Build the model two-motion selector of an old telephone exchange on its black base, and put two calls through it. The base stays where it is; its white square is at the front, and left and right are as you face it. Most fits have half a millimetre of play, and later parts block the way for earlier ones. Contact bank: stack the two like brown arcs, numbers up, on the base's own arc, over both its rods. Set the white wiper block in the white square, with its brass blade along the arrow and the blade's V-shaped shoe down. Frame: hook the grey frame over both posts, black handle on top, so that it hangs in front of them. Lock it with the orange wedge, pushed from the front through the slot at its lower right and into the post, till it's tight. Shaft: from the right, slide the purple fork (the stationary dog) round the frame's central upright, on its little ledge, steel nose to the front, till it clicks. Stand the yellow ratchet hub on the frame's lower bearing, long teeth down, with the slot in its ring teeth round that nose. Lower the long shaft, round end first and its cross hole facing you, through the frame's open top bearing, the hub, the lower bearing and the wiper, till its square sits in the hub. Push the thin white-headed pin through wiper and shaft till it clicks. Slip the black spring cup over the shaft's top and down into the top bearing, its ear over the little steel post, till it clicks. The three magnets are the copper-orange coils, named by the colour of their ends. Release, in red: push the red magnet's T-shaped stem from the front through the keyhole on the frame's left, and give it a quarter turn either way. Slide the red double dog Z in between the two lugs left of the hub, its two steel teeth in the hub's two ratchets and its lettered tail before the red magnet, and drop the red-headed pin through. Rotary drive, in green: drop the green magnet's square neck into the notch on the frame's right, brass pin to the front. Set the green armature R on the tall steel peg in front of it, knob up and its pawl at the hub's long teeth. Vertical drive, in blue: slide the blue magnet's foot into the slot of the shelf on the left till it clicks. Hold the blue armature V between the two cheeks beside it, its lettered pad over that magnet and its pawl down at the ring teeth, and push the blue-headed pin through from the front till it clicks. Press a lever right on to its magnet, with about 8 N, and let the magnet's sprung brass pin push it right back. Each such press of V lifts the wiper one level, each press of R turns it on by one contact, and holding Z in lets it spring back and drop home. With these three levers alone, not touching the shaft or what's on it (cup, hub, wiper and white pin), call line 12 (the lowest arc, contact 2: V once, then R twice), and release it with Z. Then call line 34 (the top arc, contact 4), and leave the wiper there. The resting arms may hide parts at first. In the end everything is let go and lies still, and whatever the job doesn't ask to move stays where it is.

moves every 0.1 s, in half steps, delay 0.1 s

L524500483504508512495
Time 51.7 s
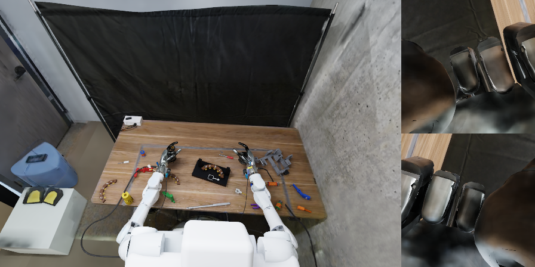C551 R567779445417495555452459423096e601756299 L472776444589480541473549583095e426756304

L550500464508514523495
L543500466506512519500
L545506463506514519495
L553510459507516525495
L544508465506514519500
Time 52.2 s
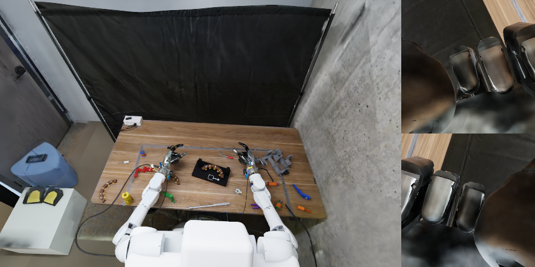C551 R567779445417495555452459423096e601756299 L481776437595493530474539588087e423754302

L544508465506514519495
L552510461509516526495
L546506466506514519500
L546508466506514519496
L553514459507516525495
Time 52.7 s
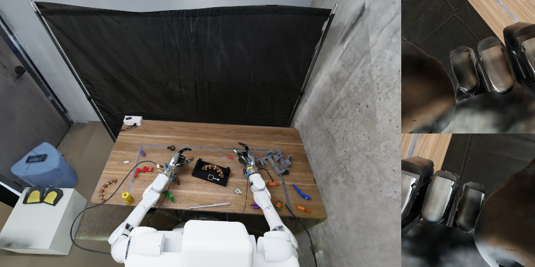C551 R567779445417495555452459423096e601756299 L493778428598510519479529593079e419752301

L544508465506512519500
L544506465508512520496
L552512461508516523495
L546508466506514519500
L544506468506514519496
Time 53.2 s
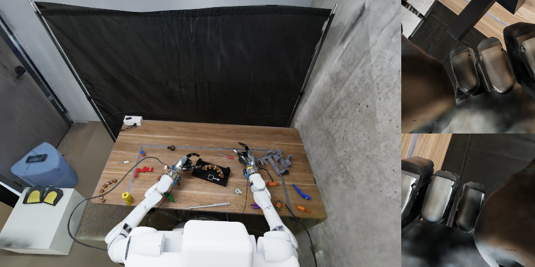C551 R567779445417495555452459423096e601756299 L505781419596528508486519597070e416751301

L553506462510516524500
L547502467507514517500
L547502467506514519495
L551508462509516526495
L546502466507514517500
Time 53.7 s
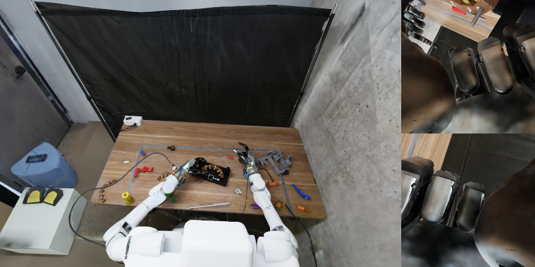C551 R567779445417495555452459423096e601756299 L516784411589546499495511599061e414749302

L548502465507514517495
L552510461509516526495
L547500467506514519500
L547500467506514519496
L552506463510516524495
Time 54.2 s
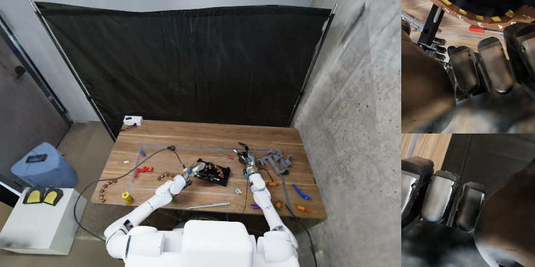C551 R567779445417495555452459423096e601756299 L527786402578562492506505600053e415748305

L548500465507514517500
L551500465507514517500
L556506461510516524500
L551500465507514517500
L553498466507514517500
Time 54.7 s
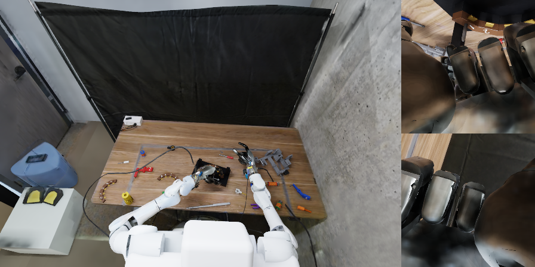C551 R567779445417495555452459423096e601756299 L539789393563577489518500598049e418749310

L555508463508516523500
L552500463507516517500
L552502463506516519500
L552512463508516523500
L550504467507514517500
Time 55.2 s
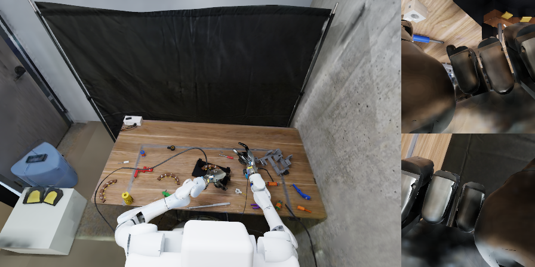C551 R567779445417495555452459423096e601756299 L550792385545588488530498595049e425749317

L544510468506512516500
L540518474507512517500
L539518471506514516500
L528514481505510513500
L518514491503506509500
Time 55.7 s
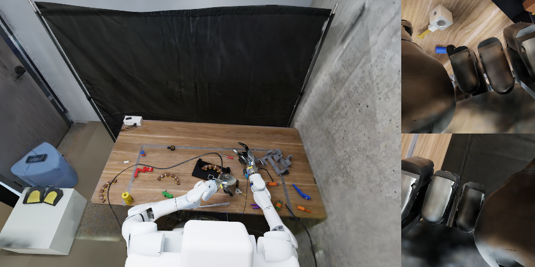C551 R567779445417495555452459423096e601756299 L560796378530595489540498591049e434750324

L512518494501504506500
L507518497
L505516496502502504500
L506514495
L506514495
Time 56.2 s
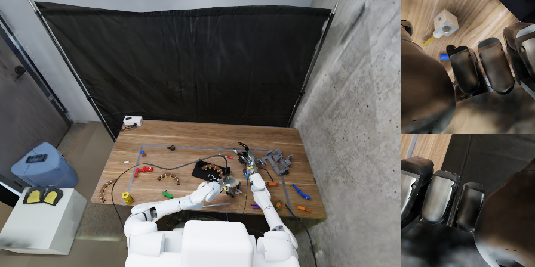C551 R567779445417495555452459423096e601756299 L562800376525596489543499590049e437750325

L507514497501502503500
L504512498
L505504496
L502500501
hold
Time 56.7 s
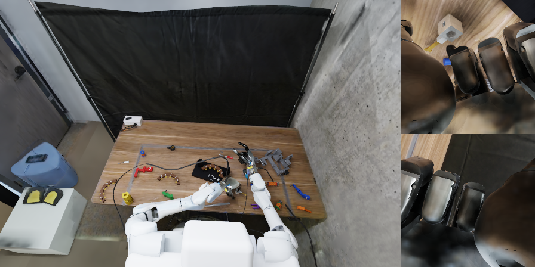C551 R567779445417495555452459423096e601756299 L563802376524596489543499590049e439750326

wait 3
L509512518
L515522535
L513522541502496501500
L505510528
L506512516
L507518515
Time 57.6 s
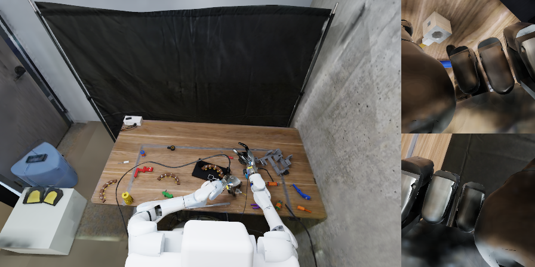C551 R567779445417495555452459423096e601756299 L566806382524597490543499590049e443750327

L507520515
L506516512
L504508505
L503508499
L504512498
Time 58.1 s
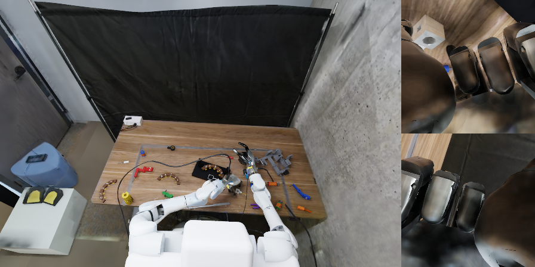C551 R567779445417495555452459423096e601756299 L567809384524597490542498591049e445750328

L504516498
L502516497
L502514497
L501508496
L501504496
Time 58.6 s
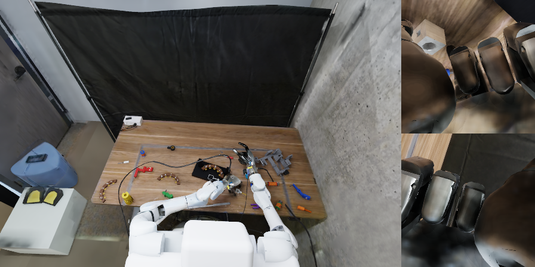C551 R567779445417495555452459423096e601756299 L568812385524597491542498591049e446751328

hold
hold
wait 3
L500500500499500502460
L500500500499500502460
L500498500500500500481
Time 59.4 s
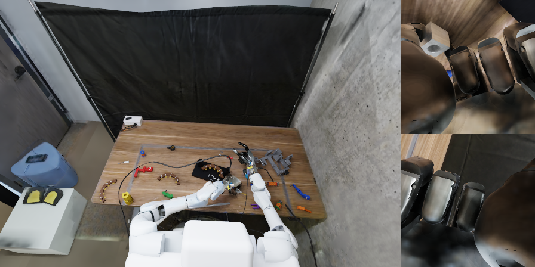C551 R567779445417495555452459423096e601756299 L568813384524597490543499590022e446751328

L499498502500500500482
L499500502500500500482
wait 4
R495492482495490489500 L499482502
R491486464489480480500 L499466502
R495476455488476475492 L481452513501496498490
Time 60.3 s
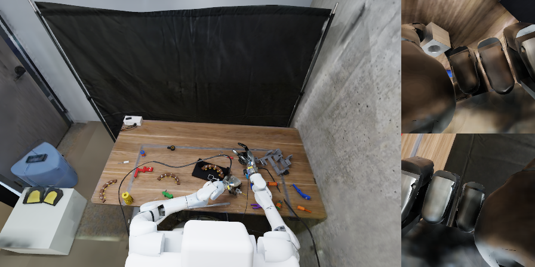C551 R566779443414500551454459422096e604754297 L568811383523597489543500590022e446750328

R495476455488478475492 L457452524501494496490
R494484469494486484500 L461468521499494497490
R494486477495486487500 L457480524501494498490
R492494473491484484500 L449482521499494497490
R496486471493484483500 L433482529499492497490
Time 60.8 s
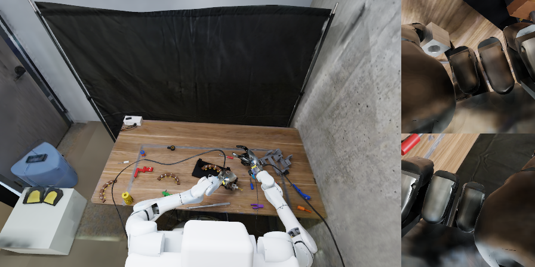C551 R564776435409519536460459418089e617746293 L559802388526596491539499592022e438748328

R498486482497490491500 L457486519
R496490481495490489494 L460486519501494498490
R494492474492488487494 L449484521499494497490
R494484469493484483500 L434482532501492498490
R496488481495490489500 L455488522
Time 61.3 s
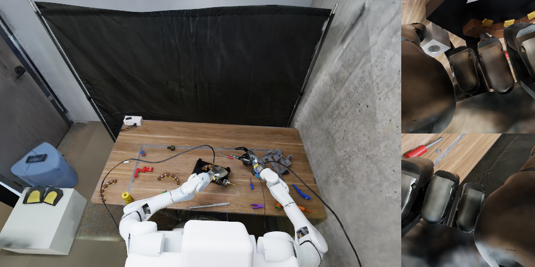C551 R563774428408531524464459416083e625739292 L545799395528596492533498594022e428746326

R497488483495490489500 L460488519503494499490
R494488477493486485500 L450486519501494498490
R494482474493484483500 L433482529503492499490
R496484485495490489500 L456488521
R495484482496488488493 L461502521502496501490
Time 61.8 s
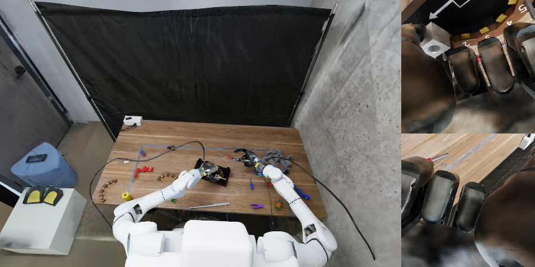C551 R562771422410543512468457415083e630731293 L532795401528596496528496596022e420743323

R493484471493484483493 L453514526502496501490
R494484474493484483500 L447516531503494502490
R492480470492482480500 L472538522
R490482462490478476500 L496558512
R490474459490476476494 L502546501
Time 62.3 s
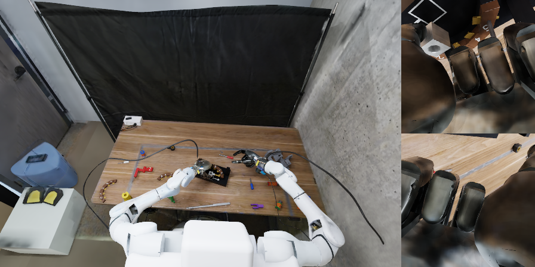C551 R560769414417556496474455415076e634723296 L524799407528596499525494597022e417741322

R491474460488476475494 L503520495
R490476462489476473500 L504502498
R487472462489476473500e500478534 L504500498
R486474464490478476500e496486534
R484476470493480483500
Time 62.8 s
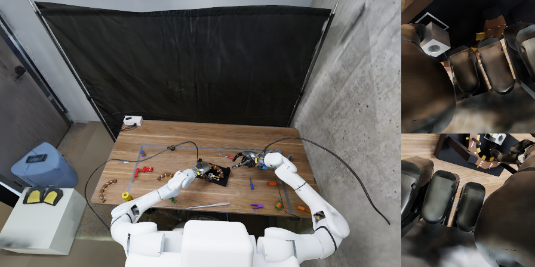C551 R559765403435571472481450416069e636714303 L524804407527596498525495597022e418742322

R487480476495484487500
R494490488497492493500
R494492488497492493500
R496494485496492492500
R492490487496492492500
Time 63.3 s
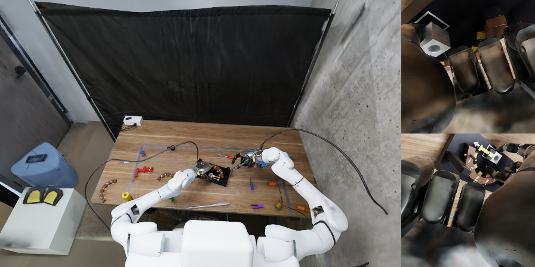C551 R557762398446575462485447416069e635712308 L524804407527596498525495597022e418742322

R494492488496492492500e491506516
R492492487497492493500e491506516
R491492489497492493500
R496492492499494494500
R495496497
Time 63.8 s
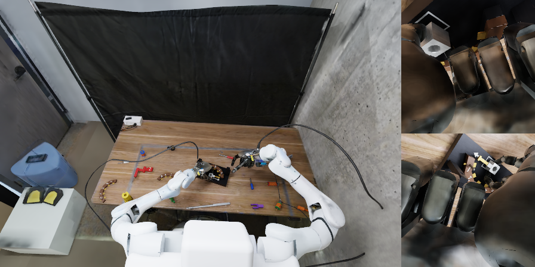C551 R556760395454577457487446417069e634711312 L524804407527596498525495597022e418742322

hold
hold
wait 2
L500504500499502502508
L501508498
L502508501498502503500
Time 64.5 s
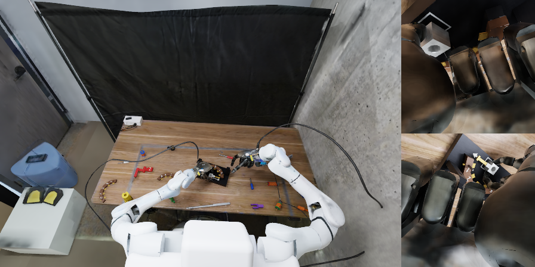C551 R556760394455578456487446417069e634711312 L524804407527596498526495597022e418742322

L502508501498504503500
hold
hold
hold
hold
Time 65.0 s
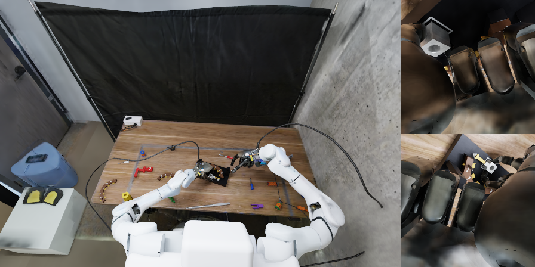C551 R556760394455578456487446417069e634711312 L525806407526597496527497596022e419742323

hold
hold
hold
hold
L500502500
hold
L501502498
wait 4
L500500500500498500519
L500500500500498500519
L501502498500500500509
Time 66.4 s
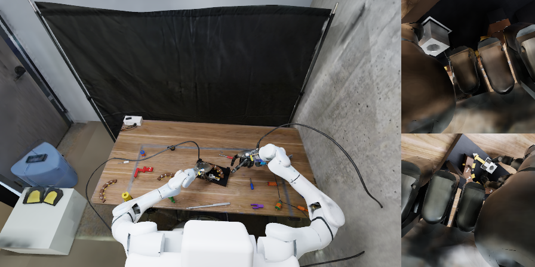C551 R556760394455578456487446417069e634711312 L525806407526597496527497596030e419742323

hold
hold
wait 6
L494484501
L492470502
L484444506
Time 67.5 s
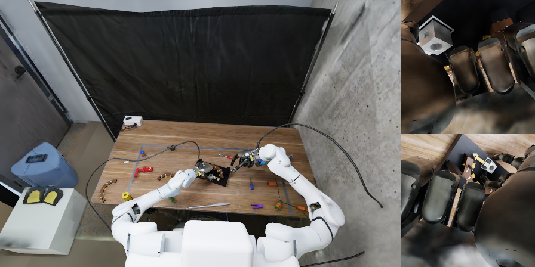C551 R556760394455578456487446417069e634711312 L525805406526597496527497596035e419742323

L479428510
L486448512
L493476510
L496496502
hold
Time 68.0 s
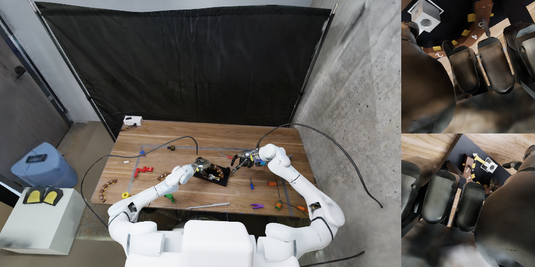C551 R556760394455578456487446417069e634711313 L522795407526597496527497596035e415739323

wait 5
R489496509497494493500 L500488476497498501505
R480492515496488485500 L498480454497496501505
R471488517497488486500 L502478448
R482492512497494493500 L501492467
R482494512497492491500 L501512481498500499500
R481494516496488485500 L497524486
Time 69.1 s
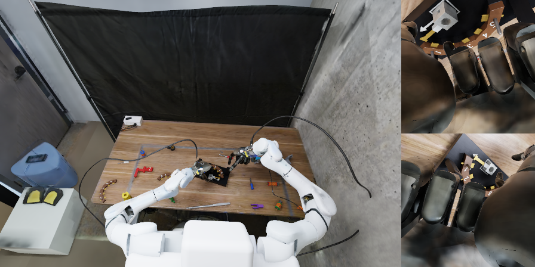C551 R552759397466580451488445418069e629710323 L522791400526597495526498597039e412739320

R474490516496488488500e475464553 L499528484
R484494513497492493500e490464532 L498522489
R492496511498494492500 L499512494
R490496510498494492500 L499504497
R486496510497494493500
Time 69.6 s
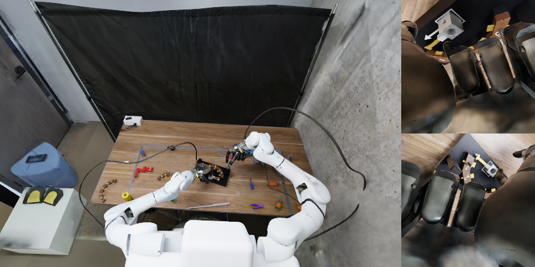C551 R549757400477581447489443418069e624704332 L522795398526596495525498597039e412740318

R489496509497494493500e486466527
R489496509498492492500e486460527
R492494511500494490500
R494498508
hold
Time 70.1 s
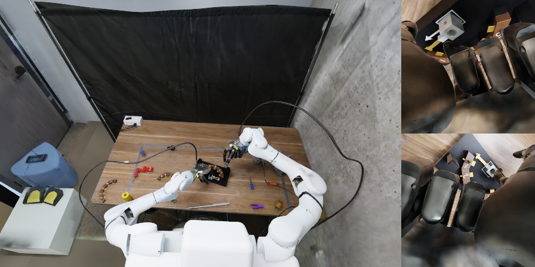C551 R545756401485582444490443419069e621698338 L522795397526596495525498597039e412740318

hold
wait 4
L504512522499498502500
L506522541
L508520545
L505508528
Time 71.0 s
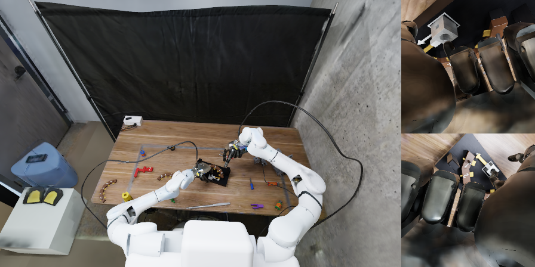C551 R545757402485582444490443419069e620698338 L522799402525597494524499597039e415741320

L506510519
L509514516
L509516516
L507512515
L506506509
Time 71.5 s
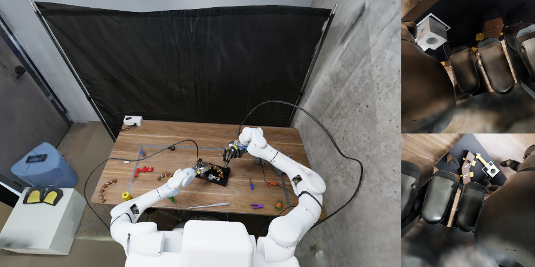C551 R545757402485582444490443419069e620698338 L523802406525597495524499597039e418741322

L505506503
L506508502
L507512500
L506514499
L506510499
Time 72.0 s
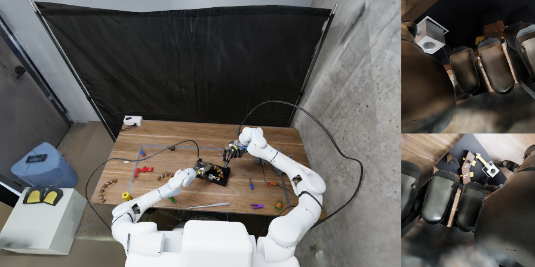C551 R545757402485582444490443419069e620698338 L523805407525597495524499597039e419742323

L504506498
L504500498
L504500498
hold
hold
hold
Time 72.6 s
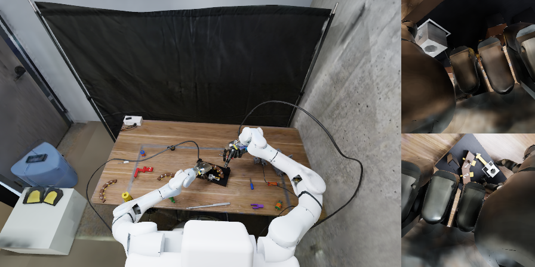C551 R546757402485582444490443419069e620698338 L524806407525597495524499597039e420743323

hold
hold
L500500500500498500460
L500500500500498500460
L500500500500500500481
L500500500500500500481
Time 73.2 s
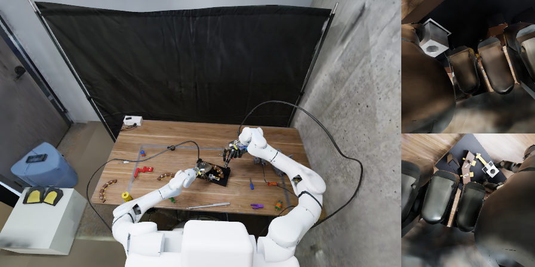C551 R546757402485582444490443419069e620698338 L524806407525597495524499597023e420743323

L499500502500500500481
hold
hold
hold
hold
L499496502
L500494500
L500494500
L502494501
L499496502
L499496502
L501496503
L501496503
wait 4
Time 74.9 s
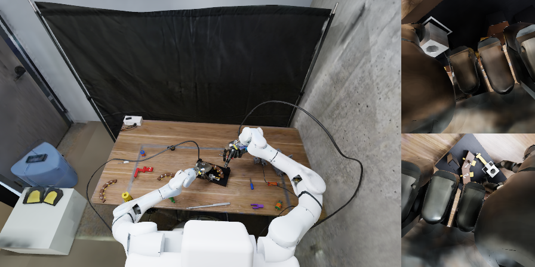C551 R546757402485582444490443419069e620698338 L524805407525597495524499597023e420742323

hold
L499502502502508501508
L501502503504514501500
L497504505502510501500
L496504502
L497502501
hold
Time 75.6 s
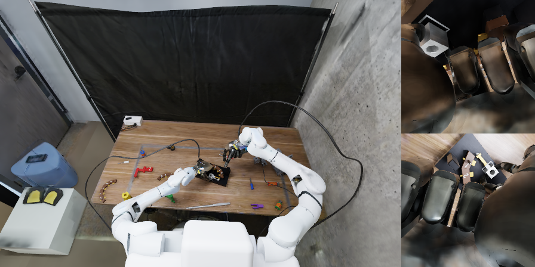C551 R546757402485582444490443419069e620698338 L524805408525597494530498595023e419741324

L499504497
L499504497
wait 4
L500502500
L500504500
L500504500
hold
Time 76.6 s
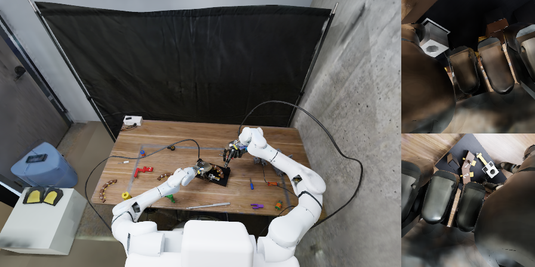C551 R546757402485582444490443419069e620698338 L524806407524597494530498595023e419741324

hold
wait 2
L501500498501500498519
L501500498501500498519
L500502500500500500509
L499500502
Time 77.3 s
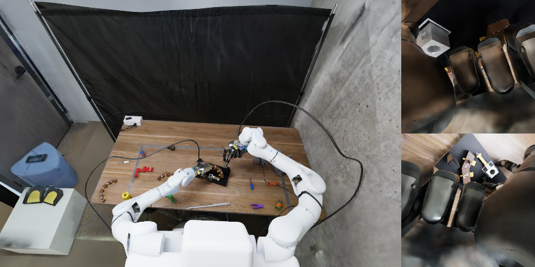C551 R546757402485582444490443419069e620698338 L524806407525597494530498595035e419741324

hold
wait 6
L496484499
L492470502
L488444506
L483428510
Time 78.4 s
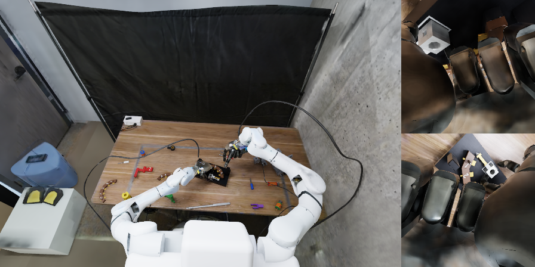C551 R546757402485582444490443419069e620698338 L523803407524597493531499595036e418740324

L490448510
L497476508
hold
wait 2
L471500497499492502500
L441502493499486502500
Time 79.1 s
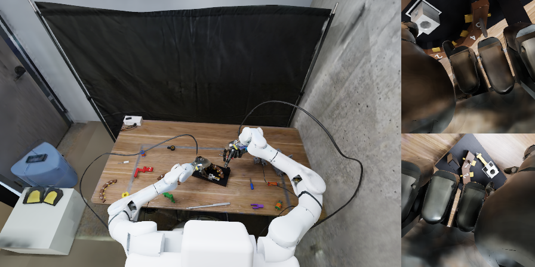C551 R546757402485582444490443419069e620698338 L521795408525597495530498596036e415737324

L425504489499482504500
L454504490499490502500
L456502489499490502500
L441502491499486502500
L425504489498482503500
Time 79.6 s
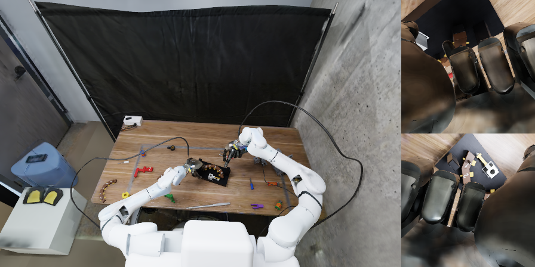C551 R546757402485582444490443419069e620698338 L506795406523597497518499598036e407735317

L452504491499490502500
L455502491501490503500
L442500489501486503500
L426504487498482503500
L454504490498490503500
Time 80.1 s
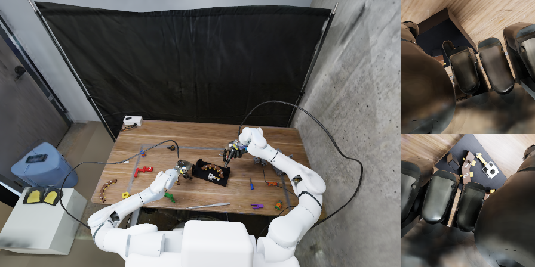C551 R546757402485582444490443419069e620698338 L491796405521598499505500600036e400730310

L452504491499490502500
L441502491499486502500
L422504490499482504500
L454502490501490503500
L454504490498490503500
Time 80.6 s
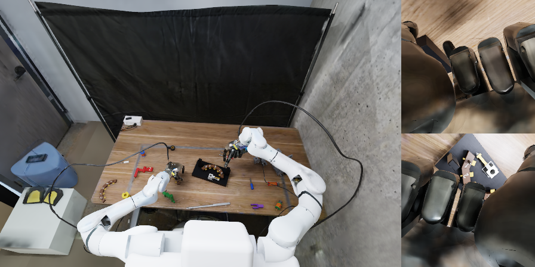C551 R546757402485582444490443419069e620698338 L477796403519598500493501600036e394724304

L442502489498486503500
L425502492499482504500
L454502492499490502500
L452504491499490502500e492490473
L438502491501486503500e490486469
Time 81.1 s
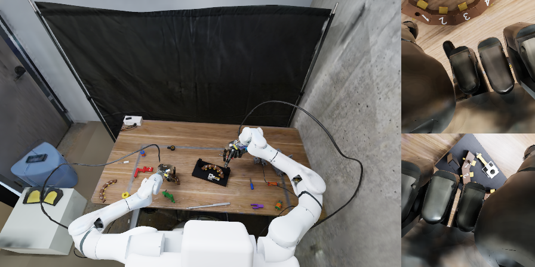C551 R546757402485582444490443419069e620698338 L464796401517599501483502598036e391718300

L424506486499482504500
L450508487498490503500
L454504490498490503500
L439502489498486503500e494484474
L424502491499484504500e493484468
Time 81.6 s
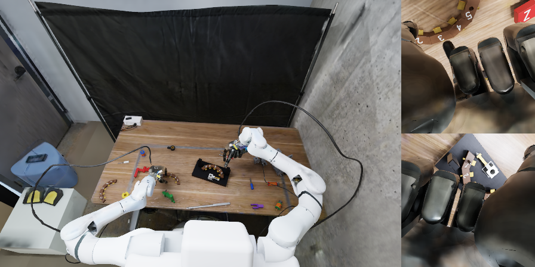C551 R546757402485582444490443419069e620698338 L449797399515599502471502596036e388712294

L452508489499488502500
L451510486498488503500
L439504489498486503500
L424504491499484504500e499506460
L448506491498490503500e502530458
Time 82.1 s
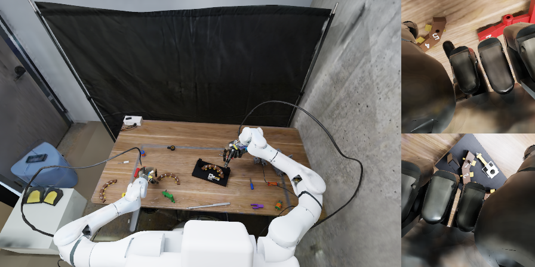C551 R546757402485582444490443419069e620698338 L434796398512599503460502592036e387708289

L451510483496486499500
L440506488499484502500
L424504491499482504500
L451506490499488502500e507528466
L451504490499488502500e508534464
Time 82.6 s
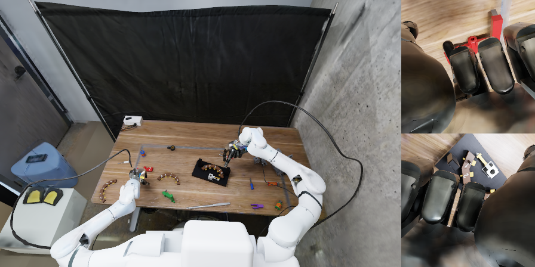C551 R546757402485582444490443419069e620698338 L420797395508600503449502586036e387712281

L442504489498484499500
L425500492499482502500
L450502492499488502500
L450504492498488503496
L438504491498486503500e505516482
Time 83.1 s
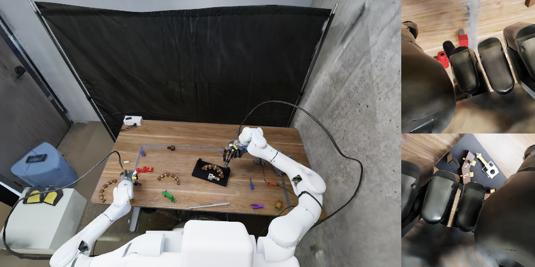C551 R546757402485582444490443419069e620698338 L406798393507600503440502580036e388716275

L422502490499482504500e508518479
L451502493500488500500
L453500494499488502500
L438502491499484502500
L425504489501482503500
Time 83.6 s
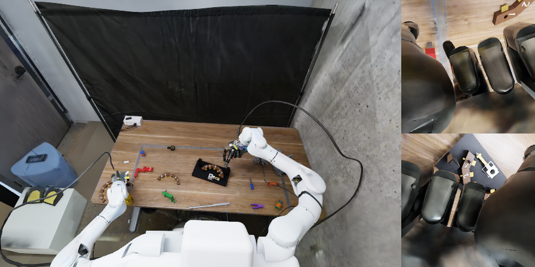C551 R546757402485582444490443419069e620698338 L392798392504600502431501572035e389718272

L450504492499488502500
L450502492499488502500
L437500493499486502500
L422500492499482504500
L451502493501488503500
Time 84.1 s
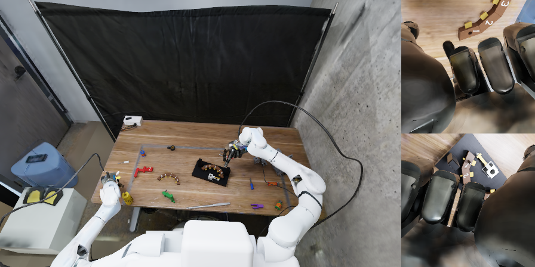C551 R546757402485582444490443419069e620698338 L377799389502600502423500563035e389718272

L457502495499490502500
L453504494499488502500
L449502496501488503500
L460502499501490503500
L470502498499492502500
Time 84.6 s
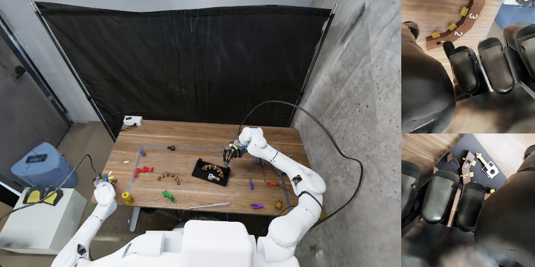C551 R546757402485582444490443419069e620698338 L365800388500600501417499555035e389719272

L480508498
L486512500
L488514499500498500500
L491514499
L491512499500496500500
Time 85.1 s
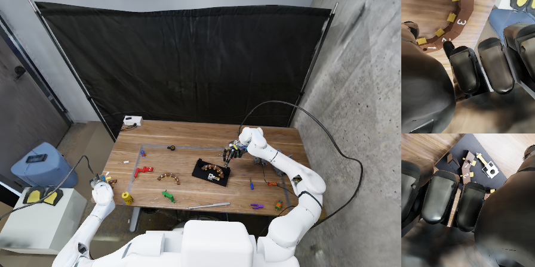C551 R546757402485582444490443419069e620698338 L361802387499600500415499553035e390719274

L491514499
L492512502
L494506501
hold
hold
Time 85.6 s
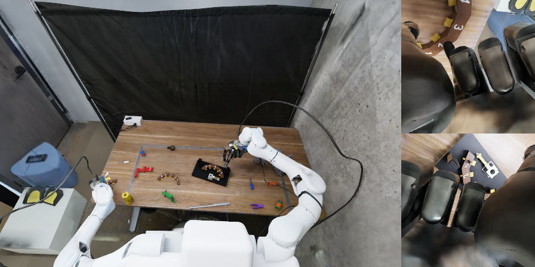C551 R546757402485582444490443419069e620698338 L359804387499600500414499551035e390720275

hold
L478506514
L461510524501498498500
L455508527
L474502521
L480506515501500498500
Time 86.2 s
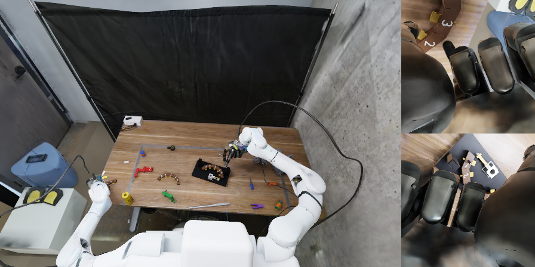C551 R546757402485582444490443419069e620698338 L353806390500600500414500550035e390721278

L484512513
L480512511
L485510511
L490506508
L498508503
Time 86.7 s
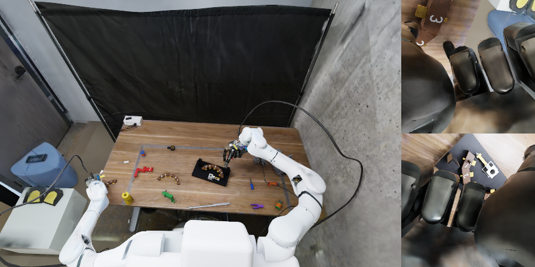C551 R546757402485582444490443419069e620698338 L349809393501600500414500550035e391723282

L502510501
L502516501
L500516500
L500512500
L500506500
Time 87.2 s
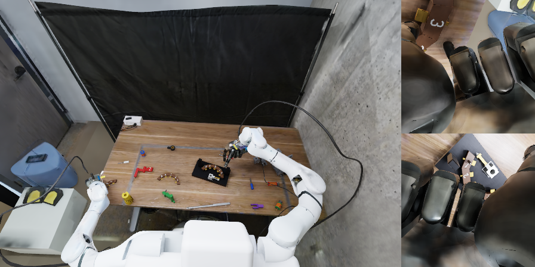C551 R546757402485582444490443419069e620698338 L349812393501600501414500550035e391724282

hold
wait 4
L501500498
L501498498
L500498500498500499467
L500498500498500499467
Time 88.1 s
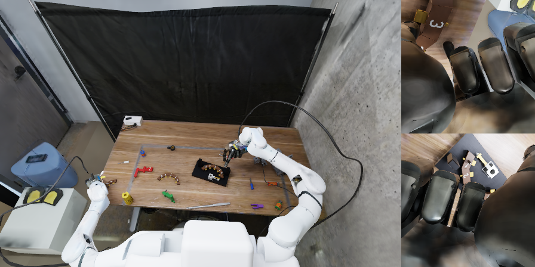C551 R546757402485582444490443419069e620698338 L349812393501600501414500550026e391724283

L500498500500500500487
L500498500500500500487
L499496502500500500487
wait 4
R512490504502506511500 L499480502
R523482506504514522500 L500462500
R533480508504518522500 L508442503505504496490
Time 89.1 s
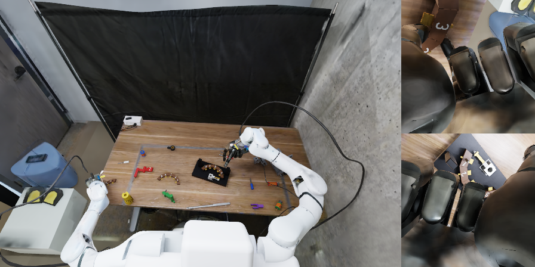C551 R546755402480581445491443419069e622699336 L349810393502600500414501550017e391723282

R528482505505516521500 L518434503510508490490
R519486504504512515500e530496465 L516446499508508491490
R520490502504512512500e526494467 L517446497508510491490
R520488502505514511500 L527444497509512487490
R522486503506514512500 L527436499512512486490
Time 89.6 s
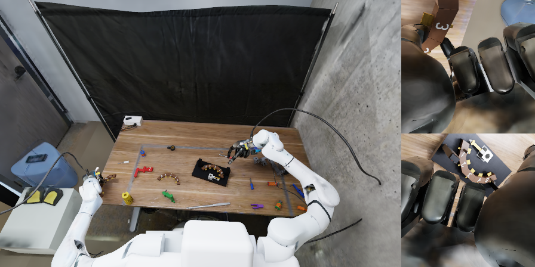C551 R551751404460578452489444418069e630699327 L354795395510599507418504557017e389718275

R514492500504508508500 L514458497508506491490
R507500500 L516458499508506491490
L527448499511510488490
L531434504513512485490
L516458501508508491490
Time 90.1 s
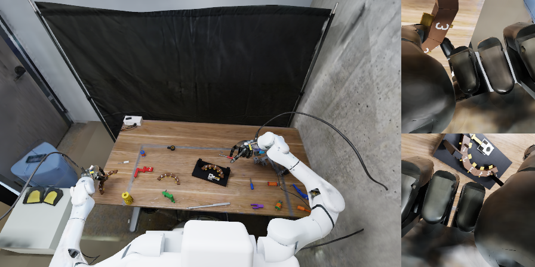C551 R554750404455578456487446417069e632700322 L361782395521597514424507565017e389717268

L523462502508508491490
L542458502511510488490
L551448507512512486490
L531466504508508491490
L535478505508508491490
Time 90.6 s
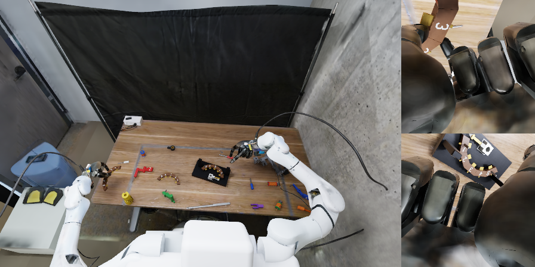C551 R554750404455578456487446417069e632700322 L370771396532593519431509572017e390718264

L554482506511510488490
L568478511513512485490
L543486508508508491490
L544496506507510493490
L562498509510514492490
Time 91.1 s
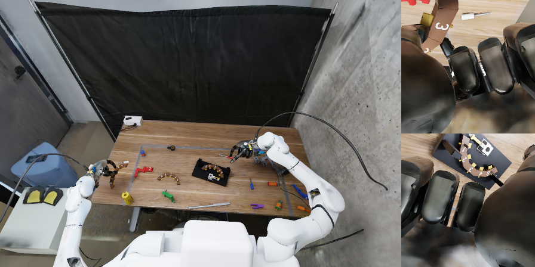C551 R554750404455578456487446417069e632700322 L382767398542588523438509578017e392721262

L575500511512516489490
L549502507507510493490
L547502506506512495490
L561500511510516492490
L572502511511518491490
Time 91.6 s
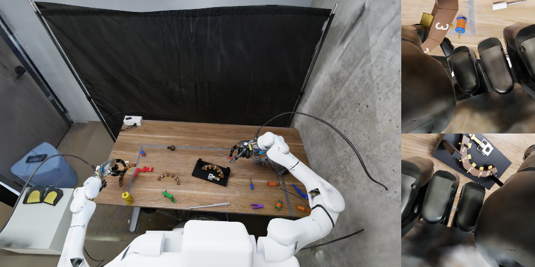C551 R554750404455578456487446417069e632700322 L397766400551583524449506586017e393724262

L544504506506510495490
L546502508506512495490
L561498511509516494490
L575502511510518492490
L548500509508512496490
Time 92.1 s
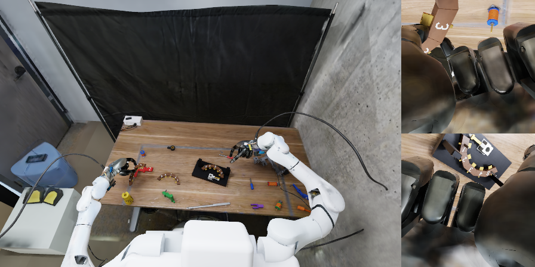C551 R554750404455578456487446417069e632700322 L412767402558578523461502592017e394727265

L548502509508512496490
L560498512510516492490
L575500511510520492490
L548500509506512495490
Re497510501 L548500509506512499490
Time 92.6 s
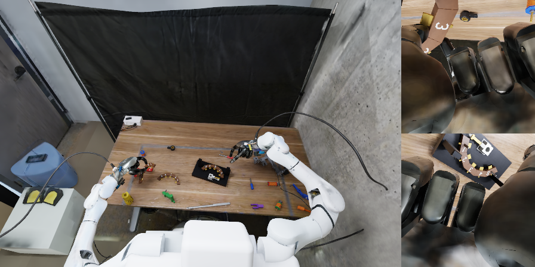C551 R554750404455578456487446417069e632700322 L426767404565573521474496596017e395729270

Re497510501 L560500512509516501490
L576498514509520501490
L549498510506512499490
L549496510506514502490
L562498512507518507490
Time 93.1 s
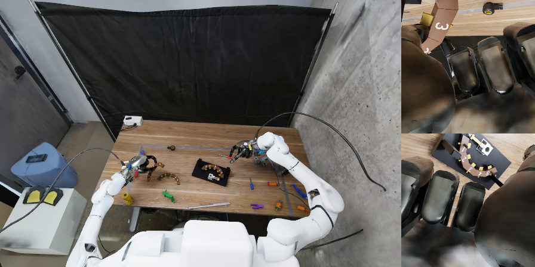C551 R553750404455578456487446417069e632701322 L439767406567572516486491599017e395731276

L576496514509520508490
L551494511507512505490
L552494509507514505490
L562496512507518507490
L577494512508522506490
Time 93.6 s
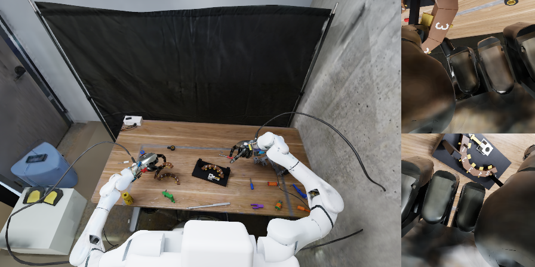C551 R553750404455578456487446417069e632701322 L454767408564576511500485599017e395732284

L551494511507514505490
L550494513507512505490
L562496512508516506490
L577494512508520506490
L552492509505514503490
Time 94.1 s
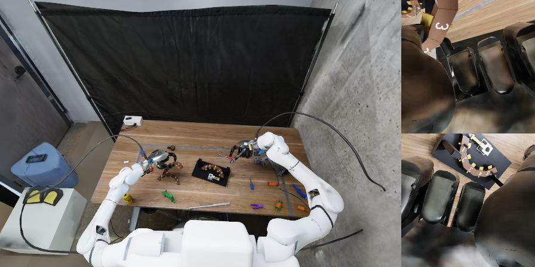C551 R553750404455578456487446417069e632701322 L469768410561579506516480597017e398734293

L552490512505512506490
L563496515506514512490
L580492512508516513490
L554488510505510506490
L555488509506510509490
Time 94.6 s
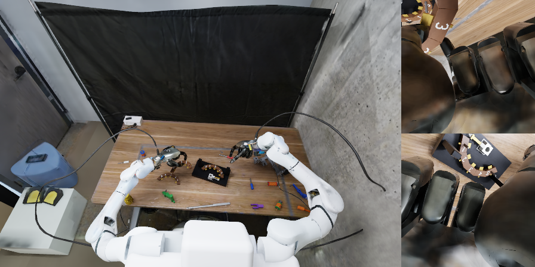C551 R553750404455578456487446417069e632701322 L483768412554584503529478593017e402736303

L565496511507510515490
L582490511509512516490
L558488508506508509490
L558488508506510509490
L565496511506510516490
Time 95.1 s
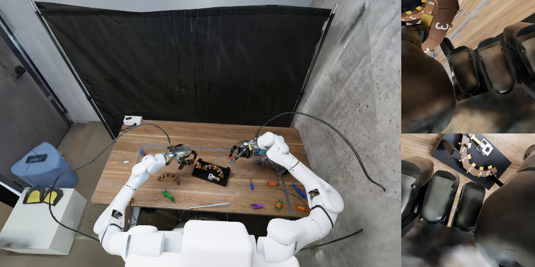C551 R553750404455578456487446417069e632701322 L497768414544590503539478590017e407738312

L581492513506512516490
L558488508504510508490
L555496509506510509490
L562510512506510516490
L582508508506514516490
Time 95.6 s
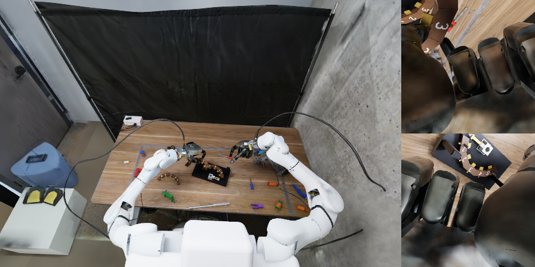C551 R553750404455578456487446417069e632701322 L510769417532595504548480585017e414739322

L556500507506510509490
L549510507505508511490
L555528509506510516490
L571534506506514516490
L548518504505508511490
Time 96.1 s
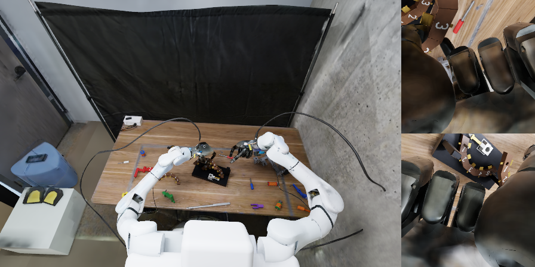C551 R553750404455578456487446417069e632701322 L525774419519598506558483580017e424739331

L539524503505508511490
L537534506505508513490
L542536502504510512490
L538528502503508509490
L523514502501506506490
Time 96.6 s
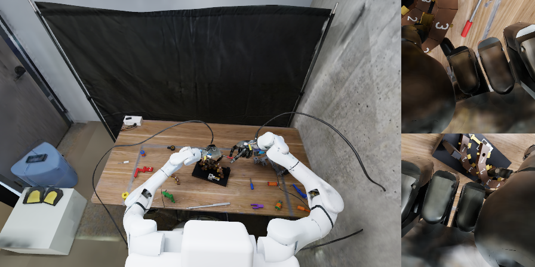C551 R553750404455578456487446417069e632701322 L534783420509599509565487575017e433738337

L513514499
L506516502
L504520501
L507518497
Re497510501 L505518496
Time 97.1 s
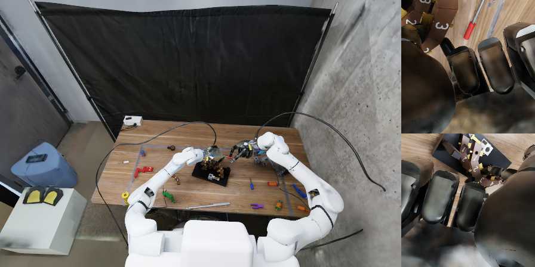C551 R553750404455578456487446417069e632701322 L536786421507599509566488574017e435738339

Re497510501 L505518496
L505516496
L505514496
L505508496
L504504498
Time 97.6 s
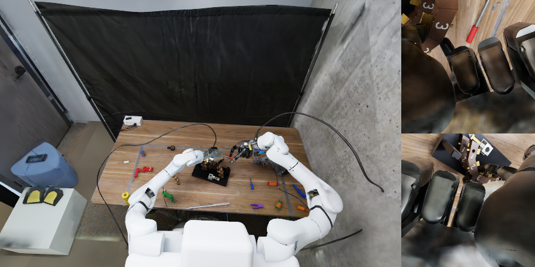C551 R553750404455578456487446417069e632702322 L536790421507599509566488574017e436738338

L504500498
L504500498
L504500498
L504500498
L504500498
hold
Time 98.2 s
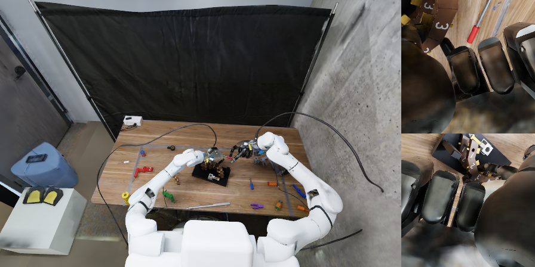C551 R553750404455578456487446417069e632702322 L536790421508599509566488574017e436738339

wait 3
L504500501494498505490
L508500503486496510490
L508494506491498506490
L502492508
L498496503
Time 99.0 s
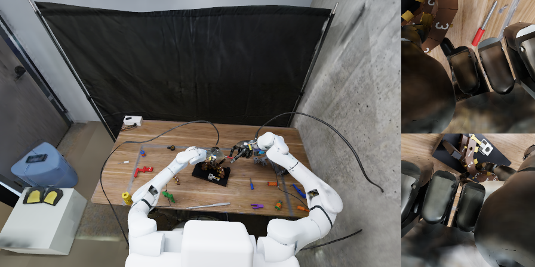C551 R553750404455578456487446417069e632702322 L538791420503600503566495575017e440737341

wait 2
L498500503
L498498503
L499502502
L500504500
L500508500
L497510501
L498510499
L498510499
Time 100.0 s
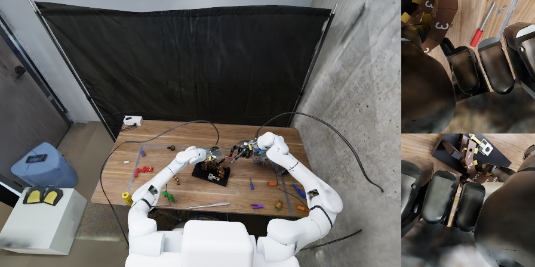C551 R553750404455578456487446417069e632702322 L537791421503600503566495575017e440737341

L498512499
L500512500
L501508498
L499506497
L498504499
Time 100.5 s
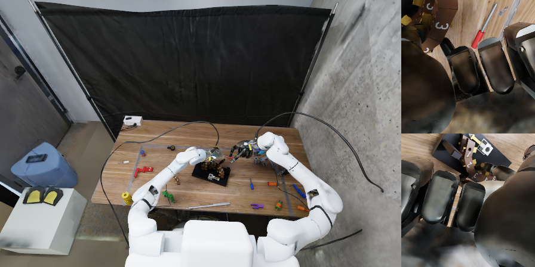C551 R553750404455578456487446417069e632702322 L537792421503600503566495575017e440737341

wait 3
L500508500
L500514500
L500512500
L500512500
L500514500
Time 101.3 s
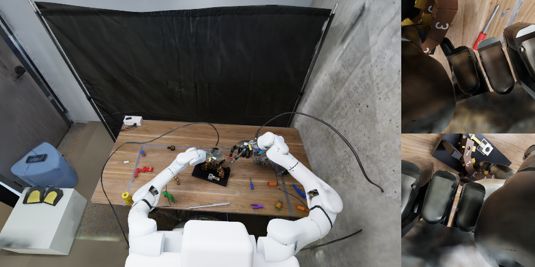C551 R553750404455578456487446417069e632702322 L537794421503600503566495575017e440737341

L498512499
L500512500
L500516500
L500512500
L500508500
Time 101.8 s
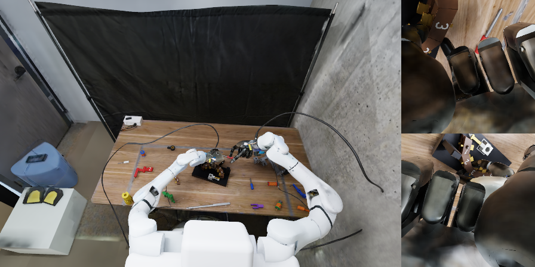C551 R553750404455578456487446417069e632702322 L537797421503600503566495575017e441738341

L500506500
L500508500
L500508500
L500508500
L500506500
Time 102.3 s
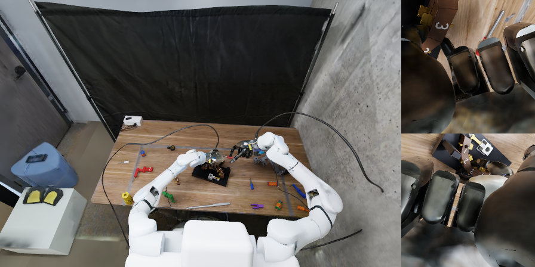C551 R553750404455578456487446417069e632702322 L537799421503600503566495575017e441738340

L500504500
L500504500
L500500500
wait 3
L500500500500500500515
L500500500500500500515
L500500500500500500512
hold
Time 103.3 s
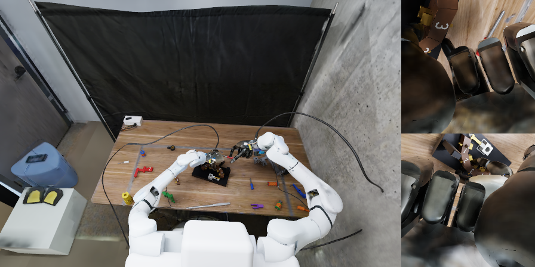C551 R553750404455578456487446417069e632702322 L537799421503600503566495575025e441738340

hold
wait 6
L506486495
L514470488
L500456478
L479452474499498497500
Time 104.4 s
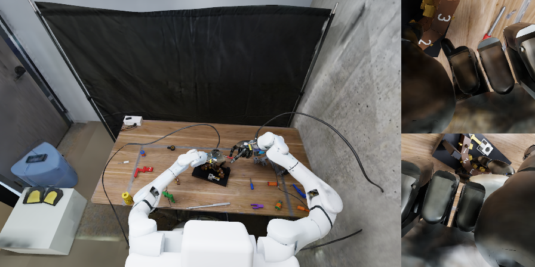C551 R553750404455578456487446417069e632702322 L539795419503600503566496575026e440739340

L448474481499494497500
L431494484499492497500
L421508484498492499500
L451506490
L451506493498496499500
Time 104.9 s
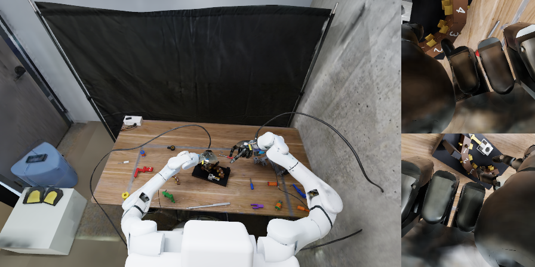C551 R553750404455578456487446417069e632702322 L526791414505600502563495578026e429740333

L442506489497496498500
L422510490497492501500
L449508493
L452506491498496499500
L441506491499496497500
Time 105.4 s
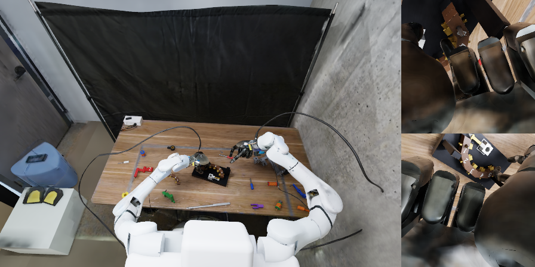C551 R553750404455578456487446417069e632702322 L513793412506600500560496580026e420740327

L421510491500492500500
L450508492
L451506490498496499505
L440504488498496499505
L419510490499492502500
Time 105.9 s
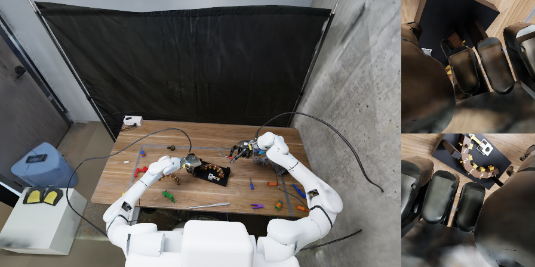C551 R553750404455578456487446417069e632702322 L499794410507600500556496583029e412738320

L451508493
L451508490500496500500
L440506488500496500500
L420510488499492502500
L450508492
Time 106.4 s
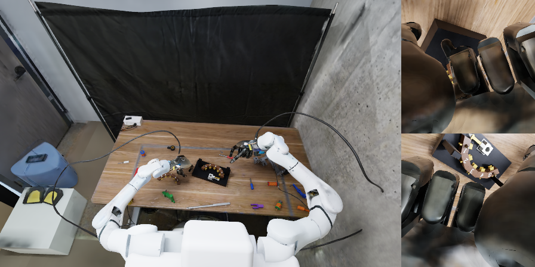C551 R553750404455578456487446417069e632702322 L484796407507600500552496585030e404734313

L451508490499496502500
L440508488501496503500
L420510488501494506500e465460473
L449508489e475470483
L455510491499498504500
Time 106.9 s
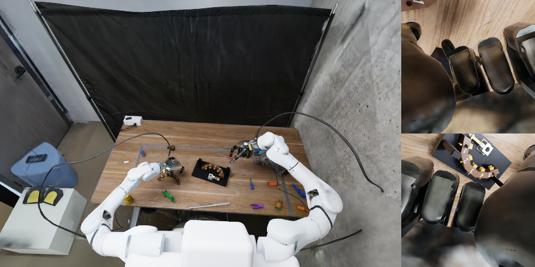C551 R553750404455578456487446417069e632702322 L470797405505600500549497587030e397728307

L455508491501500503500
L447510492501500506500
L456508494
L469506496
L478510497501500503500
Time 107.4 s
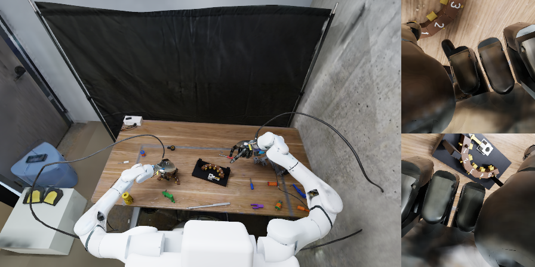C551 R553750404455578456487446417069e632702322 L460799403503600501549498587030e394723304

L484514499
L488514496
L488514496
L490514498e506514495
L490514498e506516495
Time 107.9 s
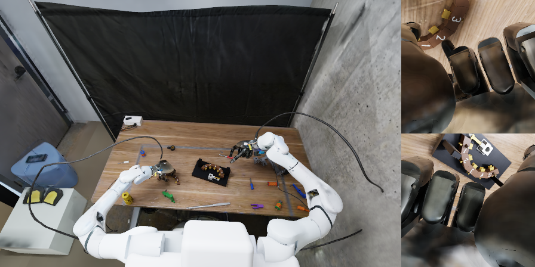C551 R553750404455578456487446417069e632702322 L457802403501600501549498587030e394723303

L493510500
L496506499
hold
hold
hold
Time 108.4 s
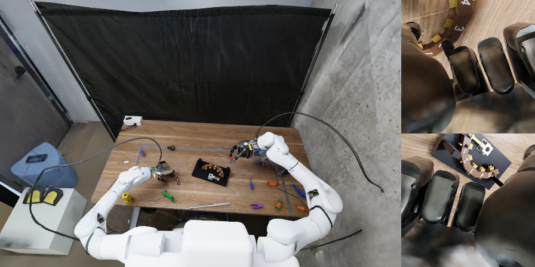C551 R553750404455578456487446417069e632702322 L455804402501600501549498587030e395725303

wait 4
L514506522499500502500
L525510542
L532506549500498500500
L519498533
L513504524
L510512521499498502500
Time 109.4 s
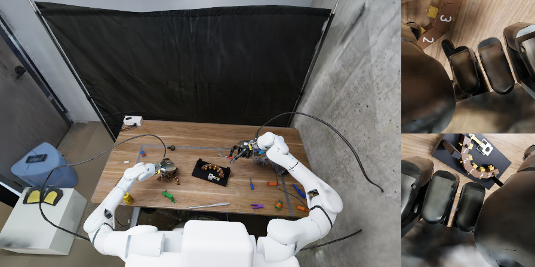C551 R553750404455578456487446417069e632702322 L460807409501600500548499588030e400730309

L512514521
L512508518
L505504511
L502506504
L499510502
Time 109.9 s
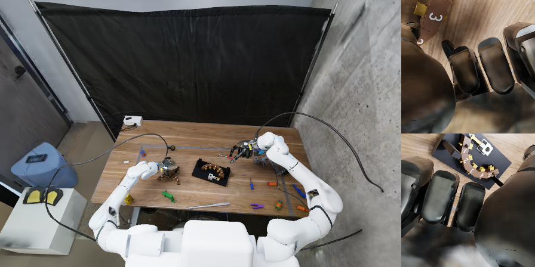C551 R553750404455578456487446417069e632702322 L462809413500600500547500588030e403732312

L500514500
L500514500
L502512501
L502506501
hold
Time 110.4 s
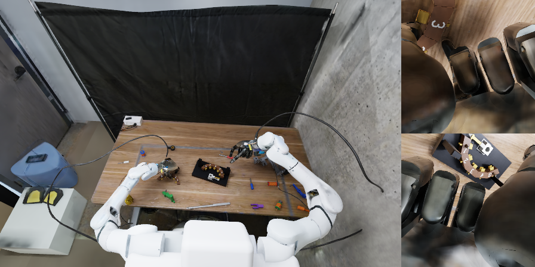C551 R553750404455578456487446417069e632702322 L462812413500600500547500588030e403733313

hold
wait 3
L500500500500500500469
L500500500500500500469
L500500500500500500486
L500500500500500500486
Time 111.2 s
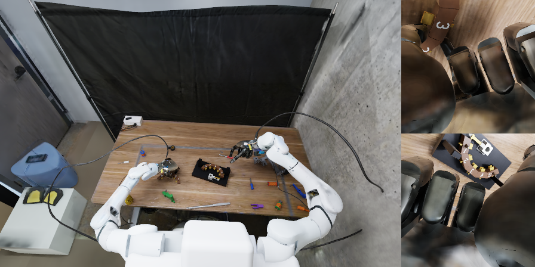C551 R553750404455578456487446417069e632702322 L462812413500600500547500588017e403733313

L500500500500500500486
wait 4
R517510500500496510500 L500484500
R532522500504490519500 L500466500
R548534504504490522500 L519454494501502498490
R551534504504492522500 L539452486501502496490
R534522504504496512500 L534472487
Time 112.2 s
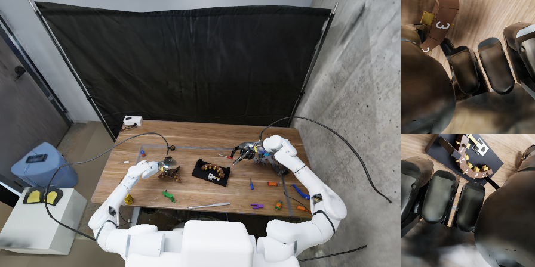C551 R558753404448572454502447415069e634704316 L465806412501600499548500588017e402732312

R529520503503498509500 L537482485502502497490
R523516502506496512500 L551480479501502496490
R532522503507496515500 L567476471502506494490
R522516500503498509500e498522489 L567478474501506496490
R512508501e496518495 L567478474501506496490
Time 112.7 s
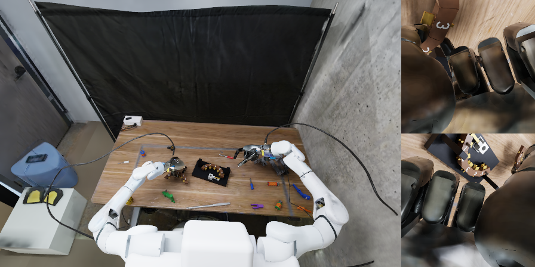C551 R564758404443569455511452413069e635707312 L477800407505600500550497586017e403734310

L570476476501506496490
L573478480501506496490
L575478486501506496490
L573476493501508496490
L573474504501508498490
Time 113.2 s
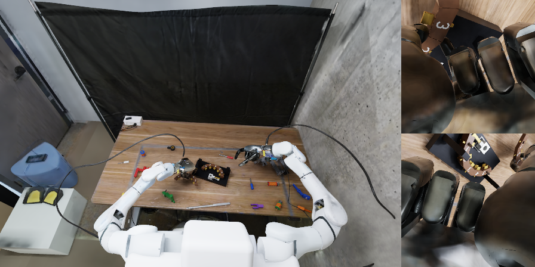C551 R565758405442568455511452413069e635709311 L494795403508600500554496584017e407738312

L572472516501508498490
L574470520502506497490
Re496514499 L568474528503506499490
Re496514499 L569476531503508499490
L565474536503508499490
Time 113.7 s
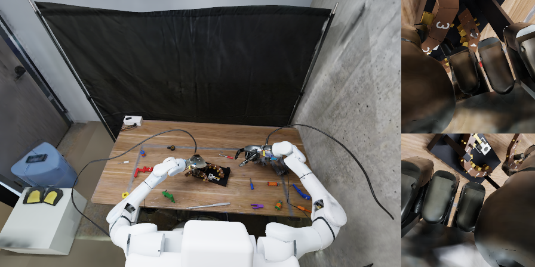C551 R565758404442568455511452413069e635710311 L511790406508600500559495580017e417741322

L564474537502506501490
L566476538502506501490
L566474538503506499490
L563480536503506502490
L555488533503506502490
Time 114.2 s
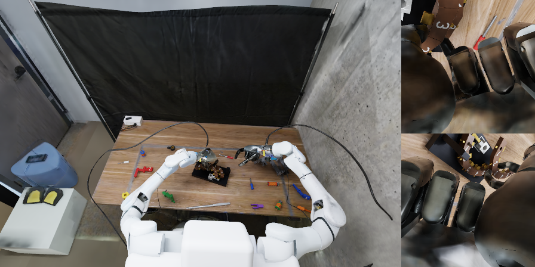C551 R565758405442568456511453413069e635711311 L527785415508600501564494577017e429740334

L547492528502506501490
L536494522
Re496514499 L521494515
Re496514499 L510506507
L502516504
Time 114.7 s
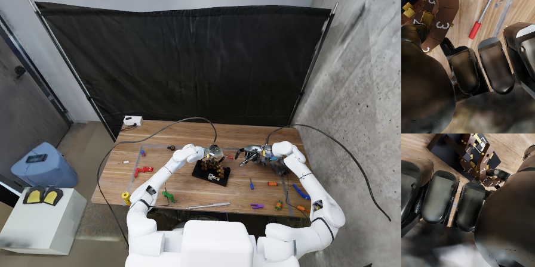C551 R565758404442568455511452413069e634712311 L536784420507600502566494575017e438737341

L503520499
L504518498
L504518498
L501518498
L501516498
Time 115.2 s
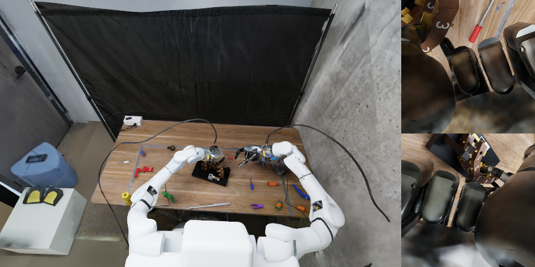C551 R565758405442568456511452413069e634712311 L537788421507600502566494575017e439737340

L501512498
L502508497
L502504497
hold
hold
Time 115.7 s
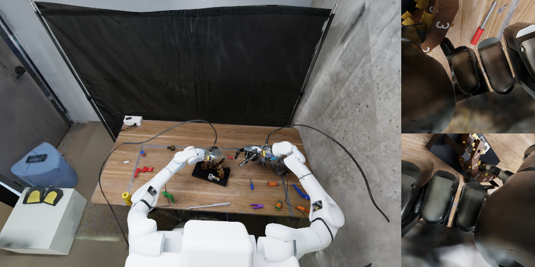C551 R565758405442568455511452413069e634712311 L537790420507600502566494575017e439737340

hold
L504500501501500506490
L508500503499498512490
L508496503500500507490
L504494505
L498498503
hold
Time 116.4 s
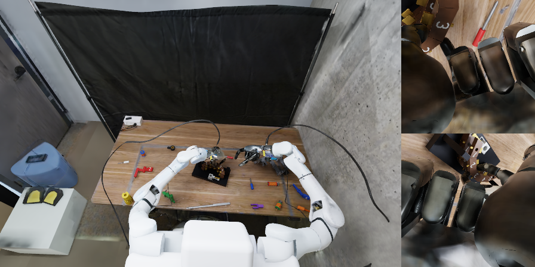C551 R565758405442568455511452413069e634712311 L538791420502600502566497575017e441737342

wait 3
L496498502
L496498502
L497502501
L500504500
L500506500
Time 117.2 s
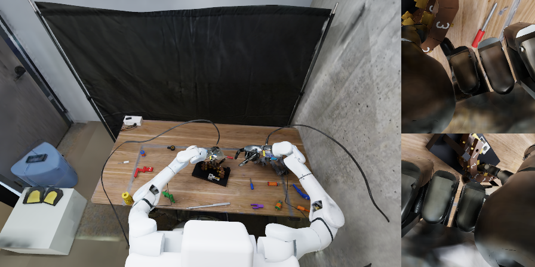C551 R565758405442568455511452413069e634712311 L538791420502600502566497575017e441737342

L500510500
L500510500
L501510498
L501510498
L502510497
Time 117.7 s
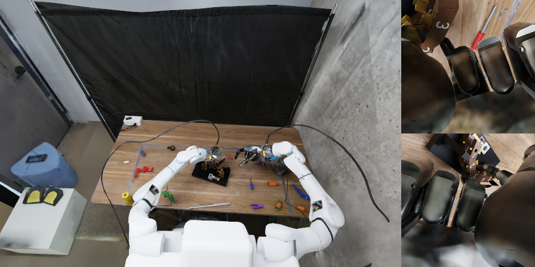C551 R565758405442568455511452413069e634712311 L537792421502600502566497575017e441737342

L501508496
L501508496
L501508496
L499508497
L499508497
L499508497
L499506497
hold
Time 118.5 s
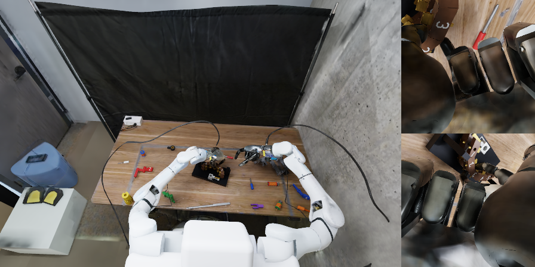C551 R565758405442568455511452413069e634712311 L538793421502600502566497575017e441737341

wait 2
L500504500
L500508500
L500510500
L499512502
L499510502
L499508502
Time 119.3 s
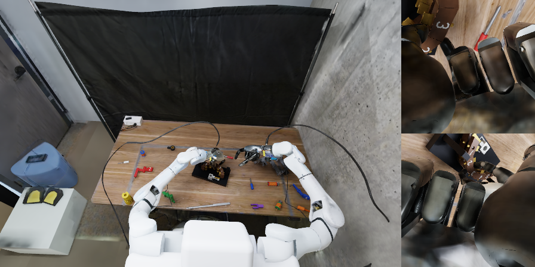C551 R565758405442568455511452413069e634712311 L538795421502600502566497575017e442737341

L500506500
L499506502
L499508502
L499508502
L500504500
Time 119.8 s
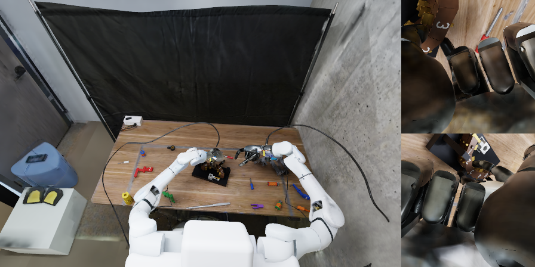C551 R565758405442568455511452413069e634712311 L538796421502600502566497575017e442738341

L500500500
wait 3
L500500500500500500515
L500500500500500500515
L500500500500500500513
hold
hold
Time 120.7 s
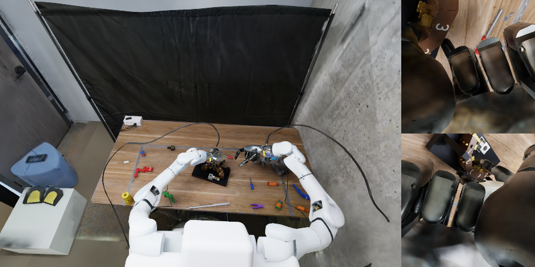C551 R565758405442568455511452413069e634712310 L537796421502600502566497575026e442738341

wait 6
R525512505513506502500
R549522510527514507500
R567534505530516509495
R569540499529516508495
R570540500528518509500e509512438
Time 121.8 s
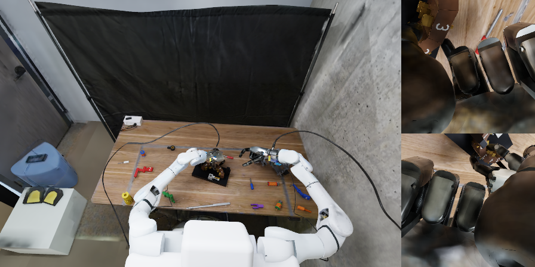C551 R573761408435571475506471404066e638711301 L537796421502600502566497575026e442738341

R570540500526518508500e502524445
R568538504521526508496
R565536504517532504495
R563536500513532502500
R557536498513530502500e496528446
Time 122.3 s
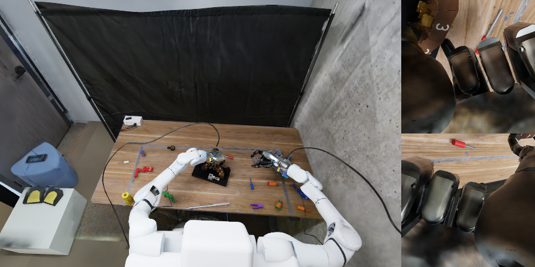C551 R590768411428570506484492402059e639712288 L537796421502600502566497575026e442738341

R557538498507532500496e491540443
R563530505504536501500
R560524508501536496500
R556526507497534493500e492522458
R551528504496534492495e489534460
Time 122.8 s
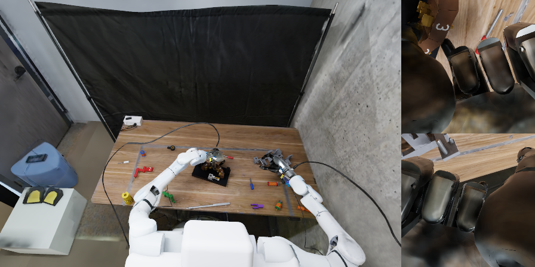C551 R607777414437571531455498411055e639715278 L537796421502600502566497575026e442738341

R552520509499536494495
R551518511496534492500
R552522509492532490500
R551520511490532490500e493522507
R551520514490530490500e490526518
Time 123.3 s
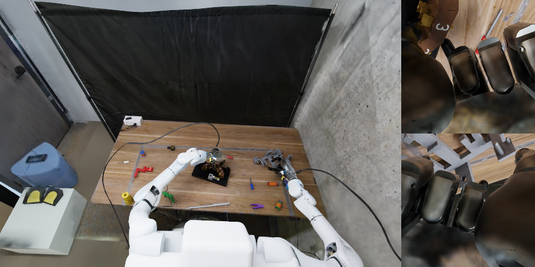C551 R623784415455578544429498430049e637720273 L537796421502600502566497575026e442738341

R549518517490530490500
R548518519488530489500
R521508515495518494500
R514506515496514495500
R524514512493516495500
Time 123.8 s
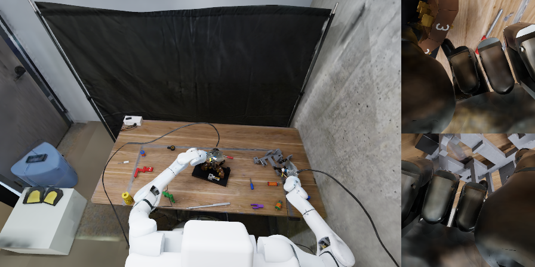C551 R636790417473585544414499449049e635725279 L537796421502600502566497575027e442738341

R526514511493516495500
R519506511496512495500
R510508510499508497500
R504512508501504498500
R505516503498504499500
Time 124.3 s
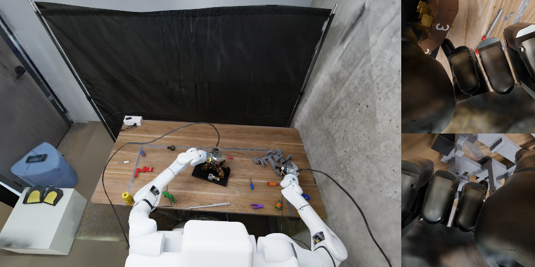C551 R641793419481588543409501458049e633728285 L537796421502600502566497575027e442738341

R505514503
R504510505498502499500
R505510503498504499500
R505510503
R502506504
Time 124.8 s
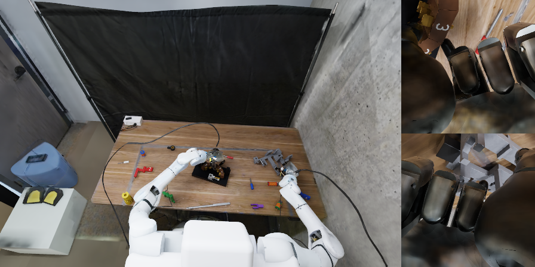C551 R643797419483589542408501461049e632730286 L537796421502600502566497575027e442738341

hold
R498496503
R499496504
R499496504
R498496503
hold
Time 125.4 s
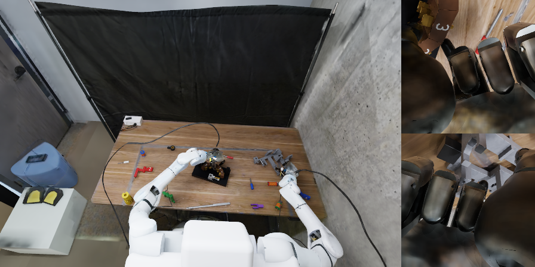C551 R643798419483589542408501462049e632730286 L537796421502600502566497575027e442738341

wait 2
R525506488
R553514476
R575522462497504498500
R552518470
R546522476
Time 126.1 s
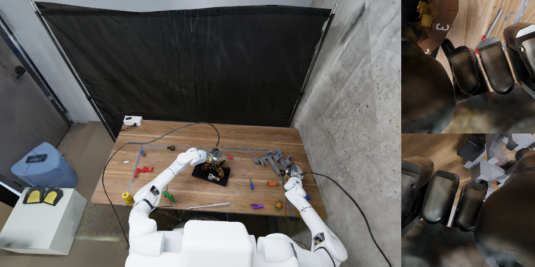C551 R651800415484589543408502462049e633728283 L537796421502600502566497575027e442738341

R548528480
R559534475497502501500
R537522482
R517522497
R502526508
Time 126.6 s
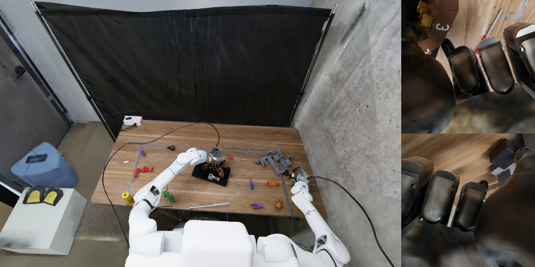C551 R661805412484589542407501462049e634728282 L537796421502600502566497575027e442738341

R496532509
R497528508
R499516504
R499512504
R498512506
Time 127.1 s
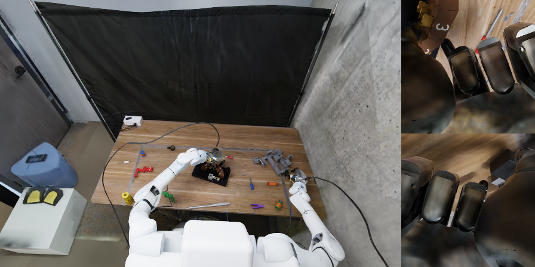C551 R660810414484589542407501462049e632731284 L537796421502600502566497575027e442738341

R498516506
R497516505
R497516505
R498510503
R501504503
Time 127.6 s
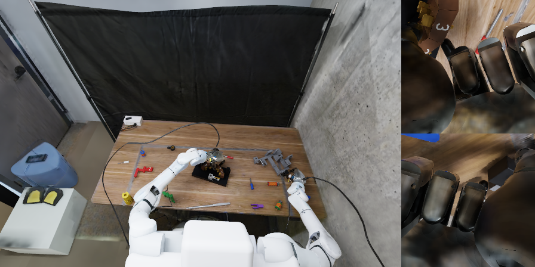C551 R660814415484589542407501462049e630733286 L537796421502600502566497575027e442738341

hold
hold
hold
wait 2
R498500499497502501460
R498500499497500501460
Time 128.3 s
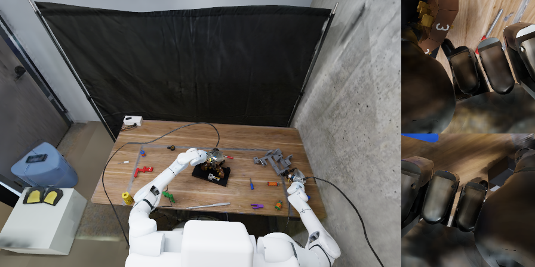C551 R660814415484589542407501463040e630733286 L537796421502600502566497575027e442738341

R499500502500500500473
R499500502500500500473
R498500499500500500473
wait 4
L506486495
L512474489
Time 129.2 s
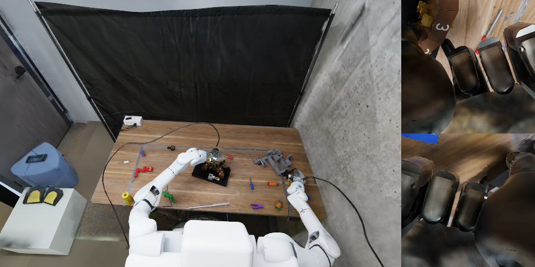C551 R660814415484590541407501463030e630733287 L537796420502600502566498575027e441738341

L516454477506500499500
L520440465508500498500
L498448454518496503510
L474458450525492505510
L478474448519494504505
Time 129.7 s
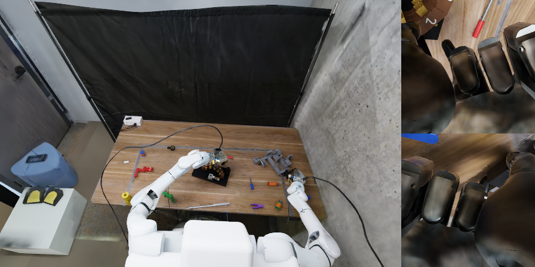C551 R660814415484590541407501463030e630733286 L539784414499599512565492576033e437741336

R501484503 L476480444518496505512
R499470504 L464476446524494507511
R501466506 L471478451521496505505
R501448513 L472482446519496504511
R497432518 L466478444523492506511
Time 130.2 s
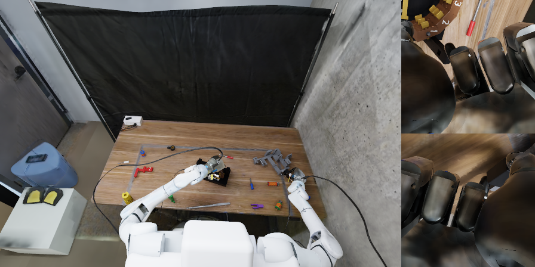C551 R659810415483590540407500463030e632731286 L532777401494595531563480575047e427747323

R498432520 L472484446518494505506
R495430528 L476486447517496504512
R492430533 L470484452518494505511
R490420542 L472482446519496504505
R494440533 L483492461510498502500
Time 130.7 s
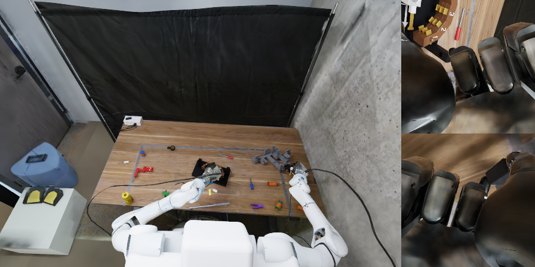C551 R657796419483590540407499463030e634726288 L524771390487586549560468573064e419749311

R491446538 L482494463510496502500
R488448542 L473482462518494505500
R483434556 L472484446518496505500
R488450542 L483496461509498501500
R485456546 L482496463510496502500
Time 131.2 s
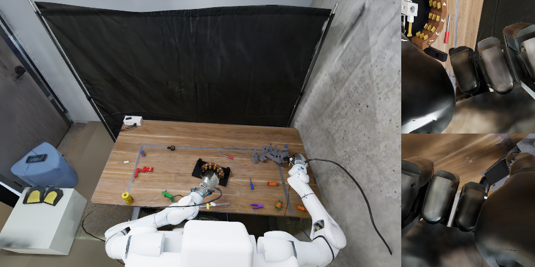C551 R654784428483590540407500463030e634724296 L519767381482578560559460570064e414749300

R482458553 L471482461518494505500
R476448566 L473484445517496504500
R484462545 L482496463508498503500
R482464546 L495506479
R484464555 L497502498
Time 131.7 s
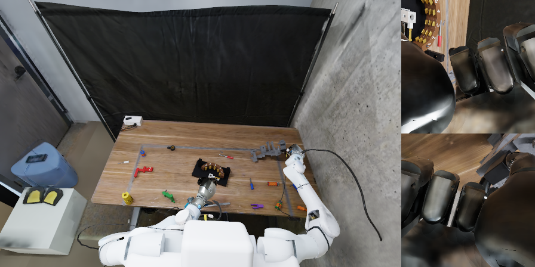C551 R650776439483590540407500462030e632722306 L514763372478569569559453566064e410748291

R476456569
R484466547 L496500502
R490450532498486496490 L496500502
R496432527491474492490
R505432525494480491490
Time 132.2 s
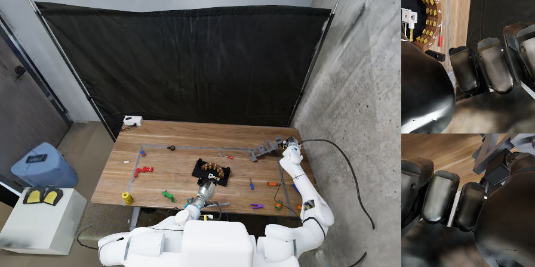C551 R644770448481591536410498456030e630719315 L514763372478569568559453566064e410748291

R508424510494482491490
R496424495490476490490
R499430497494480491490
R494428491497478491490
R479432478494474488490
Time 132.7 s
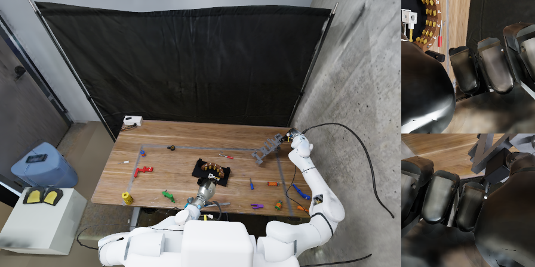C551 R642756448480595524420499440030e634707315 L514763372478569568559453566064e410748291

R483440483495480489490
R481440482497480491490
R473440472494474488490
R479446478495478489490
R480444479498478489490
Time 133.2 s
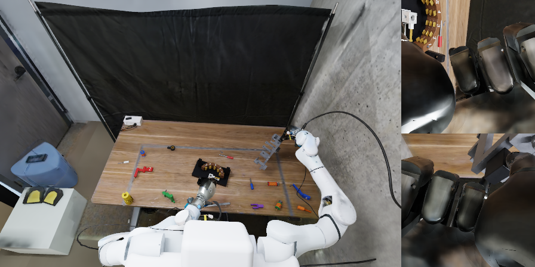C551 R635744441484598512435499424030e638699311 L514763372478569568559453566064e410748291

R473442472496474488490e507486483
R477448477498480489490e504494488
R476446478500480490490
R469446471496474488490
R476452476498480489490
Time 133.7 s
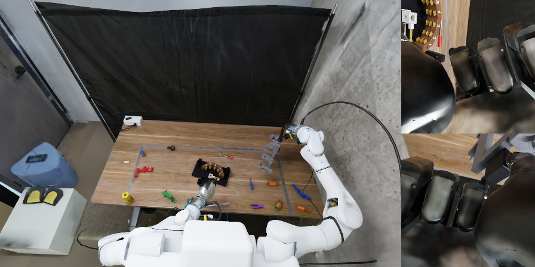C551 R627735433491599504453499412030e639696308 L514763372478569568559453566064e410748291

R472448481501480488490
R461450475500474486490e501498498
R465456480501478488490e498506503
R457464485502480490490
R444472478499476487490
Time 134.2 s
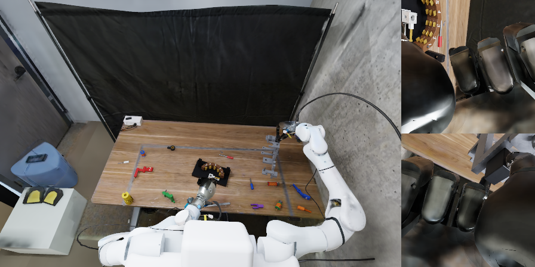C551 R618726427500600500471500404030e640694307 L514763372478569568559453566064e410748291

R450476485500478490490
R451480490501478488490
R442488489501474484490e491518520
R444490490502478490490e492522519
R440492492504478491490
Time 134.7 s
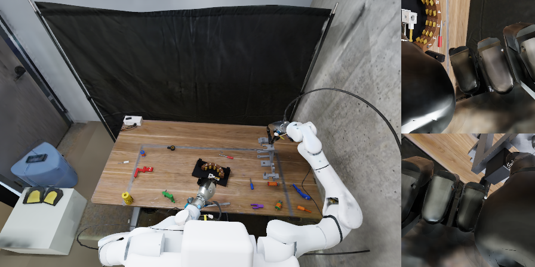C551 R604724422512599499492500400030e639695310 L514763372478569568559453566064e410748291

R438498491502474487490
R444498493502476490490
R444498493504478488490
R440498492505476486490
R441498493504476491490
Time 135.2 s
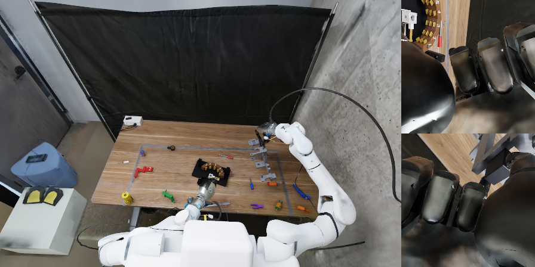C551 R591725419522598503512500401030e637698314 L514763372478569568559453566064e410748291

R444498493505478489490
R440498492506476485490
R442498492505476489490
R441498493507476490490
R437498493508474489490e492488521
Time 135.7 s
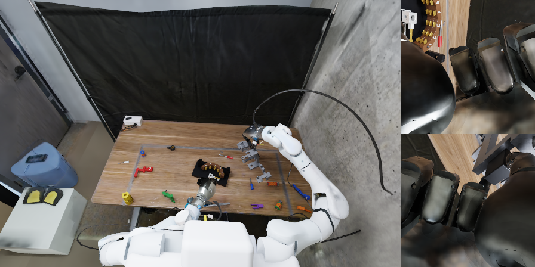C551 R576726416530595511532501405030e634700319 L514763372478569568559453566064e410748291

R442498492505478489490e494484520
R444498493505478489490
R437498493509474487490
R442498492508478491490
R442498492508478491490
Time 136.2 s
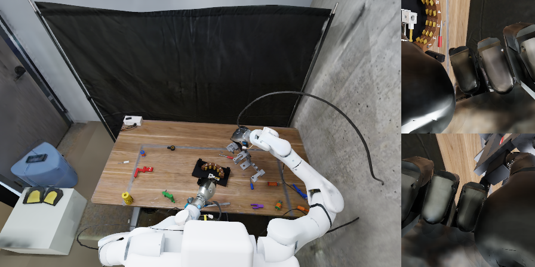C551 R561728413535591522552501414030e631699324 L514763372478569568559453566064e410748291

R437500493511474488490e487488522
R442498492508476491490e491482520
R445498491508476491490
R437500493512474489490
R441498491510478492490
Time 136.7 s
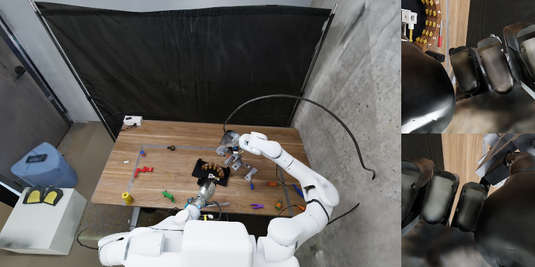C551 R547729411537586535568501427030e628698329 L514763372478569568559453566064e410748291

R439500489510478492490
R437500493513474492490
R441498491509476494490e484490520
R442498492512478494490e482488522
R437498493516474491490
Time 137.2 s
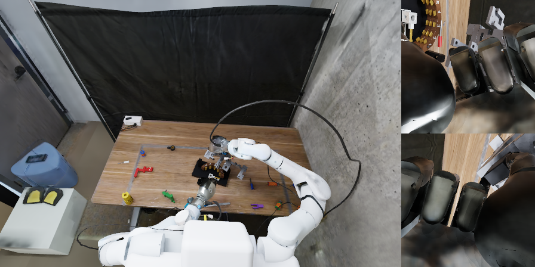C551 R532730408534580549582501442030e623699335 L514763372478569568559453566064e410748291

R442502489511478495490
R450502492508480496490
R457500499511482495490
R457498499509484497490
R467498499508488498490
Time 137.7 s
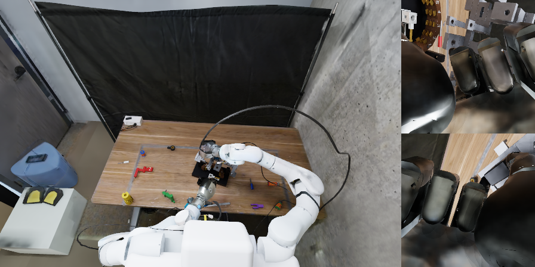C551 R519732405527574562591501459030e619700339 L514763372478569568559453566064e410748291

R476496500507490497490
R485502507504494498490
R489504512504496501490
R494506515
R494508513503498499490
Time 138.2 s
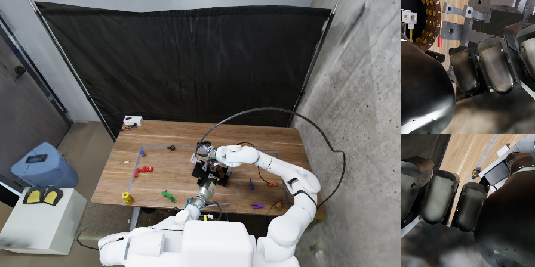C551 R514733405523571566594502465030e616701341 L514763372478569568559453566064e410748291

R494508513504496498490
R494508513
R496504509
R497500508
R498496506
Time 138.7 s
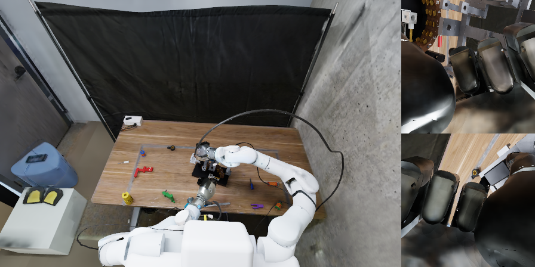C551 R513736407523571567594501467030e615702341 L514763372478569568559453566064e410748291

R500494507
R501494506
R501494506
R499496504
R499496504
R499496502
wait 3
R502500501491500503490
R502502501481498506490
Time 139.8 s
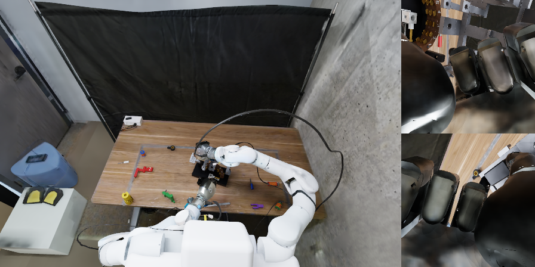C551 R513736407522571567594501467030e615702342 L514763372478569568559453566064e410748291

R504502505480500508490
R506500509480502508490
R504502505478500507490
R504502505478500507490
R504502505478500507490
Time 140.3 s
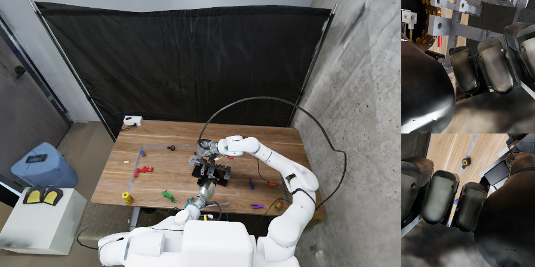C551 R513736407517584552595501468030e614699343 L514763372478569568559453566064e410748291

R504506505478500507490
R508512520487500505490
R512516532
R512516525
R507512517
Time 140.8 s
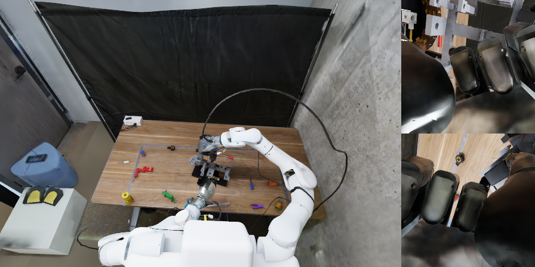C551 R515738412513589543594502467030e612698345 L514763372478569568559453566064e410748291

R506512516
R506510516
R505510513
R501506506
R503506507
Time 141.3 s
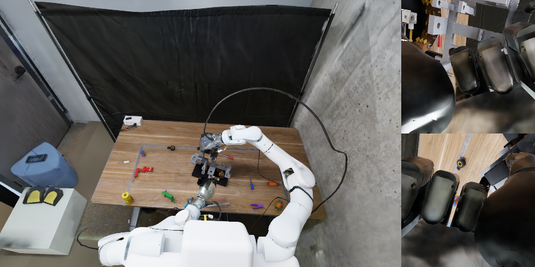C551 R517740416513589543594502467030e611698346 L514763372478569568559453566064e410748291

R503506509
R504506512
R503506509
R501504503
hold
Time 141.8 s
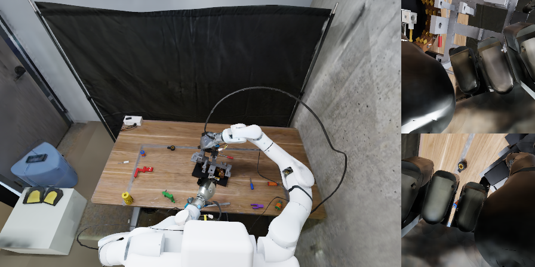C551 R518741419513589543594502467030e610697346 L514763372478569568559453566065e410748291

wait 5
R500500500
R499498502501502498490
R501500503
R499502502
R501506503
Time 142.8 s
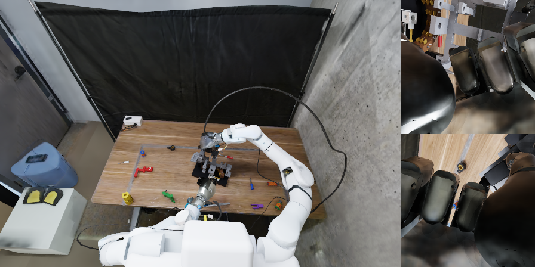C551 R518741419514589543594501467030e610697346 L514763372478569568559453566065e410748291

R501506506
R502508504
R503510502
R503512502
R503512502
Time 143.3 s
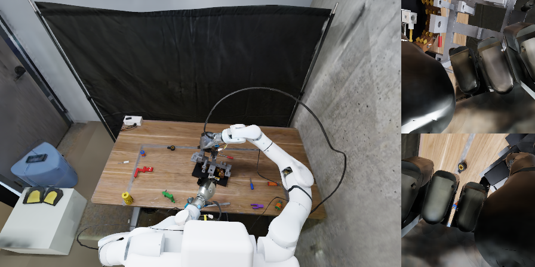C551 R517742419513589543594502467030e610698346 L514763372478569568559453566065e410748291

R503512502
R503510502
R504510501
R504510501
R502508501
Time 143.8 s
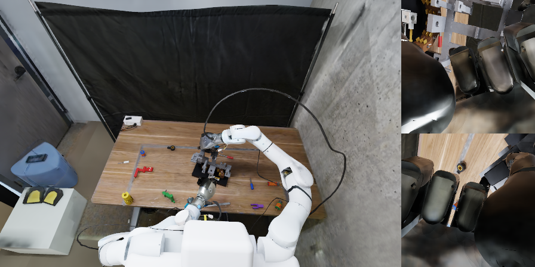C551 R517744419514589543594501467030e610698346 L514763372478569568559453566065e410748291

R502506501
R503504502
R503504502
R502504501
R502504501
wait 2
R502506501
R502510501
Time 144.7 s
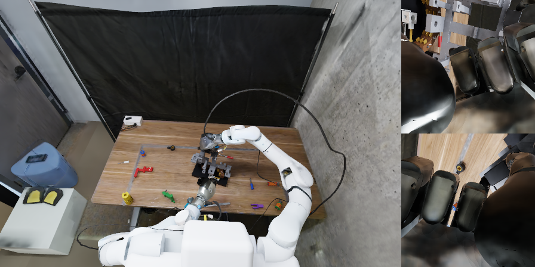C551 R517744419514589543594501467030e610699346 L514763372478569568559453566065e410748291

R502512501
R503510499
R501508498
R500506500
R500508500
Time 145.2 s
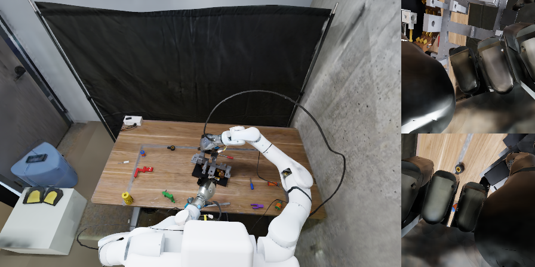C551 R518746420514589543594501467030e610700346 L514763372478569568559453566065e410748291

R500510500
R501508498
R500500500
hold
hold
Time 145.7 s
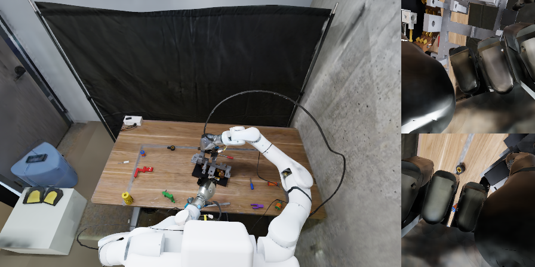C551 R518746420514589543594501467030e610700346 L514763372478569568559453566065e410748291

hold
hold
R501502498503500499490
R502502497
R502504497
R503506499
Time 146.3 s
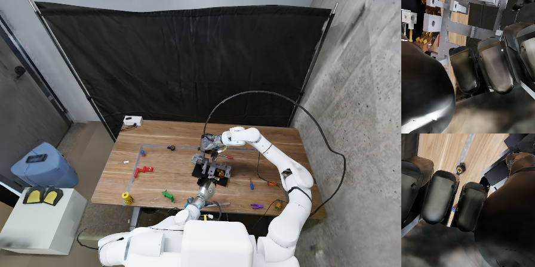C551 R518746420514589544594502467030e610700346 L514763372478569568559453566065e410748291

R503508499
R503510499
R503512499
R503514499
R502514497
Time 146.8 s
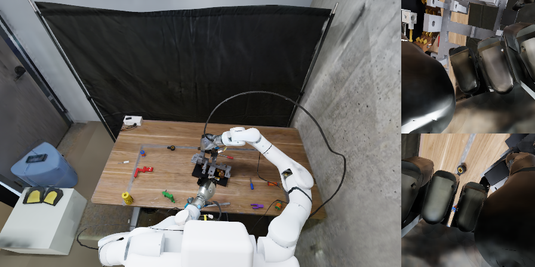C551 R518746420514588545594502467030e611700345 L514763372478569568559453566065e410748291

R502514497
R501514496
R501514496
R502514497
R502514497
R502514497
R502514497
R503510495501502498490
R503504495504502498490
R503508495
R504510498
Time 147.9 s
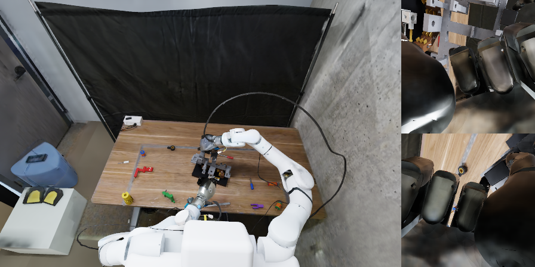C551 R518746420514588546594502466030e611701345 L514763372478569568559453566065e410748291

R504512501
R504514501
R506516499
R506518499
R504518498
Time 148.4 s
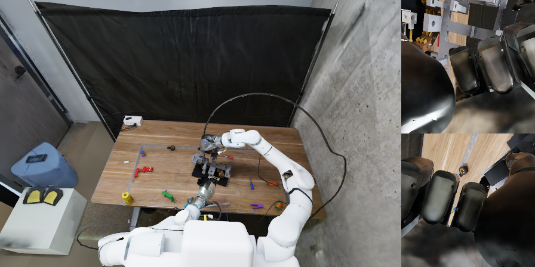C551 R518746420514587547594503466030e612701345 L514763372478569568559453566065e410748291

R504518498
R504518498
R504518498
R505518496
R505518496
R504518498
R504518498
R505512496501502498490
R505508496504502498490
R503510495
R504514498
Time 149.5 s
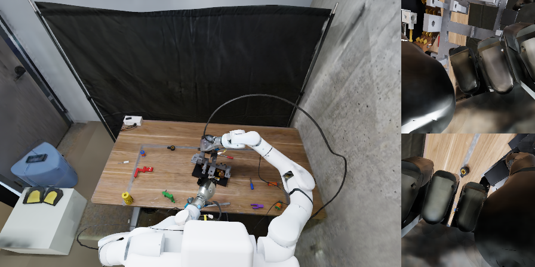C551 R518746420514586548594503466030e612702344 L514763372478569568559453566065e410748291

R506514499
R506516499
R506520499
R506522499
R505522496
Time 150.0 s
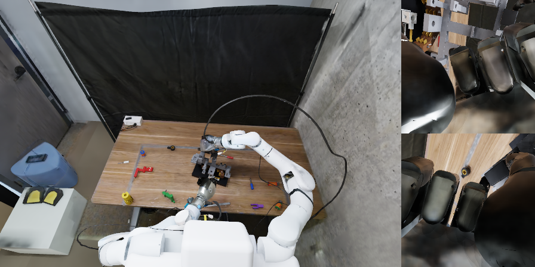C551 R518746420514586549594504466030e612702344 L514763372478569568559453566065e410748291

R505520496
R503520495
R503522495
R503522495
R503520495
R503520495
R503522495
R502516497
R502510497
R501508498
R501506498
R501506498498500499515
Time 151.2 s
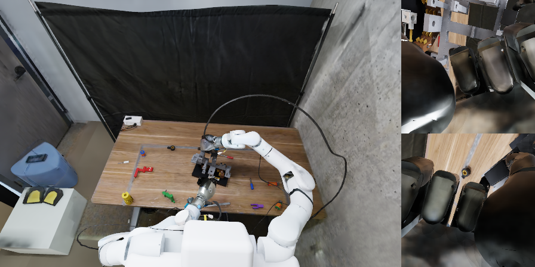C551 R518746420515586549594504465030e612702344 L514763372478569568559453566065e410748291

R502506497498500499515
R502506497499500497512
R499504497
hold
hold
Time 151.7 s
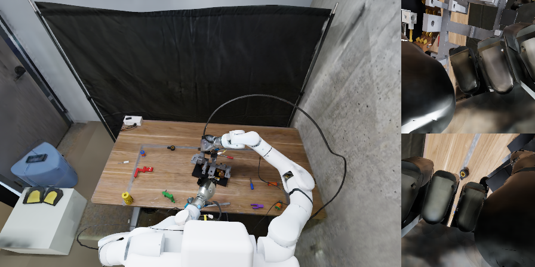C551 R518747420516586548594502465038e612702344 L514763372478569568559453566065e410748291

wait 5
R498484492
R494470484
R507460466501504503500
R524458456499510504500
R546484454499516504500
R557508457499520504500
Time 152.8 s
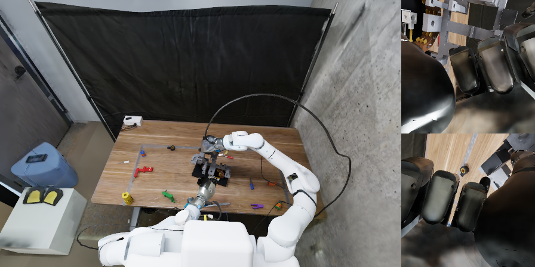C551 R520740413516587547592504461038e617700340 L514763372478569568559453566065e410748291

R564522454499522504500
R538516470498514503500
R537518472498514503500
R547520467499518504500
R563526459499522504500
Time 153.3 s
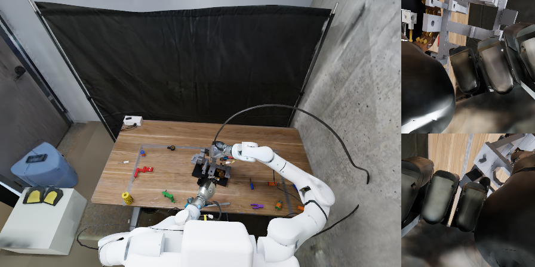C551 R532743405520588544584507447038e628702328 L514763372478569568559453566065e410748291

R541518473498514503500
R541520473497514501500
R548520465498518503500
R561526457498520503500
R539520471497512501500e519494448
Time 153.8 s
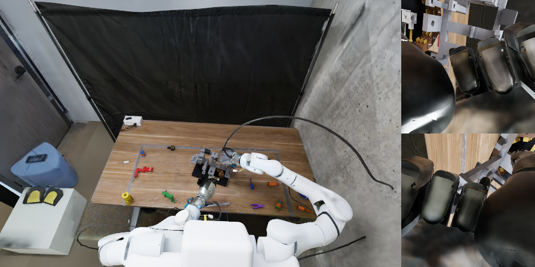C551 R544748397524589540575509435038e637700312 L514763372478569568559453566065e410748291

R541520473497514498500e513492453
R548520465497520501500
R561526457498522499500
R539520471498514496500
R541522470497514498500
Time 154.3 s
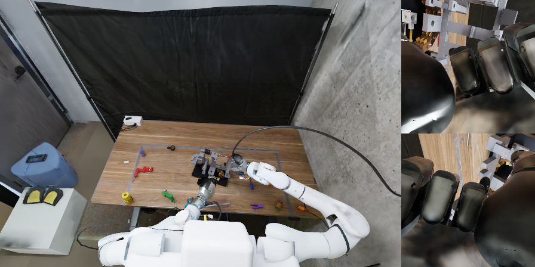C551 R555752390529589535565508424038e641696298 L514763372478569568559453566065e410748291

R553524466498520499500
R569530457496526499500e494590413
R557524467497522498500e492596431
R567526464497524501500e485612419
R565530462496524502500
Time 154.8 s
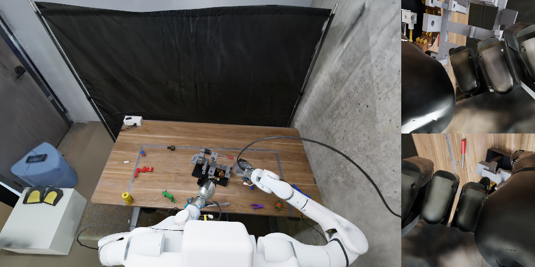C551 R566757384536588530555506416038e640707287 L514763372478569568559453566065e410748291

R561530462496524502500
R536518476498514503500
R536520479497514501500e485534458
R552524478498518496500
R561532469496522495500
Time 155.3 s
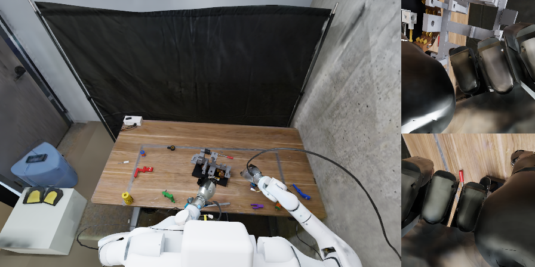C551 R579762378541589522540504408038e637721272 L514763372478569568559453566065e410748291

R535522478497512498500
R535522478497512498496
R552524478499518494500
R562532470497522493500
R535522478497514498500
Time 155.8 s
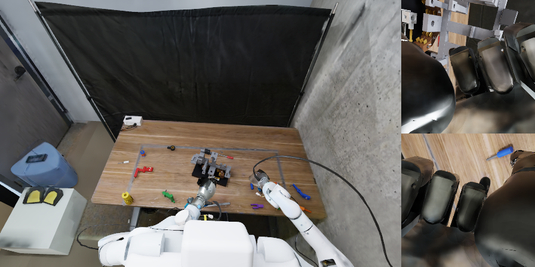C551 R592768372548587514526502403037e634725262 L514763372478569568559453566065e410748291

R536522479495512497500
R552526478497518493500e496494468
R567532471497522493500e493494461
R539524476495514497500
R539524479496514495500
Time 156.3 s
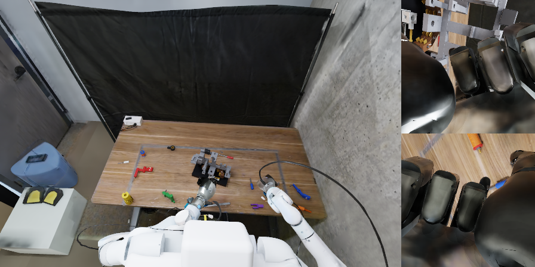C551 R603774367553585506512499401037e632726254 L514763372478569568559453566065e410748291

R554526479497518493500
R562538467495522494500
R539526479498514496500
R536526479496512495500
R552528475497514491500e496492481
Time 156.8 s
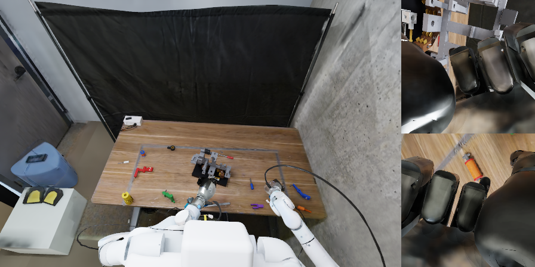C551 R615779362558581497499497400037e630726249 L514763372478569568559453566065e410748291

R563536468498518489500e496492478
R538526477497512493500
R536528476496512492500
R552528475498514489500
R561538469496516488500
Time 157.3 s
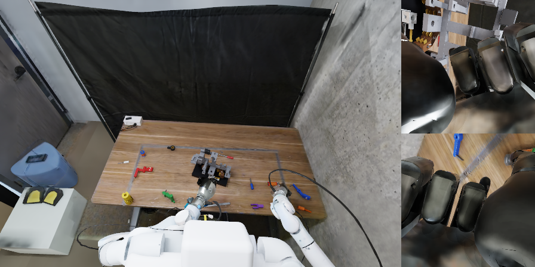C551 R627784357565576490487498401037e629726246 L514763372478569568559453566065e410748291

R538528477497512493500
R536526479497512493500
R552528475498514489500
R563536468497518486500
R536528476496512492500
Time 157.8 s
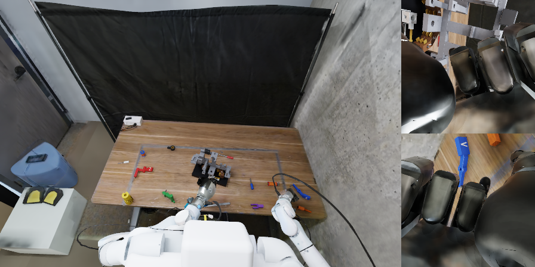C551 R640790352570569482475500403037e627727244 L514763372478569568559453566065e410748291

R531528480497510493500
R540524484500510490500
R541528480498512492500
R531524483497510493500
R522516489498508496500
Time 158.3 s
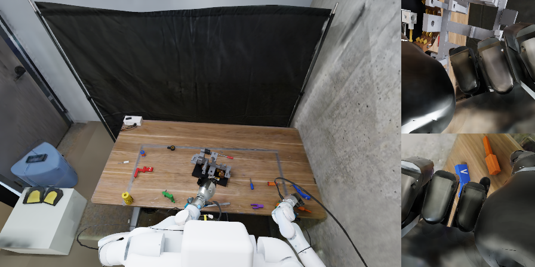C551 R650796347573563474466501406037e625729243 L514763372478569568559453566065e410748291

R515518493
R512518496499502497500
R511518495
R506518495501502498500
R507516497
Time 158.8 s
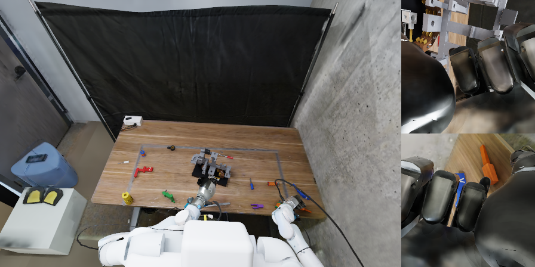C551 R653799346574561472464501407037e624731244 L514763372478569568559453566065e410748291

R505518496500504500500
R508514496
R507510497
R504504498
hold
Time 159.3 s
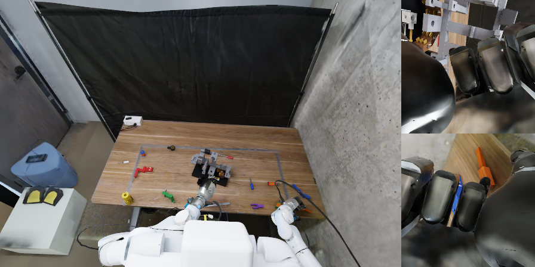C551 R654802345574561470462501407037e623732244 L514763372478569568559453566065e410748291

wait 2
R512514525
R522526549
R520522548
R518518541
R517520539
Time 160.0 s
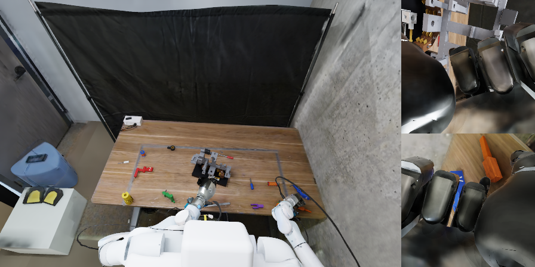C551 R657806352574561470462502408037e624736250 L514763372478569568559453566065e410748291

R516518533
R516516523
R515516513
R514516507
R511512505
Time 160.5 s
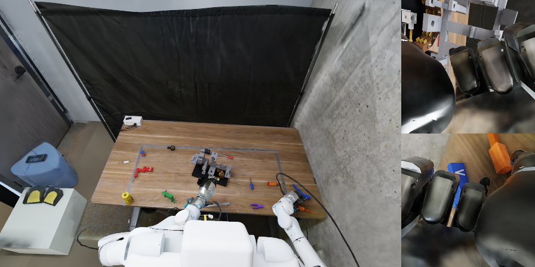C551 R661810358574561471462502408037e623738256 L514763372478569568559453566065e410748291

R509510501
R511510498
R512512494
R512512494
R507508493
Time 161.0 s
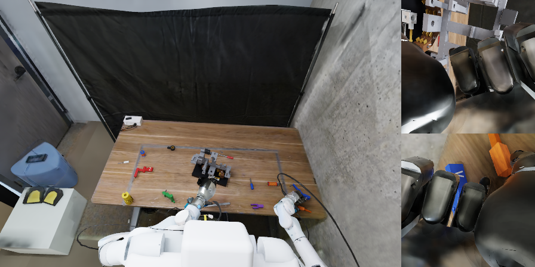C551 R664812359574560471462502407037e623739256 L514763372478569568559453566065e410748291

R503504495
hold
hold
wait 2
R501502498500500500464
R501502498500500500464
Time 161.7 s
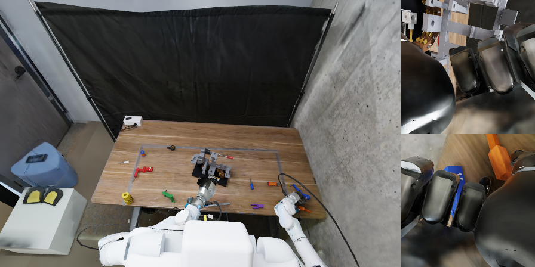C551 R664813358574561471462502408025e623739256 L514763372478569568559453566065e410748291

R499500497500502500490
R499500497500502500490
R500500500500500500490
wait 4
R500482500 L497498515493512500500
R500466500 L497496529484526499500
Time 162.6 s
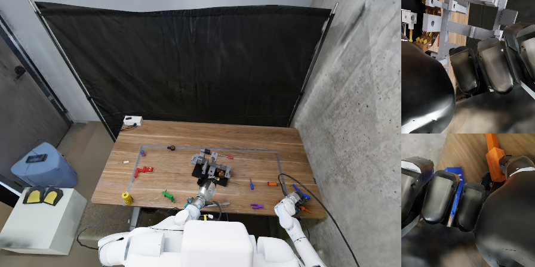C551 R664813358574561470461501408014e623738256 L514765372480571567560455566065e408746292

R475456507501488498490 L483476552487528501500
R448458512504478498490 L482470558490528500500
R457476506504482498490 L485472546499516502500
R453486504504482498490 L485478543499514502500
R441488508504476498490 L495490528488522499500
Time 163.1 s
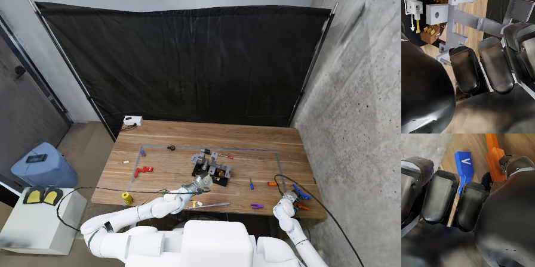C551 R657806359577561479472504404014e625734252 L513763379495581559573463557065e397728303

R435488509504474498490 L486486541493518503500
R434492508504474498490 L485484546494518501500
R428494509504472498490 L491486540490522500500
R435494506504476498490 L488486542492518502500e507490529
R433494505503476499490 L489484544491518499500e513500534
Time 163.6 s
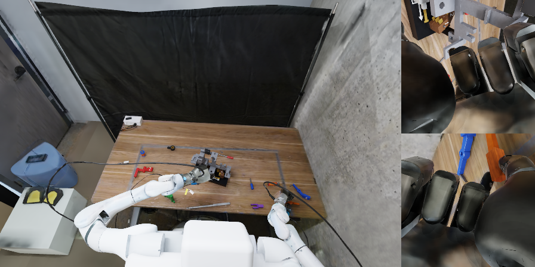C551 R641803362581559500493508401014e626730247 L512763384506587549583469546065e394719310

R428494509504472498490 L495486538488522496500
R434494508504474498490 L493488539491518499500
R433496505501474498490 L494486540490520500500
R431492508502472497490 L498488535487524498500
R434492508502474497490 L498484538490518498500
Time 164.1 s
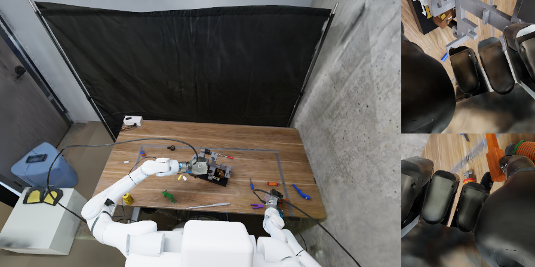C551 R625801365580557519516511402014e627727245 L510762391515592536591473532065e399718321

R433496505501474498490 L497486537488518499500
R428494509501472498490 L499488533487524498500
R434492508502474497490 L498488535488520499500
R434492508502474497490 L499488526496508499500
R428494509502472497490 L504490512
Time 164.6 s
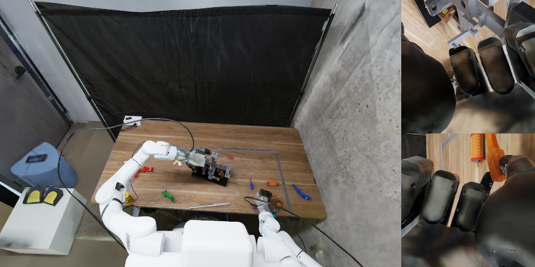C551 R609799368574555538538513408014e630724247 L509760398521595523595475519065e408717335

R434494508502474497490 L504496501
R434494508499474497490
R429490511501472496490
R433486512502474497490
R433488512502474497490 Le496486502
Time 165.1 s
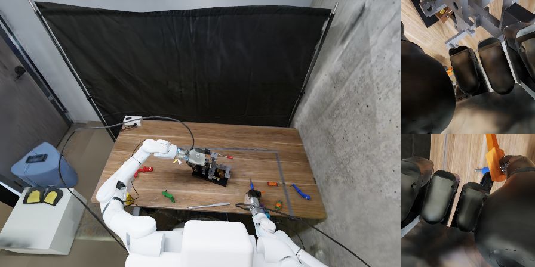C551 R592798370565552554558512419014e632722251 L509760398521595523595474519065e409716336

R429488514501472496490 Le495486504
R435488513501474496490
R435486513502474497490
R428488513502472494490
R433488512502474494490
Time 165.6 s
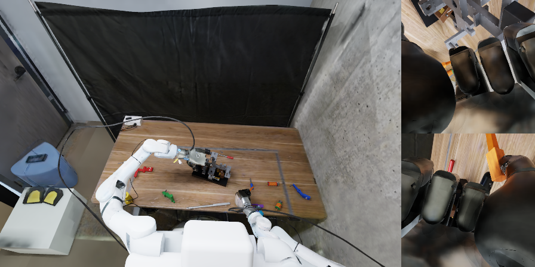C551 R576796372553550568575509434014e634721257 L510760398521595523595474518065e408715337

R432486514501474496490e497516522
R429486514499472494490e496522524
R435484516501476496490
R436482519501476496490
R429484519499474494490
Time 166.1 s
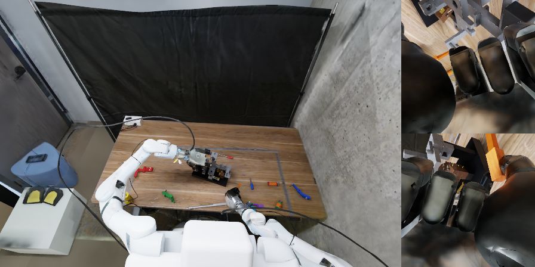C551 R559795374539549578588504453014e634725264 L510760398521595523595474518065e408714337

R434482518501476496490
R443482529501478498490 Le496488502
R452486535499480497490 Le496488502
R462486537501484496490
R471488531502488497490
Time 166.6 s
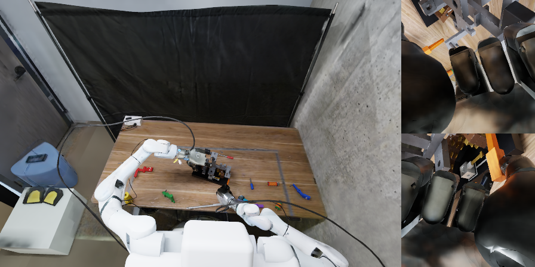C551 R545793379525549583596500471014e632731274 L510760398521595523595474518065e408713337

R488492528
R502494526
R507496522
R505498518
R505498518
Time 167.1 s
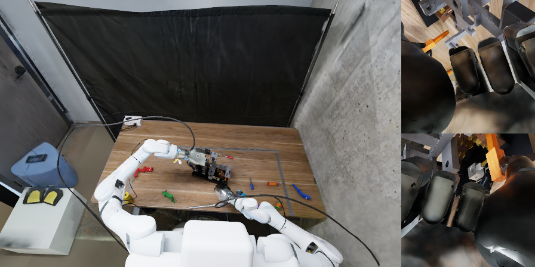C551 R543792385523549584597499475014e631733279 L510760398521595523595474518065e407713337

R506498516
R506498516
R504498515
R502496508
R501498503
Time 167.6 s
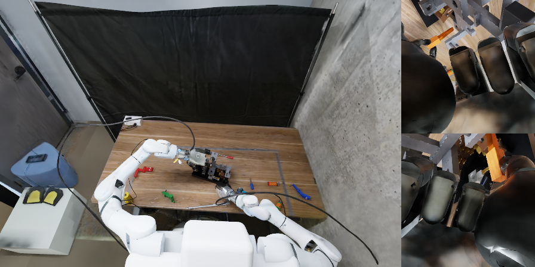C551 R545792388523548584597499475014e630734281 L510760398521595523595474518065e407713337

hold
hold
R498496503495504507490
R497494508493508514490
R500492510496506509490
R504496508
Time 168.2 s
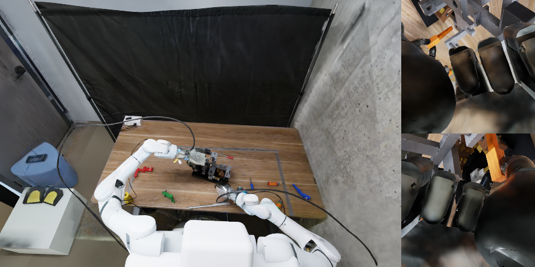C551 R544791388522553582596503472014e630734281 L510760398521595523595474518065e407713337

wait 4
R500498500
R500498500
R501498503
R499498504
R501498506
R503498507
R503500507
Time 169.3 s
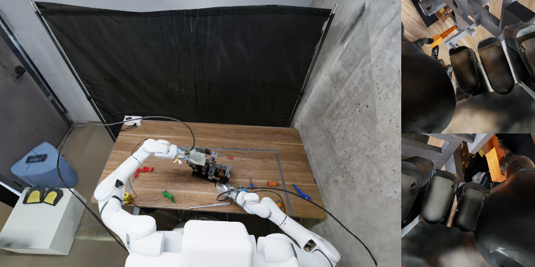C551 R544791390522553582596504471014e630735281 L510760398521595523595474518065e407713337

R503500507
R503500507
R501500506
R502498508
R504498508
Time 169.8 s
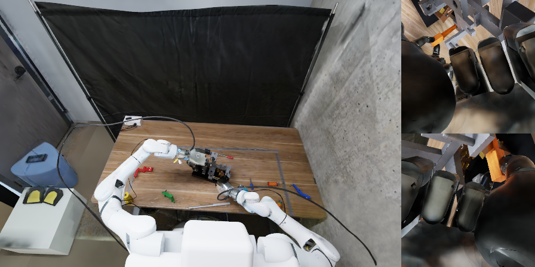C551 R545791391522553582596504472014e630735282 L510760398521595523595474518065e407713337

R504500505
hold
hold
hold
R504500508
R505500513
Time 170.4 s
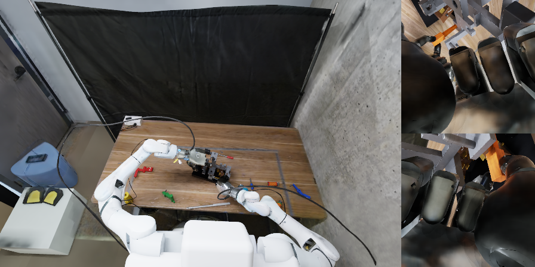C551 R545791392522553582596504472014e629735282 L510760398521595523595474518065e407713337

R506500516
R505500513
R505500513
R505500513
R504500512
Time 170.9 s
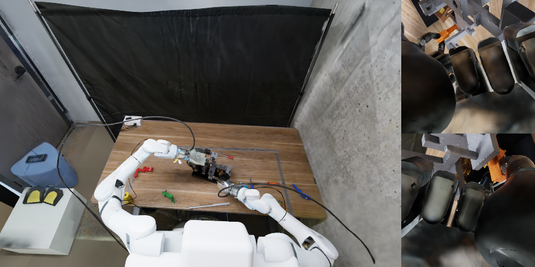C551 R546791395522553582596504472014e629735284 L510760398521595523595474518065e407713337

R503500509
R503500507
R503500507
R503500507
R503498507
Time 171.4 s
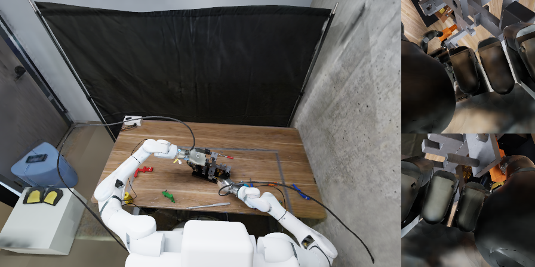C551 R547791397522553582596504472014e629735285 L510760398521595523595474518065e407713337

R502498504
hold
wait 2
R501500503502500501515
R501500503502500501515
R500498500500502500510
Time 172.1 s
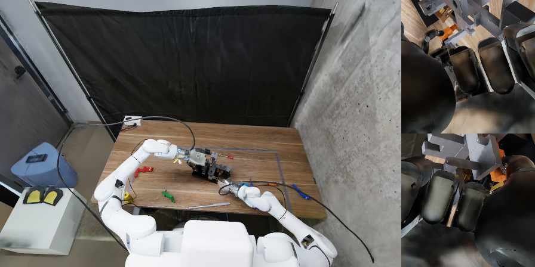C551 R547791398522553582596504472018e629735285 L510760398521595523595474518065e407713337

R499502497
R497500498
hold
hold
hold
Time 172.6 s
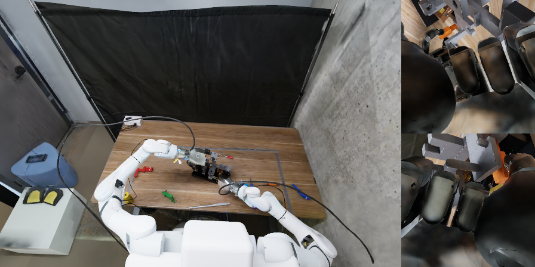C551 R547791398523553582596504471023e629735285 L510760398521595523595474518065e407713337

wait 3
R497494491
R495488479
R490496479517496500500
R491508484532492500500
R489524473533492501500
R492532470533492501500
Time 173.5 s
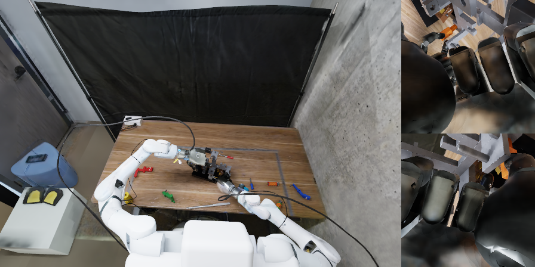C551 R546787396520538590596509475023e629735279 L510760398521595523595474518065e407713337

R491534472532492503500
R492538473530492502500
R493534478529492501500
R494532481528494502500
R497526486520496502500
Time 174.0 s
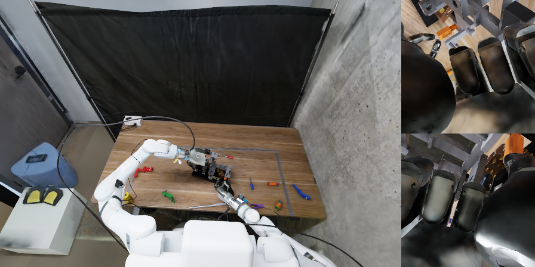C551 R543790392512506599598517487023e625740270 L510760398521595523595474518065e407713337

R500522493507498500475
R503510502500500500475
R502500508e509494516
R502500508e509494518
R503500507
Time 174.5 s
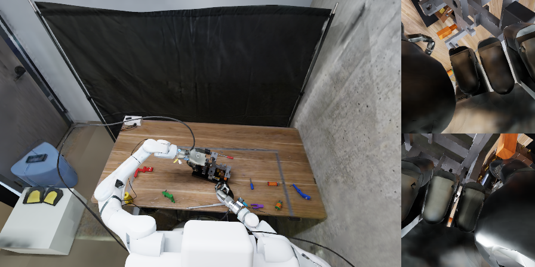C551 R543793391511501599598519489000e622743269 L510760398521595523595474518065e407713337

R504502505
R504502505
hold
hold
hold
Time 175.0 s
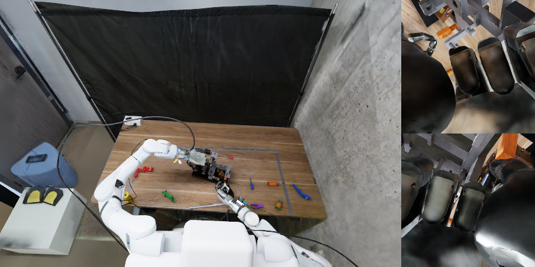C551 R543793392511501599598518489000e623743271 L510760398521595523595474518065e407713337

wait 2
R502500504
R504500508
R505500511
R505500513
R504494512
R502488511
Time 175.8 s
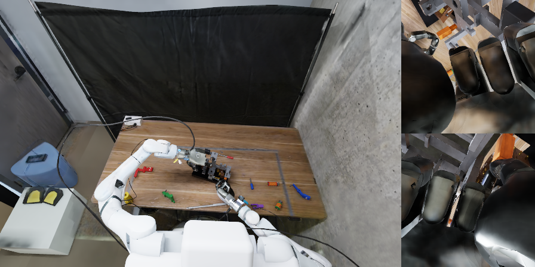C551 R544793394511501599598518489000e623743272 L510760398521595523595474518065e407713337

R502490508
R503492509
R503496509e508492513
R505496511e507492515
R503498507
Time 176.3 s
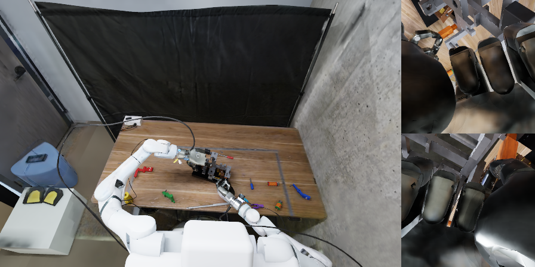C551 R544791396511501599598518489000e624742274 L510760398521595523595474518065e407713337

R503500507
R503500507
R506500509
R508500510
R506502512
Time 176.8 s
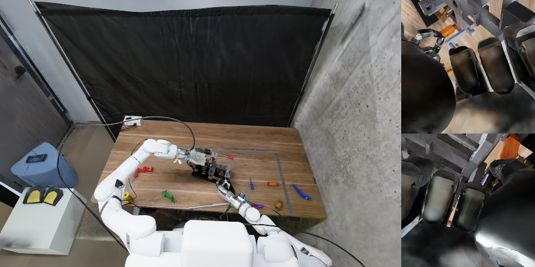C551 R544791397510501599598518490000e624742275 L510760398521595523595474518065e407713337

R508502513
R510502514
R500500500500500500500
hold
hold
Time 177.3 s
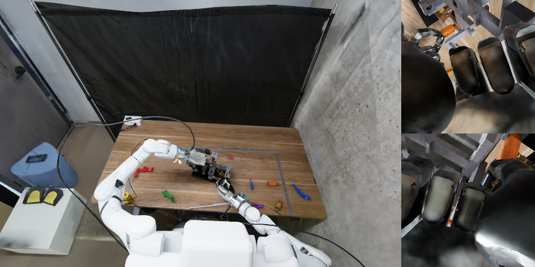C551 R544791398509501600598519491000e624742275 L510760398521595523595474518065e407713337

hold
R501500496
R498500492
R498500492
R499500494
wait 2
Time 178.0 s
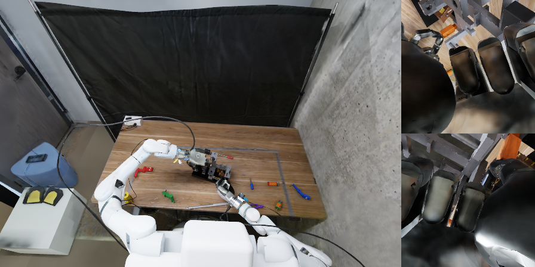C551 R544791397510501600598519490000e624742275 L510760398521595523595474518065e407713337

hold
R504500501
R509502501499502497500
R508502503
R502500504
R499500504
R501500506
R501498506
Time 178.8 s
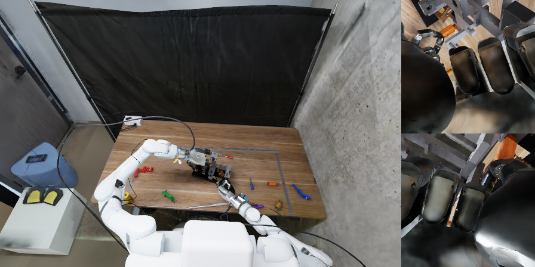C551 R545791397511501599598518489000e624741275 L510760398521595523595474518065e407713337

R503500507
R504500508
R503498509
R505498511
R506498512
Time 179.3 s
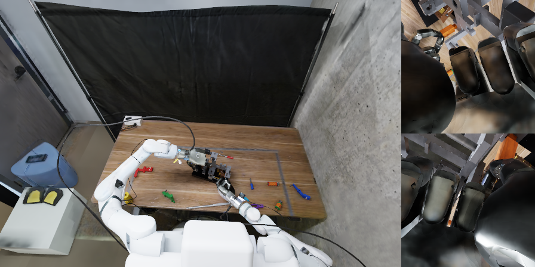C551 R545791397510501600598518490000e624741275 L510760398521595523595474518065e407713337

R500500500
R500500500500500500500
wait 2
R499500497
R497500491
R495500487
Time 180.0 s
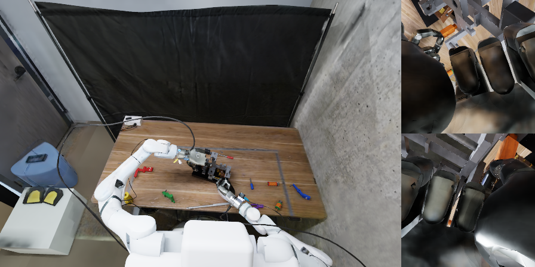C551 R545791397510501600598518490000e624741275 L510760398521595523595474518065e407713337

R495500489
R499502494
hold
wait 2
R493502483
R488502468
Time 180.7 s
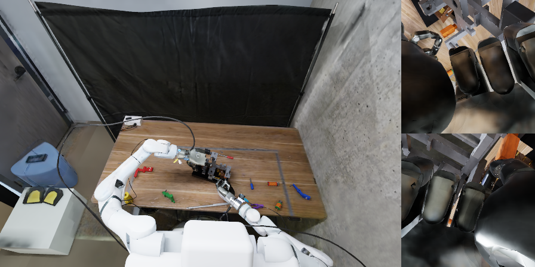C551 R544791395510501599598517490000e625741274 L510760398521595523595474518065e407713337

R498502457491508506500
R512504458483516510500
R522504462479522512514
R527502465478524514507
R527500468477524516500
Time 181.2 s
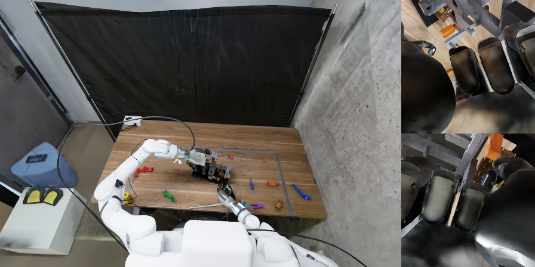C551 R548792387522514597594522475005e627738268 L510760398521595523595474518065e407713337

R531500470477524516500
R531500473478524514505
R531500473478524514506
R531500473477524516506
R530500475478524514500
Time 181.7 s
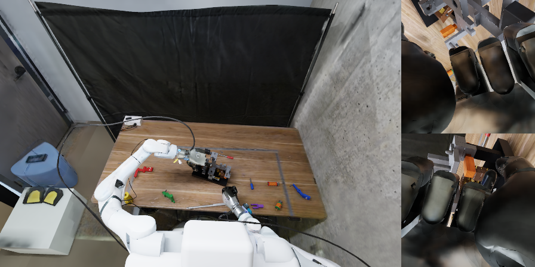C551 R557794380540537584582527449008e630733264 L510760398521595523595474518065e407713337

R532498476479522517505
R532498476479522520500
R535496478479522520505
R534498480479520520500
R535496481479520520506
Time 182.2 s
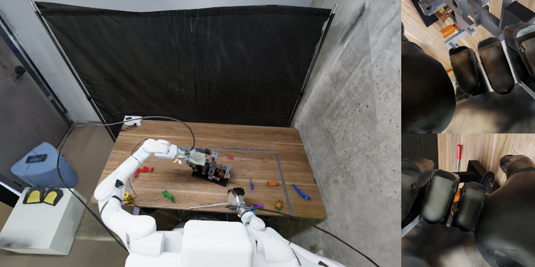C551 R566796373547561564564526428015e633727262 L510760398521595523595474518065e407713337

R536496479479520520500
R536494479480520518505
R536496479480520518500e502480470
R535496481481520521505e496486456
R540496481481520523505
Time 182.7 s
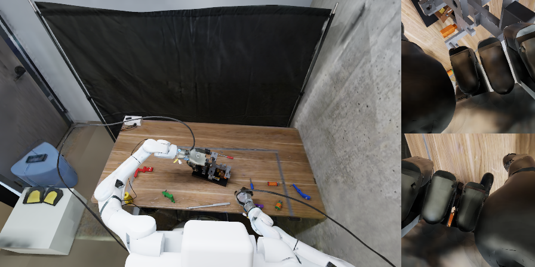C551 R575797367544580541546519413022e636719259 L510760398521595523595474518065e407713337

R541496482483518525506
R544496482485518526500
R548498480485518526505
R550500481485520526500
R550500481485520526500
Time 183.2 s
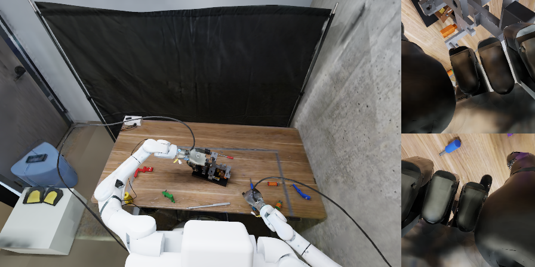C551 R583798361527594520527513405030e635714248 L510760398521595523595474518065e407713337

R549500483485518526500
R549500483488516528500
R550500484491516530500
R553504480493516531500
R552506478493516531500
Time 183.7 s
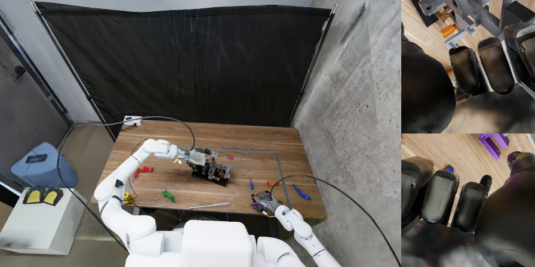C551 R591798355502600506512506401031e632713239 L510760398521595523595474518065e407713337

R549508478494514530500
R541508482496512524500
R535510485496510519500
R521512490498508513500
R515516496498504506500
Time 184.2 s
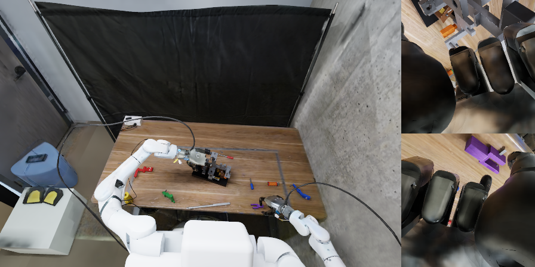C551 R600800351480598503501503400031e630712236 L510760398521595523595474518065e407713337

R505514496498502506500
R504512498498502506500
R504512498
R503512499499502504500
R500508500
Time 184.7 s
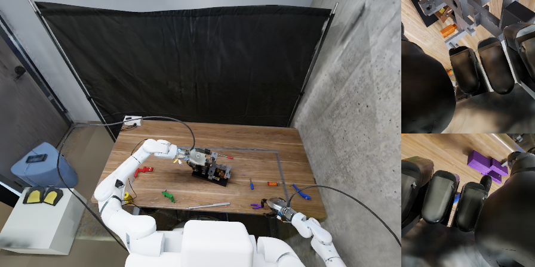C551 R602804349476597501499501400031e630713236 L510760398521595523595474518065e407713337

hold
R498498503
R498498503
R498498503
hold
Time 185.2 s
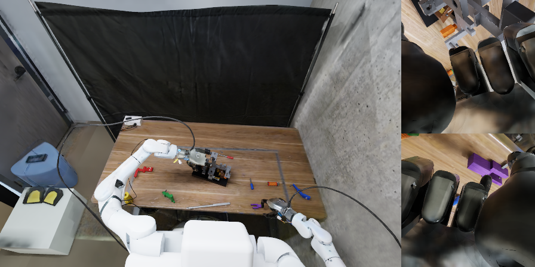C551 R602804349475597501498501400031e630714238 L510760398521595523595474518065e407713337

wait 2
R507510522
R511520540
R512522545
R508514527
R505516518501502498500
R503520517
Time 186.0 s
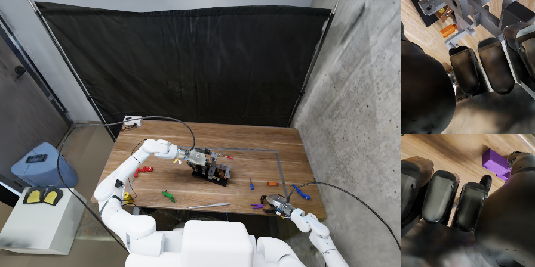C551 R604808357475597502498502400031e633716244 L510760398521595523595474518065e407713337

R503520517
R504516515
R503510509
R501512503
R499514502
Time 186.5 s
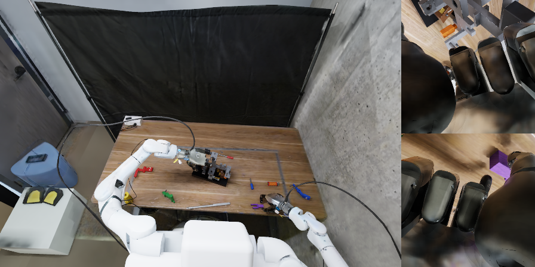C551 R604811360475597502498502400031e633718248 L510760398521595523595474518065e407713337

R498516499
R499516502
R500514500
R502508501
hold
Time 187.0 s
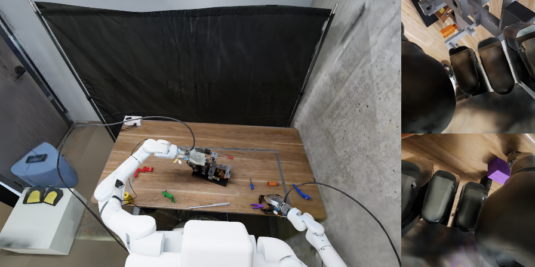C551 R603814360475597502498502400031e633719249 L510760398521595523595474518065e407713337

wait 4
R503500499
R503498499
R503498499498502499468
R501500498498502499468
R498498499500500500489
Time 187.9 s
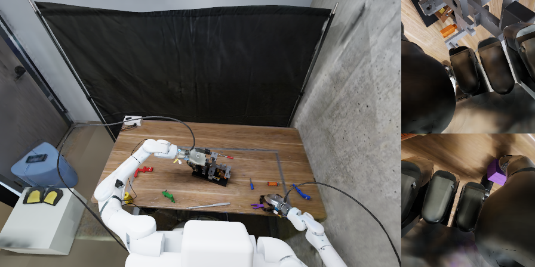C551 R604815360476597502497501400014e633719249 L510760398521595523595474518065e407713336

R498498499500500500489
R498500499500500500489
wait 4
R500484500 L506504495505486493500
R500466500 L514508488509472487500
R487448515499504497490 L515520474507468486500
R476440527498506492490 L517526465507470486500
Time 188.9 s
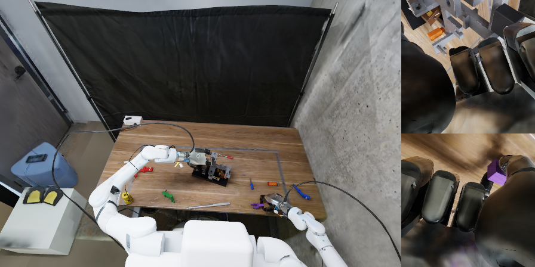C551 R603811360477597501497500400014e633718247 L512759399524592531590467529065e402715329

R475456522 L512520472504484491500
R471462528501504496490 L509518472503488492500
R466464535497510491490 L509510487506482487500
R450450543497508491490 L514512480507482486500
R445446547498506492490 L514518476506482487500
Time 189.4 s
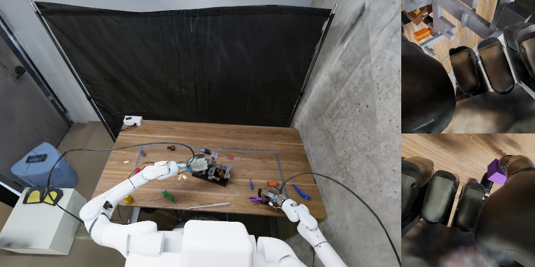C551 R598801367484599500489498401014e633718249 L514761396527587542579455542065e396719316

R449450549500508490490 L514516476507482486500
R445452547500508490490 L514518476506482485500
R444452546498508492490 L515520474505482486500
R445452547500510493490 L515518474505482486500
R448452547502510494490 L518516474506482485500e515552454
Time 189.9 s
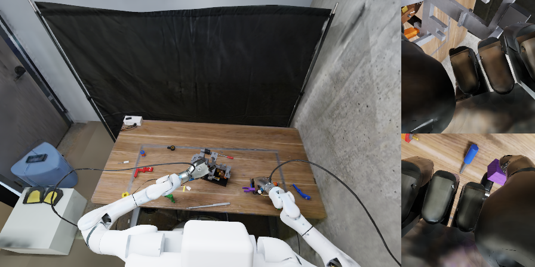C551 R587790377492600498478497402014e637718263 L517763394528579555565442550065e396725306

R448454544502510497490 L517518475504482483500e523558453
R448452547501512498490e493524595 L517518475504480483500
R450452548500512500490e482540592 L516518480504480483500
R443450550504510505490 L519520477503480485500
R443450550505510506490 L516520480505480486500
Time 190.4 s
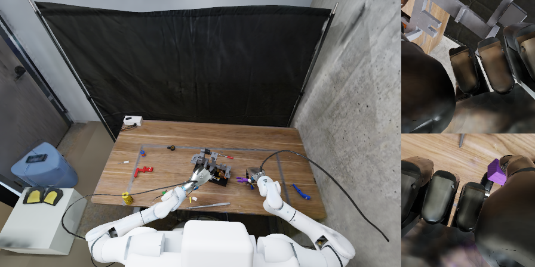C551 R577780388495600499466497406014e636722285 L520764390527570567547430554065e402738295

R447454548504512508490 L518518478503482485500
R444456546504508512490 L516520480503480485500
R445458547503506514490 L517518483505478486500
R452458547503506514490e462530559 L518520481504480488500
R452464545504506512490e460528555 L518520481504480488500
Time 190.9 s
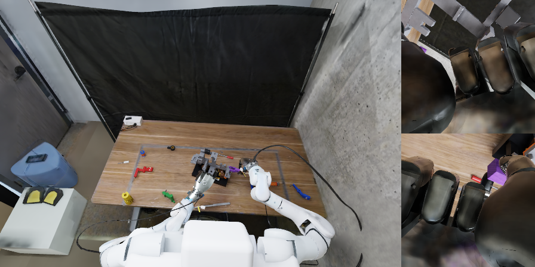C551 R565769398486599502458496409014e629729304 L523765387521561576529421555065e413751285

R452474537502506511490 L516518484504480488500
R458482529502504508490 L515518486502484490500
R466484525503502507490 L512516489501486491500
R481492516 L507510493501492496500
R485498511 L508510491501492496500
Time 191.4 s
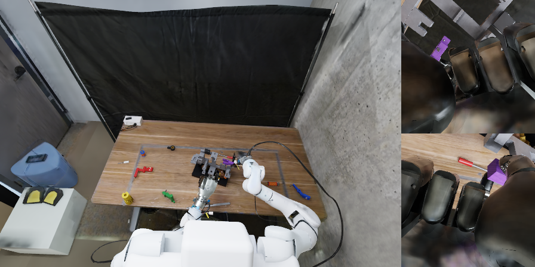C551 R555764406478598505455494411014e621733314 L526768385515556582514417554065e427759277

R484502509 L505506493503490495500
R481502506 L510510490502490494500
R484502506 L508510491501492496500
R485500507e482510512 L509508494501492496500
R487500508e482512512 L506506495502492494500
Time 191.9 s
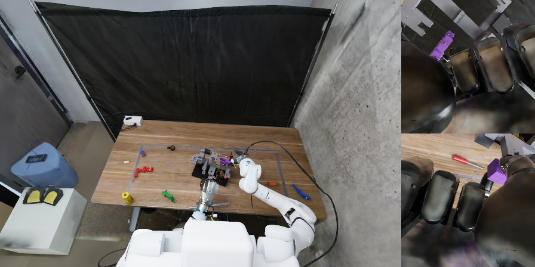C551 R551764407478597505455494411014e619733317 L527769384510553584507415553065e434762274

R485504507 L507506493502494494500
R489504505 L506506495501494498500
R495500504 L505504496
L502504497
L499504497
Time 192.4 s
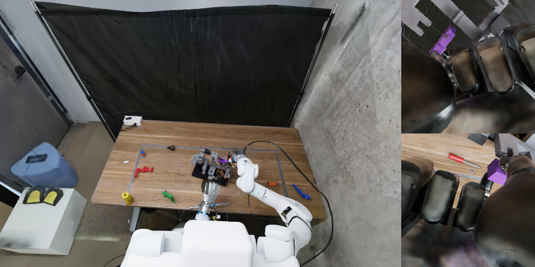C551 R549764408478597505455494411014e616735318 L528769383507551585502414551065e440763272

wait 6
R498500499510494500490
R497500501523490499490
R500506493516492499490
R501510488
R502502497
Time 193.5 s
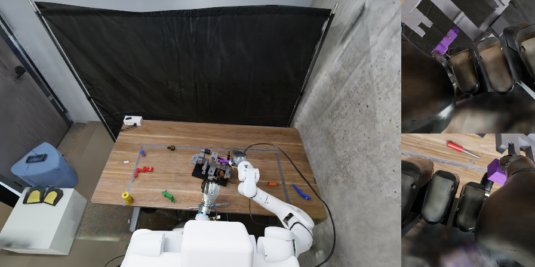C551 R548764409478597513459503409014e617738312 L528769383507552585502414552065e440763272

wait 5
R502498501
R498498503
R495500504e484516499
R493500503e481520499
R493504500
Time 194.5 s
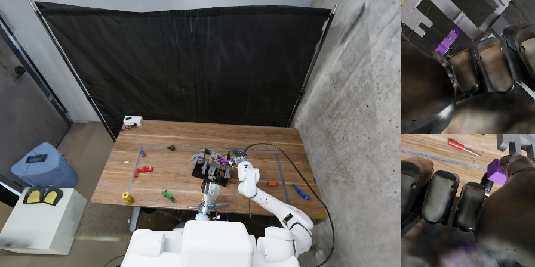C551 R548764409479597514460504409014e616739312 L528769383507552585502414552065e440763272

R493502503
R493502503
R492502502
R492500504e483514503
R491500503e482514502
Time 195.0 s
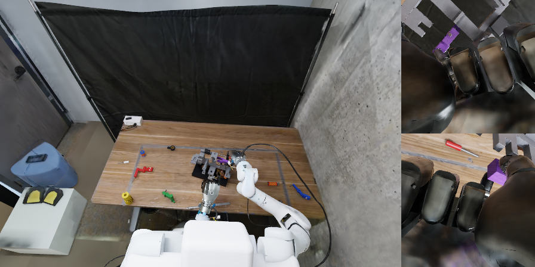C551 R547764410479597514460504409014e614741312 L528769383507552585502414552065e440763272

R492502502
R493504500
R492502502
R490502500
R489502502
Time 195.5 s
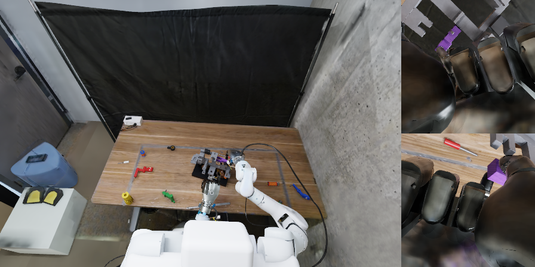C551 R545764410479597514459504409014e612743313 L528769383507552585502414552065e440763272

R489502502e483510503
R490502500e484512501
R493502500
R497502501
R498502499
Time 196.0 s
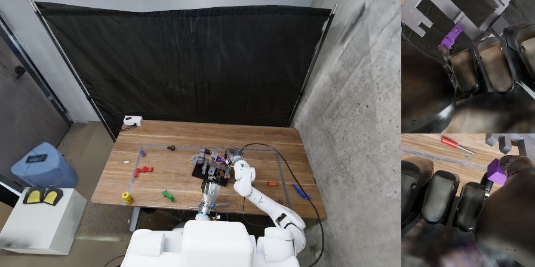C551 R544764411479597514460504409014e610744313 L528769383507552585502414552065e440763272

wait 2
R492502502
R488502504
R485500504
R484500506
R482500505
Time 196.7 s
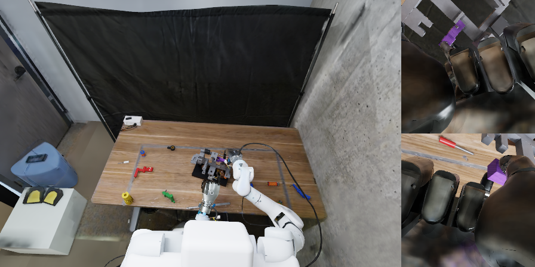C551 R542764411479597514460504409014e608745314 L528769383507552585502414552065e440763272

R482500505
R488500504
R491500503e484510501
R492500502e486510500
R493500500
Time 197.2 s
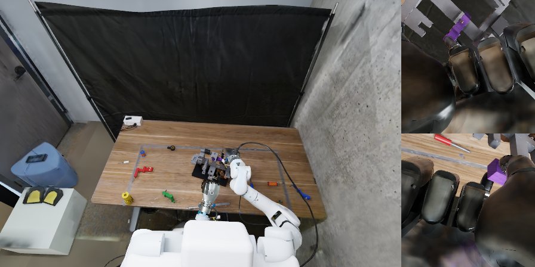C551 R539764412479597514460504409014e606745316 L528769383507552585502414552065e440763272

R494500501
R493500503
R494500501
R493500500
R494500498
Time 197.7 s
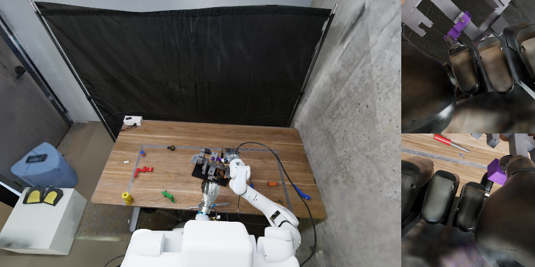C551 R539764413479597514459504409014e604746316 L528769383507552585502414552065e440763272

R494500498
R493500500
R493500500
R494500498
R500500500
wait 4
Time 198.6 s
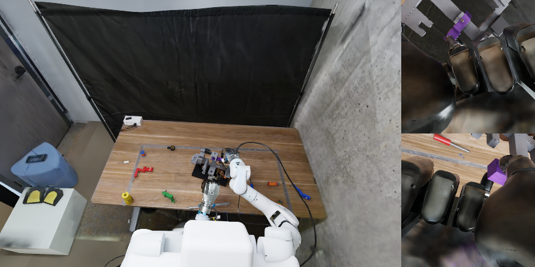C551 R539764413479597513459504409014e605746316 L528769383507552585502414552065e440763272

R498500499500500500515
R500500500500500500515
R500500500500500500510
hold
hold
hold
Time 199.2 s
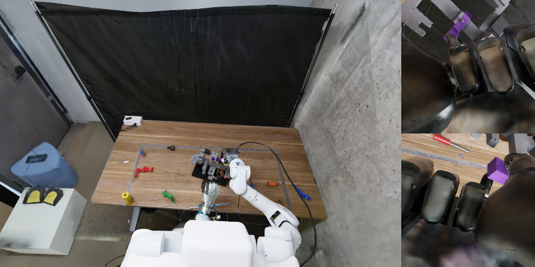C551 R539764413479597513460504409023e605746316 L528769383507552585502414552065e439763272

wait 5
L471506492499498509500
L444510486496496519500
L428514481496496524500
L455508488498498513500
L455510488497498515500
L441512483496496519500
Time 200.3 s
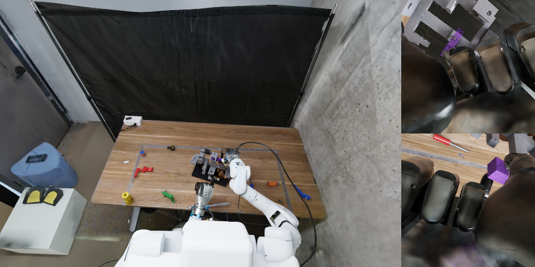C551 R539764413479597513460504409023e605746316 L517771380498554584512417554065e430759268

L426514480496494524500
L456510486497496515500
L456510486499498516494
L441510483498496520494
L428514481496494524500
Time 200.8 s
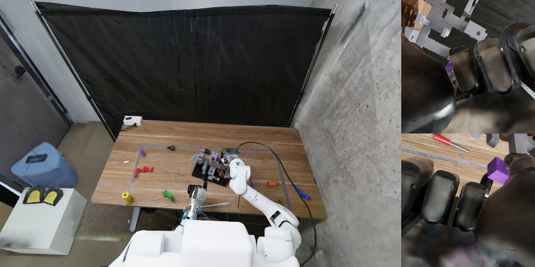C551 R539764413479597513460504409023e605746316 L504774376486554583523421556063e420754265

L456510486497498515500
L456510486497498515500
L441510483498496520500
L429514480497496525500
L456510486497498515500
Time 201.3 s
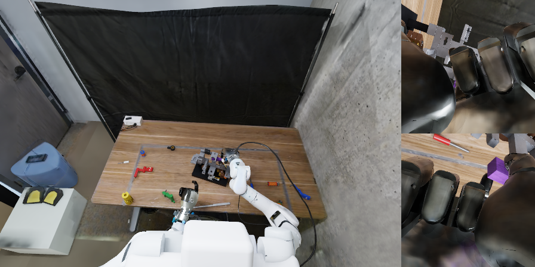C551 R539764413479597513460504409024e605746316 L489777372473553581534427559062e410746262

L456510486497496515495
L443510484497496522495e470462487
L429514480495496525500
L456508486497498515500
L457508485497498515500
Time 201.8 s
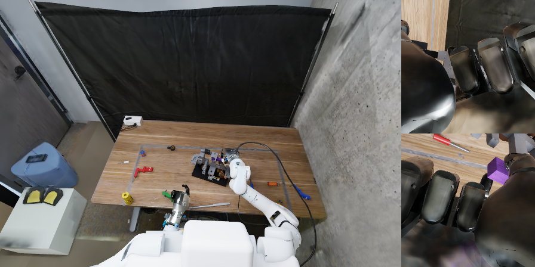C551 R539764413479597513460504409024e605746316 L476779369462550578543435563056e402737260

L442510482498496520500
L429514480497494525500
L458510488497498515500
L456510486497498515495
L441508483498496520495
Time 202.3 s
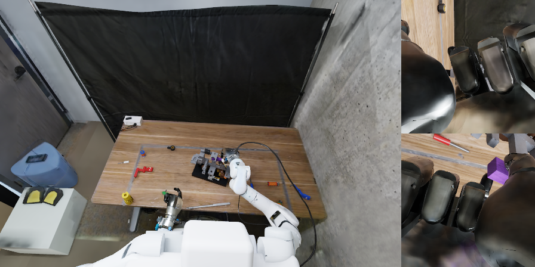C551 R539764413479597513460504409024e605746316 L463782365452545575550444566055e396728261

L430514481496494524500
L459510486496498517500
L459508486499498516500
L443510484498496520500e487468494
L429516480495496525500e487462491
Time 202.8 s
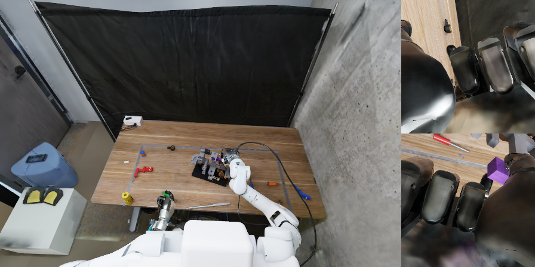C551 R539764413479597513460504409024e605746316 L450784361443538573556454569051e392720263

L454510485496498517500
L455512484497498515495
L441512483498496520495
L429516480495494525500
L459510486497498515500e501484474
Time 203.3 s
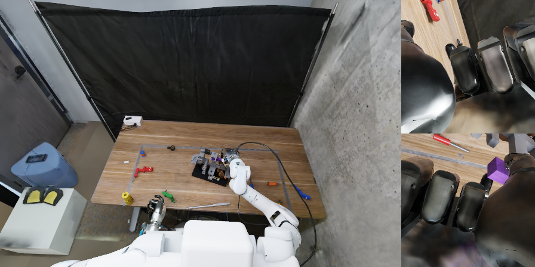C551 R539764413479597513460504409024e605746316 L435787357434529569560466572045e389713262

L460508487497500515500e506488460
L436512480497494522500
L424516479496494527500
L454510485497496515500
L456508486497496515500e507492469
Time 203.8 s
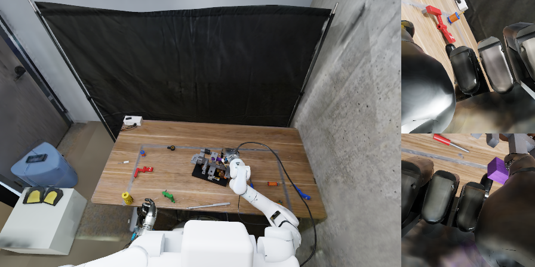C551 R539764413479597513460504409024e605746316 L422790353428520566562478575045e389709257

L444510486496496519500e507492461
L423516478496492524500
L453508487499496516500
L459510489497498515500
L456510489497498518500
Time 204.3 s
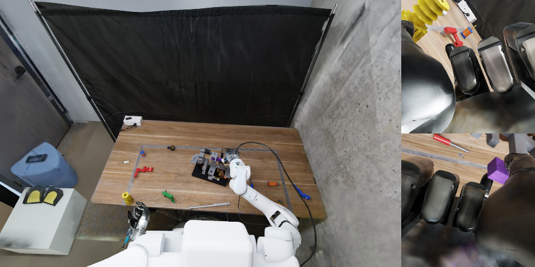C551 R539764413479597513460504409024e605746316 L410792350423510563563489577045e390707252

L450512487497496518500e505500486
L461510490498496513500e504502488
L470506494499498509500
L481510496498498506500
L487514498
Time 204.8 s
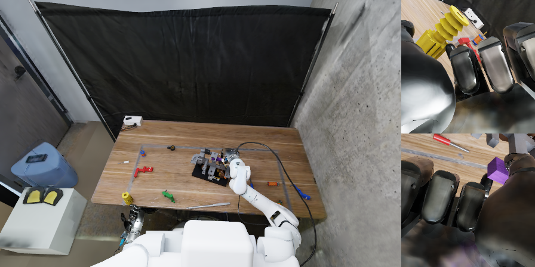C551 R539764413479597513460504409024e605746316 L400795347421503562561497579045e391707251

L493514500501500503500
L492512502
L493512503501500503500
L492512502
L494512501501500503500
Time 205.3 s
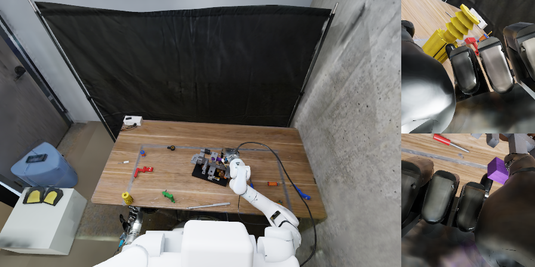C551 R539764413479597513460504409024e605746316 L398799347421501561561499579045e391710251

L496506502
Le498502510
Le495498511
hold
hold
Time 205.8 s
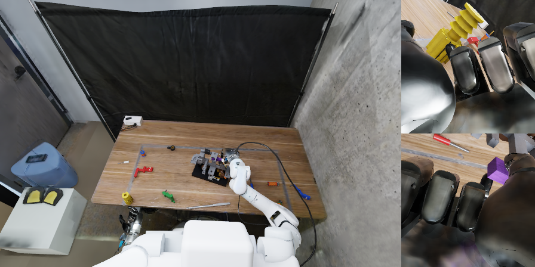C551 R539764413479597513460504409024e605746316 L397800346421500561561500579045e391711251

hold
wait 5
L510488524502488501500
L522476549503476499500
L532470556507478497500
L528470558507480497500
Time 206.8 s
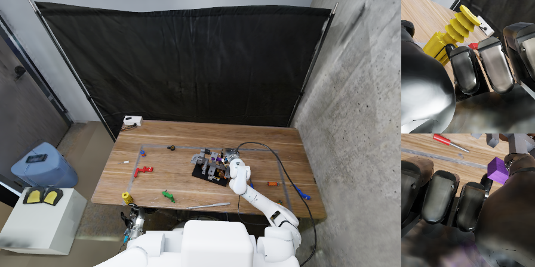C551 R539764413479597513460504409024e605746316 L399798352415499553553500585045e392715252

L520476553506478499500
L521472554507480497500
L515482535505490496500e510530514
L499486526504496498500
L486494520502496501500
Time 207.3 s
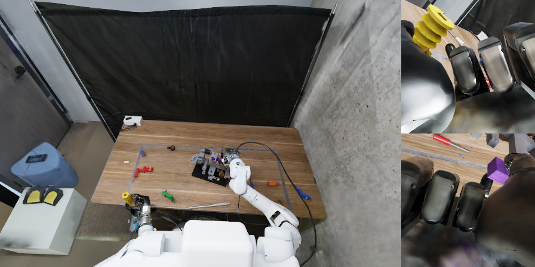C551 R539764413479597513460504409024e605746316 L403793362408499540540497592045e396724254

L484492520502494501500
L486494517
L486494512
L484498509
L484498506
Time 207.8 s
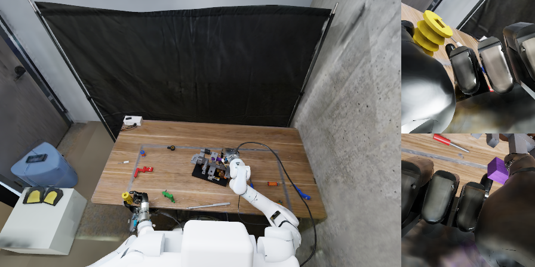C551 R539764413479597513460504409024e605746316 L399792365407499537537496593045e396725256

L485500504
L488500504
L494500501
Le504504491
hold
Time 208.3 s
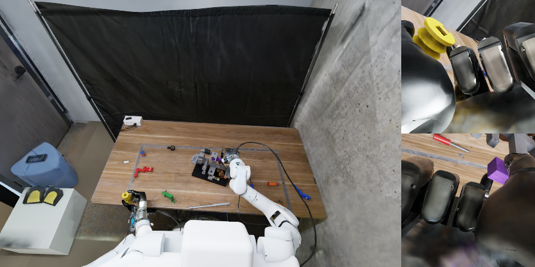C551 R539764413479597513460504409024e605746316 L396792367407498537537496593045e395724256

hold
hold
hold
hold
L500500500500500500460
L500500500500500500460
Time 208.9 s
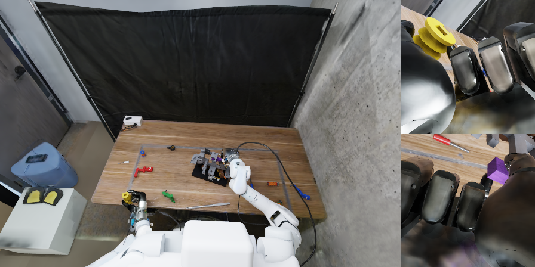C551 R539764413479597513459504409024e605746316 L396792366407498537537496593041e395724255

L500500500500500500467
L500500500500500500467
L500500500500500500467
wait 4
R504482498 L500482500
R508466496 L500464500
R509452487504502505500 L527456507501508498490
R510450475505506511500 L552460512501518496490
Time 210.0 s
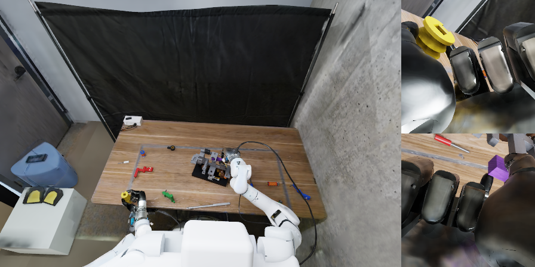C551 R539761411478597513459503409024e605745317 L397788367407499538538496593037e394722255

R509464477504504508500 L546476508501516496490
R503486468505504513510 L549484507501516496490
R502498458506506519510e495542433 L561486511501520496490
R500508447504508522505e486552415 L573482514502524494490
R501508464501506516500 L545490509501514496490
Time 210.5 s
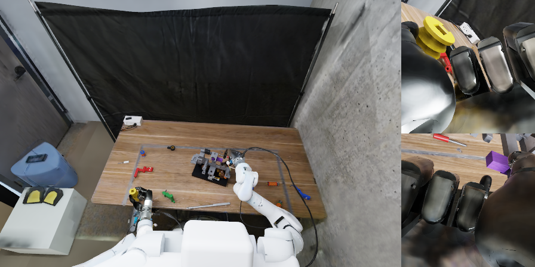C551 R541755404467593519454502411032e607748310 L411782369415502552552494585037e391716257

R500508466503506517510 L546492508501514496490
R499504460505508521510 L560490512501520496490
R496512446505508525505e461548385 L573486514500524493490
R499510463501504516500e457542407 L546492508501514496490
R503514461500506517510 L546490508501514498490e502504494
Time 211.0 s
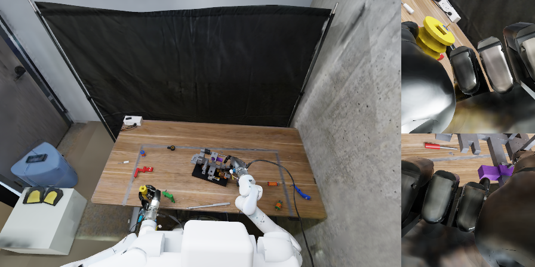C551 R540756395454585525449499414041e602757290 L425780372424505565564491576037e390714259

R504506459505508521510 L560490512501520498490e503506495
R500512447504508522505 L570486515502524497490
R501512464503506514500e461510409 L544488511501514498490
R501512464501506516510e455502403 L546488510501514498490
R502510458504508522509 L561488513502520497490e501506506
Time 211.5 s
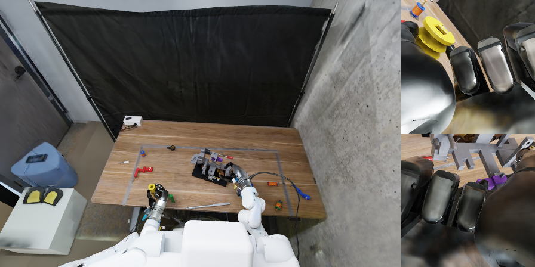C551 R540757387444576531446494416052e594760267 L438778374435506575575490566036e390714260

R505514447503510524505 L573484517502524497490e503510507
R508514464501508513500 L542488512501514498490
R505512465501508513509 L542486512503514499490
R500506458505508521509 L559488514503520499490
R503514446503508524500 L573484517504524498490e503514514
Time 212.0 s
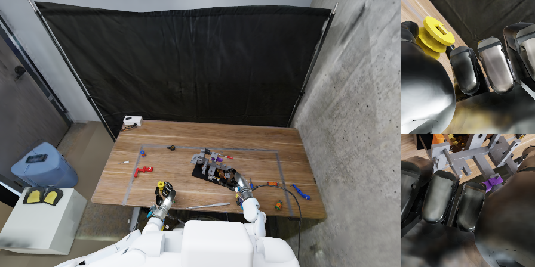C551 R539758378434565538442489419065e586756243 L452775376448506585584488553036e390715262

R509516462501508513500 L547488513502516497490e504514501
R510516465501508513500 L542486512503514499490
R501510460504508519500 L557486516503518502490
R507520449502510521500 L572482516503524502490
R506520463501506513500 L547484513502516501490
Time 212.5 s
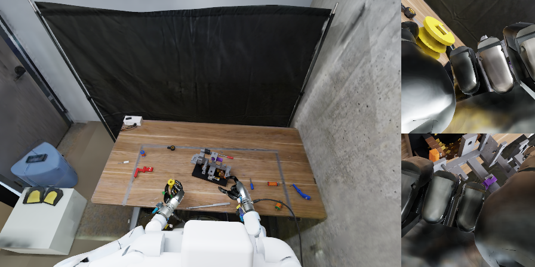C551 R539759368426550545440482422067e579743222 L467773379463505593592488537036e390718266

R506520463501506513500 L546484515502514501490e506518509
R504512459504508519500e474442450 L560486515503520502490e509526511
R504518449502510521500e475436448 L571480517504522501490
R504520466501506513500 L543484515503514499490
R501514484 L546482515503514499490
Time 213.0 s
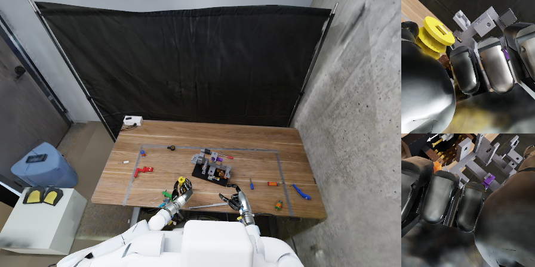C551 R539761359423537551439476425067e574730210 L481771381479504598597489521036e391723270

R502504497 L562484516503520502490
L572480519503524502490
L545480516503514502490
L545480516505512503490
L562484516504518505490
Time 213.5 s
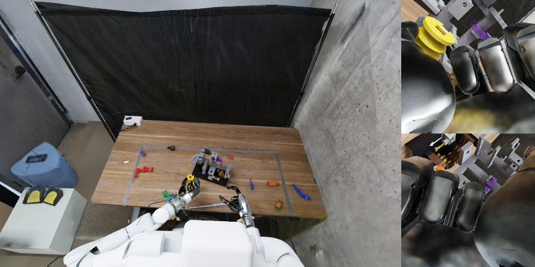C551 R539763358422536552439475425067e574729209 L494769384494503600599492506036e393727276

L573480517504522505490
L546478518503514502490
L547478520503514502490e507512546
L560482522503520507490e513518558
L572480526503524507490
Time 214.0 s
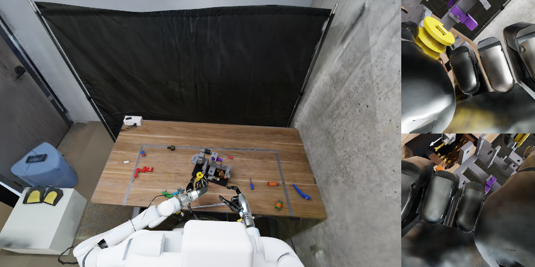C551 R539762358422536552439475425067e574729209 L508767387510503599599497490036e396733284

L544480524505512503490
L534482536504508501490
L536494540502510501490e520514553
L535492544503508502490e519508557
L530488538503508502490
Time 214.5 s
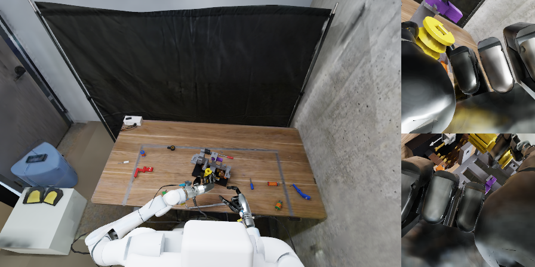C551 R539762358422536552439475425067e574729209 L519765393521502598598500479036e401738295

L518490523
L508494523
L507500522
L507498522
L506496519e503494524
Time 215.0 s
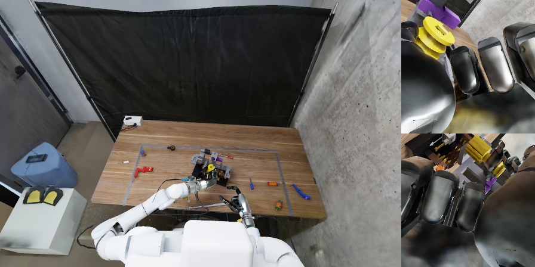C551 R539762358422536552439475425067e574729209 L523765399524502597597501476036e405740302

L505498518e500490524
L505498518
L505498518
L504496515
L503496509
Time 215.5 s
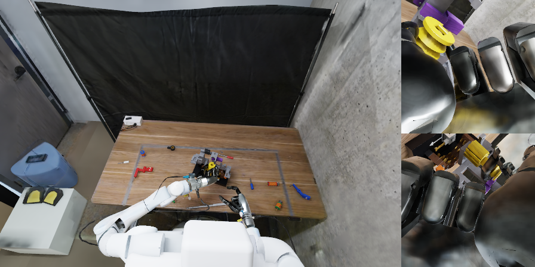C551 R539762358422536552439475425067e574729209 L524765403524501597597501476036e406740305

Re491498499 L501498506
Re491498499
hold
hold
hold
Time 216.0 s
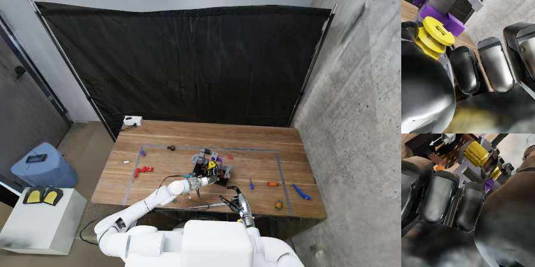C551 R539762358423536552438475425067e573729209 L524765404524501597597501476036e406740306

L504498505503498499508
L506498509504496498500
L505500506
L506500509502496497500
L506500512503494495500
L506500509502496497500e501496513
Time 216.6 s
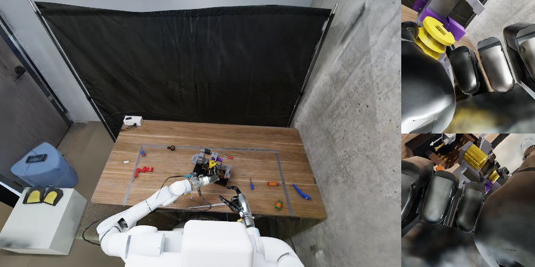C551 R539762358422536552438475425067e573729209 L525765406521499598598500479036e408742307

L503502502e494488515
L501500503
hold
hold
hold
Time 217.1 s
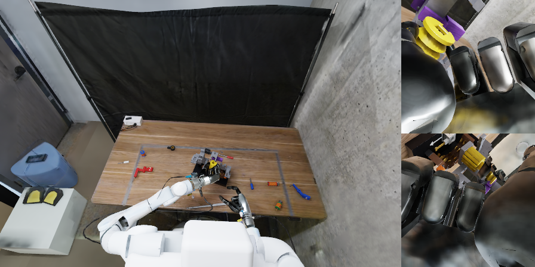C551 R539762358422536552438475425067e573729209 L526765406520498598598499480036e408741308

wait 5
L498500503
L495498507
L497500505
L497500505
L497500505
L497500505
L498498503
L498498503
L498498503
L498498503
L497498505
L495498507498498499500
L497498505
L497498505
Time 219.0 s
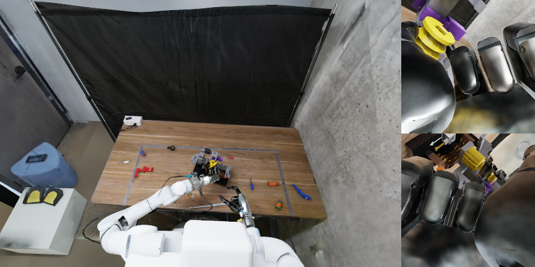C551 R539762358422536552438475425067e573729209 L526765406520499598598498480036e408741309

L497498505
L497498505
L498498503
L498498503
L497498505
L497498505
L498498506
L499498509
L497500508
L497502508
L495502507
L495502507e497494508
L495502507e497494508
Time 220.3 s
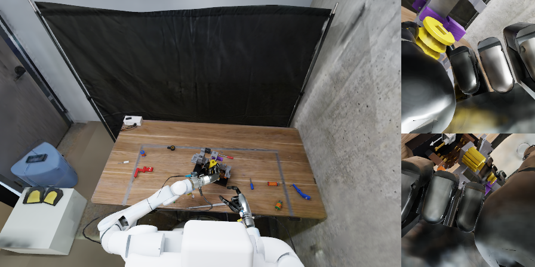C551 R539762358422536552438475425067e573729209 L526765407520498598598498480036e408741309

L497502505
L497502505
L497502505
L497502505
L497502505
L497502505502498501518
L497502505502498501518
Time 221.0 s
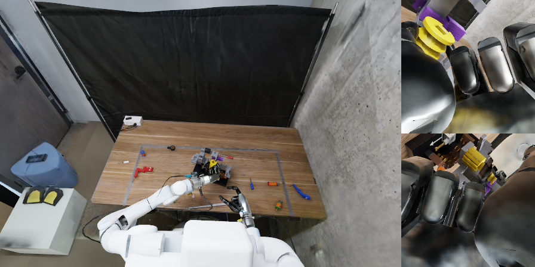C551 R539762358422536552438475425067e573729209 L526765407520498598598498480038e408740309

L498502503500500500509
L503502495
L502502497
hold
hold
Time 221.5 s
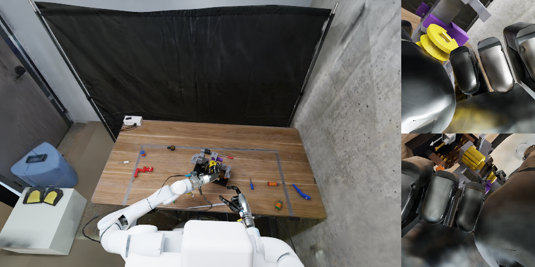C551 R539762358422536552438475425067e573729209 L525765408519498598598498481048e408740309

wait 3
L499500484
L494500469
L497502473
L496504478
L496500478
L497500476
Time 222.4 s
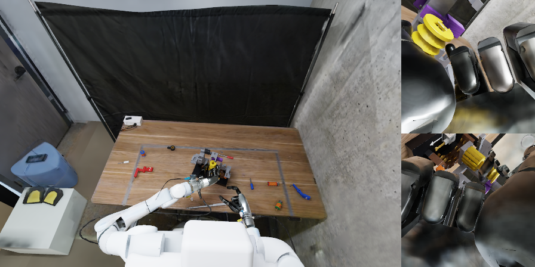C551 R539762358422536552438475425067e573729209 L524765403520498598598498480048e405739307

L496500481e486484500
L497500483e486484503
L499500484
L499498484
L497498483
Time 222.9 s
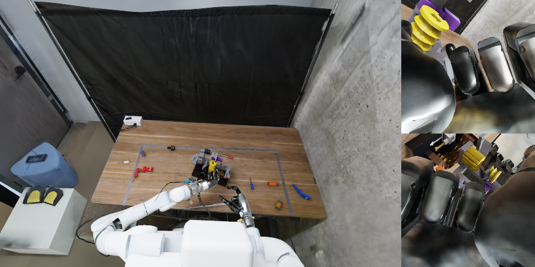C551 R539762358422536552438475425067e573729209 L523765399519498598598498481048e403737306

L499500487
L499500494
L500500500
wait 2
R501496516497492491500 L473490501497506501500
R502492528495482482500 L443482502497514501500
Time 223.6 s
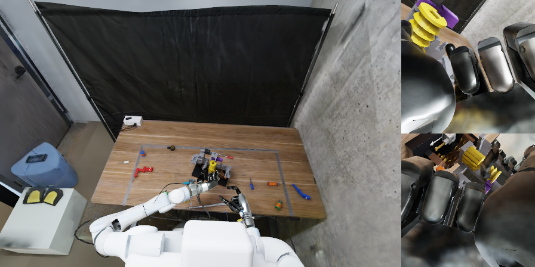C551 R539763358422538550439475425067e574730210 L523765396521499598598498479048e401734305

R506478533500484486500 L439480511501514503500
R507476539503482482500 L436486512502514504500
R504482544499476477500 L431484508502516504500
R507480536501484484500 L446490511504508505500
R507474539503484485500 L469514510502502504500
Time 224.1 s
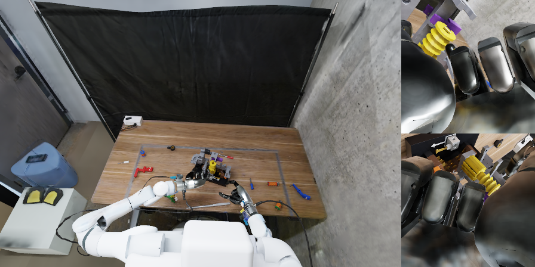C551 R539762365421551535450480416067e583742222 L509760397534499594594499466048e392721303

R503484541498478479500 L484532501500504500500
R508474555501474474500 L487530501e506522487
R506468555501472474500 L496514499e505520486
R507474556501472474500
R509474557501472474500
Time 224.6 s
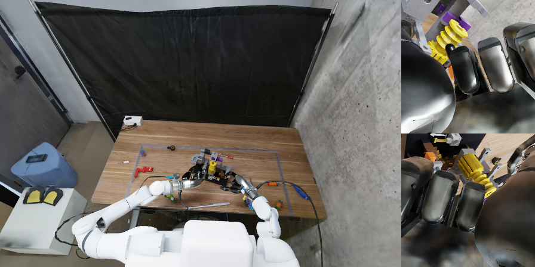C551 R539760373427566515466484407067e597753246 L505764398536499593593500464048e392721301

R509476557501474474500
R509476557501474474500
R504482537500484486500
R503484534500486486500
R498490528497482483500 Le505514489
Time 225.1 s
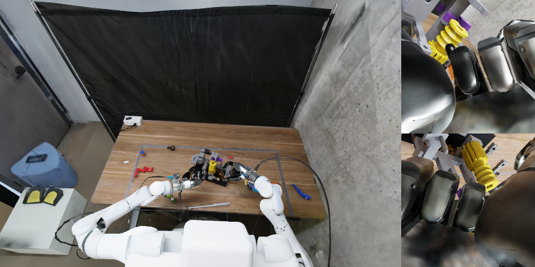C551 R541756384439579500482487402067e611753274 L505764398536499593593500464048e392722300

R503488534499484484500 Le505516489
R501490523501490491500
R500492517500492493500
R498494513498490492500
R500492517500490490500
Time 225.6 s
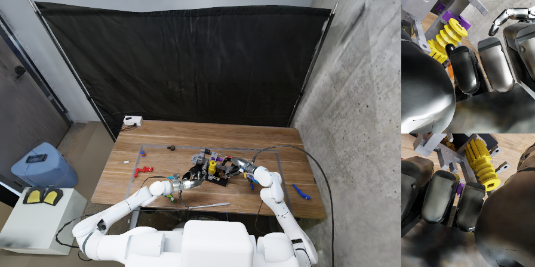C551 R541755389447584493492486401067e616749287 L506764397536499593593499464048e393724299

R500492517498490492500
R500494517498490492500 Le505514489
R500494517500492493500 Le505516489
R500494510501496496500
R499496504e509488508
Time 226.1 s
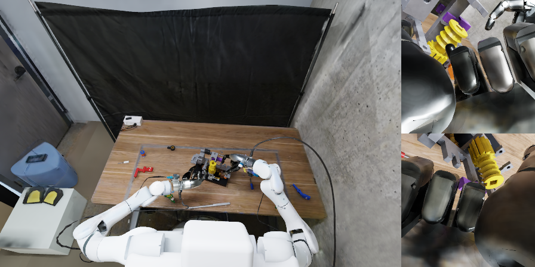C551 R541754392453588488498486401067e619745295 L505764398536499593593500464048e393725298

hold
hold
hold
hold
hold
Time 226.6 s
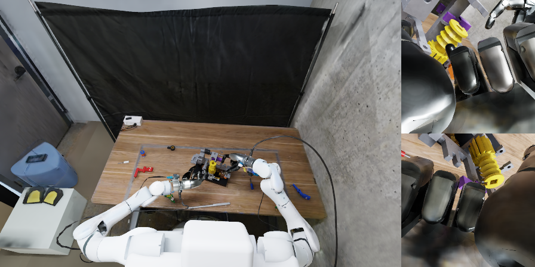C551 R541754392454588488498486401067e619744296 L505764398536499593593500464048e394726298

hold
L529502501
L560506501
L569498499
L564494503501504498500
L555496509
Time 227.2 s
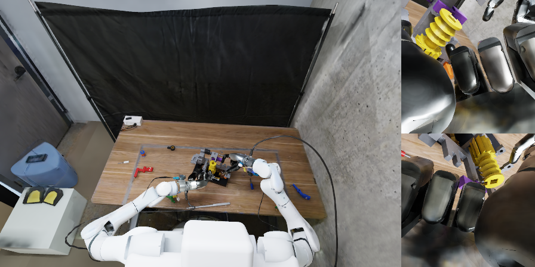C551 R541754393454588488498486401067e620744296 L515766398536499593593500464048e398733300

L548496509
L533496516
L522496520
L513496524
L512496518e507498525
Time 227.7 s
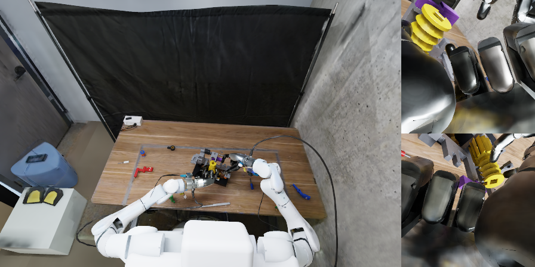C551 R541754393454588488498486401067e620744296 L523766401537499593593500463048e404739305

L508496510e501492520
L505496511
L504498515
L506498516
L507496515
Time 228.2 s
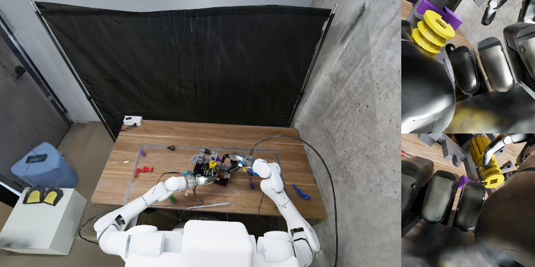C551 R541754393454588488498486401067e620744296 L525766404537499593593500463048e406738308

L505496511
L502498504
hold
Le497492508
Le497492508
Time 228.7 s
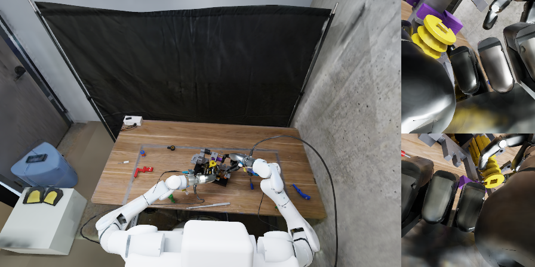C551 R541754393454588488498486401067e620744296 L526766406537499593593500463048e407739310

hold
hold
hold
L500498500499500497460
L500498500498500499460
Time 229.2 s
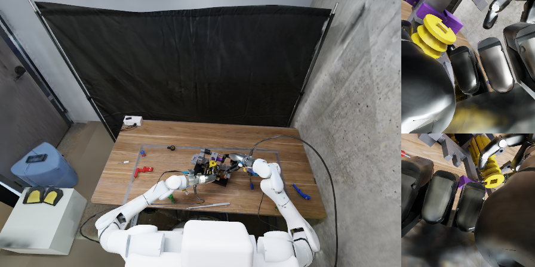C551 R541754393454588488498486401067e620744296 L526766406537499593593500463042e406738310

L499502502500500500468
L499500502500500500468
L500500500500500500468
hold
hold
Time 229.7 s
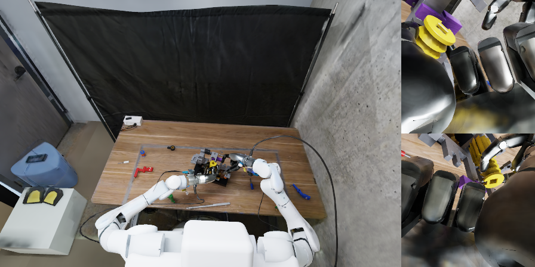C551 R541754393454588488498486401067e620744296 L526766406537499593593499463036e406738310

hold
hold
L500498500
L500494500
L500494500
L500496500
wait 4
L501500506498494499508
L502502508494488498500
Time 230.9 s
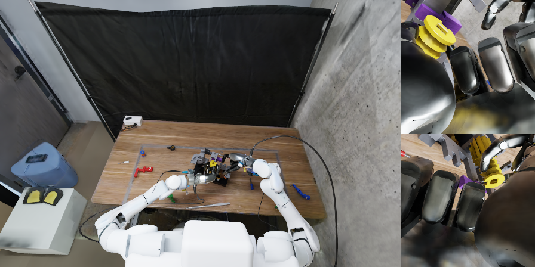C551 R541754392454588488498486401067e620744296 L526765406536499593593500464036e406738311

L504500505496492499500
hold
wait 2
L502502504
L504500505500498500500
L502500504
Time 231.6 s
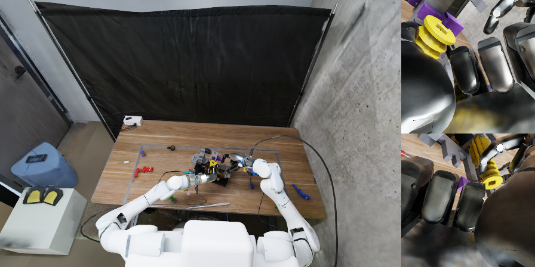C551 R541754392454588488498486401067e620744296 L526765407532501595595499468036e407739311

L499500504
L501502503
L501502503
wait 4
L499500504501498498500
L501500506
L501500506
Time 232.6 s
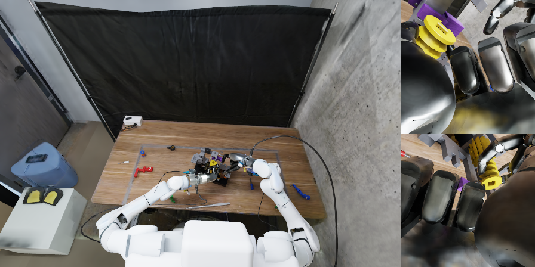C551 R541754392454588488498486401067e620744296 L526765407532501595595499468036e407739311

L499500504
L499500504
L499500504
L499500504
L499500504
L499500504
L499500504
L497500508
L498502510
L498502510
L497502508
L497504508
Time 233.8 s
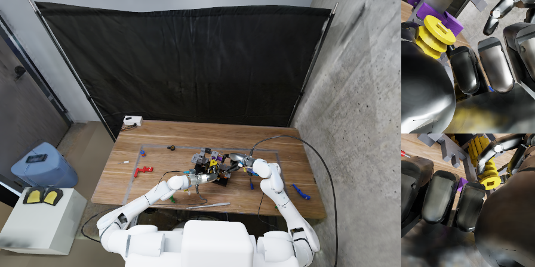C551 R541754392454588488498486401067e620744296 L527765407532500595595498468036e407739311

L497504508
L497502508
L495502507
L495502507
L497502508
L495502507
L495502507
L495502507500496500518
L495502507500496500518
L497502505500498500508
L503504499
hold
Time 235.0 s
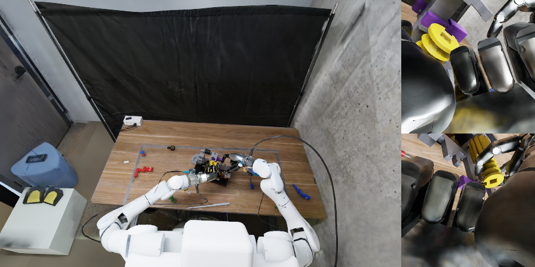C551 R541754392454588488498486401067e620744296 L526765408530500595595498470047e408739311

hold
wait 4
L500484500
L500468500
L499442502
L498426503
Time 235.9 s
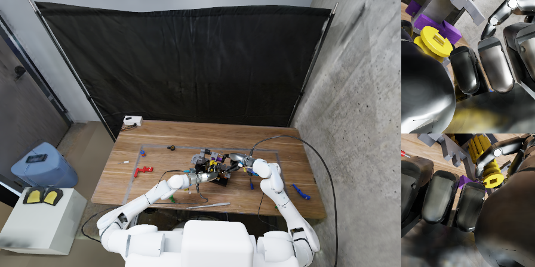C551 R541754392454588488498486401067e620744296 L527762408531501595595498469047e407739311

L498446503
L497476505
L496500502
hold
hold
L496502502
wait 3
R505500503500488500500 L484504474505500496500
R509500508500478500500 L469508449510498492500
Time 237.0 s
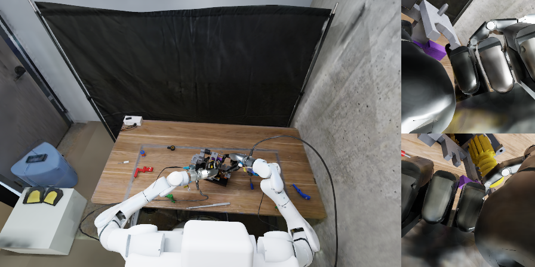C551 R541754392454588487501486401067e620743297 L526754408530499595595498470047e405736311

R517500517500478500500 L466518437510498492500
R518498520501478498500 L464524433509502494500
R516498519501476498500e519466533 L461524434511504495500
R515498517500476500500e520464534 L460524438511502498500
R519500518499476497500 L450528453510504500500
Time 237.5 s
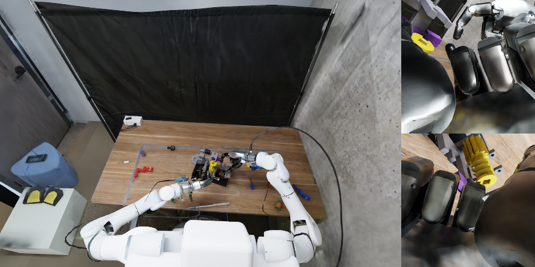C551 R543753394458588477523486404067e622739303 L517755394530485594595496469047e397730299

R516500519499474497500 L439528465510508500500
R512498518500478500500 L439528479510506500500
R506498512502490501500e512472521 L446528504509506501500
R501500506e518474505 L455524522506506502500
R504504501 L459518530506506502500
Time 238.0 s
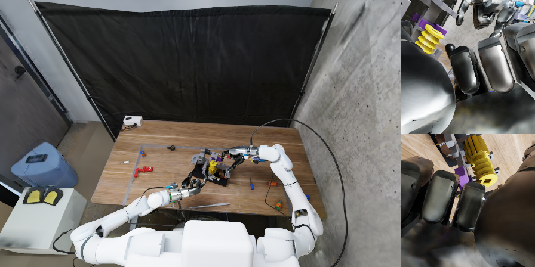C551 R545753397462588471538486408067e623733310 L504760389536477590593498462047e392724294

L470510525506504499500
L480506518
L490512510502502501500
Re510484502 L495514504e511522495
Re513482502 L495516504e512524494
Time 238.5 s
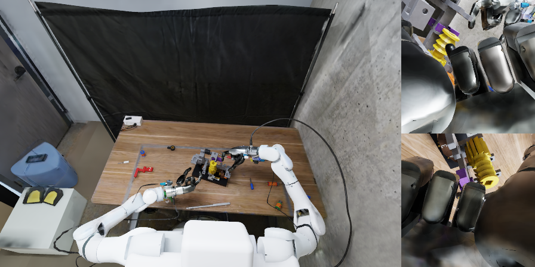C551 R545753397462588471538486408067e625731310 L498763394539474588591500460048e394726296

R503502499 L495514504501502498500
L496516502
L497514505
L498512503
L500506500
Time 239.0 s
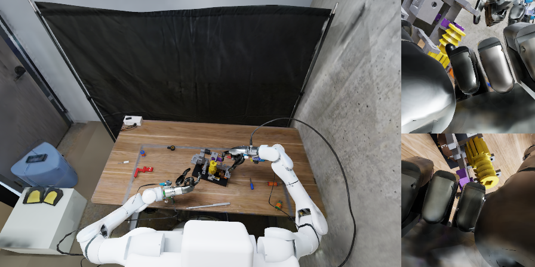C551 R545753397463588471538486409067e626730310 L497767395540473588591501459048e396730295

hold
hold
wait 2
L531500504501500498500
L560500512502500497500
L575494515
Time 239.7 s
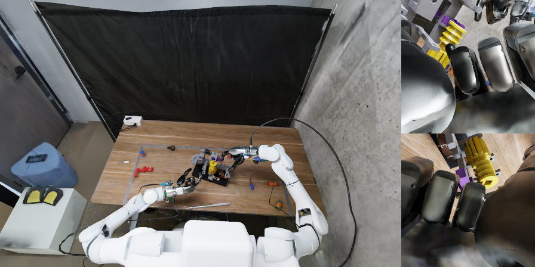C551 R545753397463588471538486409067e626729310 L500768395540473588591501459048e397733296

L550492513
L550492513502498497500
L557498516
L562496512502500497500e528522527
L538492509e513506526
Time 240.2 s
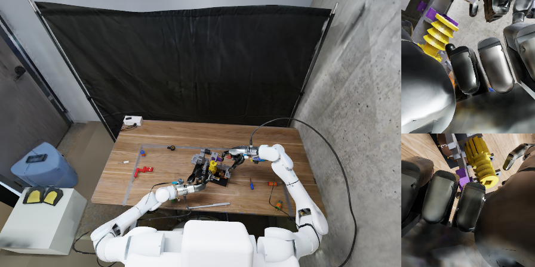C551 R545753397463588471538486409067e626729310 L515768398539471588591499460048e405741299

L529496511
L529498515
L530496513501498498500
L524496512
L514500507e501492523
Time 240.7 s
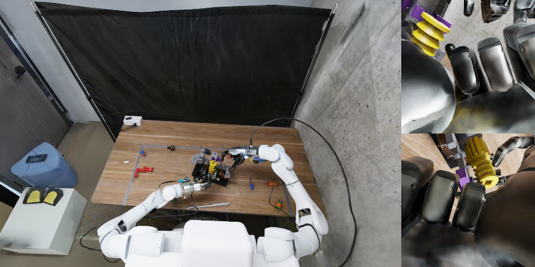C551 R545753397463588471538486409067e626729310 L523766401538470587592499460048e408743304

L508498510e496484527
L504498512
L504494515
L504496515
L507496515
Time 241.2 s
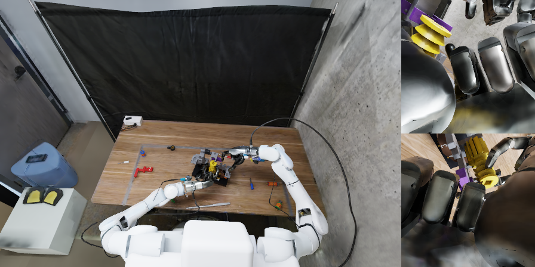C551 R545753397463588471538486409067e626729310 L524766403538469587592499460048e409742308

L503498509e497486522
L499500504e495486518
hold
hold
hold
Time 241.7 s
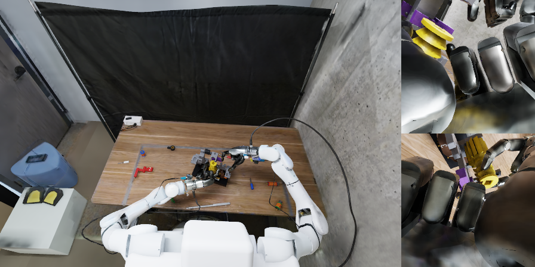C551 R545753397463588471538486409067e626729310 L525765405538469587592499460048e409741311

hold
hold
L500500500500500500460
L500500500500500500460
L500500500500500500467
L500500500500500500467
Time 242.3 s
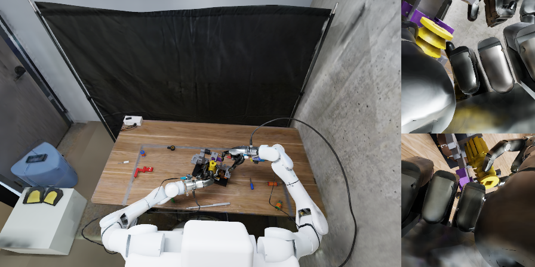C551 R545753397463588471538486409067e626729310 L525765405538470587592499460037e409741311

L500500500500500500467
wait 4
L498498496
L496496492
L497496493499484502490
L499496494497470501490
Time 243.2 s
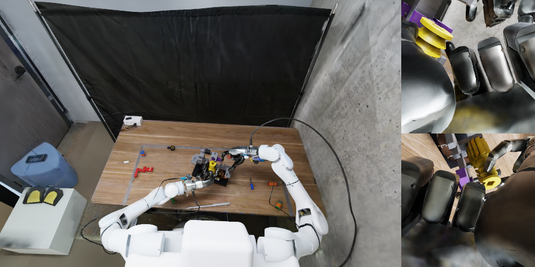C551 R545753397463588471538486409067e626729310 L524765405536470588593500462037e408741310

L506494485496466499490e494502484
L506496485496466499490e502504494
L510496482496468502490
L510494485497468501490
L511494484496468499490
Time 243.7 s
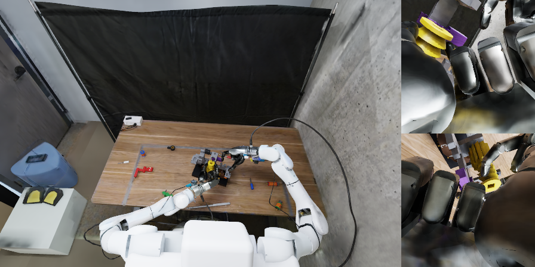C551 R545753397463588471538486409068e626729310 L523765405506472596600501494037e409743307

L512498486496468499490
L511492491498482499490e529516515
L513494492e510502514
L504494501
L502496501
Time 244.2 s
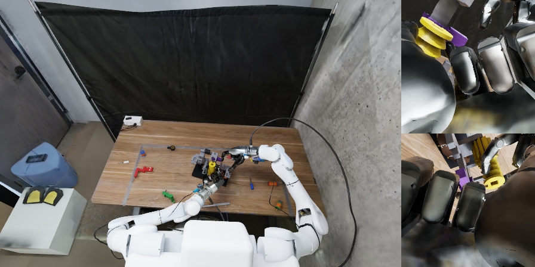C551 R545753397463588471538486409068e626729310 L525764402490475596599501511037e415747308

hold
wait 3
L499498504500502500508
L502498508500504500500
L500500510501504503500
L498500513501504503500e487470540
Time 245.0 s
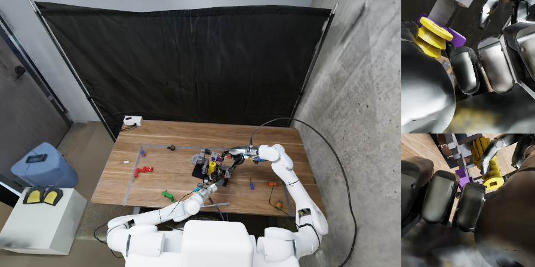C551 R545753397463588471538486409068e626729310 L525764403491475596600501509037e415747310

L499502509e488466545
L502498508
L503498502
hold
hold
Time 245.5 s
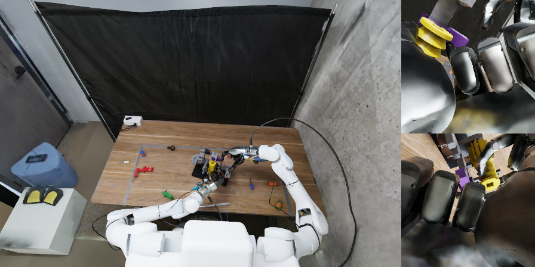C551 R545753397463588471538486409068e626729310 L525764405493474596600502508037e413742315

hold
L499500502
L499502502501502498500
hold
L497504501e496490512
Le498490513
L502496501
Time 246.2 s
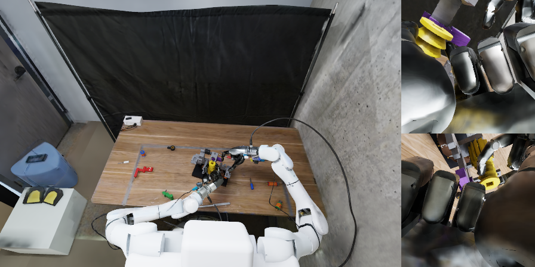C551 R545753397463588471538486409068e626729310 L525765405493474596600502507037e413742316

hold
hold
hold
hold
hold
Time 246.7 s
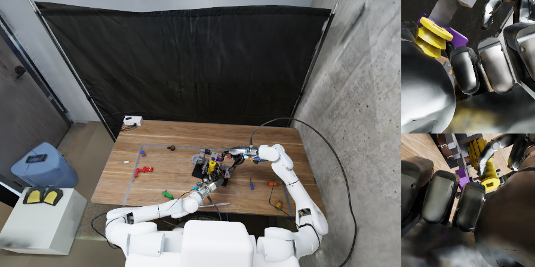C551 R545753397463588471538486409068e626729310 L525765405494474596600501507037e413741317

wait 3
L500502500
L500504500
L500506500e500484522
Le498484523
hold
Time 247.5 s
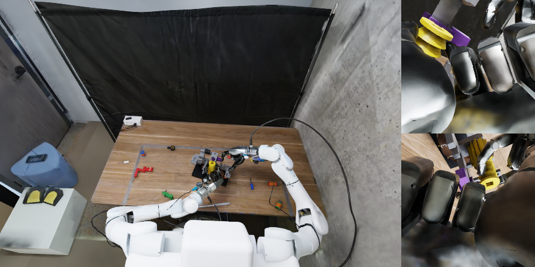C551 R545753397463588471538486409068e626729310 L525765405493474596600501507037e413740318

hold
hold
hold
L500500500500500500518
L500500500500500500518
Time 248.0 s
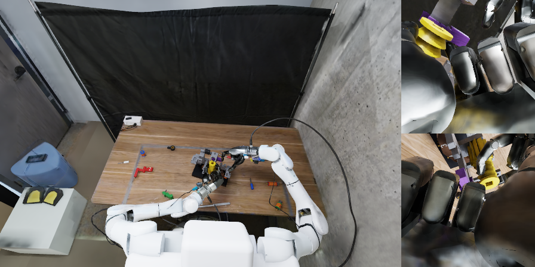C551 R545753397463588471538486409068e626729310 L525765405494474596600501507039e412739320

L500502500500500500509
hold
hold
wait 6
L500484500
L500468500
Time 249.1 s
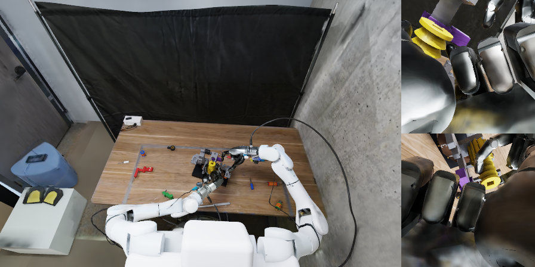C551 R545753397463588471538486409068e626729310 L525765405494474596600501507049e412739320

L502442501
L501424503e488464528
L501444503e490472525
L501472503
hold
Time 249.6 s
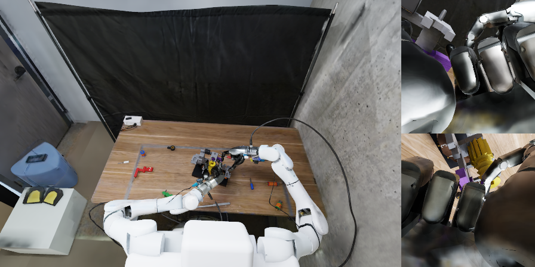C551 R545753397463588471538486409068e626729310 L525754405494474596600501507049e410734323

hold
hold
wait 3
R517520483500502500494
R534538465502506501494
R540548457502508501500
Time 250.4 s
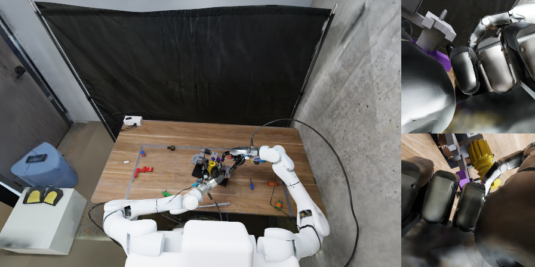C551 R547754396462588473537487408065e627729306 L525754405494474596600501507049e410734323

R540548453502508501493
R541548451503508502493
R539548454502508501500
R540552453502508501494
R539552451502508501494
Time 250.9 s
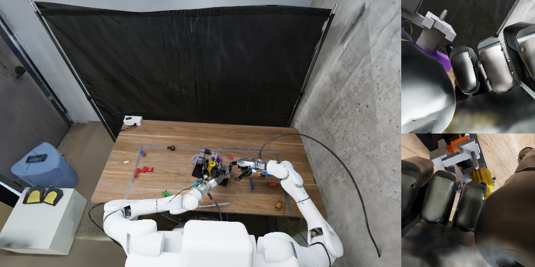C551 R556765386458588479530491405054e632730287 L525754405494474596600501507049e410734323

R536550452502508501500
R523552450501508503494
R513556446502510504493
R506554446501508503500
R494552445501508503494
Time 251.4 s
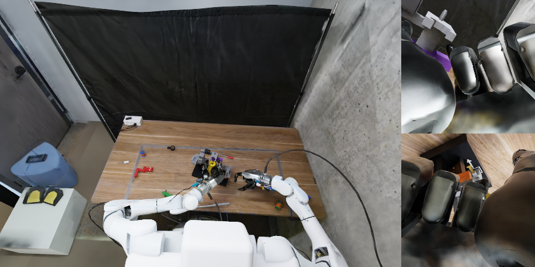C551 R563777375456588484524495403043e631732269 L525754405494474596600501507049e410734323

R483552447503508502494
R476550447502508504500
R469550449502508504500
R464550450502508504500e477504442
R464548450499508504500e478502448
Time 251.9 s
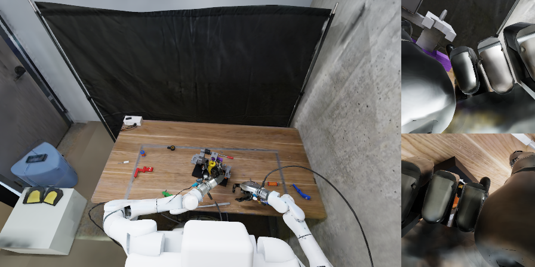C551 R558789365454588492516499401036e625736254 L525754405494474596600501507049e410734323

R467548453501506503500
R470542459501506503500
R474536465501506503500
R478528472
R485520480
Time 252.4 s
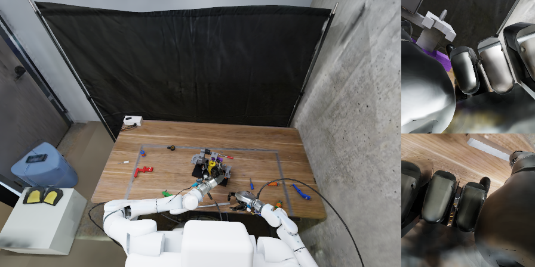C551 R552799356452588496511502401036e620736244 L525754405494474596600501507049e410734323

R491518489
R496520492
R497522493499502502500
R497518493
R497516493
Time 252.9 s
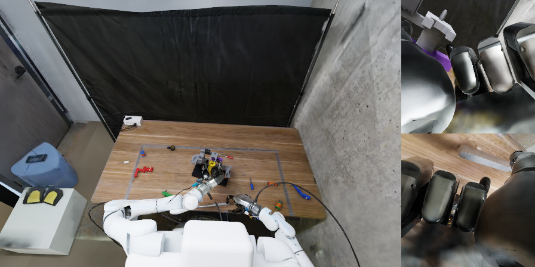C551 R550803354451587496510501401036e618737243 L525754405494474596600501507049e410734323

R496516495
R496518495
R498512496
R499504497
hold
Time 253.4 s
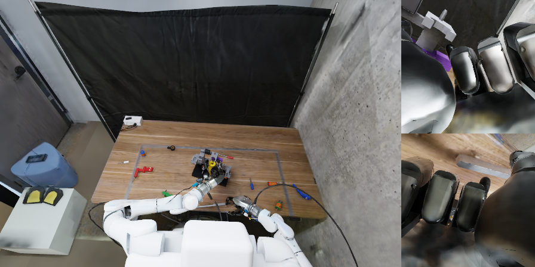C551 R549806353451587496510501401036e618738243 L525754405494474596600501507049e410734323

hold
R510510521501502498500
R517516539
R518516544501504498500
R511508527
R505512518
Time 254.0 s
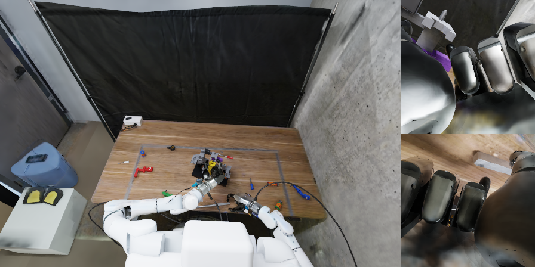C551 R552808359452588498508502400036e618740247 L525754405494474596600501507049e410734323

R503518517
R502518518
R501514516501500498500
R499514509
R494514501
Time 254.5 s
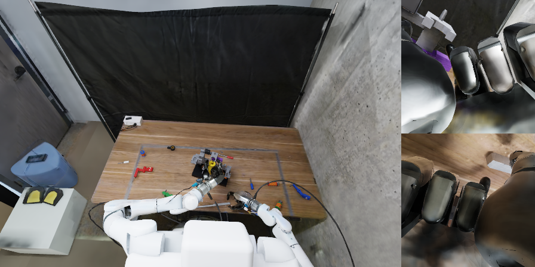C551 R552811363452588498508502400036e617743250 L525754405494474596600501507049e410734323

R492516497
R492516497
R494512498
R497506501
hold
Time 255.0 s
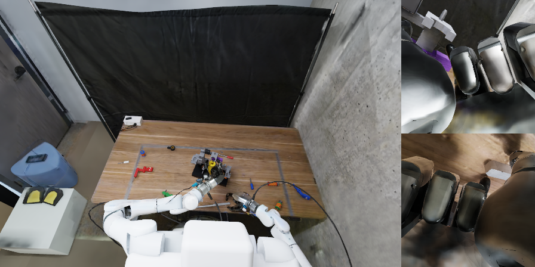C551 R551814363452588498508502400036e616744251 L525754405494474596600501507049e410734323

hold
hold
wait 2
R500500500500500500465
R500500500500500500465
R500500500500500500493
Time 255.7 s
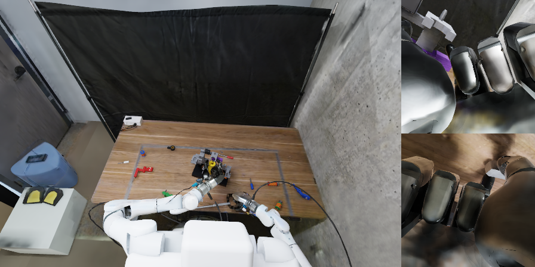C551 R551814363452588498508502400011e616744251 L525754405494474596600501507049e410734323

R500500500500500500493
R500500500500500500493
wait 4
R500484500 L501504484
R500466500 L504508466
R495440504508492498493 L498510447492498502500
R491428506517482497493 L488510436486498503500
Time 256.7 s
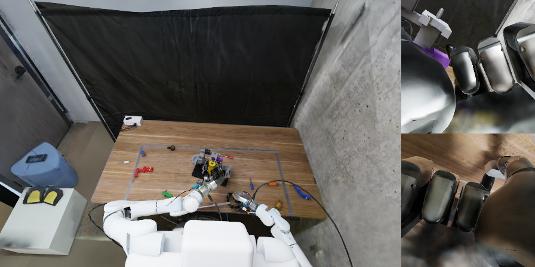C551 R551811363453588498509503400011e617743251 L525754401493474596600502507049e410734322

R495450504513486499493 L492500458492500502500e488488499
R495452507514486497493 L478490475484496506500e483472510
R490438508519480496493 L460476484473494511500
R489446509517482497493 L472458491485496504500
R491444513517482497493 L471452499486496503508
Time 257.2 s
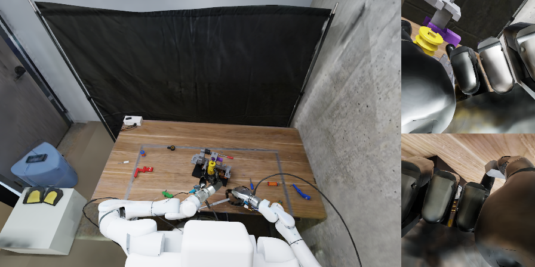C551 R548797364455589503523515404011e622739253 L519755392491492599599509510049e405729322

R489434512521478495493 L460466494472496505508
R492444511517482497493 L468454504486498503500
R491442513518482495493 L465444512488500499505
R488434511520480492493 L457462499471500499505
R489444512516484494493 L463454511486498500500
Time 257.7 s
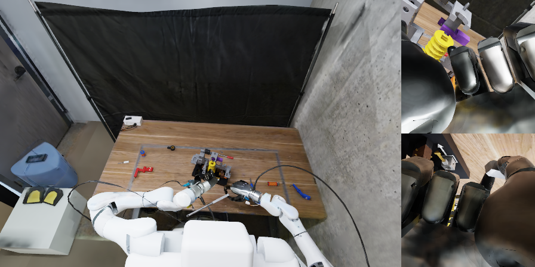C551 R546784366457590508540527412011e626736259 L511751388491516598599514507058e399716323

R489444512517484493493 L463446518489502495505
R488436511520482485493 L457462502474508492505
R489444509518486488493 L458460515486502495500
R487440508518486488493 L455458520488504496505
R486434510520484485493 L456466501474512492500
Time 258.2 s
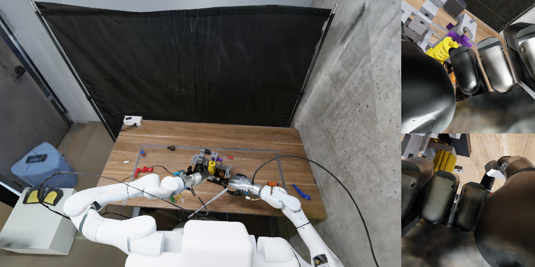C551 R543771368464592516554535423011e630733266 L502743388497535594599511500064e390698316

R486442510518486488493 L455462515487504494500
R487442508518486488493 L454462517490508493500
R487434508520482485493 L455476495478518490500
R487442508517484490493 L456482494478516490500e498542457
R489444509519488487493 L442472492473520486500e498546464
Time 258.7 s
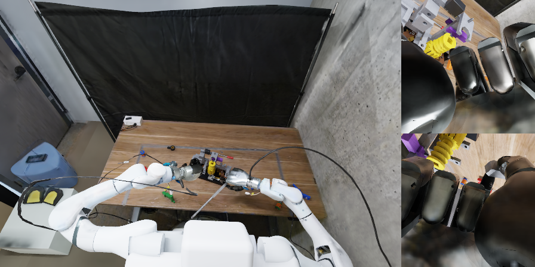C551 R540757370472592526567538436011e634727274 L495736388507546588599505489067e387692305

R486436510521488480493 L435464492470524484500e499542477
R485444507517490485493 L446472501478514487500
R488442511519492484493 L473486511493500493500
R486436510521492480493 L496498502e505540511
R485444507517492485493 Le509550516
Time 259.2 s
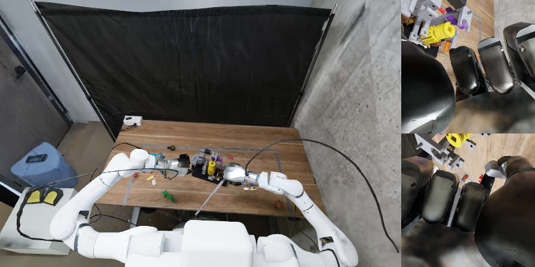C551 R538744373482591538577537448011e637720282 L486731387522558578597495477067e387698302

R484446509519492484493e505478542 L506494502
R480438511522492479493e503472556 L502494504
R478444507517494485493 Le510536514
R480444511519494484493 Le513544519
R479440512520492478493e499458568 L507494500
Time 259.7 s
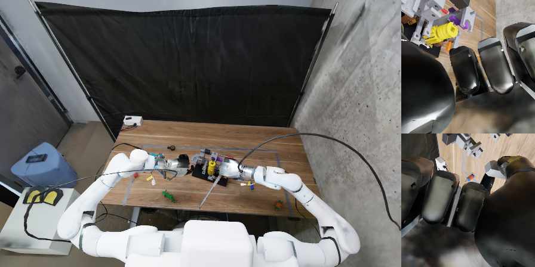C551 R534731375493586550585532458011e639711293 L485732387521558578597495477067e388706304

R483450510517494483493e491492562
R473444511520494485493
R469438513524496480493
R474448509517498485493e477490574 Le506518509
R472448509517498485493e468492585 Le506516509
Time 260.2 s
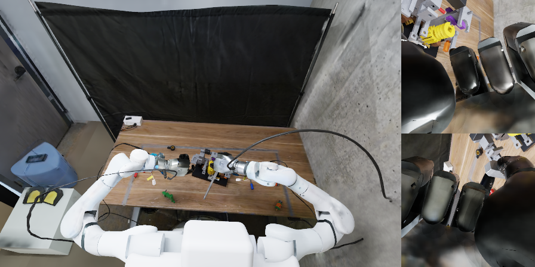C551 R530719379506577564591523465011e636704310 L486731387522558579597495477067e389708305

R465440515521500480493
R469448510517498485493
R465448508519498484493
R470444516522500479493
R467452509517498485493e471436553
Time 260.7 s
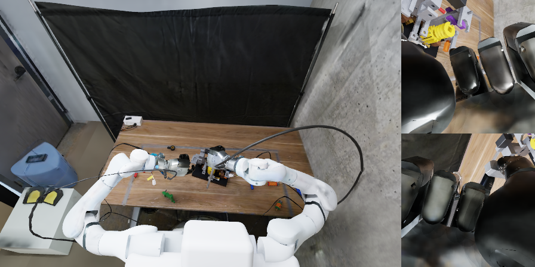C551 R525707383518564574593513466011e627700329 L486731387522558578597495477067e390710306

R475458512516498487493e480428535
R485462519516502484493
R483462517515502486493
R482470512512500489493e482442519
R493484514507500493493e504444498
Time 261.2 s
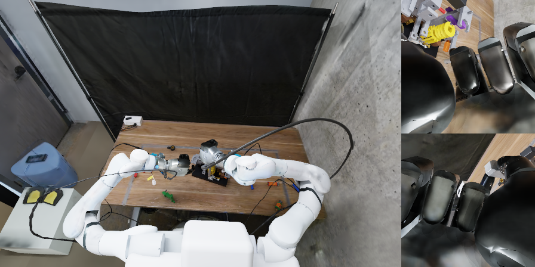C551 R519697386525551582594507467011e620687340 L486731387522558578597495477067e390710306

R504492519
R508496520
R505496518
R506498516501500498493e512474486
R506498516e514468483
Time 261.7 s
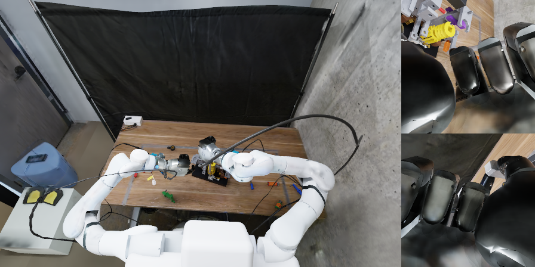C551 R518695390526549583595505468011e620681340 L486731387522558578597495477067e390710306

R509496518
R506496512
R504498505
hold
hold
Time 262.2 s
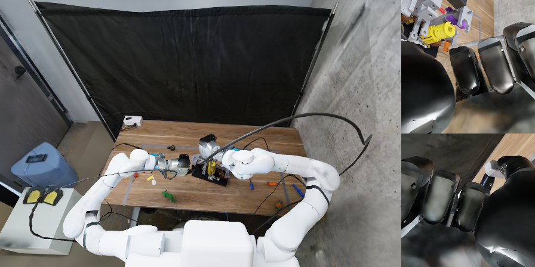C551 R519695392526548583594504468011e622677338 L486731387522558578597495477067e390710306

hold
R511500522503498499493
R517502539
R519504533
R513506526500500500493
R511506527
R513506526
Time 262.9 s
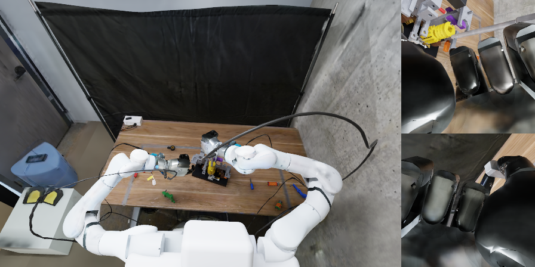C551 R522695399525546585595505470011e624678336 L486731387522558578597495477067e390710306

R510506521499500502493
R505504511
R506504509
R505502511
R507504515
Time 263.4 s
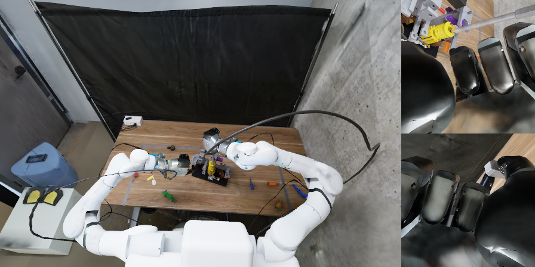C551 R523695403524547585595505470011e625679335 L486731387522558578597495477067e390710306

R506504516
R505504513
R503504507
R502504501
hold
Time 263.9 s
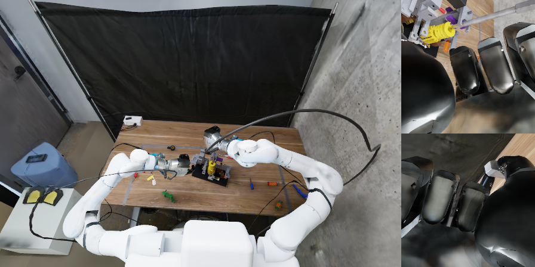C551 R524696406525547585595505470011e625680335 L486731387522558578597495477067e390711306

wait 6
L517514500506486499500
L535528502511470498500
L550542491511466495500
L550542491511466495500
L552544488509468497500e517540500
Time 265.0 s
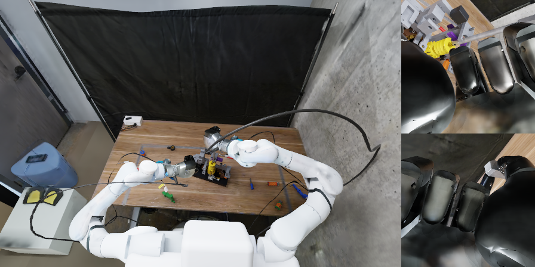C551 R524696406525547585595505469011e625680335 L491735390504550586600494499067e393720305

L555544487509470497500e527546514
L556546486511470498500
L559544485511470498500
L566544482511472498500
L569542482512472496500
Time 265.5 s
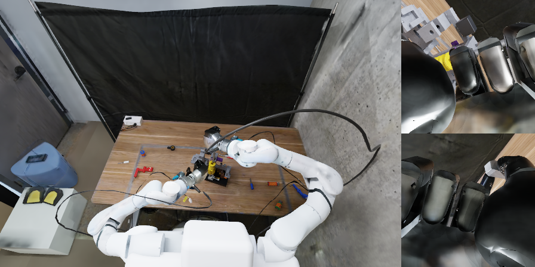C551 R524696406525547585595505469011e625680335 L501744391474538589595492531067e404736309

L571546481513474492500
L571552479512474489500
L566562478510474490500
L566562478510476490500
L560558483509480487500
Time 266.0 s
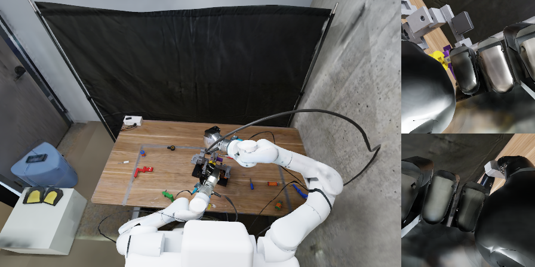C551 R524696406525547585595505470011e625680335 L513751391451525583581478554067e428756306

L552550485507484486500e562534453
L540542489506488487500e552528453
L525534488501494491500
L517528493502494494500
L517518497505492493500
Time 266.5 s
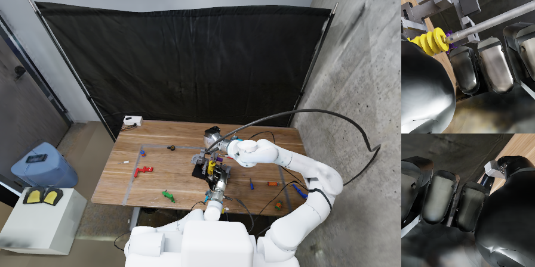C551 R524696406525547585595505470011e625680335 L522759390443524579570465562067e441762299

L518522495503494495500
L515520496503494495500
L514518497502494494500
L517516497502494494500
L514514497503494495500
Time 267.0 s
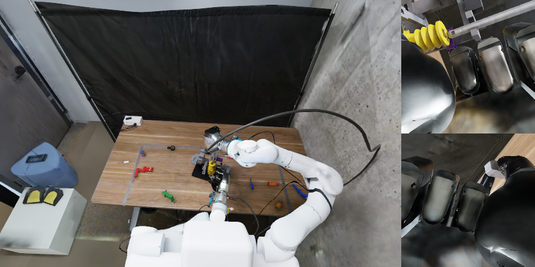C551 R524696406525547585595505470011e625680335 L525761390439523576564458564067e446764297

L509512497
L505510496
L502506497
L501504496
L501504496
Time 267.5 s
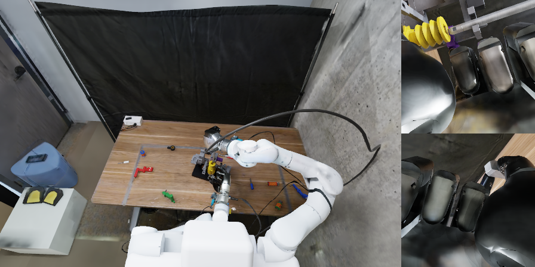C551 R524696406525547585595505470011e625680335 L526763390438523575562456565067e449764297

L501504498
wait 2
R500496500
R499494497
R499492497499502502493
R499490497499502504493
R497492498
R498496499
hold
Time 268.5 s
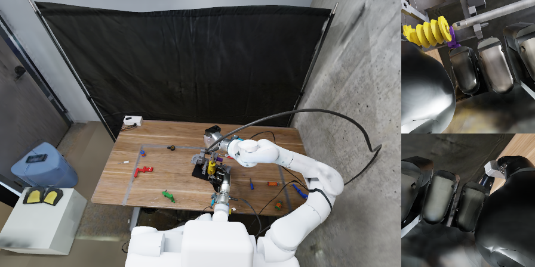C551 R524694405525547585595507469011e625680335 L526763390438524575562456565067e449764297

hold
R498502496
R497502493
R499502494
hold
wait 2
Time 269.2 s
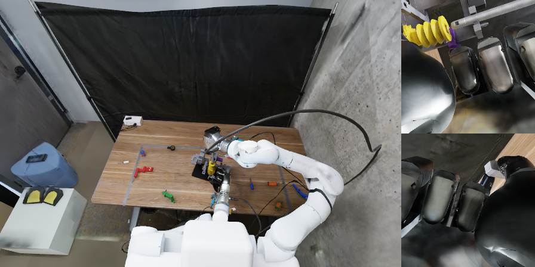C551 R524695404524548585595507469011e625680335 L526763390438524575562456565067e449764297

hold
R502504501
R502506501
R502506501
R499506502
R499506502
R500506500
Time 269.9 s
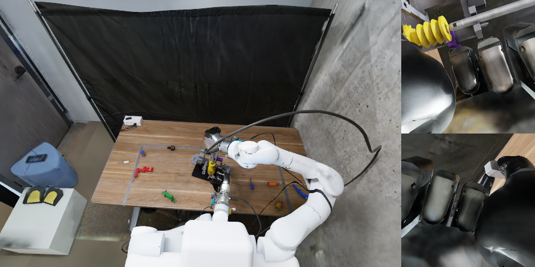C551 R524696405525548584595507469011e626680334 L526763390438524575562456565067e449764297

R500506500
R500506500
R499506502
R499508502
R500508500
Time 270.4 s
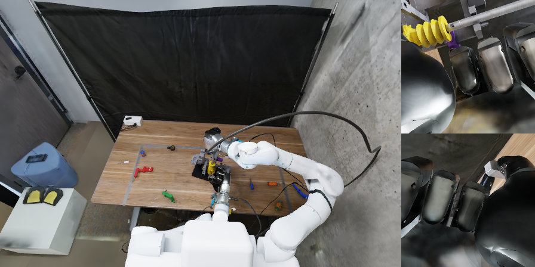C551 R524697405525548584595507469011e626681334 L526763390438524575562456565067e449764297

R500508500
R500508500
R500508500
R500512500
R499514502
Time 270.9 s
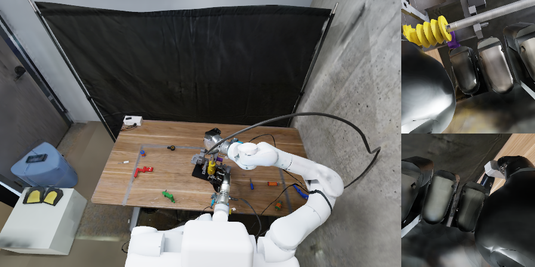C551 R525698405525548584595507469011e626682334 L526763390438524575562456565067e449764297

R498516499
R498516499
R500514500
R500514500
R499516502
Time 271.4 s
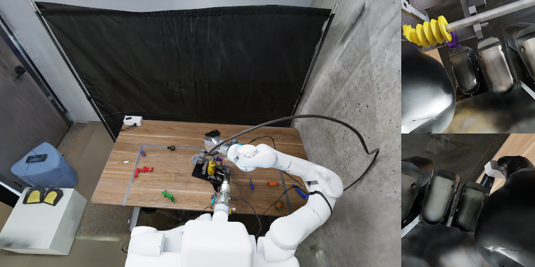C551 R524702405525548584595507469011e626684333 L526763390438524575562456565067e449764297

R499516502
R500516500
R500516500
R500516500
R499518502
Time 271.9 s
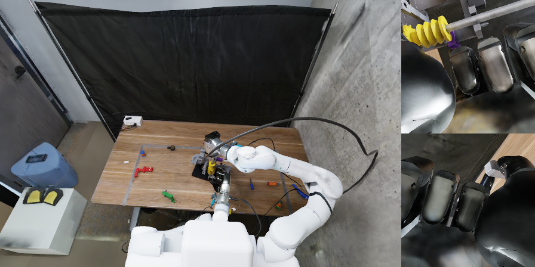C551 R525705405525548584595507469011e627685333 L526763390438524575562456565067e449764297

R501518503
R500516500
R500516500
R500516500
R502516501
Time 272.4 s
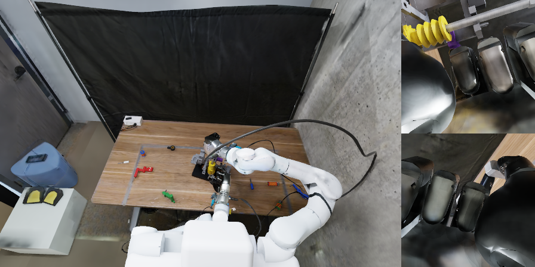C551 R525708405524548585595507469011e627687332 L526763390438524575562456565067e449764297

R501516503
R501516503
R500516500
R500516500
R500516500
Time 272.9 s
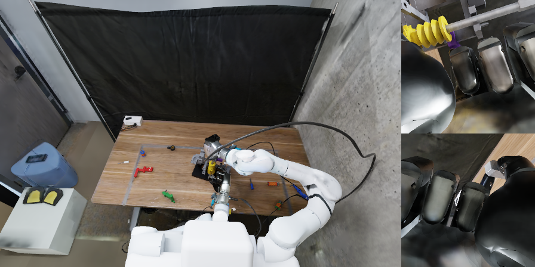C551 R525711406524548584595507469011e628689332 L526763390438524575562456565067e449764297

R500516500
R502516501
R501518503
R502516501
R500516500
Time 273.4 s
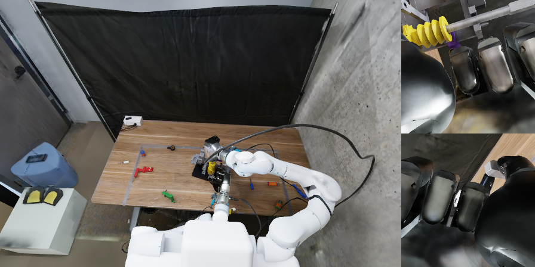C551 R525715406524548585595507469011e628691331 L526763390438524575562456565067e449764297

R500516500
R500516500
R500516500
R500518500
R500516500
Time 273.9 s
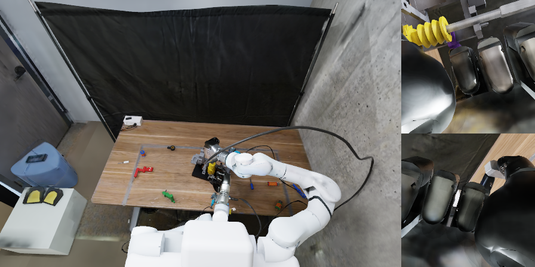C551 R525718406524547585595507469011e628693330 L526763390438524575562456565067e449764297

R498516499
R500514500
R498510499
R500506500
hold
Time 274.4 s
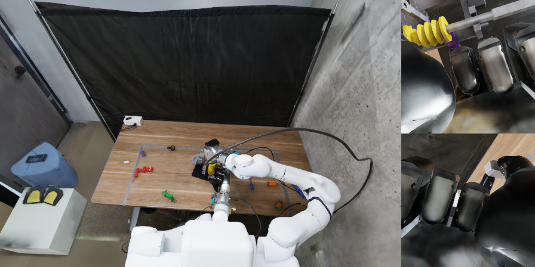C551 R525721406524548584595507469011e628694330 L526763390438524575562456565067e449764297

hold
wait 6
R500504500
R500506500
R500508500
R498506499
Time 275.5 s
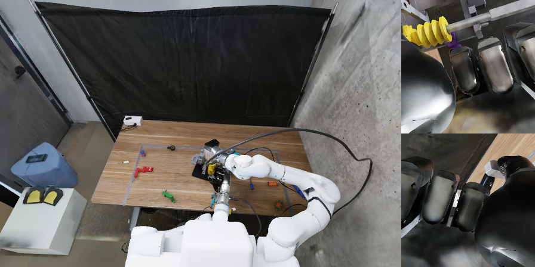C551 R525722406525548584595507469011e628694330 L526763390438524575562456565067e449764297

R499506497
R499504497
R500506500
R500506500
R500506500
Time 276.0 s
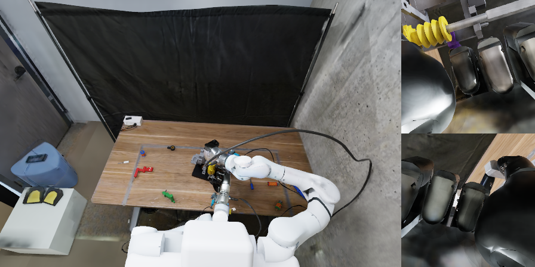C551 R525723406524548585595507469011e629695329 L526763390438524575562456565067e449764297

R500506500
R500510500
R501514498
R499514497
R499514497
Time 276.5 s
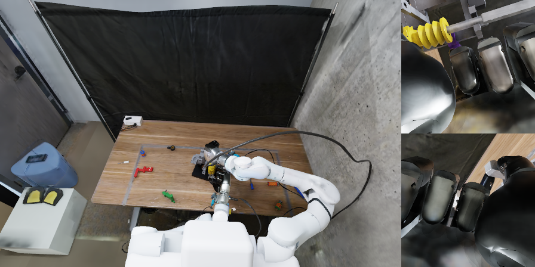C551 R525725407525547585595507468011e629696329 L526763390438524575562456565067e449764297

R501516496
R502516497499500502493
R501516498
R501516498
R499516497
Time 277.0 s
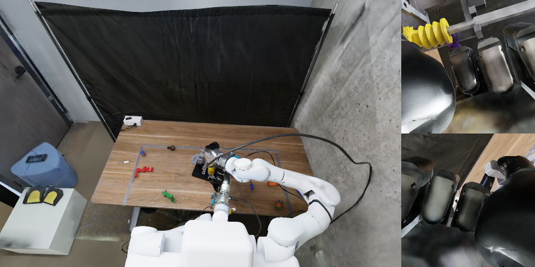C551 R526728406524548584595507468011e629698328 L526763390438524575562456565067e449764297

R499516497
R499516497
R499514497
R498514499
R498516499
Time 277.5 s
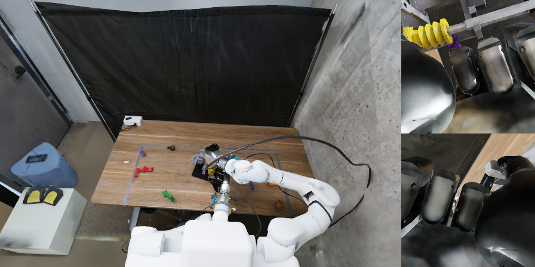C551 R526732406524548584595507468011e630700327 L526763390438524575562456565067e449764297

R498516499
R498516499
R498516499
R499512497
R501508498
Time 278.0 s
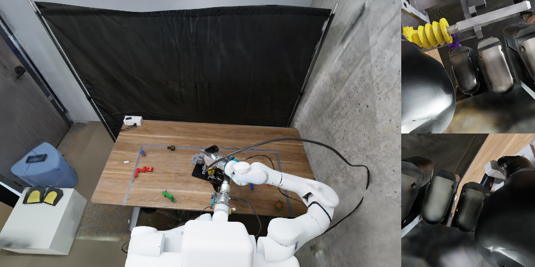C551 R526735406524548584595507469011e630701326 L526763390438524575562456565067e449764297

R500506500
R498508499
R498508499
R498508499
R498508499
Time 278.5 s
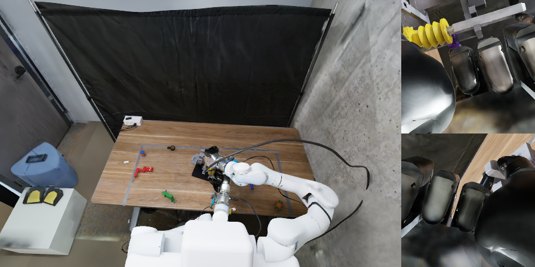C551 R526736406524548584595507468011e630702326 L526763390438524575562456565067e449764297

R500506500
R500506500
R500506500
R500508500
R500506500
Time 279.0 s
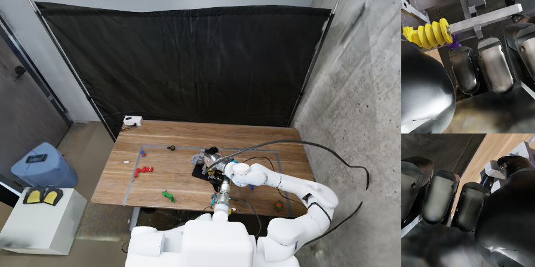C551 R526738406524548584595507469011e630703326 L526763390438524575562456565067e449764297

R500506500
R500506500
R500506500
R497508501
R497510501
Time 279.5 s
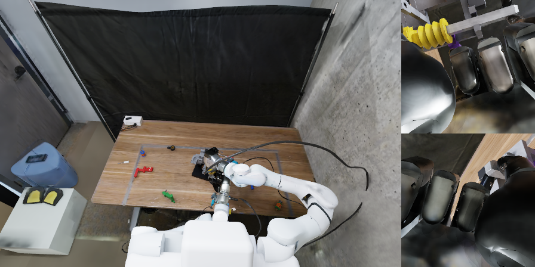C551 R526739406524548584595507469011e630703325 L526763390438524575562456565067e449764297

R497512501
R500500500
R500500500500500500493
hold
hold
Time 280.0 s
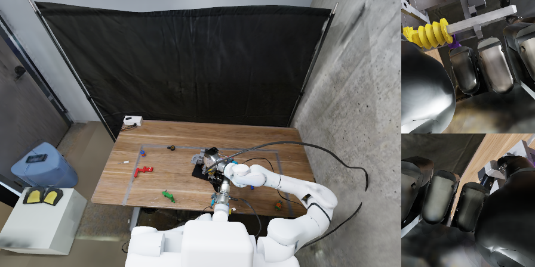C551 R526739407524547585595508468011e630704325 L526763390438524575562456565067e449764297

hold
hold
R501504503498484499493
R503506507497468498493
R512502511498482499493
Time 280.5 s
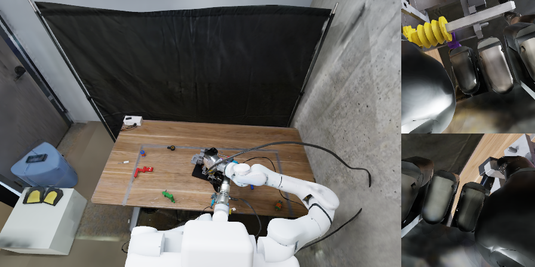C551 R524740406516548586597508477010e631703324 L526763390438524575562456565067e449764297

R514496512
R505496506
R504496505
R504496505
R504496505
R504496505
R504498505
R502498504
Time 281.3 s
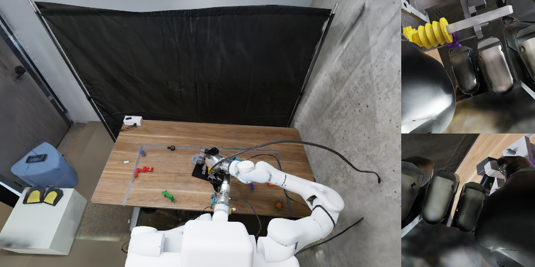C551 R525741407513549587598507482010e633701322 L526763390438524575562456565067e449764297

hold
hold
R500504500
R500508500
R499508497500514500493
R499508497498528499493
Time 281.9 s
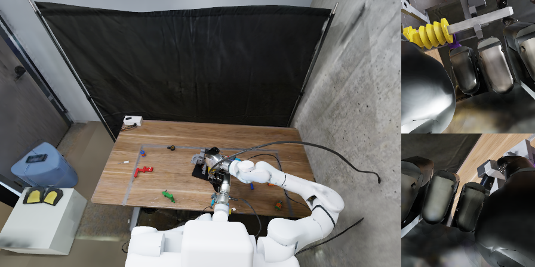C551 R526740408515547587598507479010e632701322 L526763390438524575562456565067e449764297

R494508491498516499493
R493508493
R497508493
R497508493
R498506496
R498506496
R498506496
R498504496
R499504497
hold
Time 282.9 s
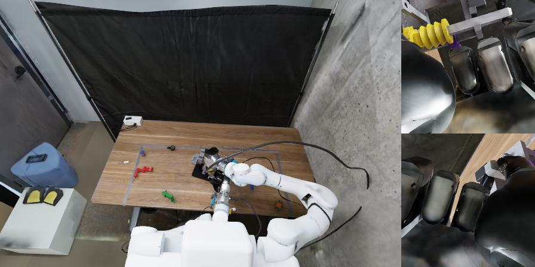C551 R526741408523548585595507470010e630704325 L526763390438524575562456565067e449764297

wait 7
R500502500
R500504500
R500508500
R500510500
R499508502
R499506502
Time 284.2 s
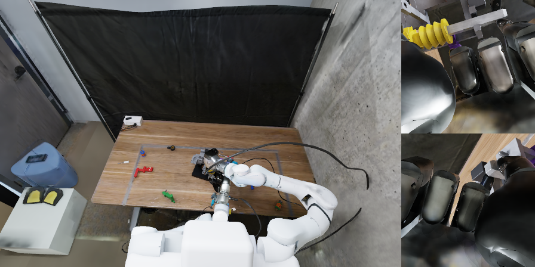C551 R526743407523548585595507470010e630705325 L526763390438524575562456565067e449764297

R501504503
R501504503
hold
R500500500
hold
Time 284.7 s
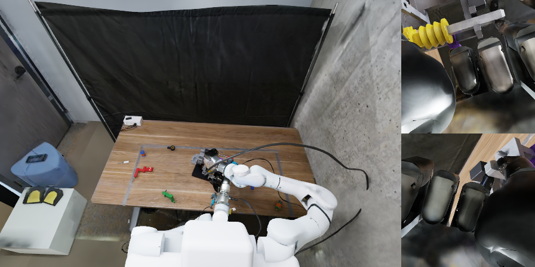C551 R526744407523548585595507470010e630705324 L526763390438524575562456565067e449764297

hold
hold
R500500500500500500515
R500500500500500500515
R500500500500500500511
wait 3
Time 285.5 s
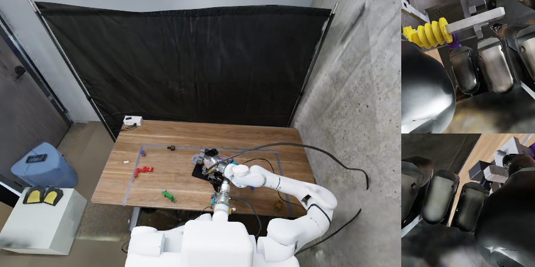C551 R526744407523548585595507470020e630705324 L526763390438524575562456565067e448764296

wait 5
L470506494497496498500
L442514489495492494500
L428518489493490493500
L426518487492490494495
L424516486492490494495
L426516487493490495500
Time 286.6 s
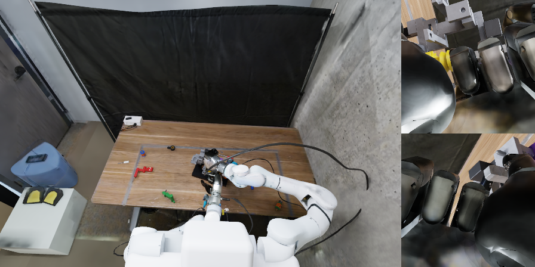C551 R526744407523548585595507470020e630705324 L512766388435531569556457571066e440763291

L426516487493490495500e461492451
L427518486492490494500e463492445
L425520485492490494500
L425518485492490494495
L424516486492490494495
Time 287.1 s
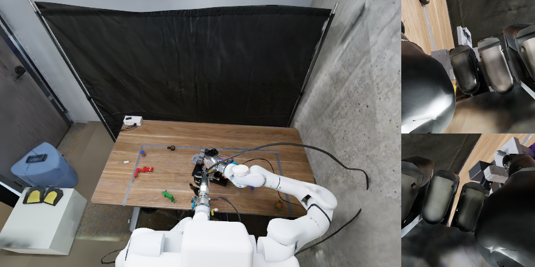C551 R526744407523548585595507470020e630705324 L495771385431538562548460578063e430761282

L424516486493490495500e466482447
L426516487493490495496e469480442
L424520484492490494495
L423516485492490494500
L423514488493490495500
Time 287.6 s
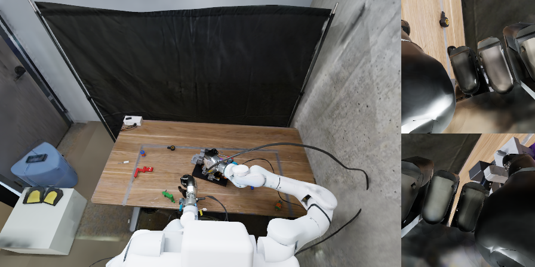C551 R526744407523548585595507470020e630705324 L477775381429546553539463584054e421756272

L424514491493490495500e468472458
L425516489493492495500e472472456
L423516495493490495495
L422516504492490497495
L423512510492490497500
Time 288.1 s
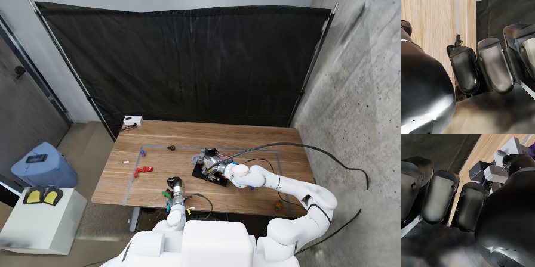C551 R526744407523548585595507470020e630705324 L459780380428554544530467589050e412749265

L425510521493490495500
L426510529495490497500
L428508533495490497500e488488504
L432510538495490497495e492494511
L433508544495490497495
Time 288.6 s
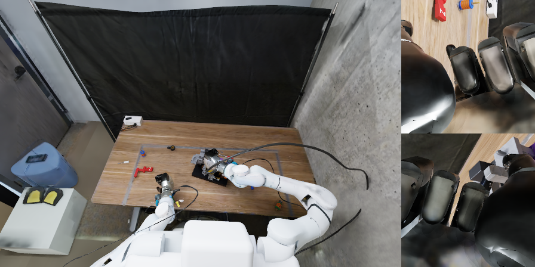C551 R526744407523548585595507470020e630705324 L443784385428560534522472594047e407744266

L437506549495490497500
L436502553495490497496
L438502554495490497495
L436502553495490497500
L438502554495490497500
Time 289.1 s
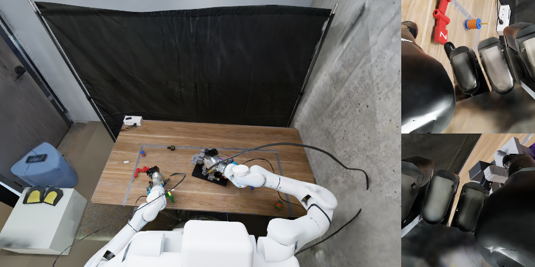C551 R526744407523548585595507470020e630705324 L428788396429566524512478597038e405744273

L436502553495490497500
L438502554496490495500
L438502554496490495500
L438502554495490497500
L439502553495490497500
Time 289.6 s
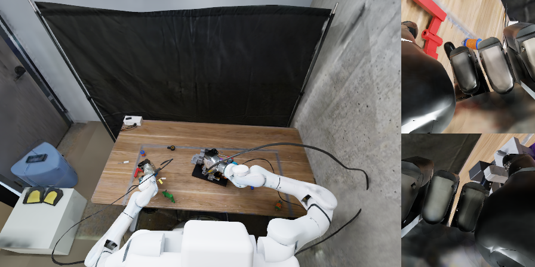C551 R526744407523548585595507470020e630705324 L414792407431571514503484599038e405744282

L439502553495492497500
L438502554496492495500
L439502553495490494500
L439502553493490495500
L441502554495490497500
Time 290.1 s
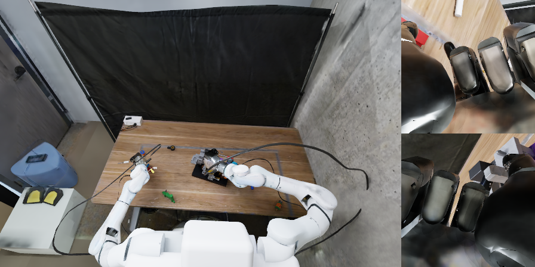C551 R526744407523548585595507470020e630705324 L399795419434575504495491599038e405742294

L443506553495490494500
L449508549495490494500
L455504544496492495500
L465502536498494496500
L472502529497496498500
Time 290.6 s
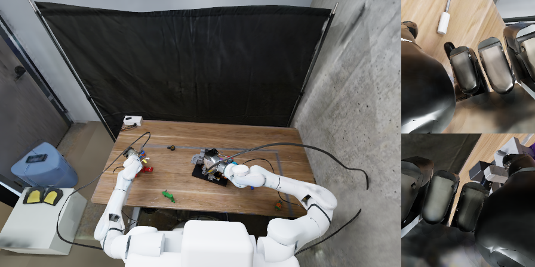C551 R526744407523548585595507470020e630705324 L386798429437577495487496599038e407740308

L481502523
L489506516499498497500
L494512513
L497514508
L497512508
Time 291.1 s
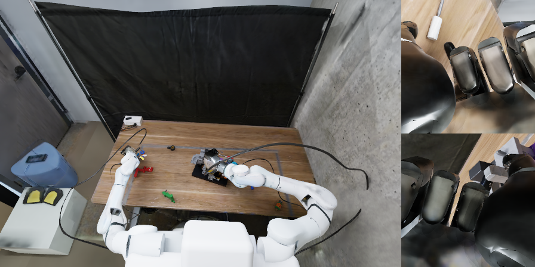C551 R526744407523548585595507470020e630705324 L382800433438578492485498599038e408739313

L495512507498498499500
L495512507
L497508508
L498504506
hold
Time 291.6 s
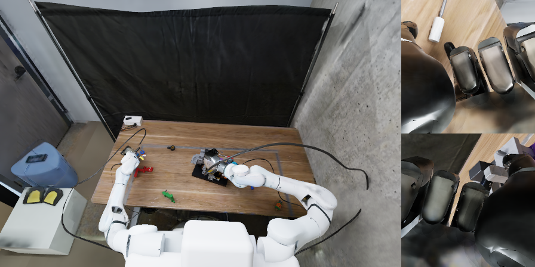C551 R526744407523548585595507470021e630705324 L380803434439579491484499599038e410738315

hold
L503498502
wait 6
L498512513
L496520527
L499522526
L495516518
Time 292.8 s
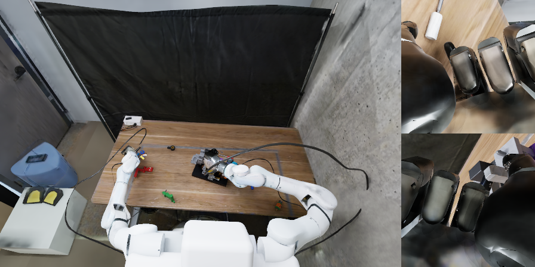C551 R526744407523548585595507470021e630705324 L380806437439578491485499599038e411738318

L490516510
L489516505
L493514503
L493512500
L491512499
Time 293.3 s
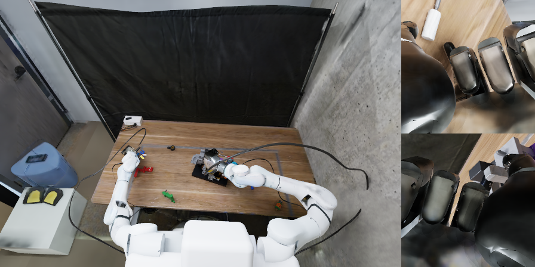C551 R526744407523548585595507470021e630705324 L378810439439579491484499599038e413738322

L490512498
L491510499
L496506499
hold
hold
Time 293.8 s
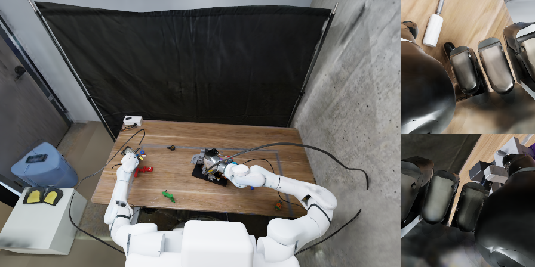C551 R526744407523548585595507470021e630705324 L377812439439579491484499599038e413737322

hold
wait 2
L500500500500500500464
L500500500500500500464
L500500500500500500493
L500500500500500500494
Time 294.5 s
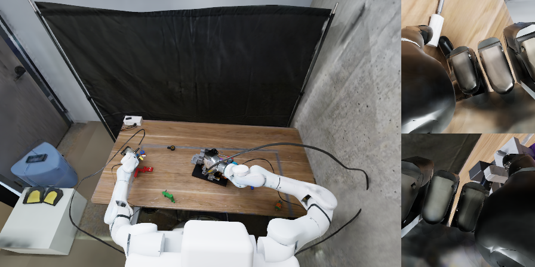C551 R526744407523548585595507470021e630705325 L377812439439579491484499599009e413737322

L500500500500500500494
L500500500500500500494
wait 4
R500482500 L500482500
R500464500 L500466500
R500456490498502506500 L522460489498512503494
R499462477495504511500 L546468476497522505494
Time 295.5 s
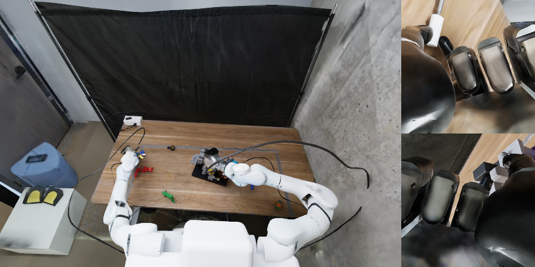C551 R526740407523549584595507470021e630703325 L378807439439579492486499599009e412737321

R498476482494504508500 L538486477498518503494
R499502477492506511507 L541498473497518505494
R498524467486508520507 L552498468495524507494
R499534463485506519500 L555500470497526505494
R505538465485508519508 L552502468495526507494
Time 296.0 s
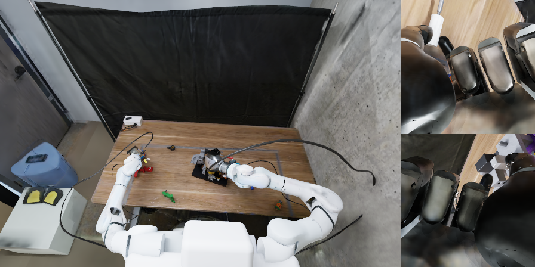C551 R525739401521558579592516464026e633702321 L391803434435576502504501600009e407738313

R505540465482510522508 L557502467495526507494
R507538466482508519500 L555502470495524504494
R514538469485508519508 L556504468494526505494e477484477
R521540470484508520508e520500443 L559500468495528507494
R521542473483508517500 L555502470495526507494
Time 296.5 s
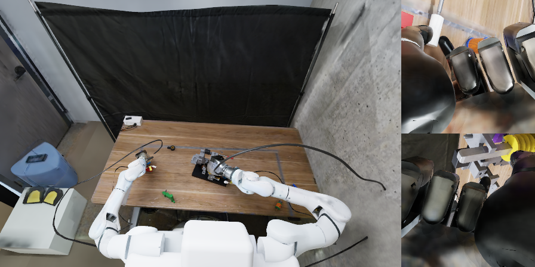C551 R527747393514571569585527455038e637703311 L405803428434574514526505596009e403736306

R524538476484510520508 L556506468495524507495
R527540475482510522507 L562504467495528507495
R530540477484508516500 L558502469497526505495
R532540478483508517508 L553502469495524507495
R532540478482510522508 L559502468495528507495
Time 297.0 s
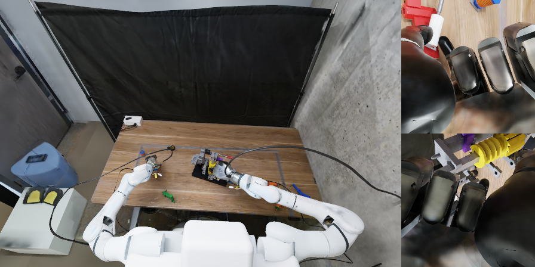C551 R533756388505581558576534445048e641700299 L419803421435571527546509588009e399733302

R534538482484510520505e500528430 L557502471495526504495
R542544478480512525508e499528421 L555502470494524505495
R549548475477514530508e499520417 L561500469495528507495
R549546475476514527500e498538416 L558498472497526505495
R556548476475516529508e492560409 L555498473497524505495
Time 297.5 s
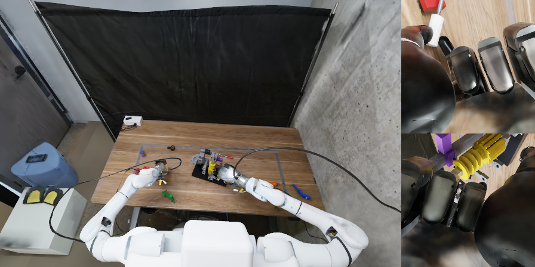C551 R537762384495587549568538438060e641704287 L434803413439570539565515575009e398731301

R558550477475518529507e486572408 L561498472497528505495
R547540484481516523500 L559496475497526505495
R536532486485512521500 L556496476498524506495
R536536483482510522500e483544451 L562496475498526506495
R535536485484510520500e481542460 L557498474497524505495
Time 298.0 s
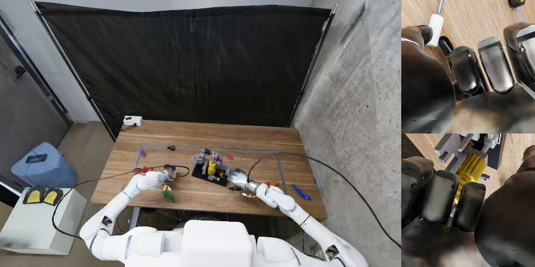C551 R547772379480592535553540425066e638716271 L449803407446568550579520558009e398730303

R534532490484510520500 L557496474497526505495e501492520
R536534486482510522500 L564496474497528505495e504494522
R534534487485510519500 L556496476497526505495
R535536485484510520500 L558494477497526505495
R534536482482510522500 L564494474497528505495
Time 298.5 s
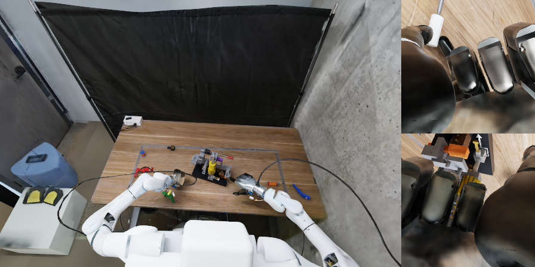C551 R555780375466591524540537416066e636721264 L463803400455568558589526539009e399730307

R535538485485510519500 L560496476498524503495
R518524488490506510500 L559496478498524506495
R506510495 L564496474498528506495
L562494477498526503495
L560494476497524505495
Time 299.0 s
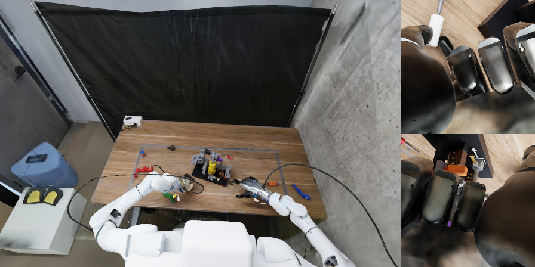C551 R560785373458589519532534412066e635723262 L478803393466568565594531517009e403732313

L564494474497528505495
L560494476498526503495e518492541
L558494477497524505495e518486544
L562494477498528506495
L557494481499526504495
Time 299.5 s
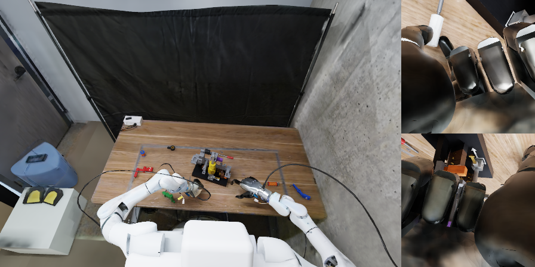C551 R560785373458589519532534412066e635723262 L493803386478569569594535495008e408732322

L558496477497524505495
L564496474495526507495e534480556
L561496479498524503495e527470555
L552498492499524504495
L548502497498522506495
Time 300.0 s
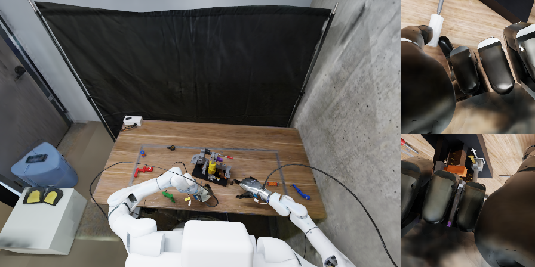C551 R560785373457589518532534412066e635723262 L507802380491571570589538473008e416730334

L548502494498520506495
L537500496499514504495e525468542
L523504506499508502495e512462535
L507506525
L502506526
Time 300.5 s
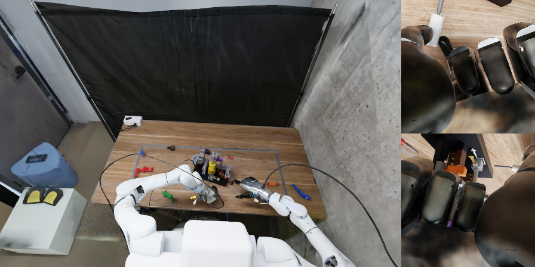C551 R560785373457589518532534412066e635723262 L517804380498572570584539462008e423725343

L504506515
L506506512e503480514
L505506513e504478515
L500504517
L501502513
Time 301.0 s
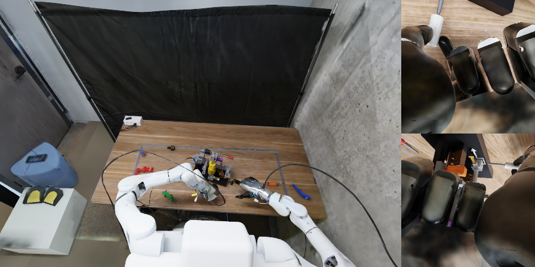C551 R560785373457589518532534412066e635723262 L518805383498572570584540462008e425722346

L502502504
hold
hold
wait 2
L501498503507498497495
L501498503512498496495
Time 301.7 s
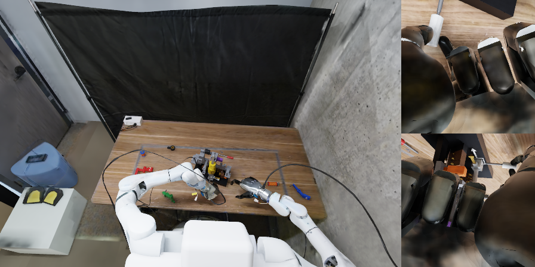C551 R560785373457589518532534412066e635723262 L518805385498571571584540463008e425722346

L498502496507500497495
L497504493
L497504498
L497504498
L498502496
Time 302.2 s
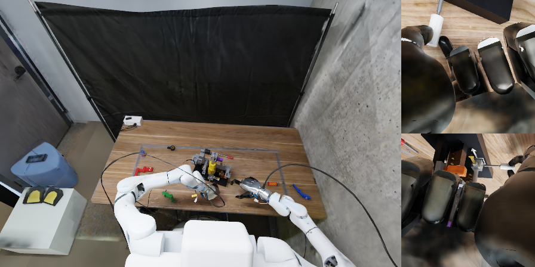C551 R560785373457589518532534412066e635723262 L518805385499567574584540465008e424722345

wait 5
L501498503
L502498504
L501498506
L503498507
L504498508
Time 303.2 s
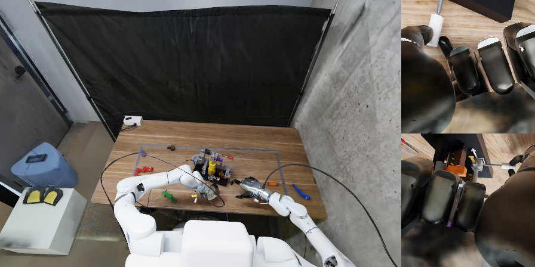C551 R560785373457589518532534412066e635723262 L518805385499568573584540465008e424722345

L504498508
L504498508e502486508
L504498508e503486509
L502498511
L503498509
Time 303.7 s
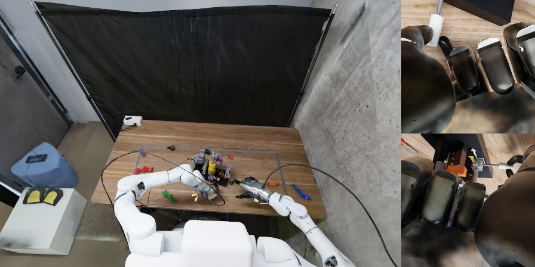C551 R560785373457589518532534412066e635723262 L519805387499568573584540465008e424721346

L504498508
L505498506
L504498508
L506498509
L506498509
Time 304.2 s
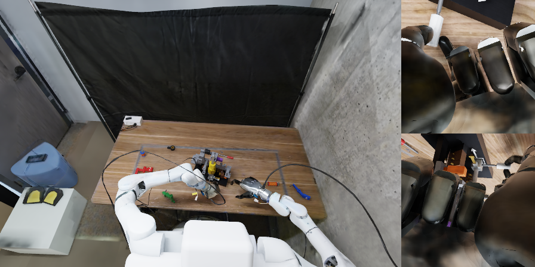C551 R560785373457589518532534412066e635723262 L519805388499568573584540465008e425721346

L504498505
L502498504
L502498504
L502498504
L502498504
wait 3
L504498505
L505500511
L503500509
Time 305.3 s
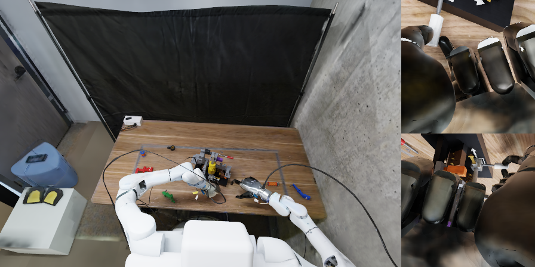C551 R560785373457589518532534412066e635723262 L520805389499568573584540464008e426720347

L502500511
L504500512
L503500509
L503500509
L504500512
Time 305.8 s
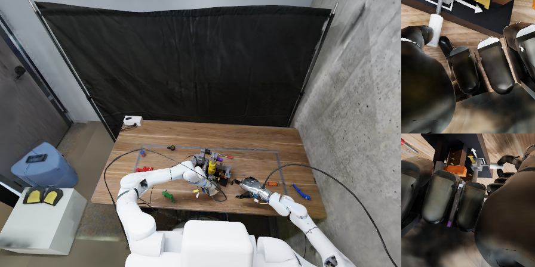C551 R560785373457589518532534412066e635723262 L521805392499568574584540465008e427720348

L502500508
L503500509
L504500512
L503500509
L503500509
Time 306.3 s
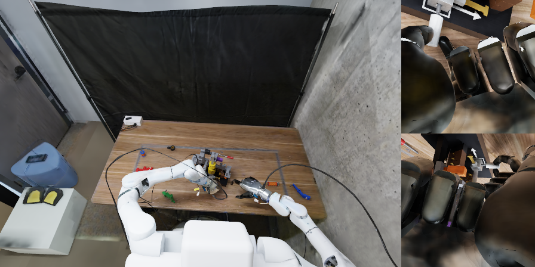C551 R560785373457589518532534412066e635723262 L522805394499568574584540464008e429719349

L504498512
L502498508
L502500511
L504500515
L503500509
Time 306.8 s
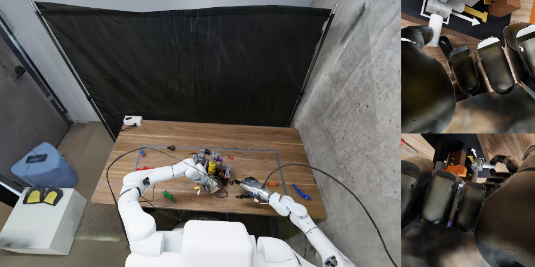C551 R560785373457589518532534412066e635723262 L522805397499568573584540464008e430719350

L501500506
L501500506
L503500507
L502498508
L502498508
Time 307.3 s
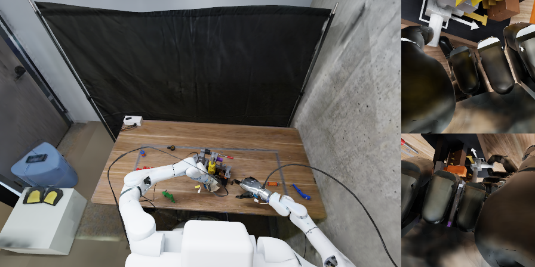C551 R560785373457589518532534412066e635723262 L523805398499568573584540464008e431718351

L502498511
L502498511
L500500500500500500496
hold
hold
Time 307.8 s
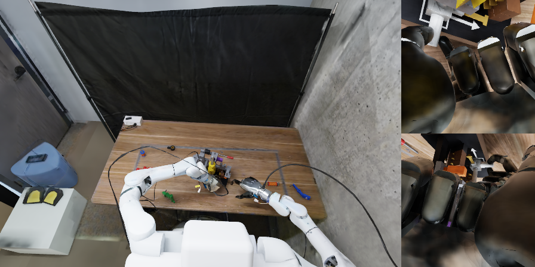C551 R560785373457589518532534412066e635723262 L523806398499569573584540464008e432718351

hold
L500500500
L498500499
L498500496
L498500496
L498500496
hold
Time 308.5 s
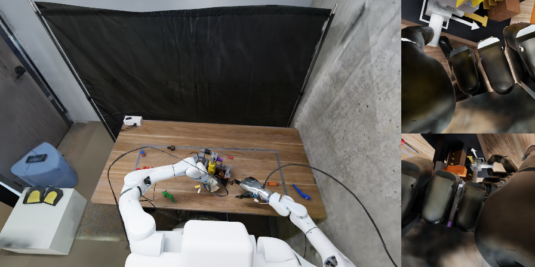C551 R560785373457589518532534412066e635723262 L523805398499568573584540464007e431718351

hold
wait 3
L498502499500500500516
L498500499500500500516
L500500500500500500511
hold
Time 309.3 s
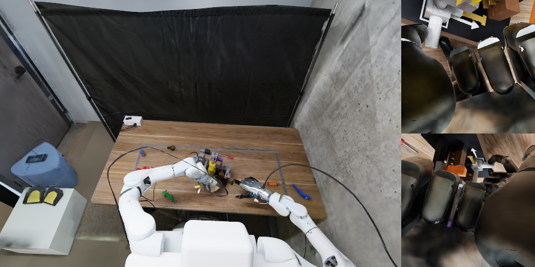C551 R560785373457589518532534412066e635723262 L523805398499568573584540464017e431718350

hold
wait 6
L505484493
L509468487
L500452478502494497500
L485442473506488492500
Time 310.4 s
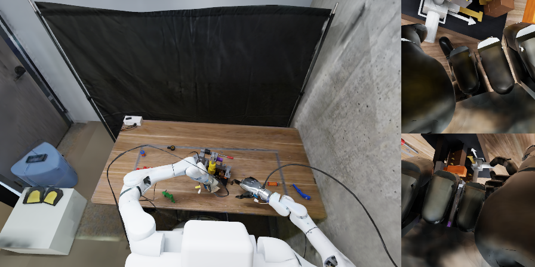C551 R560785373457589518532534412066e635723262 L523802395498569573585540465018e429718350

L457464470506482487505
L437486471507478486505
L438500474506478487500
L439504475506478487505
L433504480507476486500e424492430
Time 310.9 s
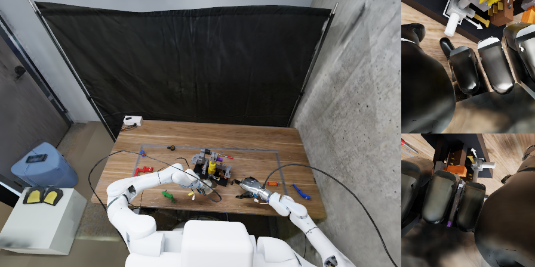C551 R560785373457589518532534412066e635723262 L512795390492564577593532483023e414720338

L437506483505480489500e434486437
L436506497504480491505
L434504510505476489500
L439504518504476491500
L444506524503476492500
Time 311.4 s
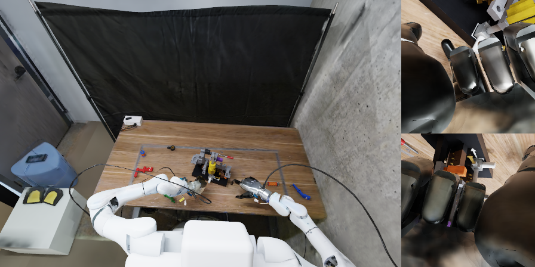C551 R560785373457589518532534412066e635723262 L496795391483561578597522504029e400717324

L445504537504474491500
L449504538503476492500
L450506541503476492508
L450504548504474491508
L452504545505476493500
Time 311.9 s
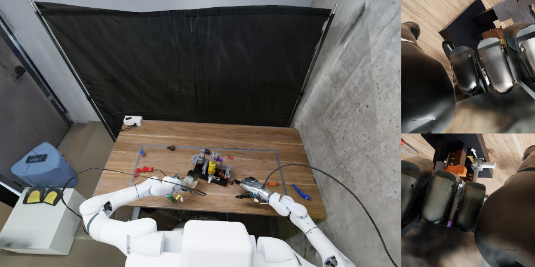C551 R560785373457589518532534412066e635723262 L484796400472560575596514525034e395715318

L453504543503476492505
L451504546503472492505
L452502545503474495500
L456502545502476494505
L456502550501474491505e508520498
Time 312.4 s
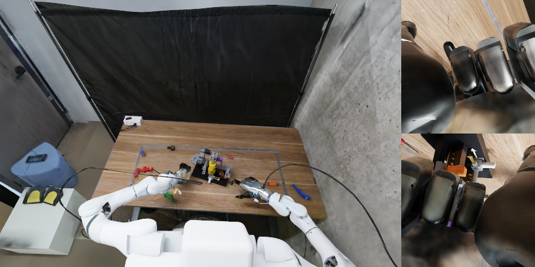C551 R560785373457589518532534412066e635723262 L472796412459560569588507546040e395716316

L455502547502476494500e508520498
L458504544502474494505
L455504547500472493500
L461500546502476494500
L460498550502476494505
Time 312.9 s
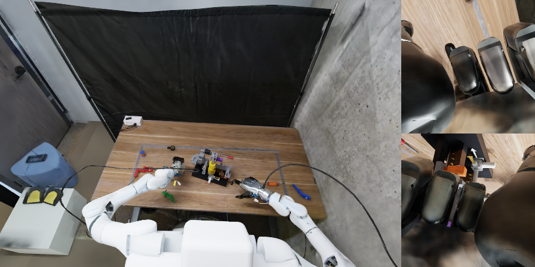C551 R560785373457589518532534412066e635723262 L461797423448562559576502565046e398720318

L460498555500472493505
L462496554502474494500
L475494561501474496500
L482496568499472494500
L489492565501476496500
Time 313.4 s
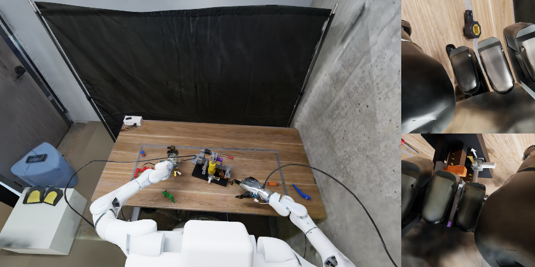C551 R560785373457589518532534412066e635723262 L452799436439565545559499581050e403724323

L505490567501476496500
L523494569499472494500
L529492564499476494500
L531492558499478494500
L528494551498478496500
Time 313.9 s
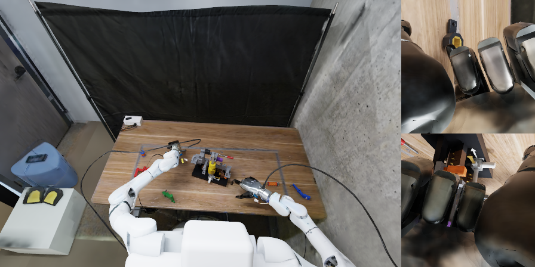C551 R560785373457589518532534412066e635723262 L454798451433568529539499592050e418729336

L531494543499482497500
L525494537499486497500
L516496526499490497500
L510502517501494498500
L508510513501494498500
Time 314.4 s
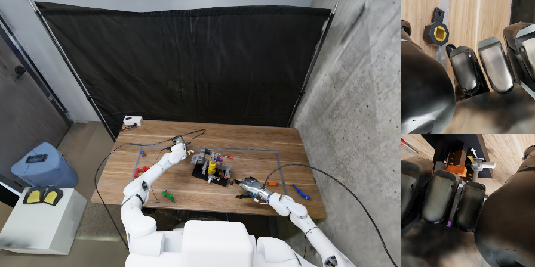C551 R560785373457589518532534412066e635723262 L459798459431570520527499596050e431729344

L508514510
L508510510
L506508509500496500500
L506508509
L508506510500496500500
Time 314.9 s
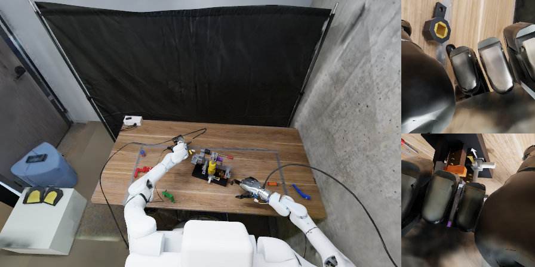C551 R560785373457589518532534412066e635723262 L460802461431570517523499597050e436730346

L504502508
L504498505
L503496502
L503496502
L502496501
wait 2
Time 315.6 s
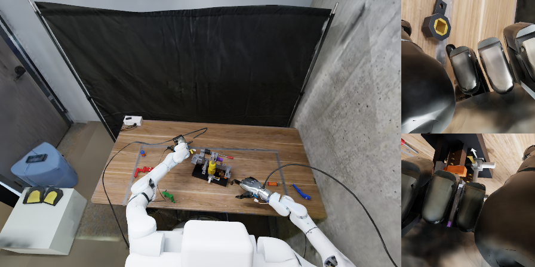C551 R560785373457589518532534412066e635723262 L461803462431571516522499598050e439729347

hold
hold
L493510517503498499500
L487518530
L486518527
L485514519502498501500
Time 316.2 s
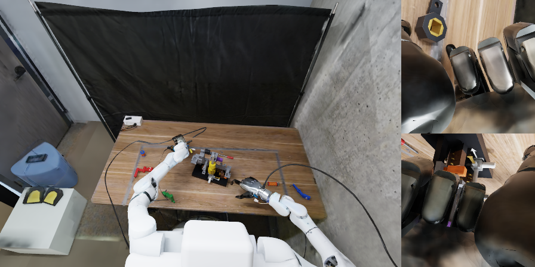C551 R560785373457589518532534412066e635723262 L459805466431571516521498598050e442729348

L486514512
L488516506
L491512506500498500500
L491508506
L492510504
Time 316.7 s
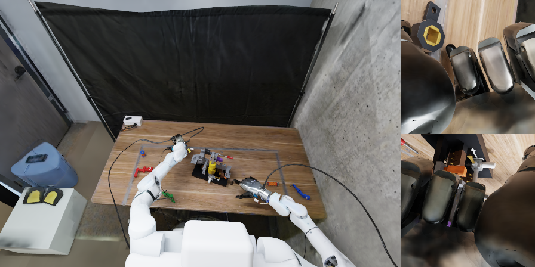C551 R560785373457589518532534411066e635723262 L456808469431570516520497598050e446728349

L491512503
L492510502
L496504499
hold
hold
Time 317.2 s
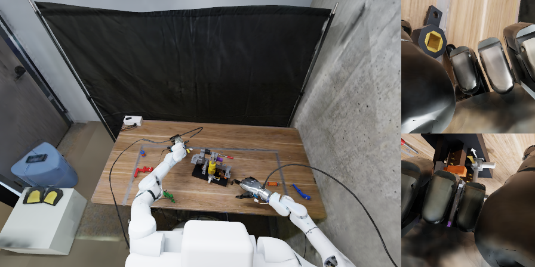C551 R560785373457589518532534411066e635723262 L455809469431570516520497598050e447728350

hold
hold
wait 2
L500502500500500500460
L500502500500500500460
L500502500500500500472
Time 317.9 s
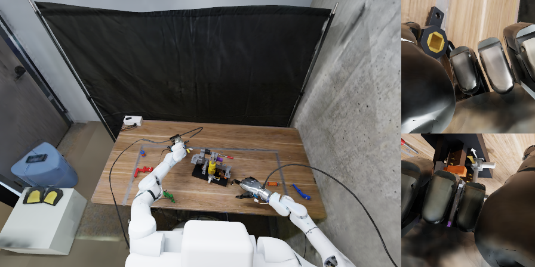C551 R560785373457589518532534411066e635723262 L454809469431570516520497598032e447728350

L503500499500500500472
L503500499500500500472
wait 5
R497480498495508514500 L500484500
R495460494493514527500 L500466500
R496452492492516533500 L515442493501512498490
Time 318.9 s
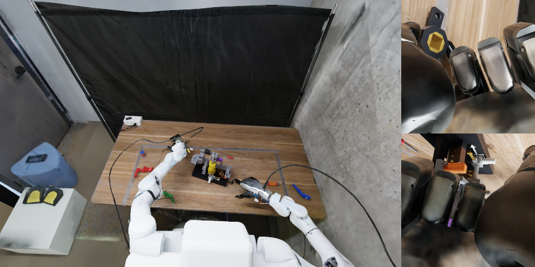C551 R559782373452586518527534410066e634723260 L455808469430570516520497598032e445728349

R496452492490518532500 L527428485501524498490
R497456493491516528500 L539430479503528499490
R497462493493512524500 L542440475503528499490
R499468494492512521500 L539448476501526498490
R496468495492512521500 L536448476501526498490
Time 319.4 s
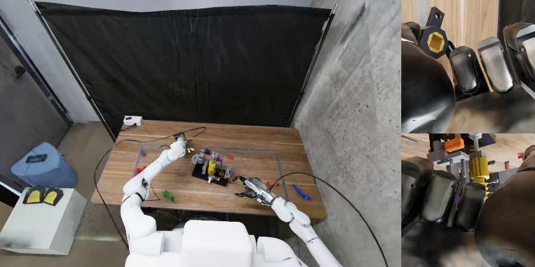C551 R558771371434573519506531405066e631725252 L464793464436570530539497592032e430726345

R496466495492512521500 L538444477501528498490
R496468495492510521500 L538446477501526498490
R497470493492510521500 L536442479503524499490
R496468495491512523500 L541440480503526499490
R496468495492512521500 L540442481503526499490
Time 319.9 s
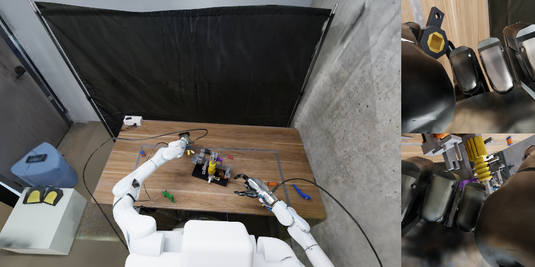C551 R557763370423559522491523403066e628726246 L474782457445571544559496581032e421722343

R495468494492510521500 L537440482503526499490
R496466495491510523500 L538438480503526499490
R496468495492510521500 L537440482503524499490
R496468492492510521500 L537440482503526499490
R495464494491510523500 L539440479503528499490
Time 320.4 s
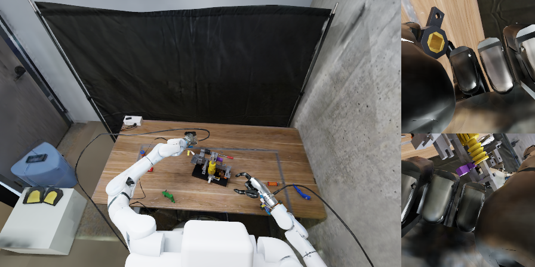C551 R556754369414545525478513403066e625727239 L485769450457571555576496565032e416716343

R496466495492510521500 L535440481503524499490
R496466495492510521500 L537440482501524498490
R496466495491510523500 L540438481501526498490
R495466494492508521500 L536440483504524498490
R495466494491508523500 L536440479504526498490
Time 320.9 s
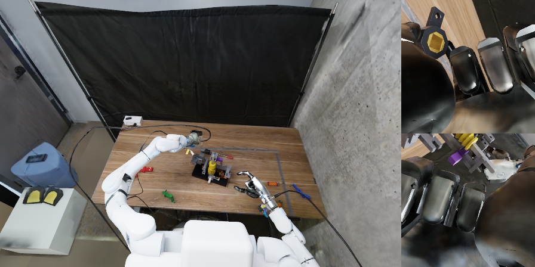C551 R555746368409529530468500405066e621726233 L496757444472572564589494545032e414710344

R495466494491508523500 L538442473503528499490
R495468494492508521500 L536442476503524499490
R496480495496504512500 L535442474503524499490
R497494498 L538446466503526499490
L538448466503526499490
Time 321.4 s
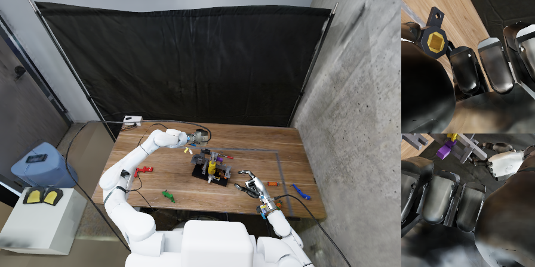C551 R554739367407516534464490407066e618726229 L505746436488572569597494524032e413703346

L536452462503526499490
L536452455502526497490
L534456455502526497490
L529460455503526499490
L530462450503526499490
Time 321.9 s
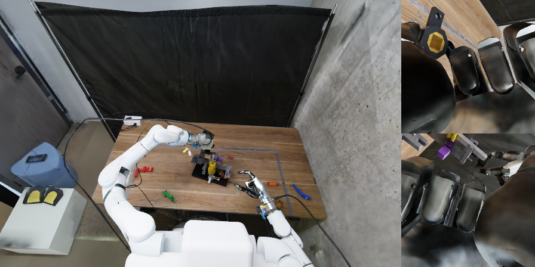C551 R554739367407516534464489407066e618726229 L515736425506571570600492500032e414699347

L530464450503524499490
L528468453503524499490
L525474457503522499490
L525478461501518498490
L519482469500514500490
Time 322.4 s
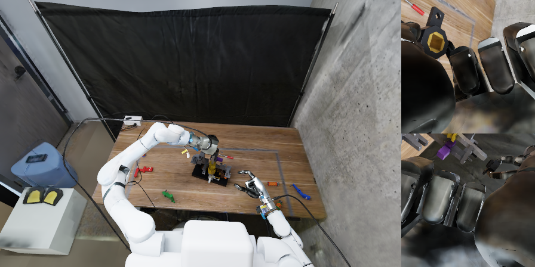C551 R554739367407516534464489407066e618726229 L522730412521570568597491480032e414695348

L512486479500510500490
L508498489
L505510493
L503514495500502500490
L501516496e493498495
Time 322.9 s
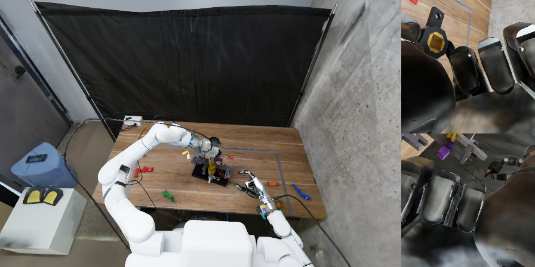C551 R554739367407516534464489407067e618726229 L524729408525570567596491474032e414695349

L502514494e493496495
L501514496502502501490
L501510496
L499506497
hold
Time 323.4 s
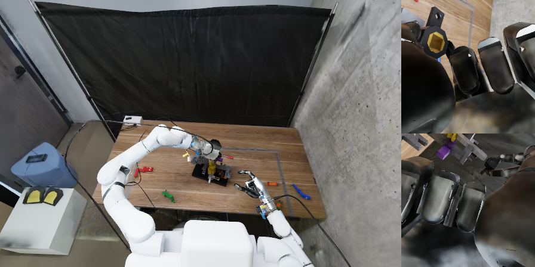C551 R554739367407516534464489407067e618726229 L525733407525570567596492472032e414695348

hold
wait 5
L502498497501502503490
L505498493501504506490
L506498495
L504496501
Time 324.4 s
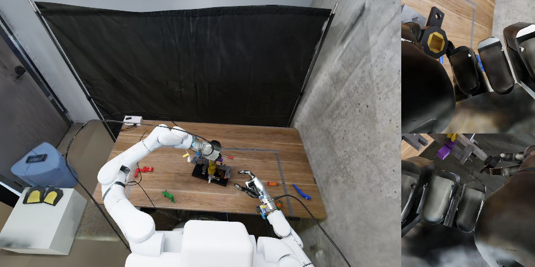C551 R554739367407516534464489407067e618726229 L525733406525570566595493471032e414695348

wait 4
L498500499
hold
L498502499
L498506499
L498508499
L498508499
L498508499
L499508497
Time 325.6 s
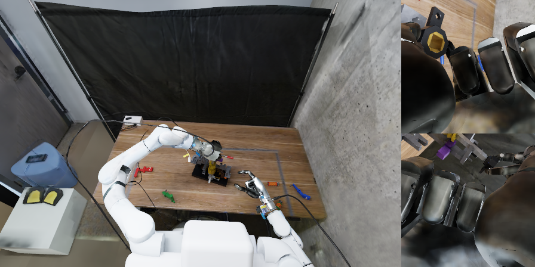C551 R554739367407516534464489407067e618726229 L525734406525570567595494471032e415695349

L501508498
L500508500
L500508500
L501508498
L499508497
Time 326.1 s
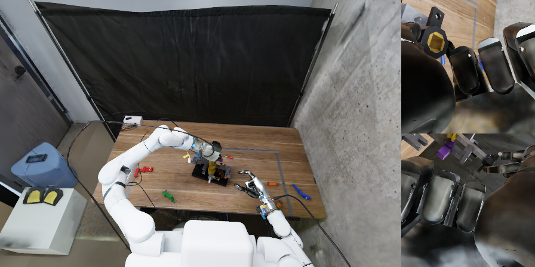C551 R554739367407516534464489407067e618726229 L526735406525570567595494471032e414696348

L499508497
L498506499
hold
hold
hold
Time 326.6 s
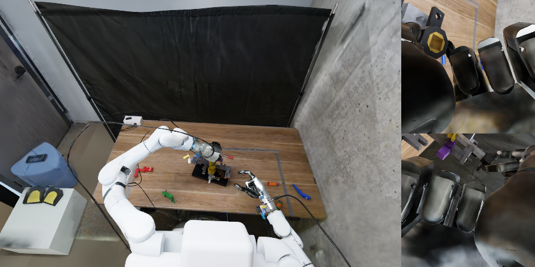C551 R554739367407516534464489407067e618726229 L525736406525570567595494471032e414696348

L500508500
L500514500
L501512498
L500512500
L499512502500502500490
L499512502
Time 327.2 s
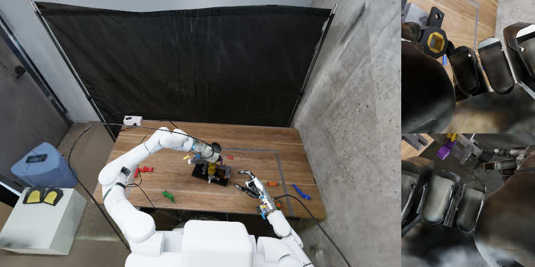C551 R554739367407516534464489407067e618726229 L525739407525570567595494470032e414697348

L499512502
L499514502
L498512499
L498512499
L500514500
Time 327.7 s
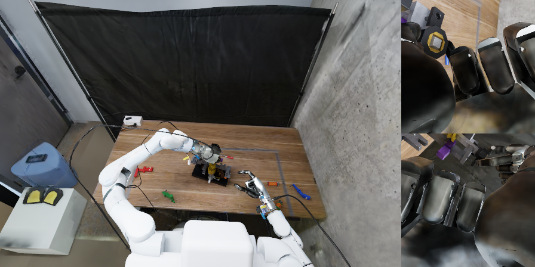C551 R554739367407516534464489407067e618726229 L525741407525570567595494470032e414699348

L500512500
L500512500
L500514500
L498512499
L498510499
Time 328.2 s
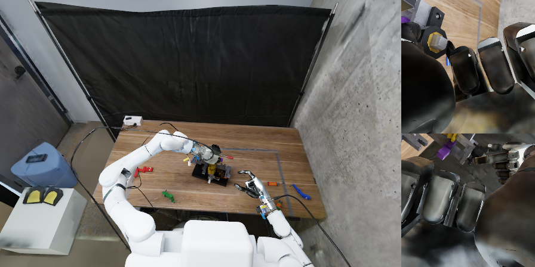C551 R554739367407516534464489407067e618726229 L525744407526570567595494470032e414700347

L498512499
L498512499
L498510499
L498512499
L498514499
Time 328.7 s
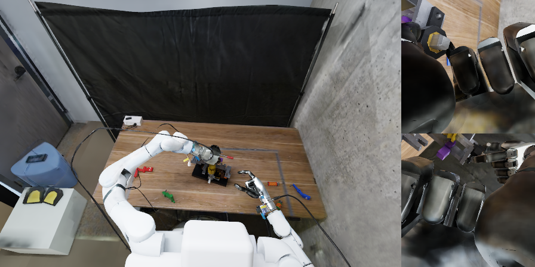C551 R554739367407516534464489407067e618726229 L525745407526570567595494470032e414700347

L498510499
L500506500
L500506500
L498506499
L498506499
L500506500
L500506500
L498506499
L498506499499500502514
L498504499499500502514
L500504500500500500514
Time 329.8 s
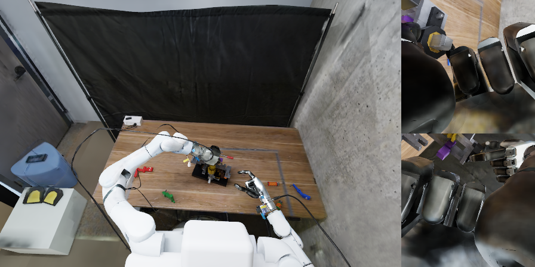C551 R554739367407516534464489407067e618726229 L525746407526570566595494470035e414701347

hold
hold
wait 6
R524518504505494486500
R549534510509486472500
R544528514506492480500
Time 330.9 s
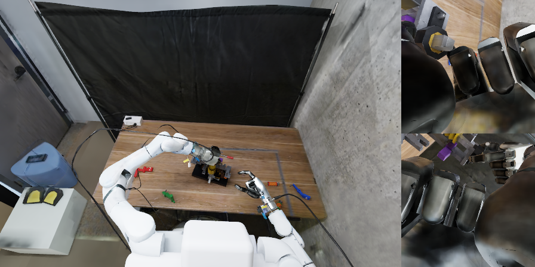C551 R556741367407521531467493406067e619725230 L525747407526570566595494470040e414701347

R546528515504496476495
R548536511506492467495
R541524511503494478500
R544526511502496477500
R551536511501496467500
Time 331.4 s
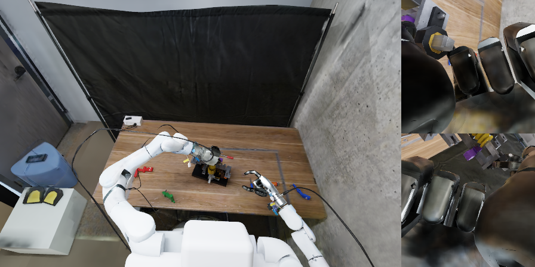C551 R567749369412539526472503404064e624724235 L525747407526570566595494470040e414701347

R541524511503498475500
R542524510503498475494
R549536510501496467494
R540524509502498477500
R540524509499500477500
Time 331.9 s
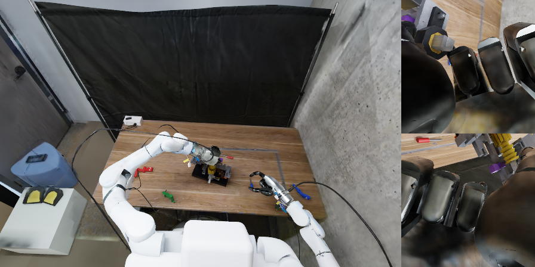C551 R577757372423559525477510403057e628721238 L525747407526570566595494470040e414701347

R549536510497498466500
R539524510497500476500
R540524509497500476495
R550540508494500467495
R540526509496502478500
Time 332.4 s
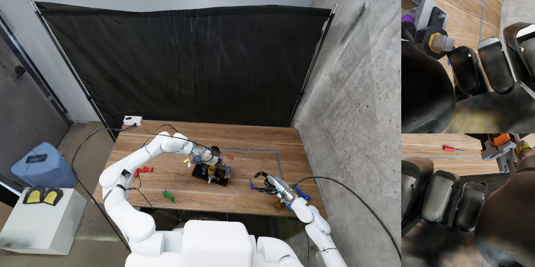C551 R587764374439576523480514403054e630718241 L525747407526570566595494470040e414701347

R539524507497502476500
R550538508495500465500
R534524507496500478500
R534524507496498478494
R550540508494498467494
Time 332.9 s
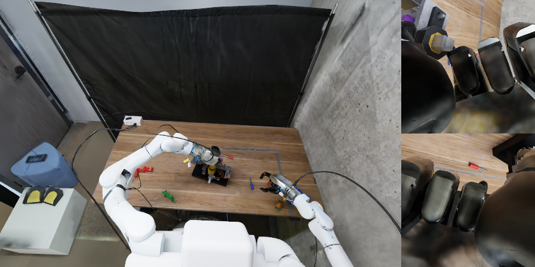C551 R597771376457588521483515403051e633715244 L525747407526570566595494470040e414701347

R539526507494500477500
R536524508493500478500
R550538508490498469500
R537526506492498477500
R536526508492498477500
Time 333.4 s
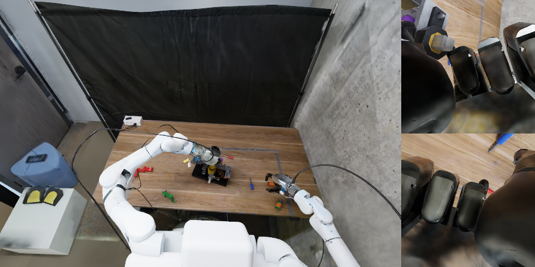C551 R608779378479597515487513402046e636712248 L525747407526570566595494470040e414701347

R549538510490496469500
R537528506493498478500
R535530505492498477500
R549540507490498469500
R533530506492498477500
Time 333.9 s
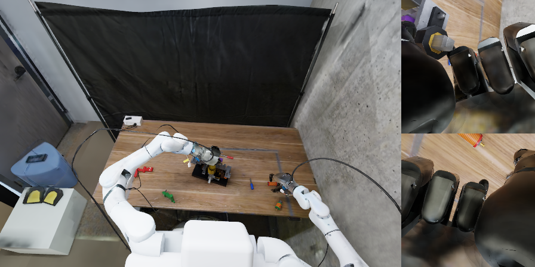C551 R619786381502600509492509401046e638709255 L525747407526570566595494470040e414701347

R525528503491498482500
R532532503493498478500e503504524
R534530504493498478500e501510523
R519522504495498487500
R513518506497500491500
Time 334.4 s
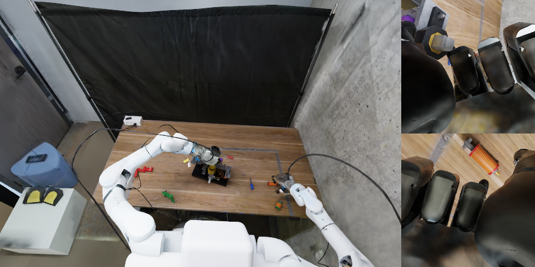C551 R626793382520598503495504400046e639708261 L525747407526570566595494470040e414701347

R510520502497500493500
R508520498e497516505
R510518500498500496500e494522501
R507516500498500496500
R506516502
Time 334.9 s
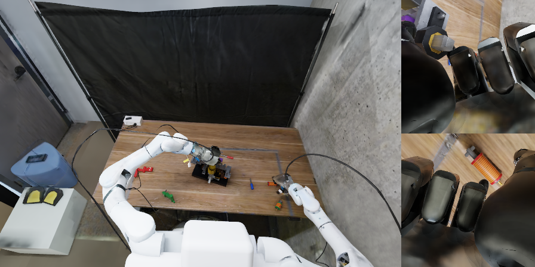C551 R629797382524597501495502400046e639710263 L525747407526570566595494470040e414701347

R507516500498500496500
R507512500e496518499
R504506501e495520497
hold
hold
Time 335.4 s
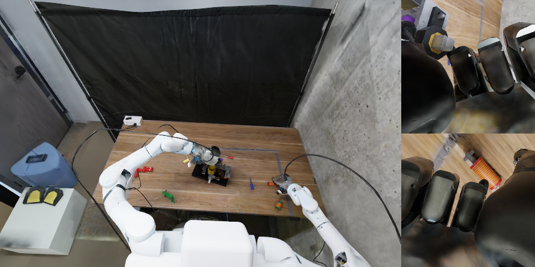C551 R629799383526597500495502400046e639712264 L525747407526570566595494470040e414701347

hold
R502502497
hold
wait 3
R505516525501498498500
R509532550
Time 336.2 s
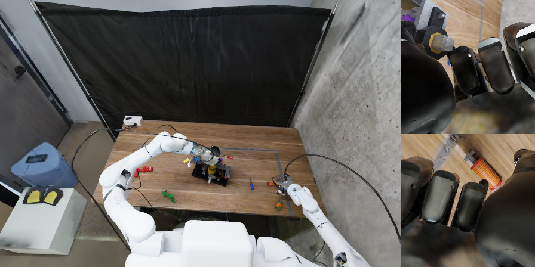C551 R630800383526596500496502400046e639713265 L525747407526570566595494470040e414701347

R510530548
R511526540e492534536
R508524537499498497500e486552524
R501522537
R501516530
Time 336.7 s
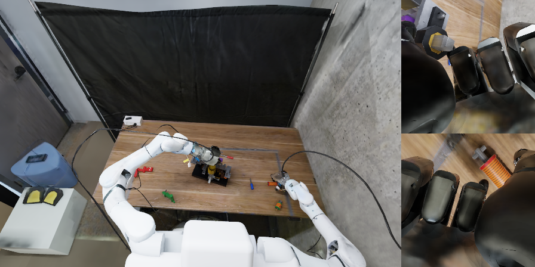C551 R632807393528596500497501400046e638717274 L525747407526570566595494470040e414701347

R505518521
R504518512e487534505
R503514509e487534501
R500512507
R504510508
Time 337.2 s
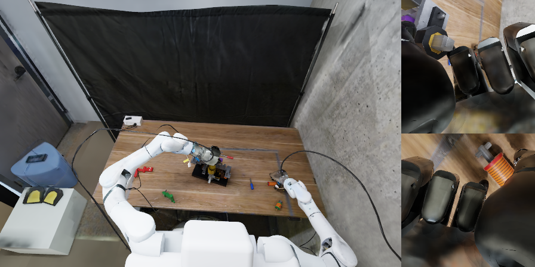C551 R633811396528596501497502400046e636723278 L525747407526570566595494470040e414701347

R503514502
R502514501
R502508501
hold
hold
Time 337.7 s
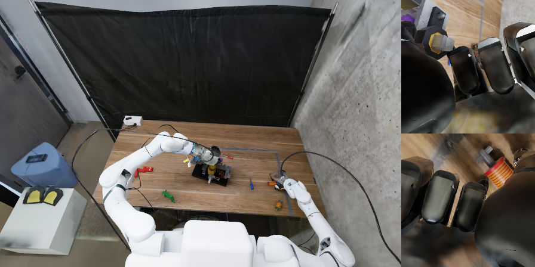C551 R634814397528596501497502400046e635725278 L525747407526570566595494470040e414701347

hold
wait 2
R500500500501498498460
R500500500501498498460
R498500499500500500482
R498500499500500500482
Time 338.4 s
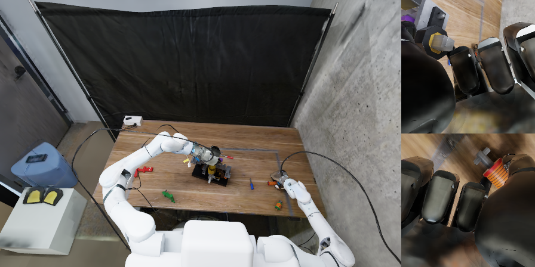C551 R634813397528596502497503400022e635725278 L525747407526570566595494470040e414701347

R498500499500500500482
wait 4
L500484500
L500466500
L499446502496500495500
L500436500492498490500
L499456484485496483500
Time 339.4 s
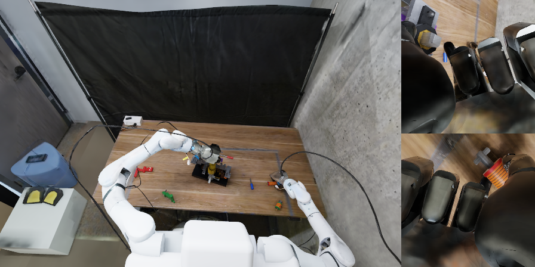C551 R634814397528596502497502400022e635724278 L526740406528572564595490470040e413699347

L496480471480494476500
R500482500 L496504461474492475500
R500464500e502496490 L498512454472494473500
R483446500504500508490e502498477 L498514457476494476500
R461440497507502517490 L496514461476492478500
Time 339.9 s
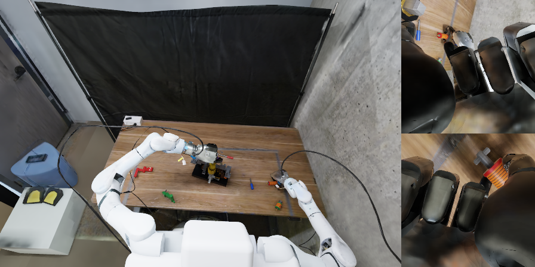C551 R633810397527596501497502400022e636724277 L526734397541575551591465478040e407702340

R464456492506502516490 L497512469481494485500
R461464490507502517490 L497512473484494489500
R450462487507504522490 L499508470482494487500
R440458485507504525490 L499510470480492486500
R463470494507502515490 L499510480487494491500
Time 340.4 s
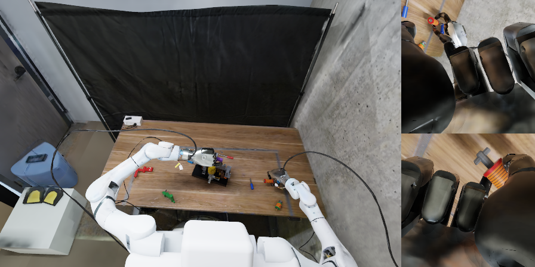C551 R621799394510599506494506400022e635725269 L526735389550576541586449491040e402707333

R464472492507502515490 L498510479489496492500
R451464490505504521490 L499506473485494487500
R439458487507504525490 L499508470481494485500
R463472494507502515490 L499512477487496491500
R462472491506502516490 L499510477486494493500
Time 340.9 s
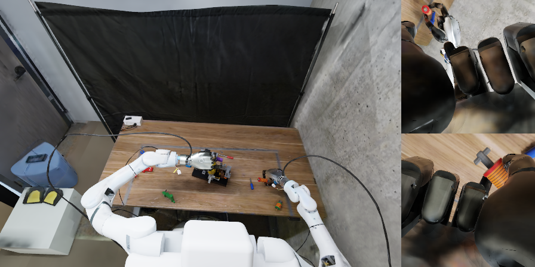C551 R609791391494599511491510401022e632728262 L526736384556575534580440502040e398709327

R451464490507504522490 L499506473482492490500
R440458488508504523490 L500510468480492491500
R462474491506504516490 L500510478486494495500
R460472491506502516490 L499510477487494494500
R451464490508504520490 L499506473482492490500e491514472
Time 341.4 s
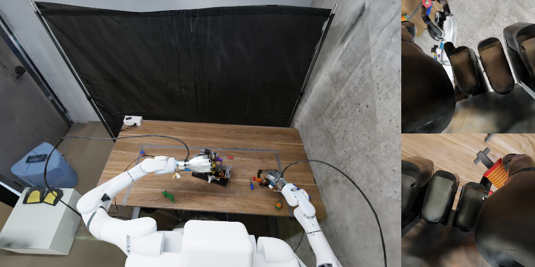C551 R597784389479596515486513402022e628732256 L526737378560575528574435515040e395710321

R439458487508502523490 L500510466478492490500e490514466
R460472491506502516490 L500510476485496494500
R461472493506500516490 L499510477486494495500
R451464490505500521490 L501504474481492492500
R439460487506498523490 L500508466480492491500
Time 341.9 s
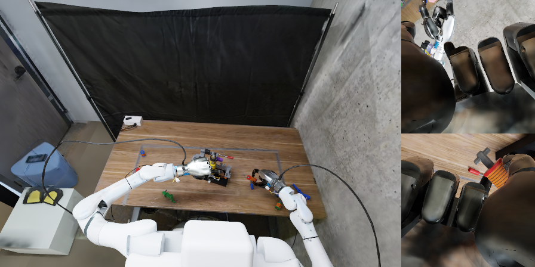C551 R585776386463591520483515403022e624736251 L526737373564574521568433529040e393711315

R460472491506498516490 L500510476486496495500
R461474490506498516490 L500510476483496496500
R449466489505498521490 L501506474480492494500e492506473
R437460485506498526490 L501510467477492494500e491504467
R458474490505498518490 L501508474485494497500
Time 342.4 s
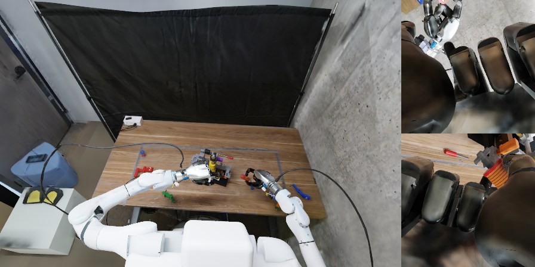C551 R573768383447582523482516403022e620739248 L526737367568572513561434544040e391710309

R458476490506498516490 L500508476485494497500
R446466490508498520490 L501504471480492494500
R434460483508498523490 L500506466479492492500
R456474489506498516490 L501506474485496497500
R456474489508500510490 L500506486493500500500e499510487
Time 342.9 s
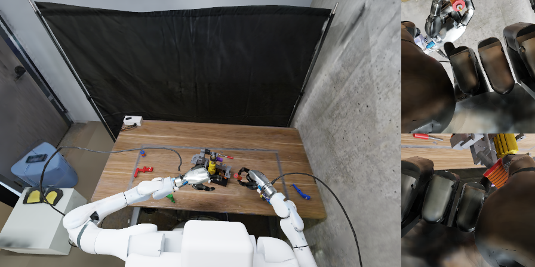C551 R560760380434571527480518404022e614742244 L526738361571570507555439557040e389708304

R449466489511502508490 L499502497e502516490
R435460484512500511490
R455472488507500507490
R462478491506502499490
R469480493507504493490
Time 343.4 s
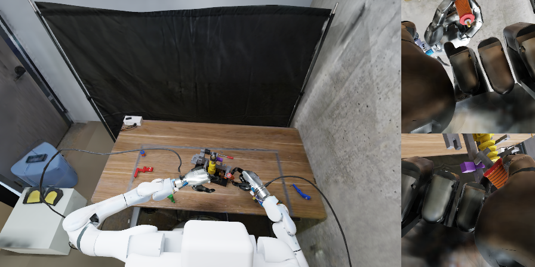C551 R549754378431565532478524405022e610744241 L526739360571570506555440559040e389710303

R464476489507504493490
R471480492506504495490 Le502520490
R475482495505502496490 Le504522488
R481486496505502496490
R483488496
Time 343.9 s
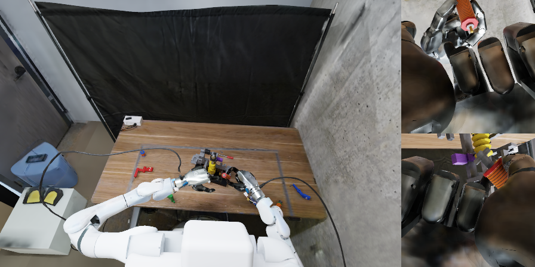C551 R543750377436567538477530408022e608744239 L526738360571570506555440559040e389712302

R483490496504502498490
R487490498 Le504522488
R485490497504502498490 Le506526485
R491492499
R494494498
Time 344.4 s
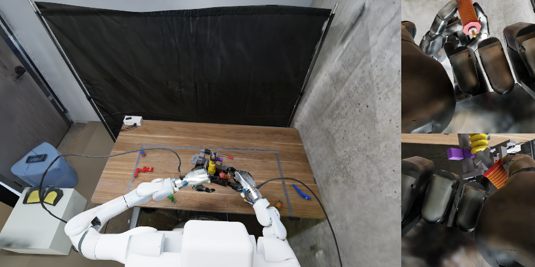C551 R540748376439568541476533409022e607744238 L526738360571570506555440558040e390715300

hold
hold
hold
hold
hold
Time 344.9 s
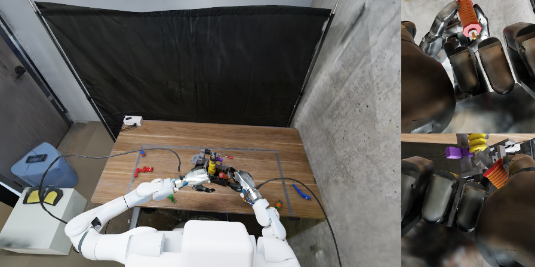C551 R539747376439568541476534409022e607744238 L526738360571570506555440559040e390715300

hold
hold
L503490527492494497500
L507478553483486493500
L506478551487488494500
L510482541489490495500e520542506
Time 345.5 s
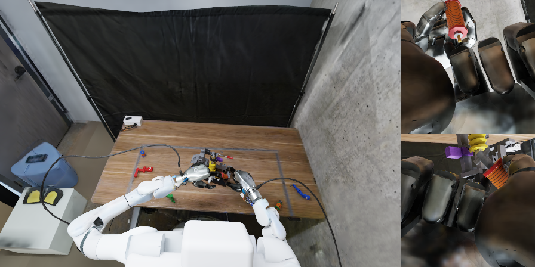C551 R540747376439568541476534409022e607744238 L527737366572569504550444566040e391719301

L513486541486490495500e523548506
L510486541489490495500
L515498525495494497500
L518508513
L519512504
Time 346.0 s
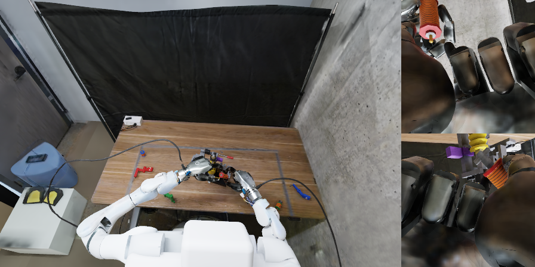C551 R540747376439568541476534409021e607744238 L530735373574567504544448573040e396727303

L515510503497500501500
L508504503
L508504503
L510506502
L512508501
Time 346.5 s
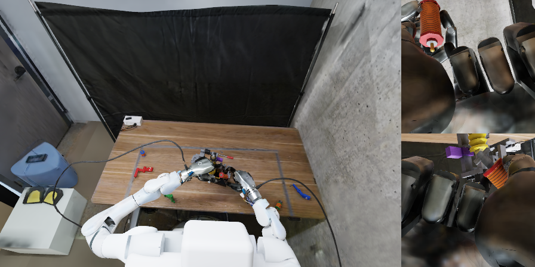C551 R540747376439568541476534409021e607744238 L533737374574567503544449574040e398730304

L510508502
L506504502
hold
hold
hold
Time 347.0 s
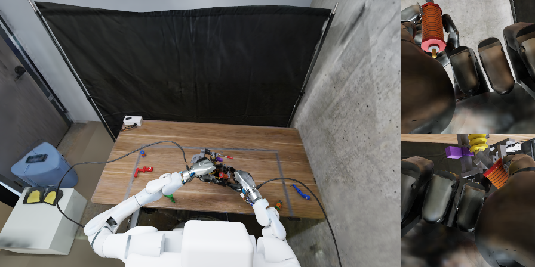C551 R540747376439568541476534409021e607744238 L534739374574567503544449574040e399732305

hold
hold
hold
L500500500500500500460
L500500500500500500460
L500500500500500500482
L500500500500500500482
L500500500500500500482
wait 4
R500500500500500500519
R500500500500500500519
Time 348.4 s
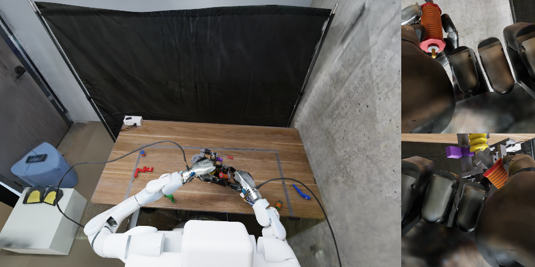C551 R540747376439568541476534409022e607744238 L534739374574567503544449574021e399732305

R500500500500500500515
hold
hold
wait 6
R510490492
R521478488
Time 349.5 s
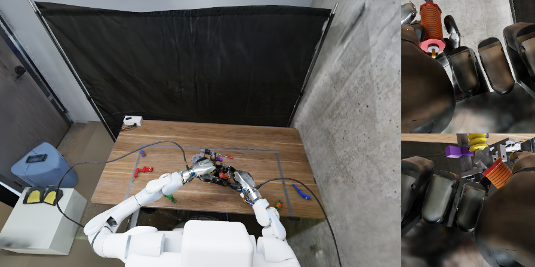C551 R540747376439567541476534409035e607744238 L534739374574567503544449574021e399732305

R536462479
R549454475
R539466483
R536502518498490499500
R535530541493476503500
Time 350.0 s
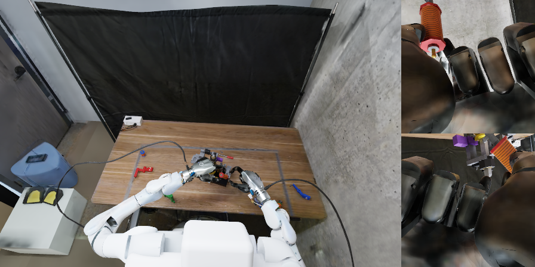C551 R546740371437567539478533408035e609740234 L534739374574567503544449574021e399732305

R543528547496484499500
R533530550497484501512 L488510504512500504490
R513542551495474504512 L474520506523502509490
R516544550494478501506 L472522505520502509490
R515542552494478501513 L471522507520502509490
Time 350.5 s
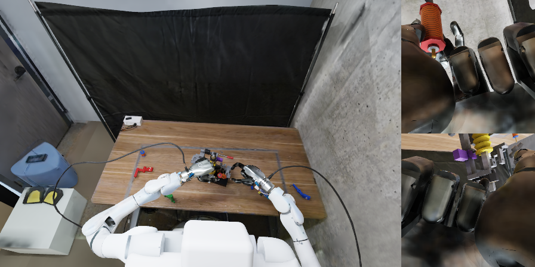C551 R552749381429566522495527404045e618742253 L532740375572569510546443568021e398730304

R511546554495474504513 L469524506524502512490
R513544551493480503507 L471524507519502511490
R512544552493480503511 L472522505520502509490
R508546555495474504510 L468524507526502511490
R512542552495478504505 L472522505520502509490
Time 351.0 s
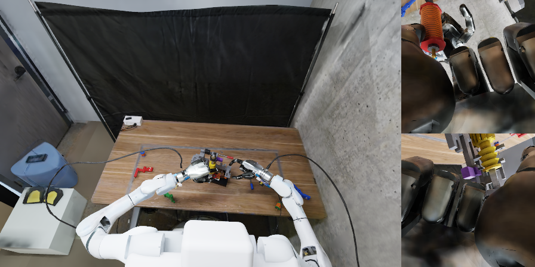C551 R553759391424565502515522404064e622743276 L525745377566572523553434554021e395725303

R511540554493478503500 L472522505519502511490
R509544557492474504500 L469524506524502512490
R506538555494480505500 L474522506520502509490e497500483
R501514537498492503500 L468526507522502510490e498504479
R500500517 L463528508528502512490
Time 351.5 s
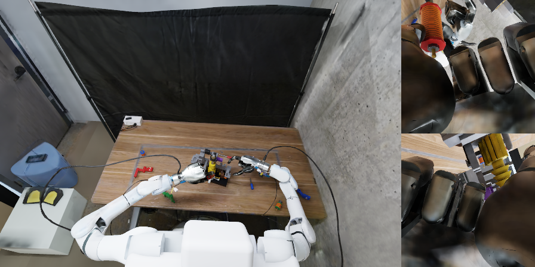C551 R555770402423562483533517407066e617743304 L518750378559571537560430538021e392722300

R501496506 L458532508531502514490
L458534508531502514490
L458534508531502514490e495498475
L458536508531502514490e498506472
L460534509532502513490
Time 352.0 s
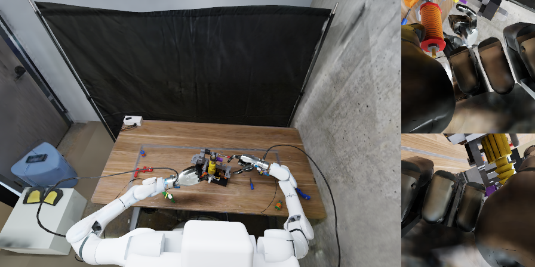C551 R555770403423561483534517407066e616742307 L508758380552564557571431514021e391720295

L462536510531502514490
L463540511531502514490
L465540512531502514490e506524477
L471544514531502514490e513536478
L476542517531502512490
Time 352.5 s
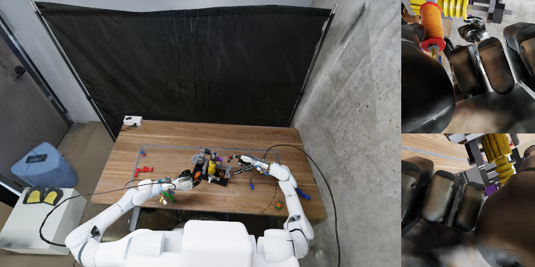C551 R555770403423561483534517407066e616742307 L499767383546550573580440491021e391723291

L488544521531502512490
L497546522532502513490
L507538529532502513490
L510534534532502513490
L515520545524502507490
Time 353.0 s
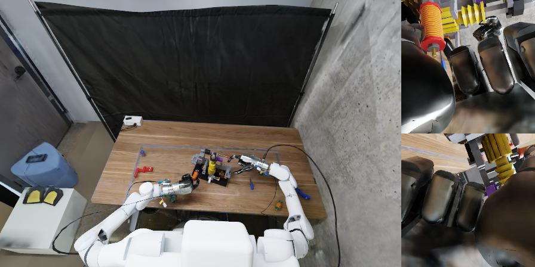C551 R555770403423561483534517407066e616742307 L497778389543532585586457473021e396732290

L516508547515502503490
L514500546512500504490e518514537
L509496528508500503490e506502526
L510498521
L507500522
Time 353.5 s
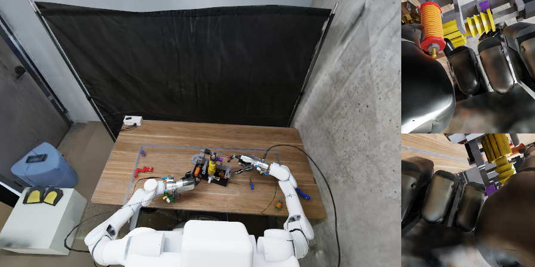C551 R555770403423561483534517407066e616742307 L500780398542523587587464467021e401738296

L507500522
L506498519
L506498516
L505498513e501494520
L505500513e500492522
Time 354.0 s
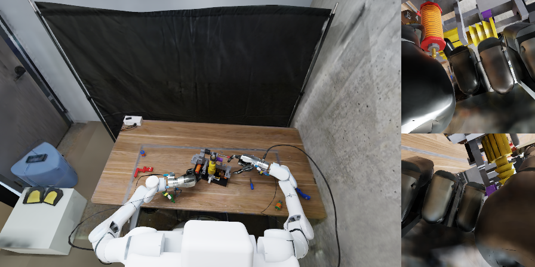C551 R555770403423561483534517407066e616742307 L502780402542523587587464467021e403739300

L504502512
L502500508
hold
hold
hold
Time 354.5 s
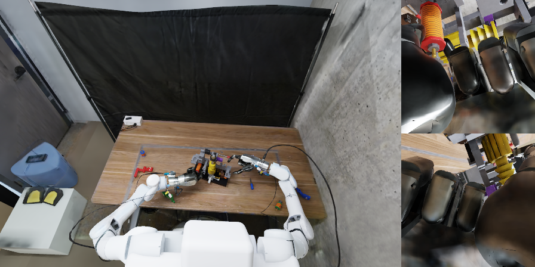C551 R555770403423561483534517407066e616742307 L503780404543523587587465467021e403738302

hold
L499498502499502502490
L499494502496506502490
L498494503
L497498505
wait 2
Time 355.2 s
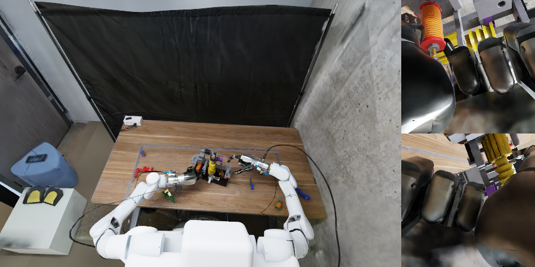C551 R555770403423561483534517407066e616742307 L503779405544525586587465465021e403738304

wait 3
L498498499
hold
L502498501
L502500504
L503498507
L503500507e495490514
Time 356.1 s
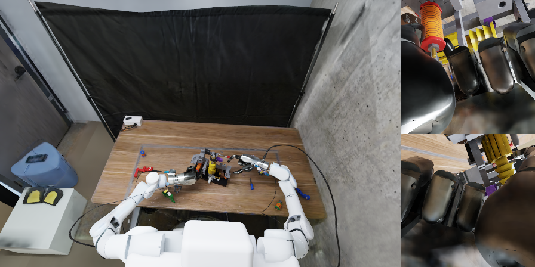C551 R555770403423561483534517407066e616742307 L502779405545525586587465465021e403738304

L503500507e495488514
L502500508
L502498508
L502498508
L503498507
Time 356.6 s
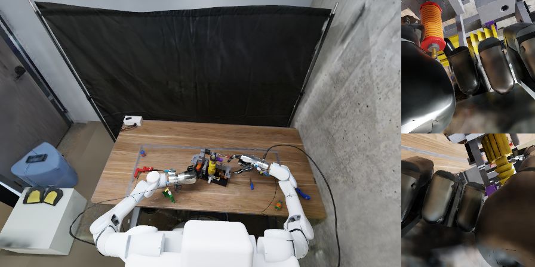C551 R555770403423561483534517407066e616742307 L503780406545525586587465465021e403736306

L503498507
L503498507
L503498509e498490513
L503498507e496490512
hold
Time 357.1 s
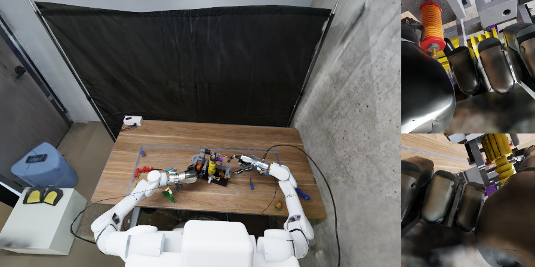C551 R555770403423561483534517407066e616742307 L504780408545525586587464465021e404736308

hold
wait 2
L501498503
L502498508
L503498509
L505500511
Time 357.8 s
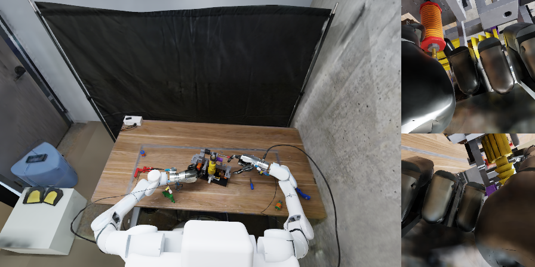C551 R555770403423561483534517407066e616742307 L504780409545525586587465465021e404736309

L503500509
L502500508
L503500507e498490513
L503500507e498490513
L503500507
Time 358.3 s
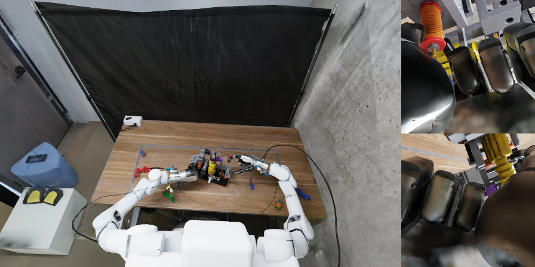C551 R555770403423561483534517407066e616742307 L505779410545525586587464465021e404736311

L502500508
L501500506
hold
L500500500
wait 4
L502500501505500513490
L502500501509500526490
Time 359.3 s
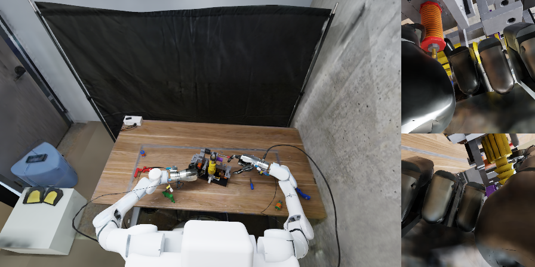C551 R555770403423561483534517407066e616742307 L505780411544525586587466465021e404734312

L502496501510500531490
L502496501512500532490
L502496501512500532490
L503496502512500532490
L503496502512500532490
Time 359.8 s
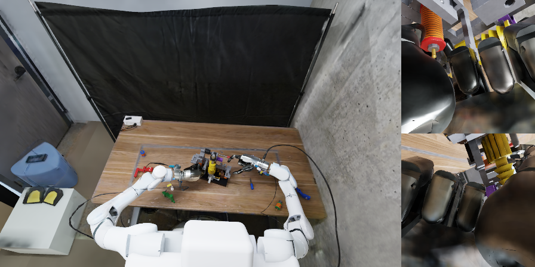C551 R555770403423561483534517407066e616742307 L505780411537528589593495463021e400728314

L504496501512500532490
L504496501513500531490
L504496501511500530490
L504496501510500531490
L507496500512500532490
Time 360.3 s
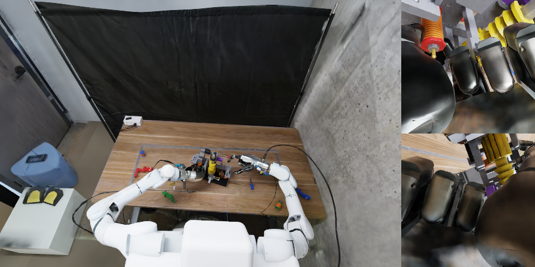C551 R555770403423561483534517407066e616742307 L505780411528529591590525464021e400725318

L506496502507500517518
L504500501502500504518
L502502501502500501515
L502506497
L501506496
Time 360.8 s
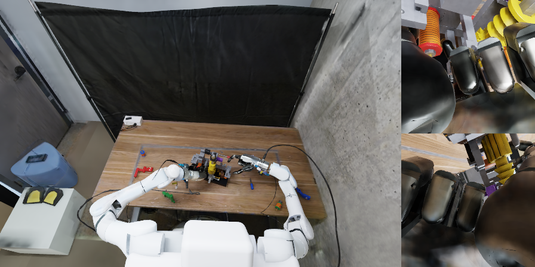C551 R555770403423561483534517407067e616742307 L506779411525527593587536466033e402725321

L501508496
L499506497
L497506493494500488500
L495506489489500473500
L487506498489498470500
L486506503489498470500
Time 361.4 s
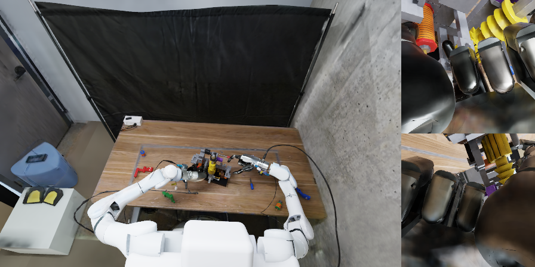C551 R555770403423561483534517407067e616742307 L507779410529528591590524464033e401725319

L491504503489500470500
L488506504489500470500
L488508504489498470500
L491508503487498469500
L493506503488500468500
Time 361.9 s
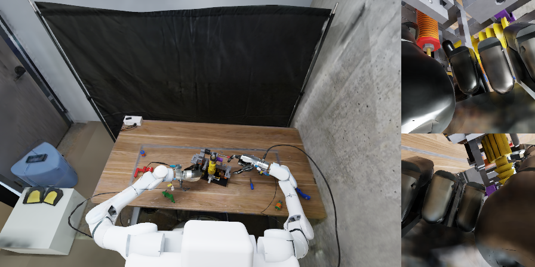C551 R555770403423561483534517407067e616742307 L505779410537528588593494463033e400728314

L492506504490500469500
L494508508489498470500
L498506510489498470500
L499504509494498481465
L497504505499498494465
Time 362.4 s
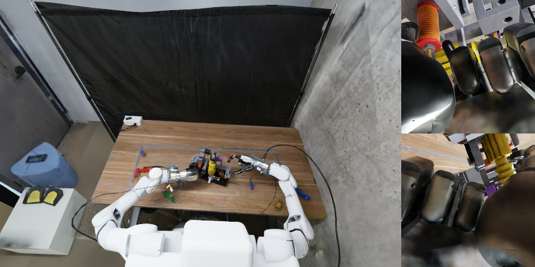C551 R555770403423561483534517407067e616742307 L505779411545526586587466465027e404734312

L498498503500500500482e497492505
L498498503500500500482e497492505
L499498502502500501482
hold
hold
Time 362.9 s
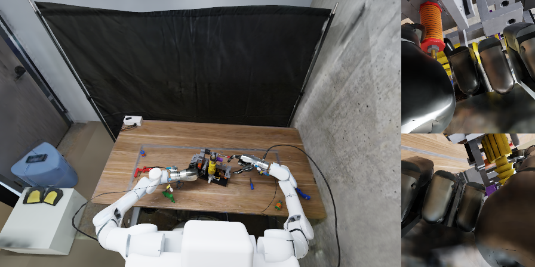C551 R555770403423561483534517407067e616742307 L505780411545525586587465465021e404734313

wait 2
L499498502505500513490
L500498500511500527490
L502496501512500532490
L502496501510500534490
L502496501512500535490
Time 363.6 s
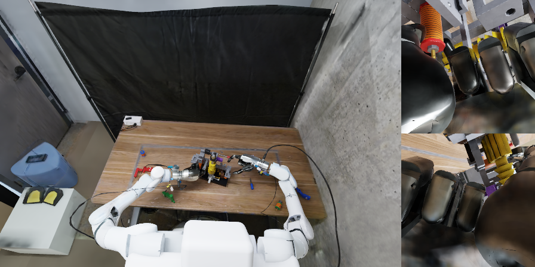C551 R555770403423561483534517407067e616742307 L505780411540527587591483463021e401730314

L502496501513500534490
L503496499512500532490
L503496499512498532490
L504496501513500534490
L506496499513500534490
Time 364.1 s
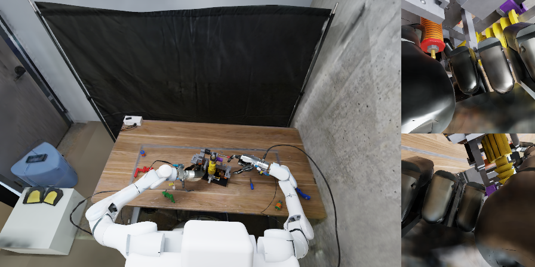C551 R555770403423561483534517407067e616742307 L505780411531529591592515464021e400725317

L506496499512500532490
L506496499512500532490
L504498501506500519490
L503500499503500507490
hold
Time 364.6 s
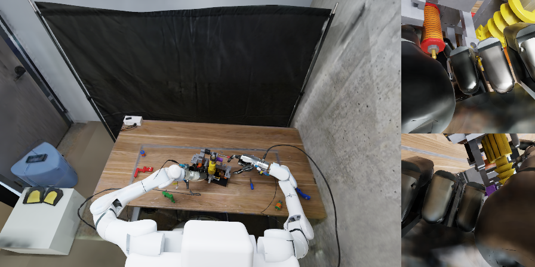C551 R555770403423561483534517407067e616742307 L506779411524528593586539466021e402724323

hold
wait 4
L500504500500500500517
L500504500500500500517
L500504500500500500514
L501506498
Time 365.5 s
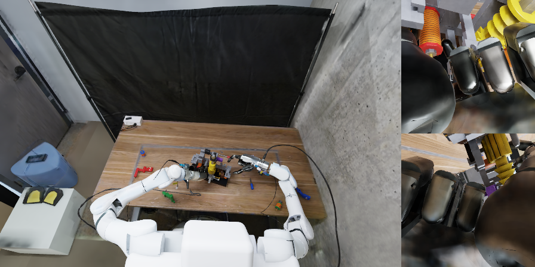C551 R555770403423561483534517407067e616742307 L506779411524527593586539467031e402723323

L499506497
L499506497
L499506497
L499506497
L499506497
L499506497
L499506497
L499506497
L499506497
L499506497
L499506497
L494504481
L488500465
L475504448497496501500
L466506444498490499500
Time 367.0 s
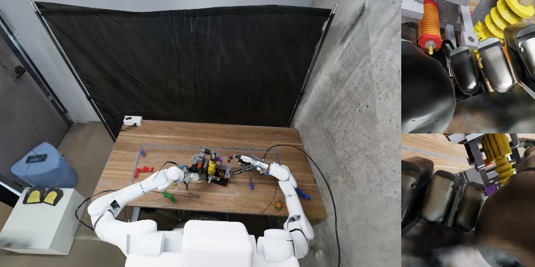C551 R555770403423561483534517407067e616742307 L504779407523527593586539467032e400722320

L454510461497478493500
L448514476498468489500
L444514490498464489500
L447516492496464488500
L446514497496464488505
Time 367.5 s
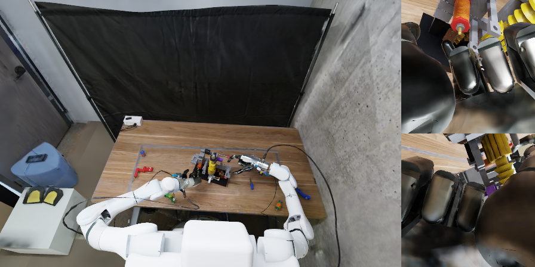C551 R555770403423561483534517407067e616742307 L492780402501528596594531490032e394720310

L448514498496464488505
L447514500498464489500
L448512501498466489500
L448514501496466488500e502522470
L446514504496464488500e504528469
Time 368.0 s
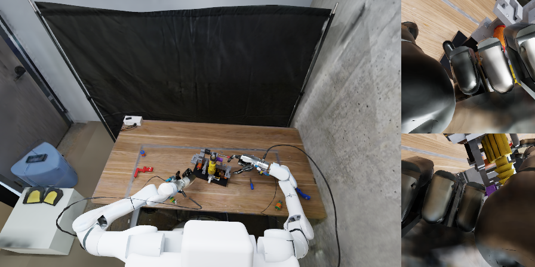C551 R555770403423561483534517407067e616742307 L478783403473531591596521521036e393721304

L447516500497462486505
L448514501497464486505
L450514502496464488500
L448512505498464489500
L451512505497464486500
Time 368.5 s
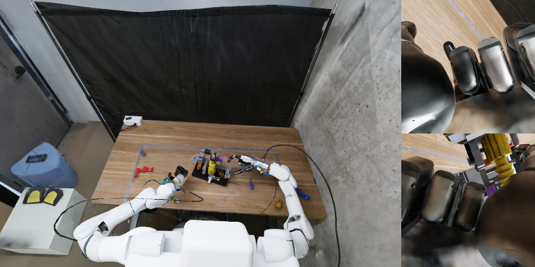C551 R555770403423561483534517407067e616742307 L464786405448537577585512551039e394726298

L448512505497462486500
L448512505499464487505
L449512506497464486505
L448512505497464486500
L448508508499462487500
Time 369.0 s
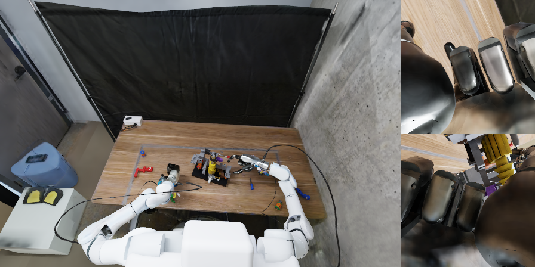C551 R555770403423561483534517407067e616742307 L450788406431545556565504576043e397732296

L449510506497462486500
L451510507497464486500
L447508510499464487500
L447510510499464487500
L470504508500478493500
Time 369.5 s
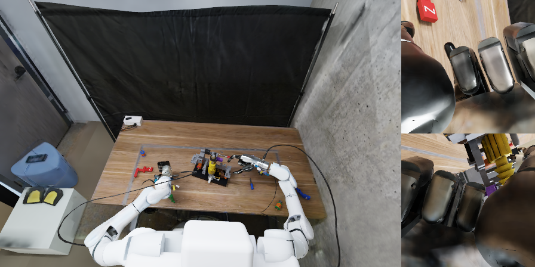C551 R555770403423561483534517407067e616742307 L436792407422554530536501593043e402738296

L475502507500480493500
L474504506500478490500
L470506508500478493500
L481502506501486496500
L491506506501492496500
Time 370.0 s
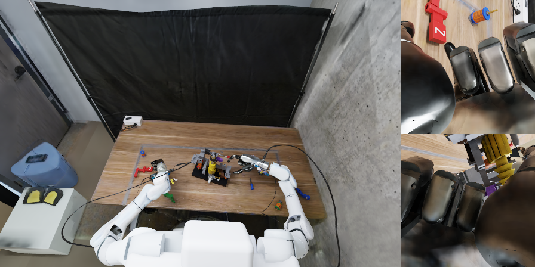C551 R555770403423561483534517407067e616742307 L429794408421559515518500598043e405742297

L494510505
L493512503501496498500e513516495
L494512501501496498500e515516493
L496516499499496497500
L494516501499496497500
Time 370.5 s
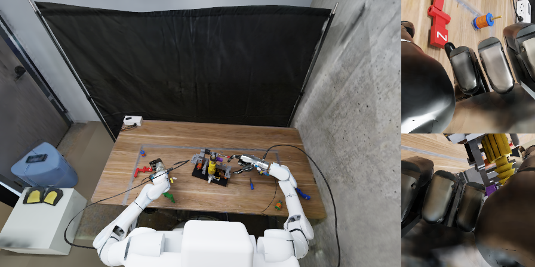C551 R555770403423561483534517407067e616742307 L427796409421561512514499599043e407745296

L496512502
L499506502
hold
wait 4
L501512527500496500500
L501526552502494501500
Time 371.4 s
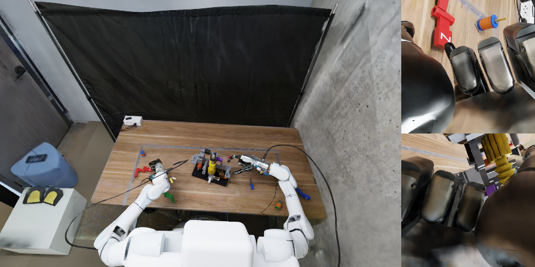C551 R555770403423561483534517407067e616742307 L426799410422561510512499599043e409746297

L503522551
L499520543500496500500
L491520540
L493518534
L488514521
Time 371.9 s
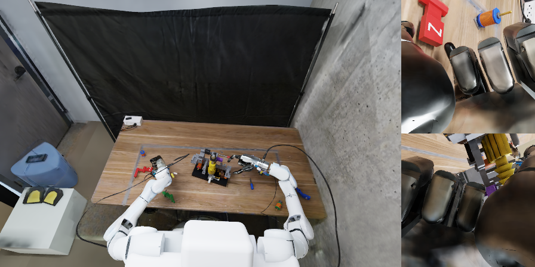C551 R555770403423561483534517407067e616742307 L425805420421561507509499600043e415749304

L483512510
L482512505
L483510503502498501500
L484508501
L486510500
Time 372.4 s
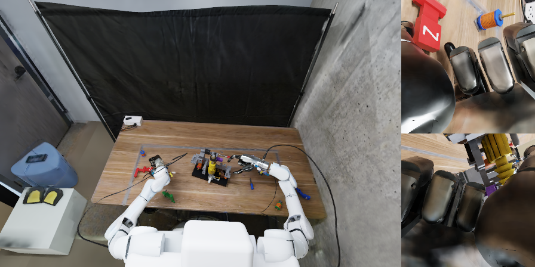C551 R555770403423561483534517407067e616742307 L422808423421561508508498600043e415749305

L486510500
L486508500
L490504500
L496502499
hold
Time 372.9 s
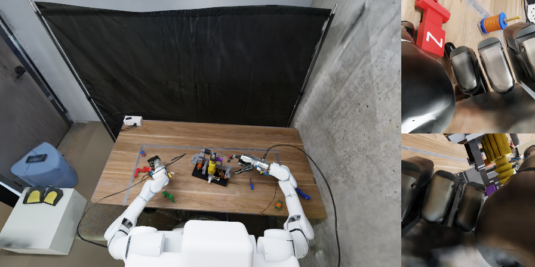C551 R555770403423561483534517407067e616742307 L420810423421561507508498600043e415748305

hold
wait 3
L497500501500500500460
L497500501500500500460
L498500499500500500480
L500500500500500500479
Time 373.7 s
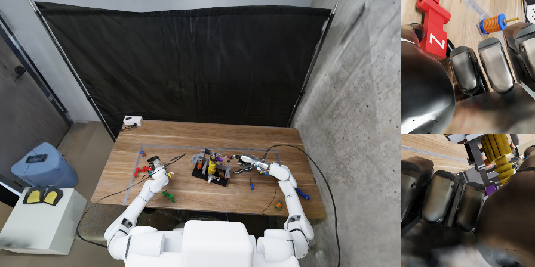C551 R555770403423561483534517407067e616743306 L419810423421561508508498600024e415748305

L500500500500500500479
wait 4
R494502469499508502500 L500486500
R488502440495514504500 L500472500
R491510433493512503500 L501468503
R491512428494512501500 L503466502501502488490
R491506425497516501500 L506466499499504477490
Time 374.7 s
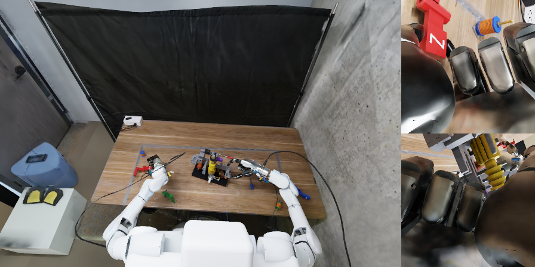C551 R553769395420559489525516404067e620744291 L420806422422563507508499600024e413747305

R491508433496512499500 L496464502501502484490
R490508430497514498500 L497468501501502481490
R490506427499518497500 L507474497499504473490
R489504432499512497500 L498472499500502478490
R489504432502512497500 L498472499500502478490
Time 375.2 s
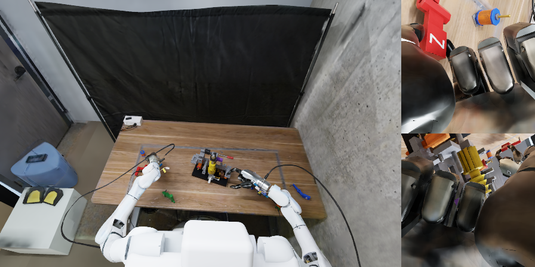C551 R551770379420559500512515402067e623742266 L422800422437578508511498599024e408743302

R490502430505516496500 L507472497499504473490
R488504436502514497500 L501474498500502478490
R495504465498508499500 L501472498502502477490
R501500488 L512472494500504466490
L507472493499502463490
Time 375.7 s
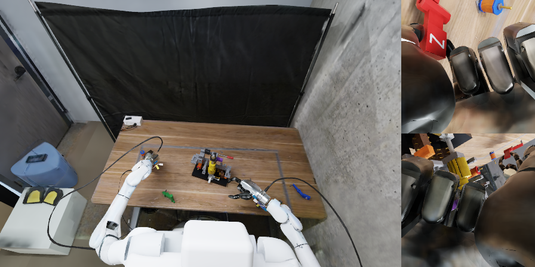C551 R549771367421561508503517402067e620739248 L426794420459591509514496599024e404740299

L506474492500502466490
L514480490500504466490
L517484490498504464490
L518486488498502464490
L520488489499502463490
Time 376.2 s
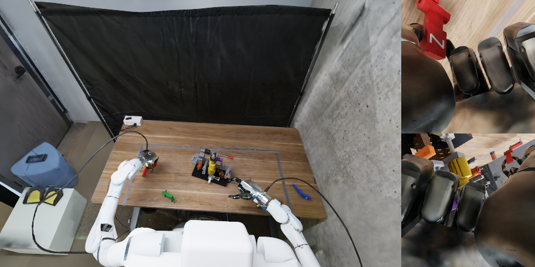C551 R549771367422561509503517401067e620739248 L431788418491599509516493598024e402739296

L524492487497502462490e497498493
L521496488496498463490e499500494
L522496486494494467490
L525498485492490465490
L529498486491490464490
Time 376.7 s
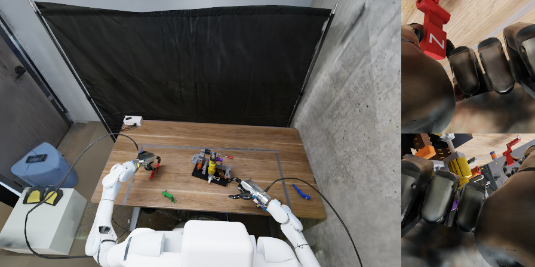C551 R549771367422561509503517401067e620739248 L438786414525597506512491599024e403740294

L527500485491490464490
L528500488492490463490
L529500486492488463490
L527502485491488464490
L529502483491490464490
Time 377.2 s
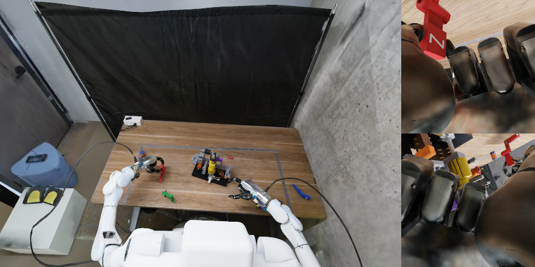C551 R549771367422561509503517401067e620739248 L446784411555584503500496600024e407746290

L530502484491490464490
L530502484491490464490
L530500484491490464490
L530500484492490463490
L532502486488488468490
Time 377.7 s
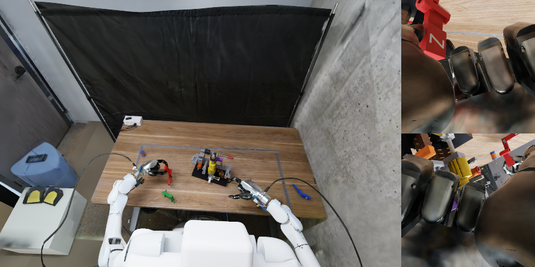C551 R549771367422561509503517401067e620739248 L454783407578562503492505600024e414751285

L530502484484486470490
L534496482481484472490
L534498482477482474490
L535496481477484474490
L535494481478484475490e521508456
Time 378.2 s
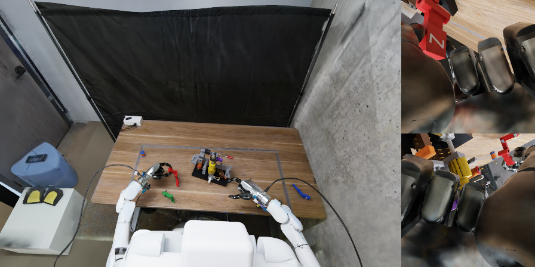C551 R549771367422561509503517401067e620739248 L461784404591540507482525595024e421756276

L534494482478484475490e522506457
L538496480477484474490
L538496480477484474490
L537494482477484474490
L536494483477484474490
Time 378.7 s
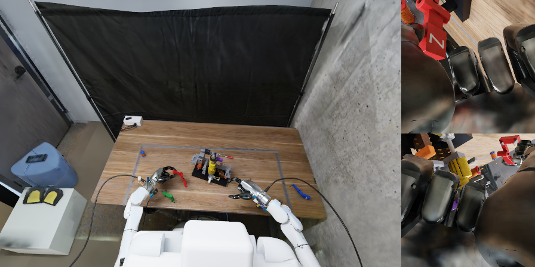C551 R549771367422561509503517401067e620739248 L469783400597521515476549584024e428758266

L537494485478482475490
L537492485477484477490
L539492483474486477490
L536490483470488484490
L537488485468490487490
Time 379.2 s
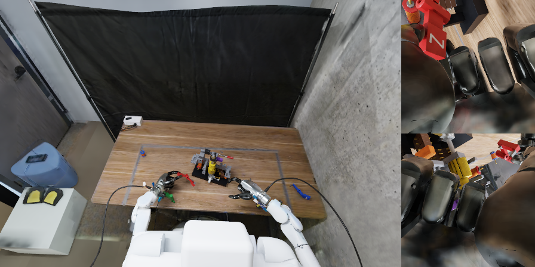C551 R549771367422561509502517401067e620739248 L477783396596507526477572565024e438761261

L537482489468492490490
L537480492469492488490
L536478493469492488490
L536478493469492488490
L534476497469492488490
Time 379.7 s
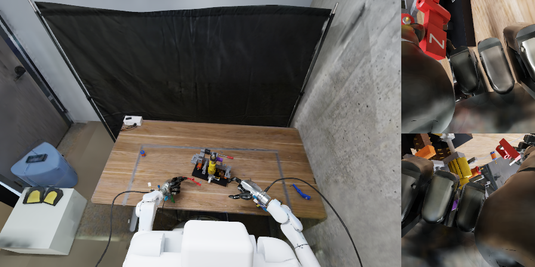C551 R549771367422561509502517401067e620739248 L485784391594507532481591536024e445763266

L536476498469492488490
L525494493460490491490e403486569
L525504485448488491490e422488577
L531500494444488490490e336444596
L530500506441488491490e284398618
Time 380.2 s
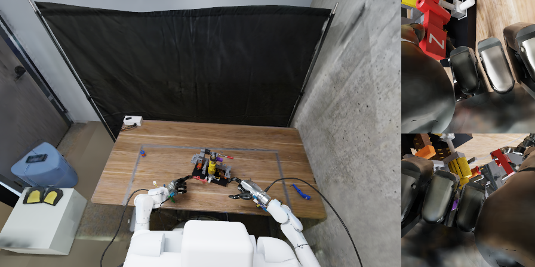C551 R549771367422561509502517401067e620739248 L494780392593503536489597521024e437762276

L515514503445490496490e305398608
L498540503447490502490e348406596
L484552509463492508490e400424574
L485532519488498511490
L503504517
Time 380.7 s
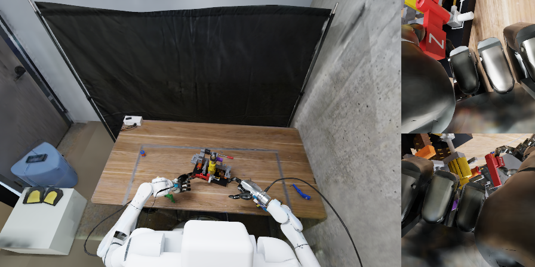C551 R549771367422561509502517401067e620739248 L497781394592509539492600495024e411749292

L507496517
L506496519e473468528
L507496517e465460529
L503500514
L504498508
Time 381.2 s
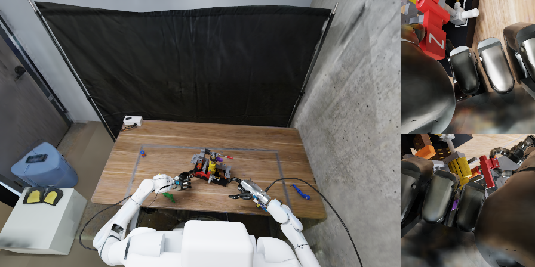C551 R549771367422561509502517401067e620739248 L499781398592510538492600495024e407744298

L502496504e494492505
L501496503e493492503
L502496501
L502496501
L502496501
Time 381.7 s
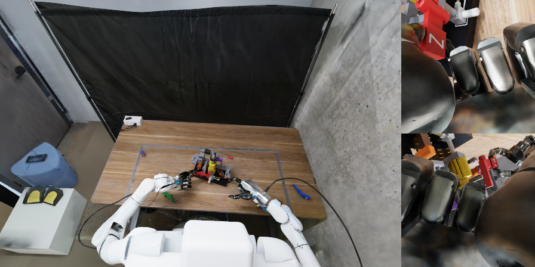C551 R549771367422561509502517401067e620739248 L499781399592510538491599495024e406742299

L502496501
hold
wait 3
L501500498501502491490
L501500496501504484490
L495508494500502490490
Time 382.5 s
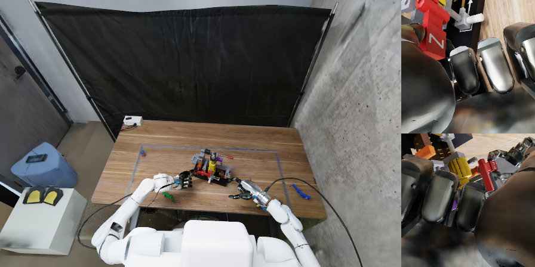C551 R549771367422561509502517401067e620739248 L500779399593505537496600497024e406742299

L492510497e490488498
L497504498e491488503
hold
hold
hold
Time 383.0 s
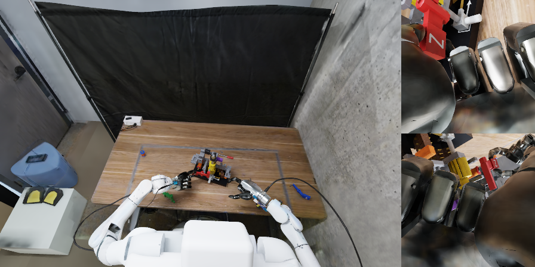C551 R549771367422561509502517401067e620739248 L499781398593503537499600496024e404741298

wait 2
L500498500
L503498502
L502498504e491486513
L503500507e490482515
L500502507
L503500507
L500500507
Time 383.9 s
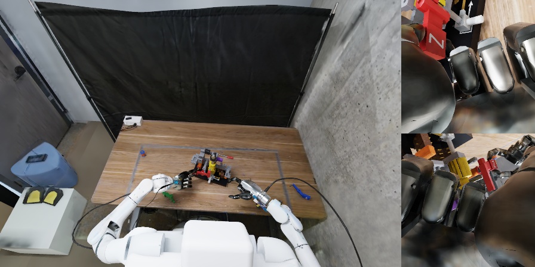C551 R549771367422561509502517401067e620739248 L500780399593502536499600496024e403739300

L500500507
L503500507e494488513
L503500507e493486514
L502500508
L501500506
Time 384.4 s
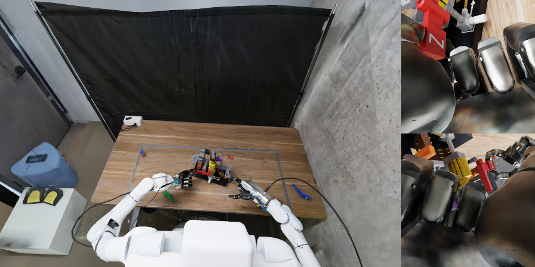C551 R549771367422561509502517401067e620739248 L500780401593503536499600496024e402737302

hold
hold
hold
L501500506
L505500511
L505500511
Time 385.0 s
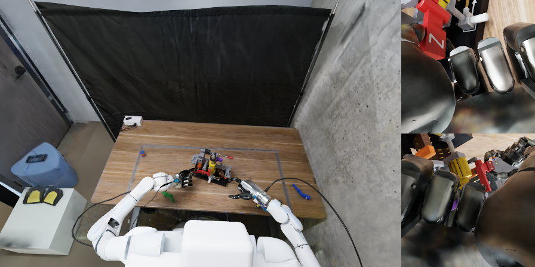C551 R549771367422561509502517401067e620739248 L500780402593503537499600496024e402737303

L503500507
L504500505e495488511
L505500503e494488513
L503500502
L505498503
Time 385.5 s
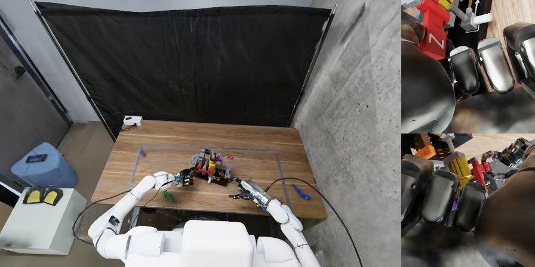C551 R549771367422561509502517401067e620739248 L502780403593502537499600496024e402736305

L502498504
hold
hold
hold
L497500501
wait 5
L498500499
L497500498
hold
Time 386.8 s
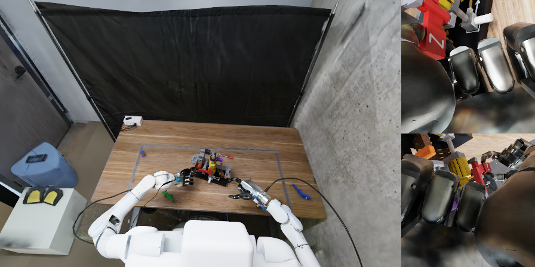C551 R549771367422561509502517401067e620739248 L502780404593503537499600496024e403736305

hold
hold
hold
L502502501
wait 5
L500502500500500500515
L500502500500500500515
L500500500499500502512
hold
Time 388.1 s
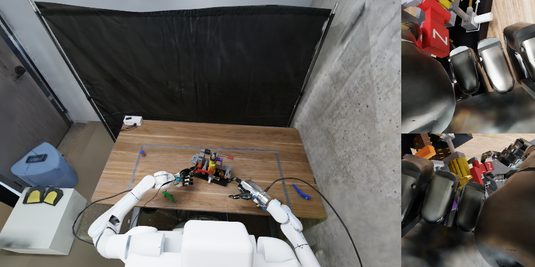C551 R549771367422561509502517401067e620739248 L501780404593503537499600496032e402736305

hold
hold
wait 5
R516508523497504498495
R531518546492508497495
R540522557492510497500
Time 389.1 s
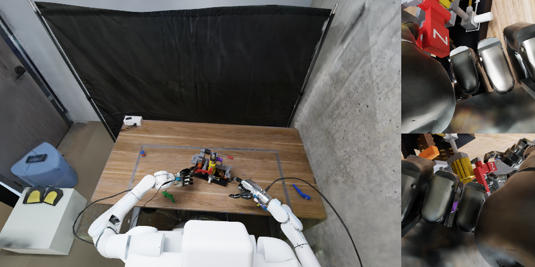C551 R551772370422562509501515401066e620739249 L501780404593503537498600496033e403736306

R539524559492512494495
R541524560492512494495
R538520558491510496500
R539522559492510494495
R539522559491508492494
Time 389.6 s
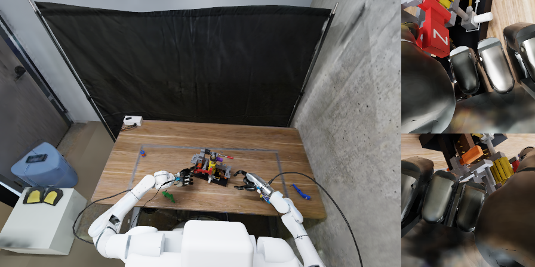C551 R561778384425565512491507401057e621741258 L501780404593503537498600496033e403736306

R538520558492508490500
R534520563495508489495
R528522565494508488495
R525524566492508490500
R514522568495506489495
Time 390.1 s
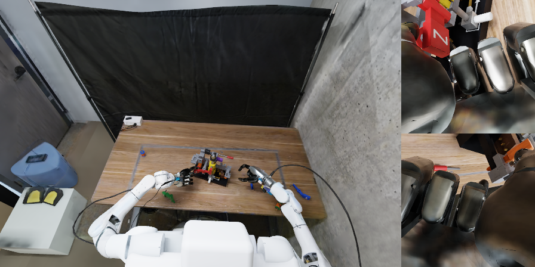C551 R570784399432572513483501401047e623743269 L501780404593503537498600496033e403736306

R507524571495506487495
R501522569495506487500
R491520569496506488495
R483522571496506488494
R475522568498506489500
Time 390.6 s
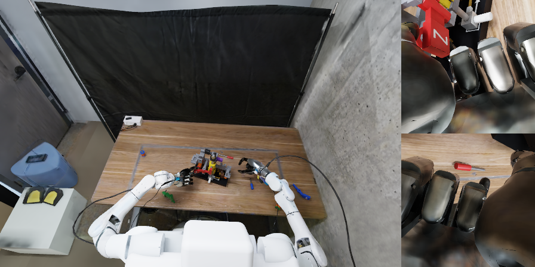C551 R572791415442580513477499403037e621745283 L501780404593503537498600496033e403736306

R472520568498506489500
R470522567499506487500
R470520567499506487500
R471520563498506489500
R474518555498504492500
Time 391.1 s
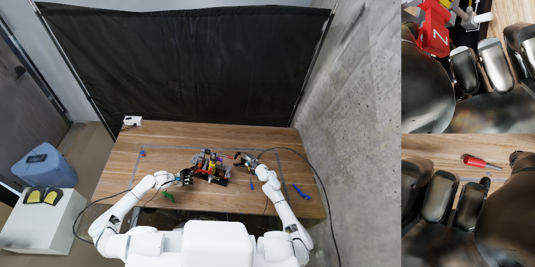C551 R567797431452586515470500405036e614748298 L501780404593503537498600496033e403736306

R478514546500502493500
R484512537500504493500
R490508525499504494500
R491512516e495494521
R496516512e499494516
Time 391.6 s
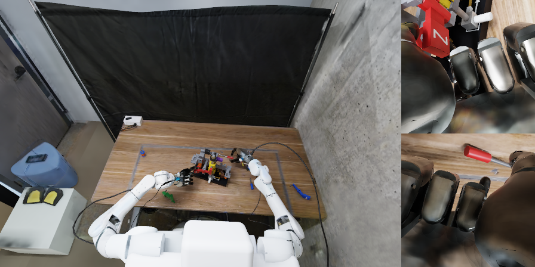C551 R562801440457589516467501406036e608749307 L501780404593503537498600496033e403736306

R502518508
R500514507499500497500
R497512508
R496512509
R499512509499500497500
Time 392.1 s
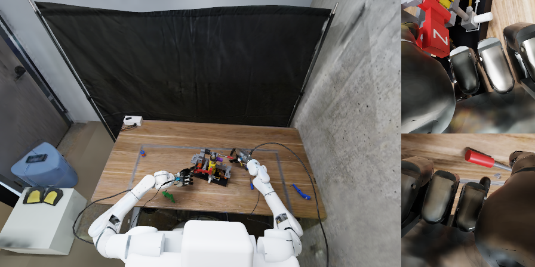C551 R562805442458589516467501406036e607748309 L501780404593503537498600496033e403736306

R498506506
hold
hold
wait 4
R518510510500502500500
R531518519500504500500
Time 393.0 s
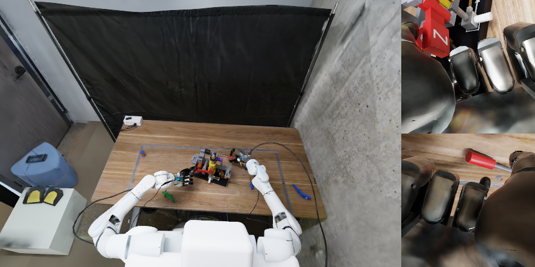C551 R562806443459590516467501406036e606748311 L501780404593503537498600496033e403736306

R534518521
R515508513
R506510509500502500500
R502516508
R502518508
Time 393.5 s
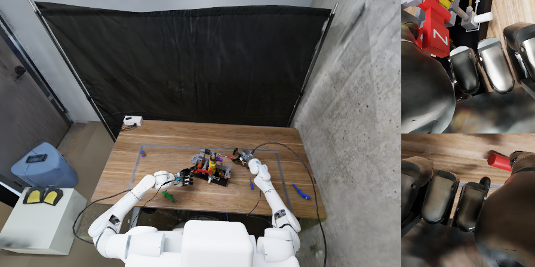C551 R568810447460590517464501407036e605747314 L501780404593503537498600496033e403736306

R504514508
R498510506
R495512504
R492514502
R492514502
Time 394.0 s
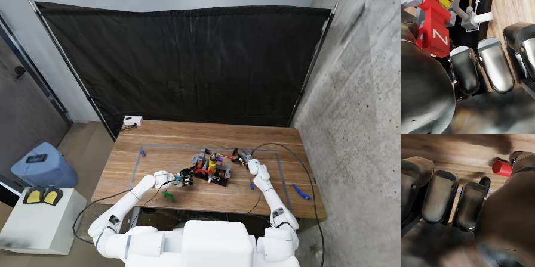C551 R568814448460590517464501407036e604747316 L501780404593503537498600496033e403736306

R494508501
R496502499
hold
hold
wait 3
R498500499500500500466
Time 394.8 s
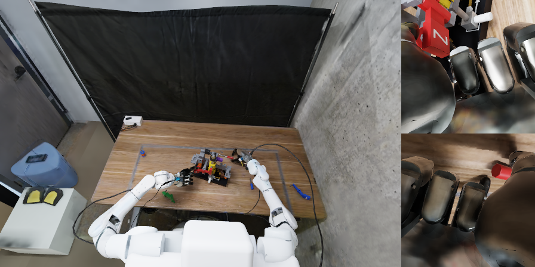C551 R567815448460590517464501407035e603747316 L501780404593503537498600496033e403736306

R498500499500500500466
R500500500500500500491
R500500500500500500491
R502500501500502500491
hold
hold
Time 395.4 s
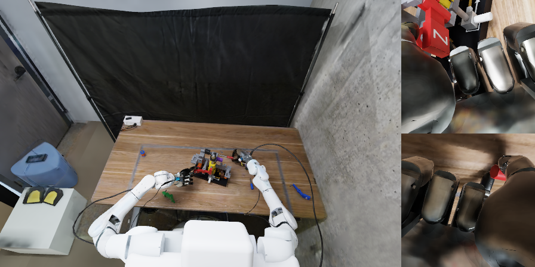C551 R567815448460590517464501407013e603747316 L501780404593503537498600496033e402736305

hold
hold
R500482500 L490500486
R500464500 L479500474
R507440493506492492491 L465502456
R515428486510486482491 L457502446
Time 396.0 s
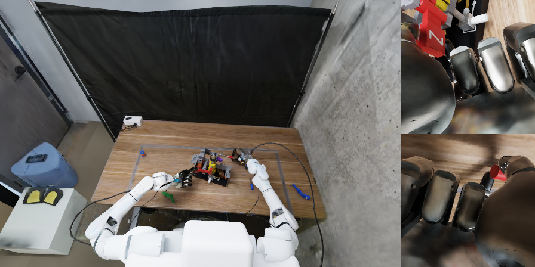C551 R566811448461590516465502406013e604747315 L499780400593503536499600496033e400734302

R514450488509490487491 L467506460
R513450482510488485491 L478506472511498498509
R515446471511482481491 L483500476523496492509
R515446479510484482491 L487506469517498493505
R518444478510486482491 L488510468516498494510
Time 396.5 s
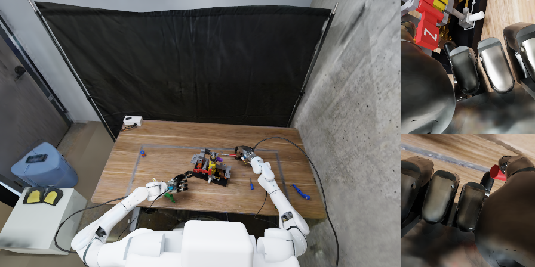C551 R570797443472594520477514404013e614743309 L493778394593495537502600508040e394728291

R516440470512482479491 L488500475523496492509
R514448476511484484491 L491504474517496493505
R517448475511484481491 L492506473517496493510
R519442469510482478491 L493496475524496490509
R516446477510486482491 L494498477517496490505
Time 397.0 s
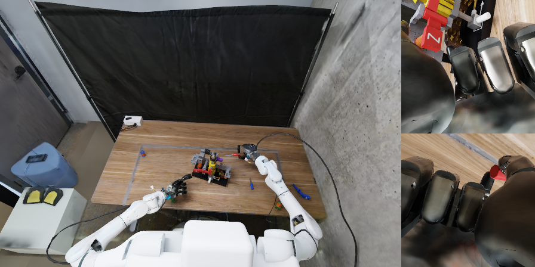C551 R573784437484595525494525403013e623737304 L491776389591482537508595529055e393728279

R518446478513486482491 L493502478516496491510
R516442470512482479491 L494494481523496492509
R514448473510484482491 L495498482517496493500
R509446472511486481491 L496500481518496491500
R502444462512482479491 L494492481526496491500
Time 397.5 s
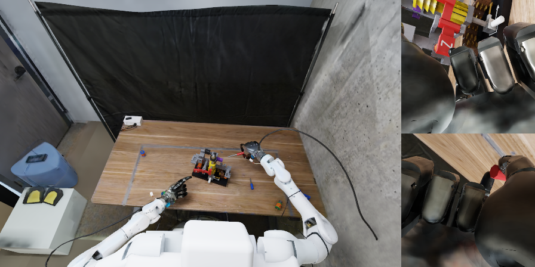C551 R577771430495594533511533406013e631727298 L491773385588468534514587547064e397732270

R498452467510484482491 L494500484517496493500
R492456463510484482491 L494500484517496493500
R479456454512482479491 L495490482526496491500
R477462460511484481491e509486472 L496496485520496492500
R468472458510484482491e502504477 L497504493508498496500
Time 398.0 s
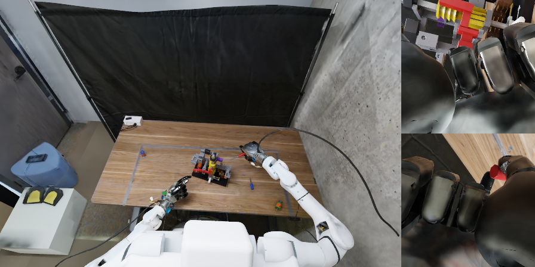C551 R575759421506591542531538413013e637717292 L490770381585455528518574564064e403739264

R457474453511484481491
R460478460509484484491
R458482459509484484491e497514483
R455482456512482479491e493524483
R453484460510484485491
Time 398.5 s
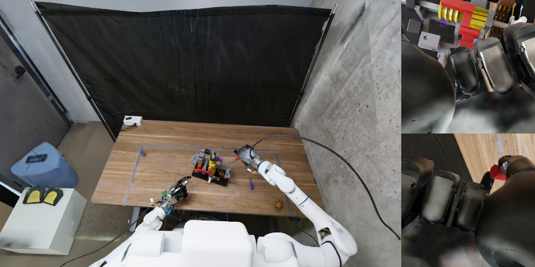C551 R566754411514585551549539422013e638717288 L489770381584453528518573566064e404740263

R454484461510484485491
R452484454511482481491
R455486459510484482491e493520495
R455486459510484482491e490528498
R448480456511482481491
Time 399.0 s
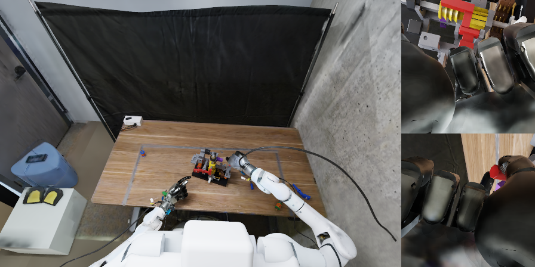C551 R555751402519577561565537433013e637719286 L489770381584453528518573566064e404740263

R453480462510484485491
R453484462510484482491e495508511
R449486457512482479491e492514519
R449482462510482485491
R446484470509484484491
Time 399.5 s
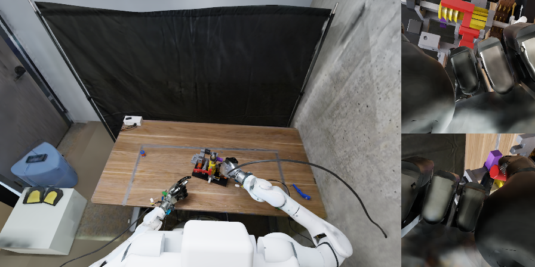C551 R543747392522568570579531446013e636722289 L489770381584453528518573566064e404740263

R439484475512482479491
R442484479511482484491e479524551
R437486493511482484491e466536566
R429488507511482481491
R435488506509482487491
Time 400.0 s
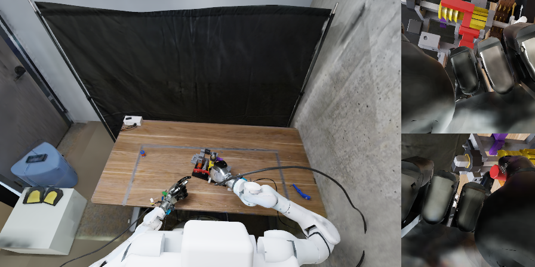C551 R531745388522557579589520460013e631727301 L489770381584453528518573566064e404740263

R439490518510482485491
R438496530512482479491
R445496527510484482491
R452498530510486485491
R460502536510486485491
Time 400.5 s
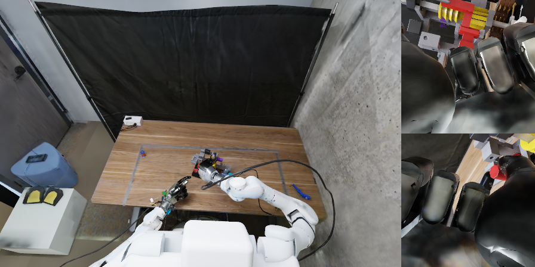C551 R517744393518547586596510474013e619732318 L489770381584453528518573566064e404740263

R464506531507486486491
R473504525505490489491
R488504524502496494491
R500506522
R507506522
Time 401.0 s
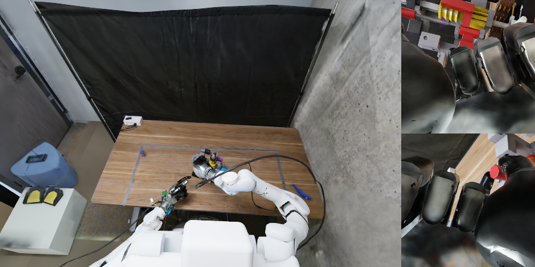C551 R510745399515541590598502482013e614731326 L489770381584453528518573566064e404740263

R507506517
R509506516
R509506516
R507506517
R507504515
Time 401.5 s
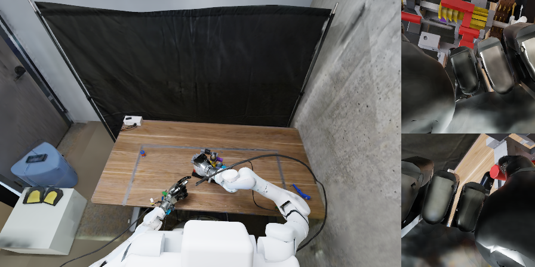C551 R511747403515541590598502483013e614731326 L489770381584453528518573566064e404740263

R506502509
R504500505
R503500502
R503498502
R503498502
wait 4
R503496499495500504491
R506492499489500509491
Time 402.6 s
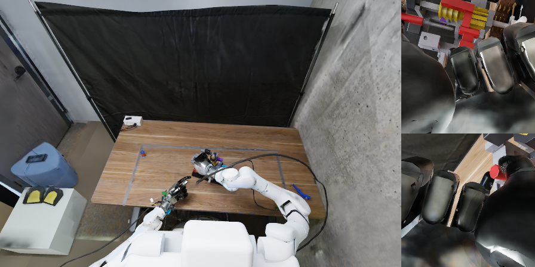C551 R512747404515542589598502483013e614730326 L489770381584453528518573566064e404740263

R507490505494500505491
R504492508
hold
hold
hold
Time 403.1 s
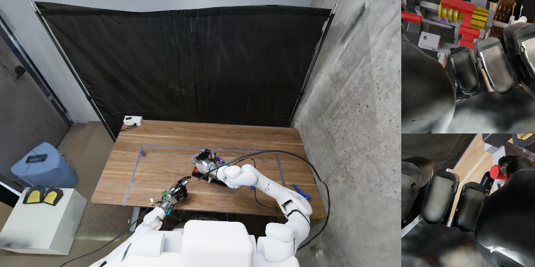C551 R513746405514546588598504482013e615729326 L489770381584453528518573566064e404740263

hold
R498498499499500502491
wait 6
R500502500
R500506500
R500508500
R500510500
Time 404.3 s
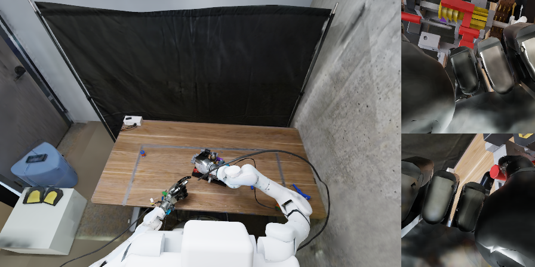C551 R512746405513546588598505483013e615729326 L489770381584453528518573566065e404740263

R501510498
R501510498
R501510498
R501512498
R501512498
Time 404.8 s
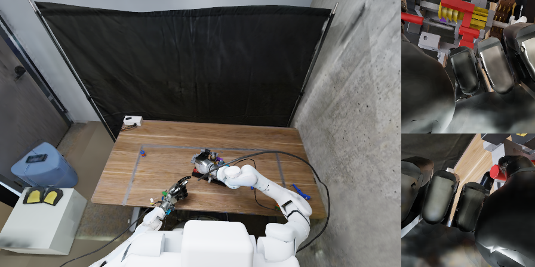C551 R512747405513546588598505483013e615730325 L489770381584453528518573566065e404740263

R501512498
R503510499
R503508499
R503508499
R503508499
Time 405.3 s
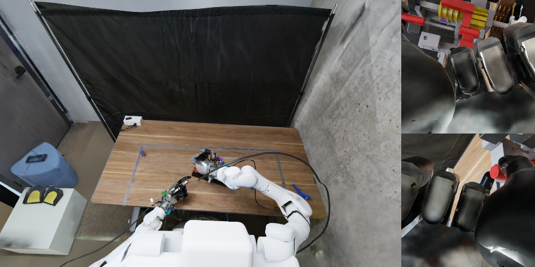C551 R512748405513546588598505483013e615730325 L489770381584453528518573566065e404740263

R503508499
R503506499
R501506498
R501504498
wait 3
R500504500
R501508498
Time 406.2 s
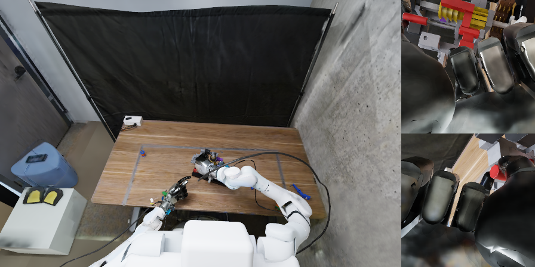C551 R512749405513546588598505482013e615730325 L489770381584453528518573566065e404740263

R501510498
R501508498
R500510500
R500512500
R500500500
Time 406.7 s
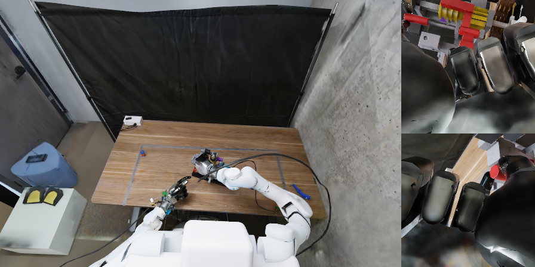C551 R512750405513545588598505483013e616731324 L489770381584453528518573566065e404740263

R500500500500500500491
hold
hold
hold
R502502504
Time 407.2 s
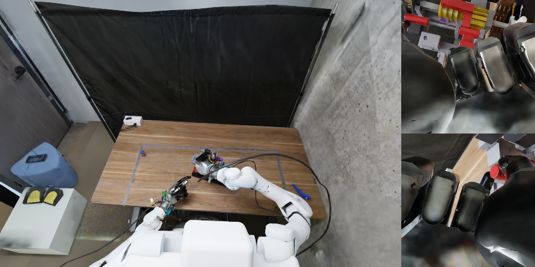C551 R512750405513545588598505482013e616731324 L489770381584453528518573566065e404740263

R505504506
R505506506
R504508505
R503510502
R503512502
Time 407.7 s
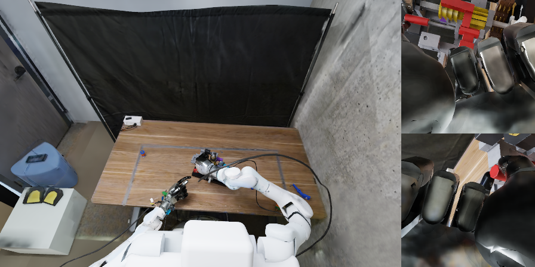C551 R512750406513545589598506483013e616731324 L489770381584453528518573566065e404740263

R503514499
R503516499
R502516497
R500500500500500500491
hold
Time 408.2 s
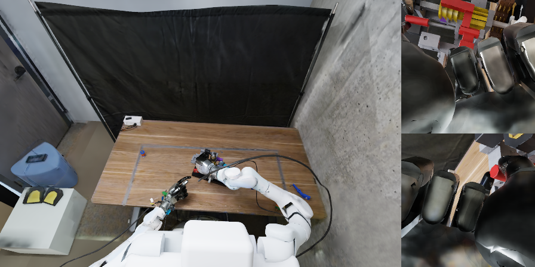C551 R513750406513544589598506483013e616731323 L489770381584453528518573566065e404740263

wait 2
R495504497498500499491
R490504493494500498491
R492506494
R493502500
R494502501
R496504499
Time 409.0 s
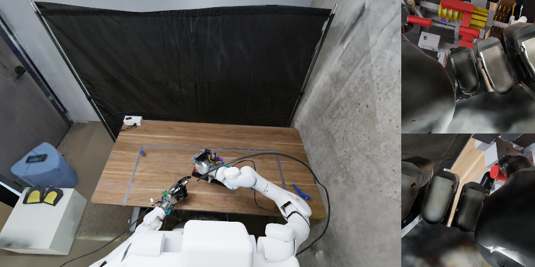C551 R512751406514546588598504482012e615731324 L489770381584453528518573566065e404740263

R496504499
R496506499
R496502499
R496500499
R496498499
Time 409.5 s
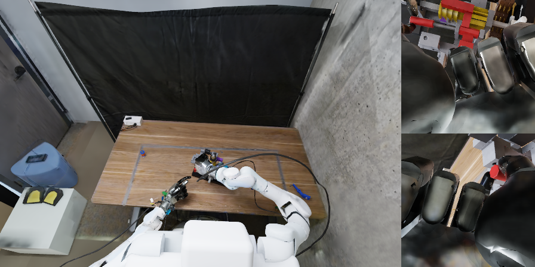C551 R512752406514546588598504482012e615732324 L489770381584453528518573566065e404740263

R496498499
R496498499
R496498499
R496498499
R497498498
R499502494
R500506490
R502510487
R502512487
R501516491
R502518494
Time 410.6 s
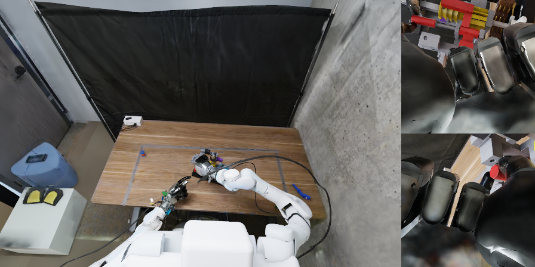C551 R512753404514546588598506482012e616732322 L489770381584453528518573566065e404740263

R502520494
R501520496
R502520497
R502520497
R502520497
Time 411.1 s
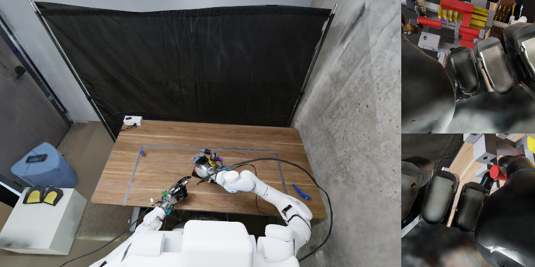C551 R512757404513546588598506482012e616734321 L489770381584453528518573566065e404740263

R502522497
R502518497
R502516497
R502514497
R502514497
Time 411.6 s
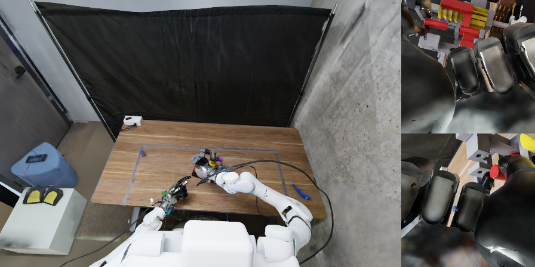C551 R512760404513546588598506482012e616735319 L489770381584453528518573566065e404740263

R502512497
R502514497
R502514497
R502514497
R502516497
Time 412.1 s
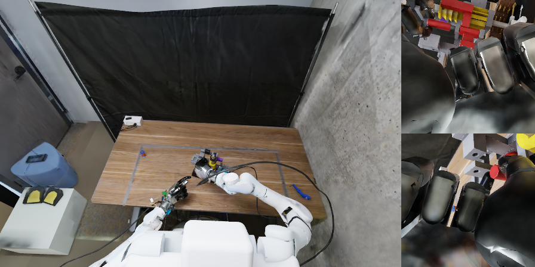C551 R512761404513546588598506482012e616735319 L489770381584453528518573566065e404740263

R502518497
R501518496
R502520494
R502522494
R500500500500500500491
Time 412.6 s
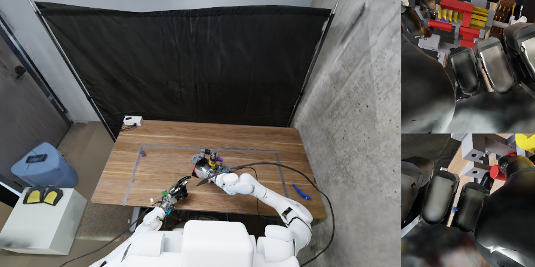C551 R512762405513545588598506482012e616735318 L489770381584453528518573566065e404740263

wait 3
R501500498
R501498498
R502498497
R503498495
R502498497
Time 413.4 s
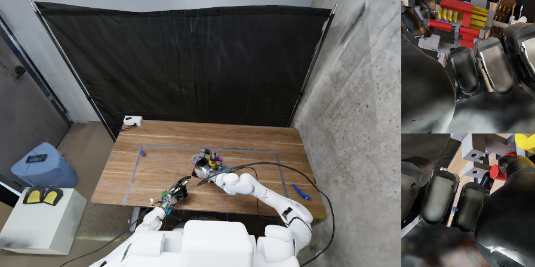C551 R512762405513545588598506482012e616735318 L489770381584453528518573566065e404740263

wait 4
R501504498
R501510498
R501512498
R501514498
R500500500
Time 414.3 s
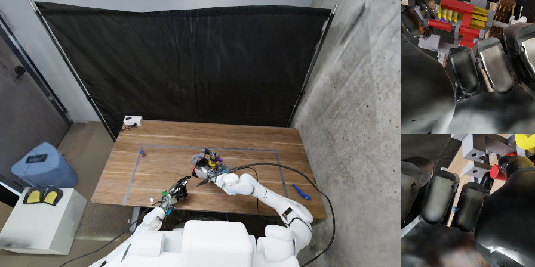C551 R512762404513544589598507482012e616735318 L489770381584453528518573566065e404740263

hold
hold
hold
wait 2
R500498500
R499498497
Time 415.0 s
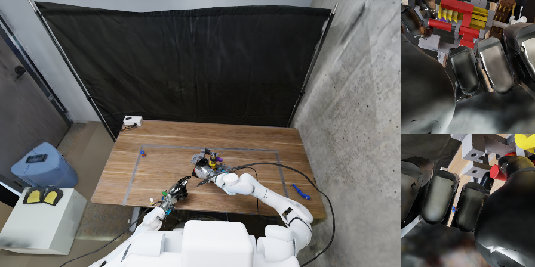C551 R512762404513545588598506482012e616735318 L489770381584453528518573566065e404740263

R501498496
R498498496
R498498496
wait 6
R499504497
R499508497
R498510496
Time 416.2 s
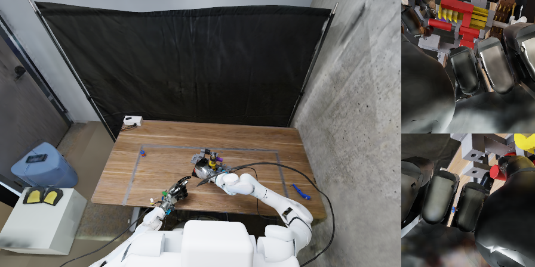C551 R512762404514545588598506482012e616735318 L489770381584453528518573566065e404740263

R498512496
R499516497
R499518497
R498518496
R498518496
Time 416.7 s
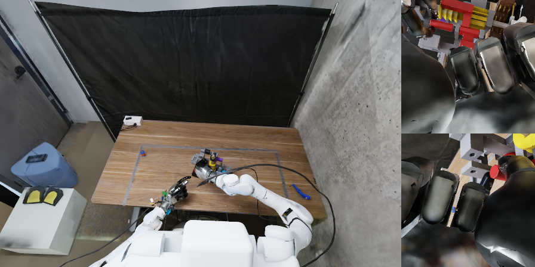C551 R512762405514544589598506482012e616736317 L489770381584453528518573566065e404740263

R499514497
R501512496
R501508496
R498508496
R498508496
R499508497
R499508497
R499506497
R499506497
R499506497
R499504497500500500515
R499504497500500500515
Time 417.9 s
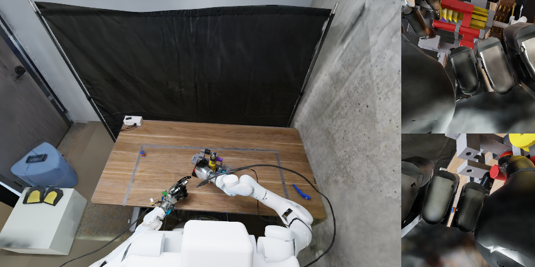C551 R512764405514544589598507482013e616736317 L489770381584453528518573566065e404740263

R499506497500500500510
R504506501
R504506501
R504506501
R504506501
R504506501
R504506501
R504506501
R504506501
R504506501
R504506501
R504506501
R504506501
R503498485
R499490470
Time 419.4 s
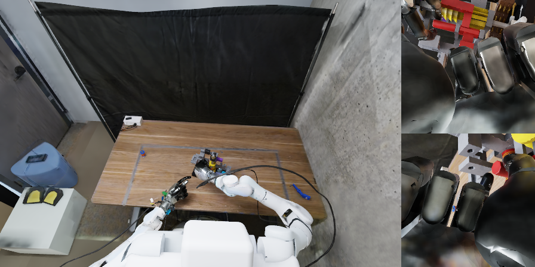C551 R511763404513544589598507482022e617736316 L489770381584453528518573566065e404740263

R511486449497500501500
R523476446498504503500
R523480470
R535490478497504501500
R554500474493506503500
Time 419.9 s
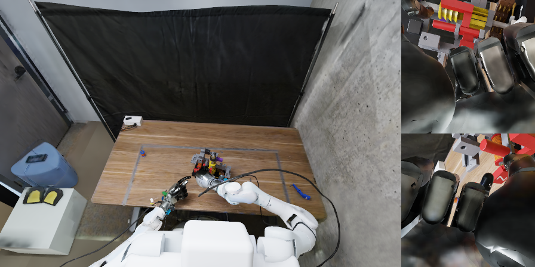C551 R514763391513549586598507482022e621735311 L489770381584453528518573566065e404740263

R568502472493510503500
R571508471493510503506
R571510471491508503506
R573512473492508502500
R575510476494508501500
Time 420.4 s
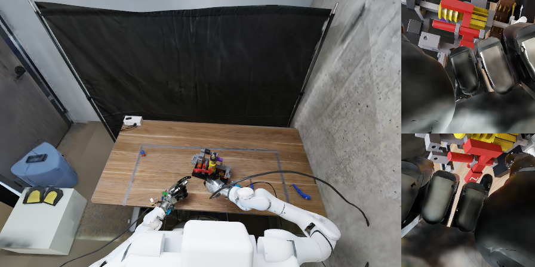C551 R528766381514558580597509476027e634723298 L489770381584453528518573566065e404740263

R574514471492508502500
R575516469490508500500e525398437
R572516470491506499505e506480404
R574514466489508502505e493552371
R589516462488510504500e483576349
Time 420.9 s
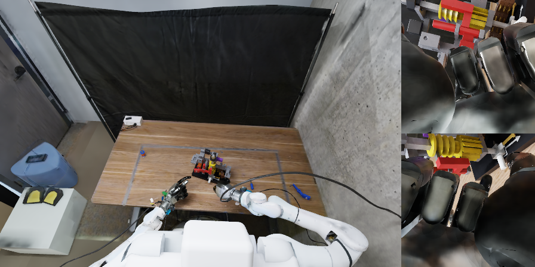C551 R540770373515565575596509472030e641706284 L489770381584453528518573566065e404740263

R585510479492512502500e484562377
R597514480492516502500e481544384
R587510480492514502500
R578510476491512503500
R577512480491510503506
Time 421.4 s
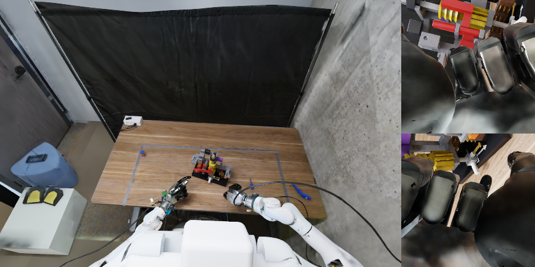C551 R555775364517573567594509467031e637716260 L489770381584453528518573566065e404740263

R580514483492510502506
R585514486493510500500
R584514488492510502500
R586516492492510502500
R587516494490510500500
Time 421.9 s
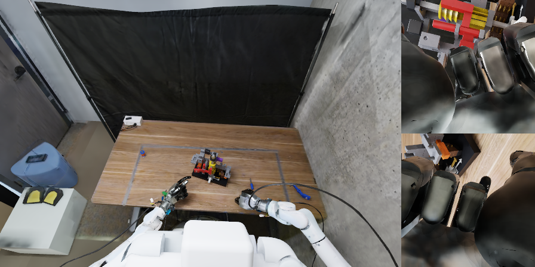C551 R571780357516580558592510461036e634716247 L489770381584453528518573566065e404740263

R589518498490510500506
R588516503492510502506
R589518506490510500500
R589518506490508500500
R586516509492508502500
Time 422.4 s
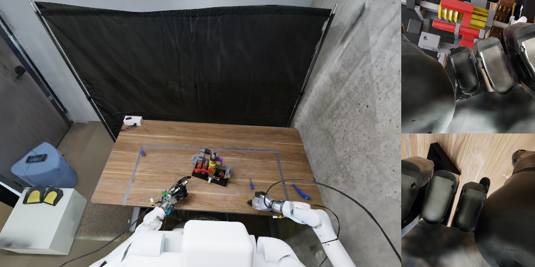C551 R589785355516586548589508455040e634714245 L489770381584453528518573566065e404740263

R589516508490508500500
R586516509490508500500
R587516512491508499500
R588516510491508499500
R586514509492508502500
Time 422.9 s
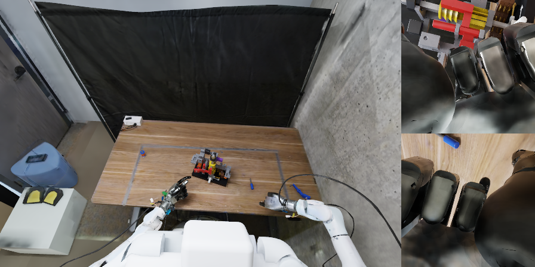C551 R608791354515591538586506450041e636711250 L489770381584453528518573566065e404740263

R585516511492508502500
R585518508490508500500
R579518506490508500500
R570516507493506500500
R558514508494504498500
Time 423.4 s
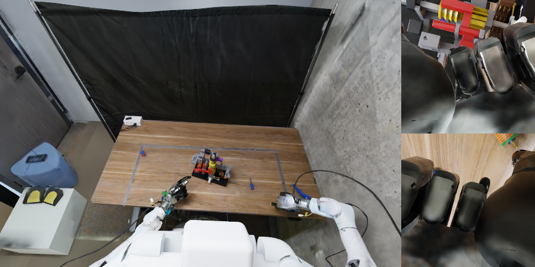C551 R625796353514595528583504445041e639708258 L489770381584453528518573566065e404740263

R548510509496504499500
R536504511
R529508511499502497500
R520510509
R518512510
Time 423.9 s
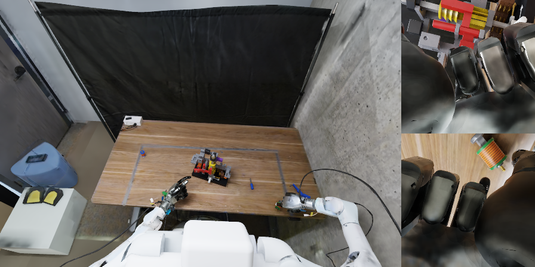C551 R633800353513596524582503443041e640706264 L489770381584453528518573566065e404740263

R516510509499502497500
R516508509
R516508511
R516508511
R513504509e498514503
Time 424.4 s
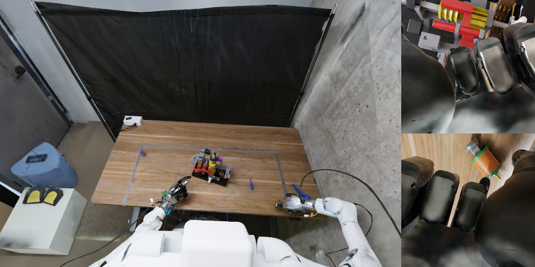C551 R635803353513597523582502443041e641706266 L489770381584453528518573566065e404740263

R510498510e497514501
R504492512
R506492512
R506494509
R508494510
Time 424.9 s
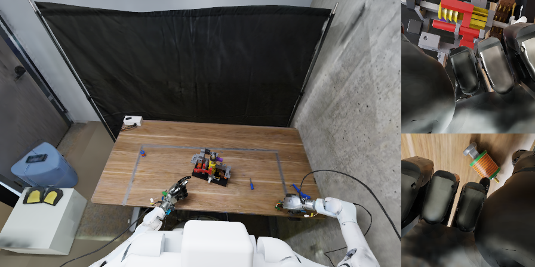C551 R635804353514596523582502443041e640707266 L489770381584453528518573566065e404740263

R507496507
R505498503
R503498502
hold
hold
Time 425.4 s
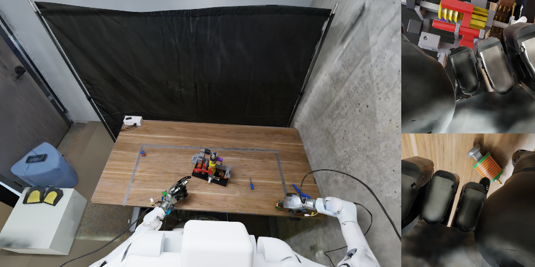C551 R636803354514596523582502443041e640707267 L489770381584453528518573566065e404740263

hold
R487512515
R473522528500502500500
R468522529
R478522521
R484522516e494532513
R490522510e492538509
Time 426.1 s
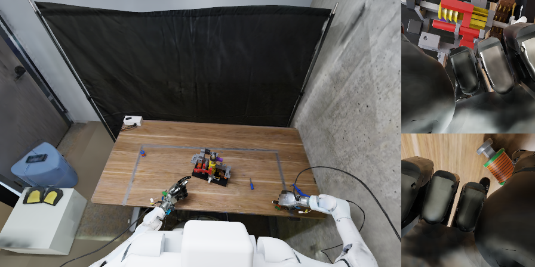C551 R632808359515596523581501442041e640709270 L489770381584453528518573566065e404740263

R485514514
R492506509
R498510503
R501514503
R502516501e495522504
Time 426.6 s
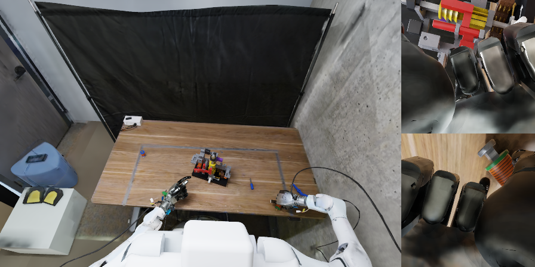C551 R630811361515596524581502442041e639714272 L489770381584453528518573566065e404740263

R502516501e492524504
R495508504
R496502502
hold
hold
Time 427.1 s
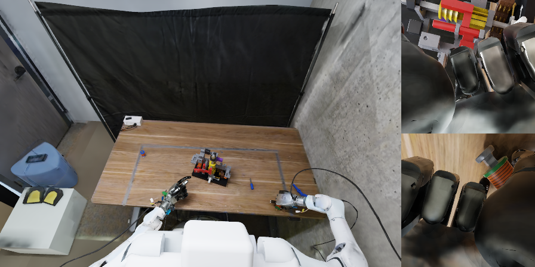C551 R631813362515596524581502442041e638717272 L489770381584453528518573566065e404740263

hold
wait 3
R500500500499502502460
R500500500500502500460
R499500502500500500478
R499500502500500500478
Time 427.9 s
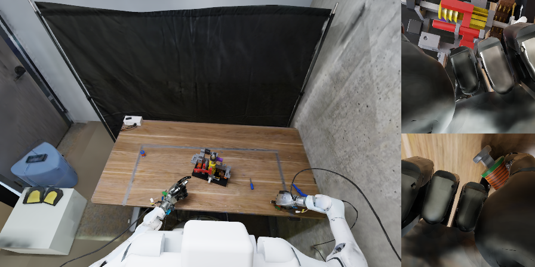C551 R631813362515596523581502441026e638717272 L489770381584453528518573566065e404740263

R500500500500500500478
hold
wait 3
R502482501 L510484507501510513500
R502466501 L521466512502518526500
R479446510504498505490 L522448518507522532500
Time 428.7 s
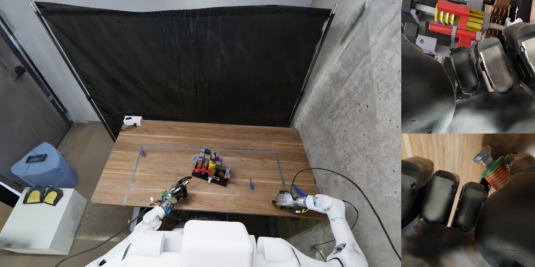C551 R631812362515596523581502441026e638717272 L491769381588458525517574565065e402738265

R460438516508498510490 L525448517507524532500
R447442520510496514490 L521456515505520528500
R446452518510496514490 L518460513506518523500
R442456521510498514490 L518466510504518522500
R442458521510498514490 L516466511504516522500
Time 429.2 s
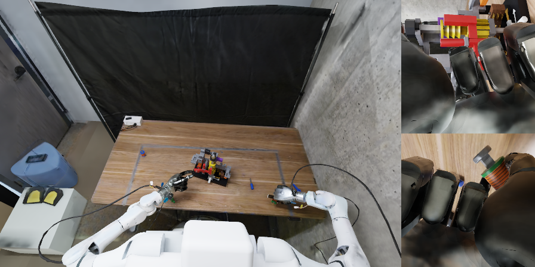C551 R620798366505595529581513443026e639716270 L496760385598480507511576565065e392725278

R442458521510496514490e501494496 L517462514506516523500e493480531
R441456522511496512490e504490498 L518464513507516522500e498492528
R443458519509494511490 L516458516506514519500
R441460518508494513490 L517460514505514521500
R441458522508494513490 L517462514507516522500e501494544
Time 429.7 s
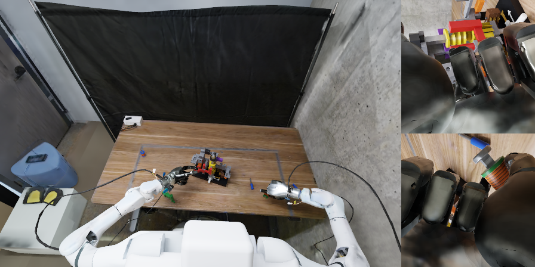C551 R605788371493593537580527447026e638716269 L500753387600499494505576565065e390719287

R441458522508494513490 L517462514507516522500e507508546
R441458522510494514490 L519458518506516519500
R441458522511494512490 L519454518506516519500
R438458523510494514490 L519458518505516521500
R438458523510494514490 L520458516507516522500e519506571
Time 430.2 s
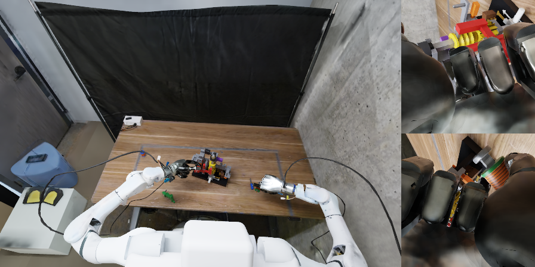C551 R591777376480588543579541453026e638717271 L504747389596518480500575566065e391717300

R440460524508494513490 L522458518508516520500e525508573
R437466527508492513490 L525454517506516519500
R437470532509492511490 L523458519506516519500
R434472532508492513490 L523458519506516519500
R433480536510492514490 L525460517505516521500
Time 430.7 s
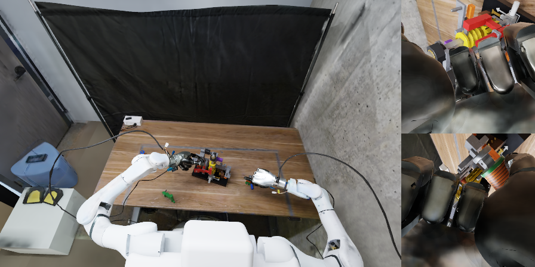C551 R576769383468582548575552460026e637720276 L509740392587536468495573568065e396715318

R434490542510492514490e484534547 L525462517505516521500
R438496544508492513490 L525462517506516519500e527438573
R438500547508492513490 L526466515505516521500e528428568
R439502553510492514490 L523470519504514522500
R437506551507492515490 L525468517505516521500
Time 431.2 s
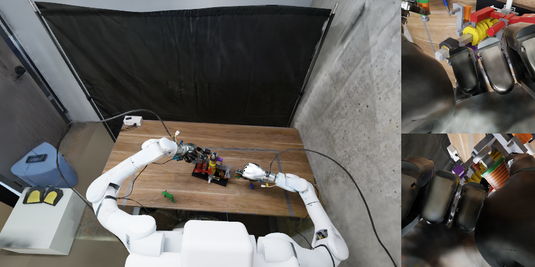C551 R561768393457574551571563469026e633727288 L514733395574552457492570571065e404704336

R436506550507492515490 L527470517504516522500
R435508548506492512490 L527472517503516524500e543406554
R441508542506494509490 L526474515505516521500e541406543
R443506536504496505490 L526470523507518525500
R446508533 L530470523505518528500
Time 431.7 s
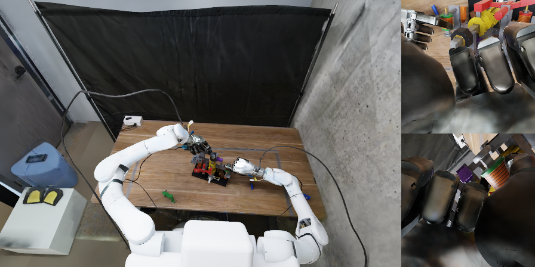C551 R547771404448567552567570476026e625736300 L521728399556565449489567574065e415686349

R461504521 L524476514504514519500
R482500509 L520478516504512519500
R498500503 L519482518502512521500e559422514
L524478514504514519500e559424509
L510484514505508513500
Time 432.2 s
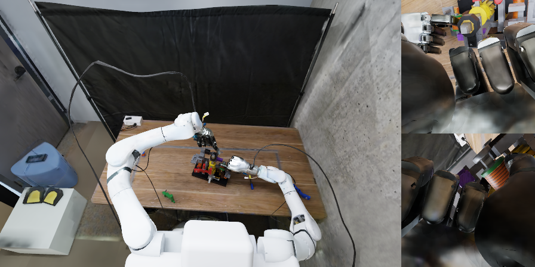C551 R541772407447567552567571477026e621738305 L527723402536575444488563577065e429669356

L508488513505506511500
L509492508500506510500
L511490508500506510500
L510490510503506509500
L511490508503506509500
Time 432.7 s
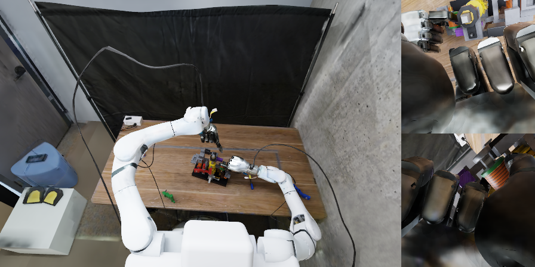C551 R541772408447567552567571477026e621738305 L530720405525579444487560579065e438660357

L510492507500506510500
L507494507500504507500
L504496505
hold
hold
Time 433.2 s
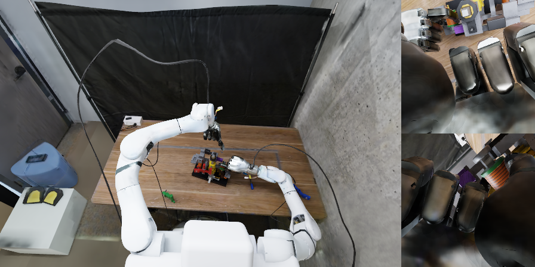C551 R541772408447567552567571477026e621738305 L532719406519580443486559579065e444657357

hold
hold
R498498503
R497498505498498499490
R498498503
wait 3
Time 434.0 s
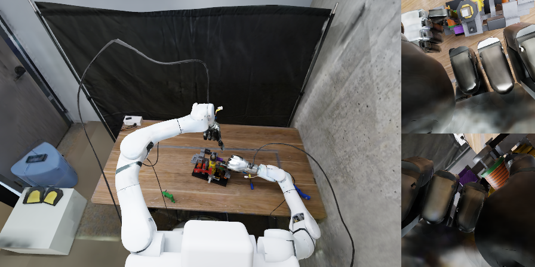C551 R541771408446567551567571478026e621738306 L532719406519580443486559579065e444657357

R502504501501500503490
R503506499501500506490
R503508499
R502510501
R502512501
R502514501
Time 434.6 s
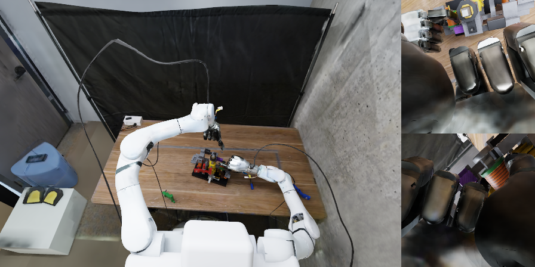C551 R541772408444565551565573478026e620739306 L532719406519580443486559579065e444657357

R502510501
R502506501
R502508501
R502508501
R502508501
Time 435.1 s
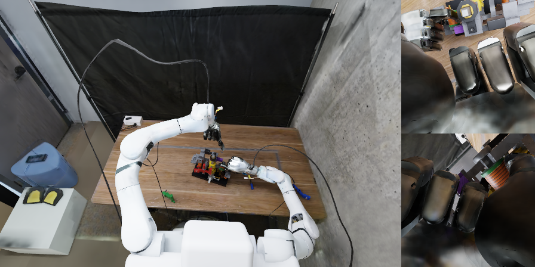C551 R541774408444565551565573478026e620739306 L532719406519580443486559579065e444657357

R502508501
R502510501
R503512499
R503508499
R503506499
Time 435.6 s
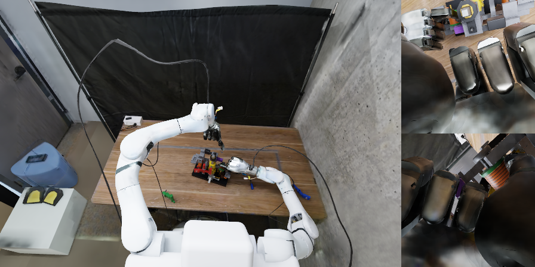C551 R541775408444565551565573478026e619739307 L532719406519580443486559579065e444657357

R503504499
R503504499
R503504499
R503504499
R503504499
R502504501
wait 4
R500506500
R499512502
R499512502
R500508500
R500504500
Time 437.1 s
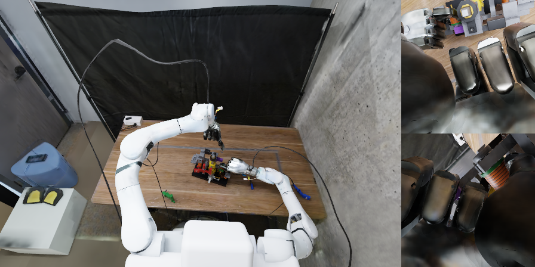C551 R541778408445566551565572478026e619740307 L532719406519580443486559579065e444657357

R499506502
R499508502
R500500500
hold
R500498500
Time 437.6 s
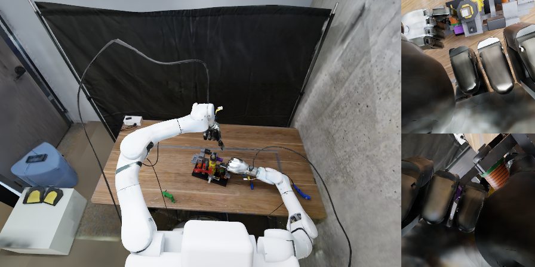C551 R541778408444565551565573478026e619740307 L532719406519580443486559579065e444657357

R501500498
R501500498
hold
R500500500499500502515
R500500500499500502515
R500500500500500500512
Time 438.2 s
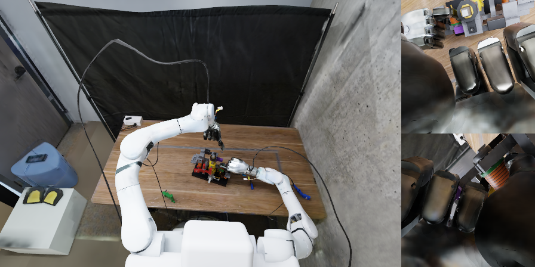C551 R541777408444565552565573478029e619740307 L532719406519580443486559579065e444657357

hold
R499504497
R499504497
R499504497
R499504497
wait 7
R510490490
R519478479
R537468472498504506500
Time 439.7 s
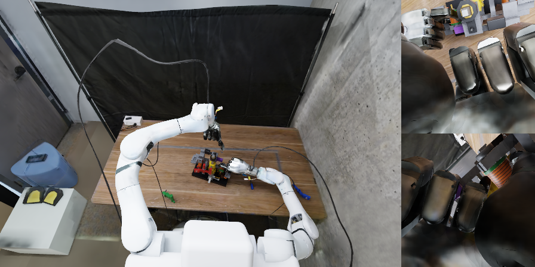C551 R542777407445566552566572478035e620739305 L532719406519580443486559579065e444657357

R547458467496508512500
R535472478497506508500
R540482484496512512500
R554482486492520521500
R548490487493518517500
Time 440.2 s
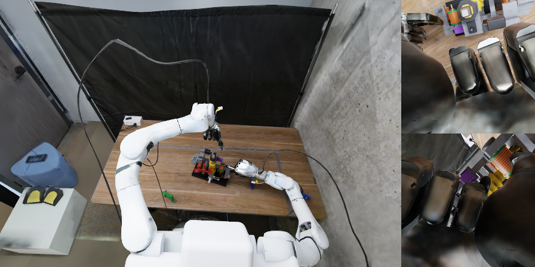C551 R553771402444563554557576469035e625737296 L532719406519580443486559579065e444657357

R552494488493518517500
R561490489492522521500
R552494492493518517500
R539500479492520519500
R534496465491524523500
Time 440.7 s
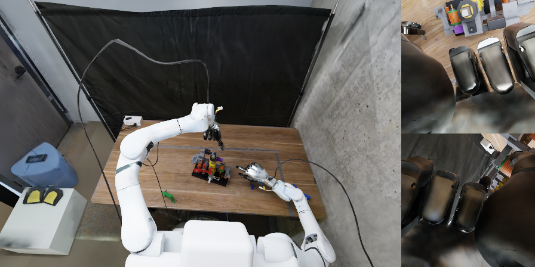C551 R566771399445560558539580455035e626738283 L532719406519580443486559579065e444657357

R492504458488526524500
R450506460488524524500e448548403
R446496470494516520500e453542431
R447490478492514519500
R444488483486516517500
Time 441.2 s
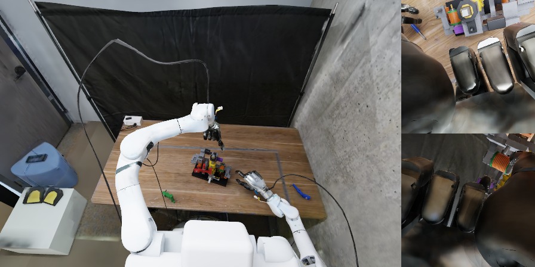C551 R562774392447558563517579441035e620745264 L532719406519580443486559579065e444657357

R446490480490512515500
R443492477482506512500
R437494478473506511500
R445486481482502509500
R443488480482502509500
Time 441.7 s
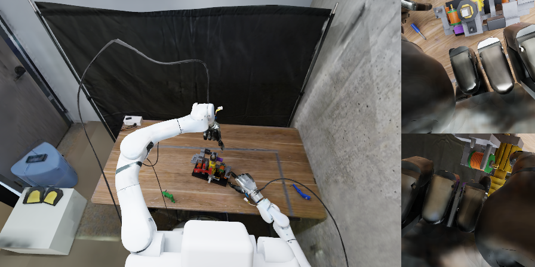C551 R549776387448565556506568427035e613748254 L532719406519580443486559579065e444657357

R439492482473504508500
R444486483479502510500
R442484482480502511500
R436492480473506511500
R444488483482504509500
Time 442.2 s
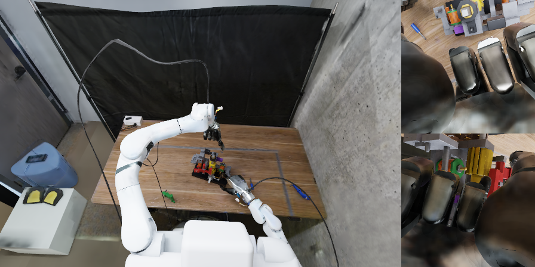C551 R536778382447574542501550413035e608750250 L532719406519580443486559579065e444657357

R441484483482502509500
R437492483473502508500
R443484487480500508500
R438480491484494501500
R434490490479490492500
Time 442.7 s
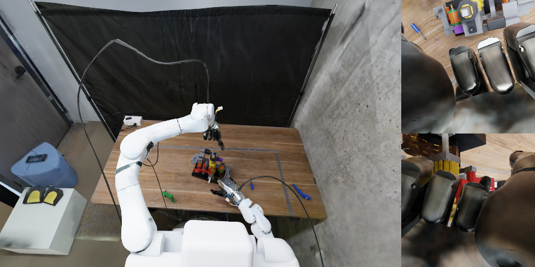C551 R523780377445580525499530404035e601754250 L532719406519580443486559579065e444657357

R440480495486490495500
R438476498488488496500
R432492496480488491500
R441484501487490494500
R434480503488488496500e475520578
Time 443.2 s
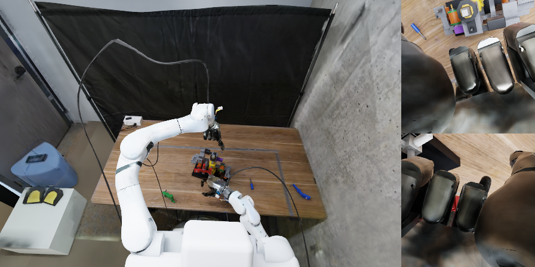C551 R510783373453588504510510401035e596759263 L532719406519580443486559579065e444657357

R428494501480486491500
R439488504485490494500
R434486508487488494500
R428498506485486487500
R438492508491488492500
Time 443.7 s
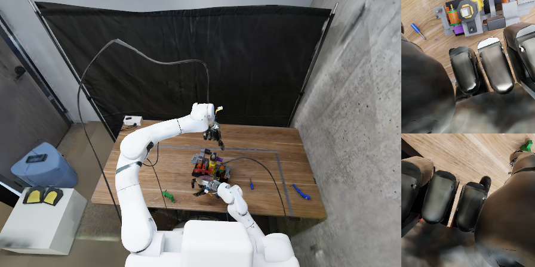C551 R496785372462591485520492402035e588763280 L532719406519580443486559579065e444657357

R435490506504488488500
R429502504508486479500
R432496496507486486500
R431494498509486484500e467486565
R428504501509484477500e456480577
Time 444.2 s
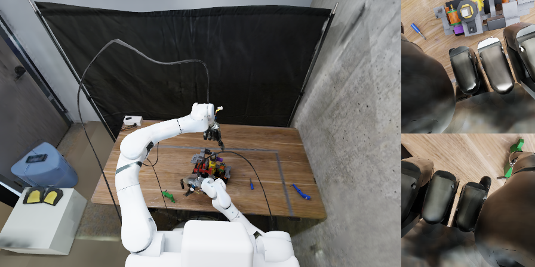C551 R483787372479596483528489405035e578763296 L532719406519580443486559579065e444657357

R435496499509484484500
R442496499507488486500
R448504501507490483500
R443500497506488487500
R452498499505490489500e469480542
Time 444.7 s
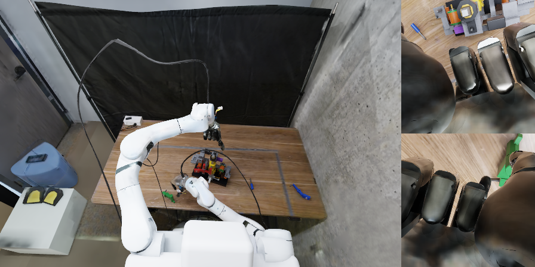C551 R471790372498599487535489407035e568759308 L532719406519580443486559579065e444657357

R467504502505492493500e482482533
R478506504504494498500
R483506500501498498500
R484504499501498498500
R483502500
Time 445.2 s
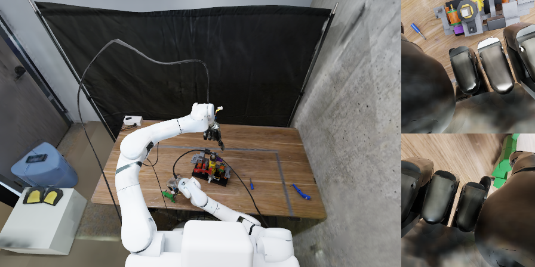C551 R466793372505599489538488408035e564756313 L532719406519580443486559579065e444657357

R483504503503496499500
R483504503e496490517
R487498501e500490517
R492494502
R493492503
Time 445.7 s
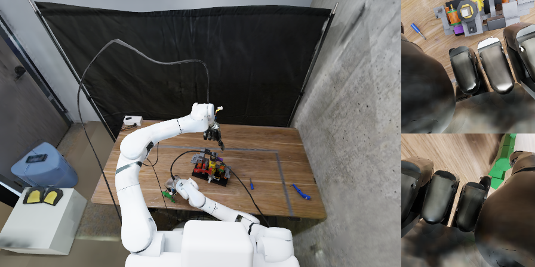C551 R464795372507599490539488409035e563756315 L532719406519580443486559579065e444657357

R493492503
R493492503
R493492503
R494494501
R497496501
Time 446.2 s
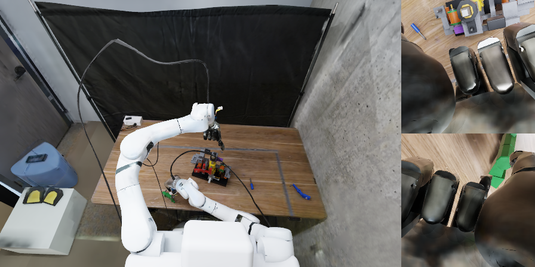C551 R463795372506599490540489409035e563755315 L532719406519580443486559579065e444657357

R497496501
R497496501
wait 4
R498514499
R498526496500498500500
R500534493
R501532491498498499500
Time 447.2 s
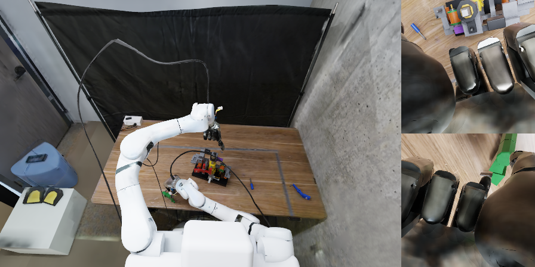C551 R462796372505599491540490409035e563755315 L532719406519580443486559579065e444657357

R502522494
R505520493
R503520495
R505524493e509500504
R505524493e511500505
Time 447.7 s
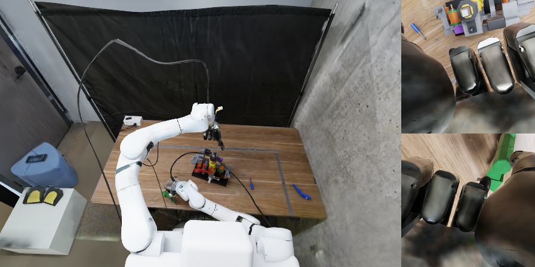C551 R462800372504599491541490409035e564756314 L532719406519580443486559579065e444657357

R507520497
R506512499
R504508501
R503506499
R503506499
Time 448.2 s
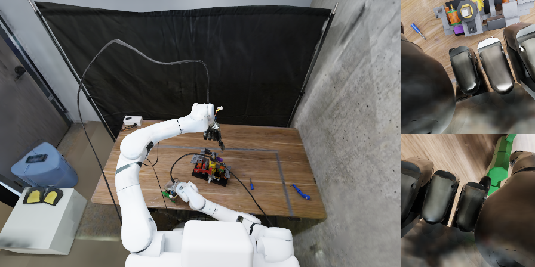C551 R462803371505599491541489409035e565756314 L532719406519580443486559579065e444657357

R503506499
R503506499
R503504499
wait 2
R500500500501500498463
R500500500500500500463
R500500500500500500486
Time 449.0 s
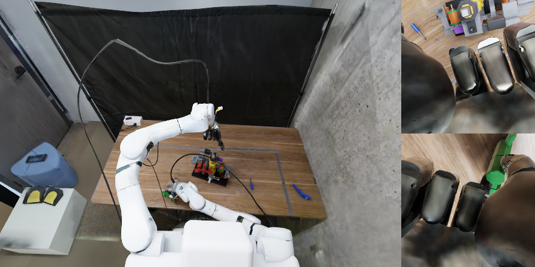C551 R462803371505599491541489409018e565756314 L532719406519580443486559579065e444657357

R501500498500498500486
R500500500500500500486
hold
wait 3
R500484500
R500466500
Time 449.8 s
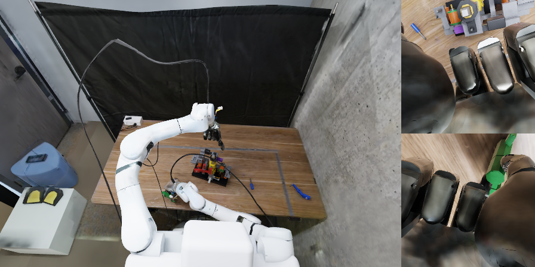C551 R463803371506599490541489409018e566756315 L532719406519580443486559579065e444657357

R523446506503492502490
R544434514507486505490
R567444520508484503490
R570452519508484503490
R568458518508484503490e584476522
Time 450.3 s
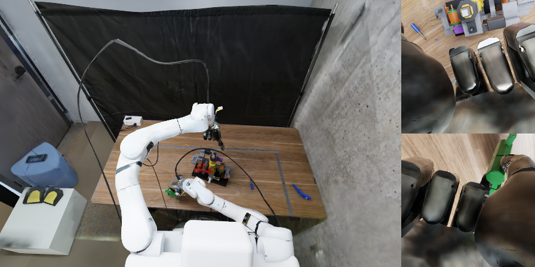C551 R471793371505600492550491414018e575754318 L532719406519580443486559579065e444657357

R543470515506492502490e557478523
R546470518506492502490
R552466509505484503490
R570462519508484503490
R547472520506492502490
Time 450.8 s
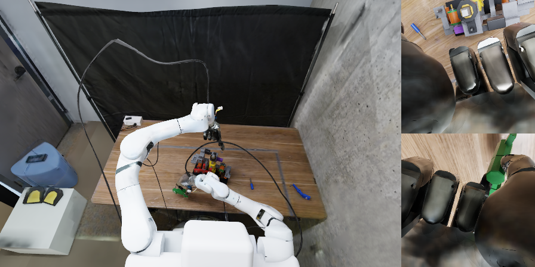C551 R485786372504600495560494421018e591749321 L532719406519580443486559579065e444657357

R546472518506492502490
R555466509505484503490e567462505
R571460517508484503490e578452503
R548472521507492500490
R546472515507492500490
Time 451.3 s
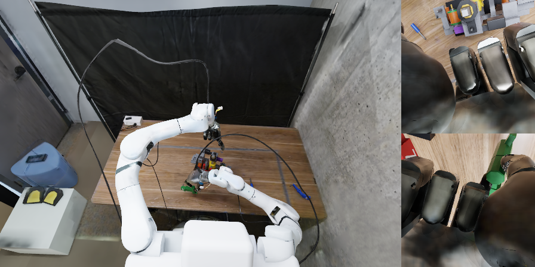C551 R498780375503600498569497427018e606742321 L532719406519580443486559579065e444657357

R553468508506486502490
R571462517506484502490
R546472518506492502490
R547474520507492500490
R555470512506486502490
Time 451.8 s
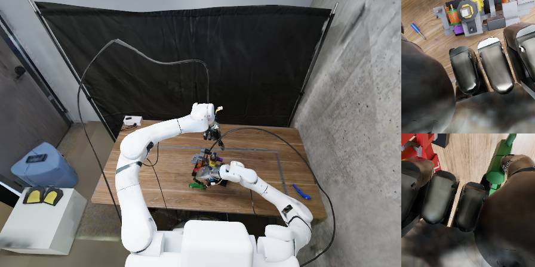C551 R509773376501600502576500435018e617734319 L532719406519580443486559579065e444657357

R571464520506486502490
R550476520504492501490
R547476520504492501490
R553470515503486502490
R569466526506486502490
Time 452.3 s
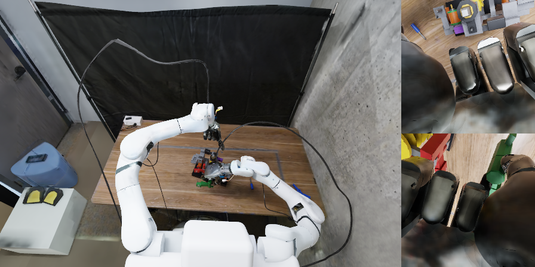C551 R522767378499600504584503445018e625725317 L532719406519580443486559579065e444657357

R546476522504492501490
R546476522504490501490
R553472522505484503490
R568468532506486502490
R543476525504494501490
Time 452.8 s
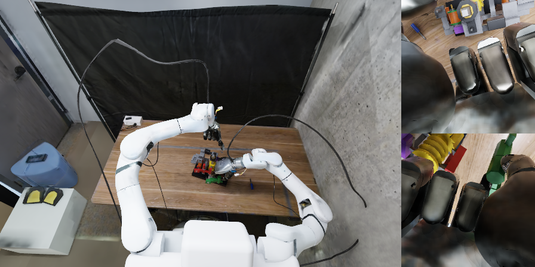C551 R535762382497600507590506456018e628718318 L532719406519580443486559579065e444657357

R537480528503492502490
R539484527503488502490
R542486534503490502490
R531486526502492504490
R516488516501494503490
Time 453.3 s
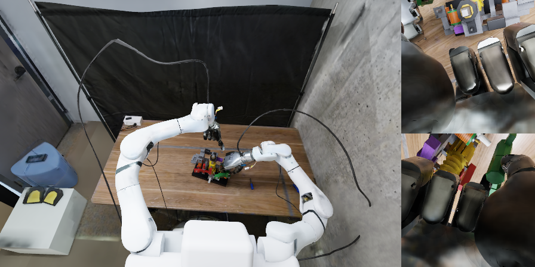C551 R546758389496599509593507464018e628714322 L532719406519580443486559579065e444657357

R504498515
R497508515
R497512515
R496508512
R496506512e500492507
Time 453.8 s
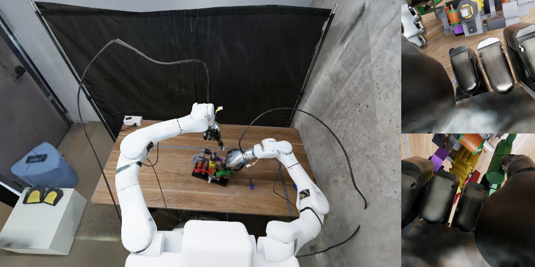C551 R548760393495599509593508465018e626714325 L532719406519580443486559579065e444657357

R495506511e500490507
R500506510
R502506508
R497500505
R494498501
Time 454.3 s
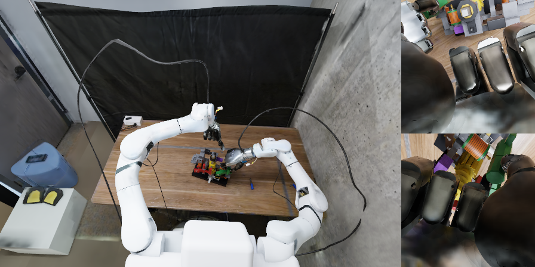C551 R548762396495599509593508465018e625714327 L532719406519580443486559579065e444657357

R496496499
R497498498
R497498498
R497498498
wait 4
R499496504498496499490
R500494507495492497490
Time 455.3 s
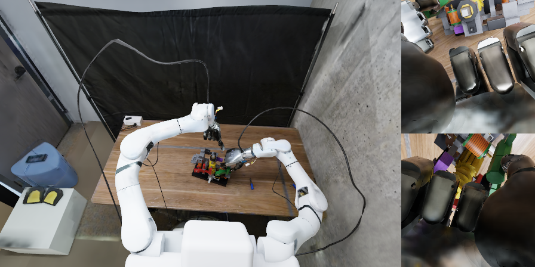C551 R548762395495599509594508466018e624714328 L532719406519580443486559579065e444657357

R499494509495496497490
R498498506
hold
hold
hold
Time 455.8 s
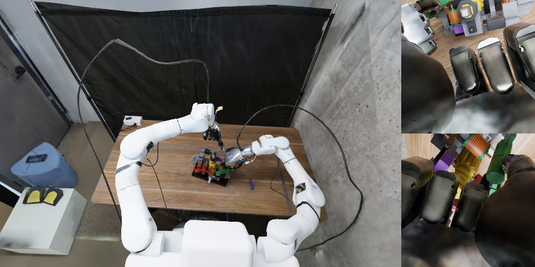C551 R548761396497600507595505469018e622712331 L532719406519580443486559579065e444657357

hold
R499496502
R501494503
R501500503
R500506500
R500508500
R500508500e503490502
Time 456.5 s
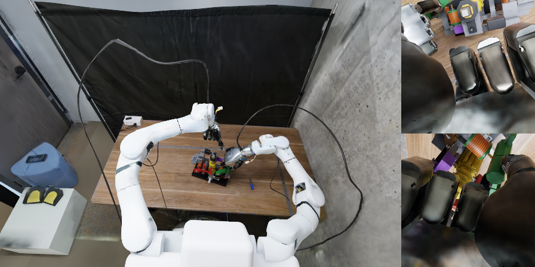C551 R547761397497600507595505468018e622712331 L532719406519580443486559579065e444657357

R500508500e504488501
R506508499
R503508499
R501508498
R501508498
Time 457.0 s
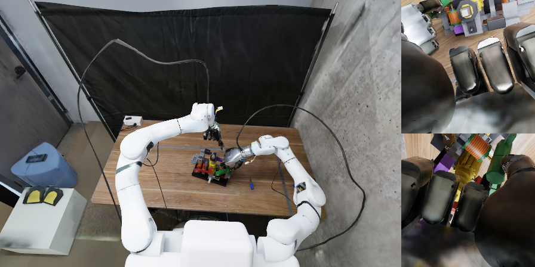C551 R547763397496600507595506468018e623711331 L532719406519580443486559579065e444657357

R500508500e503490502
R500506500e503488502
hold
hold
hold
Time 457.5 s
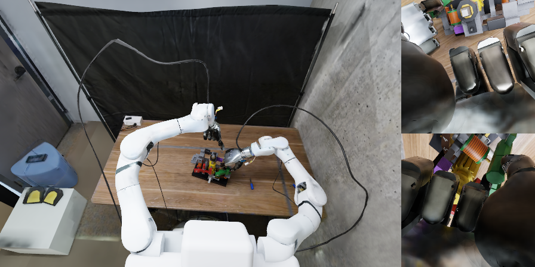C551 R547764396496600506595505468018e623710331 L532719406519580443486559579065e444657357

hold
R500504500
R500510500
R502514501
R500514500
R500514500
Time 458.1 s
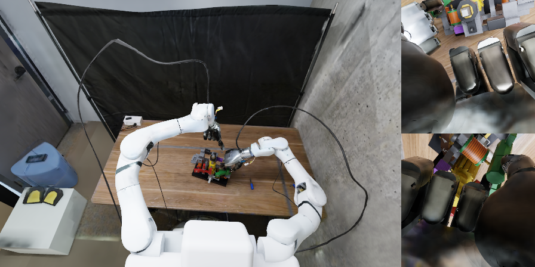C551 R547766396497600507595505469018e623710331 L532719406519580443486559579065e444657357

R500516500e502492501
R500516500e503488502
R500514500
R500510500
R500508500
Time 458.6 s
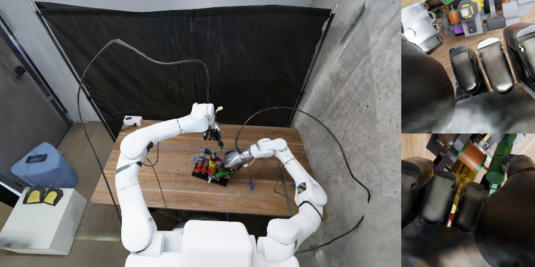C551 R547769397496600507595506468018e624710331 L532719406519580443486559579065e444657357

R500508500
R500508500e502488504
R500508500e502486504
R500506500
hold
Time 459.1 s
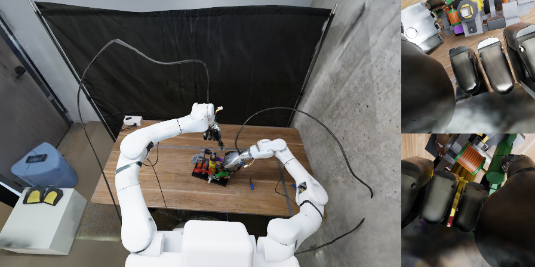C551 R547771397496600507595506468018e624708331 L532719406519580443486559579065e444657357

hold
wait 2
R500502500500498500515
R500502500500498500515
R500502500500500500512
hold
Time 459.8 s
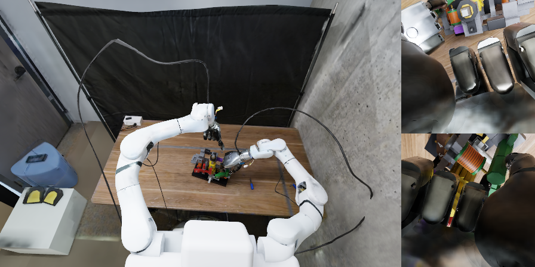C551 R547771397496600507595506469026e624708331 L532719406519580443486559579066e443657357

hold
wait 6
L474516506506496499500
L449530513510492500500
L434540515510488500500
L459526506504492501500
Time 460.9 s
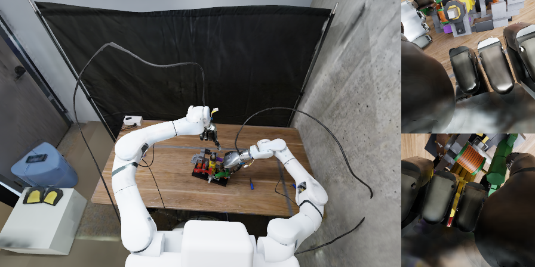C551 R547771397496600507595506469027e624709331 L526722408521583449483555582066e438659356

L459526506504494501500
L449532511508492498500
L434540515508488498500
L459528506506492499500
L462526505506492499495
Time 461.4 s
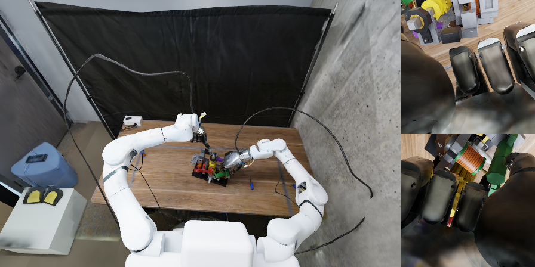C551 R547771397496600507595506469027e624709331 L513729411525586456477549584066e426664353

L449530511508490498495e456512479
L435540513508488498500e449516475
L455526508504494501500
L458524508504494501500
L449534511510490500500
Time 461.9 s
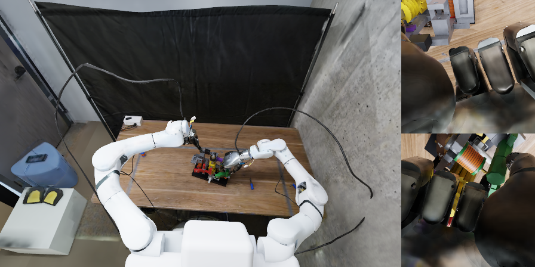C551 R547771397496600507595506469027e624709331 L502735414529589464472544585063e417668349

L435542513510486500500
L460530501503492499500
L461528504504494501500
L448532512510492500500e466514472
L435542513508488498500e461520465
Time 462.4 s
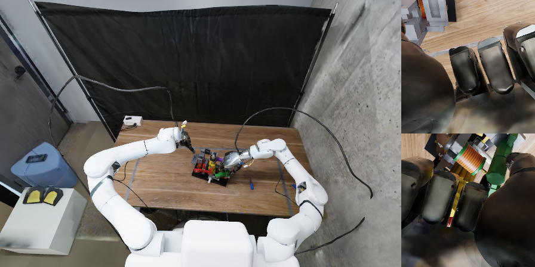C551 R547771397496600507595506469027e624709331 L491742417531591474465537586063e409673344

L458528505503492499500
L459526506506492499494
L450532509510490500494
L434542510510488500500
L461530504503494499500
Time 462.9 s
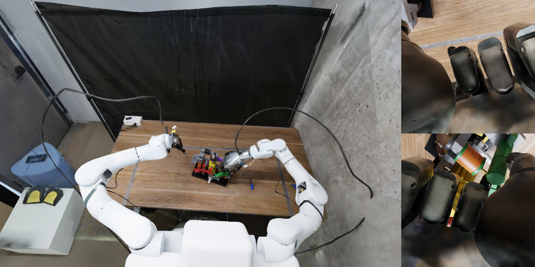C551 R547771397496600507595506469027e624709331 L478749421534593484458530585056e401678337

L461532504503492499500
L449534511508490498500
L434542510508488498500
L460532501504492501500
L459532503504492501495
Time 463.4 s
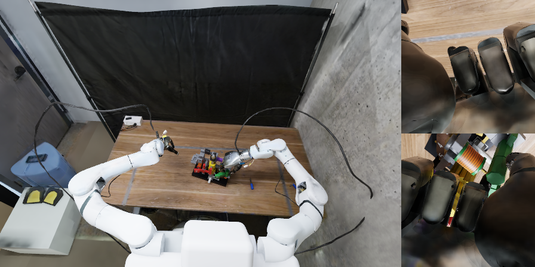C551 R547771397496600507595506469027e624709331 L465756424535593493451525584056e396683330

L450534509508492498495e483510471
L433544512508488498500
L456532504503492499500
L457526506504492501500
L449532511510490500500
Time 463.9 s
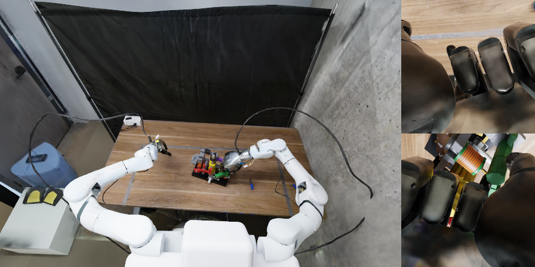C551 R547771397496600507595506469027e624709331 L455763427536593502446519582051e393686324

L432544511510486500500
L456536501503492499500
L457534502503492499500
L449534511508490498500
L432544511507486500500
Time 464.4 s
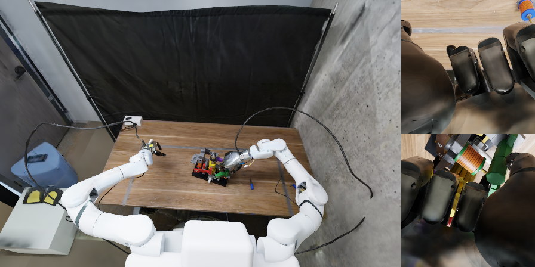C551 R547771397496600507595506469027e624709331 L443769430536592512440513579051e390689319

L456536501503492499500
L456532504504492501500
L446534511508490498500
L432544511508488498500
L453536501504492501500
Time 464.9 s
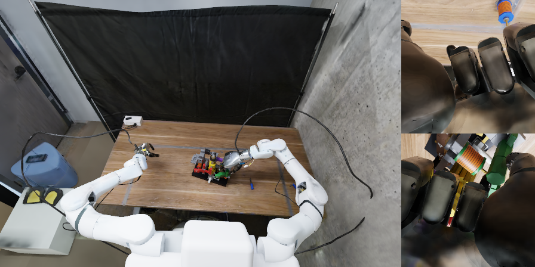C551 R547771397496600507595506469027e624709331 L431776434535591522433508574051e389692316

L456534501504492501500
L447536510507490500500
L432546511507486500500
L457534502503492499500
L466532500504494501500
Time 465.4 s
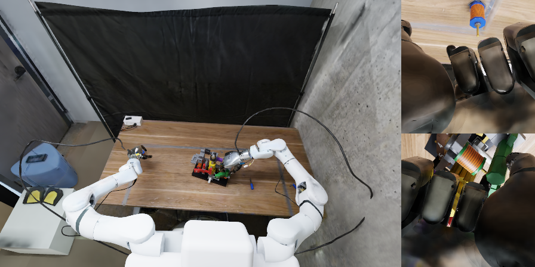C551 R547771397496600507595506469027e624709331 L418784436533589531427503568051e389696315

L461530507507492500500
L456536504506492499500
L464532502503494499500
L476522500
L486522500502496501500
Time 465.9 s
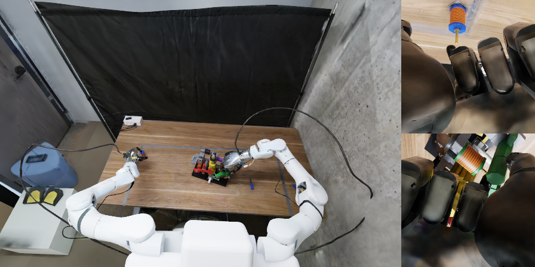C551 R547771397496600507595506469027e624709331 L409789438532587537424500565051e390698316

L490522500
L495526497
L494522498
L494518498501498498500
L494518498
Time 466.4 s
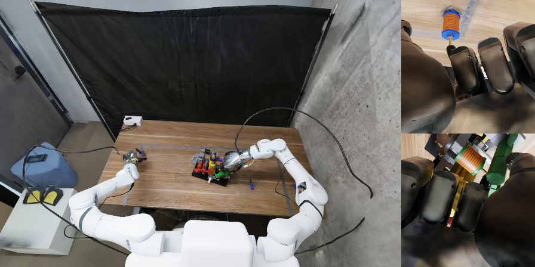C551 R547771397496600507595506469027e624709331 L407793439531587539423499563051e391700317

L492520497
L494514498
L497508498
L501504498
L501504498
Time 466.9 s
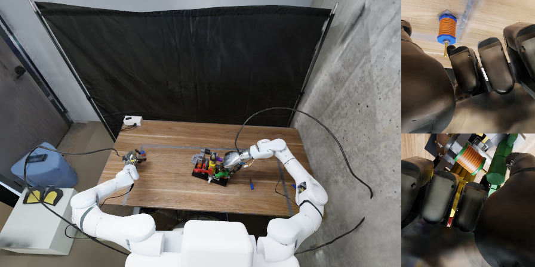C551 R547771397496600507595506469027e624709331 L406796439531586539422499563051e392702318

hold
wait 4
L482506522
L464514545500502500500
L457514548
L469524544499502502500
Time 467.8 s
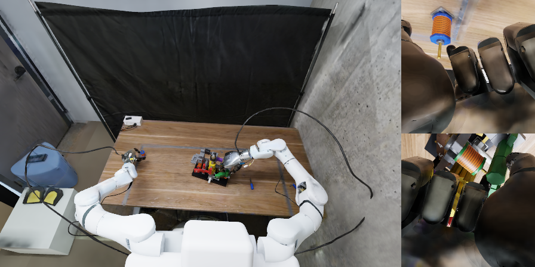C551 R547771397496600507595506469027e624709331 L402798444532586539423500564051e394704321

L483532539
L491530530500502500500
L496528519
L504526512
L509524508
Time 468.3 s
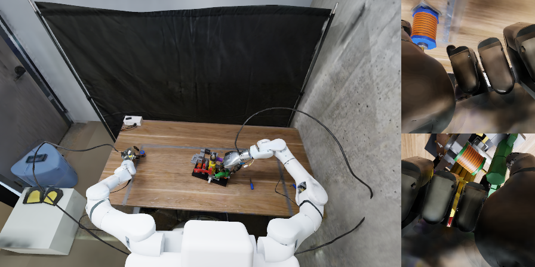C551 R547771397496600507595506469027e624709331 L399805452532587538424500565051e399709329

L507518507
L504510505
L504508505
L503510507
L505512506
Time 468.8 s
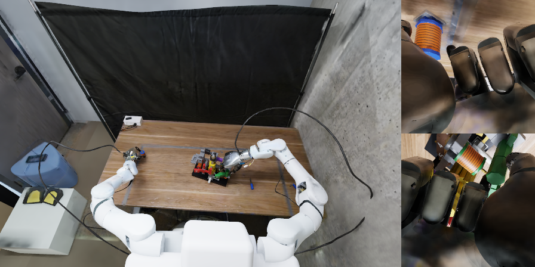C551 R547771397496600507595506469027e624709331 L401809453532587538424500565051e402712331

L504512505
L504508505
L501504503
hold
hold
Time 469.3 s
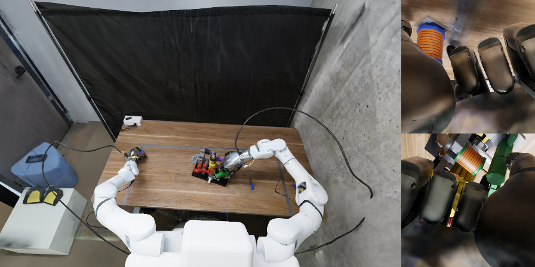C551 R547771397496600507595506469027e624709331 L401811454532587538424500565051e404714332

hold
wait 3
L500500500500500500460
L500500500500500500460
L500500500500500500478
L500500500500500500479
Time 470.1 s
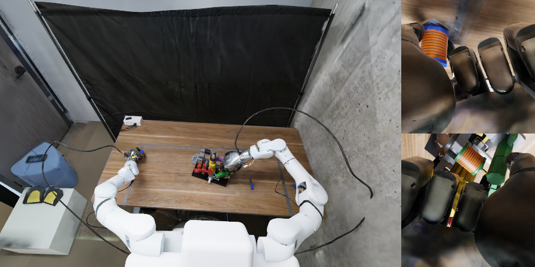C551 R547771397496600507595506469027e624708331 L401811454532587538424500565025e404714332

L500500500500500500479
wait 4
R501482498 L500482500
R501466498 L500466500
R491450499508500503500 L520448489499510494490
R482444497514502505500 L538440477500518490490
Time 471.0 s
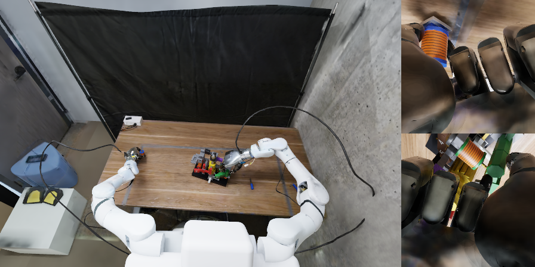C551 R547767396496600507595506469027e625707330 L403807453534587537425501566025e402711331

R471458492520504506512 L548448470500520486490
R466480489524504507512e535496449 L552458468500520486490
R465494483524504507506e532502447 L550466467499520487490
R464496482524504507513 L550466467499520487490
R461498483524504507513 L553466466500522486490
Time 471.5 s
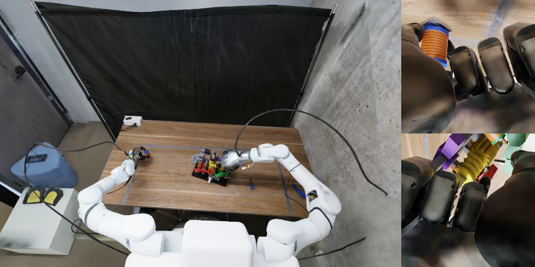C551 R540760396491596526593518467041e632706320 L415798445549582528438510578025e394704323

R461500483521502508506 L550468467500520486490
R461500483523502509513 L548470465500520490490
R461500483523504509512 L551470465501522491490
R460502480521504508506 L552468468501522491490
R460504480523504509508e506524460 L550470467501524491490
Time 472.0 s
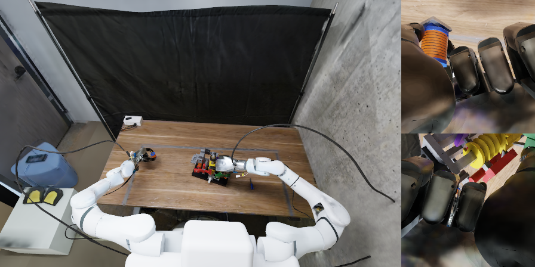C551 R531759394486587547590532468060e636707309 L429791436562577516456516589025e391701318

R459502481523504509507e502530462 L553468466503524492490
R459504479520504509500 L550470467503522495490
R458502480522504510500 L550470467503524495490
R458504480523504509500 L553468466503524492490
R459504479520502509500 L551470469503524492490
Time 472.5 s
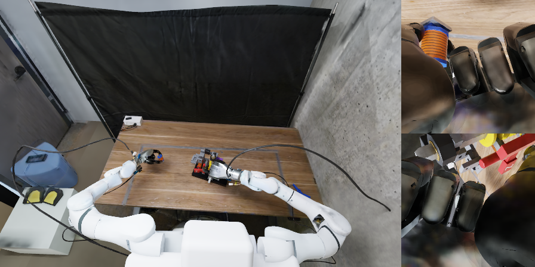C551 R522758393483573567586544473066e637713301 L444784426569572503478517596025e390700316

R471506482508500506500 L551470469506524499490
R486506488e492526490 L552468468508524503490
R497500498e492522490 L556464468508522503490
L553464469508522503490
L556464468509524501490
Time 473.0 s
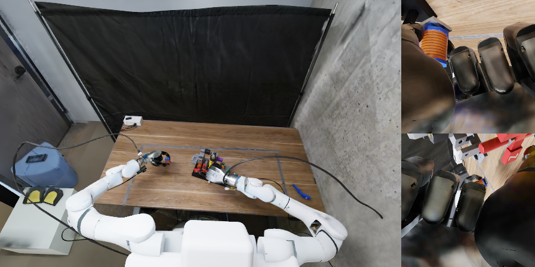C551 R518759390482568571584548476066e636719298 L457778417568573491499513599025e390699315

L553464469509524501490
L553466469510522507490
L557466467510520510490
Re494518491 L558462469511520508490
Re494520491 L558462469510520510490
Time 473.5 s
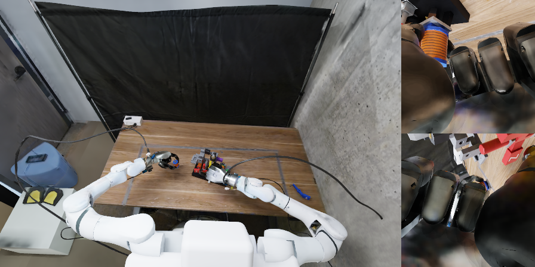C551 R518759390482568571584548476066e636719298 L471772408561578483518507598025e389696314

L556464468511518512490
L558464469512518514490
L559466475514516512490
L556470483510514510490
L548476487509512508490
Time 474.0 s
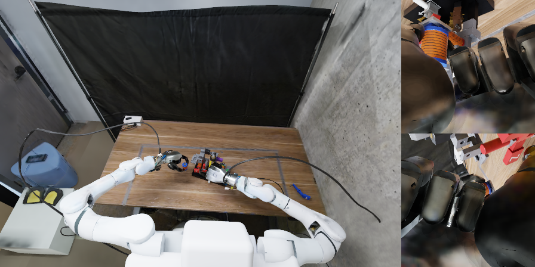C551 R518758390482568571584548476066e635721297 L485765401549585482533501594025e389694314

Re494518491 L538480490507510507490
Re494518491 L523486494505506503490
L513496509
L509502518
L508504520
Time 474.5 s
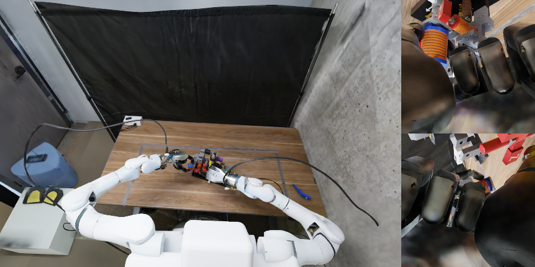C551 R518759390482568571584548476066e634723296 L492763399544588482538499592025e390693317

L507504517
L506504516
Re495514494 L504504515
Re493516493 L504504515
L505502511
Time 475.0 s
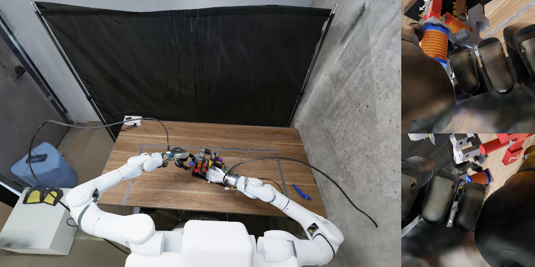C551 R518759390482568571584548476066e634724296 L493764403544588483538499592025e391694320

L504500505
L503498502
hold
hold
hold
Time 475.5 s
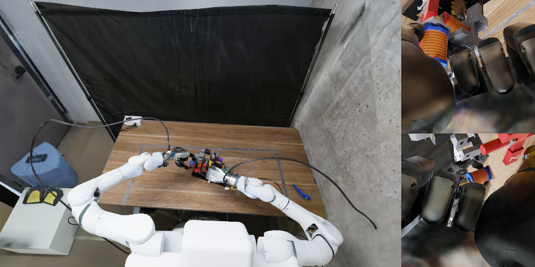C551 R518758390482568571584548476066e633725296 L493765404544588483538499592025e392694321

hold
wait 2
L502498504503486499490
L503498507506472499490
L502500497503482499490
L502504490
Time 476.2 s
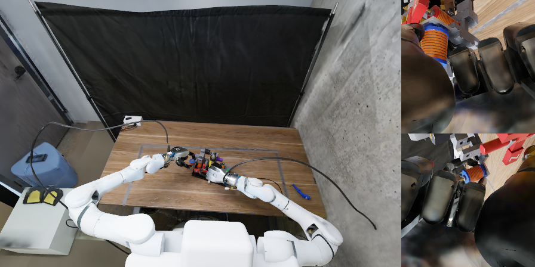C551 R518758390482568571584548476066e633725295 L494764406546588490528496596025e391694319

L499502497
hold
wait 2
L497498501499502497490
L497496501498504492490
L497498505499502494490
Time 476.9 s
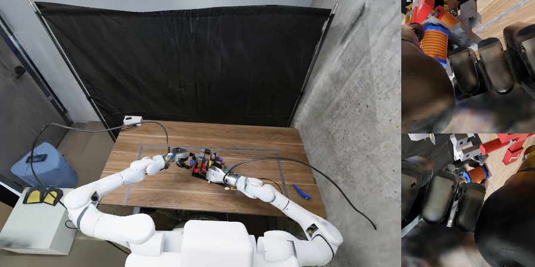C551 R518758390482568571584548476066e633725295 L494763405548587490528496596025e390694318

L498504506
L504502505
L505500506
L504500508
L504500508
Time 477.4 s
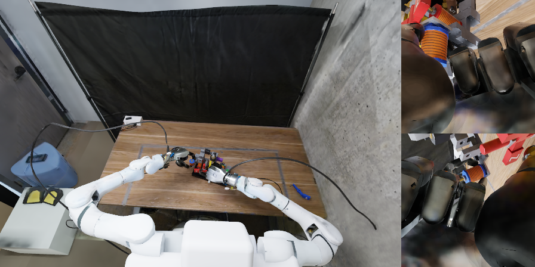C551 R518758390482568571584548476066e633725295 L494764407549587489528496596025e391694319

L503500507
L503500507
L503500507
L504502508
L504500508
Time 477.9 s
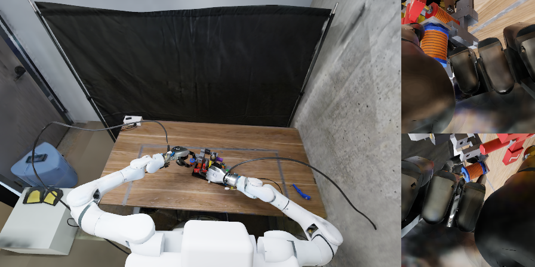C551 R518758390482568571584548476066e633725295 L494764408549587489528496596025e392695321

L503500507
L503500507
L503500507
L504500508
L504500508
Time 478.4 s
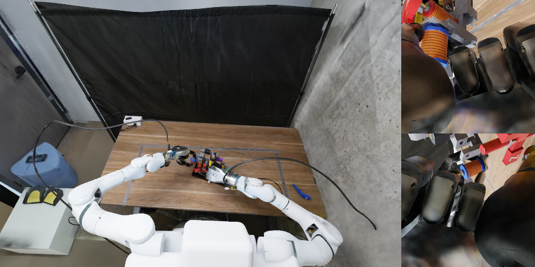C551 R518758390482568571584548476067e633725295 L495764409549586489528496596025e392695322

L500500500
L500500500
hold
hold
hold
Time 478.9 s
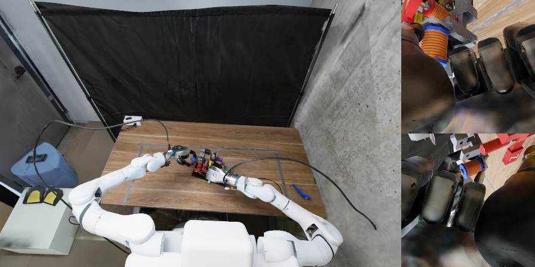C551 R518758390482568571584548476067e633725295 L495764410549586489528496596025e392695322

L497500498
L497500493
L495500489
L496498488
L496498488
L496498488
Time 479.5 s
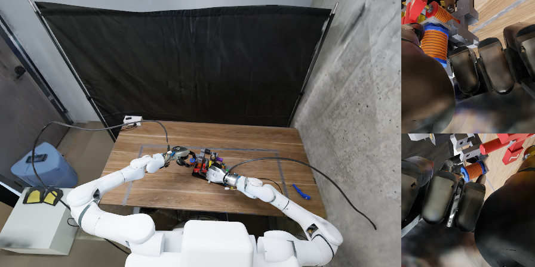C551 R518758390482568571584548476067e633725295 L494764408549587489528496596025e391695320

L495500489
L497500491
L497498493
L501500496
hold
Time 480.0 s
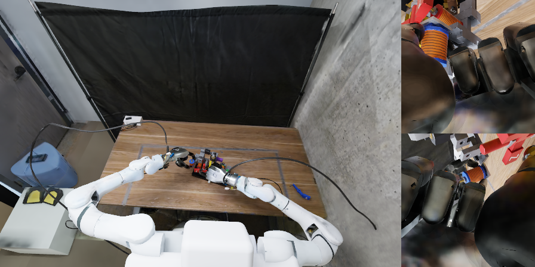C551 R518759390482568571584548476067e633725295 L494764406549587489528496596025e391694319

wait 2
L503500502499500497490
L507500505
L505502506
L505500506
L503500509
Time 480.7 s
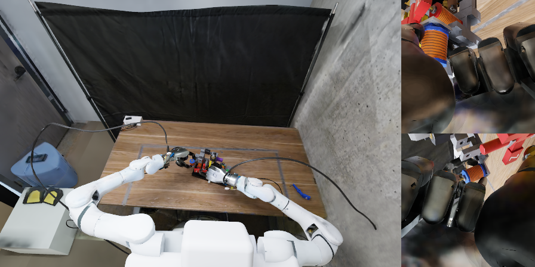C551 R518759390482568571584548476067e633725295 L494764407550586489528496596025e391695319

L503500509
L504500508
L505500506
L504500505
L502500504
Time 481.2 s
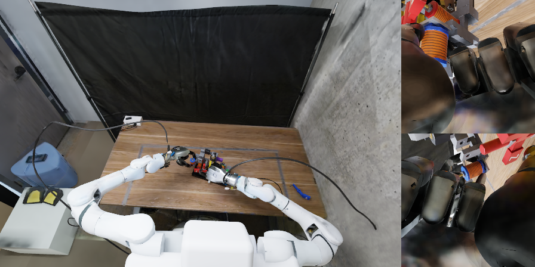C551 R518759390482568571584548476067e633725295 L495764408550586489528496596025e392695321

hold
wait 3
L502500501
L504500501
hold
hold
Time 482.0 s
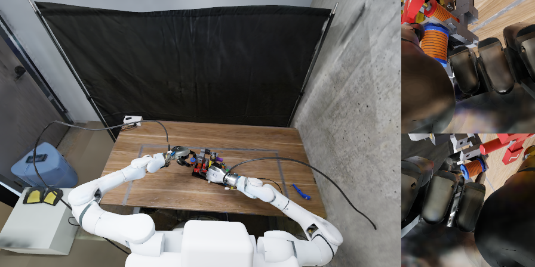C551 R518759390482568571584548476067e633725295 L495764409550586489528496596025e392695322

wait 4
L501500503499500497490
L501500503499500494490
L499502504
L499502504
L501500506
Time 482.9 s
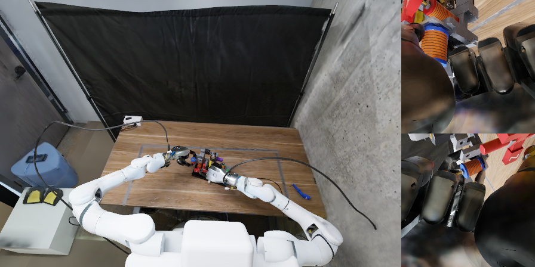C551 R518759390482568571584548476067e633725295 L496764410551585489528496596025e392695322

L501500506
L503500507
L503500507
L503500507
L503500507
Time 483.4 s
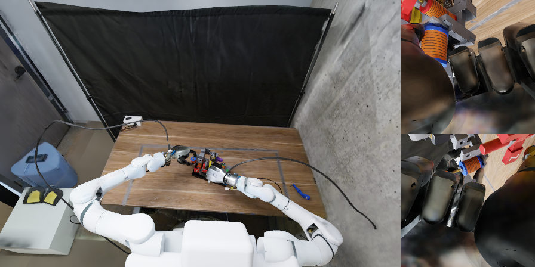C551 R518759390482568571584548476067e633725295 L496764411552585489528495596025e393696323

L502500504
hold
hold
hold
L501498506499502502490
L503498509501502503490
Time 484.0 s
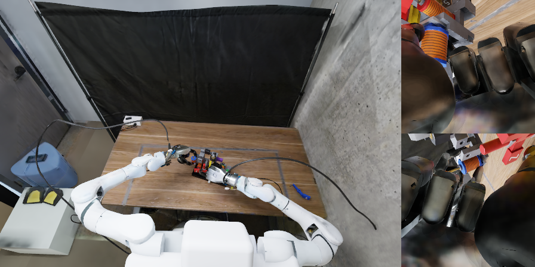C551 R518759390482568571584548476067e633725295 L496764412552585489528496596025e393696324

L505498513
L505498513
L505498513
L504498512
L503498509
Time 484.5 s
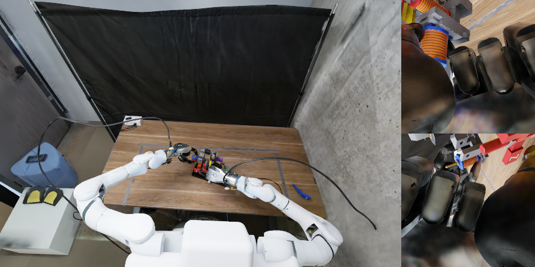C551 R518759390482568571584548476067e633725295 L497764415551585489528496596025e395696327

L502498508
L502498508
L503498507
L503498507
L503498507
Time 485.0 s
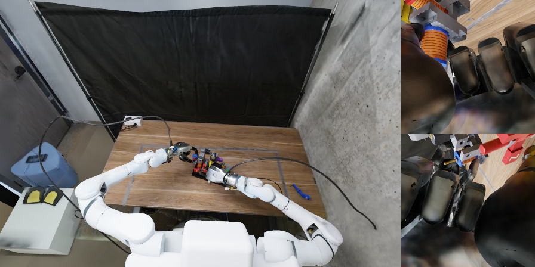C551 R518759390482568571584548476067e633725295 L498764416551585489529496596025e396696328

L503498507
L501500506
L500500500
hold
hold
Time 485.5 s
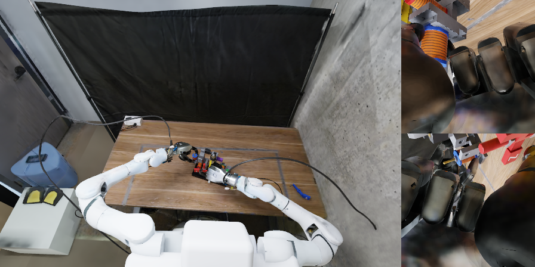C551 R518759390482568571584548476067e633725295 L498764416551585488529496596025e396696328

hold
hold
L499500502500500500515
L499500502500500500515
L502500501500500500512
hold
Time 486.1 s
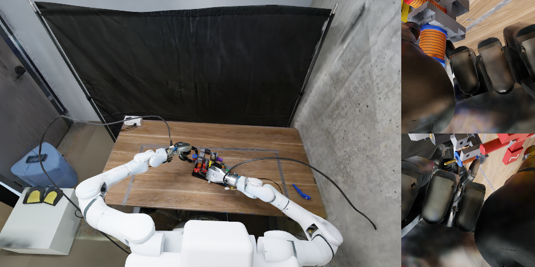C551 R518759390482568571584548476067e634725295 L498764416550586488529496596033e396696328

hold
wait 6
R529504496497510501500
R558508494493520500500
R571514489490522498500
R571514486490522498494
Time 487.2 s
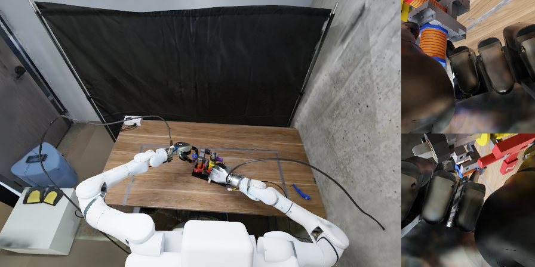C551 R525759390488570570581548466067e636721291 L498764416550586488529496596034e396696328

R572514487490522498494e515466447
R571516486488522496500e507486441
R572514487488524499500
R573510490491524499500
R571512489490522498500e489534432
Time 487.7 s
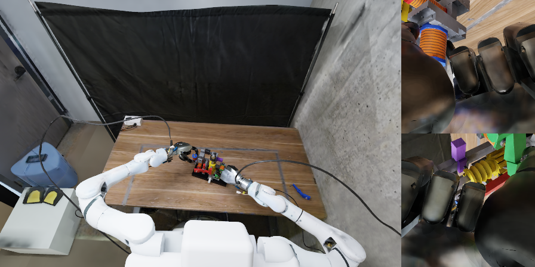C551 R544763388503576564573543446063e639713278 L498764416550586488529496596034e396696328

R571510489488522499493e483550430
R571504493492524502493
R571504493493524500500
R568510489490524500500
R570510490490524500500
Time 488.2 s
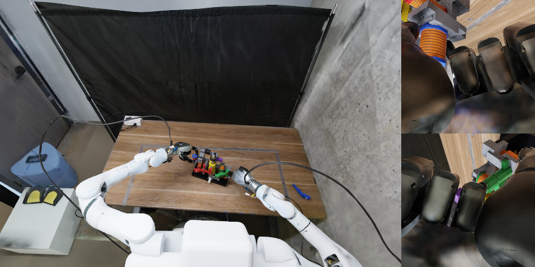C551 R562766385516582555561536429056e637719264 L498764416550586488529496596034e396696328

R569510492491522499500
R567512491491522499493
R569514492488524499493
R571516493490524500500
R571516496491524499500
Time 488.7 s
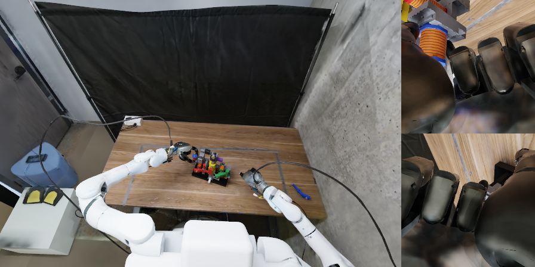C551 R579770383527586543545528415048e635721257 L498764416550586488529496596034e396696328

R572520494490524500500
R569518495490524500500
R572518494491524499494
R569520495491524499494
R569520495488524499500
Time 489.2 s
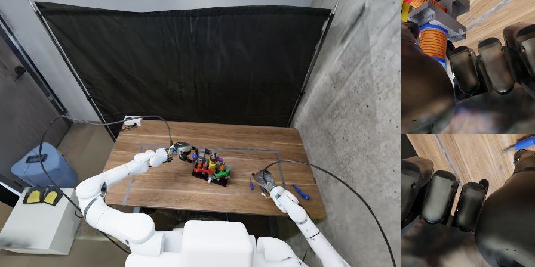C551 R597775381535589529527520406044e633722253 L498764416550586488529496596034e396696328

R569520495488524499500
R572516499491524499500e494514501
R569516499493522500500e495514504
R567518498493522500493
R570520497491524499493
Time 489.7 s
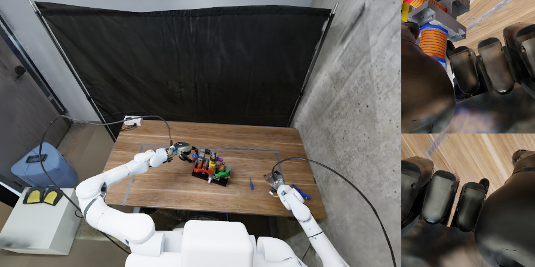C551 R615780379541591512507510401040e633723253 L498764416550586488529496596034e396696328

R567520498491524499500
R566520500491522499500
R567520498490522500500
R567518498491524499500
R570518497490524498500
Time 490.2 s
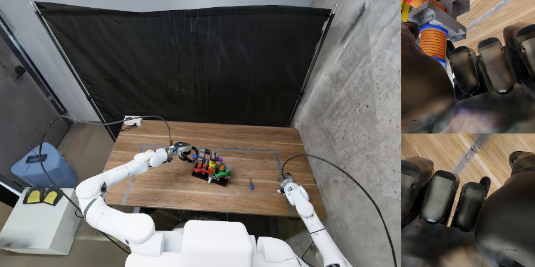C551 R633786377542591495487501401035e633724257 L498764416550586488529496596034e396696328

R567520498490522498500
R569518499491522499500
R569518499491524499500
R569520499491524499500
R568520501491522499500
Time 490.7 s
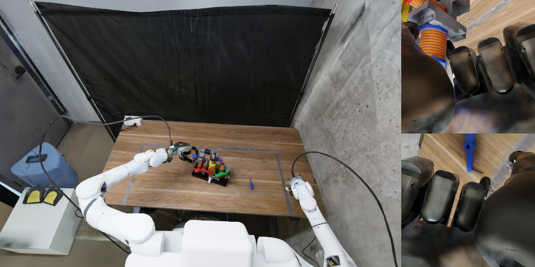C551 R650791375541589479466493406035e635723263 L498764416550586488529496596034e396696328

R564520498491522499500
R556516500491520499500
R543514501493516500500
R535512502496512499500
R525508503498508499500
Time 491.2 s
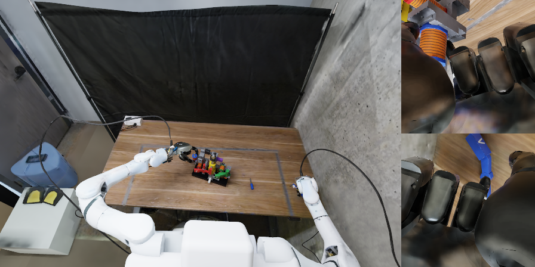C551 R664796374537586465451486414035e636723271 L498764416550586488529496596034e396696328

R516510501498504499500
R510512502498504499500
R508514503
R508512503
R508510503500502500500
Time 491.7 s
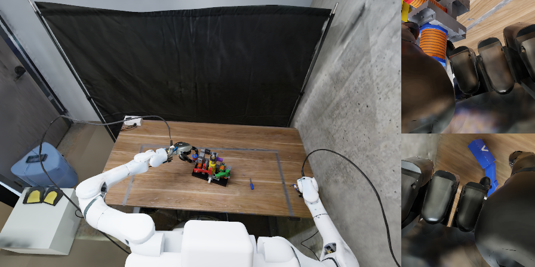C551 R667800373536585462448485416035e636723273 L498764416550586488529496596034e396696328

R509510501
R508512503500502500500
R503508502
hold
R501498503
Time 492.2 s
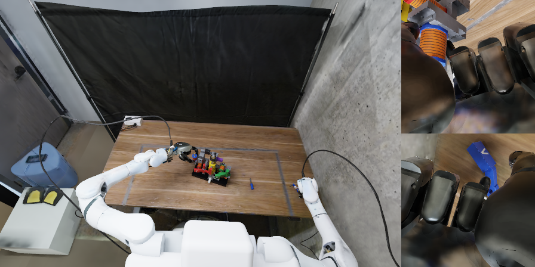C551 R669802373535585461447484417035e636724274 L498764416550586488529496596034e396696328

R502498504
R501498503
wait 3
R515516510505500489500
R527530517508500481500
R518538510506498485500
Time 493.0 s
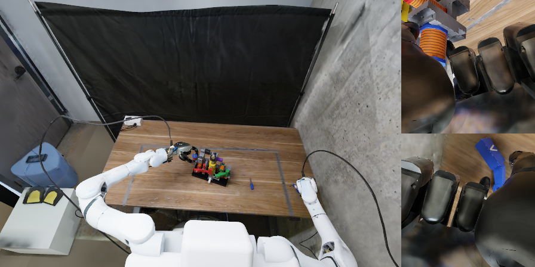C551 R672803375540584464446491416035e635725274 L498764416550586488529496596034e396696328

R513536502504498488500
R514528500504500491500
R512526496503500492500
R511520498502500494500
R504514498
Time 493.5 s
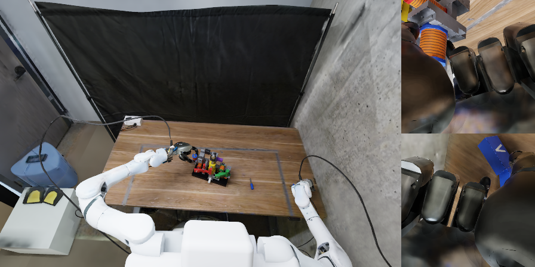C551 R676810377549581469446500416035e633729274 L498764416550586488529496596034e396696328

R505510496
R508510496
R509514494
R507516493
R505512493
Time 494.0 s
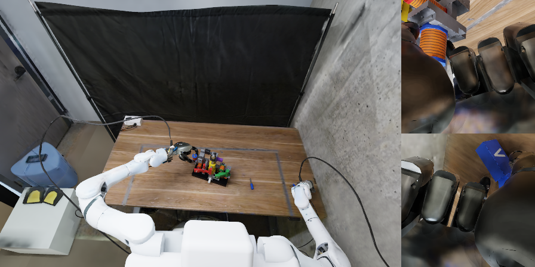C551 R677812376550581469446501416035e633730274 L498764416550586488529496596034e396696328

R502506497
hold
hold
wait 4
R500500500500500500466
R500500500500500500466
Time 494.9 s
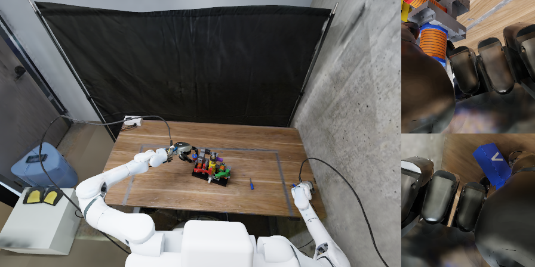C551 R678813375550581468446500416023e633730274 L498764416550586488529496596034e396696328

R500500500500500500491
R500500500500500500491
R500500500500500500491
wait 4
R500482500 L485492504
R500464500 L470484508
R484452501506496512491 L455466512504498501500
R470452501513492524491 L449450513509498501500
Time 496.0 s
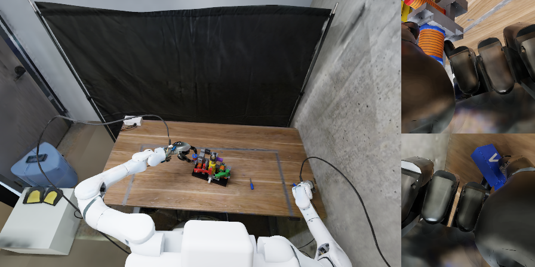C551 R676810375548582469447499415012e633729273 L495762417550586488529496596034e395695327

R472460498513492524491 L475434497515498503500
R476468496512494521491 L501428484520496502500
R473476496512496521491 L518426474520498502500
R472478498511494522491 L527442461520498502505
R472478498511494522491 L534454451522496503505
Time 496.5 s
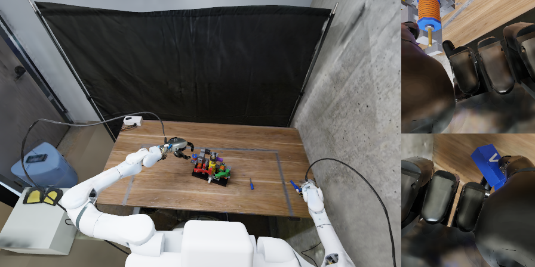C551 R668803376531593481453498412012e634726264 L492748414548588502527483595035e390691318

R475478497512496521491 L538466441519498504500
R472480498512496521491 L542476436519498504500
R471482499511494522491 L545484436520498502500
R472480498511494522491 L547486433519500501500
R476482496512494521491 L546482434519498501506
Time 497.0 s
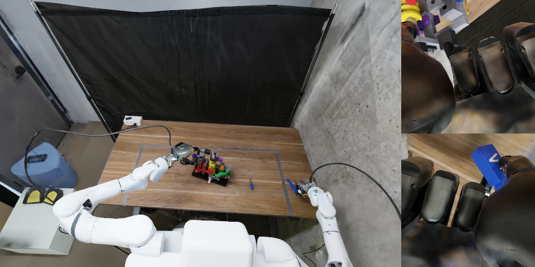C551 R659799376512599492459498409012e632727258 L501742401545587520525467591037e387690310

R475484497511494522491 L547480433519498501506
R475484497511496522491 L546488434518498503500
R475482497511496522491 L548494431518498503500
R472482498511494522491 L550500425515498503500
R475484497510496521491 L550504425513500502500
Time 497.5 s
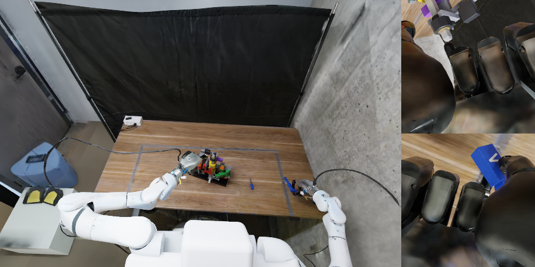C551 R650794376492600502465499406012e630728255 L511736388541582540522449583042e390692315

R475484497507496522491 L548508424510500502500
R471482499505496525491 L548510424512500504500e585544630
R473484501505496525491 L549512422510500502500e584596590
R474484502505498525491 L550520421511502505500
R471486499503496524491 L543524425514496505500e563678480
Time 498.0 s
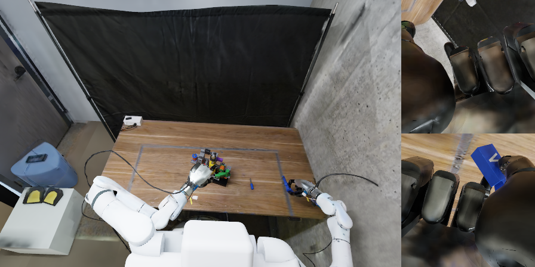C551 R642791376470595507469497405012e630730256 L522732373539576553523437574042e403703335

R470486501503496524491 L550518418518494503500e563692451
R463484501504496529491 L535518436513492502500e544654443
R457480502505494535491 L512522465503490502500e525604447
R454480500505494538491 L499524487494494501500
R454482500504494537491 L497508498
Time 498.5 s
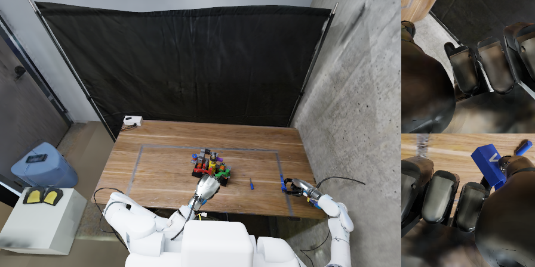C551 R631785376445583509475493404012e629732259 L529734362536571560523431568042e411729329

R453482501504494537491
R453480501505494538491 Le490510479
R451482500505494538491 Le490512476
R450482502504494539491
R450482502498496538491
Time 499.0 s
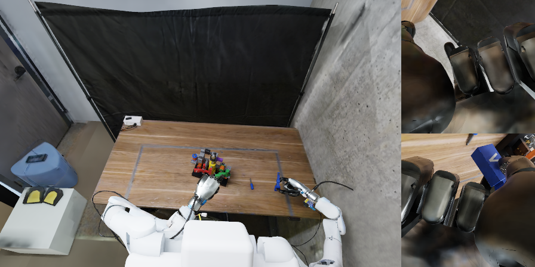C551 R619779375420559508483490402012e626737265 L529735362536572560523431569042e410731326

R449482503492500536491
R447480500491500538491
R445478496490498539491 Le492512477
R445482496488498538491e488510486 Le491512474
R443480497489500536491e487508484
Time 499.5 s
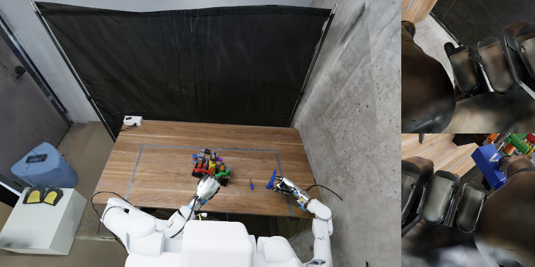C551 R606773376405529505488480403012e622743265 L529735362536571560523431569042e409732325

R443484494489500536491
R444484493490498539491
R445482496490498539491
R443480497491498538491
R445478496491500538491 Le494508484
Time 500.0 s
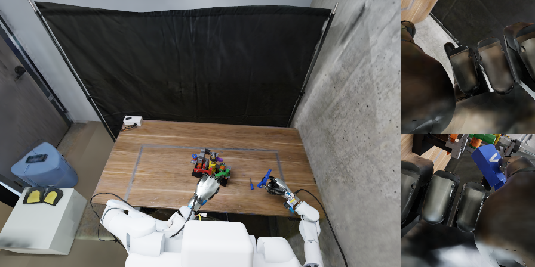C551 R593767376400496504497469405012e617746261 L529735362536572560523431569042e409733323

R445480496490500539491 Le495508482
R443480494488500538491
R443480494488500538491
R443478494485504536491
R443478494482506533491
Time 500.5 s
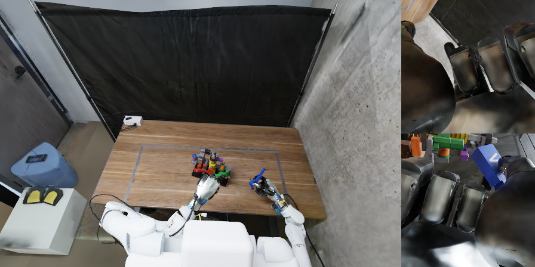C551 R581761376407464508507461408012e610750255 L529735362536572560523431569042e408733321

R441476491482506533491
R442476492480506535491
R462486491488502521491
R465488490490502518491 Le496506488
R470484498488506521491 Le496506485
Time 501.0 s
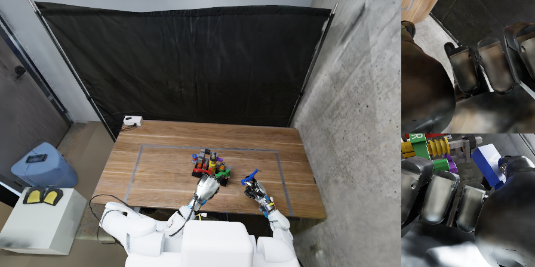C551 R570756376419445520513450414012e603751245 L529735362536572560523431569042e408734321

R461484493490504522491
R476490493494502513491
R482492495495500511491
R484492499495502511491
R481492496493502510491
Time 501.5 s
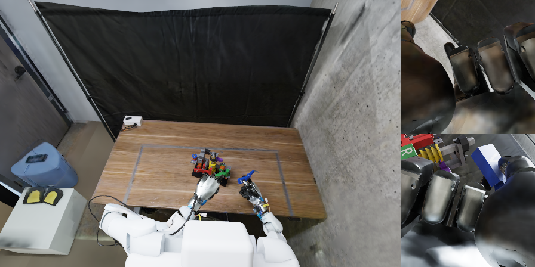C551 R564754375428436527517446417012e598751241 L529735362536572560523431569042e408734319

R483492496493502510491
R483492496495500511491
R482492497495500511491
R484494499494502508491
R491496496
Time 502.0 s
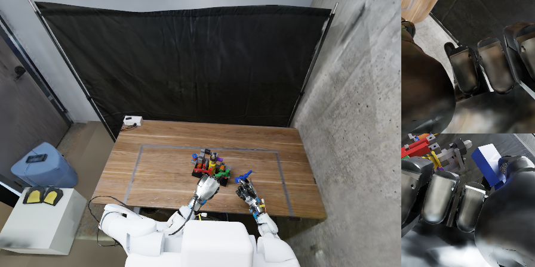C551 R561752376434432531520444420012e595751238 L529735362536572560523431569042e408734319

R495498497
hold
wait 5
R480490498493502514491
R460480499485506529491
R443474494482508533491
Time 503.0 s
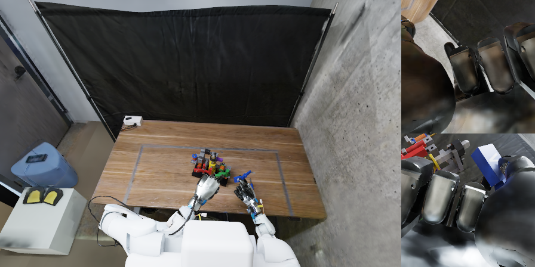C551 R558751376440429536522442422012e592750236 L529735362536572560523431569042e408734319

R443474494482508533491
R447474495484506533491
R455478495486506527491
R463482497490504522491
R480488498494502513491
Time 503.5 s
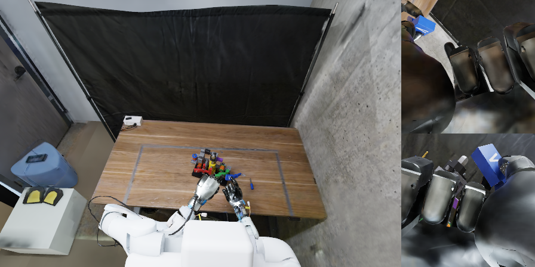C551 R546745375462423551533438429012e579749229 L529735362536572560523431569042e408734319

R484490499496502509491
R486492500495504511491
R484492499495504511491
R487492498495502511491 Le498506489
R487492498496502509491 Le498506489
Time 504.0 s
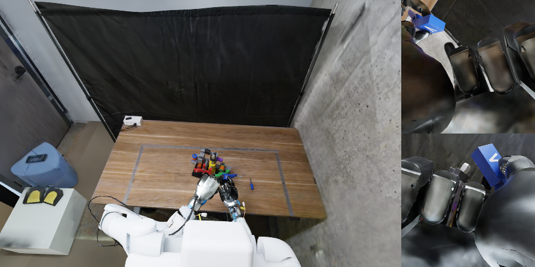C551 R542743375471422555538437432012e574748227 L529735362536572560523431569042e408734319

R486492500494502508491
R491494499497502505491e501498498 Le499502497
R494492498499502504491
R496498499
R496498499
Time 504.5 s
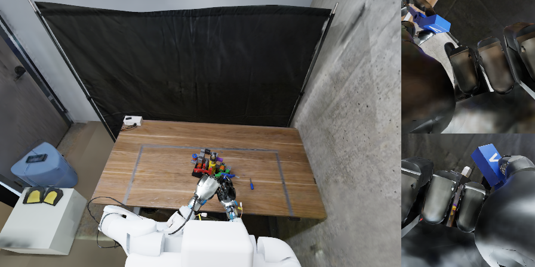C551 R540742375476422558540437433012e572747226 L529735362536572560523431569042e407735318

hold
hold
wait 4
L508502523497500501500
L516504540494502501500
L517494546497500501500
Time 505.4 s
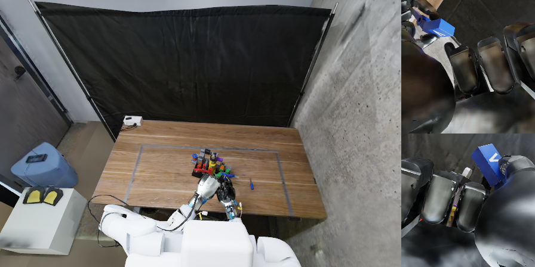C551 R539742375477422558540438433012e572747226 L530737364535574557524434571042e408734319

L513492538
L511498530500500500500
L510504524
L508500520e503504499
L505500511e500508493
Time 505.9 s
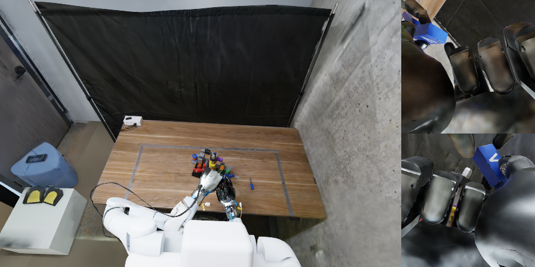C551 R539742375477422558540438433012e572747226 L533738371535575556524435572042e410732325

L503504507
L504510508
L506512509
L506512509
L504506508
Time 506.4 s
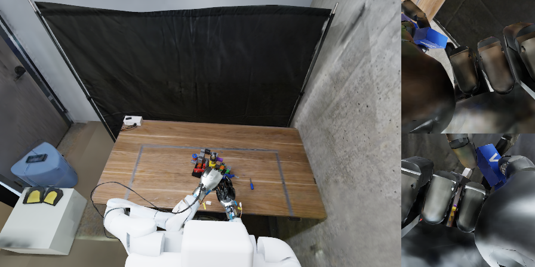C551 R539742375477422558540438433012e572747226 L534739373535575556524435572042e411733325

L502502504
Le498506492
Le498504492
hold
hold
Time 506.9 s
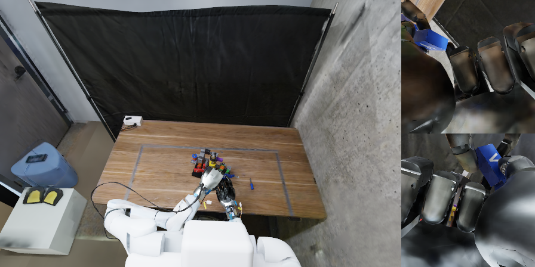C551 R539742375477422558540438433012e572747226 L535740374535575556524435572042e411734324

hold
hold
L499500502500500500460
L500500500500500500460
L500500500500500500479
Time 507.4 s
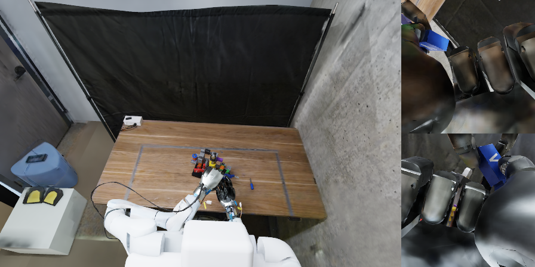C551 R539742375477422558540438433012e572747226 L535740374535575556524435572024e411734324

L500500500500500500479
L500500500500500500479
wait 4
R500500500500500500519
R500500500500500500519
R500500500500500500512
hold
hold
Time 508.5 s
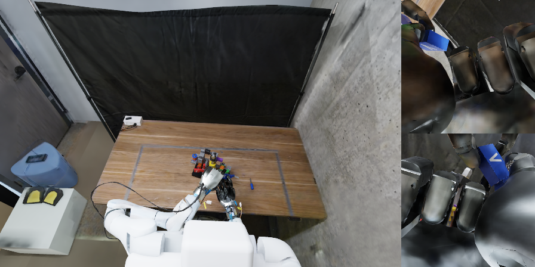C551 R539742375477422558540438433025e572747226 L535740374535575556524435572024e411733325

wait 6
L495464525489500502490
L492428550481502504490
L489380572487500501490
L490368578493500500490
L483376581493500500490e484408537
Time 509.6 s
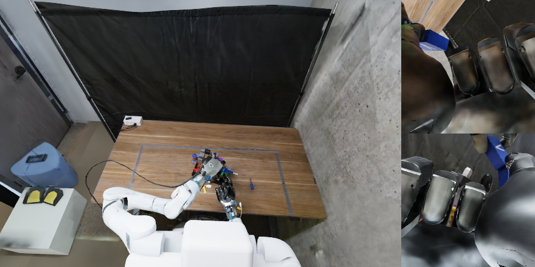C551 R539742375477422558540438433025e572747226 L533732382533585541527450582024e409721334

L473380584493500500490e479416520
L460404582493498500490
L454424577496496499490
L452448569494496501490
L448464564492498502490
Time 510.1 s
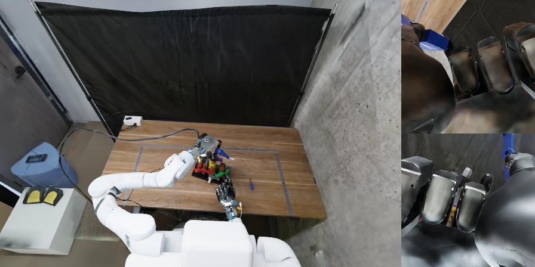C551 R539742375477422558540438433025e572747226 L526714398531590529529462588024e404704336

L444476563491498503490
L442482562491498503490
L442486559489498502490
L439488560489498502490
L440490558489498502490
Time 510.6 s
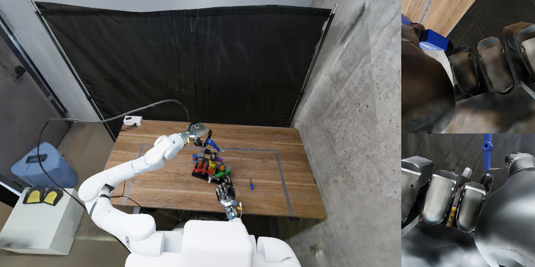C551 R539742375477422558540438433025e572747226 L513712412529594518531473591024e399698333

L439500550487498501490
L436508543486498503490
L437514539488498504490
L451528507488498504490
L462546478486498503490
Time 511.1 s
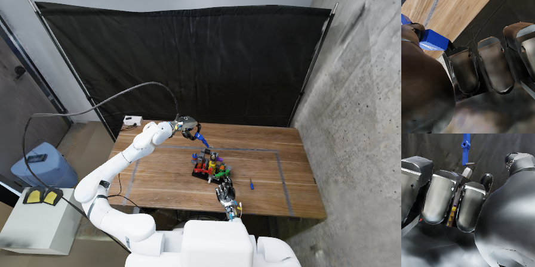C551 R539742375477422558540438433025e572747226 L499714421527596507531484594024e397695331

L472554463486502503490e485516473
L486558471486502503490e494522484
L498556482489500502490
L503552485492500502490
L502542487494500501490
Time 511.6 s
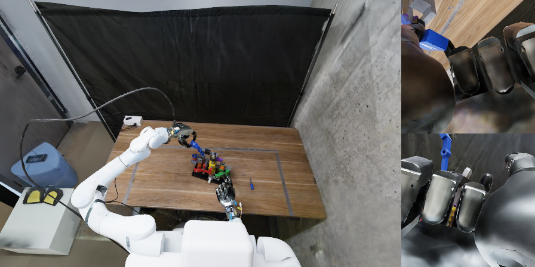C551 R539742375477422558540438433025e572747226 L494726416525597497531495595024e395698326

L501524491
L503518499
L507518505
L508520503e508522506
L508518503e508522506
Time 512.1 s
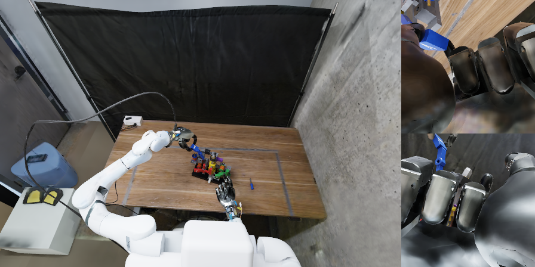C551 R539742375477422558540438433025e572747226 L495732415524597496531496595024e395700326

L508516503
L508516503
L508514503
L506512502
L503506502
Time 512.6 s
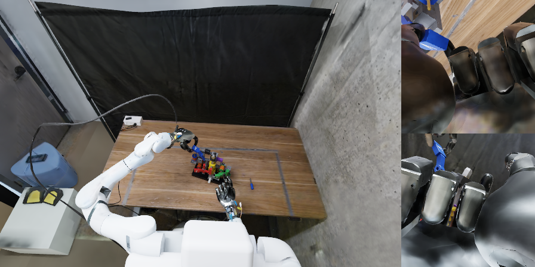C551 R539742375477422558540438433025e572747226 L496736416524597495531497595024e396703327

hold
hold
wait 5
R489508492497494515500 L500502500
R477514484495488528500
R466528479492484533500 L500504500
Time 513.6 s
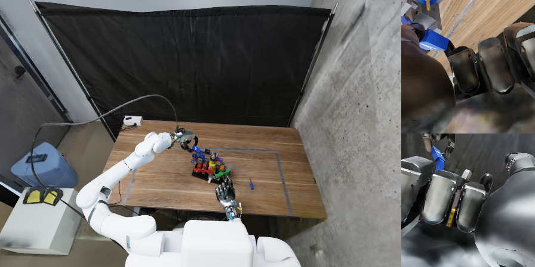C551 R539742374481421558546440434025e572747226 L497737416525597495531497595024e397703327

R468534480492484533500 L500504500
R469536481490486532507 L500506500
R470538479488486531507 L501506498
R470536479487486532506 L499506497
R470536479486484531500 L498504499
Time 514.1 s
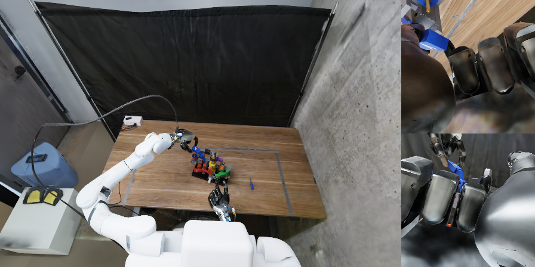C551 R532749370498422563570453445032e572746225 L497738416525597495531497595024e397704327

R470536479484486530505 L500504500
R472538481484488530505 L500506500
R480526486490492518500 L498504499
R484524489488494514500 L498504499
R487524491485494519500
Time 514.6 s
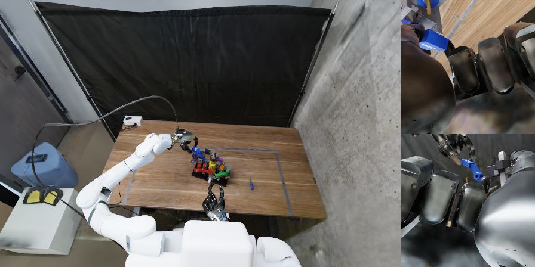C551 R527755366509431571584466457037e572745223 L497738416525597495531497595024e397704327

R484524489487492518500 L498504499e503512499
R490514493493496510500 Le503512499
R492516494493496507507
R493516495490496510507
R493518495490496510500 L500500500
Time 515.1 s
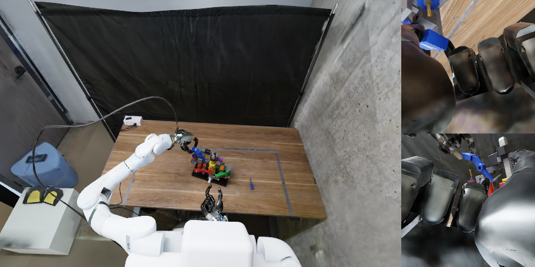C551 R525759365513438578589473463042e572744222 L496739416525597495531497595024e397705327

R495518494493496510500
R495518494493496510500 L500502500
R493516495493496507500
R497510498495498504500
R498504496
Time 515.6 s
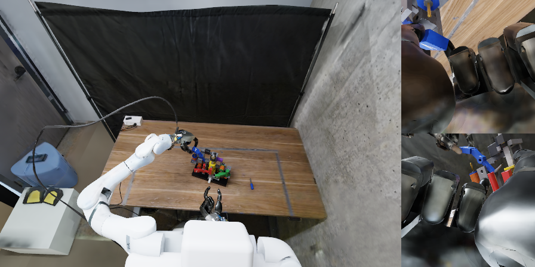C551 R524763365516444581592478467043e572744222 L496739416525597495531497595024e397705327

R499502497
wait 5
L500504500
L500506500
L500506500
L500508500
L500508500
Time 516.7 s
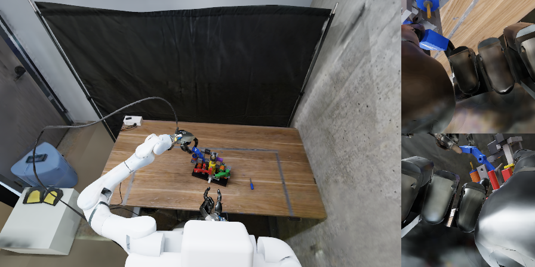C551 R524763364516445582592478467043e572744222 L496740416525597495531497595024e397706326

L500508500
L500508500
L500508500
L501506498
L500504500
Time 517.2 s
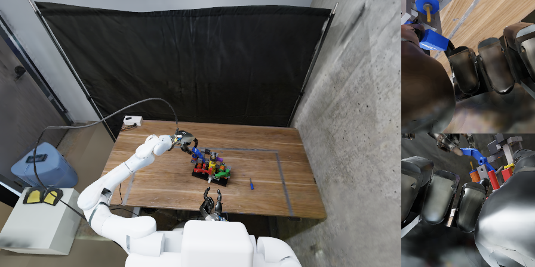C551 R524763364516445582592478467043e572744222 L496742416525597495531497595024e397706326

hold
hold
L501508498
L501514498
L500514500
L498518499
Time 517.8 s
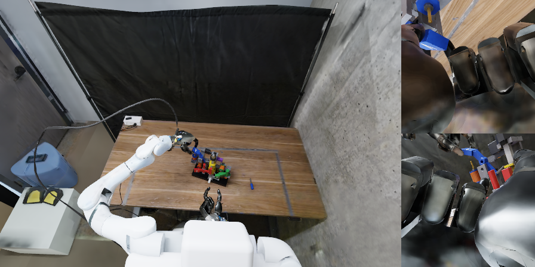C551 R524763364516445582592478467043e572744222 L497743416525597496531496595024e397707326

L497514501
L500510500
L500508500
L498506499
L500506500
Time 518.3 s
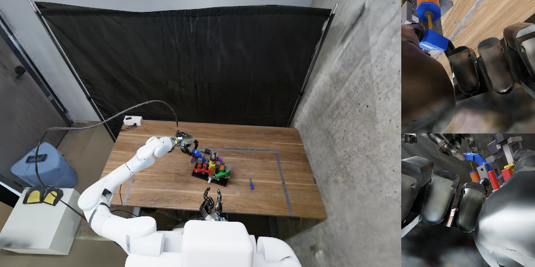C551 R524763364516445582592478467043e572744222 L497745416525597495531497595024e397707326

L499506502
L497506501
L500508500
L500506500
hold
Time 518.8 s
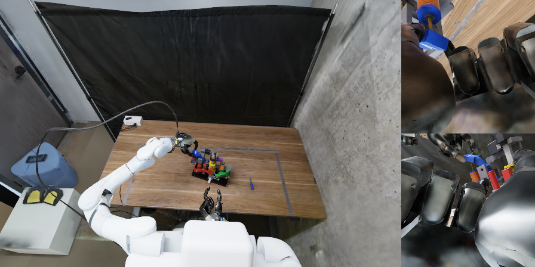C551 R524763364516445582592478467043e572744222 L496747416525597495531497595024e397708326

hold
hold
R508504503507498486500
R515508506517496473500
R523512509521494466500
R522512510520494465500
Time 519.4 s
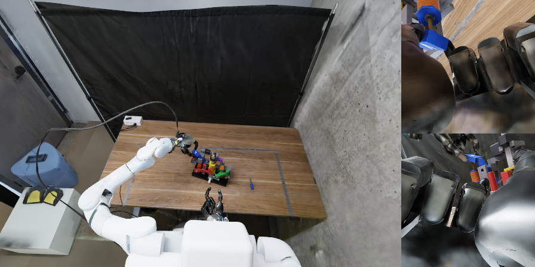C551 R526764364507438578589469467043e575745224 L496747416525597495531497595024e397708326

R524512512520494465500
R525510510520494468500
R525512510518494467500
R522510510520494465500
R524510512521496466500
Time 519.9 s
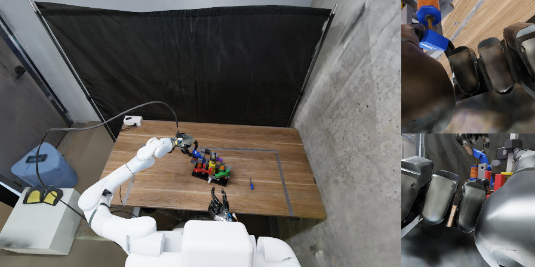C551 R530767366482427566579450465043e585748229 L496747416525597495531497595024e397708326

R527510514521496466500
R525510513518496467500
R525508513518496467500
R525508510521494466500
R526510511521494466500
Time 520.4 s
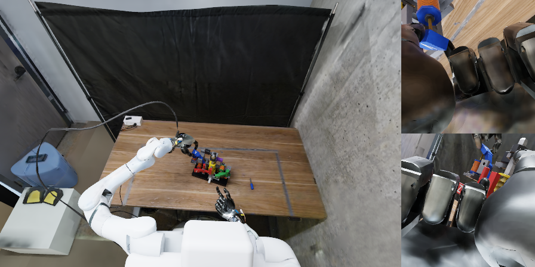C551 R535769367457425551564435458043e594749235 L496747416525597495531497595024e397708326

R525510513521496466500
R525508513521496466500
R524508512518494467500
R525508513518494467500
R525506510521496466496
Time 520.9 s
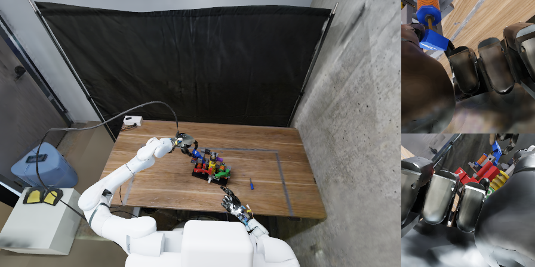C551 R540772369434434536545427449043e602749241 L496747416525597495531497595024e397708326

R526508511521496466500
R524508512521496466500
R524506512521496466500
R524506512522498469500
R525506510523500470500
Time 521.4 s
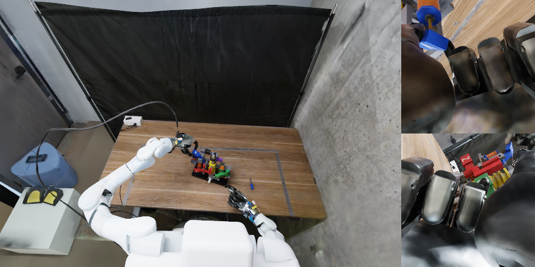C551 R545775371415452523525426437042e608747245 L496747416525597495531497595024e397708326

R523508509526500469500
R522508510524500468500
R524508512523500470500
R524506512523500470500
R524508512524500468500
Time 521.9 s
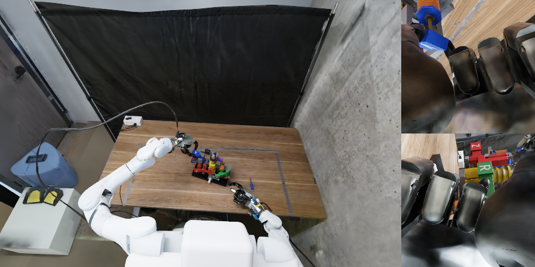C551 R551777373405473514506437422042e611746248 L496747416525597495531497595024e397708326

R524508512526500469500
R525508510525502471500
R525508510523502470500
R523508509523500470500
R524506512524500468500
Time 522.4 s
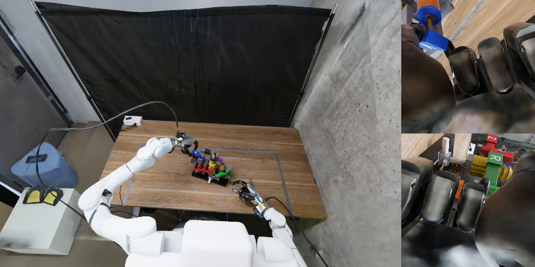C551 R556780374401497511491456411042e613746250 L496747416525597495531497595024e397708326

R524506512524502468500
R524506512524502468500
R523508509523500470500
R523506509523500470500
R522506510522500472500
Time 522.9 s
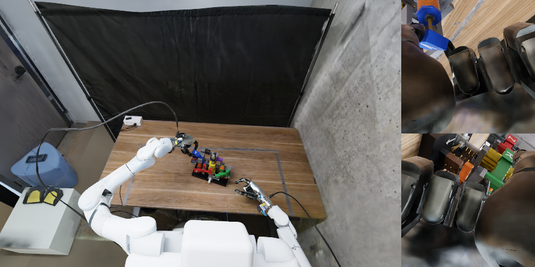C551 R561782376404523514482480404042e614746252 L496747416525597495531497595024e397708326

R520504509519500477500
R516504509515500481500
R514504507515500481495
R515504506515500481495
R515502506515500481500
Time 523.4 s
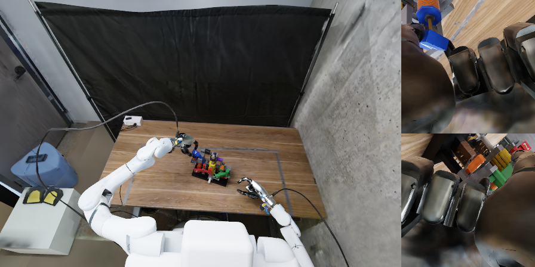C551 R565784378410539518480498402038e615746253 L496747416525597495531497595024e397708326

R511502505511500488500
R505498503505500496500
hold
hold
hold
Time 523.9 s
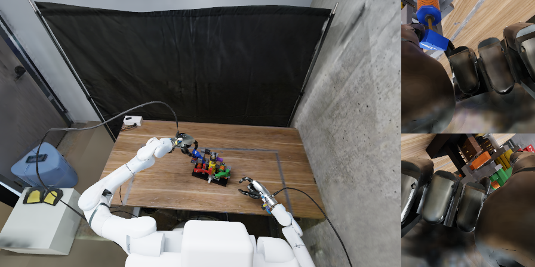C551 R567784379412544521480505402036e616746254 L496747416525597495531497595024e397708326

R509504504512498486500
R517508507520498475500
R524506512524496473500
R524504512525494474500
R524504512525492474500
R525504513527492472500
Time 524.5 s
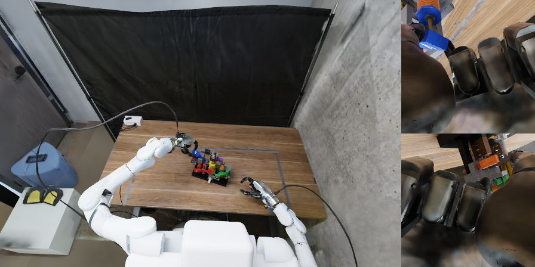C551 R570787380422557526488527405036e616746257 L496747416525597495531497595024e397708326

R525504513527492472500
R525504513525492474500
R525504513525492474500
R527502514525492474500
R525500513525492474500
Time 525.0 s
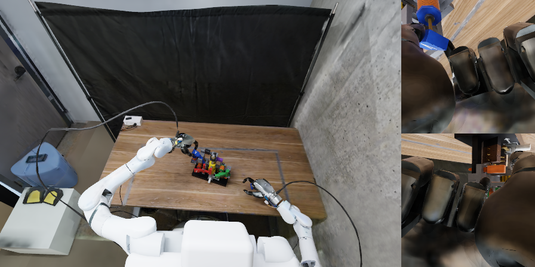C551 R576789381436568535506549413036e617747264 L496747416525597495531497595024e397708326

R525500513525492474500
R524500512527492475500
R524502512527492472500
R522502510527492472500e521482508
R521500512525490474500e523480506
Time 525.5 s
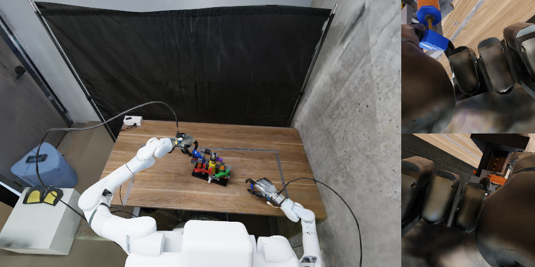C551 R582791384450573547526564428036e619746267 L496747416525597495531497595024e397708326

R518508505524490473500
R515508506524490473500
R516504509525490474500
R515508506525490471500
R517510504515486471500
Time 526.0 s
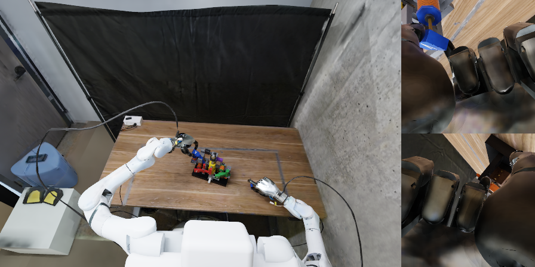C551 R587792386464571560548570447036e623742269 L496747416525597495531497595024e397708326

R515510503505480472500
R519508508501476471500
R519506511498474472500
R519506511496474471500e539444559
R521506512496474471500e535442558
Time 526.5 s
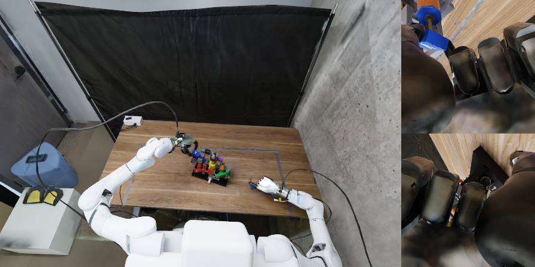C551 R591795387471577557573556460036e630734278 L496747416525597495531497595024e397708326

R521510508496474468500
R521512508496474468500
R521510508496474468500
R527516504494474467500
R522516503494474469500
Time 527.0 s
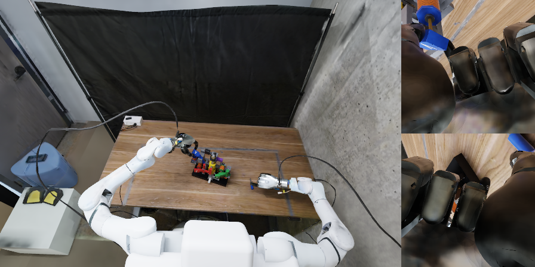C551 R596797389481585549592533477036e637717293 L496747416525597495531497595024e397708326

R520512506494472469500
R521510508494472469500
R519510508496474471500
R511502505497484483500
R501504503499492494500
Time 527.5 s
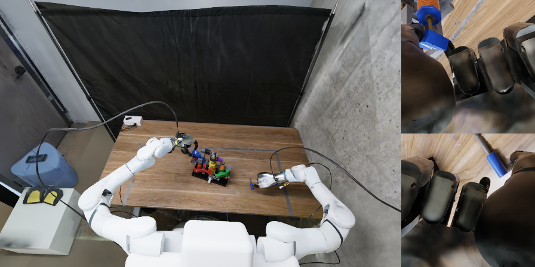C551 R601801390495590543600507496036e638705306 L496747416525597495531497595024e397708326

R502512501499494497500
R504518501498496496500
R504516501498496496500
R503514502499496494500
R504514501501496496500
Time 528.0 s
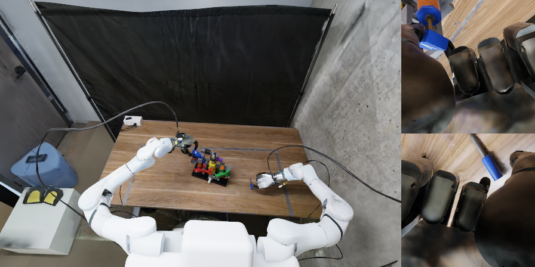C551 R602804391496591542600504501036e638702310 L496747416525597495531497595024e397708326

R502508501
R503504499
hold
hold
hold
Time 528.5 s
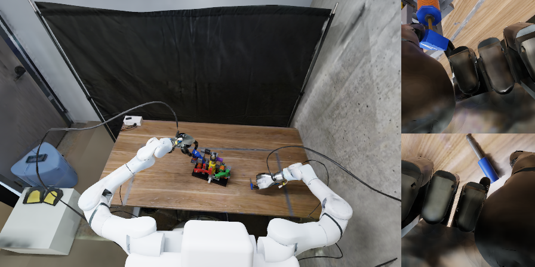C551 R602805391497591542600502502036e637702311 L496747416525597495531497595024e397708326

hold
R477510494
R461516490
R455518484
R476512488
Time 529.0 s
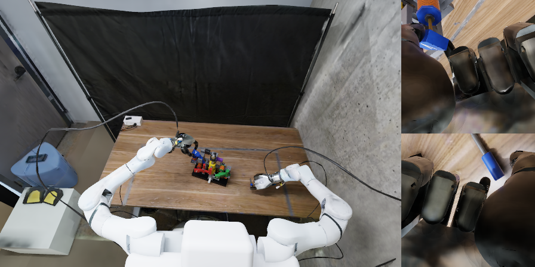C551 R598807390497591542600502502036e637702311 L496747416525597495531497595024e397708326

R483514493498502499500
R484518499
R481518496
R485516497
R492514502
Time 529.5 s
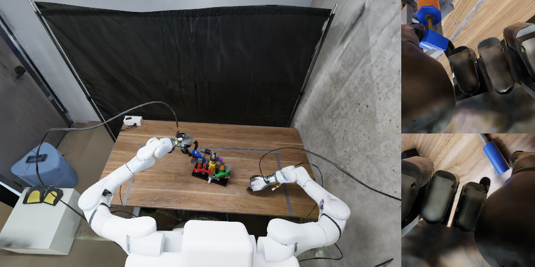C551 R594810389498591542600502501036e637704311 L496747416525597495531497595024e397708326

R498514503
R499516504
R499518504
R499512502e496498512
R501506498e500492507
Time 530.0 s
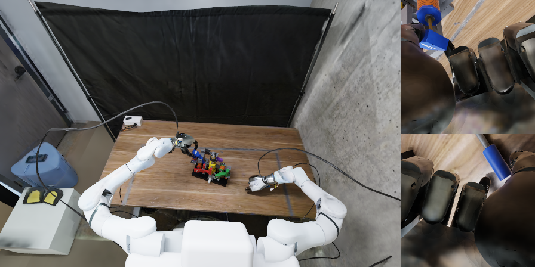C551 R592813391498591542600502501036e636706313 L496747416525597495531497595024e397708326

R504502498
hold
hold
hold
hold
R501502498500500500465
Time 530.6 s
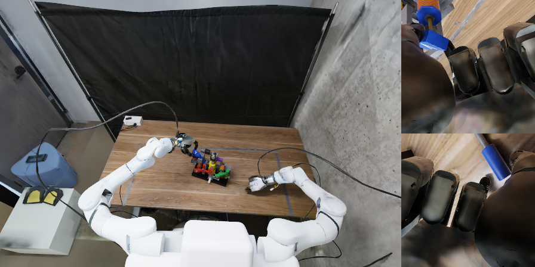C551 R592814390498591542600502501036e635705314 L496747416525597495531497595024e397708326

R501502498500500500465
R500500500500500500491
R499500502500500500491
R500500500500500500491
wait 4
R500482500
R500466500
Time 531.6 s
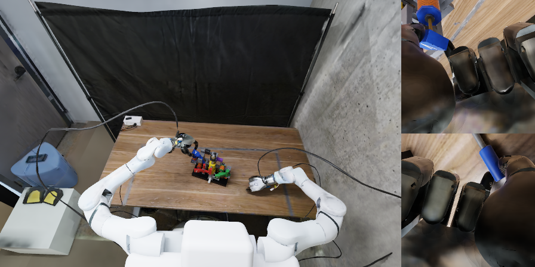C551 R593814390498591541600502501012e636704313 L496747416525597495531497595024e397708326

R489442495502502504491
R476428488504504508491
R461418473506506509491
R450412463508506510491
R444412461499502512491
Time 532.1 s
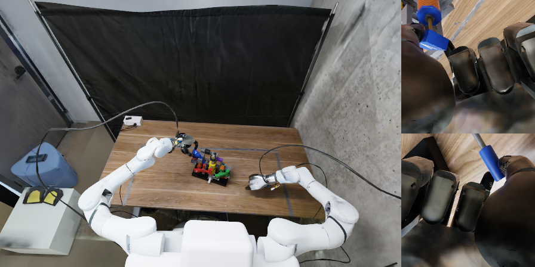C551 R587799386495590544600507497012e640698306 L496747416525597495531497595024e397708326

R468446476500500507491
R490476493508502503491
R479460478511508505491e504414476
R456430458512510511491e505392450
R435396443508510513491e504390435
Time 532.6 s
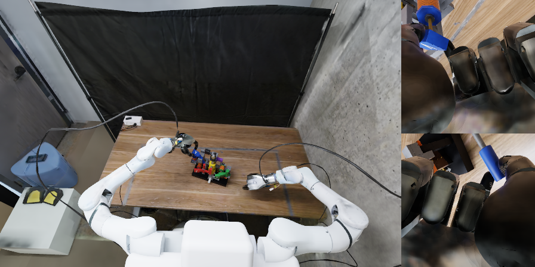C551 R581790383491590544599511497012e641692301 L496747416525597495531497595024e397708326

R442404443508510513491e504404435
R450418446506510512491e504422435
R458432449505510511491e503438439
R466448454503508509491e502454445
R474462465503506507491e502468455
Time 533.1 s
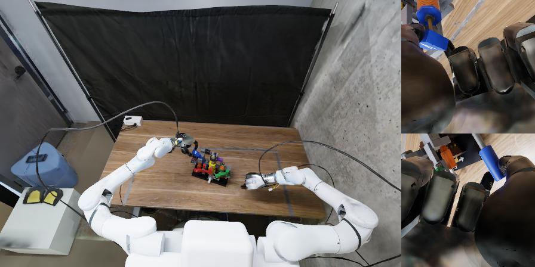C551 R576781379490588546599514494012e642682298 L496747416525597495531497595024e397708326

R481476475502504504491e500482468
R489488488
R495494497
R497496501
R497498501
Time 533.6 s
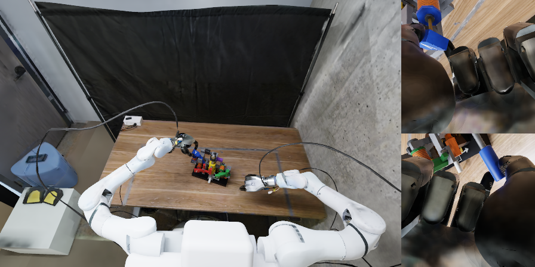C551 R574777376489588547598516492012e642679293 L496747416525597495531497595024e397708326

hold
R496498499
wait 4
Re500500500
R501500503e499500502
R503500507500502500491e499500504
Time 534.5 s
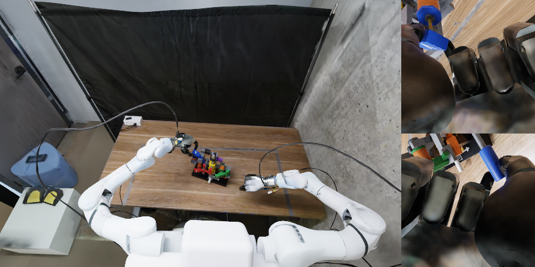C551 R573777376489588547598517492012e642679293 L496747416525597495531497595024e397708326

R506500509498504499491e500500507
R508502513497506498491e500500510
R510502514495506497491e499500512
R509502516496506495491e500500514
R507502517496506495491e499500516
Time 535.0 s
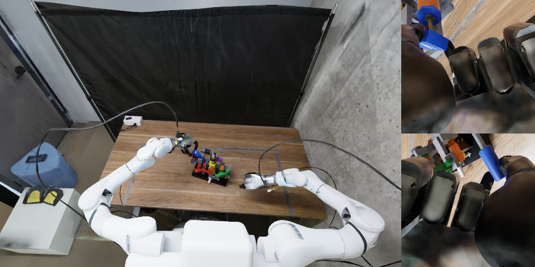C551 R574777378492589546598516488012e642679295 L496747416525597495531497595024e397708326

R506502516493506495491e499502519
R504504515493506495491e498504520
R504504519495506494491e498504520
R500504517493506495491e497506522
R497504515493506495491e497508522
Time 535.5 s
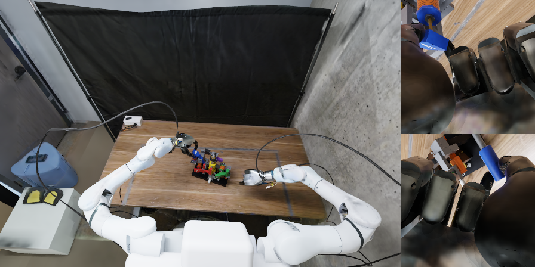C551 R575777383498591542598511481012e642680299 L496747416525597495531497595024e397708326

R495504514492506494491e497510522
R490504510491506496491e497514522
R487504508492504497491e497516522
R485506504491504499491e496520519
R482506502491504499491e495522521
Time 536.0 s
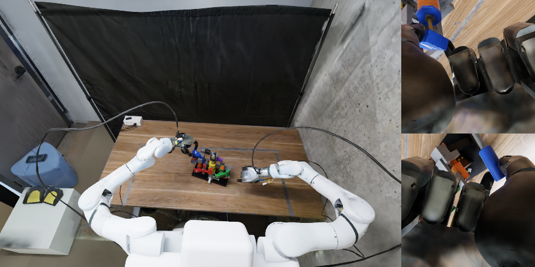C551 R573778385503594535596507475012e641683304 L496747416525597495531497595024e397708326

R480504501491502499491e496524519
R477504494490502500491e496526517
R474502492490502500491e495530514
R475502487490502500491e495532511
R474500485491500503491e496532509
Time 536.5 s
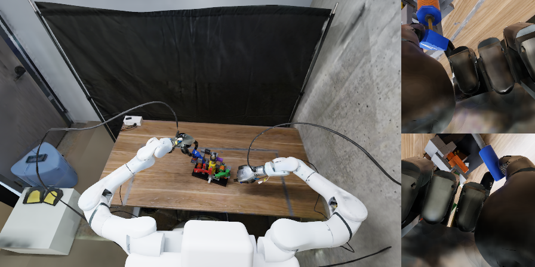C551 R567778384504596526596504471012e640689308 L496747416525597495531497595024e397708326

R477498481491500503491e497532505
R479496481491500503491e496534502
R479494478491500503491e497534498
R482494477492500504491e497534493
R484492474492500504491e498532489
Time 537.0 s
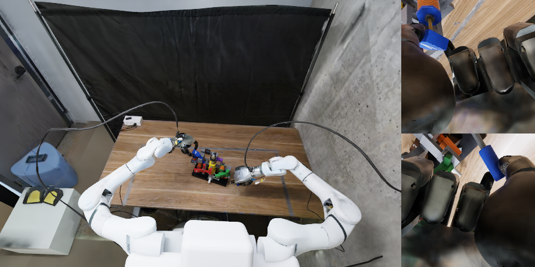C551 R562777379502598518595504470012e639696308 L496747416525597495531497595024e397708326

R489490473492502504491e497532486
R492490473494500505491e499530484
R495490475494500505491e498528482
R498488474494502505491e498526482
R500488476495502504491e500522478
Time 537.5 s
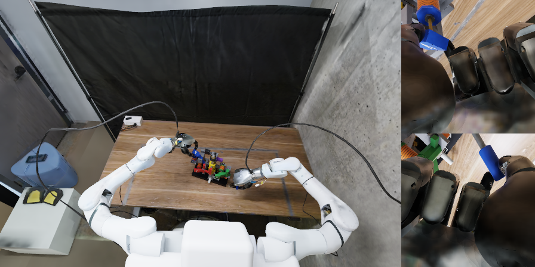C551 R560774372498599512595505469012e639703304 L496747416525597495531497595024e397708326

R504488473495500504491e500520478
R505488475e500518478
R508488479498502503491e500516478
R508488481e500514478
R508490481498500503491e501512481
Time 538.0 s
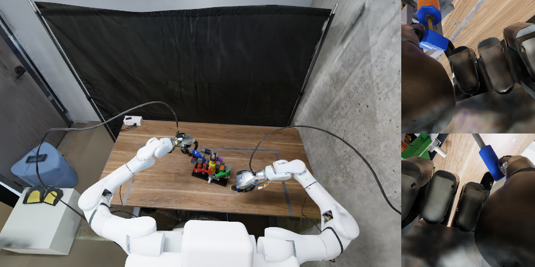C551 R561770366496600508595507468012e639707299 L496747416525597495531497595024e397708326

R507492483e501510484
R507494486e500508486
R507494490499502502491e499508487
R506496492e500506490
R503498495e501504496
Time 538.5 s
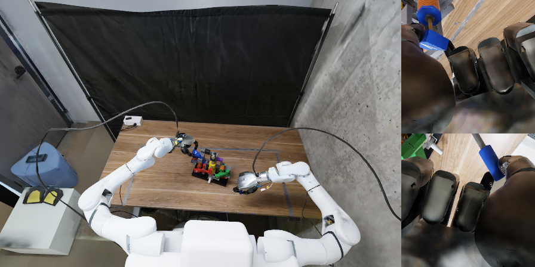C551 R563768363494600507594508468012e639709296 L496747416525597495531497595024e397708326

Re500502500
hold
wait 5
R470494501508502503491
R440488502515502506491
R427486496517500507491
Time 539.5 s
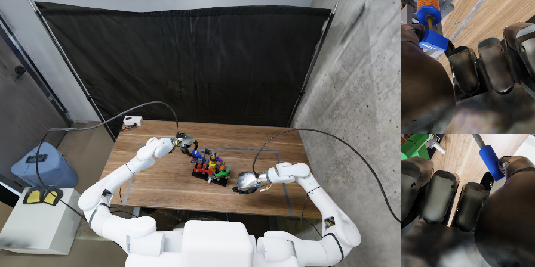C551 R560767363493599511594510467012e639711294 L496747416525597495531497595024e397708326

R427486496517502507491e485558480
R426484497519502508491e479568481
R423482498518502510491
R426484502518502510491
R425488506519502508491
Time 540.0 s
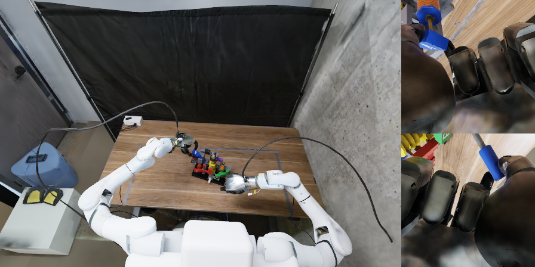C551 R542764364488596526592521467012e636722290 L496747416525597495531497595024e397708326

R426488505519502508491
R424488508519502508491
R423492512518502510491
R423492512516500509491
R424492515516500509491
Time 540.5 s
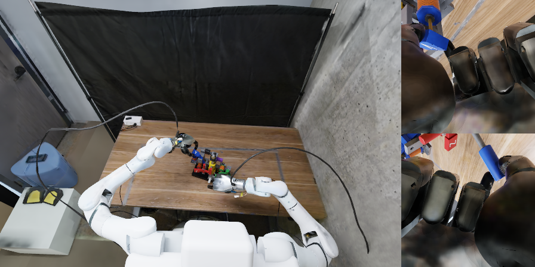C551 R525762368484589542589531468012e629734289 L496747416525597495531497595024e397708326

R425492521519502508491
R426494519518502510491
R423494520518500510491
R425496524518500510491
R428494523518500510491
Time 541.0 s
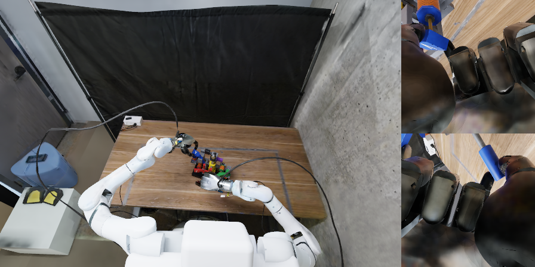C551 R508762375480580557587541472012e618746292 L496747416525597495531497595024e397708326

R444496532513500509491
R459496537510500507491
R473498542508502503491
R480496532507502505491
R491496528
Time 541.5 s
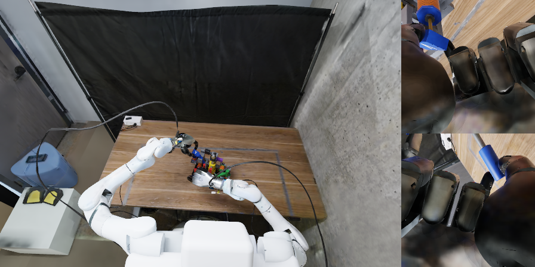C551 R498761383477572565584549476012e610751296 L496747416525597495531497595024e397708326

R501498523
R507498522
R505496518
R504496515
R506496516
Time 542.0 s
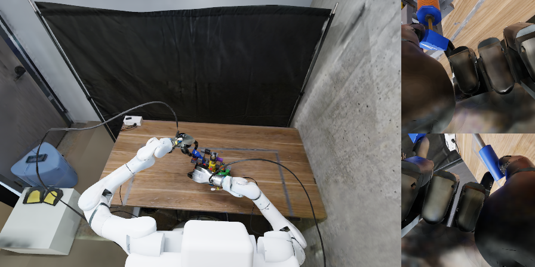C551 R498761388476572566583550476012e609751298 L496747416525597495531497595024e397708326

R506496516
R504496515
R502496508
R499496502
R497496501
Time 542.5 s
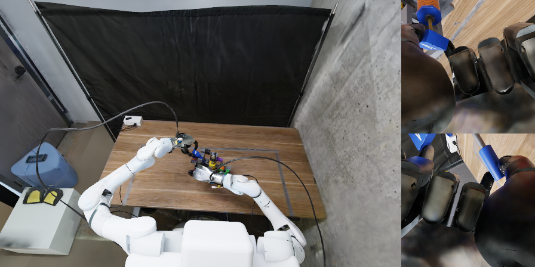C551 R499761391476572566583550476012e609751300 L496747416525597495531497595024e397708326

hold
hold
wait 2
R501498498
R501496498497500501491
R503498502
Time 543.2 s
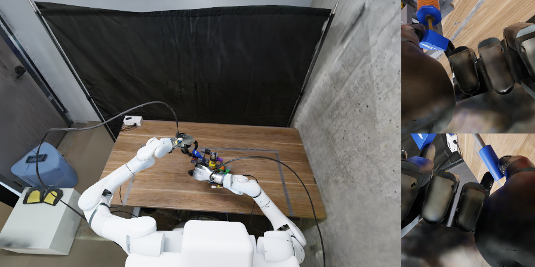C551 R499761390476572565583550476012e609751300 L496747416525597495531497595024e397708326

R506498509
R506500509
R504500508
R504500508
R505500511
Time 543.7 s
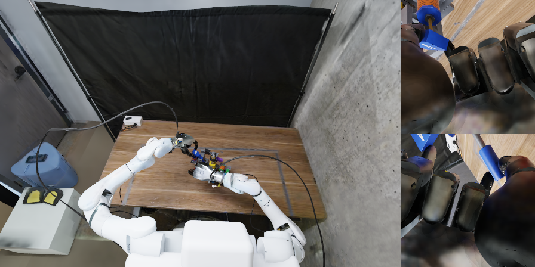C551 R499760391476572565583550476012e609750301 L496747416525597495531497595024e397708326

R505498511
R504498508
R504498505
R502500504
hold
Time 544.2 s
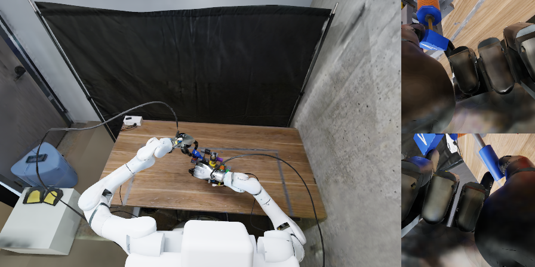C551 R500760393476572565583550476012e609750302 L496747416525597495531497595024e397708326

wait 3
R503500507
R505500511
R507502515
R509500516
R507500515
R507500515
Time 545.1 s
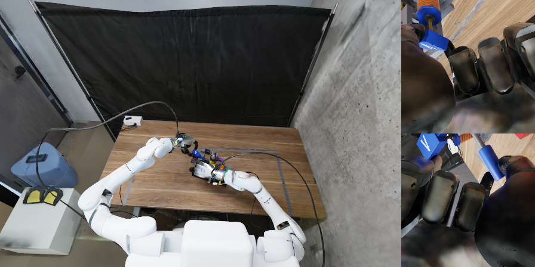C551 R501760395475572565583550476012e609750303 L496747416525597495531497595024e397708326

R507500515
R507500515
R507500515
R500500500500500500491
R500500500
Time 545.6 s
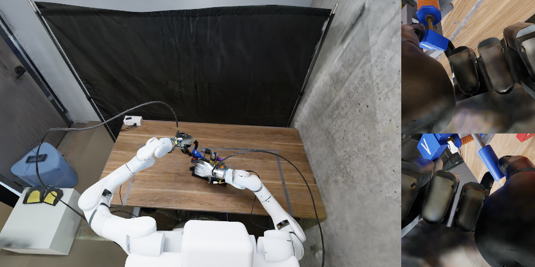C551 R501760396475572565583550477012e609749304 L496747416525597496531496595024e397708326

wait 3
R505502503
R509502508500504500491
R509502508
R509502511
R511502515
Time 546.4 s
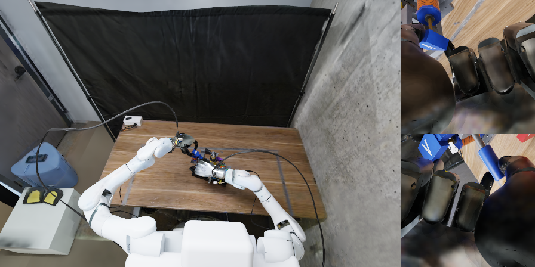C551 R501760396475572564583550476012e609749304 L496747416525597495531497595024e397708326

R512502518
R514502522
R513502524
R513502524
R512502521
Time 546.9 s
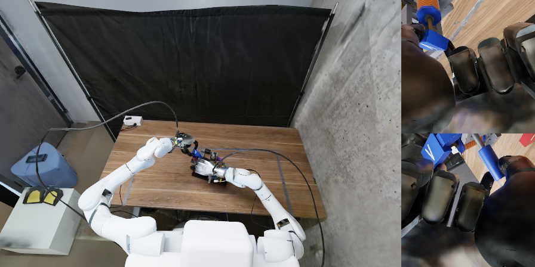C551 R502760398474572564583551476012e609749305 L496747416525597496531496595024e397708326

R512504518
R511504515
R512504518
R513504519
R500500500500500500491
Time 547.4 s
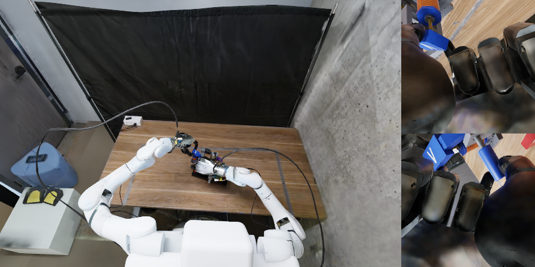C551 R502760399474572564583551477012e609748306 L496747416525597496531496595024e397708326

hold
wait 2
R505504503501504498491
R508506503499506497491
R509506504
R510504507
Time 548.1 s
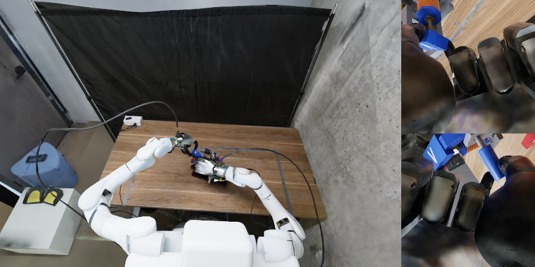C551 R502760399475572564583550476012e609748306 L496747416525597495531497595024e397708326

R512504511
R514506512
R514506515
R514506515
R516506516
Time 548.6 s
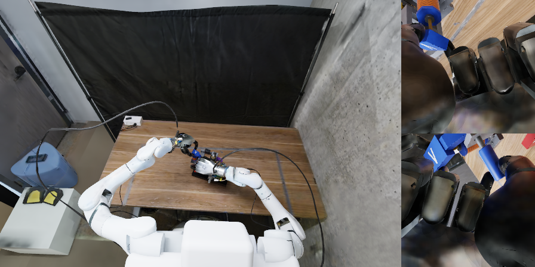C551 R502760399474572564583551476012e609748306 L496747416525597495531497595024e397708326

R516506519
R516506519
R517506521
R518506523502506497491
R518506523502506497491
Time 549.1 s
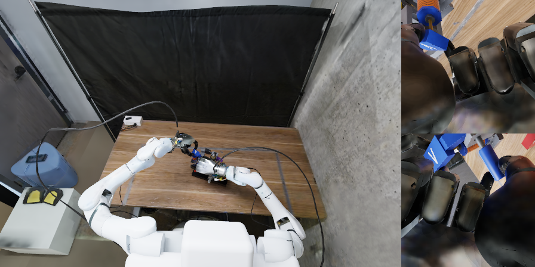C551 R502760400473572564583551477012e609748307 L496747416525597496531496595024e397708326

R518508523502506497491
R518508523501506496491
R518508523501506496491
R518506523499506497491
R520508521501508498491
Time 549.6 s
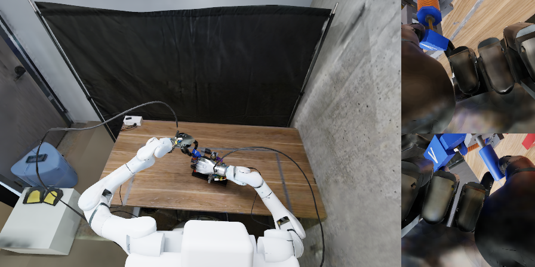C551 R502760400473572563583551478012e609748307 L496747416525597496531496595024e397708326

R520508521502508497491
R518506523502508497491
R520508521501508496491
R520508521501508496491
R520506521499506497491
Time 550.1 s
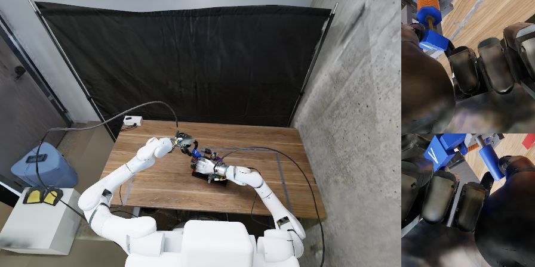C551 R502760400472572564583551478012e609748307 L496747416525597496531496595024e397708326

R522504520497506498491
R523504519497508498491
R500500500500500500491
hold
hold
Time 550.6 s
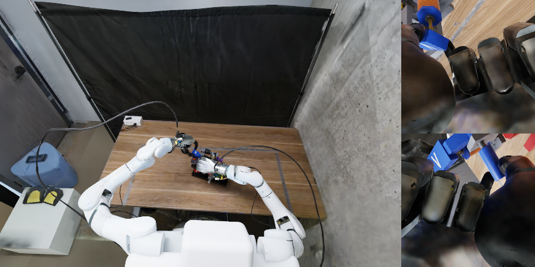C551 R503760401473573563583551476012e609747307 L496747416525597495531497595024e397708326

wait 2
R503500502
R505500506
R505500506
R506500509
R508500510
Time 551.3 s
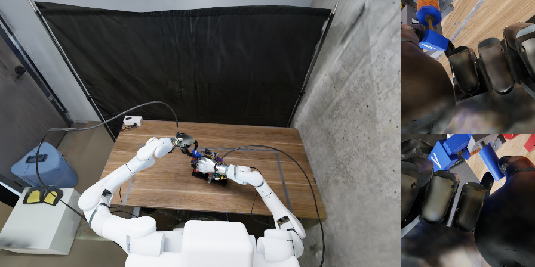C551 R503760401472573563583551477012e609747308 L496747416525597495531497595024e397708326

R509500511
R509500511
R511500512
R511500515
R513500516
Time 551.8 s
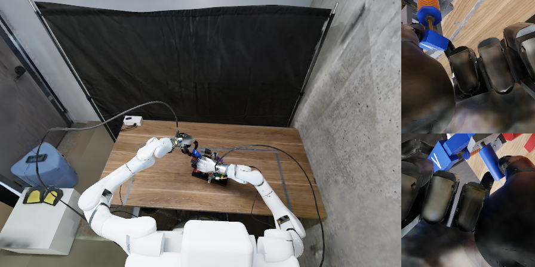C551 R503759401471573562583552478012e610747308 L496747416525597496531496595024e397708326

R515500517
R516500519
R516500519
R515500517
R515500517499506497491
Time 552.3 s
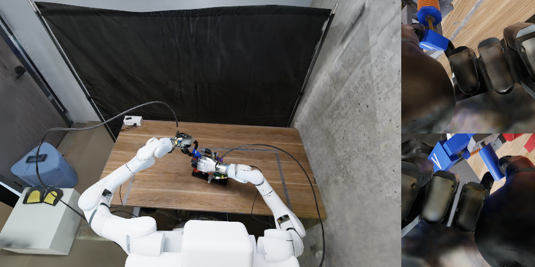C551 R503759401470573562583552478012e610747309 L496747416525597496531496595024e397708326

R515500517499506497491
R515500517
R515500517
R515500517
R515500517
R515500520
R516500523
R516500523
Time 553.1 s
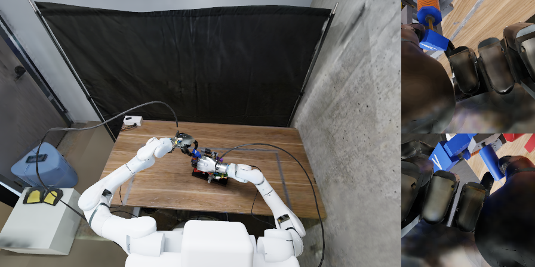C551 R503759402471573561583552478012e610747309 L496747416525597496531496595024e397708326

R517500524
R517500521
R517500521
R517500521
R517500524
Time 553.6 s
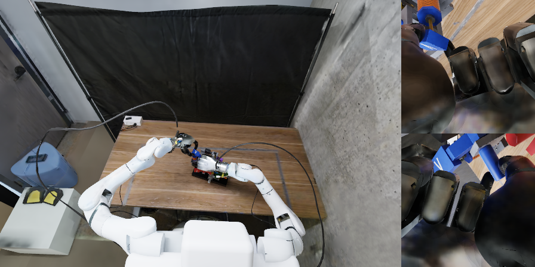C551 R503759403471574561583552478012e610746310 L496747416525597496531496595024e397708326

R517500524
R518500523501506498491
R500500500500500500491
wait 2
R502500504
R502500504
R505500506
R507498507
R509498508
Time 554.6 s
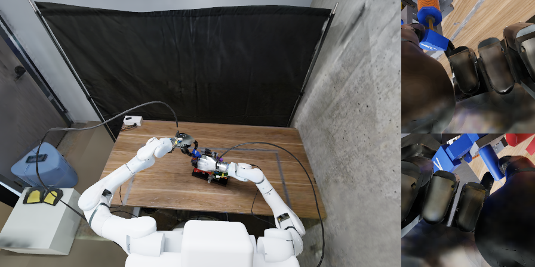C551 R503759403470574561583552478012e610746310 L496747416525597495531497595024e397708326

R512498511
R511498512
R512498514
R512498514
R512498514
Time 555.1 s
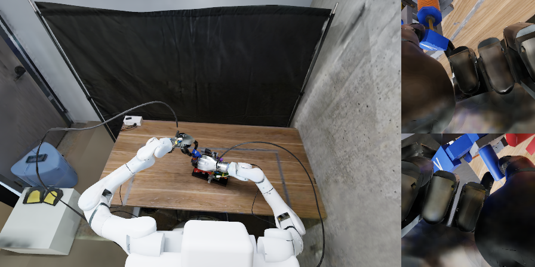C551 R503759403469574560583552479012e610746311 L496747416525597495531497595024e397708326

R511498512
R511498512
R511500512
R511500512
R511498512
R511498512
R509500508
R505500503500502500491
R502498501
R503498502500500500515 L500500500500500500514
R503498502500500500515 L500500500500500500513
R503500502500500500510 L500500500500500500511
hold
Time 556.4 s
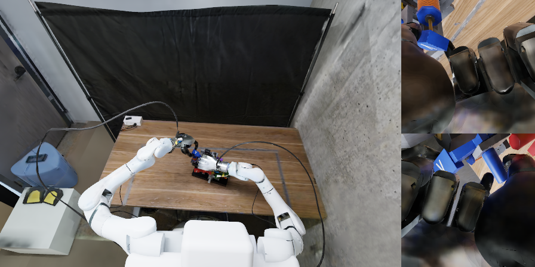C551 R504759403469574560583552478021e610746311 L496747416525597495531497595031e397708326

L498498503
L498498503
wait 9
R500492486 L497486501
R500484468 L494472501
R511488452508502498500 L491454503
R523496443515502496500 L492442504
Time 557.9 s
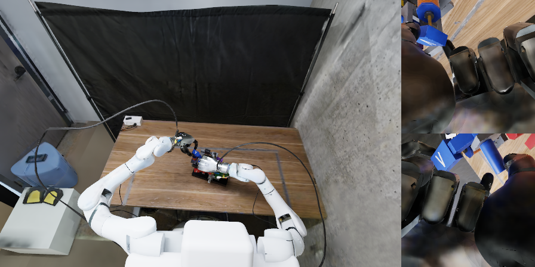C551 R504757399470573561583552479022e612746308 L496744416525597494531498595032e397707326

R535522449525502493494 L523466494502500501477
R545536463531504490494 L555496484502500501477
R532532471519504494500 L551510479498502499493
R532534471521502495494 L524524487498502499492
R544540479533502491493 L503538499500500500491
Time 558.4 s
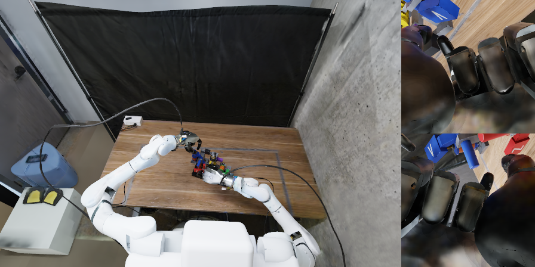C551 R513761391475560576586550488016e619746289 L502739414525597495531497595005e399707329

R552558470532504488494 L502534497
R547558467530504489500 L501518496
R529540476516502494500 L498504499
R525536481512502496496
R530528492519502494500
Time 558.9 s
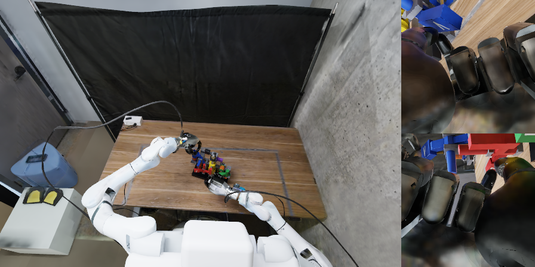C551 R523771387481539590589545499002e623742272 L503744414525597495531497595000e399709328

R529536486516502494500
R522530489512502496500
R511518491506502499500
R510514500504502498500
R510508507506500499500
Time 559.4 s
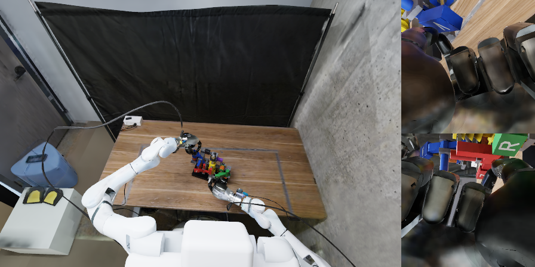C551 R528776386484529594591541503000e623741266 L503744414525597495531497595000e399709328

R510510510506500499500
R509508511506502499500
R509506511506502499500
R508504510506502499500
R507502507
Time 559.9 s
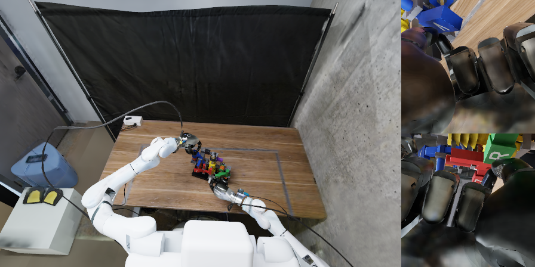C551 R530778388484525596592540504000e623742266 L503744414525597495531497595000e399709328

hold
hold
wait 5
L498504503
L495510507
L495512507
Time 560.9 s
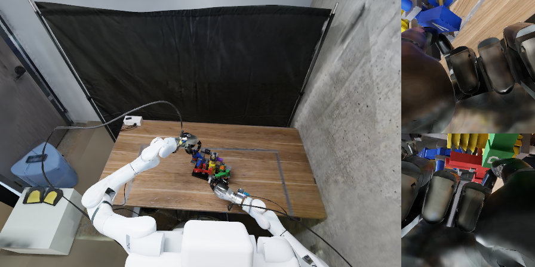C551 R531778388485524596592540504000e622743266 L502744415525597495531497595000e399709328

L493512503
L491510503
L489510502
L489512502
L489512502
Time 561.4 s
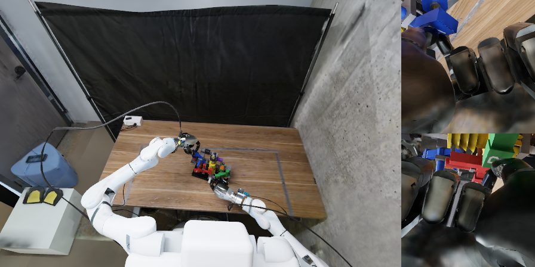C551 R531778388485524596592540504000e622743266 L500746416525597495531496595000e399709328

L488512504
L491512503
L491512503
L489514502
L486518503
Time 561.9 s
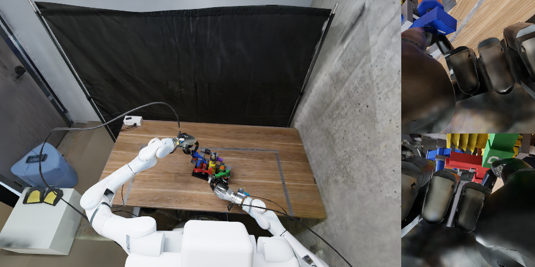C551 R531778388485524596592540504000e622743266 L499748416525597496532496595000e398709327

L486520503
L486520503
L489518502
L491516503
L492516502
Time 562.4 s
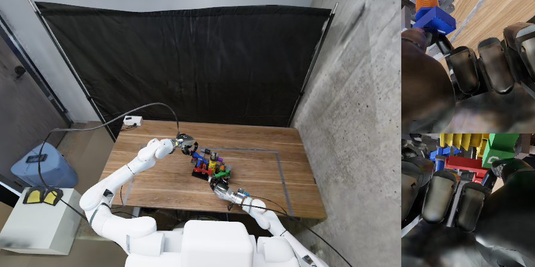C551 R531778388485524596592540504000e622743266 L498750417526597496532496595000e398709326

L493516500
L496514499
L496514499
L496516499
L497516498
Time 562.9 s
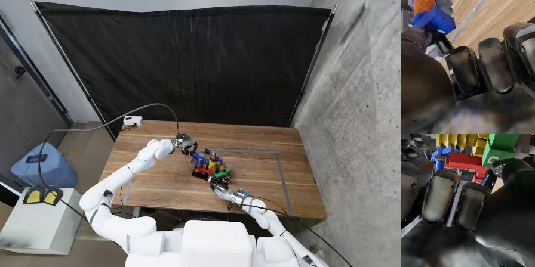C551 R531778388485524596592540504000e622743266 L497751417526597496532496595000e398709326

L497518498
L497520498
L500500500500500500500
hold
L499502497
L499502497
L505490496
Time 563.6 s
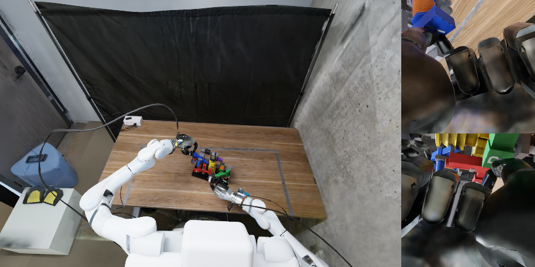C551 R531778388485524596592540504000e622743266 L497751418526597497532495595000e398710326

L512480494
L520474492
L526474491
L528472491
L528472491
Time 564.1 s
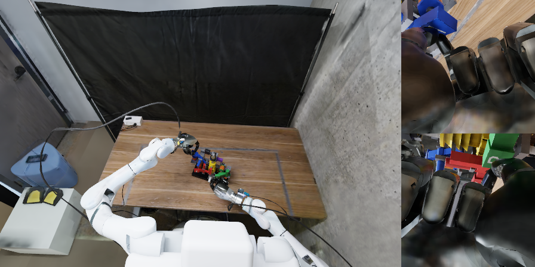C551 R531778388485524596592540504000e622743266 L500747416525597496531496595000e398709327

L518480495
L508490498
L503496499
L503496499
hold
L503496499
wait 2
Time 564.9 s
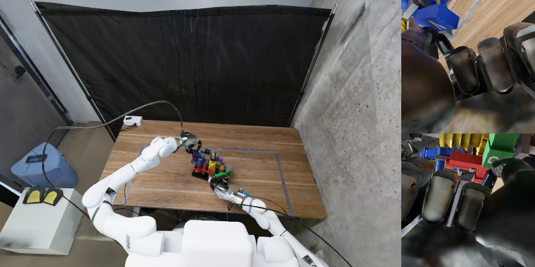C551 R531778388485524596592540504000e622743266 L503744415525597496531496595000e399709329

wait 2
L506490495
L514478488
L512494465503506495500
L507518444507508493500
L495530458
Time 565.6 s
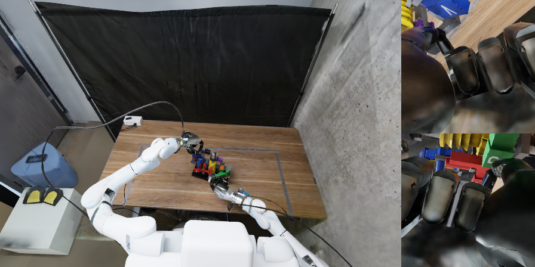C551 R531778388485524596592540504000e622743266 L505741411528596498533492594000e398708327

L493538454499506497500
L493538447503508492500
L491550435503508495500
L492556434503508495500
L492554434502510494500e478494444
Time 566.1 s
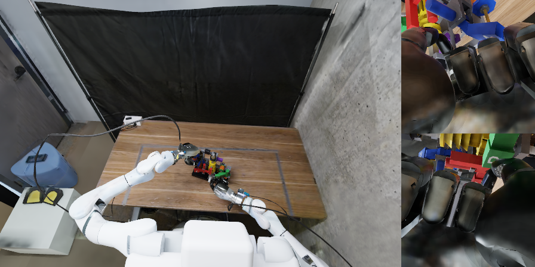C551 R531778388485524596592540504000e622743266 L505749399533594500538486591000e392706315

L490556434502510494500e483494447
L492560438502508494500
L492568438502508494500
L493568444502510494500
L492578455499510494500
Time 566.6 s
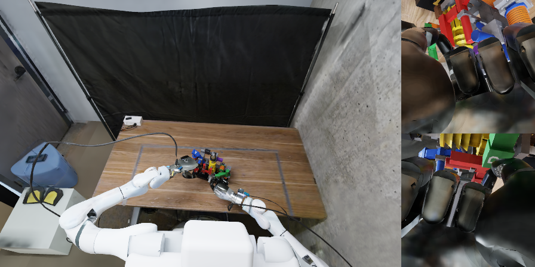C551 R531778388485524596592540504000e622743266 L504760385540592503545478587000e388704305

L492582473502508494500
L494576481502506494500
L497550483498504496500
L496542492498504496500e508540489
L498538499e511546488
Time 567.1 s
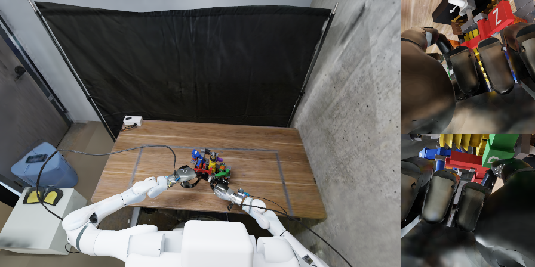C551 R531778388485524596592540504000e622743266 L503775380544590502550474583000e389710302

L497540498501502496500
L499534494
L497528498
L498522496499502497500
L499520497
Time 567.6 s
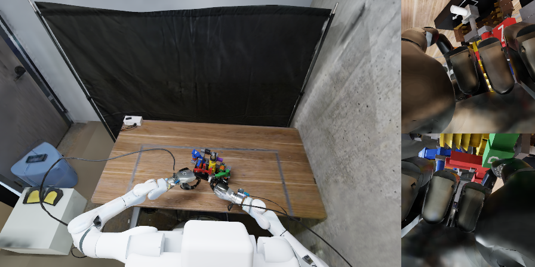C551 R531778388485524596592540504000e622743266 L503782380546589503551471581000e391717301

L499520497499502497500e508528491
L499518497e510528490
L497518498
L497514498
L499506497
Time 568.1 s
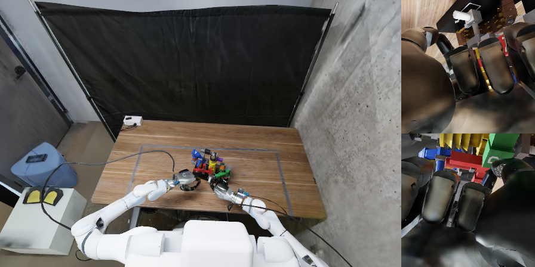C551 R531778388485524596592540504000e622743266 L503785380547588502551470581000e392722300

L499502497
L499502497
L499504497
L501504496
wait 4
R498498506
R498498510
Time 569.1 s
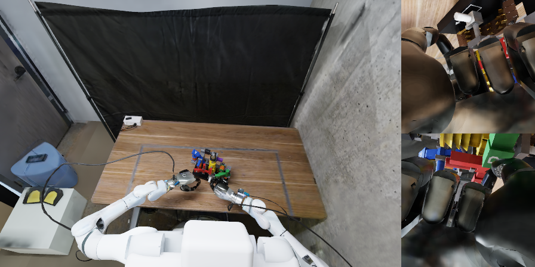C551 R531778388485524596592540504000e622743266 L503786380547588502551471581000e392722300

R498498513
R496500512
R495500514
R496502509
R496502509
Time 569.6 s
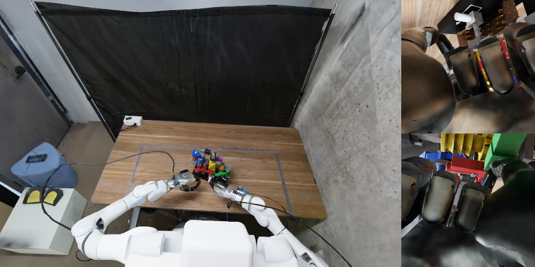C551 R531777391485523596592539505000e622744268 L503786379547588502551471581000e392722300

R495502511
R496500509
R496500512
R497500515
R498500513
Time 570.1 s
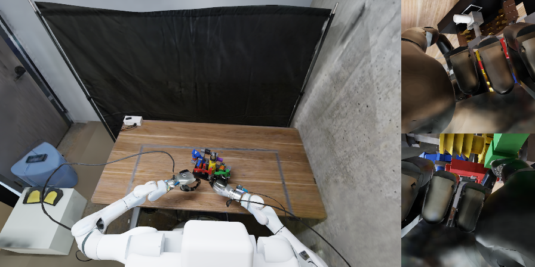C551 R529778393485524596592539505000e621745270 L503786379547588502551471581000e392722300

R500500510
R503500509
R503500509
R505500511
R505498511
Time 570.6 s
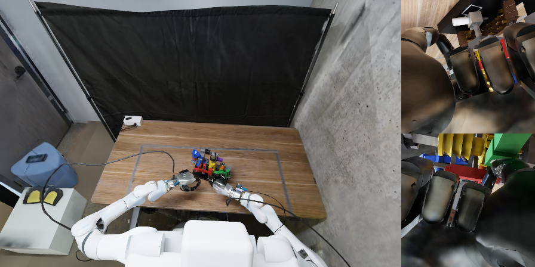C551 R529778395484524596592540505000e620746272 L503786379547588502551471581000e392722300

R508500510
R506500512
R508500513
R500500500500500500500
hold
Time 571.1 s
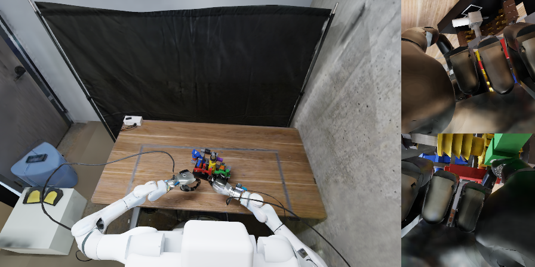C551 R529778395483524596591540506000e620746272 L503786379547588502551471581000e392722300

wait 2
R504500491
R505500482
R505502479
R502502487
R501502488
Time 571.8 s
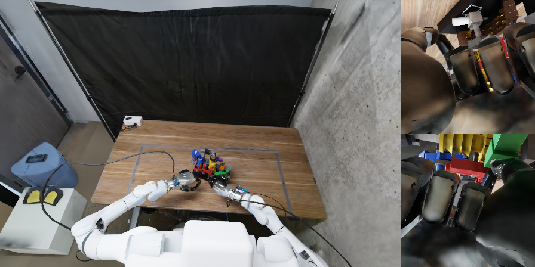C551 R529778392484524596591540505000e621744270 L503786379547588502551471581000e392722300

R502500487
R503500482
R503500482
R501502484
R500502490
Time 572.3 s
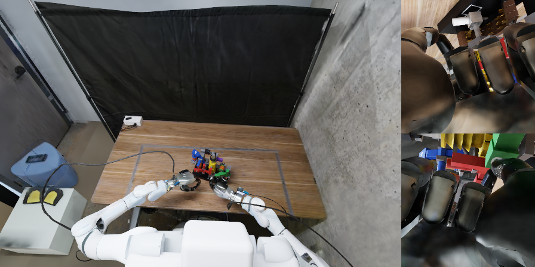C551 R530778389484524596591540505000e622743268 L503786379547588502551471581000e392722300

R499502494
hold
hold
R502500508
R503500517
R500502522
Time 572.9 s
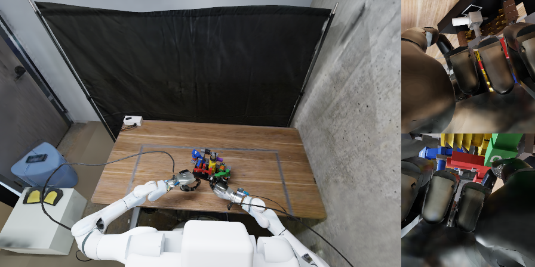C551 R530778390484524596592540505000e622743268 L503786379547588502551471581000e392722300

R492502521
R492502521
R494500523
R501500520
R503500517
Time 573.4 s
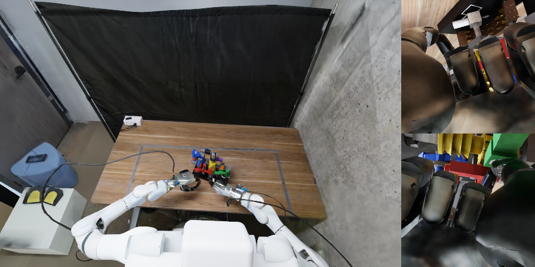C551 R529778394483524596592540506000e621745272 L503786379547588502551471581000e392722300

R504500512
R504500508
R506500495
R506500485
R505500482
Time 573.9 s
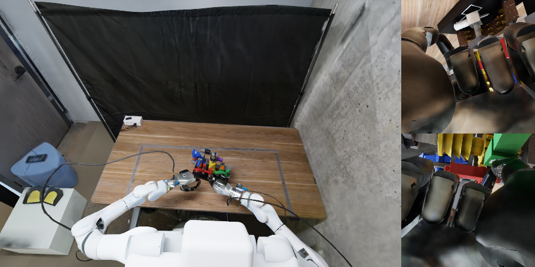C551 R529778394483524596591540506000e621745272 L503786379547588502551471581000e392722300

R503500485
R502500487
R503500485
R504502483
R504502483
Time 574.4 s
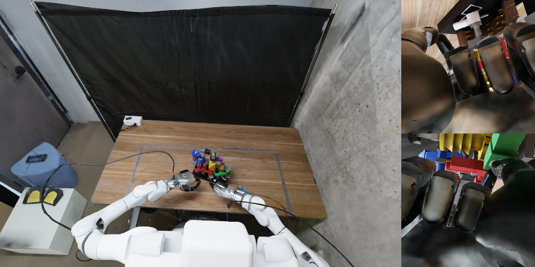C551 R530778391484524596592540505000e622743269 L503786379547588502551471581000e392722300

R502502487
R500502493
hold
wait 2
L498498506517500504500
L499496512532498510500
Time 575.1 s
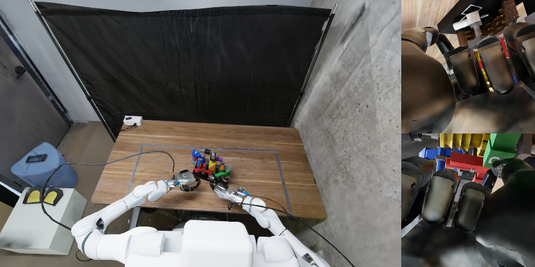C551 R531778389484524596592540505000e623742268 L503786380547588504551469580000e392722299

L499494509534496511500
L498494506534496511500
L497498508534498511500e501514471
L500498507532498510500e505522472
L499498509533500508500
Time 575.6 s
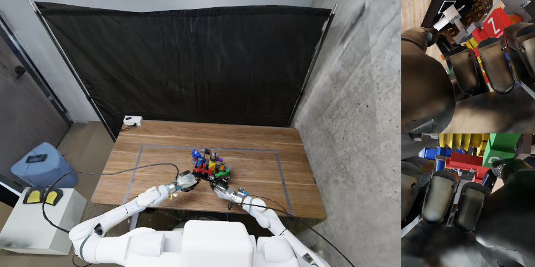C551 R531778389484524596592540505000e623742268 L502785383537587534554451568000e392722295

L500496507533504508500
L498498510535504510500
L496500512534504511500
L498502510532506510500
L496500512532508510500e511524488
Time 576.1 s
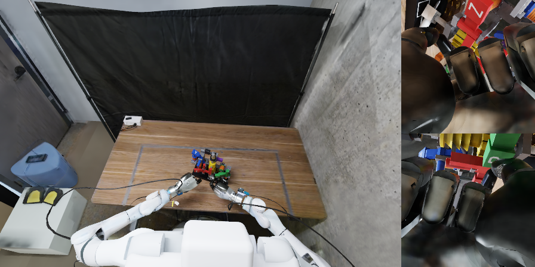C551 R531778389484524596592540505000e623742268 L502783386531574559562437546000e393726292

L495502514532510510500e511524491
L494500515531512512500
L493498517531512512500
L494494520534512511500
L495496521532514510500
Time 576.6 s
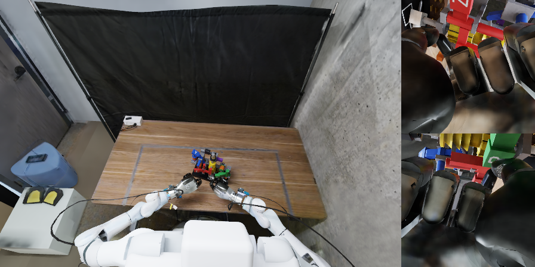C551 R531778389484524596592540505000e623742268 L502783388533557575573434519000e395730291

L495498521529516511500
L494496523530518513500
L494494523530518513500
L495492525530520513500
L495492525529520515500
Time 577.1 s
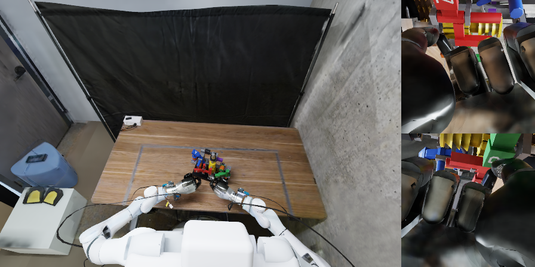C551 R531778389484524596592540505000e623742268 L502782391541540582580441488000e397733295

L495492528519510508500
L497492525510504502500
L501496520506504502500
L500498522505504503500
L500496522505502503500
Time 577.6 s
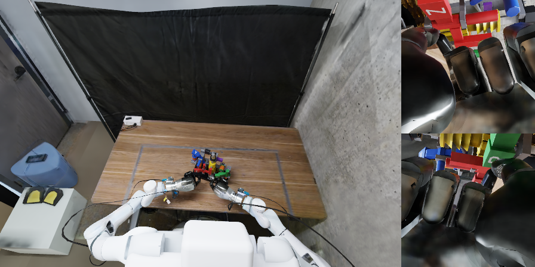C551 R531778389484524596592540505000e623742268 L501782395546532583582448474000e399735300

L499496516
L499498509
L498500503
hold
hold
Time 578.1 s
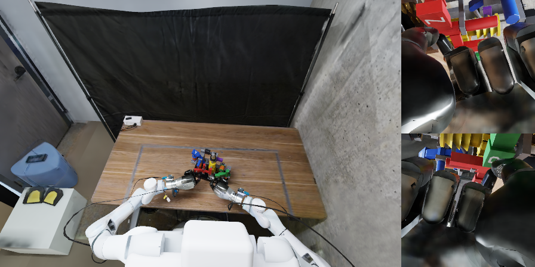C551 R531778389484524596592540505000e623742268 L501781397547531583582450473000e400735301

L500498507
L504494512
L504494515
L503496517
L499500512
L499498512
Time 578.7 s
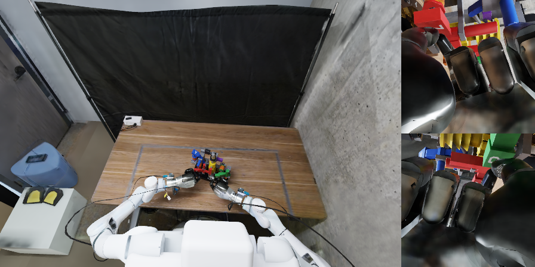C551 R531778389484524596592540505000e623742268 L502781400546531583582450473000e401735303

L498500513
L498498513e500492517
L498498513e499492519
L497498518
L497498515
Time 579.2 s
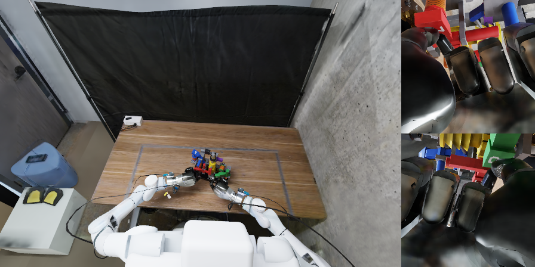C551 R531778389484524596592540505000e623742268 L502781402547532582582450473000e402735305

L499498512
L499498509
L502498508
L502498508
L500498510e500492514
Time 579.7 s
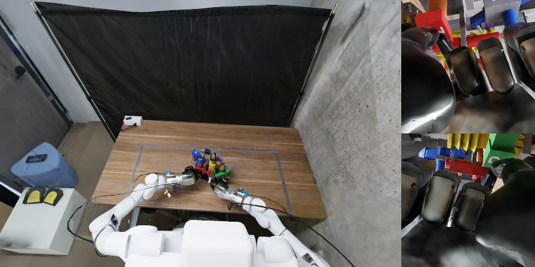C551 R531778389484524596592540505000e623742268 L502781404547532582582450473000e402735307

L500500500
hold
hold
hold
hold
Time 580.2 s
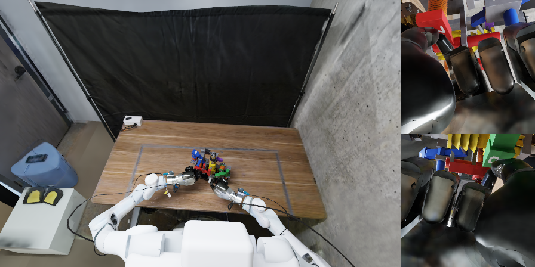C551 R531778389484524596592540505000e623742268 L502781403547531583582450473000e402734308

L497498505
L495496507
L495496507
L495496507
L497496505
L497498505
L497498505
L497498505
L498498496
L498498489
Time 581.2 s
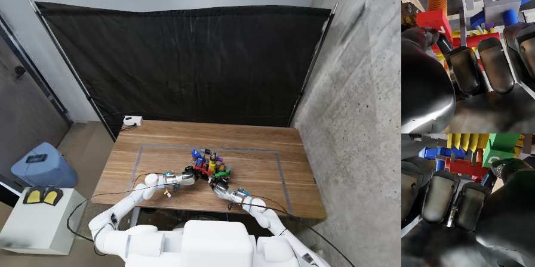C551 R531778389484524596592540505000e623742268 L502781404547532583582450473000e402734308

L499498484
L503502482
L503502482
L501502481
L500502478
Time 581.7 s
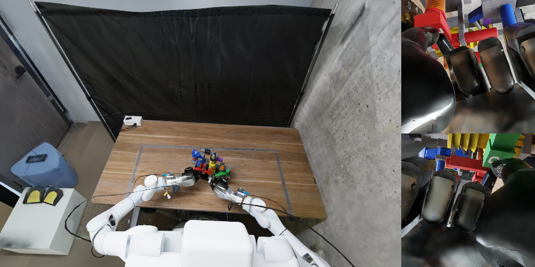C551 R531778389484524596592540505000e623742268 L502781401546531583582450473000e400733306

L501502484e493490503
L502502490e497492505
L503504492
L503502495
L503502495
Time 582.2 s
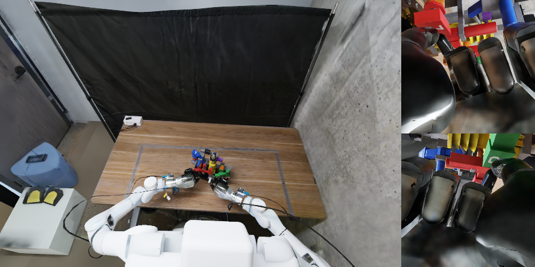C551 R531778389484524596592540505000e623742268 L501781399546531583582450473000e399731305

L503500495
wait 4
L497500483498500499500
L496498468
L498486464483492496500
L501474471470484494500
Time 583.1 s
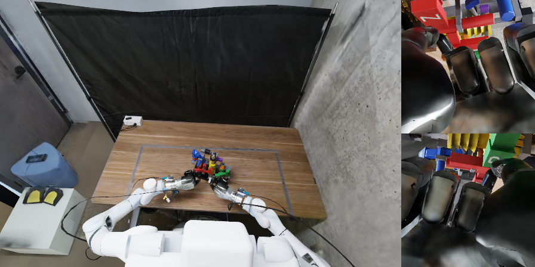C551 R531778389484524596592540505000e623742268 L501780396546533583582448475000e397729304

L504464473467482494500
L504462473467484494500
L504462476469484496500
L505462479469482496500
L505460482469482496500
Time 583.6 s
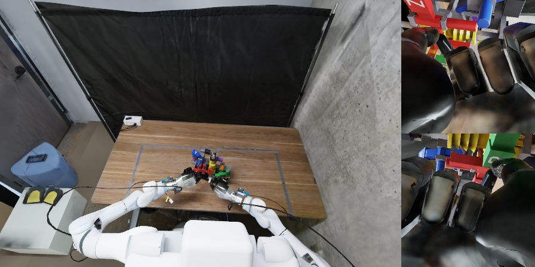C551 R531778389484524596592540505000e623742268 L501771391534554577580440507000e390717300

L506458485470484494500
L505456496470484494500e493472493
L505456503469484496500e495482497
L506456512470482494500
L507458517470484494500
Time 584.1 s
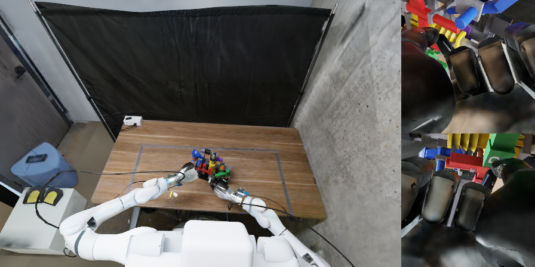C551 R531778389484524596592540505000e623742268 L502761390526574562573443538000e388709299

L506460523470484494500
L506454531475482495500
L509456533473482493500e518552520
L510458534471482492500e526564525
L506458541471480492500
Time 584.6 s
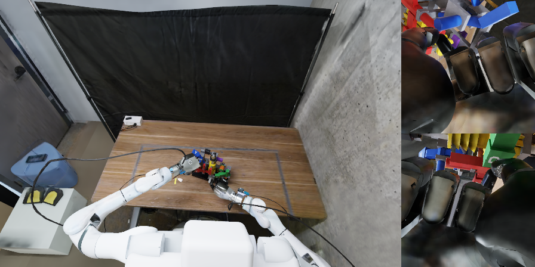C551 R531778389484524596592540505000e623742268 L503754396521589541562455565000e390713303

L504462539471482492500
L508458542471482492500
L505462542471480492500
L508460542471482492500
L506464541471482492500
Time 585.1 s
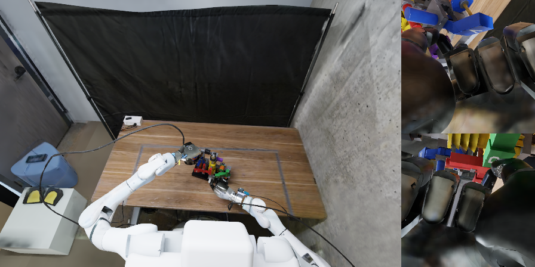C551 R531778389484524596592540505000e623742268 L503748404521596517547475585000e397722314

L508464542471480492500
L506464541471480492500
L504476529482488495500
L500490522492496497500
L497504515494498498500
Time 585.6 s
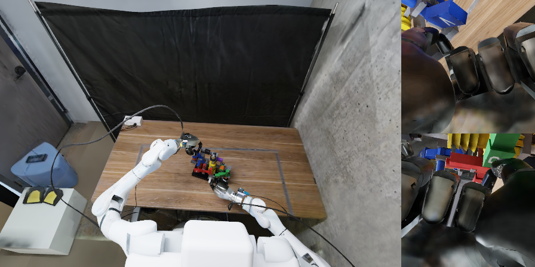C551 R531778389484524596592540505000e623742268 L503742413524597499533493594000e405724326

L494506513493496500500
L496504509494496498500
L500500507
hold
hold
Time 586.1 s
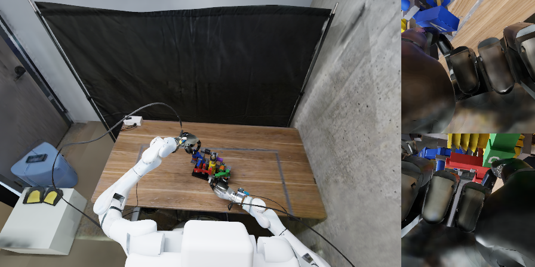C551 R531778389484524596592540505000e623742268 L502744415525597495530497595000e406724327

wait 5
L493512500
L486522503
L478528504
L474526506
L474528506
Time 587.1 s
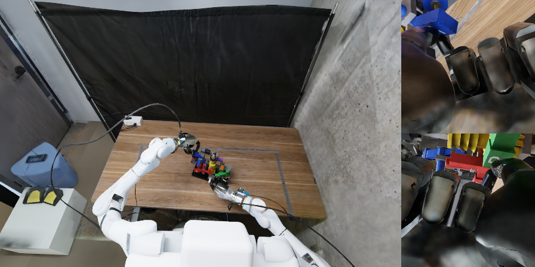C551 R531778389484524596592540505000e623742268 L500746416526596496531496595000e405724326

L475532507
L482528505
L483528503
L488520499
L491516499
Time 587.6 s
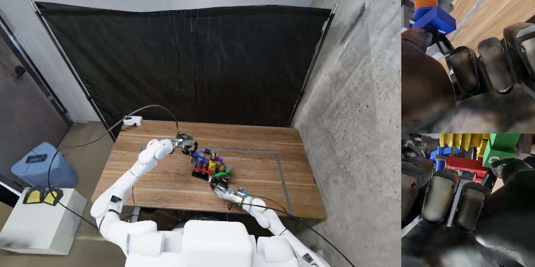C551 R531778389484524596592540505000e623742268 L497750417527596496531495595000e404724324

L501498496
L508484491
L517476490
L521476490
L524476490
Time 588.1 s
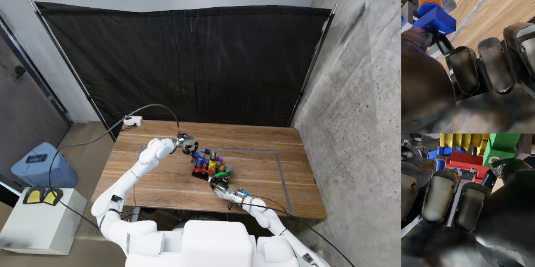C551 R531778389484524596592540505000e623742268 L499747416526597495530497595000e404724325

L524476490
L507496497
L489514505
L478524507
L473526508
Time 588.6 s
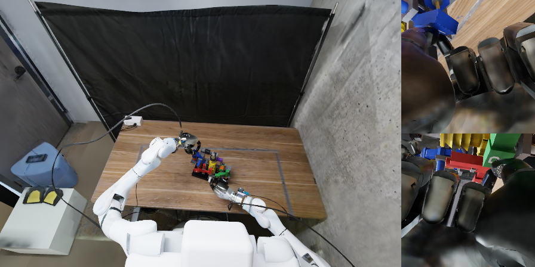C551 R531778389484524596592540505000e623742268 L501745415526596496531496595000e405724326

L473528508
L474530506
L479528505
L483526503
L487520501
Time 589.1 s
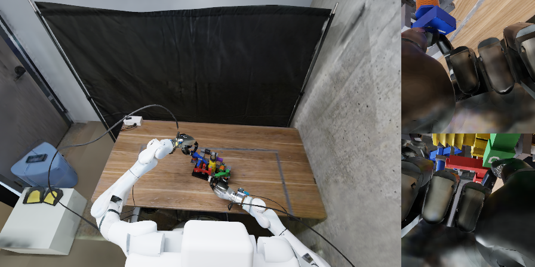C551 R531778389484524596592540505000e623742268 L498749417527596496531495595000e404724324

L490516500
L499498497
L507484493
L517476490
L522476489
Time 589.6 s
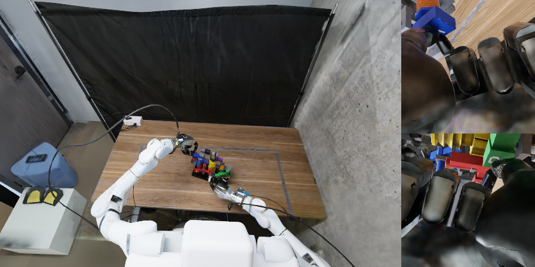C551 R531778389484524596592540505000e623742268 L498749416526596495530497595000e404724325

L524476490
L523476492
L507496497
L491512503
L478524507
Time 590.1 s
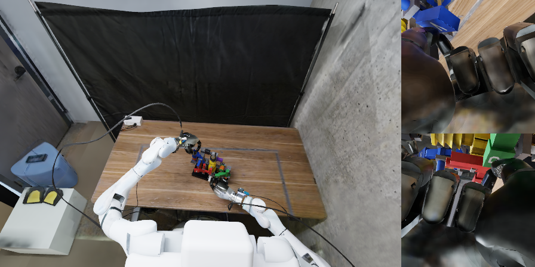C551 R531778389484524596592540505000e623742268 L502744415526596495531496595000e406724327

L473526508
L473528508
L473530508
L479530505
L483526503
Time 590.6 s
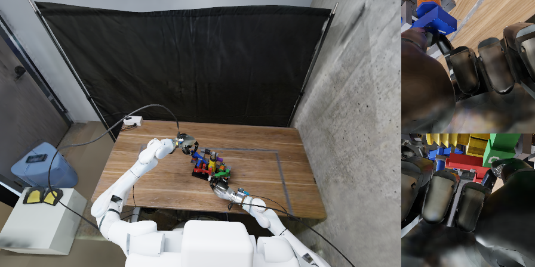C551 R531778389484524596592540505000e623742268 L498749417527596496531495595000e404724324

L487520501
L490516500
L501498496
L507482493
L517476490
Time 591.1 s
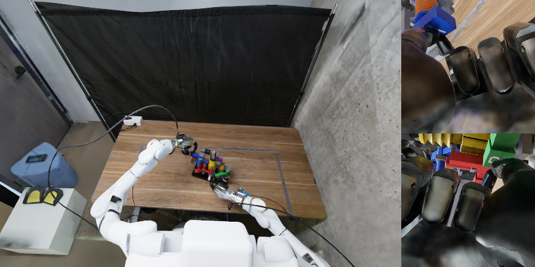C551 R531778389484524596592540505000e623742268 L497750417526596495530496595000e404724324

L523476492
L524476490
L523476492
L513486495
L504494498
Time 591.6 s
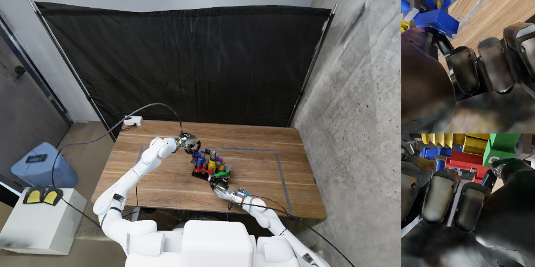C551 R531778389484524596592540505000e623742268 L502744415526597495530497595000e406724327

hold
hold
R500498507 L507490493
R497498515 L514478488
R495498521 L512494465501500491500
R493500524 L506518443501498481500
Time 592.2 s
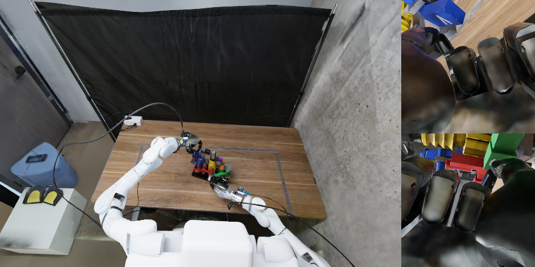C551 R530778390484524596592539506000e623743269 L504741413527596496530496595000e406724326

R496500517 L495530455497498486500
R498500513 L491540453496498488500
R500500514 L493540447499496480500
R499500519 L492550434496496478500
R501498516 L490560430495496479500
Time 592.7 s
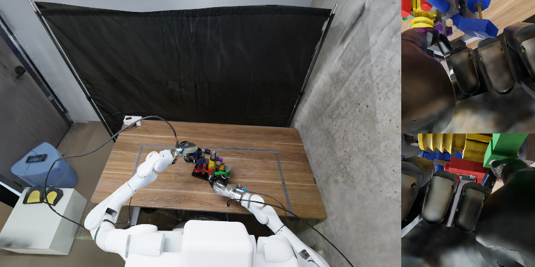C551 R529778393483524596592540506000e622744271 L505746401543590498527490596000e399728310

R504498515 L489558432495496479500
R505498513 L490560430495496479500
R506498512 L491564435495496479500
R506498509 L493568437493496478500
R506498509 L492570441493496478500
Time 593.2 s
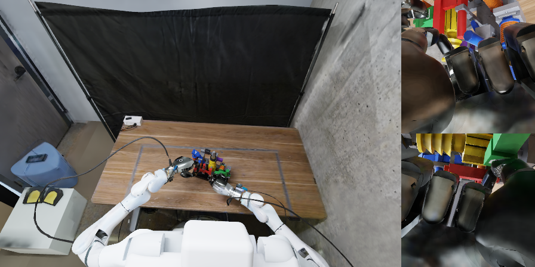C551 R529778395483524595592540506000e621745273 L503757387561580499522485597000e395731289

R507498497 L492576455494496477500
R506500485 L493582468494496477500
R505500479 L493584478495496479500
R504500476 L496582485496496478500
R505500475 L496582492497496476500
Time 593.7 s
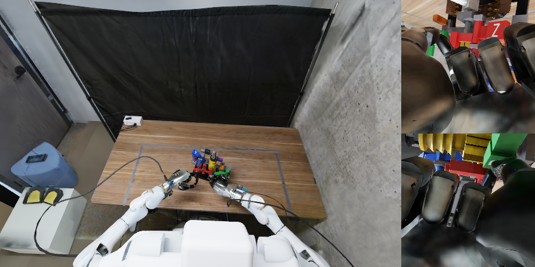C551 R530778392484524596591540505000e622744271 L502774379576566500516483597000e399737277

R505500475 L497580498496496478500
R500500493 L499548502496496488500
R496500509 L501518503
R495500518
R492500521
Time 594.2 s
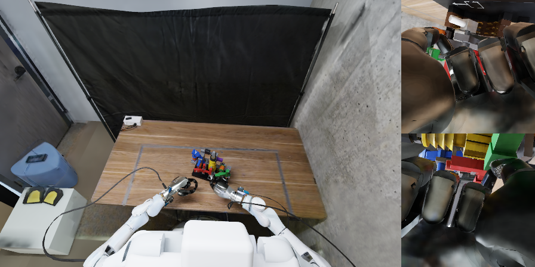C551 R530778391484524596592540505000e623743269 L502786378583556501511483598000e405744276

R492500521
R495500521
R499500519
R503500517
R505498511
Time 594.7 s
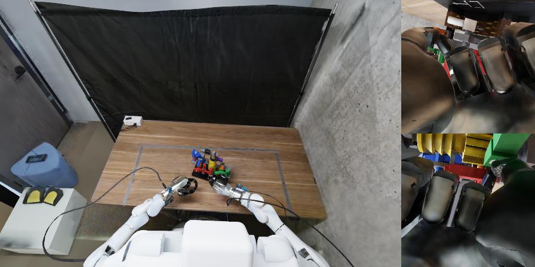C551 R529778395483524596592540506000e621744272 L502786378583556501511483598000e405744276

R504498508
R504500491
R505500475
R508500464
R508502464
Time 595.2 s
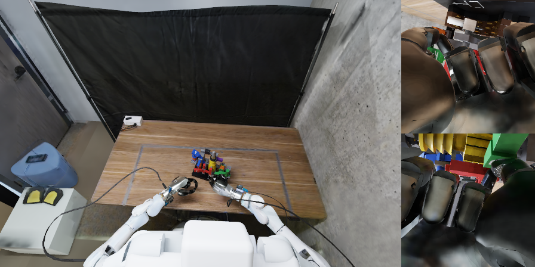C551 R530778392484524596591540506000e622744271 L502786378583556501511483598000e405744276

R503502485
R498500506
R495498518
R492500521
R492500521
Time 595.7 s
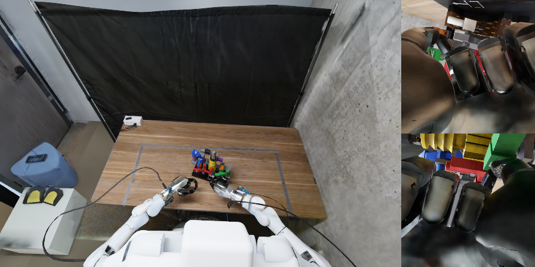C551 R530778392484524596592540505000e623743270 L502786378583556501511483598000e405744276

R495500521
R499500519
R503498517
R504498512
R504498508
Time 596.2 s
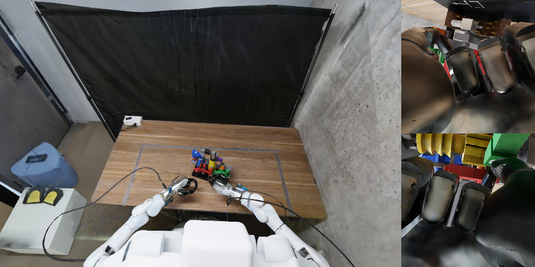C551 R529778395483524596592540506000e622744273 L502786378583556501511483598000e405744276

R504498491
R505500475
R508500464
R508502464
R503502485
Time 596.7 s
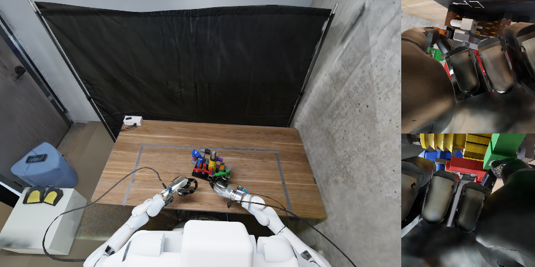C551 R530778391484524596591540505000e623743270 L502786378583556501511483598000e405744276

R498502506
R495498518
R492500521
R492500521
R495500521
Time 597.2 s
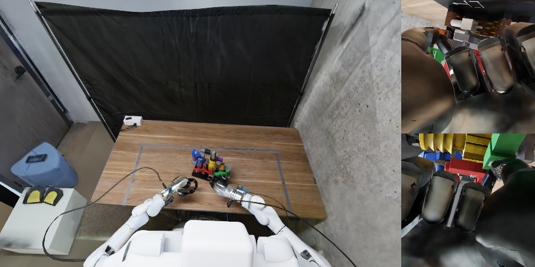C551 R530778393484524596592540506000e623743271 L502786378583556501511483598000e405744276

R499498519
R503498517
R504498512
R504498508
R505498493
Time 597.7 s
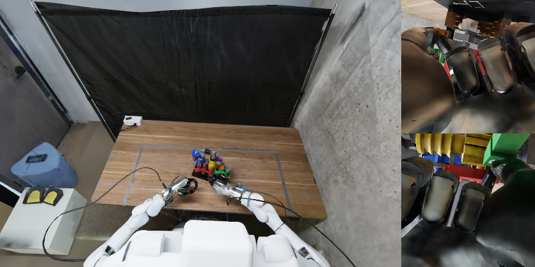C551 R529778395483524596592540506000e622744273 L502786378583556501511483598000e405744276

R506498485
R504498481
R503500485
R502500487
R503500485
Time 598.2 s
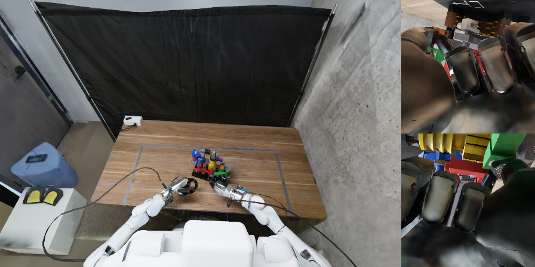C551 R530778392484524596592540505000e623743271 L502786378583556501511483598000e405744276

R501500484
R503500482
R503500485
R501500491
R498500496
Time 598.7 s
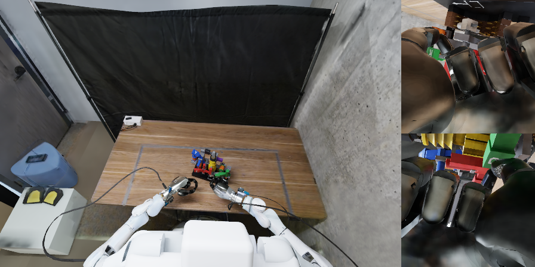C551 R531778389484524596592540505000e624741268 L502786378583556501511483598000e405744276

hold
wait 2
R499500484 L500500500500500500514
R499500470500502500500 L500500500500500500511
R512492455498504499514 L500500500500500500517
R521486452498502499514 L500500500500500500512
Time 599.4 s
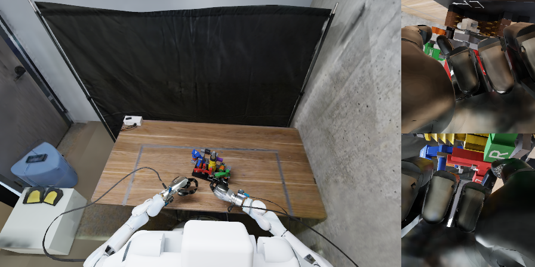C551 R531778385485524596592540504001e625739266 L502786378583556501511483598012e405744276

R518488467498500499509 L500500500500500500506
R520492475498500499515 L500500500500500500513
R522488476500500500515 L500500500500500500512
R520490478500498500508 L500500500500500500506
R515492481
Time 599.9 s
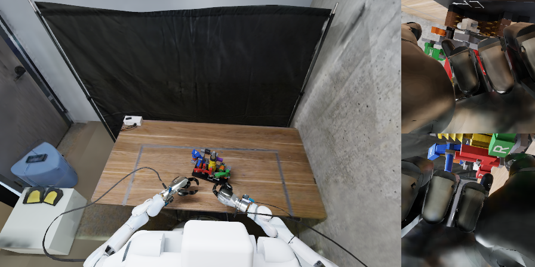C551 R536774378486524596592539504024e630731260 L502786378583556501511483598030e405744276

R513494485
R509494487
R509494487
R511492488
R508494489500498500500
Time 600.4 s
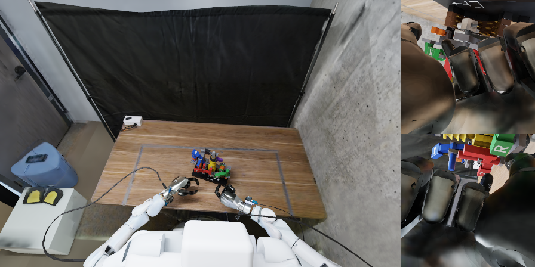C551 R539773375485524596592539504025e632727258 L502786378583556501511483598030e405744276

R506496492
R503498495500498500515 L500500500500500500513
R501498498502500501515 L500500500500500500513
R500500500500500500507 L500500500500500500506
hold
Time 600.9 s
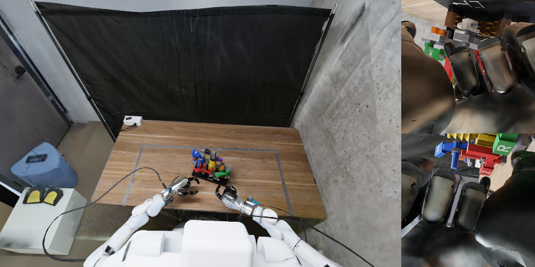C551 R540771373484523596592539506038e632725257 L502786378583556501511483598041e405744276

hold
hold
R502502501500500500515 L500500500500500500512
R502502501500500500515 L500500500500500500512
R500500500500500500507 L500500500500500500506
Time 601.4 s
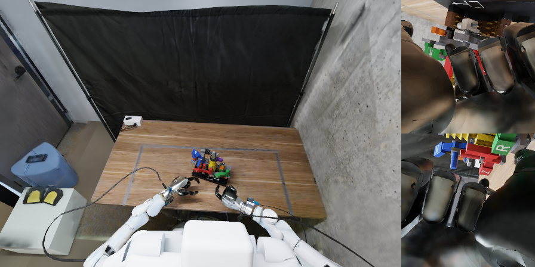C551 R540772373484524596592539506049e632725257 L502786378583556501511483598049e405744276

hold
hold
hold
hold
hold
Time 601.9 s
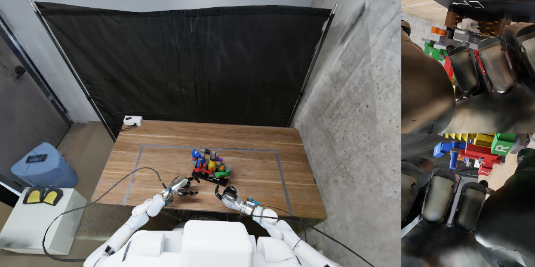C551 R540772373484524596592539505052e632725257 L502786378583556501511483598052e405744276

hold
hold
hold
hold
hold
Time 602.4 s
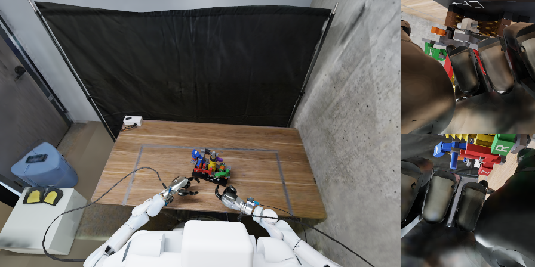C551 R540772373484524596592539506052e632725257 L502786378583556501511483598052e405744276

hold
hold
hold
hold
hold
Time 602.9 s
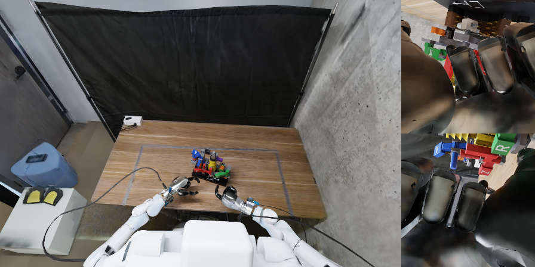C551 R540772373484524596592539506052e632725257 L502786378583556501511483598052e405744276

done
